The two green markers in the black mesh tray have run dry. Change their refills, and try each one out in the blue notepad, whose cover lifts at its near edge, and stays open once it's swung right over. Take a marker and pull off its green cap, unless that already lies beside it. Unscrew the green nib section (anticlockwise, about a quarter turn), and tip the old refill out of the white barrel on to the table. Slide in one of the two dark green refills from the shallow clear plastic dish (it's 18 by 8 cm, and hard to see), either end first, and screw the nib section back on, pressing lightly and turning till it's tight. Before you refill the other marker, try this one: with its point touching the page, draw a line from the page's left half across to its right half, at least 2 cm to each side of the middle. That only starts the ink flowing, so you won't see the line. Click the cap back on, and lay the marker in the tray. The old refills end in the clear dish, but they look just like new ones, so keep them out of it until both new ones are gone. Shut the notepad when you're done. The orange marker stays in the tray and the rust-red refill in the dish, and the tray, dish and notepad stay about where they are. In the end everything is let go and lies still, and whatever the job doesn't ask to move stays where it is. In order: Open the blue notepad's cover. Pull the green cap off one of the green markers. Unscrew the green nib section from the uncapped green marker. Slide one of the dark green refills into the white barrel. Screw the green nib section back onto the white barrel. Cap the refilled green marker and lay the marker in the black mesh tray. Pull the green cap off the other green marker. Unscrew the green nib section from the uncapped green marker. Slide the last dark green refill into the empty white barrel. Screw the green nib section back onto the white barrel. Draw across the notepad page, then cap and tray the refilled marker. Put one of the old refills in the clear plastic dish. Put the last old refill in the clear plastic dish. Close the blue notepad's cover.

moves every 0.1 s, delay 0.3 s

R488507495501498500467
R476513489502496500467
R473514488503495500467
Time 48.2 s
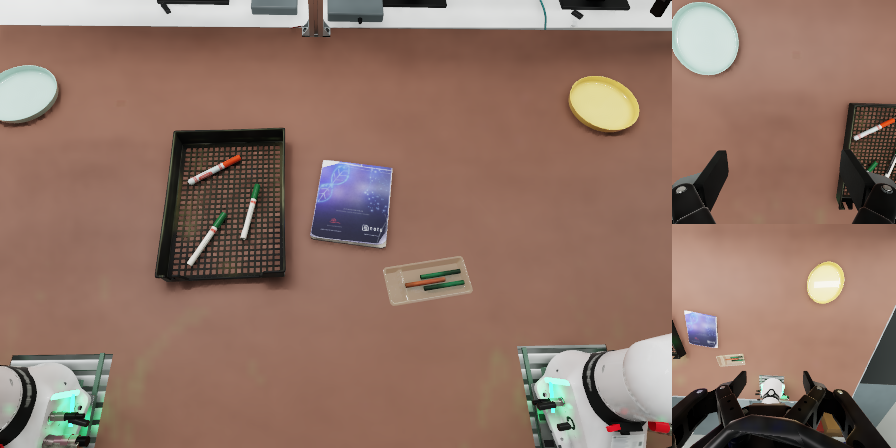C566 R639604380501596474600501505089e630549283 L357613402502600504600498508089e364551280

R466516481504494500484
R464515475505494500500
R461516471506495500500
R469512473505496500500
R469514472505496500500
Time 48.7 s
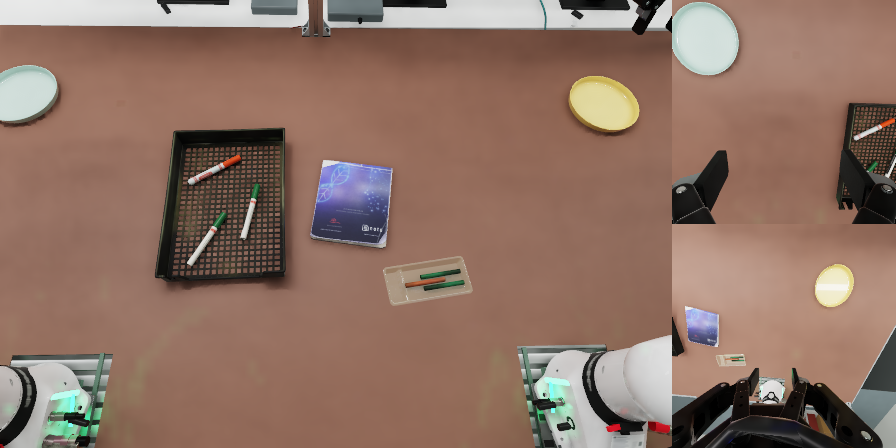C566 R630610379502597475599501513056e628548279 L357613402502600504600498508089e364551280

R468515473506496500500
R464518473506495500500
R469515476505496500500
R468515475505496500500
R467515475506496500500
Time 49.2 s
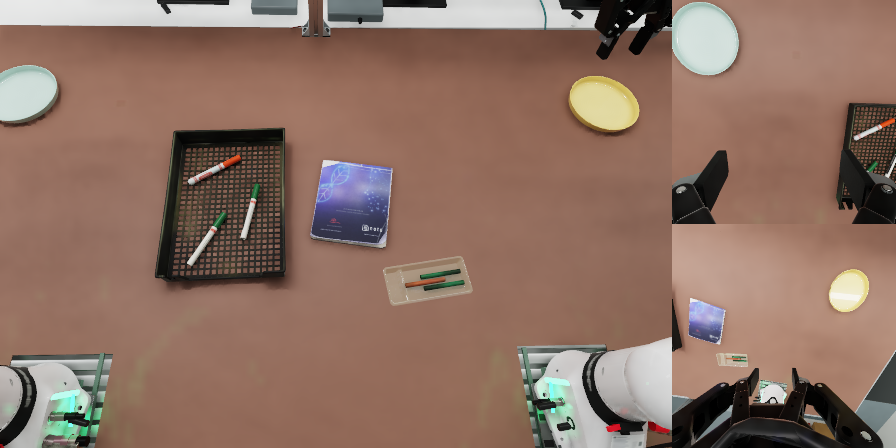C566 R617616373503598479598501520057e627545270 L357613402502600504600498508089e364551280

R463517474506496500500
R469513476505497501500
R468513475505496501500
R467514475506496501500
R463516475506496502500
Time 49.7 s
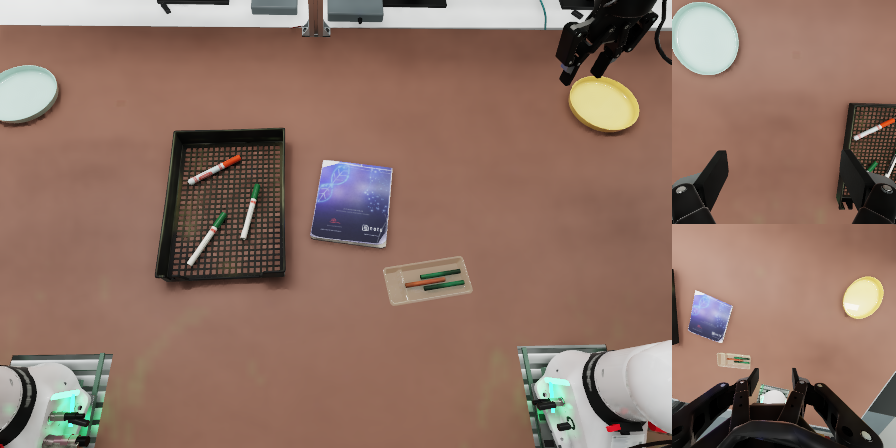C566 R604624367506598483596499528057e626544262 L357613402502600504600498508089e364551280

R469513477506497502500
R468513476505497502500
R467513476506496502500
R463515475506496502500
R470512477505497501500
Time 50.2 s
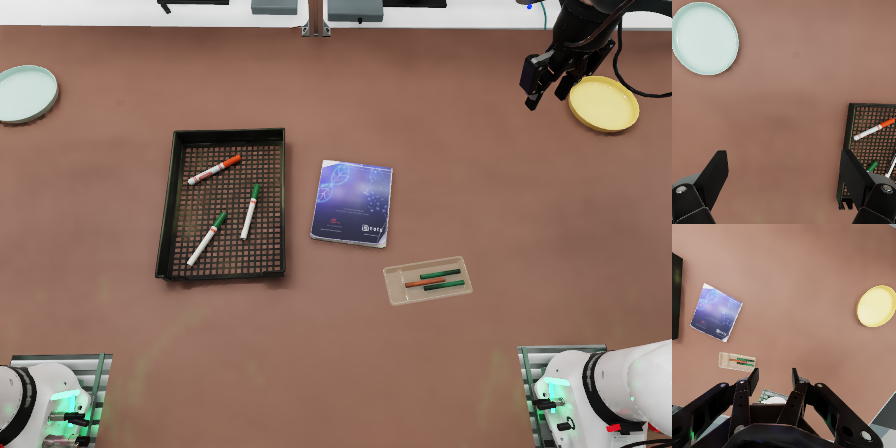C566 R593630361507599488594498535057e625543257 L357613402502600504600498508089e364551280

R469512476505497501500
R468513477505496502500
R464515476506495502500
R471511478505497502500
R470512477505497502500
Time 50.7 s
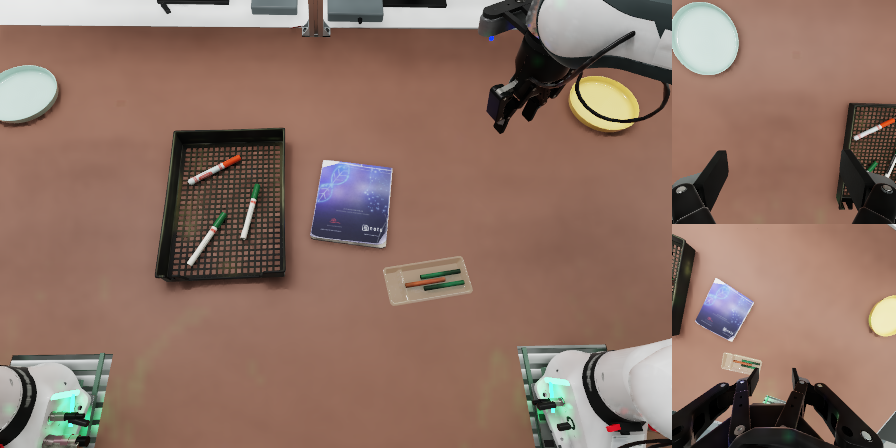C566 R580637355507599493591496542057e625543254 L357613402502600504600498508089e364551280

R469512477505496502500
R465514476506496502500
R471510479505497502500
R470511479505497502500
R469512479505496502500
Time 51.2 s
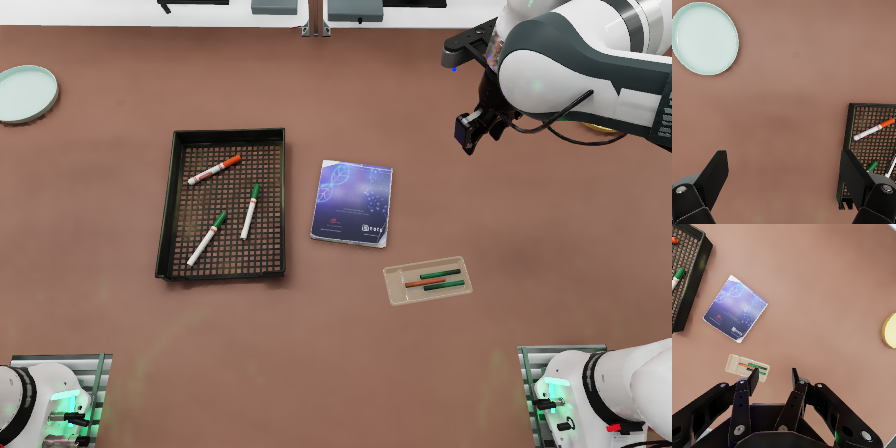C566 R567644349507600498587495549057e624543252 L357613402502600504600498508089e364551280

R465515479505495502500
R471512481504497502500
R470514482504497501500
R468516483504496501500
R463520483505495501500
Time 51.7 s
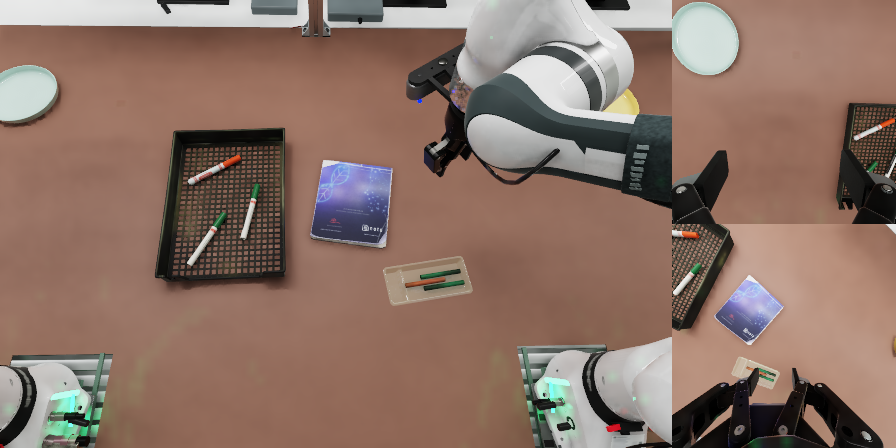C566 R555650342506600503583493555057e622543251 L357613402502600504600498508089e364551280

R469518487504496501500
R469519487504496500500
R468519489505495500500
R464521487505494499500
R469518489505496499500
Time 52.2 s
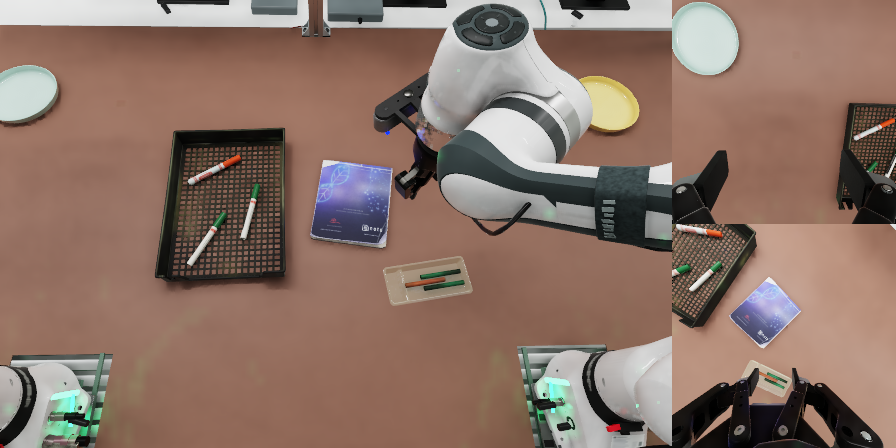C566 R543656335504600507579493560057e620544252 L357613402502600504600498508089e364551280

R468518488504496500500
R469516490504496500500
R470515492504496500500
R471513493504496500500
R475510495503497500500
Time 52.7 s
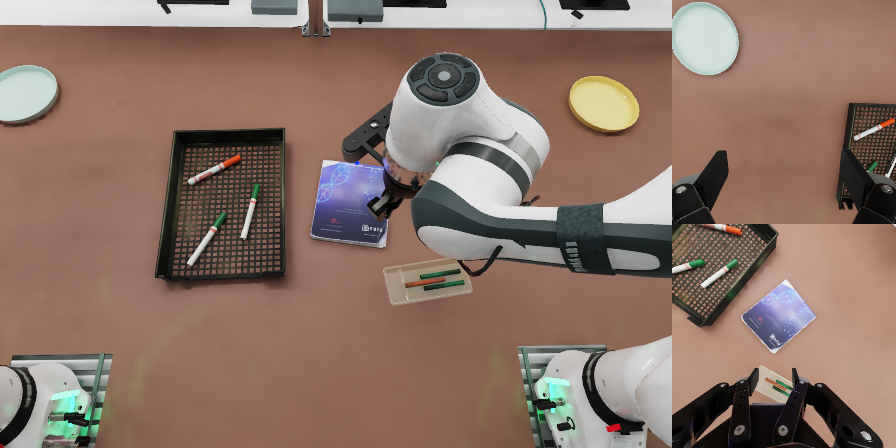C566 R532663329503599512575490566057e616544256 L357613402502600504600498508089e364551280

R477507497502498500500
R480505499502498500500
R481503500
R483503501
R484503500502499501500
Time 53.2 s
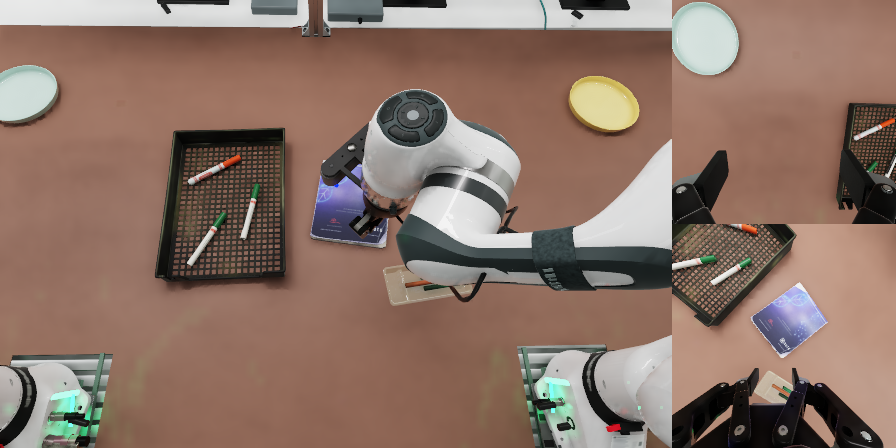C566 R526668325503599514571488569057e613545260 L357613402502600504600498508089e364551280

R484503500
R484503500503499501500
R486502500
R488500501
R490499502
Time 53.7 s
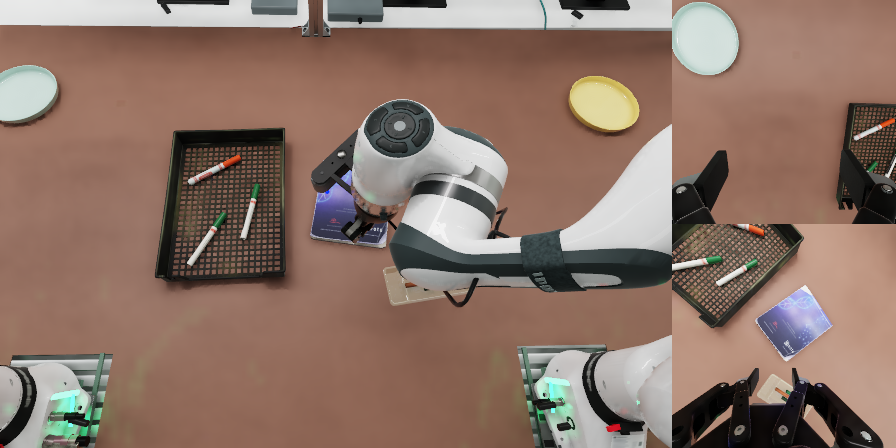C566 R523669324502599515570488570057e612545262 L357613402502600504600498508089e364551280

R492498503
R492498503
R493498503
R493499502
R495500501
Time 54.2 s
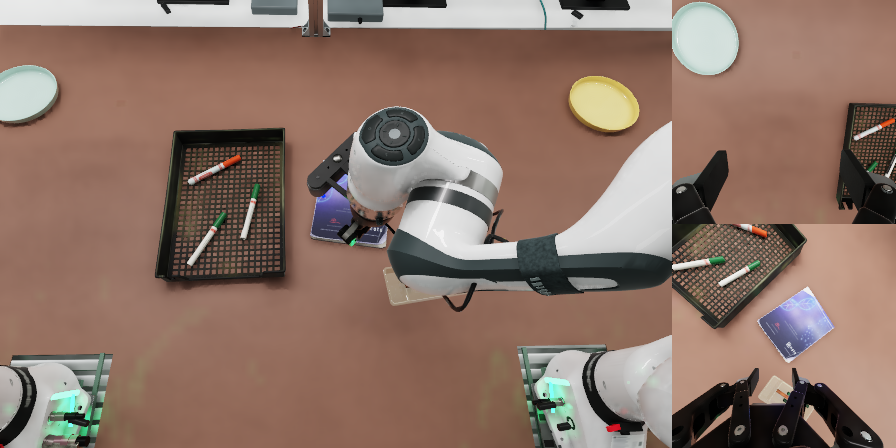C566 R521670324502599516570487571057e611546263 L357613402502600504600498508089e364551280

R497500501
hold
hold
hold
hold
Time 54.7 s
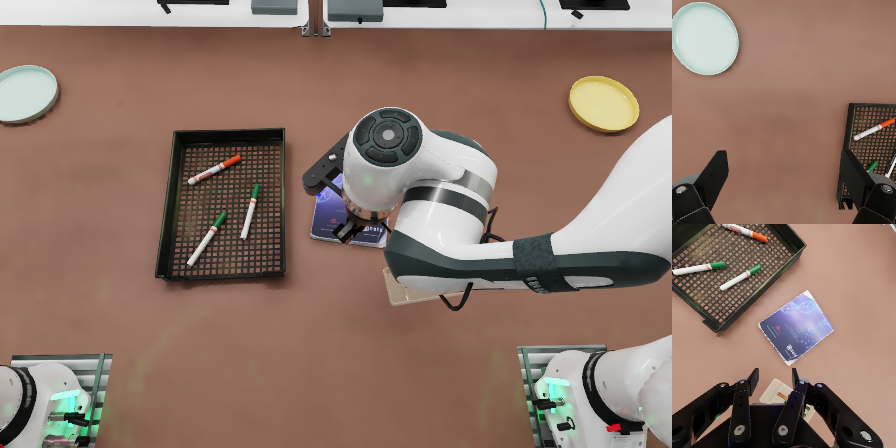C566 R519670324502598517570487570057e610546264 L357613402502600504600498508089e364551280

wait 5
R500508501504494496500
R499517501508489493500
R496526499510485491500
R493533496510483490500
R491535496510482490500
R491535498511481490500
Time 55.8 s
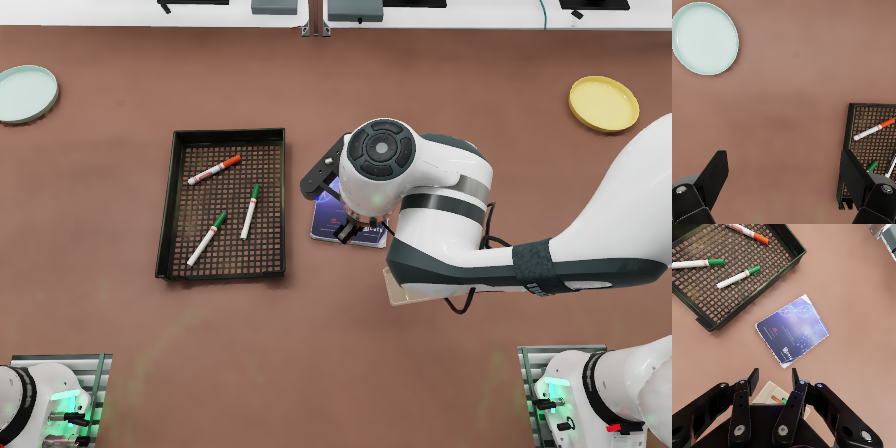C566 R519672326505596526562476574057e608547266 L357613402502600504600498508089e364551280

R490534499511481490500
R490532500511482490500
R494523501507488492500
R495520502506489492500
R496517504507490492500
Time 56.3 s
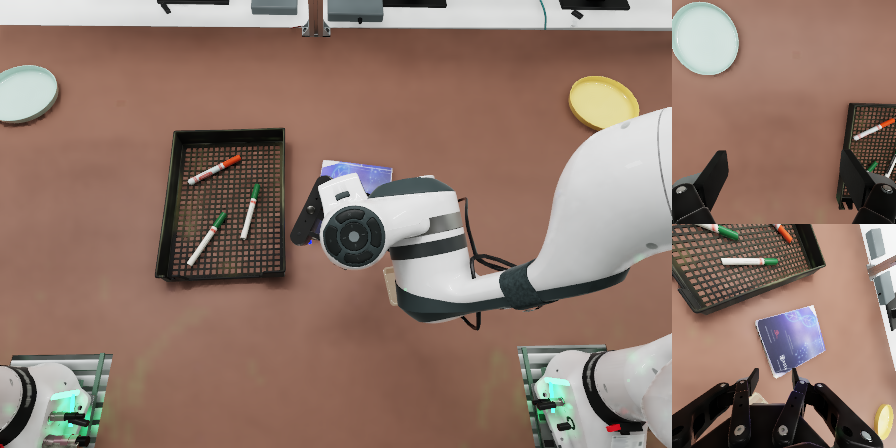C566 R517684325508589544538456581057e602550273 L357613402502600504600498508089e364551280

R497517504507490493500
R498514502505493494500
R499513501504494495500
R499511502504494495500
R499511502505494495500
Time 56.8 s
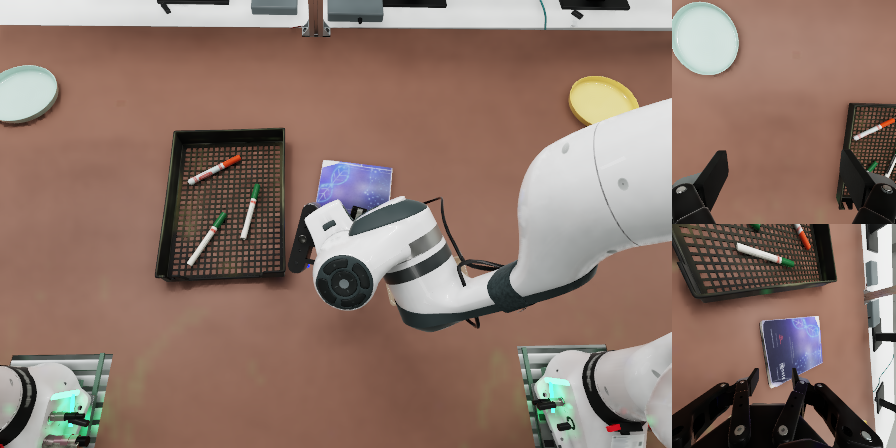C566 R515690326508584553523447581057e597554277 L357613402502600504600498508089e364551280

R500512501505494495500
R500513501505495495500
R500512501504495495500
R500509501503497496500
R501506501501499497500
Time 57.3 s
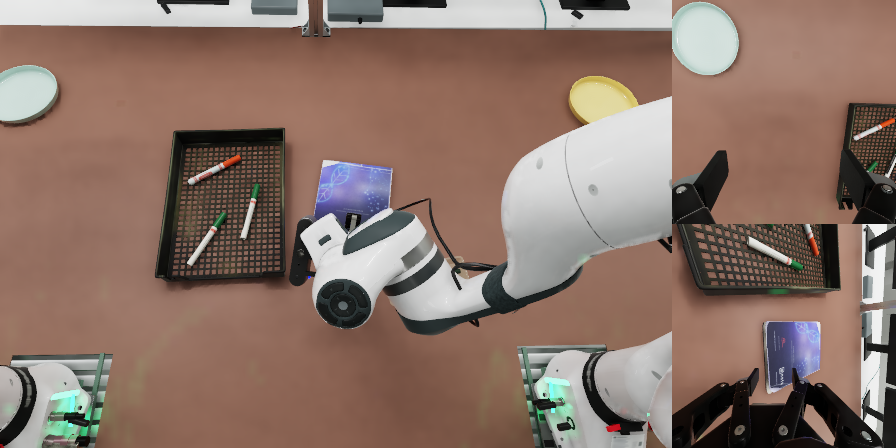C566 R514693326507581558515441580057e594556279 L357613402502600504600498508089e364551280

R501503501
R502502501
R502502501
R503503500
R503503500
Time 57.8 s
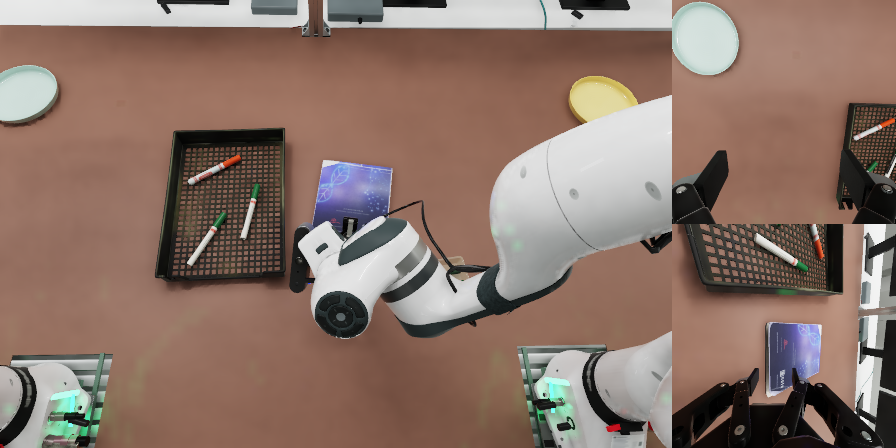C566 R513695326507579560511439579057e592557280 L357613402502600504600498508089e364551280

R502502499
hold
hold
hold
hold
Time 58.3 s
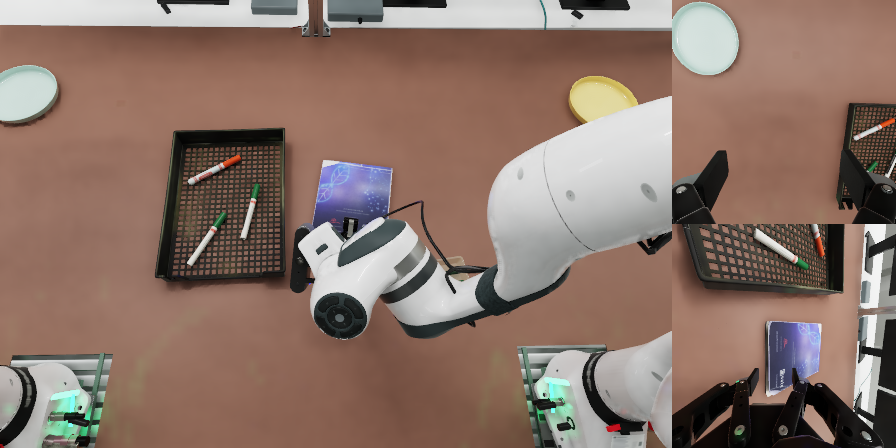C566 R514696326508579561510439578057e591558280 L357613402502600504600498508089e364551280

R501507501504500499500
R501514502508500499500
R499519503510499499500
R498522503510500500500
R497519506507500501500
R497514510504500501500
R498509513502500502500
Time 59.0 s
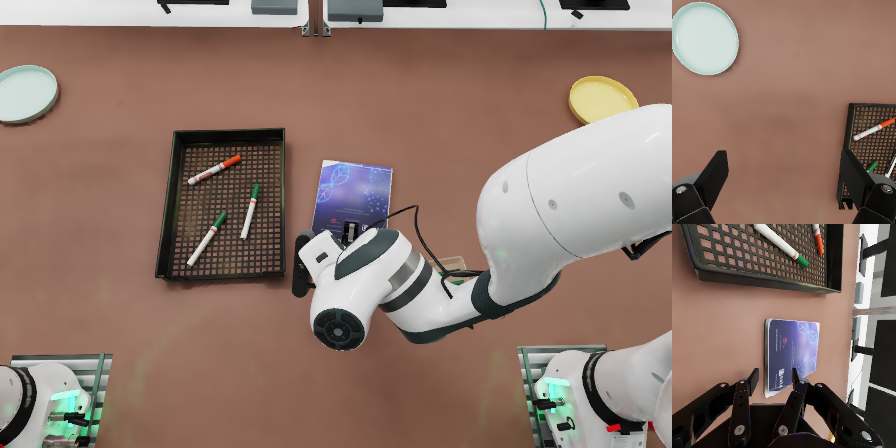C566 R515698327510574566508433574057e588560280 L357613402502600504600498508089e364551280

R498505514
R499503512502500503500
R499503509
R499503508
R499503507
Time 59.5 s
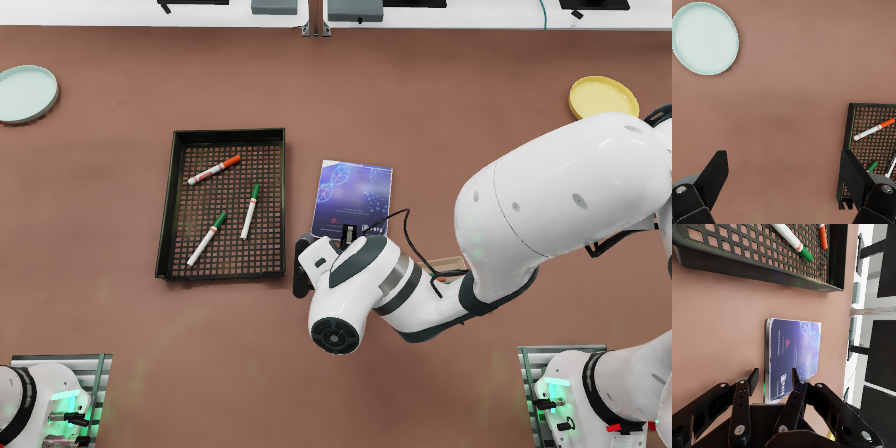C566 R515703331511571570507430571057e584564283 L357613402502600504600498508089e364551280

R499503508
R499504508
R499504508
R499504508
R498504505499500503500
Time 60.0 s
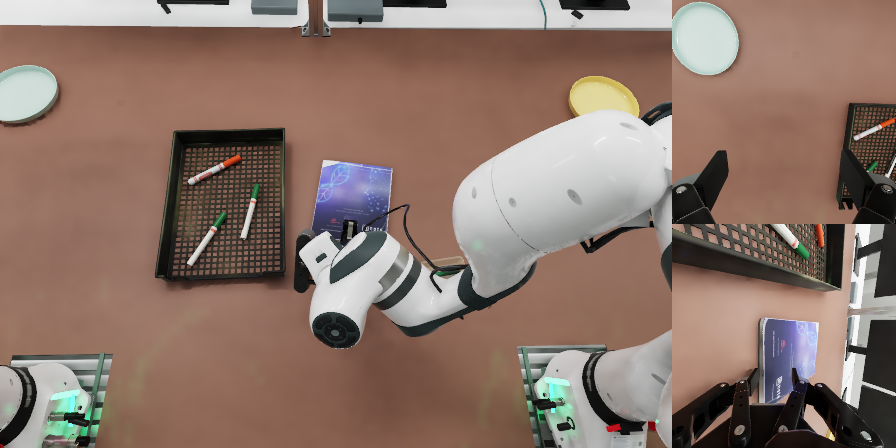C566 R516703334511570571508429570057e584564284 L357613402502600504600498508089e364551280

R498504503498499503500
R498504502498499503500
R498504501498499503500
R498503501498499503500
R498503501498499503500
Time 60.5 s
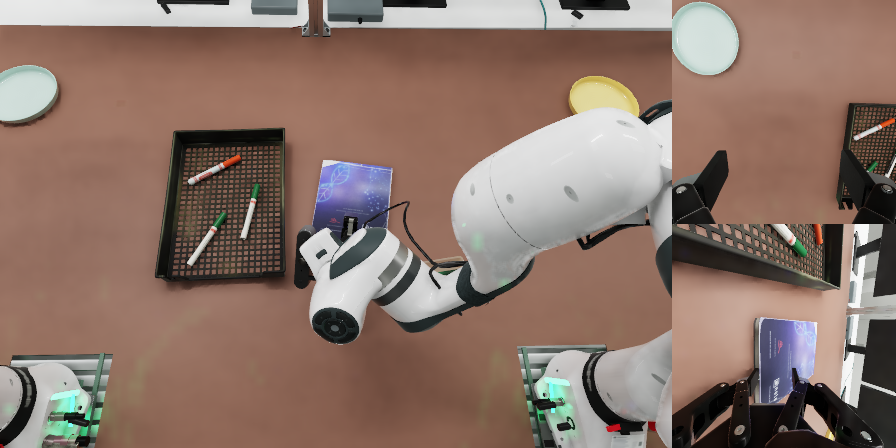C566 R516704335512570571508428569057e583565284 L357613402502600504600498508089e364551280

R499503501
R500502500
R500501498
R501501497
R501501496
R501500497
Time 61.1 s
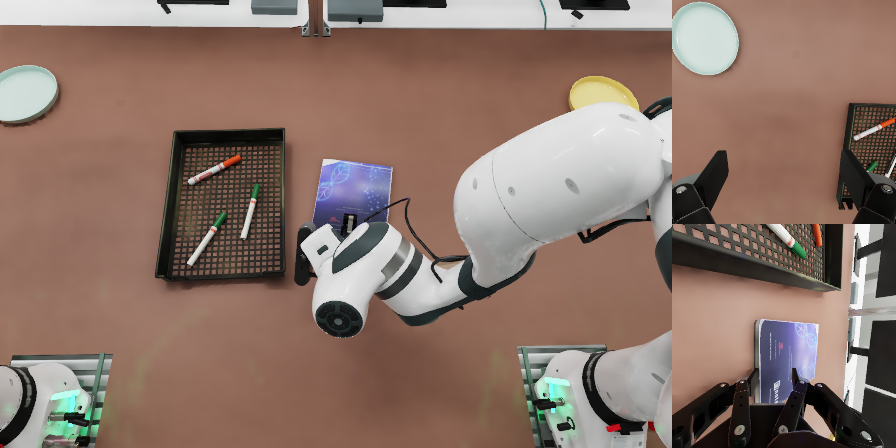C566 R515704336509571570509430571057e584565285 L357613402502600504600498508089e364551280

R502499498
R502498500
R502498500
R502498500
R502498500
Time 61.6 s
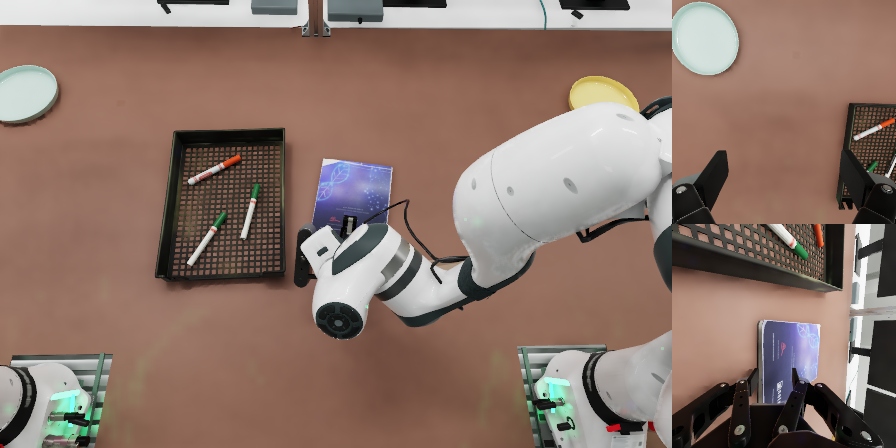C566 R515705335509572569509430571057e584565286 L357613402502600504600498508089e364551280

R502498500
R501498500
R501498500
R501497500
R501497500501500500471
R501497501501500500471
R501497501501500500471
R501497501501500500487
R501497501
R501497501
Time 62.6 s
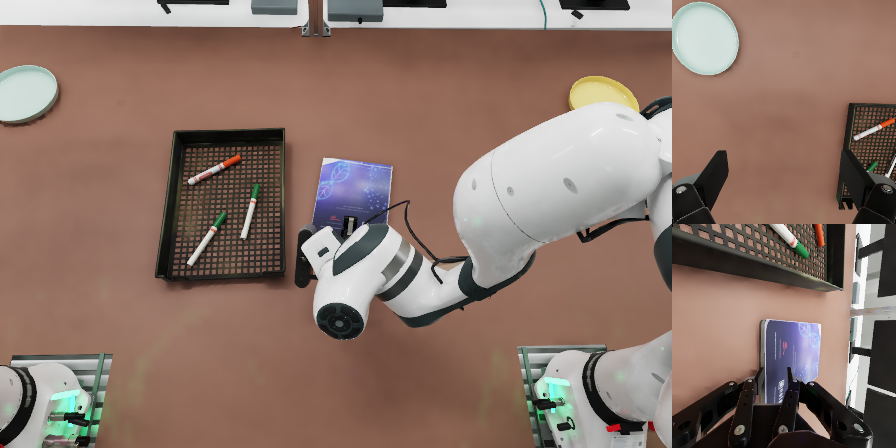C566 R515705335509572569509430571028e584565286 L357613402502600504600498508089e364551280

R501497501
R501497501
R501498500
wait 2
R500496500
R500494501
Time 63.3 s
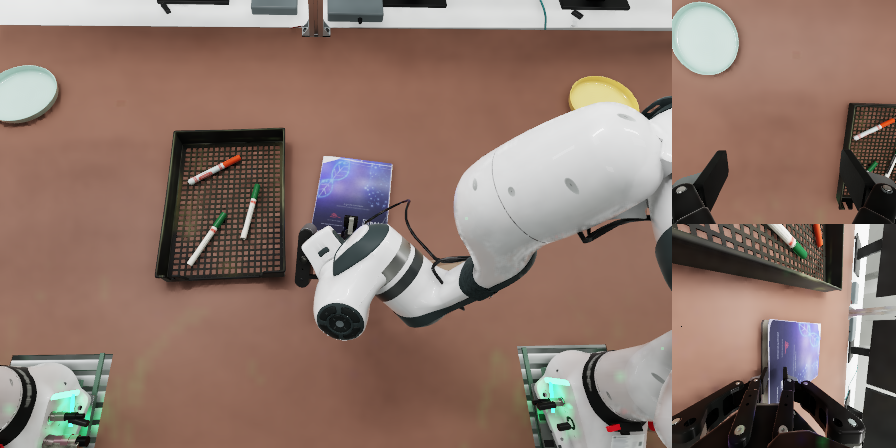C566 R515705336509571570509430570028e584565285 L357613402502600504600498508089e364551280

R500490502
R500488503
R501487503
R502487503
R503487505
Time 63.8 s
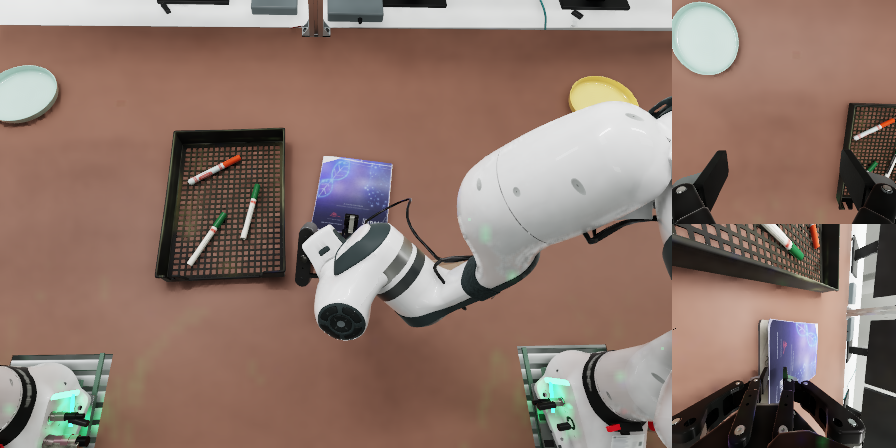C566 R515702336508570571510429570028e585563284 L357613402502600504600498508089e364551280

R503487506497500498500
R503487509497500497500
R504488510496500497500
R504491512495500498500
R503495512493500498500
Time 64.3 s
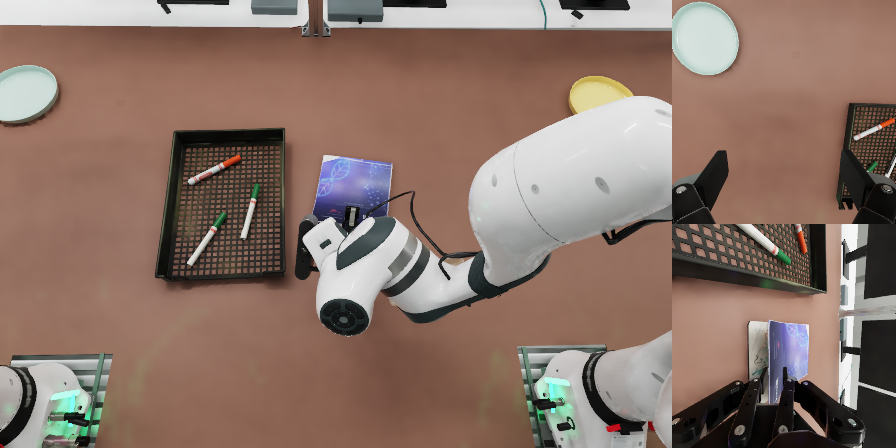C566 R515697339508569572510427568028e588561283 L357613402502600504600498508089e364551280

R502498511492500499500
R501501506493500499500
R499501505493500499500
R498501504493500499500
R498501505493500499500
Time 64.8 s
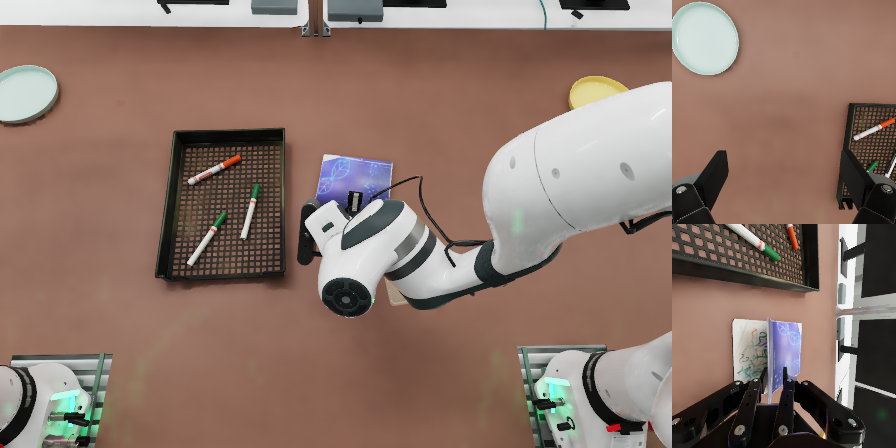C566 R517693345508570571510428569028e591559283 L357613402502600504600498508089e364551280

R497500508493500499500
R497500509493499500500
R496501507494499500500
R495501505495499500500
R494502503495500499500
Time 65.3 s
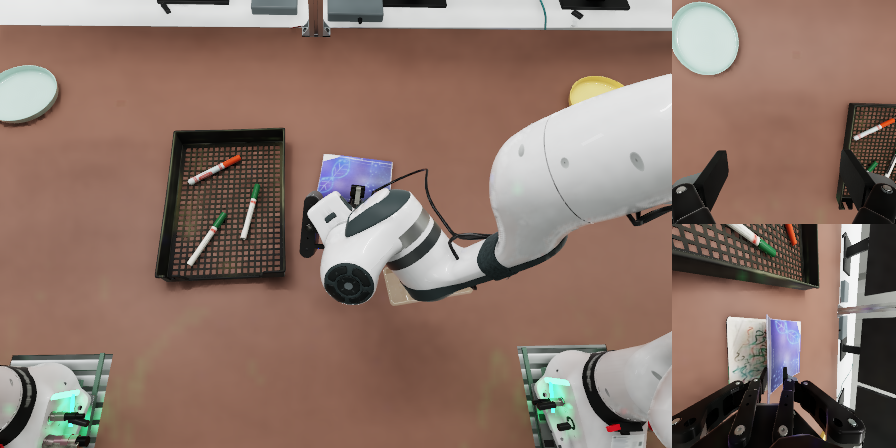C566 R518692347509571569510430571028e592559284 L357613402502600504600498508089e364551280

R494502501495500499500
R494503501496500499500
R493502501496499500500
R493502502496499500500
R495502502
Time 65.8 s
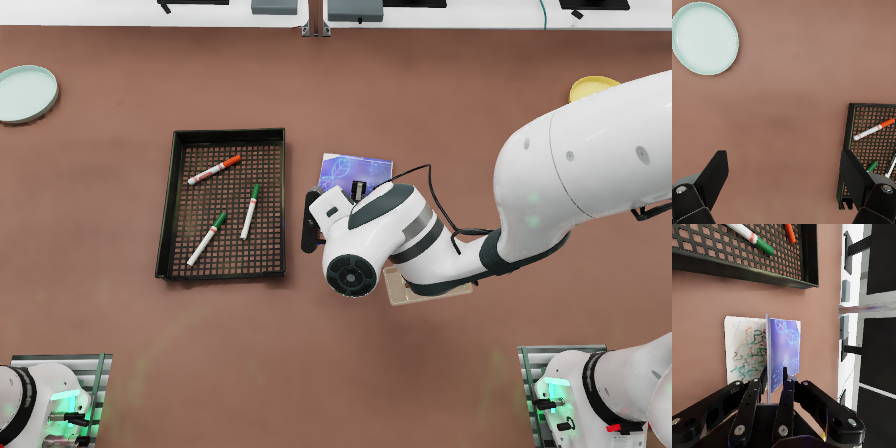C566 R519692347509572569510431572028e593558284 L357613402502600504600498508089e364551280

R497502502
R498503501
R499504500
R500504499
R500504499
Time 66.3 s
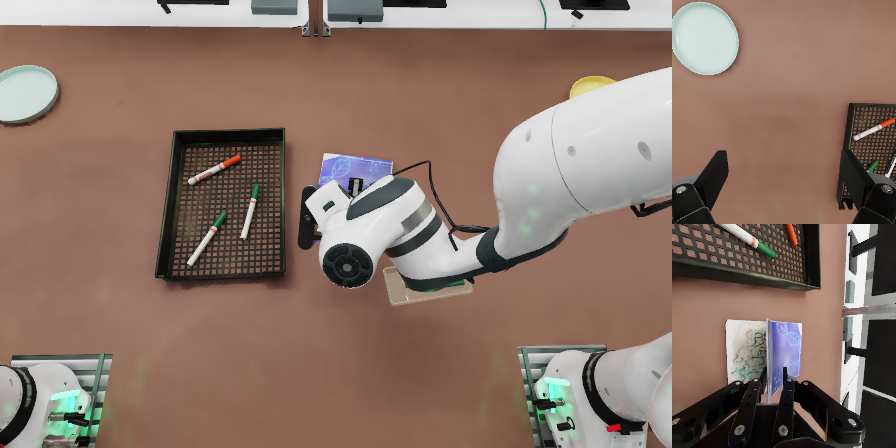C566 R517692348508575566510433574028e593559284 L357613402502600504600498508089e364551280

R500504499
R500504499
R500504499
R500503500
R499502500
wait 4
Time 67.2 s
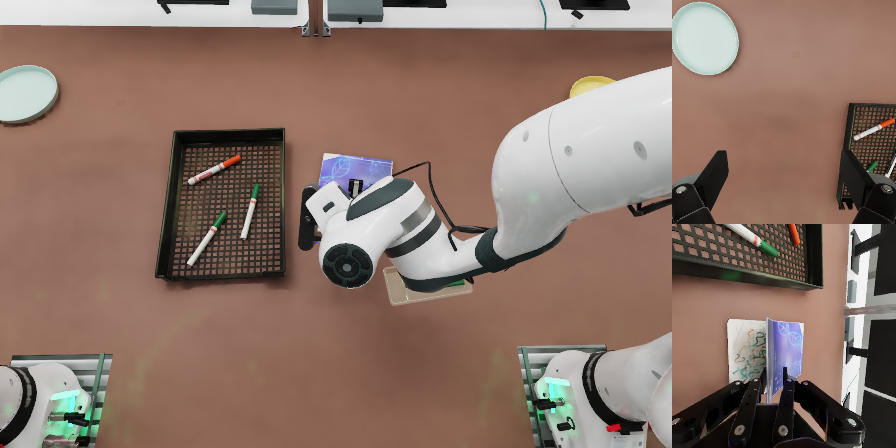C566 R517693348509575566509434574028e593559285 L357613402502600504600498508089e364551280

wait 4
R500498499496500500473
R500496498491500501473
R500491500484500502473
R502484503481500503489
R503476508479499504500
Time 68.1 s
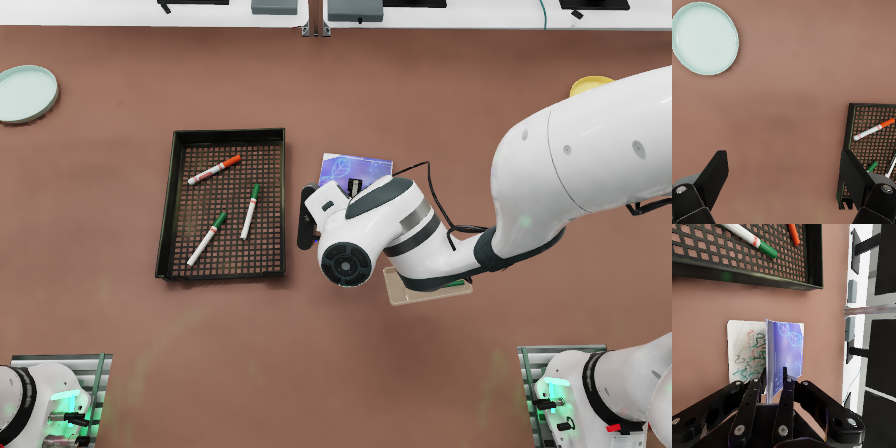C566 R517693347509576564510435576020e593559285 L357613402502600504600498508089e364551280

R505469510478499504500
R506466512478498505500
R506466513478498505498
R506468514478498504498
R506471515477498504498
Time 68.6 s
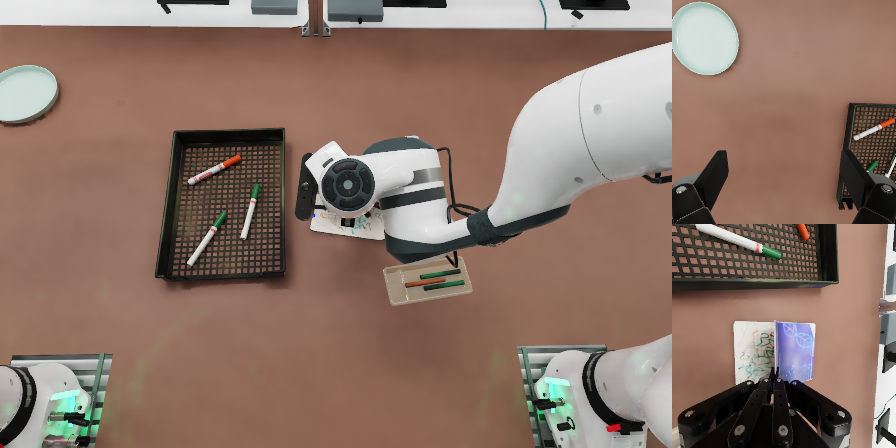C566 R516690350507592539513460591003e598558288 L357613402502600504600498508089e364551280

R507473517477499503498
R505476519476499502498
R502481522476499502498
R499484524475499503498
R497487527476499504498
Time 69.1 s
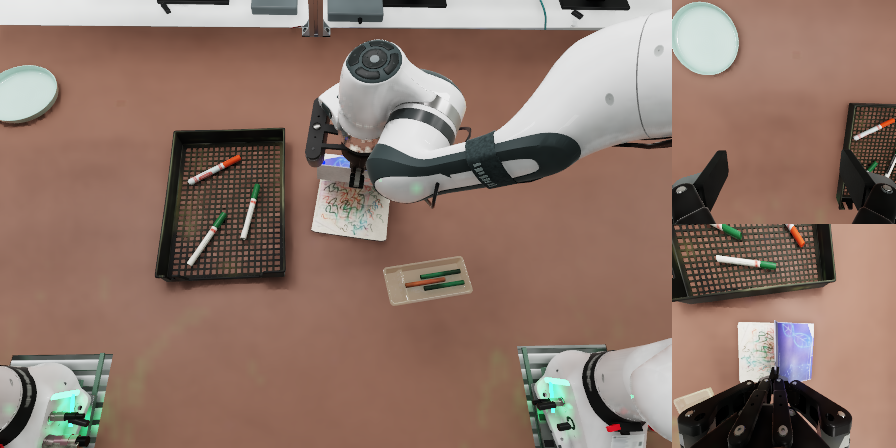C566 R519678359501600508514492599003e605558293 L357613402502600504600498508089e364551280

R497488528477499504498
R497488529479499504498
R497488529481499503498
R496491520486499503498
R496492519488500502498
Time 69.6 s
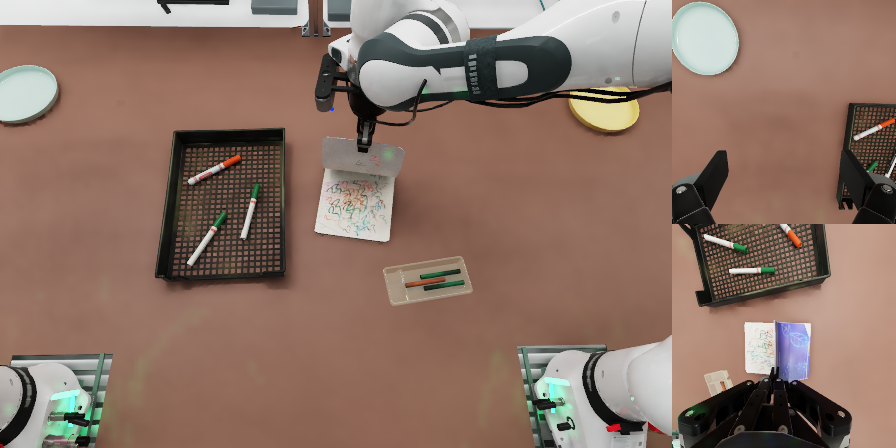C566 R521672370498598481513519597003e607566305 L357613402502600504600498508089e364551280

R496493516489500502498
R496492515490499502498
R495493511492499501498
R495494510494499501498
R495495508494499501498
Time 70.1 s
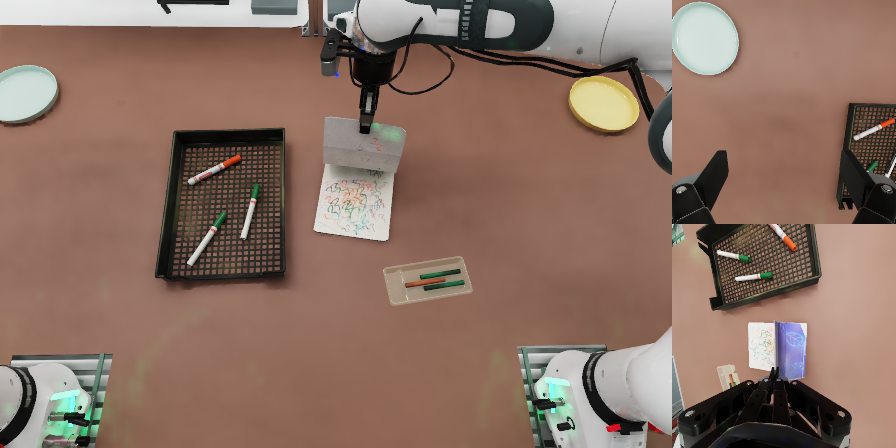C566 R522670378496595468513532594003e605577314 L357613402502600504600498508089e364551280

R496494508495499501498
R497494508495499501498
R497495508496499500498
R497495508496499500498
R497496506496499500498
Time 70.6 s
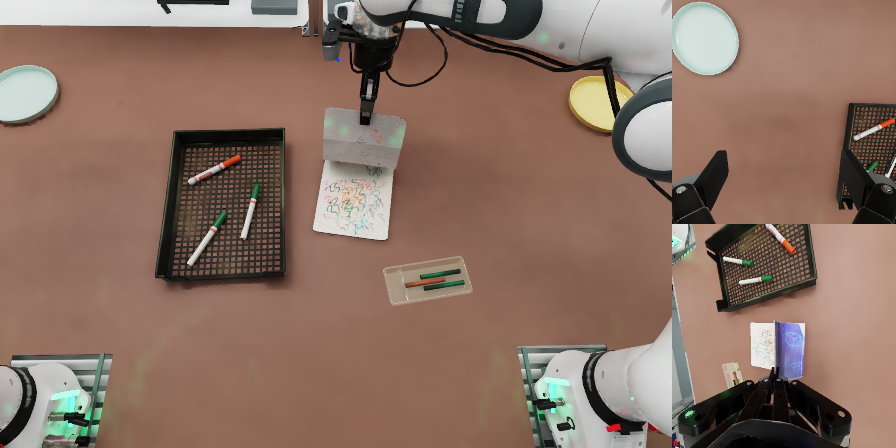C566 R522669382495592462512539591003e602586319 L357613402502600504600498508089e364551280

R497497504
R497497502
R497497500
R498496498
R498496498
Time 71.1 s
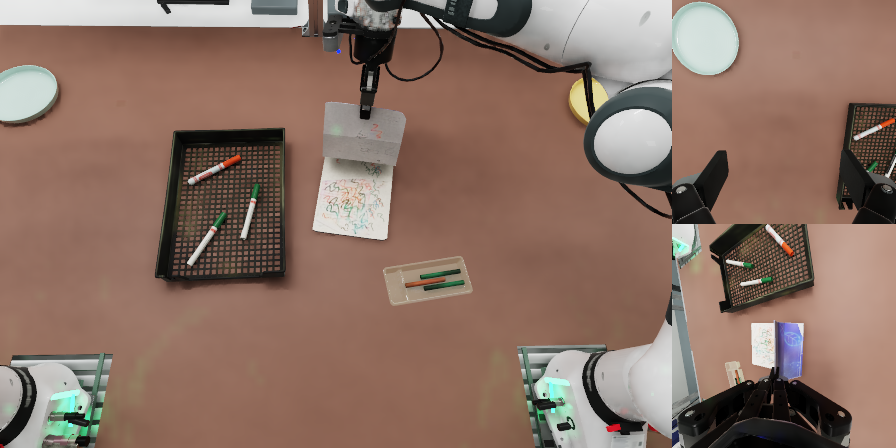C566 R522668385494591458512542590003e599592321 L357613402502600504600498508089e364551280

R499496498
R499497498
R499498498
hold
hold
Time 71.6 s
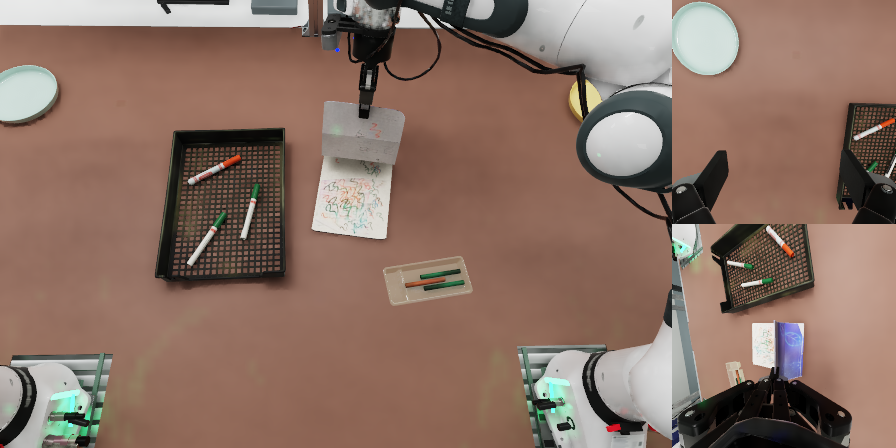C566 R522668385495591458512542590003e598594322 L357613402502600504600498508089e364551280

hold
hold
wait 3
R502503509502501500540
R503506518505501500540
R504508526507500499540
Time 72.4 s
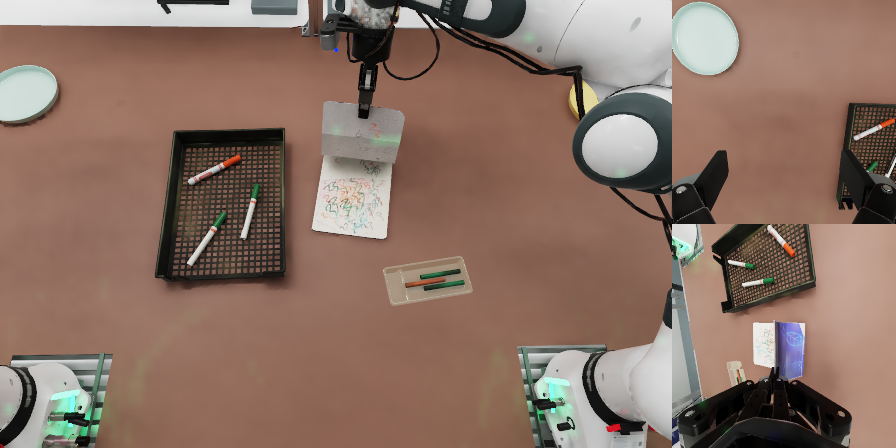C566 R522668385495590458511543590003e597595322 L357613402502600504600498508089e364551280

R503511532509500499535
R502513535510500499521
R502514538512499498508
R503514541516499497500
R504512543520499496500
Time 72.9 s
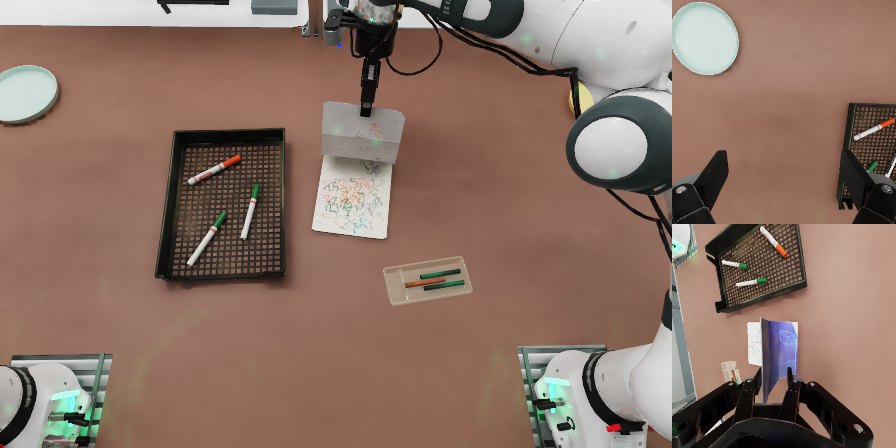C566 R523669391494592462513539591050e597597322 L357613402502600504600498508089e364551280

R505509544524499496500
R508505542526499495500
R513498537526499493500
R517491532526499492500
R518471521522500492500
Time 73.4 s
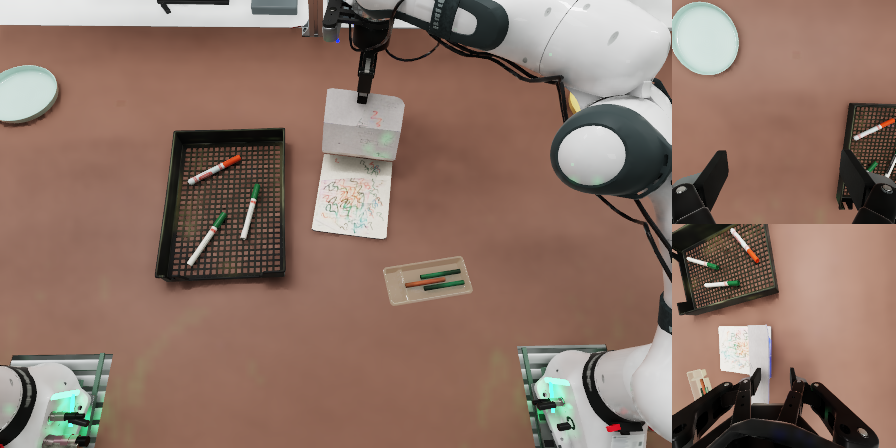C566 R522674407494598483513518598050e595598322 L357613402502600504600498508089e364551280

R517455512518501493500
R515449503513501494500
R514449500511502494500
R513467498508502495500
R513484496506502495500
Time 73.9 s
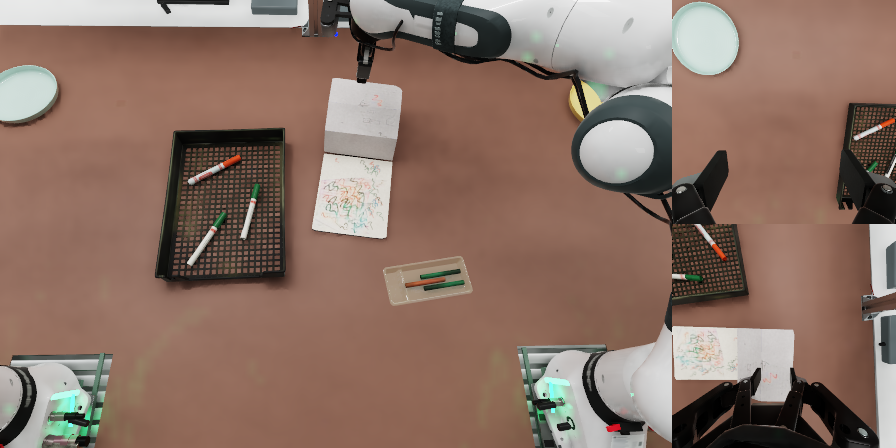C566 R523666418497600506512494599050e597590319 L357613402502600504600498508089e364551280

R512496495504502495500
R511501495503502495500
R510500496503501495500
R509499497503501496500
R507499495503501497500
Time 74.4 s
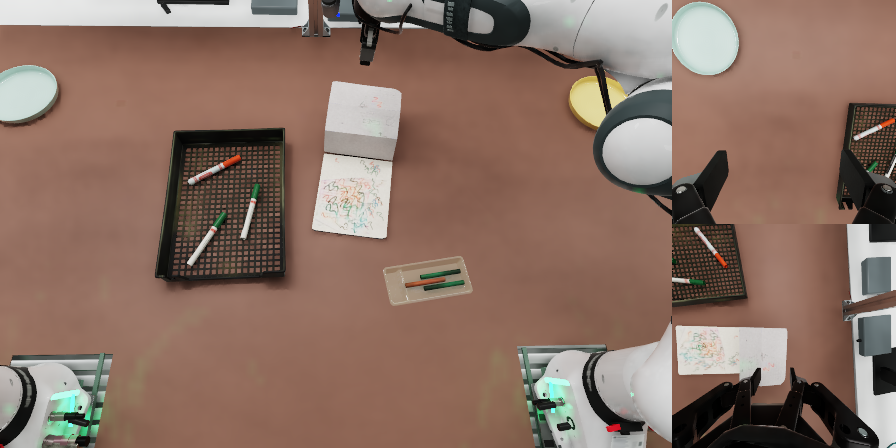C566 R524658418498599510512490599050e598584316 L357613402502600504600498508089e364551280

R506502493501501497500
R505506492
R504509493
R502510496
R500507499
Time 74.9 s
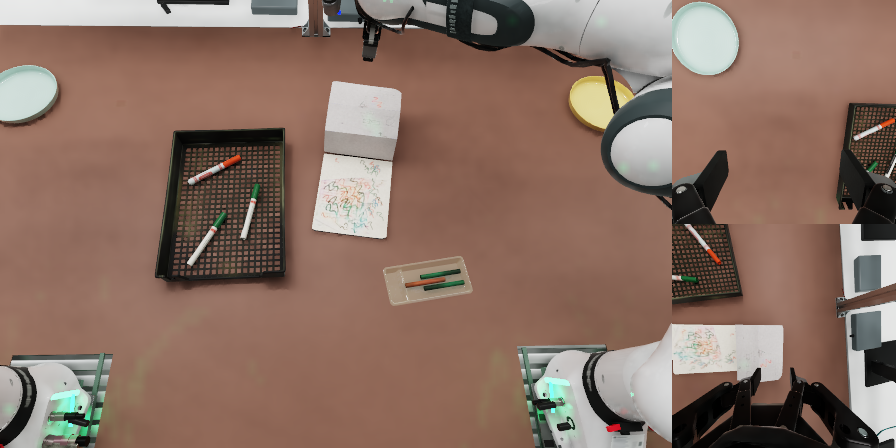C566 R525655419501599514514486598050e599582315 L357613402502600504600498508089e364551280

R499504501
R498500502
R498500502
R497500502
R497500501
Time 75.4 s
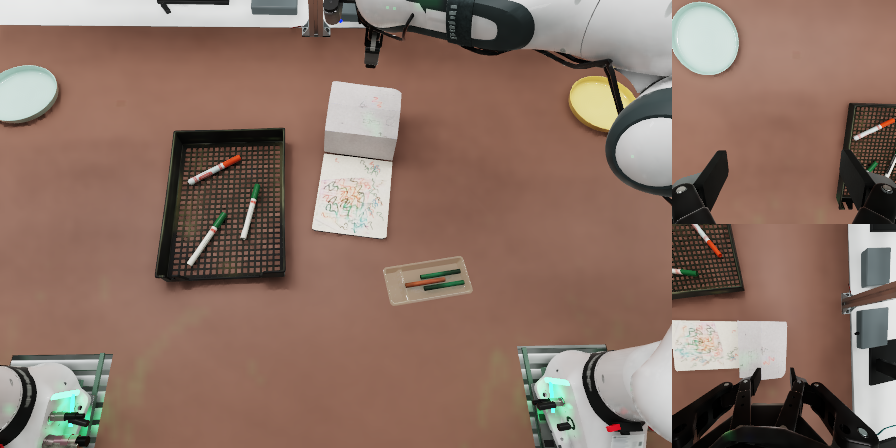C566 R526657417503599513513486598050e599581314 L357613402502600504600498508089e364551280

R497500501
R497500501
R497500501
R497500501
R498500501
R498500501
R498500501
R498500501
hold
R499502501
R500502501
R500502500
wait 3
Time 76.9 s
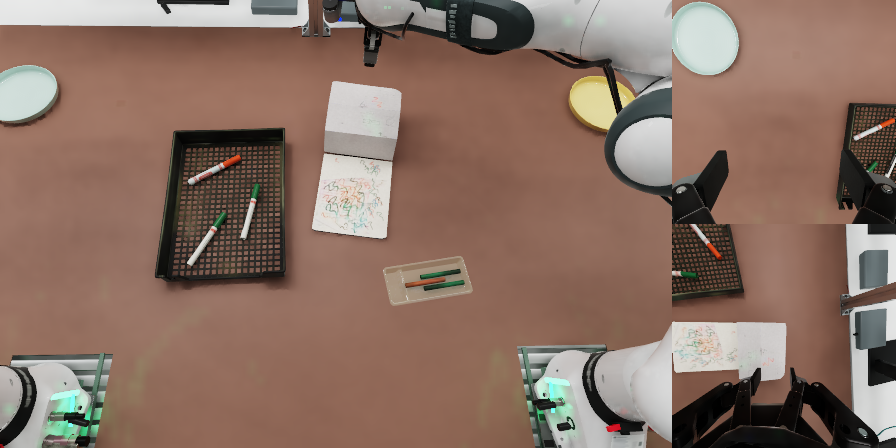C566 R526657418502599513513486598050e599581315 L357613402502600504600498508089e364551280

hold
hold
R491505491500493500481
R482511483499486499481
R473516475499480499482
R468521471500477499500
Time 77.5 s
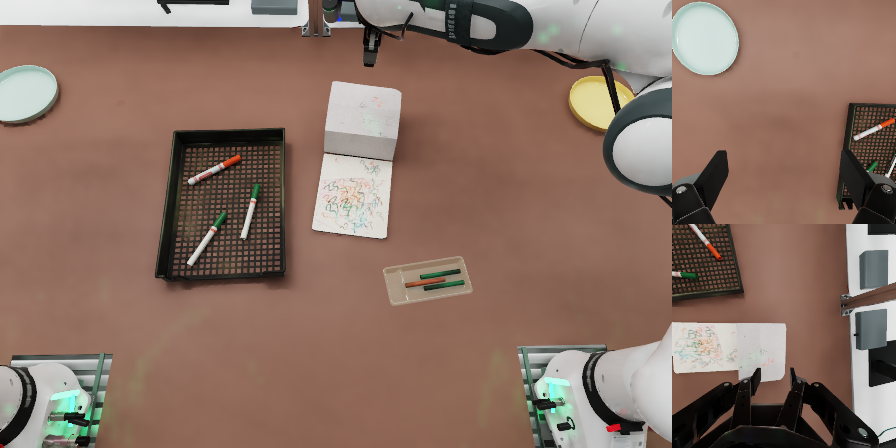C566 R525658417502599513513487598050e599581315 L357613402502600504600498508089e364551280

R475518477501481499500
R475519476501481499500
R475519476501479498500
R480516480502482499500
R477517478502481499500
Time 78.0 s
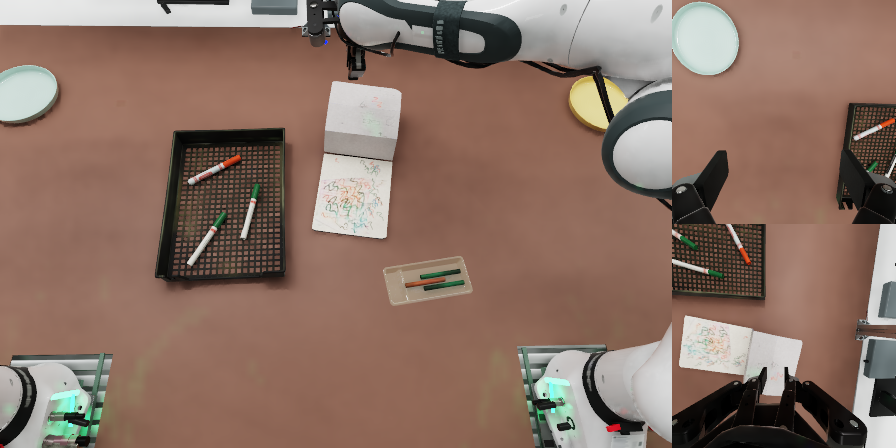C566 R515662409499599511492489599031e597582314 L357613402502600504600498508089e364551280

R474519476501479499500
R479516479501482499500
R476518477501481499500
R473520476501479499500
R478517480502482499500
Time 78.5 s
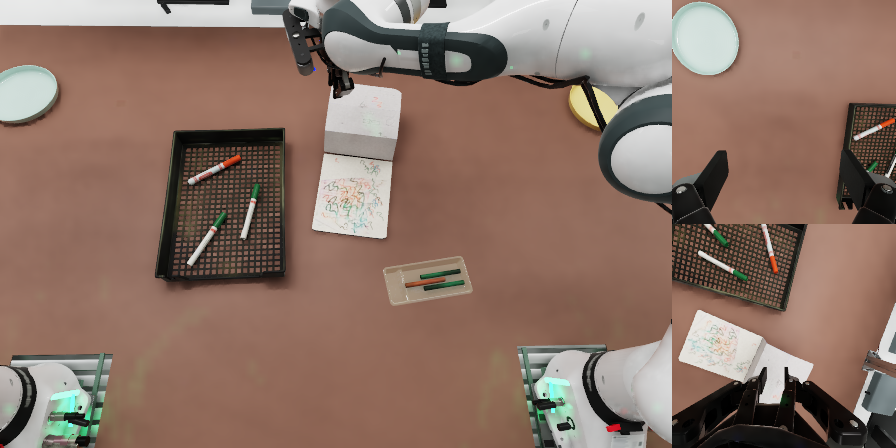C566 R505668400497600509468490594031e595583313 L357613402502600504600498508089e364551280

R475519478502481499500
R473520476501479499500
R478517479501482499500
R475518477501481500500
R472519477501479500500
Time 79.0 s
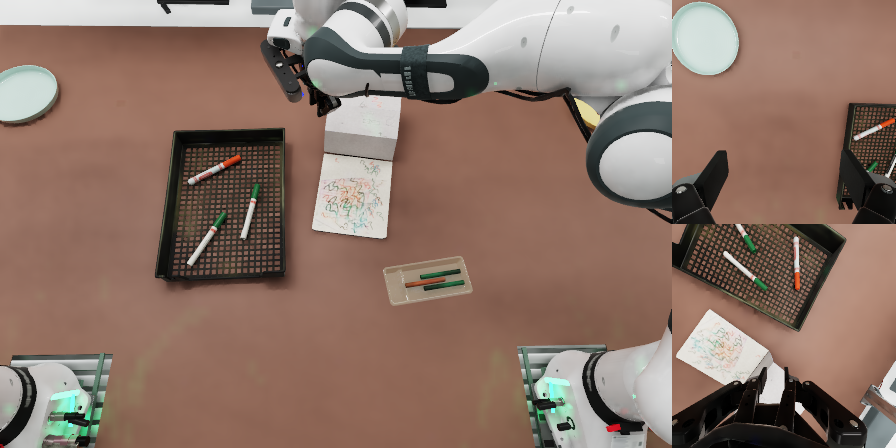C566 R496673392496600508448491585031e591585313 L357613402502600504600498508089e364551280

R476516481501482500500
R473518479501481500500
R470519478501479500500
R473515482501482500500
R470517480501481500500
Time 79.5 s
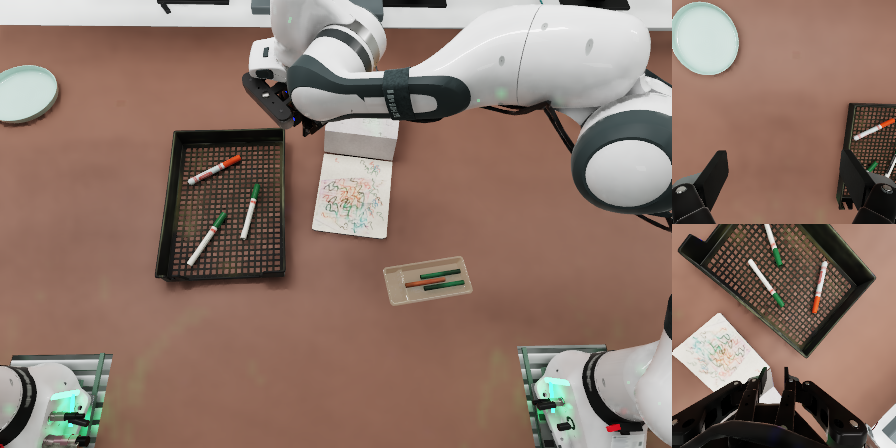C566 R487679383495600506430492571031e588588313 L357613402502600504600498508089e364551280

R467518479501479500500
R472515483501483500500
R470517481501481500500
R468518479500480500500
R473515482500482500500
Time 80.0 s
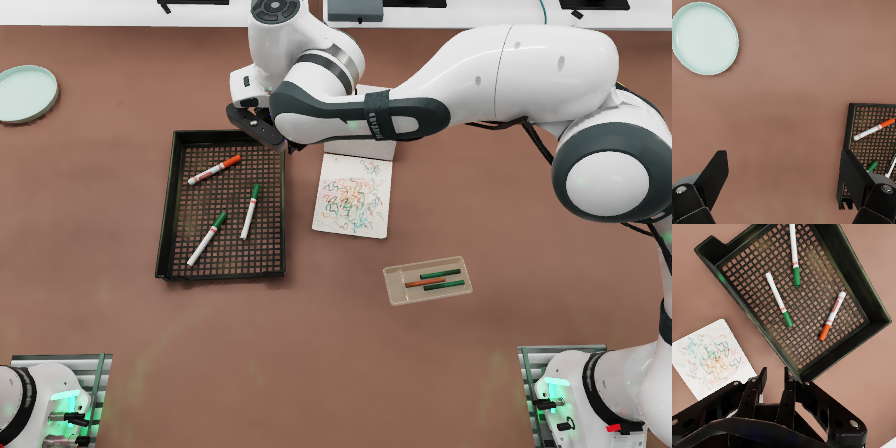C566 R477684375494600504416493554031e583593312 L357613402502600504600498508089e364551280

R474515481500483499500
R476514483500484499500
R478513483501484499500
R479511485501486499500
R485508489501490499500
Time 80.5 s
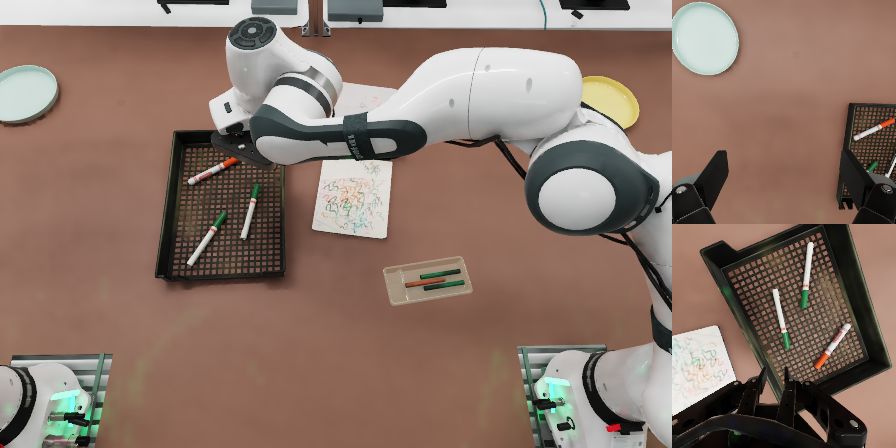C566 R468690368493600502407493535031e577599310 L357613402502600504600498508089e364551280

R488506491500491499500
R489505492500492499500
R490505492501492499500
R489505491501492499500
R489505490501492499500
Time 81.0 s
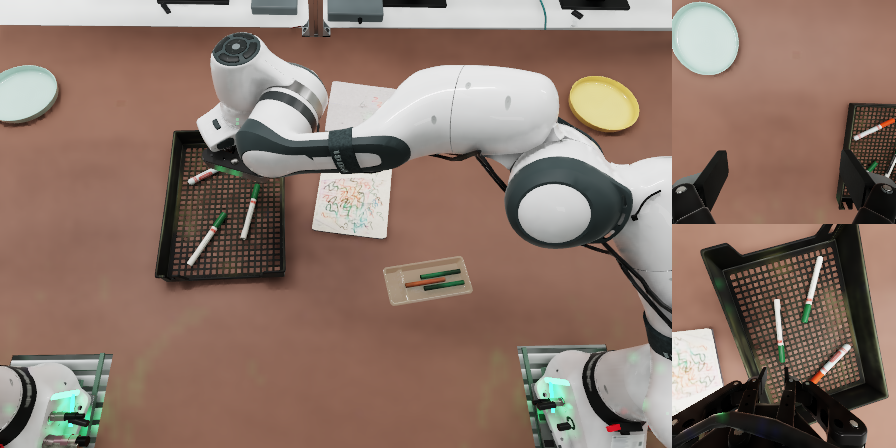C566 R464693364493600501403493525031e573603308 L357613402502600504600498508089e364551280

R489505490501492499500
R489505491501493499500
R491504493501494499500
R493503494501496499500
R495501496501496500500
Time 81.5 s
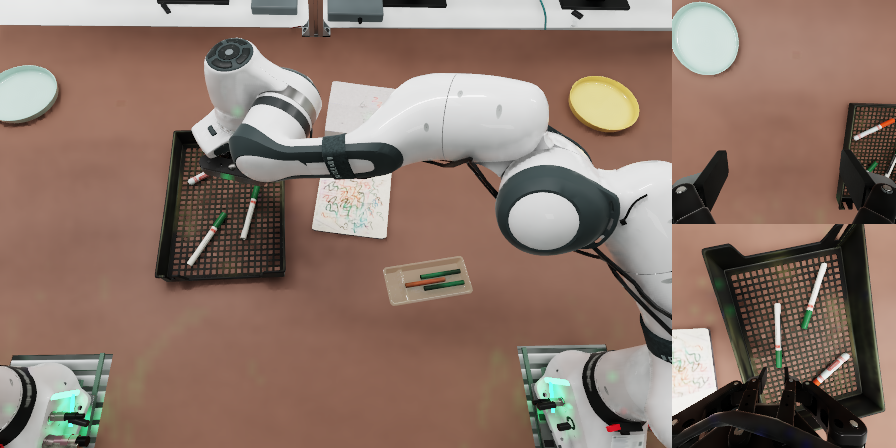C566 R461694362494600500402494519031e571606307 L357613402502600504600498508089e364551280

R496501496501497500500
R496500496501497500500
R496500496501497500500
R496500496501497500500
R497500497
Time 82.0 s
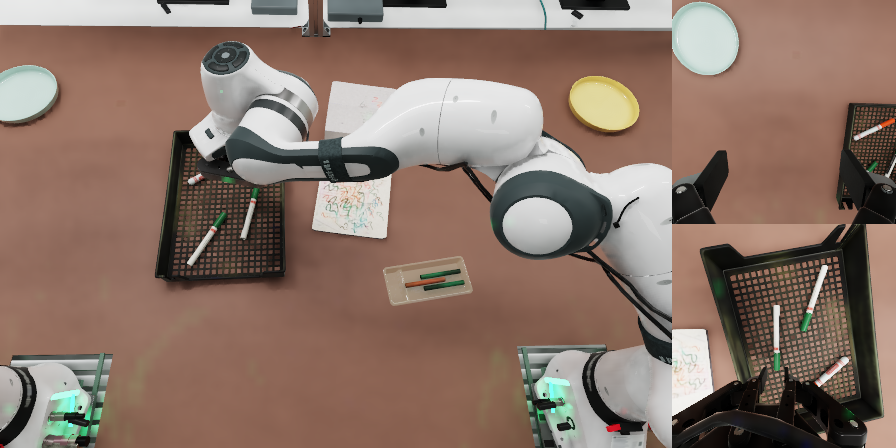C566 R460695361494600500402494517031e570607307 L357613402502600504600498508089e364551280

R498500498
hold
hold
hold
hold
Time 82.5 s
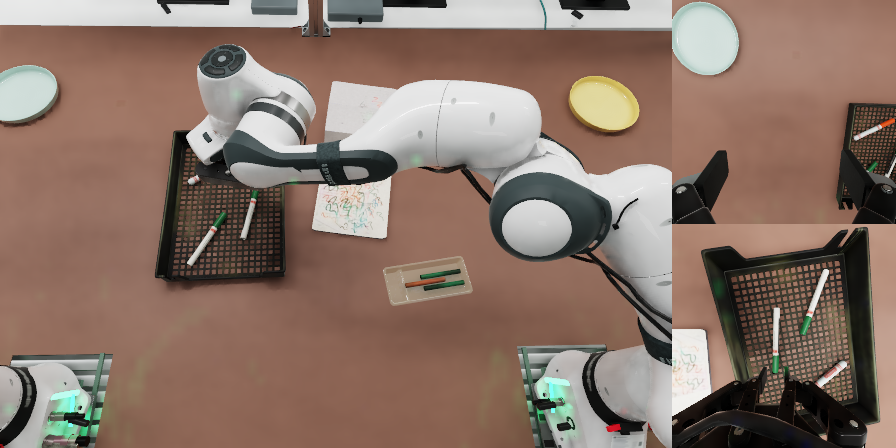C566 R459695360494600501401494515031e570608306 L357613402502600504600498508089e364551280

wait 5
R501511503
R502521505
R502521505
R501524505500501500500
R500522504
R499520504
R499515504
R498513503
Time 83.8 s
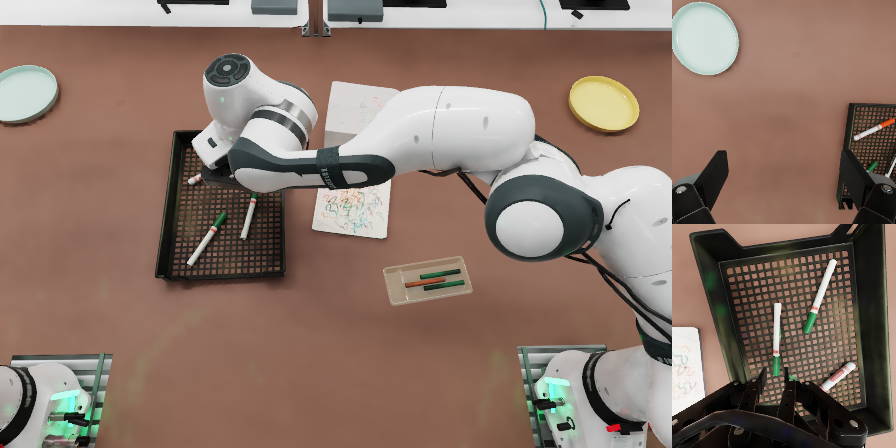C566 R460701361494600501401494515031e570610307 L357613402502600504600498508089e364551280

R498510502
R497510501
R497510501
R497510501
R497511501
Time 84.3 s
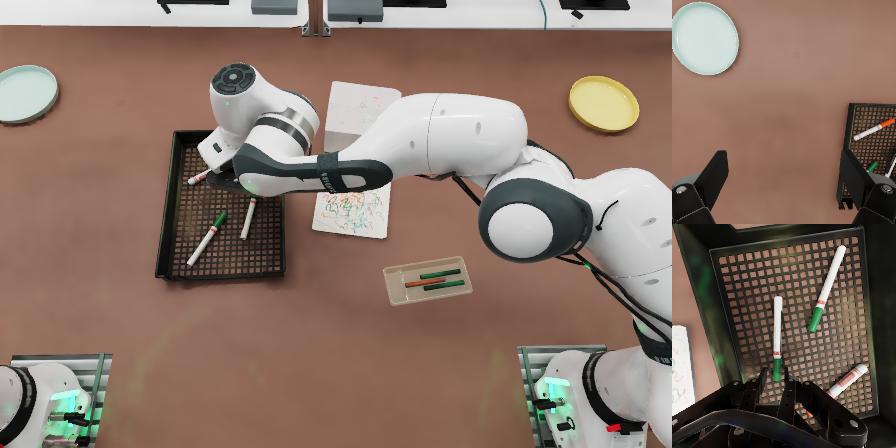C566 R461706362494600500401494516031e569613307 L357613402502600504600498508089e364551280

R497508501
R497505500
R497503500
R497501500
R497501500
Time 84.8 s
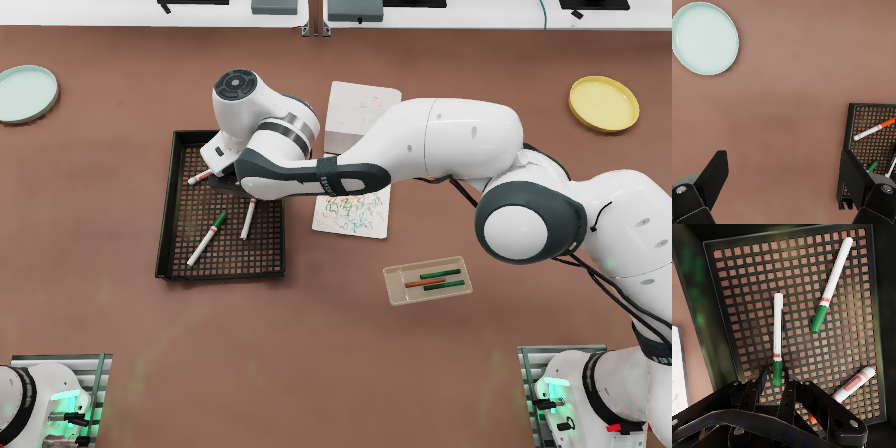C566 R461710362494600500401494516031e569615307 L357613402502600504600498508089e364551280

R497501501
R497501500
R498501500
hold
hold
hold
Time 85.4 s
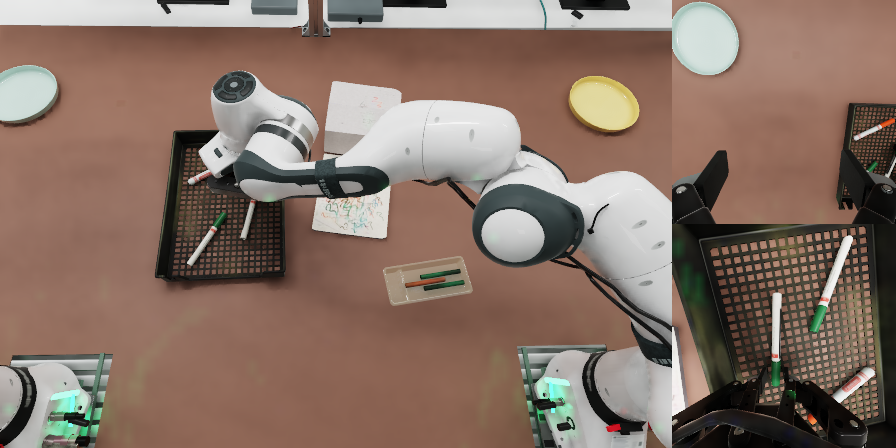C566 R460710362494600501401493515032e568616307 L357613402502600504600498508089e364551280

hold
hold
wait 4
R501501499499500500469 L500500500500500500461
R501501499499500500469 L500500500500500500461
R501501499499500500469 L500500500500500500462
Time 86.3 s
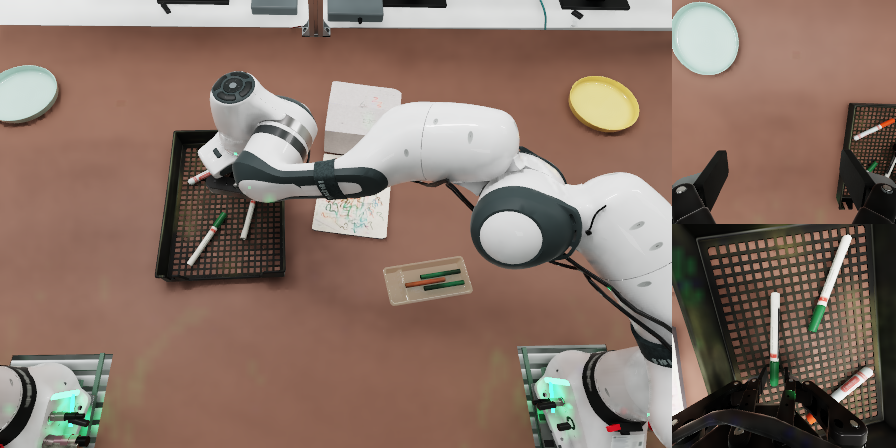C566 R460710362493600501401493516032e568616306 L357613402502600504600498508089e364551280

R500501499499500501485 L500500500500500500478
R500501499499500501486 L500500500500500500494
R500501499499500501486
R500501499499500501486
hold
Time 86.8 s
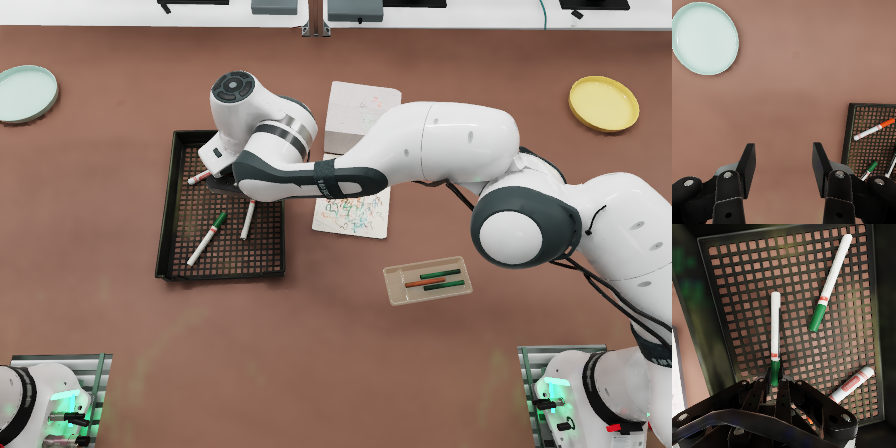C566 R460710363494600501401493516014e568616307 L357613402502600504600498508050e364551280

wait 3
R500501498
R500493498
R500484498
R500478498 L507505487496504497500
R500472498 L514509474493508493500
R500472497 L514509474493508493500
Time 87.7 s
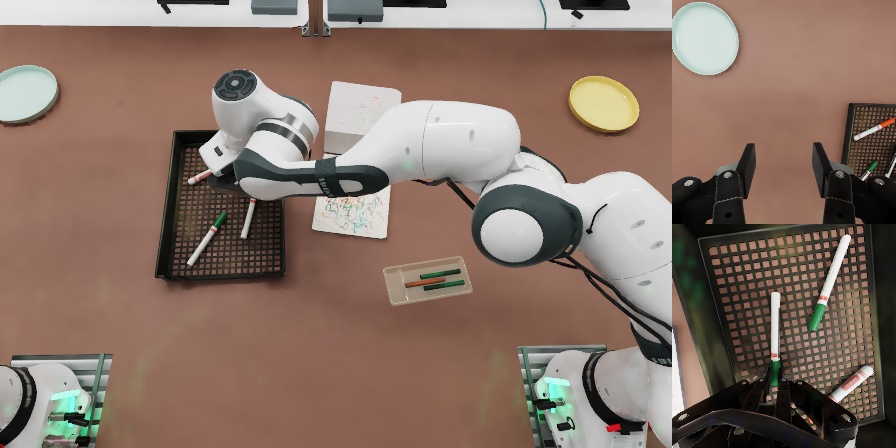C566 R460710363493600500402493516014e568616307 L357613402502600504600498508050e364551280

R501475497500516499490 L517512467492509491500
R503479496498533498490 L520512461490510489500
R504482497498539498490 L520511458490510489500
R506484498498545497490 L520511455490511488500
R505484498499549496490 L521512452490512488500
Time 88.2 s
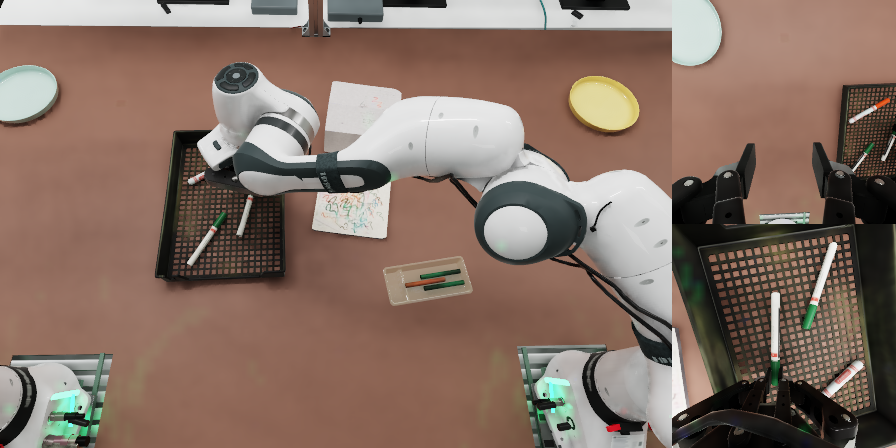C566 R459706363490600499404491527014e569615307 L362617396509600495600491500050e364551279

R504484498499546496490 L520510454490511488500
R503483498500548496490 L522511452490512488500
R502483499499550497490 L523511451489512487500
R502482500500546497490 L521510455491511488500
R504478490501537497490 L522511454490511488500
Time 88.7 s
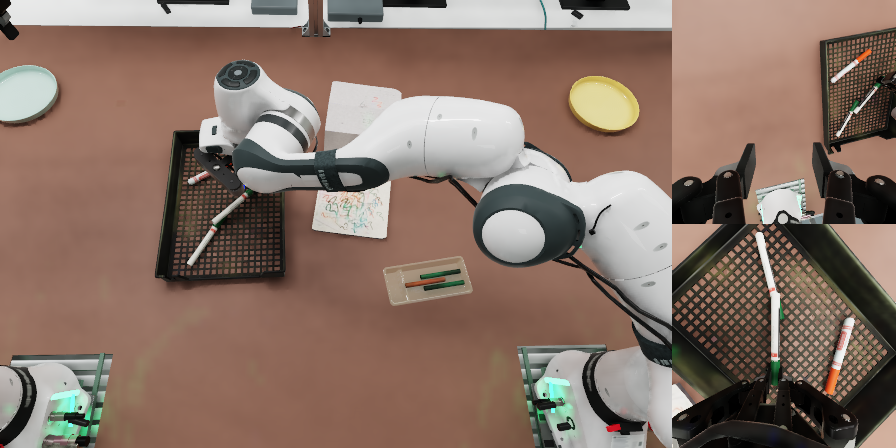C566 R459707362491600498435496575014e568614307 L369622382519596480597478488050e364550278

R506473480502528497490 L523511452490512488500
R508472475502521497490 L522509455491511488500
R513468468503520496490 L523510454490511488500
R518467465503521496490 L523510452490511487500
R520468467503520496490 L521508455490510488500
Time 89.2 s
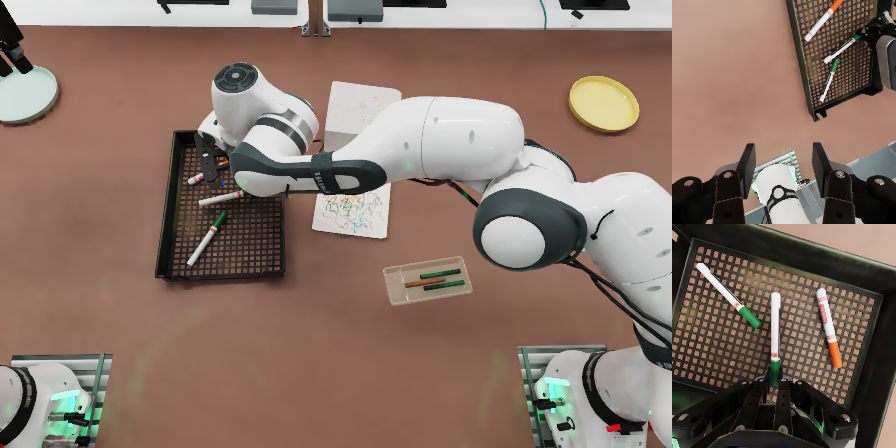C566 R459706359491600498472499596014e568611305 L375627370527590465591465479050e364550277

R522468465502521496490 L522509453490510488500
R524468465502522496490 L523509452490511487500
R522470469503521497490 L521508455491510488500
R522470468503521497490 L522509454490511488500
R522469466503522497490 L523509453489511487500
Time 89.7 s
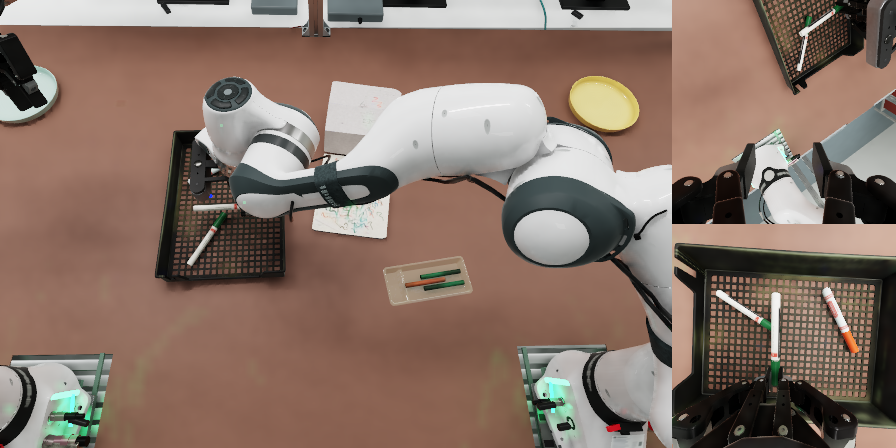C566 R460699345492600499496501600014e571596303 L383632355532579448581448472050e365549277

R521471469503520497490 L522508456490510488500
R520469467504521497490 L523510456490510488500
R520468466504522497490 L524511455489511488500
R518470469504521497490 L523510458490510488500
R518469468504521498490 L524511457489511488500
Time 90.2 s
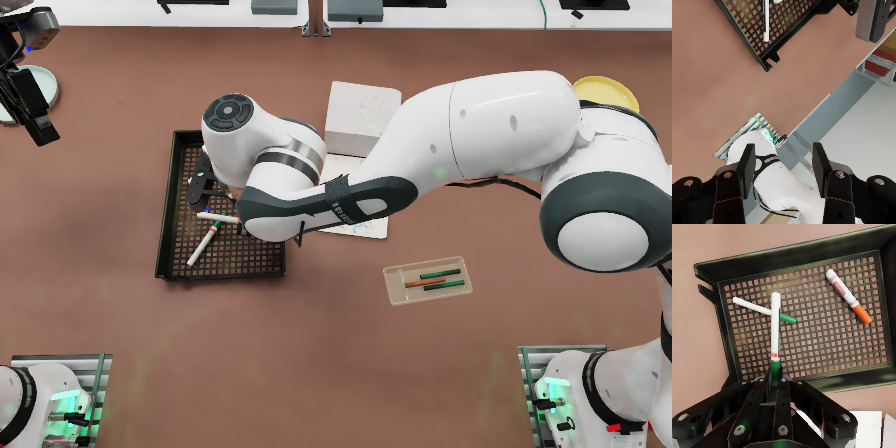C566 R465694332494600499519502598014e575584298 L390636341534567434569435469050e366549277

R518468468504522498490 L524512457488512487500
R517470472504521498490 L522511460489511488500
R518468470504522498490 L523512459488511488500
R518468468504523499490 L523513458487511488500
R517469471504521499490 L522511461488510489500
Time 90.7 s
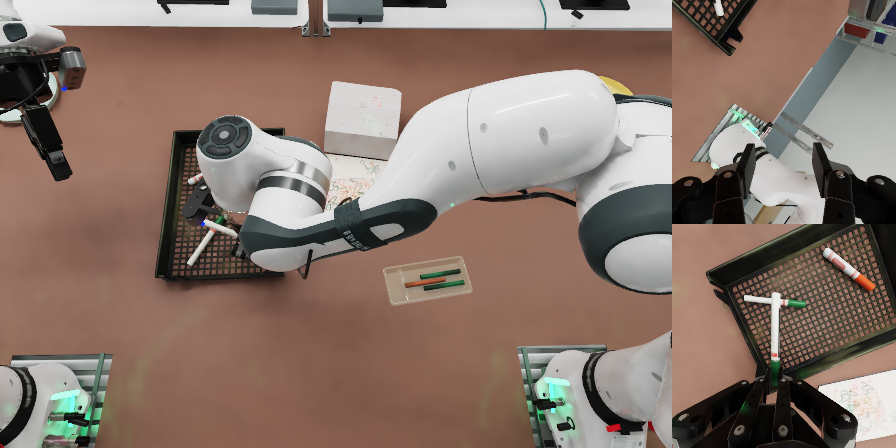C566 R468689319497600499542502591014e577575291 L398640326531554422555423468050e367550278

R517468470504521499490 L522512459488510488500
R517467468503522499490 L523511458487511487500
R516469472503521500490 L521510460488510488500
R517469470504522500490 L522510459488511488500
R518468469504523500490 L523511457487511488500
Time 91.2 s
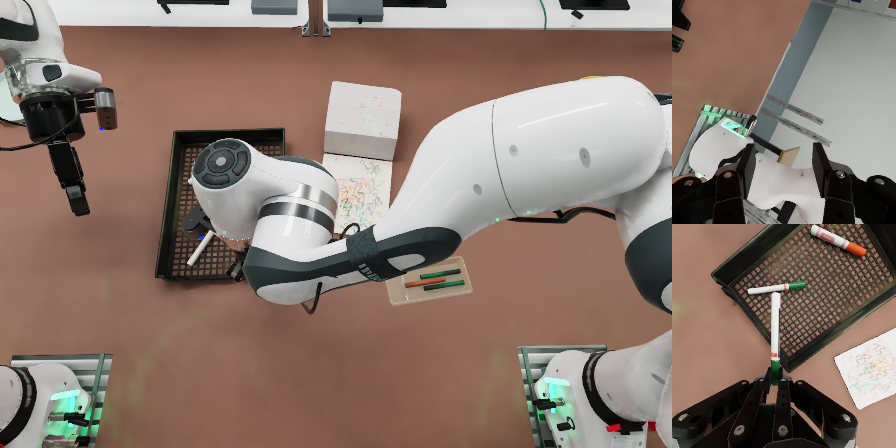C566 R471683306499600499562502578014e580568285 L405645313525539412540413473050e369552282

R516469471504521500490 L521509460488510489500
R516468470503521500490 L521510459487510489500
R516468469503522500490 L521510458487511488500
R516469472503521500490 L519509461487510489500
R517469470503522500490 L520510459487510488500
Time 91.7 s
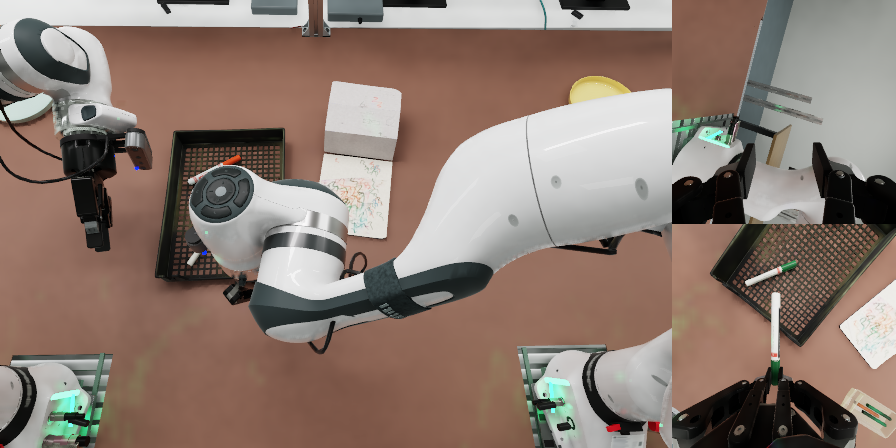C566 R475678293500600499578501562014e583562278 L412650300516525404525405480050e373554286

R518468467503523500490 L521510457486511488500
R517469470503521500490 L520509461487510489500
R518467467503522500490 L519509463488509490500
R519466464503524499490 L517509466489508491500
R518469470503521499490 L513507473491506493500
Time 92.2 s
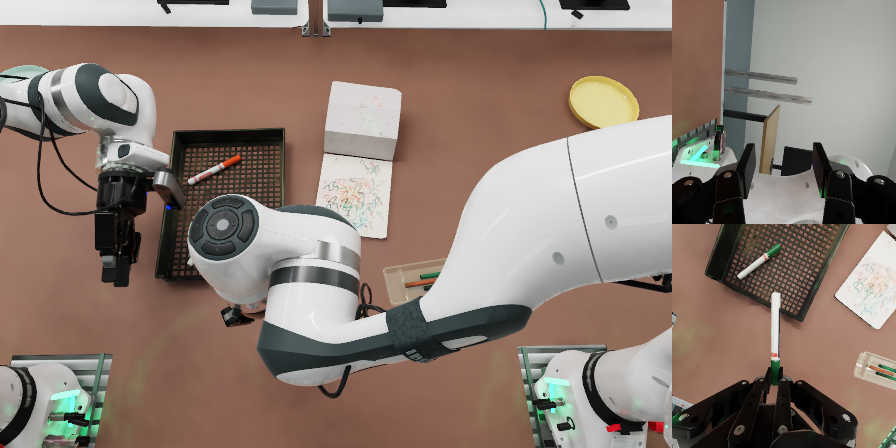C566 R477673282500600498590501543014e587557272 L419654287505512401511401489050e377558292

R518469470503520499490 L509504481494503495500
R517470472502519500490 L506502489497500497500
R516471475502518500490 L504500494498499498500
R516473478502516500490 L504499496
R515474482502514499490 L503499496
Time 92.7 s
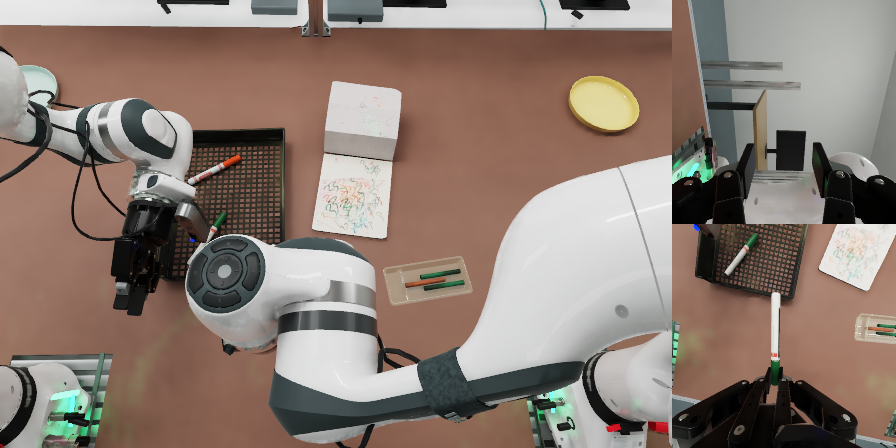C566 R481667268500600498598500519014e591553265 L423657278495501400502400499050e381563297

R514476485502512499490 L503499496
R512478488503510500490 L503500496
R511479490503509500490 L502500496
R511479490503509500490 L501500496
R511479490502509500490 L500501497
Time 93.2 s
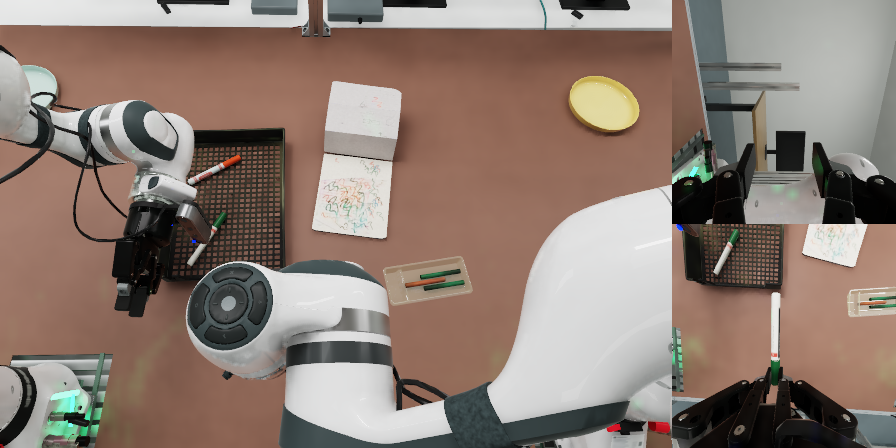C566 R483664261500600498600500506014e594551262 L424657278495500400501400500050e382563297

R511478490502509500490 L500501498
R511479493502507500490
R510480495503506500490
R510481497503505500490
R510482498503504500490
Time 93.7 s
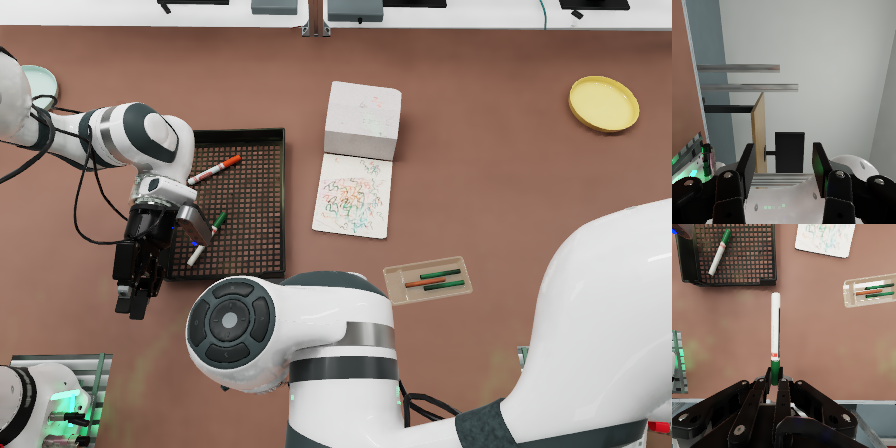C566 R483663258500600497600500500014e595551261 L424657277496499400501400501050e382563297

R510483499503504500490
R509483499503504500490
R508484499502503500490
R506487500
R504493502
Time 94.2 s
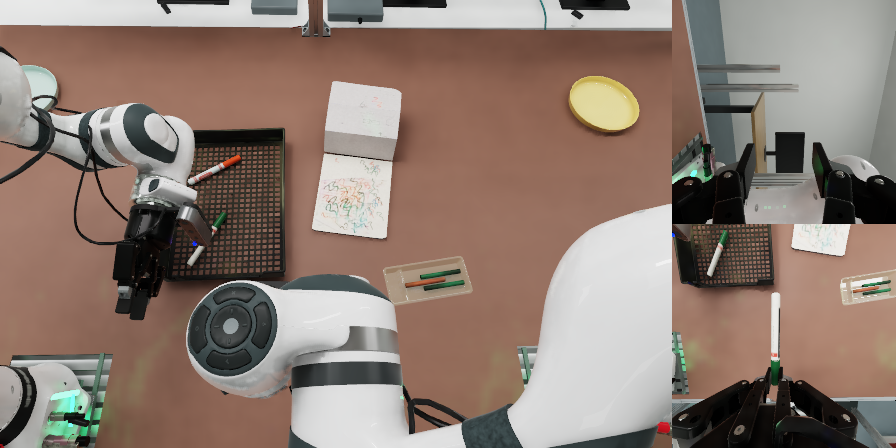C566 R484661257500600498600500498014e597550260 L424657277496500400501400500050e382563297

R501499503
R499503502
R497504501
R496504499
R496503498
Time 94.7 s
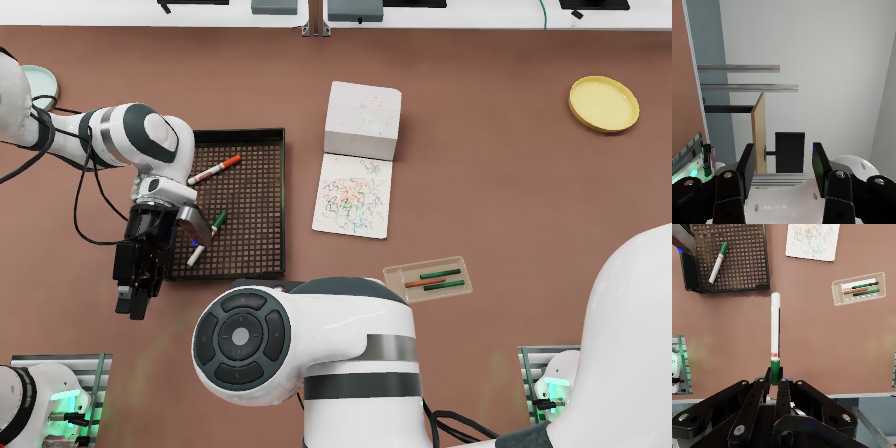C566 R487657257500600500600500496014e600548258 L424657277496500400501400500050e382563297

R495503498
R495503498
R495503499
R495502499
R495502500
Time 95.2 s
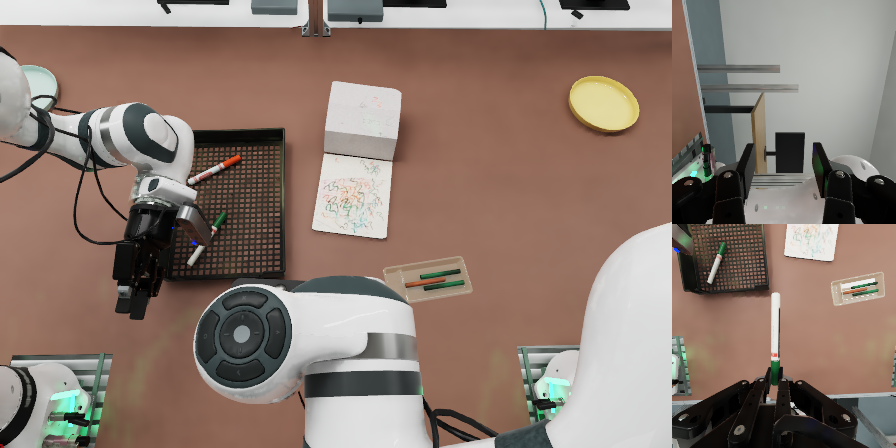C566 R487657257500600500600500496014e600548258 L424657277496500400501400500050e381563297

R495501500
R495499500
R496498500
R497498500
R499499500
hold
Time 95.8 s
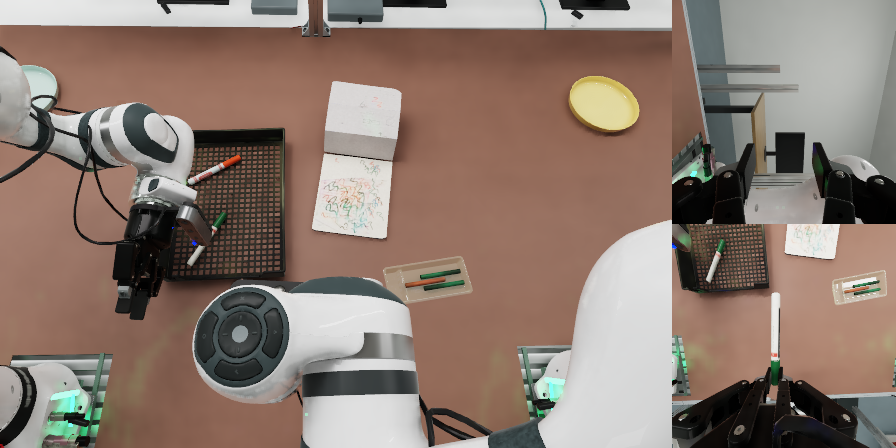C566 R486658257500600499600500496014e599549258 L424657277496500400501400500050e381563297

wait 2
L515500499
L530500498
L531500498
L537501499
L543502500
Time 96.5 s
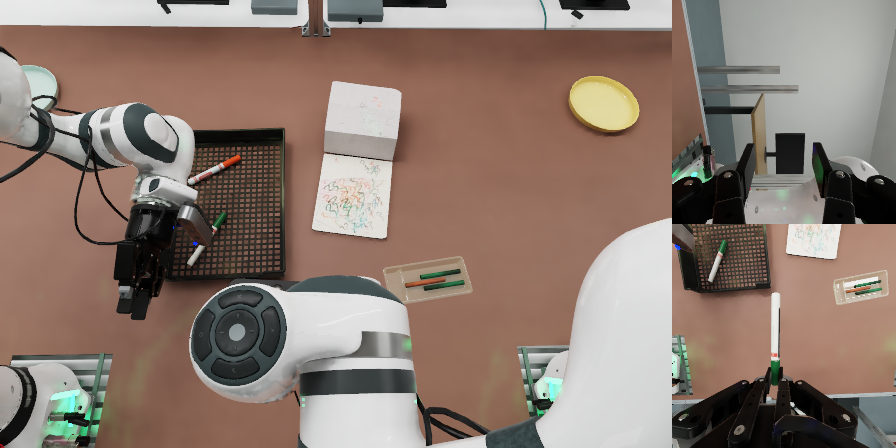C566 R486658257500600499600500496014e599549258 L427657276497500400500400500050e382563297

L549503500
L540504501
L541504501
L543504502
L549503502
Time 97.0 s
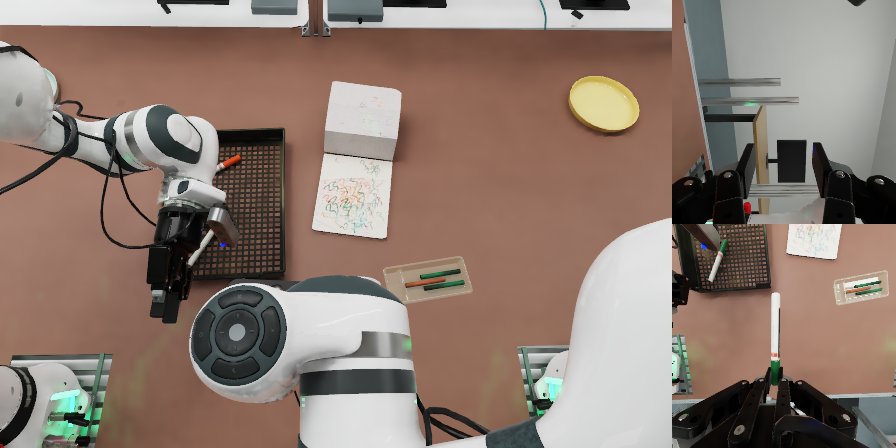C566 R486658257500600499600500496014e599549258 L441656275497501400499400499050e386565298

L540503502
L542504501
L544504500
L549504500
L540504500
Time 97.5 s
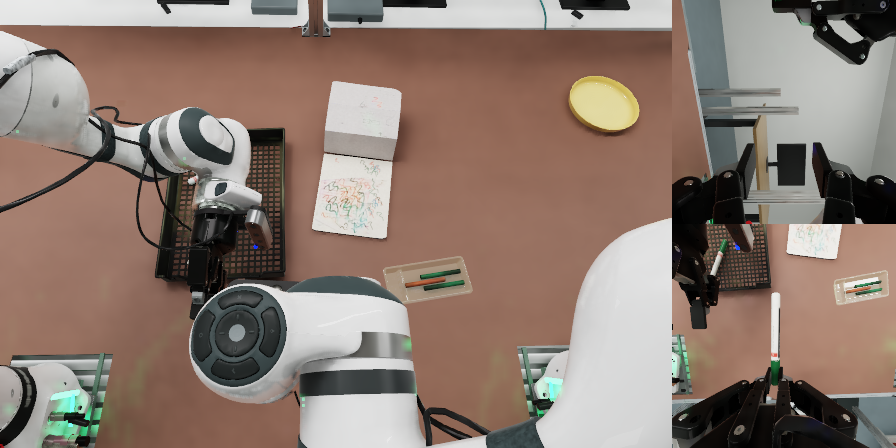C566 R486658257500600499600500496014e599549258 L455656274497500400499400500050e391570301

L541504500
L540504501
L538504502
L535505502
L531505502
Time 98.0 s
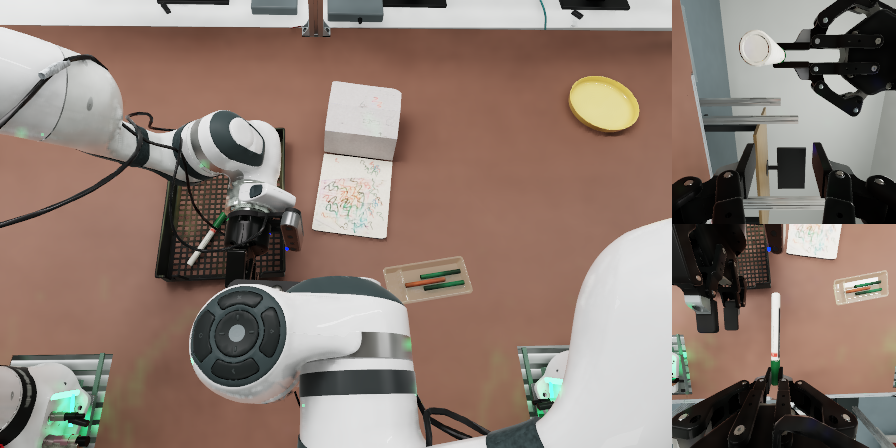C566 R486658257500600499600500496014e599549258 L469656274497500400499400500050e396575303

L527505502
L521505501
L519504501
L517504501
L517504501
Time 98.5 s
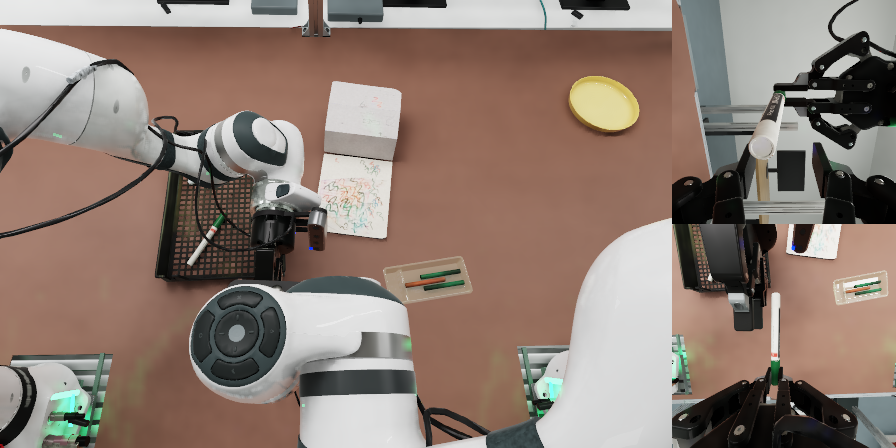C566 R486658257500600499600500496014e599549258 L478656274497500400499400500050e400579305

L516504500
L516504500
L516505499
L514505499
L511505499
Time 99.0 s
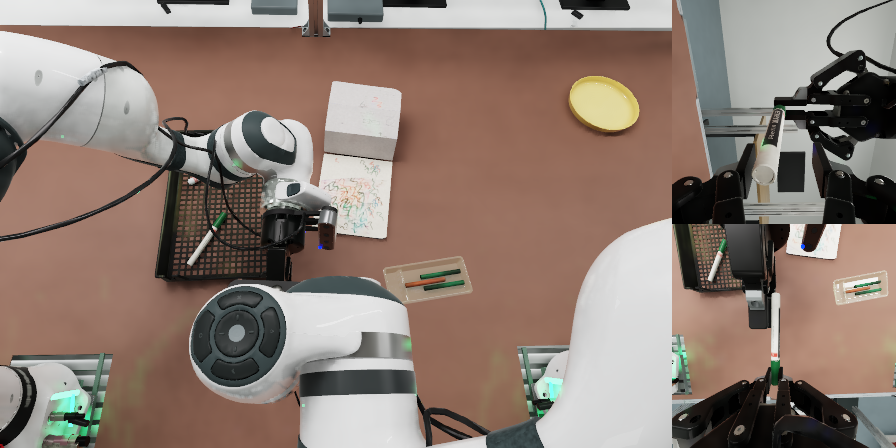C566 R486658257500600499600500496014e599549258 L482656274497500400499400500050e402582306

L509505499
L507504500
L506504500
L506503499
L504503499
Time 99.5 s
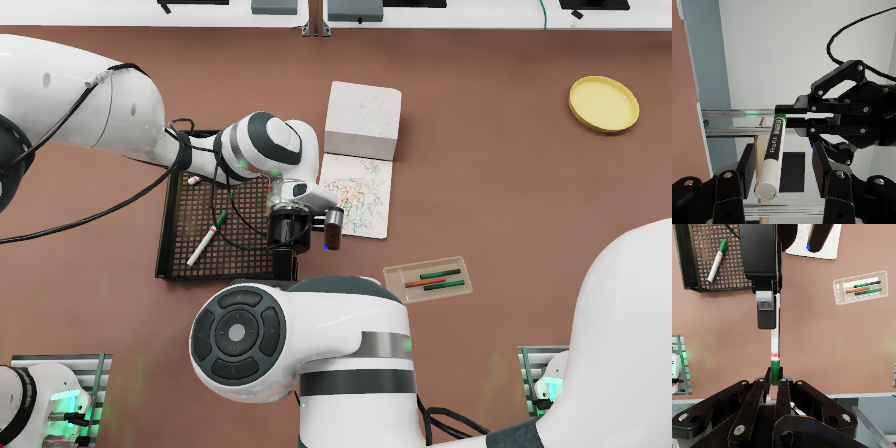C566 R486658257500600499600500496014e599549258 L485656274497500400499400500050e404583306

L501502500
hold
L498500502
L497499502
L497499501
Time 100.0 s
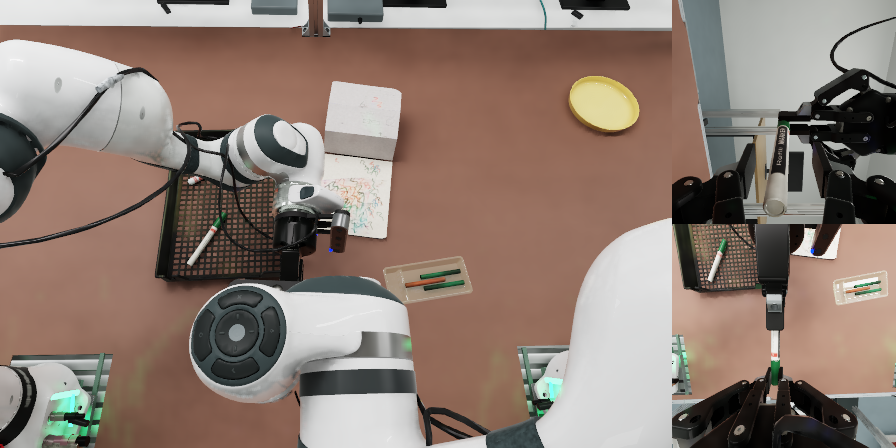C566 R486658257500600499600500496014e599549258 L487657274496499400501400501050e405585307

L497498500
L497498500
L498498499
L498499500
hold
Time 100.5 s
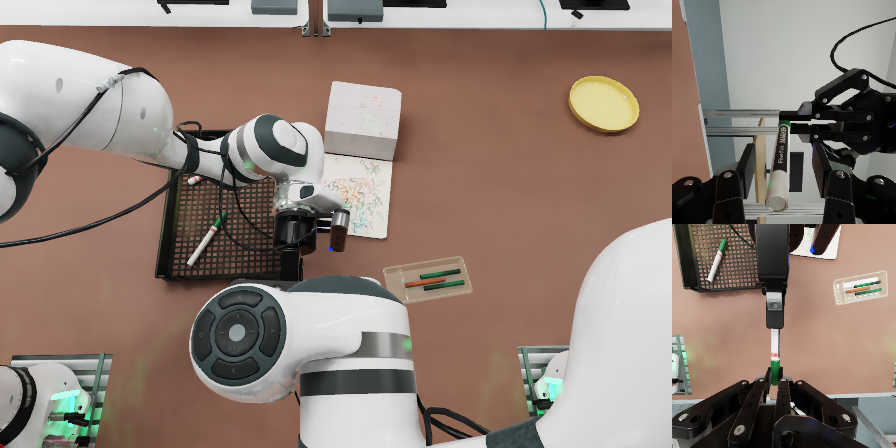C566 R486658257500600499600500496014e599549258 L486657274496499400501400501050e405585307

hold
L499499499501500499460
L499499499501500499460
L499499499501500499460
L499499499501500499467
L499500499501500499483
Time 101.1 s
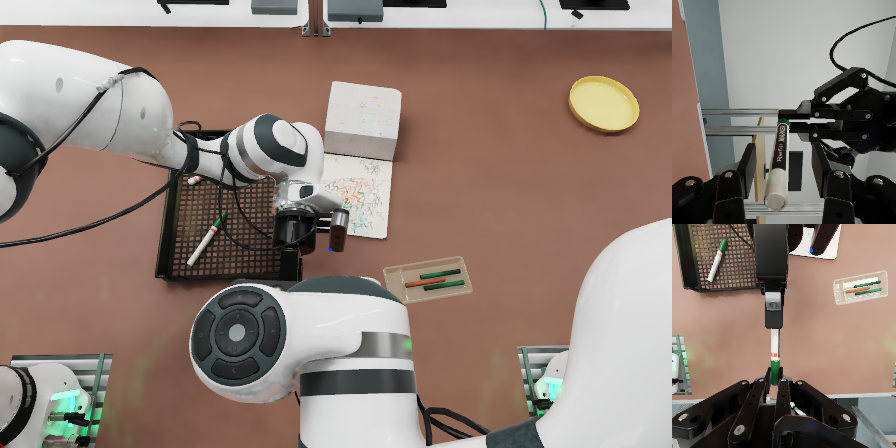C566 R486658257500600499600500496014e599549258 L486657274496499400501400501033e405585307

L499500499501500499486
L499500499501500499486
L499500499501500499486
hold
hold
hold
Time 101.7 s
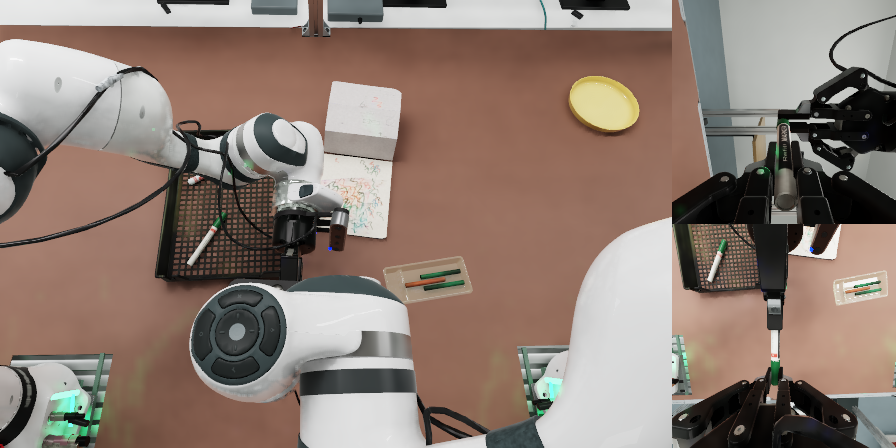C566 R486658257500600499600500496014e599549258 L486657275496500400500400500015e405585307

hold
R499499494
R499499487
R499499480
R498499474
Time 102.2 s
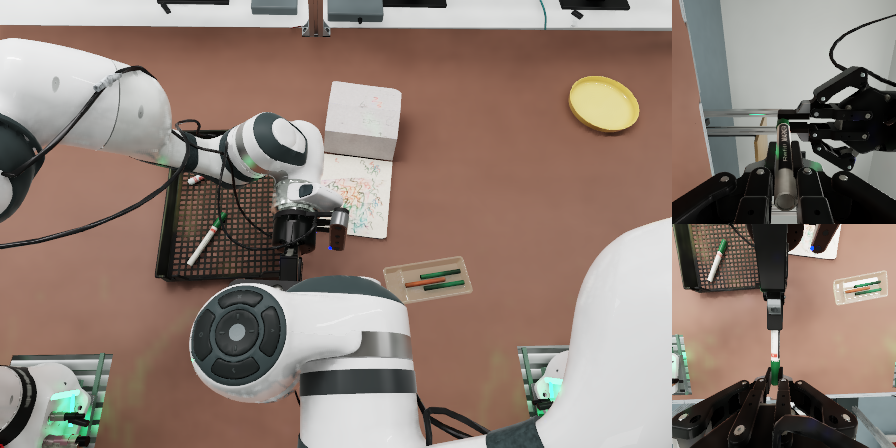C566 R486658257500600499600500496014e599549258 L486657274496500400500400500015e405585306

R502504464 L499501502
R505509457 L499501502
R506510466 L499501502
R513519480
R520526494
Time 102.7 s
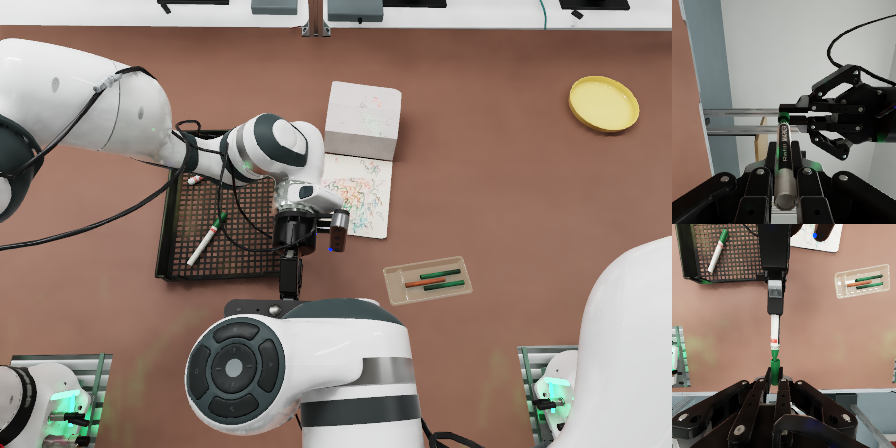C566 R487658247501600499600499498014e599549257 L486657274496501400500400499015e405584306

R527533502501502502490
R523525504502503502490
R526523506502503502490
R528522507502503502490
R532525507501503502490
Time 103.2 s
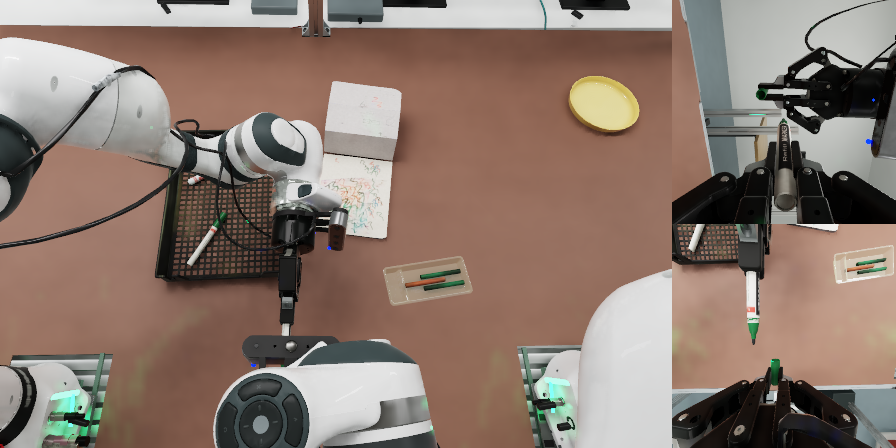C566 R493669241502600498600498499014e599549256 L486657274496500400500400500015e405584306

R526519506501503502490
R527521506501503503490
R528522505501503503490
R531526505501503503490
R526519505501503502490
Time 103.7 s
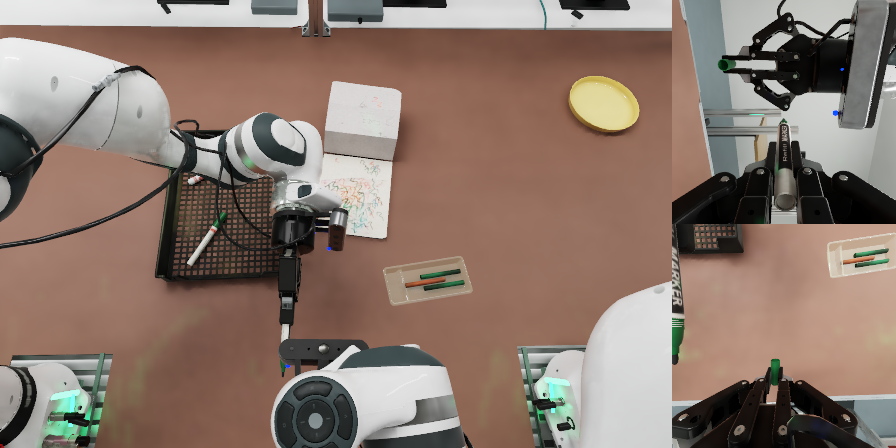C566 R503680242502600499600498499014e601548255 L486657274496500400500400500015e405584306

R526520505501503502490
R526521506501503502490
R529525506501503503490
R523519506501503503490
R522521507501503502490
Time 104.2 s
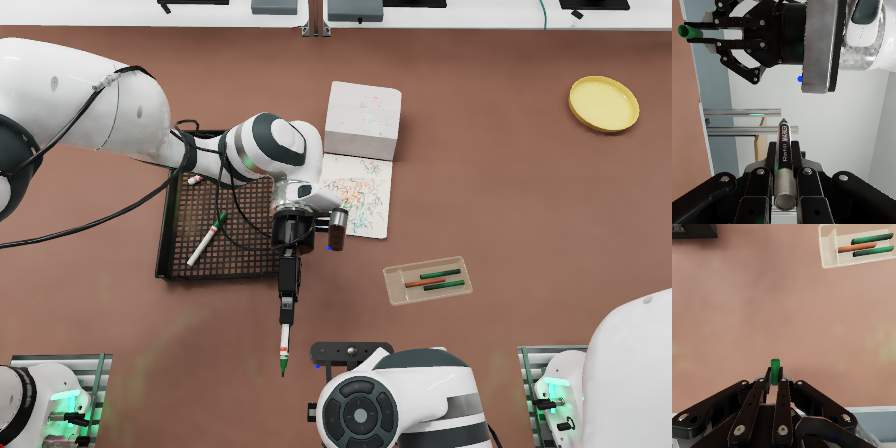C566 R512689243502600499600498499014e602548255 L486657274496500400500400500015e405584306

R519520507502502502490
R517521507502502502490
R515521505501502502490
R509521502500502502490
R503520501
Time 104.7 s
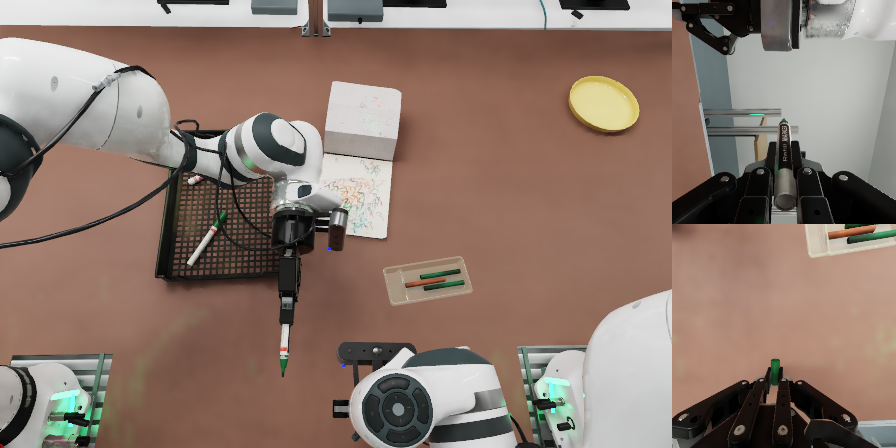C566 R522698244502600499600498498014e602548255 L486657274496500400500400500015e405584306

R498519500
R496518499
R496516498
R495515497
R494514496
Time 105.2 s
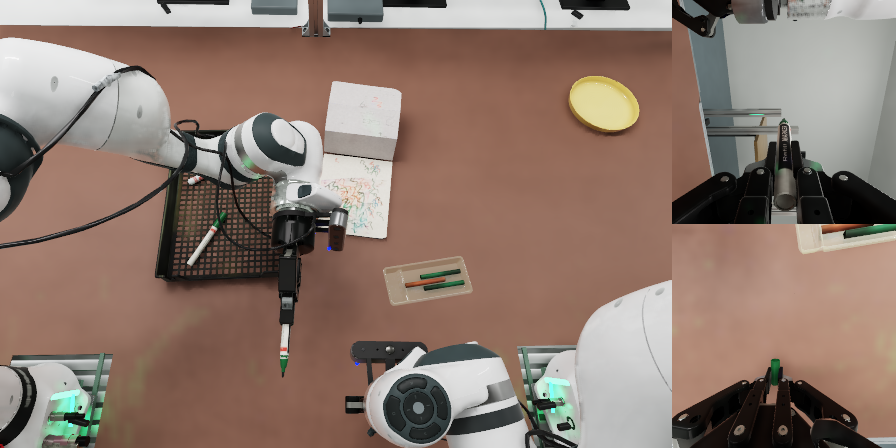C566 R526704245501600501600499498014e599549257 L486657274496500400500400500014e405584306

R494514496
R493512496
R493509497
R492507497
R492505497
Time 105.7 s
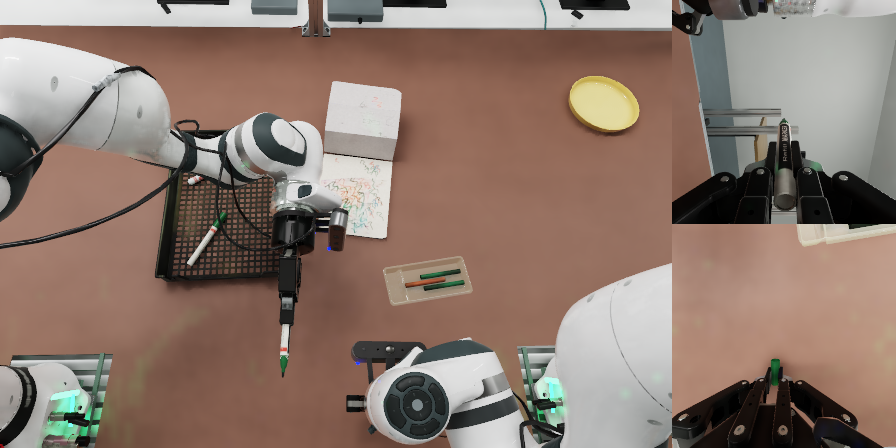C566 R527708245501600500600499498014e596550259 L486657274496500400500400500014e405584306

R492504497
R492504497
R492504498
R494504498
R496503499
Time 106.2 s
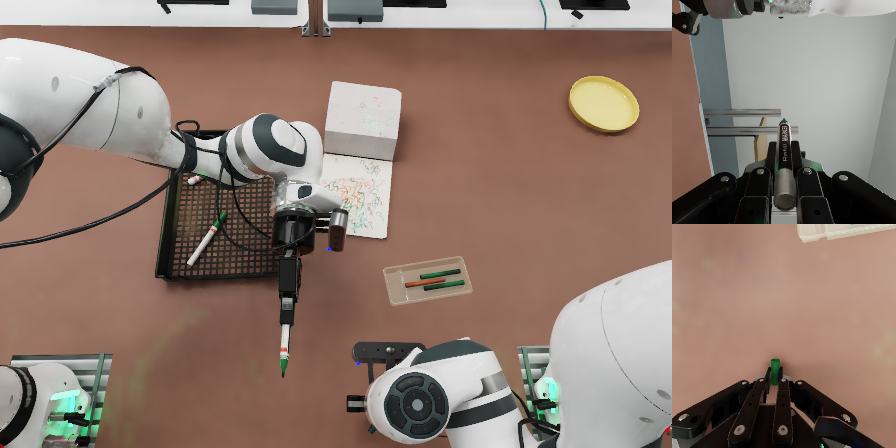C566 R527709245500600500600500497014e595551259 L486657274496500400500400500014e405584306

R498502500
hold
hold
R501498500
R501498500
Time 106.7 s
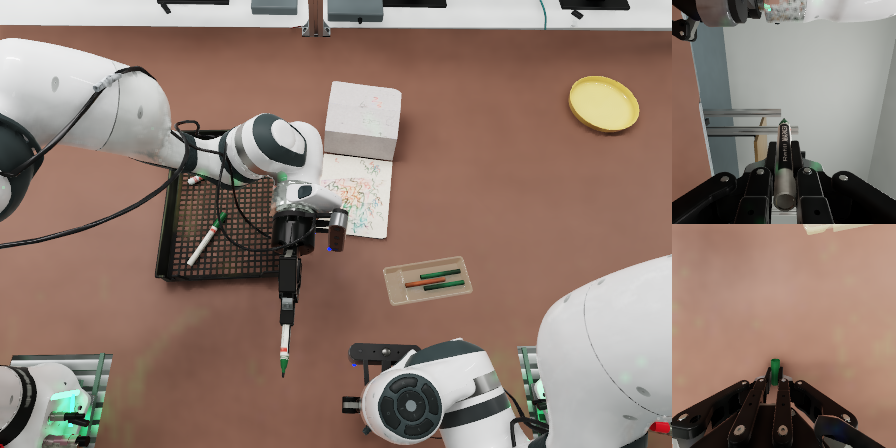C566 R525710245500600499600500496014e593552260 L486657274496500400500400500014e405584306

R501498500
R501498500
R501498500
R501498500
R501498500
R501498500501500500514
R501498500501500500514
R501498501501500500514
R501498501500500500508
R501498502
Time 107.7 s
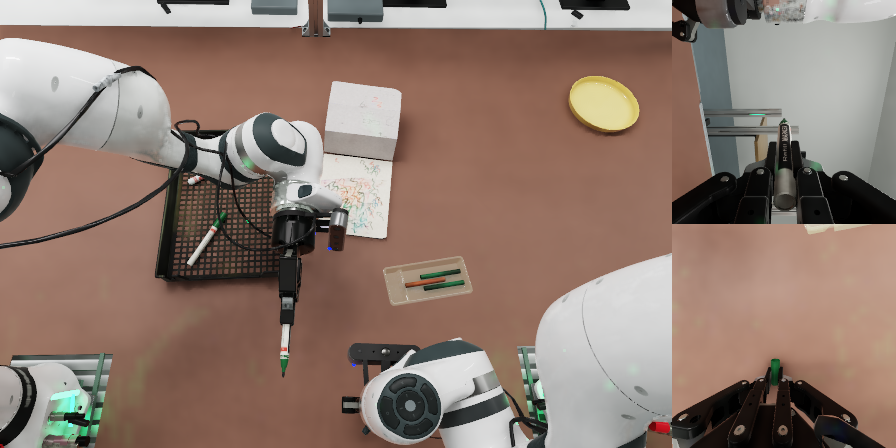C566 R525710244500600500600500496018e593552260 L486657274496500400500400500014e405584306

R501498502
R501498502
R501498502
R501498502
R501498502
R502499502
R498483502
R495468502
R483452502
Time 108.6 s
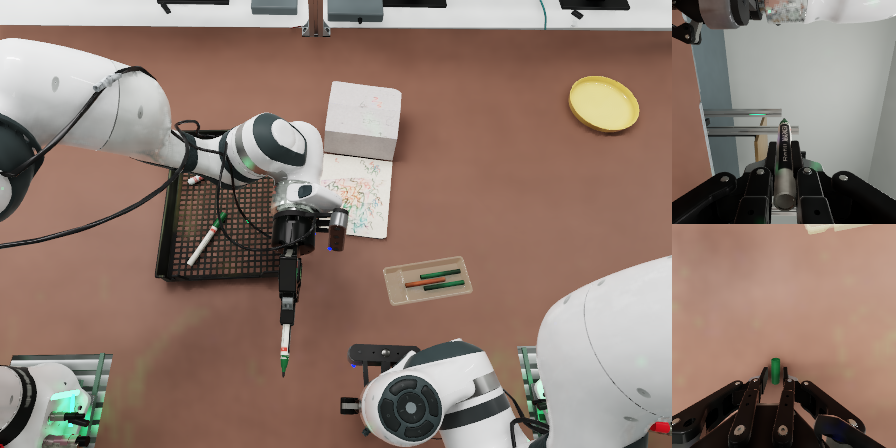C566 R525710244500600500600500496029e594551259 L486657274496500400500400500015e405585306

R472442504
R460438504
R453440503
R450445502
R448448501
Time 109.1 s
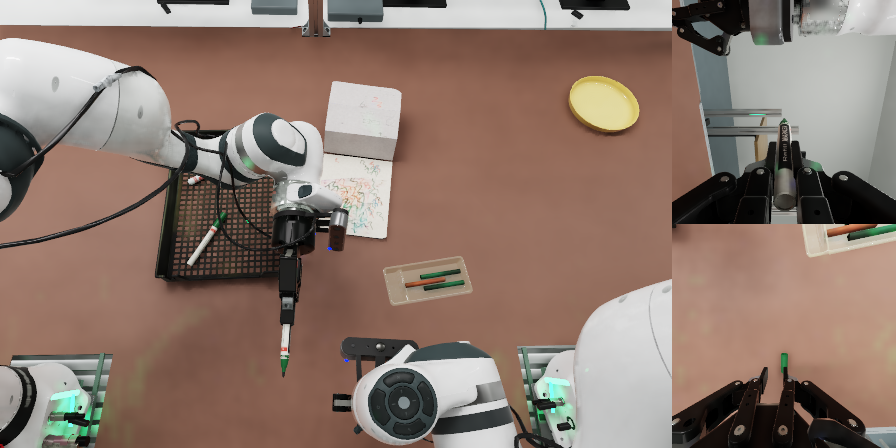C566 R518695246499600500600501495029e602548256 L486657274496500400500400500015e405585306

R447451500
R446451500498499498500
R445453500497499498500
R444455500497499498500
R453471508497499498500
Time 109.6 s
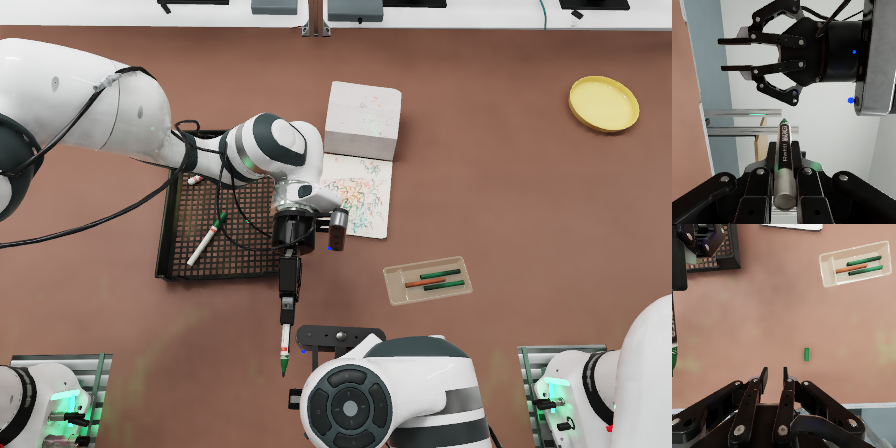C566 R501672248498600503600502495029e606546253 L486657274496500400500400500015e405585306

R463486514497499497500
R472500518497498497500
R480508521498498497500
R484512520498498498500
R488512518499498498500
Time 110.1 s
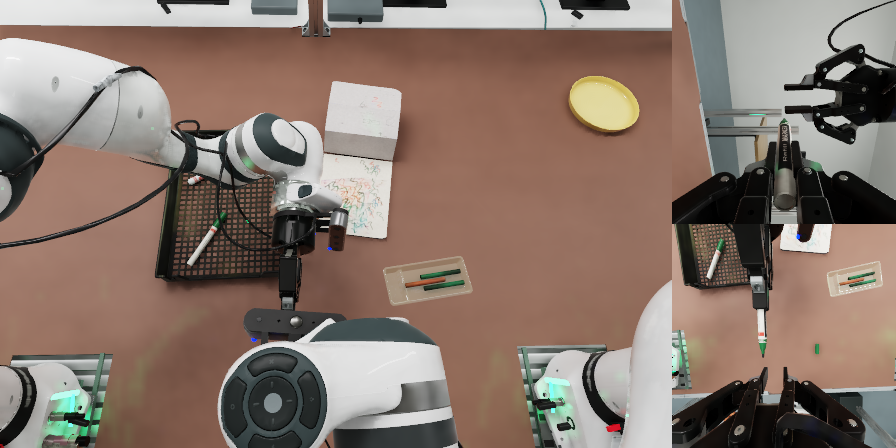C566 R489656250498600502600502494029e604547254 L486657274496500400500400500015e405585306

R489511516499498498500
R489510512499498498500
R489510512499498498500
R489510513499497498500
R489510514499497498500
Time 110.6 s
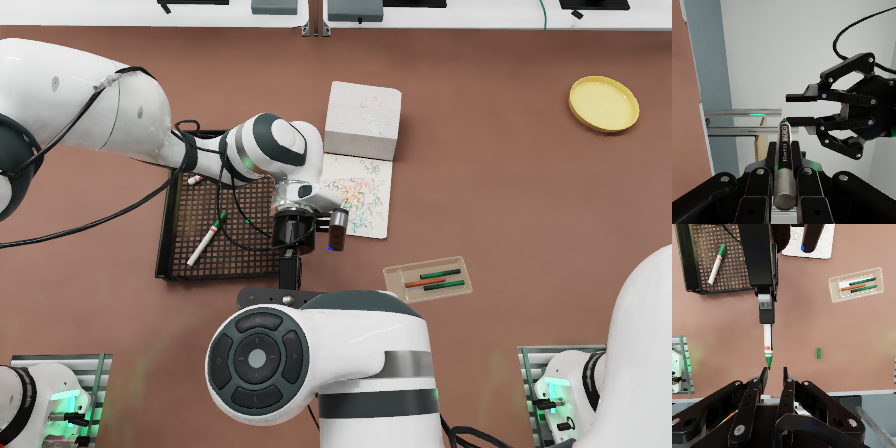C566 R488656255498600501600502494029e603547256 L486657274496500400500400500015e405585306

R489510513499498498500
R489510510
R489511507499498498500
R489511505499498498500
R489511505499498498500
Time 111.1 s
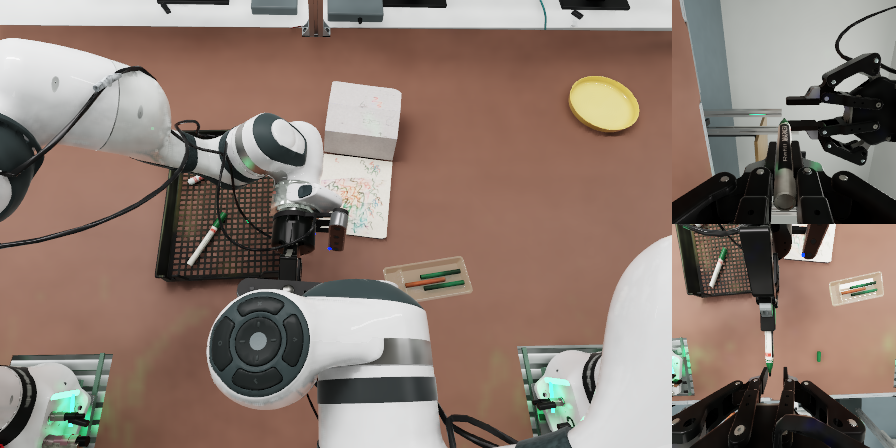C566 R488656258498600501600502494029e602548257 L486657274496500400500400500015e405585306

R491511505499498498500
R493510503
R496508501
R499504499
hold
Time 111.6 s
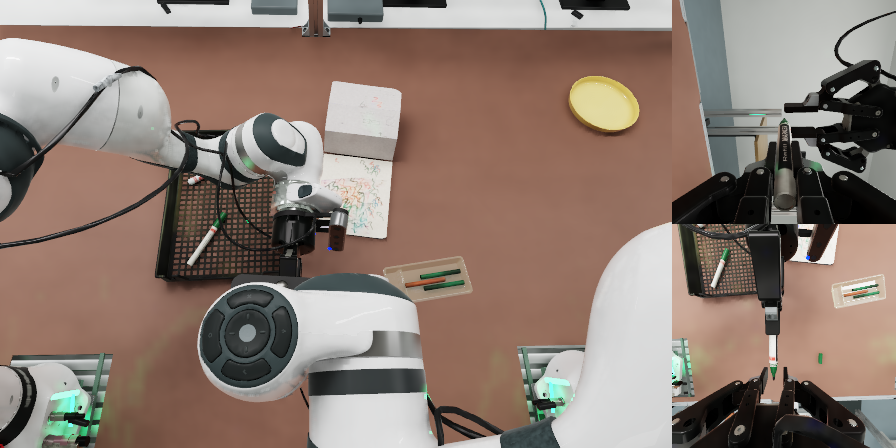C566 R486657259499600501600501496029e600548258 L486657274496500400500400500015e405585306

R502498498
R503497498
R503497498
R503497499
R503497500
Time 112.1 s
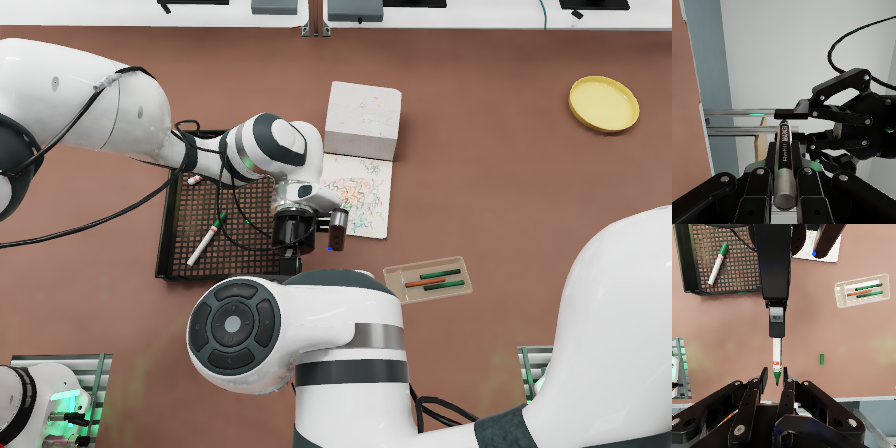C566 R485659259500600500600500496029e598550260 L486657274496500400500400500015e405585306

R503497500
R503497501
R503498501
R503498501
R503500500
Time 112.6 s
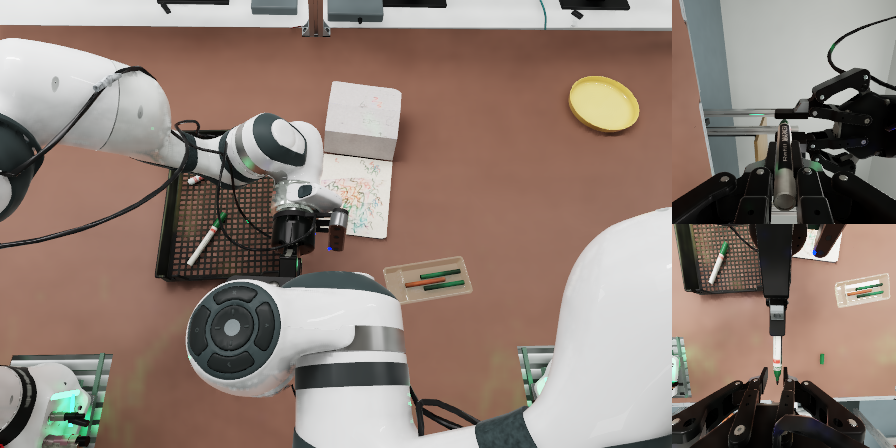C566 R485659259500600500600500496029e598549260 L486657274496500400500400500015e405585306

R503501500
R503502500
R503502500
R502502500
hold
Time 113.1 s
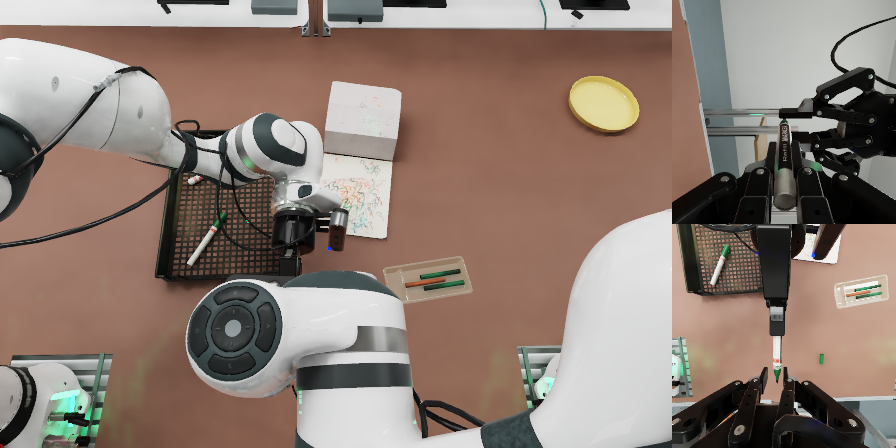C566 R485658259500600501600500496029e598549259 L486657274496500400500400500015e405585306

hold
hold
hold
hold
hold
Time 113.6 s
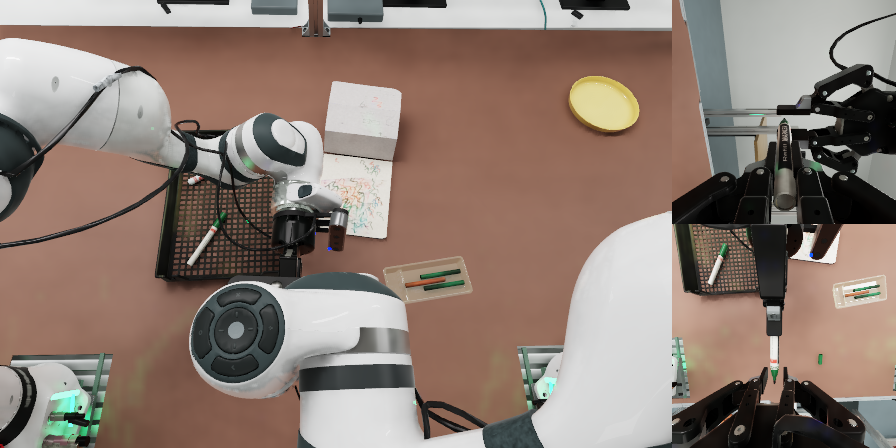C566 R486659259500600501600500496029e599549259 L486657274496500400500400500015e405585306

hold
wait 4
R500500500499501500472
R500500500499501500472
R500500500499500500472
R500500499499500500488
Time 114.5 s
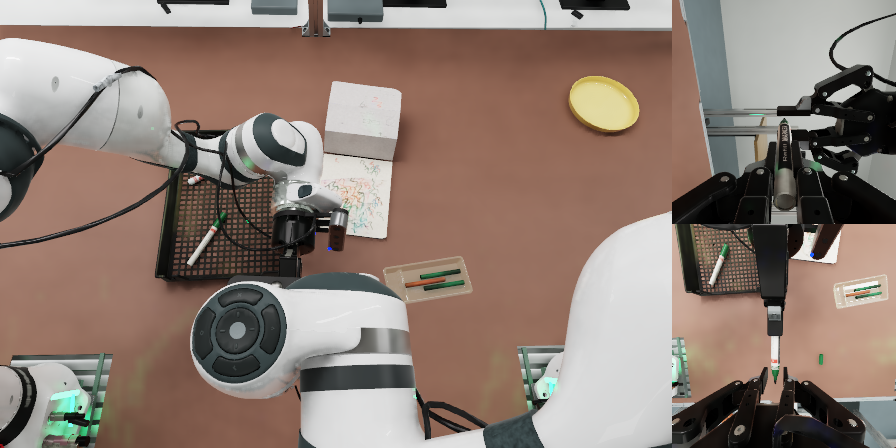C566 R486659259500600501600500496028e599549259 L486657274496500400500400500015e405585306

R500500499499500500491
R500500499499500500491
R500500499499500500491
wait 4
L500500500500500515490
L500500500501500530490
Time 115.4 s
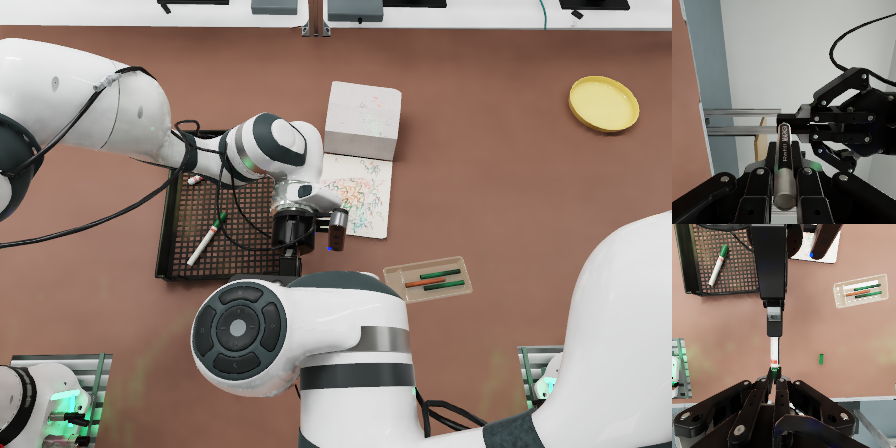C566 R486659259500600501600500496010e599549259 L486657274496500400500400500015e405585306

L501500500502500542490
L501500500502500546490
L502500500502499548490
L502500500502499549490
L502500500502499549490
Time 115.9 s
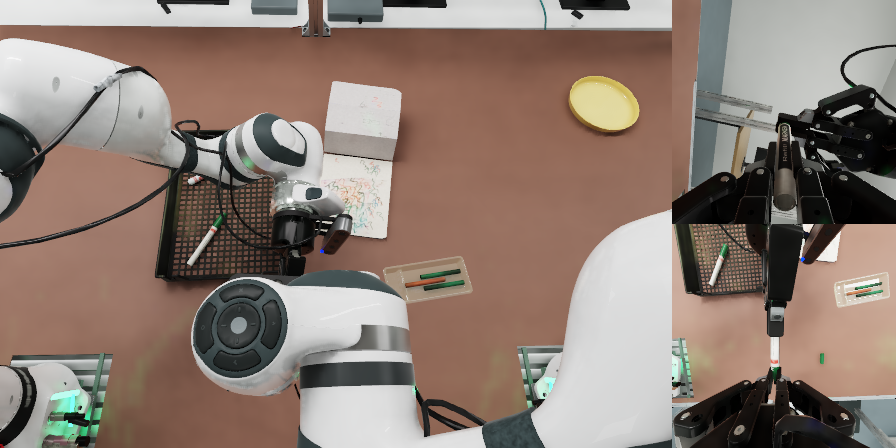C566 R485658259499600500600501495010e599549259 L486657274495500400535407498015e405585306

L502500500503499549490
L501499500503499549490
L501499499503499549490
L501499499504499549490
L500498499504500549490
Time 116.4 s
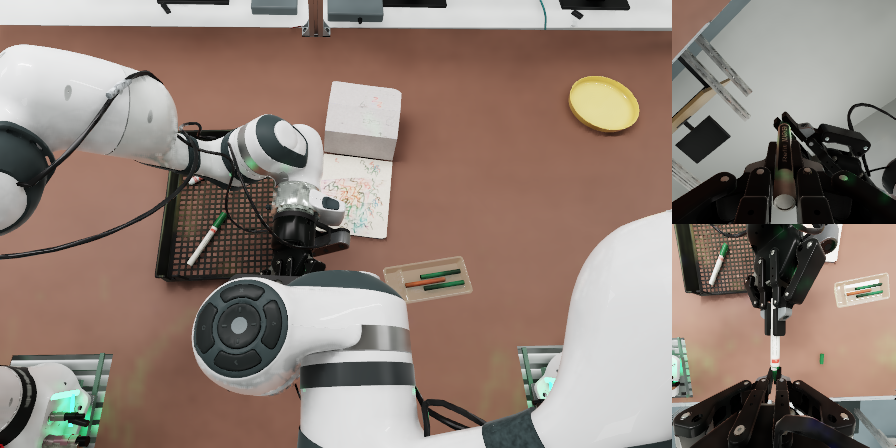C566 R485659259500600500600500496010e599549259 L486657274496498400581442498015e407585305

L500498499505500549490
L500498498505500549490
L500498498504499534490
R500499502 L499498497504499519490
R500499497 L499498497503499508490
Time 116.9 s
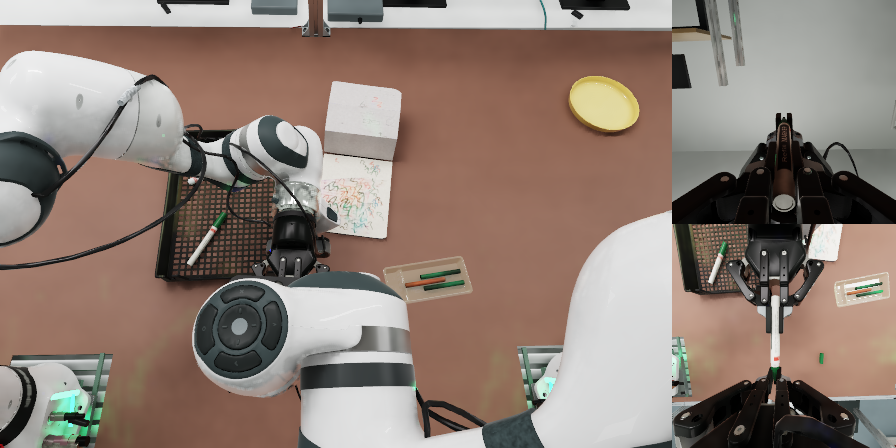C566 R486659258500600500600500496010e599549259 L486658275496496400599510496015e410586303

R499499491 L499498496503499503490
R499499482 L500498496503499502490
R498499474 L499497497503499501490
R505510470 L499497498
R511521469 L499497498
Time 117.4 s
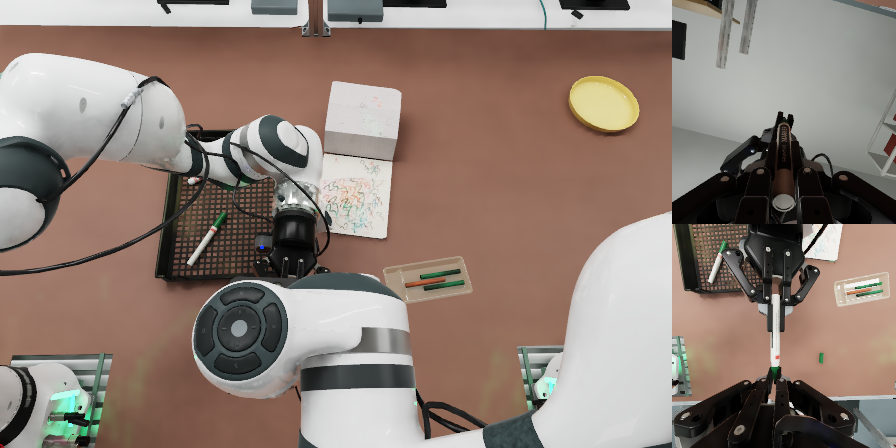C566 R486659257500600500600500497010e599549259 L486658275496497400597525495014e411585302

R513526474 L500496498
R516533482501503501491 L501497498498498485490
R518537488501503502491 L501499498498499472490
R520540492501502503491 L501501499497499462490
R515531494502502503491 L502502500498499469490
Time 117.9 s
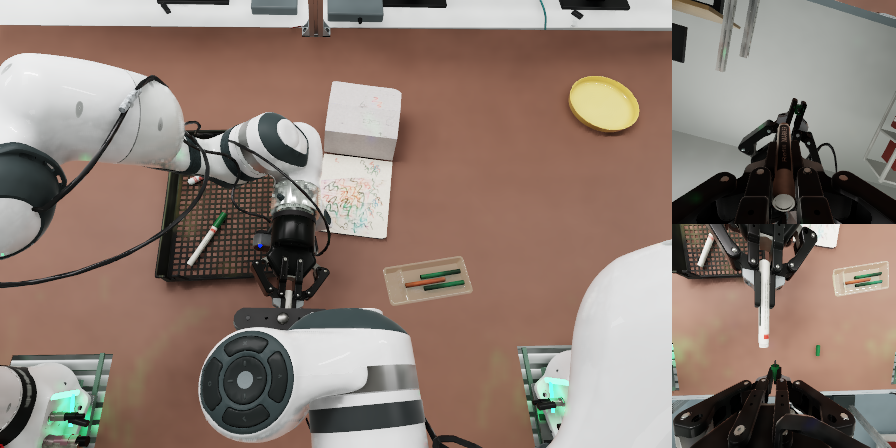C566 R490665248503600499600497498010e599549258 L486657274496500400597524496015e411583300

R516531495502502503491 L502502501498499467490
R517532495502502503491 L502502502498500463490
R519536495502502503491 L501502502498500458490
R514529496502502503491 L499503503499501468490
R514531496502501503491 L498504503499501466490
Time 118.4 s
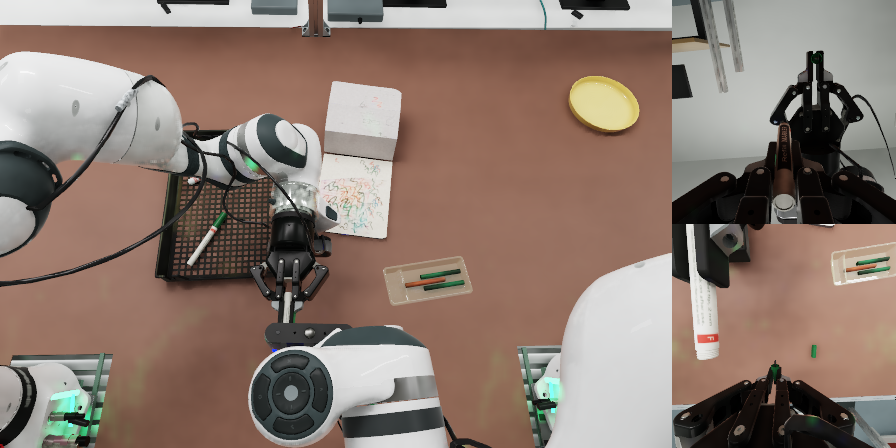C566 R498678247503600498600497497010e599549258 L486656273497499400598481498015e411582300

R514534496502501503491 L498505503499501462490
R517540495502501503491 L499505503499501457490
R512534495502501503491 L499505503499501467490
R511537493 L499505504498501462490
R510541492 L500505504498502453490
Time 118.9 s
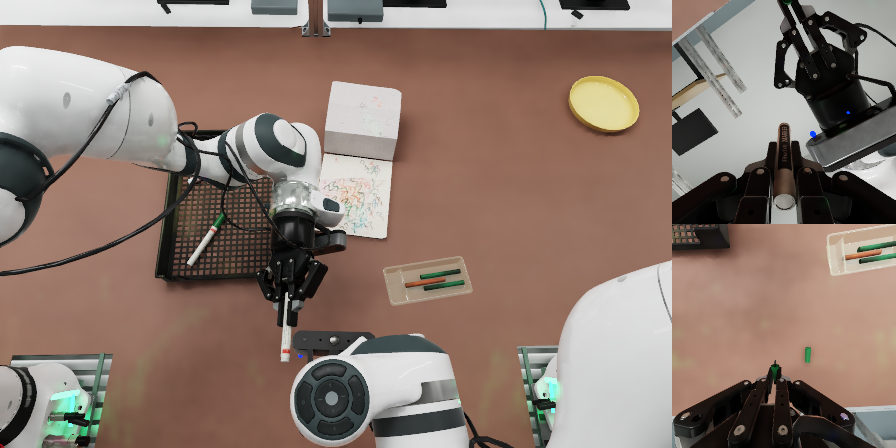C566 R507689246502600499600498497010e598549258 L486656273498499400579439499015e409582301

R506537491 L500506504498502457490
R503536490 L501506505498501450490
R498533490 L501506505497501443490
R495529491 L494518501499502449490
R494526491 L486530498501503460490
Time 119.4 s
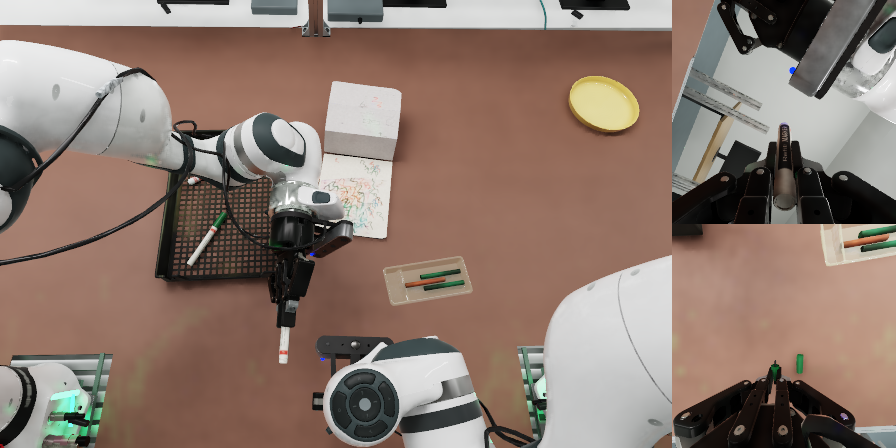C566 R514700246502600501600498497010e595551259 L486656273497500400538408498015e406582303

R493520490 L488527498501502475490
R492516490 L486531496502503479490
R491513490 L484534494504503479490
R491512491 L486531495504503481490
R491512491 L484533494504503480490
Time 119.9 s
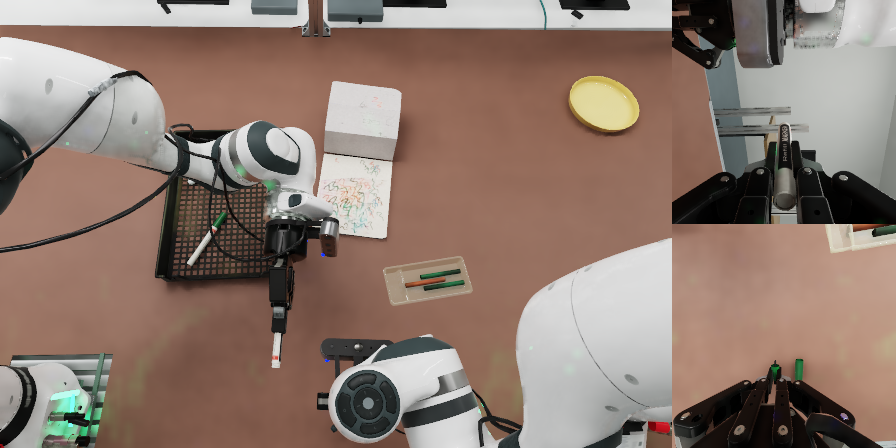C566 R514706246502600501600498497010e591553261 L482662271496504400494400496015e404582305

R491512491 L481535493505503478490
R491512491 L483531495505503480490
R491512491 L483529494505503481490
R491511491 L484526495505503482490
R491511491 L486524495505503483490
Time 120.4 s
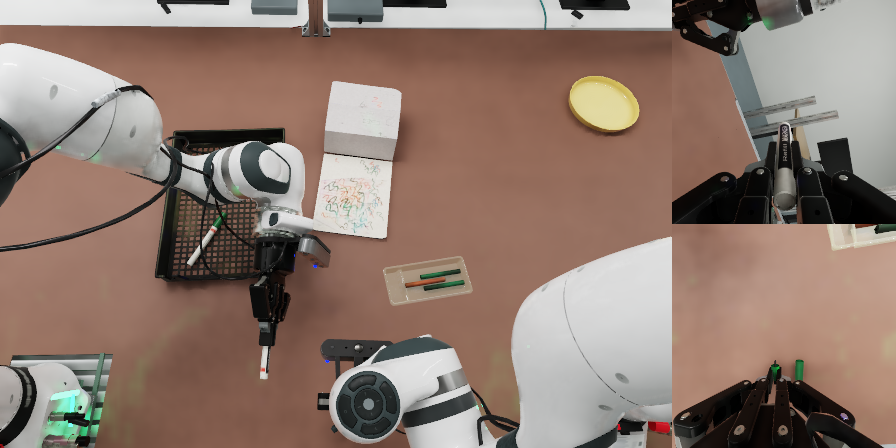C566 R515707246502600501600498497010e590553262 L476675268495511401472405490015e403582305

R491510491 L488519496505503485490
R490510491 L490515497504503486490
R492509491 L492512499504503488490
R493507494 L494509500504502489490
R494504497 L495507501504502491490
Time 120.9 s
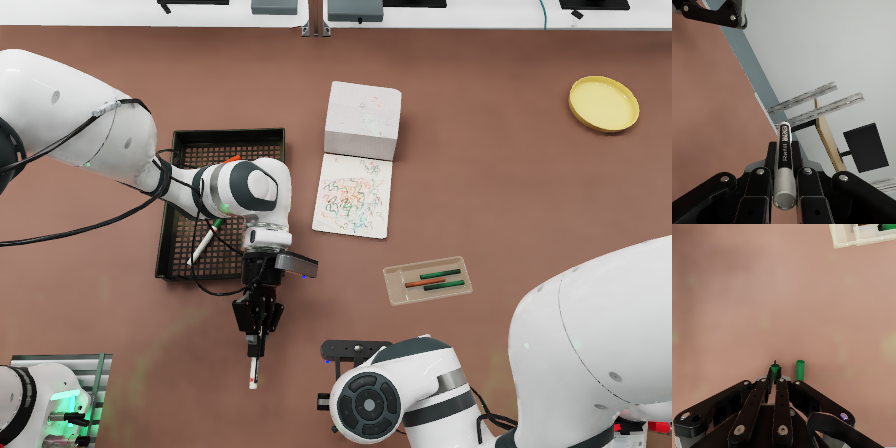C566 R514708246501600501600499497010e588554262 L469686264496517402455412486015e401581306

R496501500 L495506501503502491490
R498499501 L495506501503503491490
R500498501 L496506500503503491490
R502499501 L498504501503502493490
R502499501 L500502502503502494490
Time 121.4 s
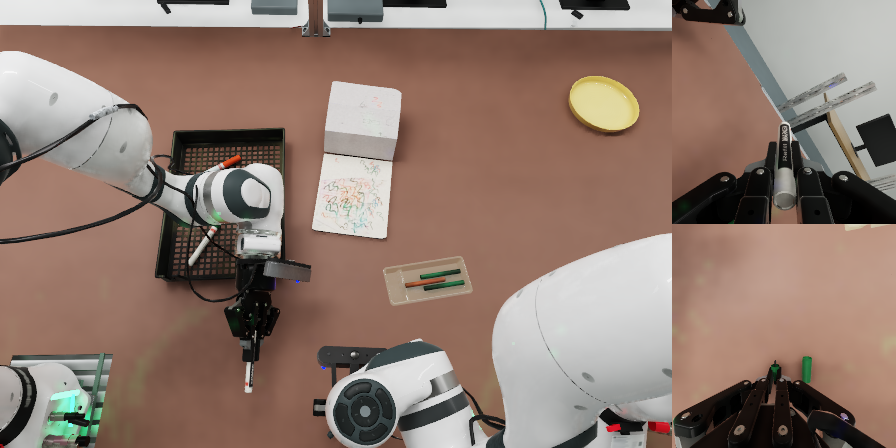C566 R512710244500600500600500496010e586556262 L467689263497520402449416484015e400581307

R502499501 L501500503502502495490
R502499501 L501498503502502495490
R502499501 L502498503502502496490
R502499501 L502498503502502496490
R502499501 L502498503501502497490
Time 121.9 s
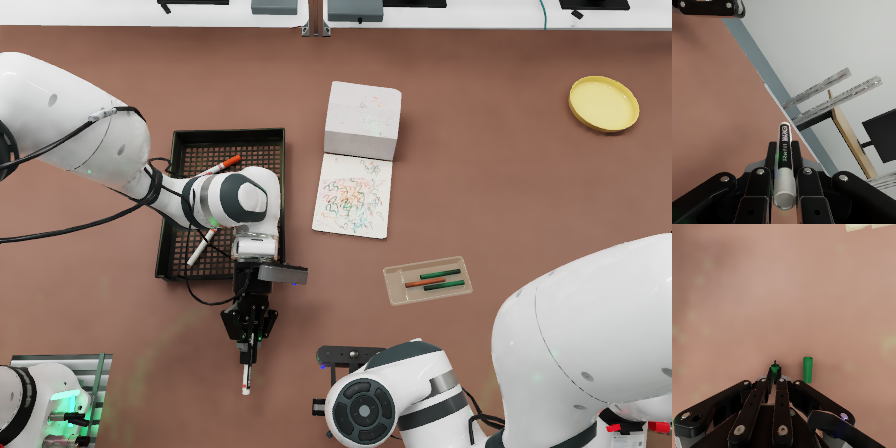C566 R512710244500600500600500496010e586556262 L466691263497521402446418484015e399581307

R502499501 L501499502
R502499501
R502499501
R502499501 L502502500
R502499501 L502501500
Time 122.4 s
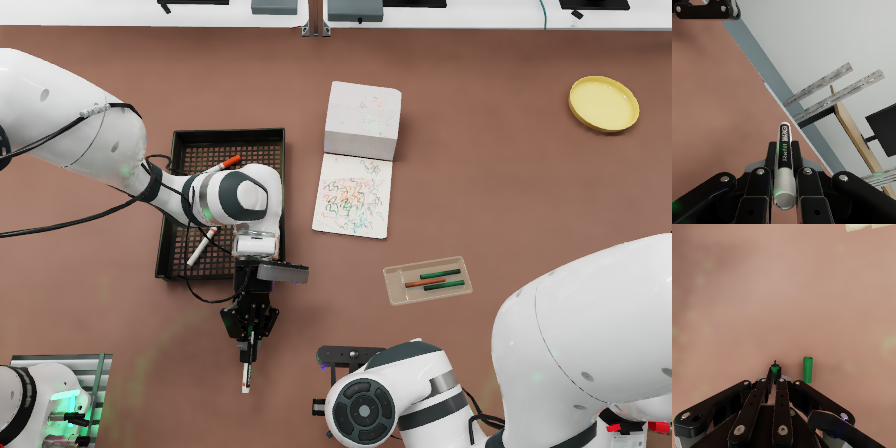C566 R512710244500600500600500496010e586556262 L466690263496523403443420483015e398580307

R502499501 L502501500
R502499501 L502501500
R502499501 L501501500
R502499501 L501501500
R502498501 L501501500
R501498501 L501501500
R501498501 L501501500
R501498501 L502501500
R501498501 L502501500
R501498501 L502501501
R501498501 L502501501
R500498501
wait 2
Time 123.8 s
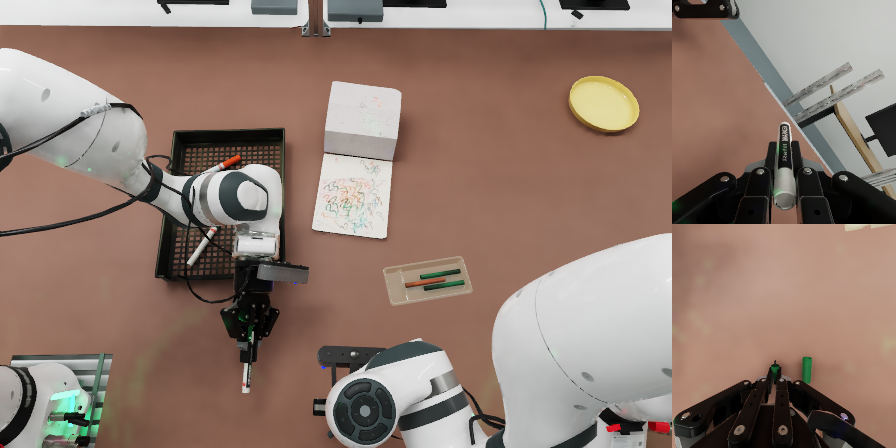C566 R512710244500600500600500496010e586556262 L466691263496523403443420484015e398581308

hold
hold
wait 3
R500500499499500500514
R500500499499500500512
R500500499499500500512
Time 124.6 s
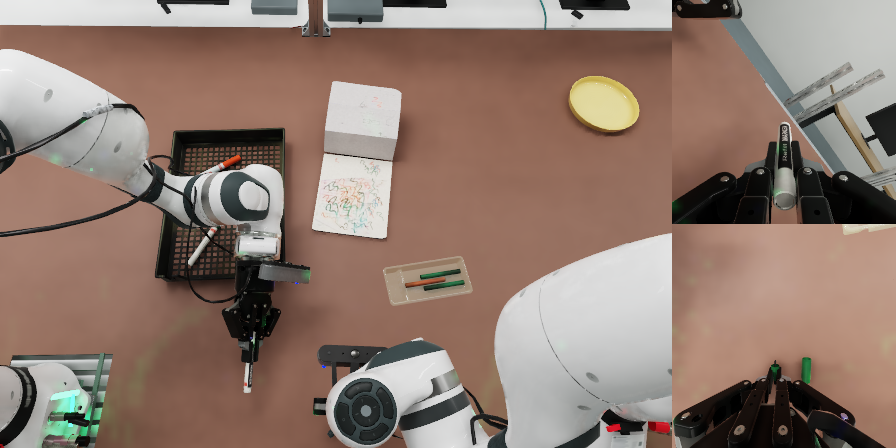C566 R512710244500600501600500496010e586556262 L466691263496523403442420484015e398581308

R500500498
R500500497
R500501498
R500501498
hold
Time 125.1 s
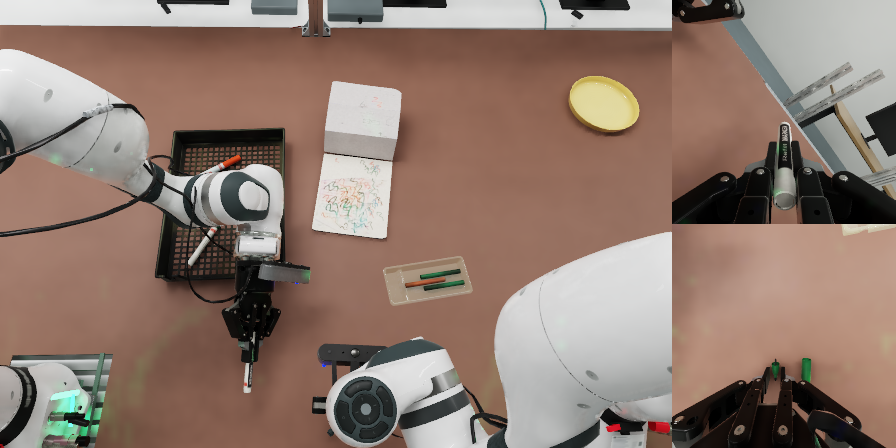C566 R512710245500600500600500496021e586556262 L466691263496523403442420484015e398581308

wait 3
R505488505500496500500 L499500499508500499490
R510475511500491500500 L499501498515500499490
R511473513500491500500 L499500498516500499490
R520474523502486500500 L496498494521500499490
R528479530503481500500 L494497492525500499490
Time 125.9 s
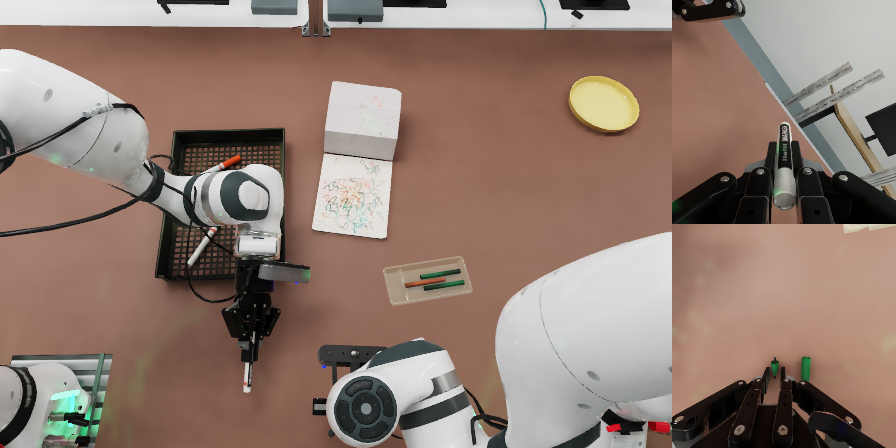C566 R513709244500600498600500499021e588554262 L467692264496525403442420481015e398579306

R524486524502484500500 L492498492521500499490
R527490527502482500500 L490496490523500500490
R528492528502479501500 L489495491525499500490
R530493532501476501500 L490490487528499499490
R531493535501474502500 L490482484530499499490
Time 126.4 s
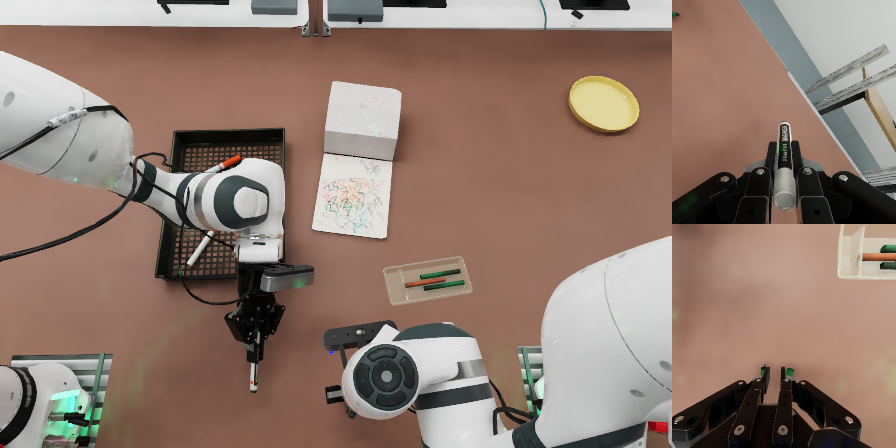C566 R520703253501600499598500519021e598550261 L468691263496545411441427465015e397569296

R531492537502474502500 L489476480531498498490
R531492537502473503500 L488474480531497498490
R530491536502473503500 L487474486528497498490
R529491536503473503500 L486474494524497498490
R529490538503473503500 L488474504518496498490
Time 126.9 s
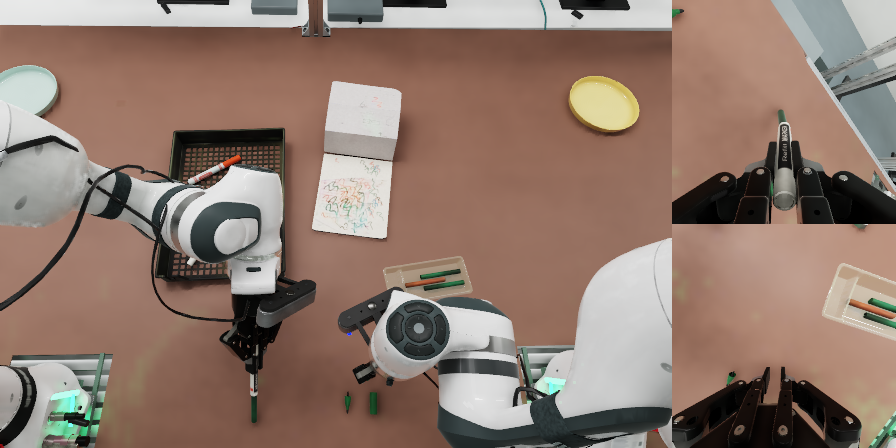C566 R532702265502600497587499550021e605547259 L470686258495570429440441446015e392555276

R529491539503473503500 L491475510514496498490
R529491539502473503500 L492483509508496498490
R529491539502473502500 L493491504504497499490
R529491538502473502500 L494497501502497499490
R528491538502473502500 L494500499501497499490
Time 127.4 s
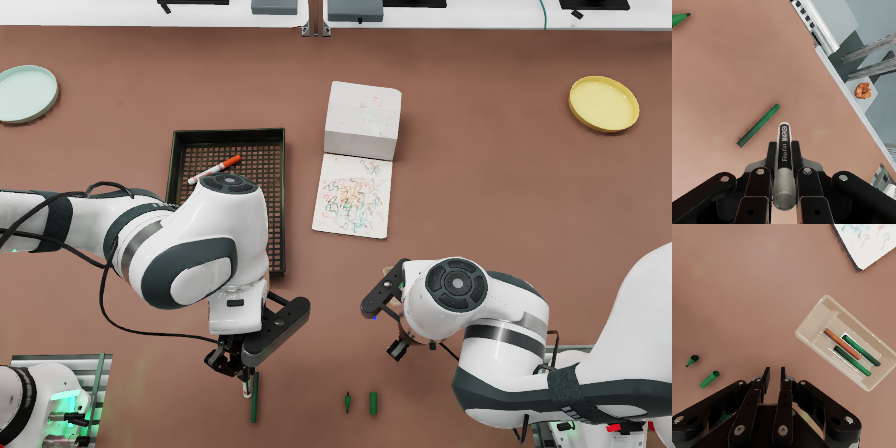C566 R544702277502600498567501575021e612545256 L468676257495583445439454435015e385547254

R529491537502472502500 L495501499501497499490
R529491537502472502500 L495501499501497499490
R529491537502473502500 L496500500501497499490
R529491537502473502500 L497499502502498498490
R520492528502481501500 L499499503
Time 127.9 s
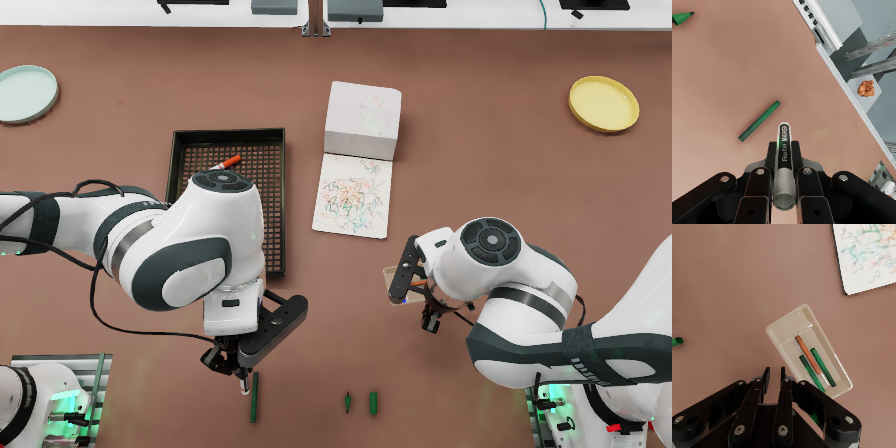C566 R557701292501600498533501594021e617544255 L467675257496584446440455434015e383546250

R518492526502482501500 L499500503
R516492523503483500500 L500500502
R516492523502483500500
R514493521502486500500 L502501500
R513493519502488500500 L502501500
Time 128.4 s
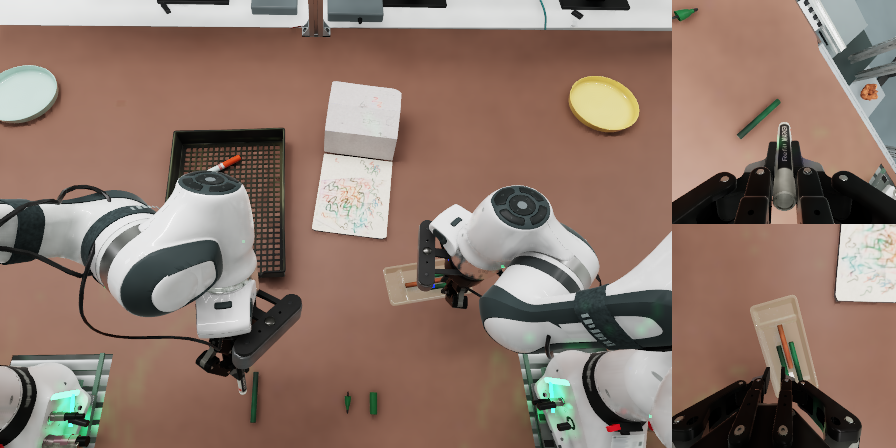C566 R565700302500600498510502600021e621544256 L466675258498585448442457431015e382545247

R511493516502490500500 L502501499
R510493514502491500500 L502501499
R509493513502492500500 L502501498
R509493513502492499500 L502501498
R509493513502492499500 L502501498
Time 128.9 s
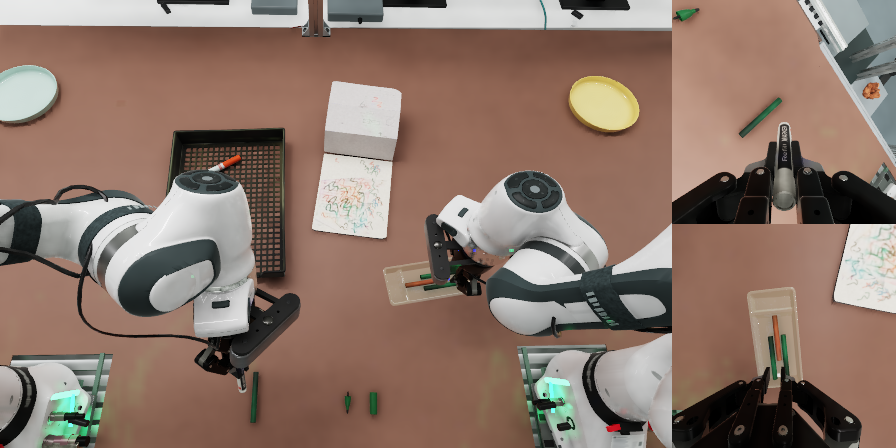C566 R570699307499600498494502600021e622543257 L466674258498586448441458432015e381545247

R509493513502492499500 L502501499
R507493511502494499500 L502501500
R505493509502496500500 L502501500
R503493507502497500500 L502501500
R502493506 L502501500
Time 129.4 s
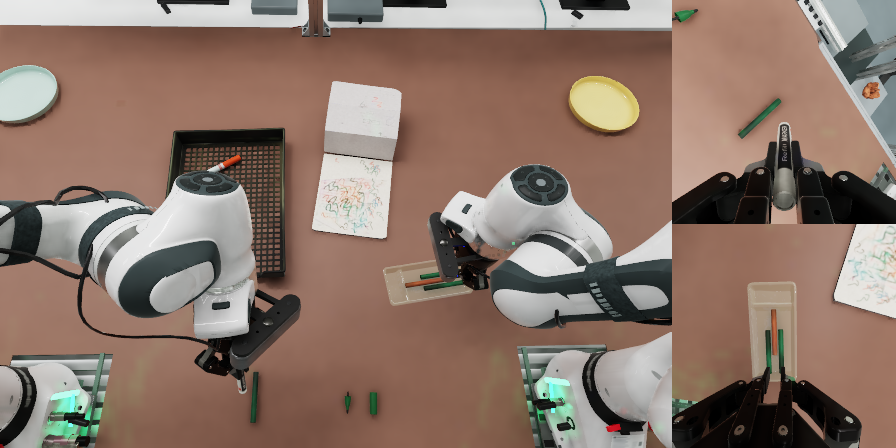C566 R572699310500600498486502599021e623543257 L466675258498586448441458432015e381545247

R502493506
R502494506
R502494504
R501496502 L502498500
R500498499
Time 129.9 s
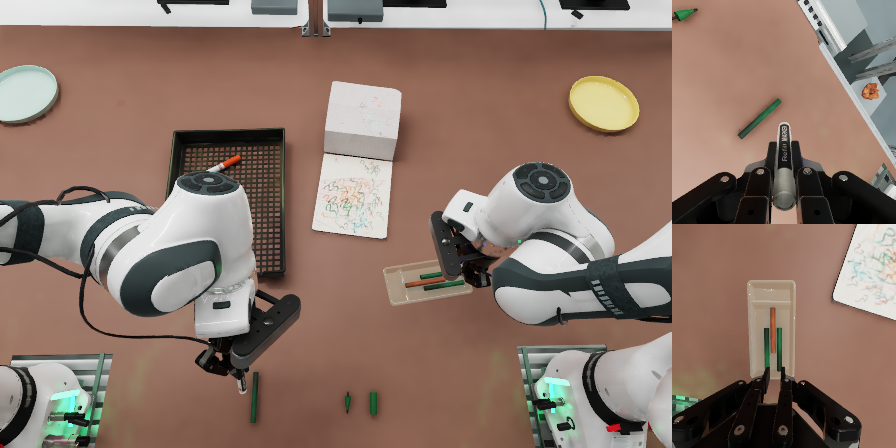C566 R573699311499600499485501599021e623543257 L466675258498585448441457432015e382545248

R499499498
R498501498
R498501498
hold
hold
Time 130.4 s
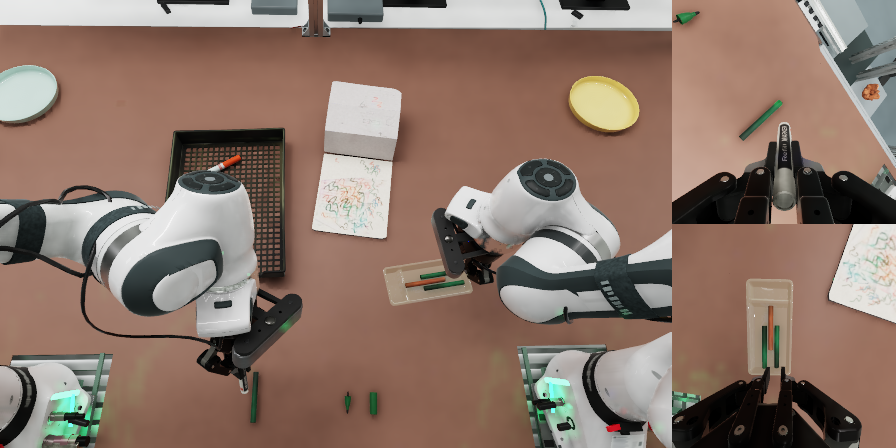C566 R573697312499600500483500599021e625543256 L466675258498585448441457432015e382546248

hold
hold
R500512500 L499502502492500501490
R499523500 L499504504484500502490
R499529501 L500506506477500502490
R498534502 L503507509472500502490
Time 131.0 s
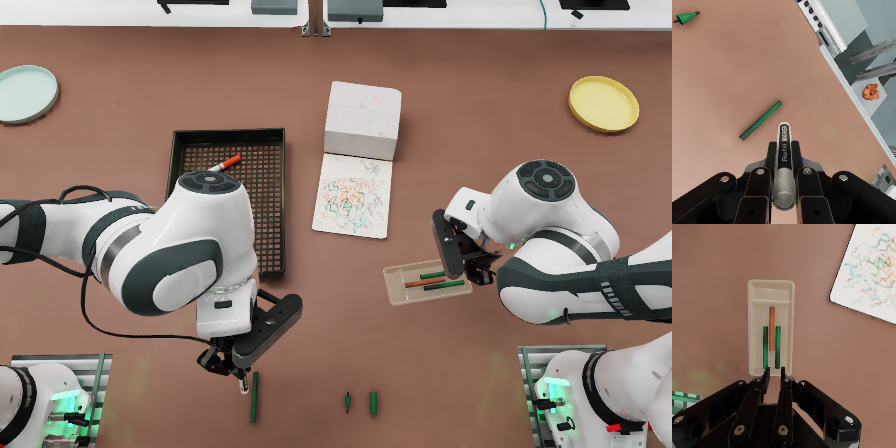C566 R573697312500600500483500599021e624543257 L466675258498585447441457432015e383546251

R497533502 L505508511471499502490
R497531503 L506508511471499503490
R497525504 L506508511472500504490
R496520506 L506506510473501505490
R495516507 L506504511473501506490
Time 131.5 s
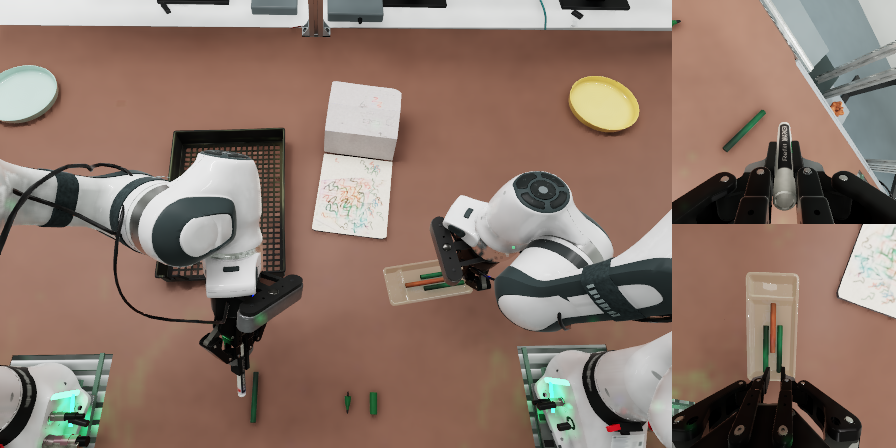C566 R574704310500600500483500599021e620544261 L466676259498565424443437447015e388551269

R495513508 L507502512474501507490
R495512508 L508500513475500510490
R495512509 L510497514476499512490
R495512508 L514491515480499517490
R495512508 L518486515483499520490
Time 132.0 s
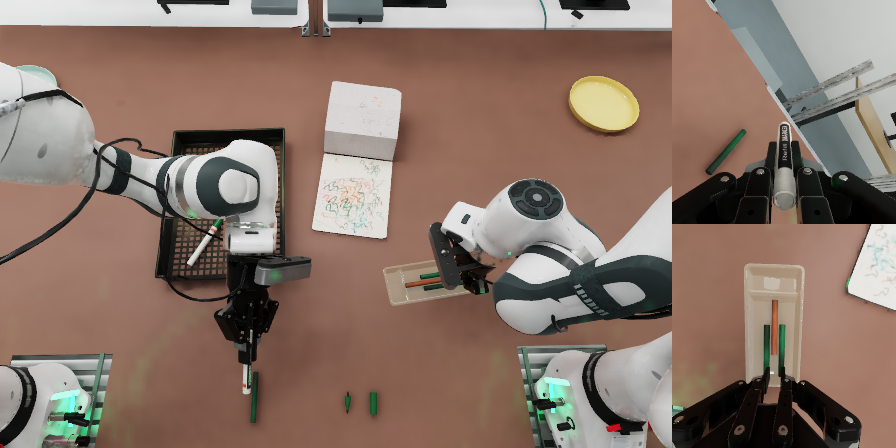C566 R574707310500600500483500599021e617545265 L469675262497538408447421469015e394563291

R495511508 L522479515487499523490
R495511508 L525475514490500524490
R494511508 L520481509494500519490
R496511507 L520483506496500517490
R499511503 L518485503496500517490
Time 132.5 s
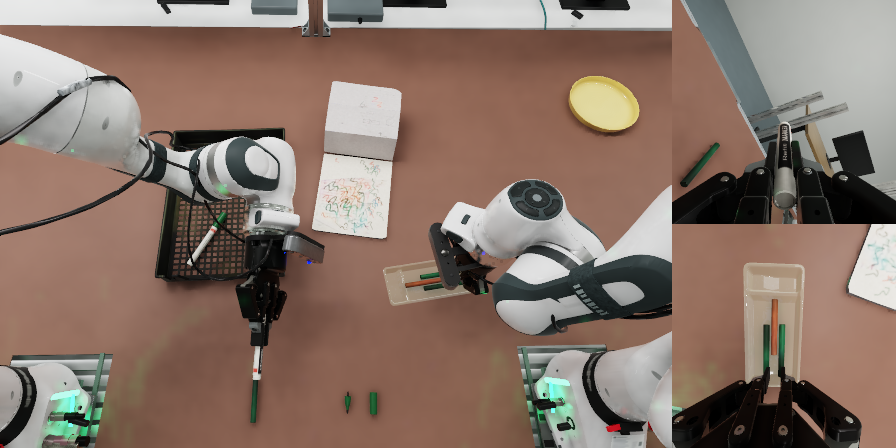C566 R574707310499600501483499599021e616545266 L475669269496511401467406490015e398578305

R501509500 L516485502496500517490
R501505498 L514489502496500514490
R500501497 L512492501497500512490
R500498497 L511494500497500511490
R500499497 L510494499497500510490
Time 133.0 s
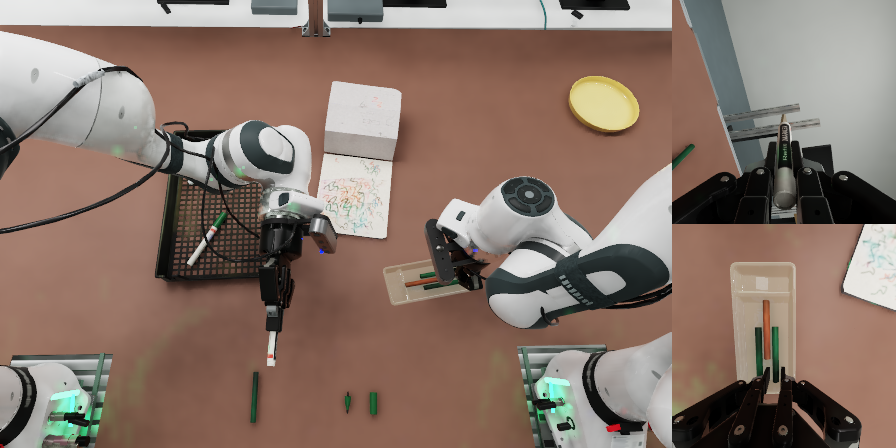C566 R573710313500600500484500599021e614546270 L481661273496505400484401496015e400582307

R500499497 L509495499498501510490
R500499497 L509495499498501509490
R501499497 L509495499498501509490
R501499497 L508496498498500508490
R502499498 L506498497499501507490
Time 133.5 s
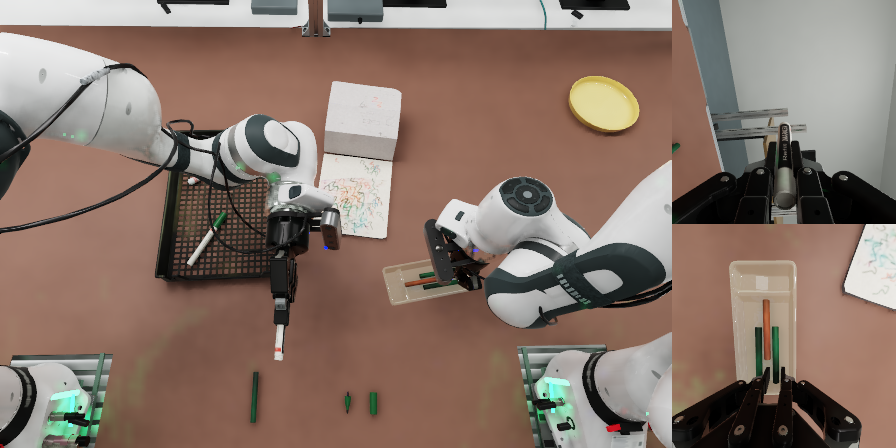C566 R573710312499600500484500599021e613547270 L484658275497502400493400499015e401584308

R502499498 L504500496499501505490
R502499498 L503501495500501504490
R502499498 L503502495500501504490
R502499498 L503502495500501504490
R502499498 L503502495500501504490
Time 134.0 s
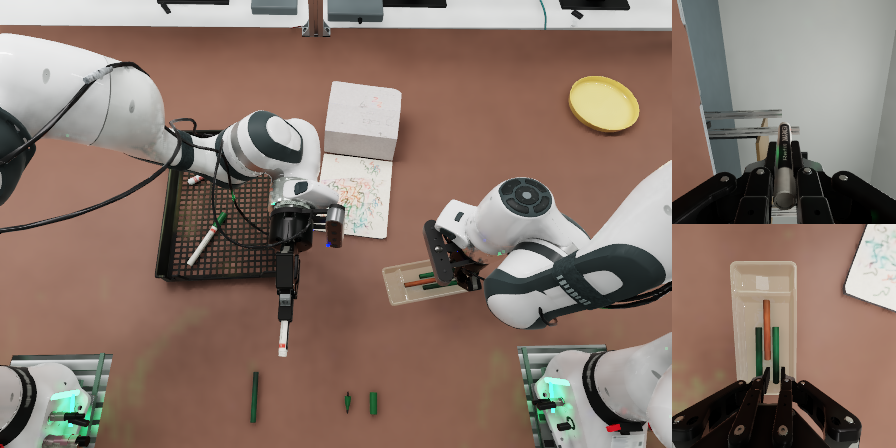C566 R572710312499600500484500599021e613547270 L485657275497500400497400500015e402585308

R502499498 L503502495500501503490
R502499498 L502501496
R502499498
R502499498
R502499498 L499499502
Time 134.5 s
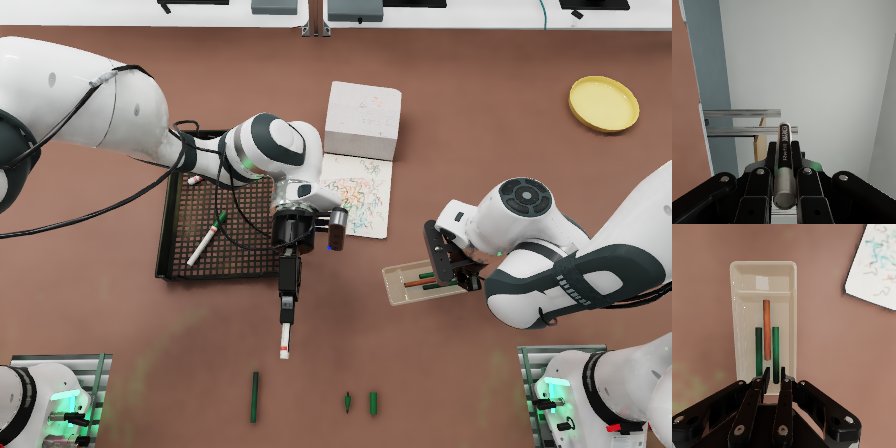C566 R572710312499600500484500599021e613547270 L486657274496500400500400500015e403585308

R502499498 L499499502
R502498499
R502498499
R501499499
hold
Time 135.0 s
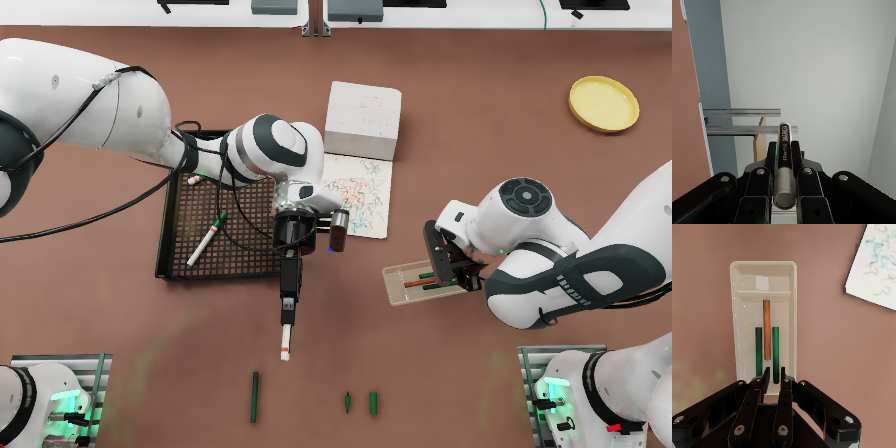C566 R573710312500600500484500599021e613547270 L486657274496500400501400500015e404585307

hold
R499499501
R499499501
R499499501500499500479
R499499501500499500479
R499499501500499500479
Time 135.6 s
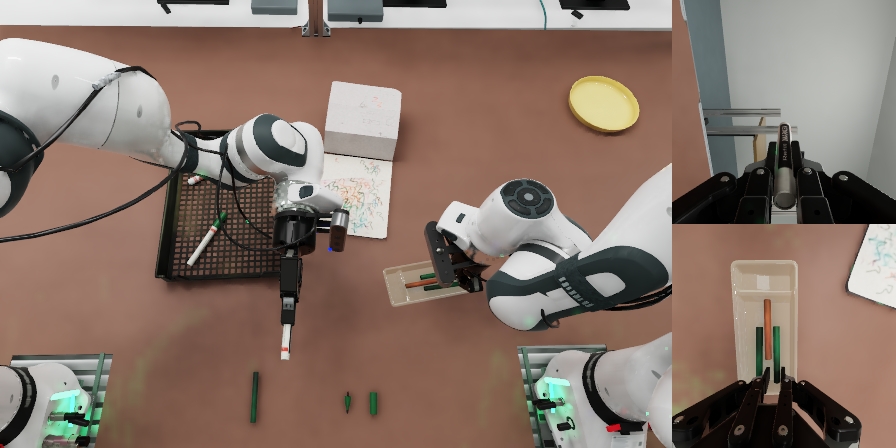C566 R573710311500600500484500599021e613546270 L486657274496500400501400500015e404585307

R499499502500499500492
R499499502500500500492
R499499502500500500492
R499499502
R499499502
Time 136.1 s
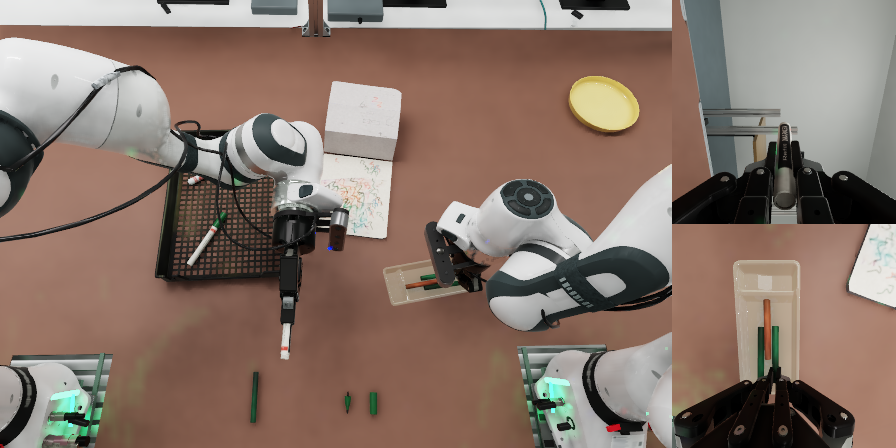C566 R573710311500600500484500599009e614546269 L486657274496500400501400500015e404585307

R499499502
R499499502
R494483497500502500492
R488467492500505500492
R478460484501509500492
R469459477501513501492
R465464470502515502492
R473477475501512502492
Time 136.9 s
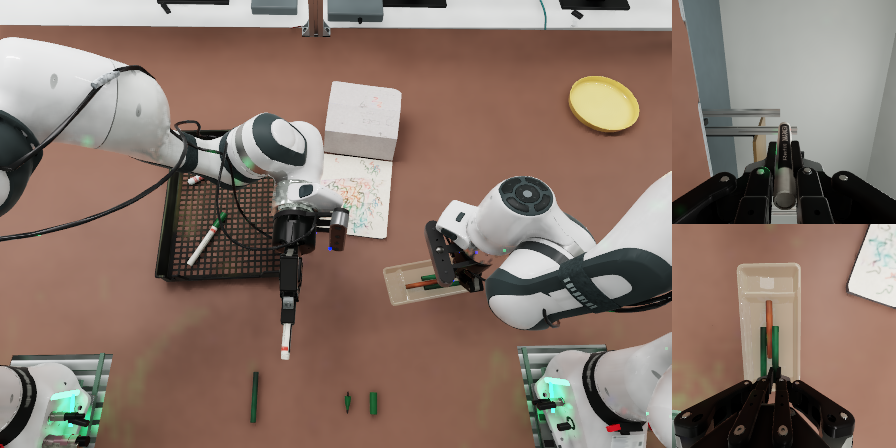C566 R572705310502600498486502599009e617545265 L486657274496500400500400500015e404585308

R473482473500513502492
R473485472500515502492
R468484467500517501492
R471487473500513501492
R468484472499513502492
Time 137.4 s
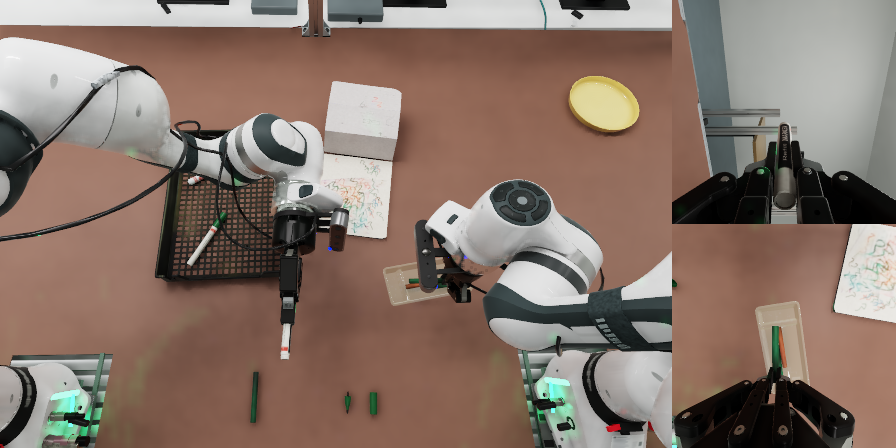C566 R563695301501600500502500600009e624543252 L486657274496500400501400500015e404585308

R466482472499514502492
R462480468499516502492
R467484473499513502492
R466483471499514502492
R466483470499515502492
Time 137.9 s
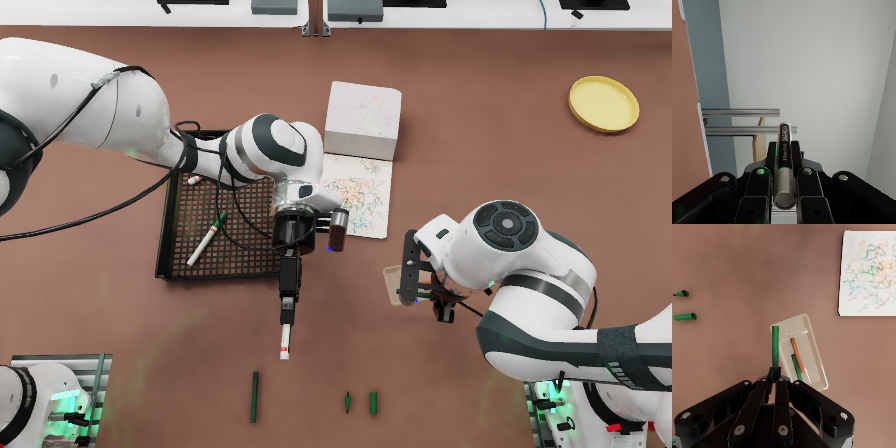C566 R554690291502600501519499598009e626543247 L486657274496499400501400501015e404585308

R462481466499517502492
R467484472499513502492
R466483470498513502492
R465483469498514502492
R461481465498516502492
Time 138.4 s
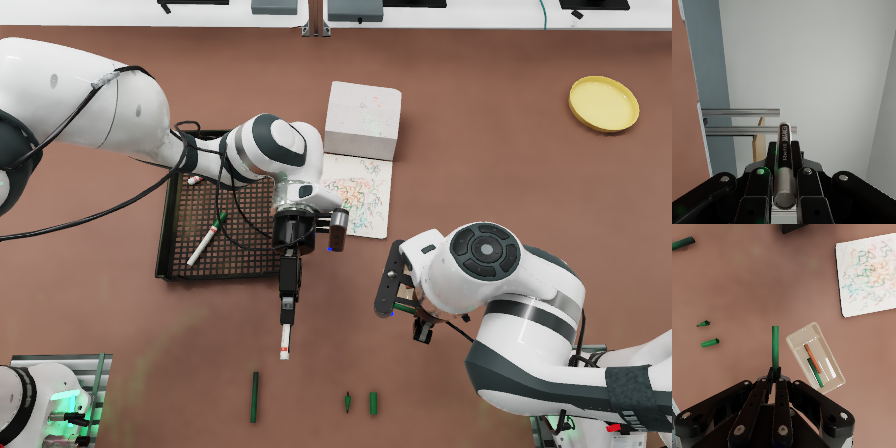C566 R544684282502600502536498593009e627544243 L486657274496499400501400501015e404585308

R467484469498513502492
R466484467498513502492
R464484466497515502492
R460482462497517502492
R466486468497513502492
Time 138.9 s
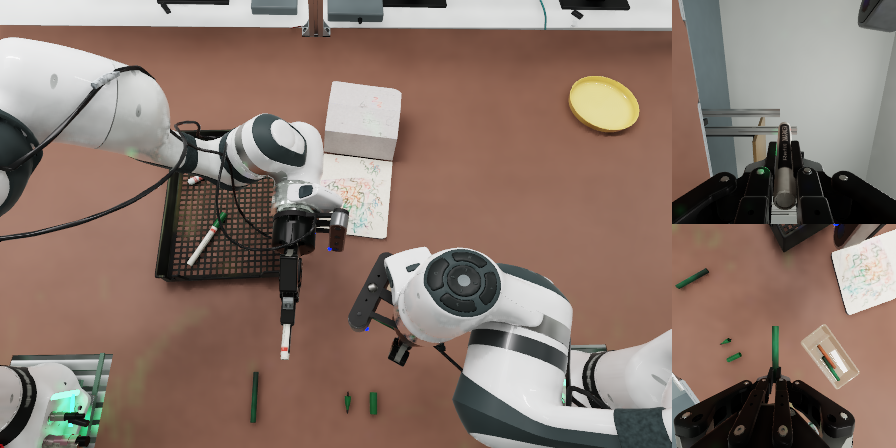C566 R535679273502600503550497587009e627544241 L486657274496500400501400500015e404585308

R464487466496513502492
R462487465496514502492
R458486461495516501492
R463490466495513501492
R461491466495513501492
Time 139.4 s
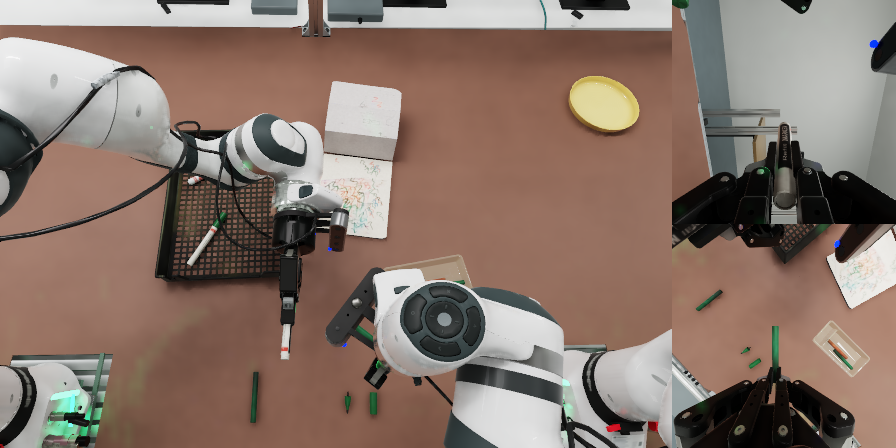C566 R527673265501600504563496578009e626544239 L486657274496500400501400500015e404585308

R459492466495514500492
R455491463495516500492
R460494470495512500492
R458493470495512500492
R457492470495514500492
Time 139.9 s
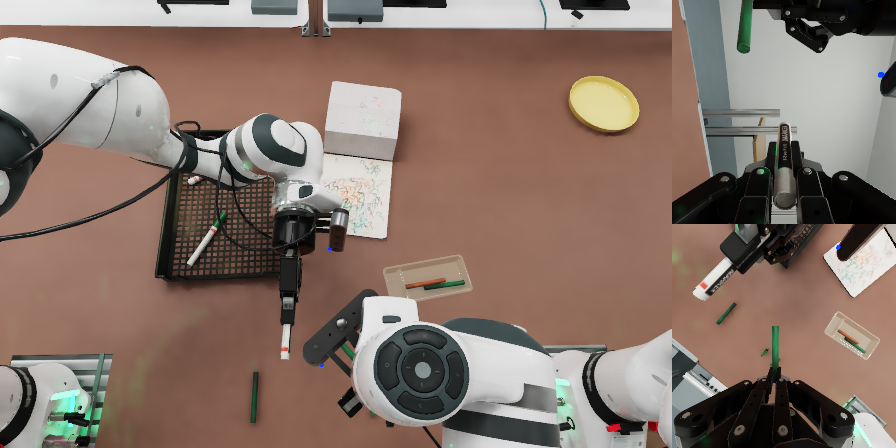C566 R517665253500600505577497564009e624544239 L486657274496500400501400500015e404585308

R455490467495515500492
R459493470494512500492
R459494475494511500492
R460496482494510500492
R461497485495509500492
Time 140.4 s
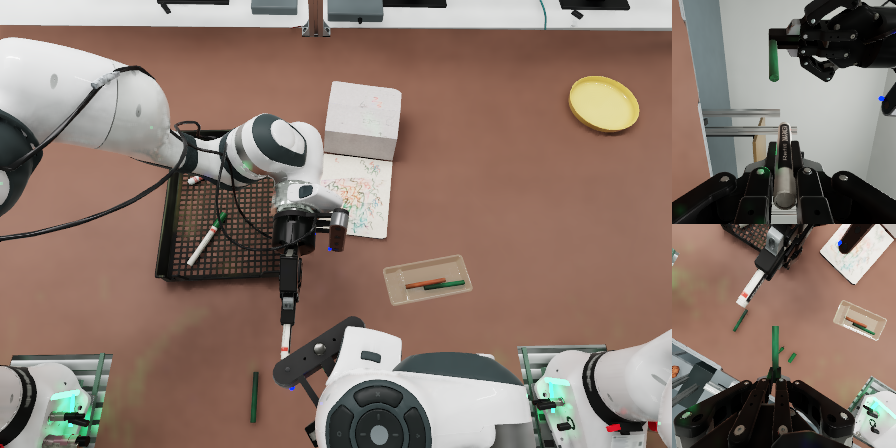C566 R509661245500600505586498552009e619544242 L486657274496500400501400500015e404585308

R464499486494508500492
R469501487494506500492
R473503492494503500492
R476505496495502500492
R477505498496501500492
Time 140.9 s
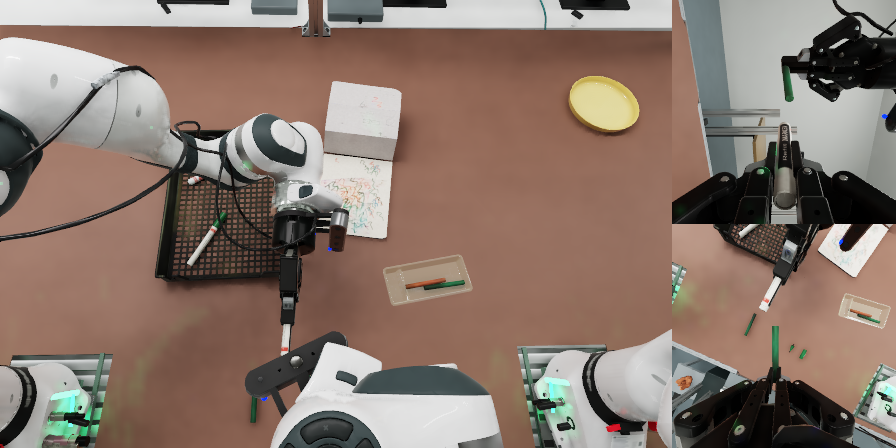C566 R500657240500600504591499541009e612545247 L486657274496500400501400500015e404585308

R478506499496502500492
R478506499495502500492
R478506500495501500492
R479506499495501500492
R481506497495501500492
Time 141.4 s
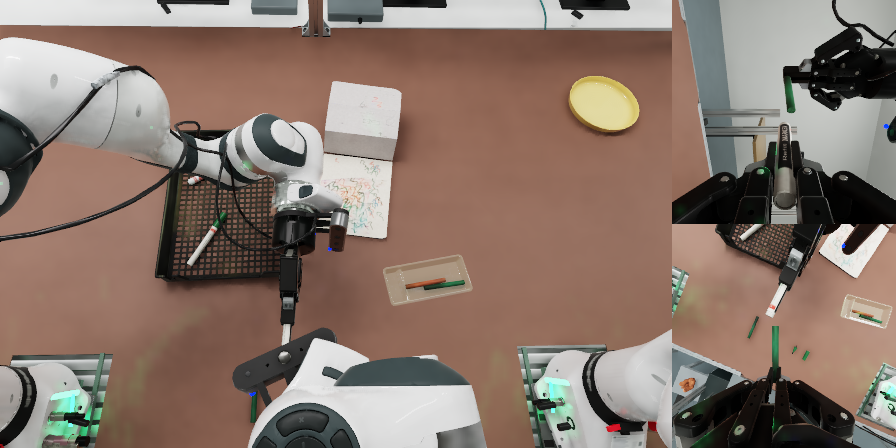C566 R497656242500600504591499541009e610545250 L486657274496500400501400500015e404585308

R482506495495501500492
R484506494496501500492
R484506494496501500492
R484506494496501500492
R486507494495501500492
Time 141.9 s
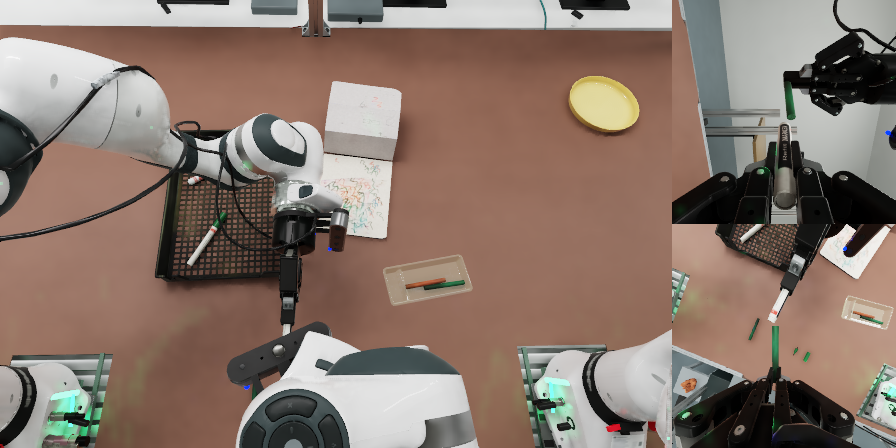C566 R496656243500600504591499540009e608546252 L486657274496500400501400500015e404585308

R490509494496500499492
R495509495497500499492
R498508496
R500504497
hold
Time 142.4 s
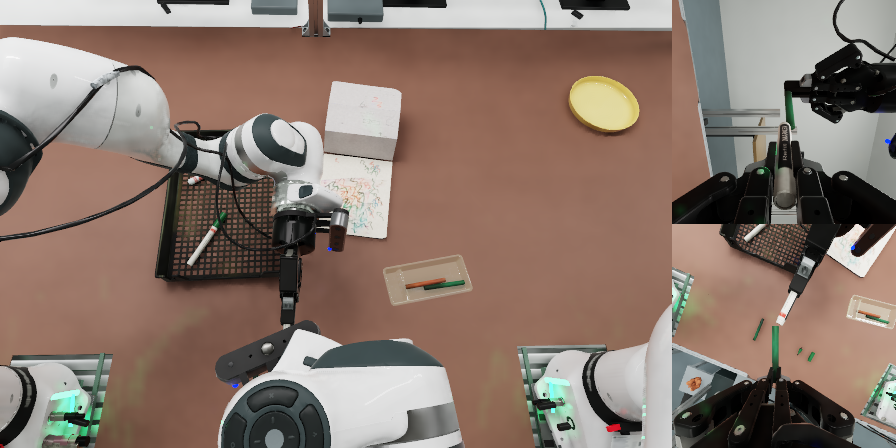C566 R492657242500600500592500540009e605547254 L486657274496500400501400500015e404585308

R501497500
R501497501
R501497503
R502498503
R503498504
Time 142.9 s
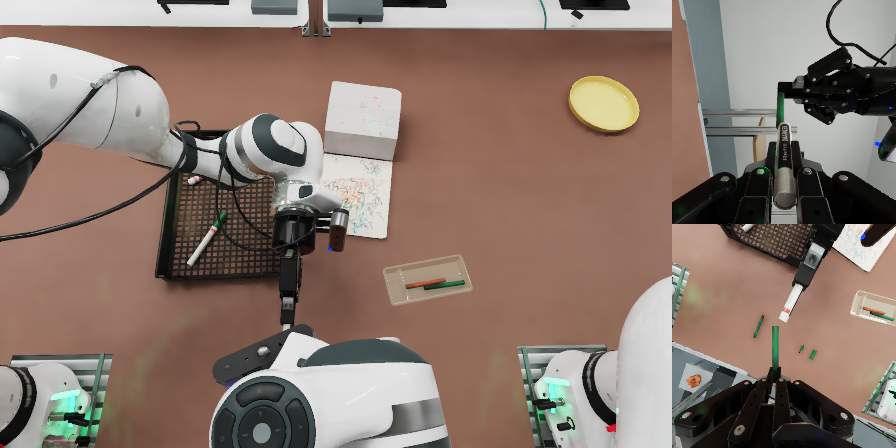C566 R492659241501600499592500540009e603547256 L486657274496500400501400500015e404585307

R503498503
R503498502
R504498502
R504499502
R504500501
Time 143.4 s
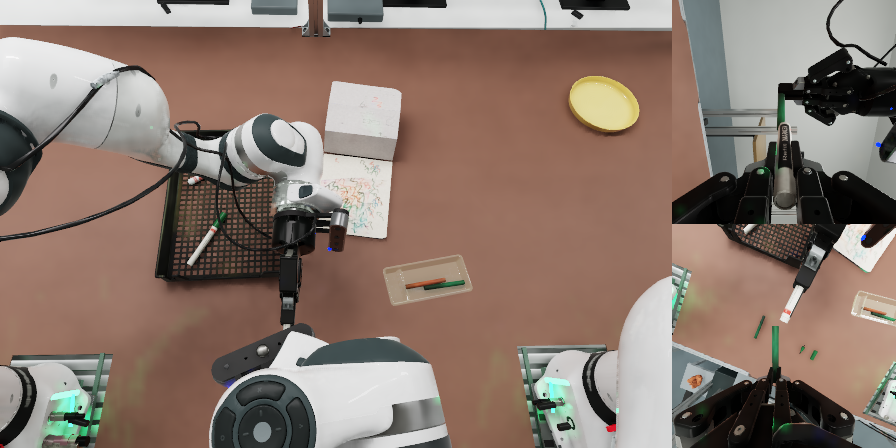C566 R491658241500600499592500540009e603547256 L486657274496500400501400500015e404585307

R504502501
R503502500
R502502500
hold
hold
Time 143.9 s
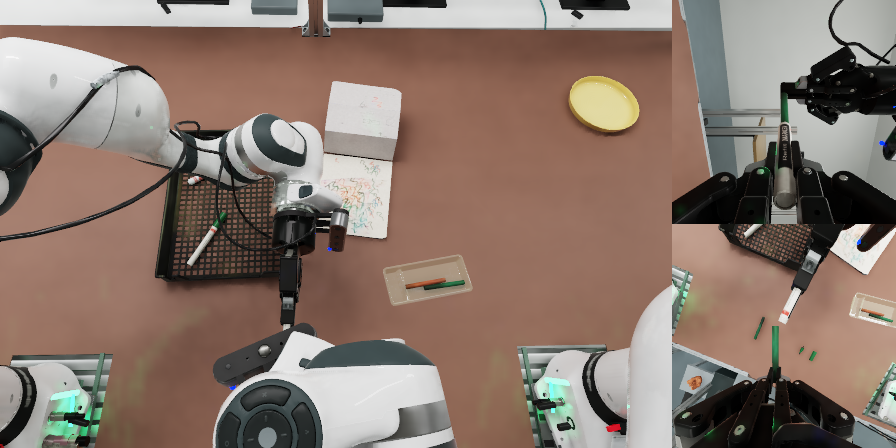C566 R492658242500600500592500540009e604547255 L486657274496500400501400500015e404585307

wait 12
R500499500
R499498501499501500492
R499498501
R499498501
hold
hold
hold
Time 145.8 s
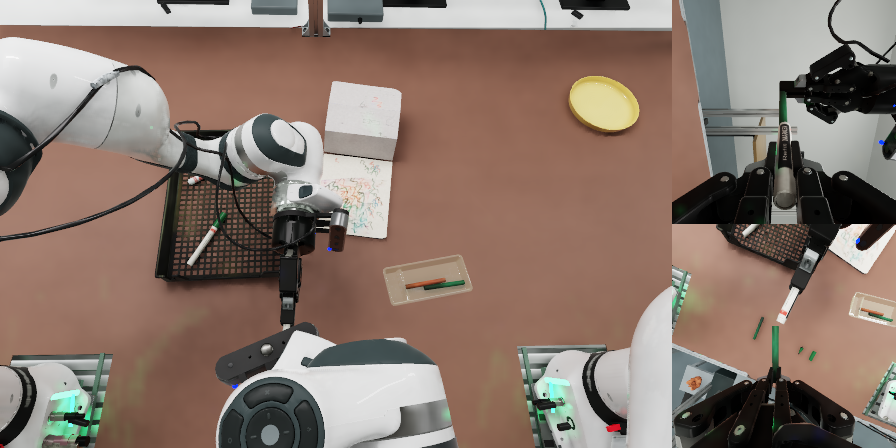C566 R492658242500600500592500539009e604547255 L486657274496500400501400500015e404585307

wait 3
R500499503
R501499505
R501500507
R501500508
R502501508
R503501507
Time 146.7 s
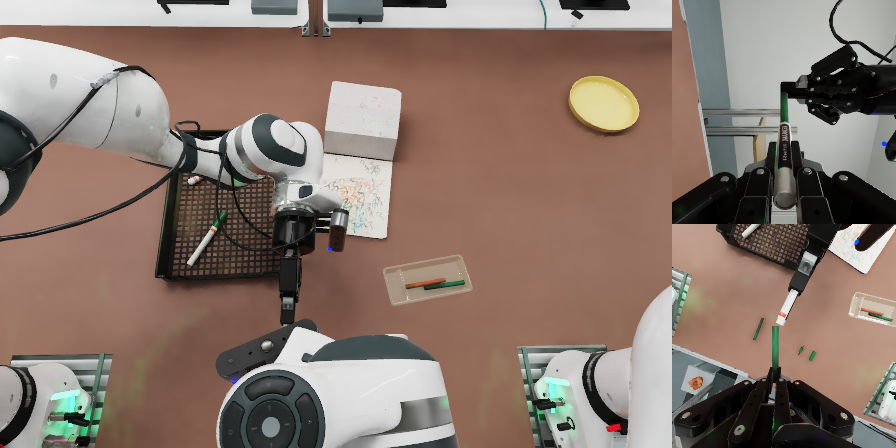C566 R492657243499600499592501539009e604547255 L486657274496500400501400500015e404585307

R503501506
R504501505
R505501504
R505501505
R506501506
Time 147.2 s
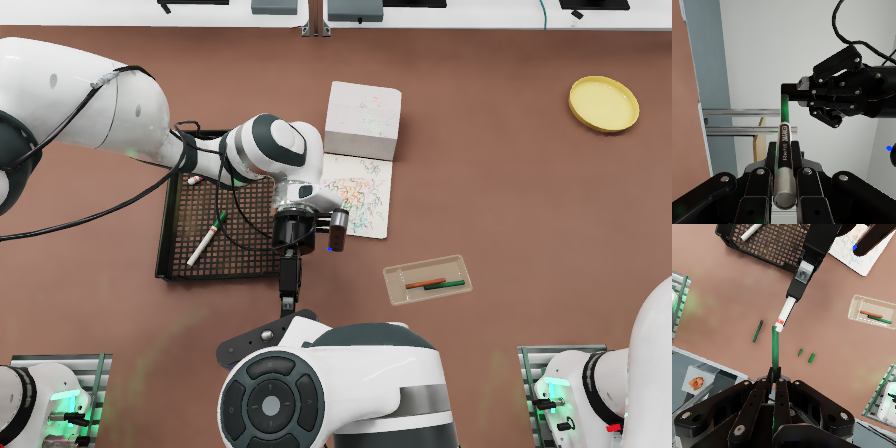C566 R492657245499600499592501539009e604547255 L486657274496500400501400500015e404585308

R506502507
R506502507502501499492
R505502507502502499492
R505502507502503499492
R504502507502504499492
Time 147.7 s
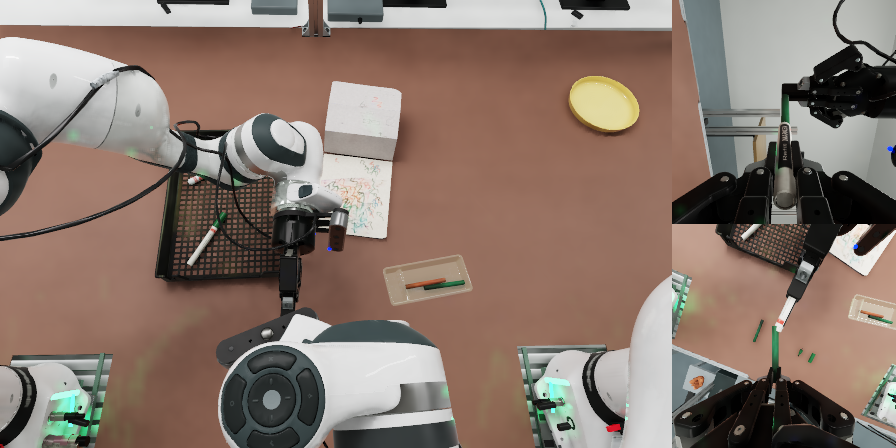C566 R492657245499600498592501539009e605547255 L486657274496500400501400500014e404585308

R503502506502505499492
R503502506502506499492
R499502506502512499492
R495502506502517499492
R491502506502521499492
R486502506502522499492
R484503506502522499492
R482505507502523498492
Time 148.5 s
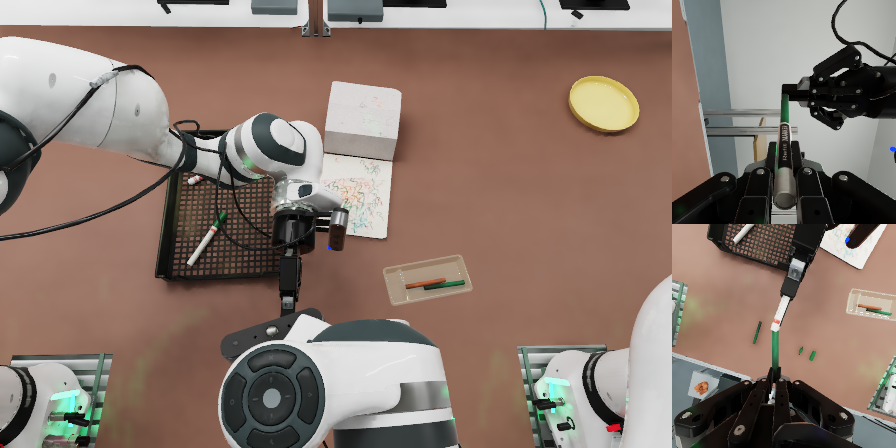C566 R492657246499600498596502527009e604547256 L486657274496500400501400500014e403585307

R483507511502520497492
R485508515501518497492
R489508519501512497492
R492508520501507497492
R495508523502504497492
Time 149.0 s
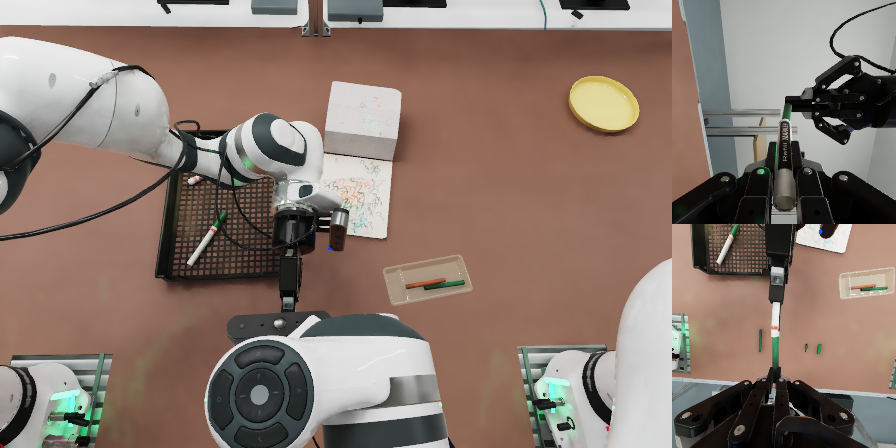C566 R487656248497600499600503502009e603547257 L486657274496500400500400500014e403585307

R496507522502503497492 L500500498
R496507524502503497492 L501500497
R497507526502503497492 L501500496
R497507528502503497492 L501500495
R497507530502502497492 L501499495
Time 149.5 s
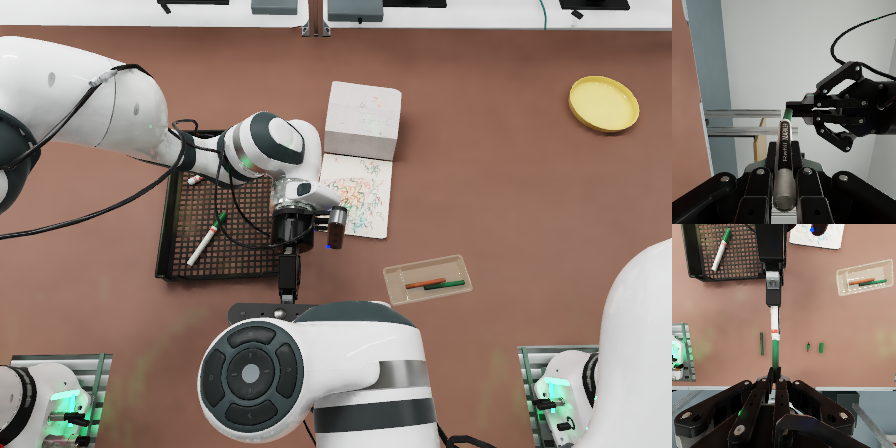C566 R486656249497600498600503498009e601548258 L486657275497500400501400500014e403585308

R498507532502502497492 L501499494
R498507533502502497492 L502499493
R498506532502502497492 L502499492
R498506530502501497492 L502499491
R498506530502501497492 L502499490
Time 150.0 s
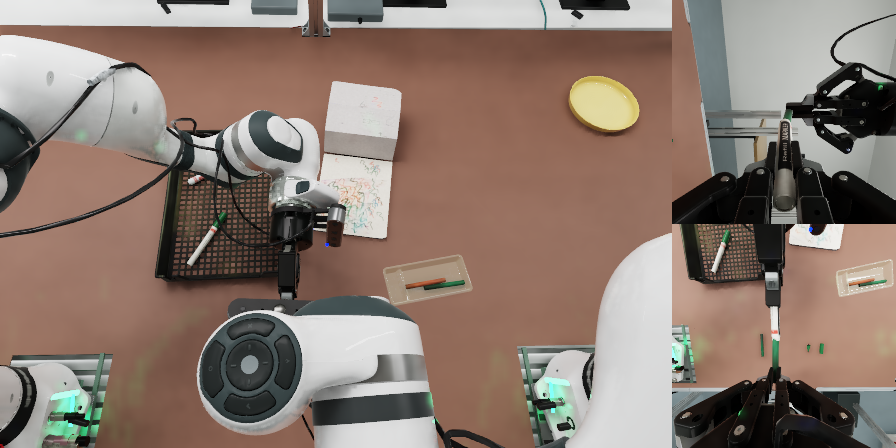C566 R486656250497600498600503497009e601548259 L486657276498500400501400500014e403585308

R498506529502501497492 L502499490
R498506529502501497492 L502499490
R498506529502501497492 L502499490
R498506529502501497492 L502499490
R498506529502501497492 L502499490
R498506528502501497492 L502499490
R498506528502501497492 L502499490
R498506528503501497492 L502499490
R499506528503501497492 L502499490
R499506528503501497492 L502499490
R499506528503501497492 L502499490
R499506528503501497492 L502499490
R499506528503501497492 L502499490
R499506528503501497492 L502499490
R499506527503501497492 L502499490
R500500500500500500492 L502499490
L502499490
L502499490
R500500503 L501499493
R500501507 L501499497
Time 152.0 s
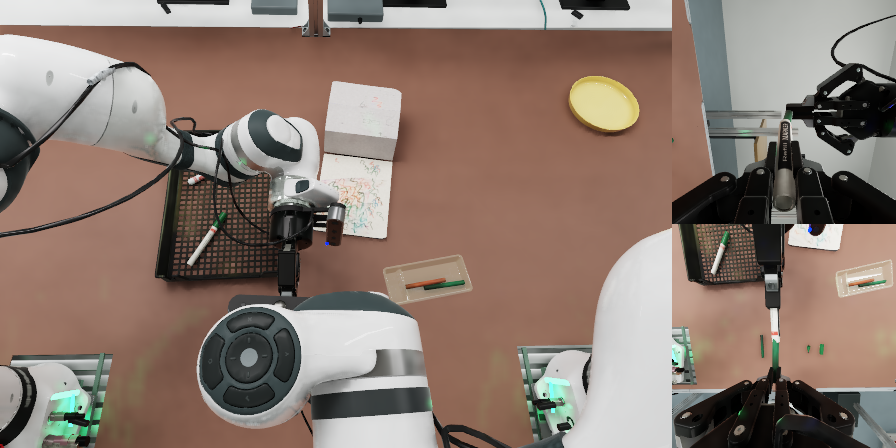C566 R486656250497600497600503497009e601548259 L486657276497500400501400500014e403585308

R500501510
R500501510
R500501510
R499503508503500499492
R498505507504500498492
R498505506504500498492
R497507505505501498492
R496509503506501497492
R496510503505502497492
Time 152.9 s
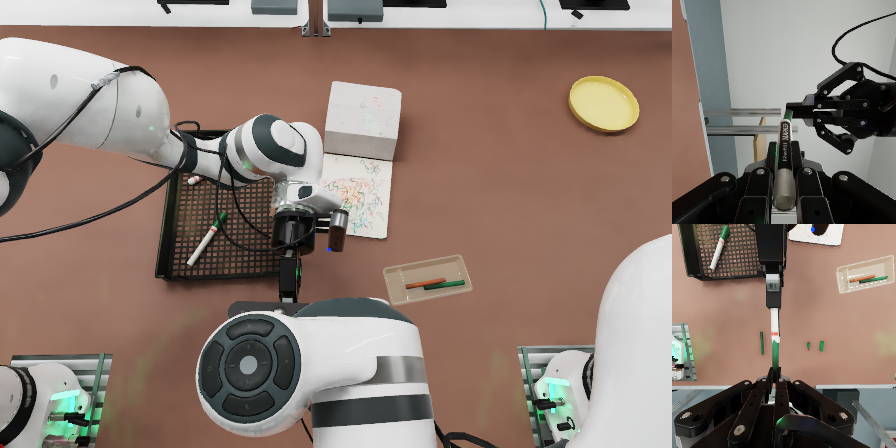C566 R486656249497600497600502498009e601548259 L486657274496500400501400500014e404585307

R496509503504502497492
R495509500501502497492 L500501503
R495508494500501497492 L500502506
R495508490499501497492 L500502507
R495508488 L500501507
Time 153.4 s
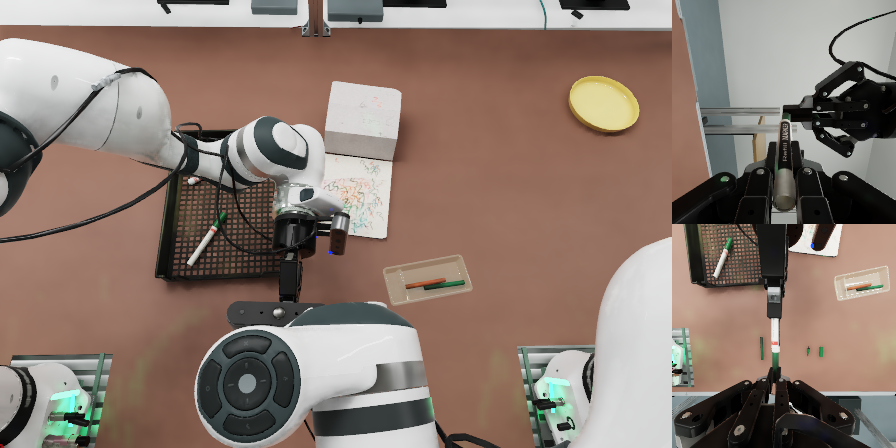C566 R486656252498600502600502497009e601548259 L486657272495499400500400501014e404585307

R495507489 L500501507
R495507491 L500501505
R496505494 L500500504
R498503497 L501498502
R499502498 L502497500
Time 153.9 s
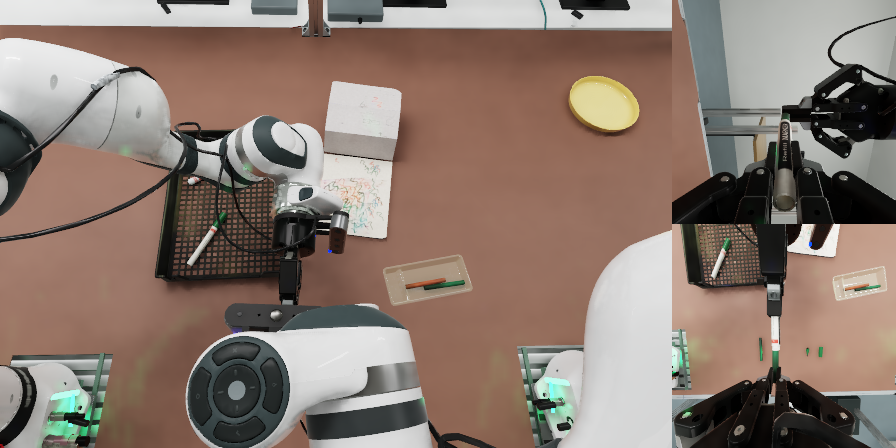C566 R486658250500600502600500497009e599549260 L486658274496500400501400500014e404585307

L503496500
L503496500
L503496500
L503496500
L503496500
L503496500
L503496500
L503496500
L502497500
L502497500
L502498500
L502498500
L501499500
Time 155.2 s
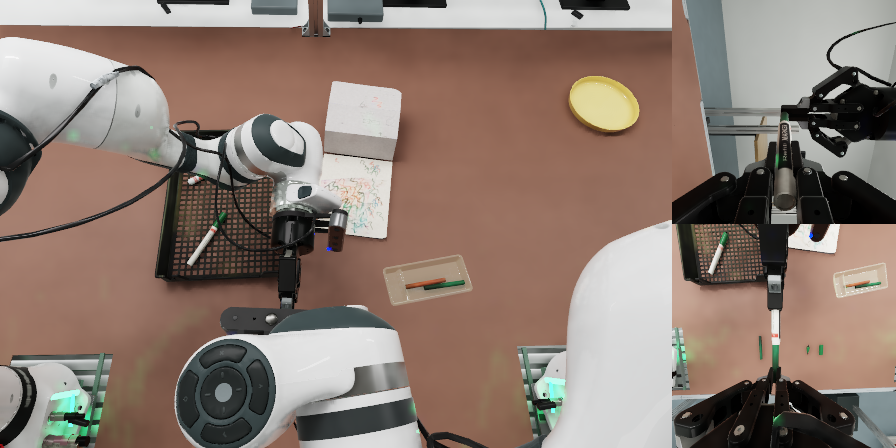C566 R485658249501600501600499496009e597550261 L486658274496501400501400499014e404585307

L501499500
hold
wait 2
L502499500
L501499500
hold
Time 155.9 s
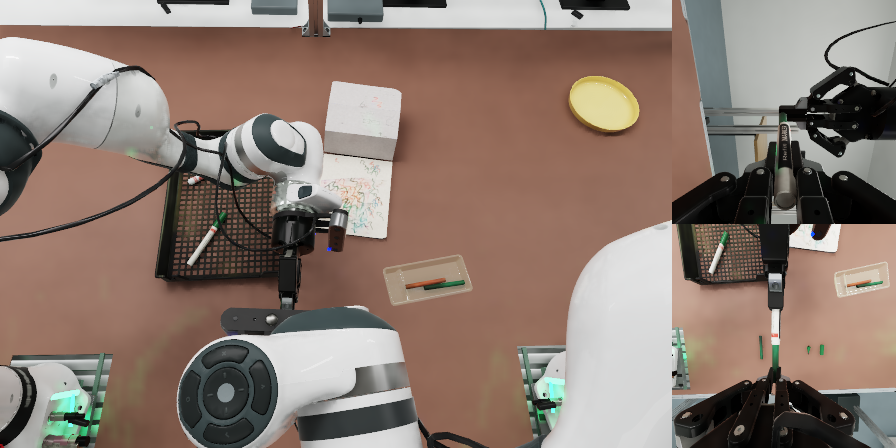C566 R485659249500600501600500496009e597550261 L486658274496500400501400500014e404585308

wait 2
R500497503
R500496505499501500492
R501496510
R501496516
R501496520
R501496522
R501496523 L499500497
R501496524 L499500496
R502496526 L499500496
R502496528 L499500496
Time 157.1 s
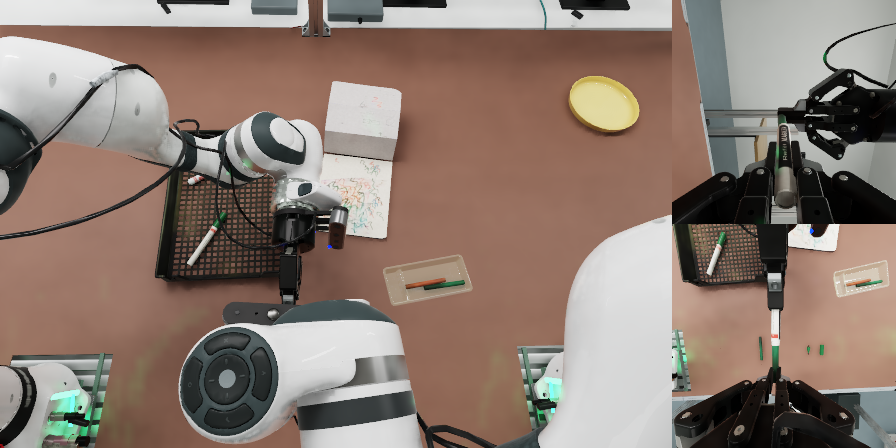C566 R485659251500600500600500495009e597550261 L486657275497500400500400500015e403585308

R502496529 L499500495
R502496527 L499500495
R502496526 L499500495
R502496525 L499500495
R502496525 L499500495
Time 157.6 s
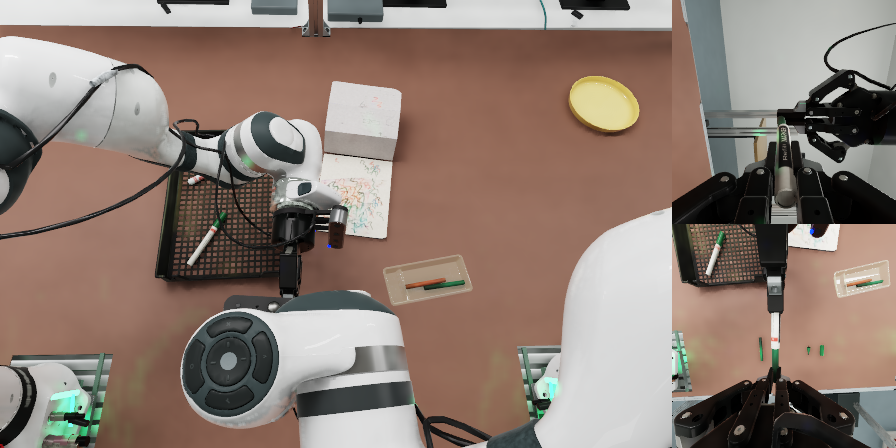C566 R485659252500600499600500495009e598550262 L486657275497500400500400500015e403586308

R502496525 L499500495
R502496524 L499500495
R502496524 L499500495
R502496524 L499500495
R502496524 L499500495
R502496523 L499500495
R502496523 L499500495
R502496523 L499500495
R502496523 L499500495
R502496523 L499500495
R502496523 L499500495
R502496523 L499500495
R502496523 L499500495
R502496523 L499500495
R502496522 L499500495
R500500500500500500492 L499500495
L499500495
L499500495
L499500496
R500500503 L499500498
R500500504
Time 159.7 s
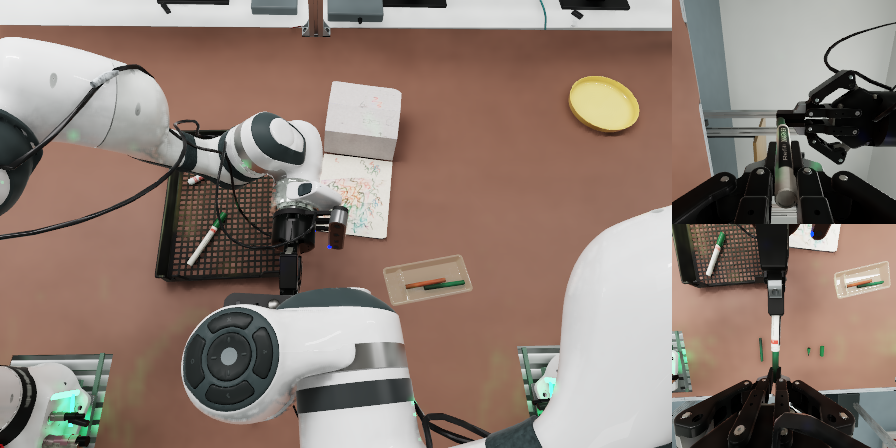C566 R485659252500600499600500495009e598550262 L486657275496499400500400501015e403586308

R500500505
R500500505
R501498501
R502496498501499500492
R502496498
R502496499
R503496500
R503496501 L500500502
R503496501 L500500502
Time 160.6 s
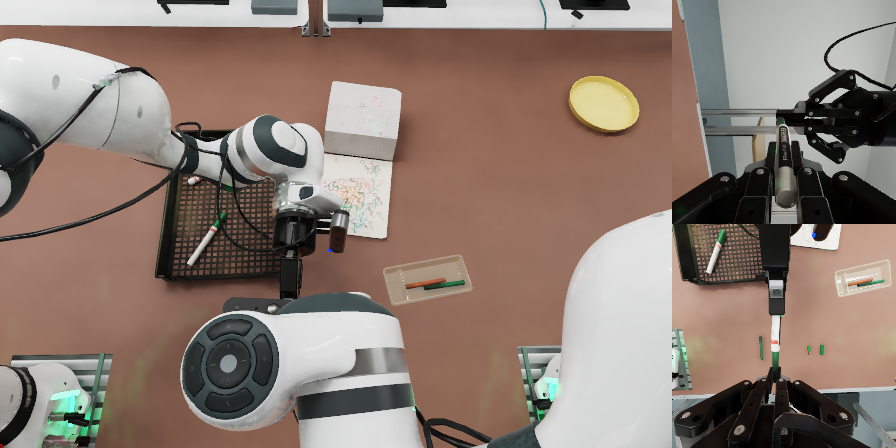C566 R485659251500600498600500496009e598550262 L486657274496499400501400501015e404586308

R503496501 L500500502
R503496501 L500500502
R503496501 L500500502
R503496501 L500500502
R503496501 L500501502
R503497501 L499501502
R503497500 L499502502
R502498500 L499503502
R502499500 L499503502
R502499500 L499504501
L499504501
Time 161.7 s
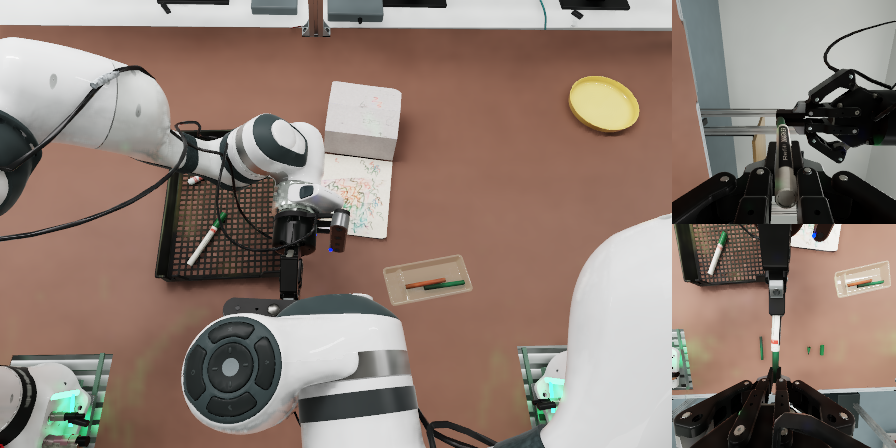C566 R485658251500600499600500496009e598549261 L486656274496499400500400501015e404585307

L498504501
L498504501
L498504501
L498504500
L498503500
L498503500
L498503500
L498503501
L498502501
L498502501
L499502500
L499502500
L499502500
L499502500
L499502500
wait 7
R500499503
R499499505
R499499507
R499499510501501500492
R499499514
R499499518
R500499521
R500498523
R500498522
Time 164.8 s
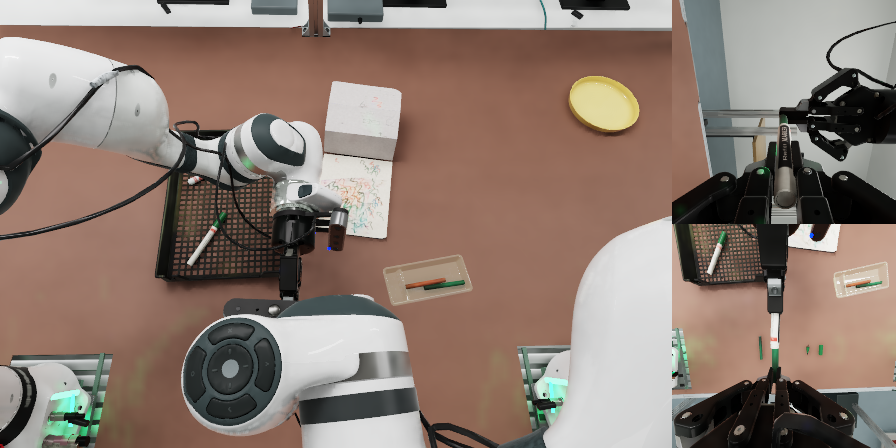C566 R485658251500600499600500496009e598549261 L486657274497500400501400500014e403585308

R500498521 L501499499
R500498519 L501499499
R499499516 L501498499
R499499513 L501498500
R499499511 L501498500
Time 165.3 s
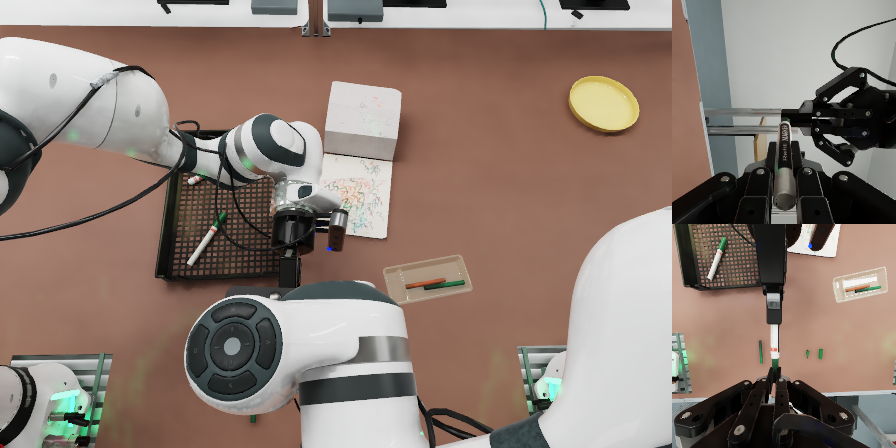C566 R486658256500600500600500496009e599549261 L486658274496500400501400500014e403585308

R499499511 L501498500
R499499511 L501498500
R499499510 L501498500
R499499507 L501498500
R499499503 L501498500
hold
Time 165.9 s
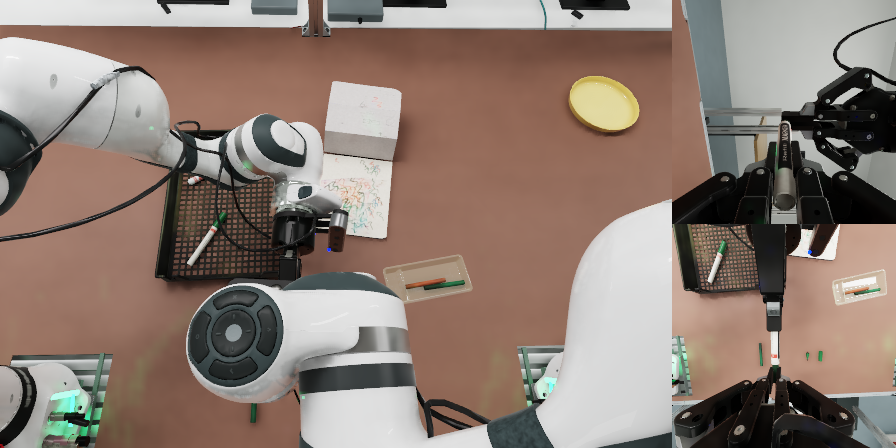C566 R486658258500600500600500495009e599549262 L486658274496500400501400500014e404585307

hold
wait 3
R499500500500500501520
R499500500500500501520
R499500500500500501520
R499501500500500500510
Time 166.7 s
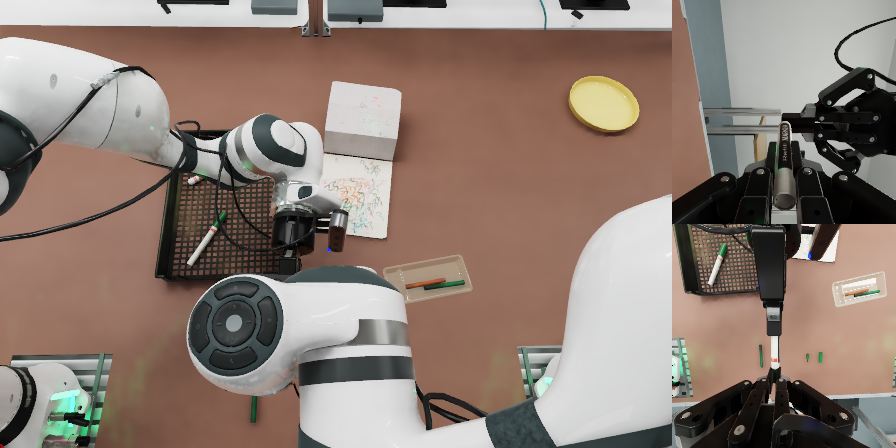C566 R486657259500600500600500495009e599549262 L486657274496500400501400500014e404585307

R500502499
R500503499
R500503499
R500503499
R500503499
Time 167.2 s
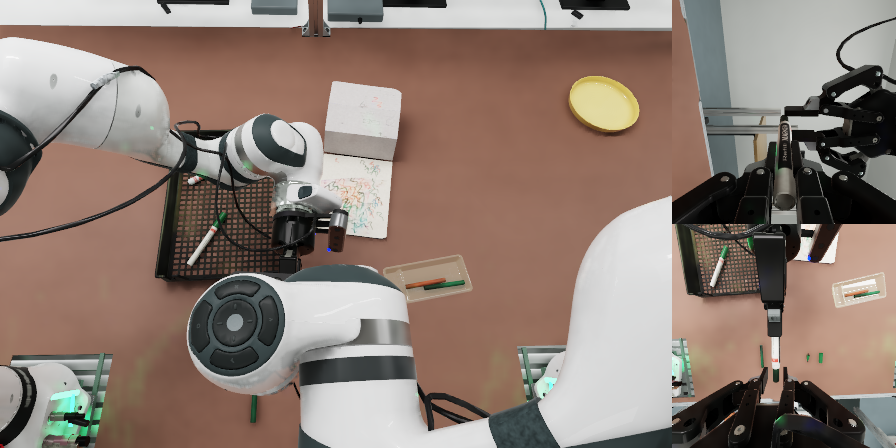C566 R485657259500600500600500495028e599549261 L486657274496500400500400500014e404585307

R500503499
R500503499
R499503486
R498503473
R506515468
R514528469
R517533476
R520539484
R522540489
R524541491501502502500
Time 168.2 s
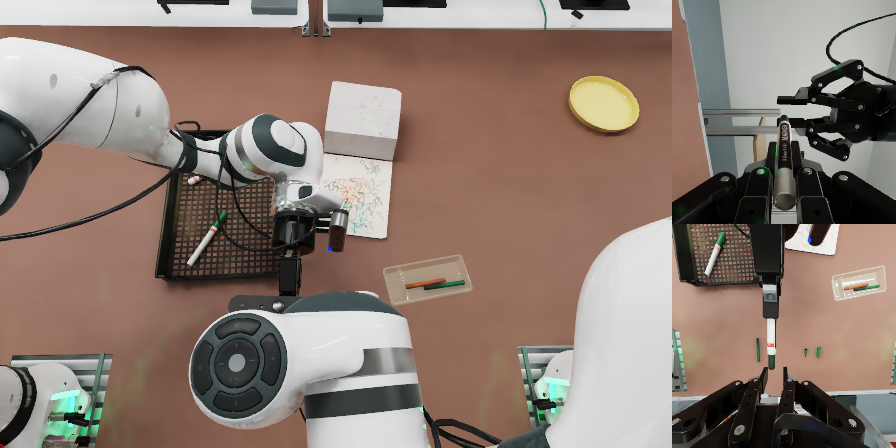C566 R488660252501600500600499497028e599549260 L486657274496500400500400500014e404585307

R518530493501502503500
R519529494502502503500
R520530494502502503500
R524534494502502502500
R519526495502502502500
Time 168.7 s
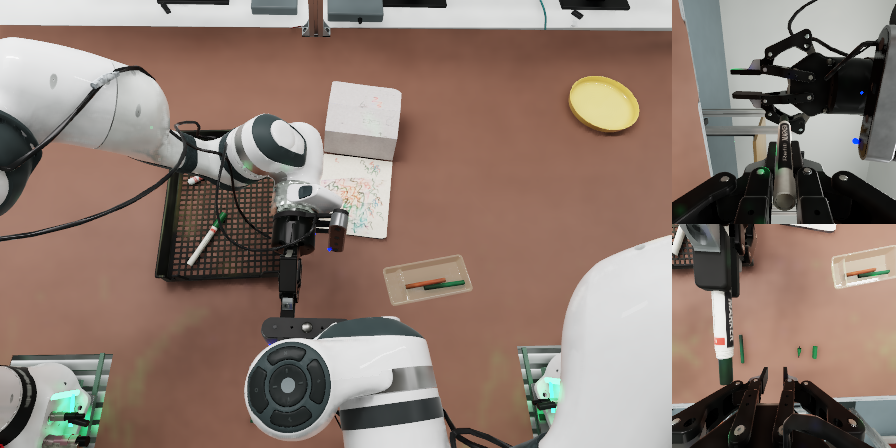C566 R497675248502600498600498498028e599549260 L486657274496500400500400500014e404585307

R518527495502502502500
R515526495502502503500
R515526494501502503500
R514525493501502502500
R510522494500502502500
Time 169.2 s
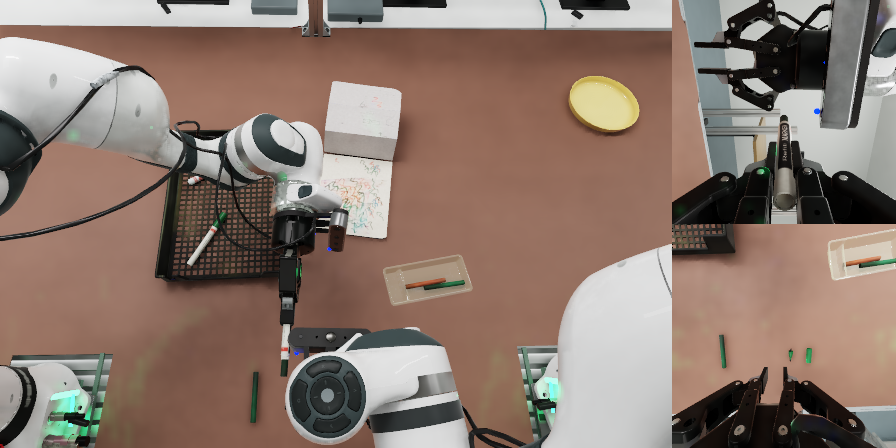C566 R505686247502600500600498498028e599549260 L486657274496500400500400500014e404585308

R506519494500503502500
R504517494500503502500
R503515494500502502500
R503514494
R502513494
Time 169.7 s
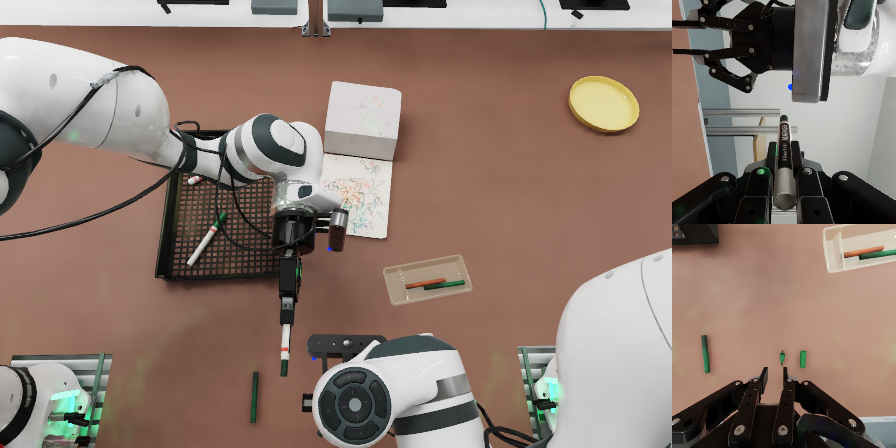C566 R510692246501600501600499498028e598549261 L486657274496500400500400500014e404585308

R502513494499502502500
R502513494499502502500
R501511494499502502500
R500508495500503502500
R498506495500503502500
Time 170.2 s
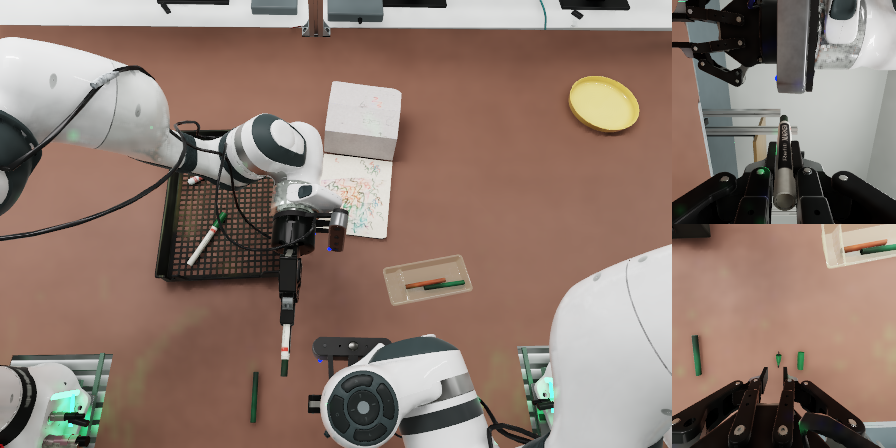C566 R512696246501600501600499498028e597550261 L486657274496500400500400500014e404585308

R497505495
R497505495
R497505495
R498505496
R499504497
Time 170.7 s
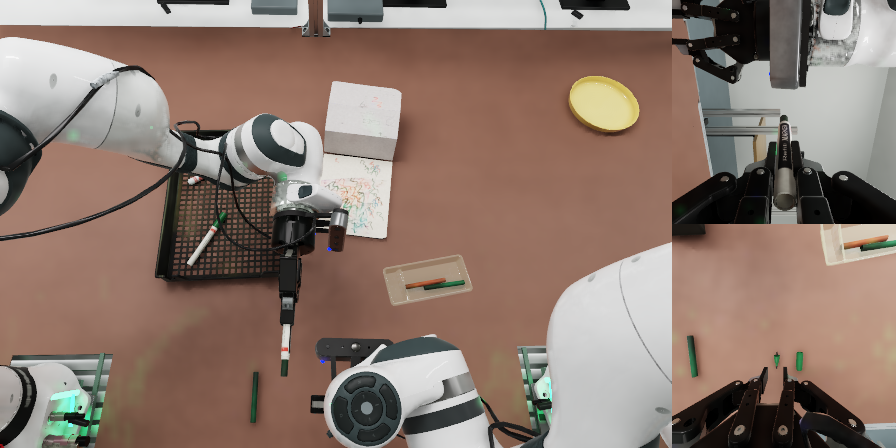C566 R512696245501600501600499497028e597550262 L486657274496500400501400500015e404585308

R500502499
hold
hold
hold
hold
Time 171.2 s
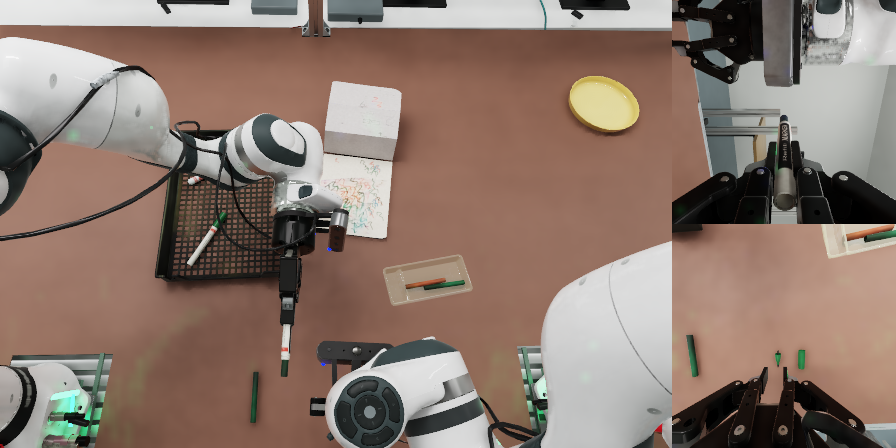C566 R512698244500600500600500495028e595551262 L486657274496500400501400500015e404585308

R501508503 L500501500501500518490
R501516505500499500500 L500501500502500532490
R501520505 L500501500502500536490
R501523502 L499502500502500541490
R500521500 L498502500502501542490
R499518499 L497501499502502540490
R498512498 L496500499502503528490
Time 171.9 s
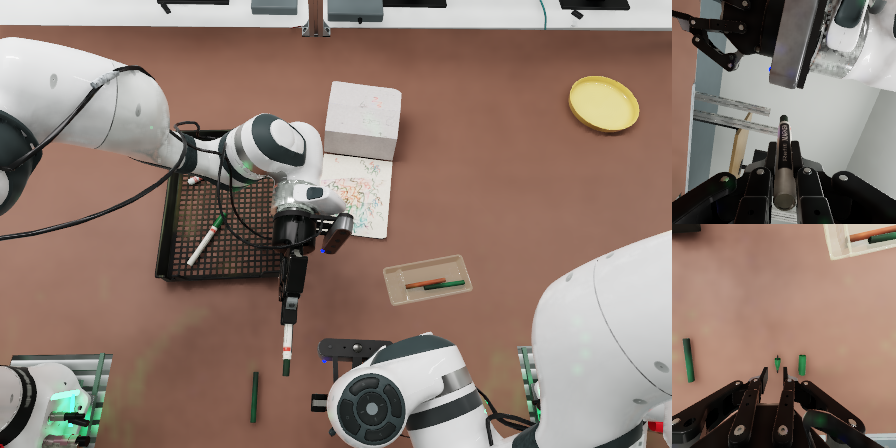C566 R512702246499600501600501496028e593552264 L487657274498499400534406500015e404585307

R497509499 L497499500503503531490
R496507499 L497497501503503538490
R495507500 L497497502504502540490
R495506500 L497496502504503547490
R495506500 L497496501505503555490
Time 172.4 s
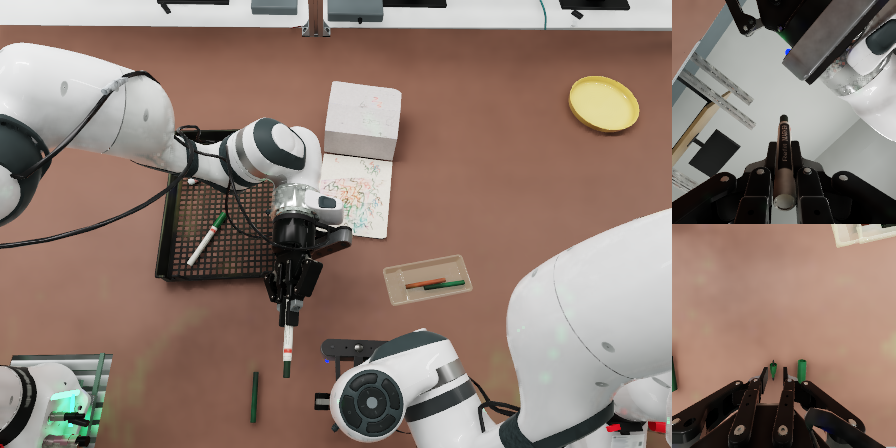C566 R514707246500600500600500496028e589555266 L487659274498498400574433500015e406586306

R494505500 L497496501505503561490
R494505499 L497496501505503564490
R493503499 L496495501505503565490
R493502499 L496495501505503565490
R493501500 L496495501504503545490
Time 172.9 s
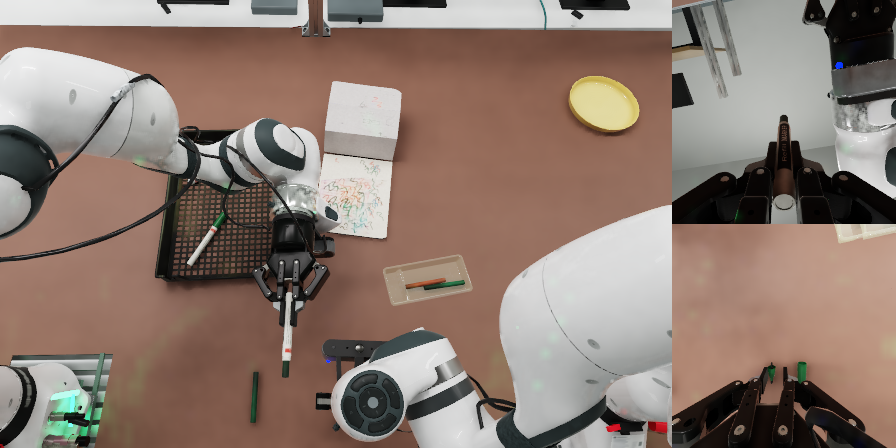C566 R514709246500600501600500496028e588555267 L486659274498497400600499498015e408585304

R493501500 L497495501503503525490
R493501500 L497495501502502510490
R494501500 L497494501502502504490
R496501500 L497494501502502502490
L497494501
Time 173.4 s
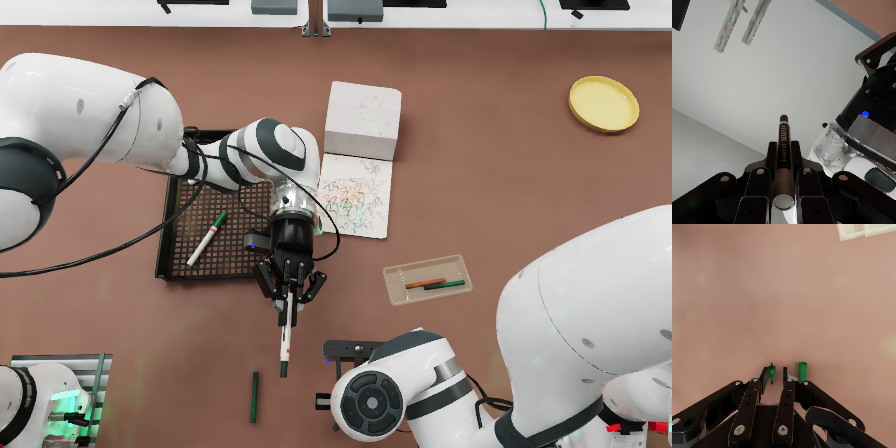C566 R513710246499600500600501496028e587556267 L486659274498498400585552497015e411584301

L499495500
L500496500
R502499501
R502499501
R502499501
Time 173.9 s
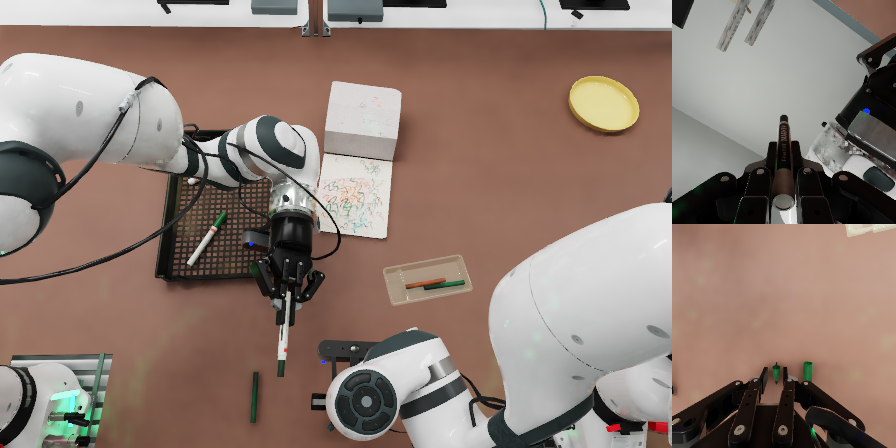C566 R512710246499600500600501496028e586557268 L485658274497499400584554497015e411583300

R501499501 L500502502
L500502501
hold
hold
hold
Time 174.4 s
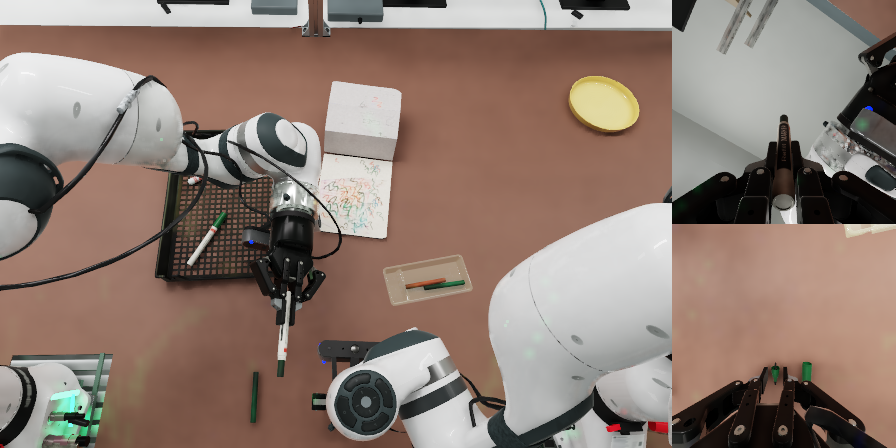C566 R512711246500600500600500496028e586557268 L485657274496500400584554497015e411582299

R500498500500499500472
R500498500500499500472
R500499500500499500473
R501499500500499500488
R501499500500499500490
R501499500500499500490
R501499500500499500490
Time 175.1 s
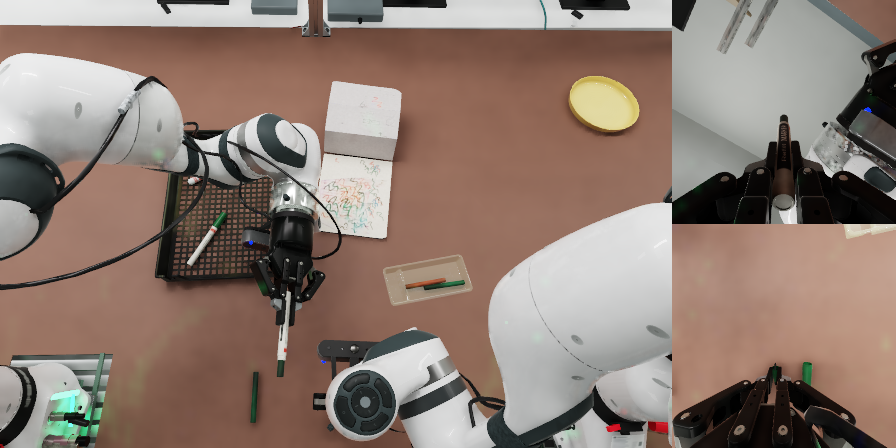C566 R512710246500600500600500496011e586557268 L485658274496500400584554497015e412582299

hold
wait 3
R498481500
R494463499
R484444498498501500490
R476431499
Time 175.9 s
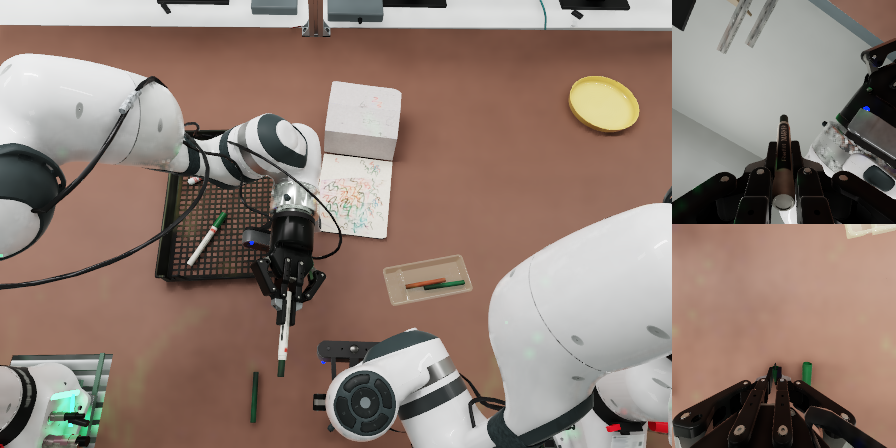C566 R512710246500600500600500498011e588556267 L485658274496500400584554497015e412583299

R469427499497501501490
R465427497497501501490
R462430495495502501490
R460433493494502501490
R459435492493502500490
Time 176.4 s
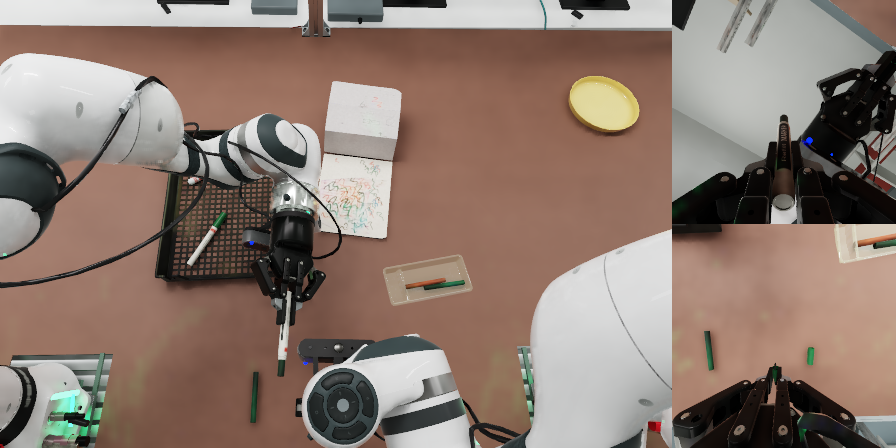C566 R503688244500600498600500498011e596551262 L485658274496499400584554497015e412583300

R459436492493502500490
R465447500493502500490
R471457508493501500490
R481476511493501500490
R488490512494501500490
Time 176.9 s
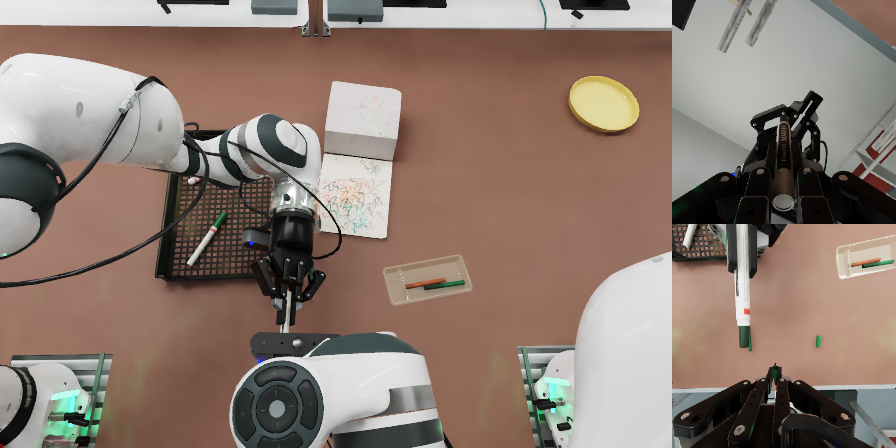C566 R489663241500600495600500497011e599549259 L485658274496499400584554497015e412583300

R493499510494501500490
R495503508495501500490
R495503508495502500490
R495503506495502500490
R495503504495502500490
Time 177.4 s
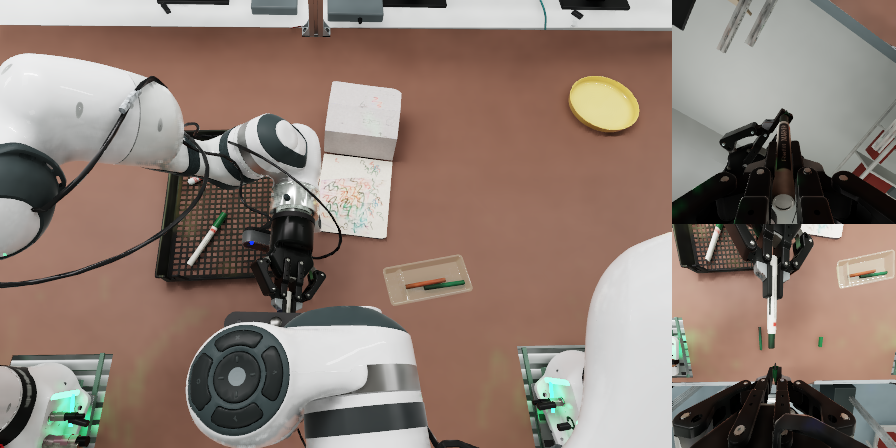C566 R486657246499600494600500498011e600549260 L485658274496499400584554497015e412583300

R495503503495501500490
R495503501495501500490
R495503501495501500490
R495503501495502500490
R495503501496501500490
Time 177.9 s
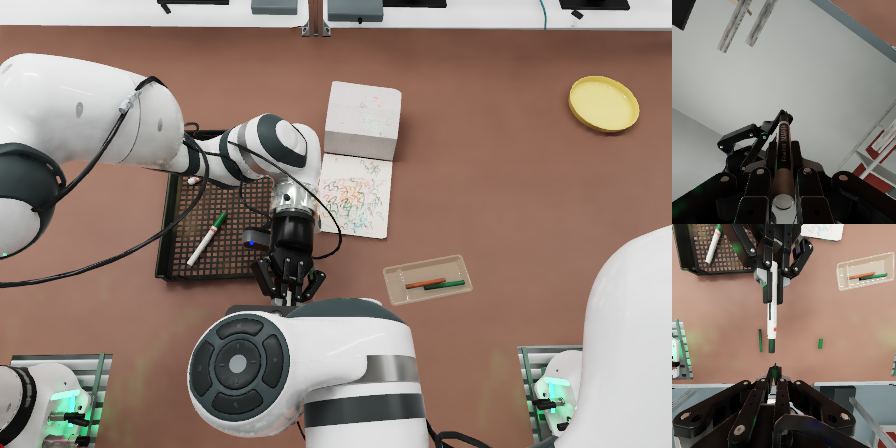C566 R486657247499600494600500498011e600549260 L485658274496499400584554497015e412583300

R495502500497501500490
R495502499
R496501498
R497500498
R498499499
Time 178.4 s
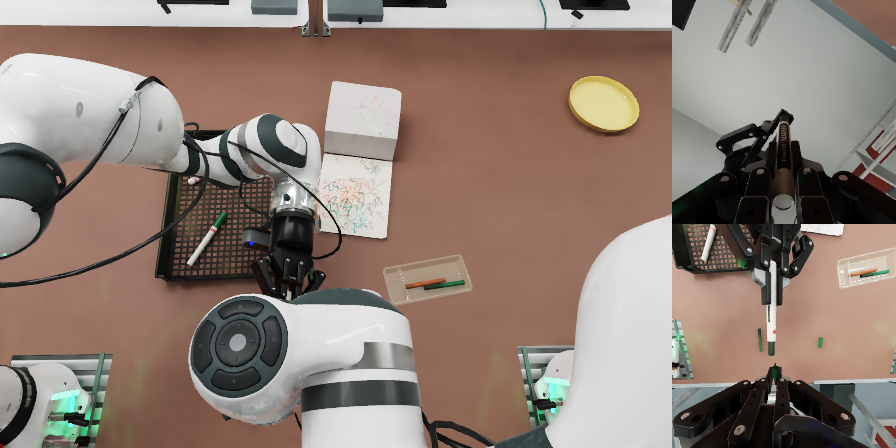C566 R486657248500600490600500496011e599549261 L485658274496499400584554497015e412583300

hold
hold
hold
hold
hold
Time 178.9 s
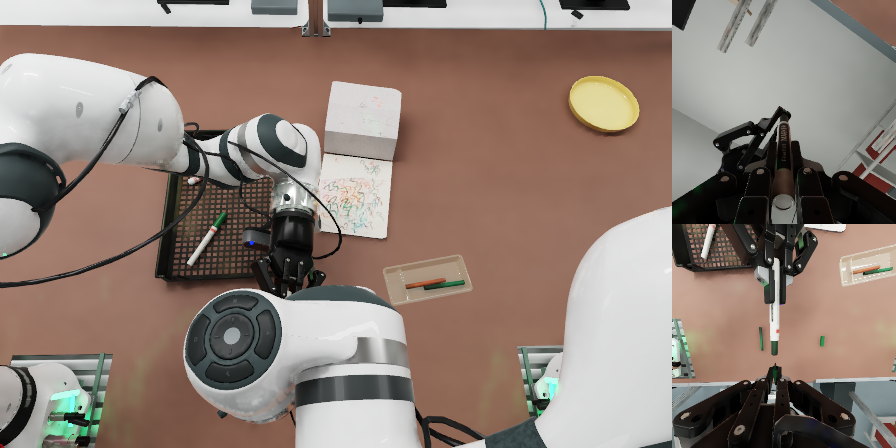C566 R485657247500599489600500496011e598550262 L485658274496499400584554497015e412583300

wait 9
R501500505
R500501509
R500501513
R500501518
R501501523
R501501527
R501501528
R501500526
R501500520
R501500516
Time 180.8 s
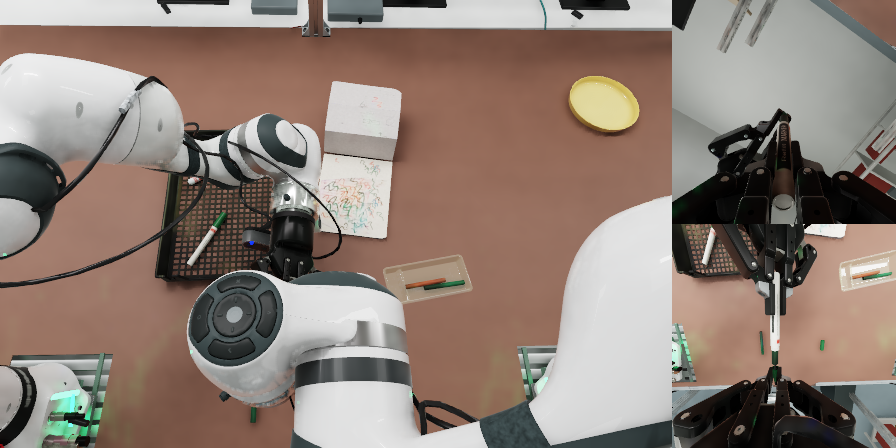C566 R485658253499599490600500496011e598550263 L485658274496499400584554497015e412583300

R501499514
R501499512
R501499514
R501499516
R501499513
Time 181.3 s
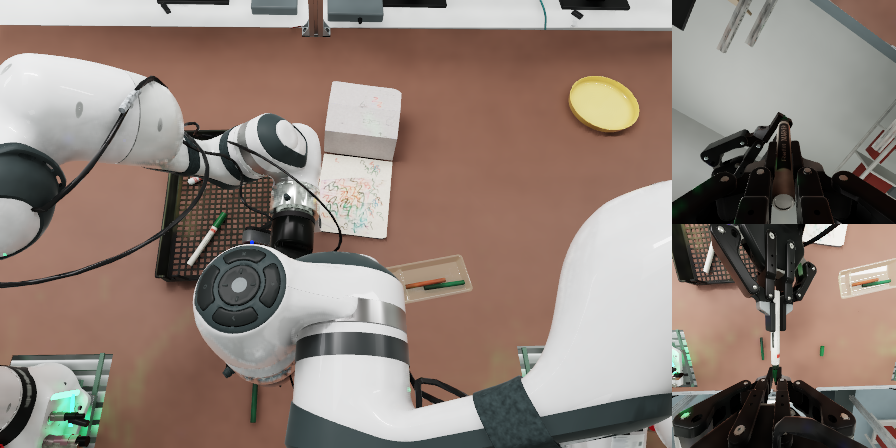C566 R485658257499599490600500496011e598550263 L485658274496499400584553497015e412583300

R501499510
R501499509
R501499509
R501499509 L500501499499500485490
R501499509 L500501499499500471490
R500499508 L500501498498500459490
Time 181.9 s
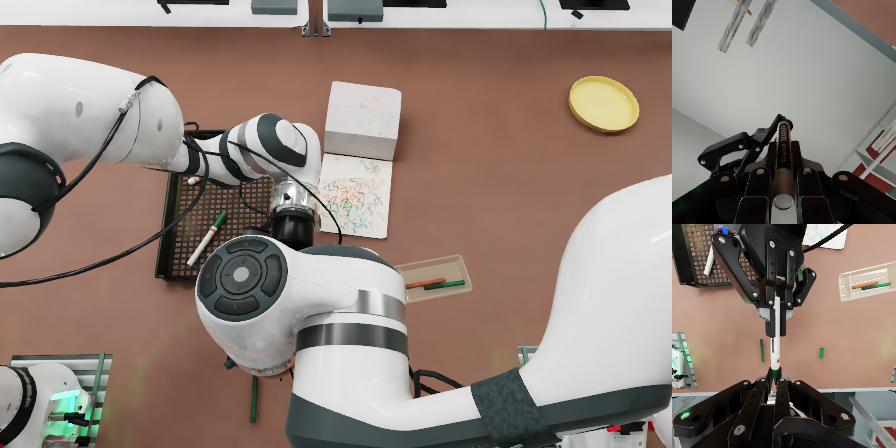C566 R485658259499599490600500496011e599550264 L485658274496499400584553497015e411583300

R500499506 L501501496498501454490
R500499505 L501501495497501452490
R500498503 L501501493497501451490
R500498502 L502501493496501451490
L502502493496501451490
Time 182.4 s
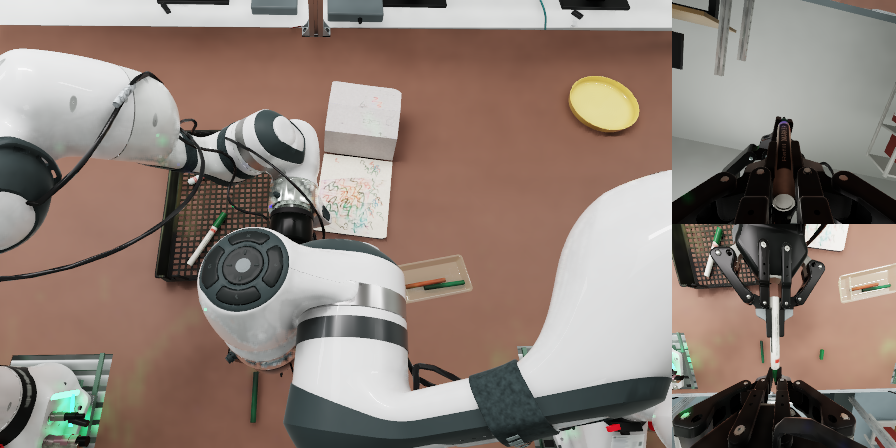C566 R485658261499599490600500496011e599550264 L485657276497501400600509497015e410583301

L502502493495501451490
L503502494495501451490
L503502494495500451490
L503502494496500451490
L503501495496500451490
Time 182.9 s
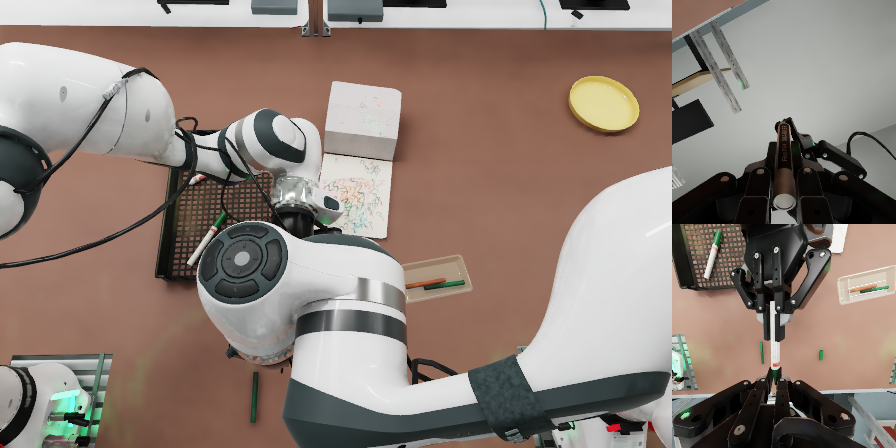C566 R485658262500599489600500496011e599550264 L485657276496501400585448496015e407583303

L503501495496500451490
L503501494495500451490
L503501494495500451490
R499500498 L503500494495500450490
R499500498 L503500494495500450490
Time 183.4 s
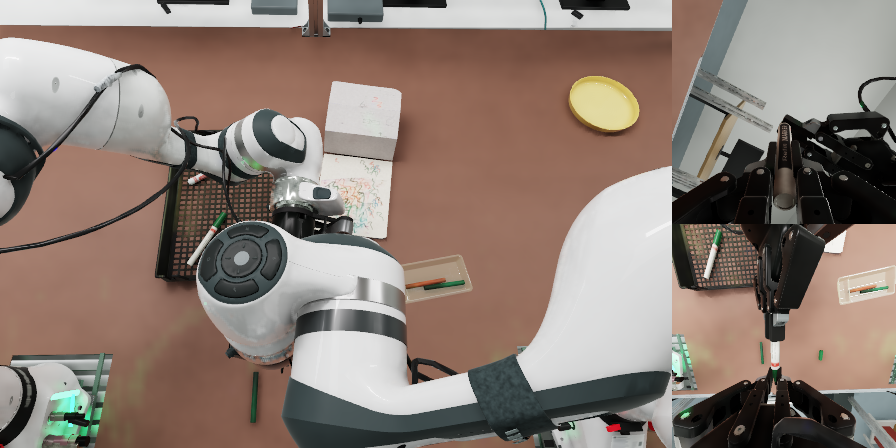C566 R485658262500599490600500496011e599550264 L485657276495502400537407497015e405584306

R499500498 L503499494495499450490
R499500498 L503499494495499450490
R499500498 L502499494494499450490
R499500498 L502498494494499450490
R499500498 L501499494495500449490
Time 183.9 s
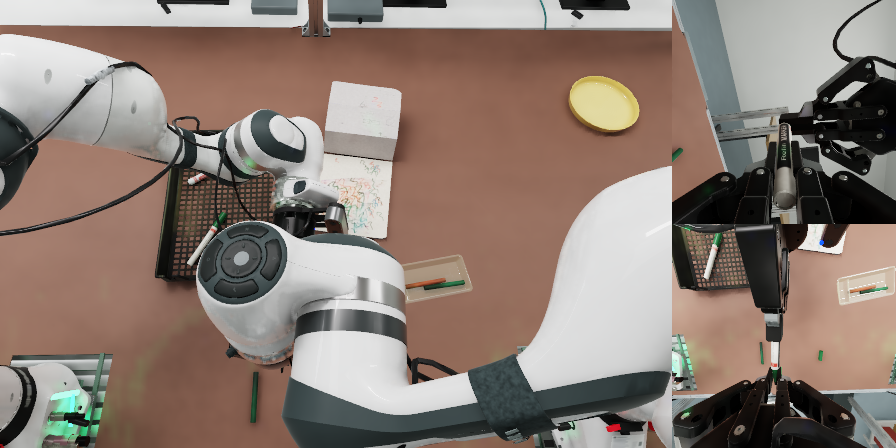C566 R485658262500599490600500496011e599550264 L485657276495502400475403499014e402586309

R499500498 L501499494495500449490
R499501498 L501499494495499463490
L501499495496499478490
L501499495497499490490
L501499495497499495490
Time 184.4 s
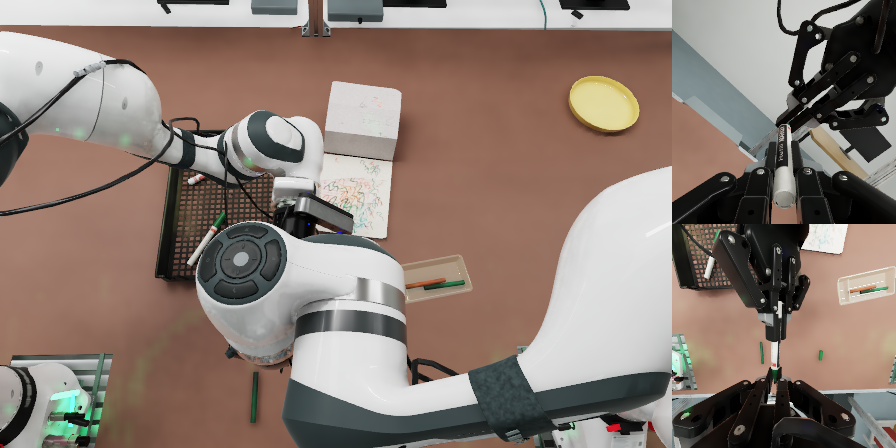C566 R485658262500599490600500497011e599550264 L486657275495502400424435502014e399588312

L501499495498499496490
L501499495498499497490
L501499496498499498490
L501499497
R500501502 L501499498
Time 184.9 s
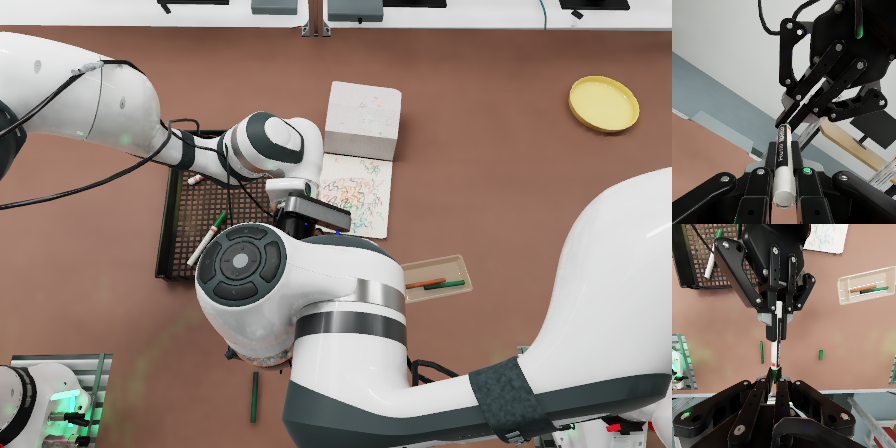C566 R485658261500599490600500497011e599550264 L486657275495501400419441503014e397588313

R500501502 L501499498
R500501502 L501499498
R500501502 L501499498
R500501502 L501499498
R500501502 L501499498
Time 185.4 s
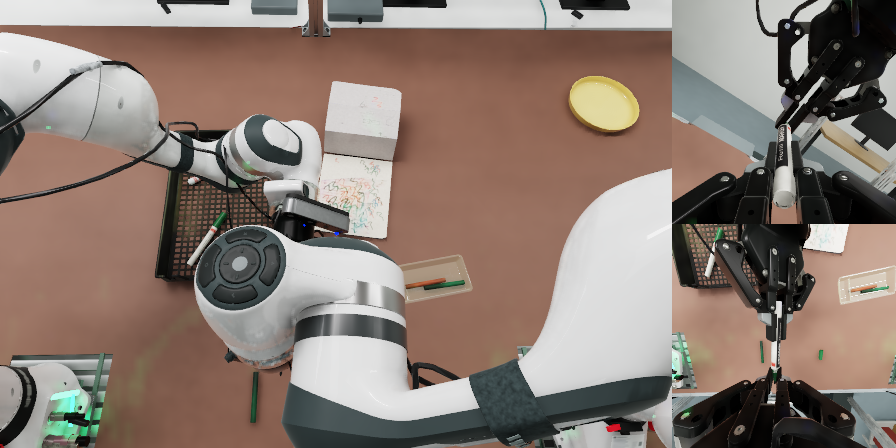C566 R485658261500599490600500497011e599550264 L485657275496500400418442503014e396589314

R500501502 L501499498
R500501502 L501499498
R500501503 L501499498
R500501503 L501499499
R500501503500500500521 L501499499
R500501503500500500521 L501499499
R500501503500500500521 L501499499
R503501502500500499511
R505501502 L497499499
R505501502 L497499499
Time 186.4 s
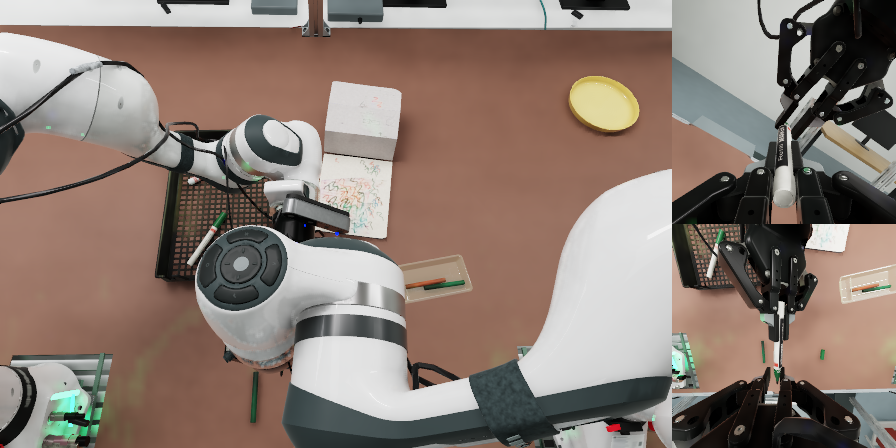C566 R484657261498599490600502496032e599550264 L486657274497501400418443502014e396589314

R505501502 L497499500
R505501502 L497499500
R505501502 L497499500
R505501502 L497499500
R505501502 L497499500
R505501502 L498499513
R505501502 L498500527500500502490
R505501502 L498499538504499508490
R503500497 L499500545509497514490
R508509485 L502502546514495517490
R517518477500498501500 L500503543517495519490
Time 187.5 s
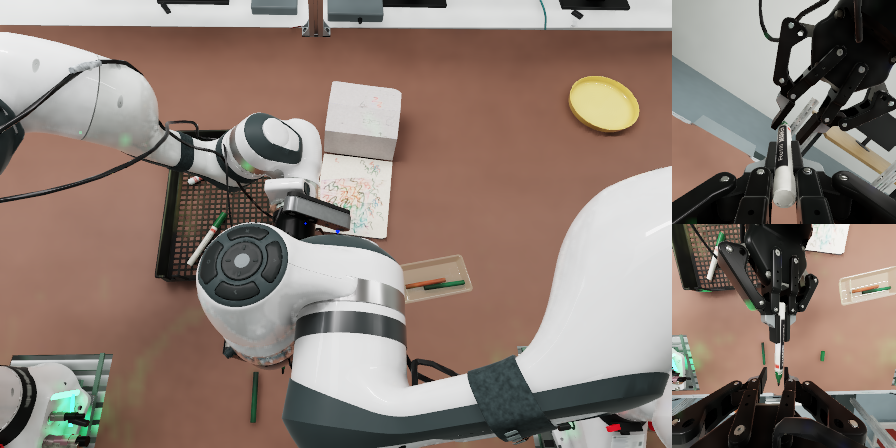C566 R485658264500600491600500495031e599550264 L485656277496500400420440503014e396589314

R517518478 L498502533515497514490
R522521478 L497501529516497513490
R526522479502500503500 L497502527516497513490
R531524478503501503500 L498504527517497514490
R525516480502501503500 L499505524515497510490
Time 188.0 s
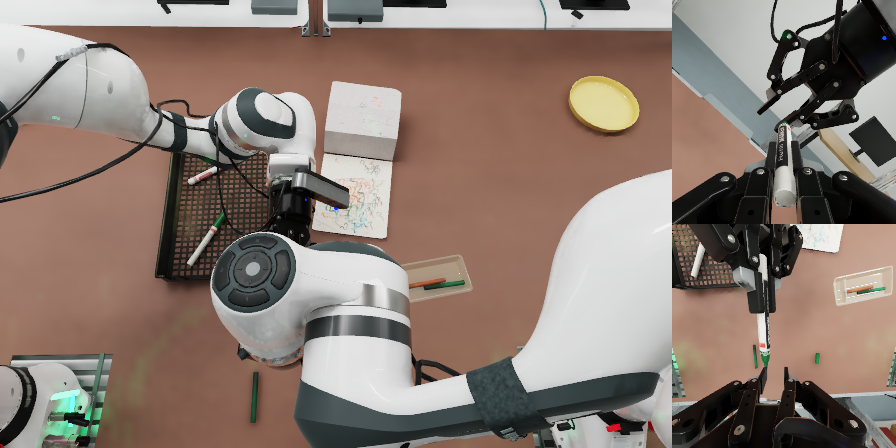C566 R489664262503600491600497497031e599550264 L486656286501508400433426494014e396587313

R527516480502502503500 L500505525515497510490
R527517480502502504500 L500505526515497511490
R531521478503502504500 L499505529516496513490
R525515481502503504500 L500505526514497510490
R527516480502503503500 L500504528515496510490
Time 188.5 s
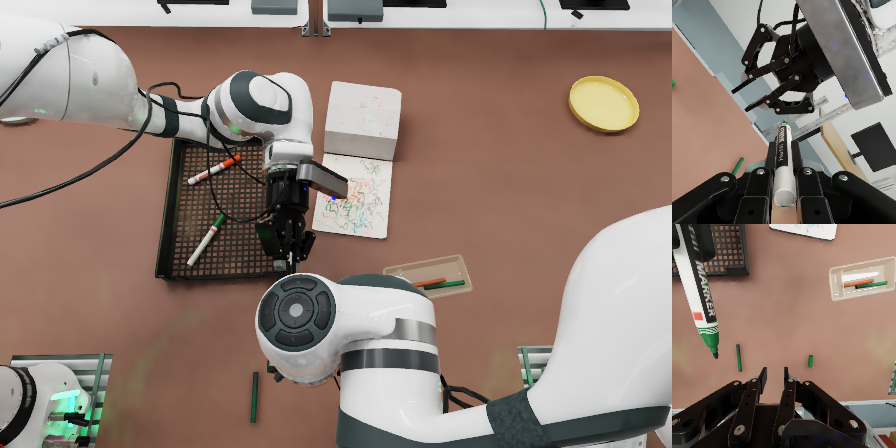C566 R500675257503600493600497499031e601548261 L485655290501519402446417483014e395582310

R527517481503503504500 L500504529516496511490
R530522479503503504500 L500504531517495513490
R524516482503503504500 L500503527515496510490
R526517483503503503500 L501502528515495510490
R526517485504502503500 L501503530516495512490
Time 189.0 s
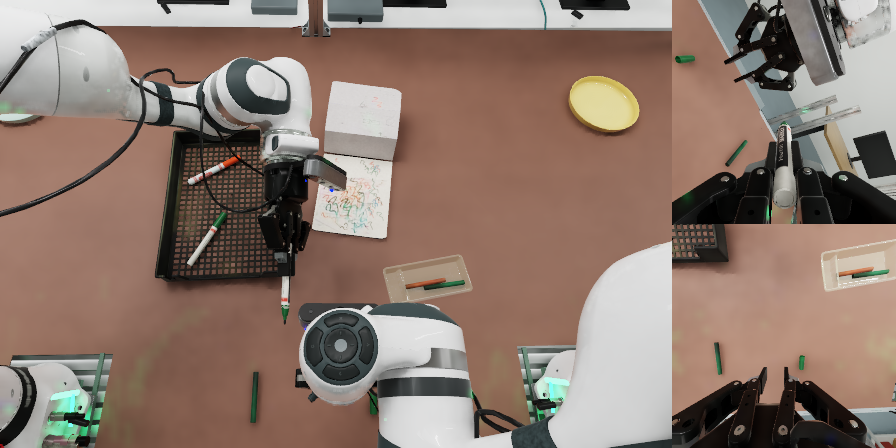C566 R510685252503600495600497499031e603547258 L485656295501529404460412473014e396579307

R527519485504502504500 L501503532516494513490
R528520485505501504500 L502503535518492515490
R527520485505501504500 L503503538520490517490
R518512489504501504500 L503504541521489518490
R509505492503502503500 L503503542522488519490
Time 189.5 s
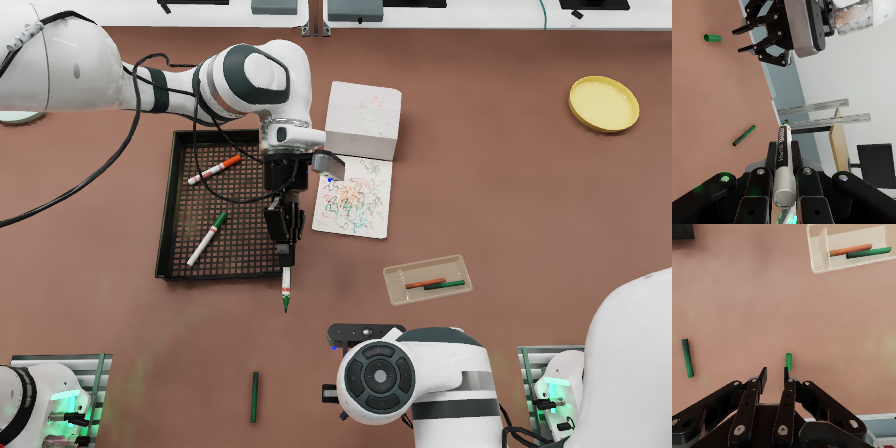C566 R520694248503600497600497498031e604547257 L485657299502540408476411461014e396576304

R502499494502501503500 L504503542522487518490
R497496495501501504500 L505503542522486518490
R497495495501501504500 L505503542522485517490
R497495495501501504500 L505503542522485517490
R499496495501501503500 L506503543522484516490
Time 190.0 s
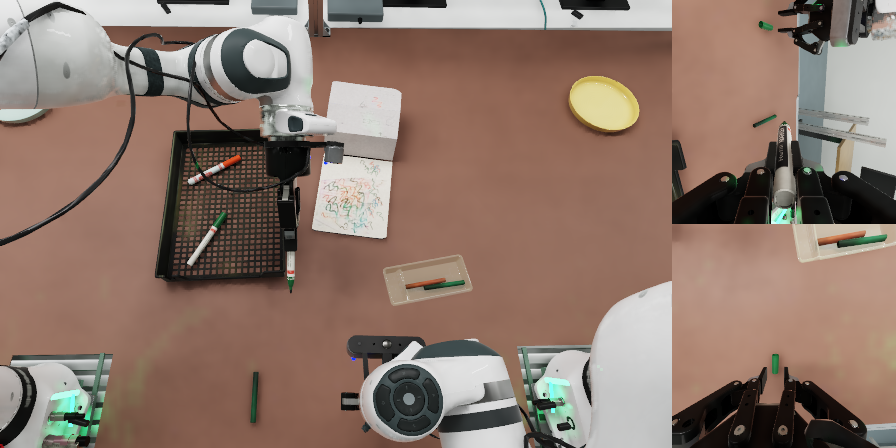C566 R525699246503600499600497497031e604547256 L487660308502557418505418443014e398573301

R501496497 L506503543521483516490
R501496499 L507503543521482515490
R501497501 L508503544521482515490
R501498501 L508504544521482514490
L509503544521481513490
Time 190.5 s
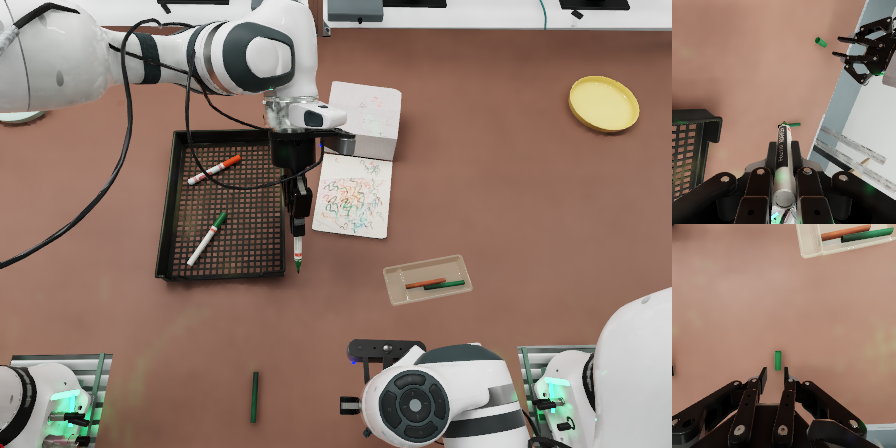C566 R525698244500600500600500497031e604547256 L489663317503572431535434433014e400570296

L510503544521480512490
L511503544521480511490
L511503544521479510490
L511503544520479509490
L511504543520478508490
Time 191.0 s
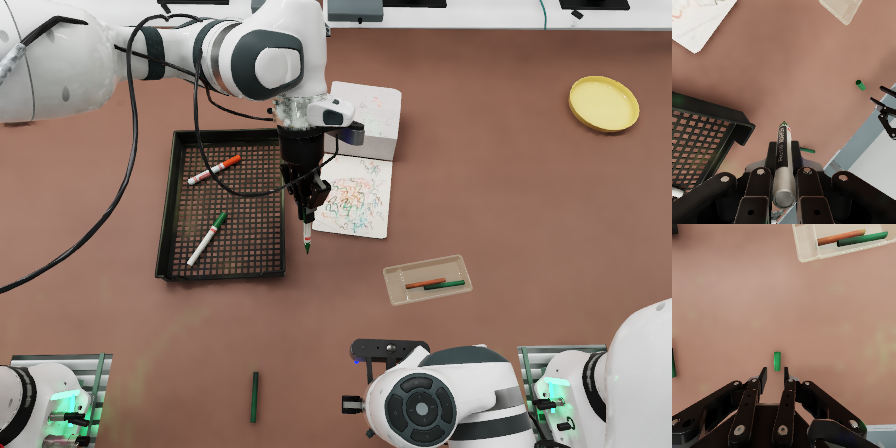C566 R525697245500600501600500496031e606546254 L493668326503585447561456434014e402569293

L510504543520478508490
L511505543520478507490
L511506542520478507490
L512506542520478506490
L513507542520477506490
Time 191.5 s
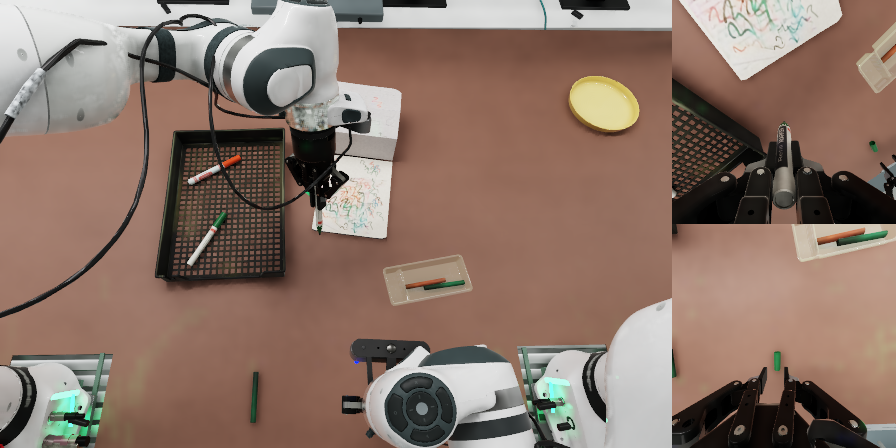C566 R525697245500600500600500496031e606546254 L499673335504594465582477448014e406569291

L514508543520477506490
L515509543520477505490
L515515541518480505490
L515518539516483504490
L512513535513489502490
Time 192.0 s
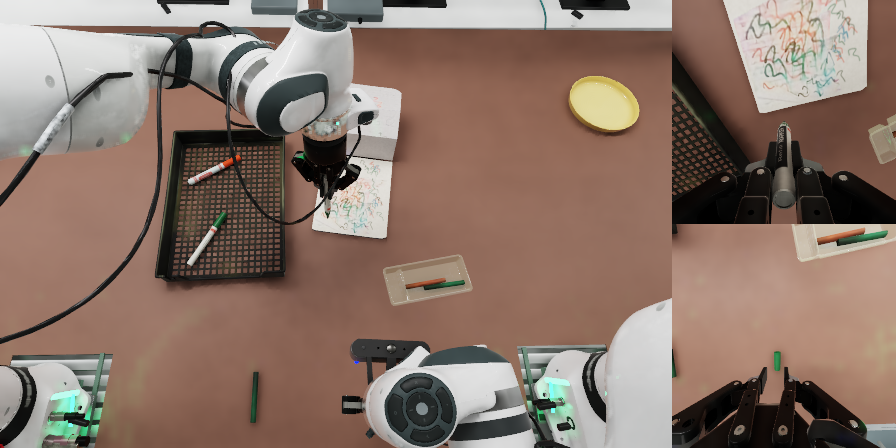C566 R525697245500600500600500496031e606546254 L503678343503599483595492469014e409570288

L511511532510494501490
L509508529508497500490
L507505528507498499490
L507502527506499499490
L507500526506500499490
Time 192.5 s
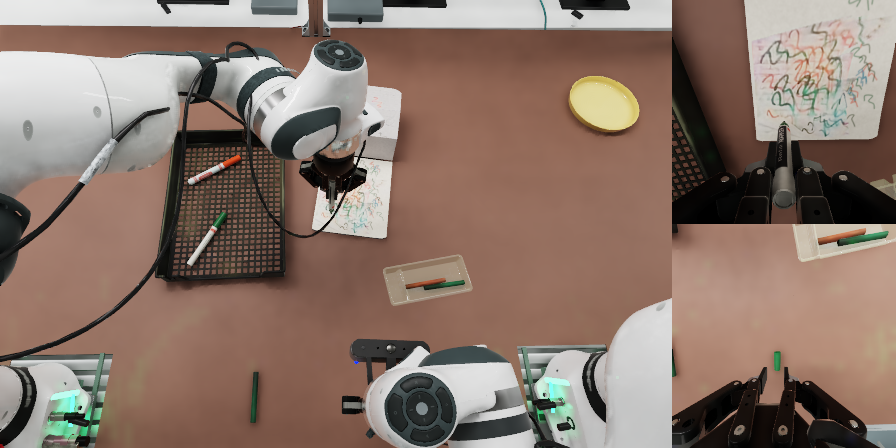C566 R525697245500600500600500496031e606546254 L505688347499600494599500485014e414574287

L507498525506500499490
L507498525506500499490
L507498524506500499490
L507501524506500499490
L507503524506500499490
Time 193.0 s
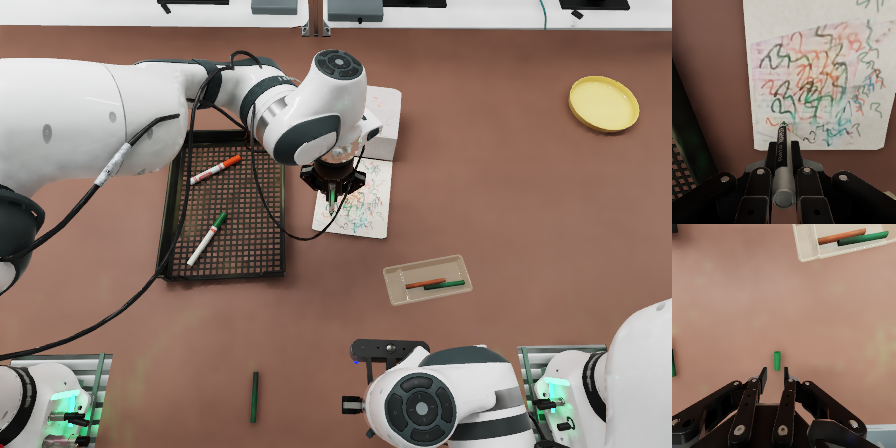C566 R525697245500600500600500497031e605546254 L505691348499600494599500486014e415575288

L507506524506500499490
L507506524506500499490
L507506524506500499490
L507505524506500500490
R498499501 L507505524506500500490
L507505524506500500490
L506505524506500500490
L506505524506500500490
L507505523506500500490
L506505521505500500490
L505505519505500500490
L505505518504500499490
L505504517504500499490
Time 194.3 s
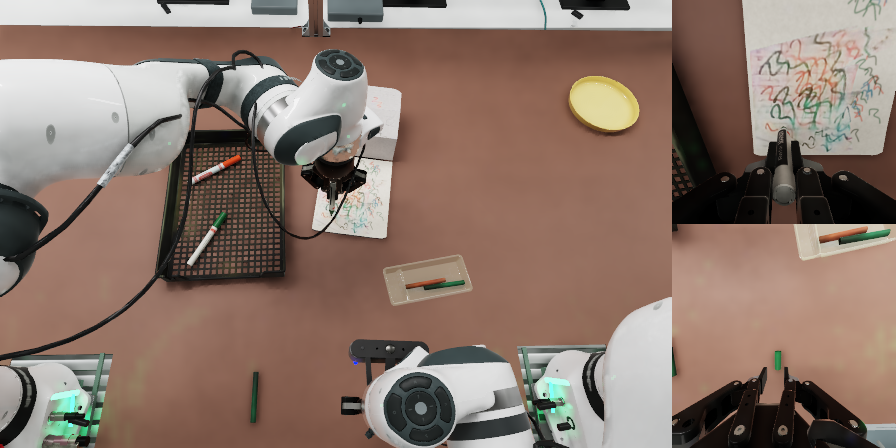C566 R525697245499600500600501497031e605547255 L505691349499600496599500486014e416576288

L505504516504500500490
L505504516504500500490
L504504515504500500490
L504504515504500500490
L504504515504500500490
L504504515504500500490
L504504515504500500490
L504504515503500500490
L504504515503500500490
L504504515503500500490
L504504515503500500490
L504504515503500500490
L504504514503500500490
R501511502 L509504514503500500490
R502522503 L515505513503500500490
R501528503 L521505511503500500490
R499530499 L527505510503500500490
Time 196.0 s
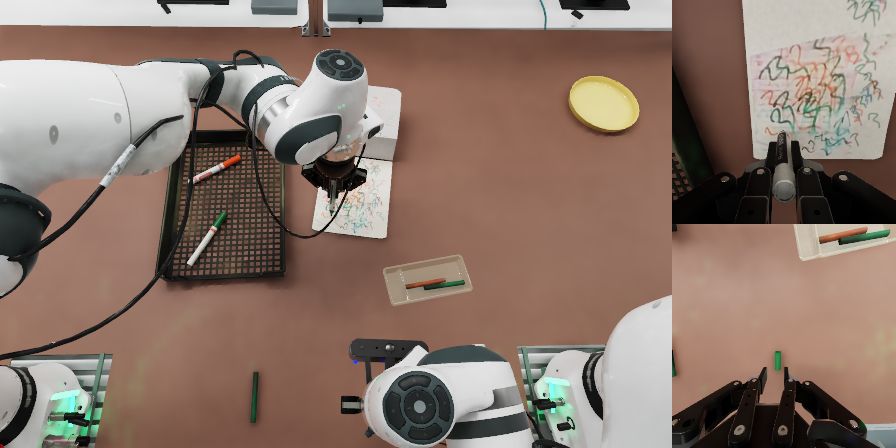C566 R525698245500600500600500497031e604547256 L506691350500600497599500486014e417577289

R498527494 L530505509503500500490
R496521492 L531505509
R496514492 L531505509
R495509493 L531505509
R496505493 L531505509
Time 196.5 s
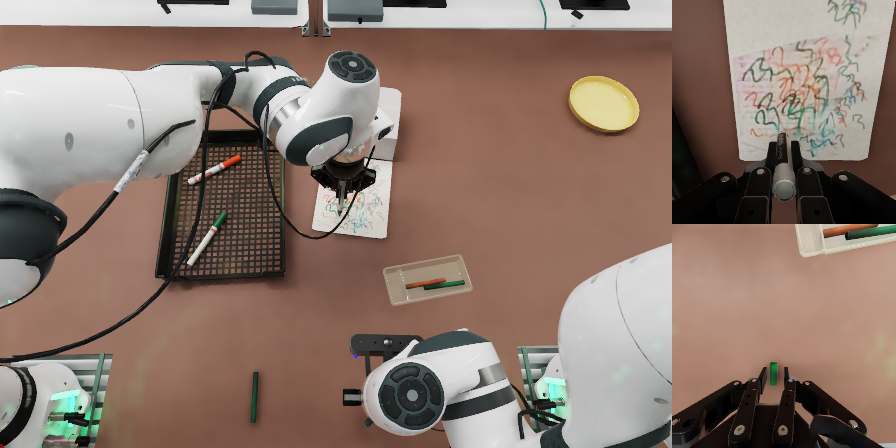C566 R526706248502600500600498497031e598550262 L511691350500600498599500486014e419579289

R496503494 L531505509
R497501494 L524505510
R497501494 L523505510
R497501494 L521505510
R497501494 L521505510
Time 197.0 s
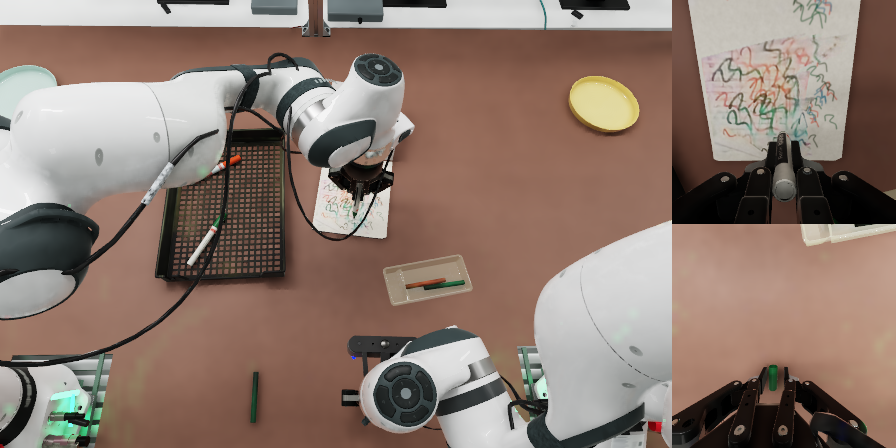C566 R526709247502600499600498497031e594552265 L521691349500600497599500486014e424586289

R498501494 L517505510
R500501496 L516505510
R501501498 L516505509
L516505509
L517505509
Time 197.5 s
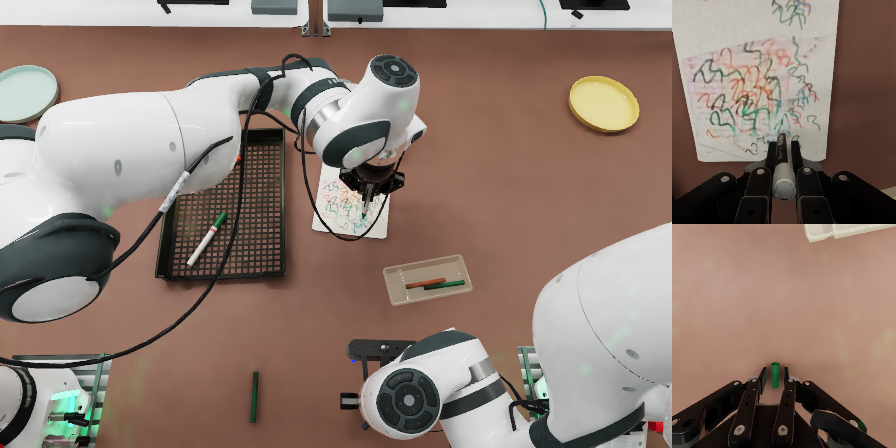C566 R525710246500600500600500497031e593552265 L525691348500600497599500486014e427591289

R502500501 L517505509
L514505509
L511505510
L508505510
L507505510
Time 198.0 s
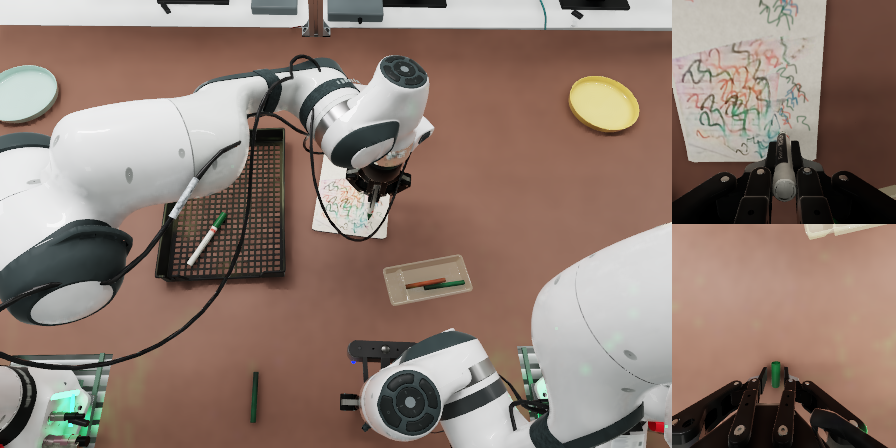C566 R525710246500600500600500496031e593552265 L528692348500600497599500486014e428594290

L506505510503500500490
L506505510503500500490
L506505510503500500490
L506505510503500500490
L506505510503500500490
L506505510503500500490
L506505509503500500490
L506505509503500500490
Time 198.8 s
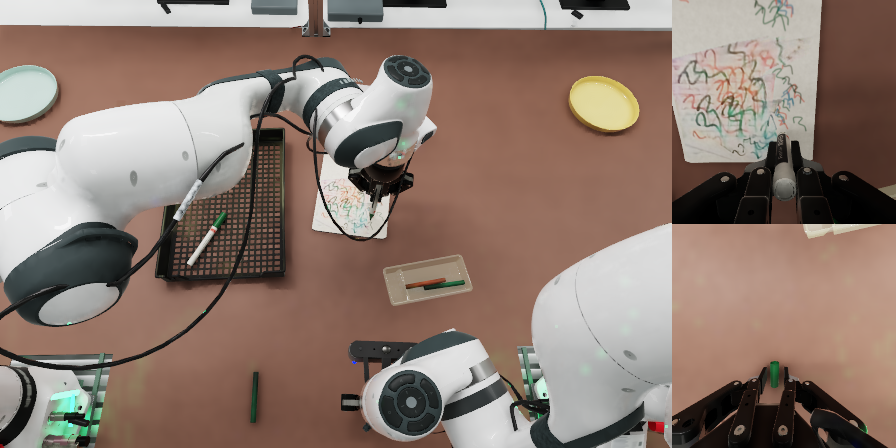C566 R525710246500600500600500496031e593552265 L529692348499600497599500486014e429596290

L506505509503500500490
L506505509503500500490
R500499501500500500469 L506505509
R500499501500500500469 L506505509
R500499501500500500469 L506505509
R500499501500499500486 L506505509
R500499501500499500486 L506504509
R500499500500499500486 L506504509
L506504509
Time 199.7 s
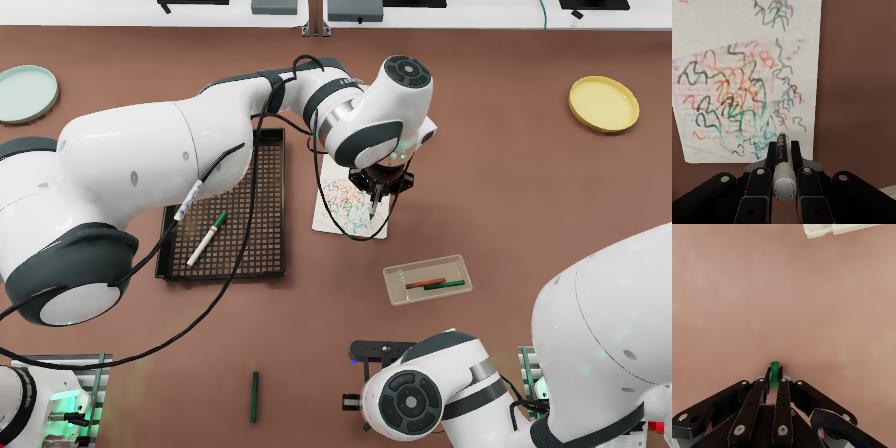C566 R525710246500600500600500496014e594552265 L529692348499600497599500486014e429596290

L506504509
L505504509
L505504509
R496483500 L505488508
R493467499 L504471508502501499490
R482451500 L493459499497505498490
R473440502503500499490 L481448491491510497490
R467441501504500499490 L473449484487513496490
R465446498503500499490 L466455480485514496490
R466453496 L464464479485514496490
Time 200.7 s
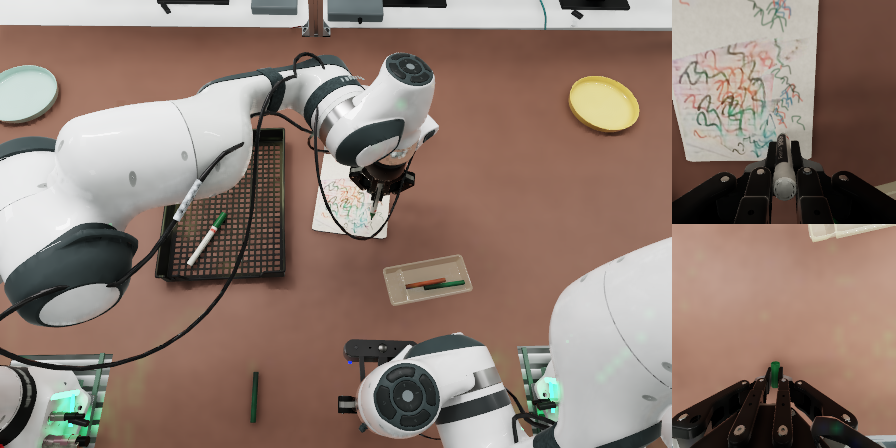C566 R521701245500600497600500497014e598550262 L529688347499600496599500483014e428594290

R466458494 L464470476485514495490
R465460493 L466473475485514495490
R465460492 L466473475486514495490
R464459491 L466472476486514495490
R464459489497500498490 L467471476486514494490
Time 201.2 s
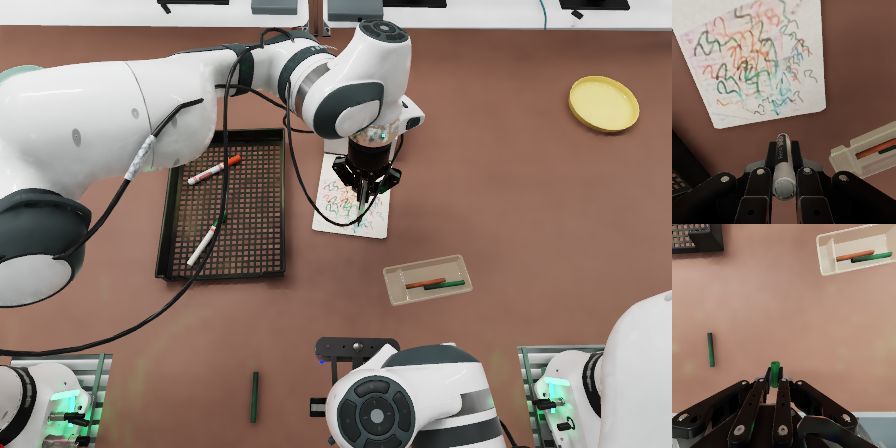C566 R510685245499600502600501498014e605547255 L520680341501598479595493470014e421585292

R464460488497499498490 L468471476486513494490
R463461487497499498490 L468471476485513493490
R463463486496499498490 L468472476485513492490
R464468487496500497490 L470473478486512492490
R467475496496500497490 L468472475484513490490
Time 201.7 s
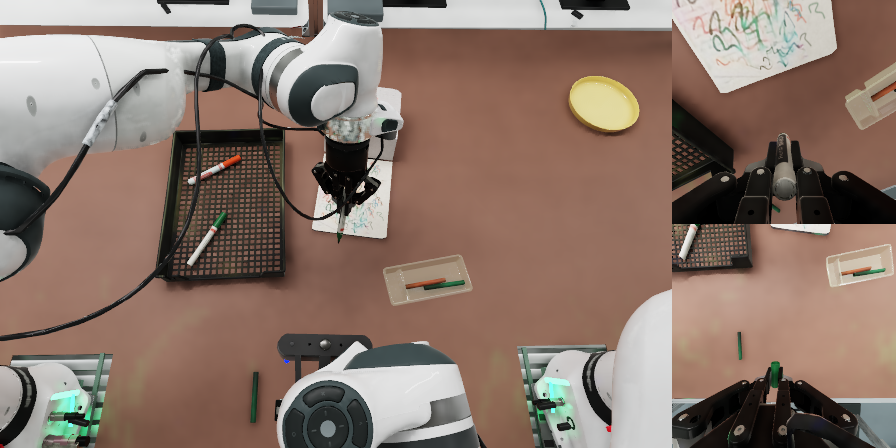C566 R498669244498600503600502498014e605547255 L508676331499592460588481456014e414579294

R470481506496500497490 L466471471482514489490
R477490515497500497490 L465470469481515487490
R484498521497500497490 L464471468480515486490
R489502517497500497490 L465471468480514485490
R491504510497500497490 L467472468480514484490
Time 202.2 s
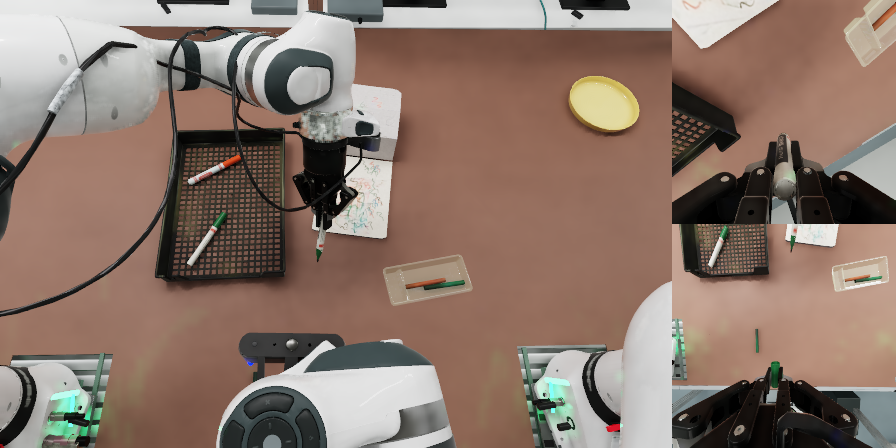C566 R489657244497600502600503499014e603547256 L498672321499581441577463448014e408575296

R492503504498500497490 L469473468480513483490
R492502500498500497490 L470474467480512483490
R492502500498500497490 L472474467480511482490
R492502500498500498490 L473475466480510482490
R492502499 L475476466479509481490
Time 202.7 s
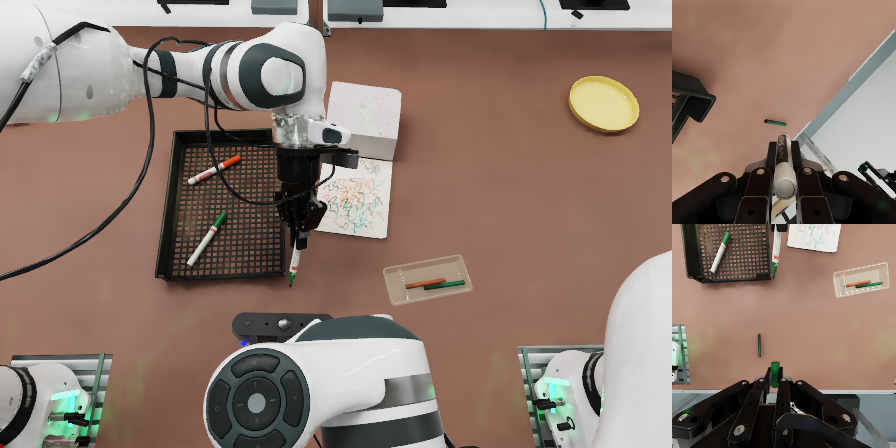C566 R488657248498600502600502499014e602548258 L488668309498564423561440448014e402574299

R493503499 L476477466479508481490
R496502499 L478478467479507480490
R499501499 L480480467479506479490
L483481467478504479490
R502498500 L485483467478503479490
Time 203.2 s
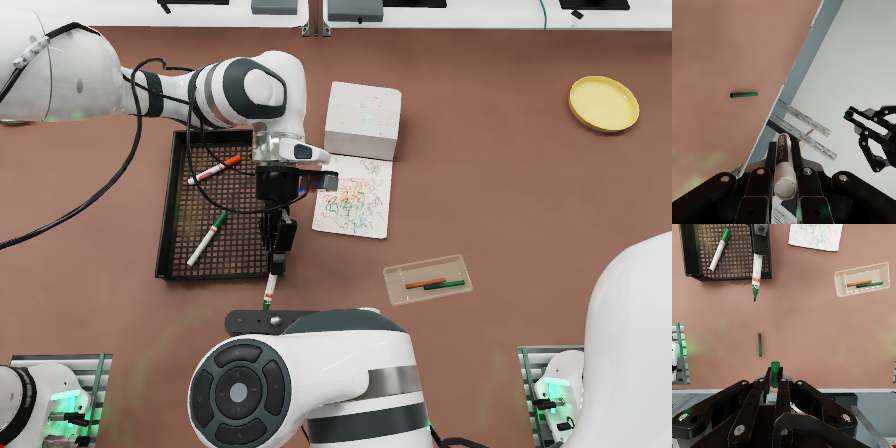C566 R486658248500600500600500499014e599549260 L478664294497540408539416462014e397574302

R502498500 L489484467477502479490
R502498501 L492484467477502479490
R502498502 L506484471479502481490
R502498502 L518485477482501483490
R502498502 L520486488488500487490
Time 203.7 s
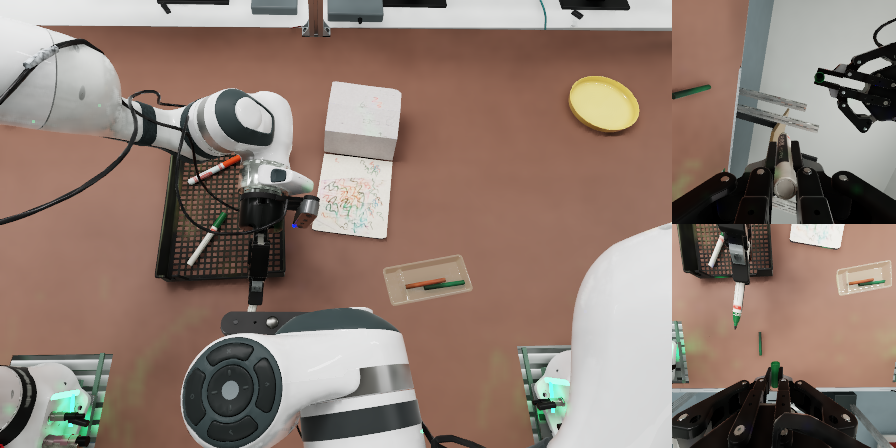C566 R486658247500600499600500499014e598549261 L471661280496515401516403485014e395576305

R502498502 L524487497492499491490
R502498502 L525488506496498493490
R502498502 L526489509498498494490
R502498502 L522489509498498495490
R502499501 L521490508499499496490
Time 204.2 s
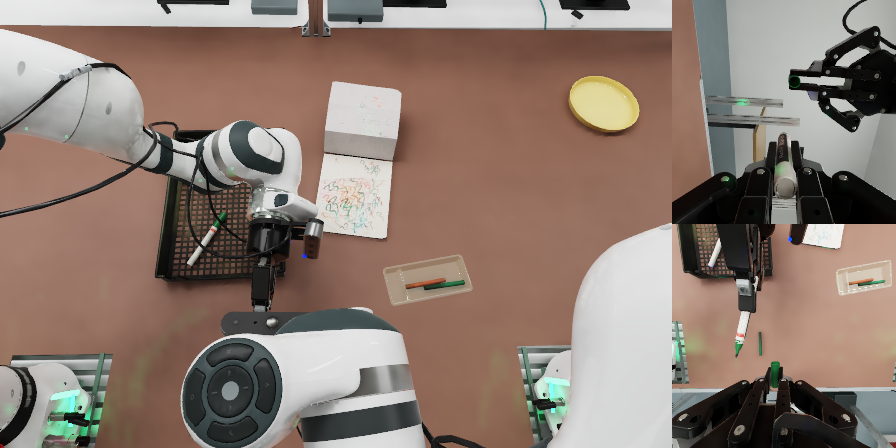C566 R486658248500600499600500499014e598549261 L475660272495501400505400499014e396582309

R503500501 L519490507498499497490
R503501500 L519490508498499498490
R503502500 L519490508
R503502500 L519490508
R502502500 L519489508498498498490
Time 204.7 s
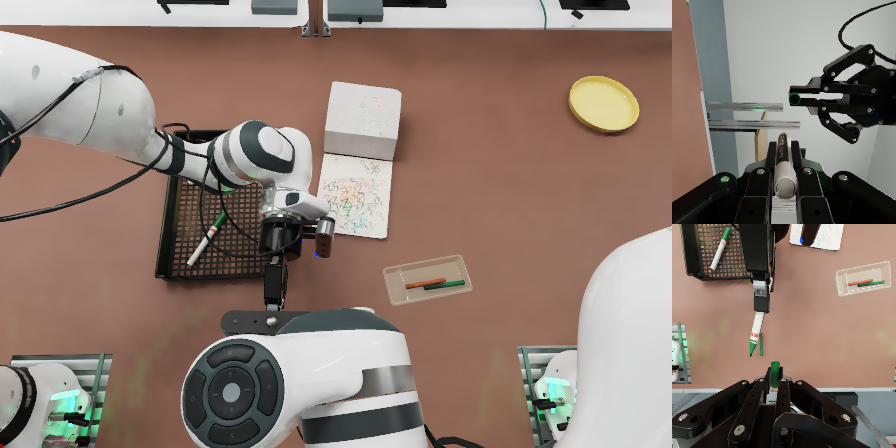C566 R485657248500600500600500499014e599549260 L481660272495501400502400499014e399585310

L516489508498498498490
L513489508
L510489508
L509489508
L509489507
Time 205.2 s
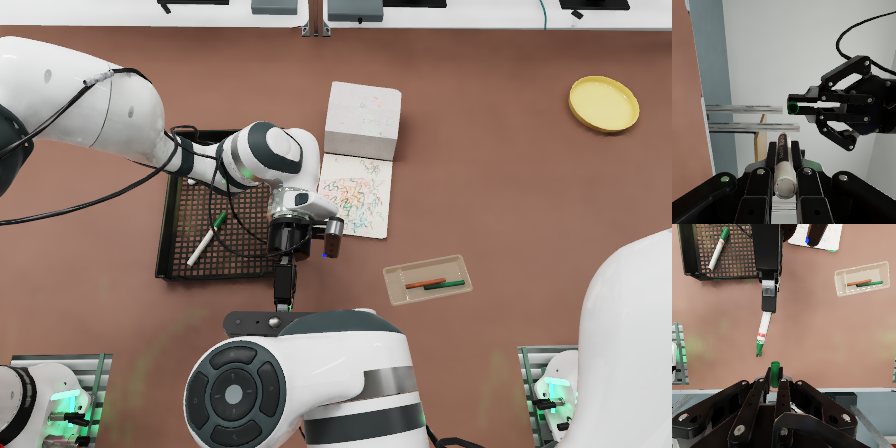C566 R486658248500600500600500499014e599549260 L484660272495500400502400499014e400587310

L507490506
L504493504
L502497503
L500499501
hold
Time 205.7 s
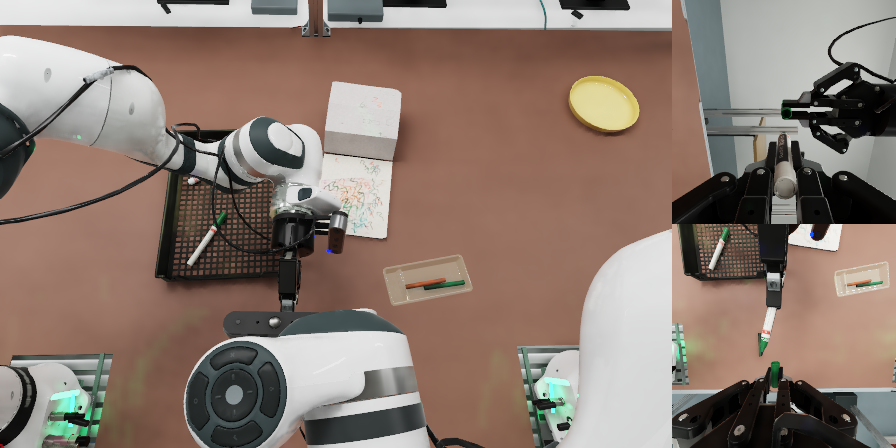C566 R486658248500600500600500499014e599549260 L486657274496500400501400500014e401587310

hold
hold
hold
hold
hold
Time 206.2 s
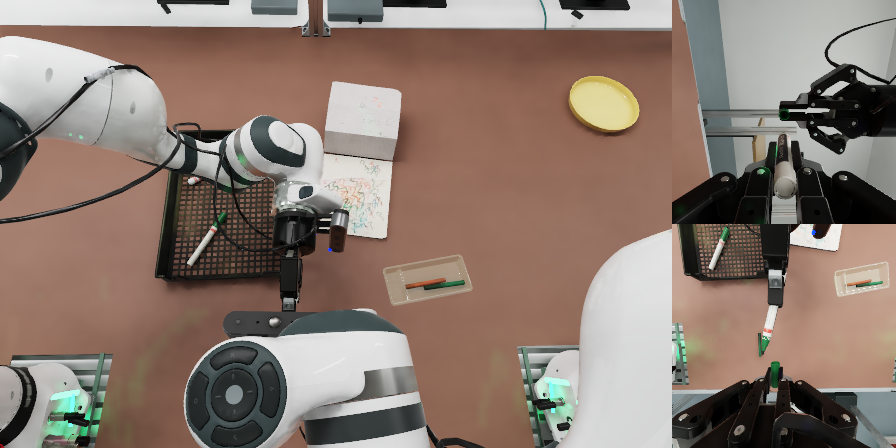C566 R486658248500600500600500499014e599549260 L486657274496499400501400501014e401588311

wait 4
L500500500501494500490
L501500500501488500490
L501501500501482500490
L497502499502479500490
L493503497504484500490
L491503495505490500490
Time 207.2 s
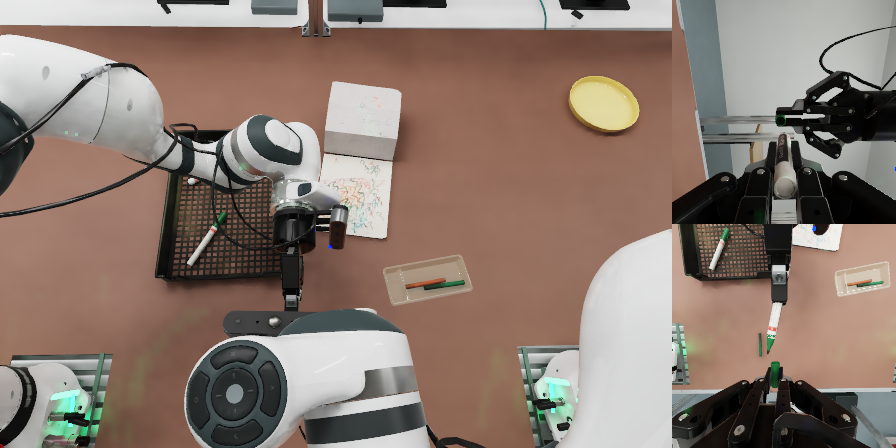C566 R486658248500600500600500499014e599549260 L489657276505496400501400504014e398586311

L492503493506495500490
L496503493506498499490
L497503493505498498490
L498503495505498498490
L497503496504499499490
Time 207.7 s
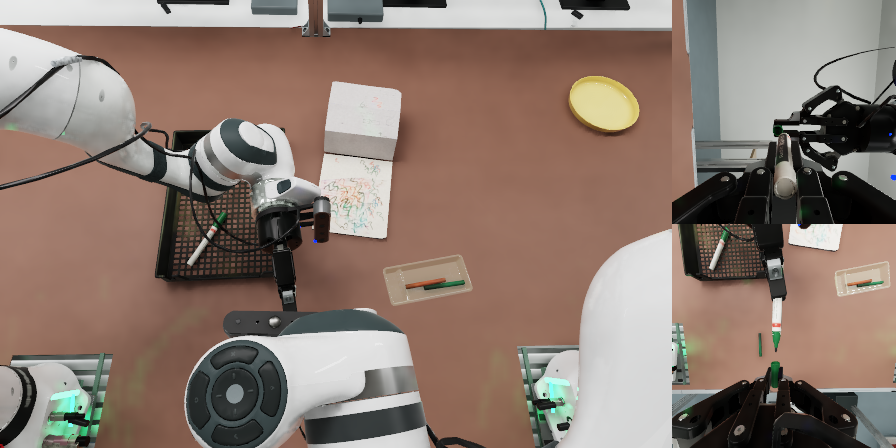C566 R486658248500600500600500499014e599549260 L488656276517496402502400505014e393581310

L497501497503499500490
L498501499
L498501501
L499501502
L500501502
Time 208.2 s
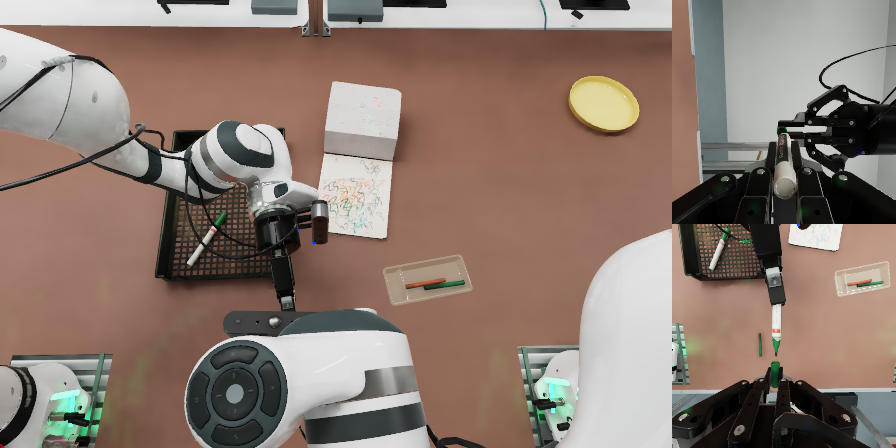C566 R486658248500600500600500499014e599549260 L487657274518499402501400501014e393578308

hold
hold
hold
hold
R499500498
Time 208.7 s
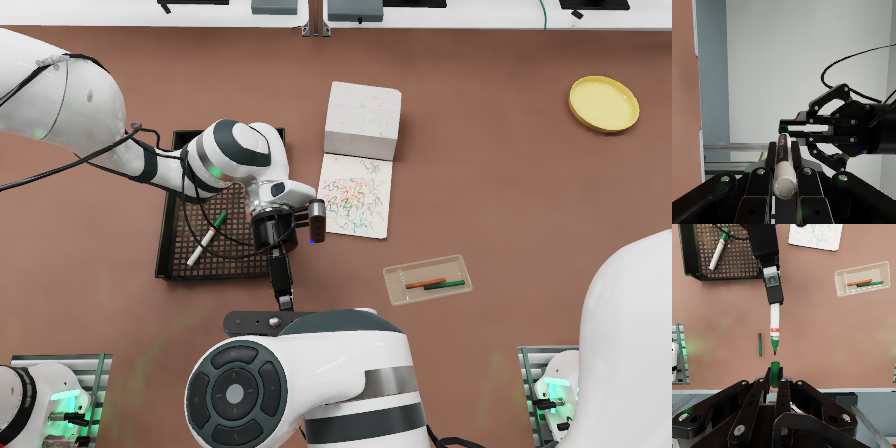C566 R486658248500600500600500498014e599549260 L487657275519500402501400500014e392577308

R497500497500502500490
R497500497
R497500497
R497500497
R497500497
R497500497
R497500498
R497500499
R497500500 L501500502
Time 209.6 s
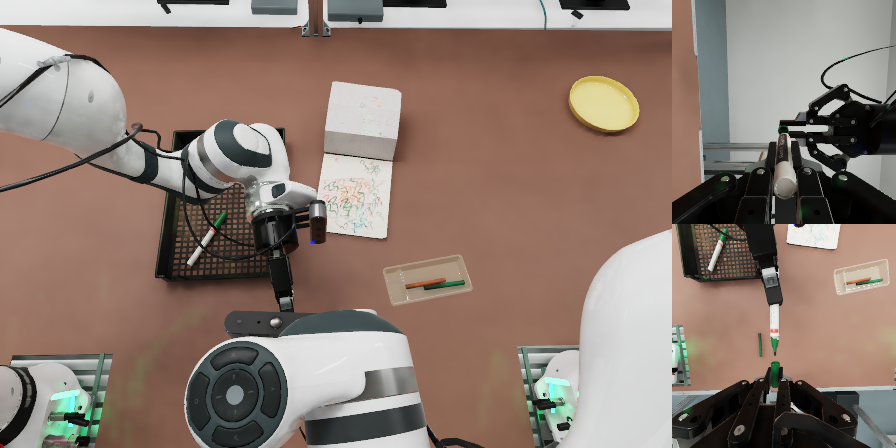C566 R486658248500600500600500497014e599549260 L487657274519500402501400500014e393577308

R497500500 L501501502
R497501501 L501501502
R498501501 L501500502
R498501501
R498502500
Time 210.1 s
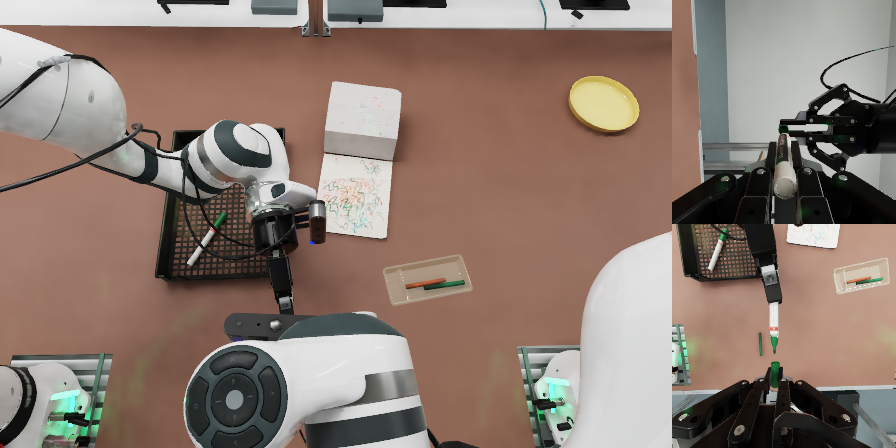C566 R486658247499600500600501497014e599549260 L487657274519500402501400501014e393578308

R499502500
hold
hold
hold
hold
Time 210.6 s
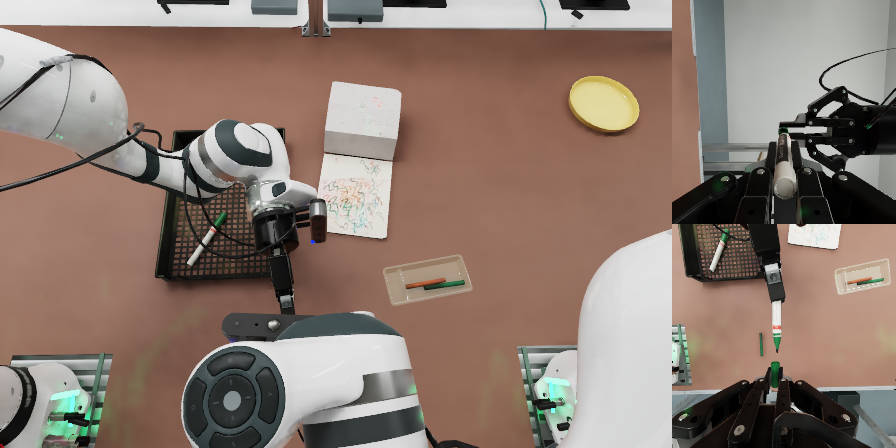C566 R485658247499600500600501497014e598549260 L487657275519499402500400501014e393578308

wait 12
R501499506
R502499511500499500490
R502499515
R502498516
R503498515
R503498511
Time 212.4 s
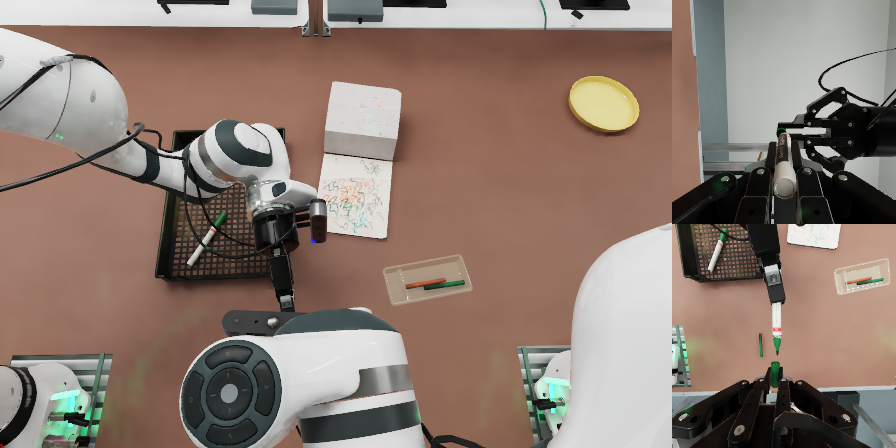C566 R485658248500600500600500496014e598550261 L487657275519499402500400501014e393578308

R503498510500497500490
R504498510500497500490
R504497512500497500490
R504497512500497500490
R504497510500497500490
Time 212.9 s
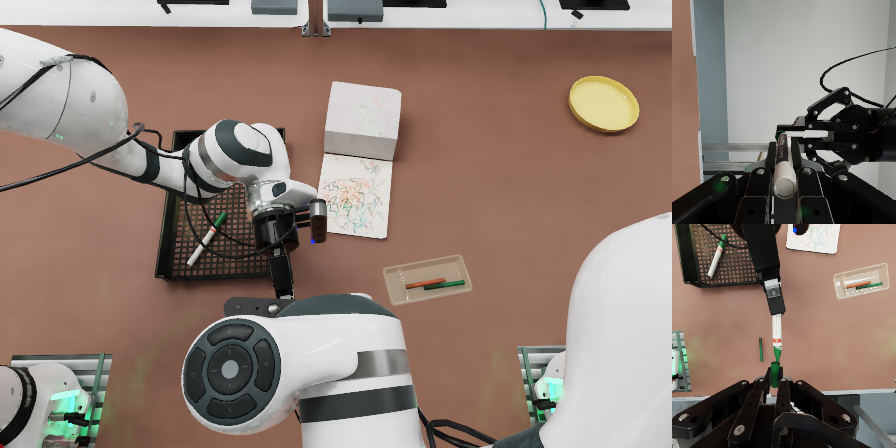C566 R485658252500600500600500496014e598550261 L487657275519499402501400501014e393578308

R503497508
R503497508
R503497507
R503497507
R503497507
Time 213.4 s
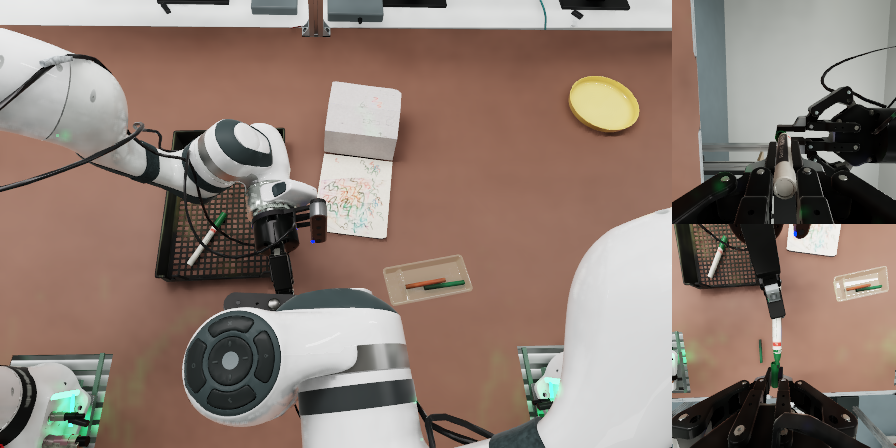C566 R485659253500600500600500496014e598550262 L487657275519499402501400501014e393578308

R503497507
R503497507
R502497506 L499500497
R502497505 L499500496
R502497504 L499500495
R502497504 L499501495
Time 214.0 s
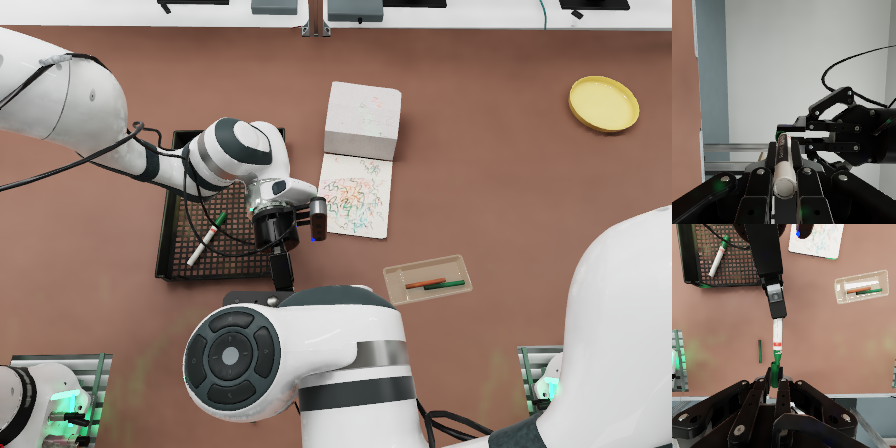C566 R486659254501600500600499499014e598550262 L487657276519500402501400501014e393578308

R502498504 L499501495
R502498504 L499501495
R502498503 L499501495
R502498503 L499501495
R502498504 L499501495
R502498503 L499501495
R502498503 L499501495
R502498503 L499501495
R502498503 L499501495
R502498503 L499501495
R502498503 L499501495
R502498504 L499501495
R502498504 L499501495
R502498503 L499501495
R502498503 L499501495
R502498503 L499501495
R502498504 L499501495
R502498503 L499501495
R503498506 L499501495
R505498509 L499501495
R505497510 L499501495
R505498510 L499501495
R505498509 L499501495
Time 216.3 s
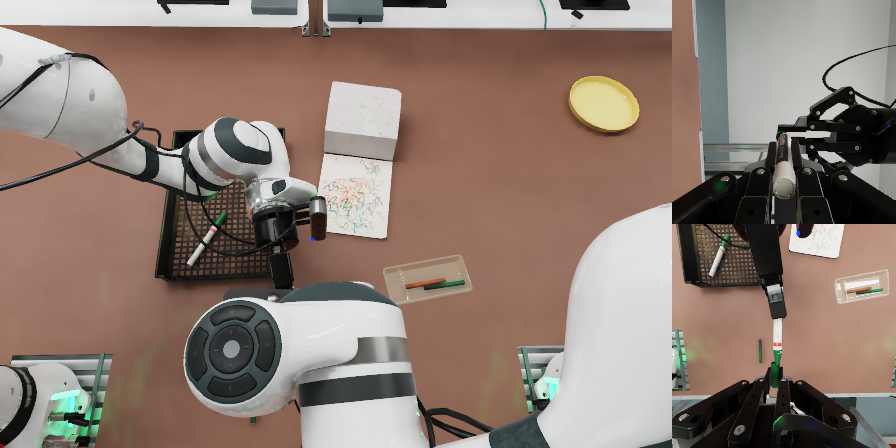C566 R486658254501600499600499499014e598549262 L487657276519500402501400501014e392578308

R505498509 L499501494
R505498508 L499501494
R505498508 L499501493
R505498508 L499501493
R505498508 L499501493
R505499508 L499501493
R505499508 L499501493
R505499508 L499501493
R505499508 L499501494
R505499508 L499501494
R505499508 L499501494
R505499508 L499501493
R505499508 L499501493
R505499508 L499501494
R505499508 L499501493
R505499508 L499501493
R505499508 L499501494
R505499508 L499501493
R505499508 L499501494
R505499508 L499501493
R505499508 L499501494
R505499511 L499501494
R506498514 L499501493
R506498517 L499501493
R506498520 L499501493
R506499519 L499502492
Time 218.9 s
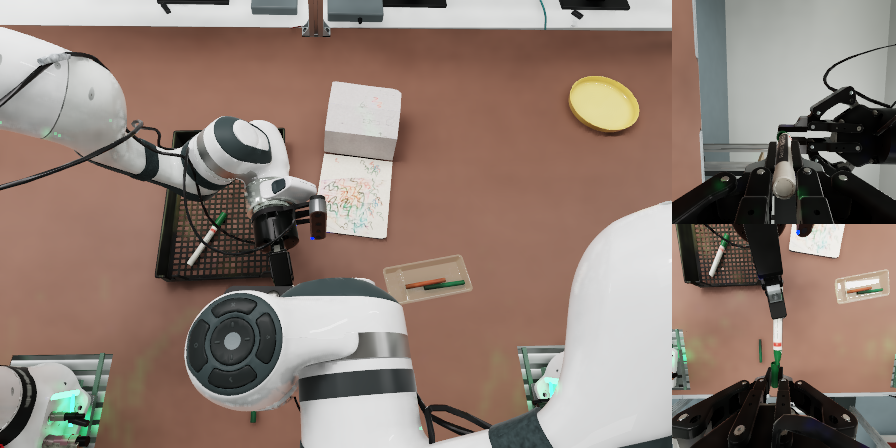C566 R486658255501600498600499499014e599549262 L487657277520500402501400501014e392578308

R506499521 L499502491
R506498523503500501490 L499502489
R506498522503500501490 L499502489
R506498524503500501490 L499502488
R506498527504501501490 L499502487
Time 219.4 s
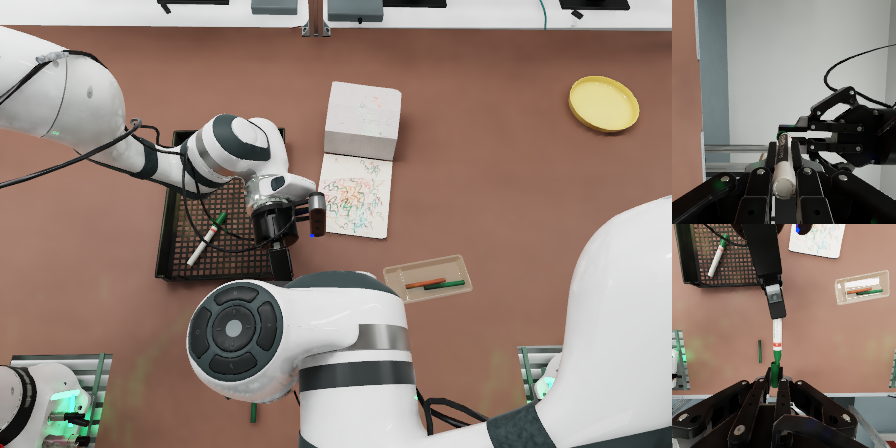C566 R486658256501600497600499499014e599549262 L487657278520500402501400500014e392578308

R505498526504501501490 L498502486
R505498525504501501490 L498502485
R505498524504501501490 L498502484499503500490
R505498524504501501490 L498502484499503500490
R505498524504501501490 L498502484499503500490
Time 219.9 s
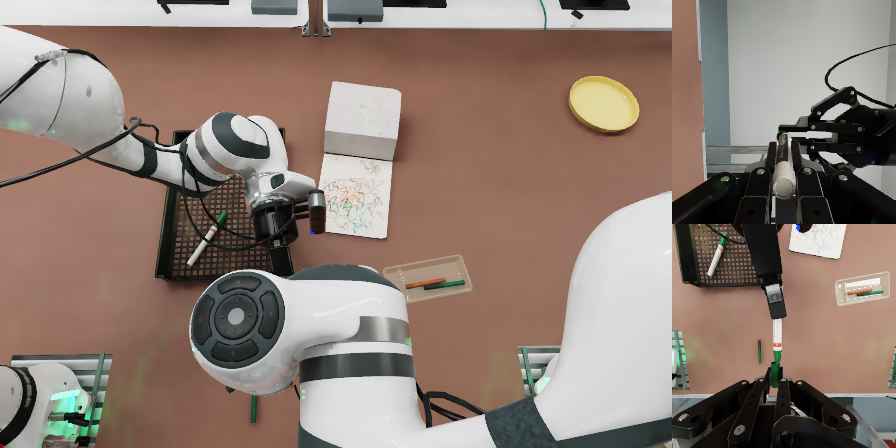C566 R486658257501600496600499500014e599549263 L487657279521500402501400500014e392578308

R505498524505501501490 L498502484499503500490
R505498523505501501490 L498502484499503500490
R505498523505501501490 L498502484499503500490
R505498523505501501490 L498502484499503500490
R505498523505501501490 L498502484499503500490
R505498523505501501490 L498502484499503500490
R505498523505501501490 L498502484499503500490
R505498523505501501490 L498502484499503500490
R505498523505501501490 L498502484499503500490
R500500500500500500490 L498502484499503500490
L498502484499503500490
L498502484499503500490
L498502485
R500500503 L498502486
R500500504 L498502487
R500500504 L498502487
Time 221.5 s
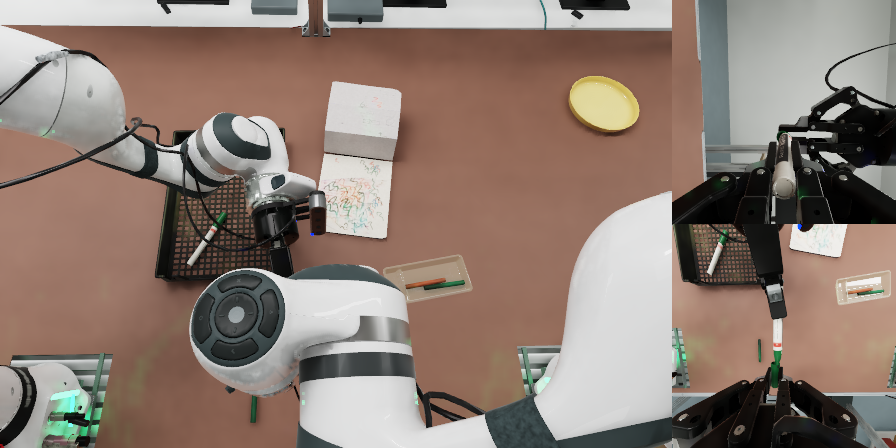C566 R486658256501600496600499500014e599549262 L487657278520500402501400500014e392578308

R502500505503500500490 L498502487
R504500507506500501490 L498502487
R504500507506500501490 L498502487
R504500507506500501490 L498502487
R503501508506500501490 L498502488
R503501508506500500490 L498502488
R503502504504500500490 L499502490
R503504497 L501501497
R503504498
R502504498
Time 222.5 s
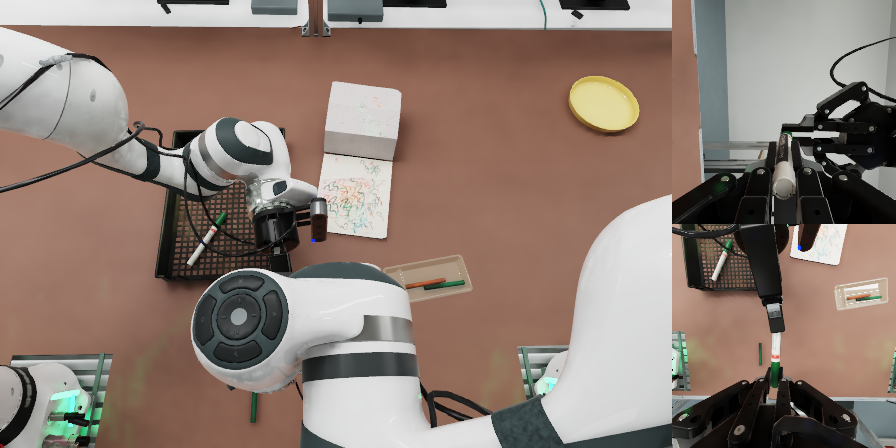C566 R486657259500600499600500502014e600549262 L487657275518500402501400501014e393578308

R502503498
R501502498
hold
L499499502
L500499502
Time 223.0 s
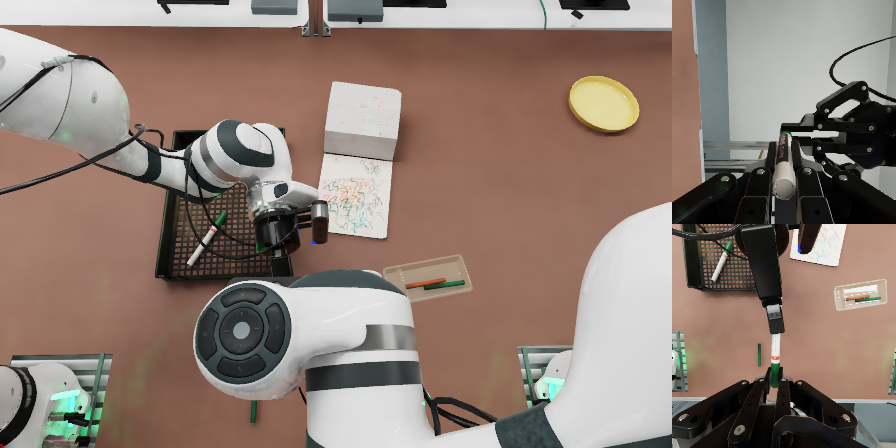C566 R487658258500600501600500501014e600549261 L487657274518500402501400500014e393578308

L500499502
L500499502
L500499502
hold
hold
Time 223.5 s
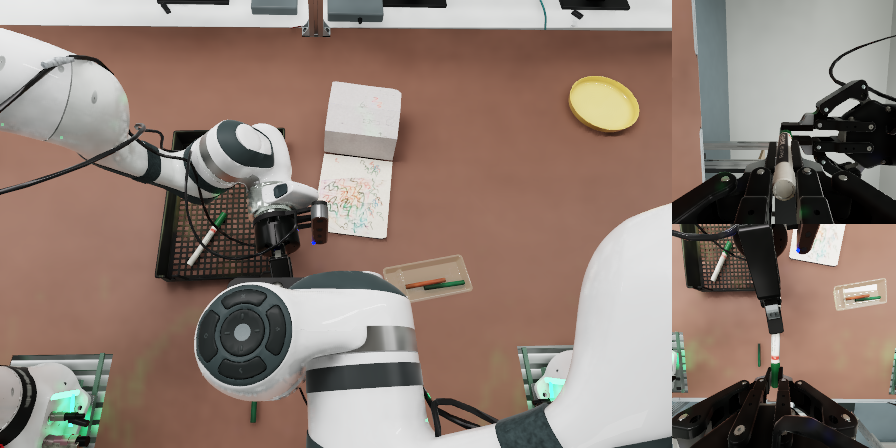C566 R487658258500600501600500501014e600549261 L487657274518500402501400500014e393578308

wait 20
R499501496
R498501493500501500490
R498501493
R497501491
R496502490499502500490
R496502494
R496501499 L501501498
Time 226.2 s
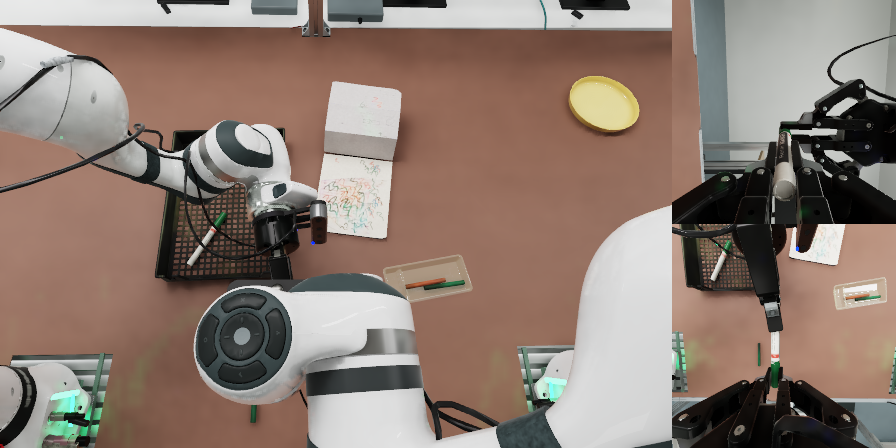C566 R487658257500600501600500501014e600549261 L487657275519499402501400501014e393578308

R495501502 L502501497
R495501503 L502501497
R495501503 L501502498
R495501503 L501502498
R495501503 L501502498
R495501502 L501502498
R495501502 L501502499
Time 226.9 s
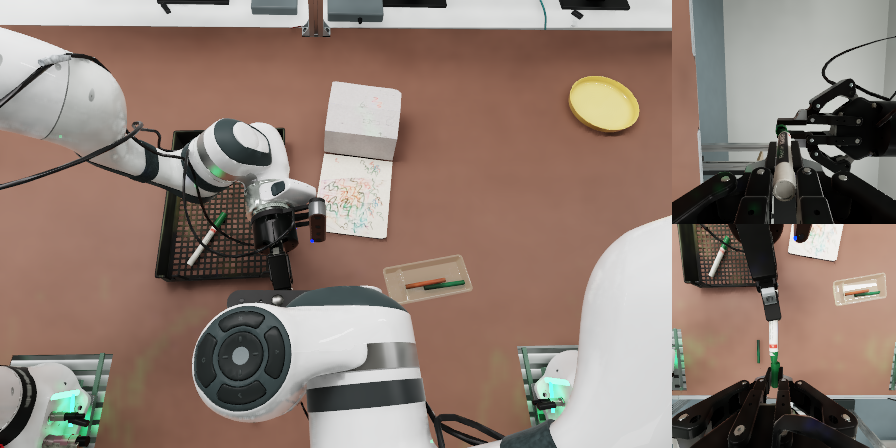C566 R487658255501600501600499500014e600549260 L487657275519499402500400501014e392578308

R495501502
R495501501
R495501499 L500501502
R495501498 L500501502
R496501498 L500501502
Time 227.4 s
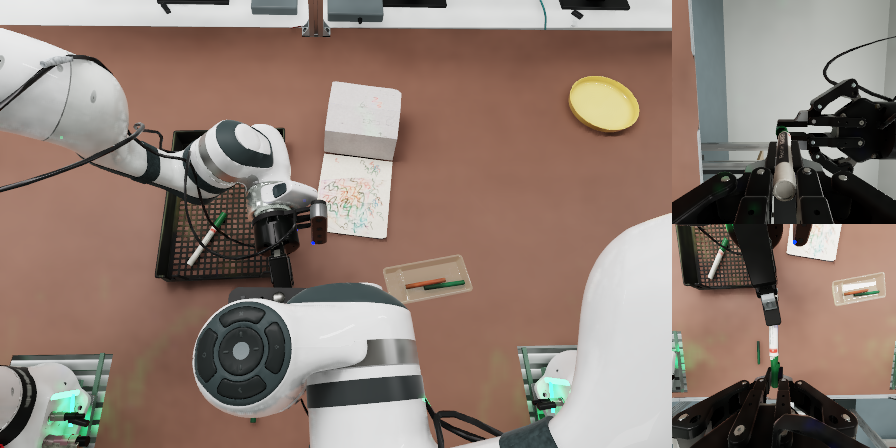C566 R487658256501600501600499499014e600549261 L487657274518499402500400501014e393578308

R497500498
R498500498
R498500499
hold
hold
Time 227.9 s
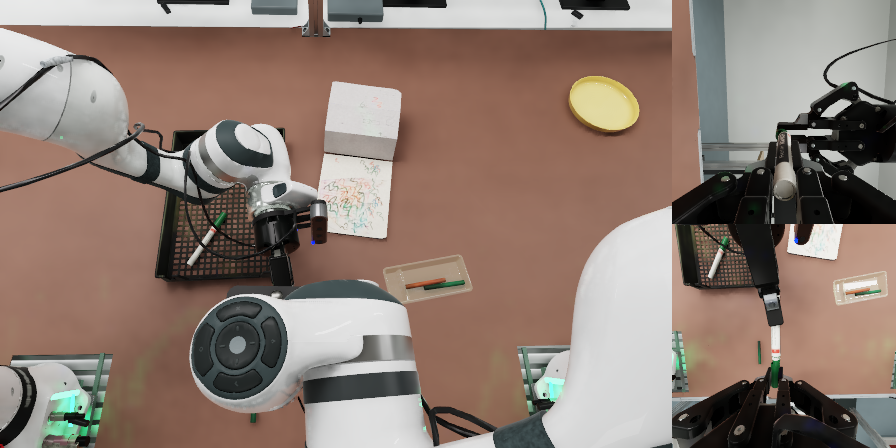C566 R486658255501600500600499499014e599549261 L487657275519499402500400501014e393578308

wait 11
R501499500
R503499500500499501490
R503499500
R503499500
R504500500
R504500501
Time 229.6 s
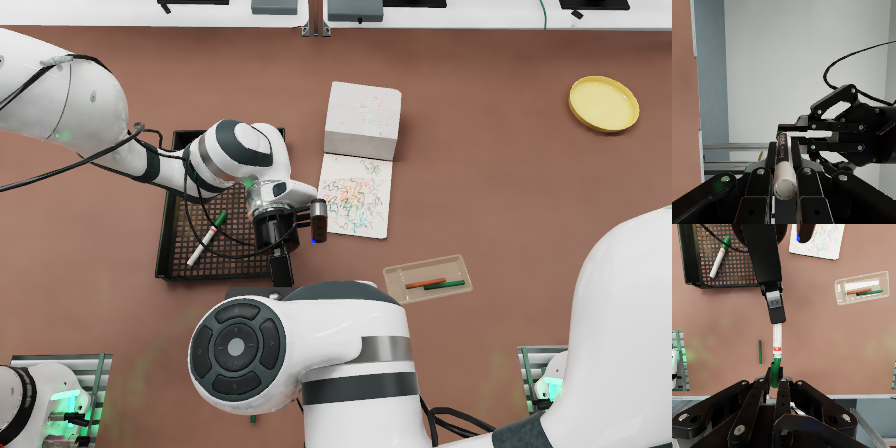C566 R486658255500600500600500499014e599549262 L487657275519499402500400501014e393578308

R504500501
R505500501
R505500501
R505499500
R505498500
R505498500
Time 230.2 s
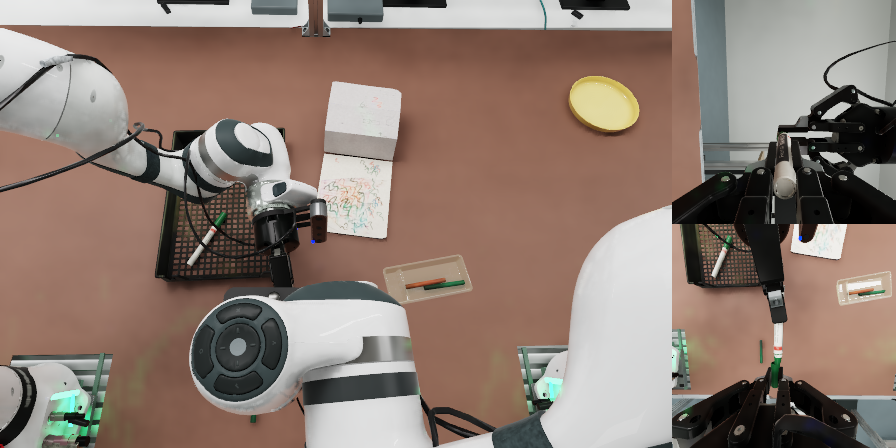C566 R485658255499600500600501500014e599549261 L487657275519500402501400501014e393578308

R505498500
R504498500
R503498500
R501498500
hold
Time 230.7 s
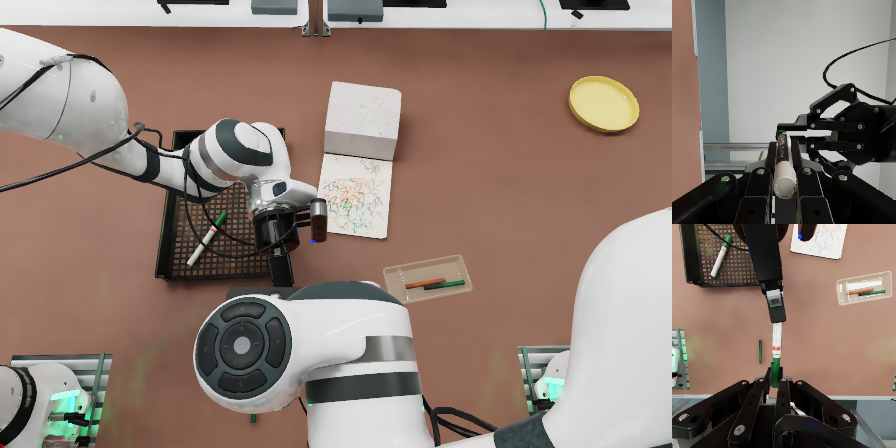C566 R486659255499600500600501500014e599549261 L487657275519500402501400500014e393578308

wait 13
R500500503
R500500506
R500500506
R499500508
R499500509
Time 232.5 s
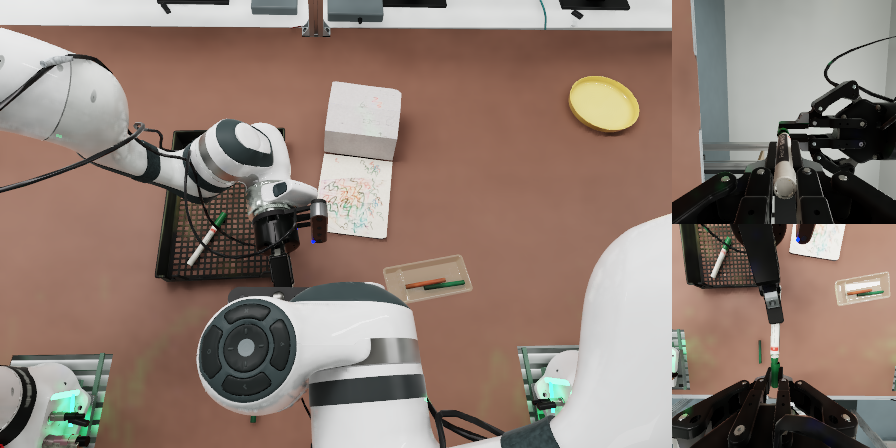C566 R487658256499600500600501500014e600549260 L487657275518500402501400501014e393578308

R499500507
R499500510
R499500513
R499500513
R499500513
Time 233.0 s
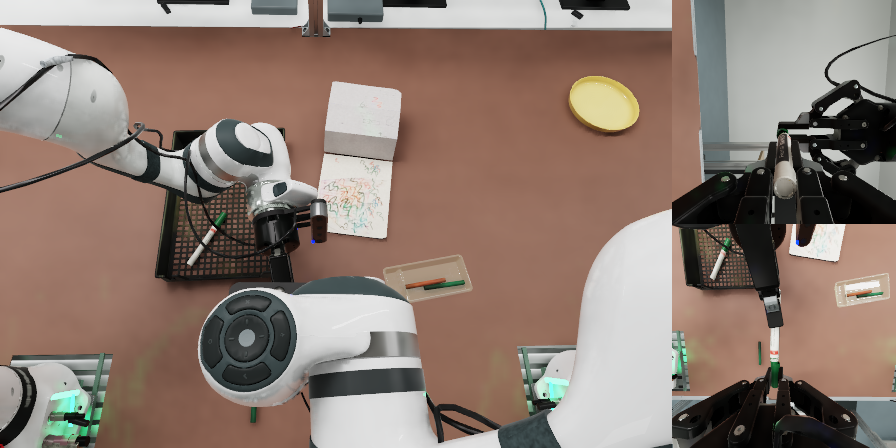C566 R487658257499600500600501500014e600549261 L487657275518500402501400501014e393578308

R499500512 L500500498
R498500511 L500500497
R498500511 L500500497
R498500510 L500500496
R498500509 L500500495
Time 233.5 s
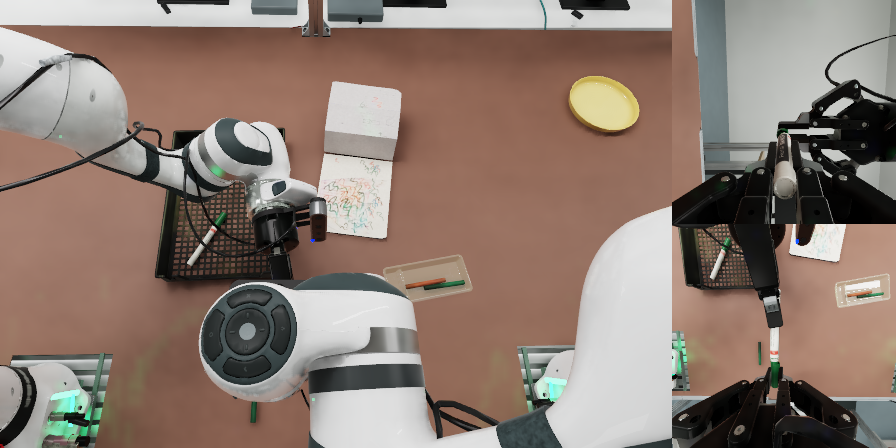C566 R487658257499600499600501500014e600549261 L487657276519500402501400500014e393578308

R498500508 L500500495
R498500508 L500500494
R498500508 L500500494
R498500508 L500500494
R498500508 L500500494
R498500508 L500500494
R498500508 L500500494
R498500508 L500500494
R498500508 L500500494
R498500504 L500500494
R498500501 L500500494
R498500499 L500500494
R498500496 L500500494
R498500493 L500500494
R498500490 L500500495
R498500491 L500500496
R498500493 L500500497
R498500495
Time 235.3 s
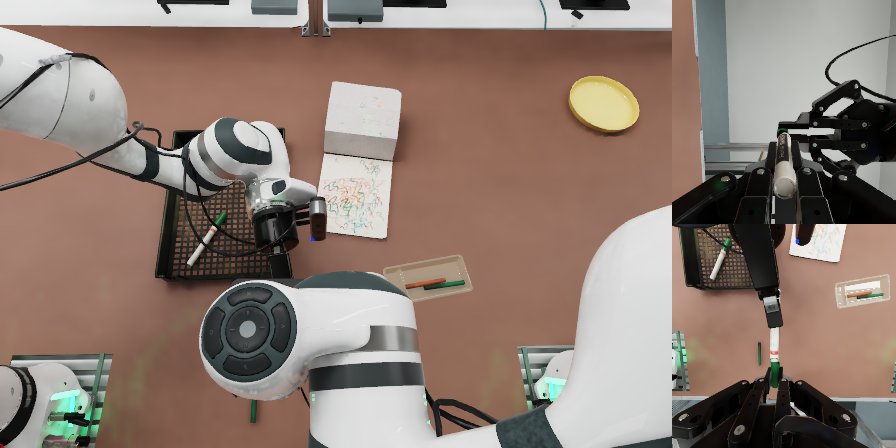C566 R487658257499600499600501501014e600549261 L487657275519500402501400500014e393578308

R498500496
R498500497
R498500497
R498500498 L500500502
R498500499 L500500503
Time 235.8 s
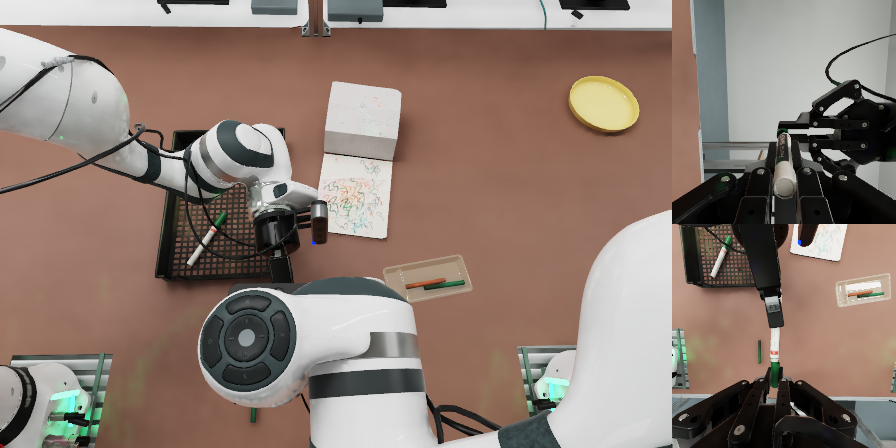C566 R487658256499600499600501501014e600549261 L487657274518499402501400501014e393578308

L500500503
L500500503
L500500503
L500500503
L500500503
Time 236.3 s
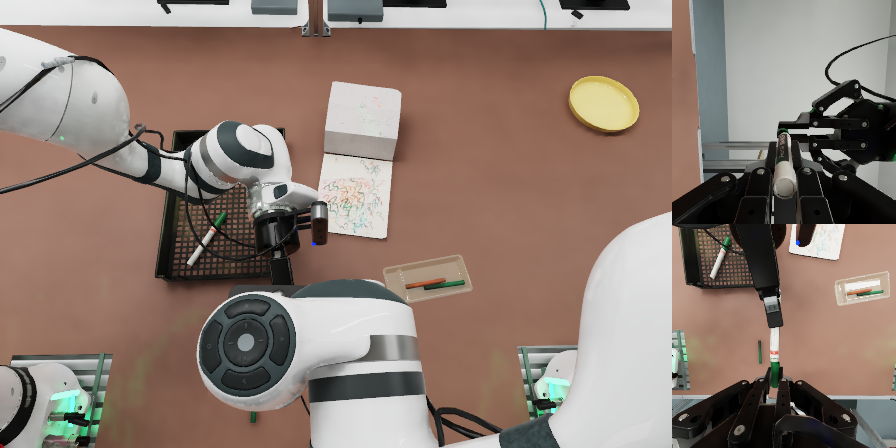C566 R487658256499600500600501500014e600549261 L487657274518499402501400501014e393578308

R499501498 L500500503
R499501498 L500500502
R500501498 L500500502
R500501498 L501500502
R500501498 L501500502
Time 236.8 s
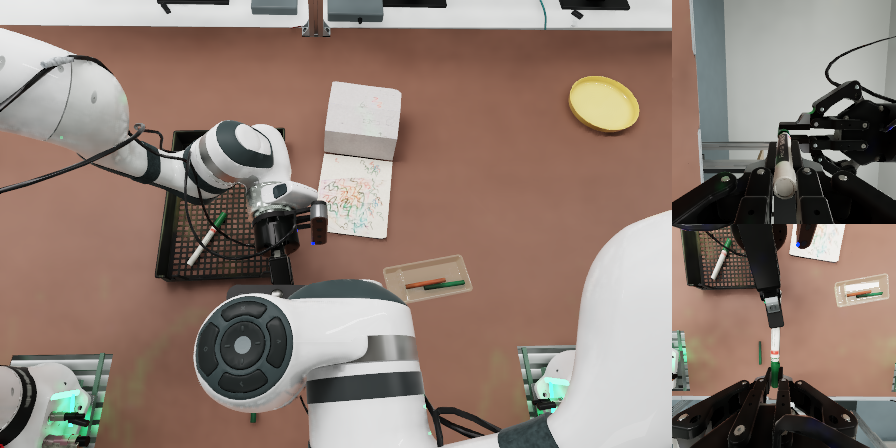C566 R486658256500600500600500500014e600549261 L487657274518499402501400501014e393578308

R500501498 L501500502
R500500498
R500500498
R500500498
R500500498
R500500498
R500500498
R500500498
hold
hold
hold
hold
hold
hold
hold
hold
hold
hold
hold
hold
R500500499
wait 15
R501500503
R501500506
R501500509
R501500512
R501500515
R501500517
R501500514
R501500512
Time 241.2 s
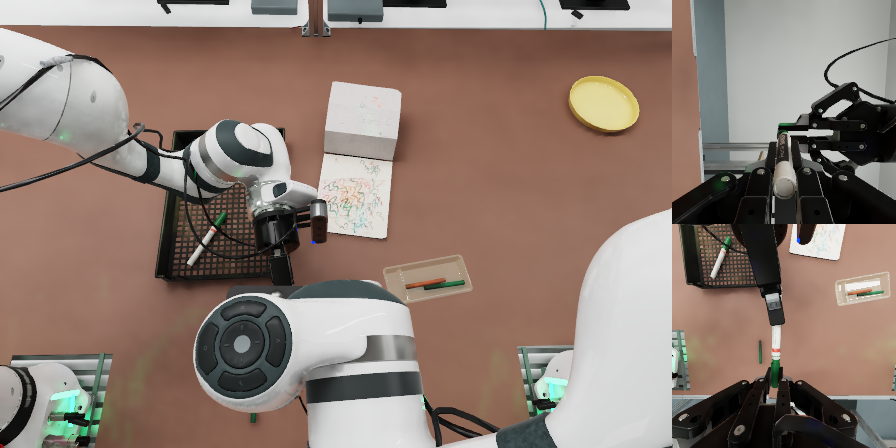C566 R486658256499600500600501499014e600549261 L487657275519499402500400501014e393578308

R501499512
R501499512
R501499511
R501499511 L499500498
R500499509 L499500496
R500499508 L498500495
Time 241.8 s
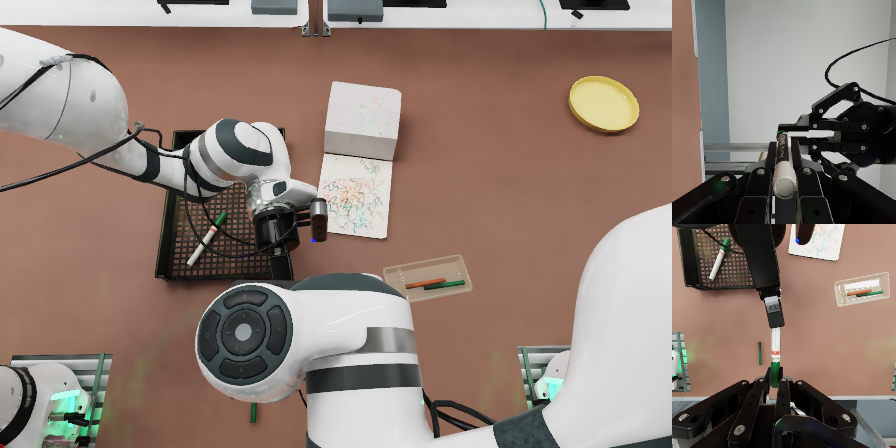C566 R487658257500600499600500499014e600549261 L487657276519500402500400500014e393578308

R500498507 L498500495
R500498507 L498499495
R500498507 L498499495
R500498507 L498499495
R500498507 L498499495
R500498507 L498499495
R500498507 L498499495
R500498507 L498499495
R500498507 L498499495
R500499502 L498499495
R500499498 L498499495
R500499493 L498499495
R500499488 L498499495
R500499488 L498499495
R501499486501500499490 L498500496
R501500485 L499500498
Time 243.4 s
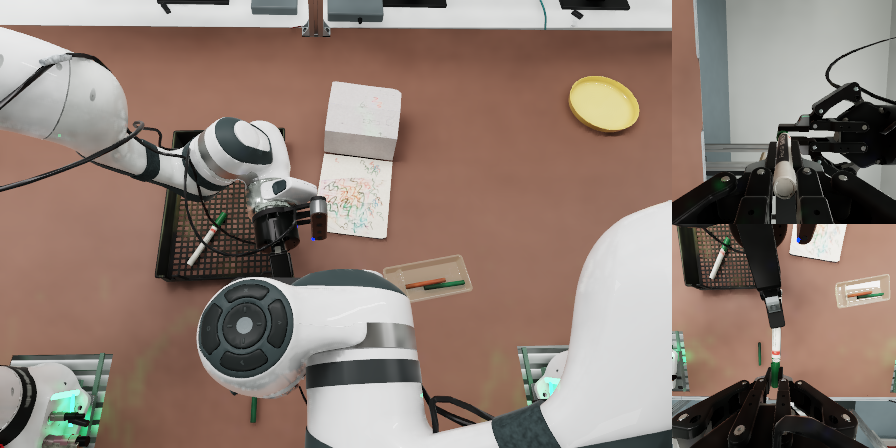C566 R487658258500600499600500500014e600549261 L487657276519500402500400500014e393578308

R501500484
R502500483
R502500482 L499500503
R502500480 L500500504
R502500480 L500500505
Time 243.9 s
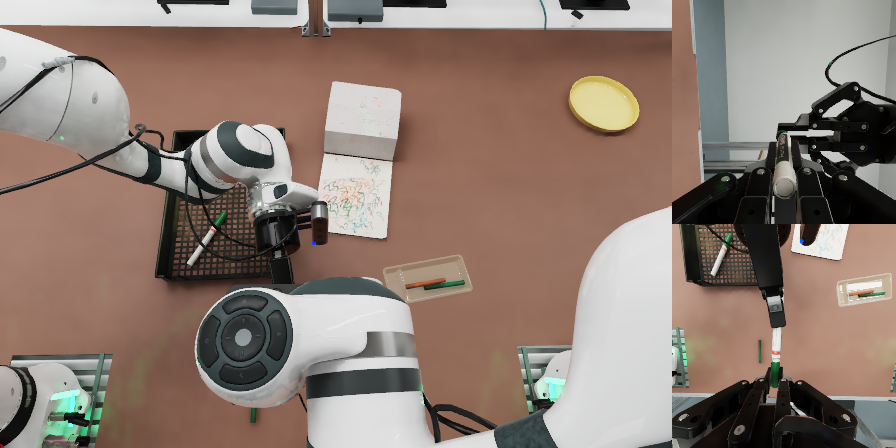C566 R486658255500600499600501502014e600549261 L487657274518499402501400501014e393578308

R502500481 L500500505
R502500482 L500500505
R502500484 L500500505
R502500484 L500500504
R502500487 L501500503
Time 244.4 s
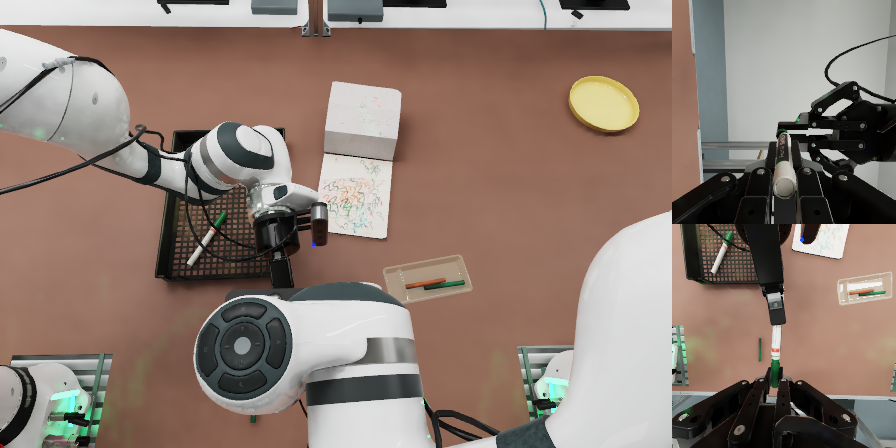C566 R486658254500600499600501502014e600549261 L487657274518499402501400501014e393578308

R502501492 L501500501
R502501498
R501501502
R501500503
R500500502
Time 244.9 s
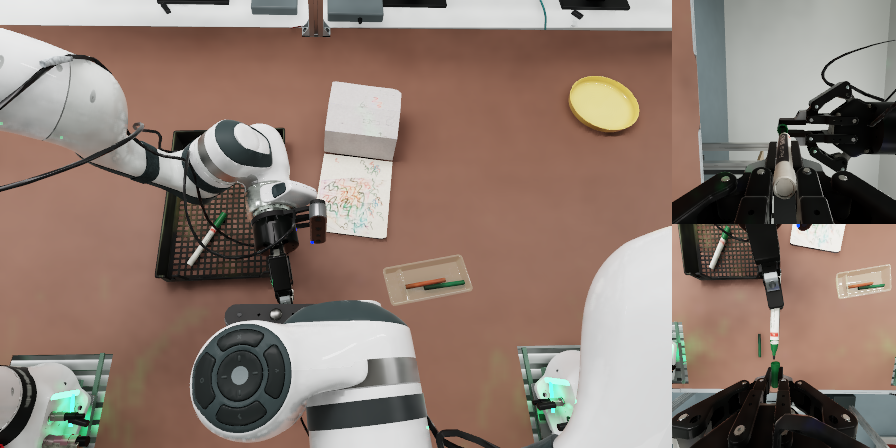C566 R487658249500600499600500500014e600549260 L487657275519499402501400501014e393578308

R499500502
R499500502
hold
hold
hold
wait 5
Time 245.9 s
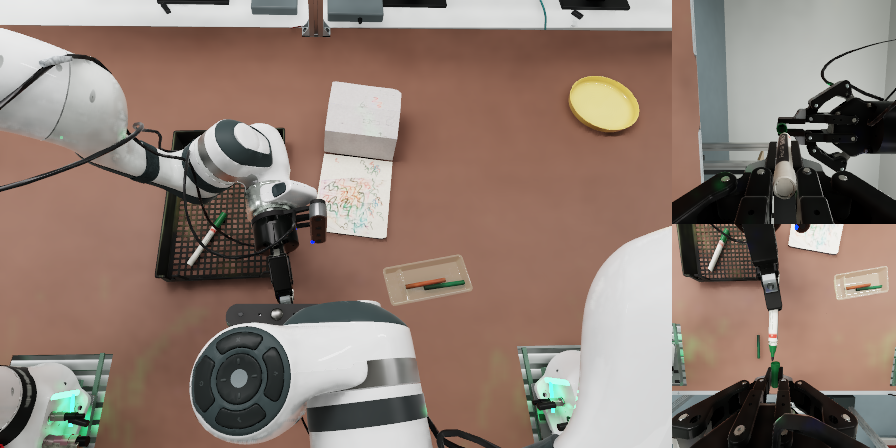C566 R487658250501600500600499500014e599549260 L487657275519499402501400501014e393578308

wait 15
R500499504
R500499507
R499498510
R500498511
R500498512500500500490
R500498511
R500499510
R500499506
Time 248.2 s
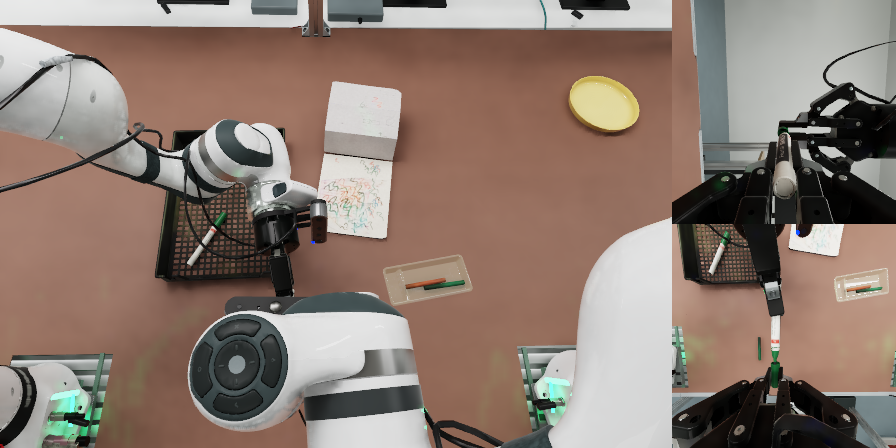C566 R486658253500600500600500500014e599549261 L487657275519500402501400501014e393578308

R500499503
hold
hold
hold
hold
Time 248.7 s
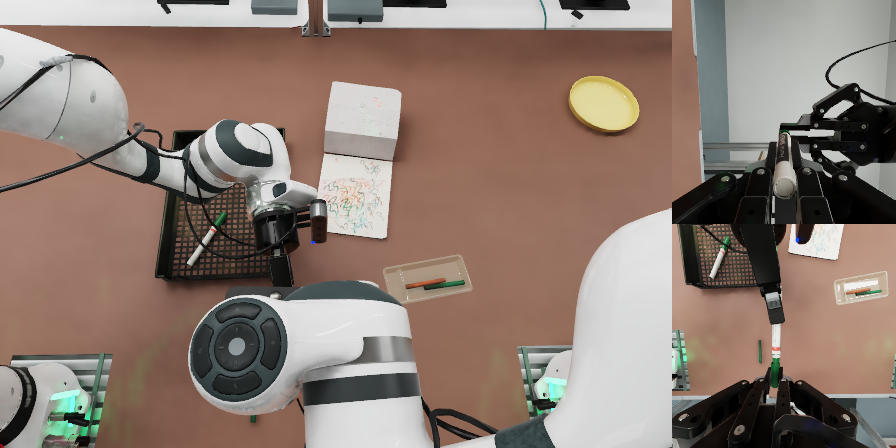C566 R486657255500600500600500499014e599549261 L487657275519500402501400501014e393578308

hold
hold
hold
hold
hold
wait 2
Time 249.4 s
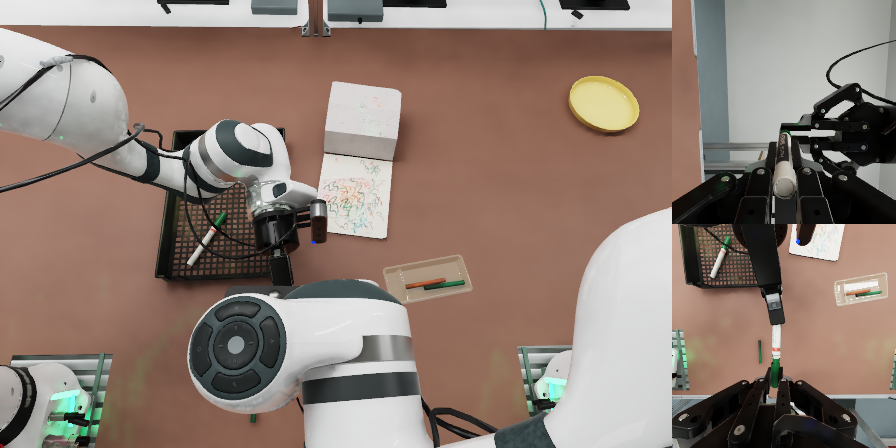C566 R486657255500600500600500500014e599549261 L487657275519500402501400501014e393578308

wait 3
R501500503
R501500505
R501500508
R501500509
R501500510
R501500510
R501500508
R500500507 L499499498
R500500506 L499499497
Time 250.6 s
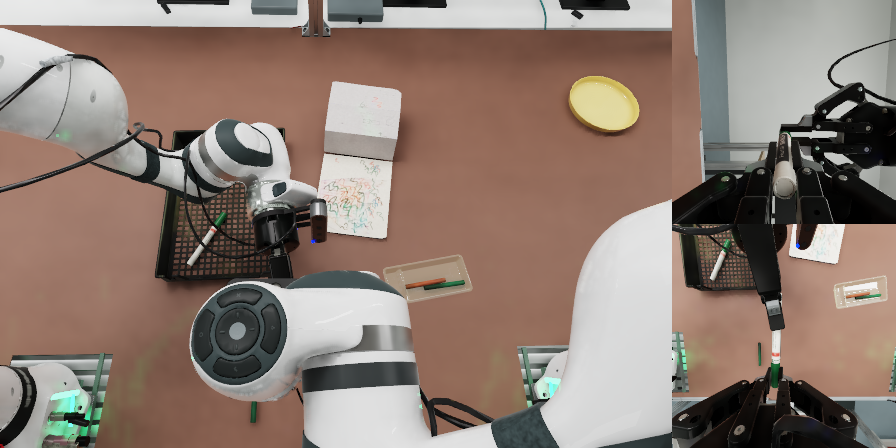C566 R486658258501600500600499500014e599549262 L487657275519500402501400500014e393578308

R500499506 L499499497
R500499506 L499499497
R500499506 L499499497
R500499506 L499499497
R500499505 L499499498
R500499503
R500499503
R500499502
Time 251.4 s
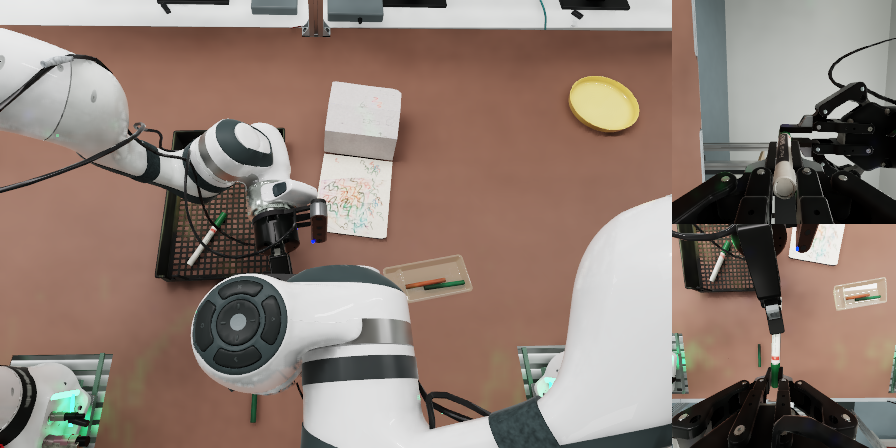C566 R486658259501600499600499500014e599549262 L487657275519500402501400501014e393578308

R500499502
R500499502
R500499502
R500499502
R500499502
R500499502
R500499502
R500499502 L500499498500500500536
R500499502 L500499498500500500536
R500499502 L500499498500500500536
L500500500500500500525
R501500491 L499502504501499500513
R501500490 L499502504
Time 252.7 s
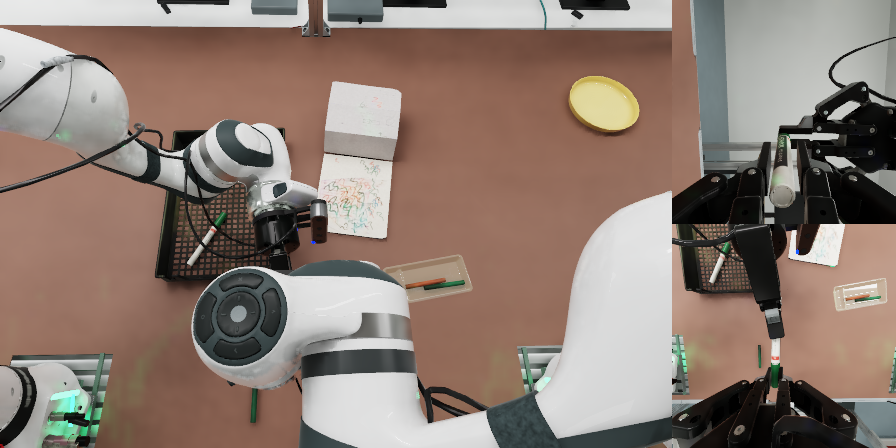C566 R486658262501600500600499499014e599549262 L487657274518499402500400501037e393578308

R501500491 L499502504
R501500493 L499502504
R502501496 L499502504
R502501498 L499502504
R502501500 L500501503
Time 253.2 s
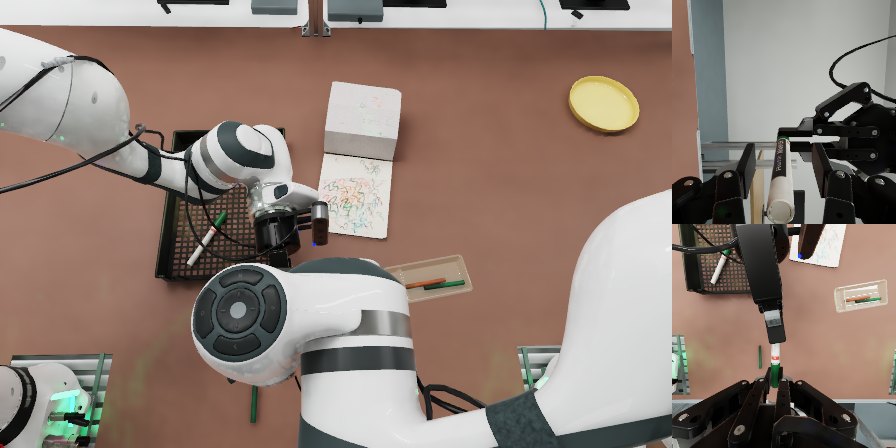C566 R486657260500600499600500501014e599549262 L487657274518499402500400501050e393578308

R502501500
R502501500 L485500500
R502501500 L470500499
R502501500 L470500499
L461496501500498500500
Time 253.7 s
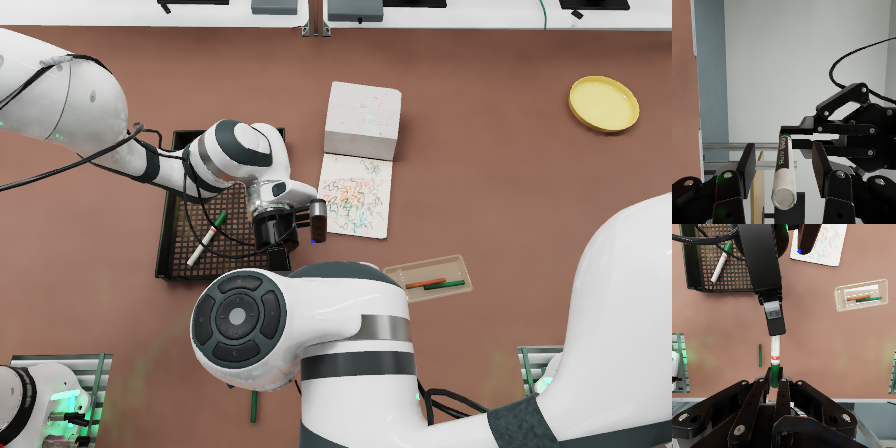C566 R486657260500600499600500500014e599549262 L487657275519499402501400501050e392578308

L455493503501497499500
L449491503501496499500
L445490504502495500500
L444490504502494500500
L444490504502493500500
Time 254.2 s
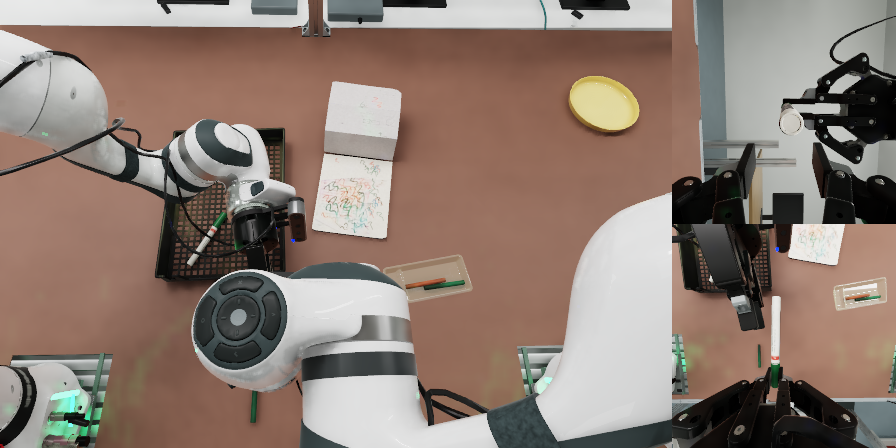C566 R487658260501600499600499500014e599549262 L475658277522498402500400502050e386574307

L458491501502495500500
L459491501502495500500
L458490502502495499500
L453490504502494499500
L462490503502495499500
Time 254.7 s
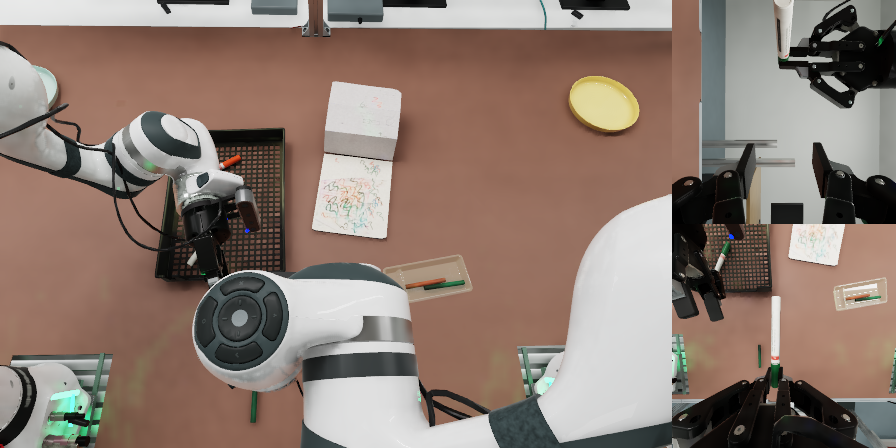C566 R487658260500600500600500500014e600549262 L458657281531498405501400502050e377566302

R497505509 L461490505502494499500
R494510518 L459490506502494499500
R491514527500501500490 L455489508502494499500
R491514525 L464490506502495499500
R487520530 L464490508501495499500
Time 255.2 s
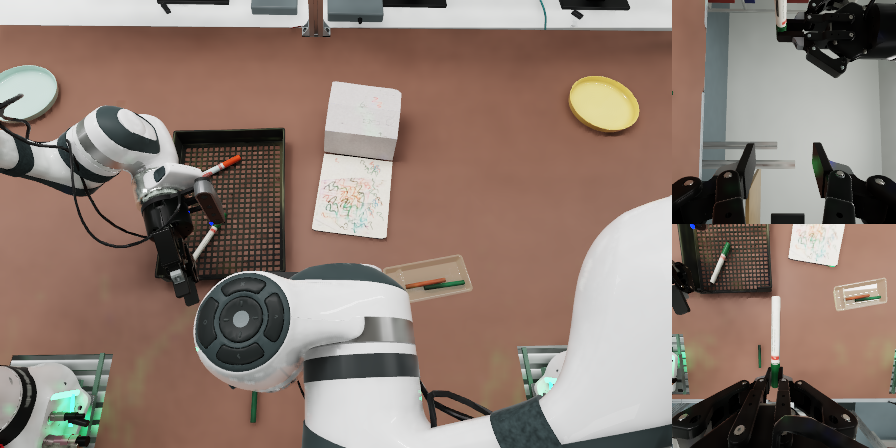C566 R487658260500600500600500499014e600549262 L444656284538499407501400502050e371561297

R483525535 L462490509501495499500
R479530541 L458489511501494499500
R480526534497498499490 L466490509501495499500
R477527535497498499490 L465489511502495499500
R475527537497497499490 L464489512502495499500
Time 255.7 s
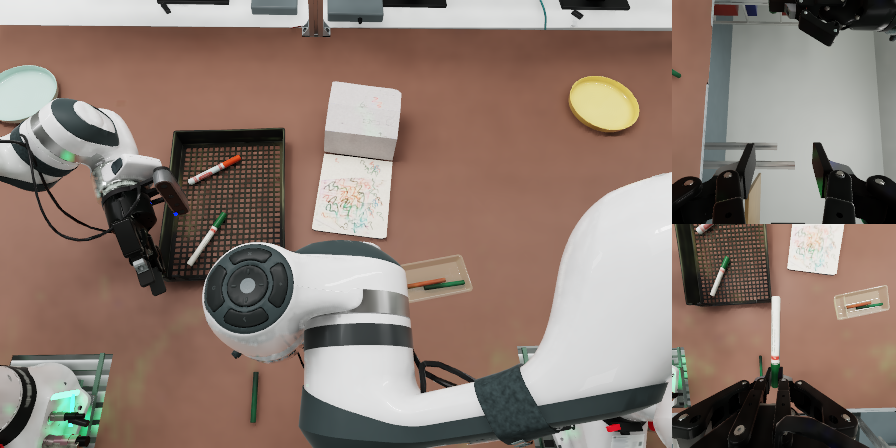C566 R486662271499600502600501496014e598550265 L430655288544499410501400502050e366558294

R474528541498497499490 L460489515502494499500
R476524534498497499490 L468489512502495498500
R476526536497497499490 L467489514501495498500
R476528538498497499490 L465489517501495498500
R475530543498497499490 L461489520501495499500
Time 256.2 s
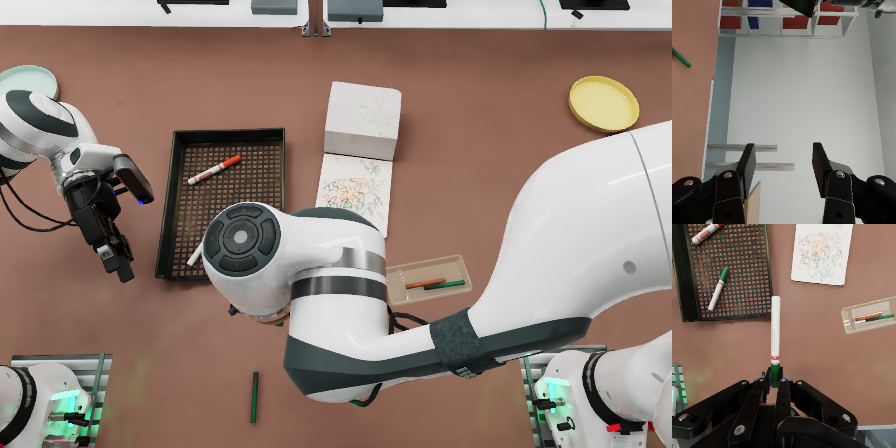C566 R481668284500600502600501495014e592554272 L417654294552500414501400501050e361557292

R478527536498497499490 L469489518502496499500
R477530537498497499490 L467489521502496498500
R477531539498497499490 L465489522501496498500
R476533543498497499490 L461489524501496498500
R479530536498497499490 L468491520501497498500
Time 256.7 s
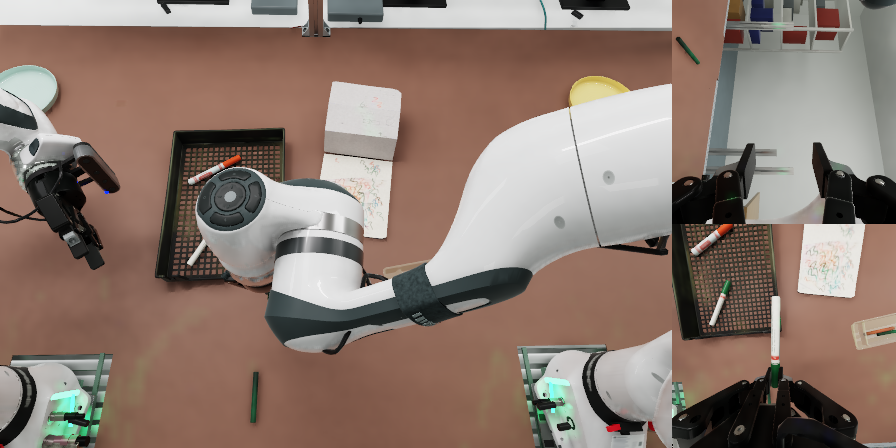C566 R477673294500600501600501494014e588559279 L405653299558500418502400501050e356557291

R479532538498497499490 L468492521500497498500
R479533540499497499490 L467493522500497497500
R478535545499497499490 L463493525499496497500
R481532537499497498490 L469495521499497497500
R481537536499497498490 L471496520499497497500
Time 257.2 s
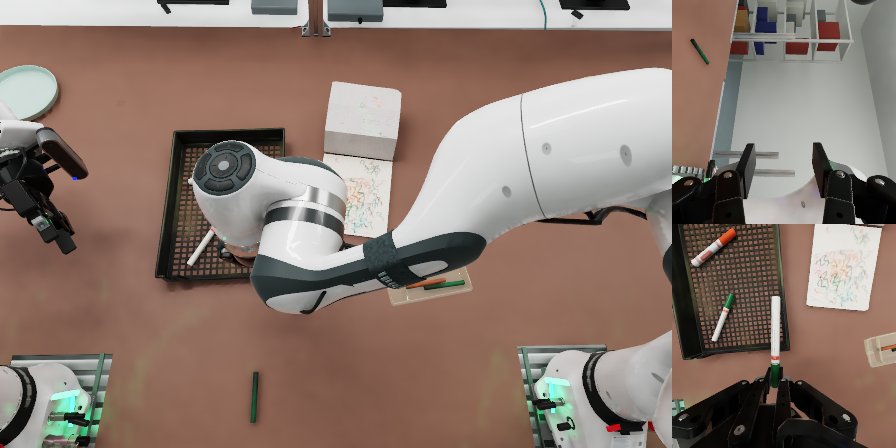C566 R472680307499600501600501494014e582567285 L393651306563502423503400499050e351558290

R482542535499497497490 L474496518499498496500
R484543534499497497490 L477496517499499496500
R487549528499497497490 L483496513499500497500
R490551520500497497490 L489496510499501497500
R492549514500497497490 L493496506499501497500
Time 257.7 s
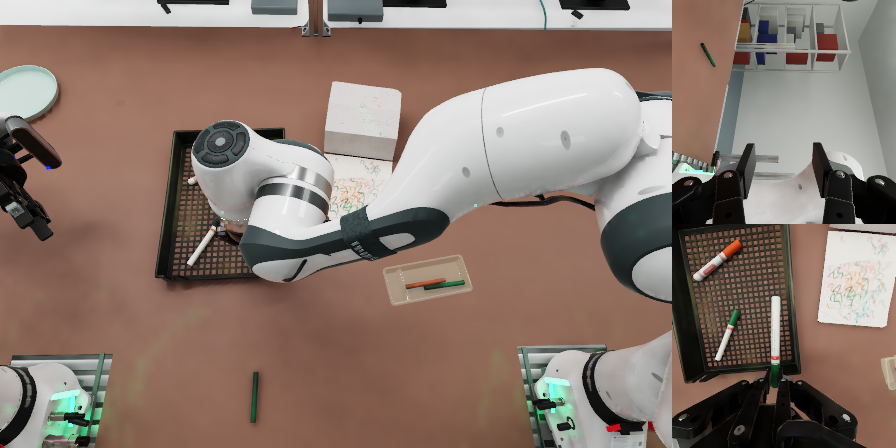C566 R467687319497600500600503493014e577575291 L383650311568502427503400500050e347559291

R492541510500497497490 L495496505499502497500
R493537508500497498490 L495496504500502497500
R494533508501497498490 L495496504500502497500
R495532508501497498490 L496498504
R496531508501497498490 L497499503
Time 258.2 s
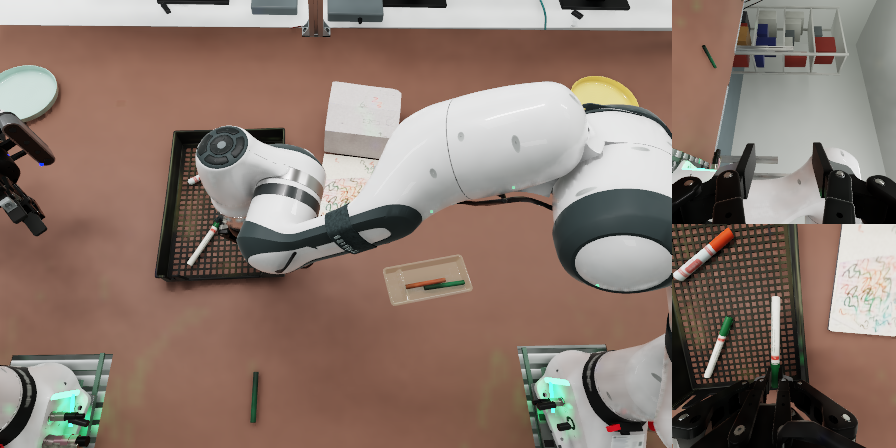C566 R466698322499600499600501493014e573582294 L381650313569501427502400500050e346561292

R496530507501497498490 L499500502
R496529508501497498490
R497529507501497498490
R497530507501497498490
R497528507501497498490
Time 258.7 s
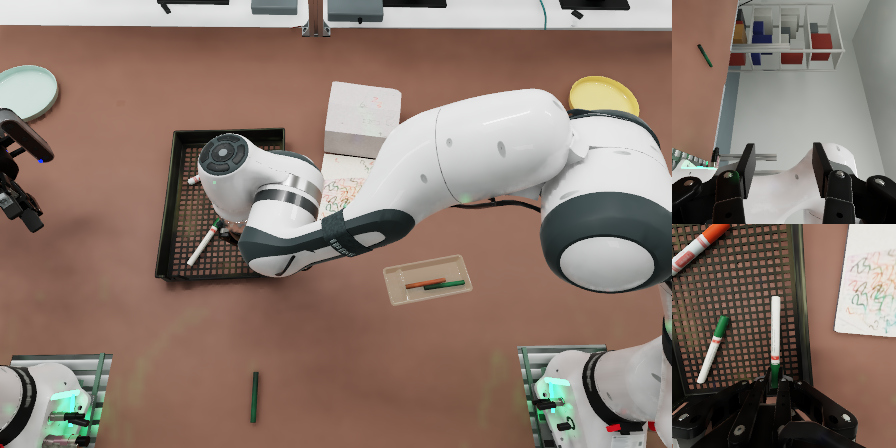C566 R465702323499600499600501494014e572584295 L380650314568499426499400500050e345562294

R497525507501497498490
R496523507501497498490
R496521508501498498490
R496519506
R497515504
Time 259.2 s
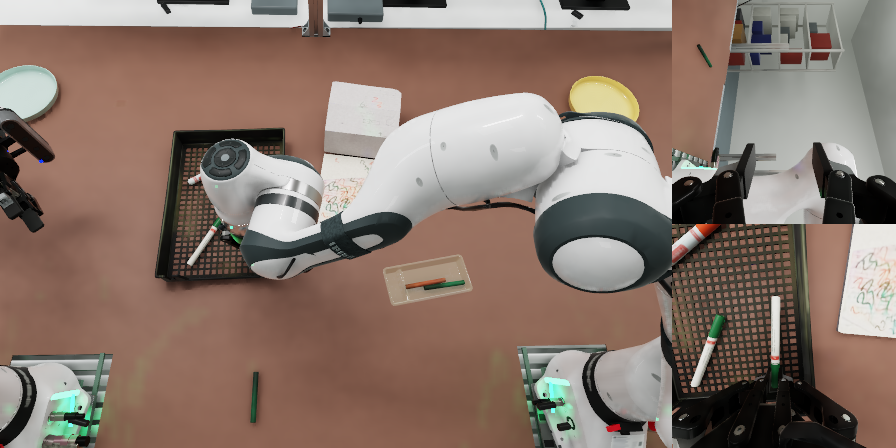C566 R465705323499600500600501494014e571586295 L380650314567499426499400500050e345562294

R499509503
R500502502
R502500500
R503500499
R503500499
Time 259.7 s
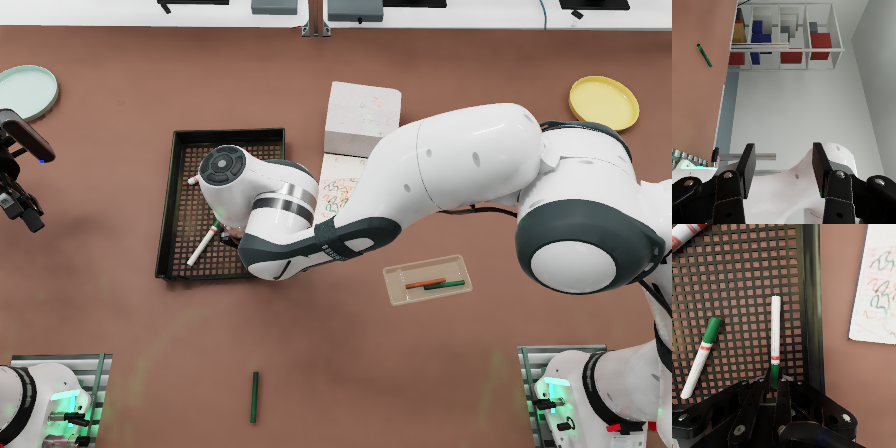C566 R464709325499600500600501496014e569590296 L380650314567499426499400500050e345562294

R503500499
R503500499
R503500499
R503500499
R503500499
R503500499
R503500499
R503500499
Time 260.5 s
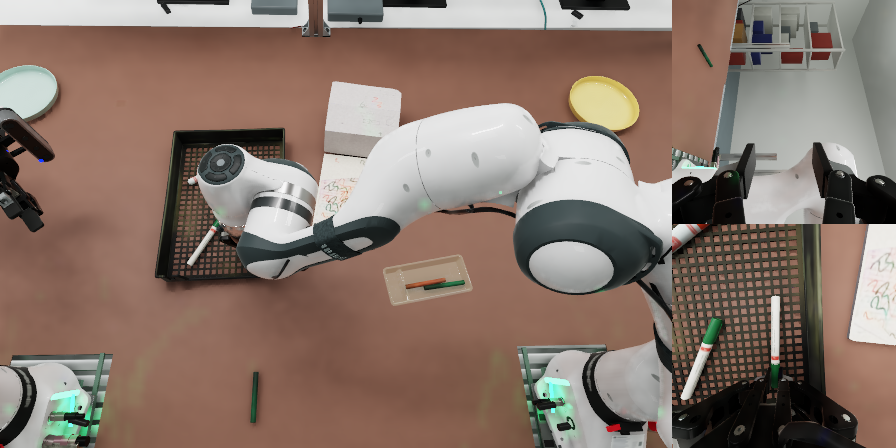C566 R464709325500600500600500496014e568591296 L380649314567500426500400500050e345562294

R503500499
R503500499499500500517
R503500499499500500517
R503500499499500500517
R501500499500500500509
R498498500
R498498500
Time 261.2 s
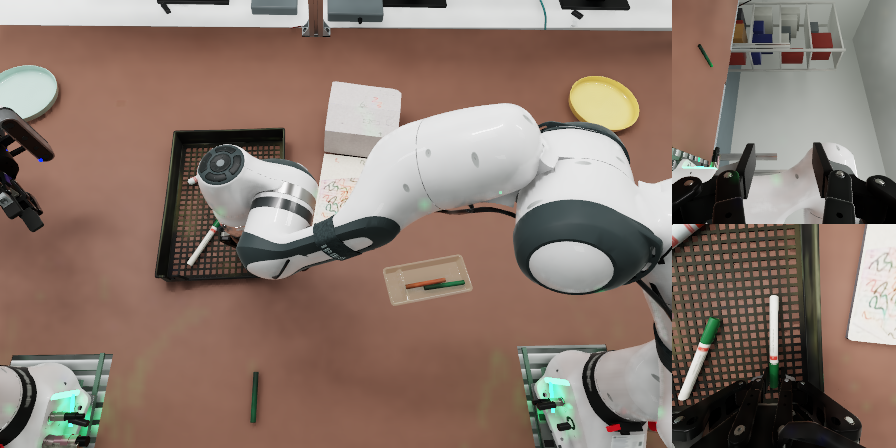C566 R465710324501600500600499496031e569590296 L380649314567500426500400500050e345561294

R498498500
R498498500
R498498500
R498498500
R498498500
R493486504501494502500
R489473508501489502500
R483469513503483503500
R479468518503479503500
R478475520504477502500
R478482521504476501500
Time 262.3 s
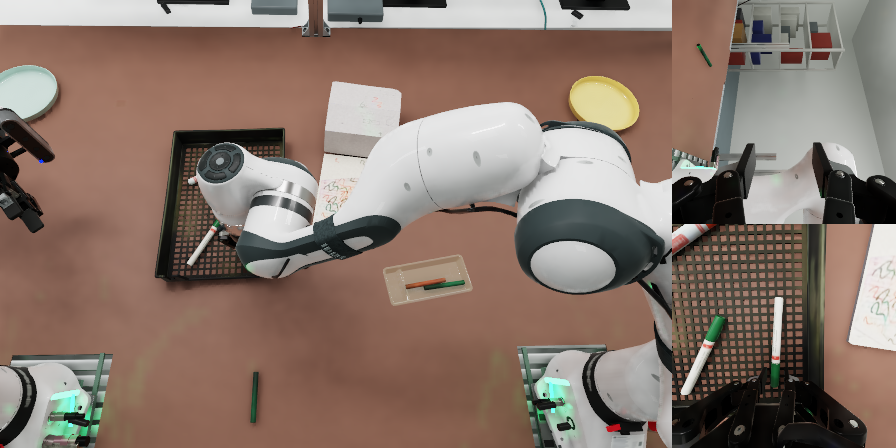C566 R462706326498600501600501505031e569590296 L380649314567500426499400500050e345561294

R476488522504475501500
R473493522504475502500
R471497522503475502500
R470500522503475502500
R477502517501483501500
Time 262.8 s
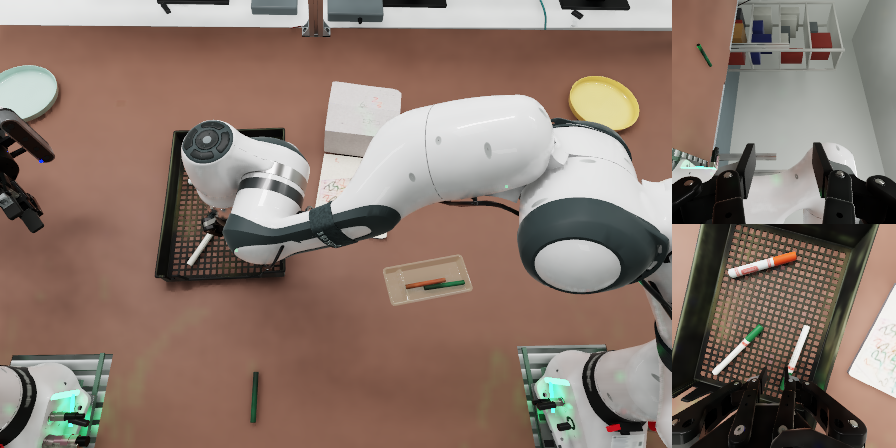C566 R455697333494600506593504537031e568591296 L380649314567500426499400500050e345561294

R478502516501485501500
R480501515502486501500
R480500514502486501500
R484500511501490500500
R486501509501492500500
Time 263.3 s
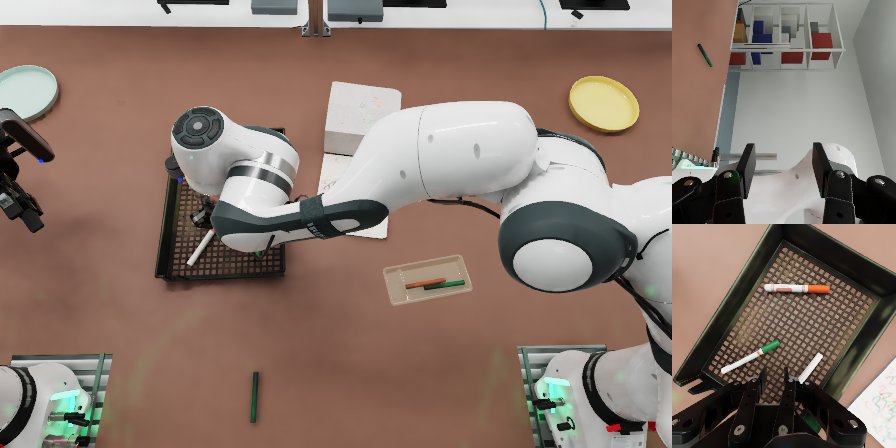C566 R449696338489599507581505558031e566597297 L380649314567500426500400500050e345561294

R486501508501492500500
R486501508501492500500
R487501508501492500500
R487502508501492500500
R487502507501493500500
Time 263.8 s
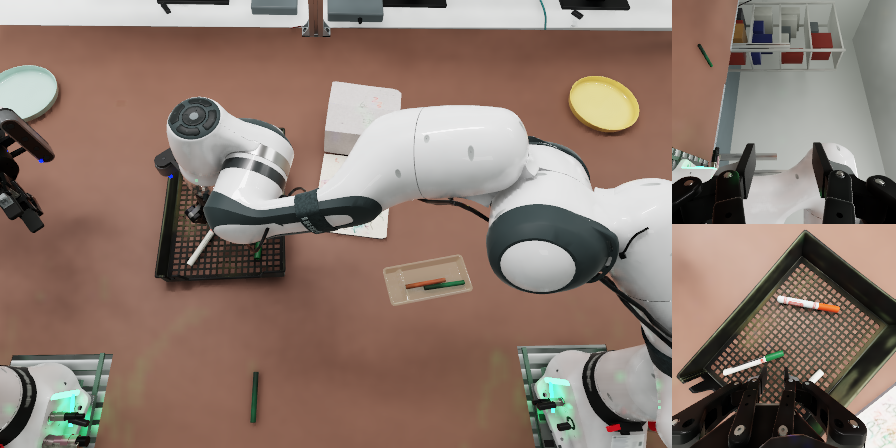C566 R445695341486599508572505570031e565602298 L380649314567500426500400500050e345561294

R490503505504475498500
R492504503507457496500
R494504502508443495500
R495504502509438494500
R497503503509436494500
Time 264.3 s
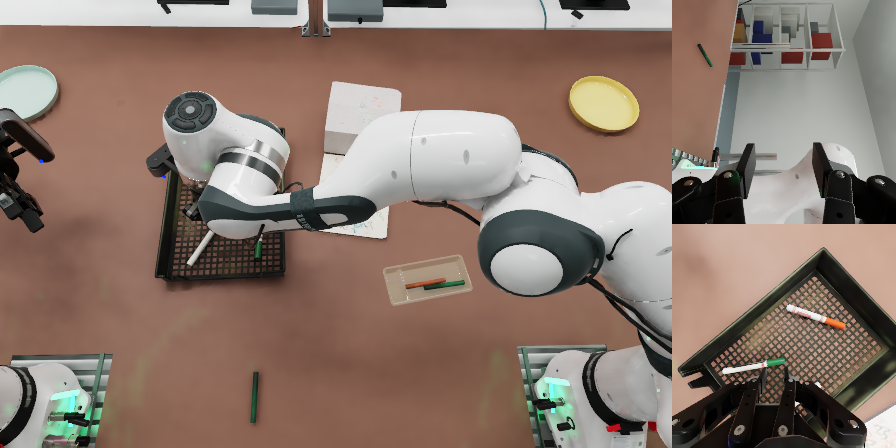C566 R442694343485598508552501586031e563605298 L380649314567500426500400500050e345561294

R498504504509435494500
R499504503509435494500
R499504503509435493500
R499504503509435493500
R499505502509435493500
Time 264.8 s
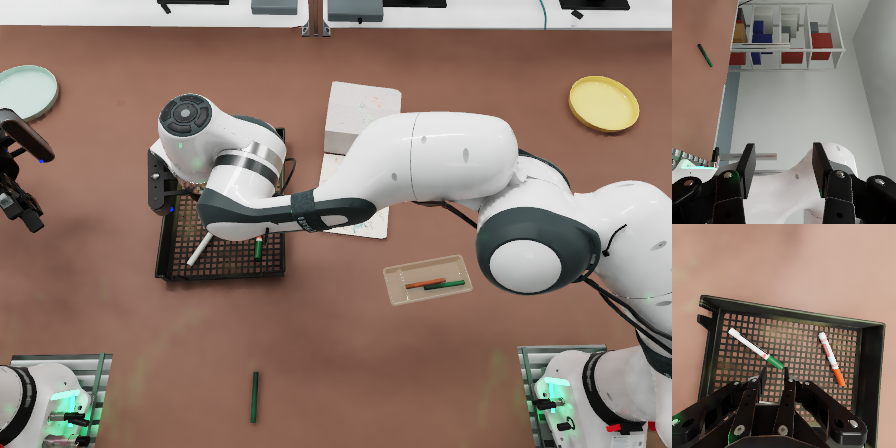C566 R441694343484598509468487594031e563607298 L380649314567500426500400500050e345561294

R499505502506456495500
R499505503502476497500
R500505503500491498500
R500504503499497499500
R500504503
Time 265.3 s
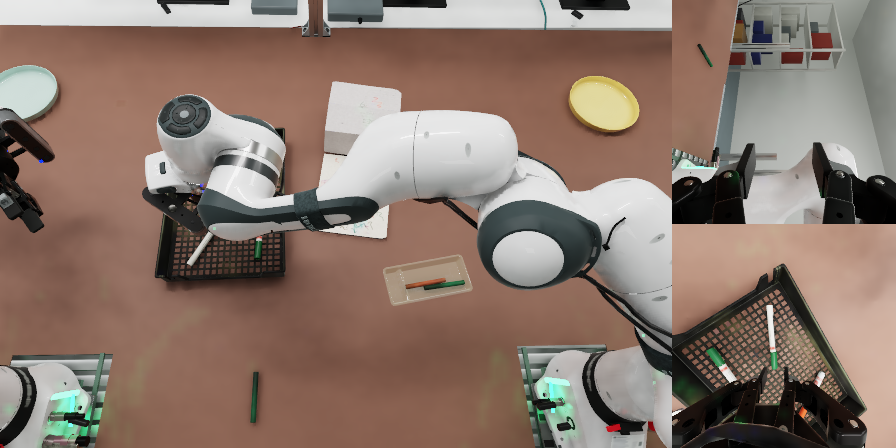C566 R441694343484598509414482548031e564608299 L380649314567500426500400500050e345561294

R500505503
R499504503
R499503503
R498501502
hold
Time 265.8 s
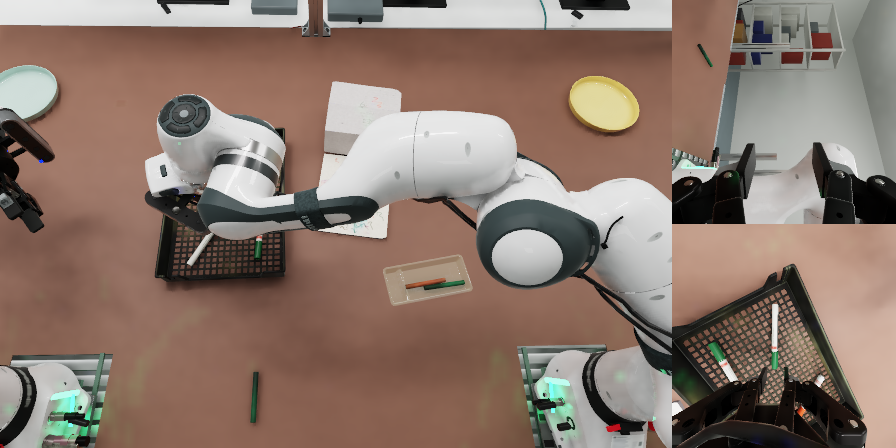C566 R441695343485599508412483545031e564609299 L380649314567500426500400500050e345561294

R499498500
R499498499
R500498498
R500499498
hold
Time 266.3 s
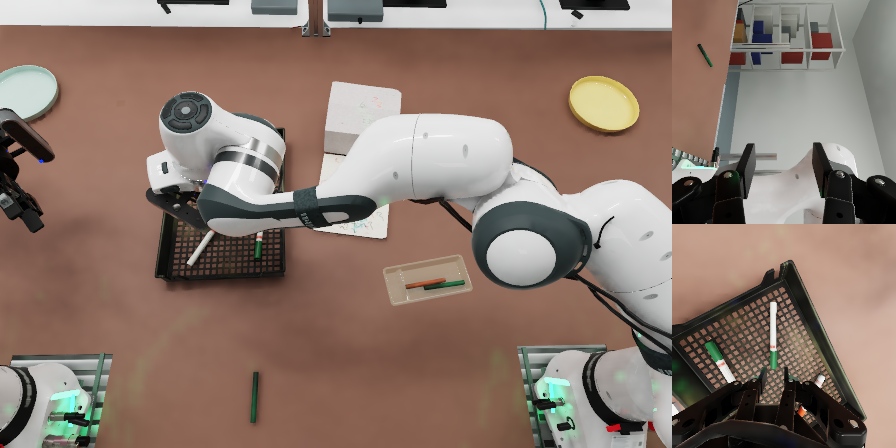C566 R441695344485599507413483546031e563611299 L380649314567500426500400500050e345561294

hold
hold
R502499501
R502499501
R502511502
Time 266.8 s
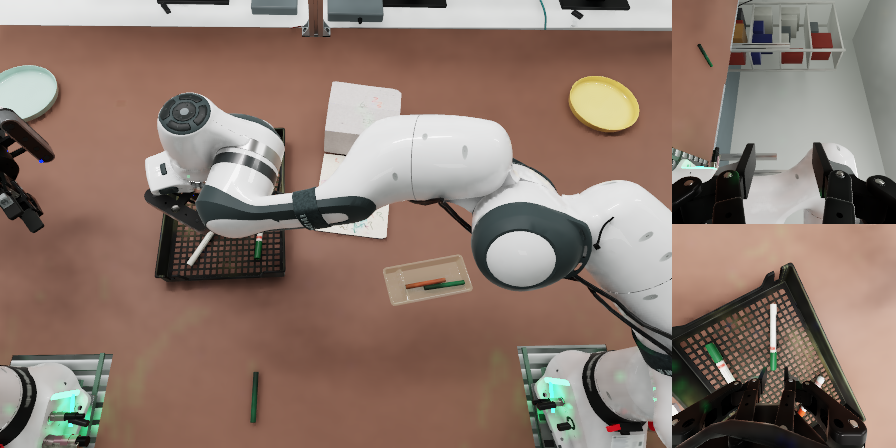C566 R441695343485599507413483546031e563611299 L380649314567500426500400500050e345561294

R501520502
R501527501
R499530500
R496527501
R494522502
R493517503
R493514503501500503500
R493511503502500503500
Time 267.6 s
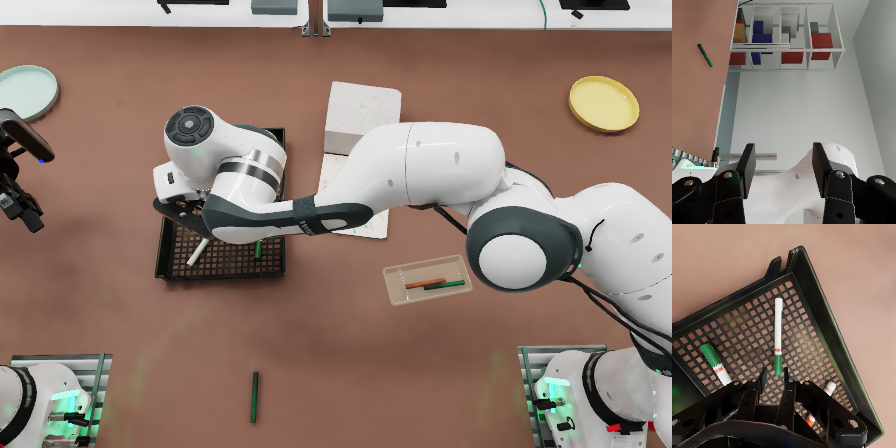C566 R443703343487599507412486546031e562614299 L380649314567500426500400500050e345561293

R493511503501500503500
R494512502
R494513502
R494511502
R493508503
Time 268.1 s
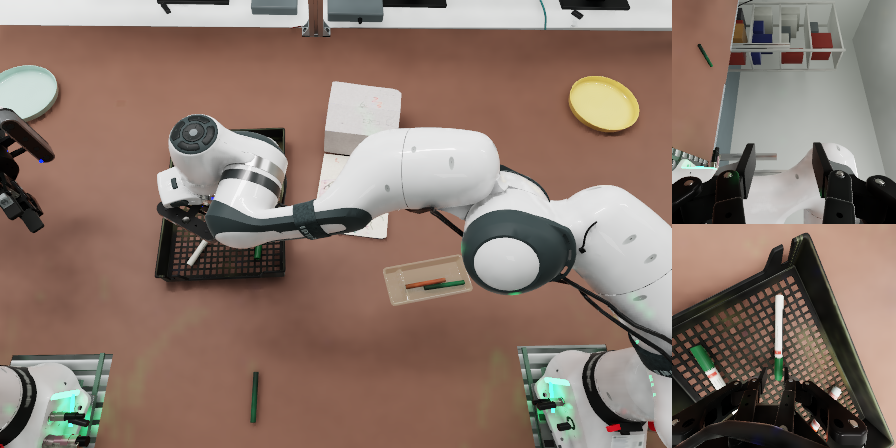C566 R442707343487599507412485545031e562616299 L380649314567500426500400500050e345561293

R493506503
R493504503
R493504503
R493504503
R494504502
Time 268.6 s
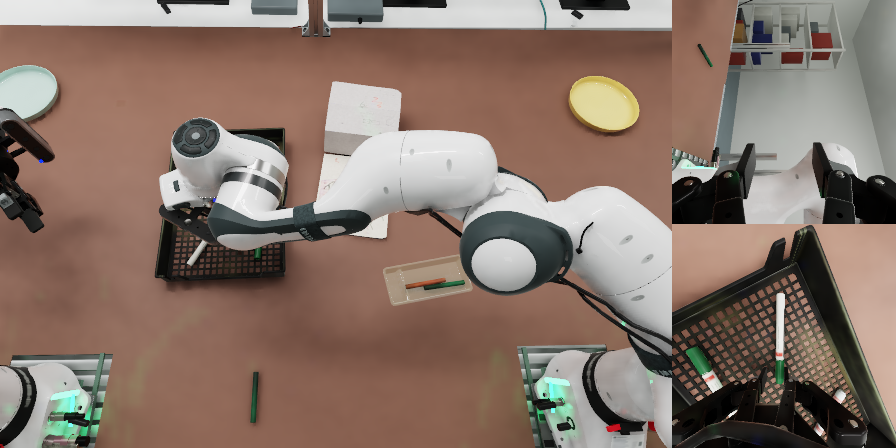C566 R442709343487599507412485545031e562617299 L380649314567500426500400500050e345561293

R496503501
R498502501
R499502500
R500502500
R501502500
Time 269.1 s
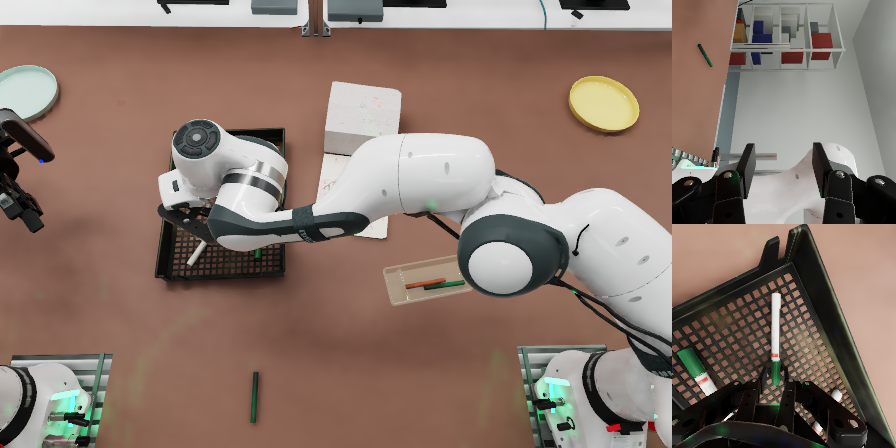C566 R441709344485599508413483546031e561618298 L380649314567500426500400500050e345561293

R501502499
R501502499
R501502499
R501502499
R501502499
R501502499
R501503499
R501504499
R501504500
R501504500
R501504500
R501504500
R501504499
R501504500
R501504500
R501504500
R501504500
R501504500
R501504500
R501504499
R501504500
R501502500500500500469
R501501500500500500469
R501501500500500500469
R501498499500500500485
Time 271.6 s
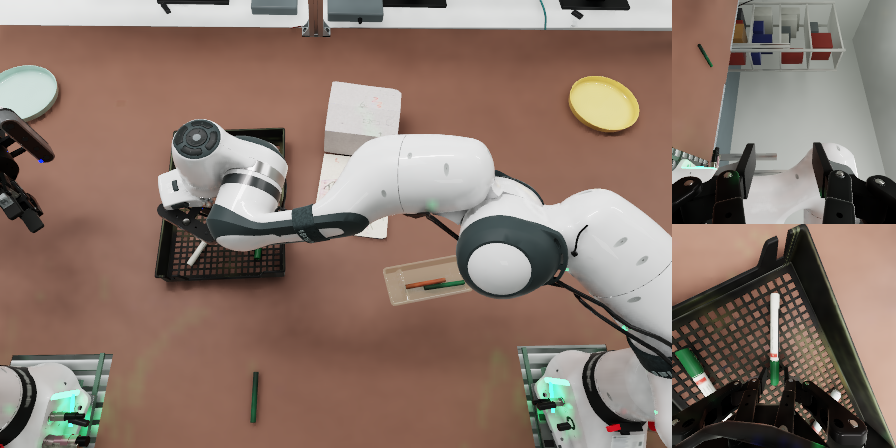C566 R440709344485598508413483545031e561619298 L380649314567500426500400500050e345561293

R502497498500500499487
R502497498500500499487
R502497498500500499487
R502497498
R502486498
R502475498
R502461498
R502447498
R503443496
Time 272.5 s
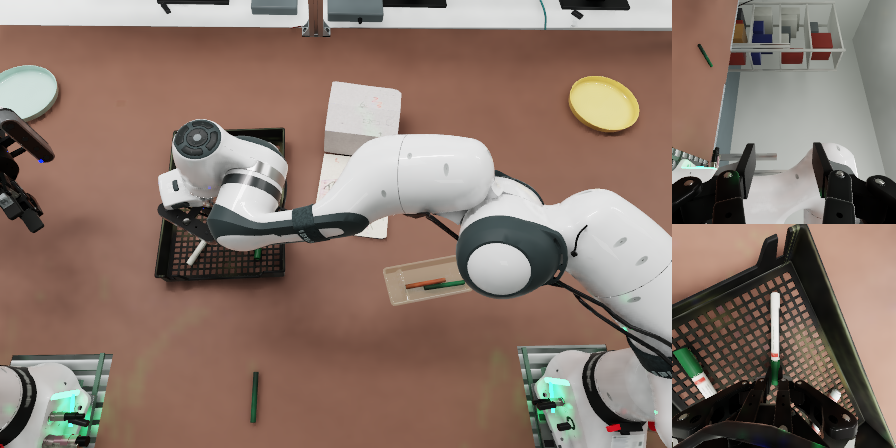C566 R440709344484598508413482545014e561618298 L380649314567500426500400500050e345561293

R505445494
R507459492495517500490
R508473492492535501490
R509484492490550502490
R510489494489556502490
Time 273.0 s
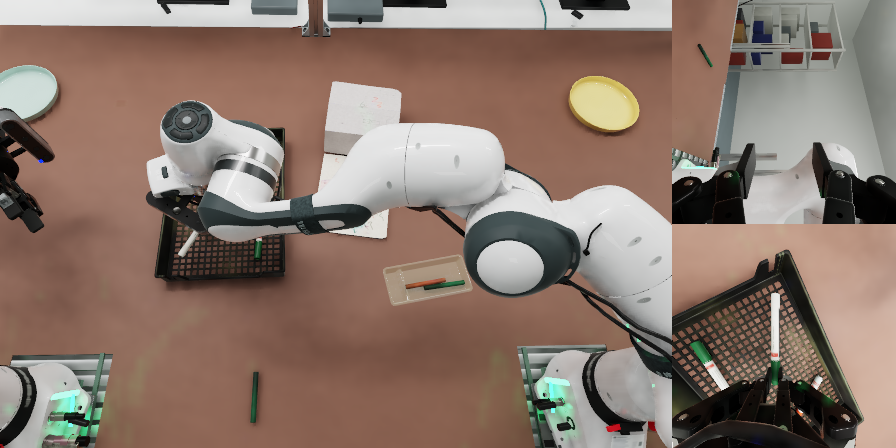C566 R439696346483598510414480547014e562614298 L380649314567500426500400500050e345561293

R509489494489559503490
R507486495490560503490
R512479484493549502490
R517473472495539500490
R524469461496531498490
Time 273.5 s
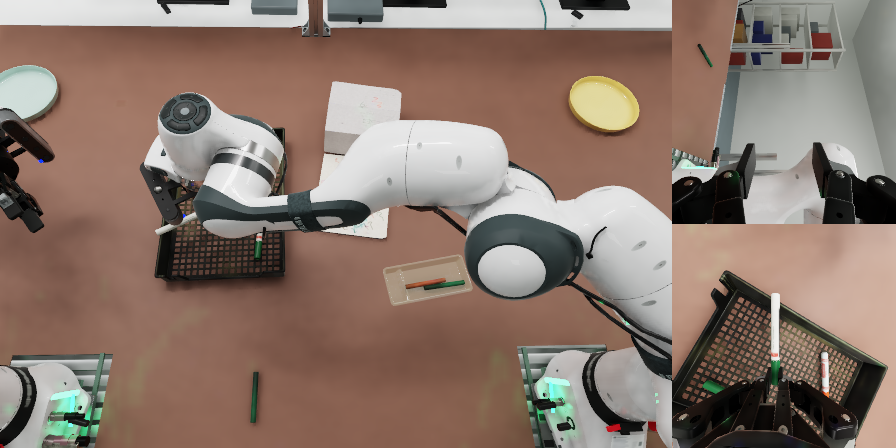C566 R439696345484598508457486589014e562611297 L380649314567500426500400500050e345561293

R532467456497529497490
R532471465498522497490
R536472466499522497490
R538474465498523497490
R534477471498519497490
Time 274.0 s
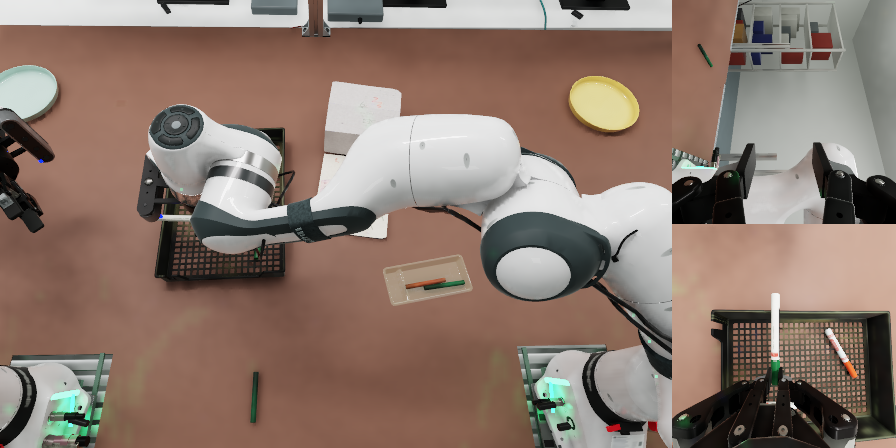C566 R441691333486599509504492600014e564601295 L380649314567500426500400500050e345561293

R535476468498520497490
R535474465499523497490
R531476470499520498490
R532474467499521498490 L509502492500505500500
R532473464499523498490 L518503483500509500500
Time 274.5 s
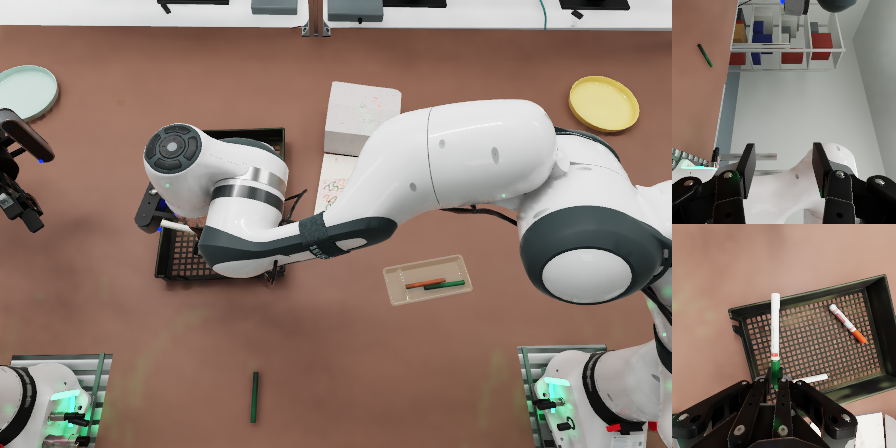C566 R449686322491599509527494596014e568588292 L380649314567500426500400500050e346561294

R529476470500520498490 L519504483500510501500
R530475469500520498490 L525506476500514501500
R531475467500520498490 L527507472501517502500
R530476470500520499490 L525507472501517502500
R531475468500521499490 L526508469501520502500
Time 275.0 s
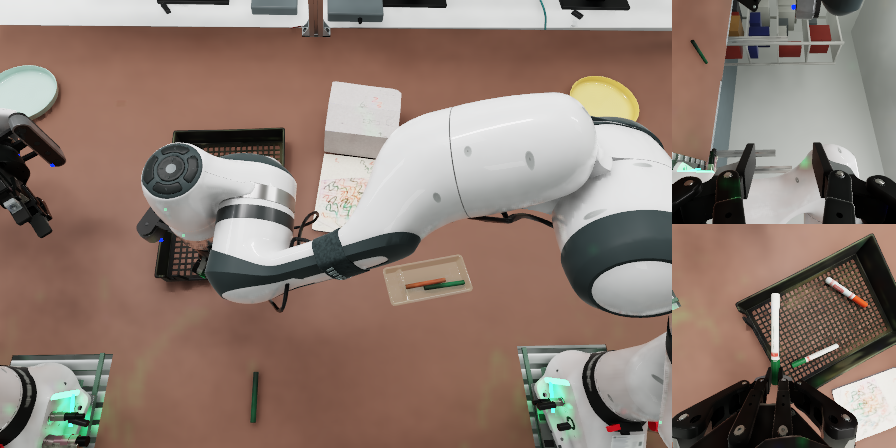C566 R454682312494600508546496589014e571579288 L385650311564498423498400501050e347561294

R532474466500522499490 L526509467501521502500
R530475469500520499490 L522509470501520502500
R531475468500521499490 L523509469502520503500
R532475467500522499490 L523509469502521503500
R531476470500520499490 L520508472502519503500
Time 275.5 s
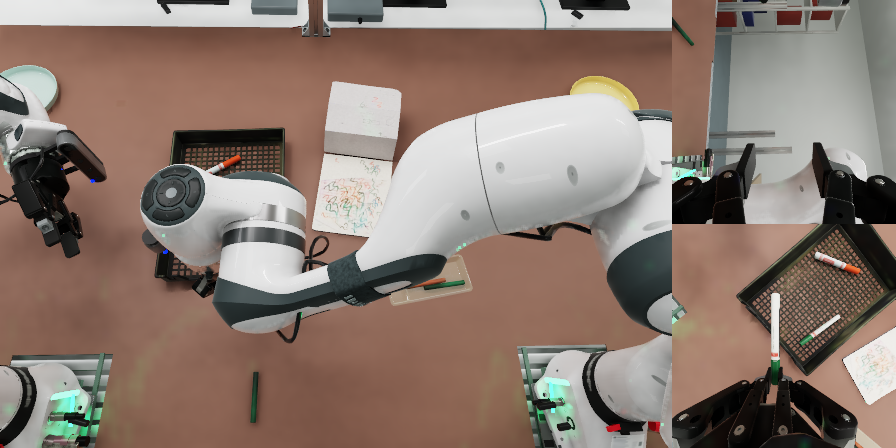C566 R460677299497600506567497575014e575571283 L399651300546498411497400501050e355560295

R532476468500521499490 L522508472502520503500
R532475467500522499490 L523509471501521503500
R531476470500521499490 L520509474501519502500
R532475467500521499490 L522510474501520502500
R533475465500523500490 L524511474501521502500
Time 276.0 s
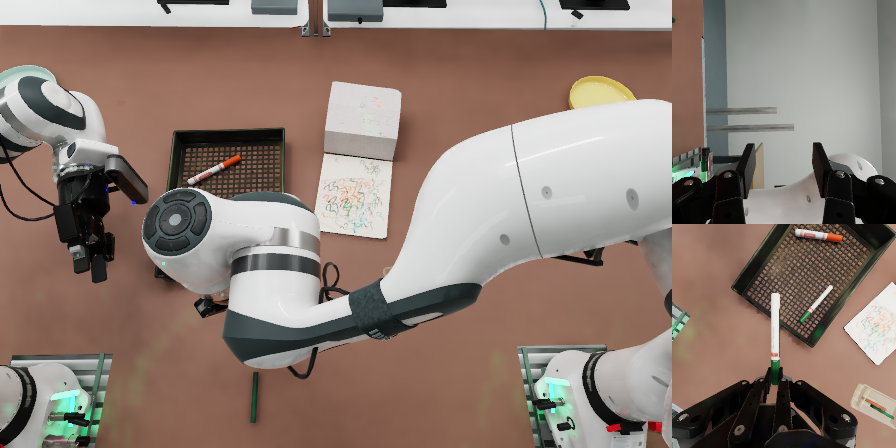C566 R466672288499600504582499557014e580564277 L411653290527499404498400501050e363560296

R531477469501520500490 L521511479500518502500
R533476466501522500490 L519511482499517501500
R534475463500523500490 L518511486499515501500
R531478469500520500490 L513510493498512501500
R530478470500519500490 L507509500498508501500
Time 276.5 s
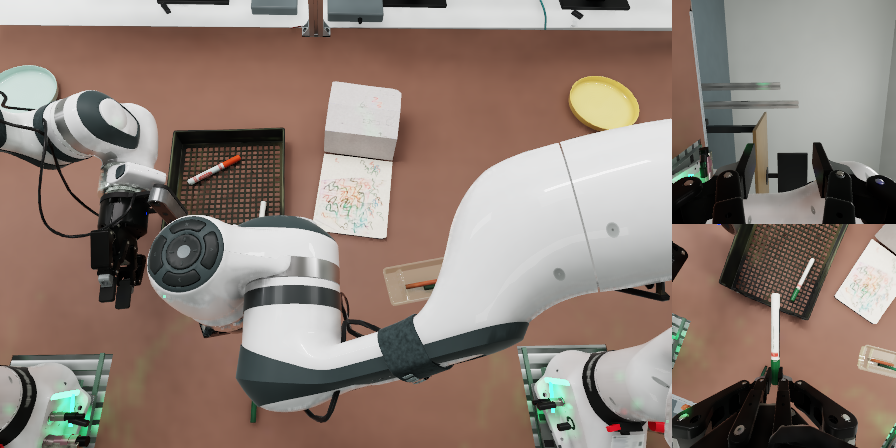C566 R472668277500600503592499539014e585559272 L420654280508501400499400499050e370560296

R529479473500518500490 L503508506498506501500
R528481474500518500490 L501507510499504501500
R526483477501516500490 L500507511499503501500
R524484480501514500490 L500506510499504501500
R522485483501512500490 L499506510499504501500
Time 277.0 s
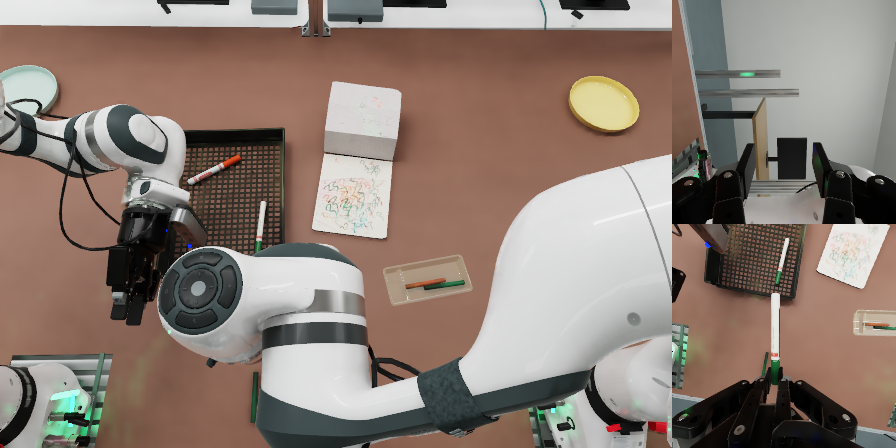C566 R478662266500600500599500516014e591554266 L424655274499501400499400499050e374561297

R521486486501510500490 L500506509499503500500
R520487488501509500490 L500504506498503500500
R519488488501509500490 L500501502
R519488488501509500490
R519488488501508500490 L499497499
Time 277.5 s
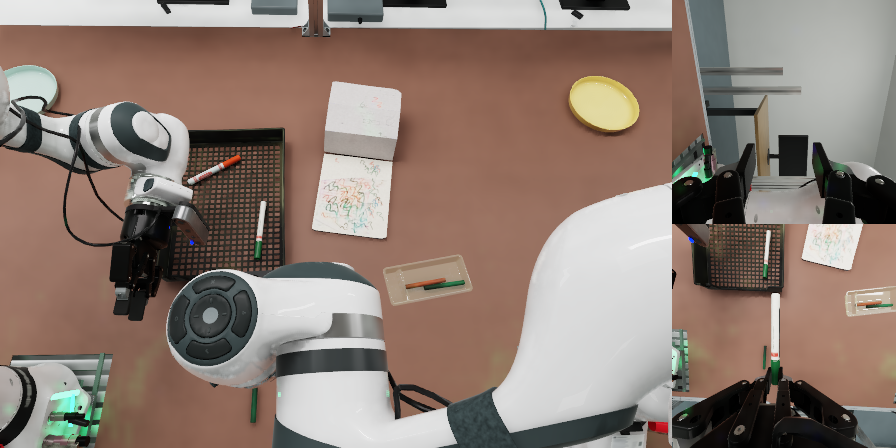C566 R481660260500600500600500505014e594551263 L424657277497501400500400499050e375563299

R518488490501507500490 L498497499
R516489493501505500490 L498498500
R515490495501505500490 L498498500
R515491496501504500490 L498499500
R515491496501504500490 L499499499
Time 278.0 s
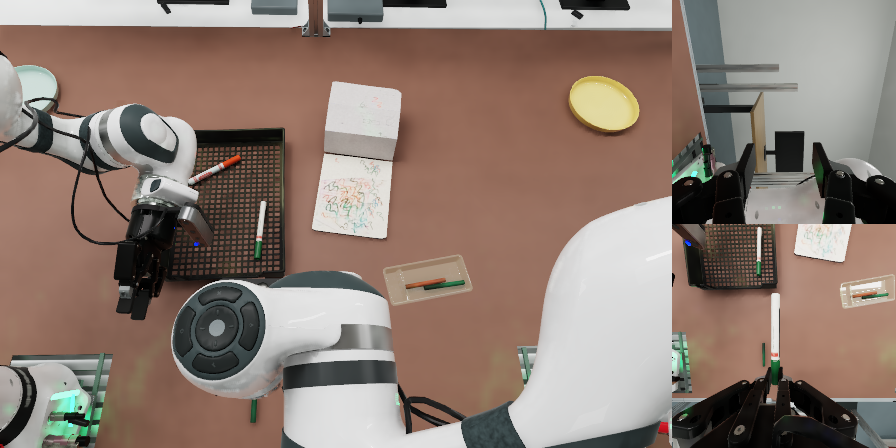C566 R482659258500600499600500500014e596551261 L424657277495499400500400501050e375565301

R514491496501504500490 L499499499
R513491498502503500490 L499499499
R509491499 L499499499
R506494500 L499499498
R503497500 L499499498
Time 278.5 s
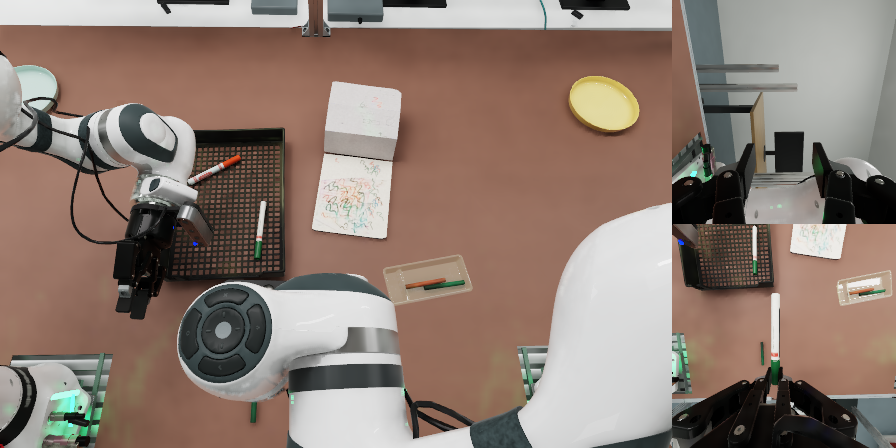C566 R484659257501600499600499497014e597550260 L424657277495499400500400501050e375565301

L499500498
R498502501 L499500497
R497502501 L499500497
R497502501 L499500497
R497502500 L499500498
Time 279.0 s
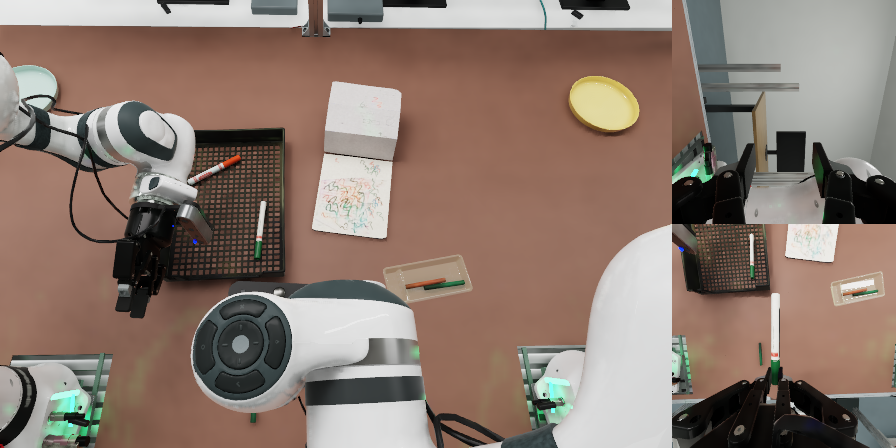C566 R487656257500600501600500496014e600548258 L424657278495500400500400500050e375564300

R497502499
R497502499
R497501499
R496501499
R496501500
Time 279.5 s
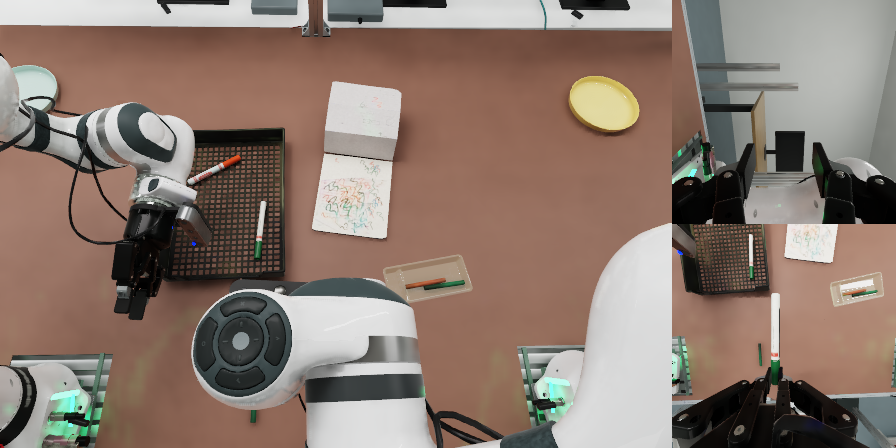C566 R487656257500600501600500496014e600548258 L424657277495500400501400500050e375564300

R496501500
R496500500
R497499500
R498499500
hold
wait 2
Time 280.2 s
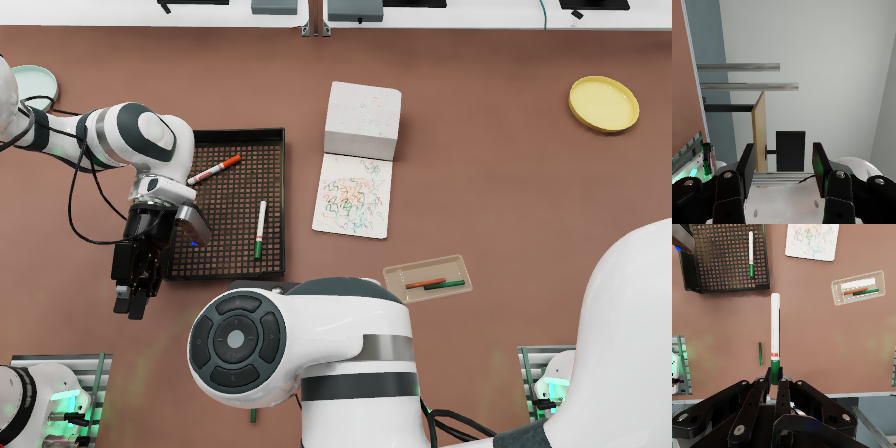C566 R486657257500600500600500496014e599549259 L424657277495500400500400500050e375564300

hold
L516501499
L531500497
L534500497
L543500497
L549500499
L556500501
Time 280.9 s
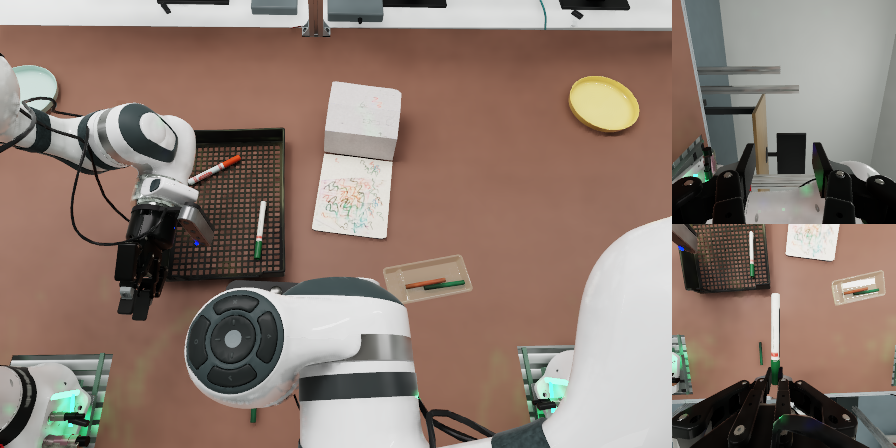C566 R486657257500600500600500496014e599549259 L427657276496500400499400500050e376564300

L548501503
L549502503497499502500
L552503503496499502500
L557503503496498502500
L549503503496499501500
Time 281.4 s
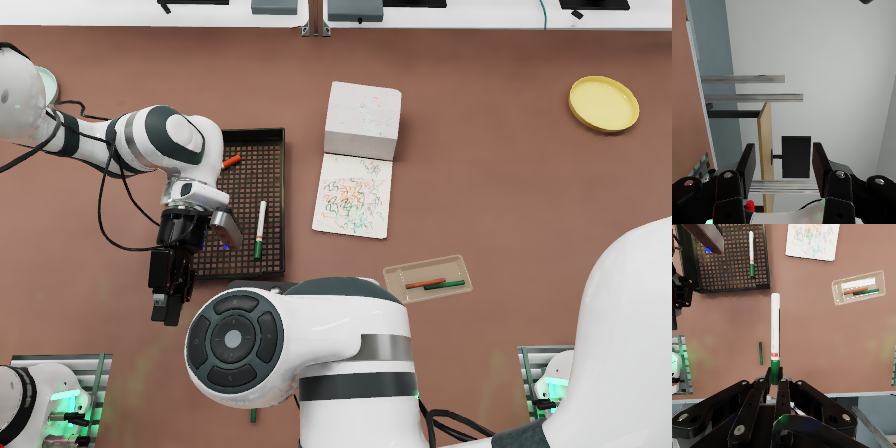C566 R486657257500600500600500496014e599549259 L441656274495504400499400496050e381565300

L551502503496499501500
L554501503496499501500
L559501502496499502500
L550501503496499502500
L550502502495500502500
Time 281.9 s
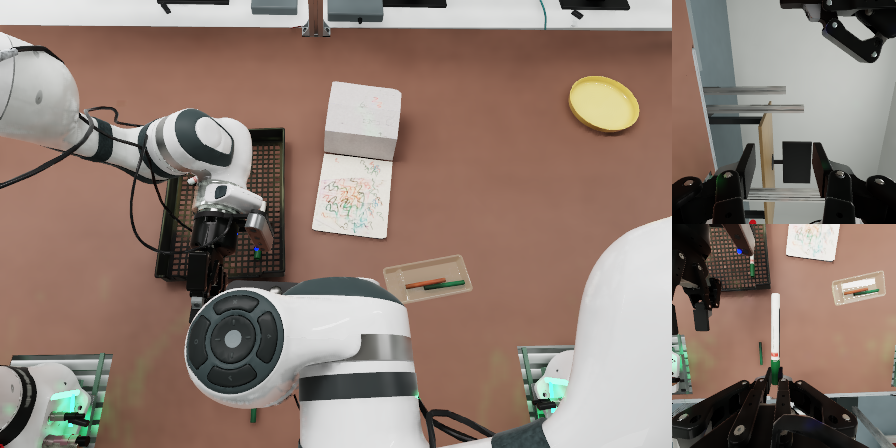C566 R486657257500600500600500496014e599549259 L456656273496504400498400496050e387570303

L549502503495499502500
L546502504495499502500
L544502505495499502500
L540501505495499502500
L536501505496498502500
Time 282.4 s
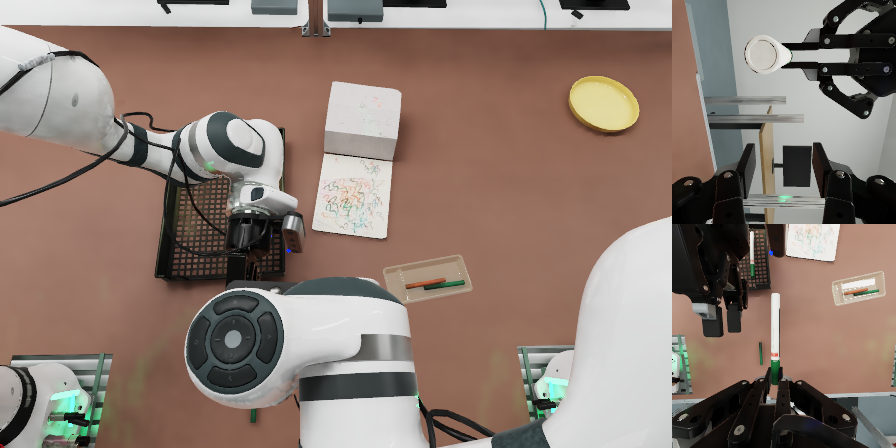C566 R486657257500600500600500496014e599549259 L470656272496504400499400496050e392575305

L530502505496498502500
L527502505496498502500
L525501505496499502500
L525501504495499502500
L525501503495499502500
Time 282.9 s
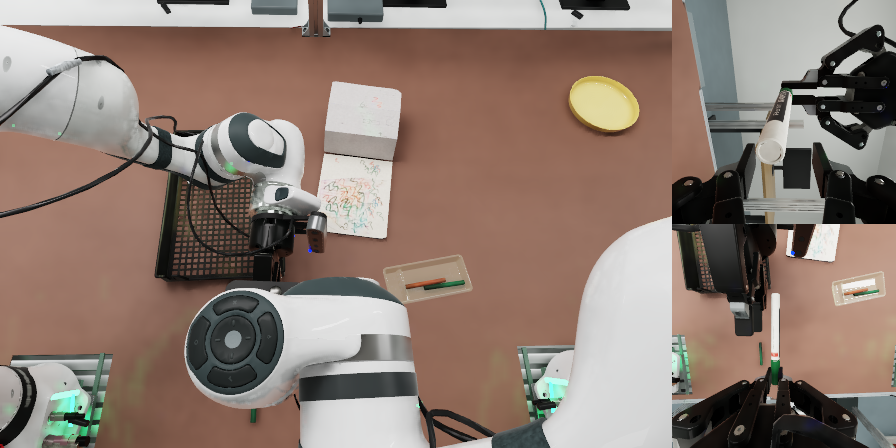C566 R486657257500600500600500496014e599549259 L478656272495504400498400496050e396579307

L524501503495498502500
L524501503495498502500
L521501504496498502500
L518502504496499502500
L516502504496499502500
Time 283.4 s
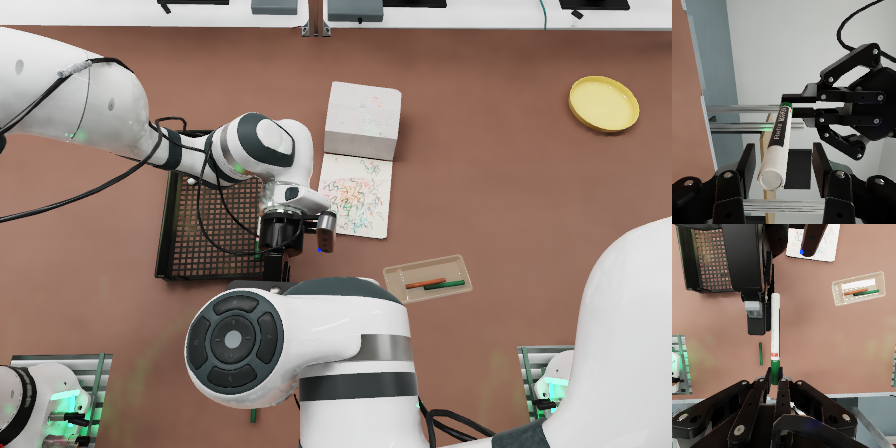C566 R486657257500600500600500496014e599549259 L481656272495504400498400496050e398581308

L515502503496499503500
L514502503496499503500
L513502503496499503500
L512502503496499502500
L508503502496499501500
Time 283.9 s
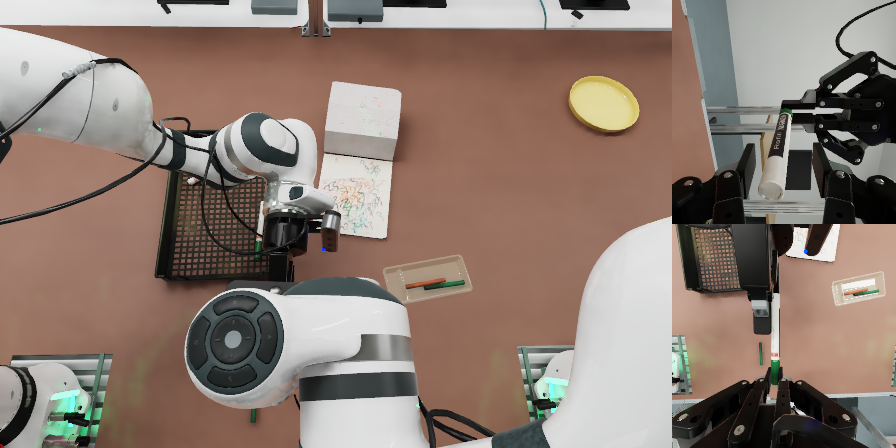C566 R486657257500600500600500496014e599549259 L483656273496504400499400496050e399583308

L504502501496499501500
hold
hold
L498497499
L497496500
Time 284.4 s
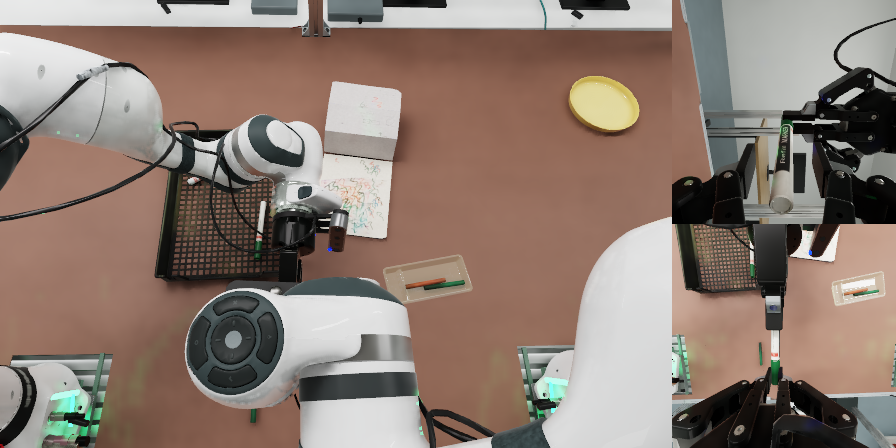C566 R486657257501600500600500496014e599549259 L487657273497500400500400500050e400586310

L497497500
L497498500
L497499500
L497499500
L498499500
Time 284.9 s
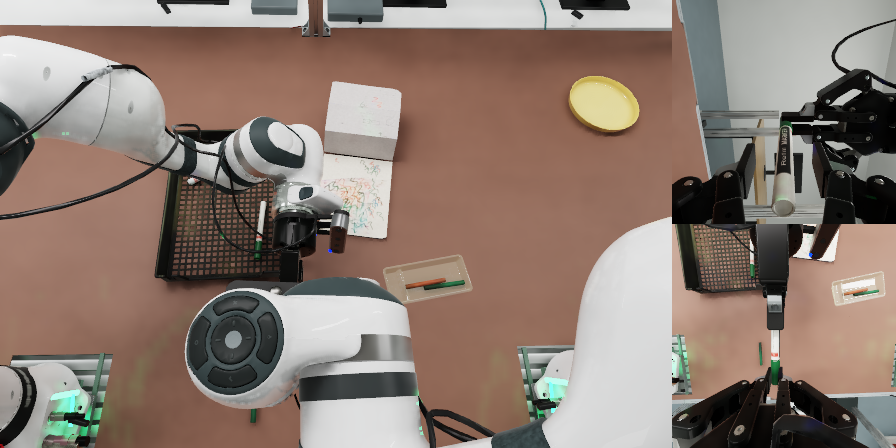C566 R486657257501600500600500496014e599549259 L487657273497499400500400501050e400588311

L498499500
L498499500501500500460
L497500500501500500460
L497500499501500500460
L497501499501500500467
L497502498500500500483
L497502498500500500486
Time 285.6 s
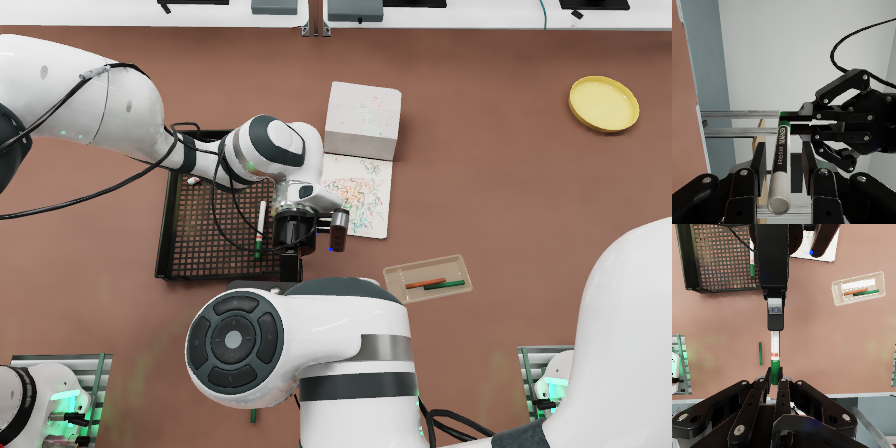C566 R486657257501600500600500496014e599549259 L487656274497499400500400501025e400587311

L498502498500500500486
L498502498500500500486
L498502498
L499502498
L500501498
L500501498
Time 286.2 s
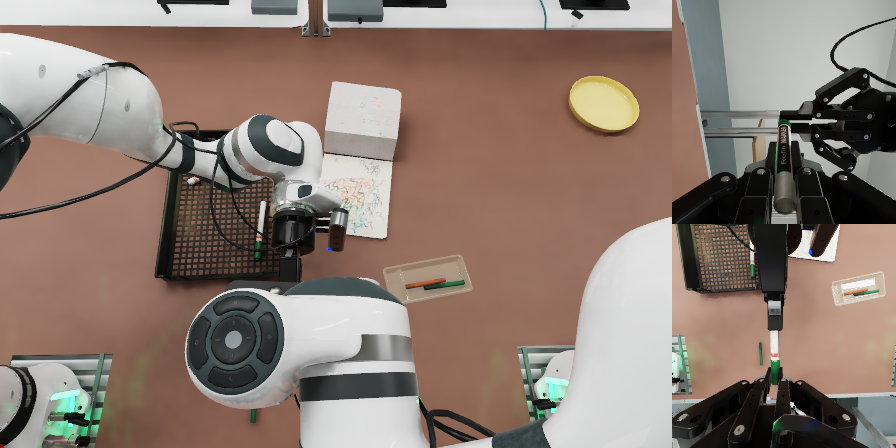C566 R486657257500600500600500496014e599549259 L486656274497499400500400501014e400587311

R500500494
R500500488
R500500481
R499500475
R503504463 L502501502
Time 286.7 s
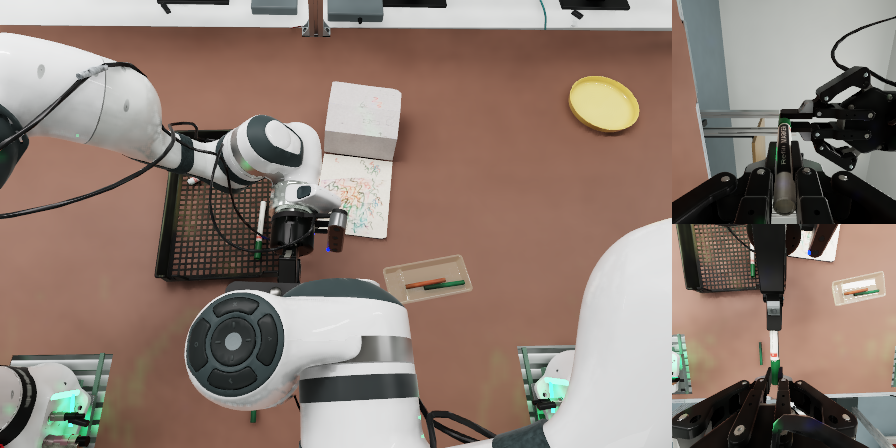C566 R486657256500600500600500497014e599549259 L486656273497499400501400501014e399586311

R506508452 L502501504
R506509457 L502501505
R513517472 L502501504
R520525489 L502500504
R526533498 L502500503
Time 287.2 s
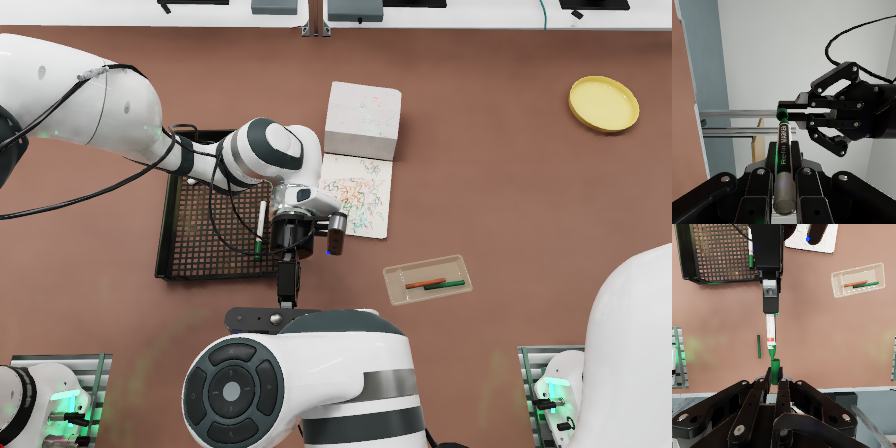C566 R488658245501600501600499497014e599549257 L486657272497499400500400501014e400586310

R522526499 L502500502
R524526500 L501500502
R525525500498502502490
R528529499498502502490
R522522498498502502490
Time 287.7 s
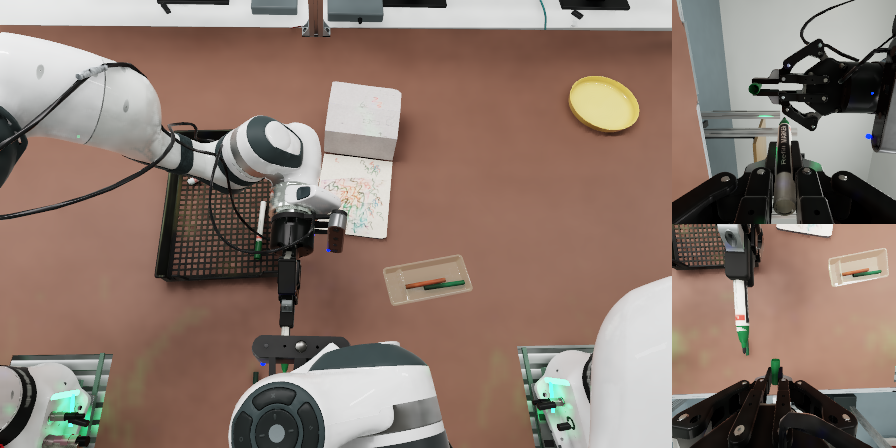C566 R496669243502600502600498498014e601548255 L486656273497500400500400500014e400586310

R524523498
R524524497498501502490
R528528498497501502490
R522522497497501501490
R523523498
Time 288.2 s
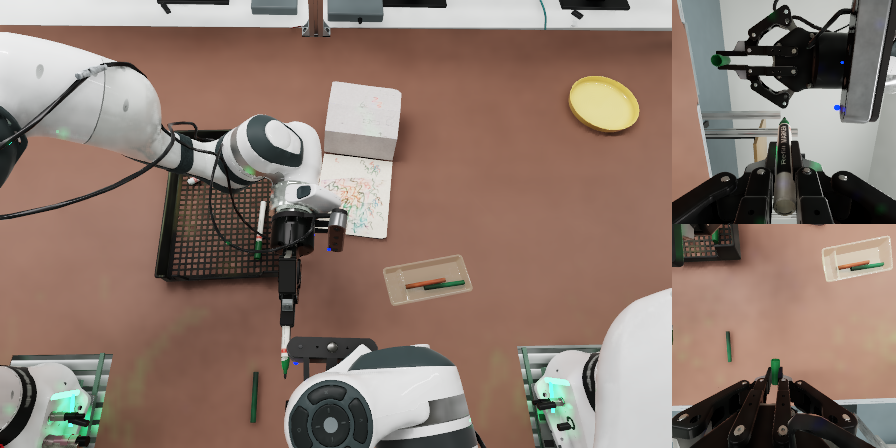C566 R504679244501600502600499497014e603547254 L486656273497500400500400500014e400586310

R522524499
R525528499
R519522498
R518523498
R515523498
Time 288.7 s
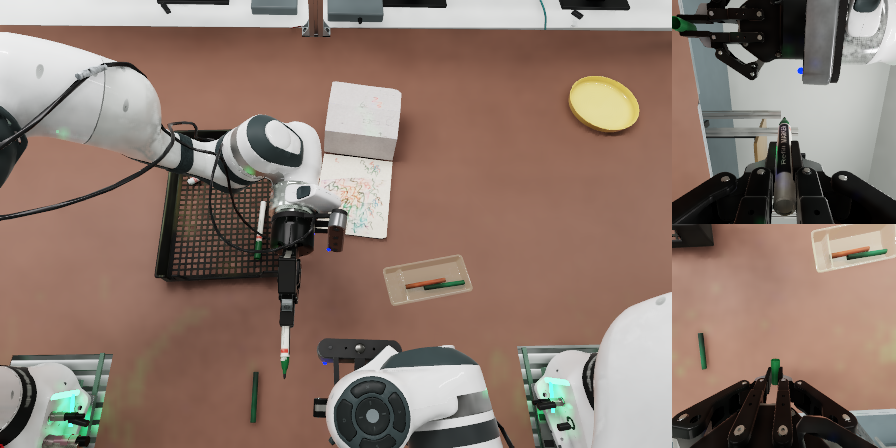C566 R516691245502600501600498497014e604547254 L486657273497500400500400500014e400586310

R514524499
R512524498
R506523496
R500522494
R495521493
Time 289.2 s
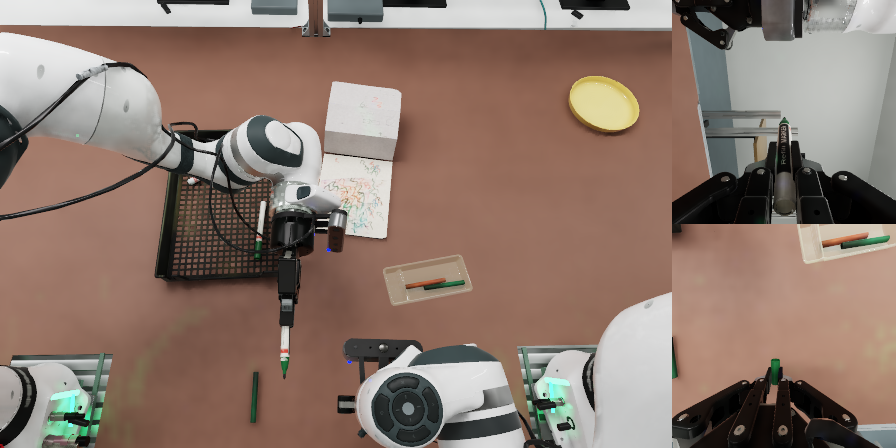C566 R525699246501600501600499497014e603547255 L486657273497500400500400500014e400586310

R493520492497501501490
R493518491497501500490
R493517490497501500490
R492516489
R491516489
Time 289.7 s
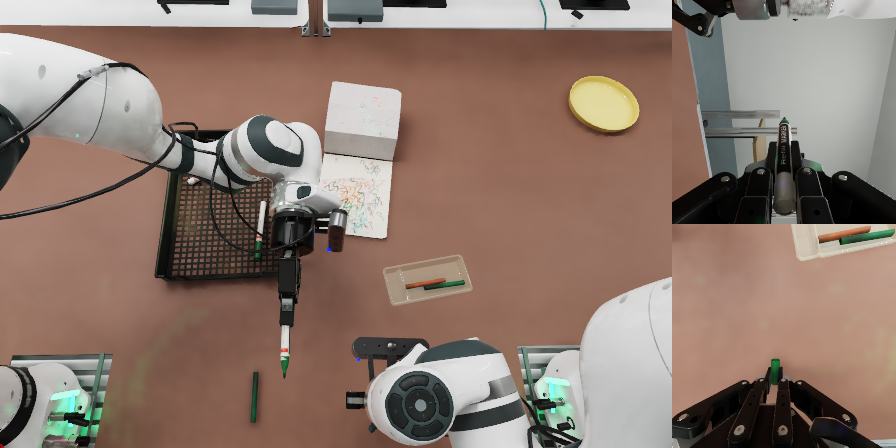C566 R527704247500600502600500497014e601548257 L486657274497500400500400500014e400586311

R491514489
R490512489
R490510490
R489508490
R489507491
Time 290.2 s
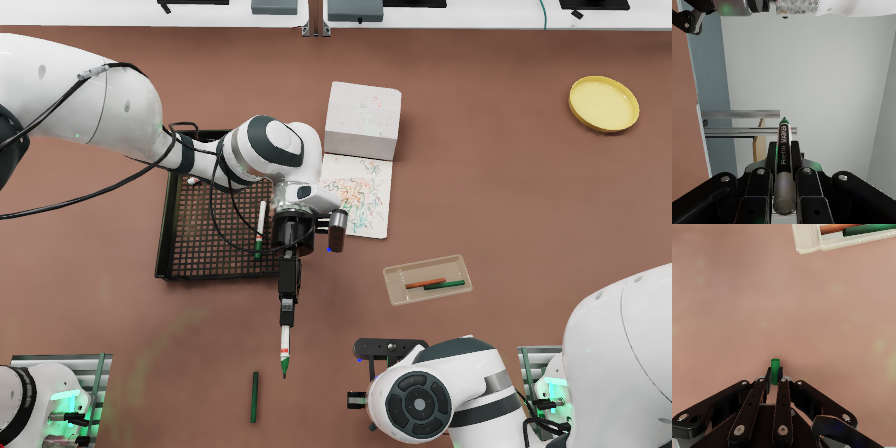C566 R527707247501600502600499497014e598549259 L486656273497500400500400500014e400586311

R489507491
R490507492
R492506494
R495504497
R497501499
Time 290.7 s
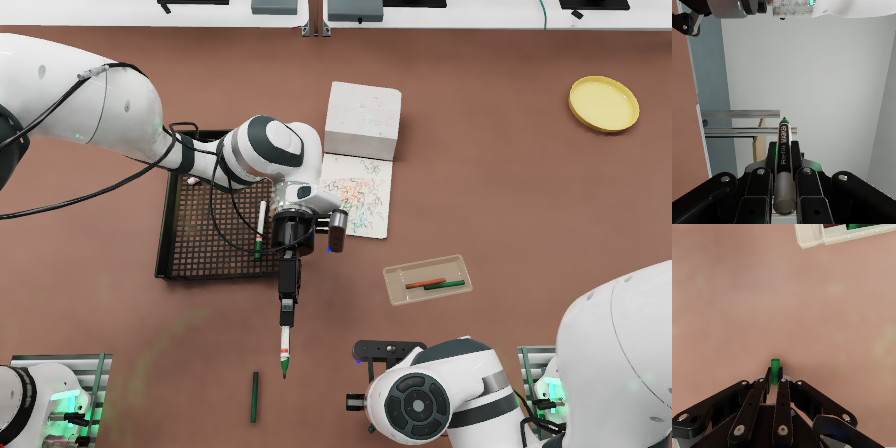C566 R526708245500600501600500497014e596550260 L486656273497500400500400500014e400586311

hold
R501497501
R502497501
R502497501
R502497501
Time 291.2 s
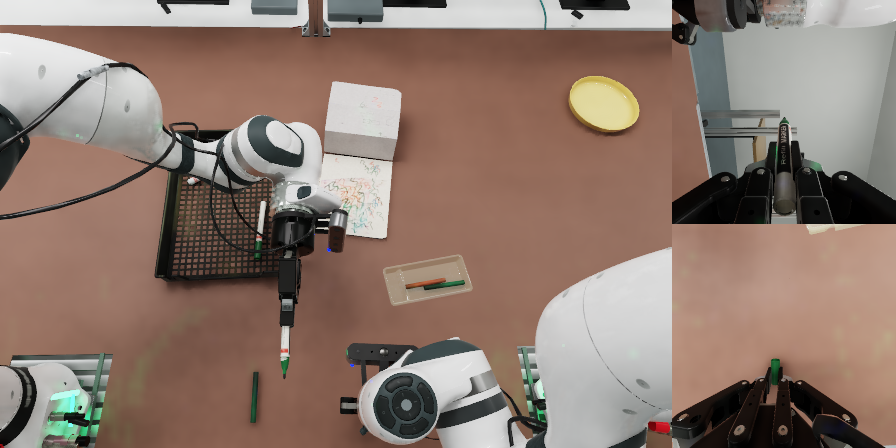C566 R524709244501600499600499496014e593552261 L486656273497500400500400500014e400586311

R502497501
R502497501
R502497501
R502497501
R502497501501500501515
R502497501501500501515
R502497501501500501515
R503498501501500500507
R503499501
R503500501
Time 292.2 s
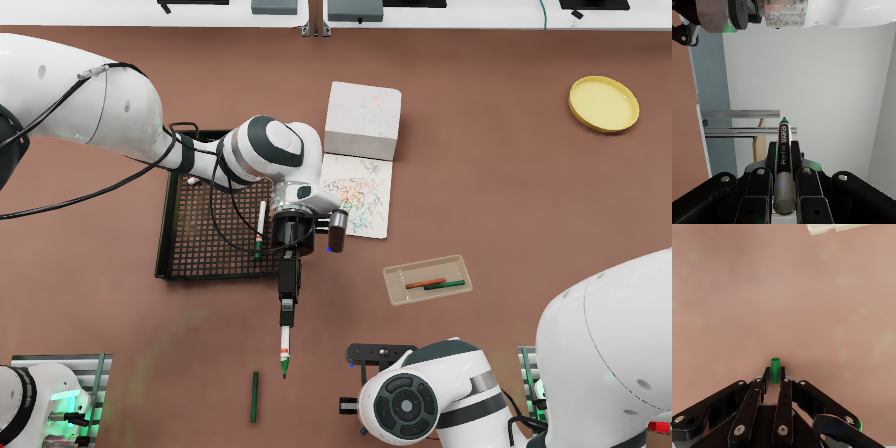C566 R524709244500600499600500497029e593552261 L486656273497500400500400500014e400586311

R502500501
hold
hold
hold
hold
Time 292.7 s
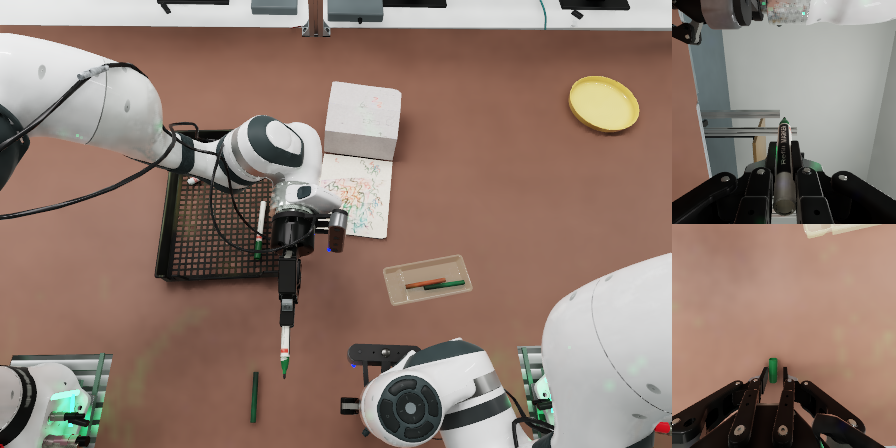C566 R525708244500600500600500496028e594551260 L486656273497500400500400500014e400586311

R495484501
R491468501
R479452502
R468441504
R458438505
R452439504
R450443502497498499500
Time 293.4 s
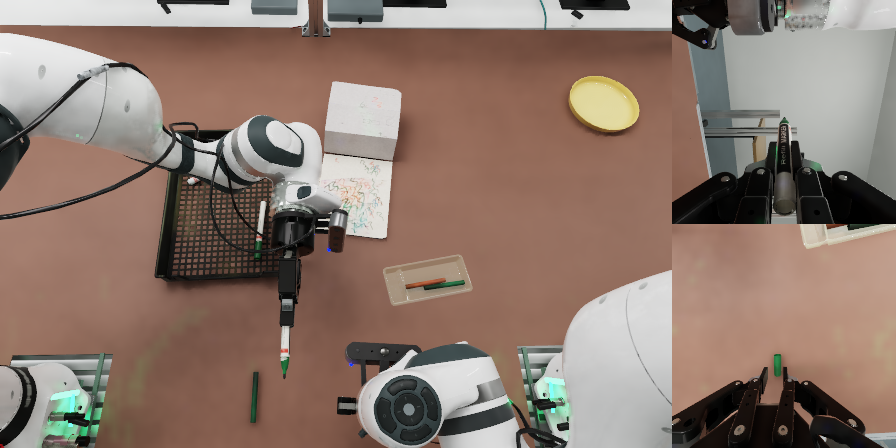C566 R521699245500600501600500495028e600549257 L486656273497500400500400500014e400586311

R448446500495498498500
R447448499494498498500
R446449498494498498500
R446450497494497498500
R445453496493497497500
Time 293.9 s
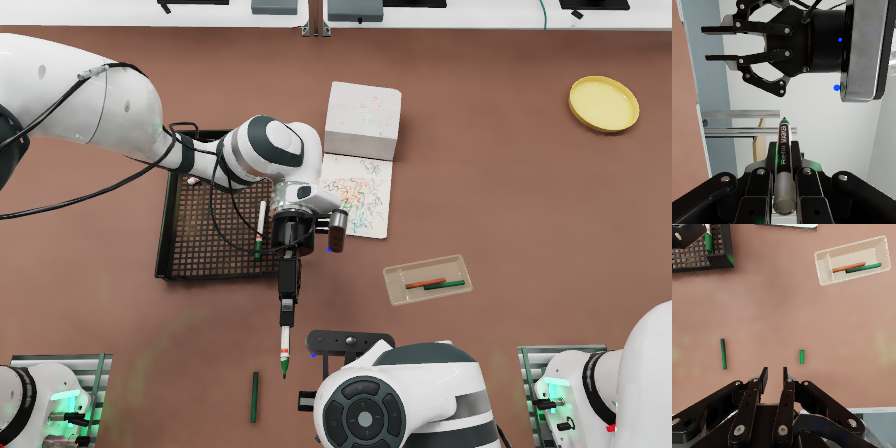C566 R506678248498600505600502495028e607546253 L486656273497500400500400500014e400586311

R455468503493497497500
R463483510493497497500
R472497514493496497500
R480506517493496496500
R485510516494496496500
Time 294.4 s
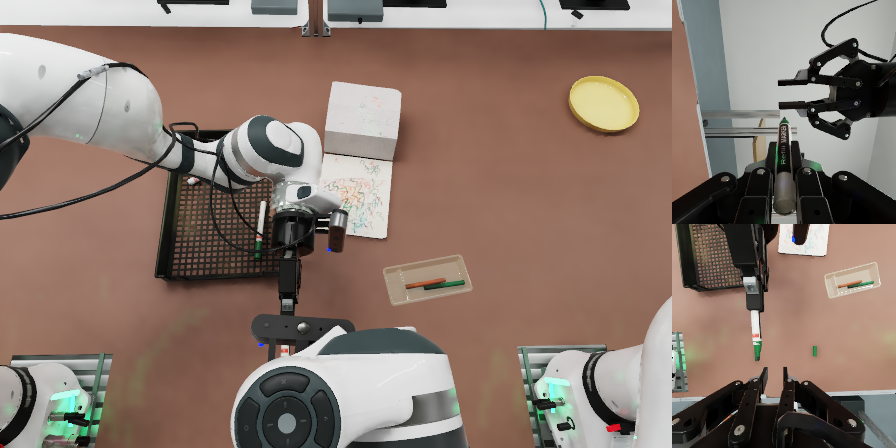C566 R490656249497600505600503494028e605546254 L486657273497500400500400500014e400586311

R487510514494497497500
R488509512495497497500
R489508508495497498500
R489508508495496498500
R489508509495496498500
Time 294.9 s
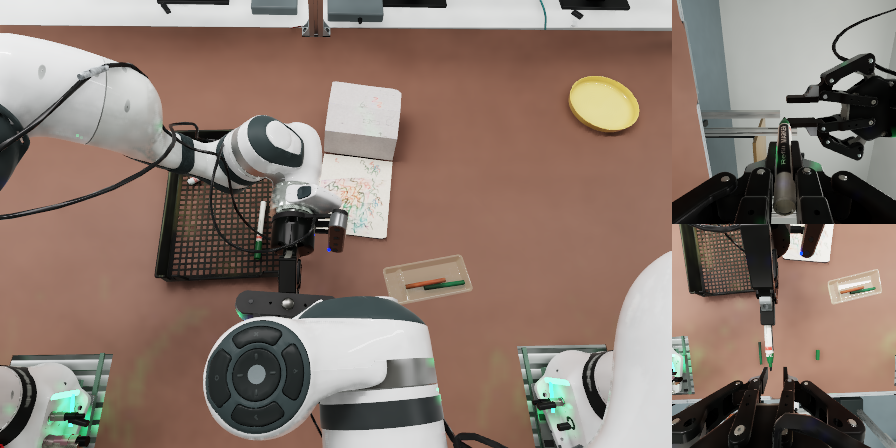C566 R488655255498600504600502494028e603547256 L486657273497500400500400500014e400586311

R489508510495496498500
R489508508495497498500
R489508505495497498500
R489508503495496498500
R489508502495496498500
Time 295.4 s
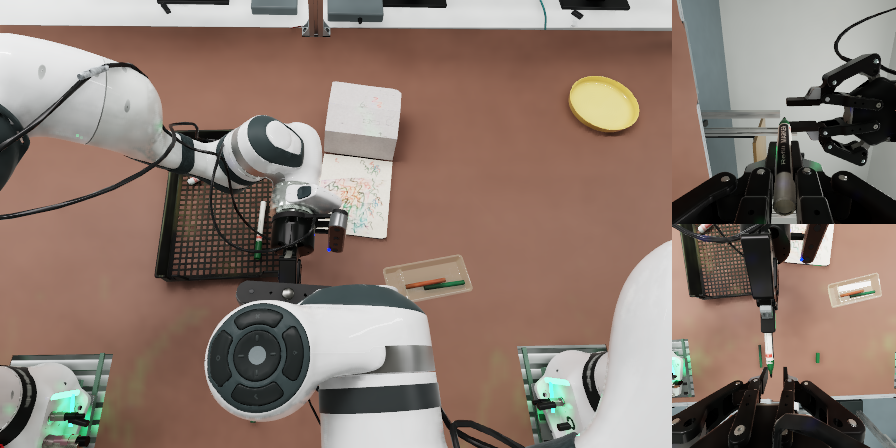C566 R488655257498600504600502494028e603547257 L486657273497500400500400500014e400586311

R489508502495496498500
R490508501495497498500
R492508499495499498500
R495507497496500498500
R498505495
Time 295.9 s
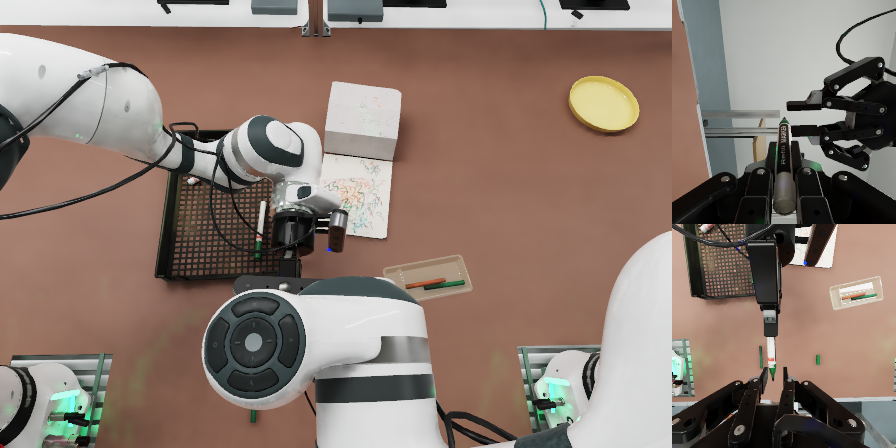C566 R487655259498600503600502496028e602548258 L486657273497500400500400500014e400586311

R500501494
R502498495
R503496497
R504497499
R504497501
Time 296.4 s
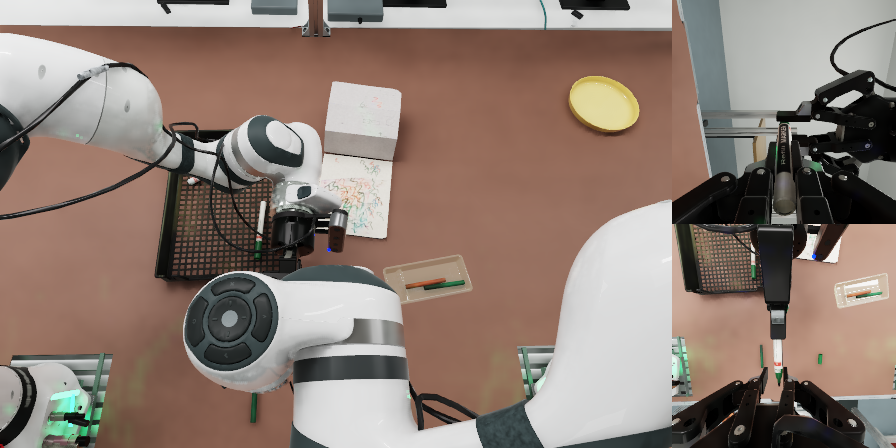C566 R485658259501600499600499497028e598550261 L486657273497500400500400500014e400586311

R504498502
R504498502
R504498502
R504498501
R504498501
R504499501
R503501500
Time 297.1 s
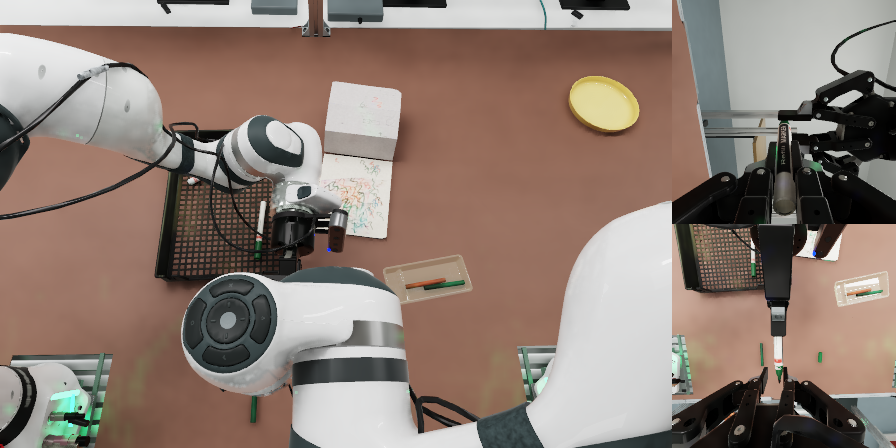C566 R485657258500600499600499497028e598549260 L486657273497500400500400500014e400586311

R503502500
R502502500
hold
hold
R498500500
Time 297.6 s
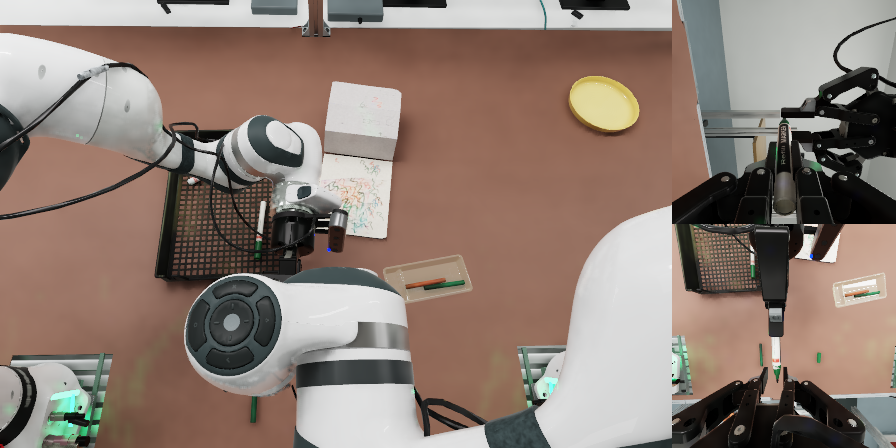C566 R486657258501600499600499497028e599549260 L486657273497500400500400500014e400586311

R498500500
R498500500
R498500500
R498500500
hold
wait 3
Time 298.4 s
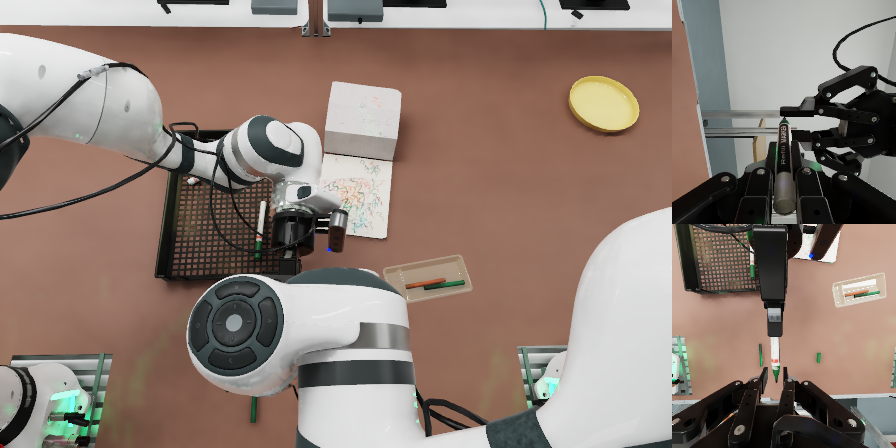C566 R486657258500600499600499497028e599549260 L486657273497500400500400500014e400586311

R500501500500500500472
R500501500500500500472
R500500500500500500473
R500500500500500500488
R499500500500500500491
R499500500500500500491
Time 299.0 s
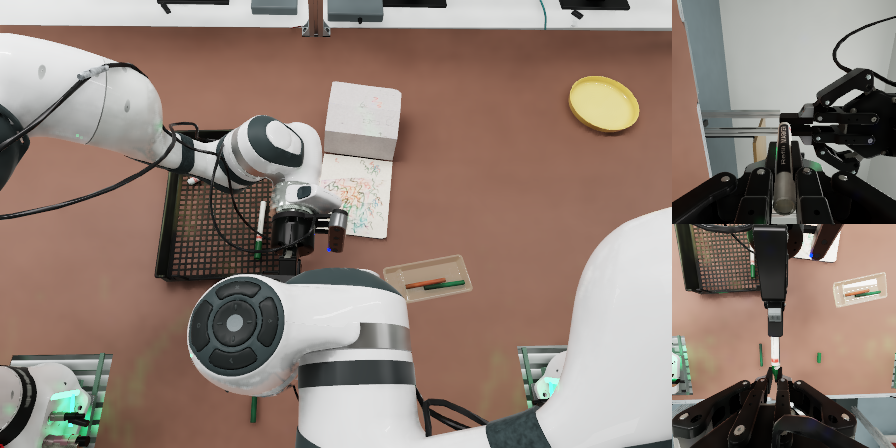C566 R486657258500600499600500497010e599549260 L486657273497500400500400500014e400586311

R499500500500500500491
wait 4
L500500500500500515490
L500500500501500530490
L500500500501500542490
L500500500501500547490
L501500500501500548490
L501499500501500549490
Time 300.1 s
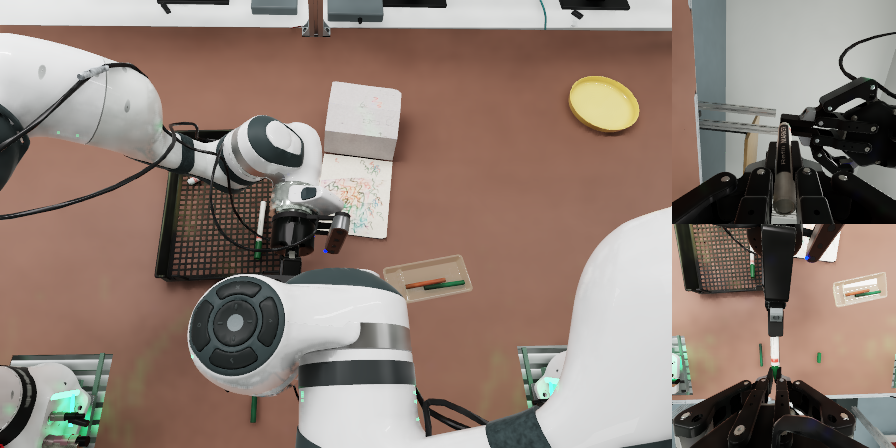C566 R486657258500600499600500496010e599549260 L486657273497499400523403500014e400586310

L501499500502501549490
L501499500503501550490
L501498500503501550490
L501498500503501550490
L501498501503501549490
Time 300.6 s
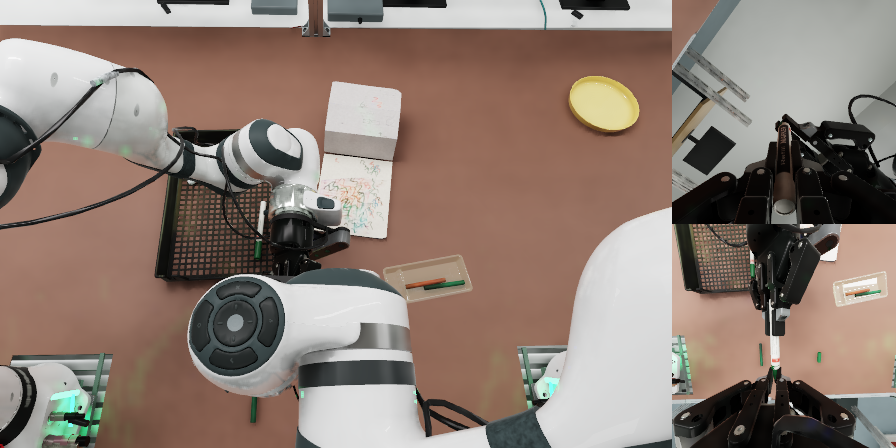C566 R486657258500600499600500496010e599549260 L486657273498495400577436502014e402586309

L501498501503501549490
L501498500503501550490
L501498498503501550490
L501498497503501535490
R500500502 L501498496502500519490
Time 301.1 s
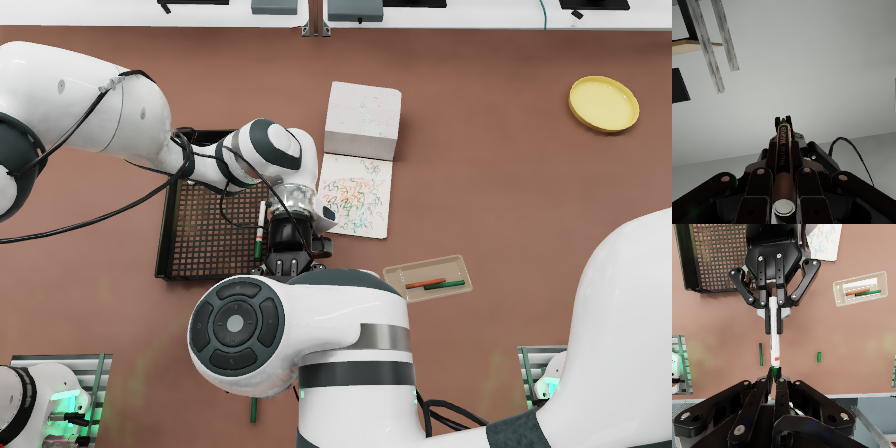C566 R486657258500600499600500496010e599549260 L486657274500495400600496500014e405585306

R500500496 L501498495502500508490
R499500491 L501498495501500504490
R499500482 L501498495501500503490
R499500474 L501498496
R506511469 L501498498
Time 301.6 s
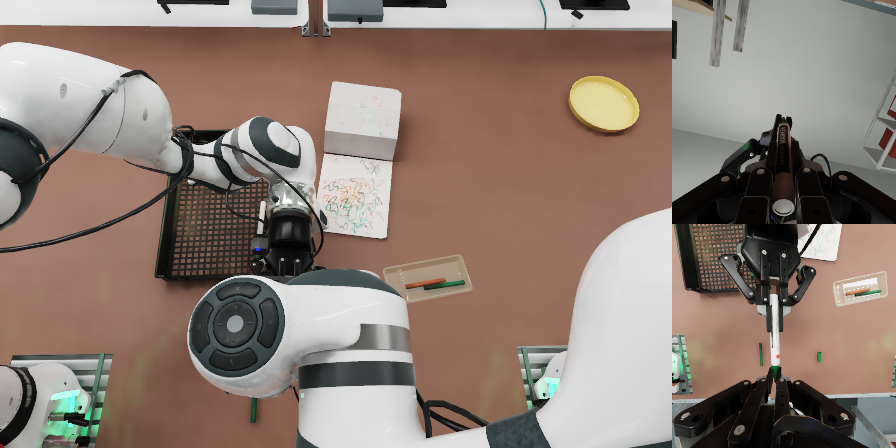C566 R486657258500600499600500497010e599549259 L486657274500496400597524499014e406584305

R513522467
R516527473 L500498502
R522536481 L499498501500499486490
R525540488 L499499501499499473490
R528543492 L499500500499499461490
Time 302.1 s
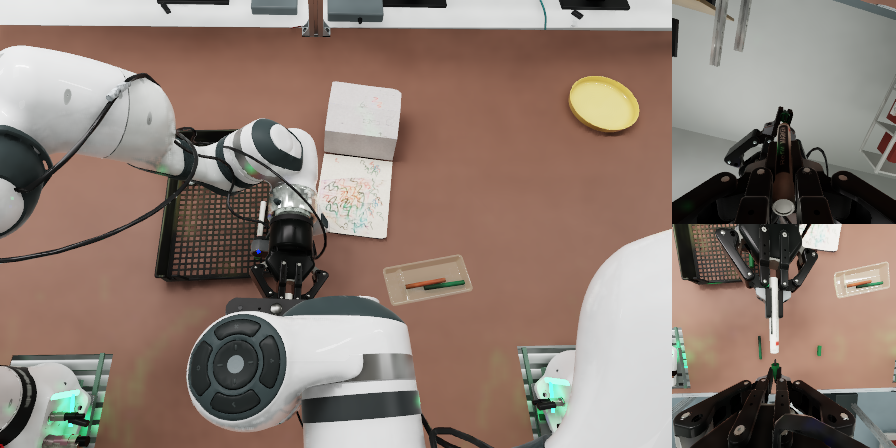C566 R487660249500600498600500497010e599549258 L486657273500497400596526499014e407583303

R523533494 L499500500499500469490
R524534494 L498500500499501466490
R524535495 L498500501499501462490
R527540494 L497502501499501457490
R523533495 L495503502499502467490
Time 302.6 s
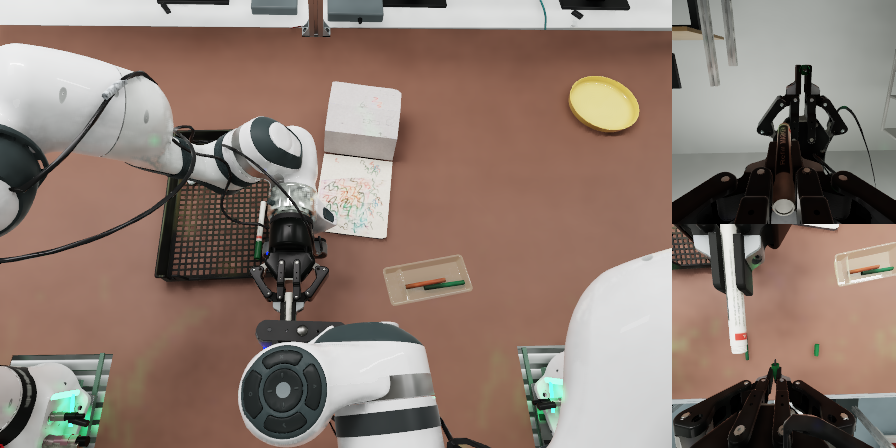C566 R495674247501600498600499497010e599549258 L487656273501497400600492501014e407582303

R523535494 L495504502499502465490
R523537494 L496504503499502461490
R525543493 L497505503499502456490
R520536493 L497504503498502466490
R520539493 L497505503498502460490
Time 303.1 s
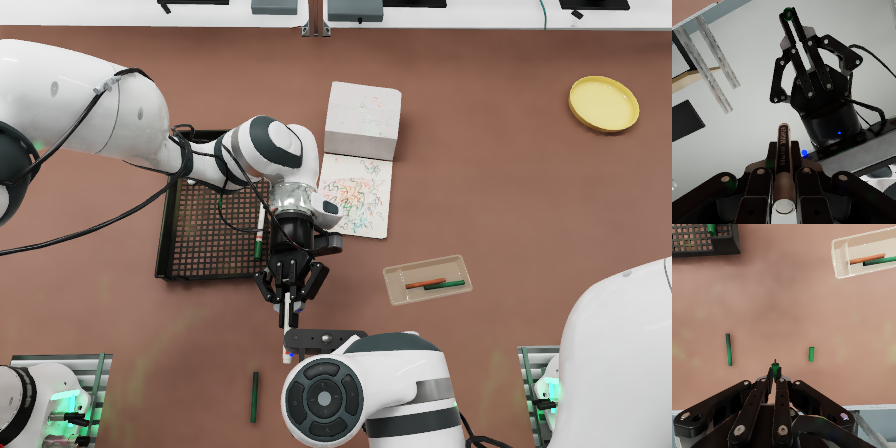C566 R502685246500600499600500497010e598549258 L487656273500499400586449501014e405582304

R520541492 L498505503498503452490
R517536492 L498505504498503455490
R514534492 L499504504497502449490
R510531493 L499504505497502441490
R506527494 L489514502499503449490
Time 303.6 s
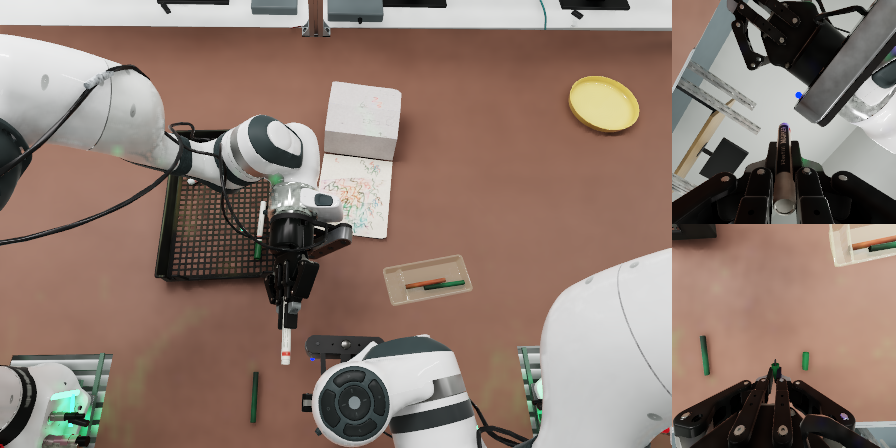C566 R509697246500600500600500497010e595551261 L486656272498501400549413499014e403582306

R505524493 L479523500501503461490
R504519493 L470530497502503472490
R503515493 L466533495503504476490
R503512494 L468529494503504480490
R502510494 L468528493504504480490
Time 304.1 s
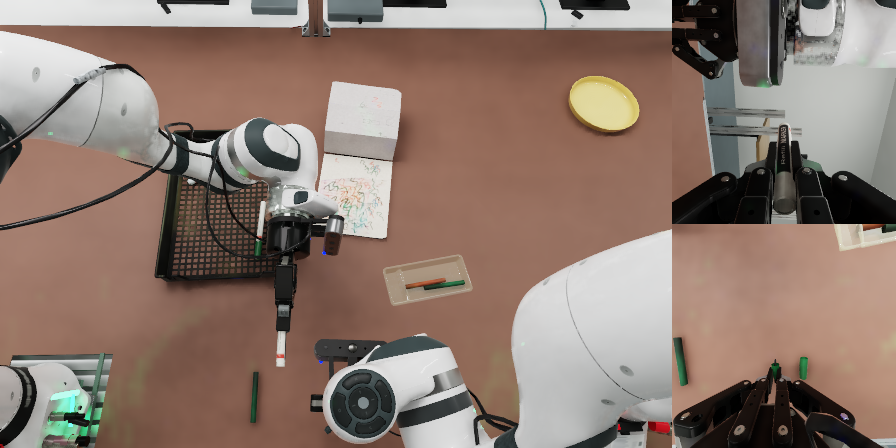C566 R511705245500600499600500497010e590554263 L482661271497504400497400496014e399583308

R502509494 L467528493506504479490
R502509494 L468525493506504481490
R502509494 L466525493507504480490
R502509494 L464526493507504480490
R502508494 L468522493506504481490
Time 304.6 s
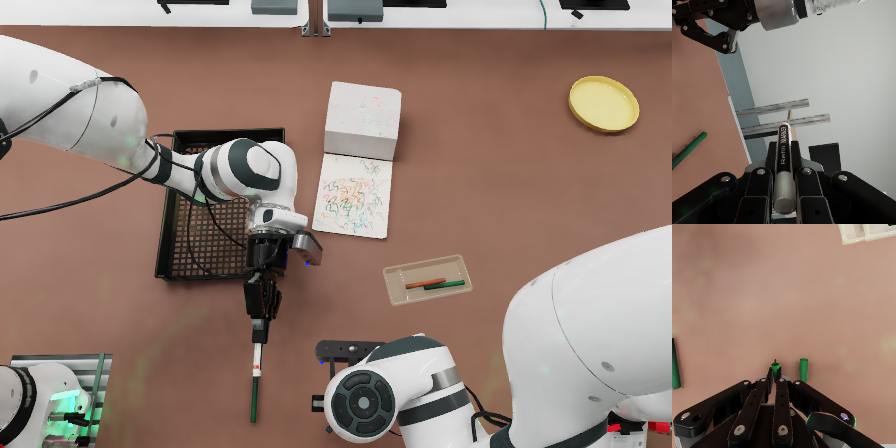C566 R512707245500600500600500497010e588555263 L471674268496510401476403491014e395582310

R501508493 L470520493506504483490
R501507493 L474518494505504484490
R501507494 L477516495505504485490
R501506494 L480513496505504486490
R501505497 L485508498504504489490
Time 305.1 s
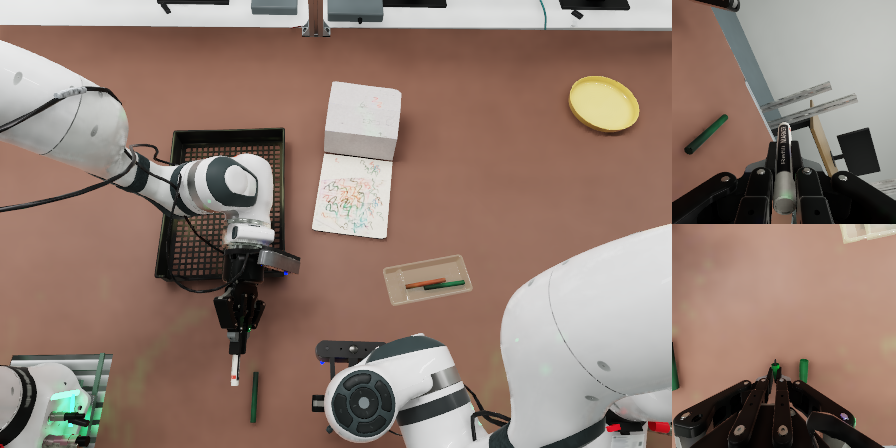C566 R512708245500600500600500497010e588555263 L461684265498517401460410486014e391579309

R500503499 L488505499503504490490
L490504500503504490490
L491504500503504491490
R499498500 L491504500503504491490
R499498500 L492503500503504491490
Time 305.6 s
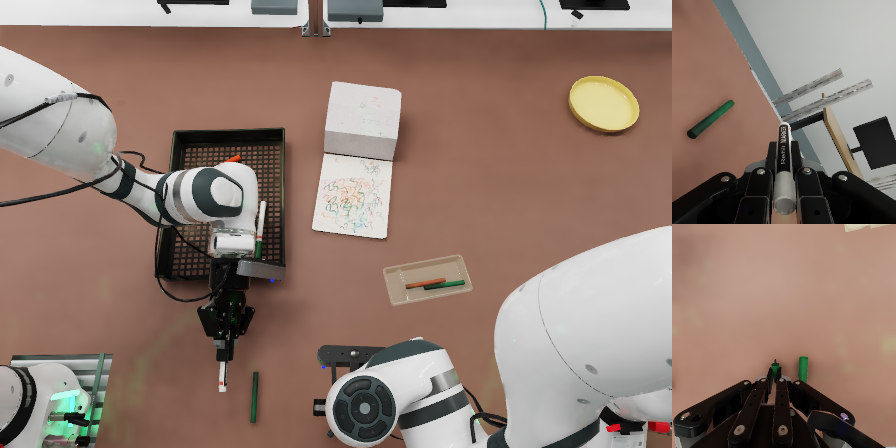C566 R512710244500600499600500496010e586556264 L455689263498520402452414483014e389578309

R499498500 L492503500503504491490
R499498500 L493502500503504492490
L495500501502504493490
L497498502502504494490
L498497502502503494490
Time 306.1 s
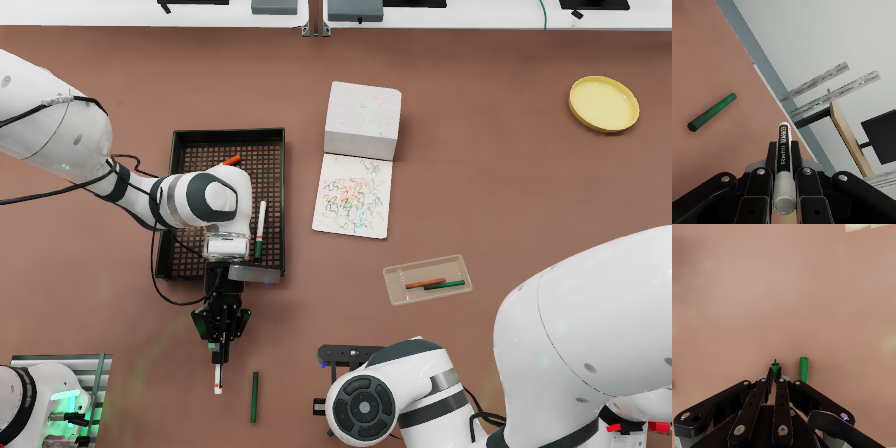C566 R512710244500600499600500496010e586556264 L453692263499522403448417481014e388577309

L499497502502503494490
L498497502501503494490
L499497502501503496490
L499498502500502497490
hold
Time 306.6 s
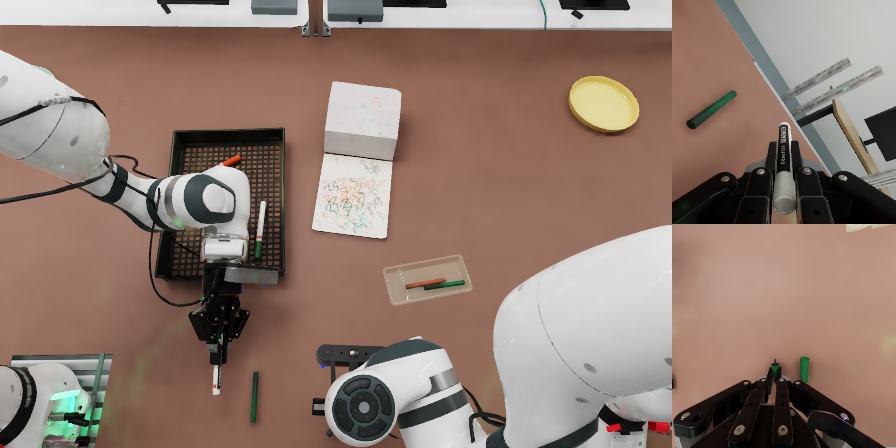C566 R512710244500600499600500496010e586556264 L452692263498524403445419481014e387577309

hold
hold
hold
R501499500501500500514
R501499500501500500512
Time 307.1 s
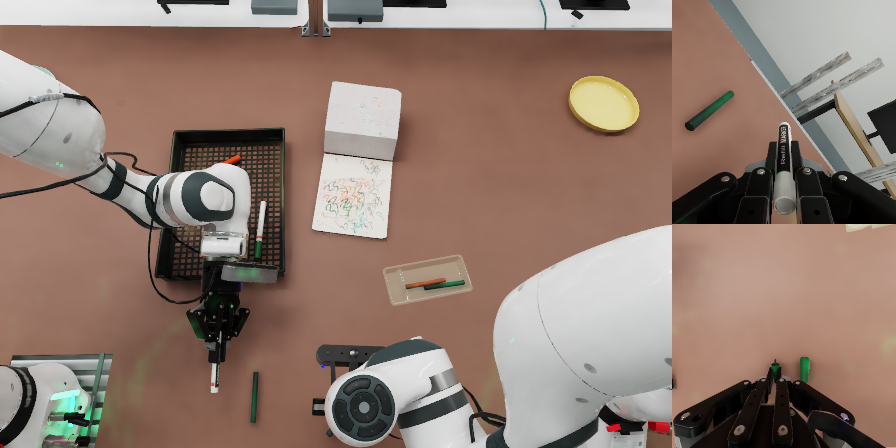C566 R512710244500600499600500496010e586556264 L451691263497525403442421481014e386577310

R501499501501500500512
hold
R501499502
R501499502
R501499502
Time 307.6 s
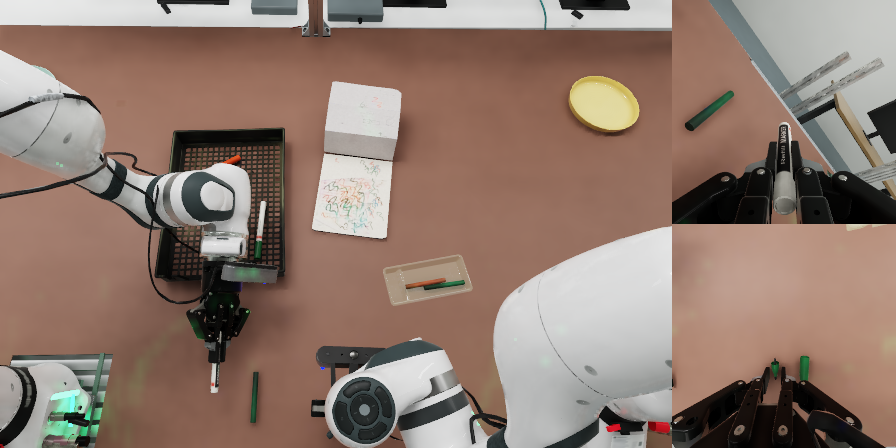C566 R512710243500600499600500497022e586556263 L451691263497525403442421481014e386577310

R501499502
R500499502
R500499502
R500499502
R506486507500496500500 L501501500508500500490
R512474512500491500500 L501501499515500500490
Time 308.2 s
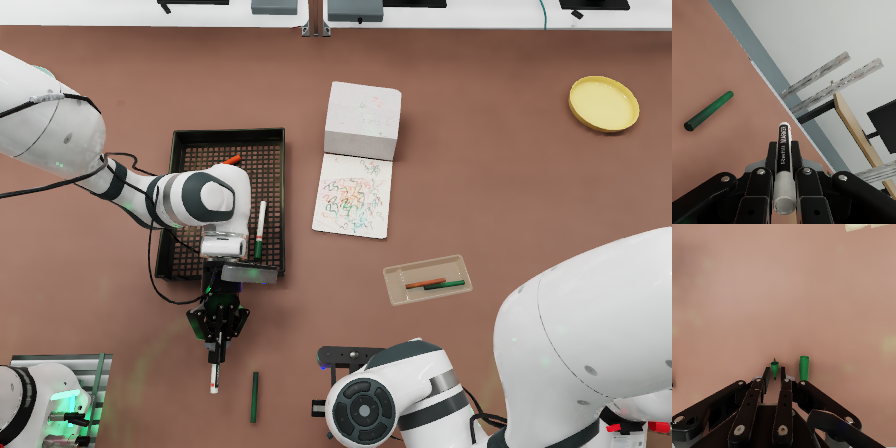C566 R512710243500600500600500497022e587555263 L451691263497524403442420482014e386577310

R513474512500491500500 L501501499516500500490
R523477518499485500500 L497499498522500501490
R533484523499480500500 L494498498526499502490
R541491527498475500500 L493496497530499502490
R543495531498473500500 L492493496532498502490
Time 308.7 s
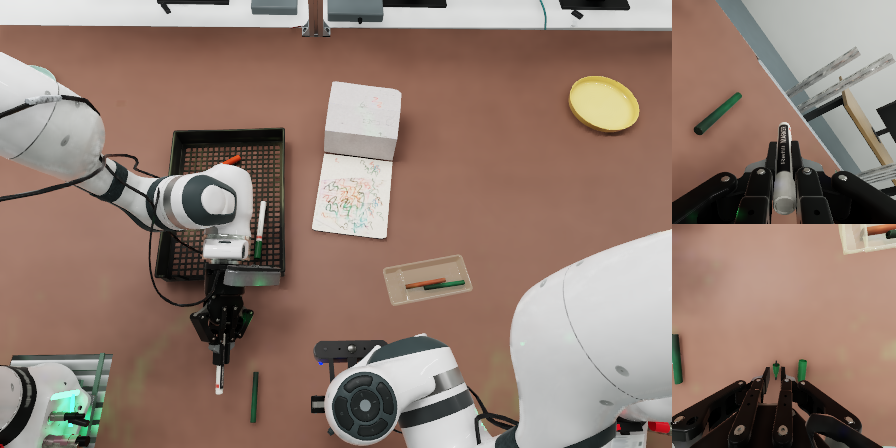C566 R513703247500600501600500504022e592553262 L453692262497532405441423476014e386572305

R542496532498472501500 L492485493533497502490
R539496531499472502500 L490480491534497502490
R538496530499472503500 L488477489534497502490
R537496530499472503500 L487477490535497502490
R537496531500472503500 L487477497532497501490
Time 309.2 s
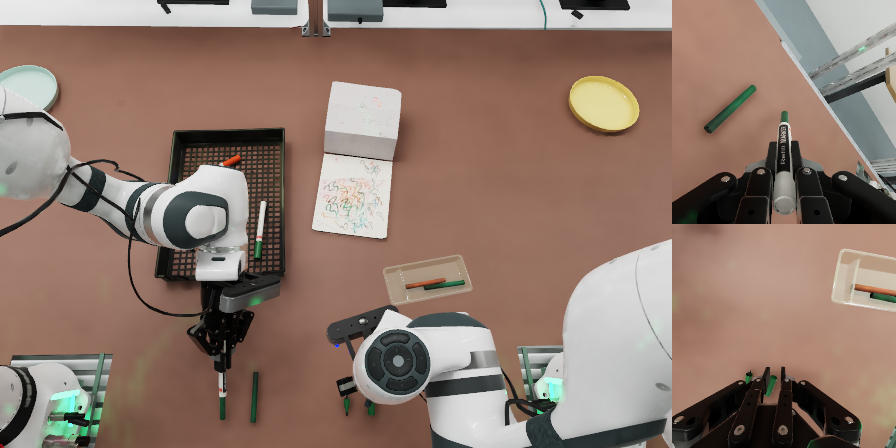C566 R526701259503600500593498537022e602548260 L455689259497559419440434455014e385558284

R536496533500472503500 L489477504529497501490
R536496534500472503500 L492473512523496500490
R536496535500472504500 L495470515517496499490
R536496536501472504500 L498476513511496498490
R536496536501472504500 L501484509506495498490
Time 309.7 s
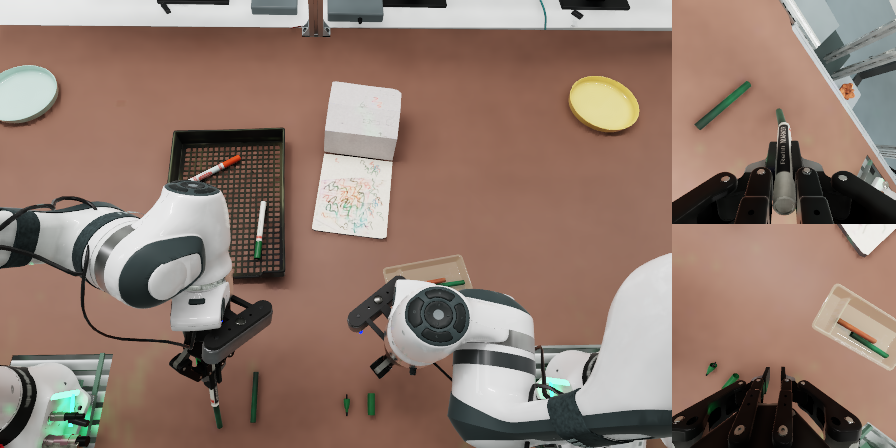C566 R539700270503600499574498567022e610545255 L452681254494580441440450437014e383546247

R537496535501472503500 L502490504503495498490
R536496535501472503500 L503494501502495498490
R536496534501472503500 L504494500501496498490
R536496534500472503500 L504494500501496497490
R537496534500472503500 L503494501502497498490
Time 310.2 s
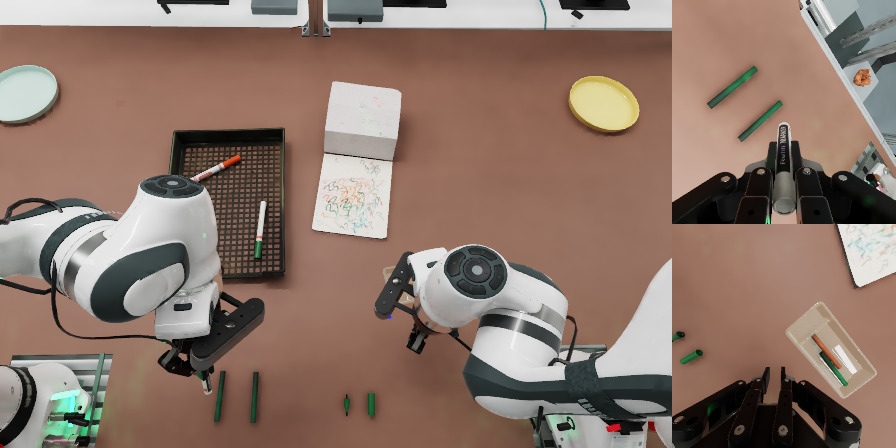C566 R551699283502600499546500589022e617544253 L451677257494585448441455433014e380547232

R536496533500473503500 L501496501502498498490
R528497524501480502500 L499497501
R526497522501482502500
R524497520502482501500
R524498520502482501500
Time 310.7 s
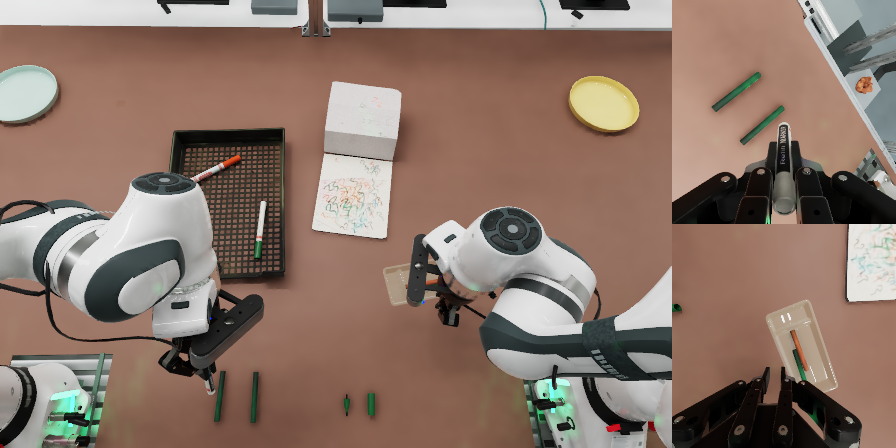C566 R562699295501600498515502599022e622543252 L452675257498585448442456431014e379547230

R522498518502486501500
R520498516501488501500
R518498514501489501500
R517498513501490501500
R516498511501491501500
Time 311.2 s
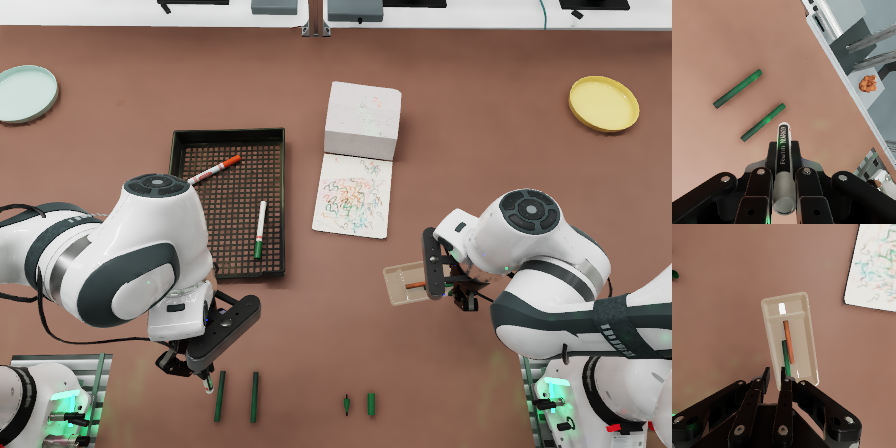C566 R568698300501600499498501600022e625543253 L451675258498586449443457430014e378547228

R516498510501491501500 L502501500
R516498510501491501500 L502501500
R516498510501492501500 L502501500
R514498508501494501500 L502501500
R511498506501495500500 L502501500
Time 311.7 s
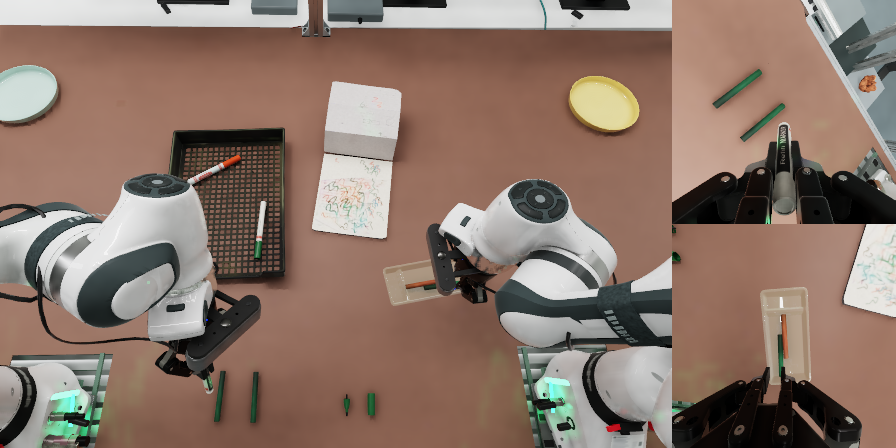C566 R571698303501600498489502599022e626543253 L451675258498586449442457430014e378547228

R510498504501496500500 L502501500
R509498503501497500500
R509498503 L502500501
R509498503 L502500501
R508498502 L502500502
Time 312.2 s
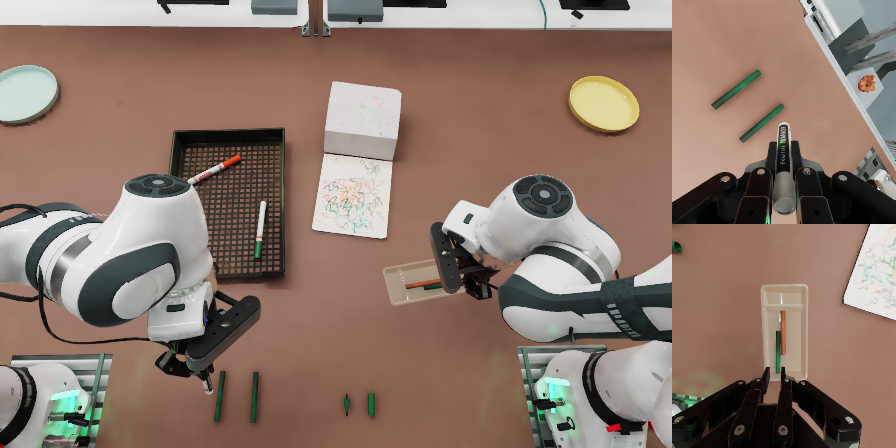C566 R572698305501600499485501599022e626543253 L451675257497586449442457431014e378547228

R505499501 L502499502
R502499500 L502499502
L502499501
hold
hold
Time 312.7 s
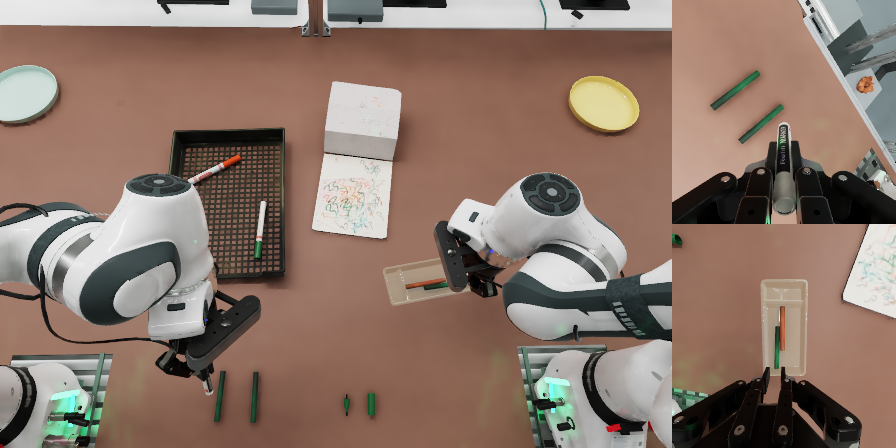C566 R574697306500600499483501599022e627543252 L451675257498585448442456431014e378547229

hold
hold
hold
R499512500500502500500 L500503502492500501490
R498523499 L500505504484500501490
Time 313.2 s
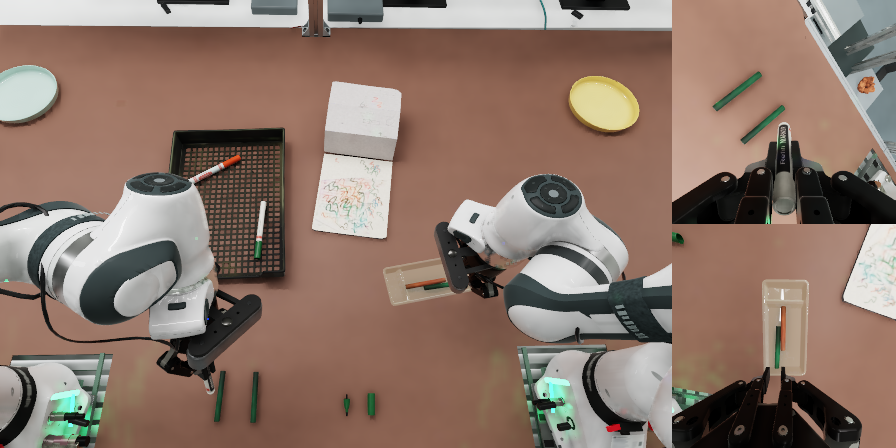C566 R574697306500600500483500598022e627543252 L452675258498586448442457431014e379547232

R498529499 L501506505477500502490
R497535499500503500500 L501506506471501502490
R497534499499503500500 L504505506468501502490
R496532499499503500500 L506504506467500502490
R495526500499503500500 L508503505467500503490
R494521501 L508502505468501504490
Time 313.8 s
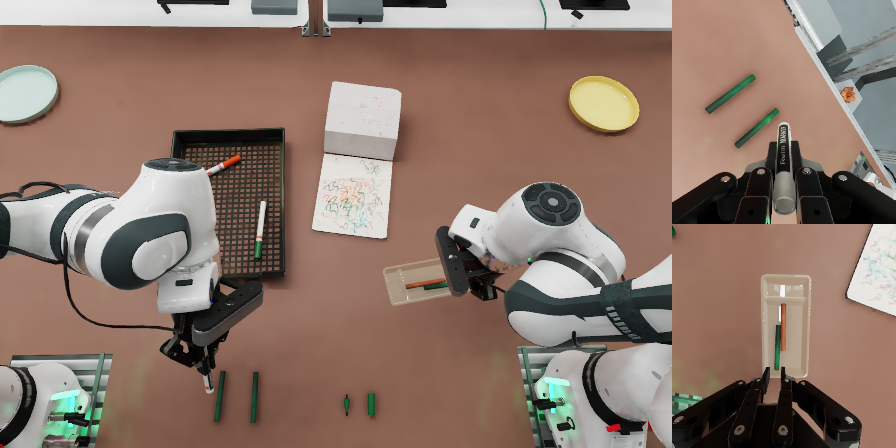C566 R575701305500600501483499598022e624543255 L451677260498576435443445438014e382547247

R494517501 L510499505469501506490
R493514502 L511497506470500508490
R493513502 L516493508472500511490
R492512502 L519491509474500513490
R492512502 L527484509480501517490
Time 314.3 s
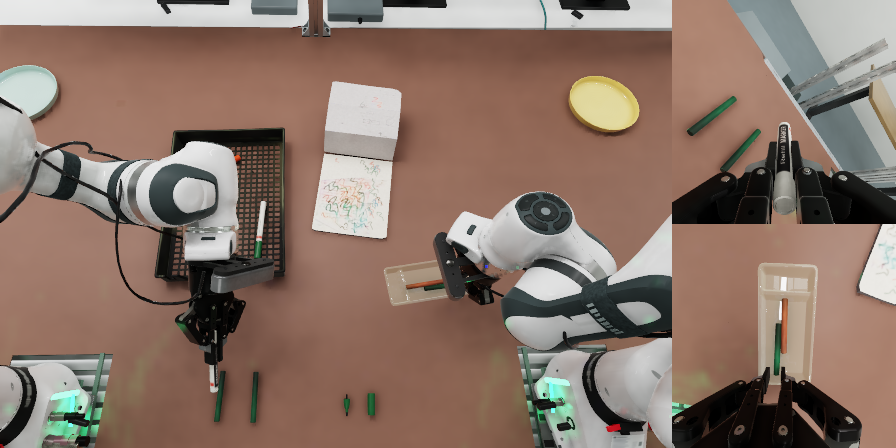C566 R576707305500600501483499599022e619544261 L455678263500542409445424465014e384558288

R493512502 L532480509485502520490
R493512502 L528480506490503518490
R494512501 L530477505493504519490
R497511499 L532474504494503520490
R500509498 L530474504494502519490
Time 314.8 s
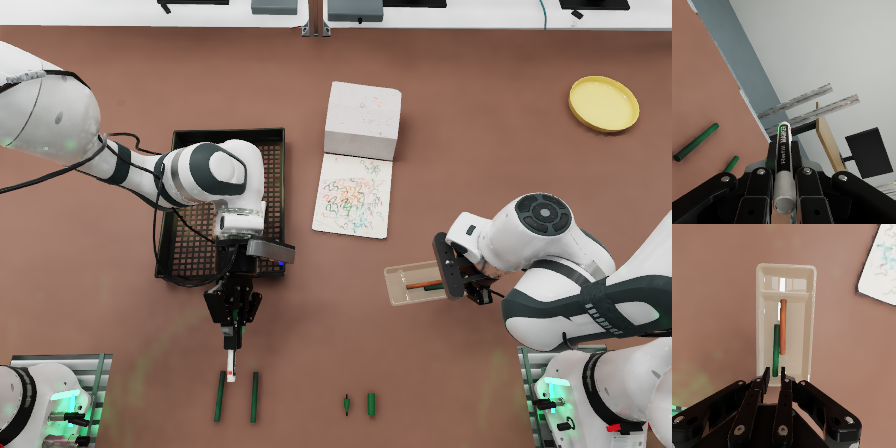C566 R575707305499600502484498599022e618545263 L464673268500516401460410486014e387574307

R501506498 L531475504494501518490
R502502498 L528477503494501517490
R501499499 L526479502494501516490
R502498499 L522481501494501514490
R502498499 L516486499495501511490
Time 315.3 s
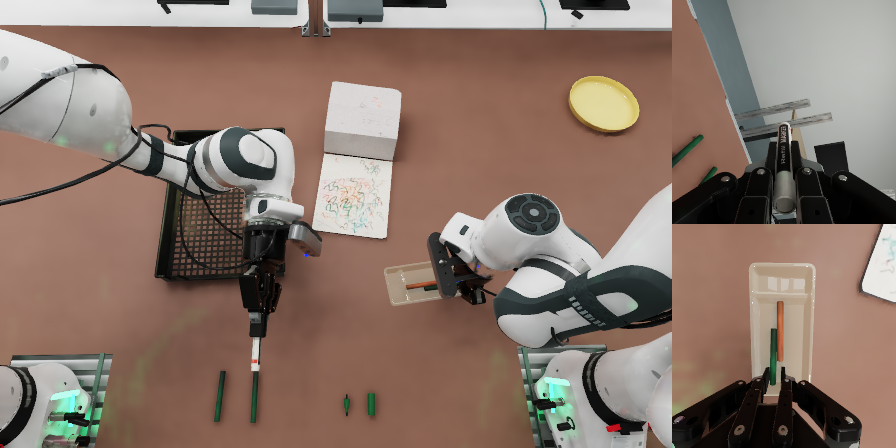C566 R574710306500600500486500599022e614546267 L474666271497510401477403491014e393580310

R502498499 L513487499496501509490
R502498499 L511488498496502509490
R502498499 L510488497497502508490
R502498499 L510488497497502508490
R502498499 L510488496497502507490
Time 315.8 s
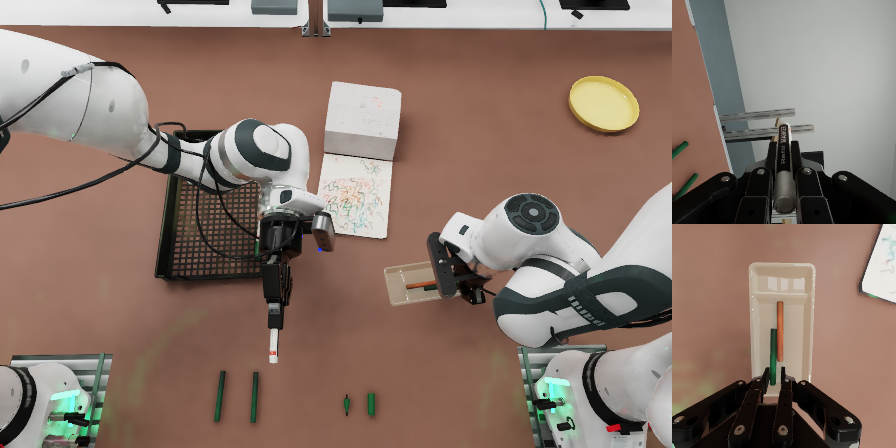C566 R574710306500600500486500599022e614546267 L482661274498504400490401496014e396584311

R502498499 L510488496497502507490
R502498499 L509489496497502507490
R502498499 L507491495498502506490
R502498499 L505492494498503505490
R502498499 L503493494498503504490
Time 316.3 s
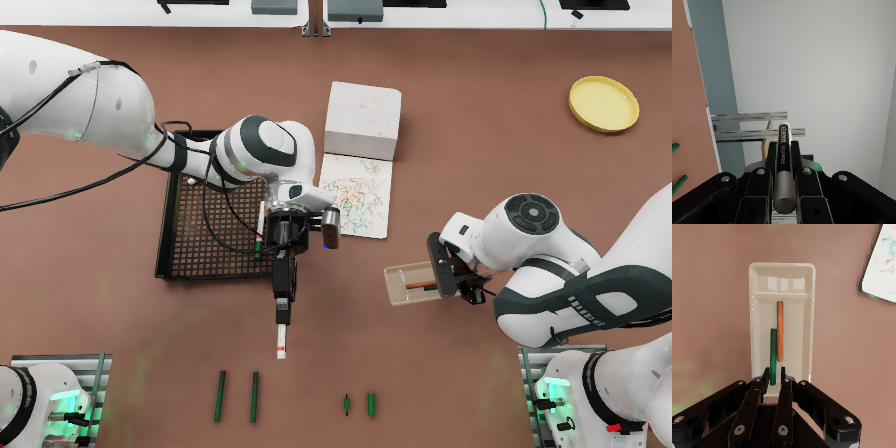C566 R574710306500600500486500599022e614546267 L485659275499502400496400498014e397586311

R502498499 L502493493498503504490
R502498499 L501494493499502503490
R502498499 L501494493499502503490
R502498499 L501495494499502503490
R502498499 L501496496
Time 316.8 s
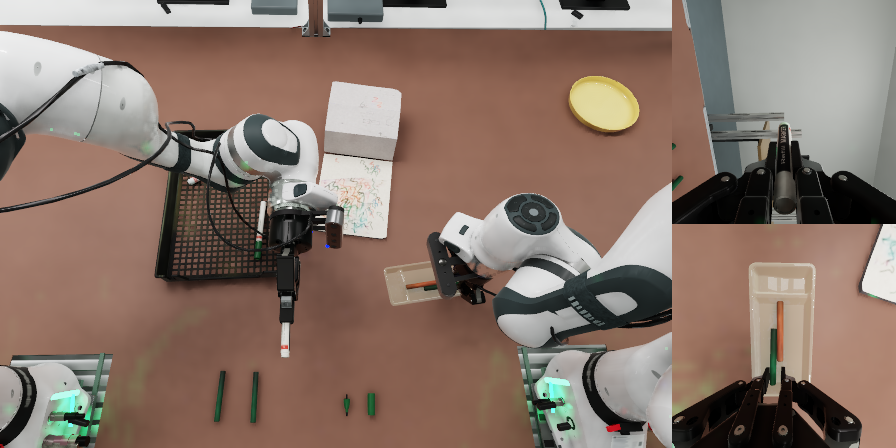C566 R574710306500600500486500599022e614546267 L486658275499501400498400499014e398587311

R501498499 L500498498
hold
L499500501
R499499501 L499500502
hold
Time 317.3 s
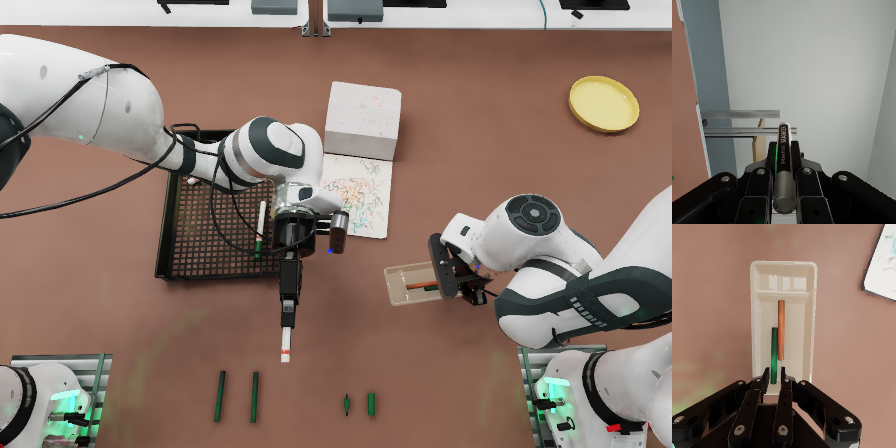C566 R574710305500600500486500599022e615546267 L486657273496499400501400501014e400587311

hold
hold
hold
R499500500500500500478
R499500500500500500478
R499500500500500500479
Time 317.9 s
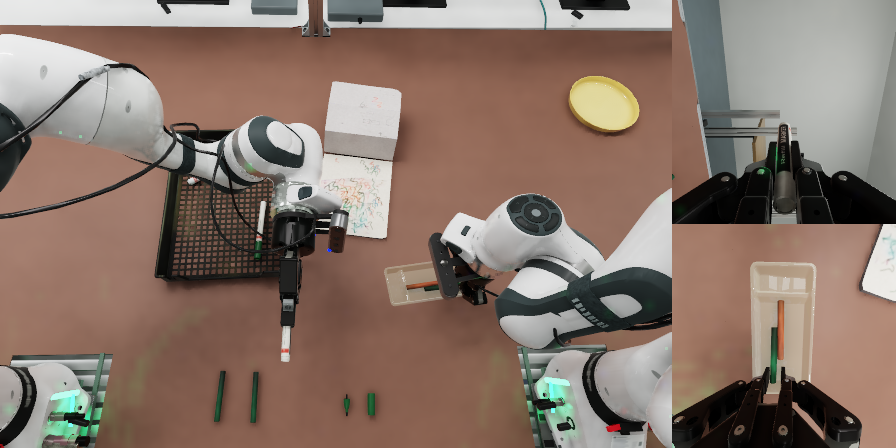C566 R574710305500600500486500599022e615545266 L486657273497500400501400500014e400587311

R499500500500500500492
R499500500500500500492
R499500500500500500492
hold
hold
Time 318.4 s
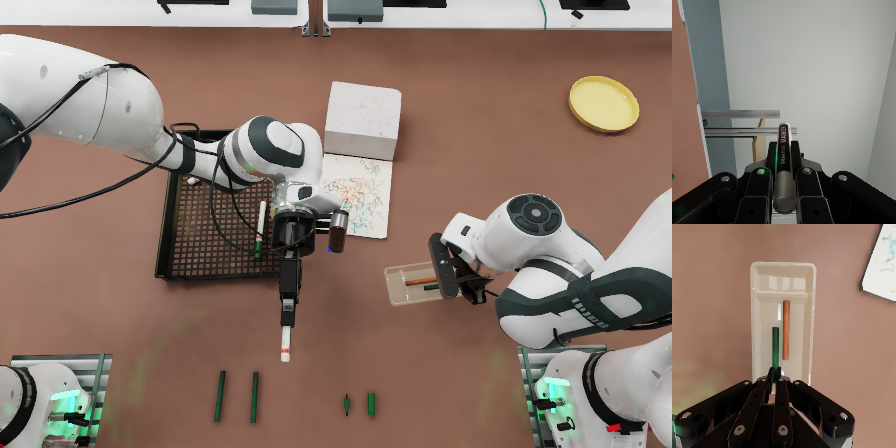C566 R574710305500600500486500599009e615545266 L486657273497500400501400500014e400587311

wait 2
R499484500
R499467500
R492449495500503500492
R484435490501505501492
R473441481501509502492
R467452474501513503492
R464466469501516502492
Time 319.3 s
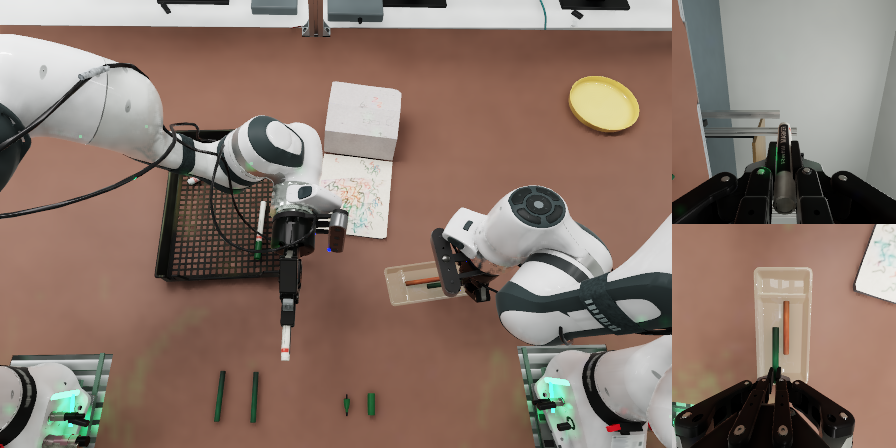C566 R574701304502600499488502599009e623544256 L486657274497499400501400500014e400587311

R471480475500513502492
R469486475499514501492
R466487474498515501492
R460485470498517501492
R464486474498514502492
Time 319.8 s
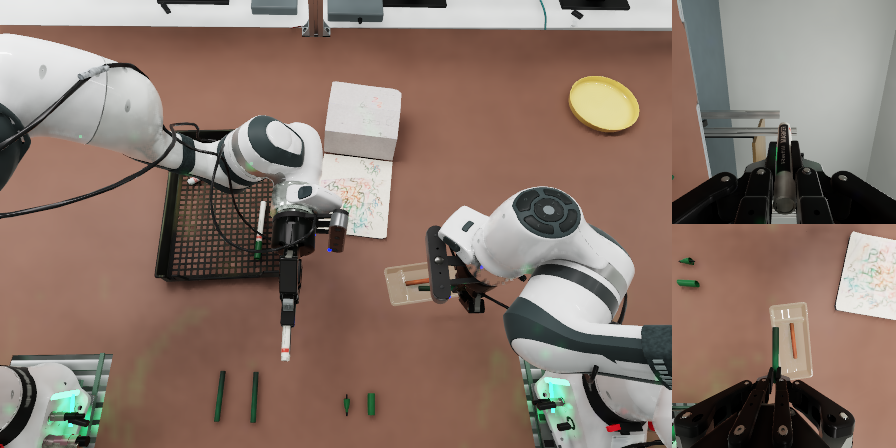C566 R566687296501600502501498600009e635544240 L486657274497499400501400501014e399587311

R463485473498514502492
R462484471498516502492
R459482468498517502492
R464484472498514502492
R463484471497514502492
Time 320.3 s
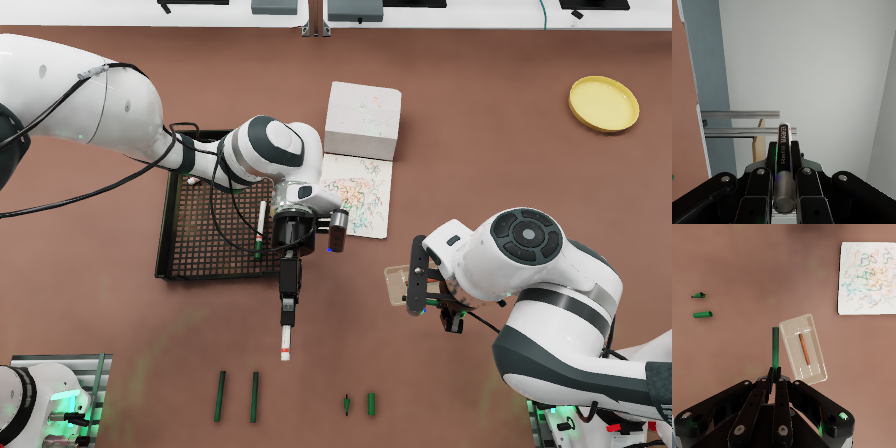C566 R556683287501600502518498598009e635545237 L486657274497499400501400501014e399587311

R462484469497515501492
R458483466497517501492
R463486470497514501492
R461487468496514502492
R460488466495516501492
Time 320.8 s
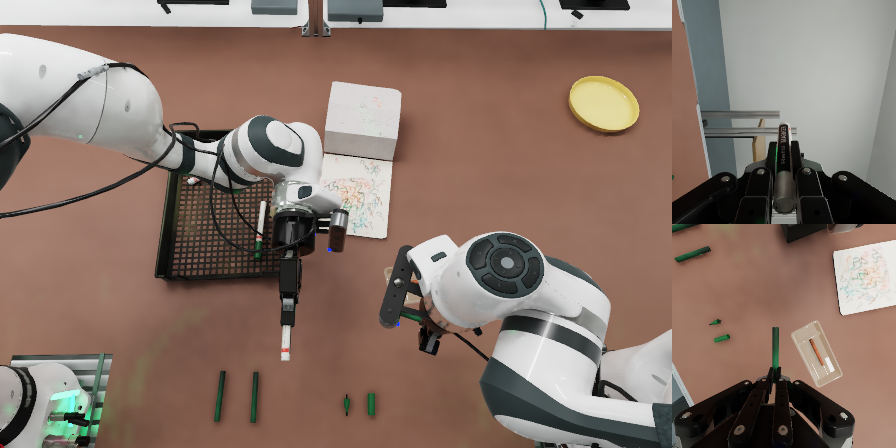C566 R544677277501600503538497593009e635545235 L486657274497499400501400501014e399587311

R456488463495517501492
R460491467494514501492
R458492466494514501492
R456493465493515500492
R452492463493517500492
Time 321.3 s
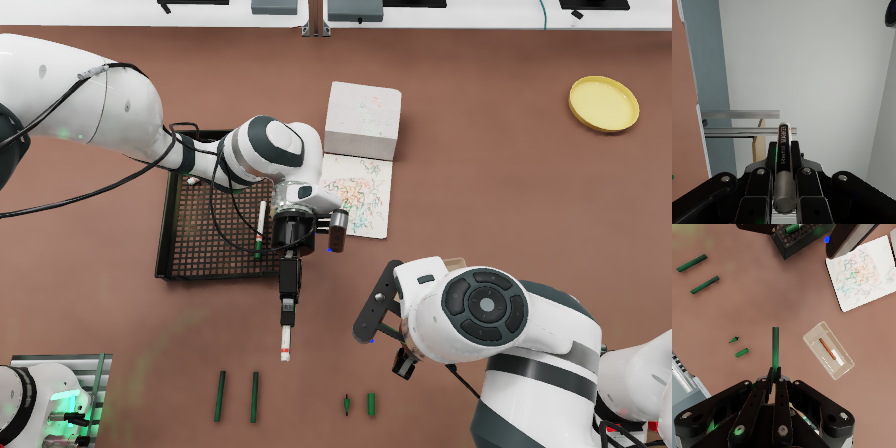C566 R536671269500600506552495585009e634546233 L486657273497499400501400501014e399587311

R457494468493514500492
R456493469493514500492
R455492470493515500492
R452491468494517499492
R457493473494514499492
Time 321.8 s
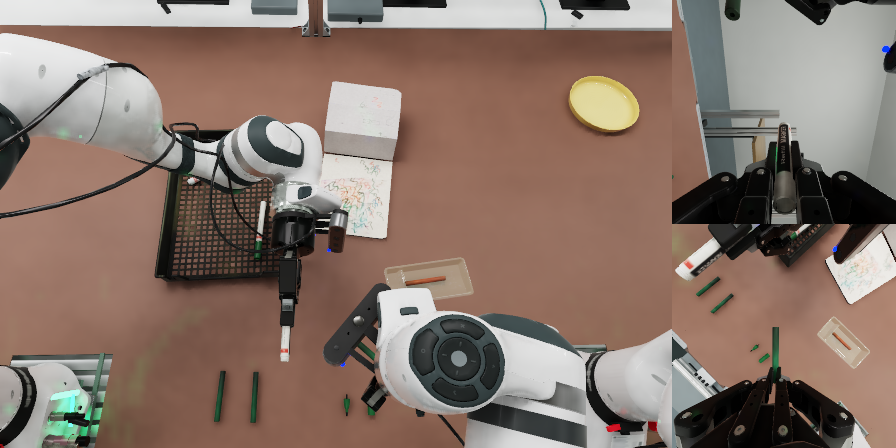C566 R525666258499600505566497575009e631545233 L486657273497499400501400501014e399587311

R455492471494514499492
R454491471494514499492
R451490468494516499492
R456492471494513500492
R456493476493512500492
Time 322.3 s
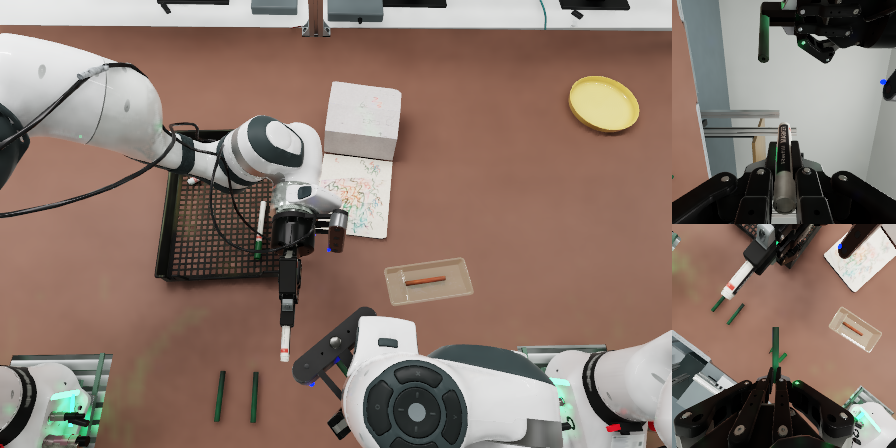C566 R514661247499600505580498560009e624545236 L486657273497499400501400501014e399587311

R458494483493511500492
R459495487493510499492
R461496488493509499492
R466499489492506499492
R470501494492504500492
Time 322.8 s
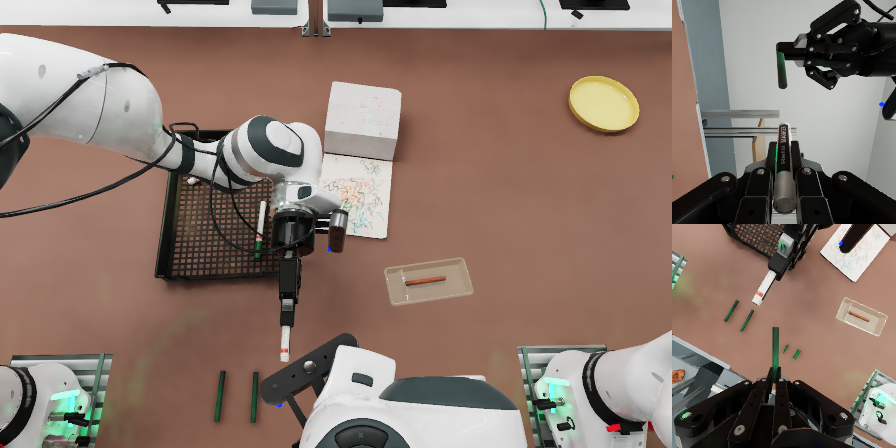C566 R505658241499600506588498548009e617545241 L486657273497499400501400501014e399587311

R474502498493503500492
R476502502494502500492
R477502502495502500492
R477502502494502500492
R477503503494502500492
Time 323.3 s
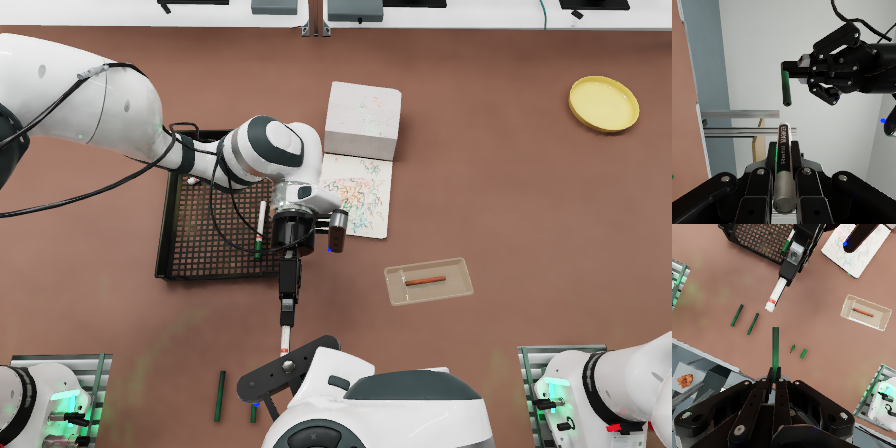C566 R499656240499600505590498544009e611545247 L486657273497499400501400501014e399587311

R479503502494501499492
R481504500494501499492
R482504498494502500492
R483504497494502500492
R483503498495502500492
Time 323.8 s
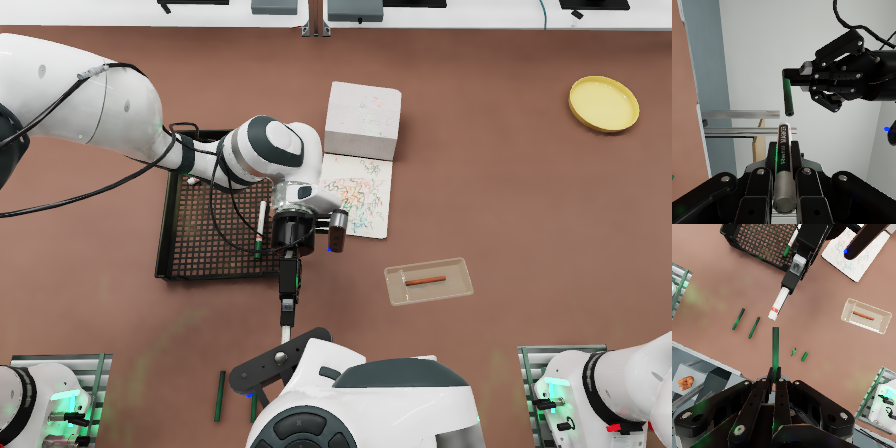C566 R497656242500600505590498544009e609545250 L486657273497500400501400500014e399587311

R483503498495501500492
R485504497494501500492
R491507497495501499492
R496509497496501498492
R500508497497500498492
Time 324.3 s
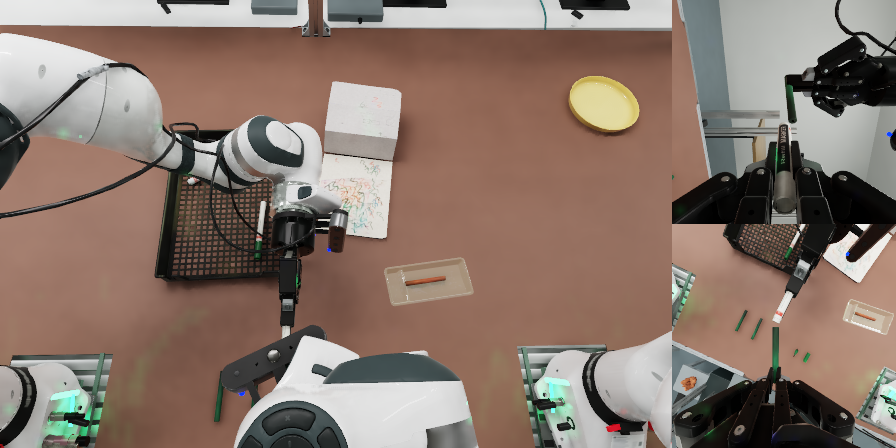C566 R494654242498600503590500543009e607546252 L486657273497500400501400500014e399587311

R501505497
R502501499
R502498500
R503497501
R503497501
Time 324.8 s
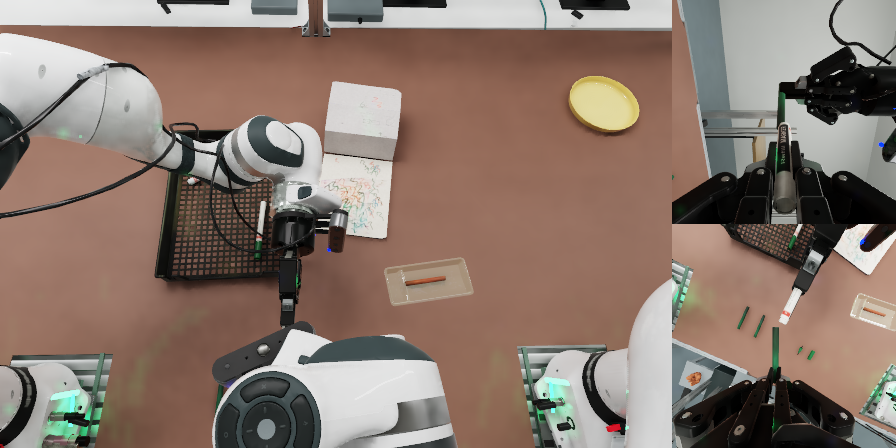C566 R492658241500600498591500542009e604547256 L486657273497500400501400500014e399587311

R503497501
R503497501
R503497501
R502498501
R502498501
R502498501
R502499501
R502500501
R502502501
R502503500
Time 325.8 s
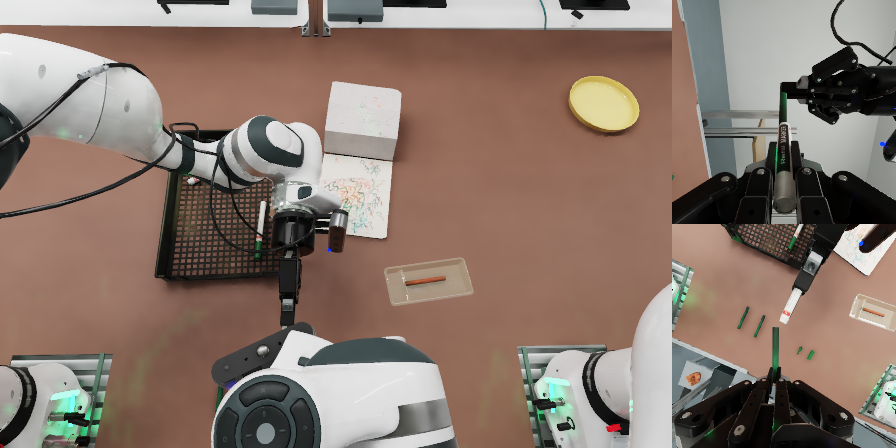C566 R492656241500600499591500542009e604547256 L486657273497500400501400500014e399587311

R502503500
R501503500
hold
hold
hold
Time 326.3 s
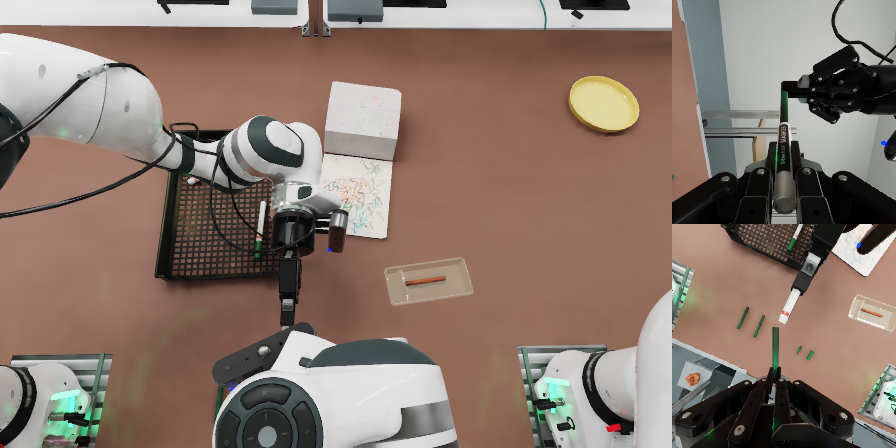C566 R493657241501600500591500542009e604547255 L486657273497500400501400500014e399587311

hold
hold
hold
hold
hold
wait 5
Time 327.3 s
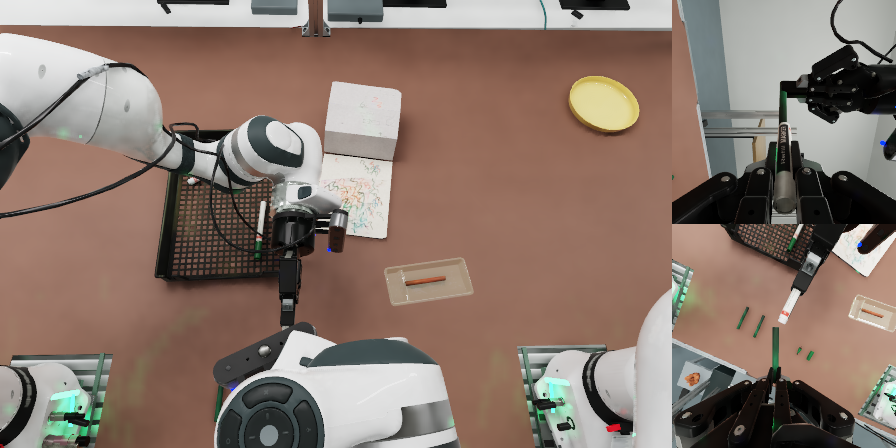C566 R493657241500600500591500542009e605547255 L486657273497500400501400500014e399587311

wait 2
R501499501501501501492
R501498502
R501498502
R502498502
R502498501
R502498501
R501499501
hold
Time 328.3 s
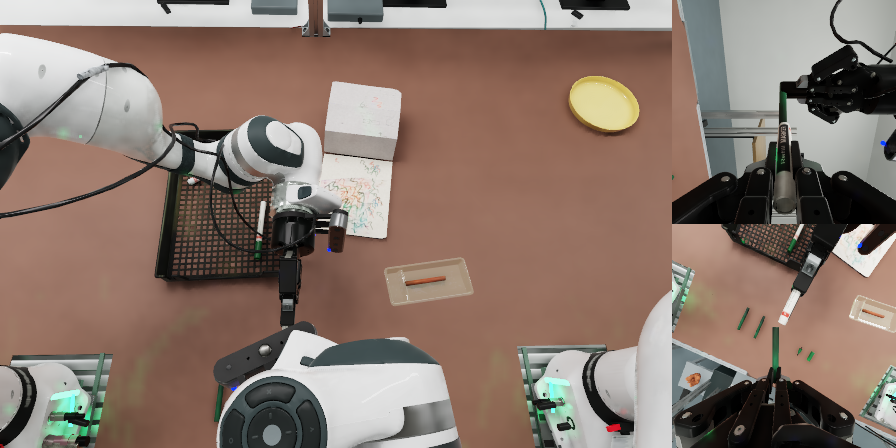C566 R493657242499600500591500542009e605547255 L486657273497500400501400500014e399587311

hold
hold
R501500502
R501500505
R501500507
R501500508
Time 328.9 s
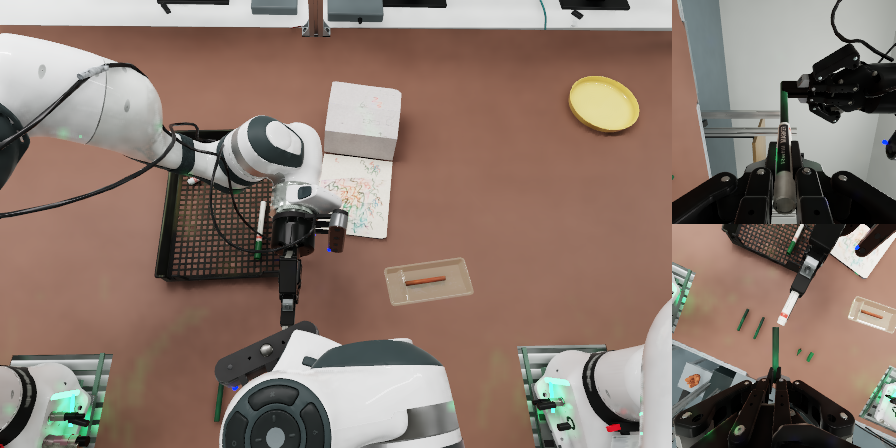C566 R493657242499600501591500542009e605546254 L486657273497500400501400500014e399587311

R501500507
R501500507
R501500506
R502500505
R502500505
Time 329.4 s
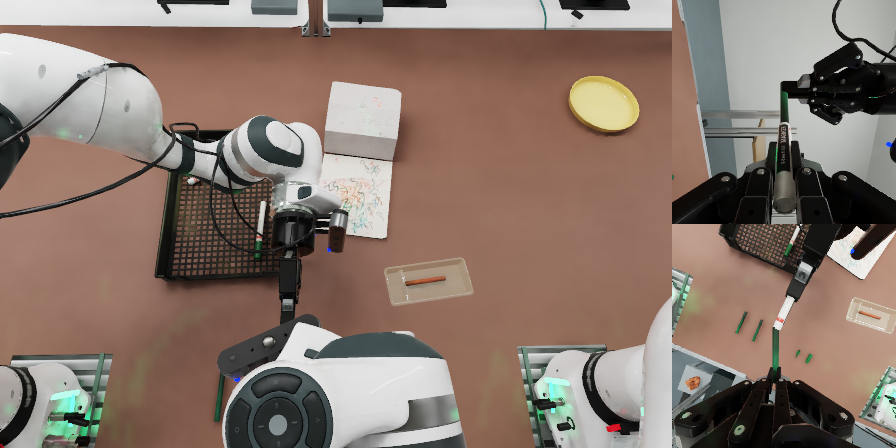C566 R493657245499600501591500541009e606546254 L486657273497500400501400500014e399587311

R502500505
R502500505
R502500505
R501500504500500500492
R501499504500501500492
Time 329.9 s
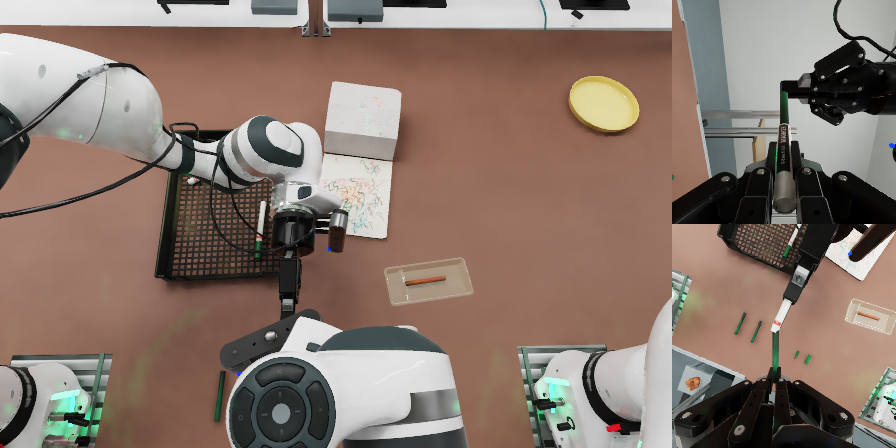C566 R494657246499600501591500541009e606546254 L486657273497500400501400500014e399587311

R500499504500502500492
R500499504
R499499504501503499492
R499500503501504499492
R495499503501510499492
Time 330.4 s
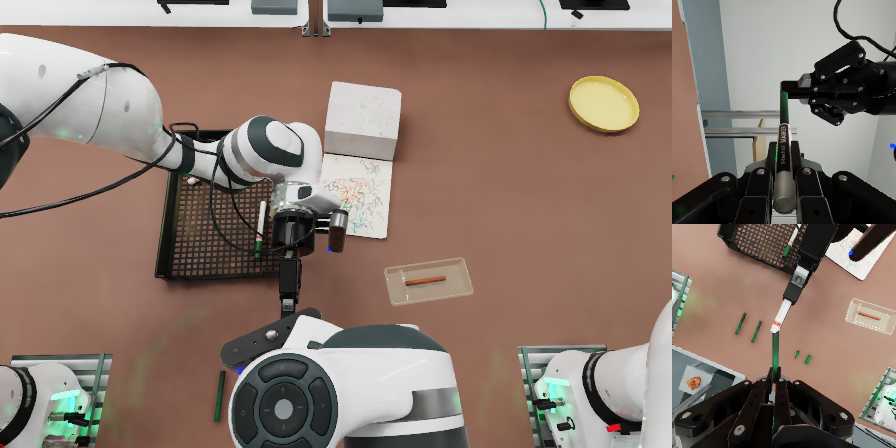C566 R494657246499600500591501540009e607546254 L486657273497500400501400500014e399587311

R491499503501516499492
R488500503501520499492
R484500503501522499492
R482501505501522498492 L498500499
R480502506500522497492 L498501499
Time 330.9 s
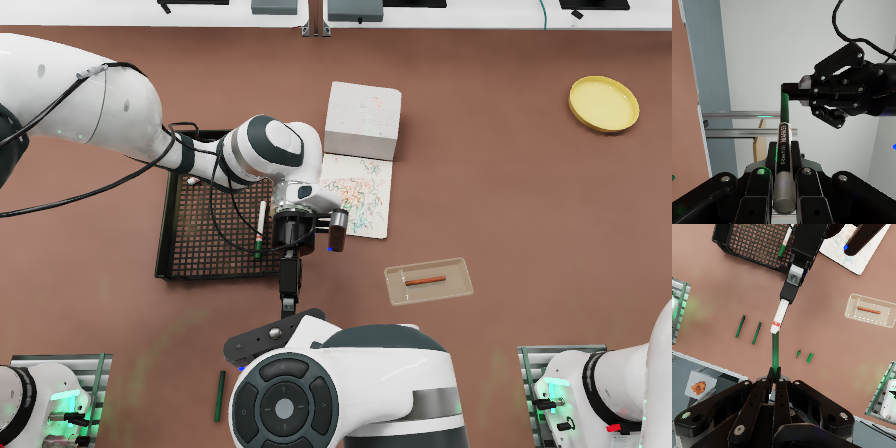C566 R493656246498600500595502530008e606546254 L487657274497500400500400500014e399587311

R481503510499520497492 L498501499
R482504514499517496492 L498501499
R486504518499511496492 L498501500
R490505518499507496492
R492505519500504496492
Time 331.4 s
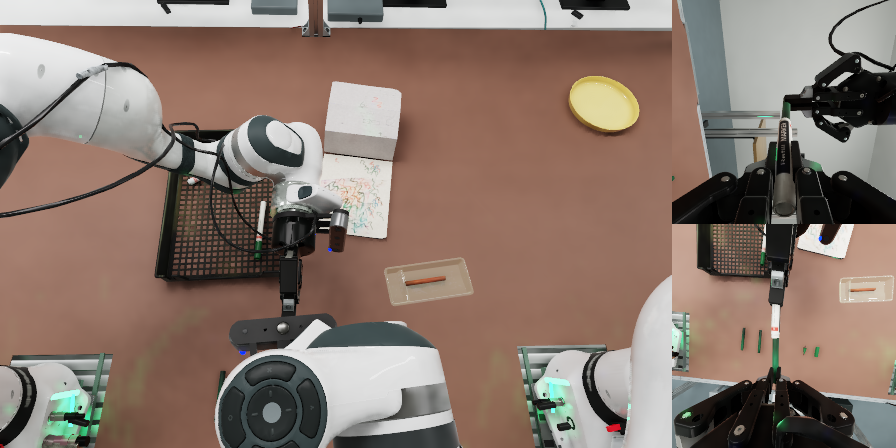C566 R489655248496600502600504505009e604547256 L486657273497500400500400500014e399587311

R493505518500503496492
R494504520501503496492 L500499498
R494504522501503496492 L500498497
R494504525501503496492 L500498497
R494504527501502497492 L500498497
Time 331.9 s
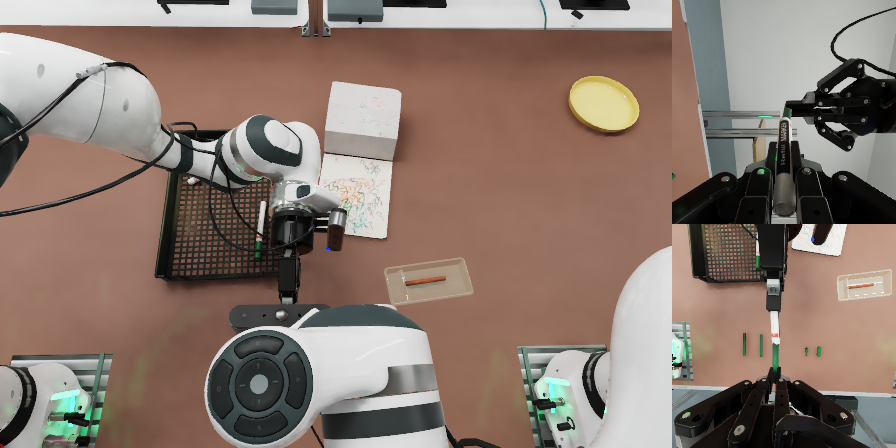C566 R487656250497600500600503502009e603547258 L486657274498500400501400500014e399587311

R495504530501502497492 L501498496
R495504530501502497492 L501498495
R495504529501502497492 L501498494
R495504528501502497492 L501498494
R495504528501502497492 L501499493
R495504528501502497492 L501499493
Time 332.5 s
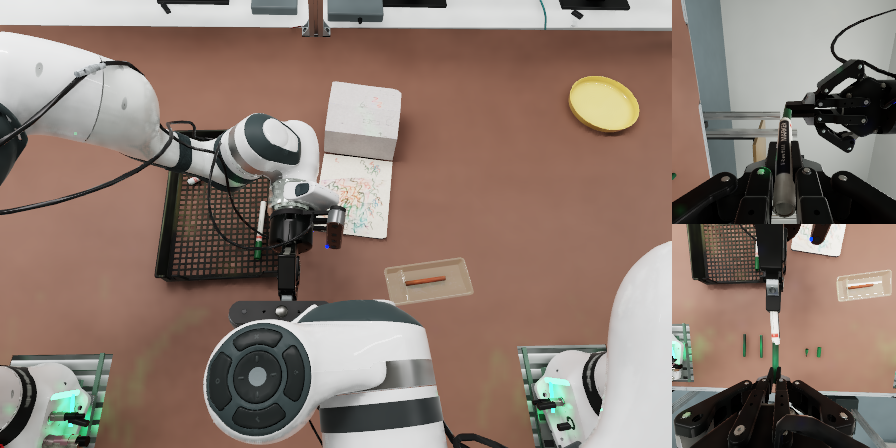C566 R487656251497600500600503501008e603548258 L486657275498500400501400500014e399587311

R495504527501502497492 L501499493
R495504527501502497492 L501499493
R495504527501502497492 L501499493
R495504527501502497492 L501499493
R495504527501501497492 L501499493
R495504527501501497492 L501499493
R495504527501501497492 L501499493
R495504527501501497492 L501499493
R495504527501501497492 L501499493
R500500500500500500492 L501499493
L501499493
L501499493
R501501503 L502499495
R501501505 L501499498
R501501507
R501501508
R501501508
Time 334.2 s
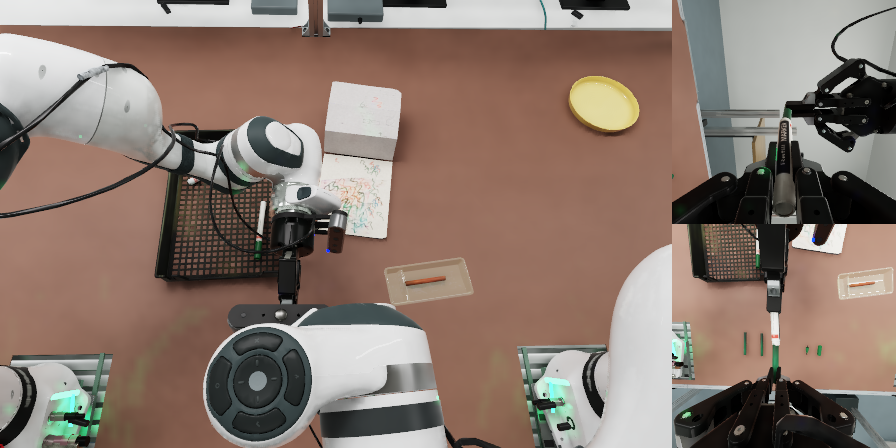C566 R487655249496600500600504501008e603547258 L486657273497499400501400501014e399587311

R501501499
R501501490
R501501490
R500501483
R500501478 L501499502
R500501475 L501500503
R500502476 L501500504
R500503475 L500501506
R500503473 L500501507
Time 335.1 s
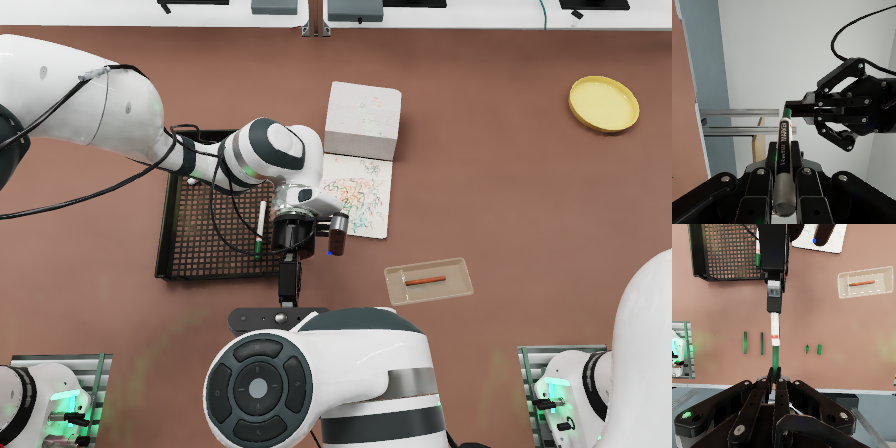C566 R487655248496600500600504501008e603547258 L486656272496499400500400501014e400587311

R500503471 L500501507
R500502470 L500501506
R500502473 L501501504
R499503477
R499503481 L502500498
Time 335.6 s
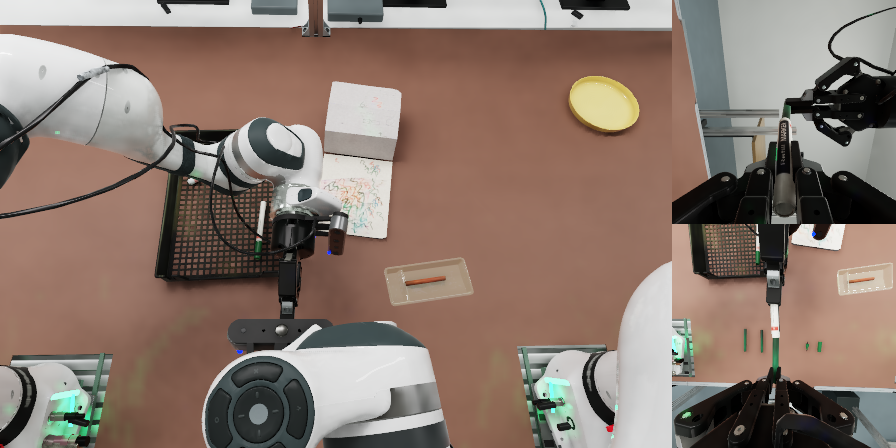C566 R487655244496600500600504501008e603547257 L486657273497499400500400501014e399587311

R499503484 L502500498
R498502486 L502500498
R498502486 L502500498
R498502486 L502500498
R498502486
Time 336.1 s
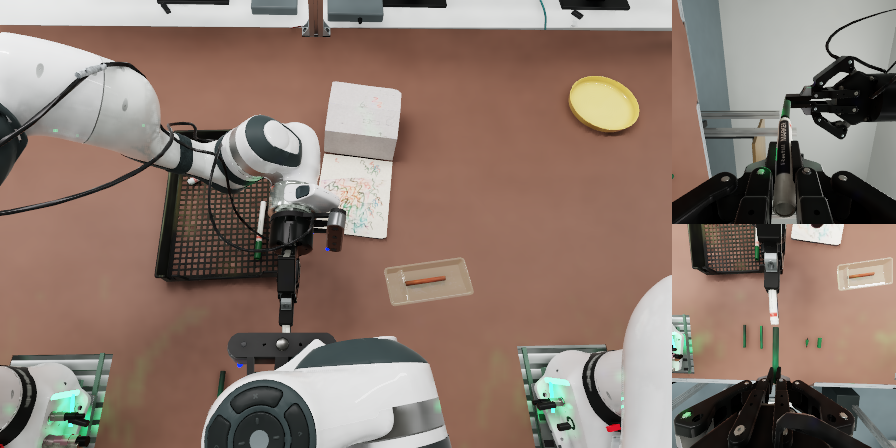C566 R488655241496600500600504501008e603547256 L486657274497499400501400501014e399587311

R498502488
R498502491
R498503496
R498503499
R498503500
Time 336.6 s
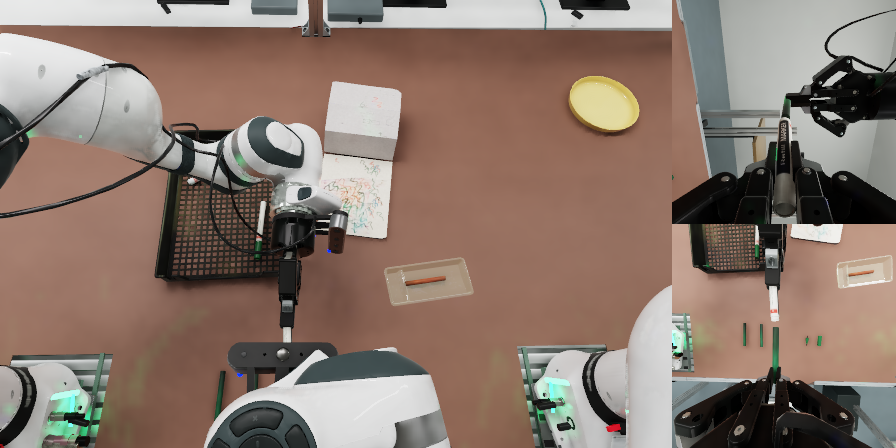C566 R488655238496600501600504500008e603547256 L486657273497500400500400500014e399587311

R497502500
R497500500
R497498500
R497497500
R499498501
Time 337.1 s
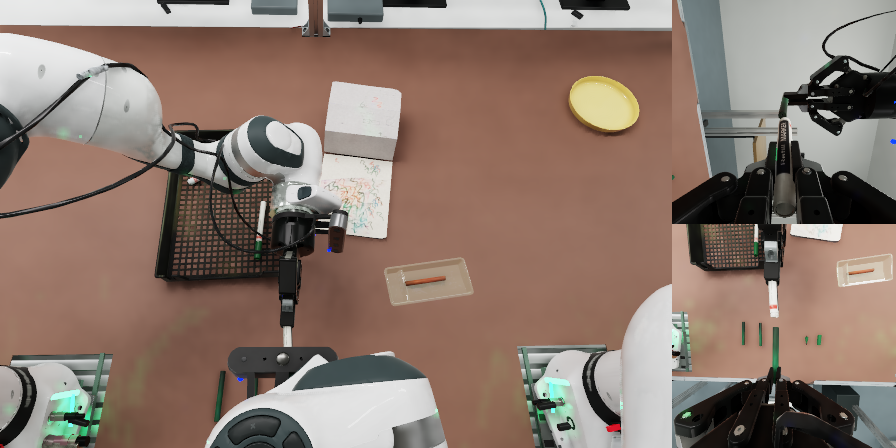C566 R488656238497600501600503501008e602548256 L486657273497500400500400500014e399587311

R500499501
hold
hold
hold
hold
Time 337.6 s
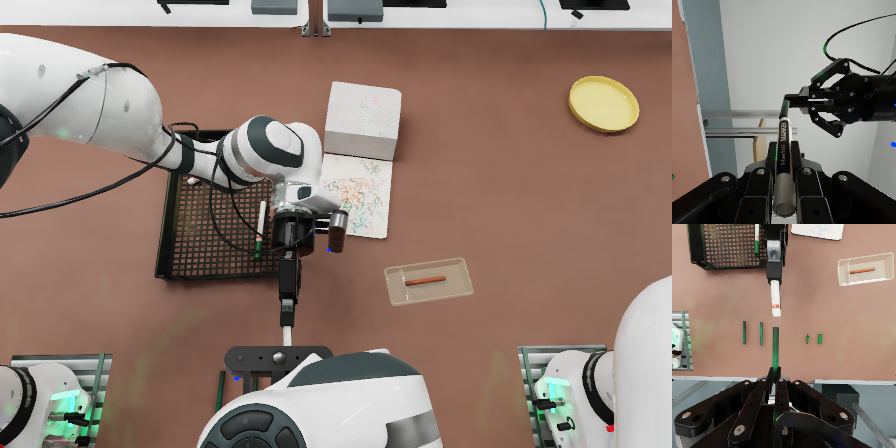C566 R487656238497600500600503500008e601548257 L486657273497500400500400500014e399587311

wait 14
R504501502501492499492
R508502504501484499492
R507501504501485499492
R509501505501483499492
R510500505501483499492
R511499504501482499492
R512498504501482499492
R513497504501482500492
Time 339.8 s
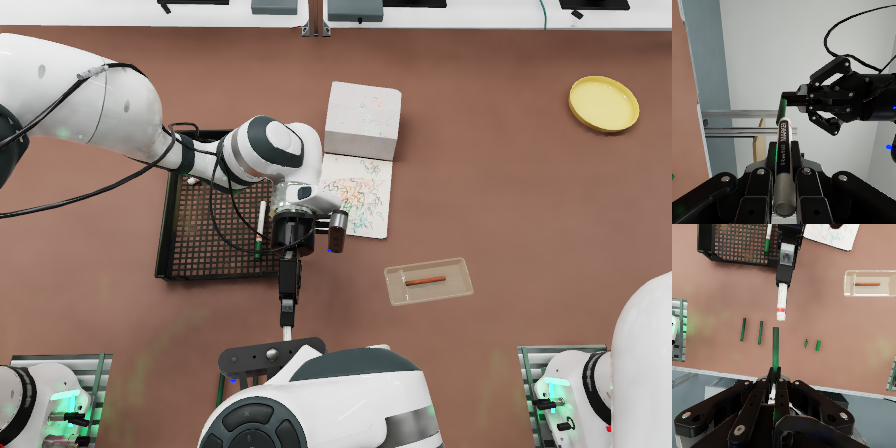C566 R489657240499600501598501518008e601548257 L486657273497500400501400500014e399587311

R514497504501482500492
R512495502501487500492
R510494500501493500492
R508494498500497501492
R507494498
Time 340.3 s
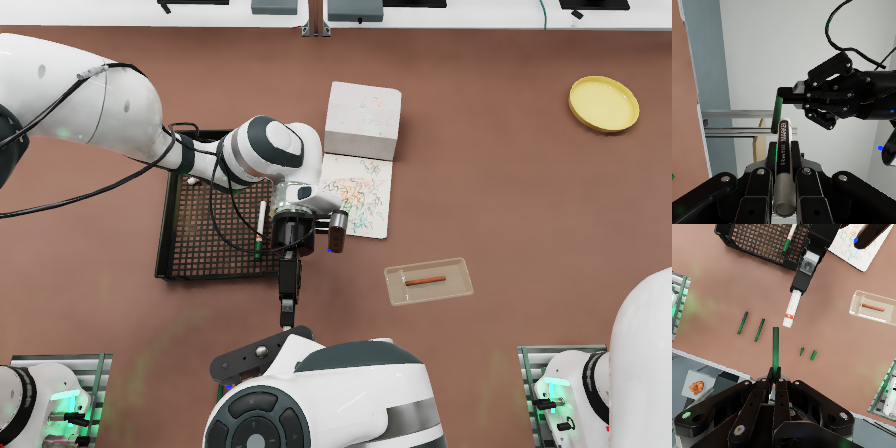C566 R491658242500600501592499539008e602548257 L486657273497500400501400500014e399587311

R507494498
R507494498
R506494499
R504495500
R502498500
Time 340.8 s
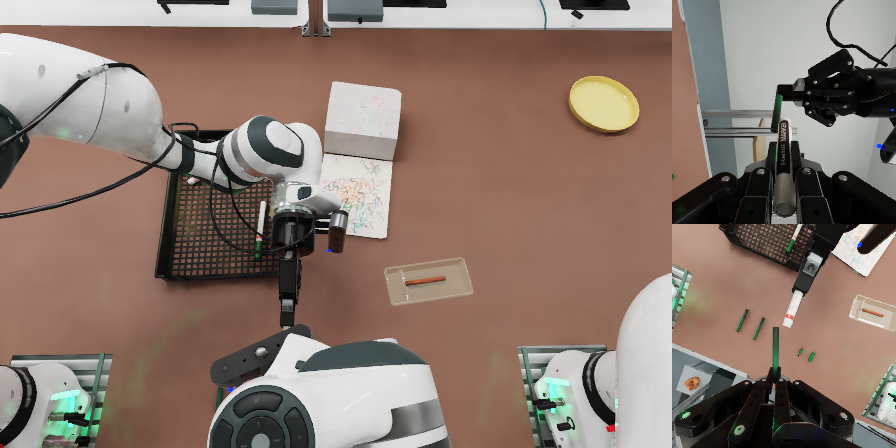C566 R492658242500600501591499541008e603547256 L486657273497500400501400500014e399587311

hold
R498501499
R496502499
R496501499
R496501499
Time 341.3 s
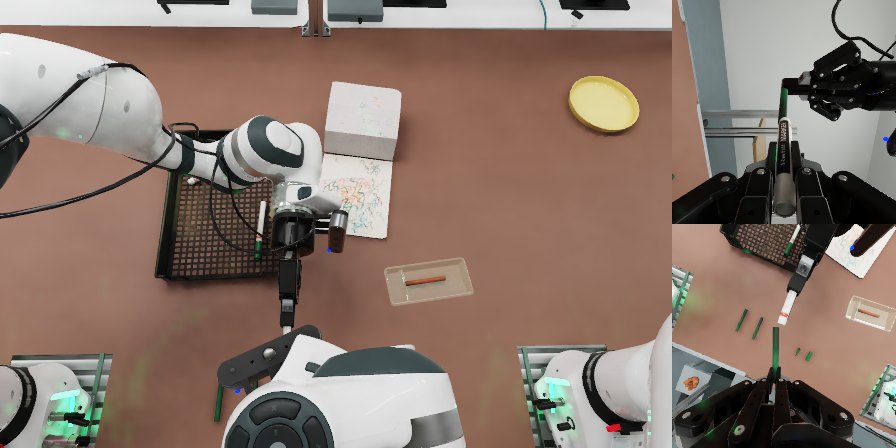C566 R494656242500600502591499541008e606546253 L486657273497500400501400500014e399587311

R497502498
R498502498
R498502498
R498502498
R498502498
R498502498
R498502498
R498502498
R498501498
R498500499
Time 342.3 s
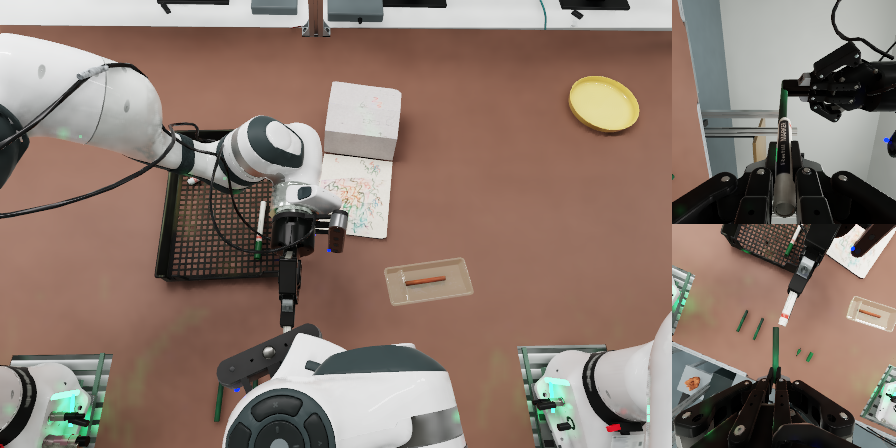C566 R493656242499600502591500541008e606546254 L486657273497500400501400500014e399587311

R498499499
R498498499
R499497500
R499497500
hold
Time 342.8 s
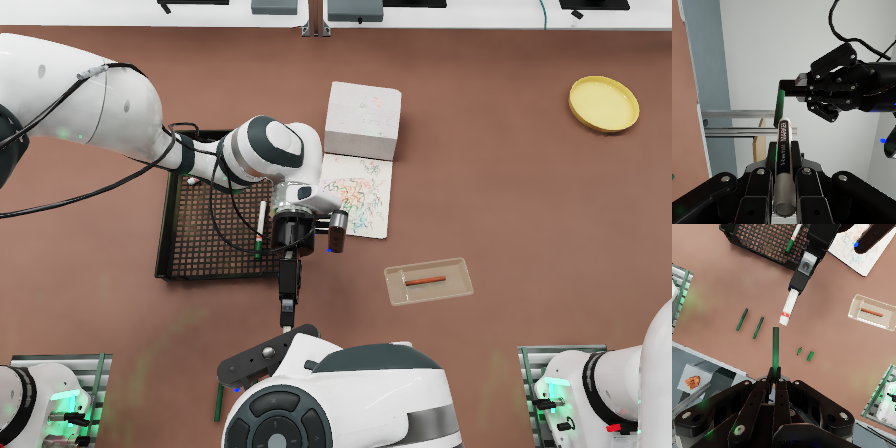C566 R493657242499600501591500541008e605547254 L486657273497500400501400500014e399587311

hold
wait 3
R504500500503498500492
R507499501504496501492
R509499502506495501492
R509499504506497501492
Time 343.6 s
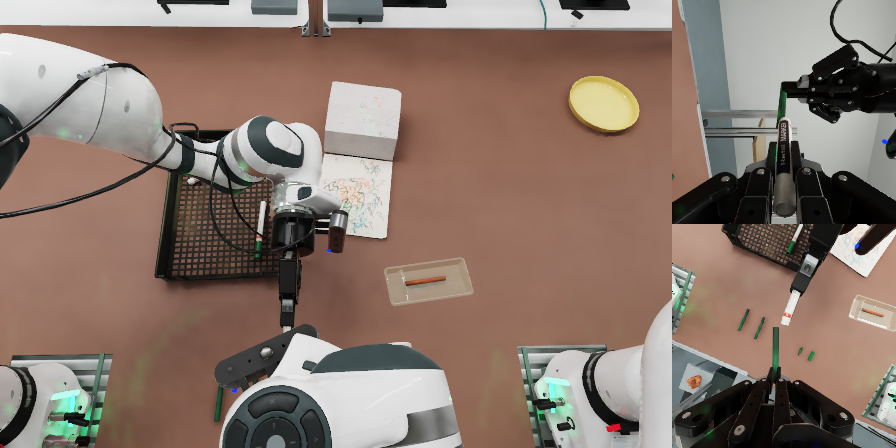C566 R492657241499600501591501541008e605547254 L486657273497500400501400500014e399587311

R509499507506498501492
R508499510505499501492
R508499511505499501492
R508499511505500501492
R508499511505500501492
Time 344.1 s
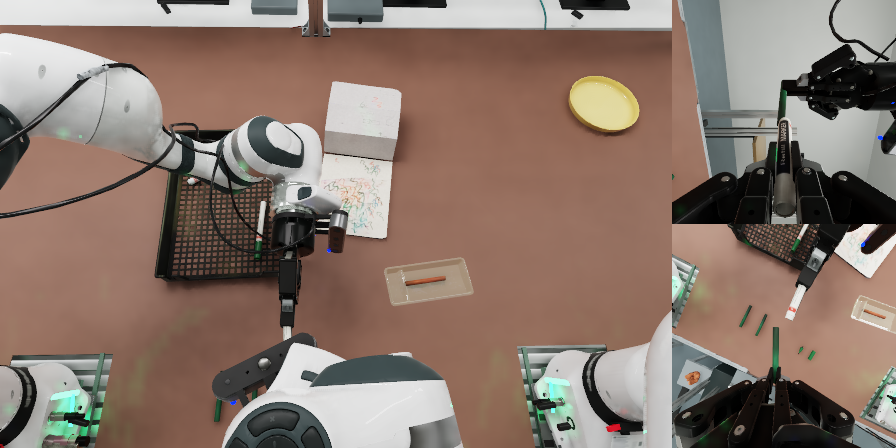C566 R493657239499600501589501545008e605546254 L486657273497500400501400500014e399587311

R508499511505500501492
R506498510505500501492
R504498508503501502492
R501499505
R499500502
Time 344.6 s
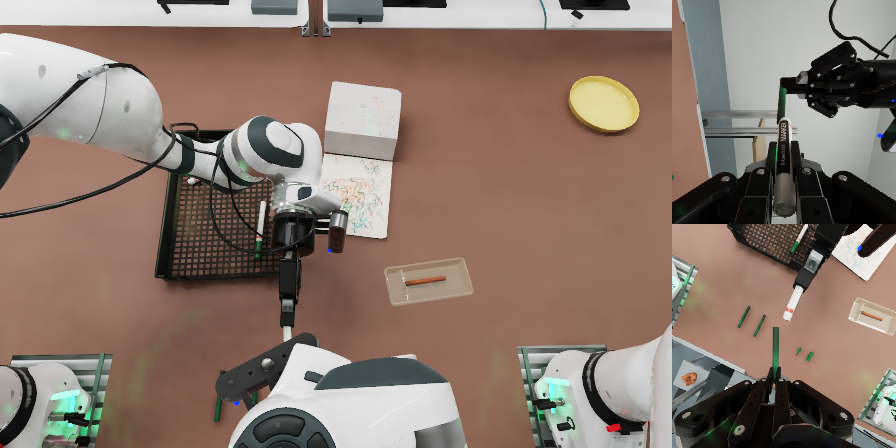C566 R494657240499600504589499545008e606546252 L486657273497500400501400500014e399587311

R498501499
R498501497
R498501497
R498501496
R498501496
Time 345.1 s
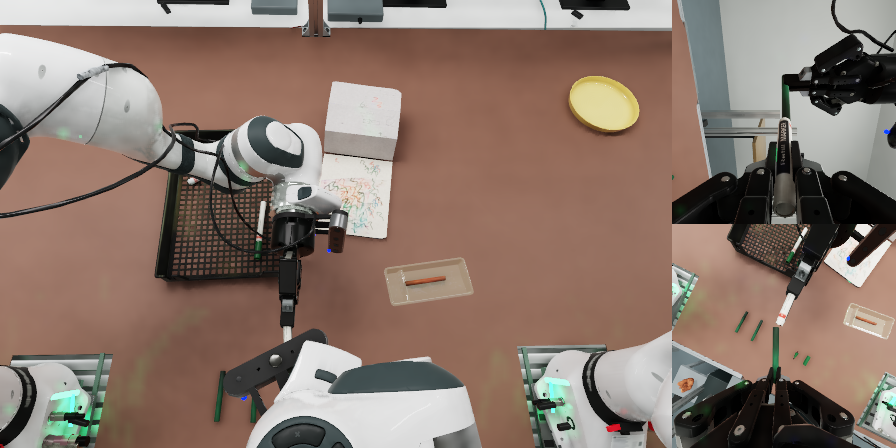C566 R495656243497600507589499545008e609546250 L486657273497500400501400500014e399587311

R499501496
R499501496
R499501497
R499501497
R499501498
R499501498
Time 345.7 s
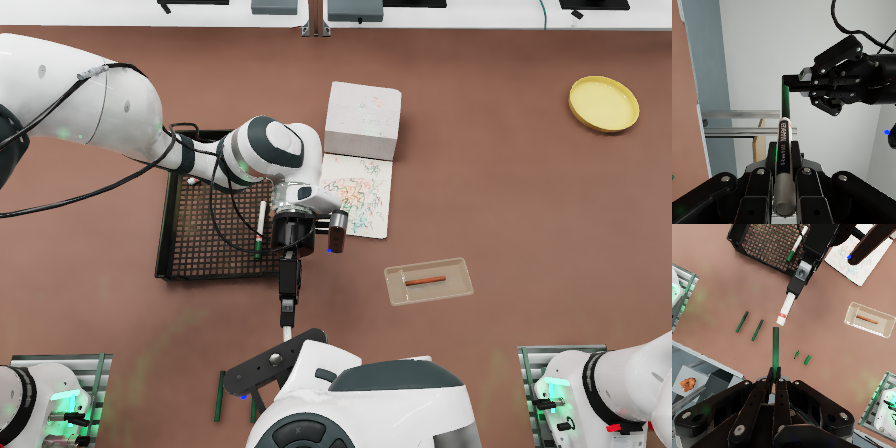C566 R495656242497600506590500544008e609546250 L486657273497500400501400500014e399587311

R499501498
R499501498
R499501499
R499501499
R499501499
R498501499
R498501499
R498500499
R498499499
R498498500
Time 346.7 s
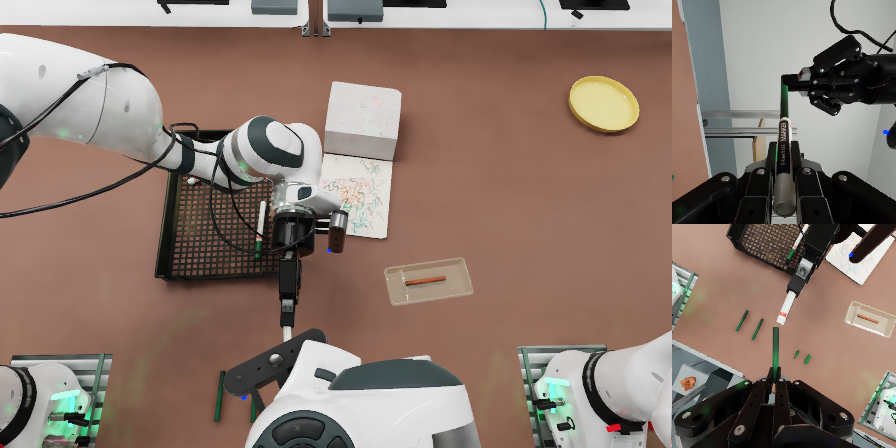C566 R495657242497600506590500545008e609546250 L486657273497500400501400500014e399587311

R499498500
R499498500
hold
hold
hold
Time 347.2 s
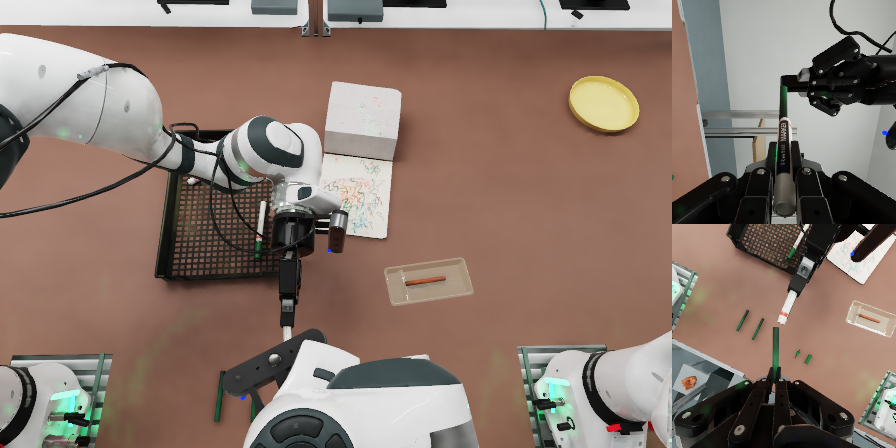C566 R495657242497600505590500545008e608546251 L486657273497500400501400500014e399587311

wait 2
R502500503501499499492
R502500506501498499492
R503500508501497499492
R503500511
R503500513
R503500514
R504500512
R504500511
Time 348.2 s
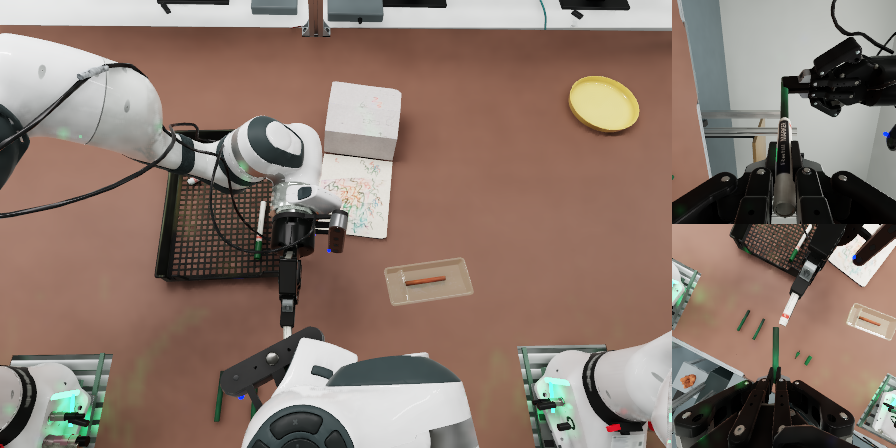C566 R494656243497600505588500547008e608546251 L486657273497500400501400500014e399587311

R505500509
R506500509
R506500508
R507500509
R506500508
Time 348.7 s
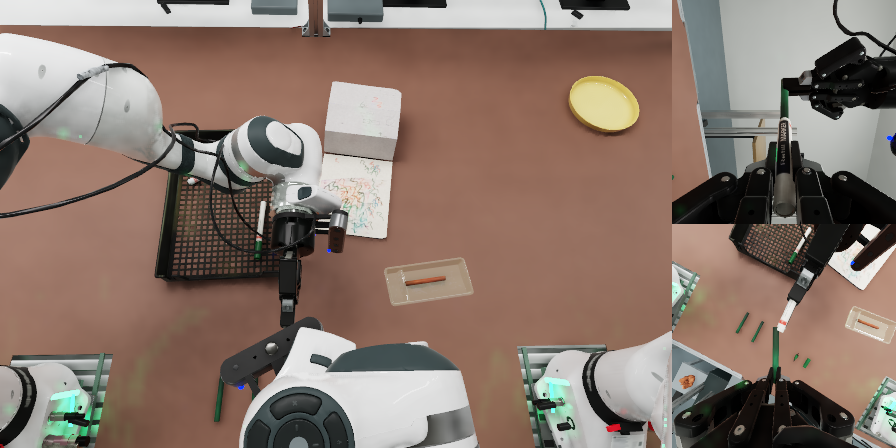C566 R494656245497600505588500547008e608546251 L486657273497500400501400500014e399587311

R506500508501502500492
R506500508501503500492
R505500508501504500492
R505500508501505500492
R504500508501506500492
R501500507501510500492
R498500507501515500492
R493500506501520499492
R490500506501522499492
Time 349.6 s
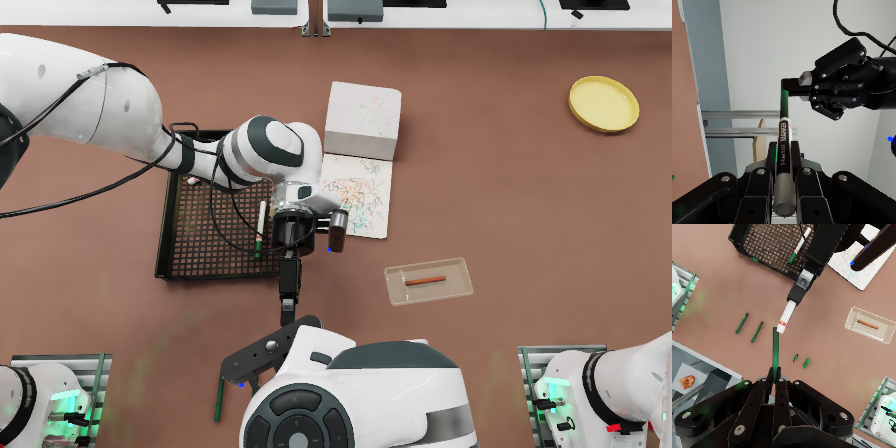C566 R494656246497600505589500546008e608546252 L486657273497500400500400500014e399587311

R487501507502523499492
R485501508502524499492
R486501513502522499492
R487501518502520499492
R491501526503513499492
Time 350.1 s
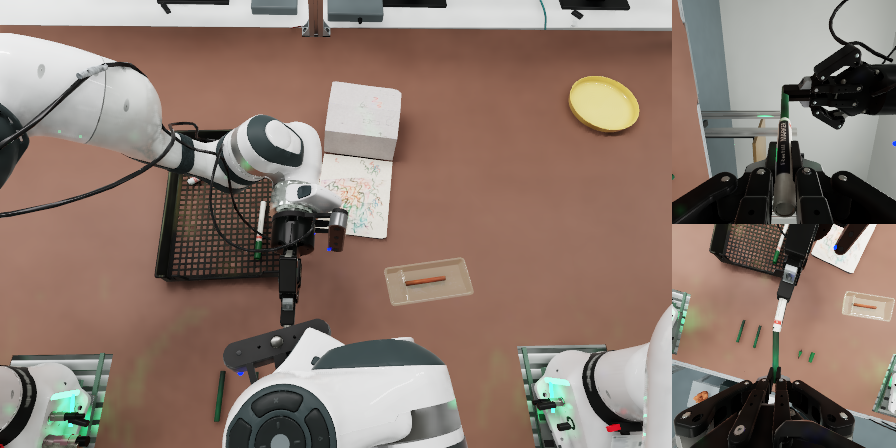C566 R491656245498600505598501522008e605547255 L486657274497500400500400500014e399587311

R494501532504508499492
R496501536504505499492 L500500498
R498501535505504500492 L500499496
R499500536506503500492 L501499494
R499500537506502500492 L501498492
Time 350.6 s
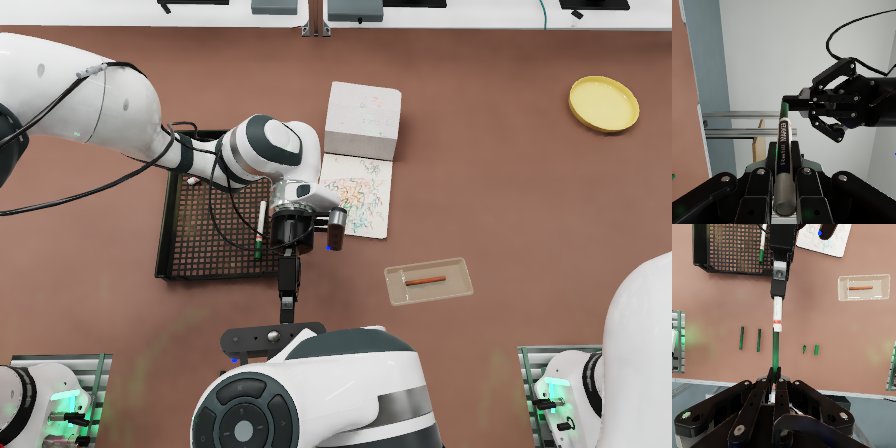C566 R488656245500600502600500508008e601548259 L486657275498500400501400500014e399587311

R499500539506502500492 L501498491
R499499542506502500492 L501498490
R499499544506502500492 L501498490
R499499545506502500492 L501498489
R500499544506501500492 L500498488
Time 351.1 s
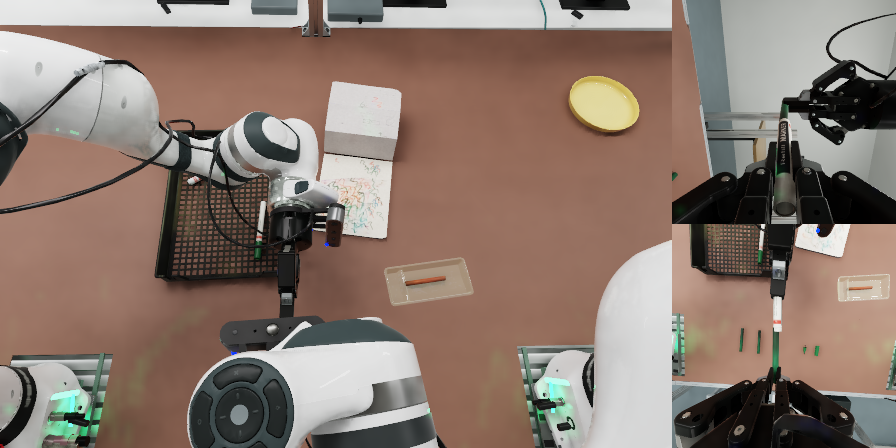C566 R487657247500600502600500507008e600549260 L486657276499500400501400500014e398587311

R500499542506501500492 L500498486500503500490
R500499541506501500492 L500498485500503500490
R501499541507501500492 L500498485500503500490
R501498541507501500492 L500498485500503500490
R501498541507501500492 L500498485500503500490
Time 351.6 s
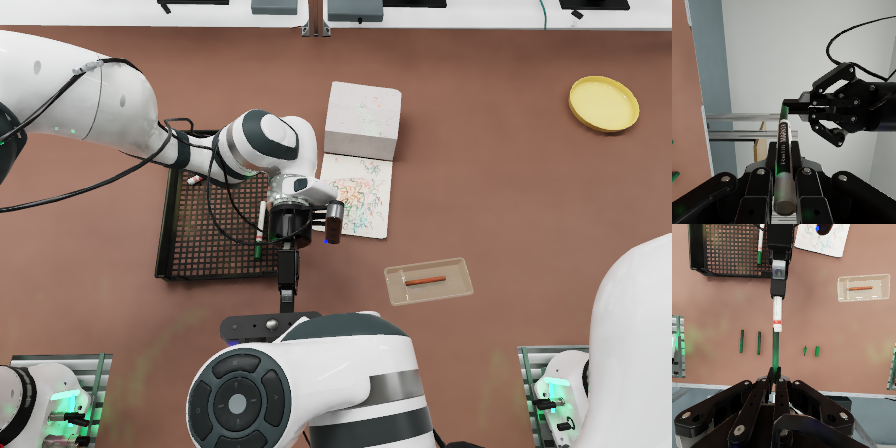C566 R487657248500600501600500506008e600549260 L486657277500500400501400500014e398587311

R501498541507501500492 L500498485500503500490
R501498541507501500492 L500498485500503500490
R501498541507501500492 L500498485500503500490
R501498541507501500492 L500498485500503500490
R501498541507501500492 L500498485500503500490
R501498541507501500492 L500498485500503500490
R501498541507501500492 L500498485500503500490
R500500500500500500492 L500498485500503500490
L500498485500503500490
L500498485500503500490
R500500504 L500499488
R500500508 L499500492
R500500511 L498500495
R500500512 L498500496
R500500512 L498500496
R500500506 L498500496
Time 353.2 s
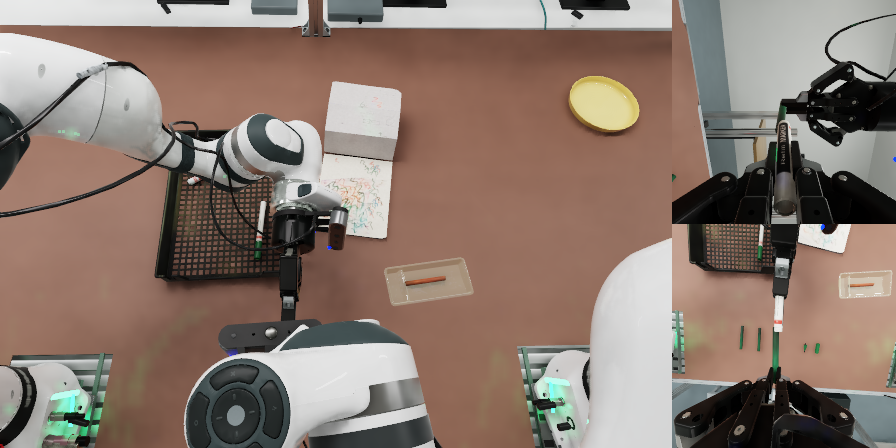C566 R487657245500600500600500507008e600549260 L486657274497500400500400500014e399587311

R500500502 L498500496
R500500499 L498500496
R501500500 L499500497
R501501499 L499501499
R502501498
R502502496 L500501502
R502502493 L500501503
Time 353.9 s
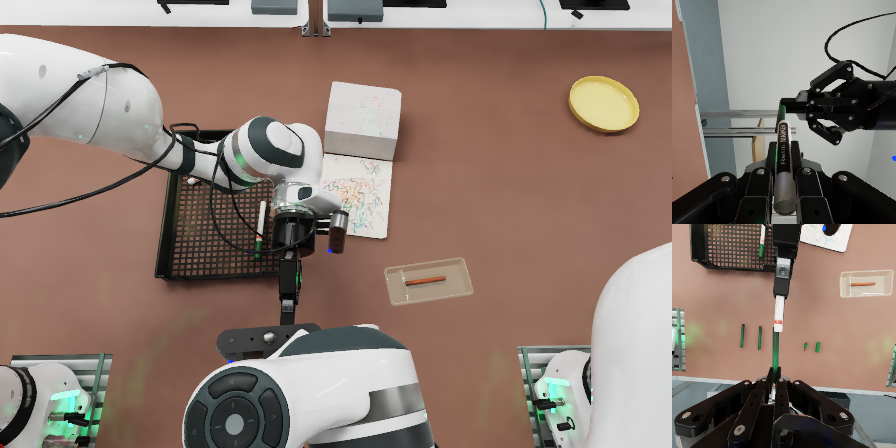C566 R487657243500600500600500508008e600549260 L486656273496499400500400501014e399587311

R502502493 L500501504
R502501494 L500502504
R502501495 L500502505
R502501496 L499501504
R502501496 L499501504
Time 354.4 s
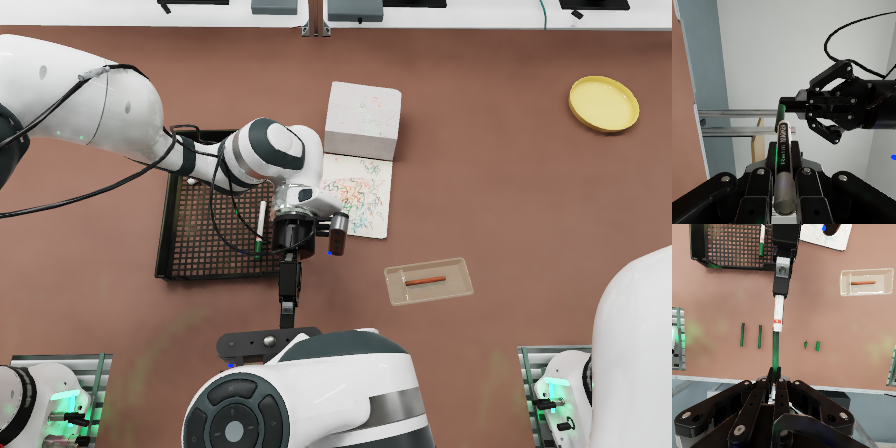C566 R487657242500600500600500508008e599549260 L486656272496499400500400501014e399587311

R502501496 L498500504
R502501496 L498501503
R502501498 L498501502
R502501500
R502502502
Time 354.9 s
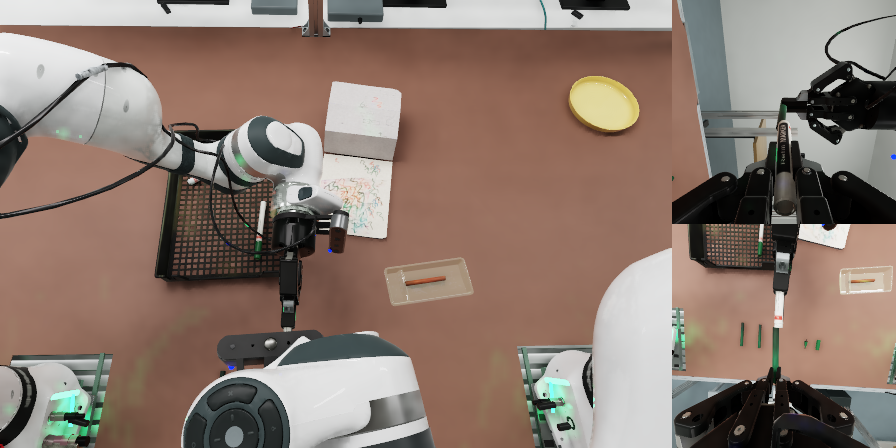C566 R487657241500600500600500506008e599549259 L486656273497500400501400499014e399586311

R502502502
R502502502
R501501501
hold
hold
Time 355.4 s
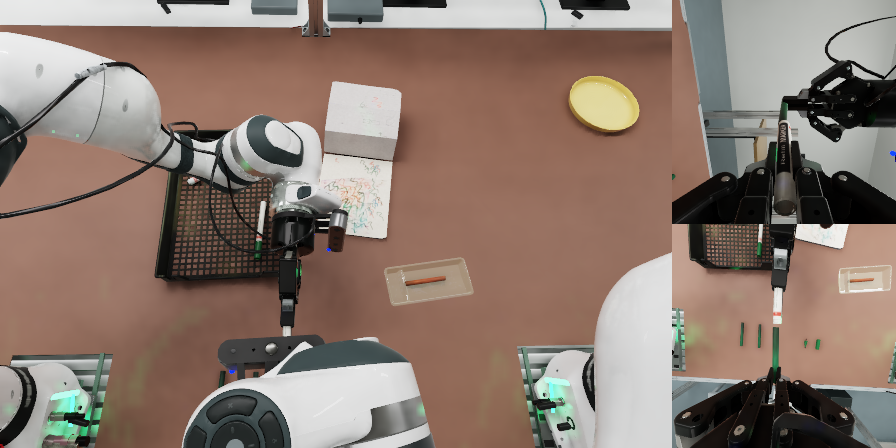C566 R487657241500600501600500506008e599549259 L486657273497501400501400499014e399586311

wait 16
R505500501501492500492
R510500502502484501492
R514499502503478501492
R516498504504477502492
R516496505504479503492
R516494505504481504492
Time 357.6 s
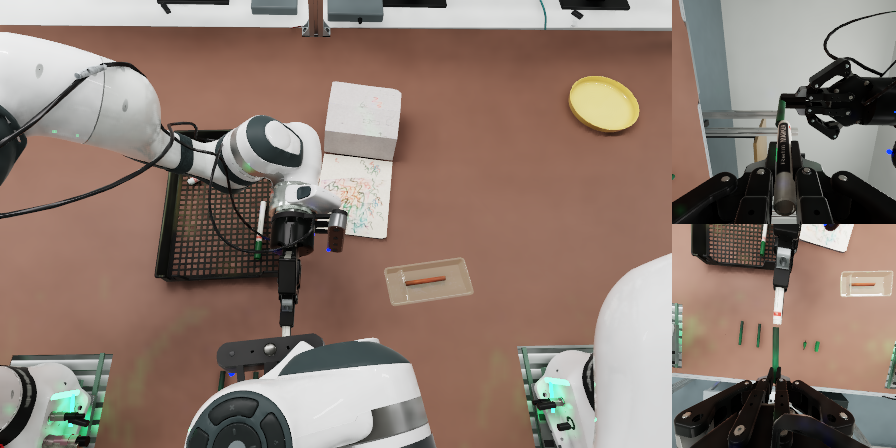C566 R489658241501600501599499516008e600548259 L486657273497500400501400500014e399586311

R516493504504482504492
R516493503504482503492
R514493503503485503492
R511493502502490503492
R507493502501495503492
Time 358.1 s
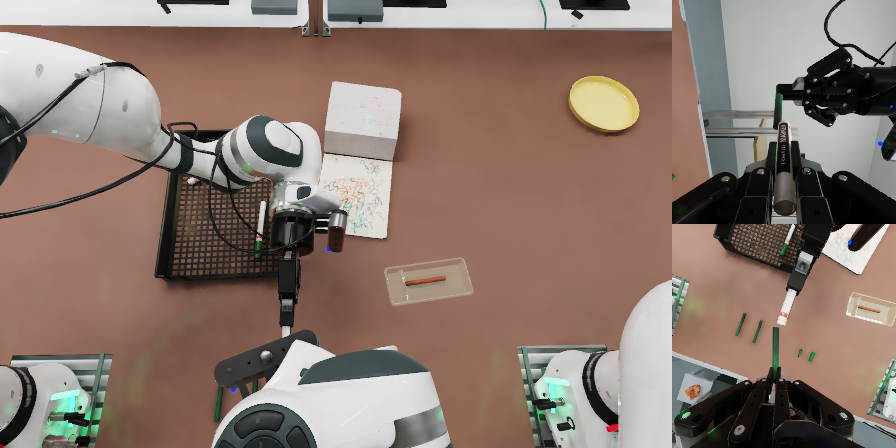C566 R492658242500600505592498539008e603547256 L486657273497500400501400500014e399586311

R505494501500497503492
R504494500500498503492
R504494500499498503492
R504494501
R504494502
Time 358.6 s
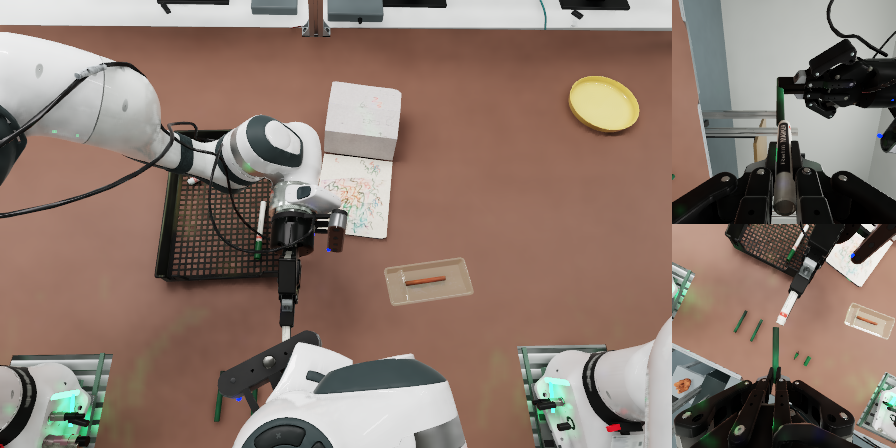C566 R494658242499600507589498545008e606546253 L486657273497500400501400500014e399586311

R502496501
R501498500
hold
R498501498
R498502499
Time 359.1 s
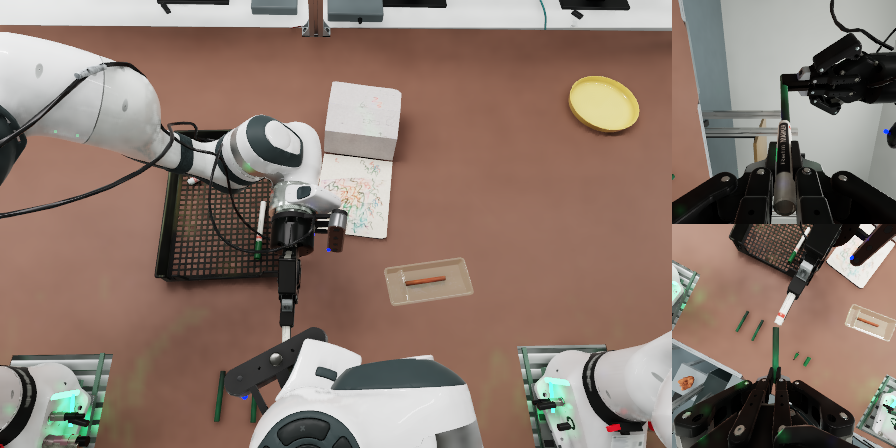C566 R496656243496600507589500547008e609545250 L486657273497500400500400500014e399586311

R498501499
R498501498
R498501498
R498501498
R498501498
R498501498
R498501498
R498501498
R498501498
R498501498
R498501498
R497501498
R497500499
R498499499
hold
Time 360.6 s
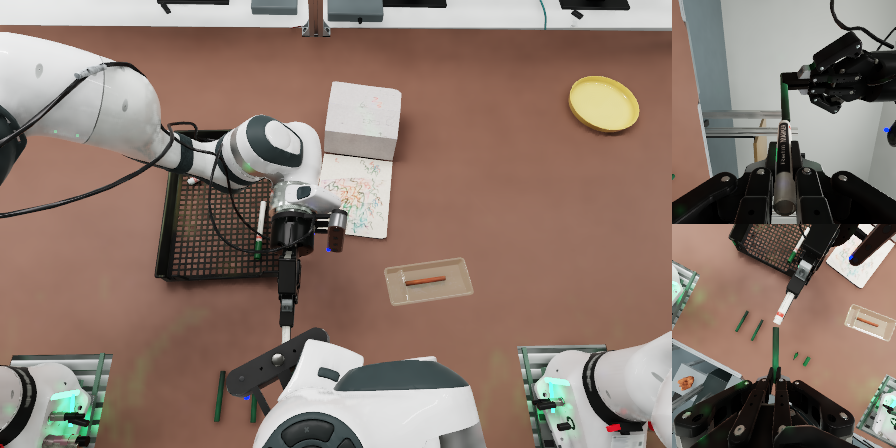C566 R496657243496600507589500547008e609545250 L486657273497500400501400500014e399586311

hold
hold
hold
hold
R499500501
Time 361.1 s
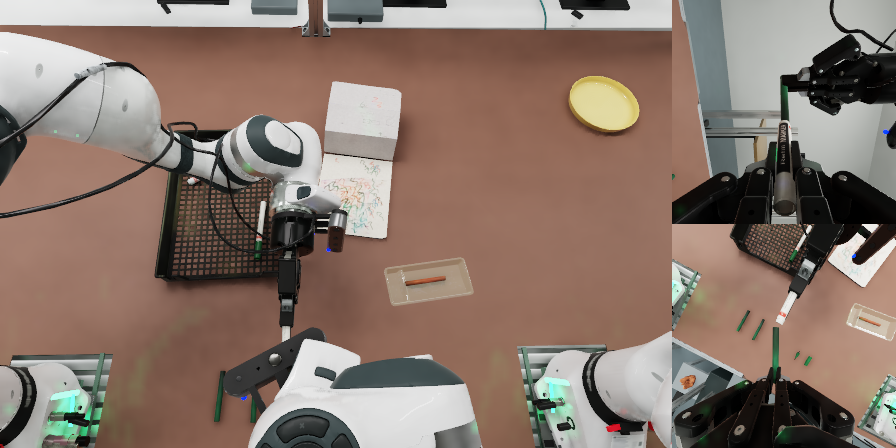C566 R495657242496600506588501547008e609546250 L486657273497500400501400500014e399586311

R498500502502501500492
R498500502
R498501502
R499501502
R499501502
R499501501
R499501502
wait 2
R500500503
R501500505
R501499508
R501499510
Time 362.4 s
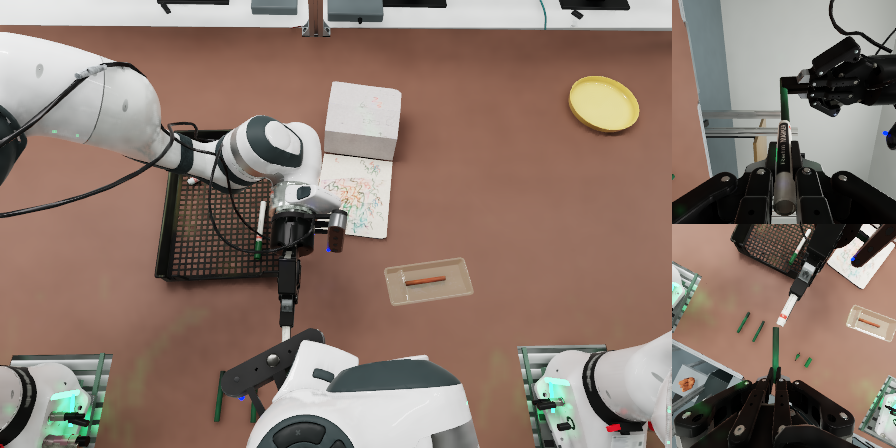C566 R494657243496600507589500546008e608546251 L486657273497500400500400500014e399586311

R502499512
R502499513
R502499512
R503499512
R504499511
R504499511
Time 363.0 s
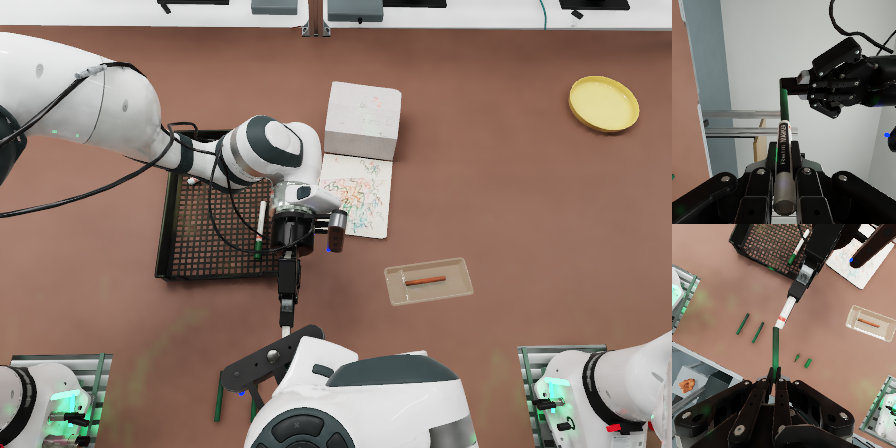C566 R494657244496600507589500545008e608546251 L486657273497500400500400500014e399586311

R505499511
R505499511
R505499510500499499492
R504499509500500499492
R504499508
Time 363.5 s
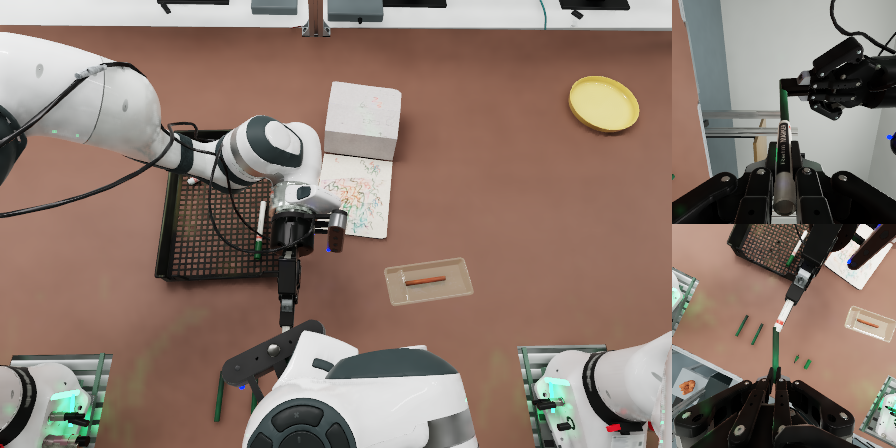C566 R494657245496600507590500544008e608546252 L486657273497500400500400500014e399586311

R503499508500501500492
R502499508500502500492
R501499507500503500492
R498499506500509500492
R494499506500515500492
R490499505501519500492
R487499504501521499492
R486499505500521499492
R485499506500521499492
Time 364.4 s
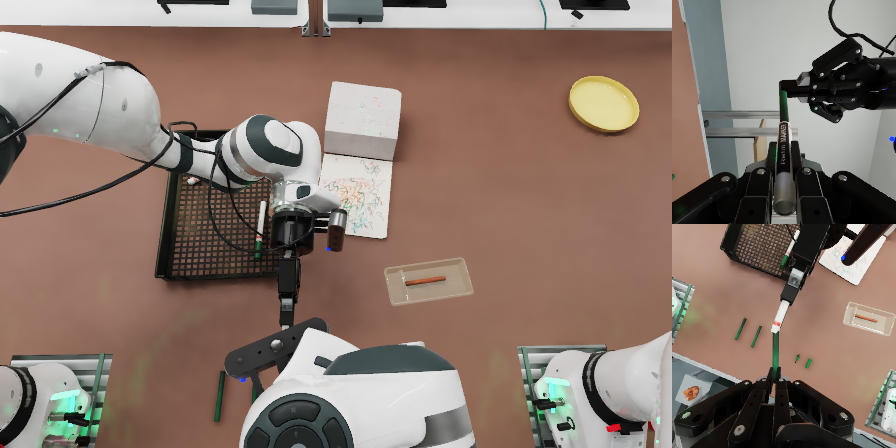C566 R493657246496600508594501534008e606546253 L486656274497500400500400500014e399586311

R487499511500519499492
R488499514500516499492
R492500519500510499492
R495500519500506499492
R497499517
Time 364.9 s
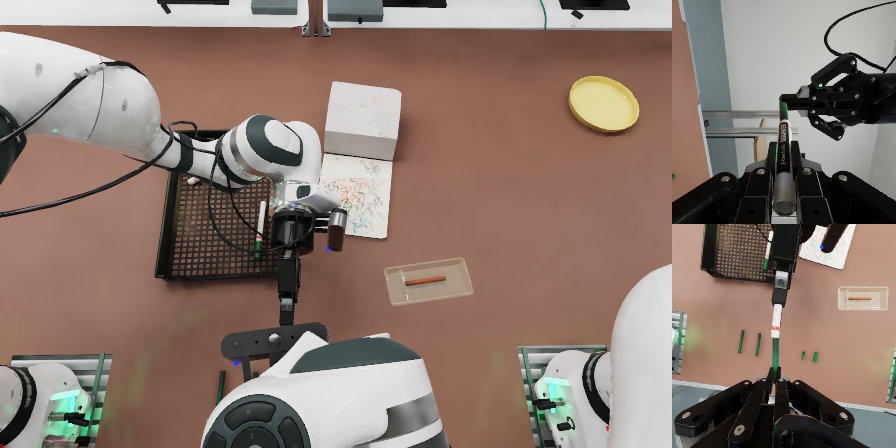C566 R488657248499600508600500509008e601548258 L486657274497500400500400500014e399586311

R499499512
R499499510
R500499509
R500499510
R500499511
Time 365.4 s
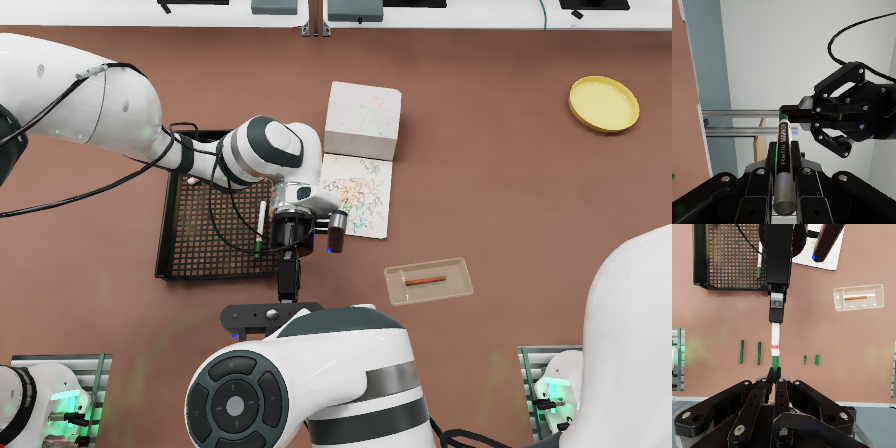C566 R487657254500600508600500503008e599549261 L486657273497500400500400500014e399587311

R500499512
R500499511
R500499509
R500499506
R500499504500497500492
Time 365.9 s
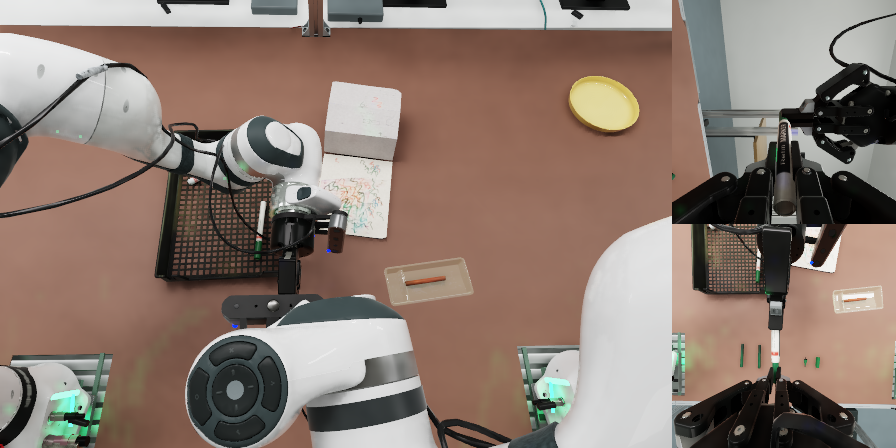C566 R487657257500600508600500502008e599549261 L486657273497500400501400500014e399587311

R500499504500497500492
R500499503
R500499502
hold
hold
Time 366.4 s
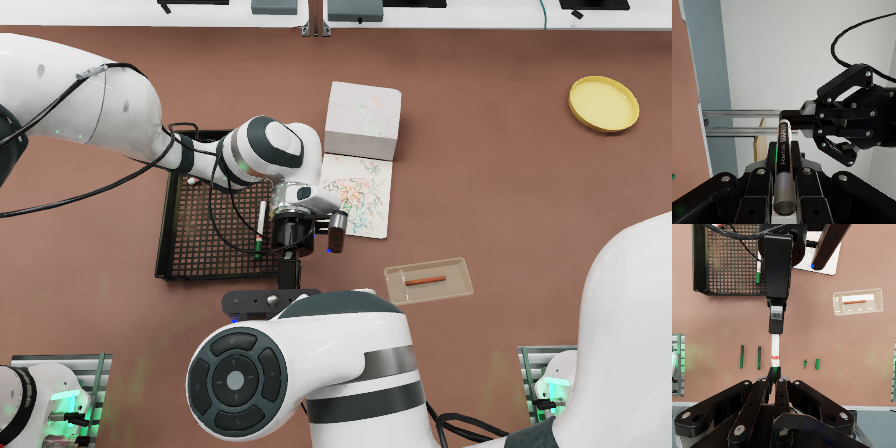C566 R487657258500600508600499503008e600549262 L486657273497500400501400500014e399587311

hold
hold
hold
hold
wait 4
R499499499500500501520
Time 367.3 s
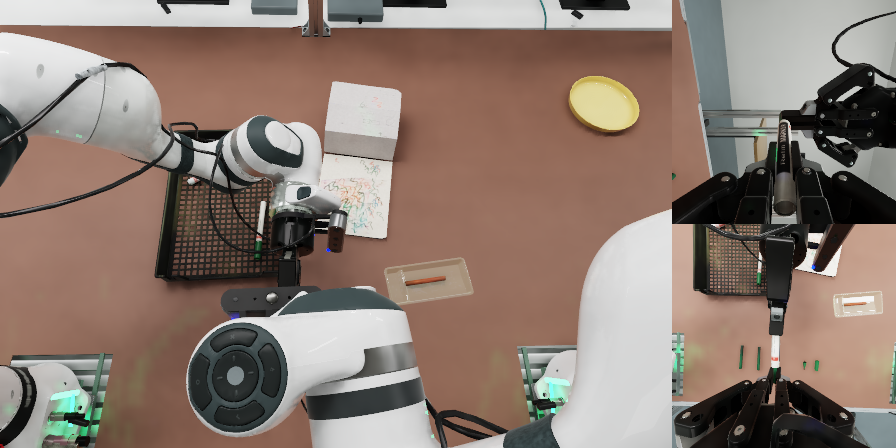C566 R487657258500600508600499504008e600549262 L486657273497500400501400499014e399586311

R499499499500500501520
R499499499500500501520
R501499499500500500511
R503501500 L498502500
R503501500 L498502500
R503501500 L498502500
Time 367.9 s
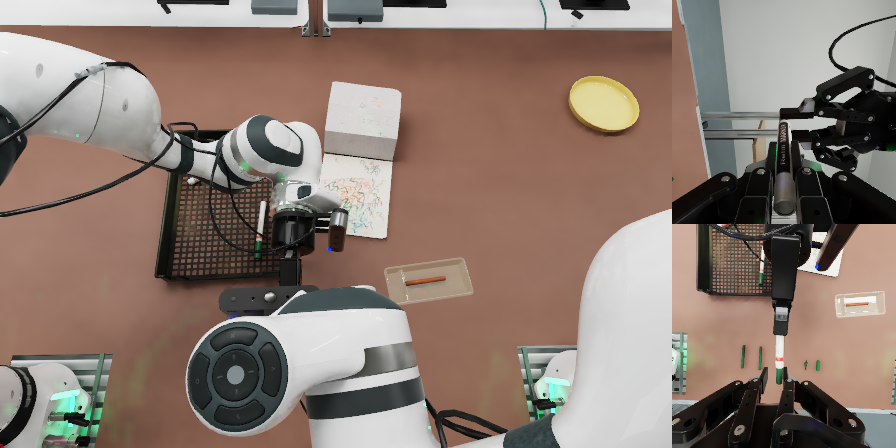C566 R486657258499600508600500505028e600549261 L487656273498500400500400500014e399586311

R503501500 L498502500
R503501500 L498502500
R503501500 L498502499
R503501500 L498502499
R504501487 L498502499
R504501474 L498502499
R511513469500502499500 L498502499
R519525469499503500500 L498502499
R521530476499504500500 L498502500
R523536485498504501500
R525537490498505501500
R526539492498505502500
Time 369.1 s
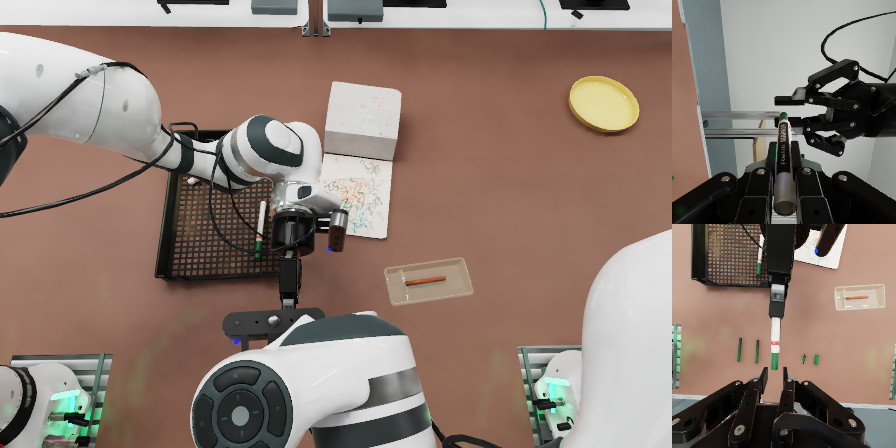C566 R489660251501600508600499506028e599549261 L486656273497500400501400500014e399586311

R520528496499505502500
R520528497499505502500
R521529497499505502500
R523534496499506502500
R519527497499505502500
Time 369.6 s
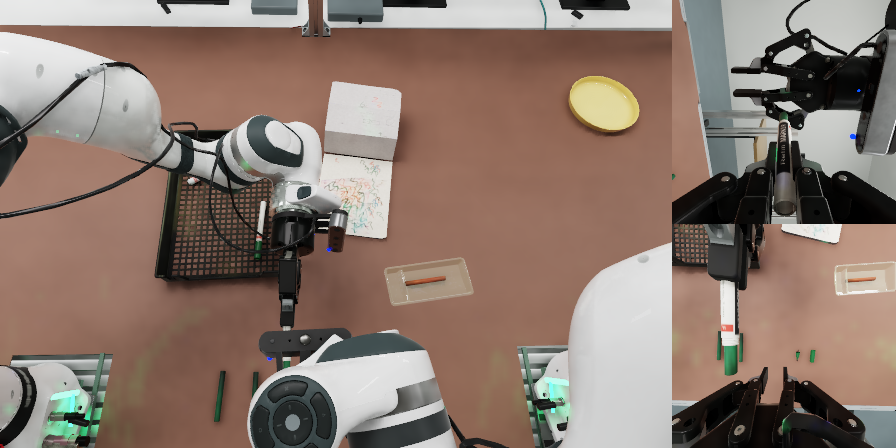C566 R498675247502600504600498504028e599549261 L486657273497500400501400500014e399586311

R518527496499505502500
R515526496499504502500
R514526495499504502500
R513525495499503502500
R509522495500503502500
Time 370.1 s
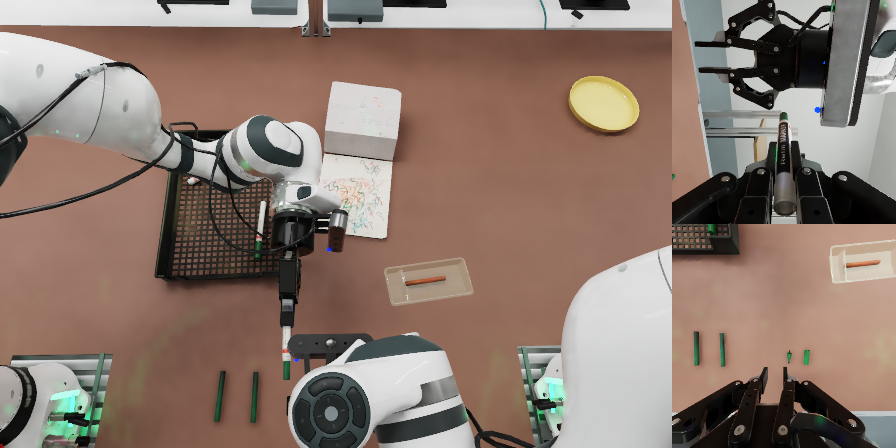C566 R505686246502600502600498500028e599549261 L486657273497500400501400500014e399586311

R506520494
R504518493
R502517492499501501500
R502516491
R501516491498502501500
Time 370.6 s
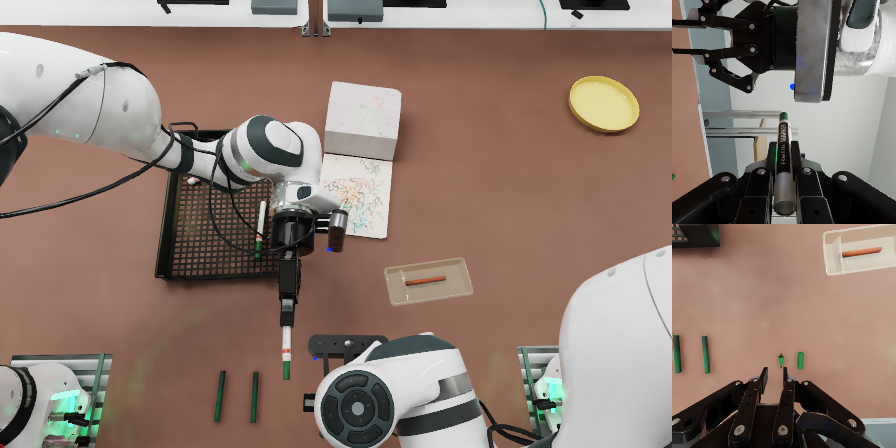C566 R510692247501600502600499498028e599549261 L486657273497500400501400500014e399586311

R501515491
R501515492
R500513492
R499510492
R498508492
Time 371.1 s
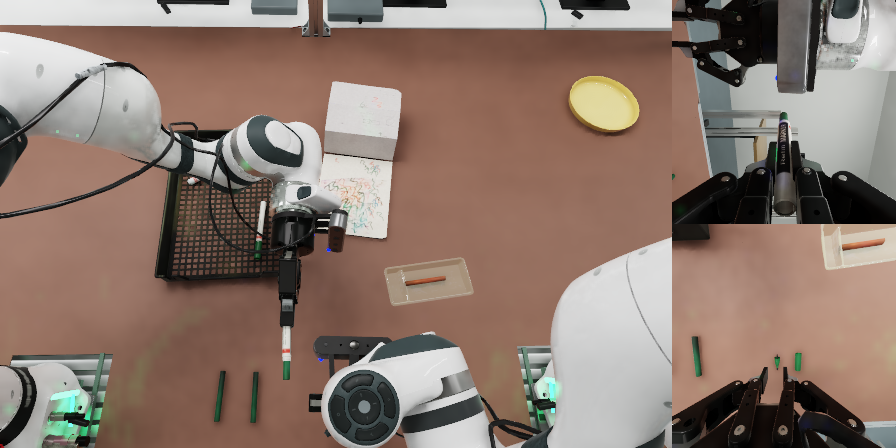C566 R512695246502600501600498497028e598550263 L486657273497500400501400500014e399586311

R497507492
R497506492
R497506492
R498506493
R498505495
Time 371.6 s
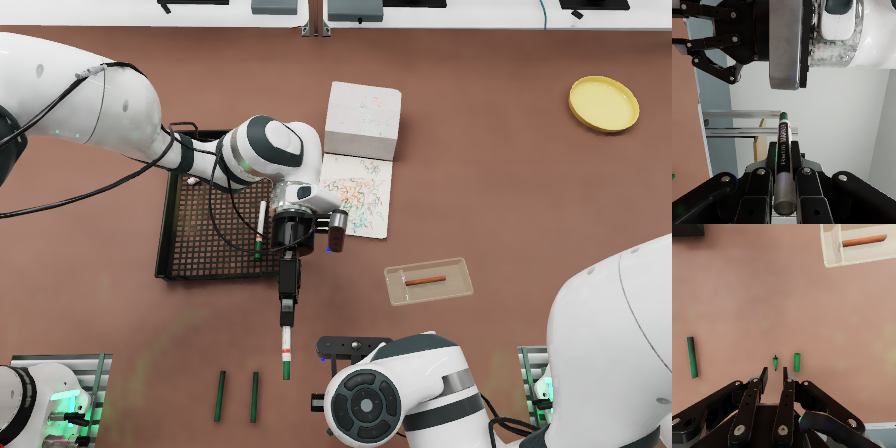C566 R513696246501600501600499497028e597550263 L486657273497500400501400500014e399586311

R499503498
hold
R499499501
R498498501
R498498501
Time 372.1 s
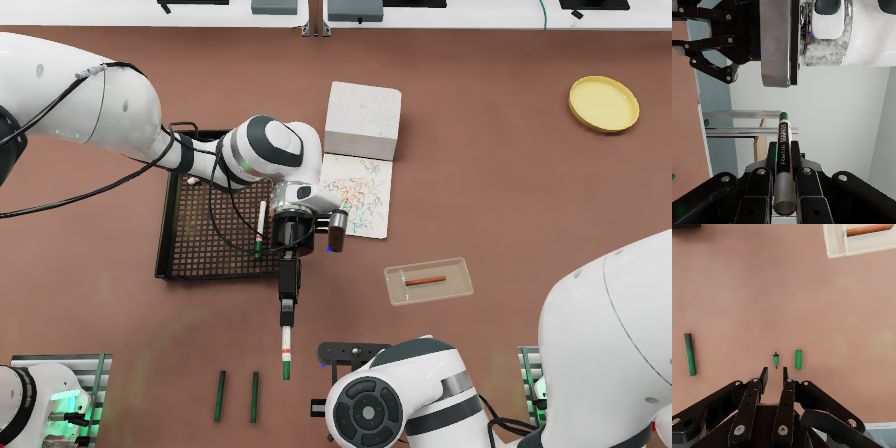C566 R512698244501600500600499496028e596551264 L486657273497500400501400500014e399586311

R498498501
R499498501
R499498501
R499498501
R499498501
R499498501
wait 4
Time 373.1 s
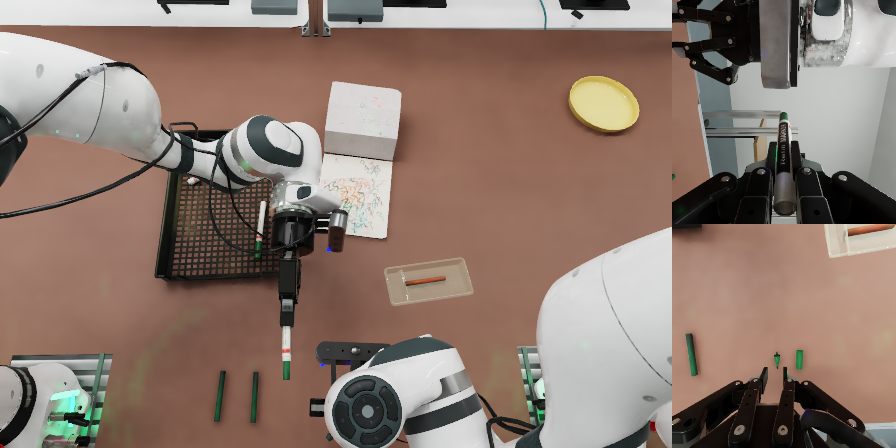C566 R512698244500600500600500496028e595551264 L486657273497500400501400500014e399586311

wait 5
R501509502500498500500 L500500500499500518490
R501517502500496500500 L500500500498500532490
R501522502500495500500 L501500499498500537490
R501526498498497500500 L505500498498499542490
R500527494497498500500 L508498497498499544490
R499525492496499500500 L510497497498499543490
R498520491497499500500 L510497498498499531490
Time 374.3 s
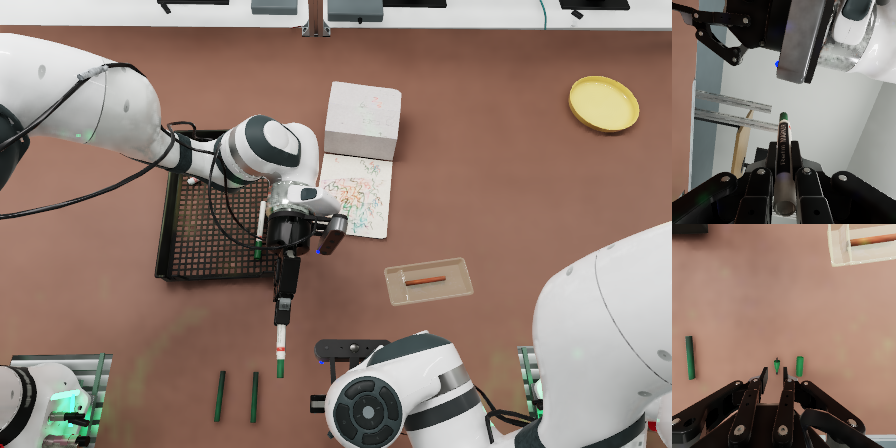C566 R512700247500600503600500500028e594552265 L484657274496498400532405500014e400587310

R496517492497499500500 L510496499498498534490
R495516492 L510495499499498540490
R494515493497500501500 L509495500499498542490
R495515493497500501500 L508495499499499550490
R495515492497500501500 L507494498499499557490
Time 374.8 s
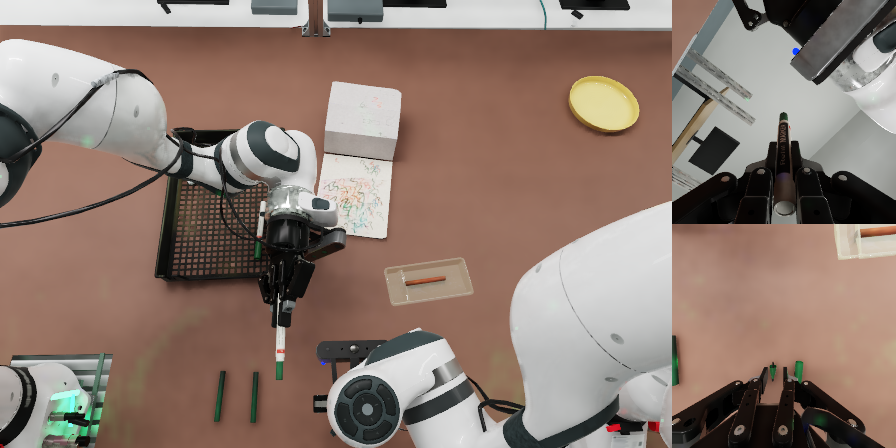C566 R513705247501600503600499502028e590554268 L484658274498494400572431503014e402587310

R496514492497500501500 L507494498499499564490
R496513492497500501500 L506493497500499567490
R496512492497500501500 L504492496500499568490
R496511493 L503491495500499568490
R496510493 L503491495501498548490
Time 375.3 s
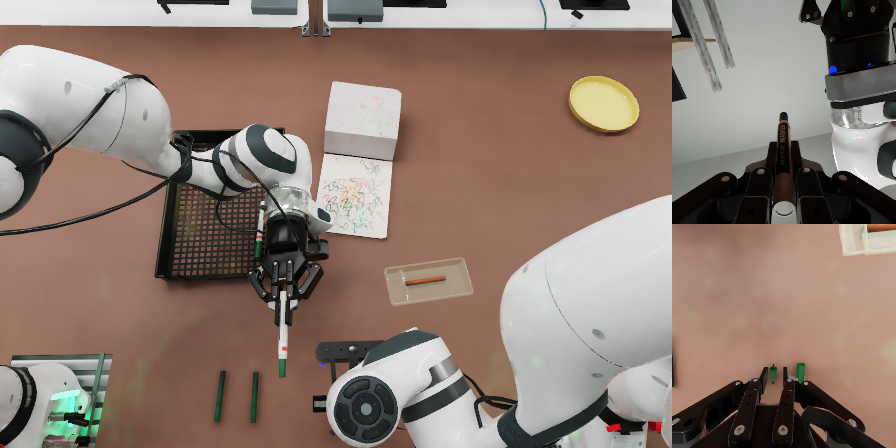C566 R513707247501600503600499502028e589555269 L485659274502490400599488503014e404587308

R496509493 L503491495501498528490
R496509493 L504492495501497513490
R496509493 L505493495501497507490
R497508493 L506494495501497505490
R497506495 L507494496501497504490
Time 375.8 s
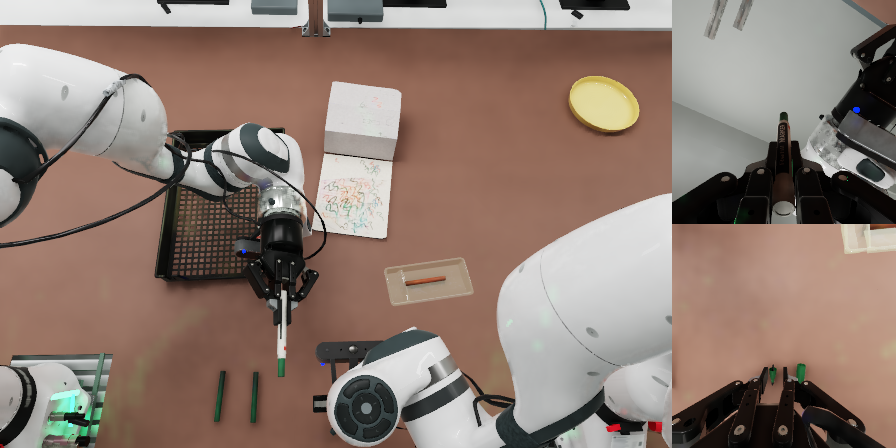C566 R513708246500600502600499502028e588556269 L484659274506492401587549501014e405583305

R498503498 L506495496502498503490
L504496497502499502490
L502498498
L501500500
L500502501
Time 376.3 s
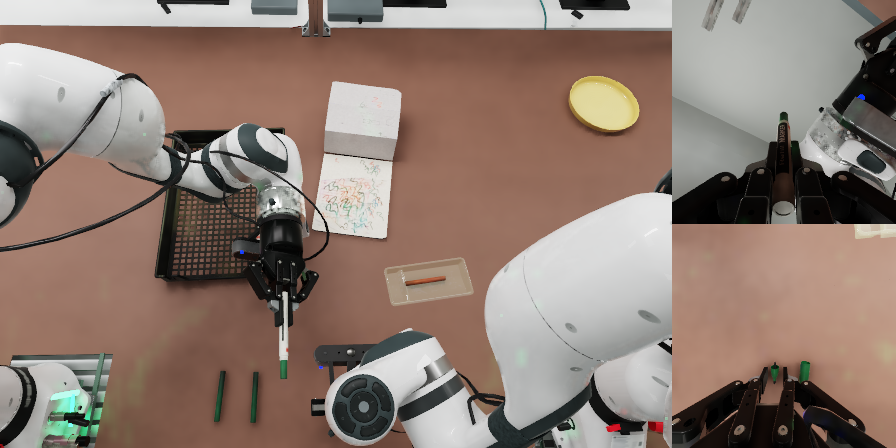C566 R512711245500600500600500502028e586558270 L485657273508492401585553503014e405581303

L500503501
L501502501
hold
hold
hold
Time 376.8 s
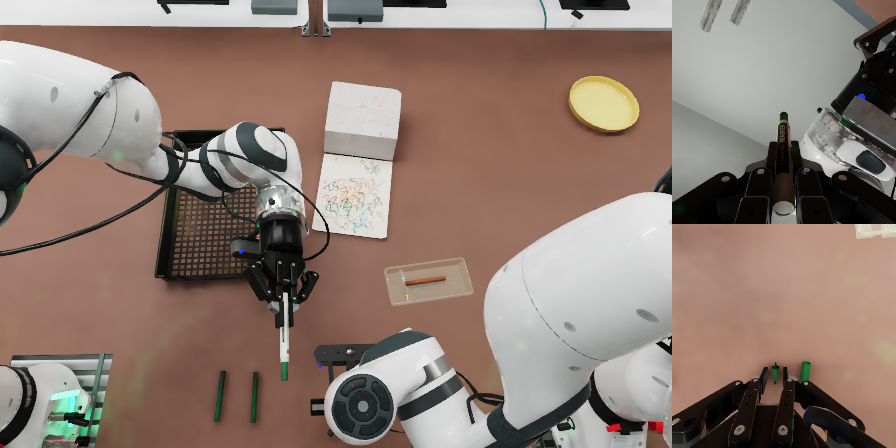C566 R512711245500600500600500502028e586558270 L485657273509494401584554504014e405580302

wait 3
R501499500500500500472
R501499500500500500472
R501499500500500500472
R502499501501500500488
R502499501501500500490 L501499502
R502499501501500499490 L501499502
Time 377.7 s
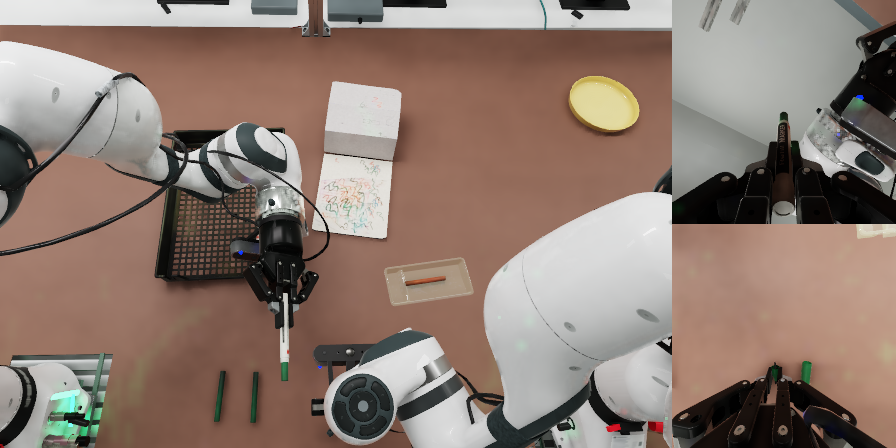C566 R511710245500600500600500502010e586558270 L485657273509493401584554504014e405580302

R502499501501500499490
R502499501
R502499501
R502499501
R502499501 L498499500
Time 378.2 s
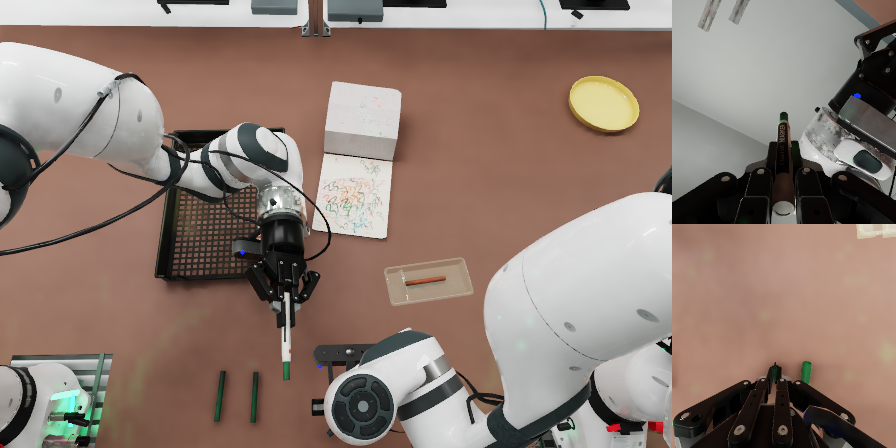C566 R512710245500600500600500502010e586558270 L486657273509493401584553504014e406581303

R499482500500500500490 L498499500
R496464499 L498499500
R486445497498500500490 L498499500
R478431498498499501490
R470425499497498501490
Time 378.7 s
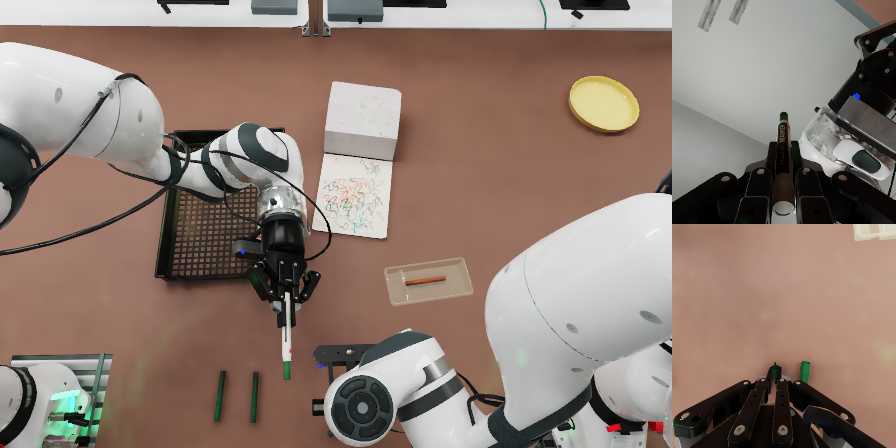C566 R512709244501600500600499502010e587557269 L486657273509493401584553504014e406581303

R465424497496497501490
R462426495495497501490
R459428493493497501490
R458430492492497501490
R458431492491497501490
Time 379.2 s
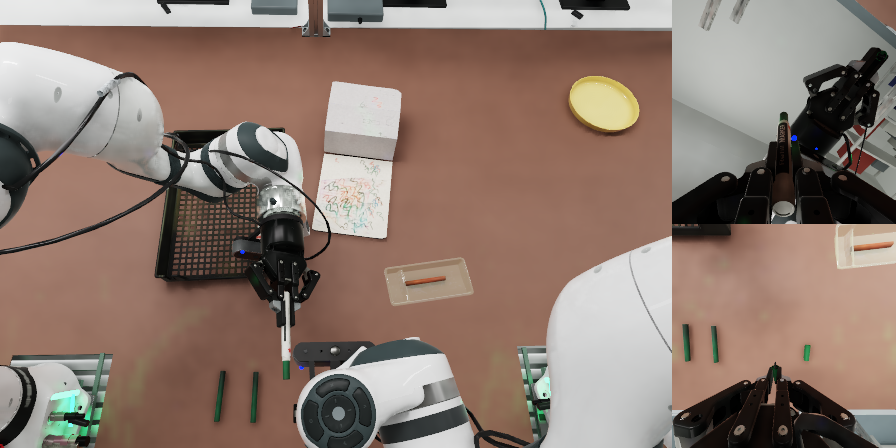C566 R503684242502600498600498502010e598550262 L486657273509492401585553504014e405581303

R463442501492497502490
R469453509492498502490
R479471513493498501490
R487484513494498501490
R490493510494498501490
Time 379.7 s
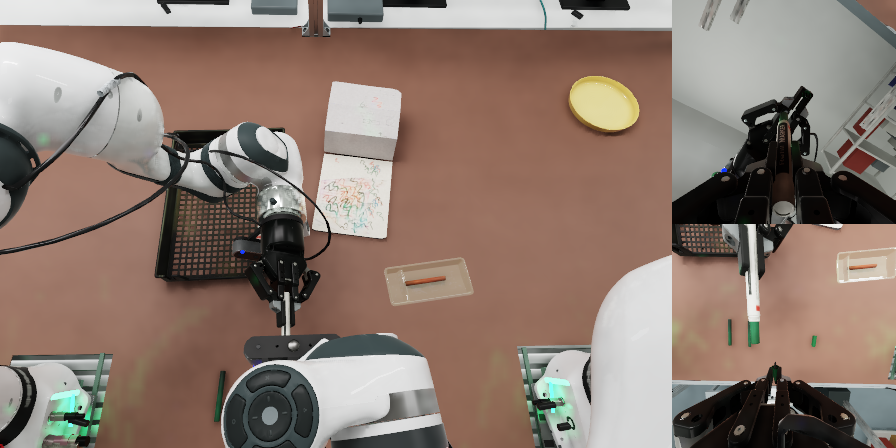C566 R491661241501600495600499503010e601548259 L486657273509492401585553504014e405581303

R492496508494498501490
R492496508494498501490
R492496507494498501490
R491496505494498501490
R491496502494498501490
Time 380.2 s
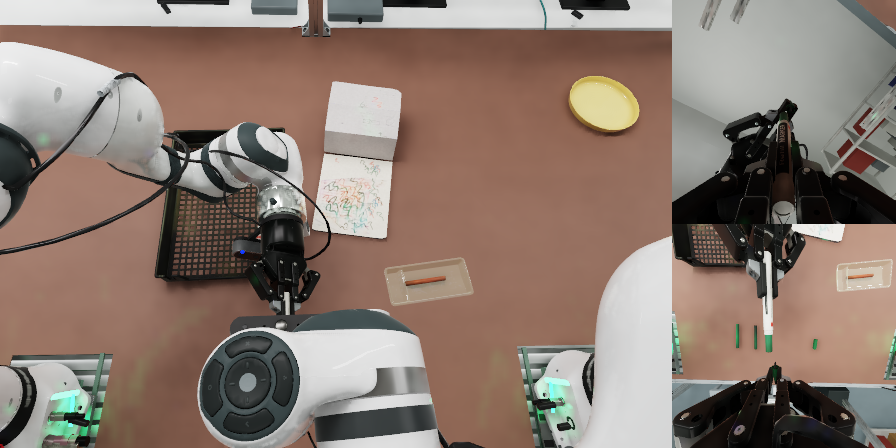C566 R490658245501600495600499503010e601548260 L486657273509492401585553504014e405581303

R491496501494499501490
R491496501494499501490
R491496501494499501490
R492497501495498501490
R493499500496499501490
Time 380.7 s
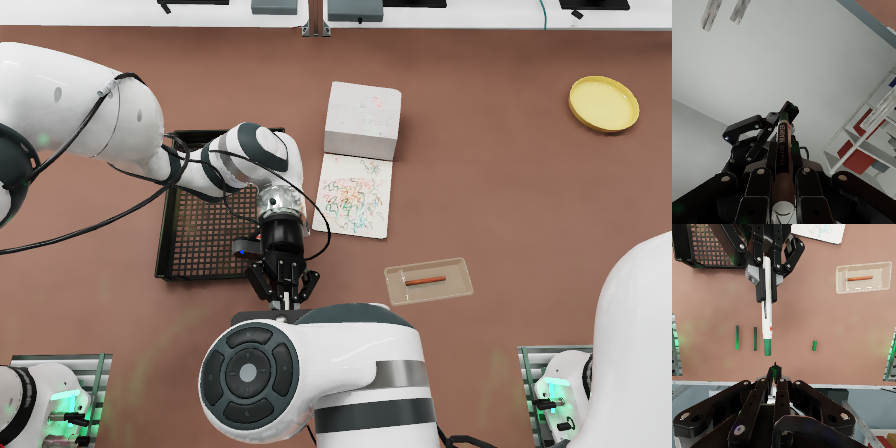C566 R489658246502600494600499503010e601548260 L486657273509493401585553503014e405581303

R495501498497499500490
R497503497
R498503497
R499502498
hold
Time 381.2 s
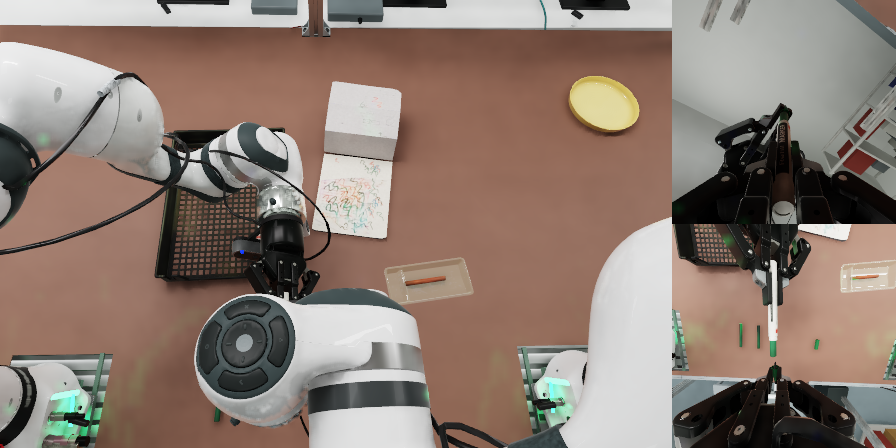C566 R488656247501599490600500505010e601549261 L486657273509493401585553503014e405581303

hold
hold
hold
hold
hold
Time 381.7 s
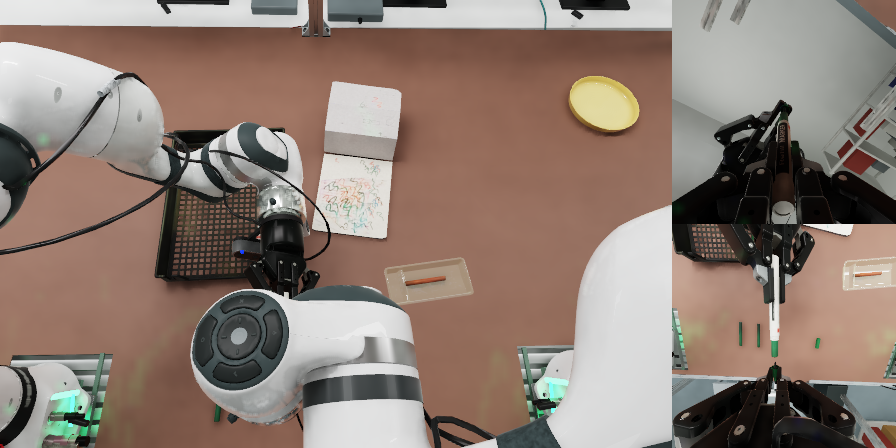C566 R487657246501599488600500505010e600549262 L486657273509493401585553503014e405581303

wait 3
R501499501
R501499502
R501499502
R501499502
R501499502
R501499502
R501499502
R501499502
R501499502
R501499502
R501499502
R500499505
R499500509
R499501514
R498501517
R498501521
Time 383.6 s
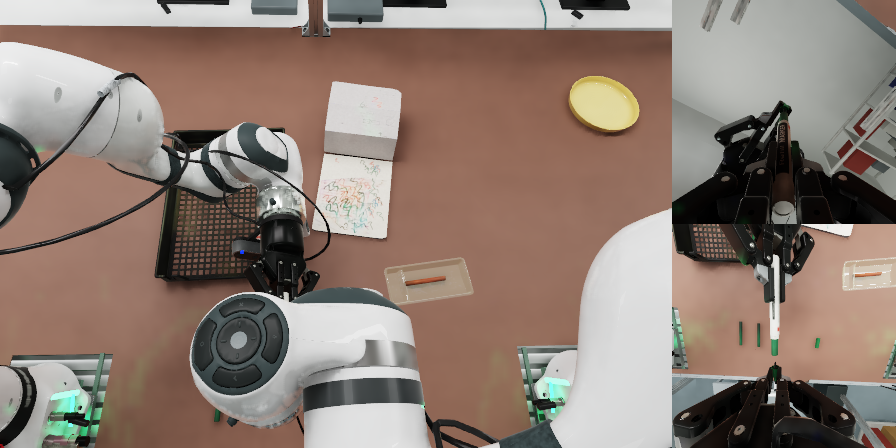C566 R487657246501599489600500505010e600549262 L486657273509493401584553503014e405581303

R498501524
R498501524
R499502523
R499502517
R499502513
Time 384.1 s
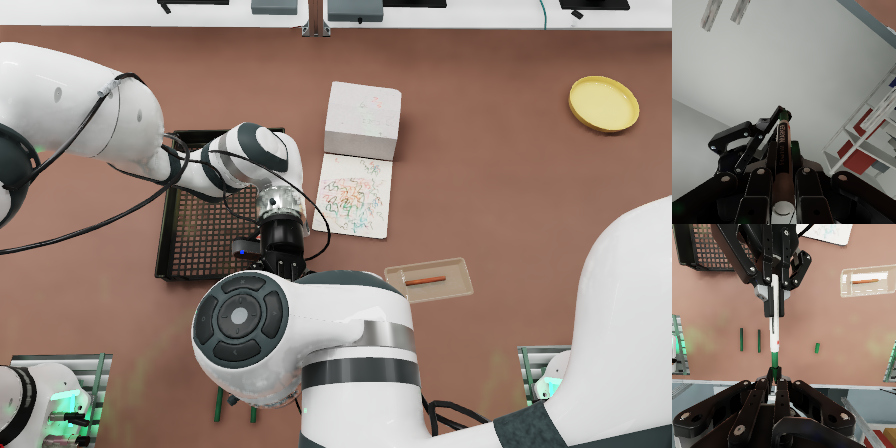C566 R487656253501600490600500504010e600549263 L486657273509493401584553503014e405581303

R498502513
R498502515 L501500498
R498502517 L501500498
R498502517 L501501497
R498502516 L501501497
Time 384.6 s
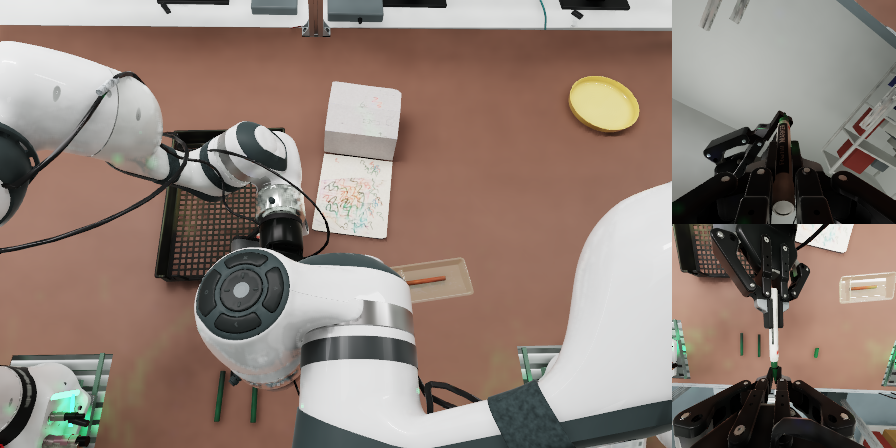C566 R487656256501600490600500505010e600549264 L485657274509493401585553504014e405581303

R498502516 L501501497
R498502513 L500502499
R498503509 L500502500501500486490
R498503508 L500502499502500471490
R498503508 L500502499502500459490
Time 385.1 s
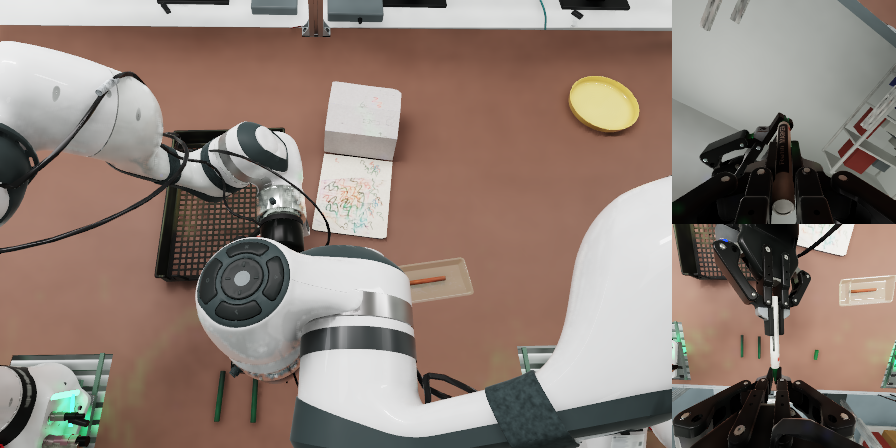C566 R487656258501600490600500505010e600549264 L486656273509492401585553503014e405581303

R497502507 L500502498502501454490
R497502507 L501502498501502452490
R498502507 L501502498500503452490
R499503506 L502503498500503451490
R499503506 L503504498499503451490
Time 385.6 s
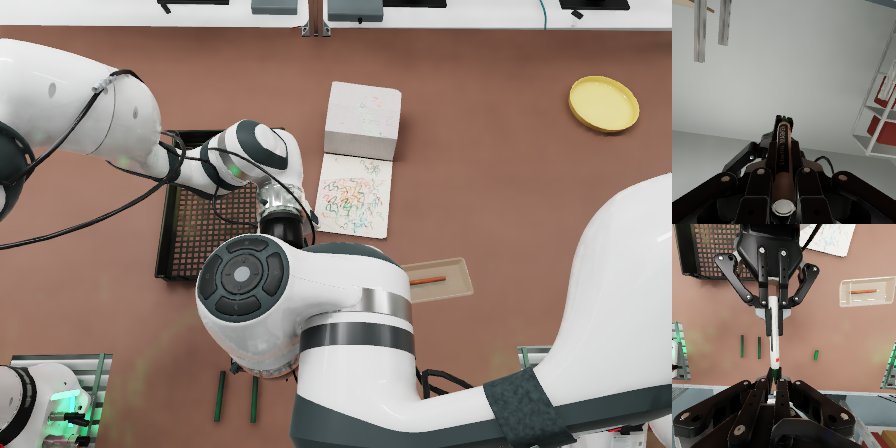C566 R487656258501599490600500505010e600549264 L485656274508494400599508507014e404581304

R500504506 L502504499499503451490
R500504506 L502504500500503452490
R499503505 L502503500500502452490
R499503504 L502503500500502451490
R499502503 L501502500500502451490
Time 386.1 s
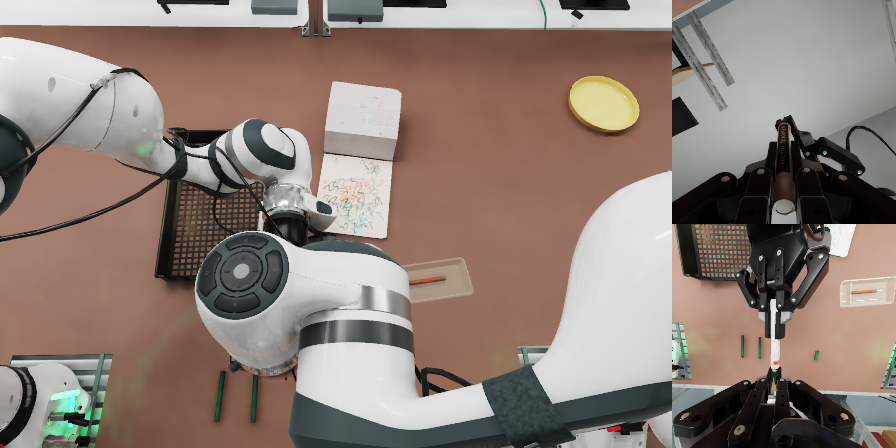C566 R486656259501599490600500505010e600549265 L486656273502495400585447504014e403583306

R499502503 L501502500499503451490
R499502503 L501501500499503451490
R500501503 L502501499499503451490
R500501502 L502501499499502451490
L501501498499502451490
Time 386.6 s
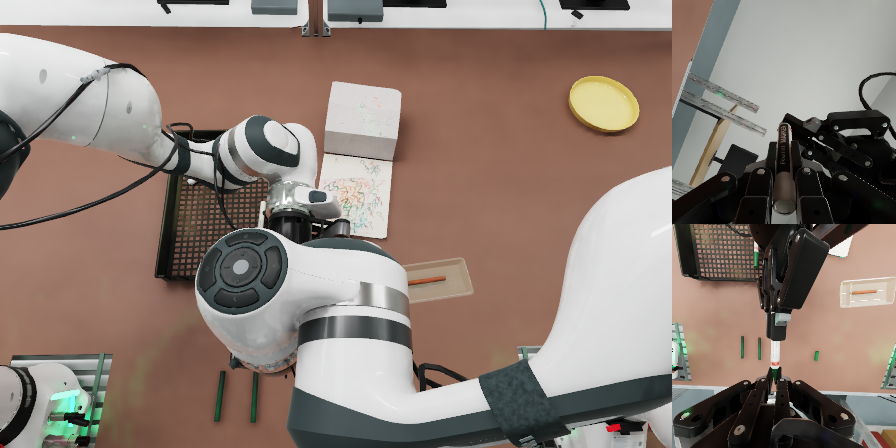C566 R486657260501599489600500505010e600549265 L486656274499500400536407500014e401584308

L501501498499502451490
L500500497499502451490
L500500496499502451490
R498500499 L499500496499502451490
R498500499 L499501496499501450490
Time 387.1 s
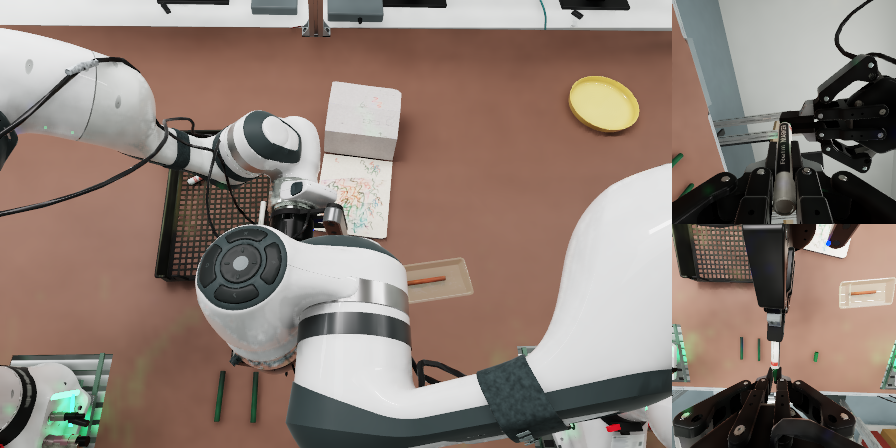C566 R487657260501599489600499505010e600550265 L486656274498505400474404496014e397584310

R498500499 L499501496498501449490
R498500499 L499501496498501464490
R498500499 L499501496497500480490
R498500499 L500501496497500491490
R498500499 L500501496497500495490
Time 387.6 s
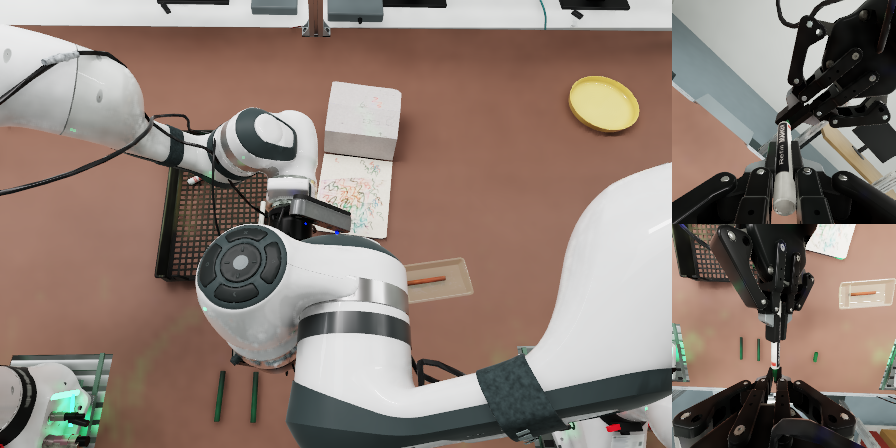C566 R487657260501599489600499505011e600550265 L486656274500509400423436494014e393584312

R498500499 L500501496497501497490
R498500499 L500501496497501497490
R498500499 L500501496497500498490
L500500496497500498490
L500500496497500498490
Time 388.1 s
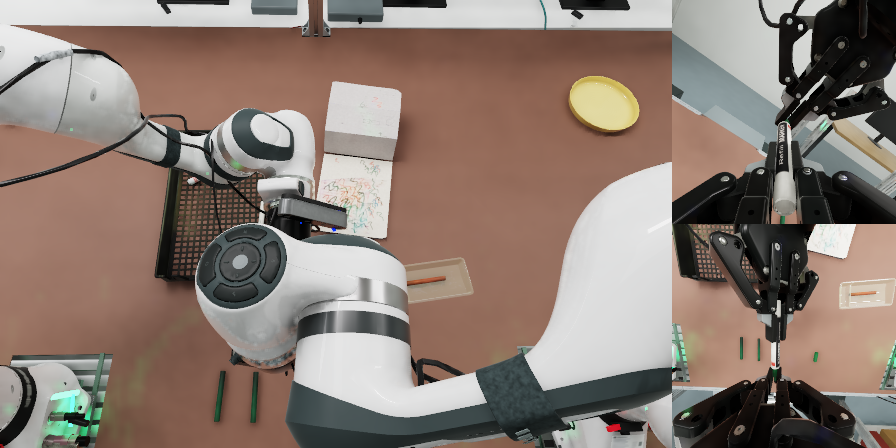C566 R487657260501599489600499505011e599550265 L486656274500509400419441494014e391584313

L500500496
L500500497
L500499497
L500499497
L500499497
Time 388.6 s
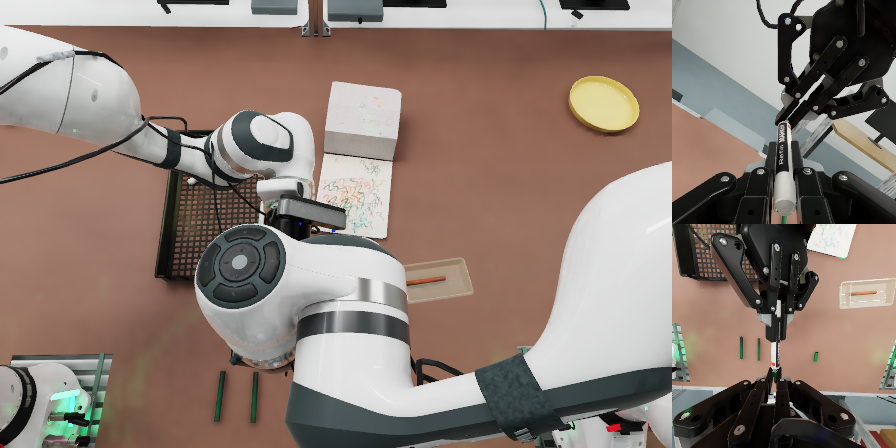C566 R487657260501599489600499505011e599550266 L486656274501508400418442495014e391585314

L500499497
R499500500500501501521 L500500497
R499500500500501501521 L501500497
R499500500500501501521 L501500497
R501500497500501500512 L501500499
R502501492 L502501505
R502501490 L502501508
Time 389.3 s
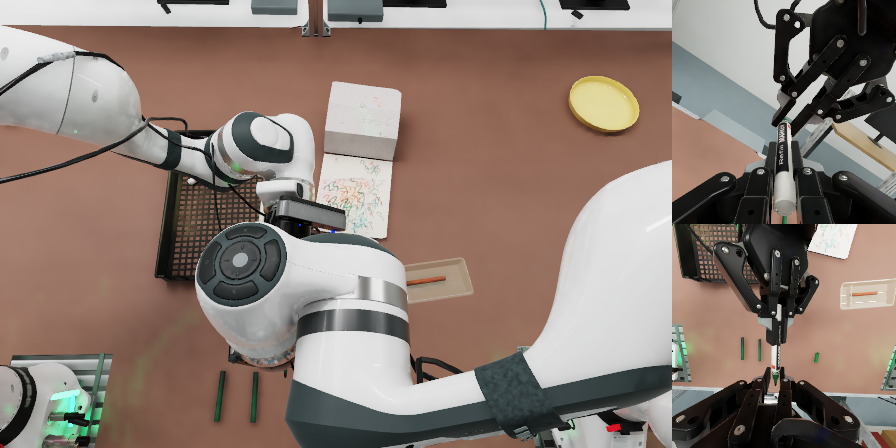C566 R486657262501599489600500505025e599550266 L485656273500507400418443496014e391585314

R502501490 L501500508
R502501492 L501500507
R503501494 L501499505
R503501497 L502499503
R503501499 L502499501
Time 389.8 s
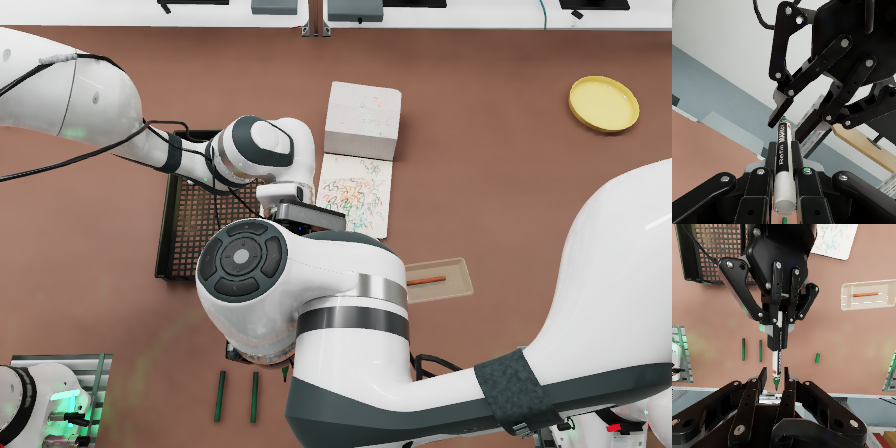C566 R486657261500599489600500505032e599550266 L485656272500506400418443496014e391586314

R503501499 L501499515501501502490
R503501500 L501499528
R503501500 L499499537505499509490
R502500500 L498499539508496515490
R511510496 L498499533511495520490
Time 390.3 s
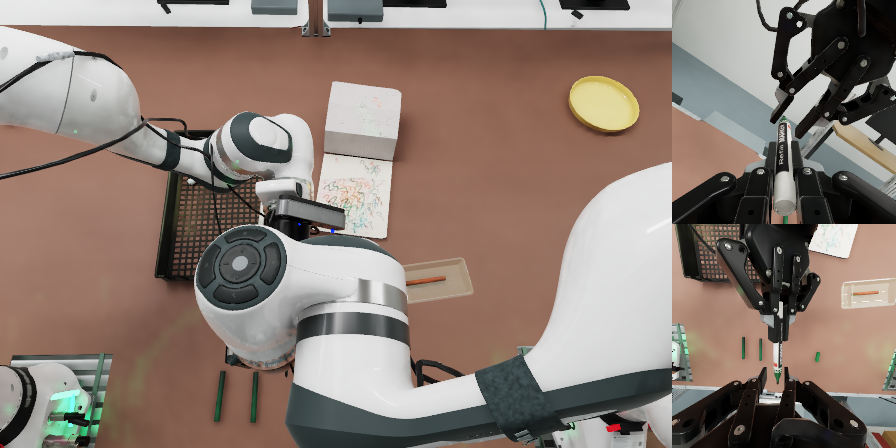C566 R486657260500599489600500505032e599550265 L486656276501507400418443495014e390586314

R520520491502501500500 L496497526513495522490
R519519492 L494496516511498516490
R523522490503502502500 L493495512511498515490
R527523490503502502500 L493496510512498514490
R532525490504503503500 L494497511512498516490
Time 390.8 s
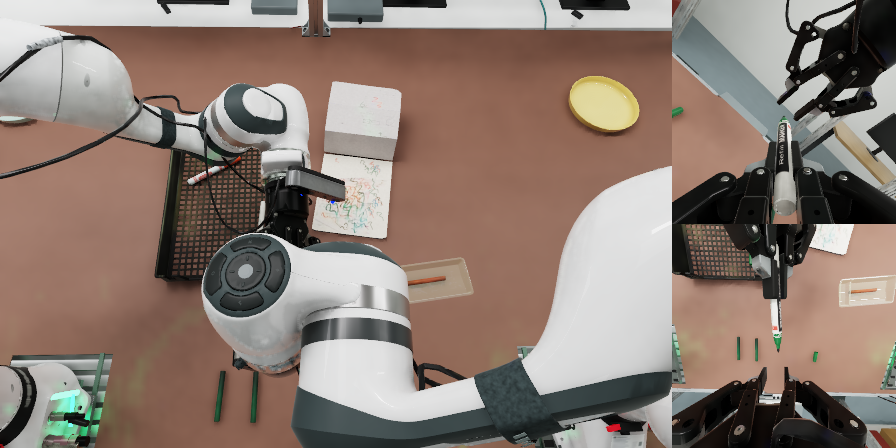C566 R489661259502599489600498504032e600550265 L487657288506515401431429485014e390586314

R526517493504503503500 L495498508510499512490
R527518494505503503500 L496499509511498512490
R527519493505502503500 L497499510511497513490
R530524491505502503500 L497499512513496515490
R523517493504502503500 L497499509511498511490
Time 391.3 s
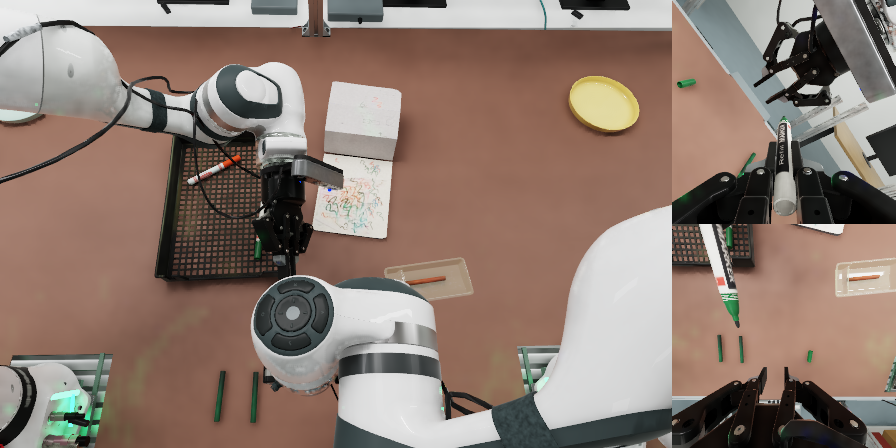C566 R499672254503600491600497502032e602548262 L485656293506526404446420475014e390581311

R525518493504502503500 L497498510511497511490
R525519492504503503500 L497499511511497512490
R529524490505503503500 L498499514512495514490
R523517493504502503500 L498499511510497511490
R524518493505501503500 L499498512511496512490
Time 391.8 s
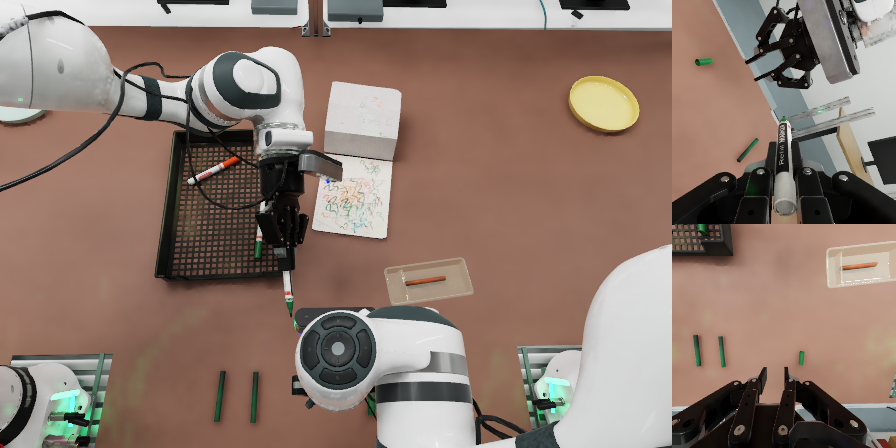C566 R508682250503600493600497500032e604547258 L485657297506535406460415466014e390577309

R524519494506501503500 L499499513512495513490
R525521494506501503500 L499499514513494514490
R526522493506501503500 L499499517514492516490
R525522493506501503500 L500499520516491519490
R516514496505500503500 L501499522517489520490
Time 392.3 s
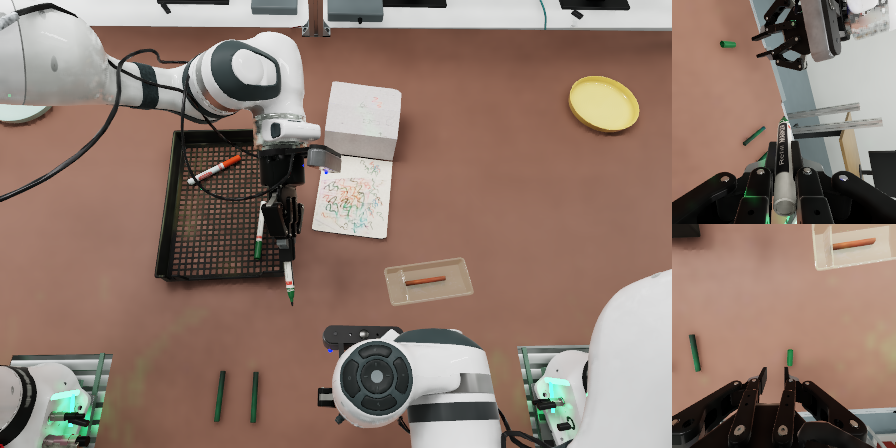C566 R518692246503600495600497497032e604547257 L485658302506544411476414456014e391575306

R507507498503499503500 L502499523517488520490
R499501499502499503500 L503500523517486519490
R495498501502499503500 L503501524517486519490
R495498501501499503500 L503501524518485519490
R495498501501498503500 L503501524518484518490
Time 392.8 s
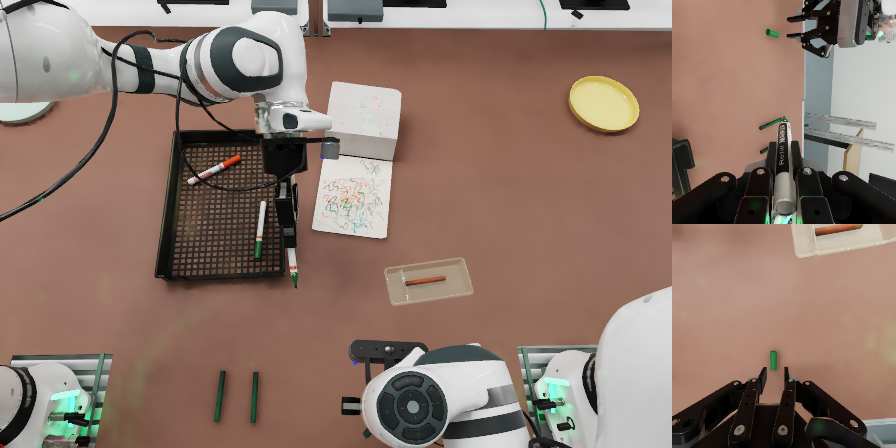C566 R526698244502600499600498495032e604547256 L487660310505559420505419441014e393572302

R497498501 L505501524517484517490
L505501524517483517490
L506502525517482516490
R501499502 L507503525517482515490
R501499503 L507503525516481514490
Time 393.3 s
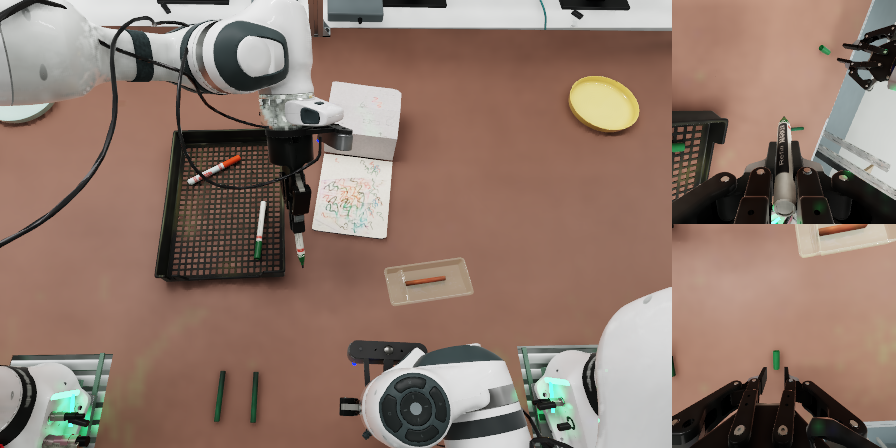C566 R524698244500600499600500496032e604547256 L489663318505574433536436432014e396569298

R500499503 L508503525516480514490
R500499503 L508503526516480513490
R500499502 L509504526516480512490
L510504526516479511490
L511504526516478510490
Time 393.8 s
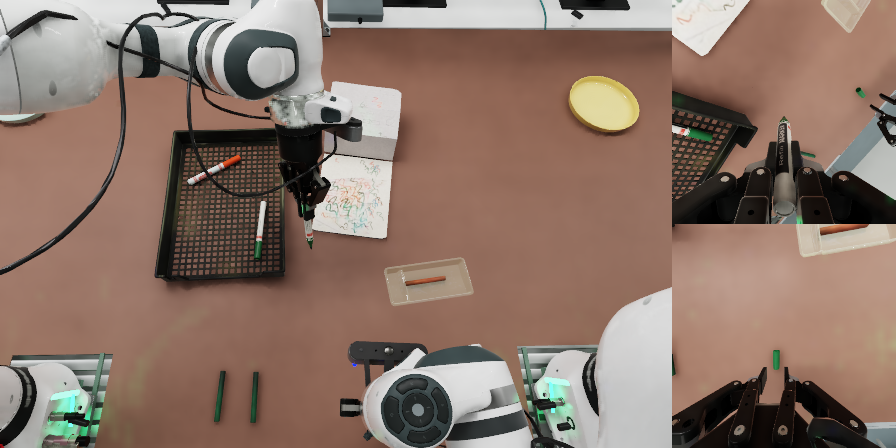C566 R524698244500600500600500496032e604547256 L493668327505586448564457436014e399569295

L512504526516478509490
L512505526516478509490
L513506525516478508490
L514508526516478508490
L515510526516478508490
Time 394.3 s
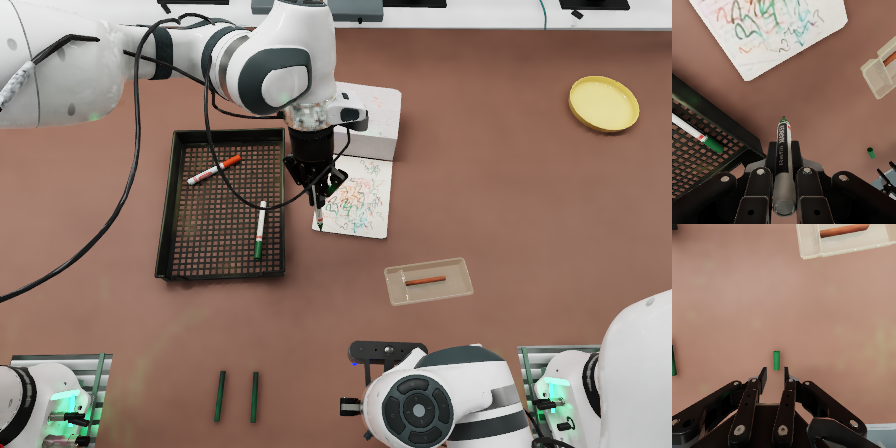C566 R524698244499600500600501496032e605547256 L498673336505594466584478451014e403569293

L515511527516478508490
L516516526514479507490
L515519525513482506490
L512515520509487504490
L508515515506493502490
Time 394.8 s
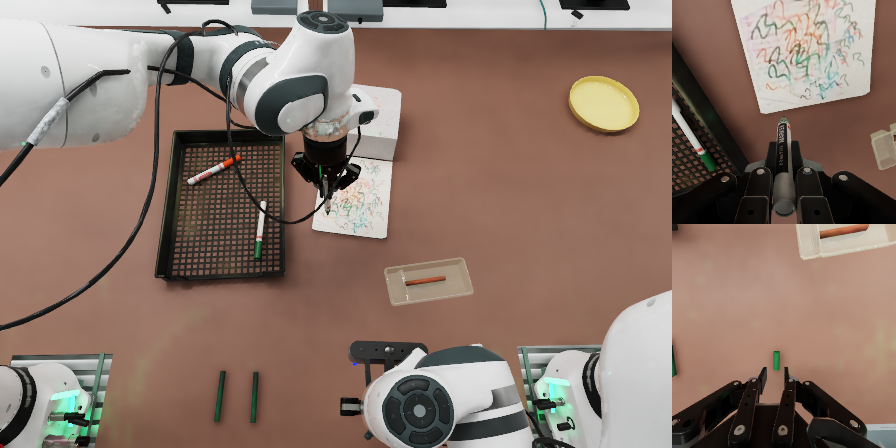C566 R524698244499600500600501496032e605547256 L503679344501599485597495475014e408571291

L505513512504496500490
L503509511503498500490
L501506510503499500490
L501503508
L502501507
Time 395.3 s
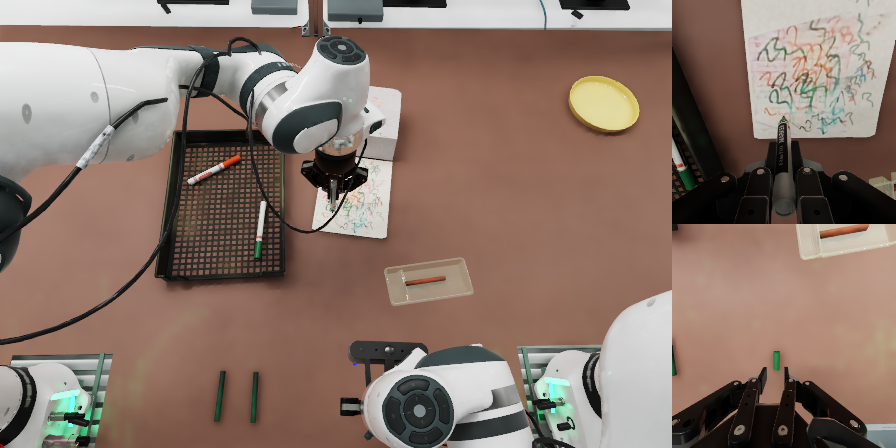C566 R524698244499600500600501497032e605547256 L506687347499600491599499485014e413575291

L501501507
L501501507
L501501507
L501503507
L501505506
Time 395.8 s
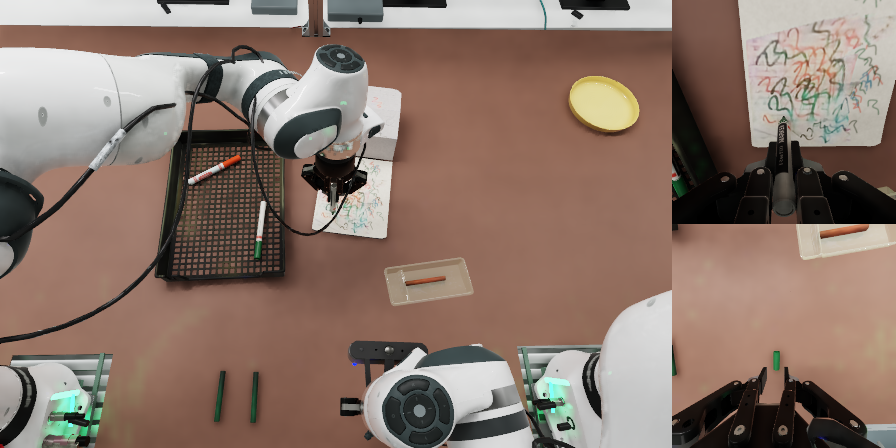C566 R524698244499600500600501497032e605547256 L506691347500600491599499486014e414577292

L501505506
L501505506
L501505506
L501505506
L500505506
L500505506
L500505506
L500505506
L500505505
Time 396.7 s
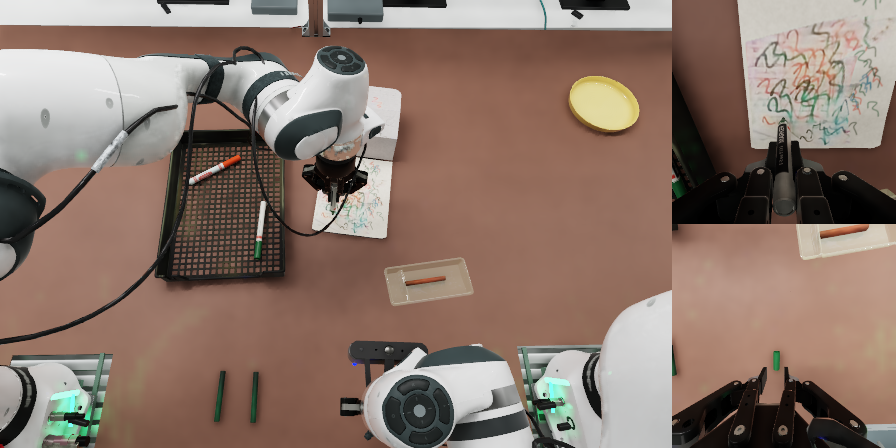C566 R524698244499600500600501497032e604547257 L506691348500600492599499486014e414577292

L500505505
L500505505
L500505505
L500505505
L500505505
R500511502 L506505504
R499522503 L511504503
R499528501 L518504502
R498533493496502499500 L524505501
R497530488495502499500 L527505500
R495526487495503499500 L527505499
R492518487496503500500 L527505499
R491513489497503500500 L527505499
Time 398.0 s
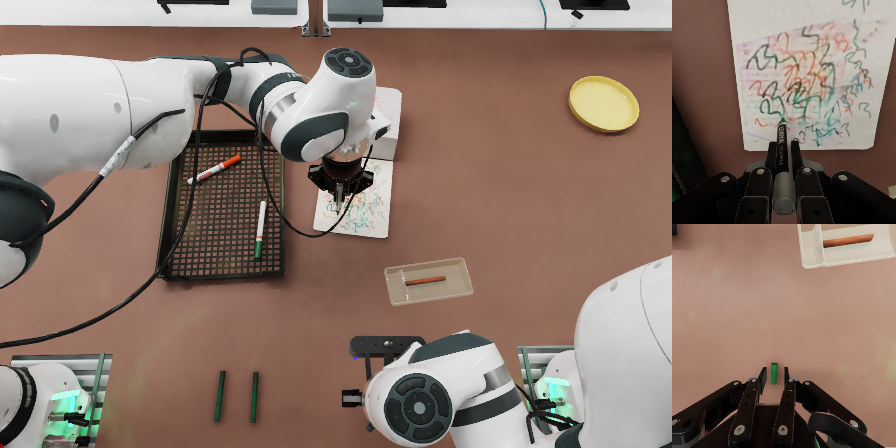C566 R526704249500600504600500500032e600549261 L511691348500600493599499486014e417580292

R491510489497503501500 L527505499
R491508490497503501500 L527505499
R492507490497503501500 L520505500
R492507491497503501500 L519505500
R492507491498503501500 L518505500
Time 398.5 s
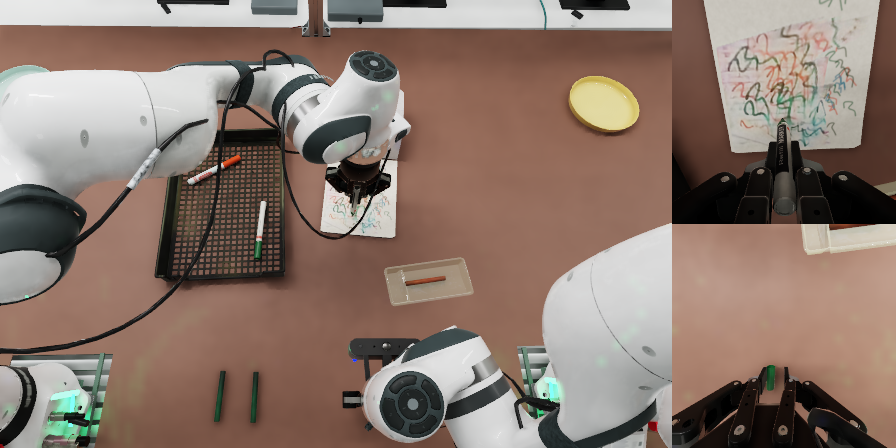C566 R526708248501600503600499500032e595551265 L518691347500600493599499486014e421585292

R493507491498503500500 L518505499
R493506490497503500500 L514505500
R494506491497502500500 L513505499
R495505494 L513505499
R497503497 L513505499
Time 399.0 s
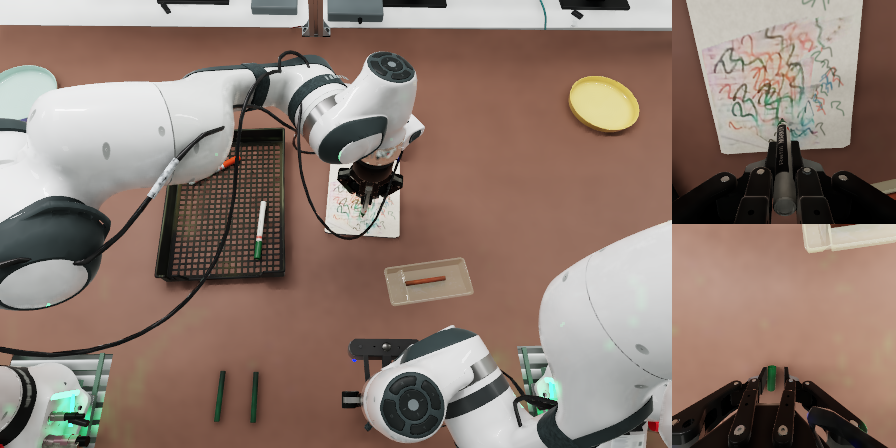C566 R525709247500600502600500499032e594552266 L524691346500600493599499486014e424590292

L514505499
L514505499
R501498502 L511505499
R501498502 L508505499
R501498502 L506505499
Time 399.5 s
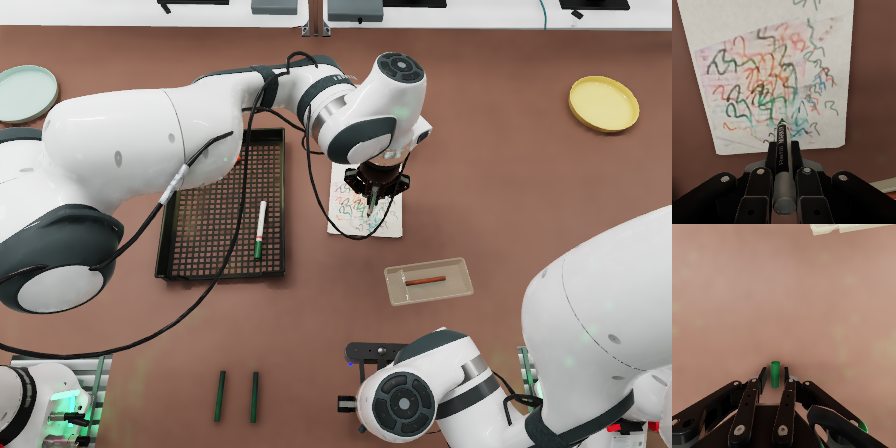C566 R524711245500600499600500497032e592554268 L527691346500600493599499486014e426594292

R501498502 L504505499
R501498502 L504505499
R501498502 L504505499
R501498502 L504504499
R501498502 L504504499
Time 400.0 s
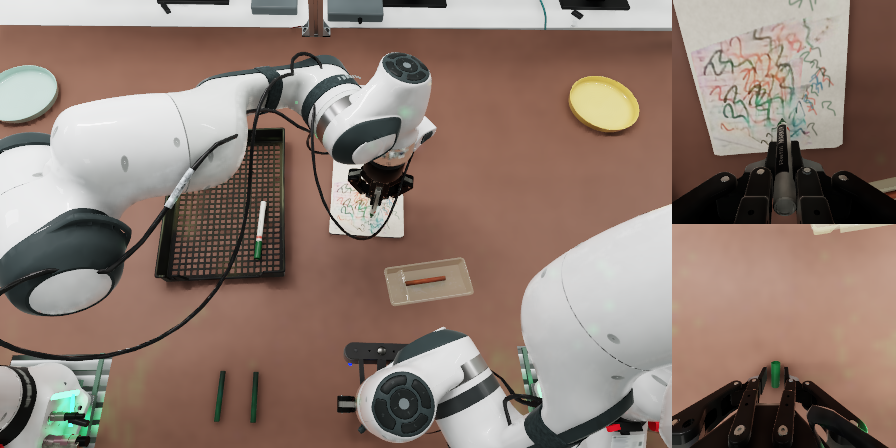C566 R524711245500600499600500497032e592554268 L529691346500600493599499486014e427596292

R501498502 L504504499
R501498501 L504504499
R501498501 L504504499
R501498501 L504504499
R502498501 L504504499
R502498501501500500469 L504504499
R502498501501500500469 L504504499
R502499501501500500469 L504504499
R503500500501500500485 L504504499
R503500500500500500486 L504504499
R503500500500500500486 L504504499
R501500501500500500486 L504504499
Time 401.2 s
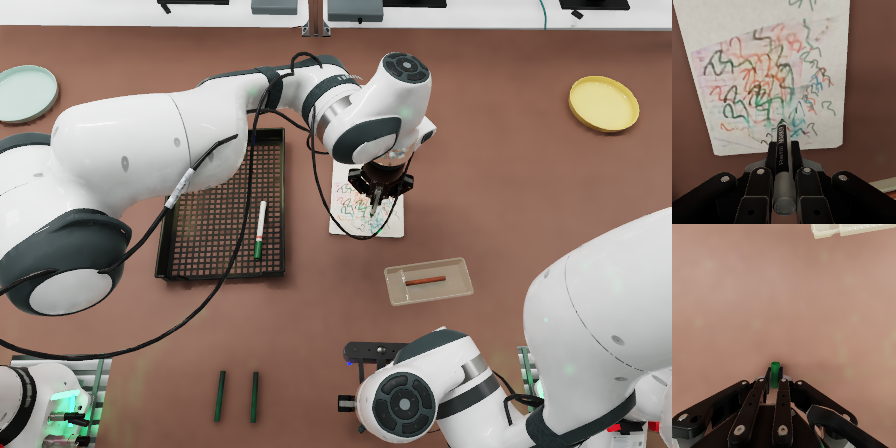C566 R523710245500600500600500497014e592553267 L529691346500600493599499486014e427596292

L504504499
L504504499
L504504499
L504504499
R496484499 L503488499
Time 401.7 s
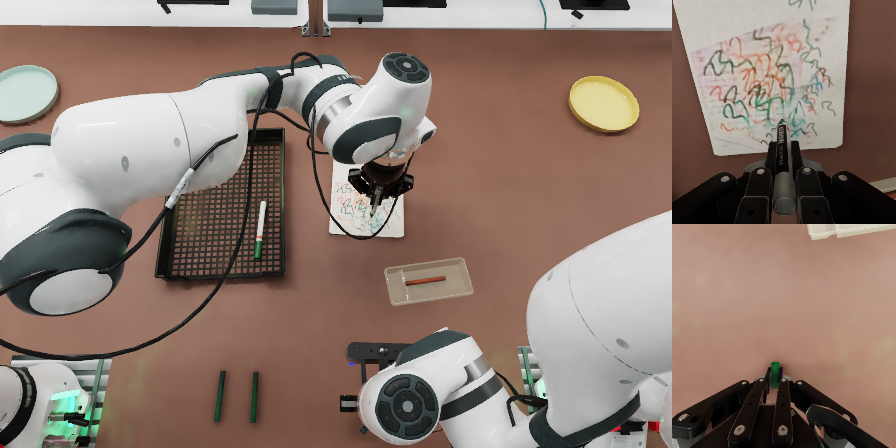C566 R524710246500600501600500497014e593553266 L529691346500600493599499486014e427596292

R493468498 L502472498
R483452497 L491460490495506499490
R476441499501497499490 L480449482489510498490
R472443501502496499490 L471451476485514497490
R468448499501496499490 L465457472483515496490
R468455496500496498490 L462467470483514496490
R468459493498497497490 L462473467483514496490
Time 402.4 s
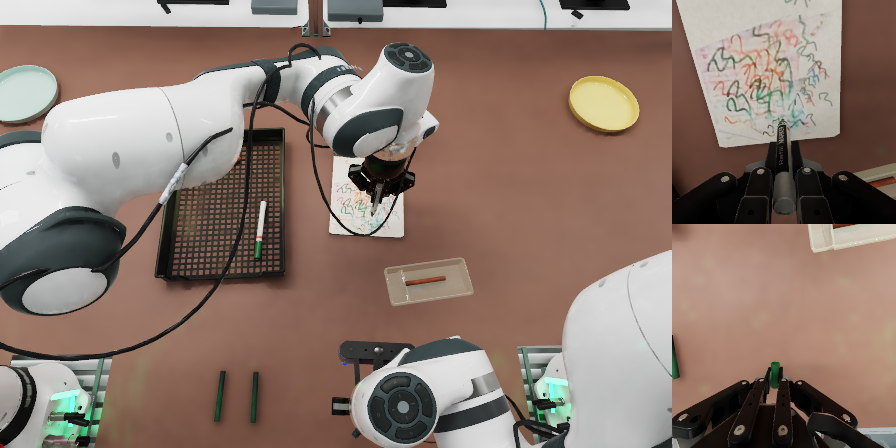C566 R518696244498600500600502496014e600549260 L527684344500599488598498480014e425593292

R467461492496497497490 L462475464483514496490
R466461491495497497490 L463475464484514495490
R466460490495496498490 L464474465484514495490
R466459489495496497490 L464473465484514494490
R466460488495496497490 L464473466484514494490
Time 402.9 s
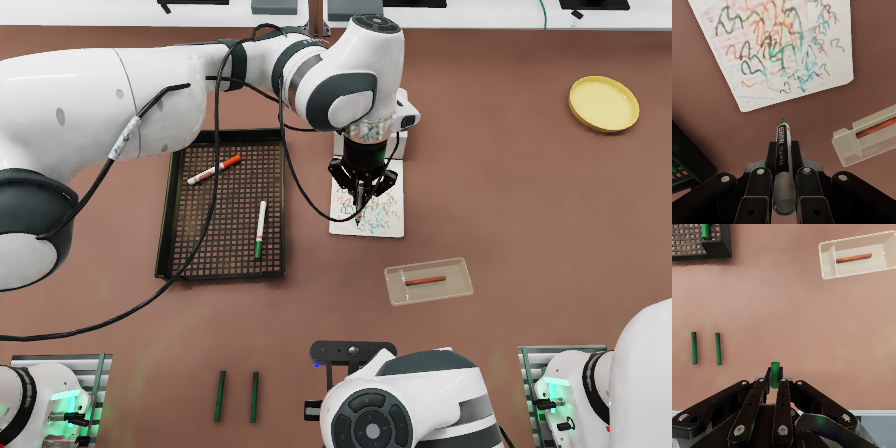C566 R507681244498600504600502498014e606546254 L517679337501595470593489466014e418584295

R466460487495496497490 L465473466484514493490
R464461487494496497490 L464473465484514493490
R467466487494496497490 L467474467485513493490
R470474496494496497490 L465473464483514491490
R473481505493496496490 L463472461481515489490
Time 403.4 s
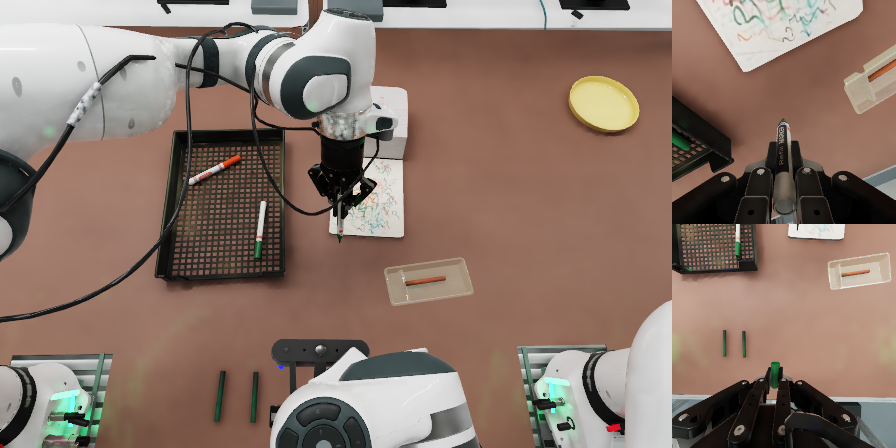C566 R497667243497600505600503500014e606546254 L508675329500590456587478456014e411579297

R479491513493496496490 L462471458479516488490
R483499519494496496490 L461471458478515487490
R487504516494496496490 L463472458478515485490
R490506509494497496490 L464472458478514484490
R491505503494497496490 L466473458478513484490
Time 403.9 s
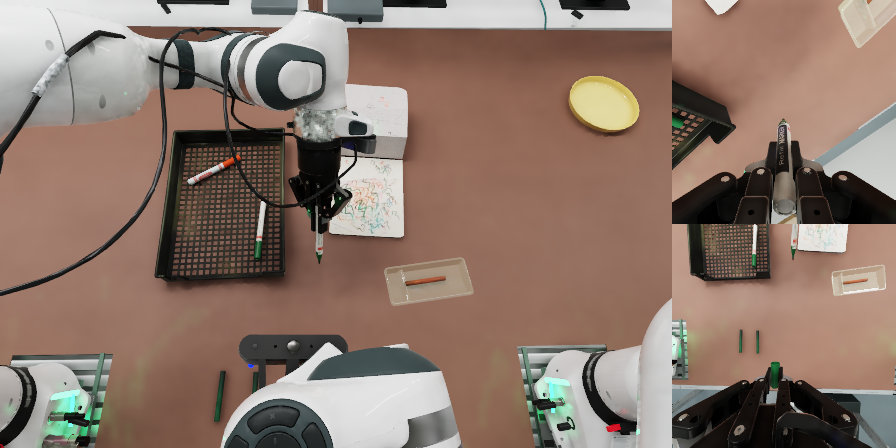C566 R490656245497600505600503501014e605547255 L496671318499576436574457448014e404576299

R491503501495497497490 L467473457478512483490
R491503500495497497490 L469473457479511483490
R491503501495497497490 L471474457479511482490
R492503500495497497490 L472475457479510481490
R493505500495498498490 L474475456478509481490
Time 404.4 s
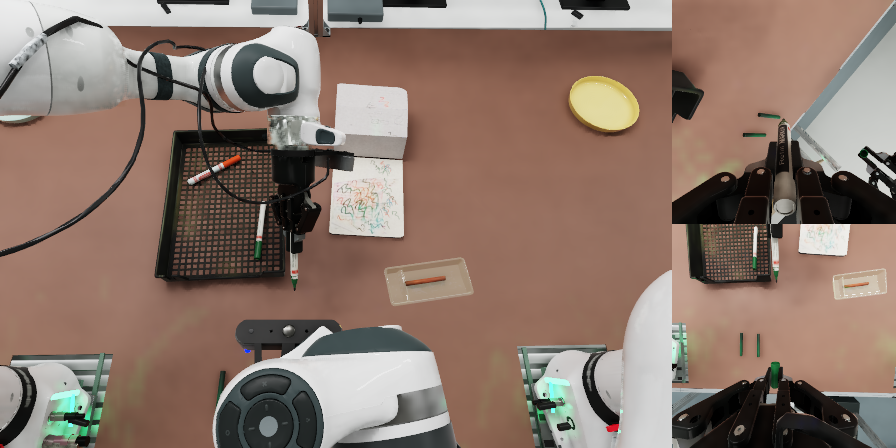C566 R490657247497600504600502501014e603547257 L485667306499557418555432452014e398575303

R495506498496499498490 L476476456477507480490
R498505496 L478477457477506480490
R500503496 L480479458477505480490
R502500497 L482480458476504479490
R503498499 L488480458476503479490
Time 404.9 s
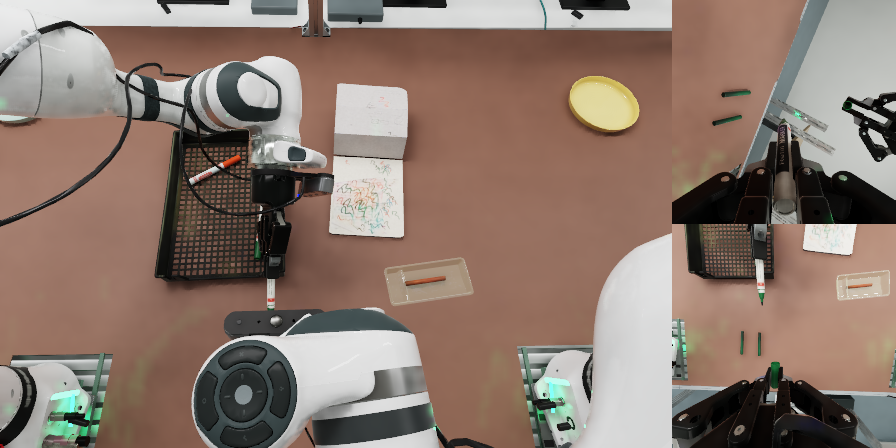C566 R487657248500600499600500503014e600549260 L476663292498536407533412466014e394575305

R503497501 L492480459475503479490
R503498502 L505481464478502481490
R503498503 L516481470481501484490
R503498503 L518482479486500488490
R503498503 L521483488490500492490
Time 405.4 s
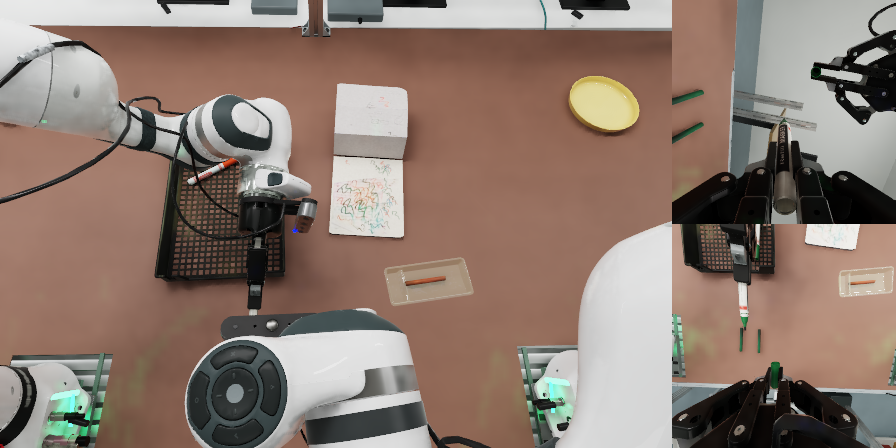C566 R487658246501600498600500504014e599549262 L472661279496512401511401488014e391578309

R503498502 L523484496493499494490
R503498502 L524485499495499495490
R503498502 L520485500496499496490
R502499501 L518485499496499497490
R502501501 L516485499496499498490
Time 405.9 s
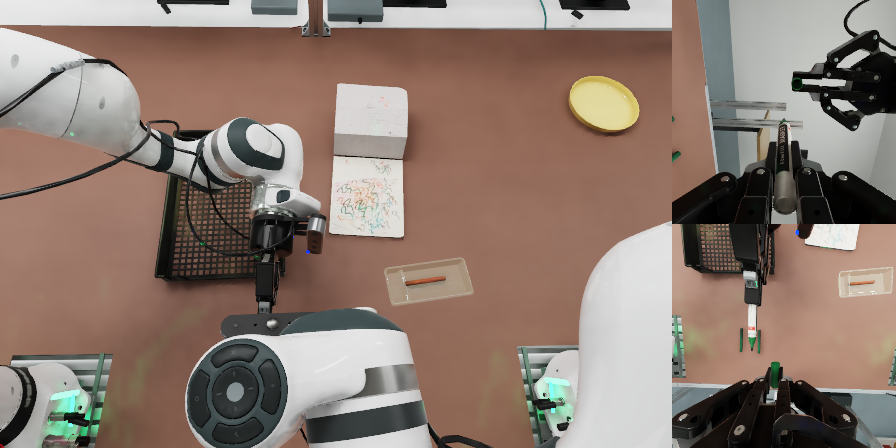C566 R487658247500600499600500504014e599549261 L478660274496503400503400497014e394584312

R502502500 L516485499496499499490
R502503500 L516485499496499499490
R501502500 L517486499496499499490
L517486498496500499490
L514486498496500499490
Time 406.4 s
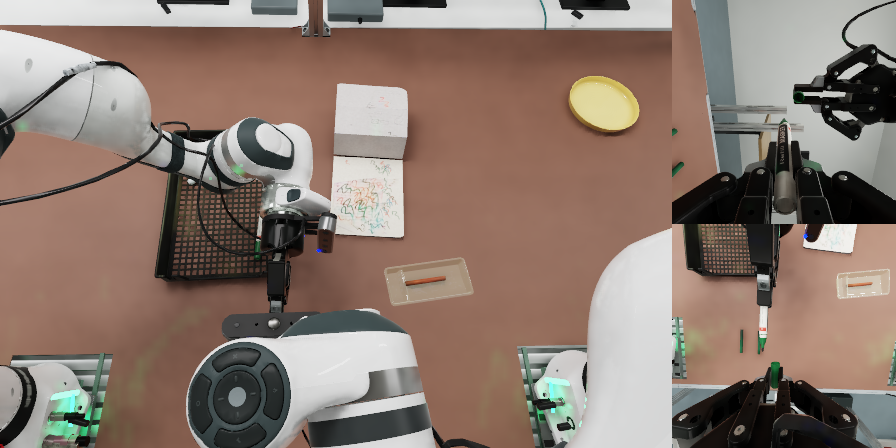C566 R487657247501600500600499503014e600549261 L482660274496503400501400497014e396586312

L511485498496499499490
L508485499496499499490
L506484499496499499490
L505484499496499499490
L505484499496499499490
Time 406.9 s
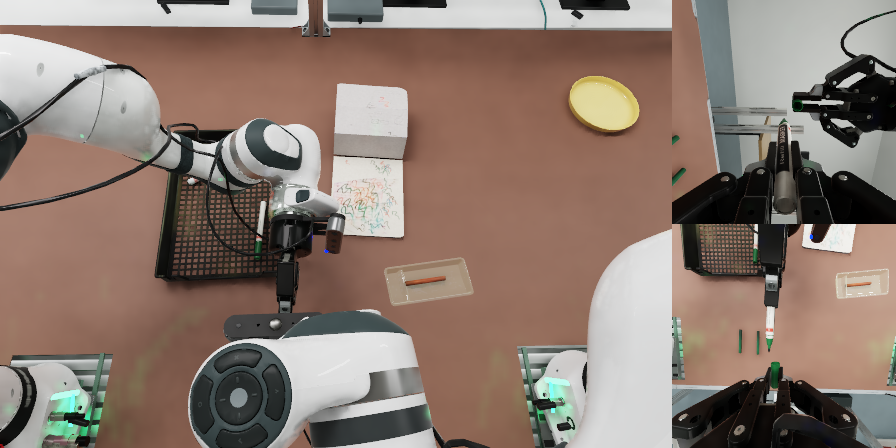C566 R488657247501600500600499503014e600549261 L485661274496503400501400497014e398588313

L504487499497500499490
L502491499
L500495500
hold
hold
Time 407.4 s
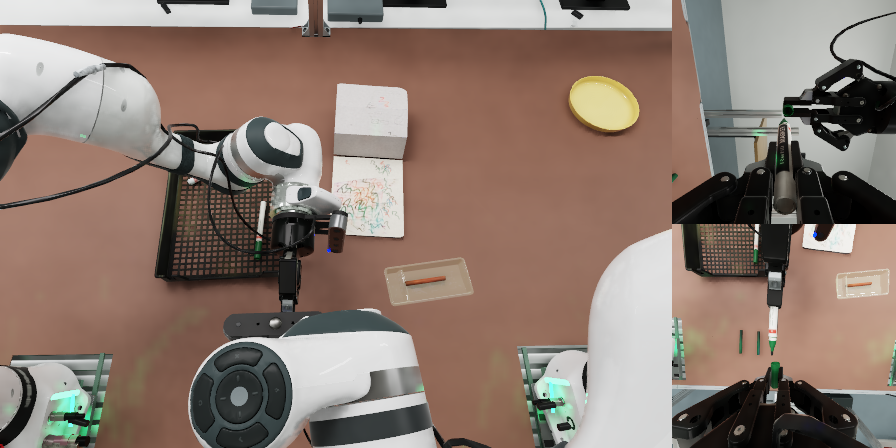C566 R487657247500600500600500503014e600549261 L486657273497500400500400500014e398588313

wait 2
R515503499
R530506499
R531505500
R539504505
R544504507
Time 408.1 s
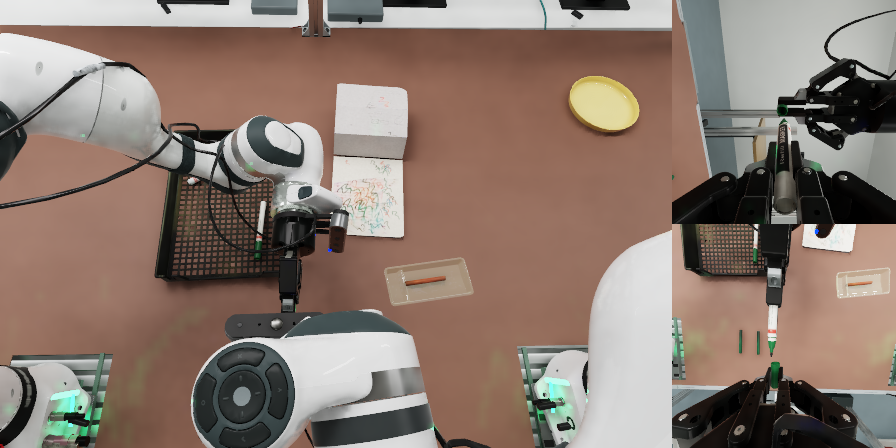C566 R489659246501600499600499502014e602548258 L486656273496500400500400500014e398588313

R549505507
R539504508502498501490
R538504513503498501490
R538506516502498501490
R541508518
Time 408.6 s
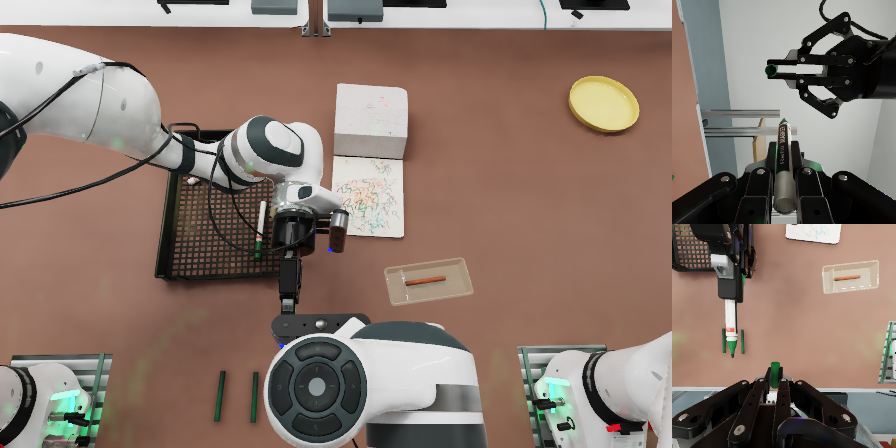C566 R502661247501600498600499501014e611545249 L486656273496500400500400500014e398588313

R532506513500497501490
R531507515500497501490
R530507517500497501490
R533510521499496501490
R526507516499496500490
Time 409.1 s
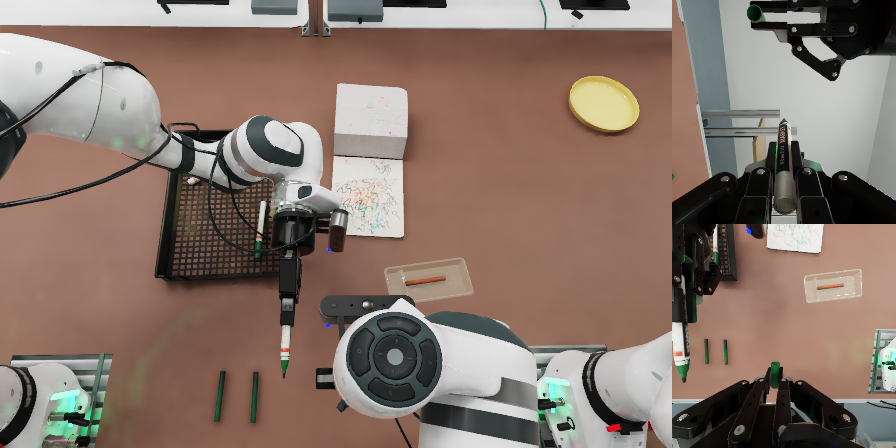C566 R516664255501600500600499500014e622545238 L486656274496500400500400500014e398588313

R527508517499497500490
R527508517499497501490
R531510521499496501490
R525508515499496501490
R525508517499496501490
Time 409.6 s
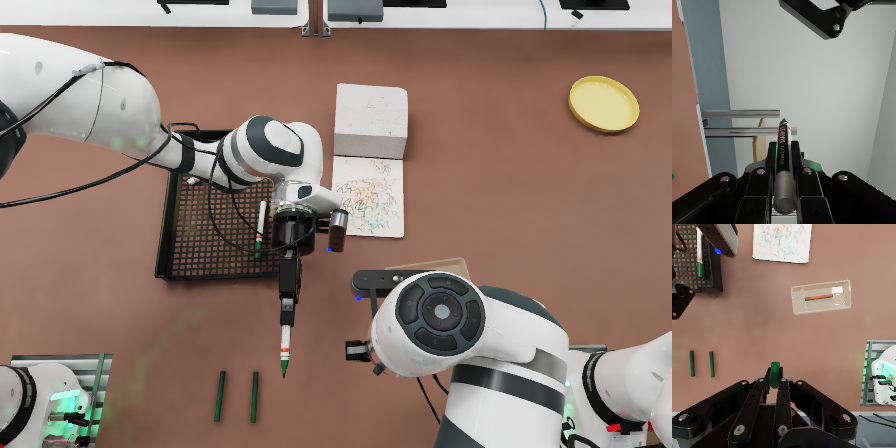C566 R527668265500600501600500500014e628545234 L486656274496500400500400500014e398588313

R524508519499497502490
R527510524499497503490
R521508518499497502490
R521509521500497503490
R519509525500497504490
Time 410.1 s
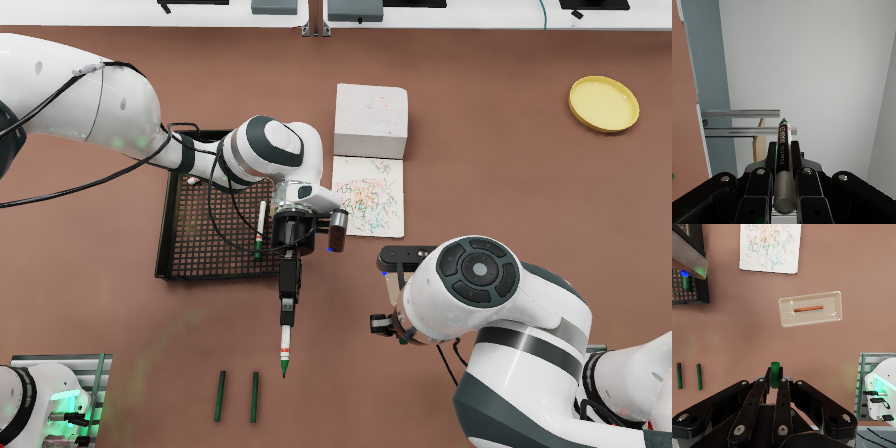C566 R536672276498600501600502500014e632546233 L486656274496500400500400500014e398588313

R521510531500497504490
R518508524499497503490
R517508527499497504490
R515508529499497506490
R515510535499497507490
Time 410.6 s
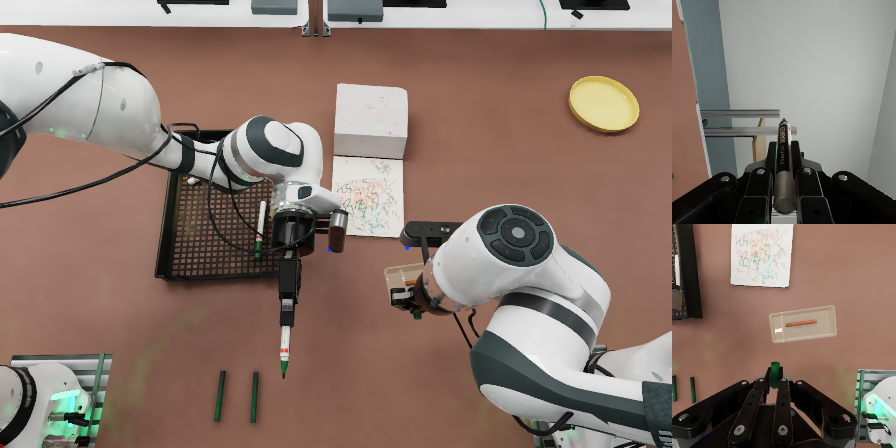C566 R544676288493600502600507500014e633545233 L486656273496499400500400501014e398588313

R512509526499498505490
R510511528498498505490
R507513530498498506490
R507516537498497508490
R505517529497497505490
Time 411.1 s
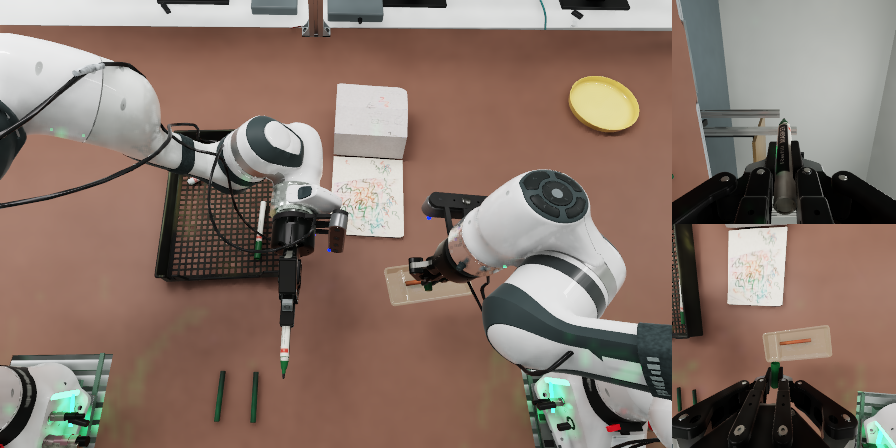C566 R550678300485599503599515499014e634545236 L486656273496499400500400501014e398588313

R505520531497498505490
R503522533497498506490
R502522540498498508490
R498519531497497506490
R496519534497497505490
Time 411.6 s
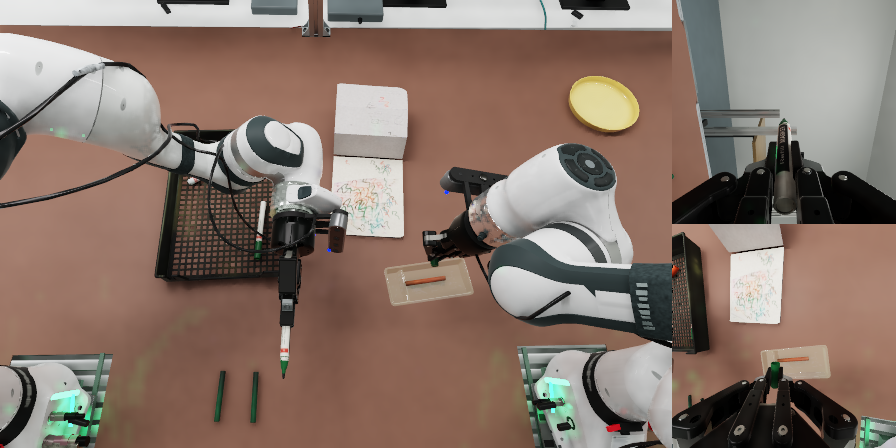C566 R554679312475597504597525498014e633544242 L486656273496499400500400501014e398588313

R494519537497497506490
R495520543498497508490
R495519536498497506490
R496521539499497505490
R495521540498497506490
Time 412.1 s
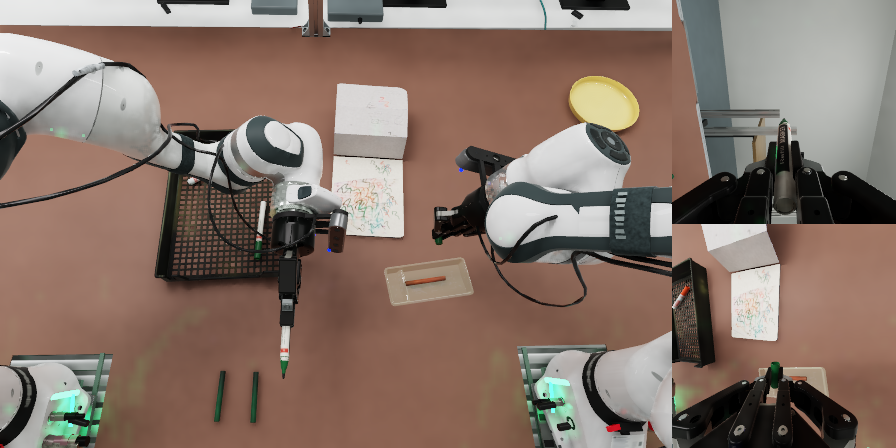C566 R558683326463593504593538497014e629543253 L486656273496499400500400501014e398588313

R495522545498497508490
R494520537498497507490
R496521541498497507490
R497522543498497508490
R498522548498497509490
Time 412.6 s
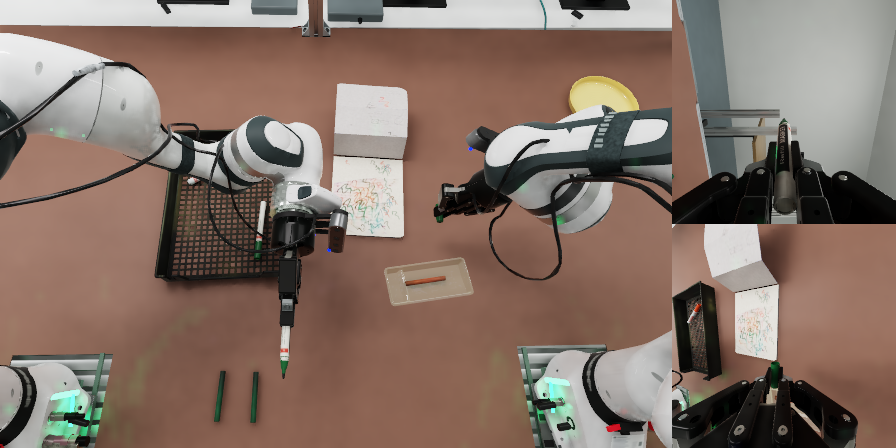C566 R561686340454589506589546496014e623544264 L486656273496499400500400501014e398588313

R498520540498497507490
R496524543499497508490
R493527544499497509490
R491526541499497508490
R489531542499497508490
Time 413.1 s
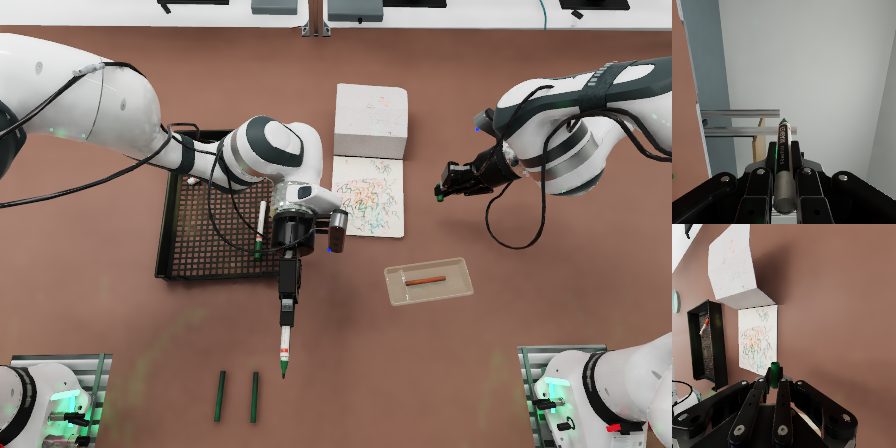C566 R564689353446584506584555495014e618547274 L486656273496499400500400501014e398588313

R485534542499497509490
R480536539499497509490
R479538536499497508490
R481533526499497505490
R480531521499497504490
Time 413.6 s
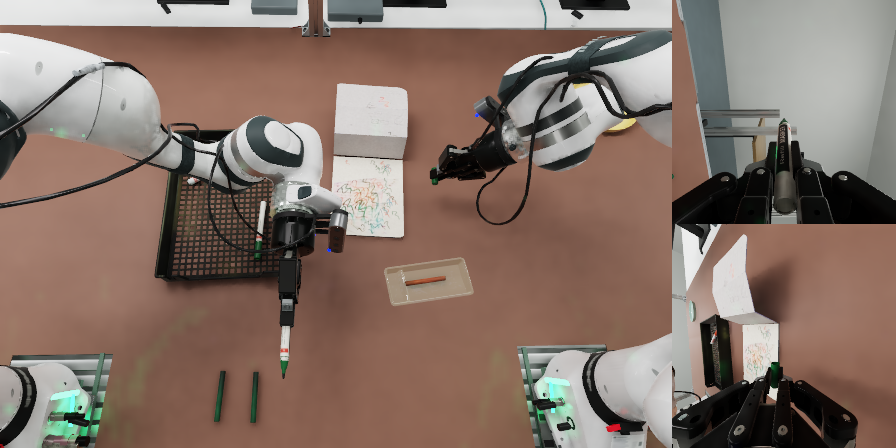C566 R562693365437577507577563495014e612552286 L486656273496499400500400501014e398588313

R479528517499497505490
R479525516500496505490
R482523512500496504490
R484523511500497504490
R485522510499497504490e495520525
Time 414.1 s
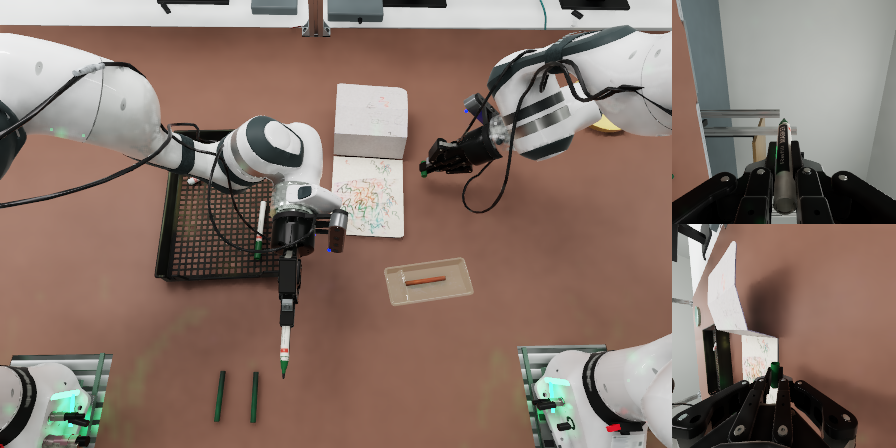C566 R558699372434575507574567494014e608558294 L486656273496499400500400501014e398588313

R484522509499497504490
R485521509499497504490
R485522509499497504490
R484522508499497504490
R485521506499496504490
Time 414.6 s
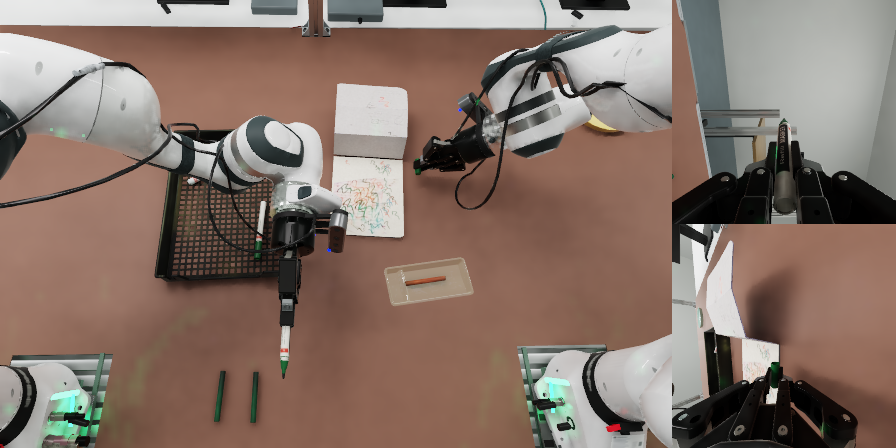C566 R556702375433573507573568494014e607561298 L486656273496499400500400501014e398588313

R487520505500496504490
R488518503500497503490
R489517503500497503490
R489516502499497503490
R489516502499497503490
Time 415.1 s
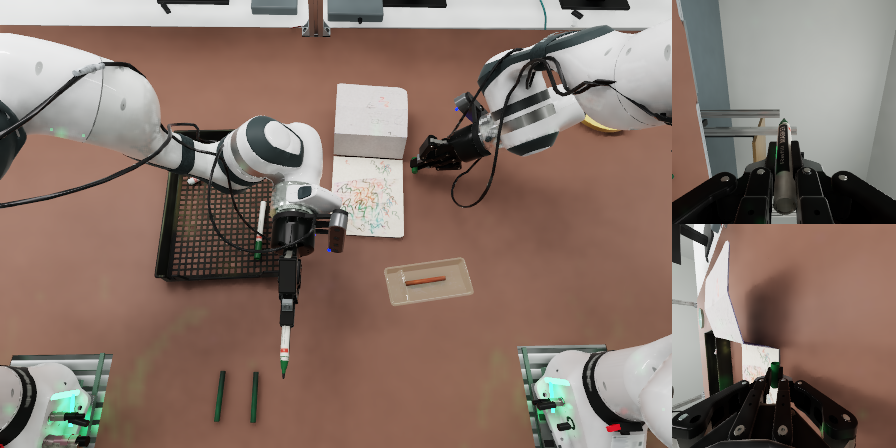C566 R555703377432573507572569494014e606563300 L486656273496499400500400501014e398588313

R492516501499497502490
R495515500
R498511500
R499505500
R500499499
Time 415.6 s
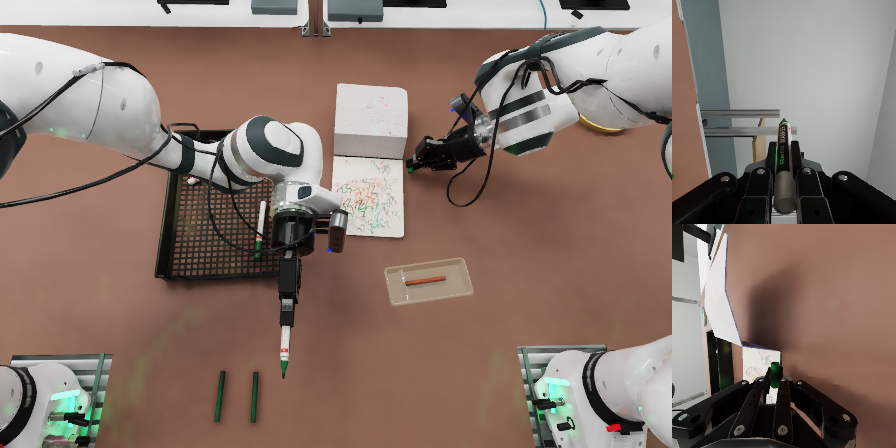C566 R552706378430571505571570496014e605565303 L486656273496499400500400501014e398588313

R500495499
R501495498
R501495498
R501496498
R501496498
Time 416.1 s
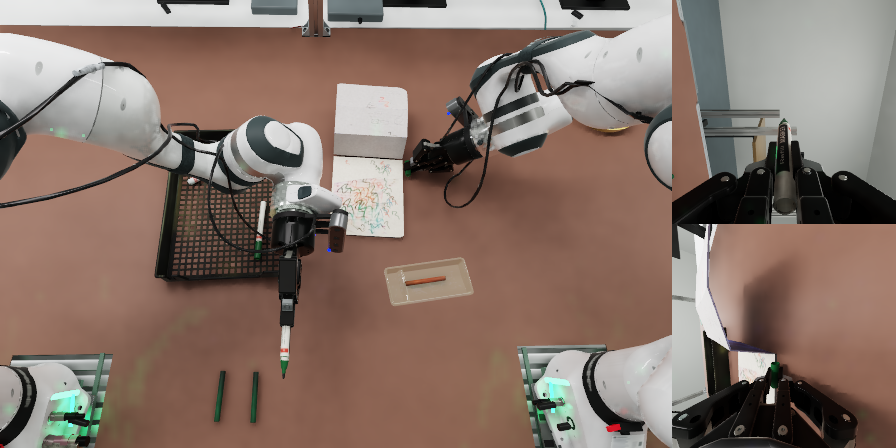C566 R552708378430571504571571496014e604567305 L486656273496500400500400500014e398588313

R501496498
R501496498
R501496497
R498496498
R495497497
R492499496
R490500495499501500490
R489501493499502499490
R489501492500503499490
R490502491500503498490
R491502488500503498490
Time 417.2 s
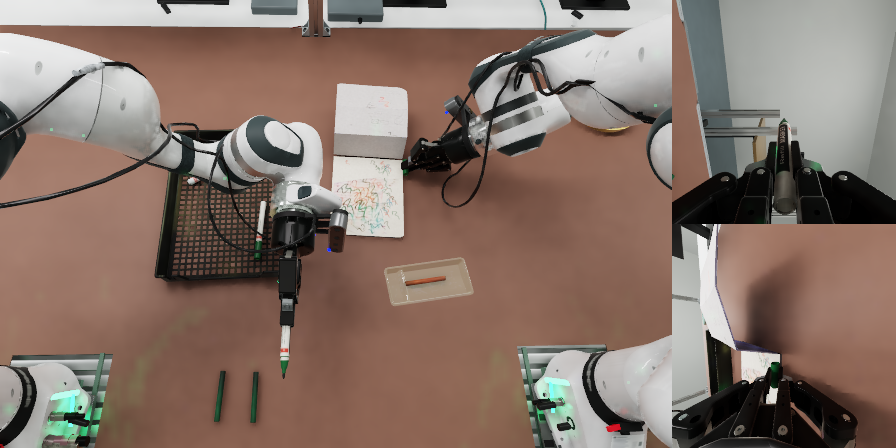C566 R549707378428570505570572496014e604566304 L486656273496500400500400500014e398588313

R491502487500503498490
R492502486500503498490
R496501489500502498490
R497501489501502497490
R497501490501502497490
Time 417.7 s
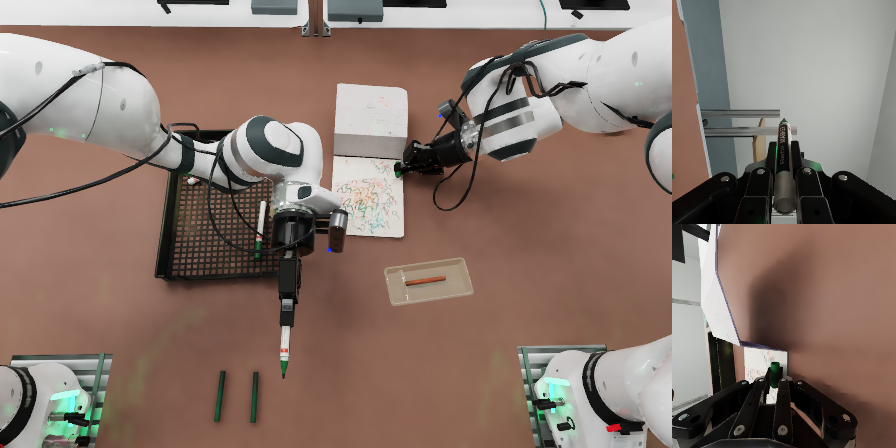C566 R544707376428569507569572493014e603566303 L486657273496500400500400500014e398588313

R497501490
R496501489
R495501489500501498490
R496502490
R498502491
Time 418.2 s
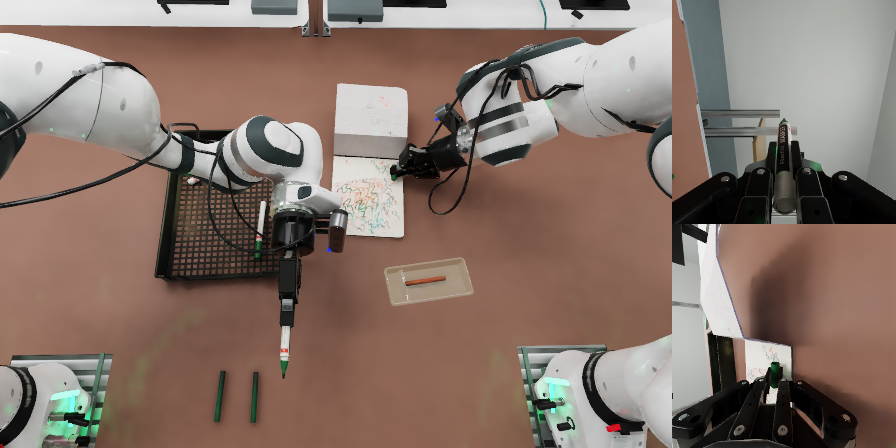C566 R542707374429570508569572492014e602566302 L486656273496500400500400500014e398588313

R500502493
R502501494
R502501494
R502501494
R502501494
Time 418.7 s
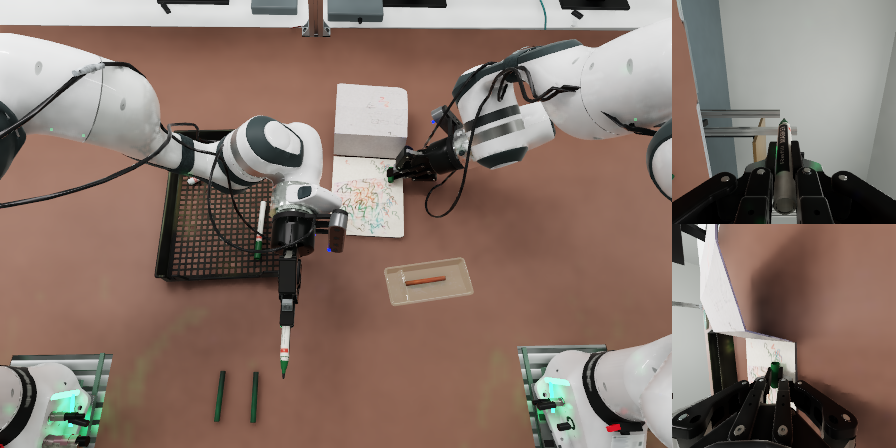C566 R541707373429569508569572491014e602565301 L486657273496500400500400500014e398588313

R502501494
R502501495
R501501497
hold
hold
R501501502
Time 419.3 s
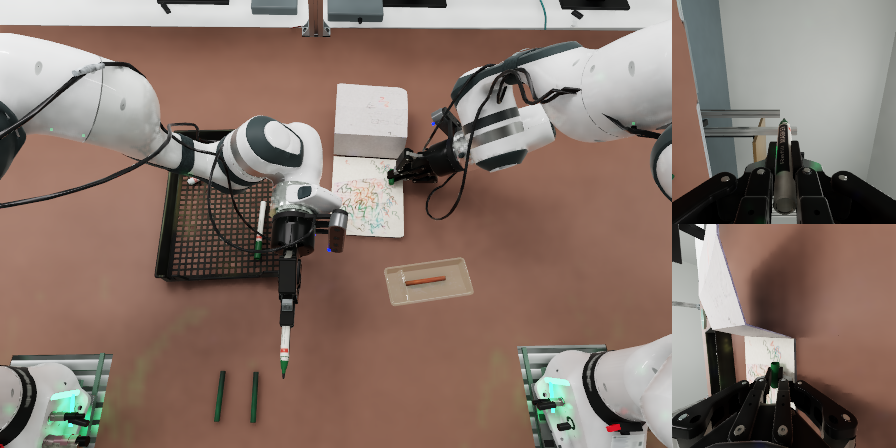C566 R541707371430571509570571491014e601565300 L486657273496500400500400500014e398588313

R501501502
R501501502
R501501502
R501501502
R500501502
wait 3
R499502501
R499503501
R499504501
R499505501
R499505501
R499505501
R499505501
R499505501
R499505501
R499505501
R499505501
R499505501
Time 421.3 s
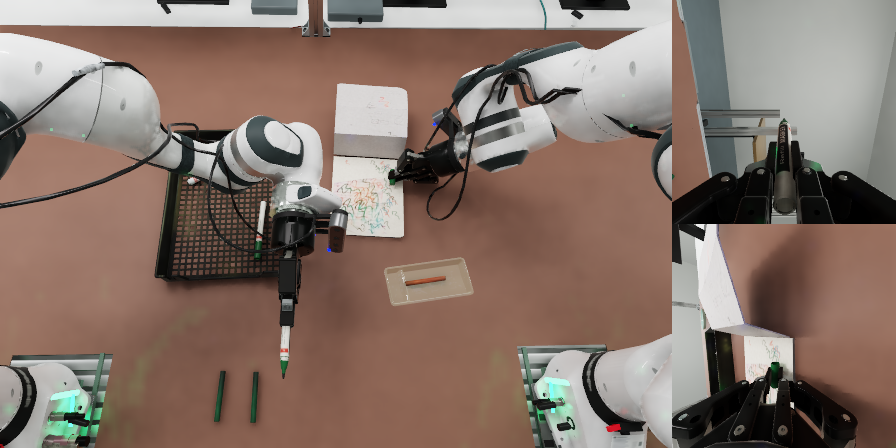C566 R542707371430571509570571491014e601564300 L486657273496500400500400500014e398588313

R499505501
R499505501
R499504501
R499505500
R499505500
R499505500
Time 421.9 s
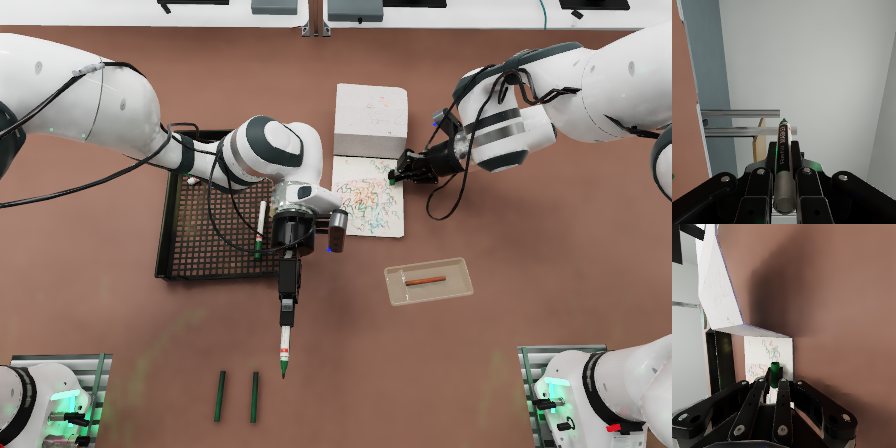C566 R541707371430570509570571491014e601565300 L486657273496500400500400500014e398588313

R499504500
R496504498
R492504497
R488504495
R485504494
R484504492
R484504491
R485504491
R487505492
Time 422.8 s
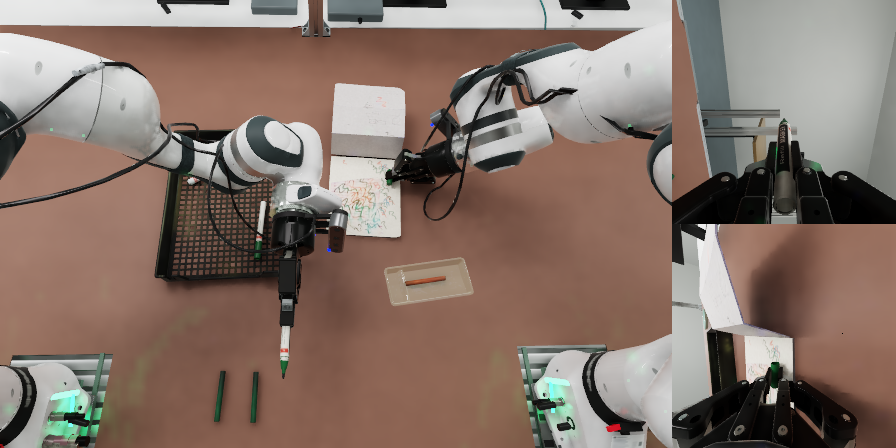C566 R539707371429570509569572491014e600565300 L486657273496500400500400500014e398588313

R489504493
R490504493
R490504493
R490504493
R492504494
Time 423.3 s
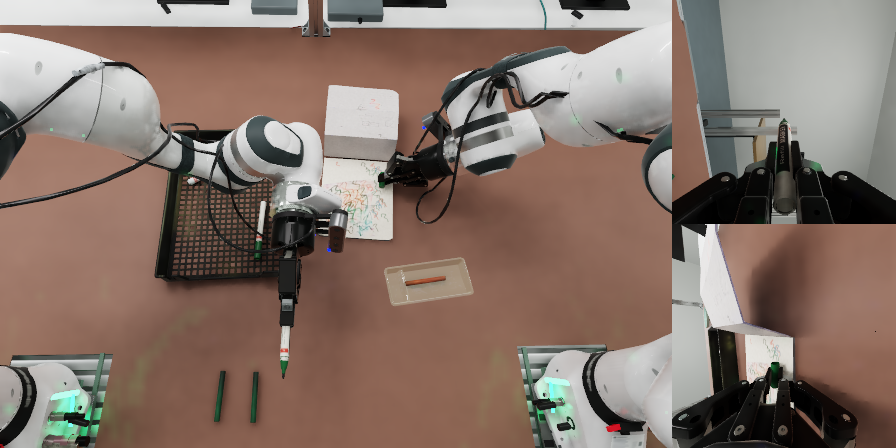C566 R535707369428569509569572491014e599565300 L486657273496500400500400500014e398588313

R495504495
R497504496
R498504496
R498504496
R499504496
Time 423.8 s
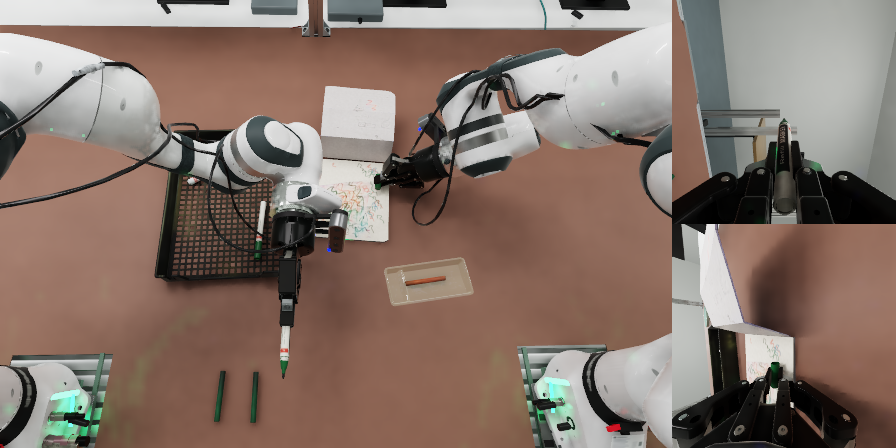C566 R533707368429569509569572491014e598565299 L486657273496500400500400500014e398588313

R499504496
R499504496
R499504496
R499504496
R499504496
R499504496
R499504496
R500504496
R500504496
R500504496
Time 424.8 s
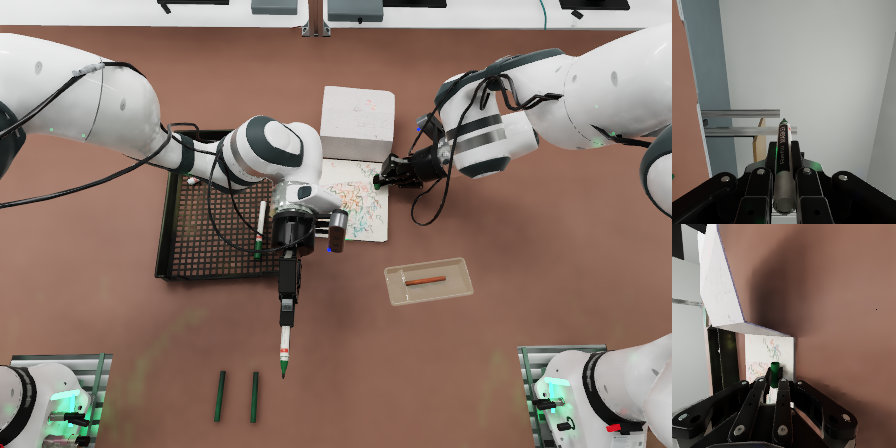C566 R532707368429570509569572491014e598565299 L486657273496500400500400500014e397588313

R500504496 L501500514
R500504496 L501500528501500500490
R500504497 L501499539507498506490
R500504496 L500497547511497511490
R500504496 L500495544515496516490
R500504497 L499493539517496518490
R500504497 L499493533519496519490
R500503497 L500494530520496519490
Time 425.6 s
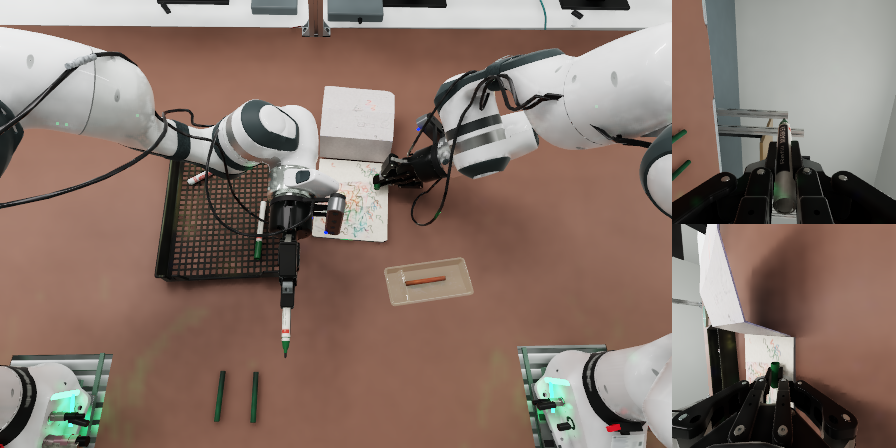C566 R532707368429570509569572491014e598565299 L486658283499508400506400492014e397587312

R500503497 L502497530520495520490
R500503497 L504500529520494520490
R500503497 L506502530520493519490
R500503497 L508503530520492519490
R500503497 L509504530520491519490
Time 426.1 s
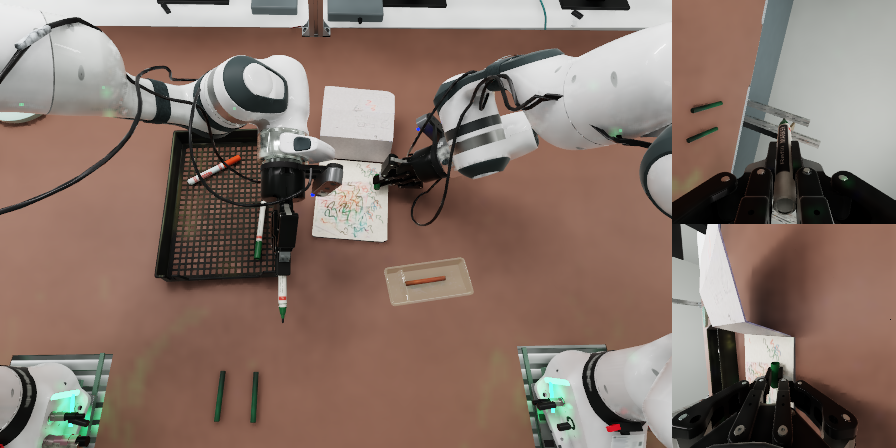C566 R532707368429570509570571492014e598565299 L483656296501533406531410468014e395578307

R500503497 L510505530520490518490
R500503497 L511506530520489517490
R500503497 L512507530519488517490
R500503497 L513508530519486516490
R500503497 L514509531519486516490
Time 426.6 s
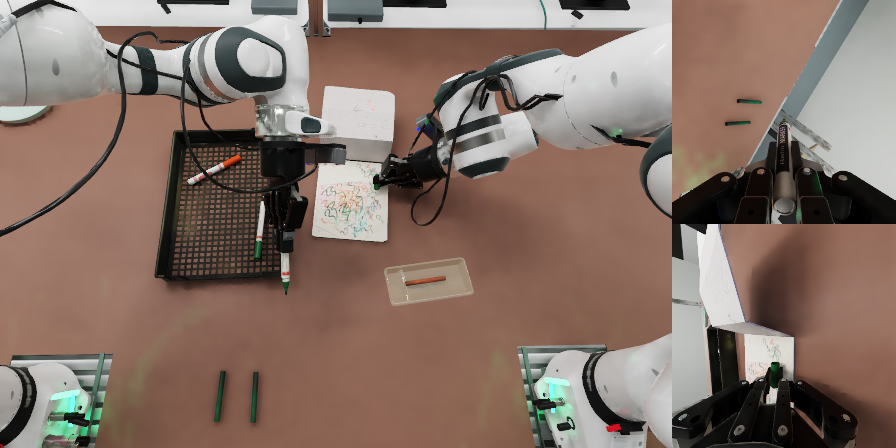C566 R532707368429570509570571492014e598565299 L484658307501557418553430452014e396571300

R500503497 L515510530519485515490
R500503497 L516511530519484514490
R500503497 L517512530519483513490
R500503497 L517513529518483513490
R500503497 L518515528518482512490
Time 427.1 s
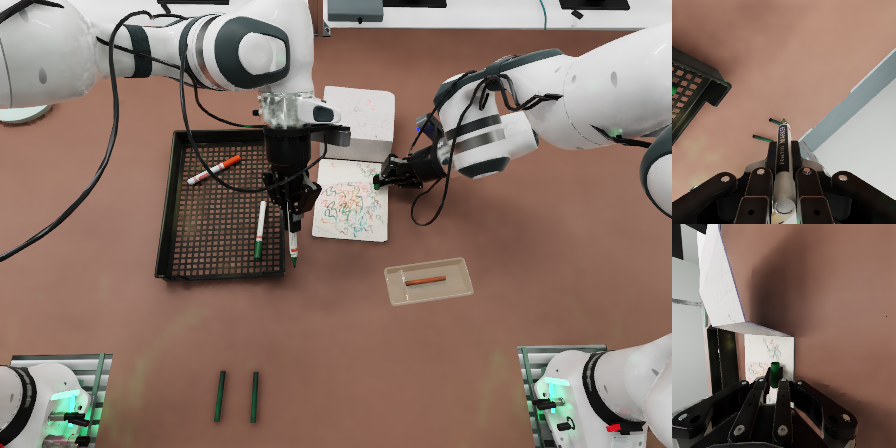C566 R532707368429570509570571492014e598565299 L488662319502576435572454448014e398568295

R500503497 L519517528518481511490
R500503497 L521519528518480510490
R500503497 L520520527518480509490
R500503497 L521522526518480508490
R500503497 L521524525518479507490
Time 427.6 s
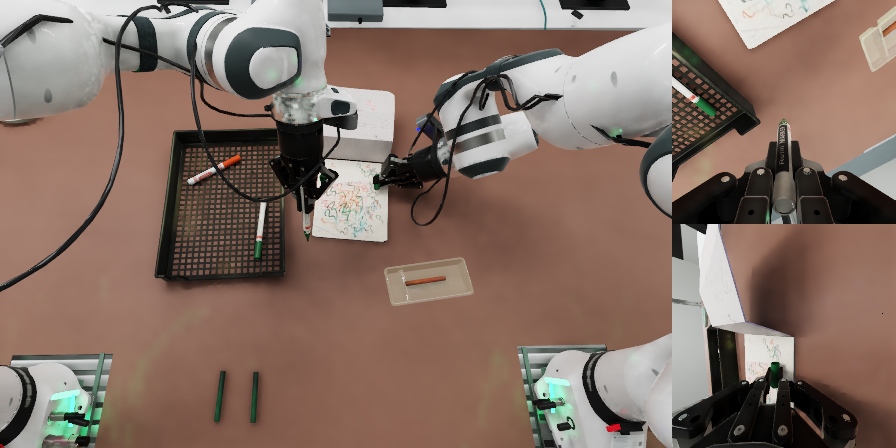C566 R532707368429570509570571492014e598565299 L493667331503590457587477457014e401566292

R500503497 L521525525518479507490
R500503497 L521526525518479507490
R500503497 L521530524517480506490
R500503497 L522534522515481505490
R500503497 L518532516510485504490
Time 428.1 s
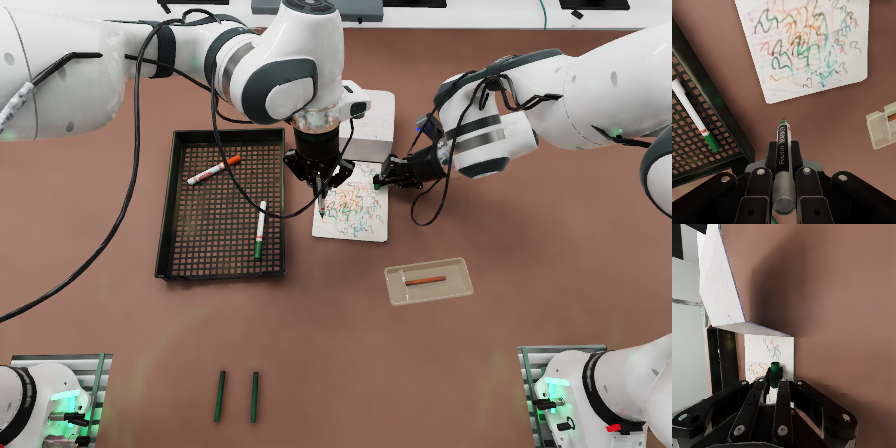C566 R532707368429570509570571492014e598565299 L500673342503598482596492475014e405567289

R500503497 L513534509505490503490
R500503497 L510533506502494503490
R500503497 L508531505501495502490
R500503497 L508528504500496502490
R500503497 L508525503500496501490
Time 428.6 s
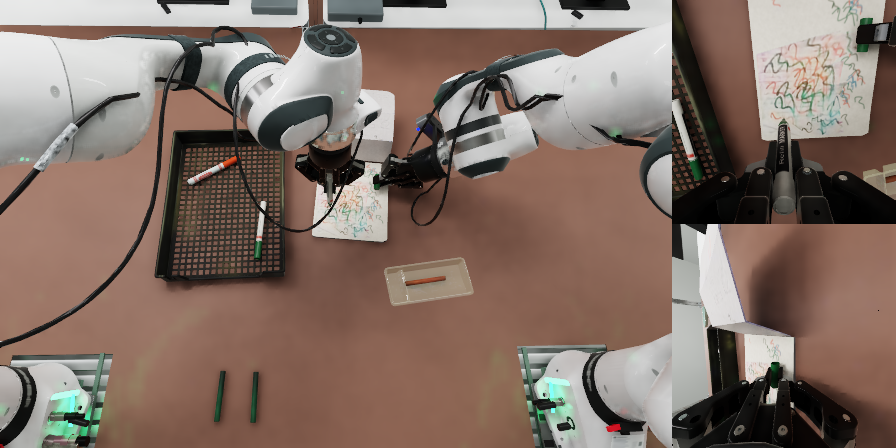C566 R532707368429570509570571492014e598565299 L504680347501600496599498488014e410569287

R500503497 L508522502500496502490
R500503497 L508521501500496502490
R500503497 L508520501500497502490
R500503497 L508520501500497501490
R500503497 L508521501501497501490
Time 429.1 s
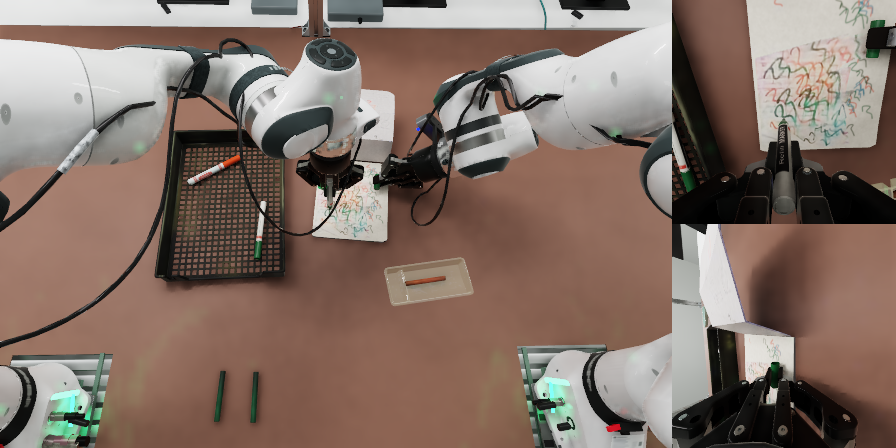C566 R532707368429570509570571492014e598565299 L504685348501600496599499489014e411572289

R500503497 L507521501500497501490
R500503497 L506519500500497502490
R500503497 L506517500500497502490
R500503497 L506514500500497502490
R500503497 L507513500500497502490
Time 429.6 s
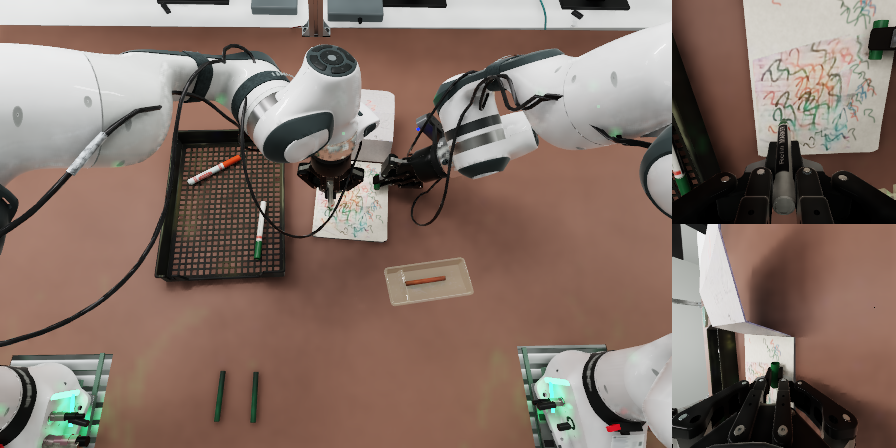C566 R532707368429570509570571492014e598565299 L504688348501600496599498489014e412573289

R500503497 L507513500500496502490
R500503497 L506513500500496502490
R500503497 L507512501500497501490
R500503497 L507508502
R500503497 L506504503
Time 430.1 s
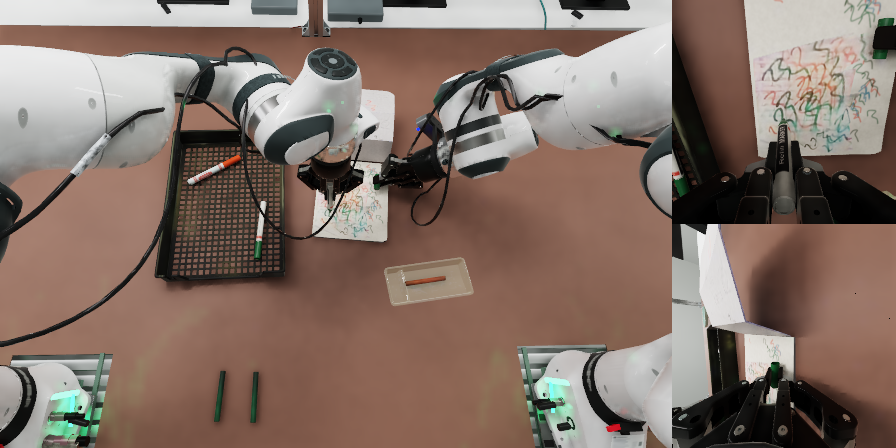C566 R532707368429570509570571492014e598565299 L504690347500600496600499490014e412573290

R500503497 L502504502
R500503497 L500504501
R500503497 L499503500
R500503497 L498503499
R500503497 L498503499
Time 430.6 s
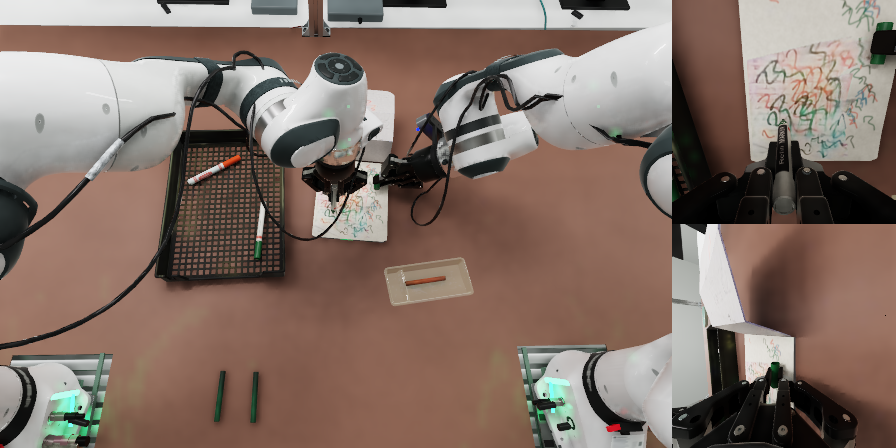C566 R532708368429570509570571492014e598565299 L506691348500600497600499492014e414575290

R500503497 L498503499
R500503497 L498503499
R500503497 L498503499
R500503497 L498503499
R500503497 L498503499
R500503497 L498503499
R500503497 L502503499
R500503497 L506503498
R500503497 L513503497
R500503497 L518503497
R500503497 L523503496
R500503497 L525503495
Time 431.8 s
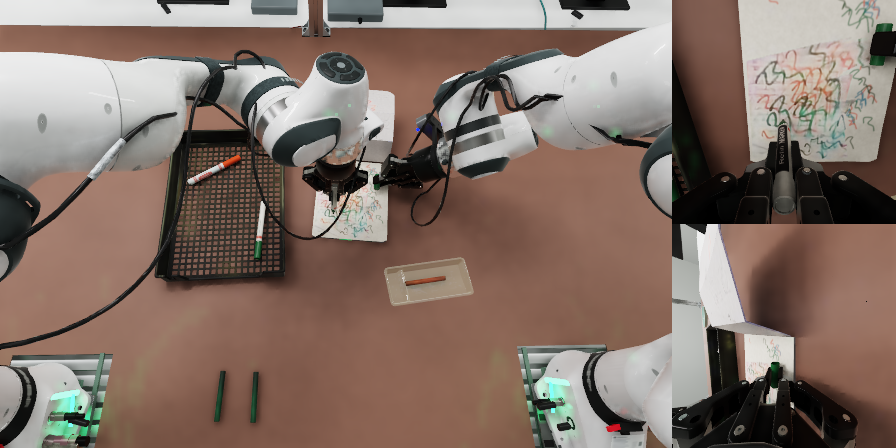C566 R532708368429570509570571492014e598565299 L507691348500600496600500492014e415576290

R500503497 L526503495
R500503497 L526503495
R500503497 L525503496
R500503497 L525503496
R500503497 L524503496
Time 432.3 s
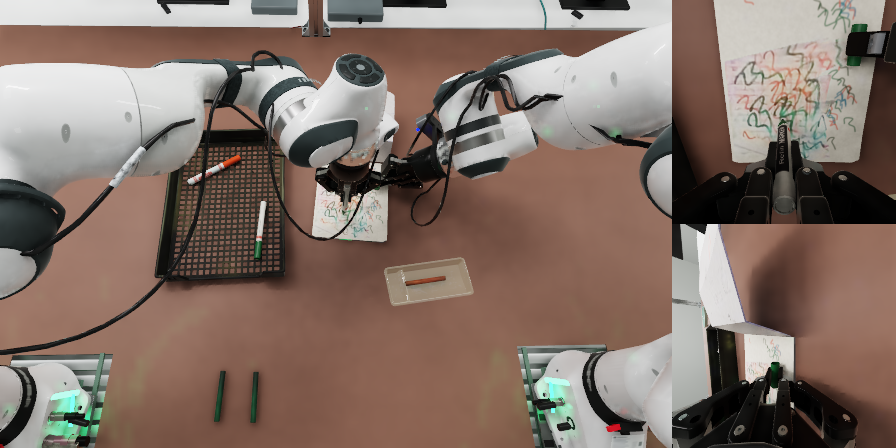C566 R532708368429570510570571492014e598565299 L514691348499600497600500492014e419581291

R500503497 L523503496
R500503497 L520503496
R500503497 L515503497
R500503497 L514503497
R500503497 L513503497
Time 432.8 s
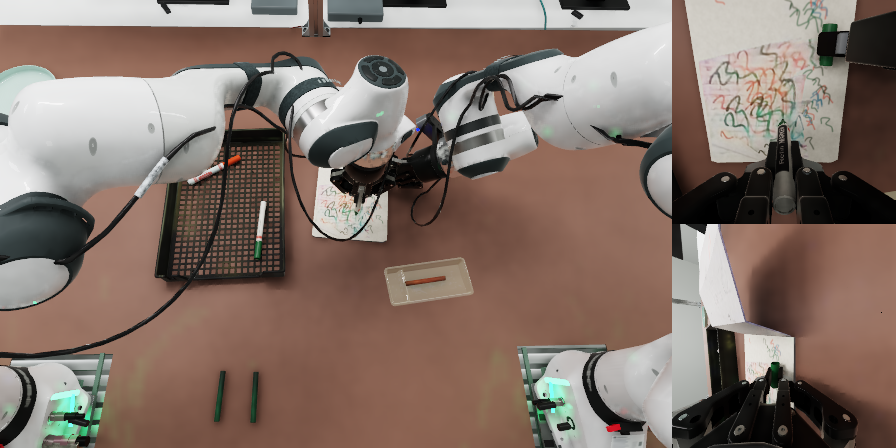C566 R532708368430570510570571492014e598565299 L521691347499600497600501492014e422586291

R500503497 L514503496
R500503497 L515503496
R500503497 L513503496
R500503497 L510503496
R500503497 L508503497
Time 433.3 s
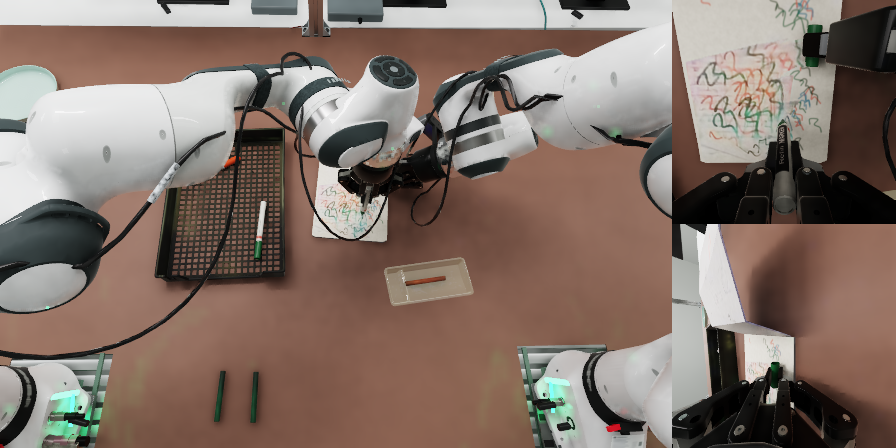C566 R532708368430570510570571492014e598565299 L524691347499600497600501492014e425590291

R500503497 L506503497
R500503497 L505503497
R500503497 L505503496
R500503497 L505503496
R500503497 L505503496
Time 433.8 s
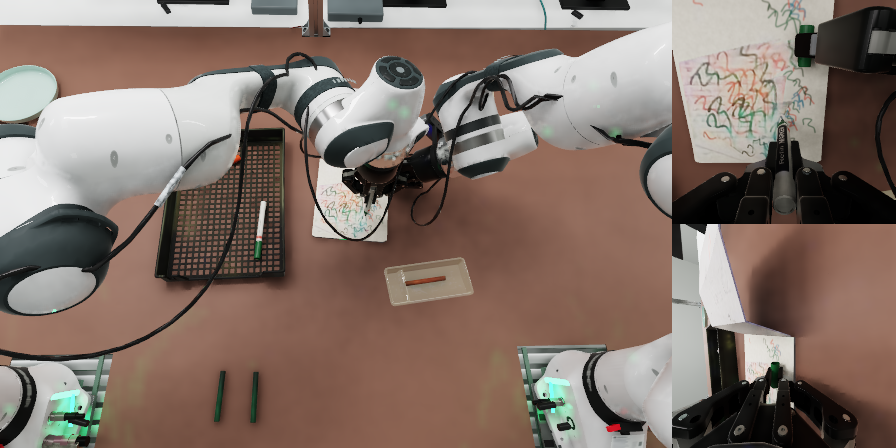C566 R532708368430570510570571492014e598565299 L525691347499600497600501492014e426591291

R500503497 L505503496
R500503497 L505503496
R500503497 L505503496
R500503497 L505503496
R500503497 L505503496
R500503497 L505503496
R500503497 L504488496
R500503497 L504473495
R500503497 L503470495
R501503497 L494461489494505498490
R501503497 L483455481490509497490
R501503497 L479455478488511496490
R501503497 L470457471484514495490
R501503497 L462462464481517494490
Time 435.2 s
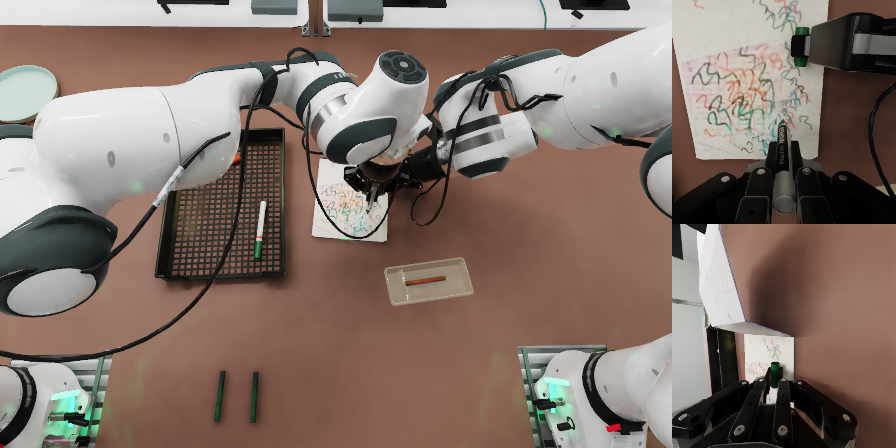C566 R532708368430570510570571492014e598565299 L526688347499600496600501491014e425591291

R501503497 L467470466483514495490
R502489496 L464472463483515494490
R504476495 L461471459481516494490
R504475495 L468473463484513495490
R509466483499500496490 L468472465485513494490
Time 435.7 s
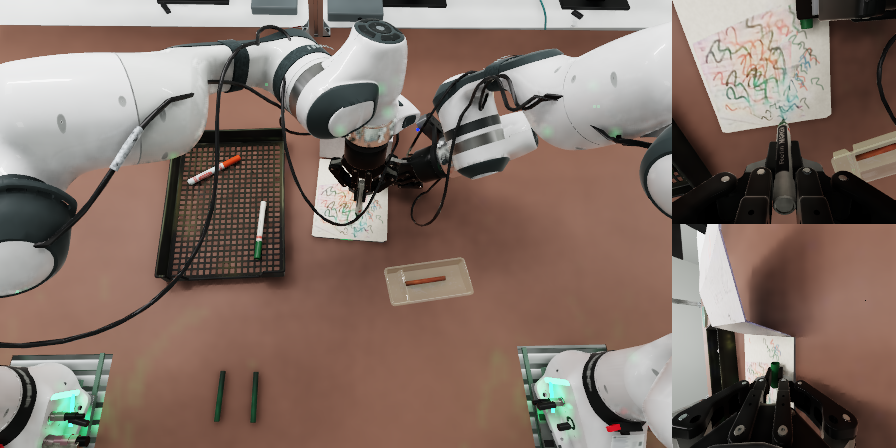C566 R532708368429570510570571492014e598565299 L517680341501598479597494475014e418583294

R514458472499500493490 L470472465485513493490
R518452464499499492490 L470472463485514493490
R520448456499499491490 L470472463485513492490
R523449451498499491490 L470472464485513492490
R525452448498499490490 L470472464485512492490
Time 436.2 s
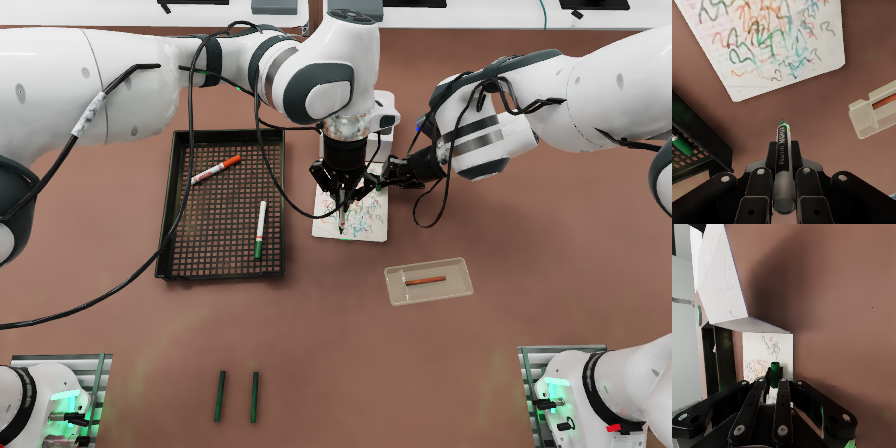C566 R534705365435575509575566492014e599562295 L508677333500593462591484462014e412579296

R522459456499499493490 L475474469488510493490
R521461455499499493490 L477475469488509492490
R521463454499499492490 L477474467487510491490
R522463450499499491490 L475474465486511490490
R518465457499500493490 L478475469488509492490
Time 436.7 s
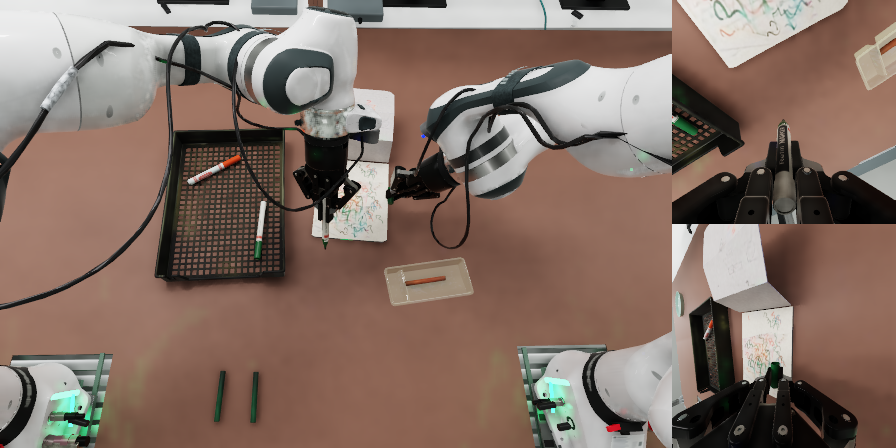C566 R539696351445583507583555493014e605553282 L500674326500586449585473454014e407576297

R515465455500500493490 L478475470488509491490
R514465453500500493490 L478474468488509490490
R514465449500500491490 L477474466487510489490
R513468456500500494490 L480475470489508491490
R512469455500501494490 L479476469488507491490
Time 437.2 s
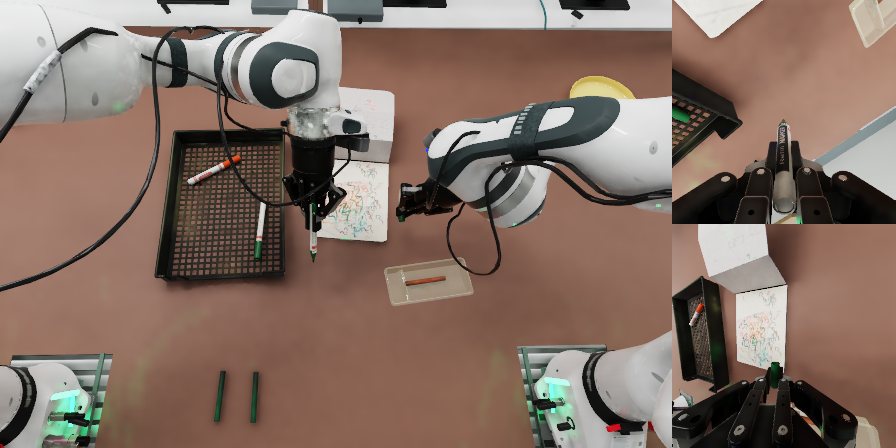C566 R543691337456590504590544495014e612547270 L495671320499578438577461450014e404575299

R511470454501500493490 L480475468488508490490
R510471450501500491490 L479475466486508488490
R511474458501501493490 L482476470489507490490
R512475458500501493490 L482476470488506489490
R514476459500501492490 L482476469488507489490
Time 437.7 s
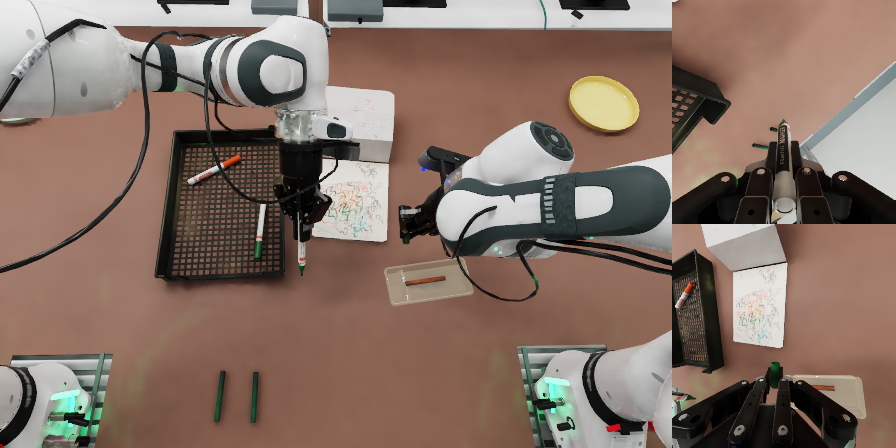C566 R541685321467594502594533497014e619544259 L489669314499569428568447449014e401574300

R513476457500501490490 L481475467487507488490
R514478466501501492490 L483477471489506489490
R514478466502502491490 L484478470488505489490
R514478466502502490490 L484477469487505488490
R513478463502502489490 L483477467486506487490
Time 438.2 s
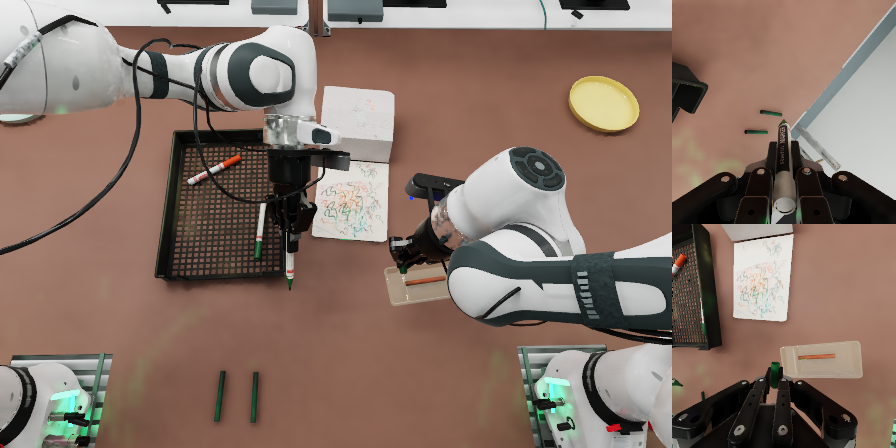C566 R538680304475597499597525499014e624543248 L484667307498559419558435451014e398574302

R513479472503502491490 L486479471488505488490
R508478474504502491490 L487479470488504488490
R504477474504502491490 L488479469487504487490
R499476470504503491490 L487479467485504486490
R500478478504503492490 L489481471487503488490
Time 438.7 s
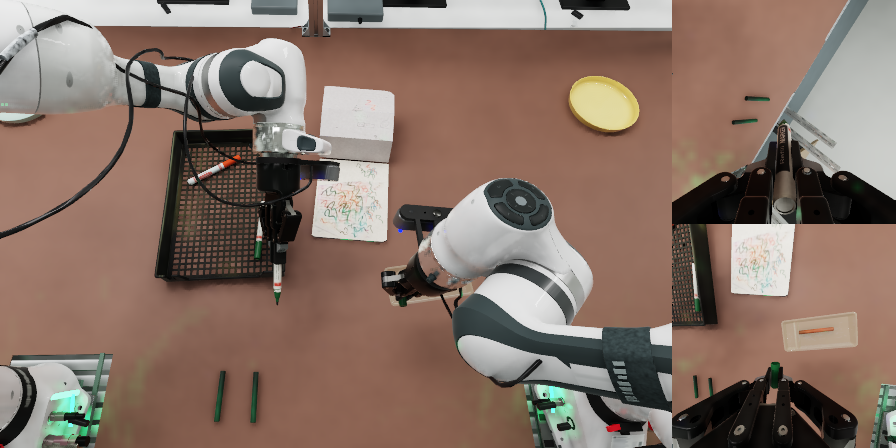C566 R536677289484599497599516501014e628544239 L480665301498549413548424456014e395574303

R497478479504503493490 L490481471487503488490
R494478479504503493490 L490481470486503487490
R490477476504503493490 L490480468485503486490
R493480482504503494490 L492482471487502488490
R489481483504503494490 L492482471486501487490
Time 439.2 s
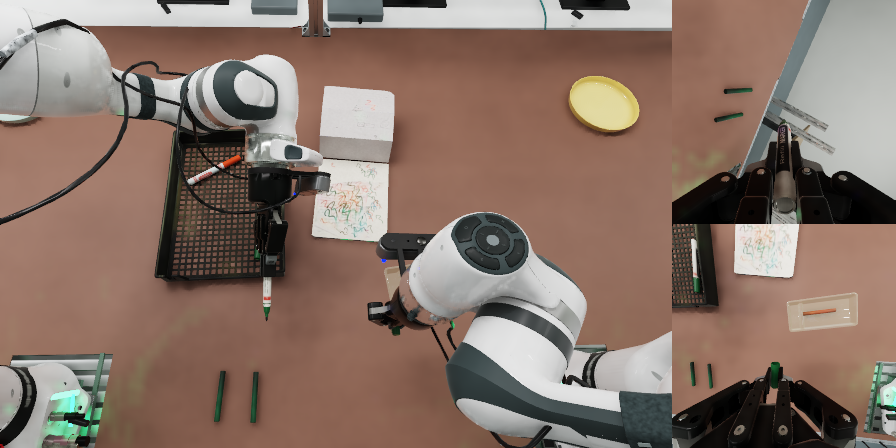C566 R531673276491600496600509502014e629545235 L476663294497538407536414464014e393574305

R485482483504503494490 L492481470485501486490
R480483481503503494490 L491480468484501485490
R483487486503503495490 L492481473487501488490
R480488488502503495490 L494481472486500488490
R477489490502504495490 L496480471486500487490
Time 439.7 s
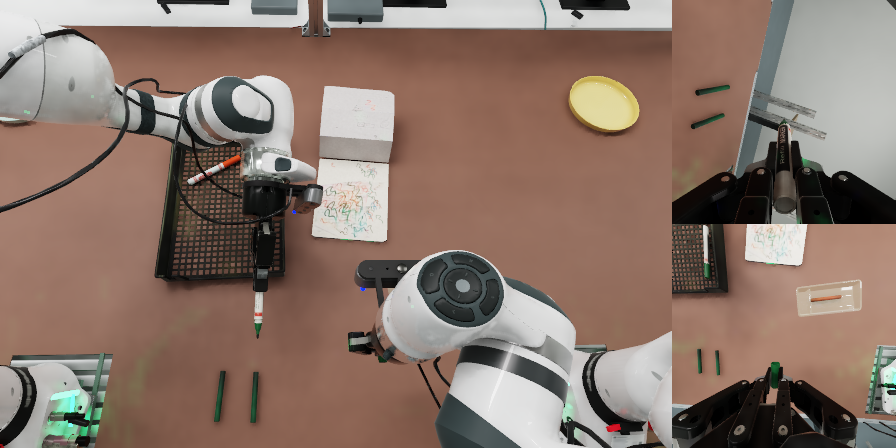C566 R523668264495600498600505503014e627545234 L473662287497525403524406475014e392576307

R473488489502504495490 L497480469484501486490
R478489494502504496490 L498481473486500488490
R476489493502504496490 L505481475487500489490
R475488493503504495490 L511480477488499489490
R471487489503504495490 L516479478488500489490
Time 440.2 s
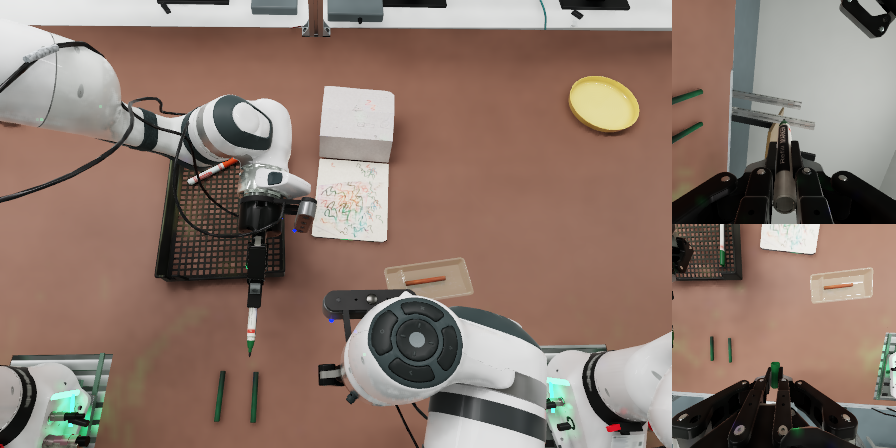C566 R512664253495600497600505503014e621545238 L472662280496512401512402487014e391579309

R476489493503503496490 L514480482490499490490
R474489493502503496490 L518481487493499492490
R474489495503504496490 L521482491495499494490
R473489495503504496490 L523483493496499495490
R477490497503504496490 L521483493496499496490
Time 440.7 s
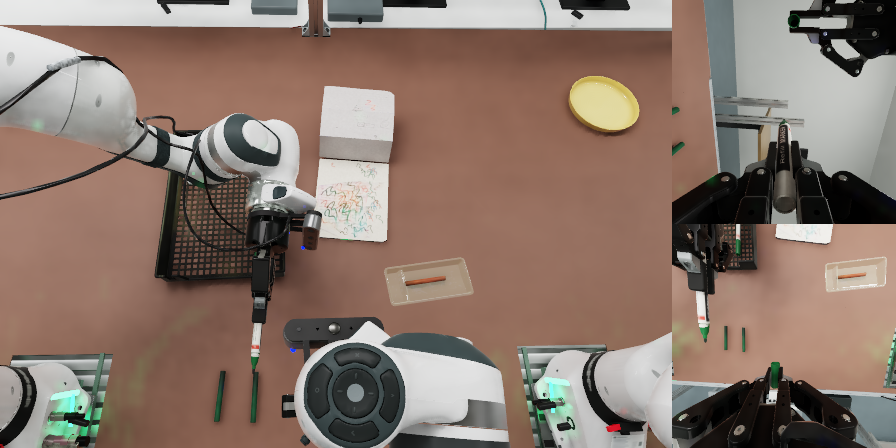C566 R501661244496600497600504504014e613545246 L475661275496503400505400497014e393584312

R480492507502504496490 L522483493496499496490
R483494515503504496490 L523482494496499497490
R486494520504503496490 L523482494497498498490
R489495520504503497490 L521482494497498498490
R493496521505503497490 L516482494497499498490
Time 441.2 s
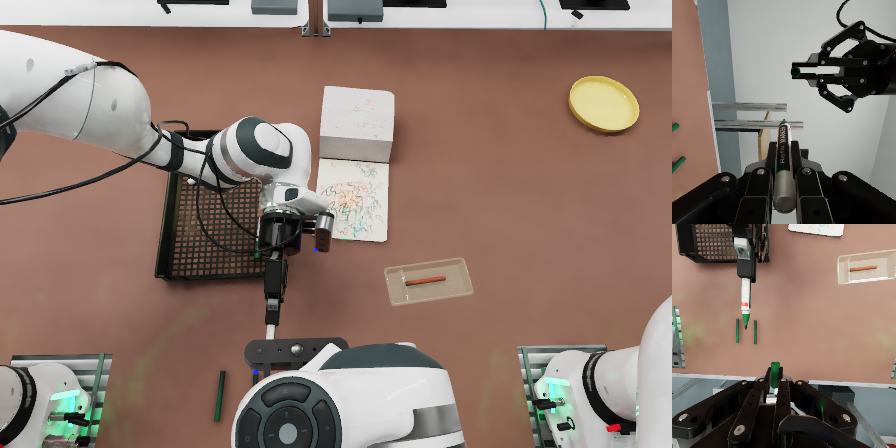C566 R491658239497600496600503503014e604547256 L481661275495503400502400497014e396587313

R497496523506504497490 L511482494497499498490
R500496524506504497490 L508482494497499498490
R501496525506504497490 L506482494497498498490
R501496526507503497490 L506481494497499499490
R502496524507503497490 L506481494497499499490
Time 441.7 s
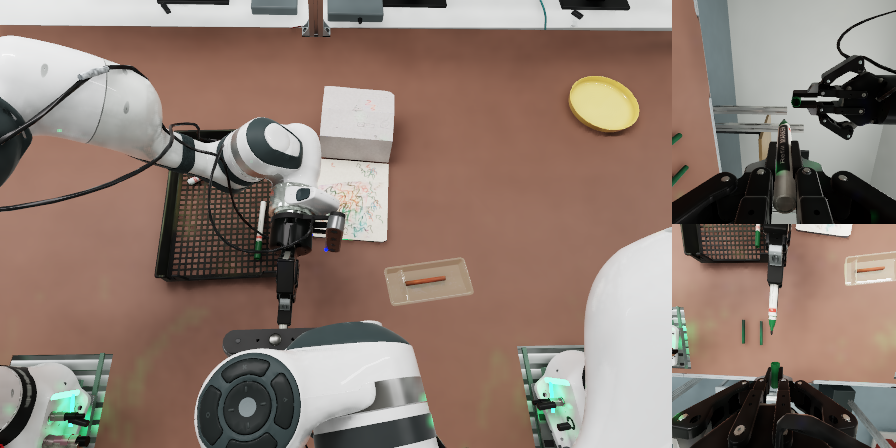C566 R486658241498600494600502503014e599549262 L485661275495503400501400497014e398589313

R503496521506503497490 L504483495497499499490
R504496518506503497490 L501488497
R505496517506503497490 L498493500
R506496517507503498490 L496496501
R506496517507503498490 L496498501
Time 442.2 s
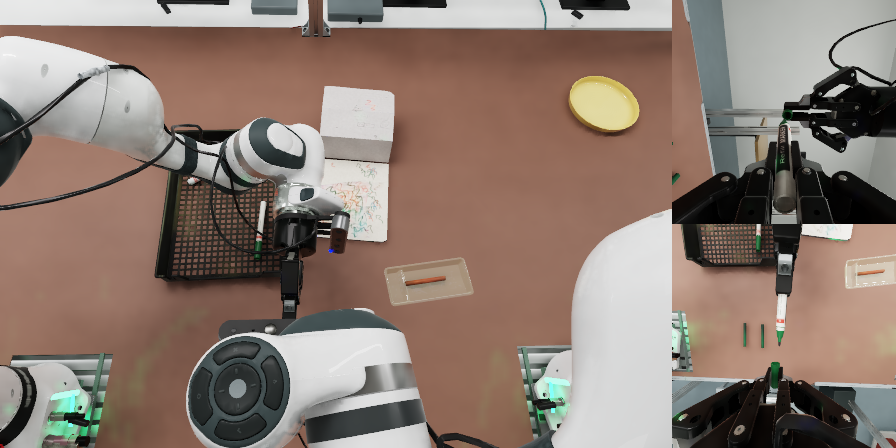C566 R485658243498600494600502502014e598550264 L487658273496500400500400500014e398589313

R505496515506502498490e502499499 L497499499
R504496511504502499490 L498500497
R503497506 L498500496
R502498503 L498500496
R502499503 L499501497
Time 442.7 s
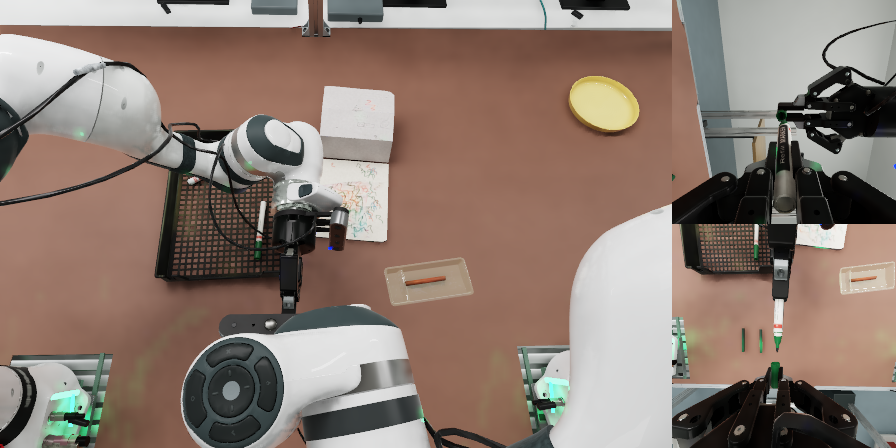C566 R486657247500600499600500501014e598550264 L487657274497499400500400501014e397589313

R502499502
R502499501
R502499500
R502500500 L501502501
R502500500 L501502501
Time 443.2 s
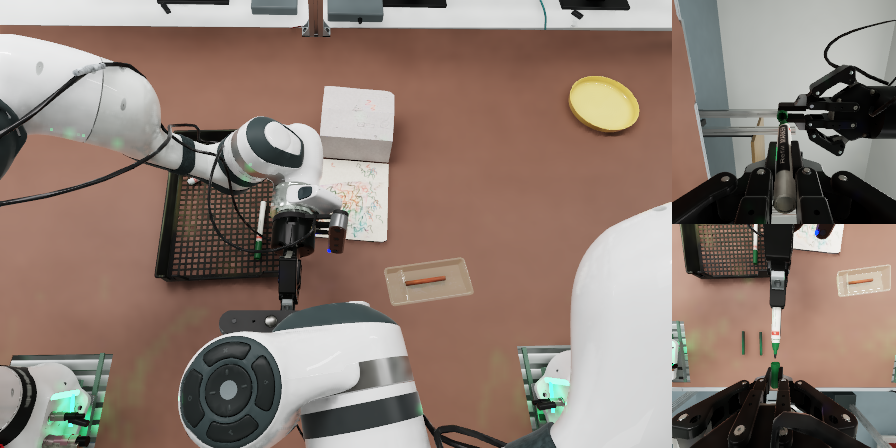C566 R485657248500600499600500500014e598550264 L486656273496499400500400501014e397589313

R502501501 L501502501
R502501501
R502501501
R502501501
R502500501
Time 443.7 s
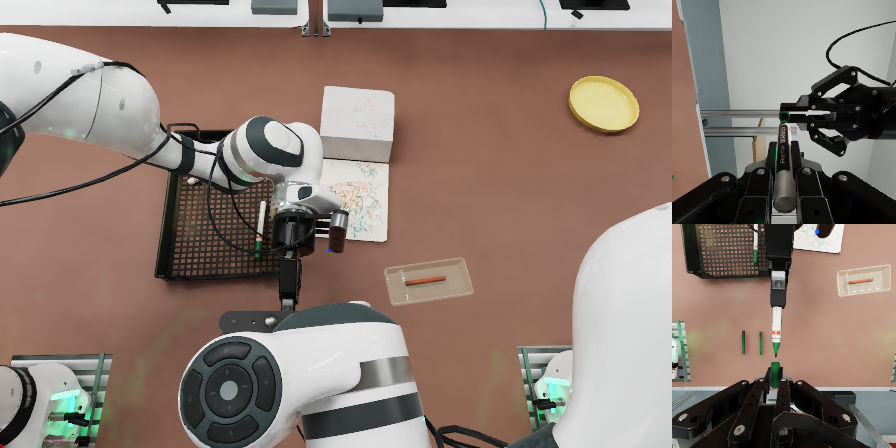C566 R485657248500600499600500500014e598550264 L486656273497500400500400500014e397588313

hold
hold
hold
hold
hold
hold
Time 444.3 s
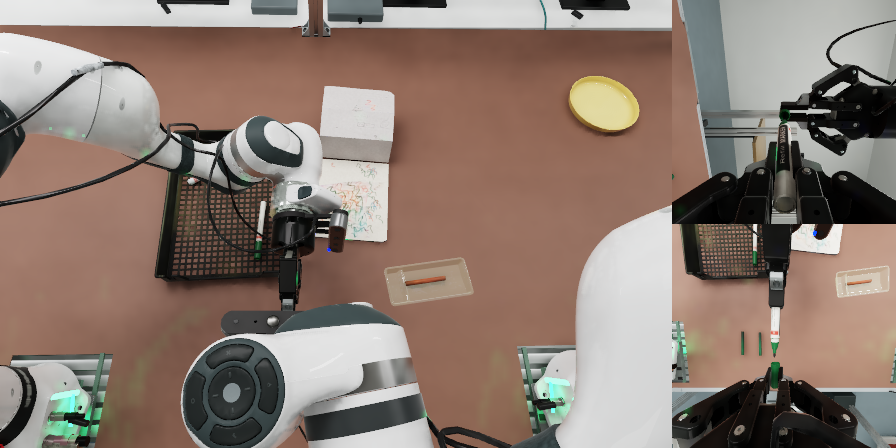C566 R486657248500600500600500500014e599550264 L486657273497500400501400500014e397588313

hold
R499501503
R499501508
R499501507
R498500508
R498500508
R498500508
R498500509500499500490
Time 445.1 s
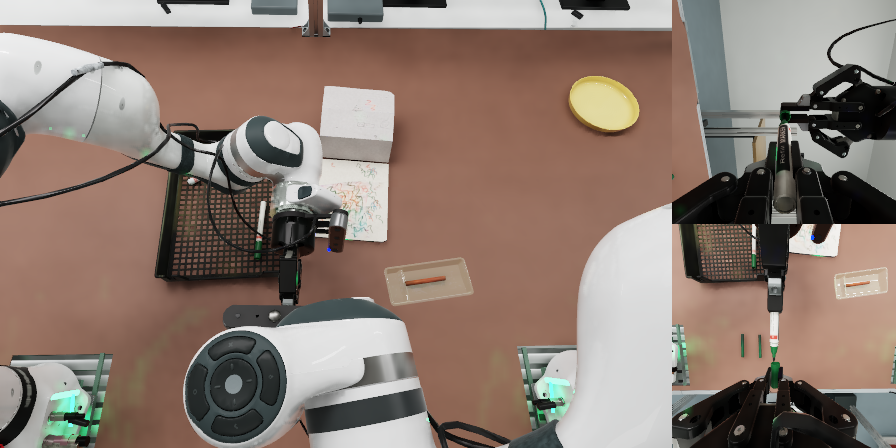C566 R486657250500600500600500499014e599549264 L486657273497500400501400500014e397588313

R498500510
R498500511
R498500509
R498500506
R497500504
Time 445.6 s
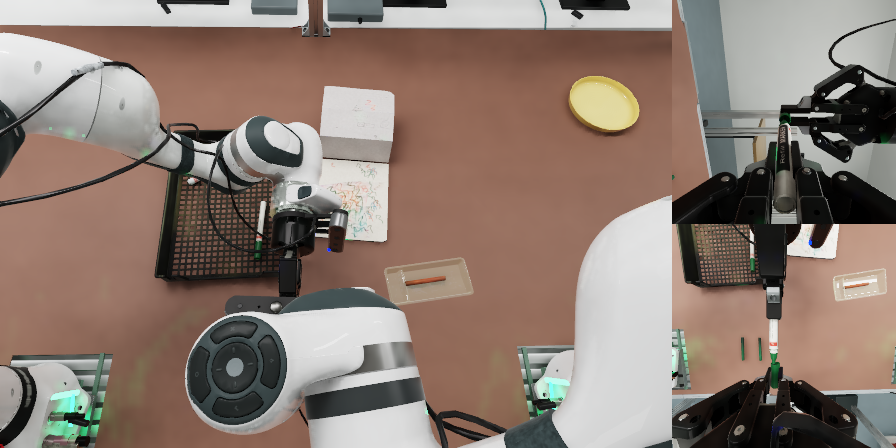C566 R486657253500600500600500497014e599549265 L486657273497500400500400500014e397588313

R497499503
R497499503
R497499503
R497499502
R497499501
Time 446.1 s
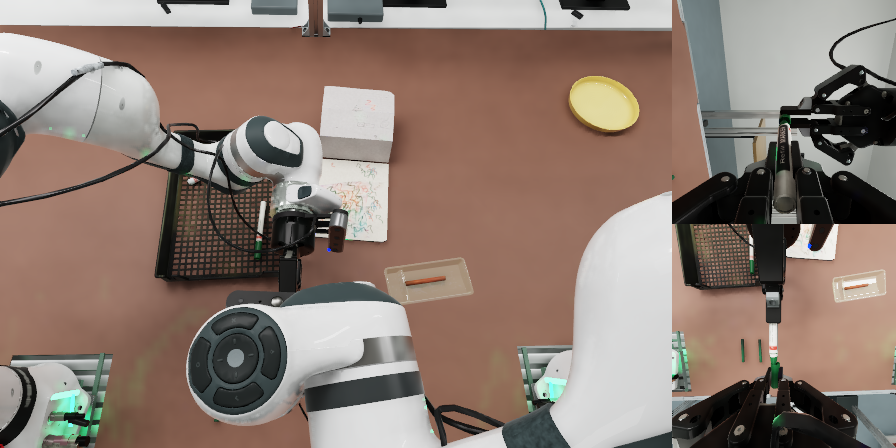C566 R486657254500600500600500497014e599549265 L486657273497500400500400500014e397588313

R497499500
R497499498
R498499498
R498500498
hold
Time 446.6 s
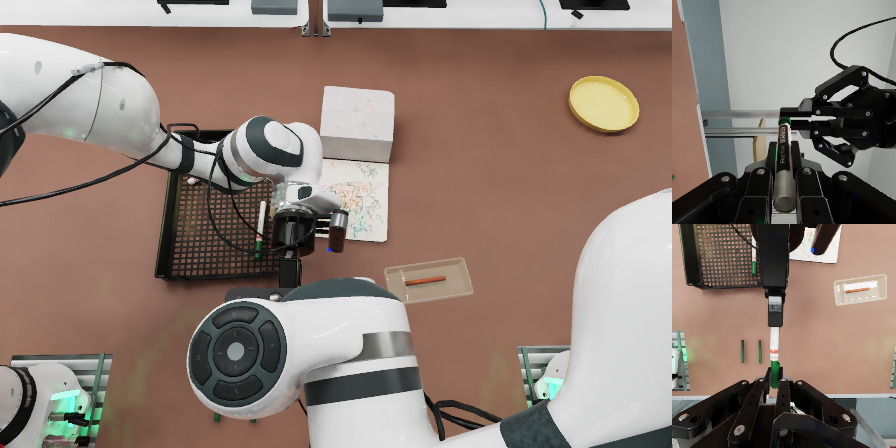C566 R486657255500600501600500499014e599550265 L486657273497500400500400500014e397588313

hold
hold
hold
hold
hold
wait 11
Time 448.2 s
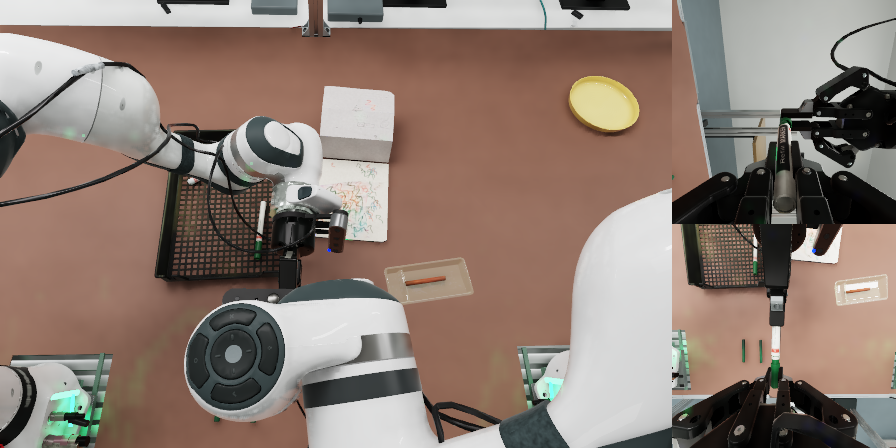C566 R486657255500600501600500499014e599550265 L486657273497500400500400500014e397588313

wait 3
R501500502
R501500505
R501500507
R501500510
R501500513
R501500513
R501500511
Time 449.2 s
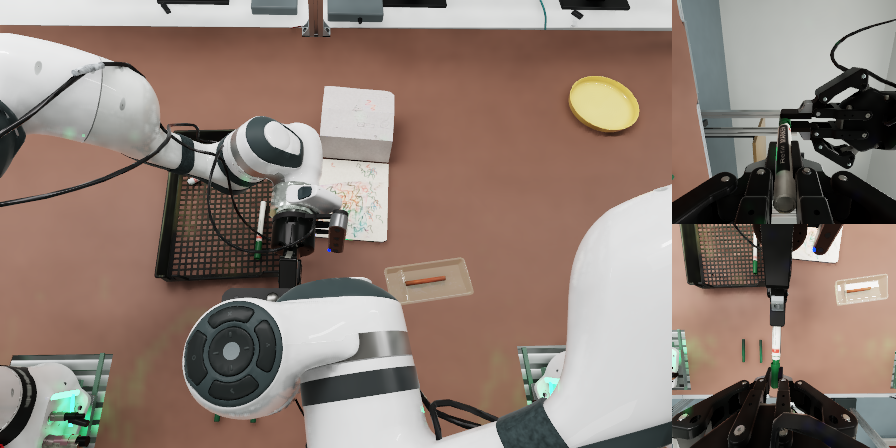C566 R485657255500600500600500499014e599550266 L486657273497500400500400500014e397588313

R501500509
R501500508
R501499508
R501499507
R501499506
R500499505 L500500498
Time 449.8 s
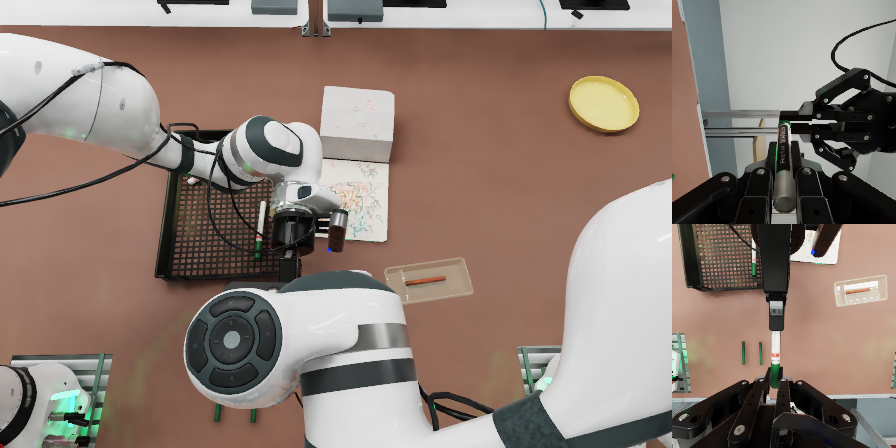C566 R486657257500600500600500498014e599550266 L486657274497500400500400500014e397588313

R500499503 L500500497
L500500498
L500500497
L500500497
L500500497
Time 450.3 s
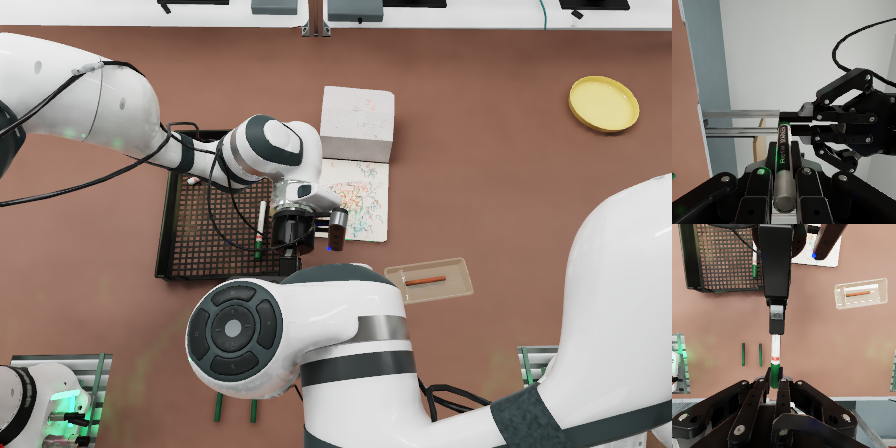C566 R486657258500600500600500499014e599550266 L486657274497500400500400500014e397588313

L500500498
L500500498
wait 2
L500500498500500500536
L500500499500500500536
L500500499500500500536
L500501501500499500525
R501501495 L500502504501499500513
R502501493 L500502506
R502501493 L500501506
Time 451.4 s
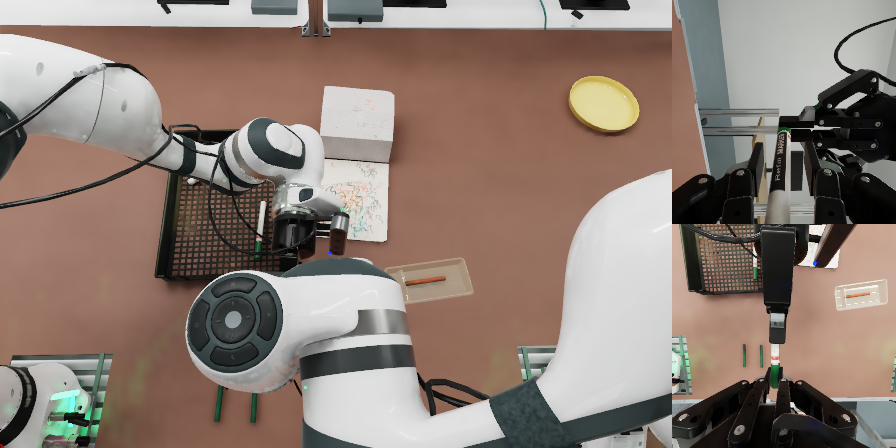C566 R485657260500600500600500499014e599550267 L486656272495499400500400501043e398588313

R502502494 L499501506
R502502496 L499501505
R502502498 L499501503
R502502500
R502502501
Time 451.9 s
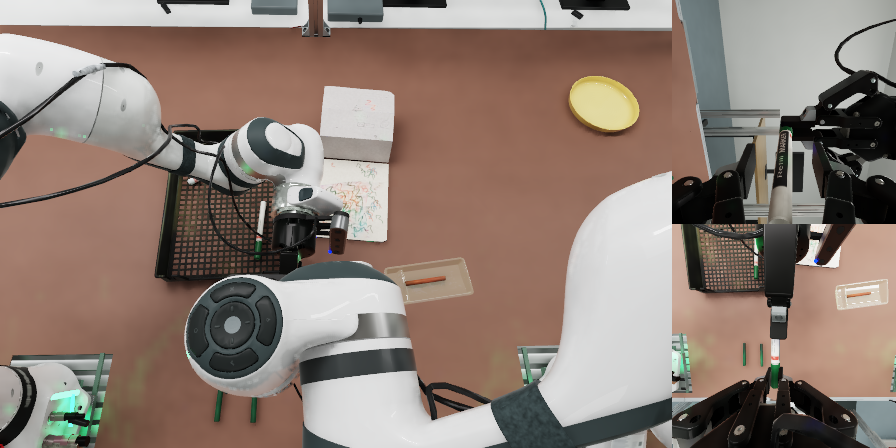C566 R485657258500600500600500500014e599550266 L486656273497500400500400500050e397588313

R502501501 L485501500
L470501500
L469500500
L458499502501498500500
L451497504502496500500
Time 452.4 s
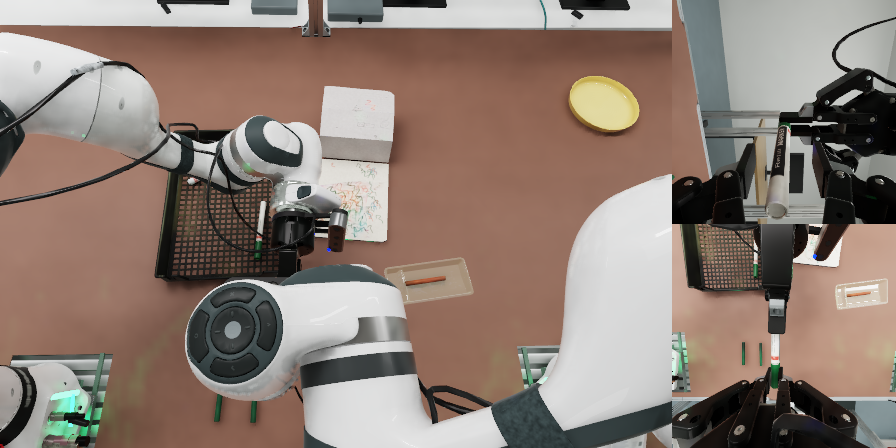C566 R486657258500600500600500500014e599550266 L485657274497499400500400501050e395587313

L445496505502494500500
L442496506503492501500
L442495506503490501500
L444495505503489501500
L460495501503491501500
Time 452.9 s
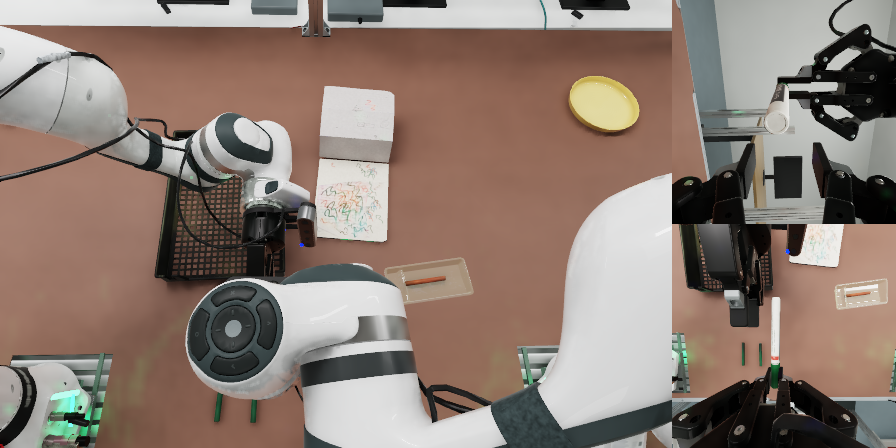C566 R486657258500600500600500499014e599550266 L471656277503497400499400503050e387581312

L463494501502491501500
L463494501502490501500
L459494504502489501500
L467494503501491501500
R495505507 L464492505501490500500
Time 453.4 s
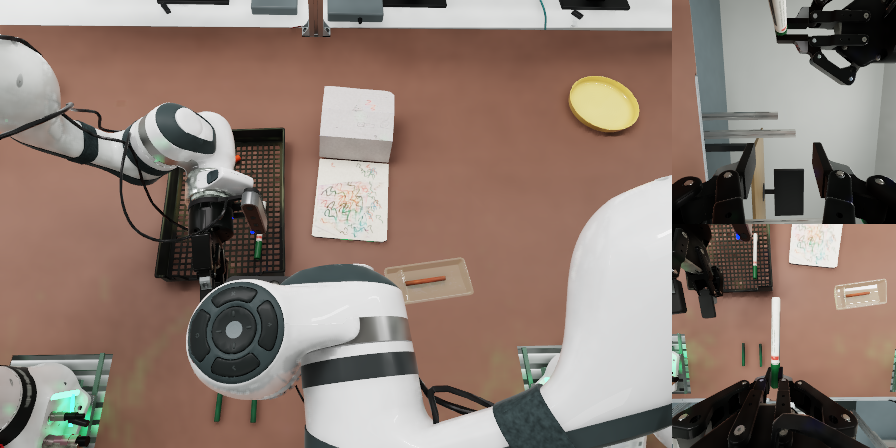C566 R486657258500600501600500499014e599550266 L454656280514499401499400501050e375571307

R492509515 L463490507501490500500
R488513522 L458489509501490500500
R488512518 L466489506501492500500
R483518521 L464490508501492500500
R477522525498498500490 L462490509501492500500
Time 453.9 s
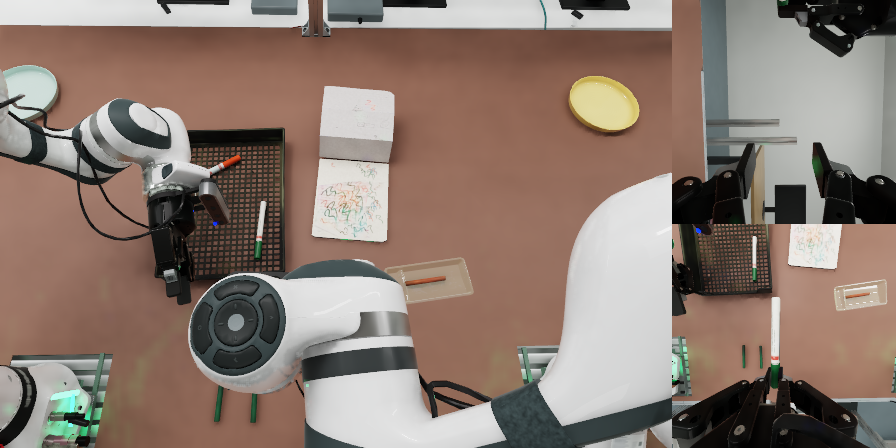C566 R486657261500600501600500498014e599550266 L442656284525499403500400501050e369565302

R472526530497498500490 L457491511501492500500
R473523523496498499490 L464492508501494500500
R471525525496498499490 L461492509501494500500
R469526527496497499490 L459492510501494500500
R468528531497497499490 L455492513501494501500
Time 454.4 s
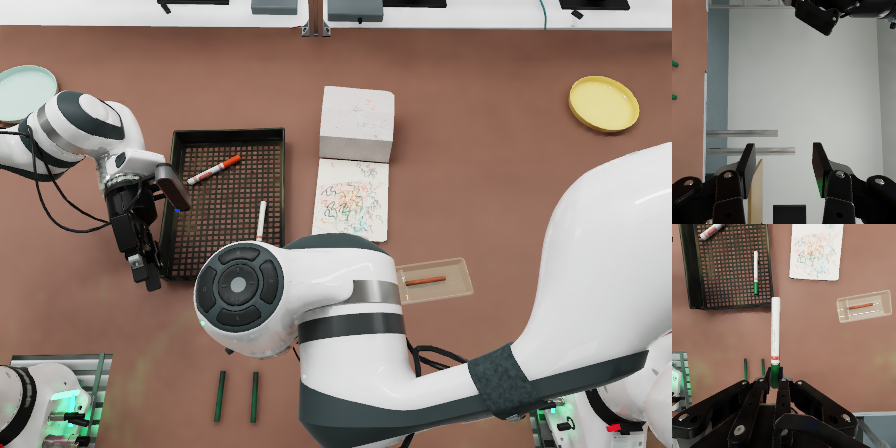C566 R483662273499600503600501496014e596552271 L428654290539499408499400501050e362561297

R472524524497497499490 L463492509501496501500
R472526526496497499490 L462492511501495500500
R472527528497497499490 L461492513501495500500
R470529534497497498490 L456492516501494500500
R475526527498496498490 L464492513501496500500
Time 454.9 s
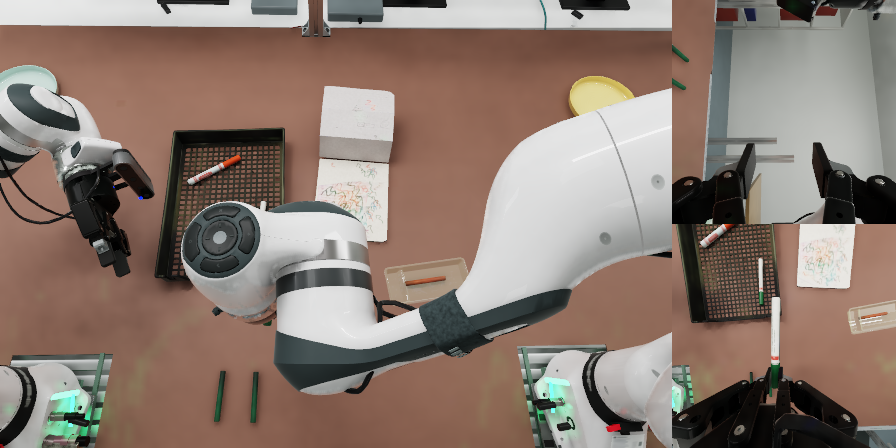C566 R476667283499600502600501494014e590558279 L415654296548499412500400501050e357559294

R474529528497496498490 L463491516501496500500
R475531530498497497490 L461491518502496500500
R474532535498497497490 L456490521502495500500
R478529528498497497490 L464491517501497500500
R477531530498497497490 L463491518501496500500
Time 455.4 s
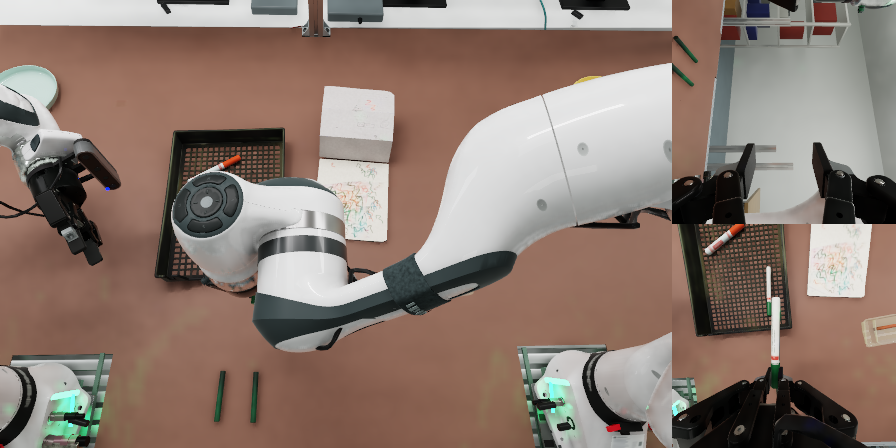C566 R470672293497600502600503494014e585564285 L403653301557499418499400501050e352559292

R477533533498497497490 L462492518500496500500
R476535538498497497490 L458492521500495500500
R474538542498497496490 L459493520500496500500
R474541543498497496490 L462494518500496499500
R473543542498498496490 L468496516499498499500
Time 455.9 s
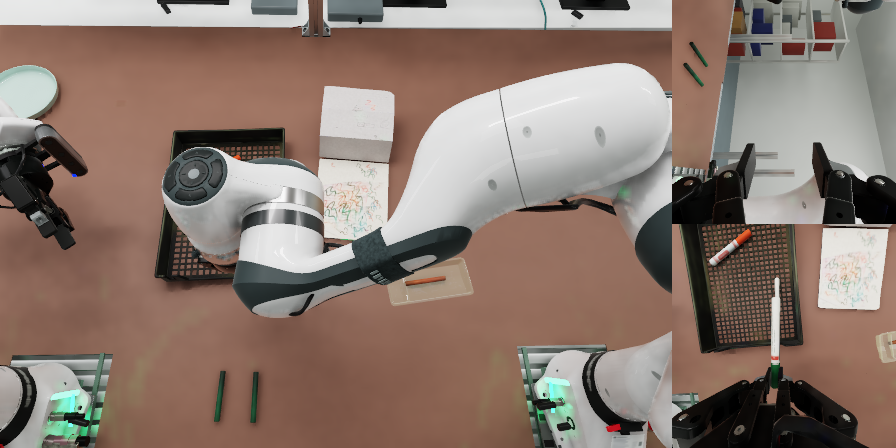C566 R464677303497600502600503494014e579571290 L392652308564500423500400500050e347559291

R475549539498498497490 L477497510
R477554537498498497490 L485499506498502498500
R483551530498498497490 L490499503498503498500
R489554522498498496490 L492499502498504498500
R494553515499498496490 L492498502499504498500
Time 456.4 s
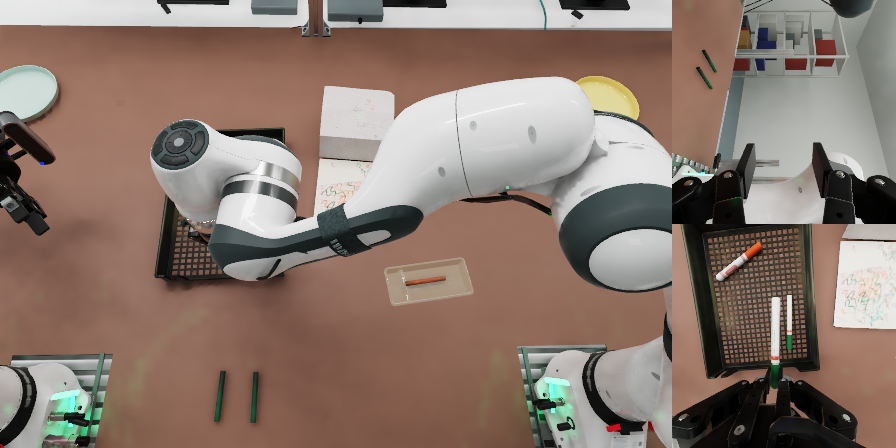C566 R456684317497600502600503494014e572583294 L382650313570502429501400499050e344560290

R497551510499498496490 L492498502499504499500
R499544507499498496490 L494499502499503499500
R500540507499498497490 L496500502
R500538507500498497490
R501537507500498497490e489527500
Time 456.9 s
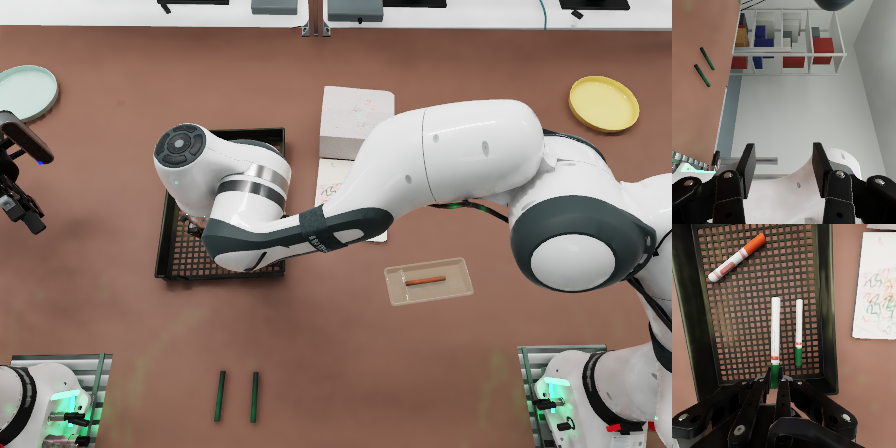C566 R452696322498600500600502494014e567594296 L380650313569500427500400500050e343561292

R500536507500498498490
R499534505499498498490 L501499499
R499534502498498498490 L501499499
R500534502497498498490
R500535502497498498490
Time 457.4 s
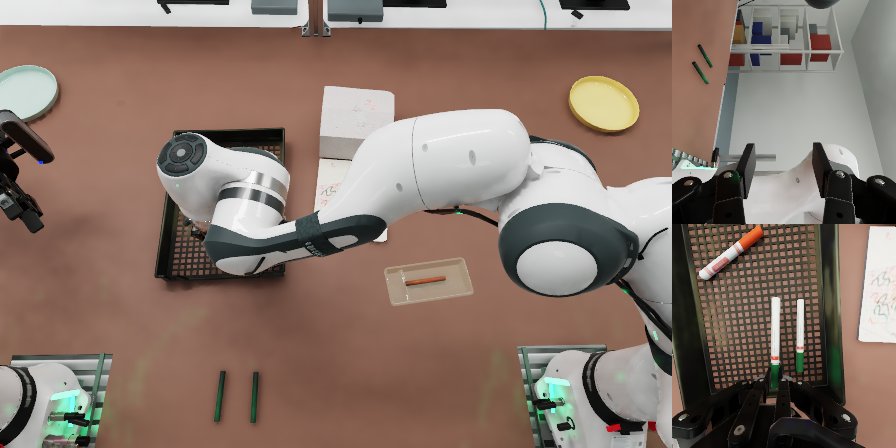C566 R452700324499600502600502494014e565597296 L379650314568499427499400501050e342562293

R500533502497498498490
R500531502498498498490
R500529501498498498490
R500527501498498498490
R501526502498498498490
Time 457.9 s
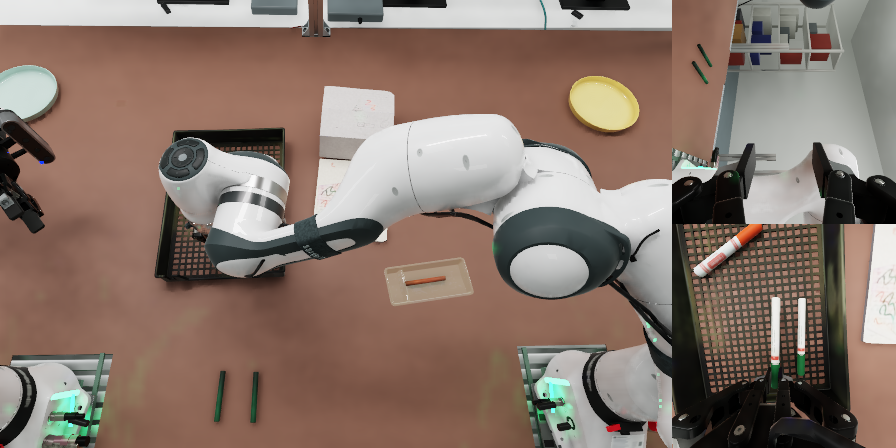C566 R452703324499600502600501494014e564599296 L380650314568499426499400501050e342562293

R501526502498498498490
R501525502498499498490
R501522502
R502516501
R502508501
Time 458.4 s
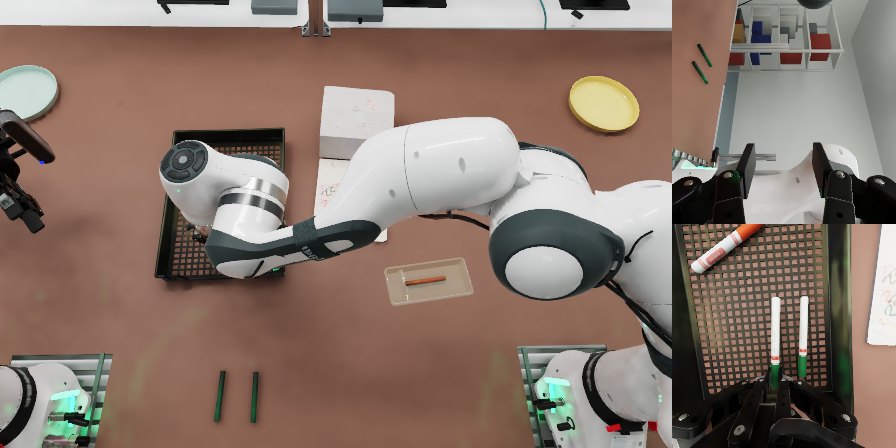C566 R452706324499600501600501496014e564601296 L380650314568499426499400501050e342562293

R502501500
R503500499
R503500499
R503500499 L501500498
R503500499 L501501498
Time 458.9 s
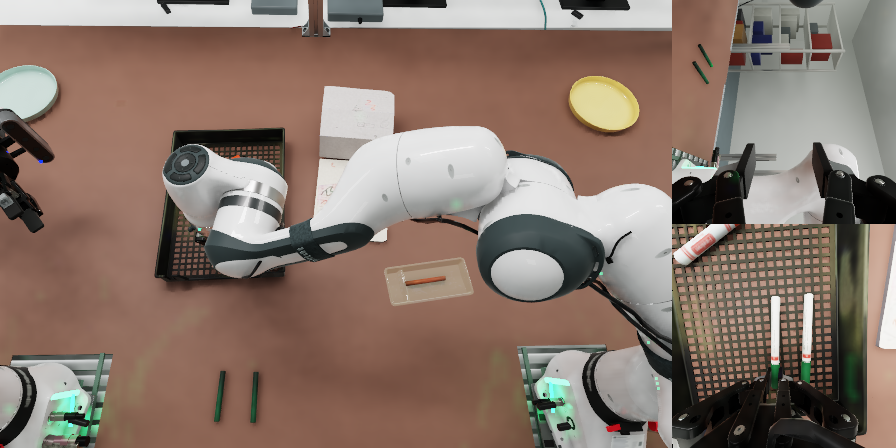C566 R452709324500600500600500496014e563605296 L379650314568500426500400500050e342562293

R503500499 L501501498
R503500499 L501501498
R502500499 L501501498
R502500499 L501500498
R502500499
R502500499
R502500499
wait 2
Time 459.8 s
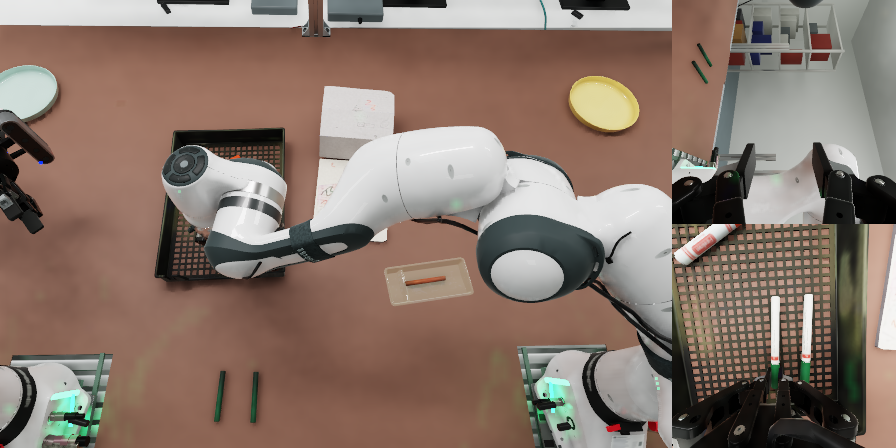C566 R452709324501600501600499496014e563605296 L380650313568499426500400501050e342562292

hold
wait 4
R500500499500500501514
R500500499500500501507
R500500499500500501507
hold
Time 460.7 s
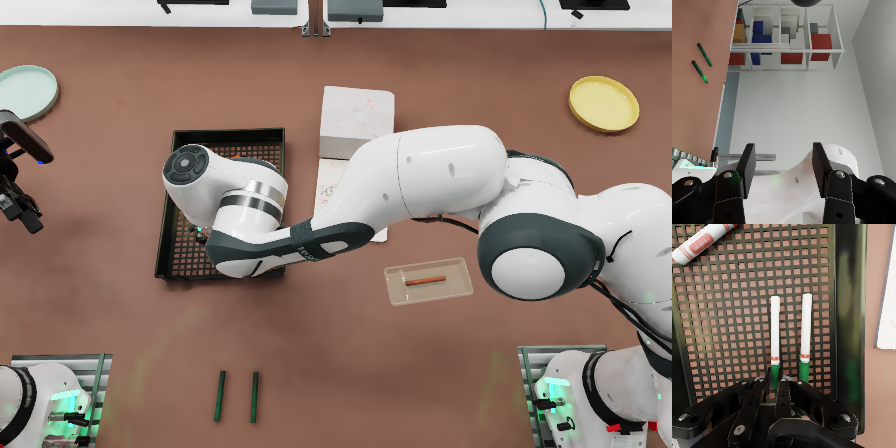C566 R452709324501600500600499496014e563605296 L380649313568500426500400500050e342562292

R500500500500500500500
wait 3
R499500500
R498499500
R498484500
R498470500
R498451499
R500436498
R501439485501500500500
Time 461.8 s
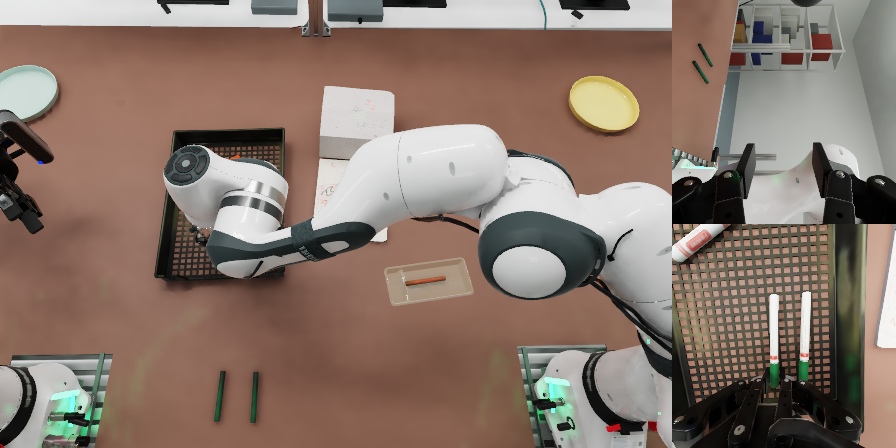C566 R452709324500600499600499496021e563603296 L380650313568500426500400500050e342562292

R501450471
R503466463
R505483456
R505493454
R502498453
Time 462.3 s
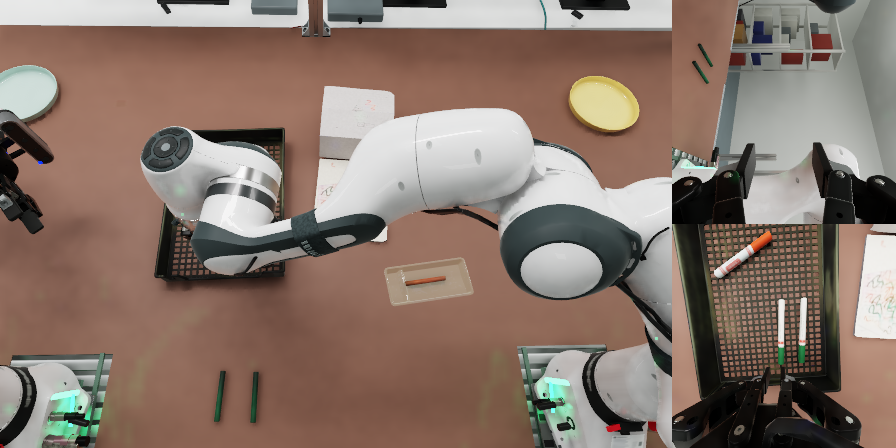C566 R450692318499600501600501496021e565595294 L380650313568500426500400500050e342562292

R500497467
R499496467
R498494466
R497495460500500501500
R497493469
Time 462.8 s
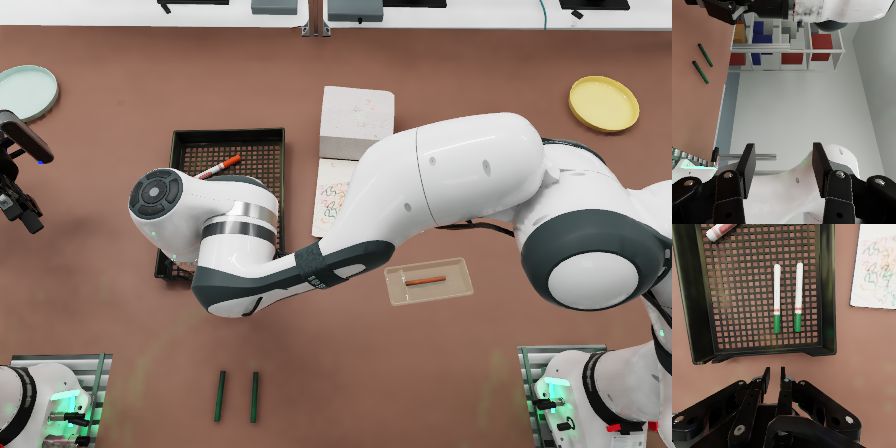C566 R452693302501600500600499496021e566590291 L380650313568500426500400500050e342562292

R496493468
R496494466
R495495461e497487480
R496494471e498488482
R496494469
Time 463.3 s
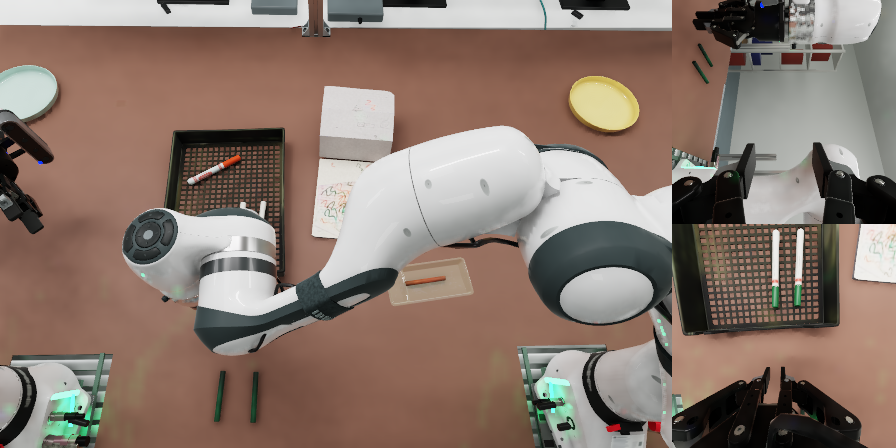C566 R452695288502600499600498497021e565588287 L380650313568500426500400500050e342562292

R496494468
R495494462501500502500
R496493472
R495494470
R495494469
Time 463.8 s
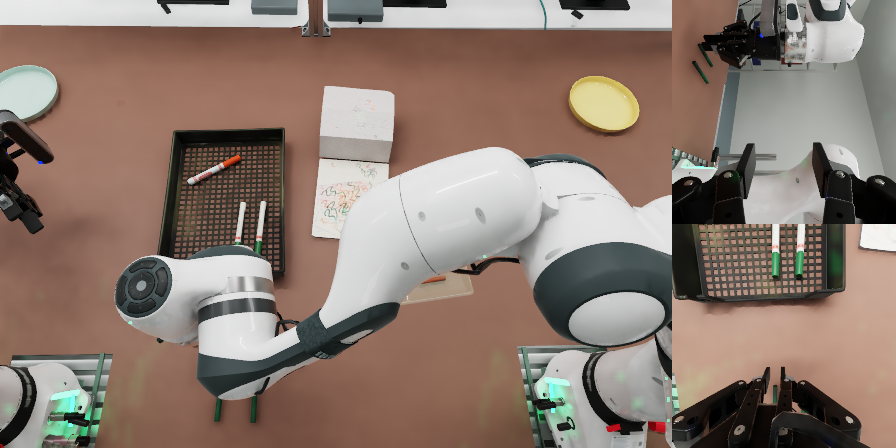C566 R452697273502600499600498498021e563587282 L380650313568500426500400500050e342562292

R494495464
R494494474
R494494474
R493494477
R493495478
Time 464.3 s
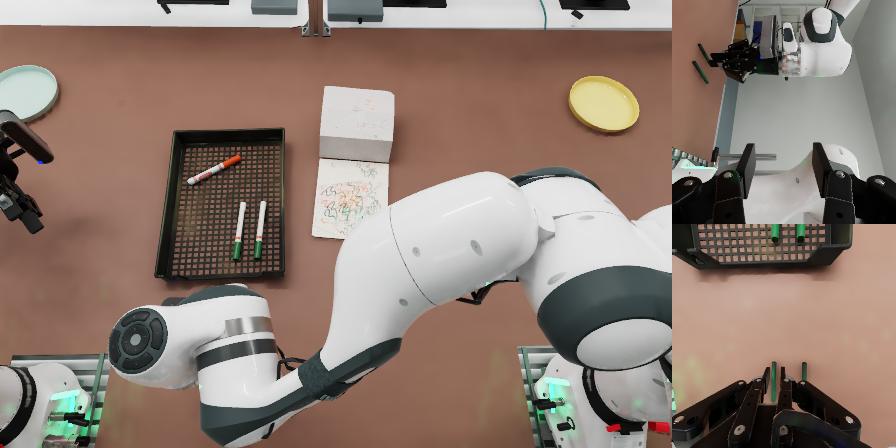C566 R452698260502600499600498498021e562586278 L380650313568500426500400500050e342562292

R492495479
R492495484
R491495488
R491495492
R491496494
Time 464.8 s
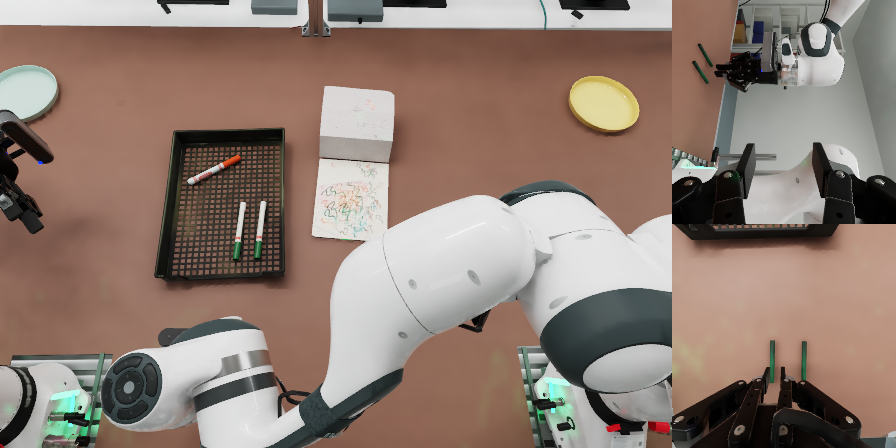C566 R453699248502600499600498498021e560586274 L380650313568500426500400500050e342562292

R491496495
R491496495
R490496494
R490496494
R490496497
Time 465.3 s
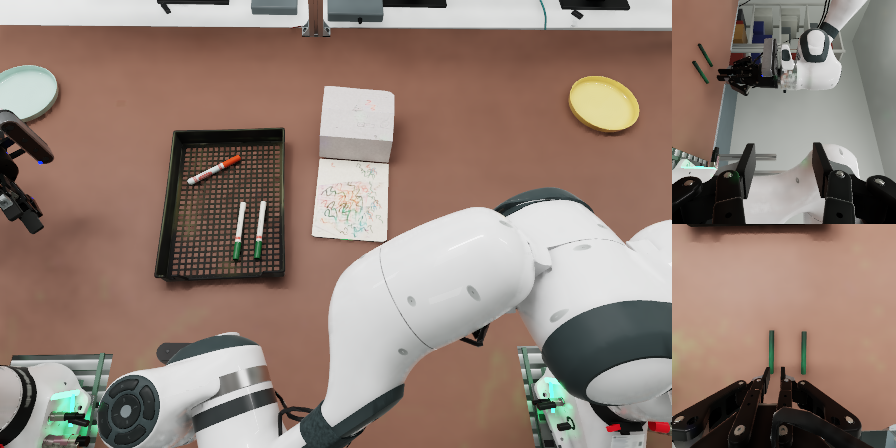C566 R453699243502600499600498498021e559586272 L380650313568500426500400500050e342562292

R490496500
R490496503
R489496504
R491496503
R492494501
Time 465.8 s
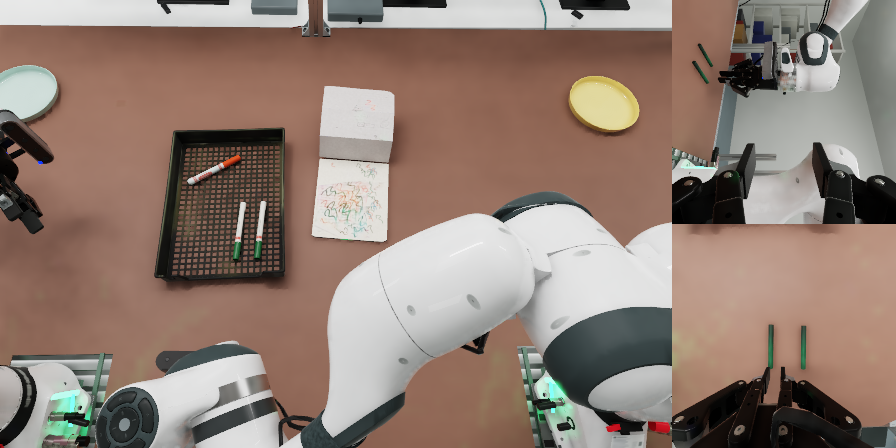C566 R453699241502600499600498498021e559586271 L380650313568500426500400500050e342562292

R494494500
R497495500
R500498500
R502500501
R503500500
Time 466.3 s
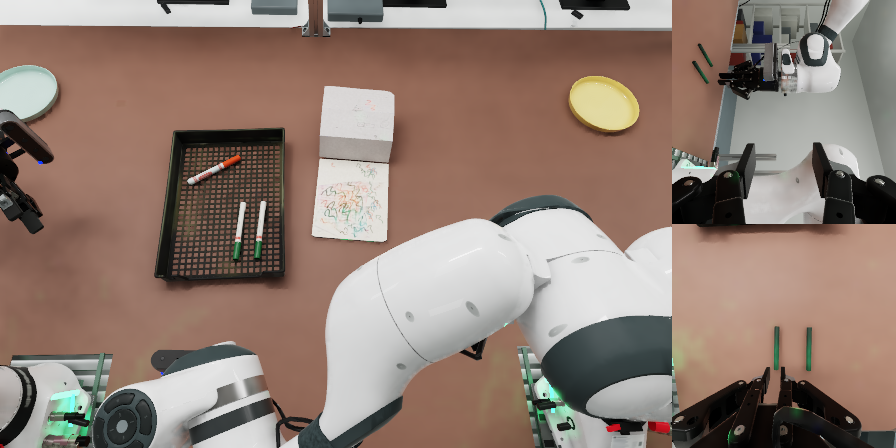C566 R450698242499600501600501498021e559586270 L380650313568500426500400500050e342562292

R503500500
R503500499
R503500499
R502500499
hold
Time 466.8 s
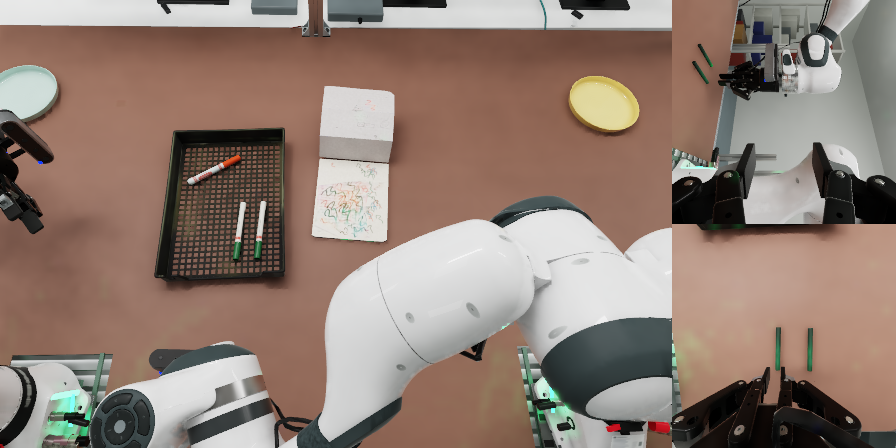C566 R450698242499600501600501498021e559586270 L380650313568500427500400500050e342562292

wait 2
R500509499
R499517499
R499523499499499500500
R499522498
R497524496
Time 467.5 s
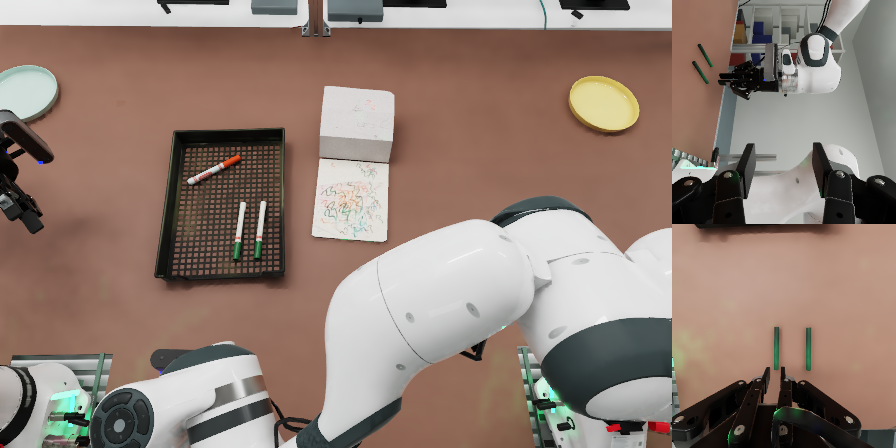C566 R450699242500600501600500497021e558587270 L380650313568500427500400500050e342562292

R496524496
R494523496
R493522497
R492521497
R492520497
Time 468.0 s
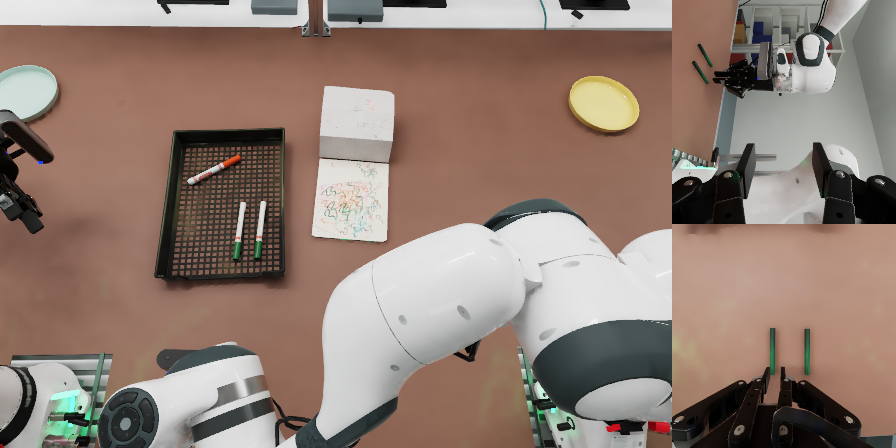C566 R452703243502600501600498497021e558588270 L380650313568500427500400500050e342562292

R492520497
R491519497
R491516498
R491514498
R491512498
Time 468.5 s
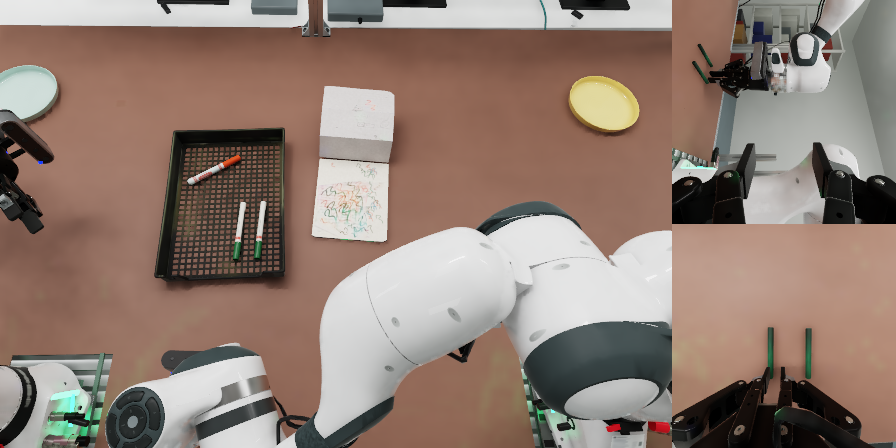C566 R452707242503600500600497497021e557590270 L380650313568500427500400500050e342562292

R490511498
R490511498
R492511499
R494508500
R496505501
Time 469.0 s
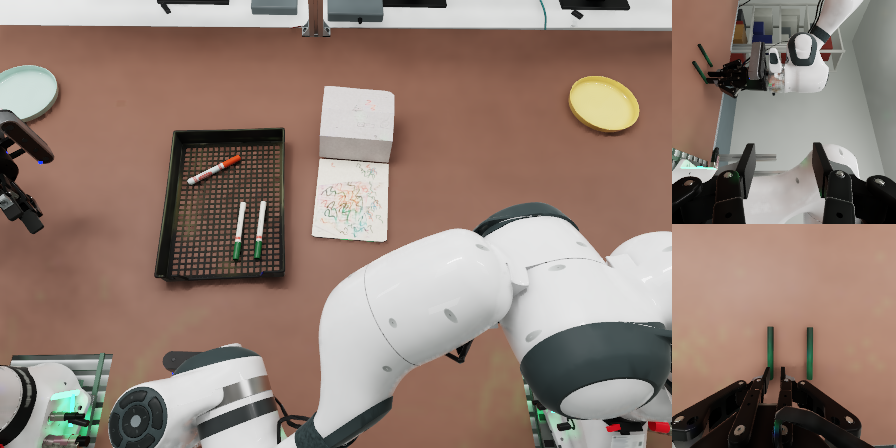C566 R452708242501600500600498497021e556591270 L380650313568500427500400500050e342562292

R497501501
hold
hold
hold
hold
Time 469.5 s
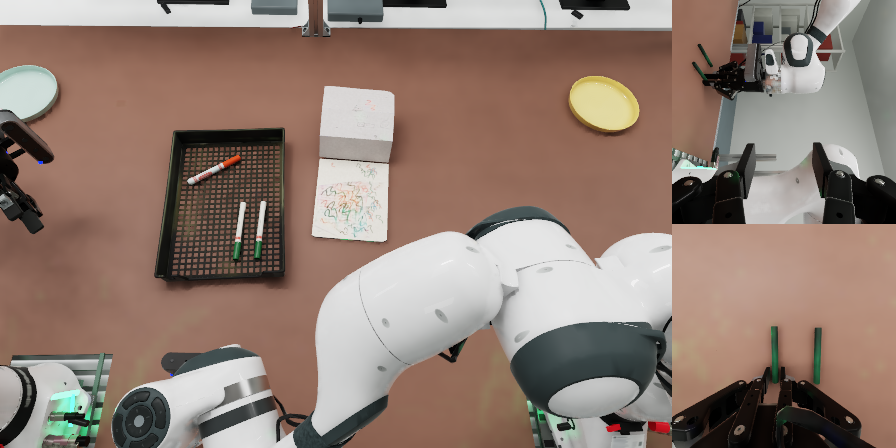C566 R450710242500600500600500498021e556593270 L380650313568500427500400500050e342562292

R501500499500500499479
R501500499500500499479
R501500499500500499480
R502500500500500499492
R502500500500500499492
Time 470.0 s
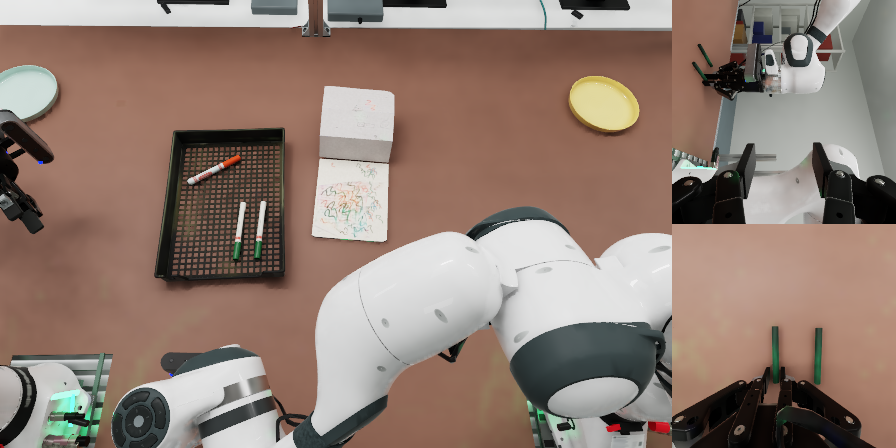C566 R450710242500600500600500498009e555593270 L380650313568500427500400500050e342562292

R502500500500500499492
R502500500
R502500500
R502500500
R502500500
R504484501
R506468502499498500492
R517461508499494500492
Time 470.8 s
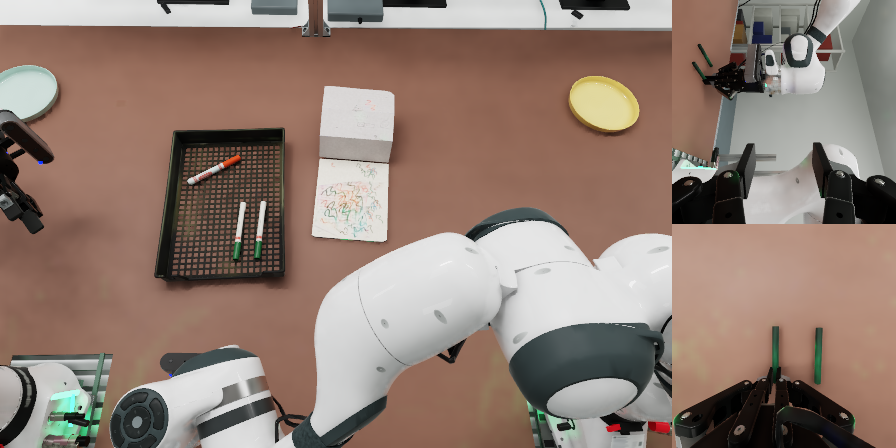C566 R450710242500600500600500498009e556592270 L380650313568500427500400500050e342562292

R529457516500489500492
R539460521500486500492
R551471525501484500492
R558480525501483500492
R561487525501482501492
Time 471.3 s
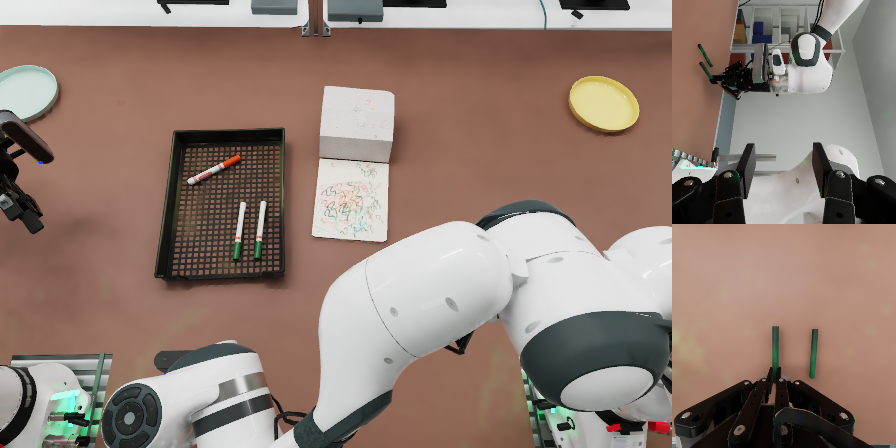C566 R451704243501600499600499504009e558589272 L380650313568500427500400500050e342562292

R562491525500481502492
R562492525501481502492
R562491526501481502492
R561491527502481502492
R561490527502481503492
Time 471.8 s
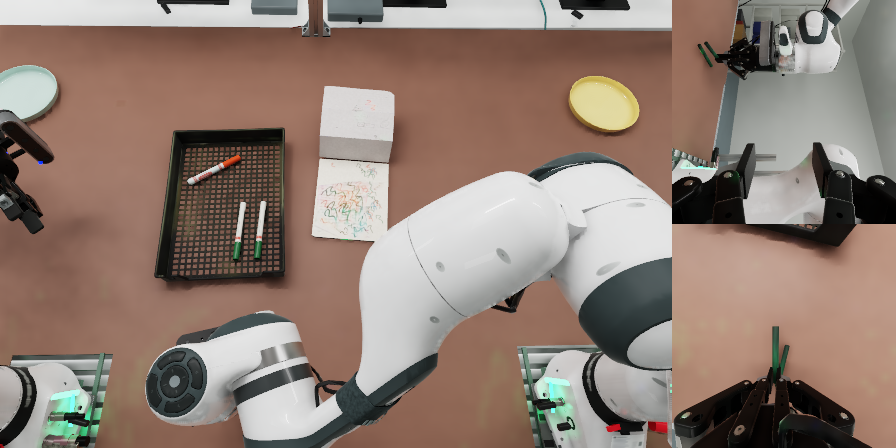C566 R467701252502600498596498527009e568577280 L380650313568500427500400500050e342562292

R560491527502481503492
R561491528503481503492
R561492528503481503492e545460488
R561492528503481503492
R562492528503482502492
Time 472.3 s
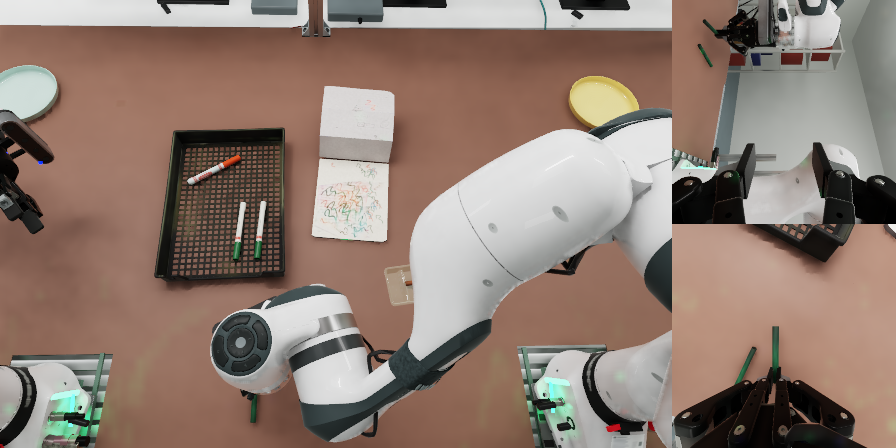C566 R484701260502600496588500548009e579568285 L380650313568500427500400500050e342562292

R562491527503482502492
R562491527503483502492
R562492527503483502492
R563493527503484501492
R563494528503484501492
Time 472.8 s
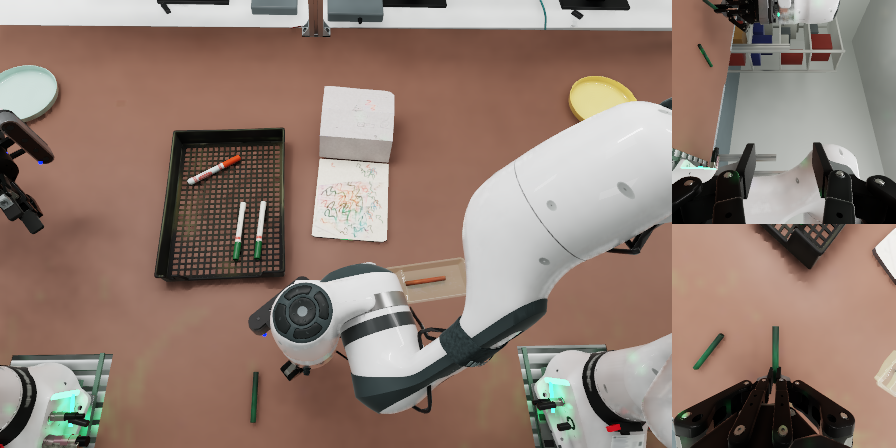C566 R498701268502600497574501567009e589562286 L380650313568500427500400500050e342562292

R563495528504484501492
R563496529504484502492
R563497530505484502492
R564498532506484501492
R565499534507484501492
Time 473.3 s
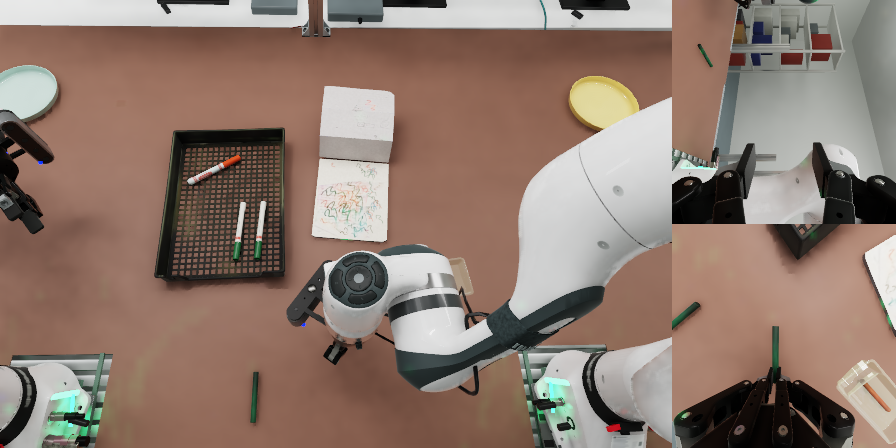C566 R516700276501600494555504584009e602554283 L380650313568500427500400500050e342562292

R565501535508484500492
R567503539510484499492
R570506544513484498492
R570506548515484498492
R567503549515485499492
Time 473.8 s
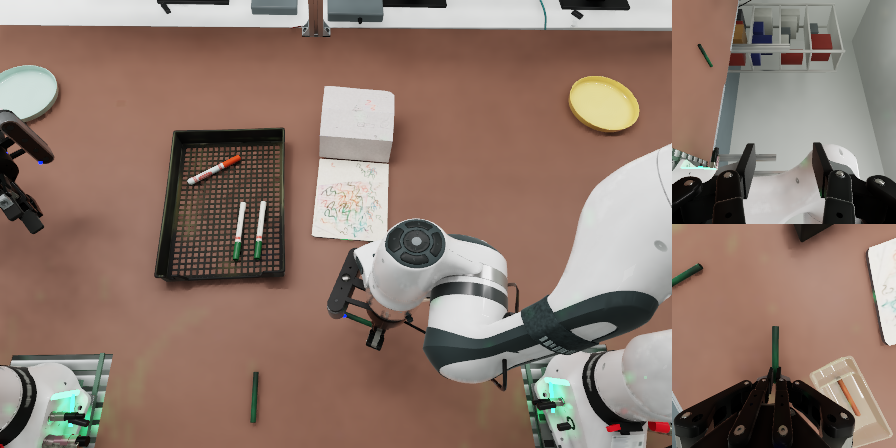C566 R531698281498599487533513593009e610548271 L380650313568500427500400500050e342562292

R564499547513485500492
R562498544511485500492
R560497541509486500492
R556496538509488501492
R550495533508490501492
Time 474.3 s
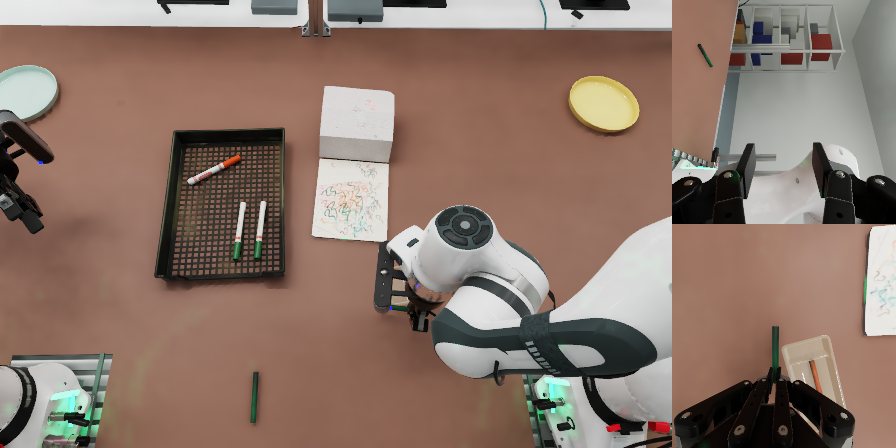C566 R549701291500600492510508599009e610545255 L380650313568500427500400500050e342562292

R545494529509492501492
R538493524509494500492
R535493522509496500492
R532492520508497500492
R531492519508498500492
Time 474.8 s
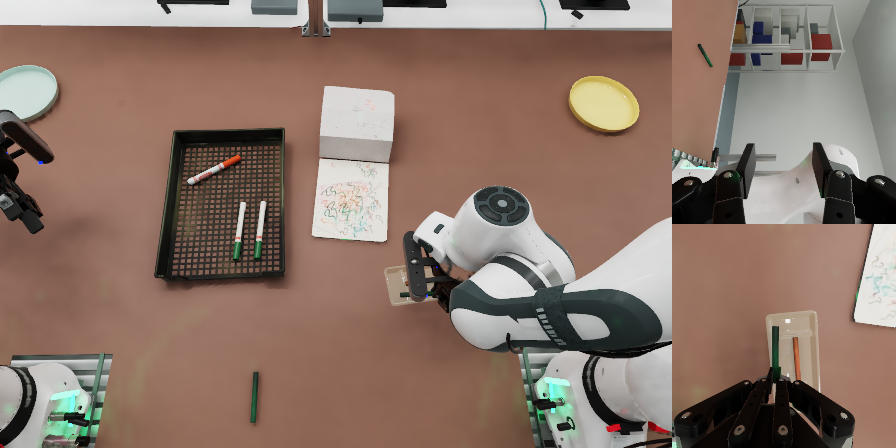C566 R561702299500600492493508599009e612545253 L380650313568500427500400500050e342562292

R530492518508498500492
R529492517508498500492
R529492517508499500492
R529492517508499500492
R527492516508500500492
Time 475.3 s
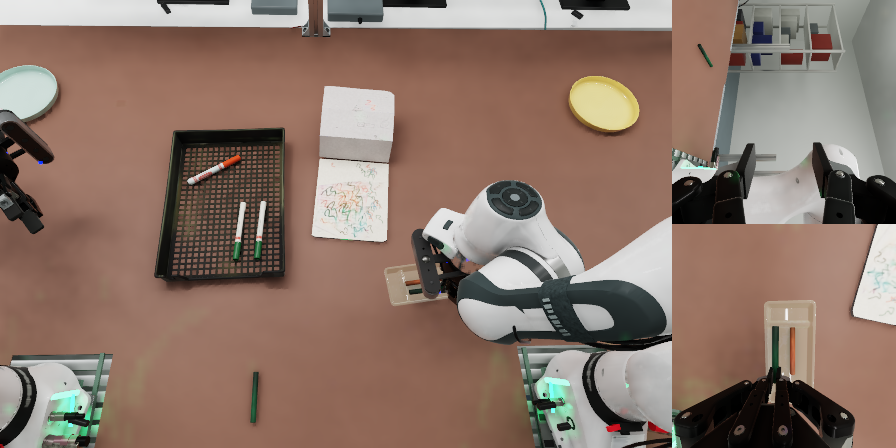C566 R565702301500600493487507599009e613545253 L380650313568500427500400500050e342562292

R524492514508501500492
R522492513508502500492
R521492512508502500492
R520492512508502500492
R521492512508502500492
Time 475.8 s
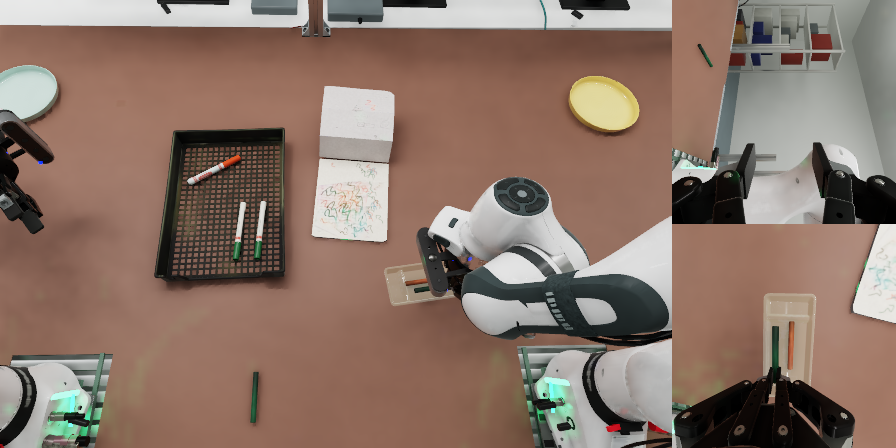C566 R567702302500600493484507598009e614544252 L380650313568500427500400500050e342562292

R519492512507502500492
R514491511506501499492
R508491510505501499492
R502493508504500500492
R499495505
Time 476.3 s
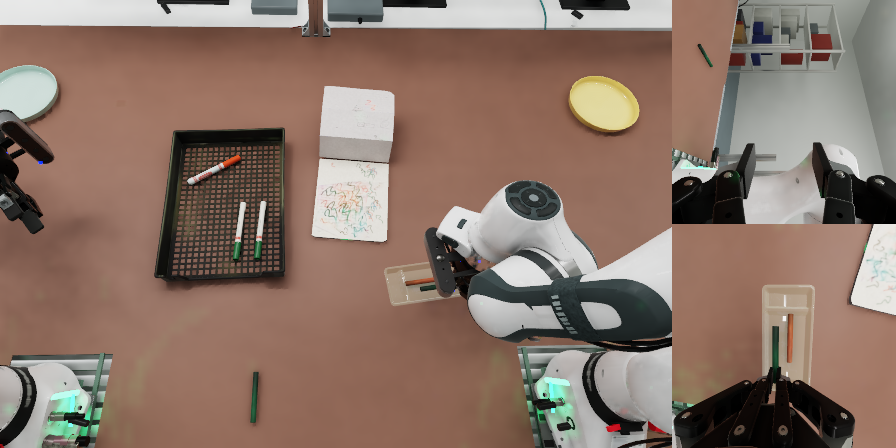C566 R572702303500600496486504599009e614544249 L380650313568500427500400500050e342562292

R498499501
R497501499
R498502498
R498502498
R498502498
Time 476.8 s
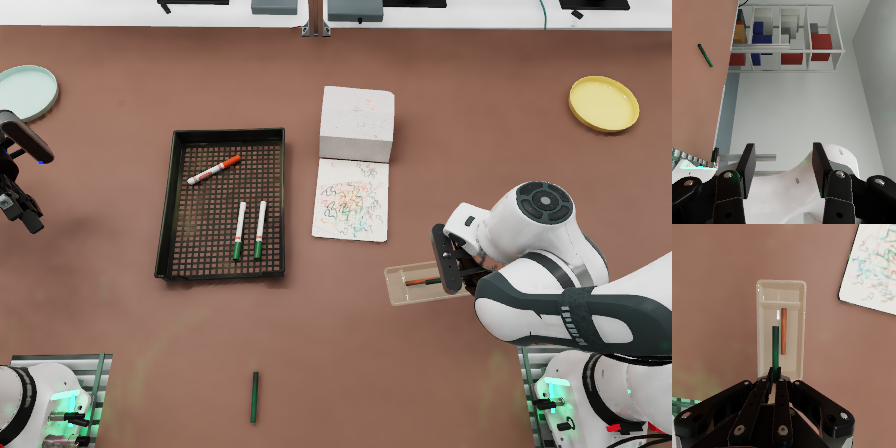C566 R573700306500600501485499599009e615545245 L380650313568500427500400500050e342562292

R498502498
R498502498
R498502498
R498502498
R498502498
R498507498
R497512498
R497516499
R497519501
R498519502
R498518502
R497516502499500501492
R496514502
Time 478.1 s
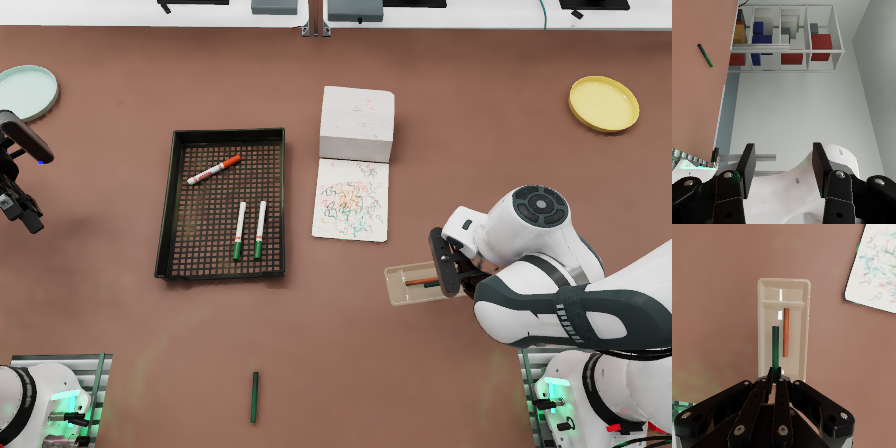C566 R573703305501600500485500599009e614545250 L380650313568500427500400500050e342562292

R495513502
R494512502
R494510502
R493507501
R493504502
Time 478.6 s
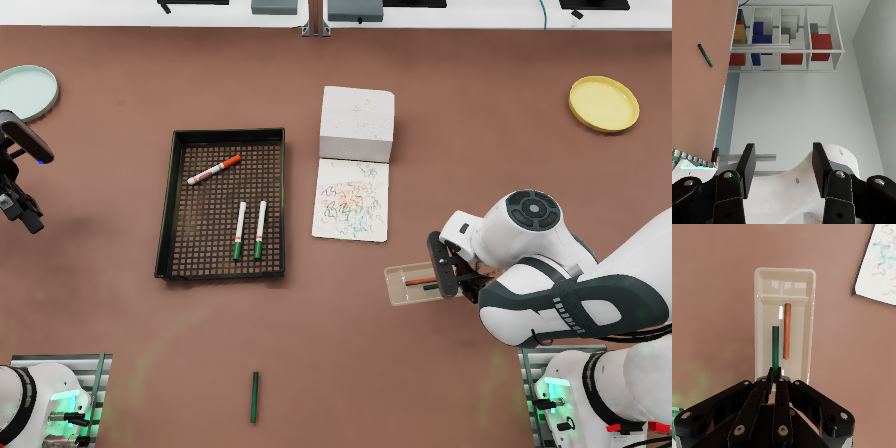C566 R574708305501600499484501599009e613545259 L380650313568500427500400500050e342562292

R492502502
R492501503
R492501503
R494501502
R495501501
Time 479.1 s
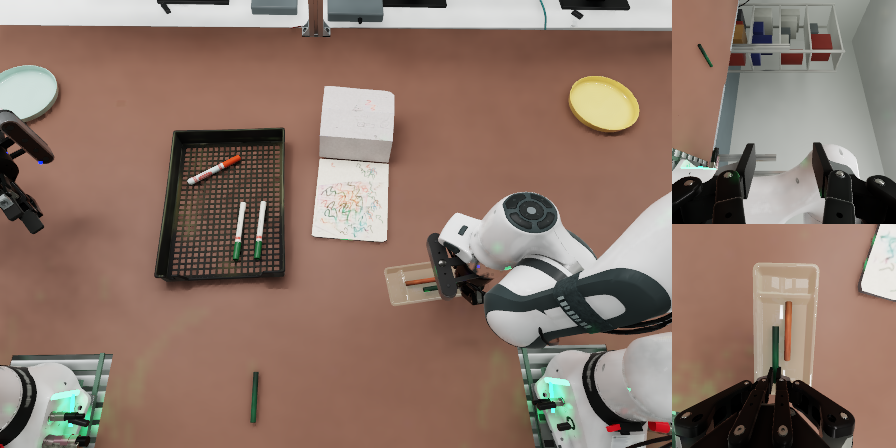C566 R574709305501600499485501599009e613545264 L380650313568500427500400500050e342562292

R497501501
hold
hold
hold
hold
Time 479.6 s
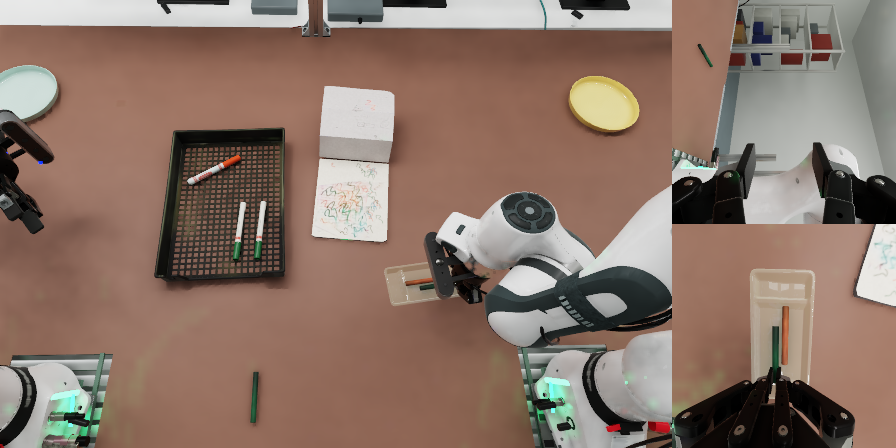C566 R572710305500600499485501599009e613546265 L380650313568500427500400500050e342562292

hold
hold
R501499500500500499514
R501499500500500499513
R501499500500500500513
R501499500500500500505
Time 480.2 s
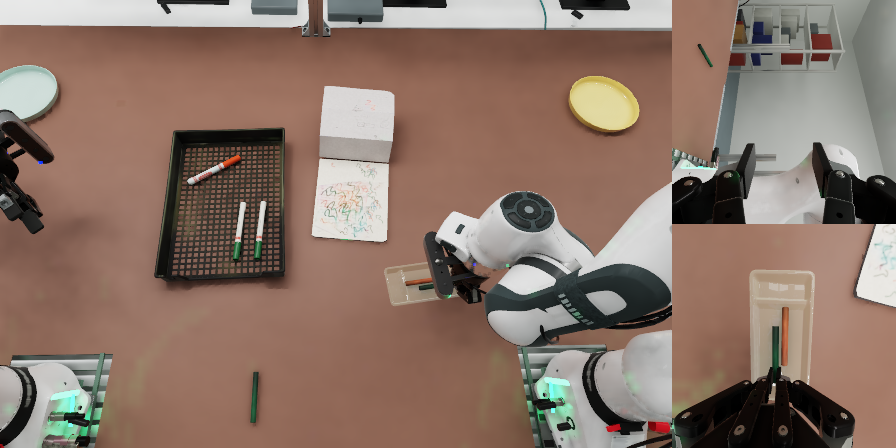C566 R572710305500600499485501599009e613546266 L380650314568500427500400500050e342562292

hold
hold
hold
hold
hold
hold
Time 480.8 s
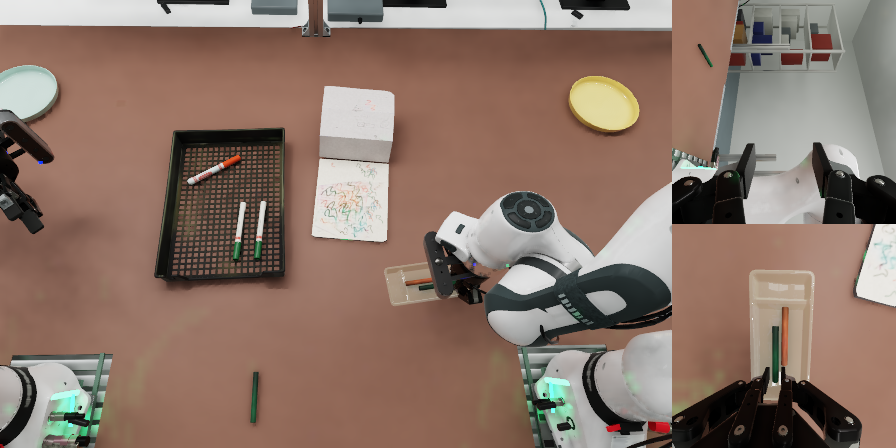C566 R572710305500600499486501599022e613546266 L380650314568500427500400500050e342562292

hold
R502483501
R502467501
R491451498502494498500e509496403
R479437497505489498500
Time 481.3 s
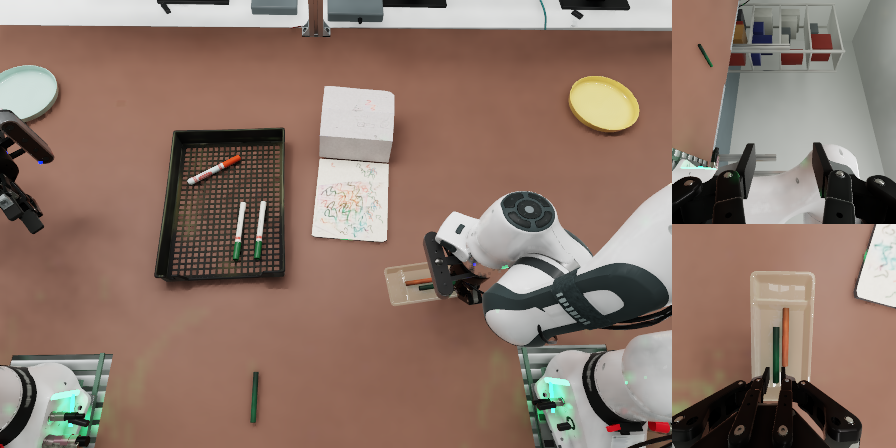C566 R572710305499600498486502599022e613546264 L380650314568500427500400500050e342562292

R469447494507486498500
R466464490506484499500
R466482487504484499500
R477495490501489499500
R475501489499489499500
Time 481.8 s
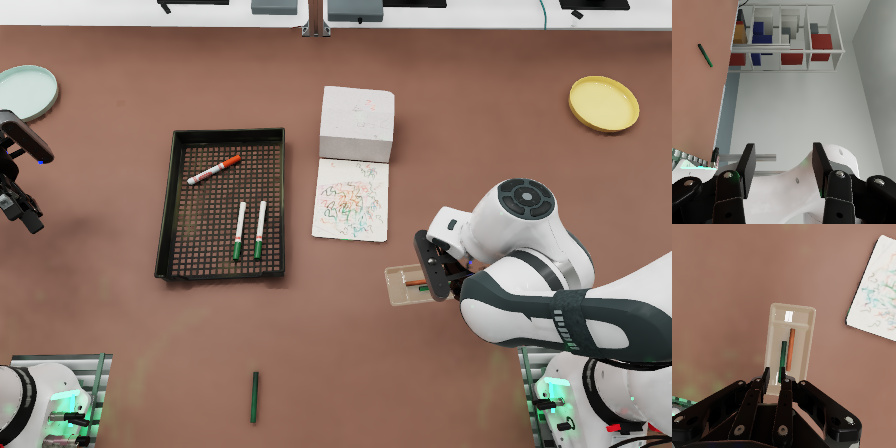C566 R562694301499600499473501596022e615545242 L380650314568500427500400500050e342562292

R471504489498487498500
R463505485498484498500
R468507487497488499500
R465508487497489499500
R463508489497488499500
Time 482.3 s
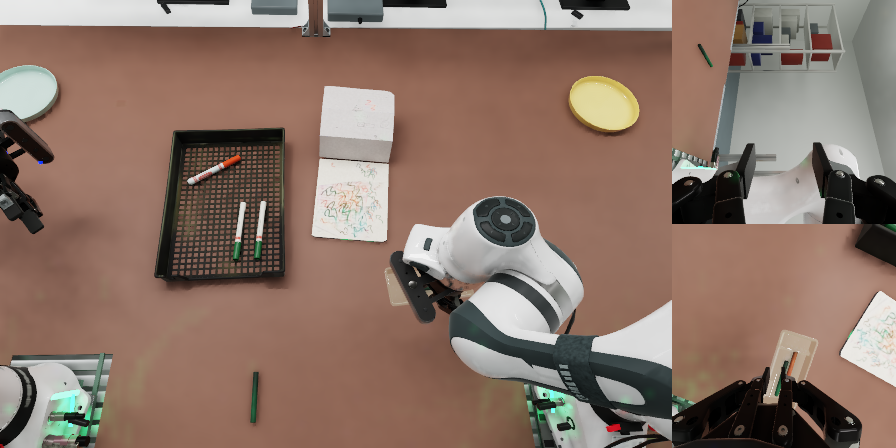C566 R551692295499600502455498590022e616545238 L380650314568500427500400500050e342562292

R457508487498487499500
R464508490497491500500
R460508489497491501500
R458507489497489502500
R452507486497487502500
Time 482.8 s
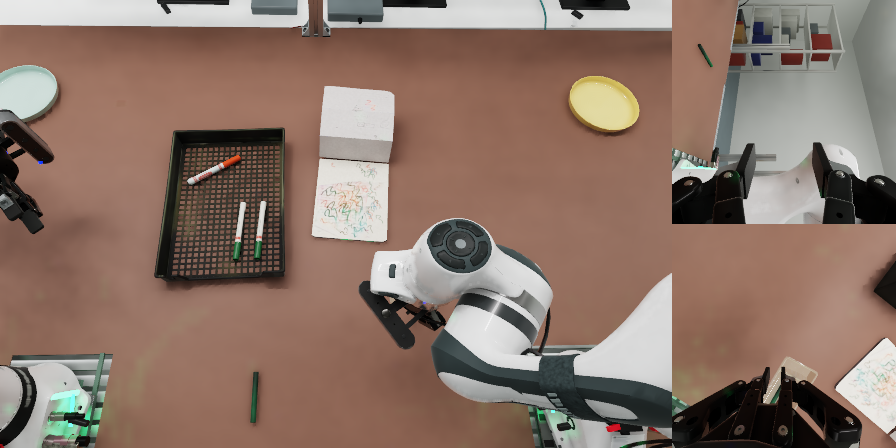C566 R539693288501600502439499579022e612545246 L380650314568500427500400500050e342562292

R459507488495491503500
R457507486494492503500
R456507485495490502500
R452507484496488501500
R462507486496491500500
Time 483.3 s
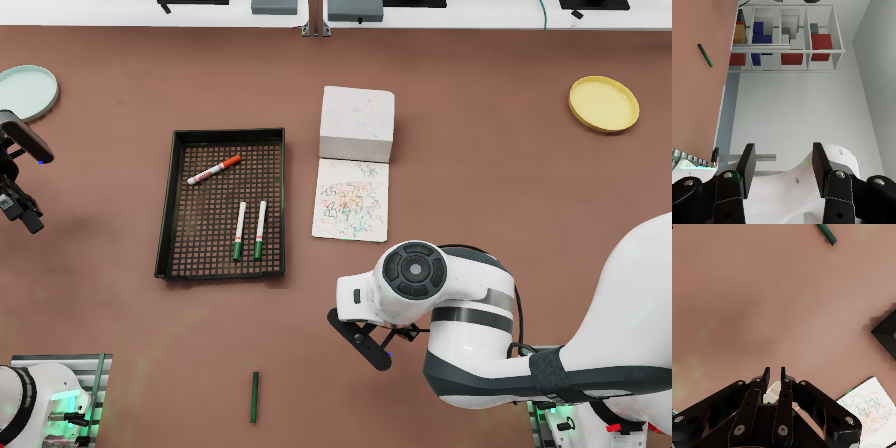C566 R526694283501600503426499567022e608546261 L380650314568500427500400500050e342562292

R461508486496491499500
R460508488497489499500
R455508487498487500500
R463509491498491500500
R462510491498490500500
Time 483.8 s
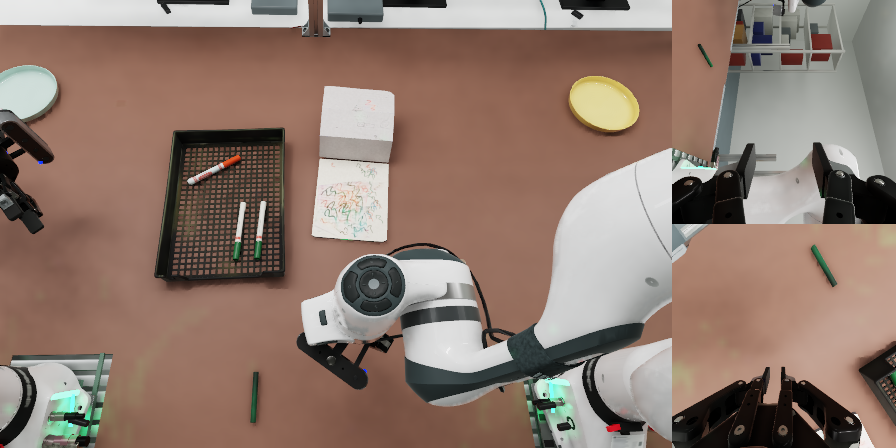C566 R513694276500600501415500553022e602551275 L380650314568500427500400500050e342562292

R460511492499489500500
R454511490499486500500
R462511493499489499500
R461512493499488499500
R458513494499487499500
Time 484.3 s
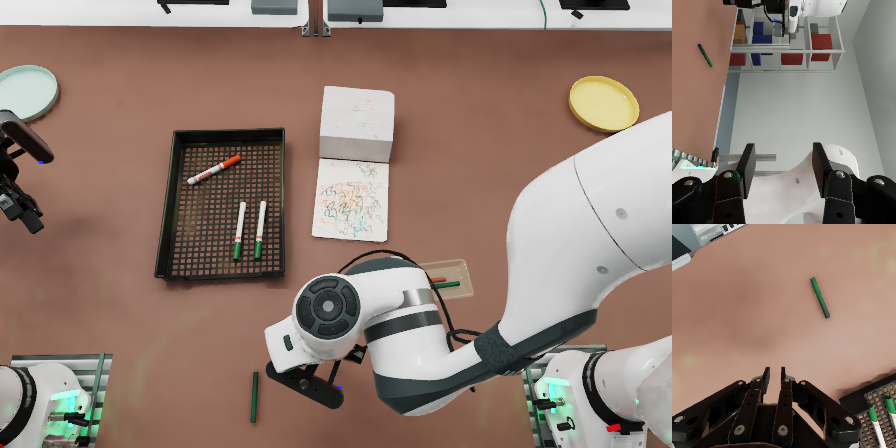C566 R499694269499600500408499539022e594557281 L380650314568500427500400500050e342562292

R453513492499484500500
R462513496499488500500
R462514496500489500500
R463515498500489500500
R464514499501489500500
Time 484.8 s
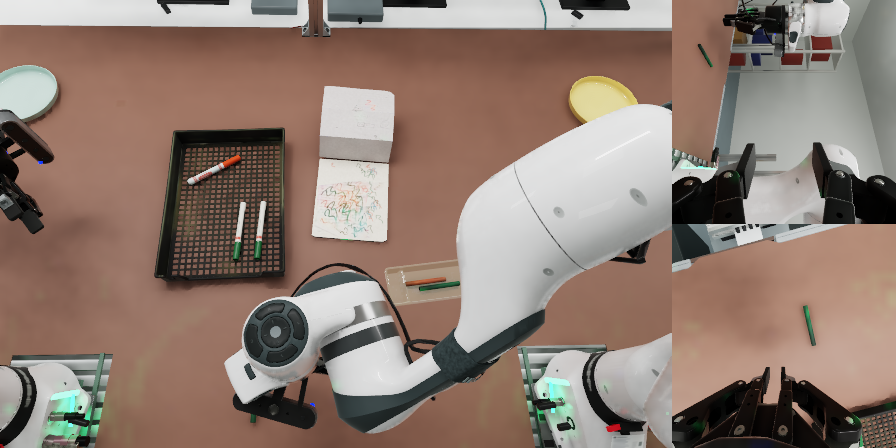C566 R486694262500600499402500522022e585564284 L380650314568500427500400500050e342562292

R466514500500490500500
R472514503501492500500
R476514505501494500500
R479514507501495500500
R482513508501496500500
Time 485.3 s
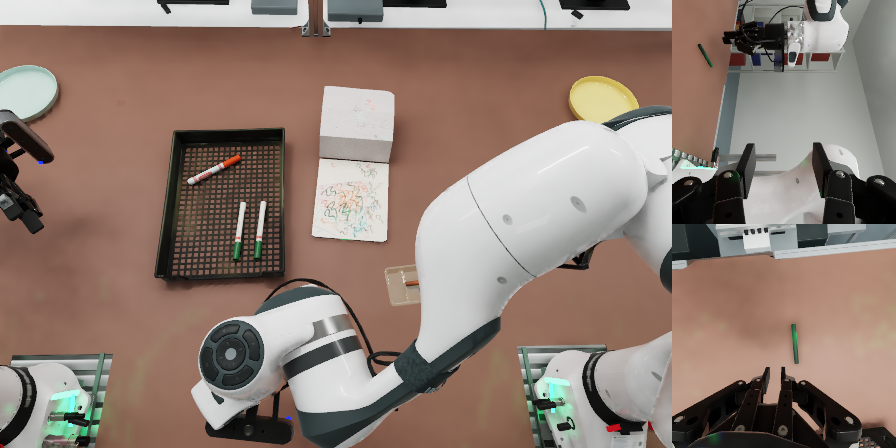C566 R476694257500600498400500508022e578570285 L380650314568500427500400500050e342562292

R483513509501496499500
R484513509501497499500
R484513509501497500500
R484513509501497500500
R487513511
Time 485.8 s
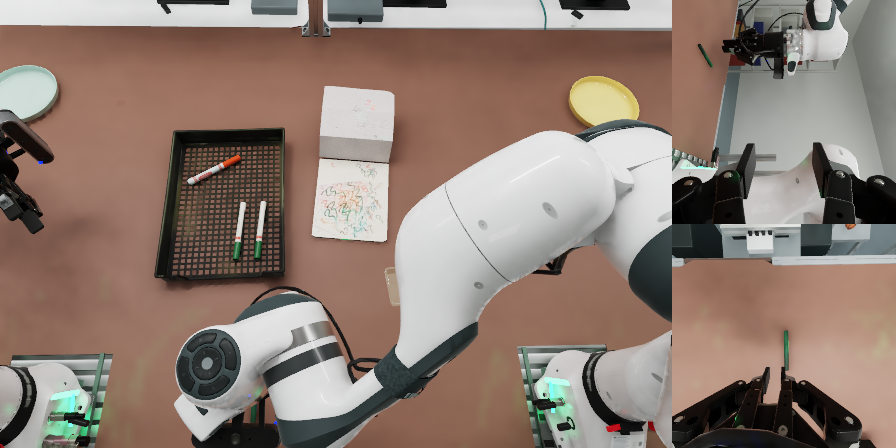C566 R471695255500600498400500502022e574573285 L380650314568500427500400500050e342562292

R490513512
R492513513
R494513514
R495513514
R495512511
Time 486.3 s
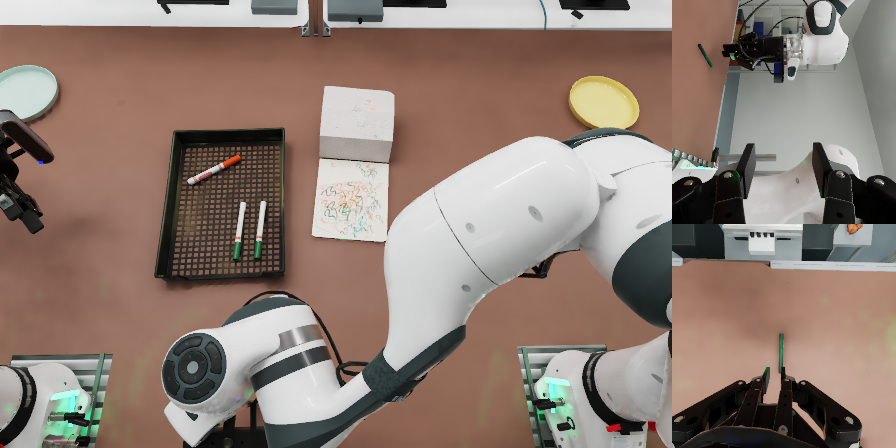C566 R468695253500600497400500498022e572576285 L380650314568500427500400500050e342562292

R497509506
R498504502
hold
R501497500
R501496500
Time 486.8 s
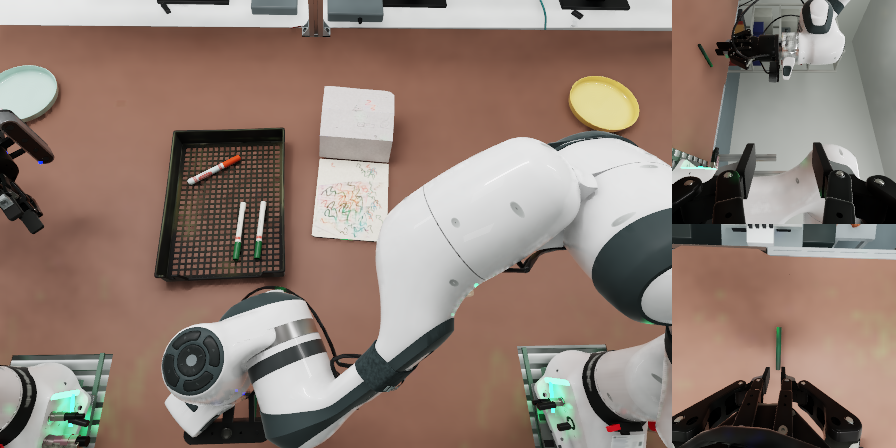C566 R467699257501600498400501498022e570579286 L380650314568500427500400500050e342562292

R502496499
R502496499
R502497499
R502497501
R503498502
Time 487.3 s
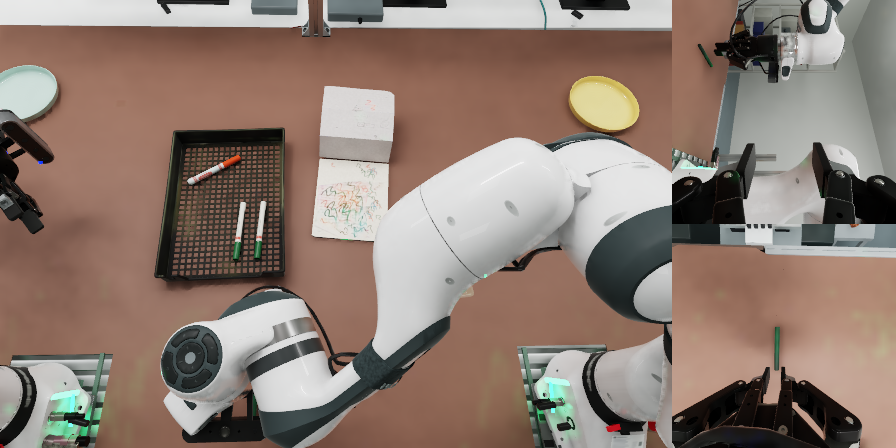C566 R466699257501600498400501499022e570579287 L380650314568500427500400500050e342562292

R503498502
R502498502
R502508502
R502516502
R502522501
R502521499
R499523496
R497524494
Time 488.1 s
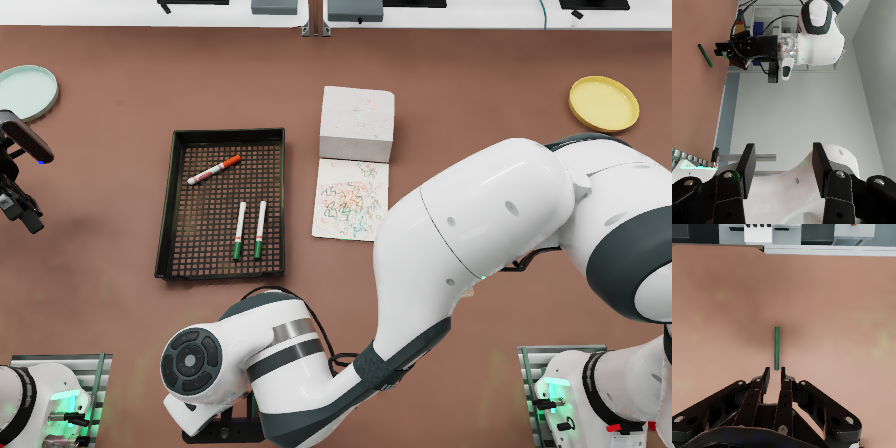C566 R467700258501600500400501499022e570580286 L380650314568500427500400500050e342562292

R496524493
R495524493499499502500
R495522493
R495522493
R495521493
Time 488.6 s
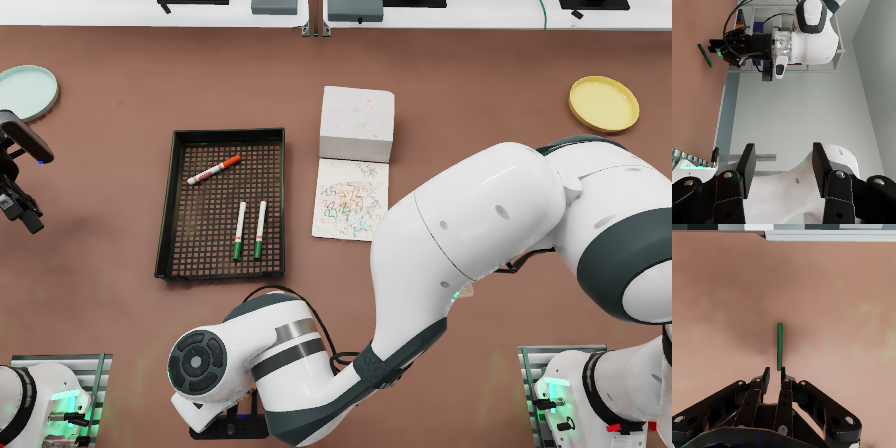C566 R468704258502600501400502499022e569581287 L380650314568500427500400500050e342562292

R495520493
R495517494
R495515494
R494513494
R494512494
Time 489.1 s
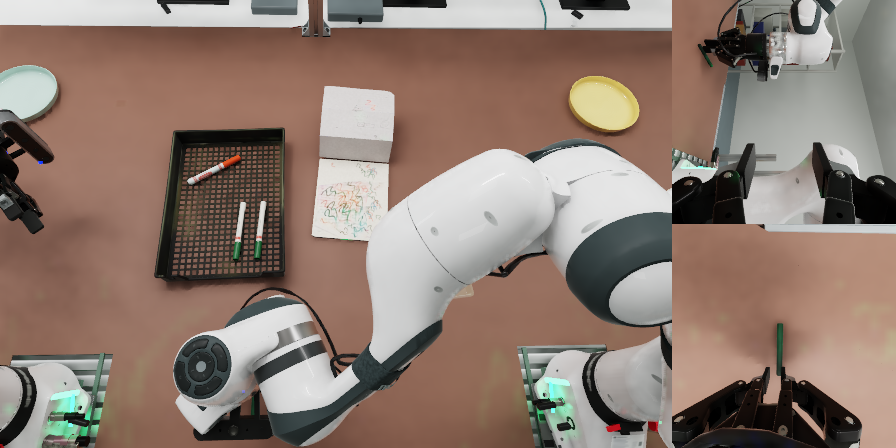C566 R468707258502600501400502498022e568582286 L380650314568500427500400500050e342562292

R494511494
R495511494
R496508496
R497504498
R497500500
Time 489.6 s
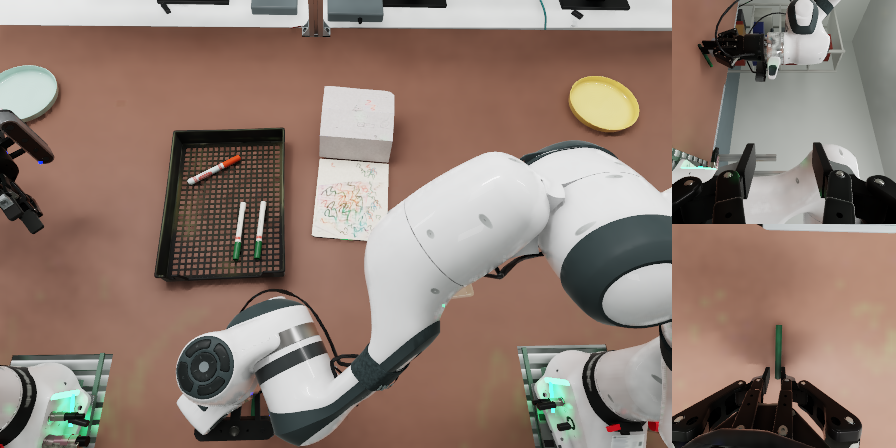C566 R468709257501600501400501498022e567583286 L380650314568500427500400500050e342562292

R497500501
R498500501
hold
hold
hold
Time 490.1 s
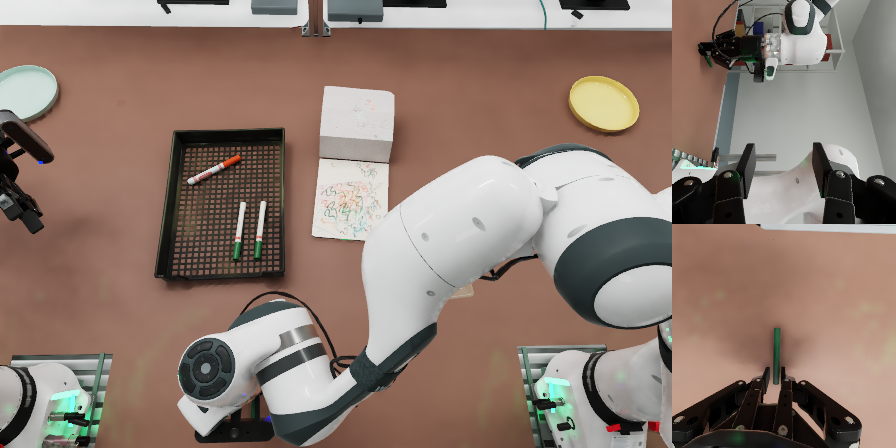C566 R467710257500600500400500498022e566584286 L380650314568500427500400500050e342562292

hold
R501486500
R501472500
R501462500
R505454500
R510460501
R513470503
R515480503499499497500
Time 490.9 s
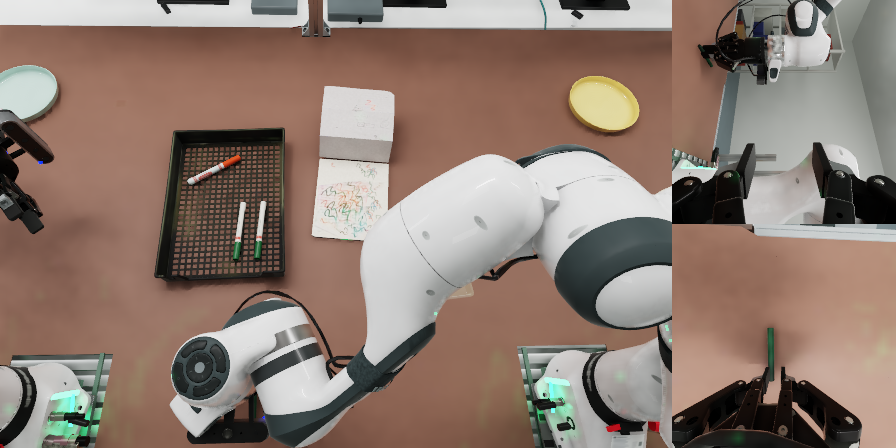C566 R464707256498600500400498499022e566584286 L380650314568500427500400500050e342562292

R516487501499499497500
R516489500499498497500
R516489500499498497500
R515489501499498497500
R512491501
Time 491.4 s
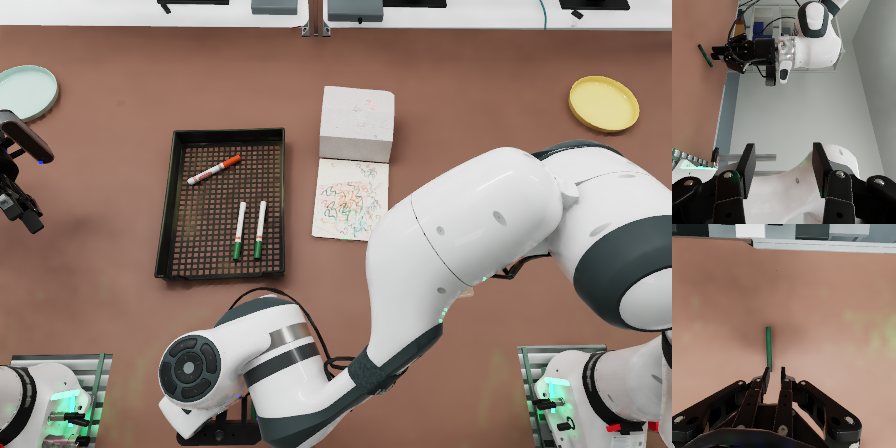C566 R463701257498600500400498500022e568581285 L380650314568500427500400500050e342562292

R508494501
R504498500
hold
R499502499
R498502500
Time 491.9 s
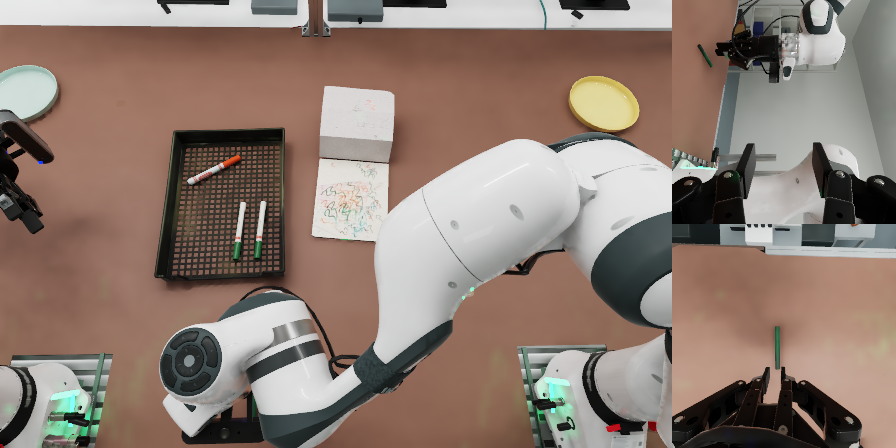C566 R467698257501600500400501498022e570578285 L380650314568500427500400500050e342562292

R497501500
R497501500
R497501500
R497501500
R497501500
R497501500
R497501500
R496511499
R496519499500499501500
R495525499500498501500
R495524497
R495524497
R494521497
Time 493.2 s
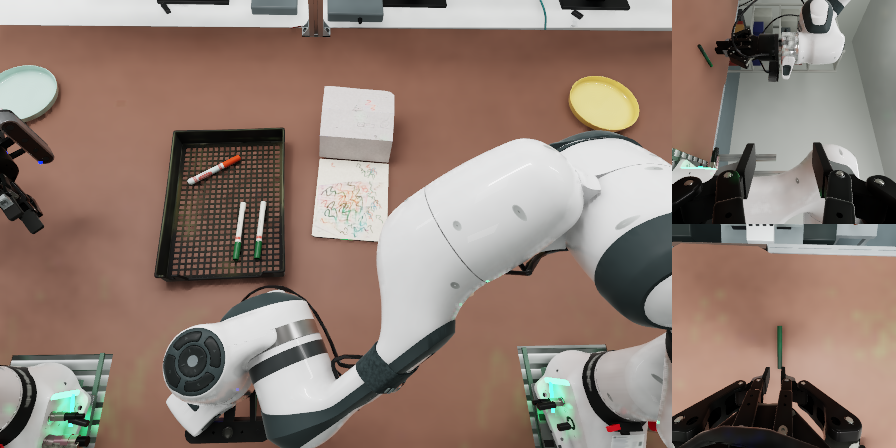C566 R468700257501600499400501498022e570578285 L380650314568500427500400500050e342562292

R493519499501498501500
R493518500502497501500
R492517500502497502500
R491517500502498502500
R491518500502498502500
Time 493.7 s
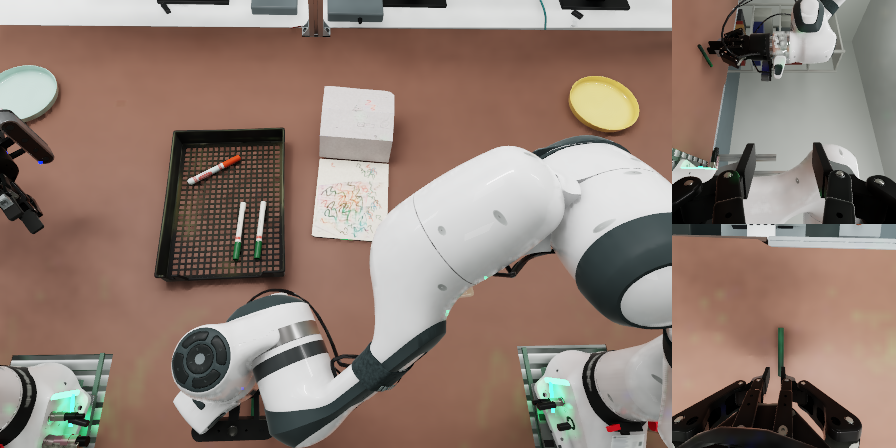C566 R469705257502600498400502497022e569581286 L380650314568500427500400500050e342562292

R492517500502498501500
R491514500502498501500
R491511500502499502500
R490510500502499502500
R491510500502499502500
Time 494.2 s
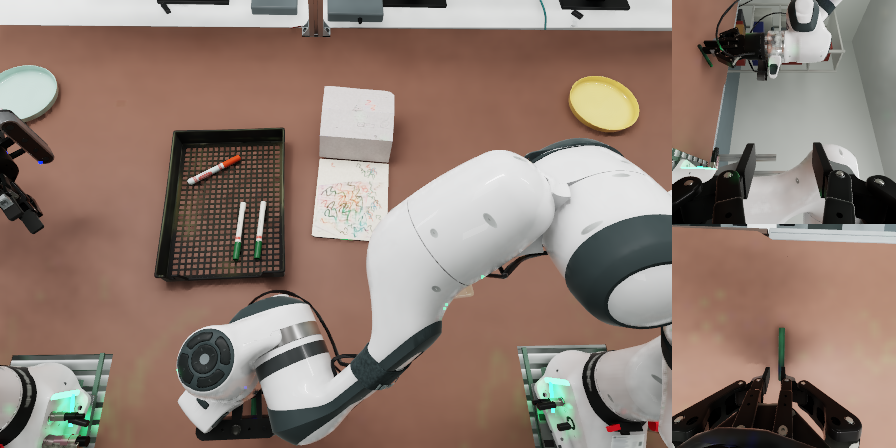C566 R469708257502600497400502497022e568582286 L380650314568500427500400500050e342562292

R491510500503499501500
R493509500
R494507499
R496503500
hold
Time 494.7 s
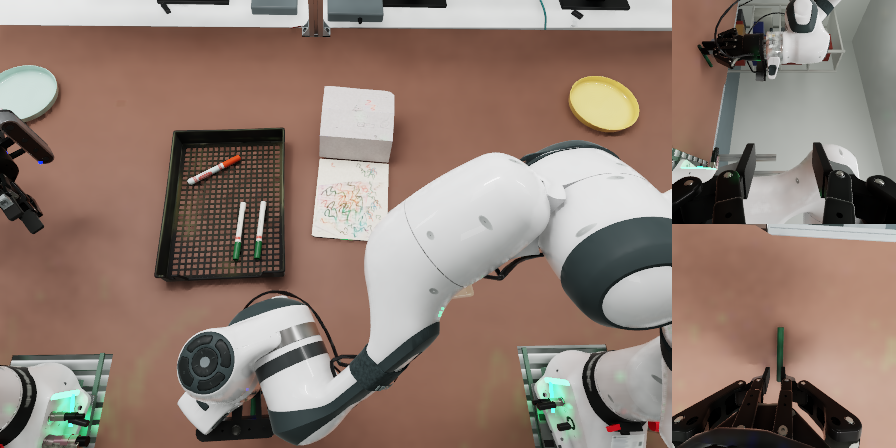C566 R467710257501600499400501494022e567583286 L380650314568500427500400500050e342562292

hold
R502500501
R503500501
R503500501
R503500501
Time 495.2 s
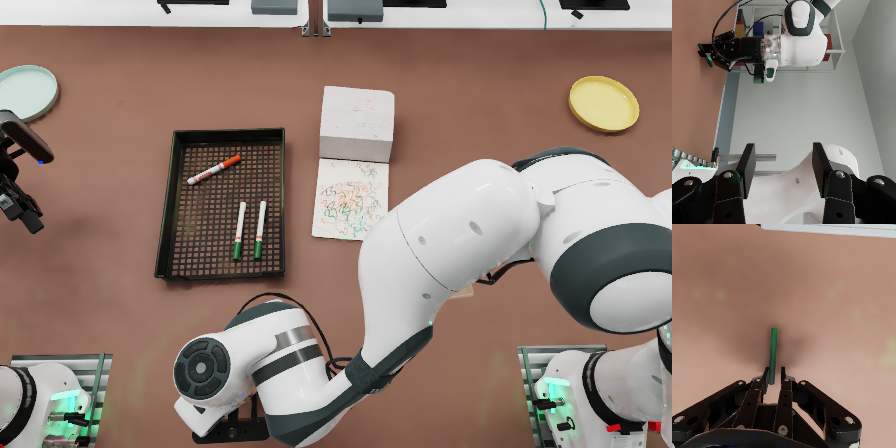C566 R466710256500600500400500495022e566585285 L380650314568500427500400500050e342562292

R503500501
R503500501
R503500501
R503500501
R503486501
R503472501
R502462500
R501452500
R503458500
R505467499
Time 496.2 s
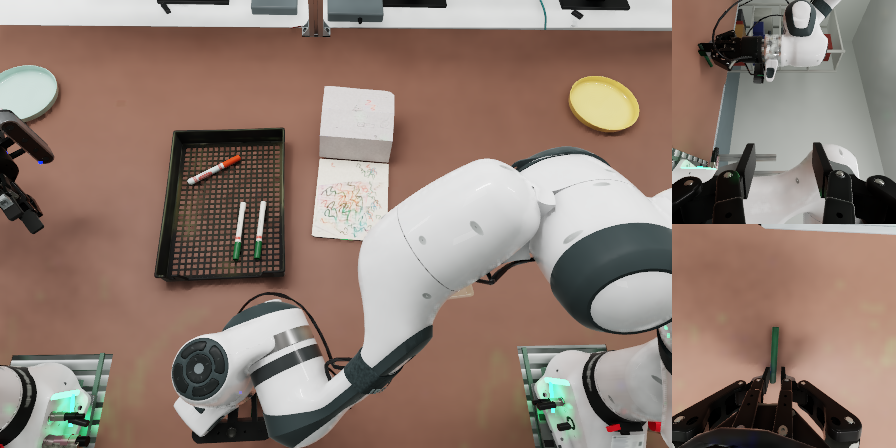C566 R466709257501600500400501496022e566584285 L380650314568500427500400500050e342562292

R506478498
R507485496
R508487495497498500500
R507487497498498500500
R507489499
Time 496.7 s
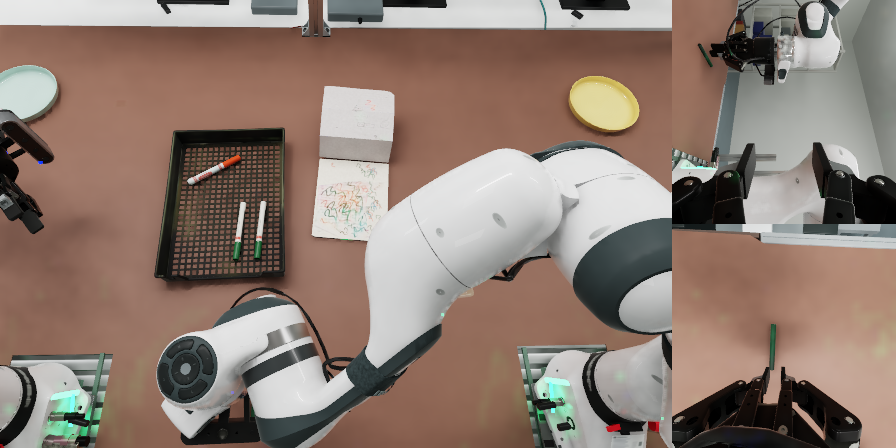C566 R465701257501600501400501497022e568580285 L380650314568500427500400500050e342562292

R505493500
R503497500
hold
R499502499
R497503499
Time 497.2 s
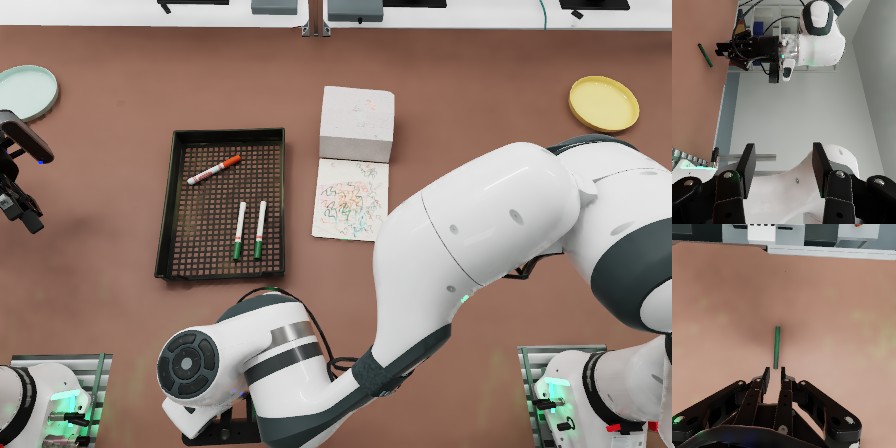C566 R467698257501600500400501496022e570578284 L380650314568500427500400500050e342562292

R496502499
R496502499
R496502499
R497502500
R498502500
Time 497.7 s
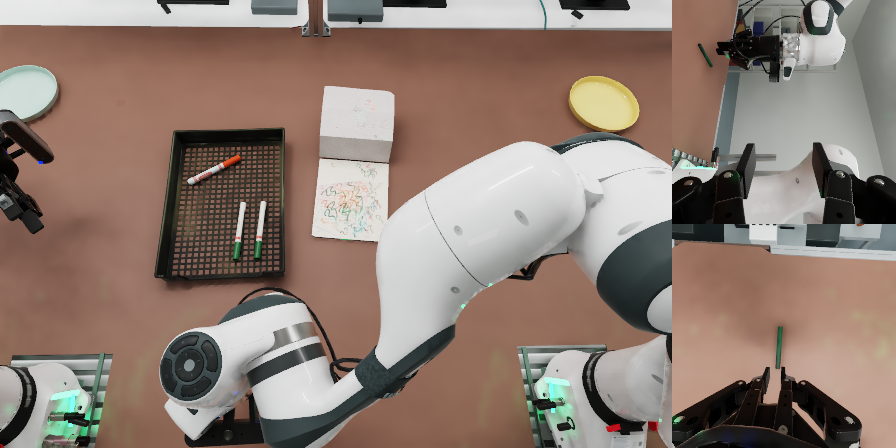C566 R467698257501600500400501495022e570577284 L380650314568500427500400500050e342562292

R498502500
R498503500
R499513500499502500500
R500520500499503500500
R501526499499504500500
R500522497500504500500
R499520496501503500500
R498516496502503500500
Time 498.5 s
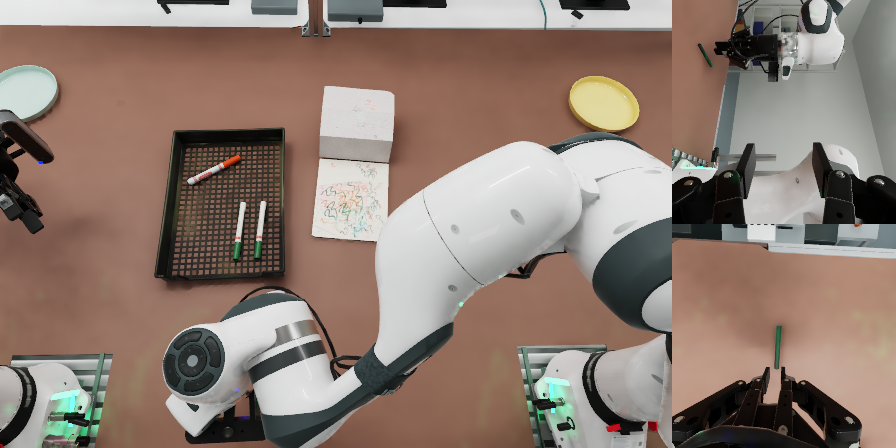C566 R467700257500600499400500496022e570578285 L380650314568500427500400500050e342562292

R497514497502503500500
R497513498503503501500
R496513499503503501500
R496514500503503501500
R496514500503502501500
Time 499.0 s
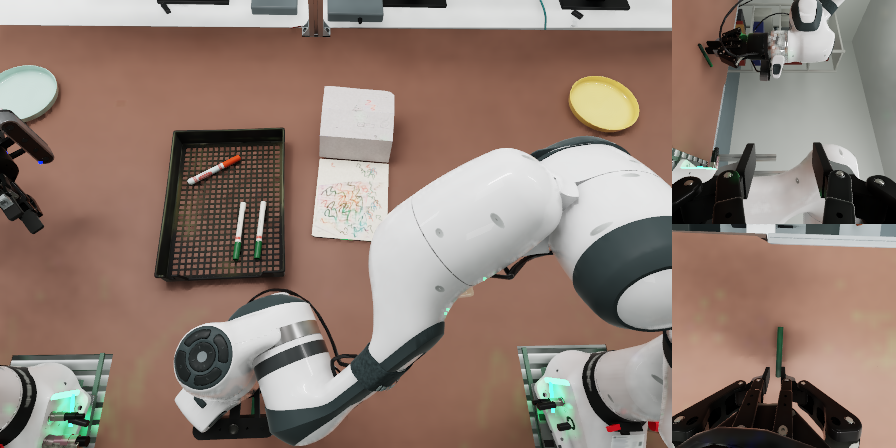C566 R468706257501600497400501497022e568581286 L380650314568500427500400500050e342562292

R496513500503502501500
R496510500503502501500
R495507500503502501500
R495505501504502501500
R495504501504502501500
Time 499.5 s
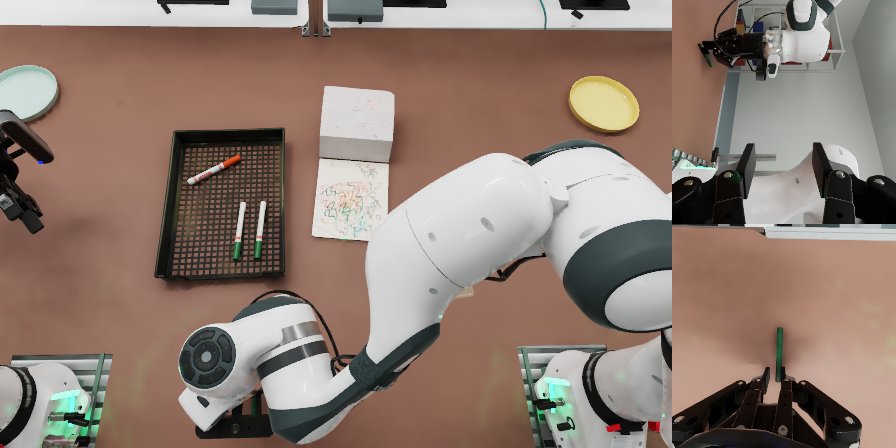C566 R468709257501600496400501498022e567582285 L380650314568500427500400500050e342562292

R495504501504502501500
R495504500503502501500
R496503500
R496502501
R497501502
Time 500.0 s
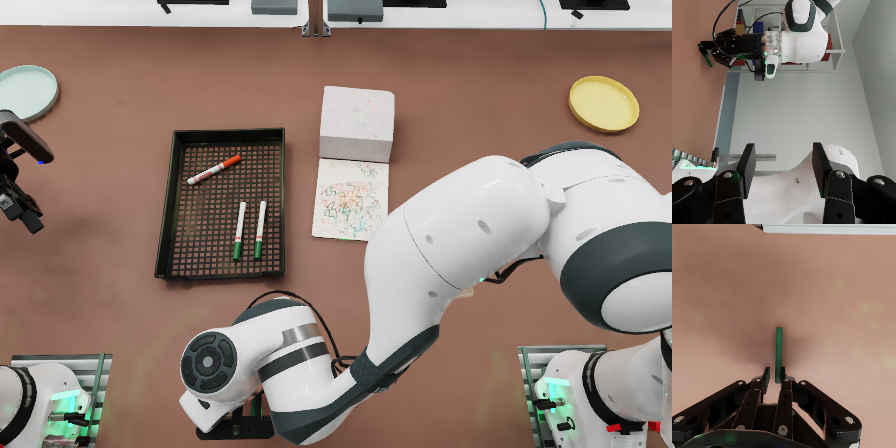C566 R468710256500600499400500499022e567583285 L380650314568500427500400500050e342562292

R497501502
R498501501
hold
hold
hold
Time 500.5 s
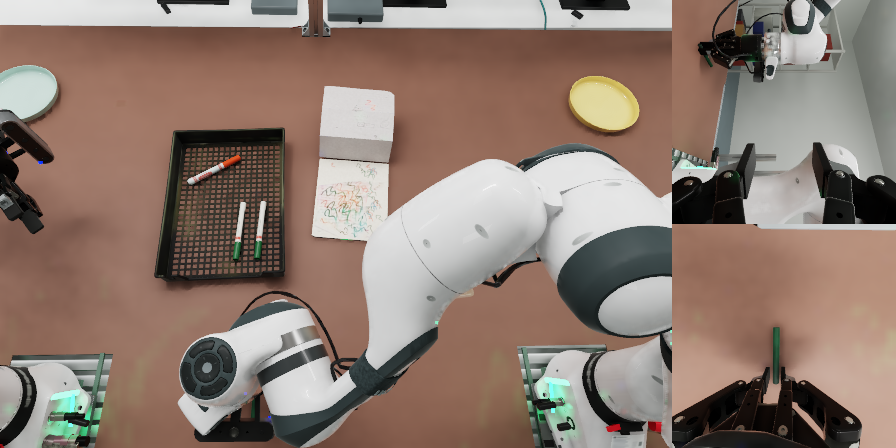C566 R467710257500600500400500500022e566583285 L380650314568500427500400500050e342562292

hold
R501487499
R501472499
R501462499
R504454500
R509460501
R512469502
R514479502499499497500
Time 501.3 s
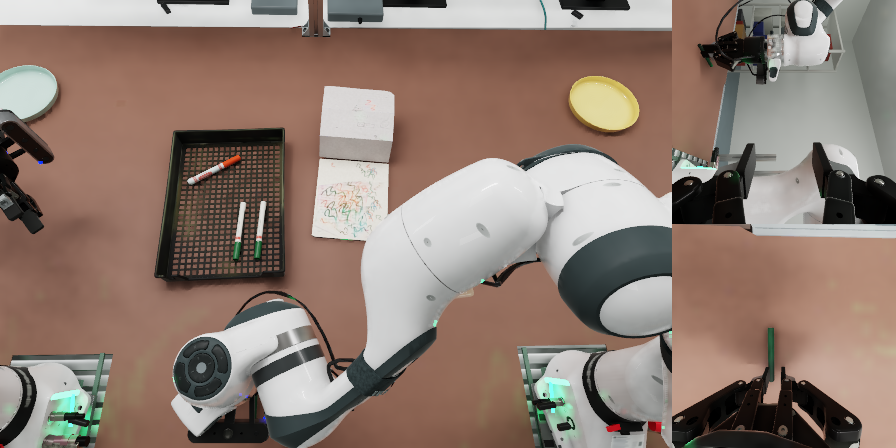C566 R464706256498600500400498501022e567582284 L380650314568500427500400500050e342562292

R515485501499498497500
R515487500499498497500
R515487500499498497500
R513487501
R511490501
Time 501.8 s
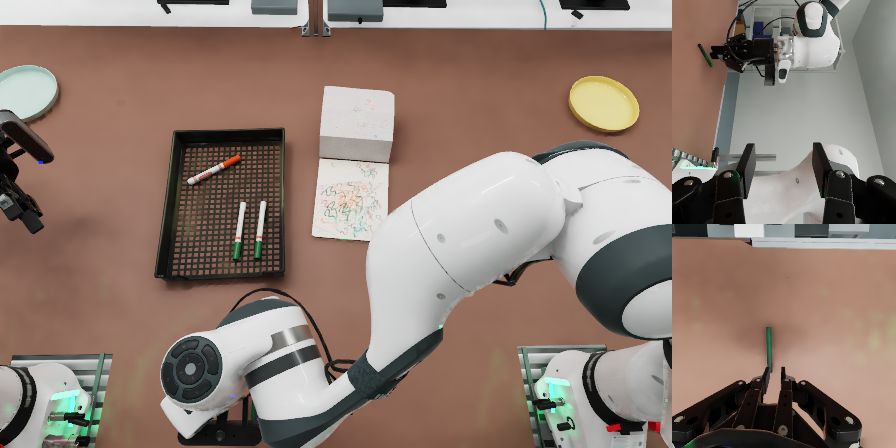C566 R464701256498600500400498501022e568580284 L380650314568500427500400500050e342562292

R509494501
R506498500
R503501499
R499502499
R497502499
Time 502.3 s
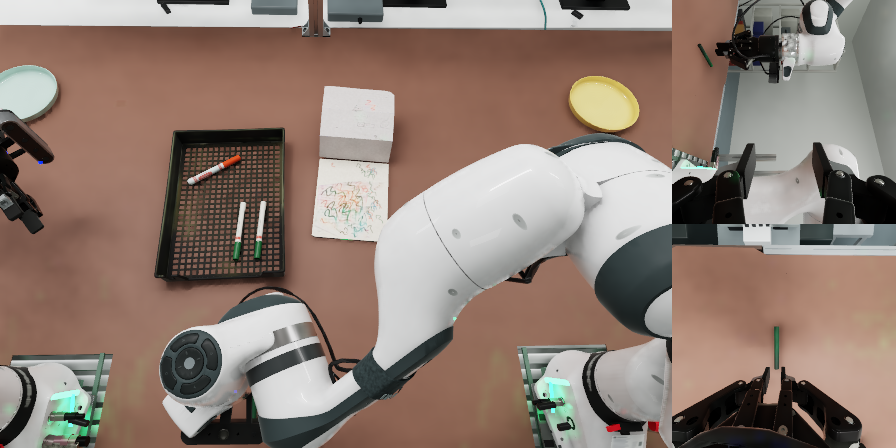C566 R467698257500600500400500500022e570577284 L380650314568500427500400500050e342562292

R496501500
R496501500
R496501500
R496501499
R496501499
R496501499
R496501499
R497501500
R497502500
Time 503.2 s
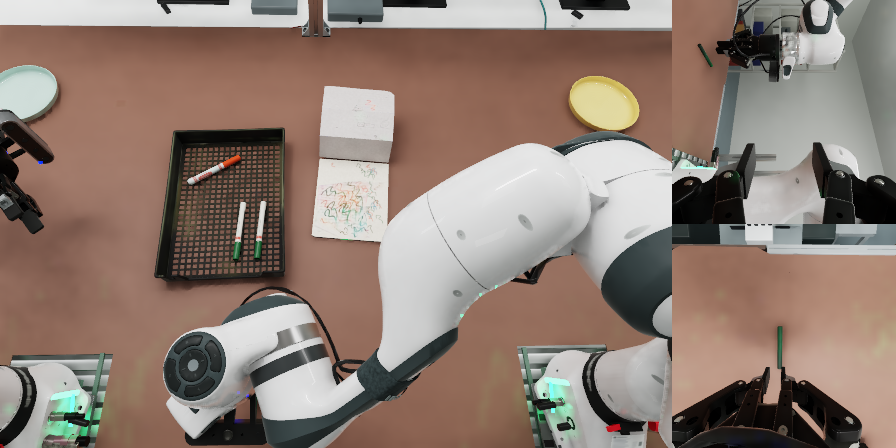C566 R468698257501600500400501499022e571577284 L380650314568500427500400500050e342562292

R498502500
R497512500
R497520500499499500500
R497525499
R497523498
R496521498
R495518499502497500500
R494516501502497501500
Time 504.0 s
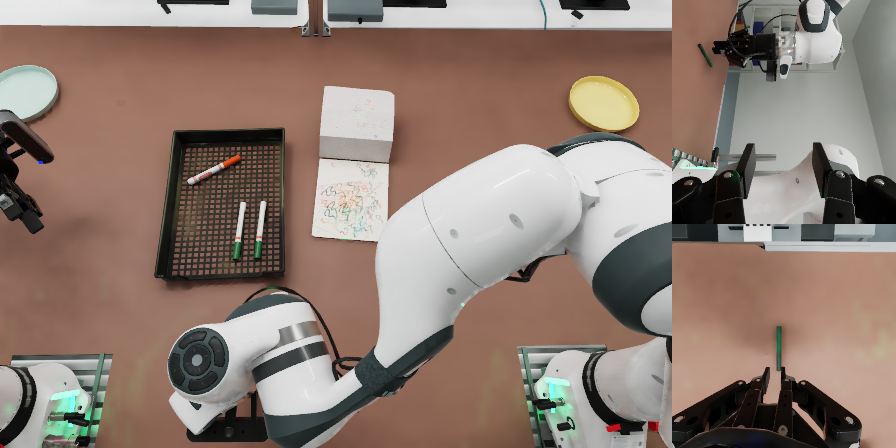C566 R468701257501600499400501500022e570578284 L380650314568500427500400500050e342562292

R494515501503497501500
R494515502503498501500
R494515502503498501500
R494515502503498501500
R494513502503498501500
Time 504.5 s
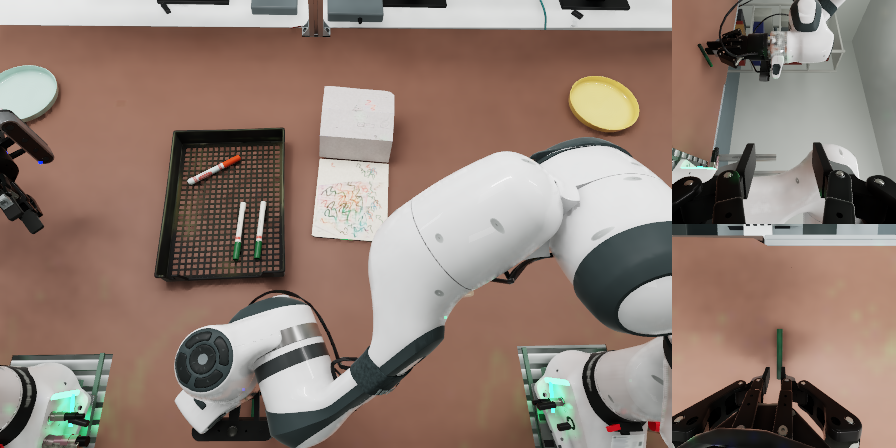C566 R468707256501600497400501500022e568581285 L380650314568500427500400500050e342562292

R494511502503498501500
R494508502503498501500
R494506502503498501500
R494505502503498501500
R494505502503498501500
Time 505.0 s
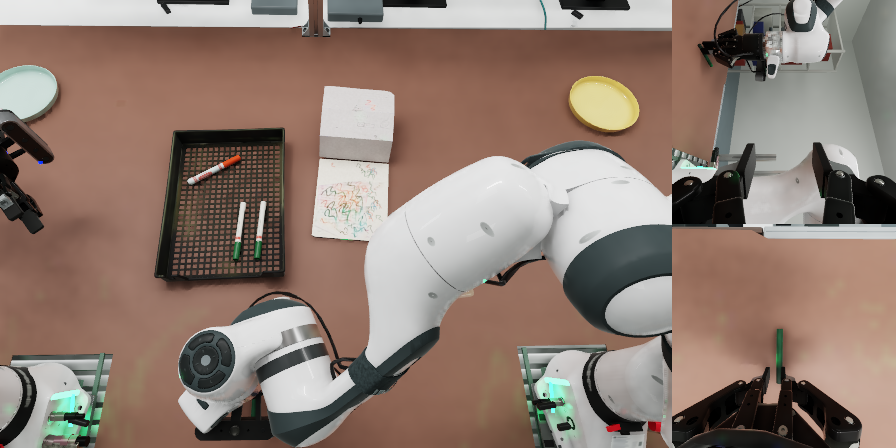C566 R468709256501600497400501499022e567582285 L380650314568500427500400500050e342562292

R495505501
R497505501
R498503501
hold
hold
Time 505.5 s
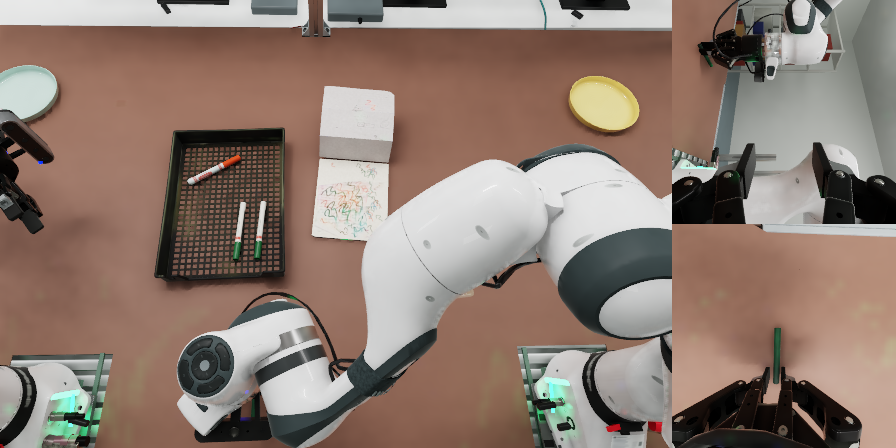C566 R467710256500600499400500497022e566583284 L380650314568500427500400500050e342562292

R502501500
R502501500
R502501500
R502501500
R502501500
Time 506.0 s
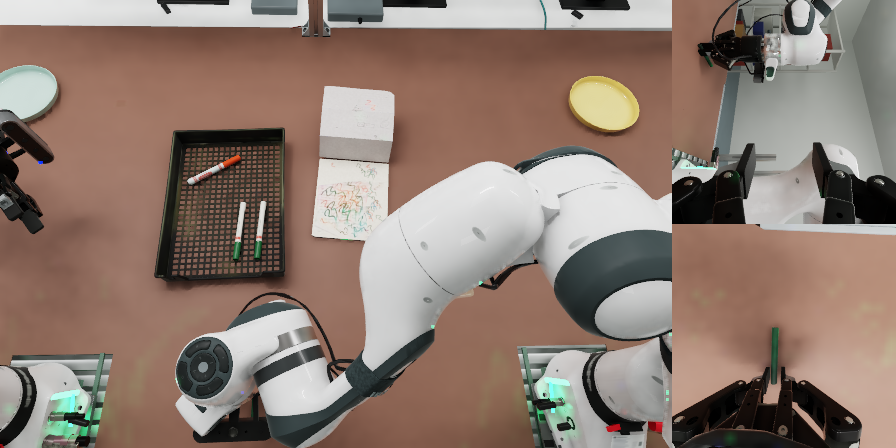C566 R466710257500600500400500497022e566583284 L380650313568500427500400500050e342562292

R502501500
R502501500
R502487500
R502472500
R502462500
R503452500
R505457501
R507466501
R509477500
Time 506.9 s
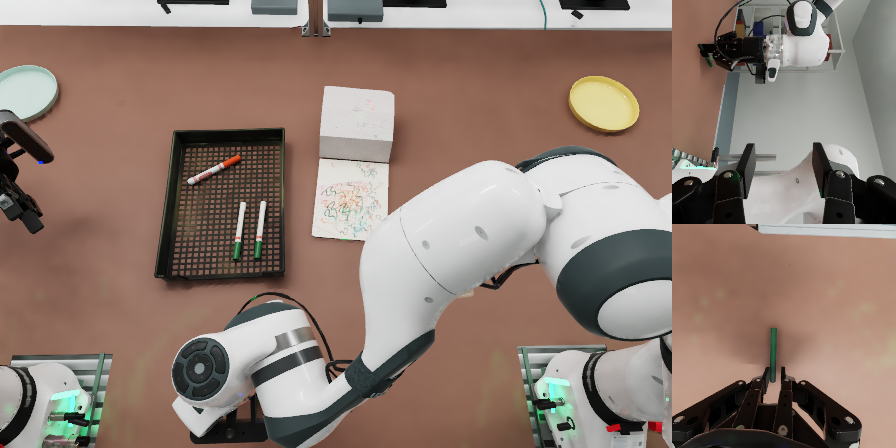C566 R465707256500600500400500498022e566582284 L380650313568500427500400500050e342562292

R510484499
R510486498
R510486498
R510486499
R509488500
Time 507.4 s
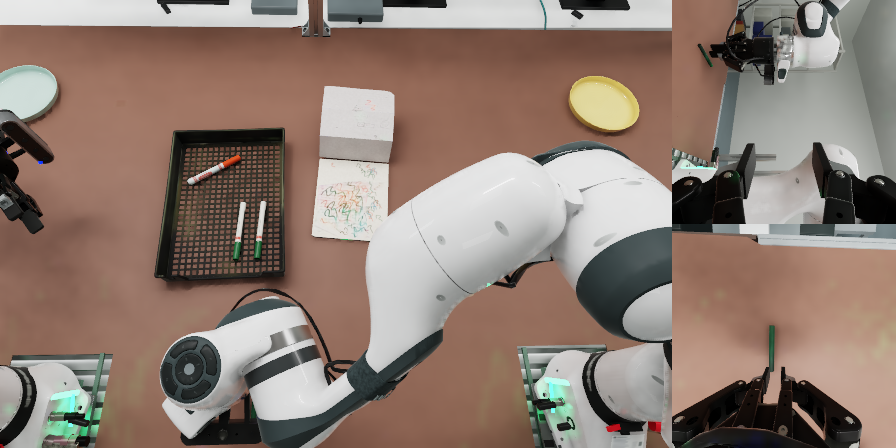C566 R465702257499600501400499499022e568579283 L380650313568500427500400500050e342562292

R507493500
R505497500
R502501499
R499502499
R497502500
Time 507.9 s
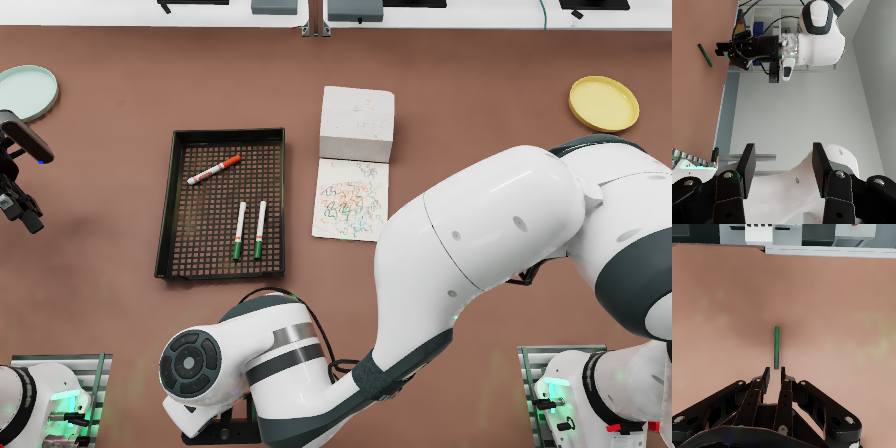C566 R467698257501600500400501498022e570577283 L380650313568500427500400500050e342562292

R496502500
R496502500
R496502500
R496502499
R496502499
R496502499
R496502499
R496512499
R497520499
R497526499
R497523499
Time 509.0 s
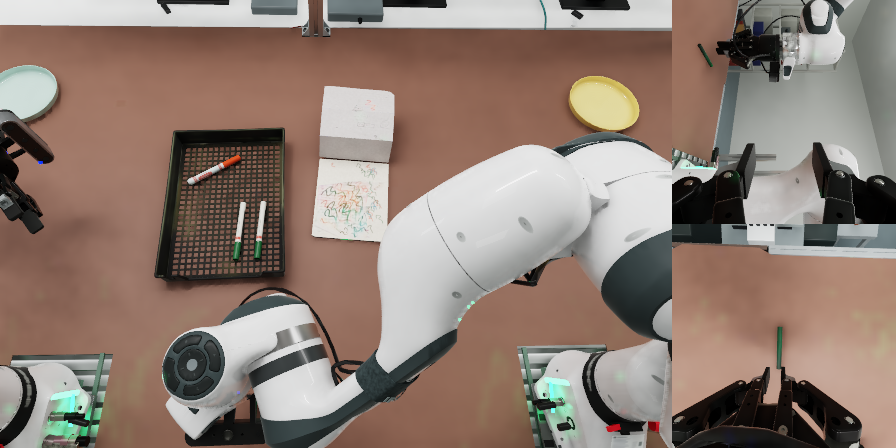C566 R468698257501600500400501498022e570577283 L380650313568500427500400500050e342562292

R497521498
R496518499
R495516500
R494515501
R494514501
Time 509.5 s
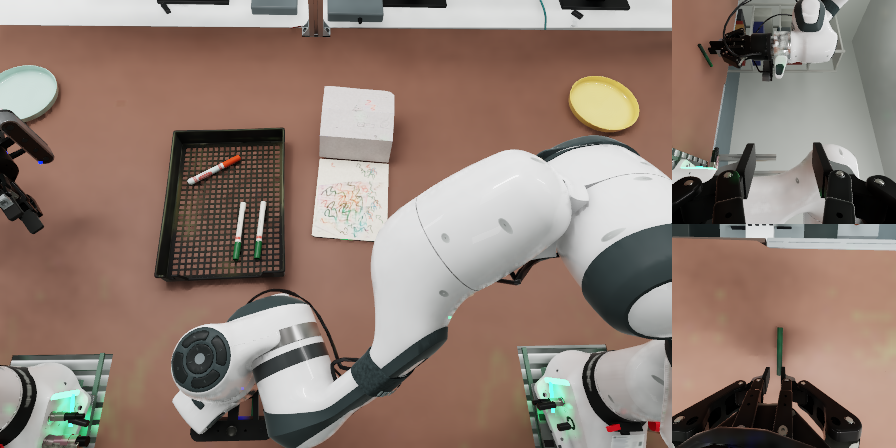C566 R468704256501600497400501499022e569579284 L380650313568500427500400500050e342562292

R494514501
R493515501
R493514502
R493511502
R493508502
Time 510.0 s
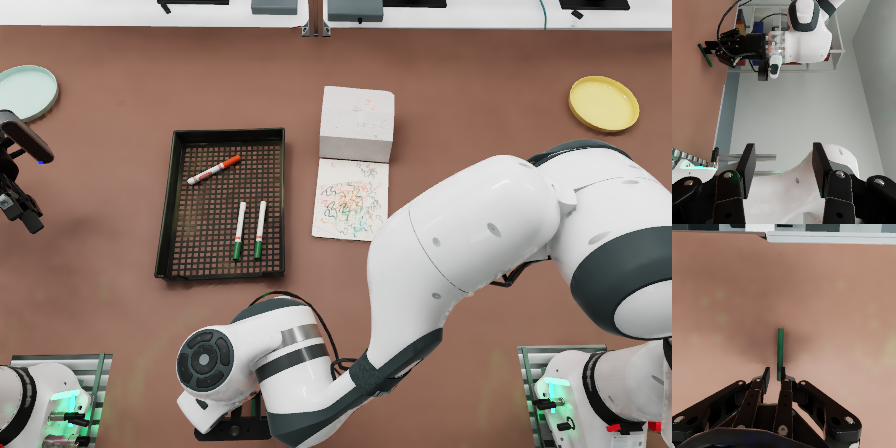C566 R469708256501600497400501498022e568581284 L380650313568500427500400500050e342562292

R492506502503500501500
R492505502503500501500
R492505502503500501500
R494505501
R496505500
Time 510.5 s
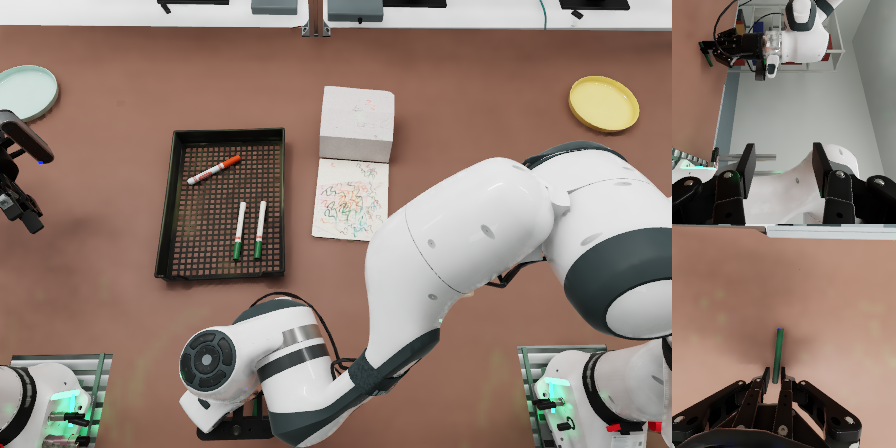C566 R469709256501600497400501498022e567582284 L380650313568500427500400500050e342562292

R498503500
hold
R502501501
R502501501
R503501501
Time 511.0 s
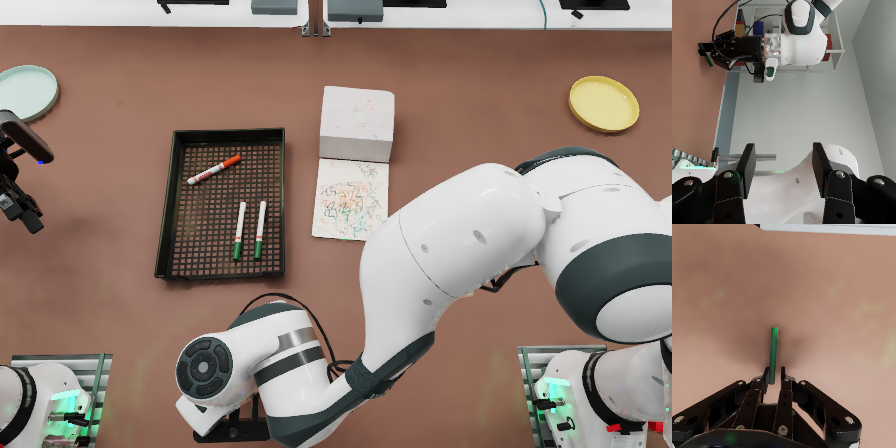C566 R466710256500600499400500498022e566583283 L380650313568500427500400500050e342562292

R503501501
R503501501
R503501501
R503501501
R503501501
R502487501
R502473501
R502462500
R501453499
R503457498
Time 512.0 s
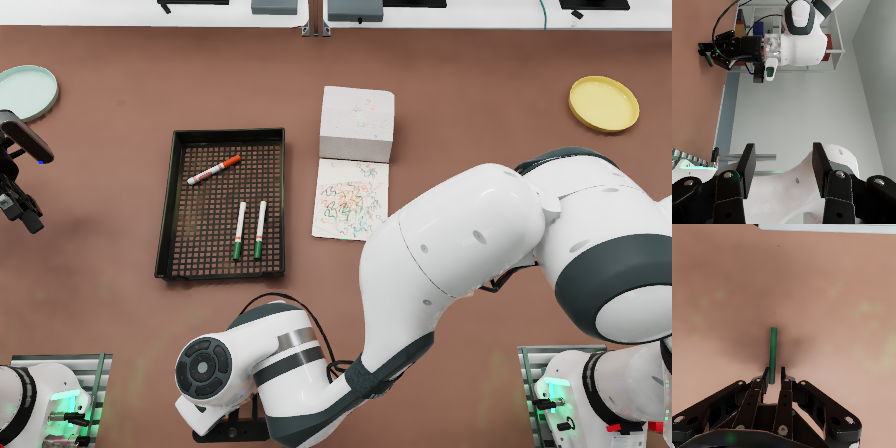C566 R466710257501600500400501498022e566583283 L380650313568500427500400500050e342562292

R505466498
R506476497
R507483496
R507485495
R507486496
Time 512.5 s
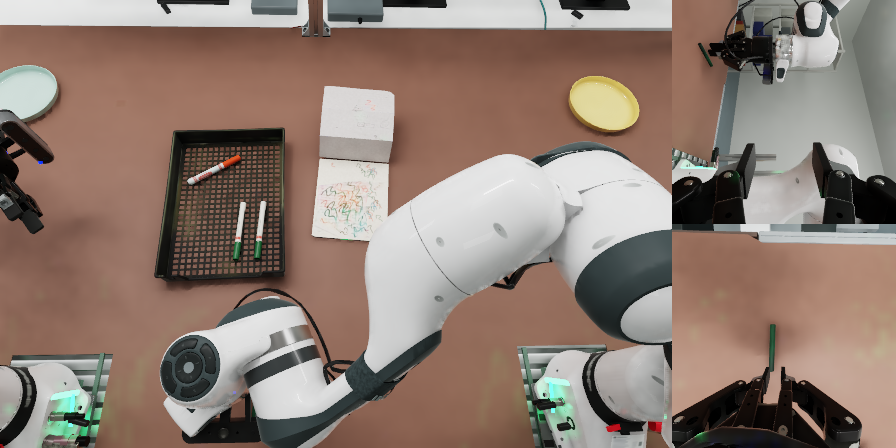C566 R465702258500600502400500499022e568580283 L380650313568500427500400500050e342562292

R507489499
R506493500
R504498500
hold
R499502499
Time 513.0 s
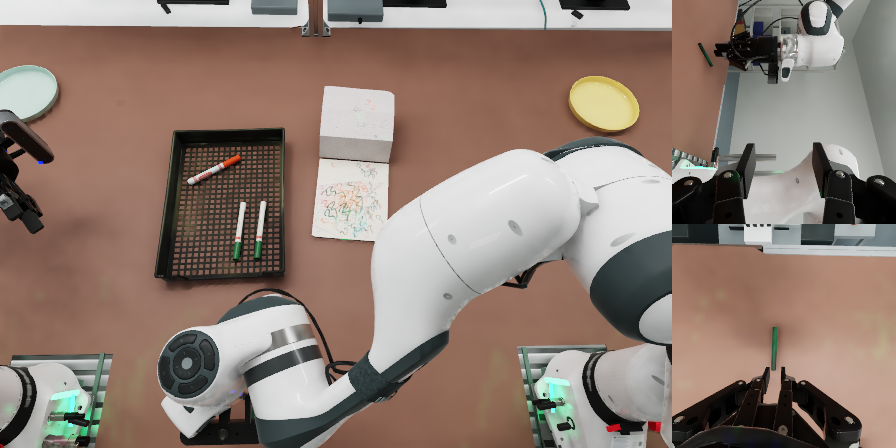C566 R466698257501600500400501498022e569577283 L380650313568500427500400500050e342562292

R497502499
R496502500
R496501500
R496501500
R496501499
R496501499
R496501499
R497502499
R497502499
R498502500
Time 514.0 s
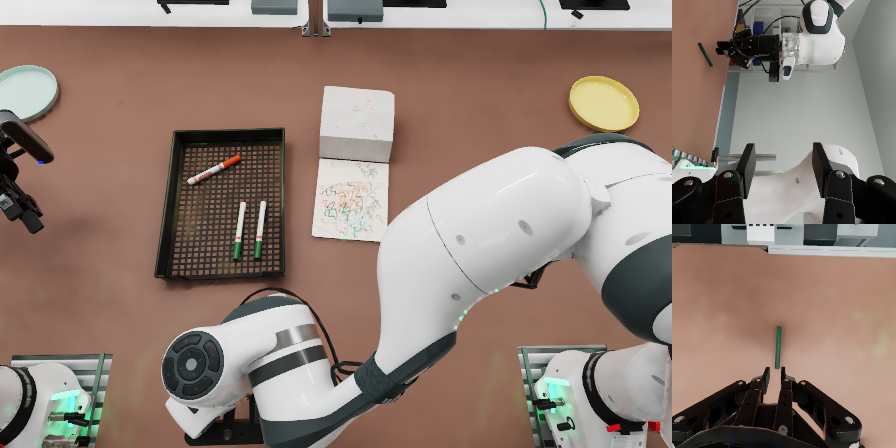C566 R467698257501600500400501498022e570576282 L380650313568500427500400500050e342562292

R498502500
R499512500500501500500
R500520500500502500500
R501526499500503500500
R501522499
R500520498
R499516498
R499514499502502501500
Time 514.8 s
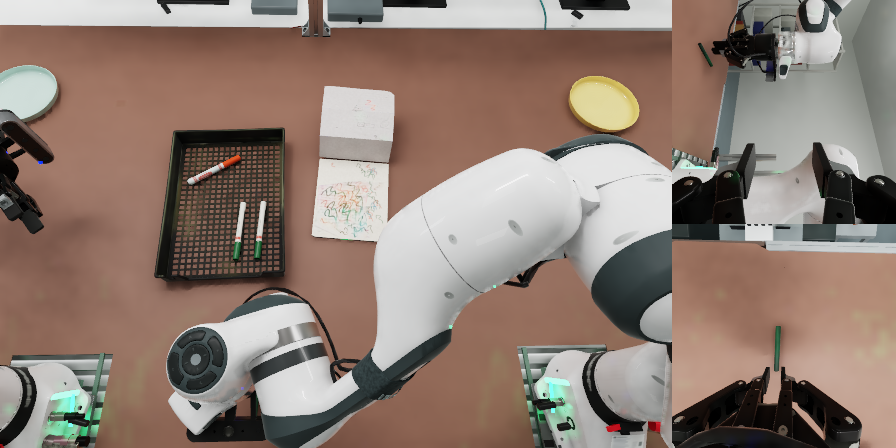C566 R468702257501600498400501499022e569578283 L380650313568500427500400500050e342562292

R498514500503502501500
R498513501503502501500
R499514501503502501500
R498514501503502501500
R498512501504502501500
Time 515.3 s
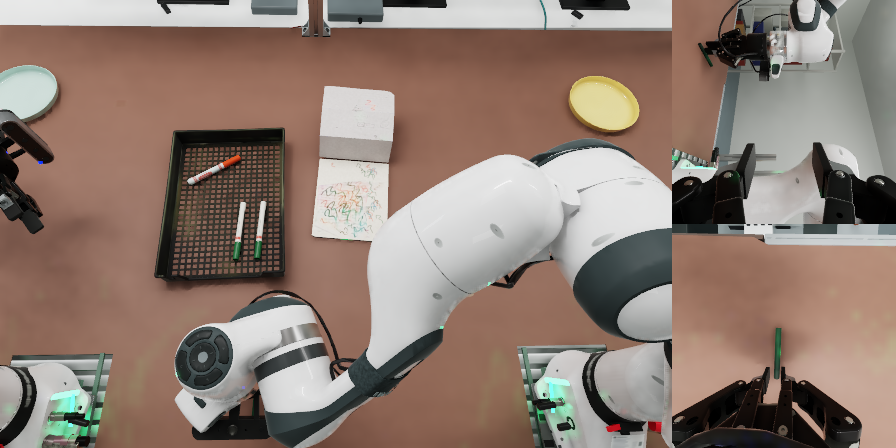C566 R468707256501600497400501499022e568580284 L380650313568500427500400500050e342562292

R498509501504502501500
R497507501504502501500
R497505502504502501500
R497504502504502501500
R497504503504502501500
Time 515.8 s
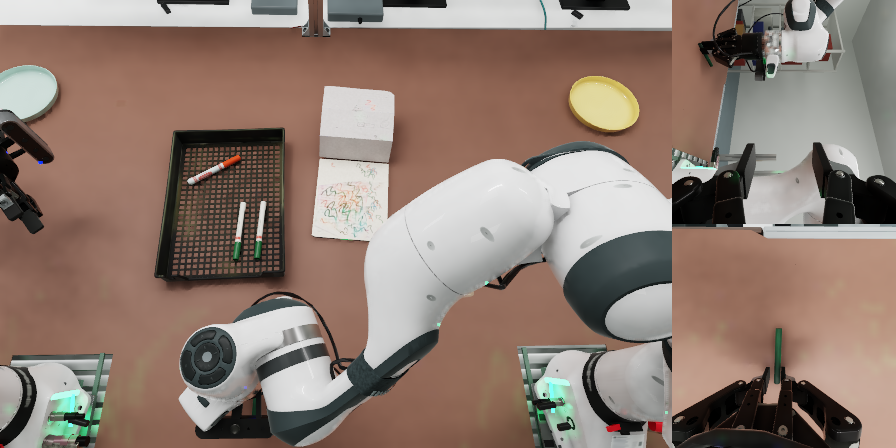C566 R468710256501600496400501500022e567581284 L380650313568500427500400500050e342562292

R497503501503501501500
R498503500
R498501501
R499501501
hold
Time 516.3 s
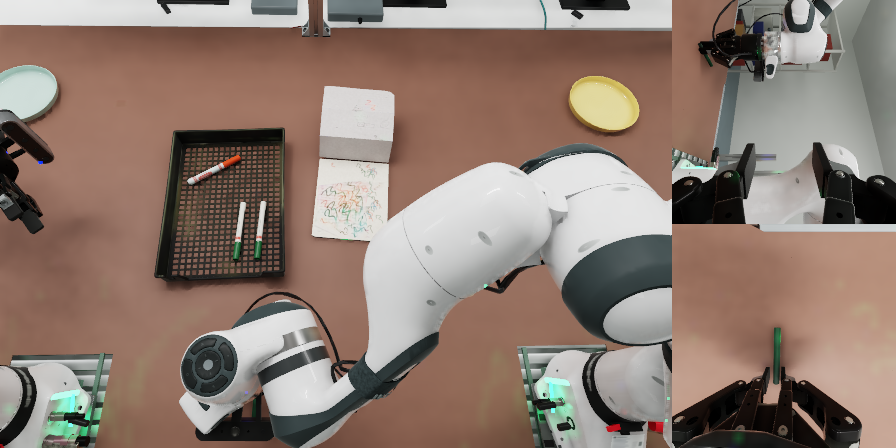C566 R468710256500600499400500501022e566582283 L380650313568500427500400500050e342562292

hold
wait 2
R500501500500500500478
R500501500500500500478
R500501500500500500479
R501499500500500499492
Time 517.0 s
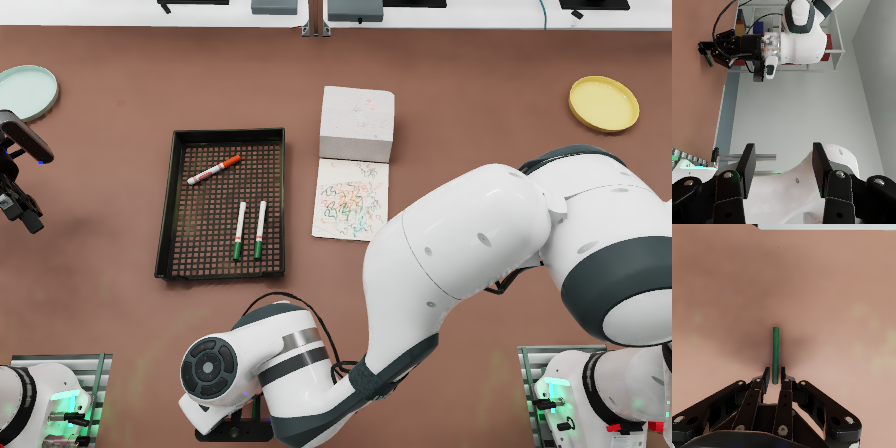C566 R468710257500600500400500501022e566582283 L380650313568500427500400500050e342562292

R501499500500500499492
R501499500500500499492
R502499500
R502499499
R502499499
R502499499
R504483500500501499492
R506467502
R518460507500506500492
R531456513499511500492
R541460518500513499492
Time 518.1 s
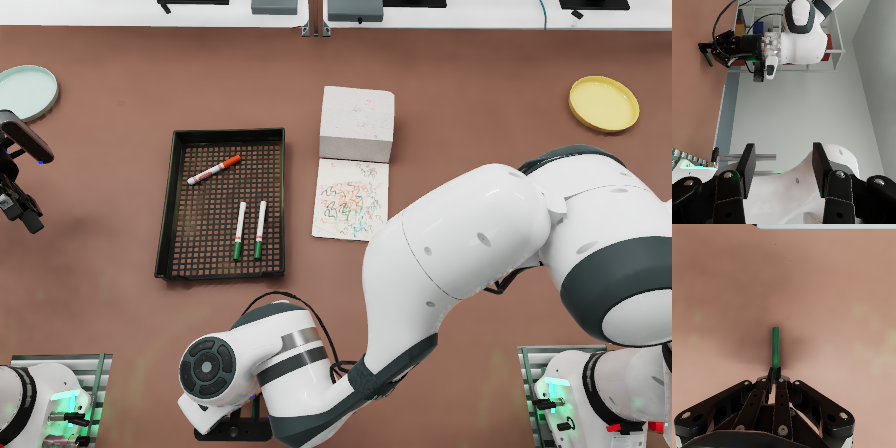C566 R467709257500600500400500501009e567580283 L380650313568500427500400500050e342562292

R554471522500514499492
R561481522501516499492
R564488521500517500492
R551491514500513500492
R551491515500513500492
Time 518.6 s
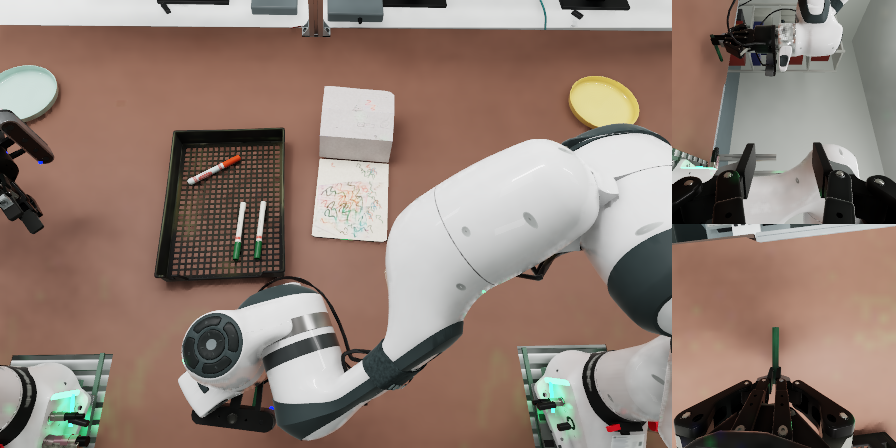C566 R474700263500600499401501516009e574573284 L380650313568500427500400500050e342562292

R551491515500515501492
R555491518501517501492
R547491515501513501492
R549490516502514501492
R551490517501515501492
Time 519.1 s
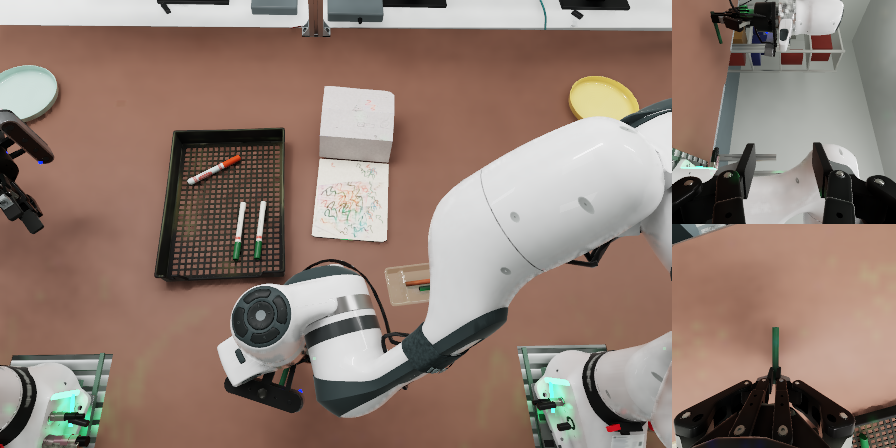C566 R486700269501600498405502531009e582566284 L380650313568500427500400500050e342562292

R556491519501517501492
R547491516502513501492
R549491518502514501492
R550491518502516501492
R555491521502518501492
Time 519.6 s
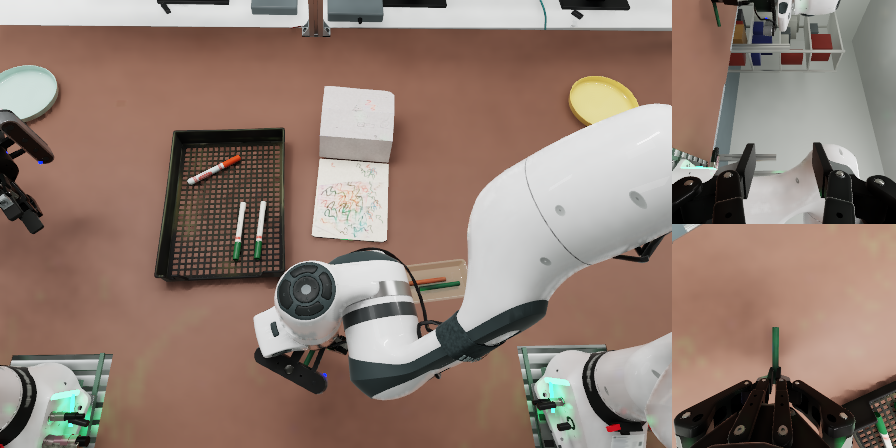C566 R501701276502600497412503547009e590559282 L380650313568500427500400500050e342562292

R546491517503514502492
R548491519504514501492
R551492519504516501492
R555493521504518501492
R546493518504514501492
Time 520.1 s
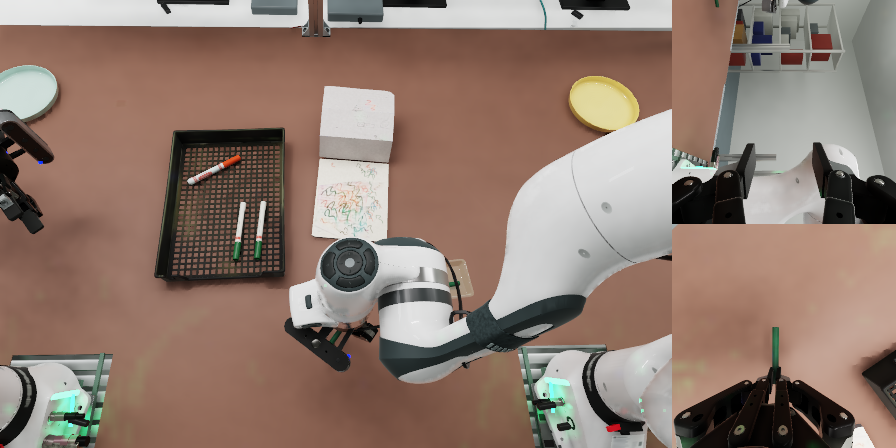C566 R513701283501600496421503561009e597554278 L380650313568500427500400500050e342562292

R548493520504514501492
R550493521504515501492
R555493524504517501492
R547493521505512501492
R549493522505512501492
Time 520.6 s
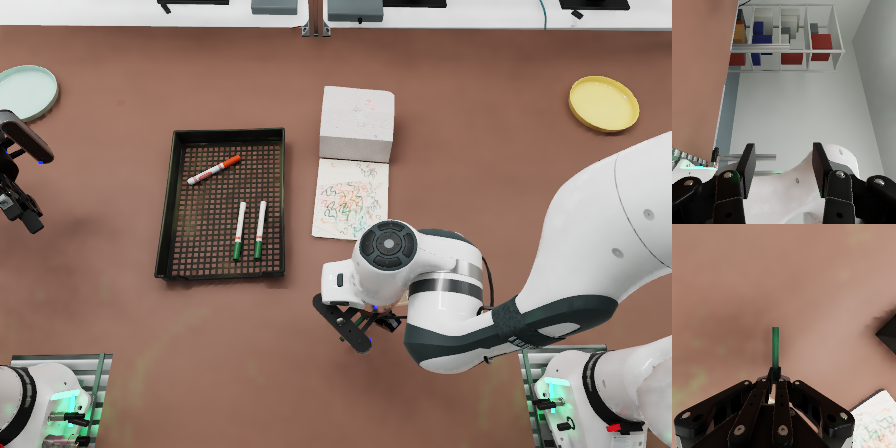C566 R524701288501600496432504573009e603550274 L380650313568500427500400500050e342562292

R551493523505513501492
R557494527505515500492
R548494524506511500492
R550494526506512500492
R552494526505513501492
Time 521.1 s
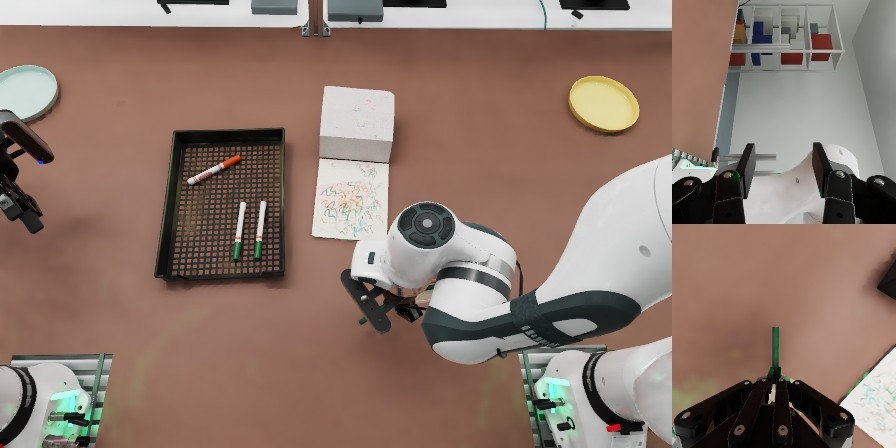C566 R537701294501600494448505586009e608547268 L380650313568500427500400500050e342562292

R557495529505515500492
R549494525506512500492
R548494524506512500492
R546494521505511500492
R546494521505511500492
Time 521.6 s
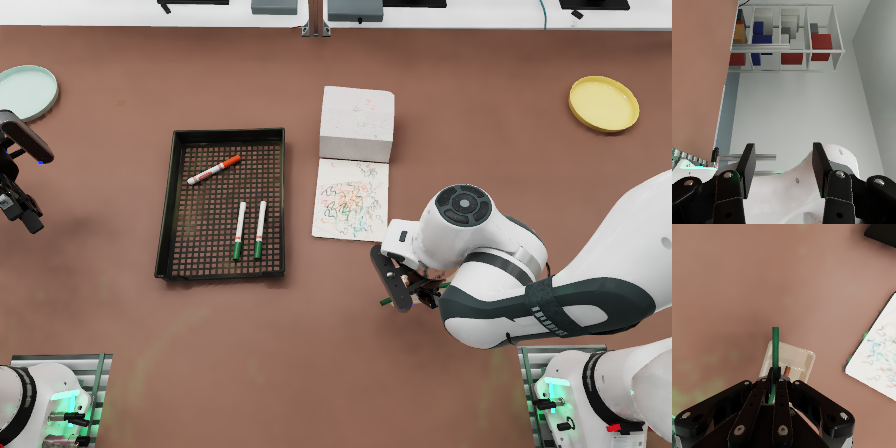C566 R549702301501600495462505592009e611546264 L380650313568500427500400500050e342562292

R544494520505510500492
R539494517505508500492
R535494515505506500492
R531493513505505500492
R530493512505505500492
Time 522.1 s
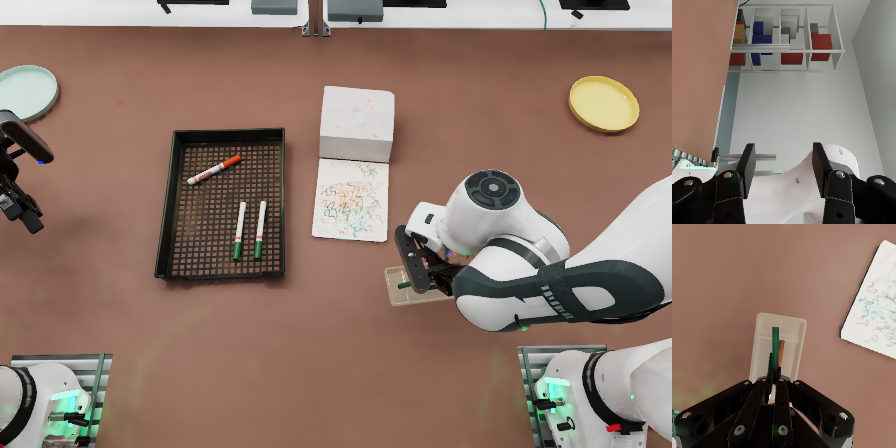C566 R560702307500600495476505597009e613545262 L380650313568500427500400500050e342562292

R529493511505505500492
R529493510505504500492
R528493510505504500492
R528493509505504500492
R525493508505503500492
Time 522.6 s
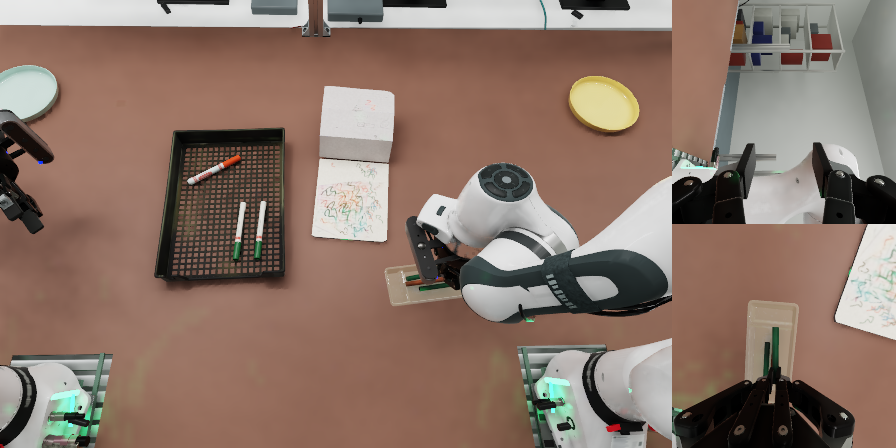C566 R564702310500600495481505598009e614545262 L380650313568500427500400500050e342562292

R523493507505502500492
R521493506505501500492
R520493505505501500492
R520493505505501500492
R518493505505500500492
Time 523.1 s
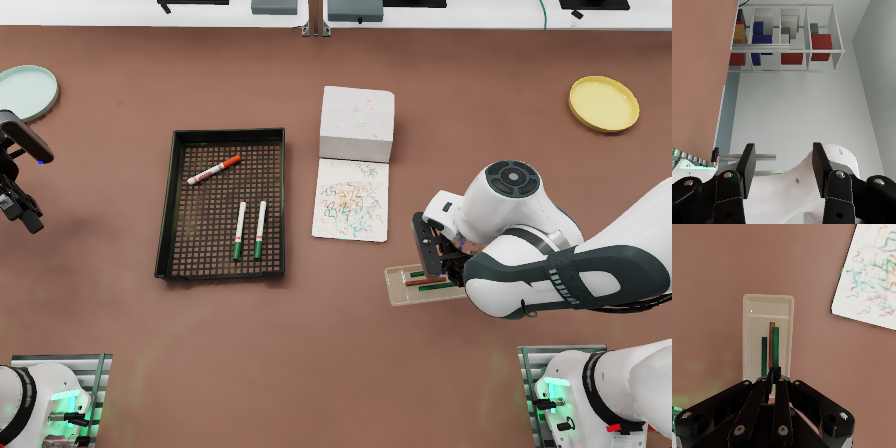C566 R566702311500600495484505599009e615545261 L380650313568500427500400500050e342562292

R513493505504500500492
R507493505503500500492
R502495504
R498497502
R497500500
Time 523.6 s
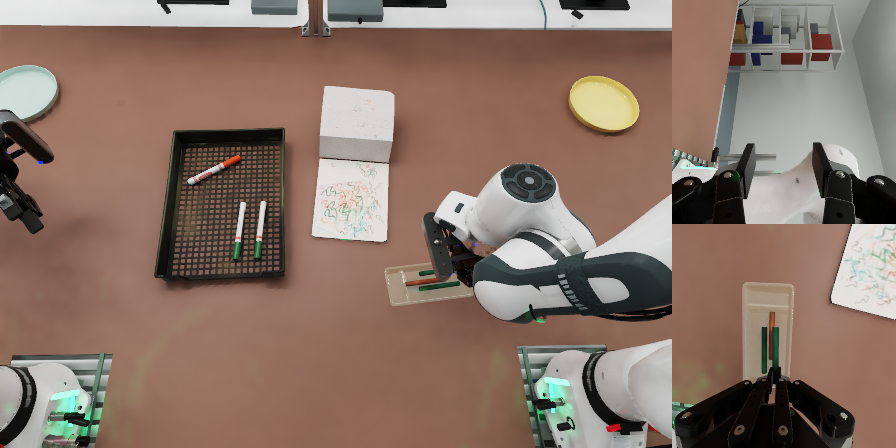C566 R571701312500600499485501599009e616544257 L380650313568500427500400500050e342562292

R497502499
R497502498
R497502498
R497502498
R497502498
R497502498
R497502498
R497502498
R496502499
R496502499
R496502500
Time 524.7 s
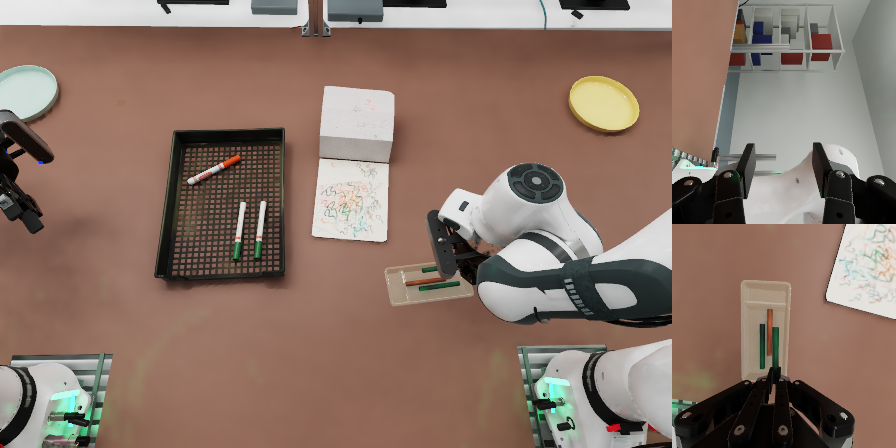C566 R572700312500600500485500599009e616544255 L380650313568500427500400500050e342562292

R497502500
R497501500
hold
hold
hold
hold
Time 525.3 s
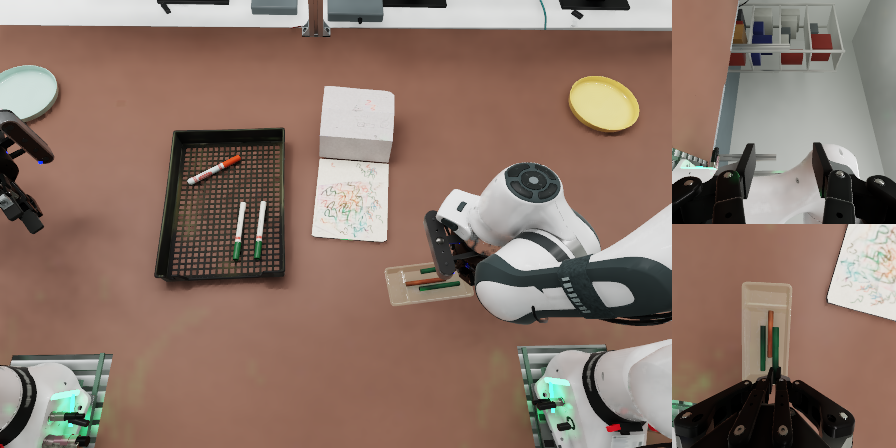C566 R571701312500600499485501599009e616544256 L380650313568500427500400500050e342562292

hold
R501506500
R501511500
R501516500
R501518501501501500492
R501517501
R500513501
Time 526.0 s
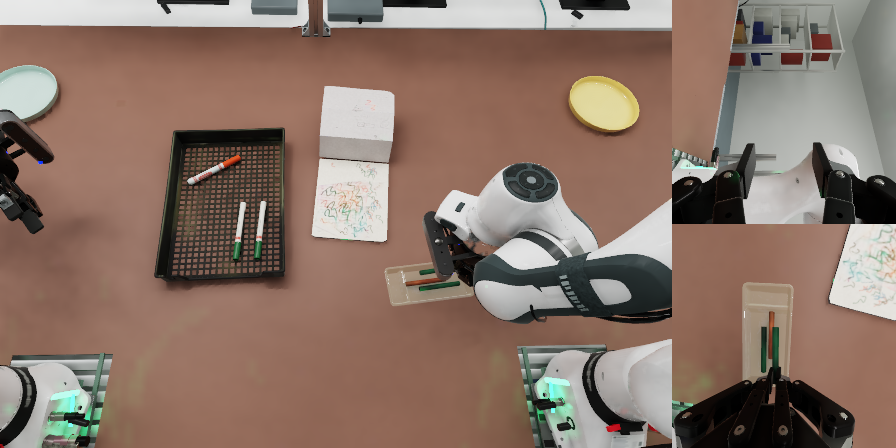C566 R571702311500600498484502599009e616544258 L380650313568500427500400500050e342562292

R499511502
R499510502
R498510503503502501492
R498510502502502501492
R498508501
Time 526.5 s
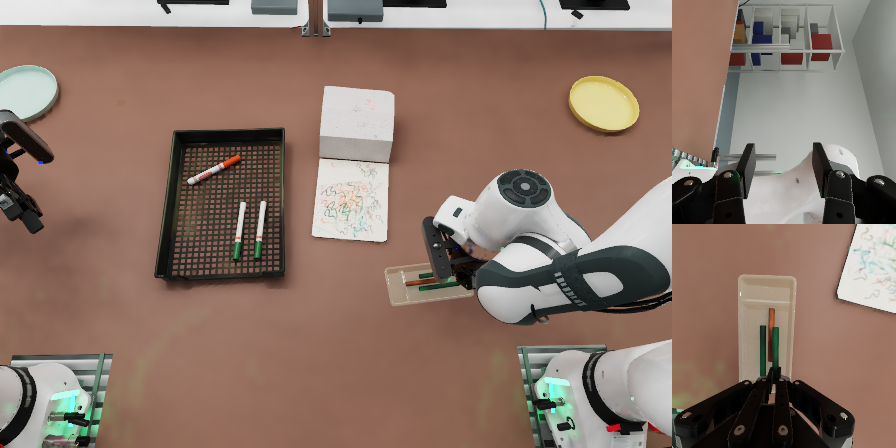C566 R571707311501600497485503599009e614545265 L380650313568500427500400500050e342562292

R499506501
R498503502
R499501503
R499501503
R499501503
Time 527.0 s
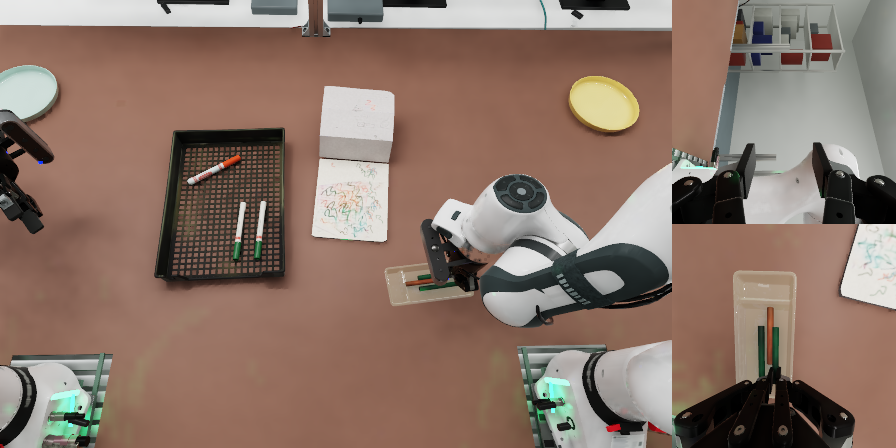C566 R571709311501600497486503599009e614546269 L380650313568500427500400500050e342562292

R500501502
hold
hold
hold
hold
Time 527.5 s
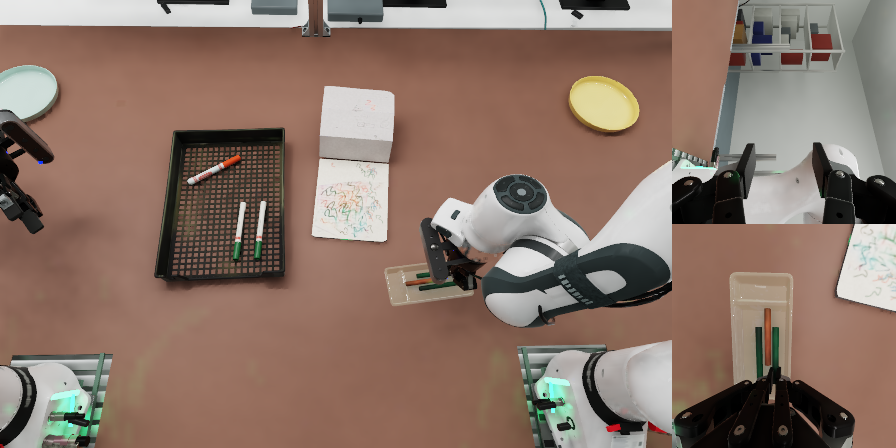C566 R570709312500600499487501599009e614546270 L380650313568500427500400500050e342562292

hold
hold
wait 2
R501500499501500500514
R501499500501500500512
R501499500501500500512
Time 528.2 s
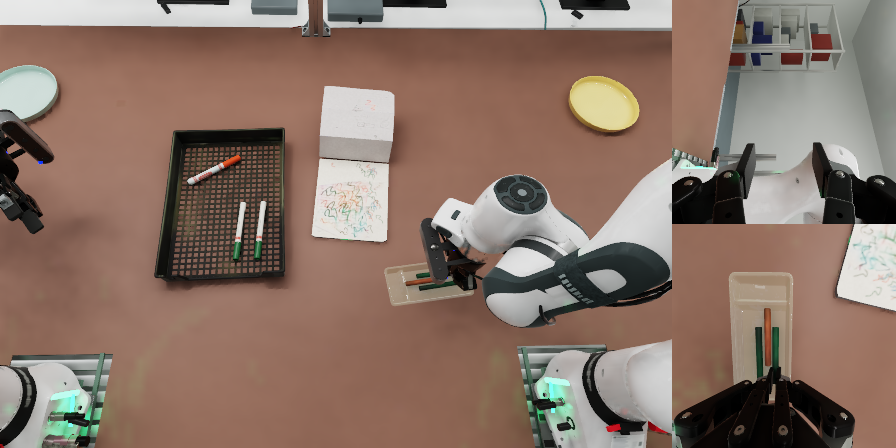C566 R571709312500600499487501599009e614546271 L380650313568500427500400500050e342562292

hold
hold
hold
hold
hold
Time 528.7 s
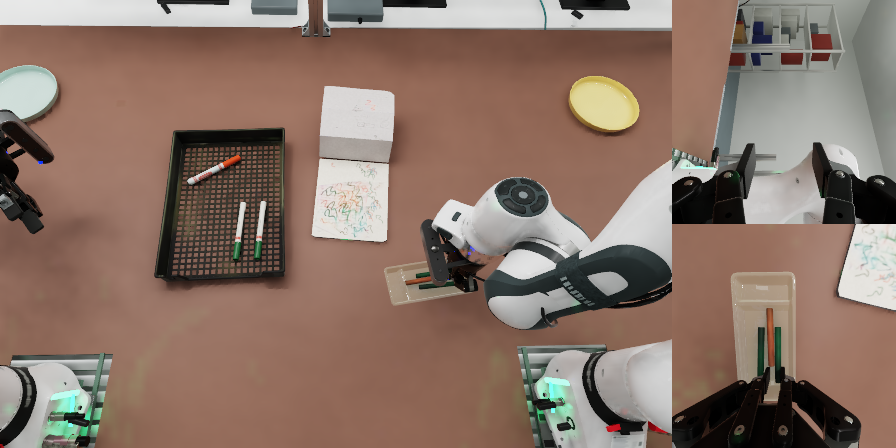C566 R571710311499600499487501599021e614546269 L380650313568500427500400500050e342562292

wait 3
R501485501
R501471501
R502460501
R503453502501497498500
R501462500502497498500
R499473498
R498486496
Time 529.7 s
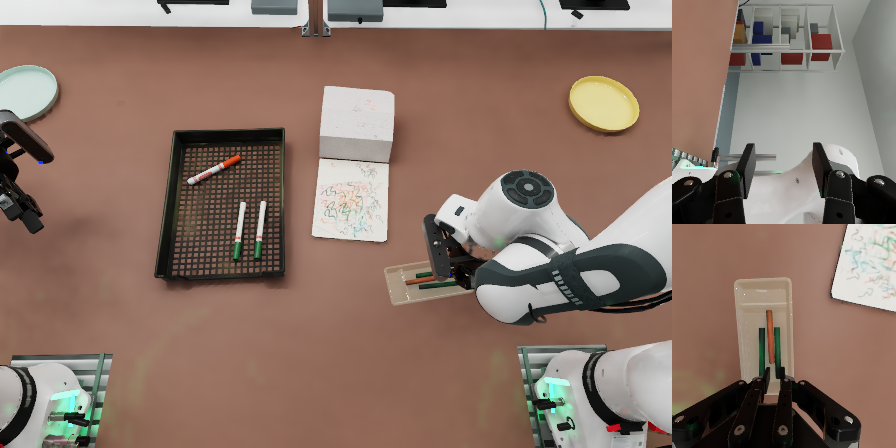C566 R571705312499600498489502599021e614545263 L380650313568500427500400500050e342562292

R498494494
R498498493497499501500
R497498493497499502500
R496497495497499502500
R497497497
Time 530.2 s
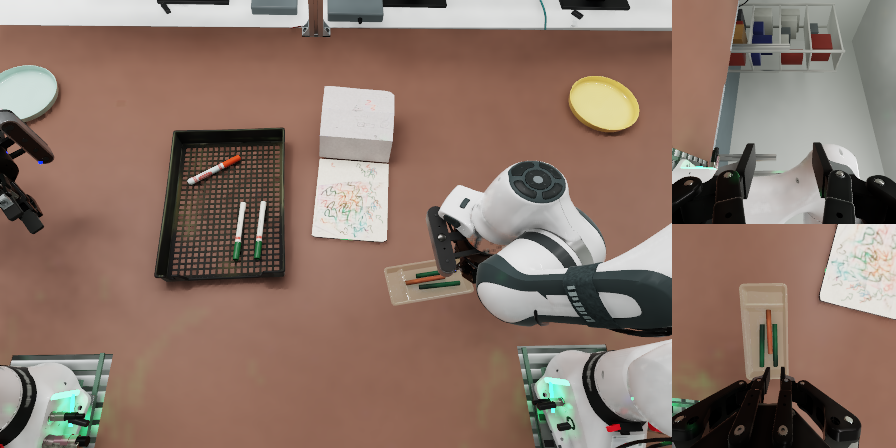C566 R572697313501600502487498599021e617544250 L380650313568500427500400500050e342562292

R499496500
R499497502
R499497502
R499498502
R499499501
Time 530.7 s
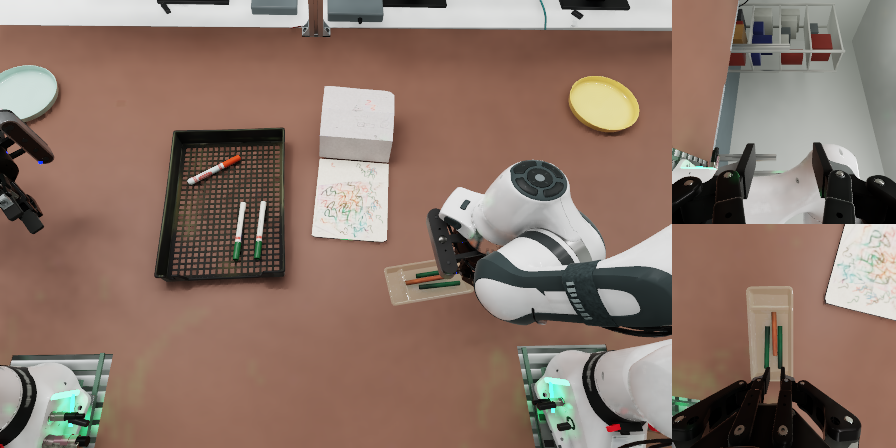C566 R571697311500600499486501599021e617544250 L380650313568500427500400500050e342562292

hold
hold
hold
R498496513498505504538
R497491526495510507538
R496487538493514511537
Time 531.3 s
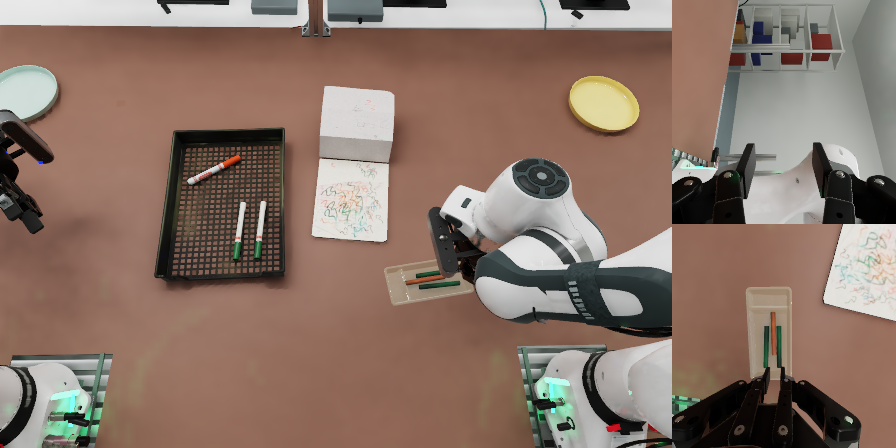C566 R571697312500600499487501599021e618544249 L380650313568500427500400500050e342562292

R496486545492517513525
R497493536493513510512
R497496536492514509500
R496499538491515510500
R496504531492512508500
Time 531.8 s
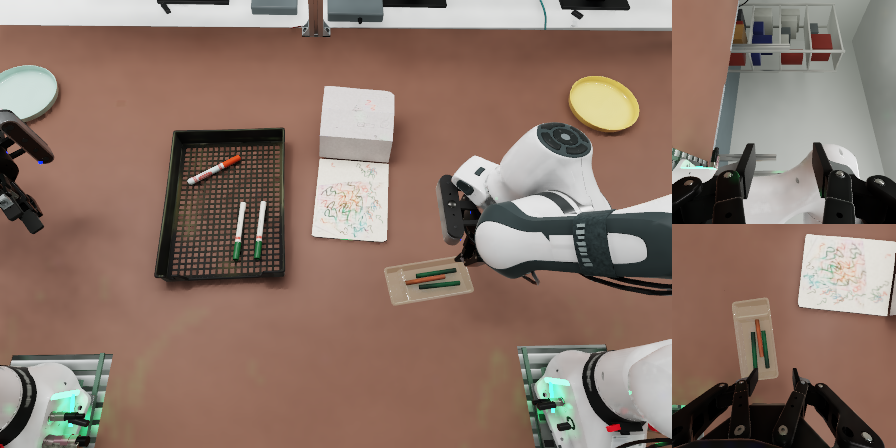C566 R570690321488599495500505600058e619544251 L380650313568500427500400500050e342562292

R497505538491513509500
R497506542490515510500
R498508536491513509500
R498509541491514509500
R498510544490515510500
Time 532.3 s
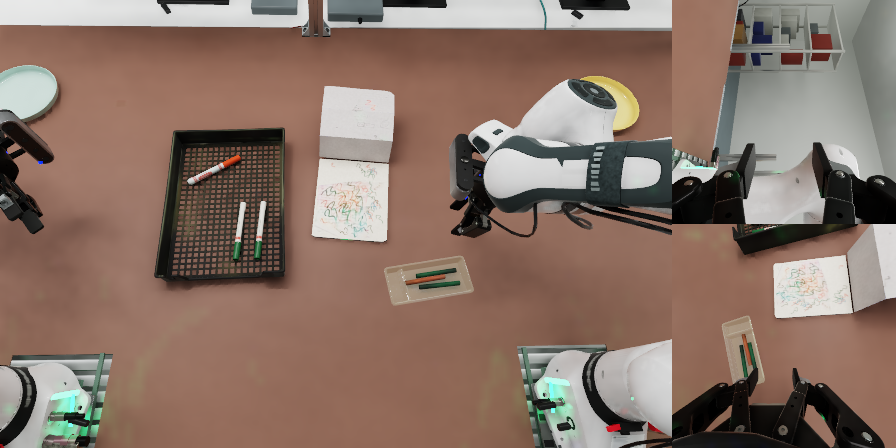C566 R568684334473596491516514598058e620544257 L380650313568500427500400500050e342562292

R498512538492513508500
R498514543491514509500
R497516546490515510500
R498517541491513508500
R498520545491514509500
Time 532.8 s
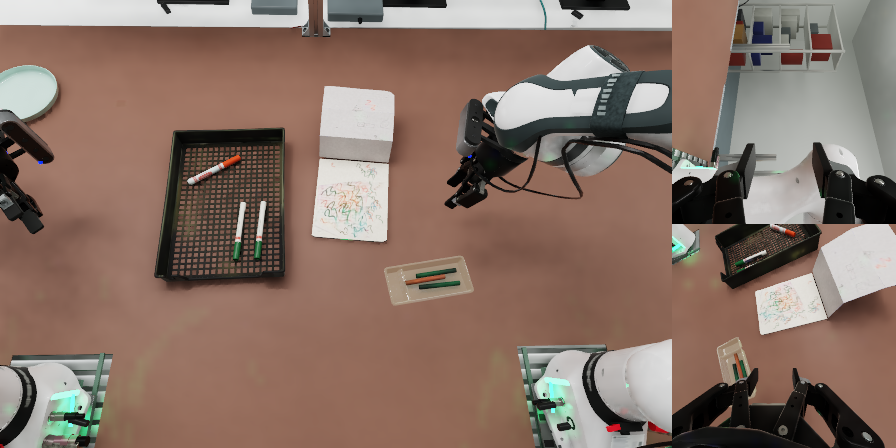C566 R566681347459591490529524593058e621545267 L380650313568500427500400500050e342562292

R497522548490515509500
R498523544491513508500
R498525547490514509500
R497528549490515509500
R497529547490515509500
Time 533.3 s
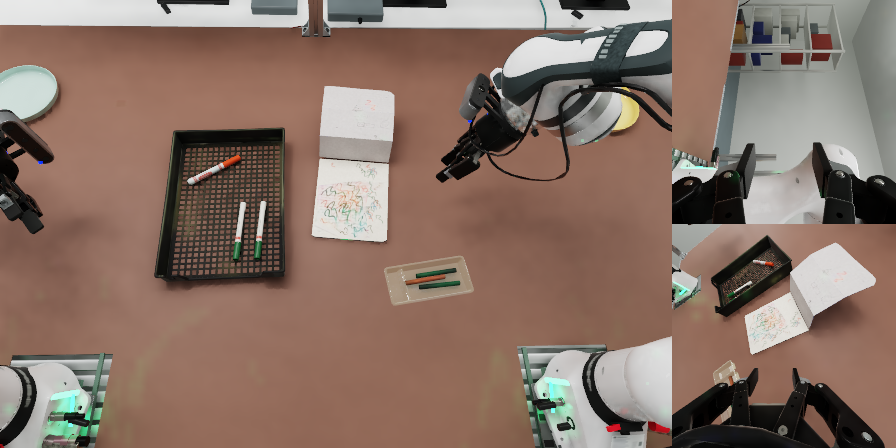C566 R562679361446584490540535585058e621548279 L380650313568500427500400500050e342562292

R496532549490515509500
R495534550489516509500
R495535550489516509500
R495536551488516509500
R495536552488517509500
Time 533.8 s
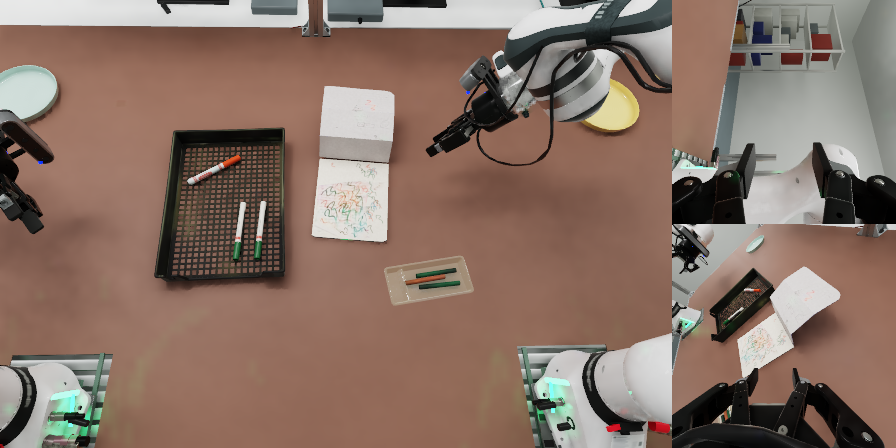C566 R559681377435575494546546576058e622554292 L380650313568500427500400500050e342562292

R496536551488517509500
R496536549488516509500
R497536544488515508500
R498535539488514507500
R499534533489512506500
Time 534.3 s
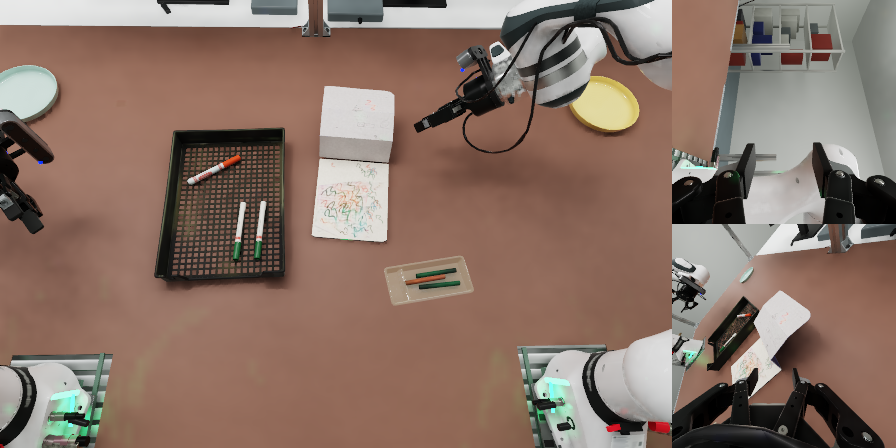C566 R554684394425566500551557564058e623563305 L380650313568500427500400500050e342562292

R500531526490510505500
R501530521491509504500e503528524
R502529518492509504500e503525521
R504530515492508503500
R505532513492507501500
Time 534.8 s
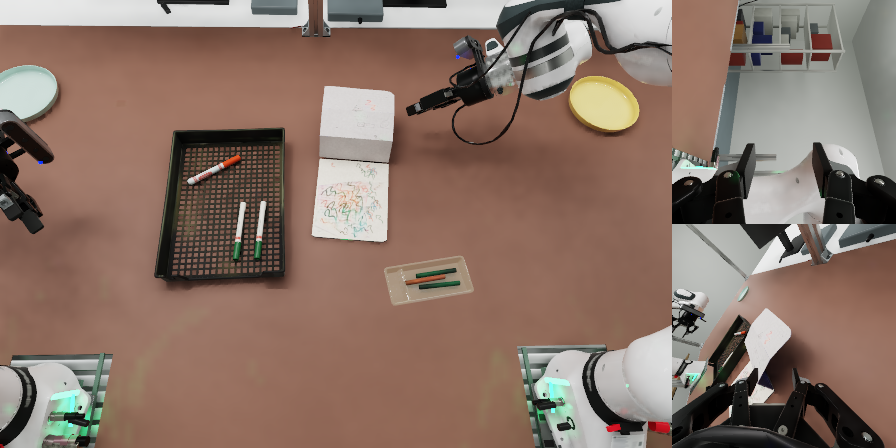C566 R552686404421561503552564557058e624570312 L380650313568500427500400500050e342562292

R506533512492507501500
R506533512492507501500
R506533512492507501500
R506533509492506500500
R507533506492506500500
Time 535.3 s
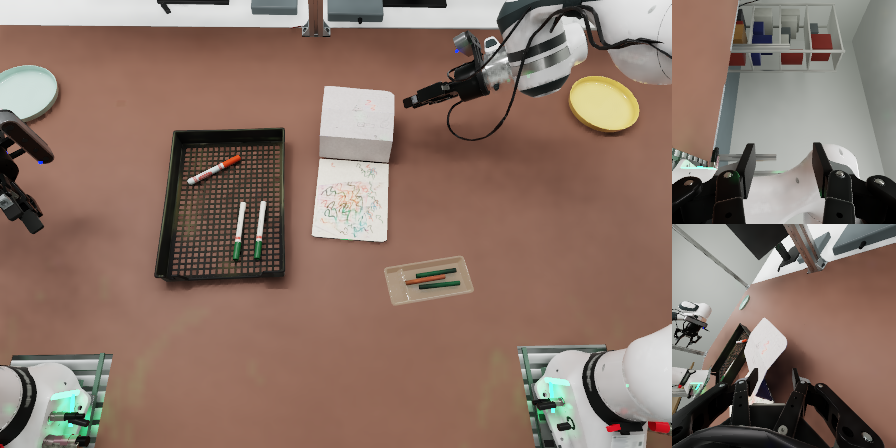C566 R550686409418557506551568553058e624573315 L380650313568500427500400500050e342562292

R507532504492505499500
R508532502492505499500
R508531502493505499500
R508531501493504499500
R508530501494504499500
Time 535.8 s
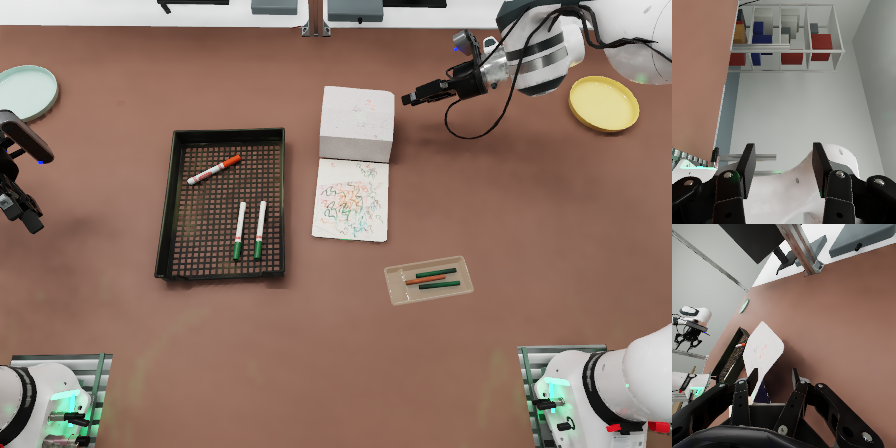C566 R550687411417556507551569552058e624575317 L380650314568500427500400500050e342562292

R506524502496503499500
R504516502498502499500
R502506501
R500498500
R499494499
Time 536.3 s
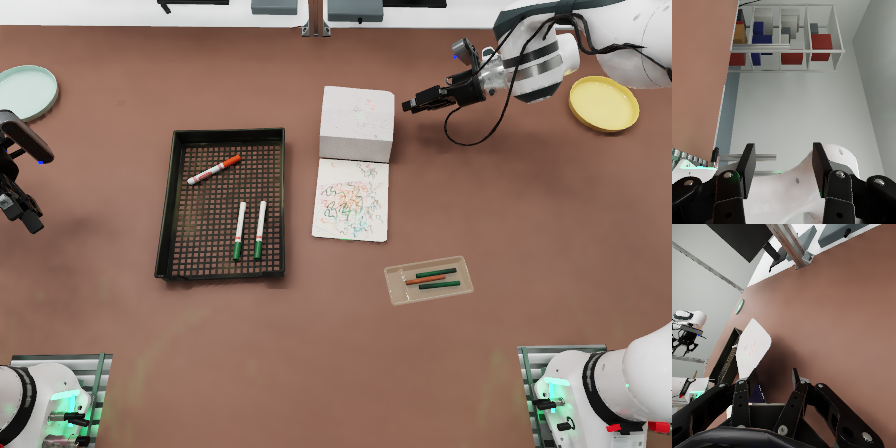C566 R552695411418557507553572545058e624578319 L380650314568500427500400500050e342562292

R499494498
R500496496
R502497495
R502498495
R503498495
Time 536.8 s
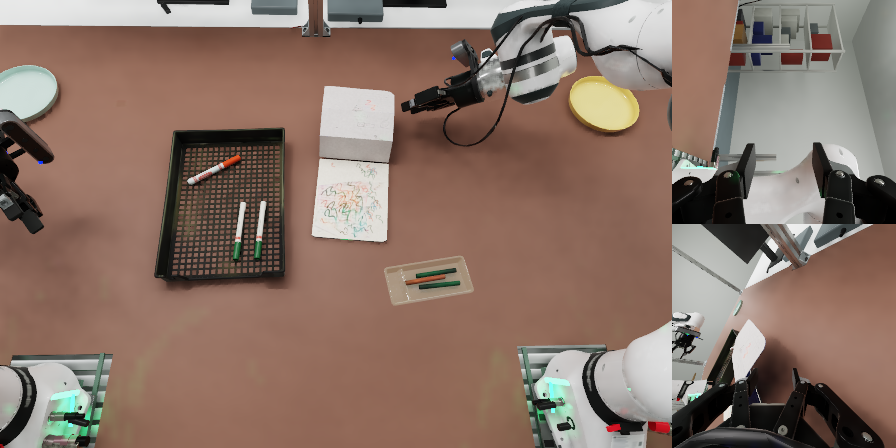C566 R551695413418557508553572545058e624579320 L380650314568500427500400500050e342562292

R502498495
R502499495
R501499494
R501500495
R501500496
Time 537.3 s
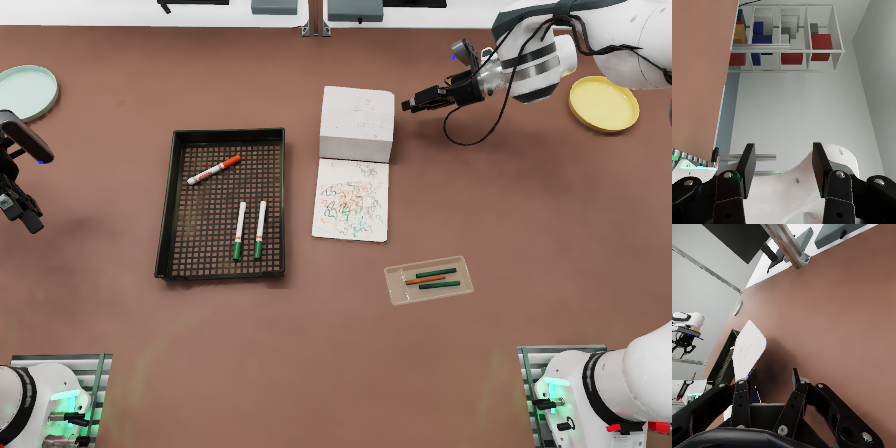C566 R551694413418557508553571546058e625579320 L380650314568500427500400500050e342562292

hold
hold
hold
hold
hold
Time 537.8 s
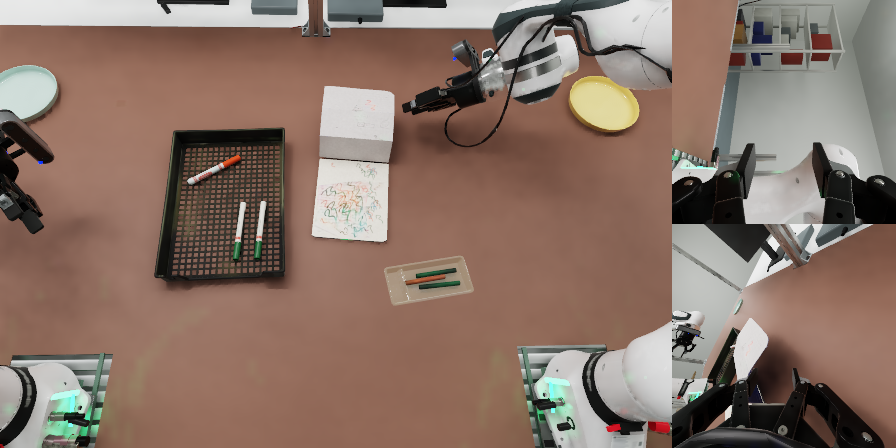C566 R552694411418557507554571545058e625578319 L380650314568500427500400500050e342562292

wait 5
R495494500
R491488500
R482487500
R475489501
R470494502
R466498503
R466497503501500499500
R467494505502499500500
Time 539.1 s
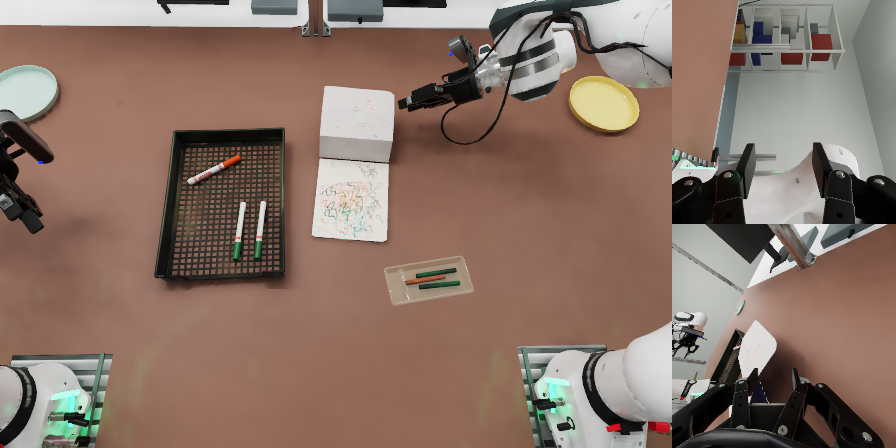C566 R547691411418557507553571545058e623577318 L380650314568500427500400500050e342562292

R474482501505497500500
R481470497507496500500
R489463490513493499500
R494460482517489498500
R498465472521486497500
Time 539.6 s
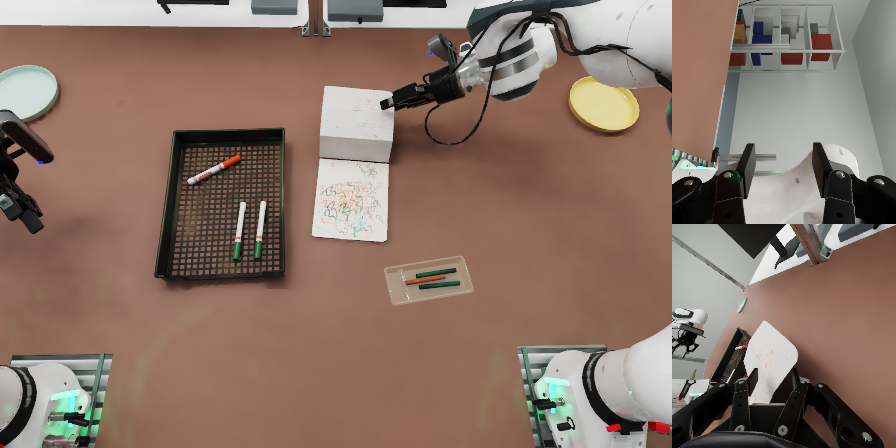C566 R536687409418557506552570549058e620575316 L380650314568500427500400500050e342562292

R500469466522485497500
R501476462523484498500
R502480461523485499500
R502483460524485499500
R501484460524485499500
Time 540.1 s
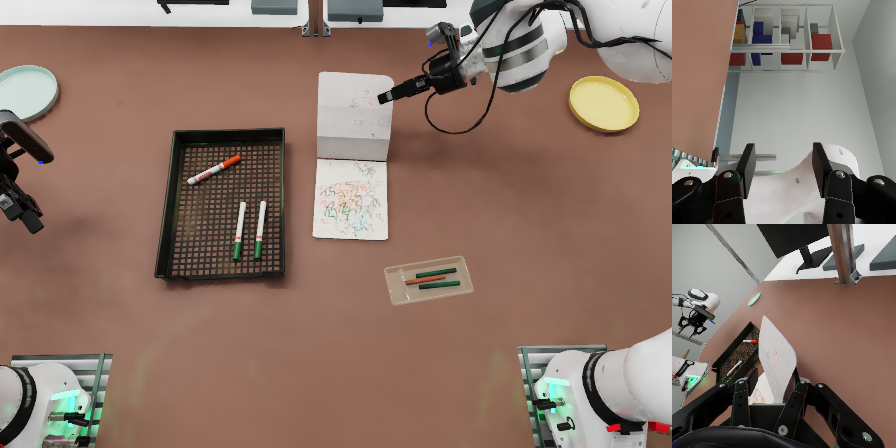C566 R534674402419558505544554571058e619566308 L380650314568500427500400500050e342562292

R500487457524485500500
R500489455523486500500
R500492454524486500500
R501493454524486499500
R501498466524486499500
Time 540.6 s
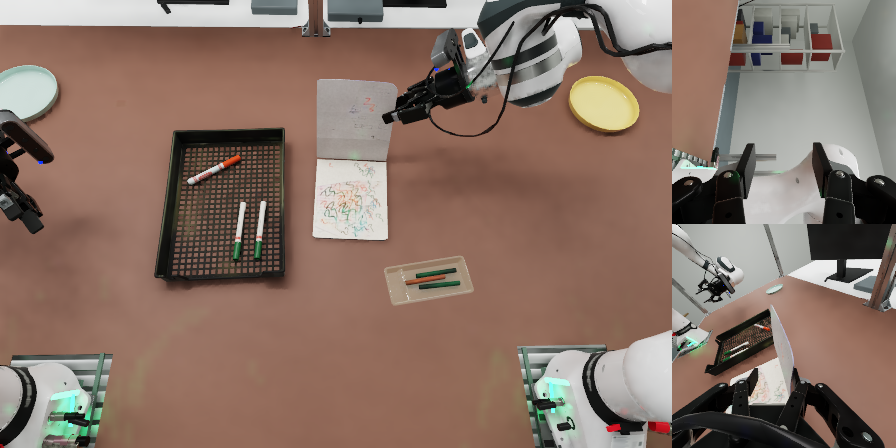C566 R534671388419559505529533590058e620558299 L380650314568500427500400500050e342562292

R501502478524486500500
R499509481521488501500
R497515479518490501500
R495520473514493501500
R493522469511495501500
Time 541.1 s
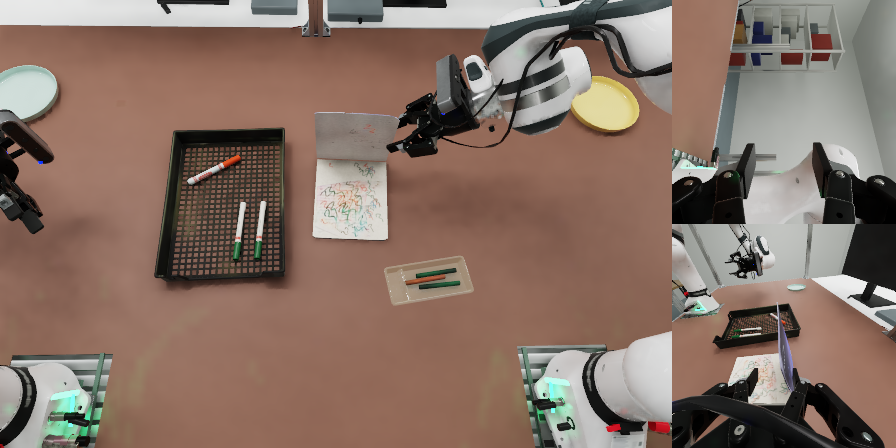C566 R535672373419559505508503600058e620553290 L380650314568500427500400500050e342562292

R492524470509496502500
R492526471508497502500
R491528475507498502500
R490531478506498501500
R489533482504499501500
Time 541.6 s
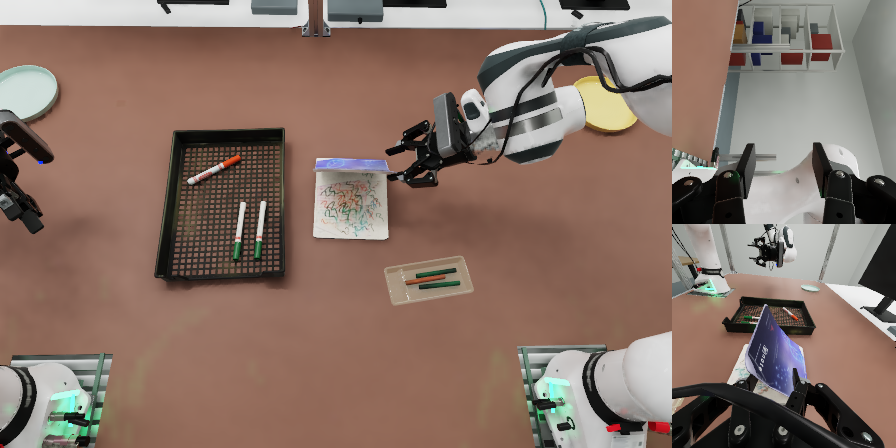C566 R534682360419559505499491600058e619553290 L380650314568500427500400500050e342562292

R488534485503499502500
R487534488503500502500
R488534491503500502500e440514497
R488530493503500503500e416516480
R487528493504500503500e403521468
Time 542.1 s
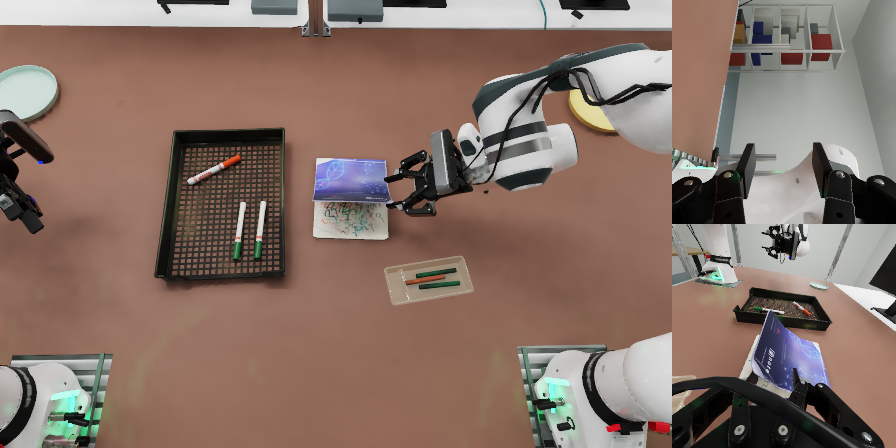C566 R535692350420559505497488599058e616554291 L380650314568500427500400500050e342562292

R496522496506500503500e409521464
R506518500507500502500e417522464
R518512505508500502500e429520466
R527505510508500501500e441519469
R532494513508500501500e464510476
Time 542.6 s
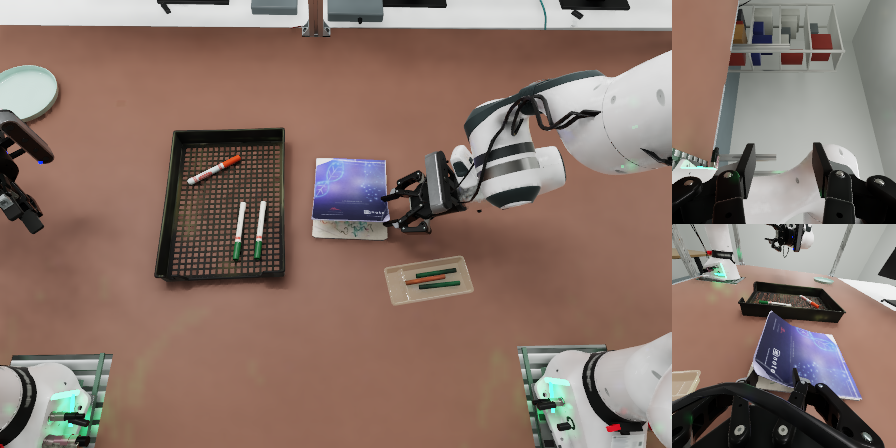C566 R534703343419559503497492600058e599558288 L380650314568500427500400500050e342562292

R534486514508500501500
R529468513507500502500
R526452511506499502500
R519444509505498503500
R512438507504500504500
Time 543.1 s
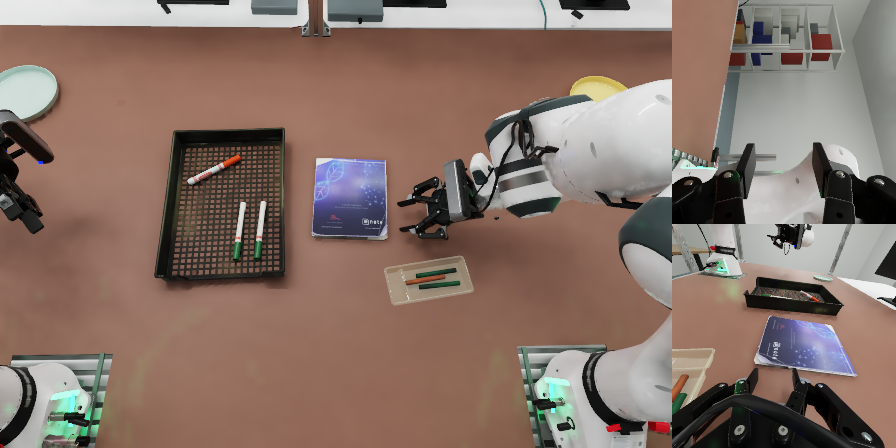C566 R546703343420560505498489599058e589559279 L380650314568500427500400500050e342562292

R503450505504501505500
R497463503504501505500
R495476502503500504500
R496486503503500502500
R496490506503499501500
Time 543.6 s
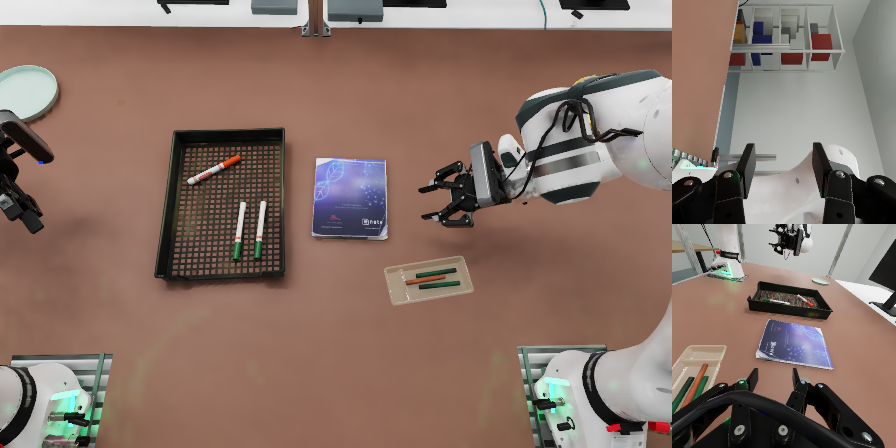C566 R553690345420559506497487599058e601552276 L380650314568500427500400500050e342562292

R496490508503499501500
R497490509503500501500
R497491509503500501500
R498492508
R498494505
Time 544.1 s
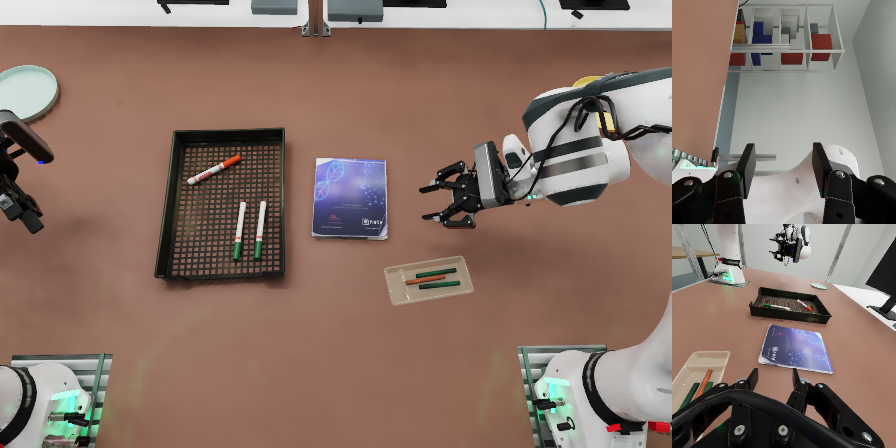C566 R553688344419558505497487599058e606549274 L380650314568500427500400500050e342562292

R500497502
hold
hold
hold
R501502499
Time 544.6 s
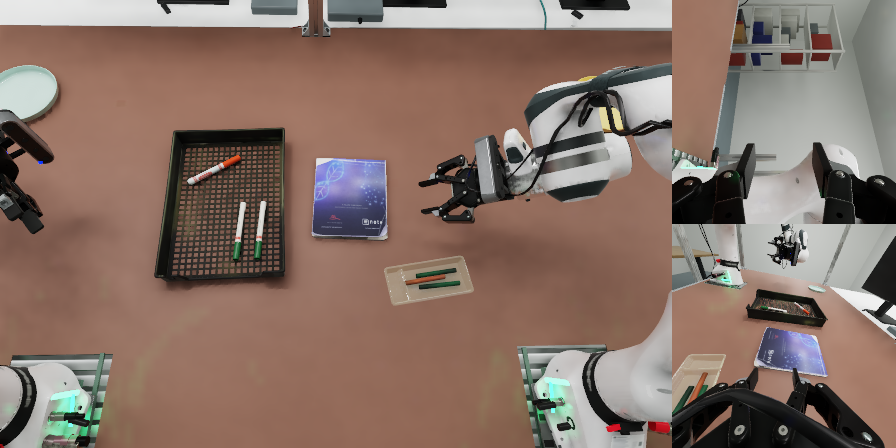C566 R552686346418557507498485599058e608549274 L380650314568500427500400500050e342562292

R501502499
R501502499
R500502499
R501502499
R501502499
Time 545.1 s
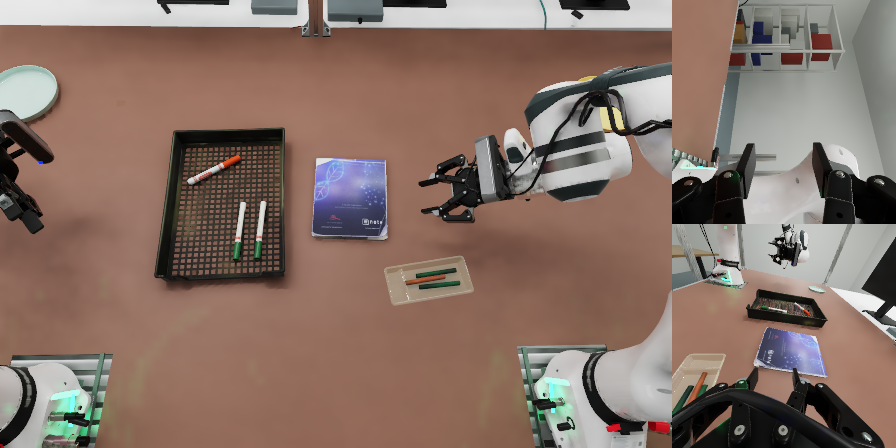C566 R552686346418557507497485599058e608549274 L380650314568500427500400500050e342562292

R501502499
R500502499
R501502499
R501502499
hold
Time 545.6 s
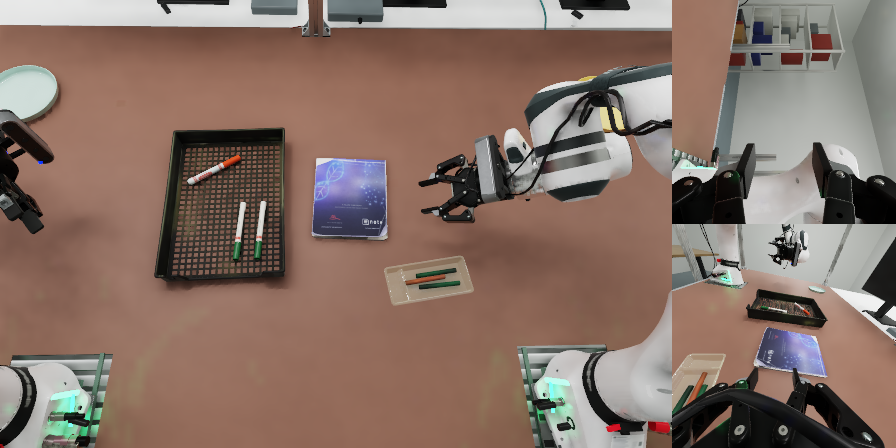C566 R552686346418557507497485599058e608549274 L380650314568500427500400500050e342562292

hold
hold
hold
hold
hold
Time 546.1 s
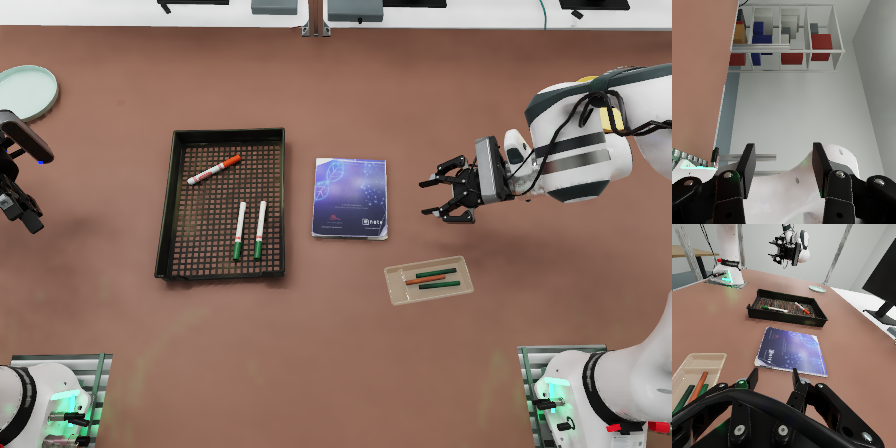C566 R552686345418558507497485599058e608549274 L380650314568500427500400500050e342562292

done
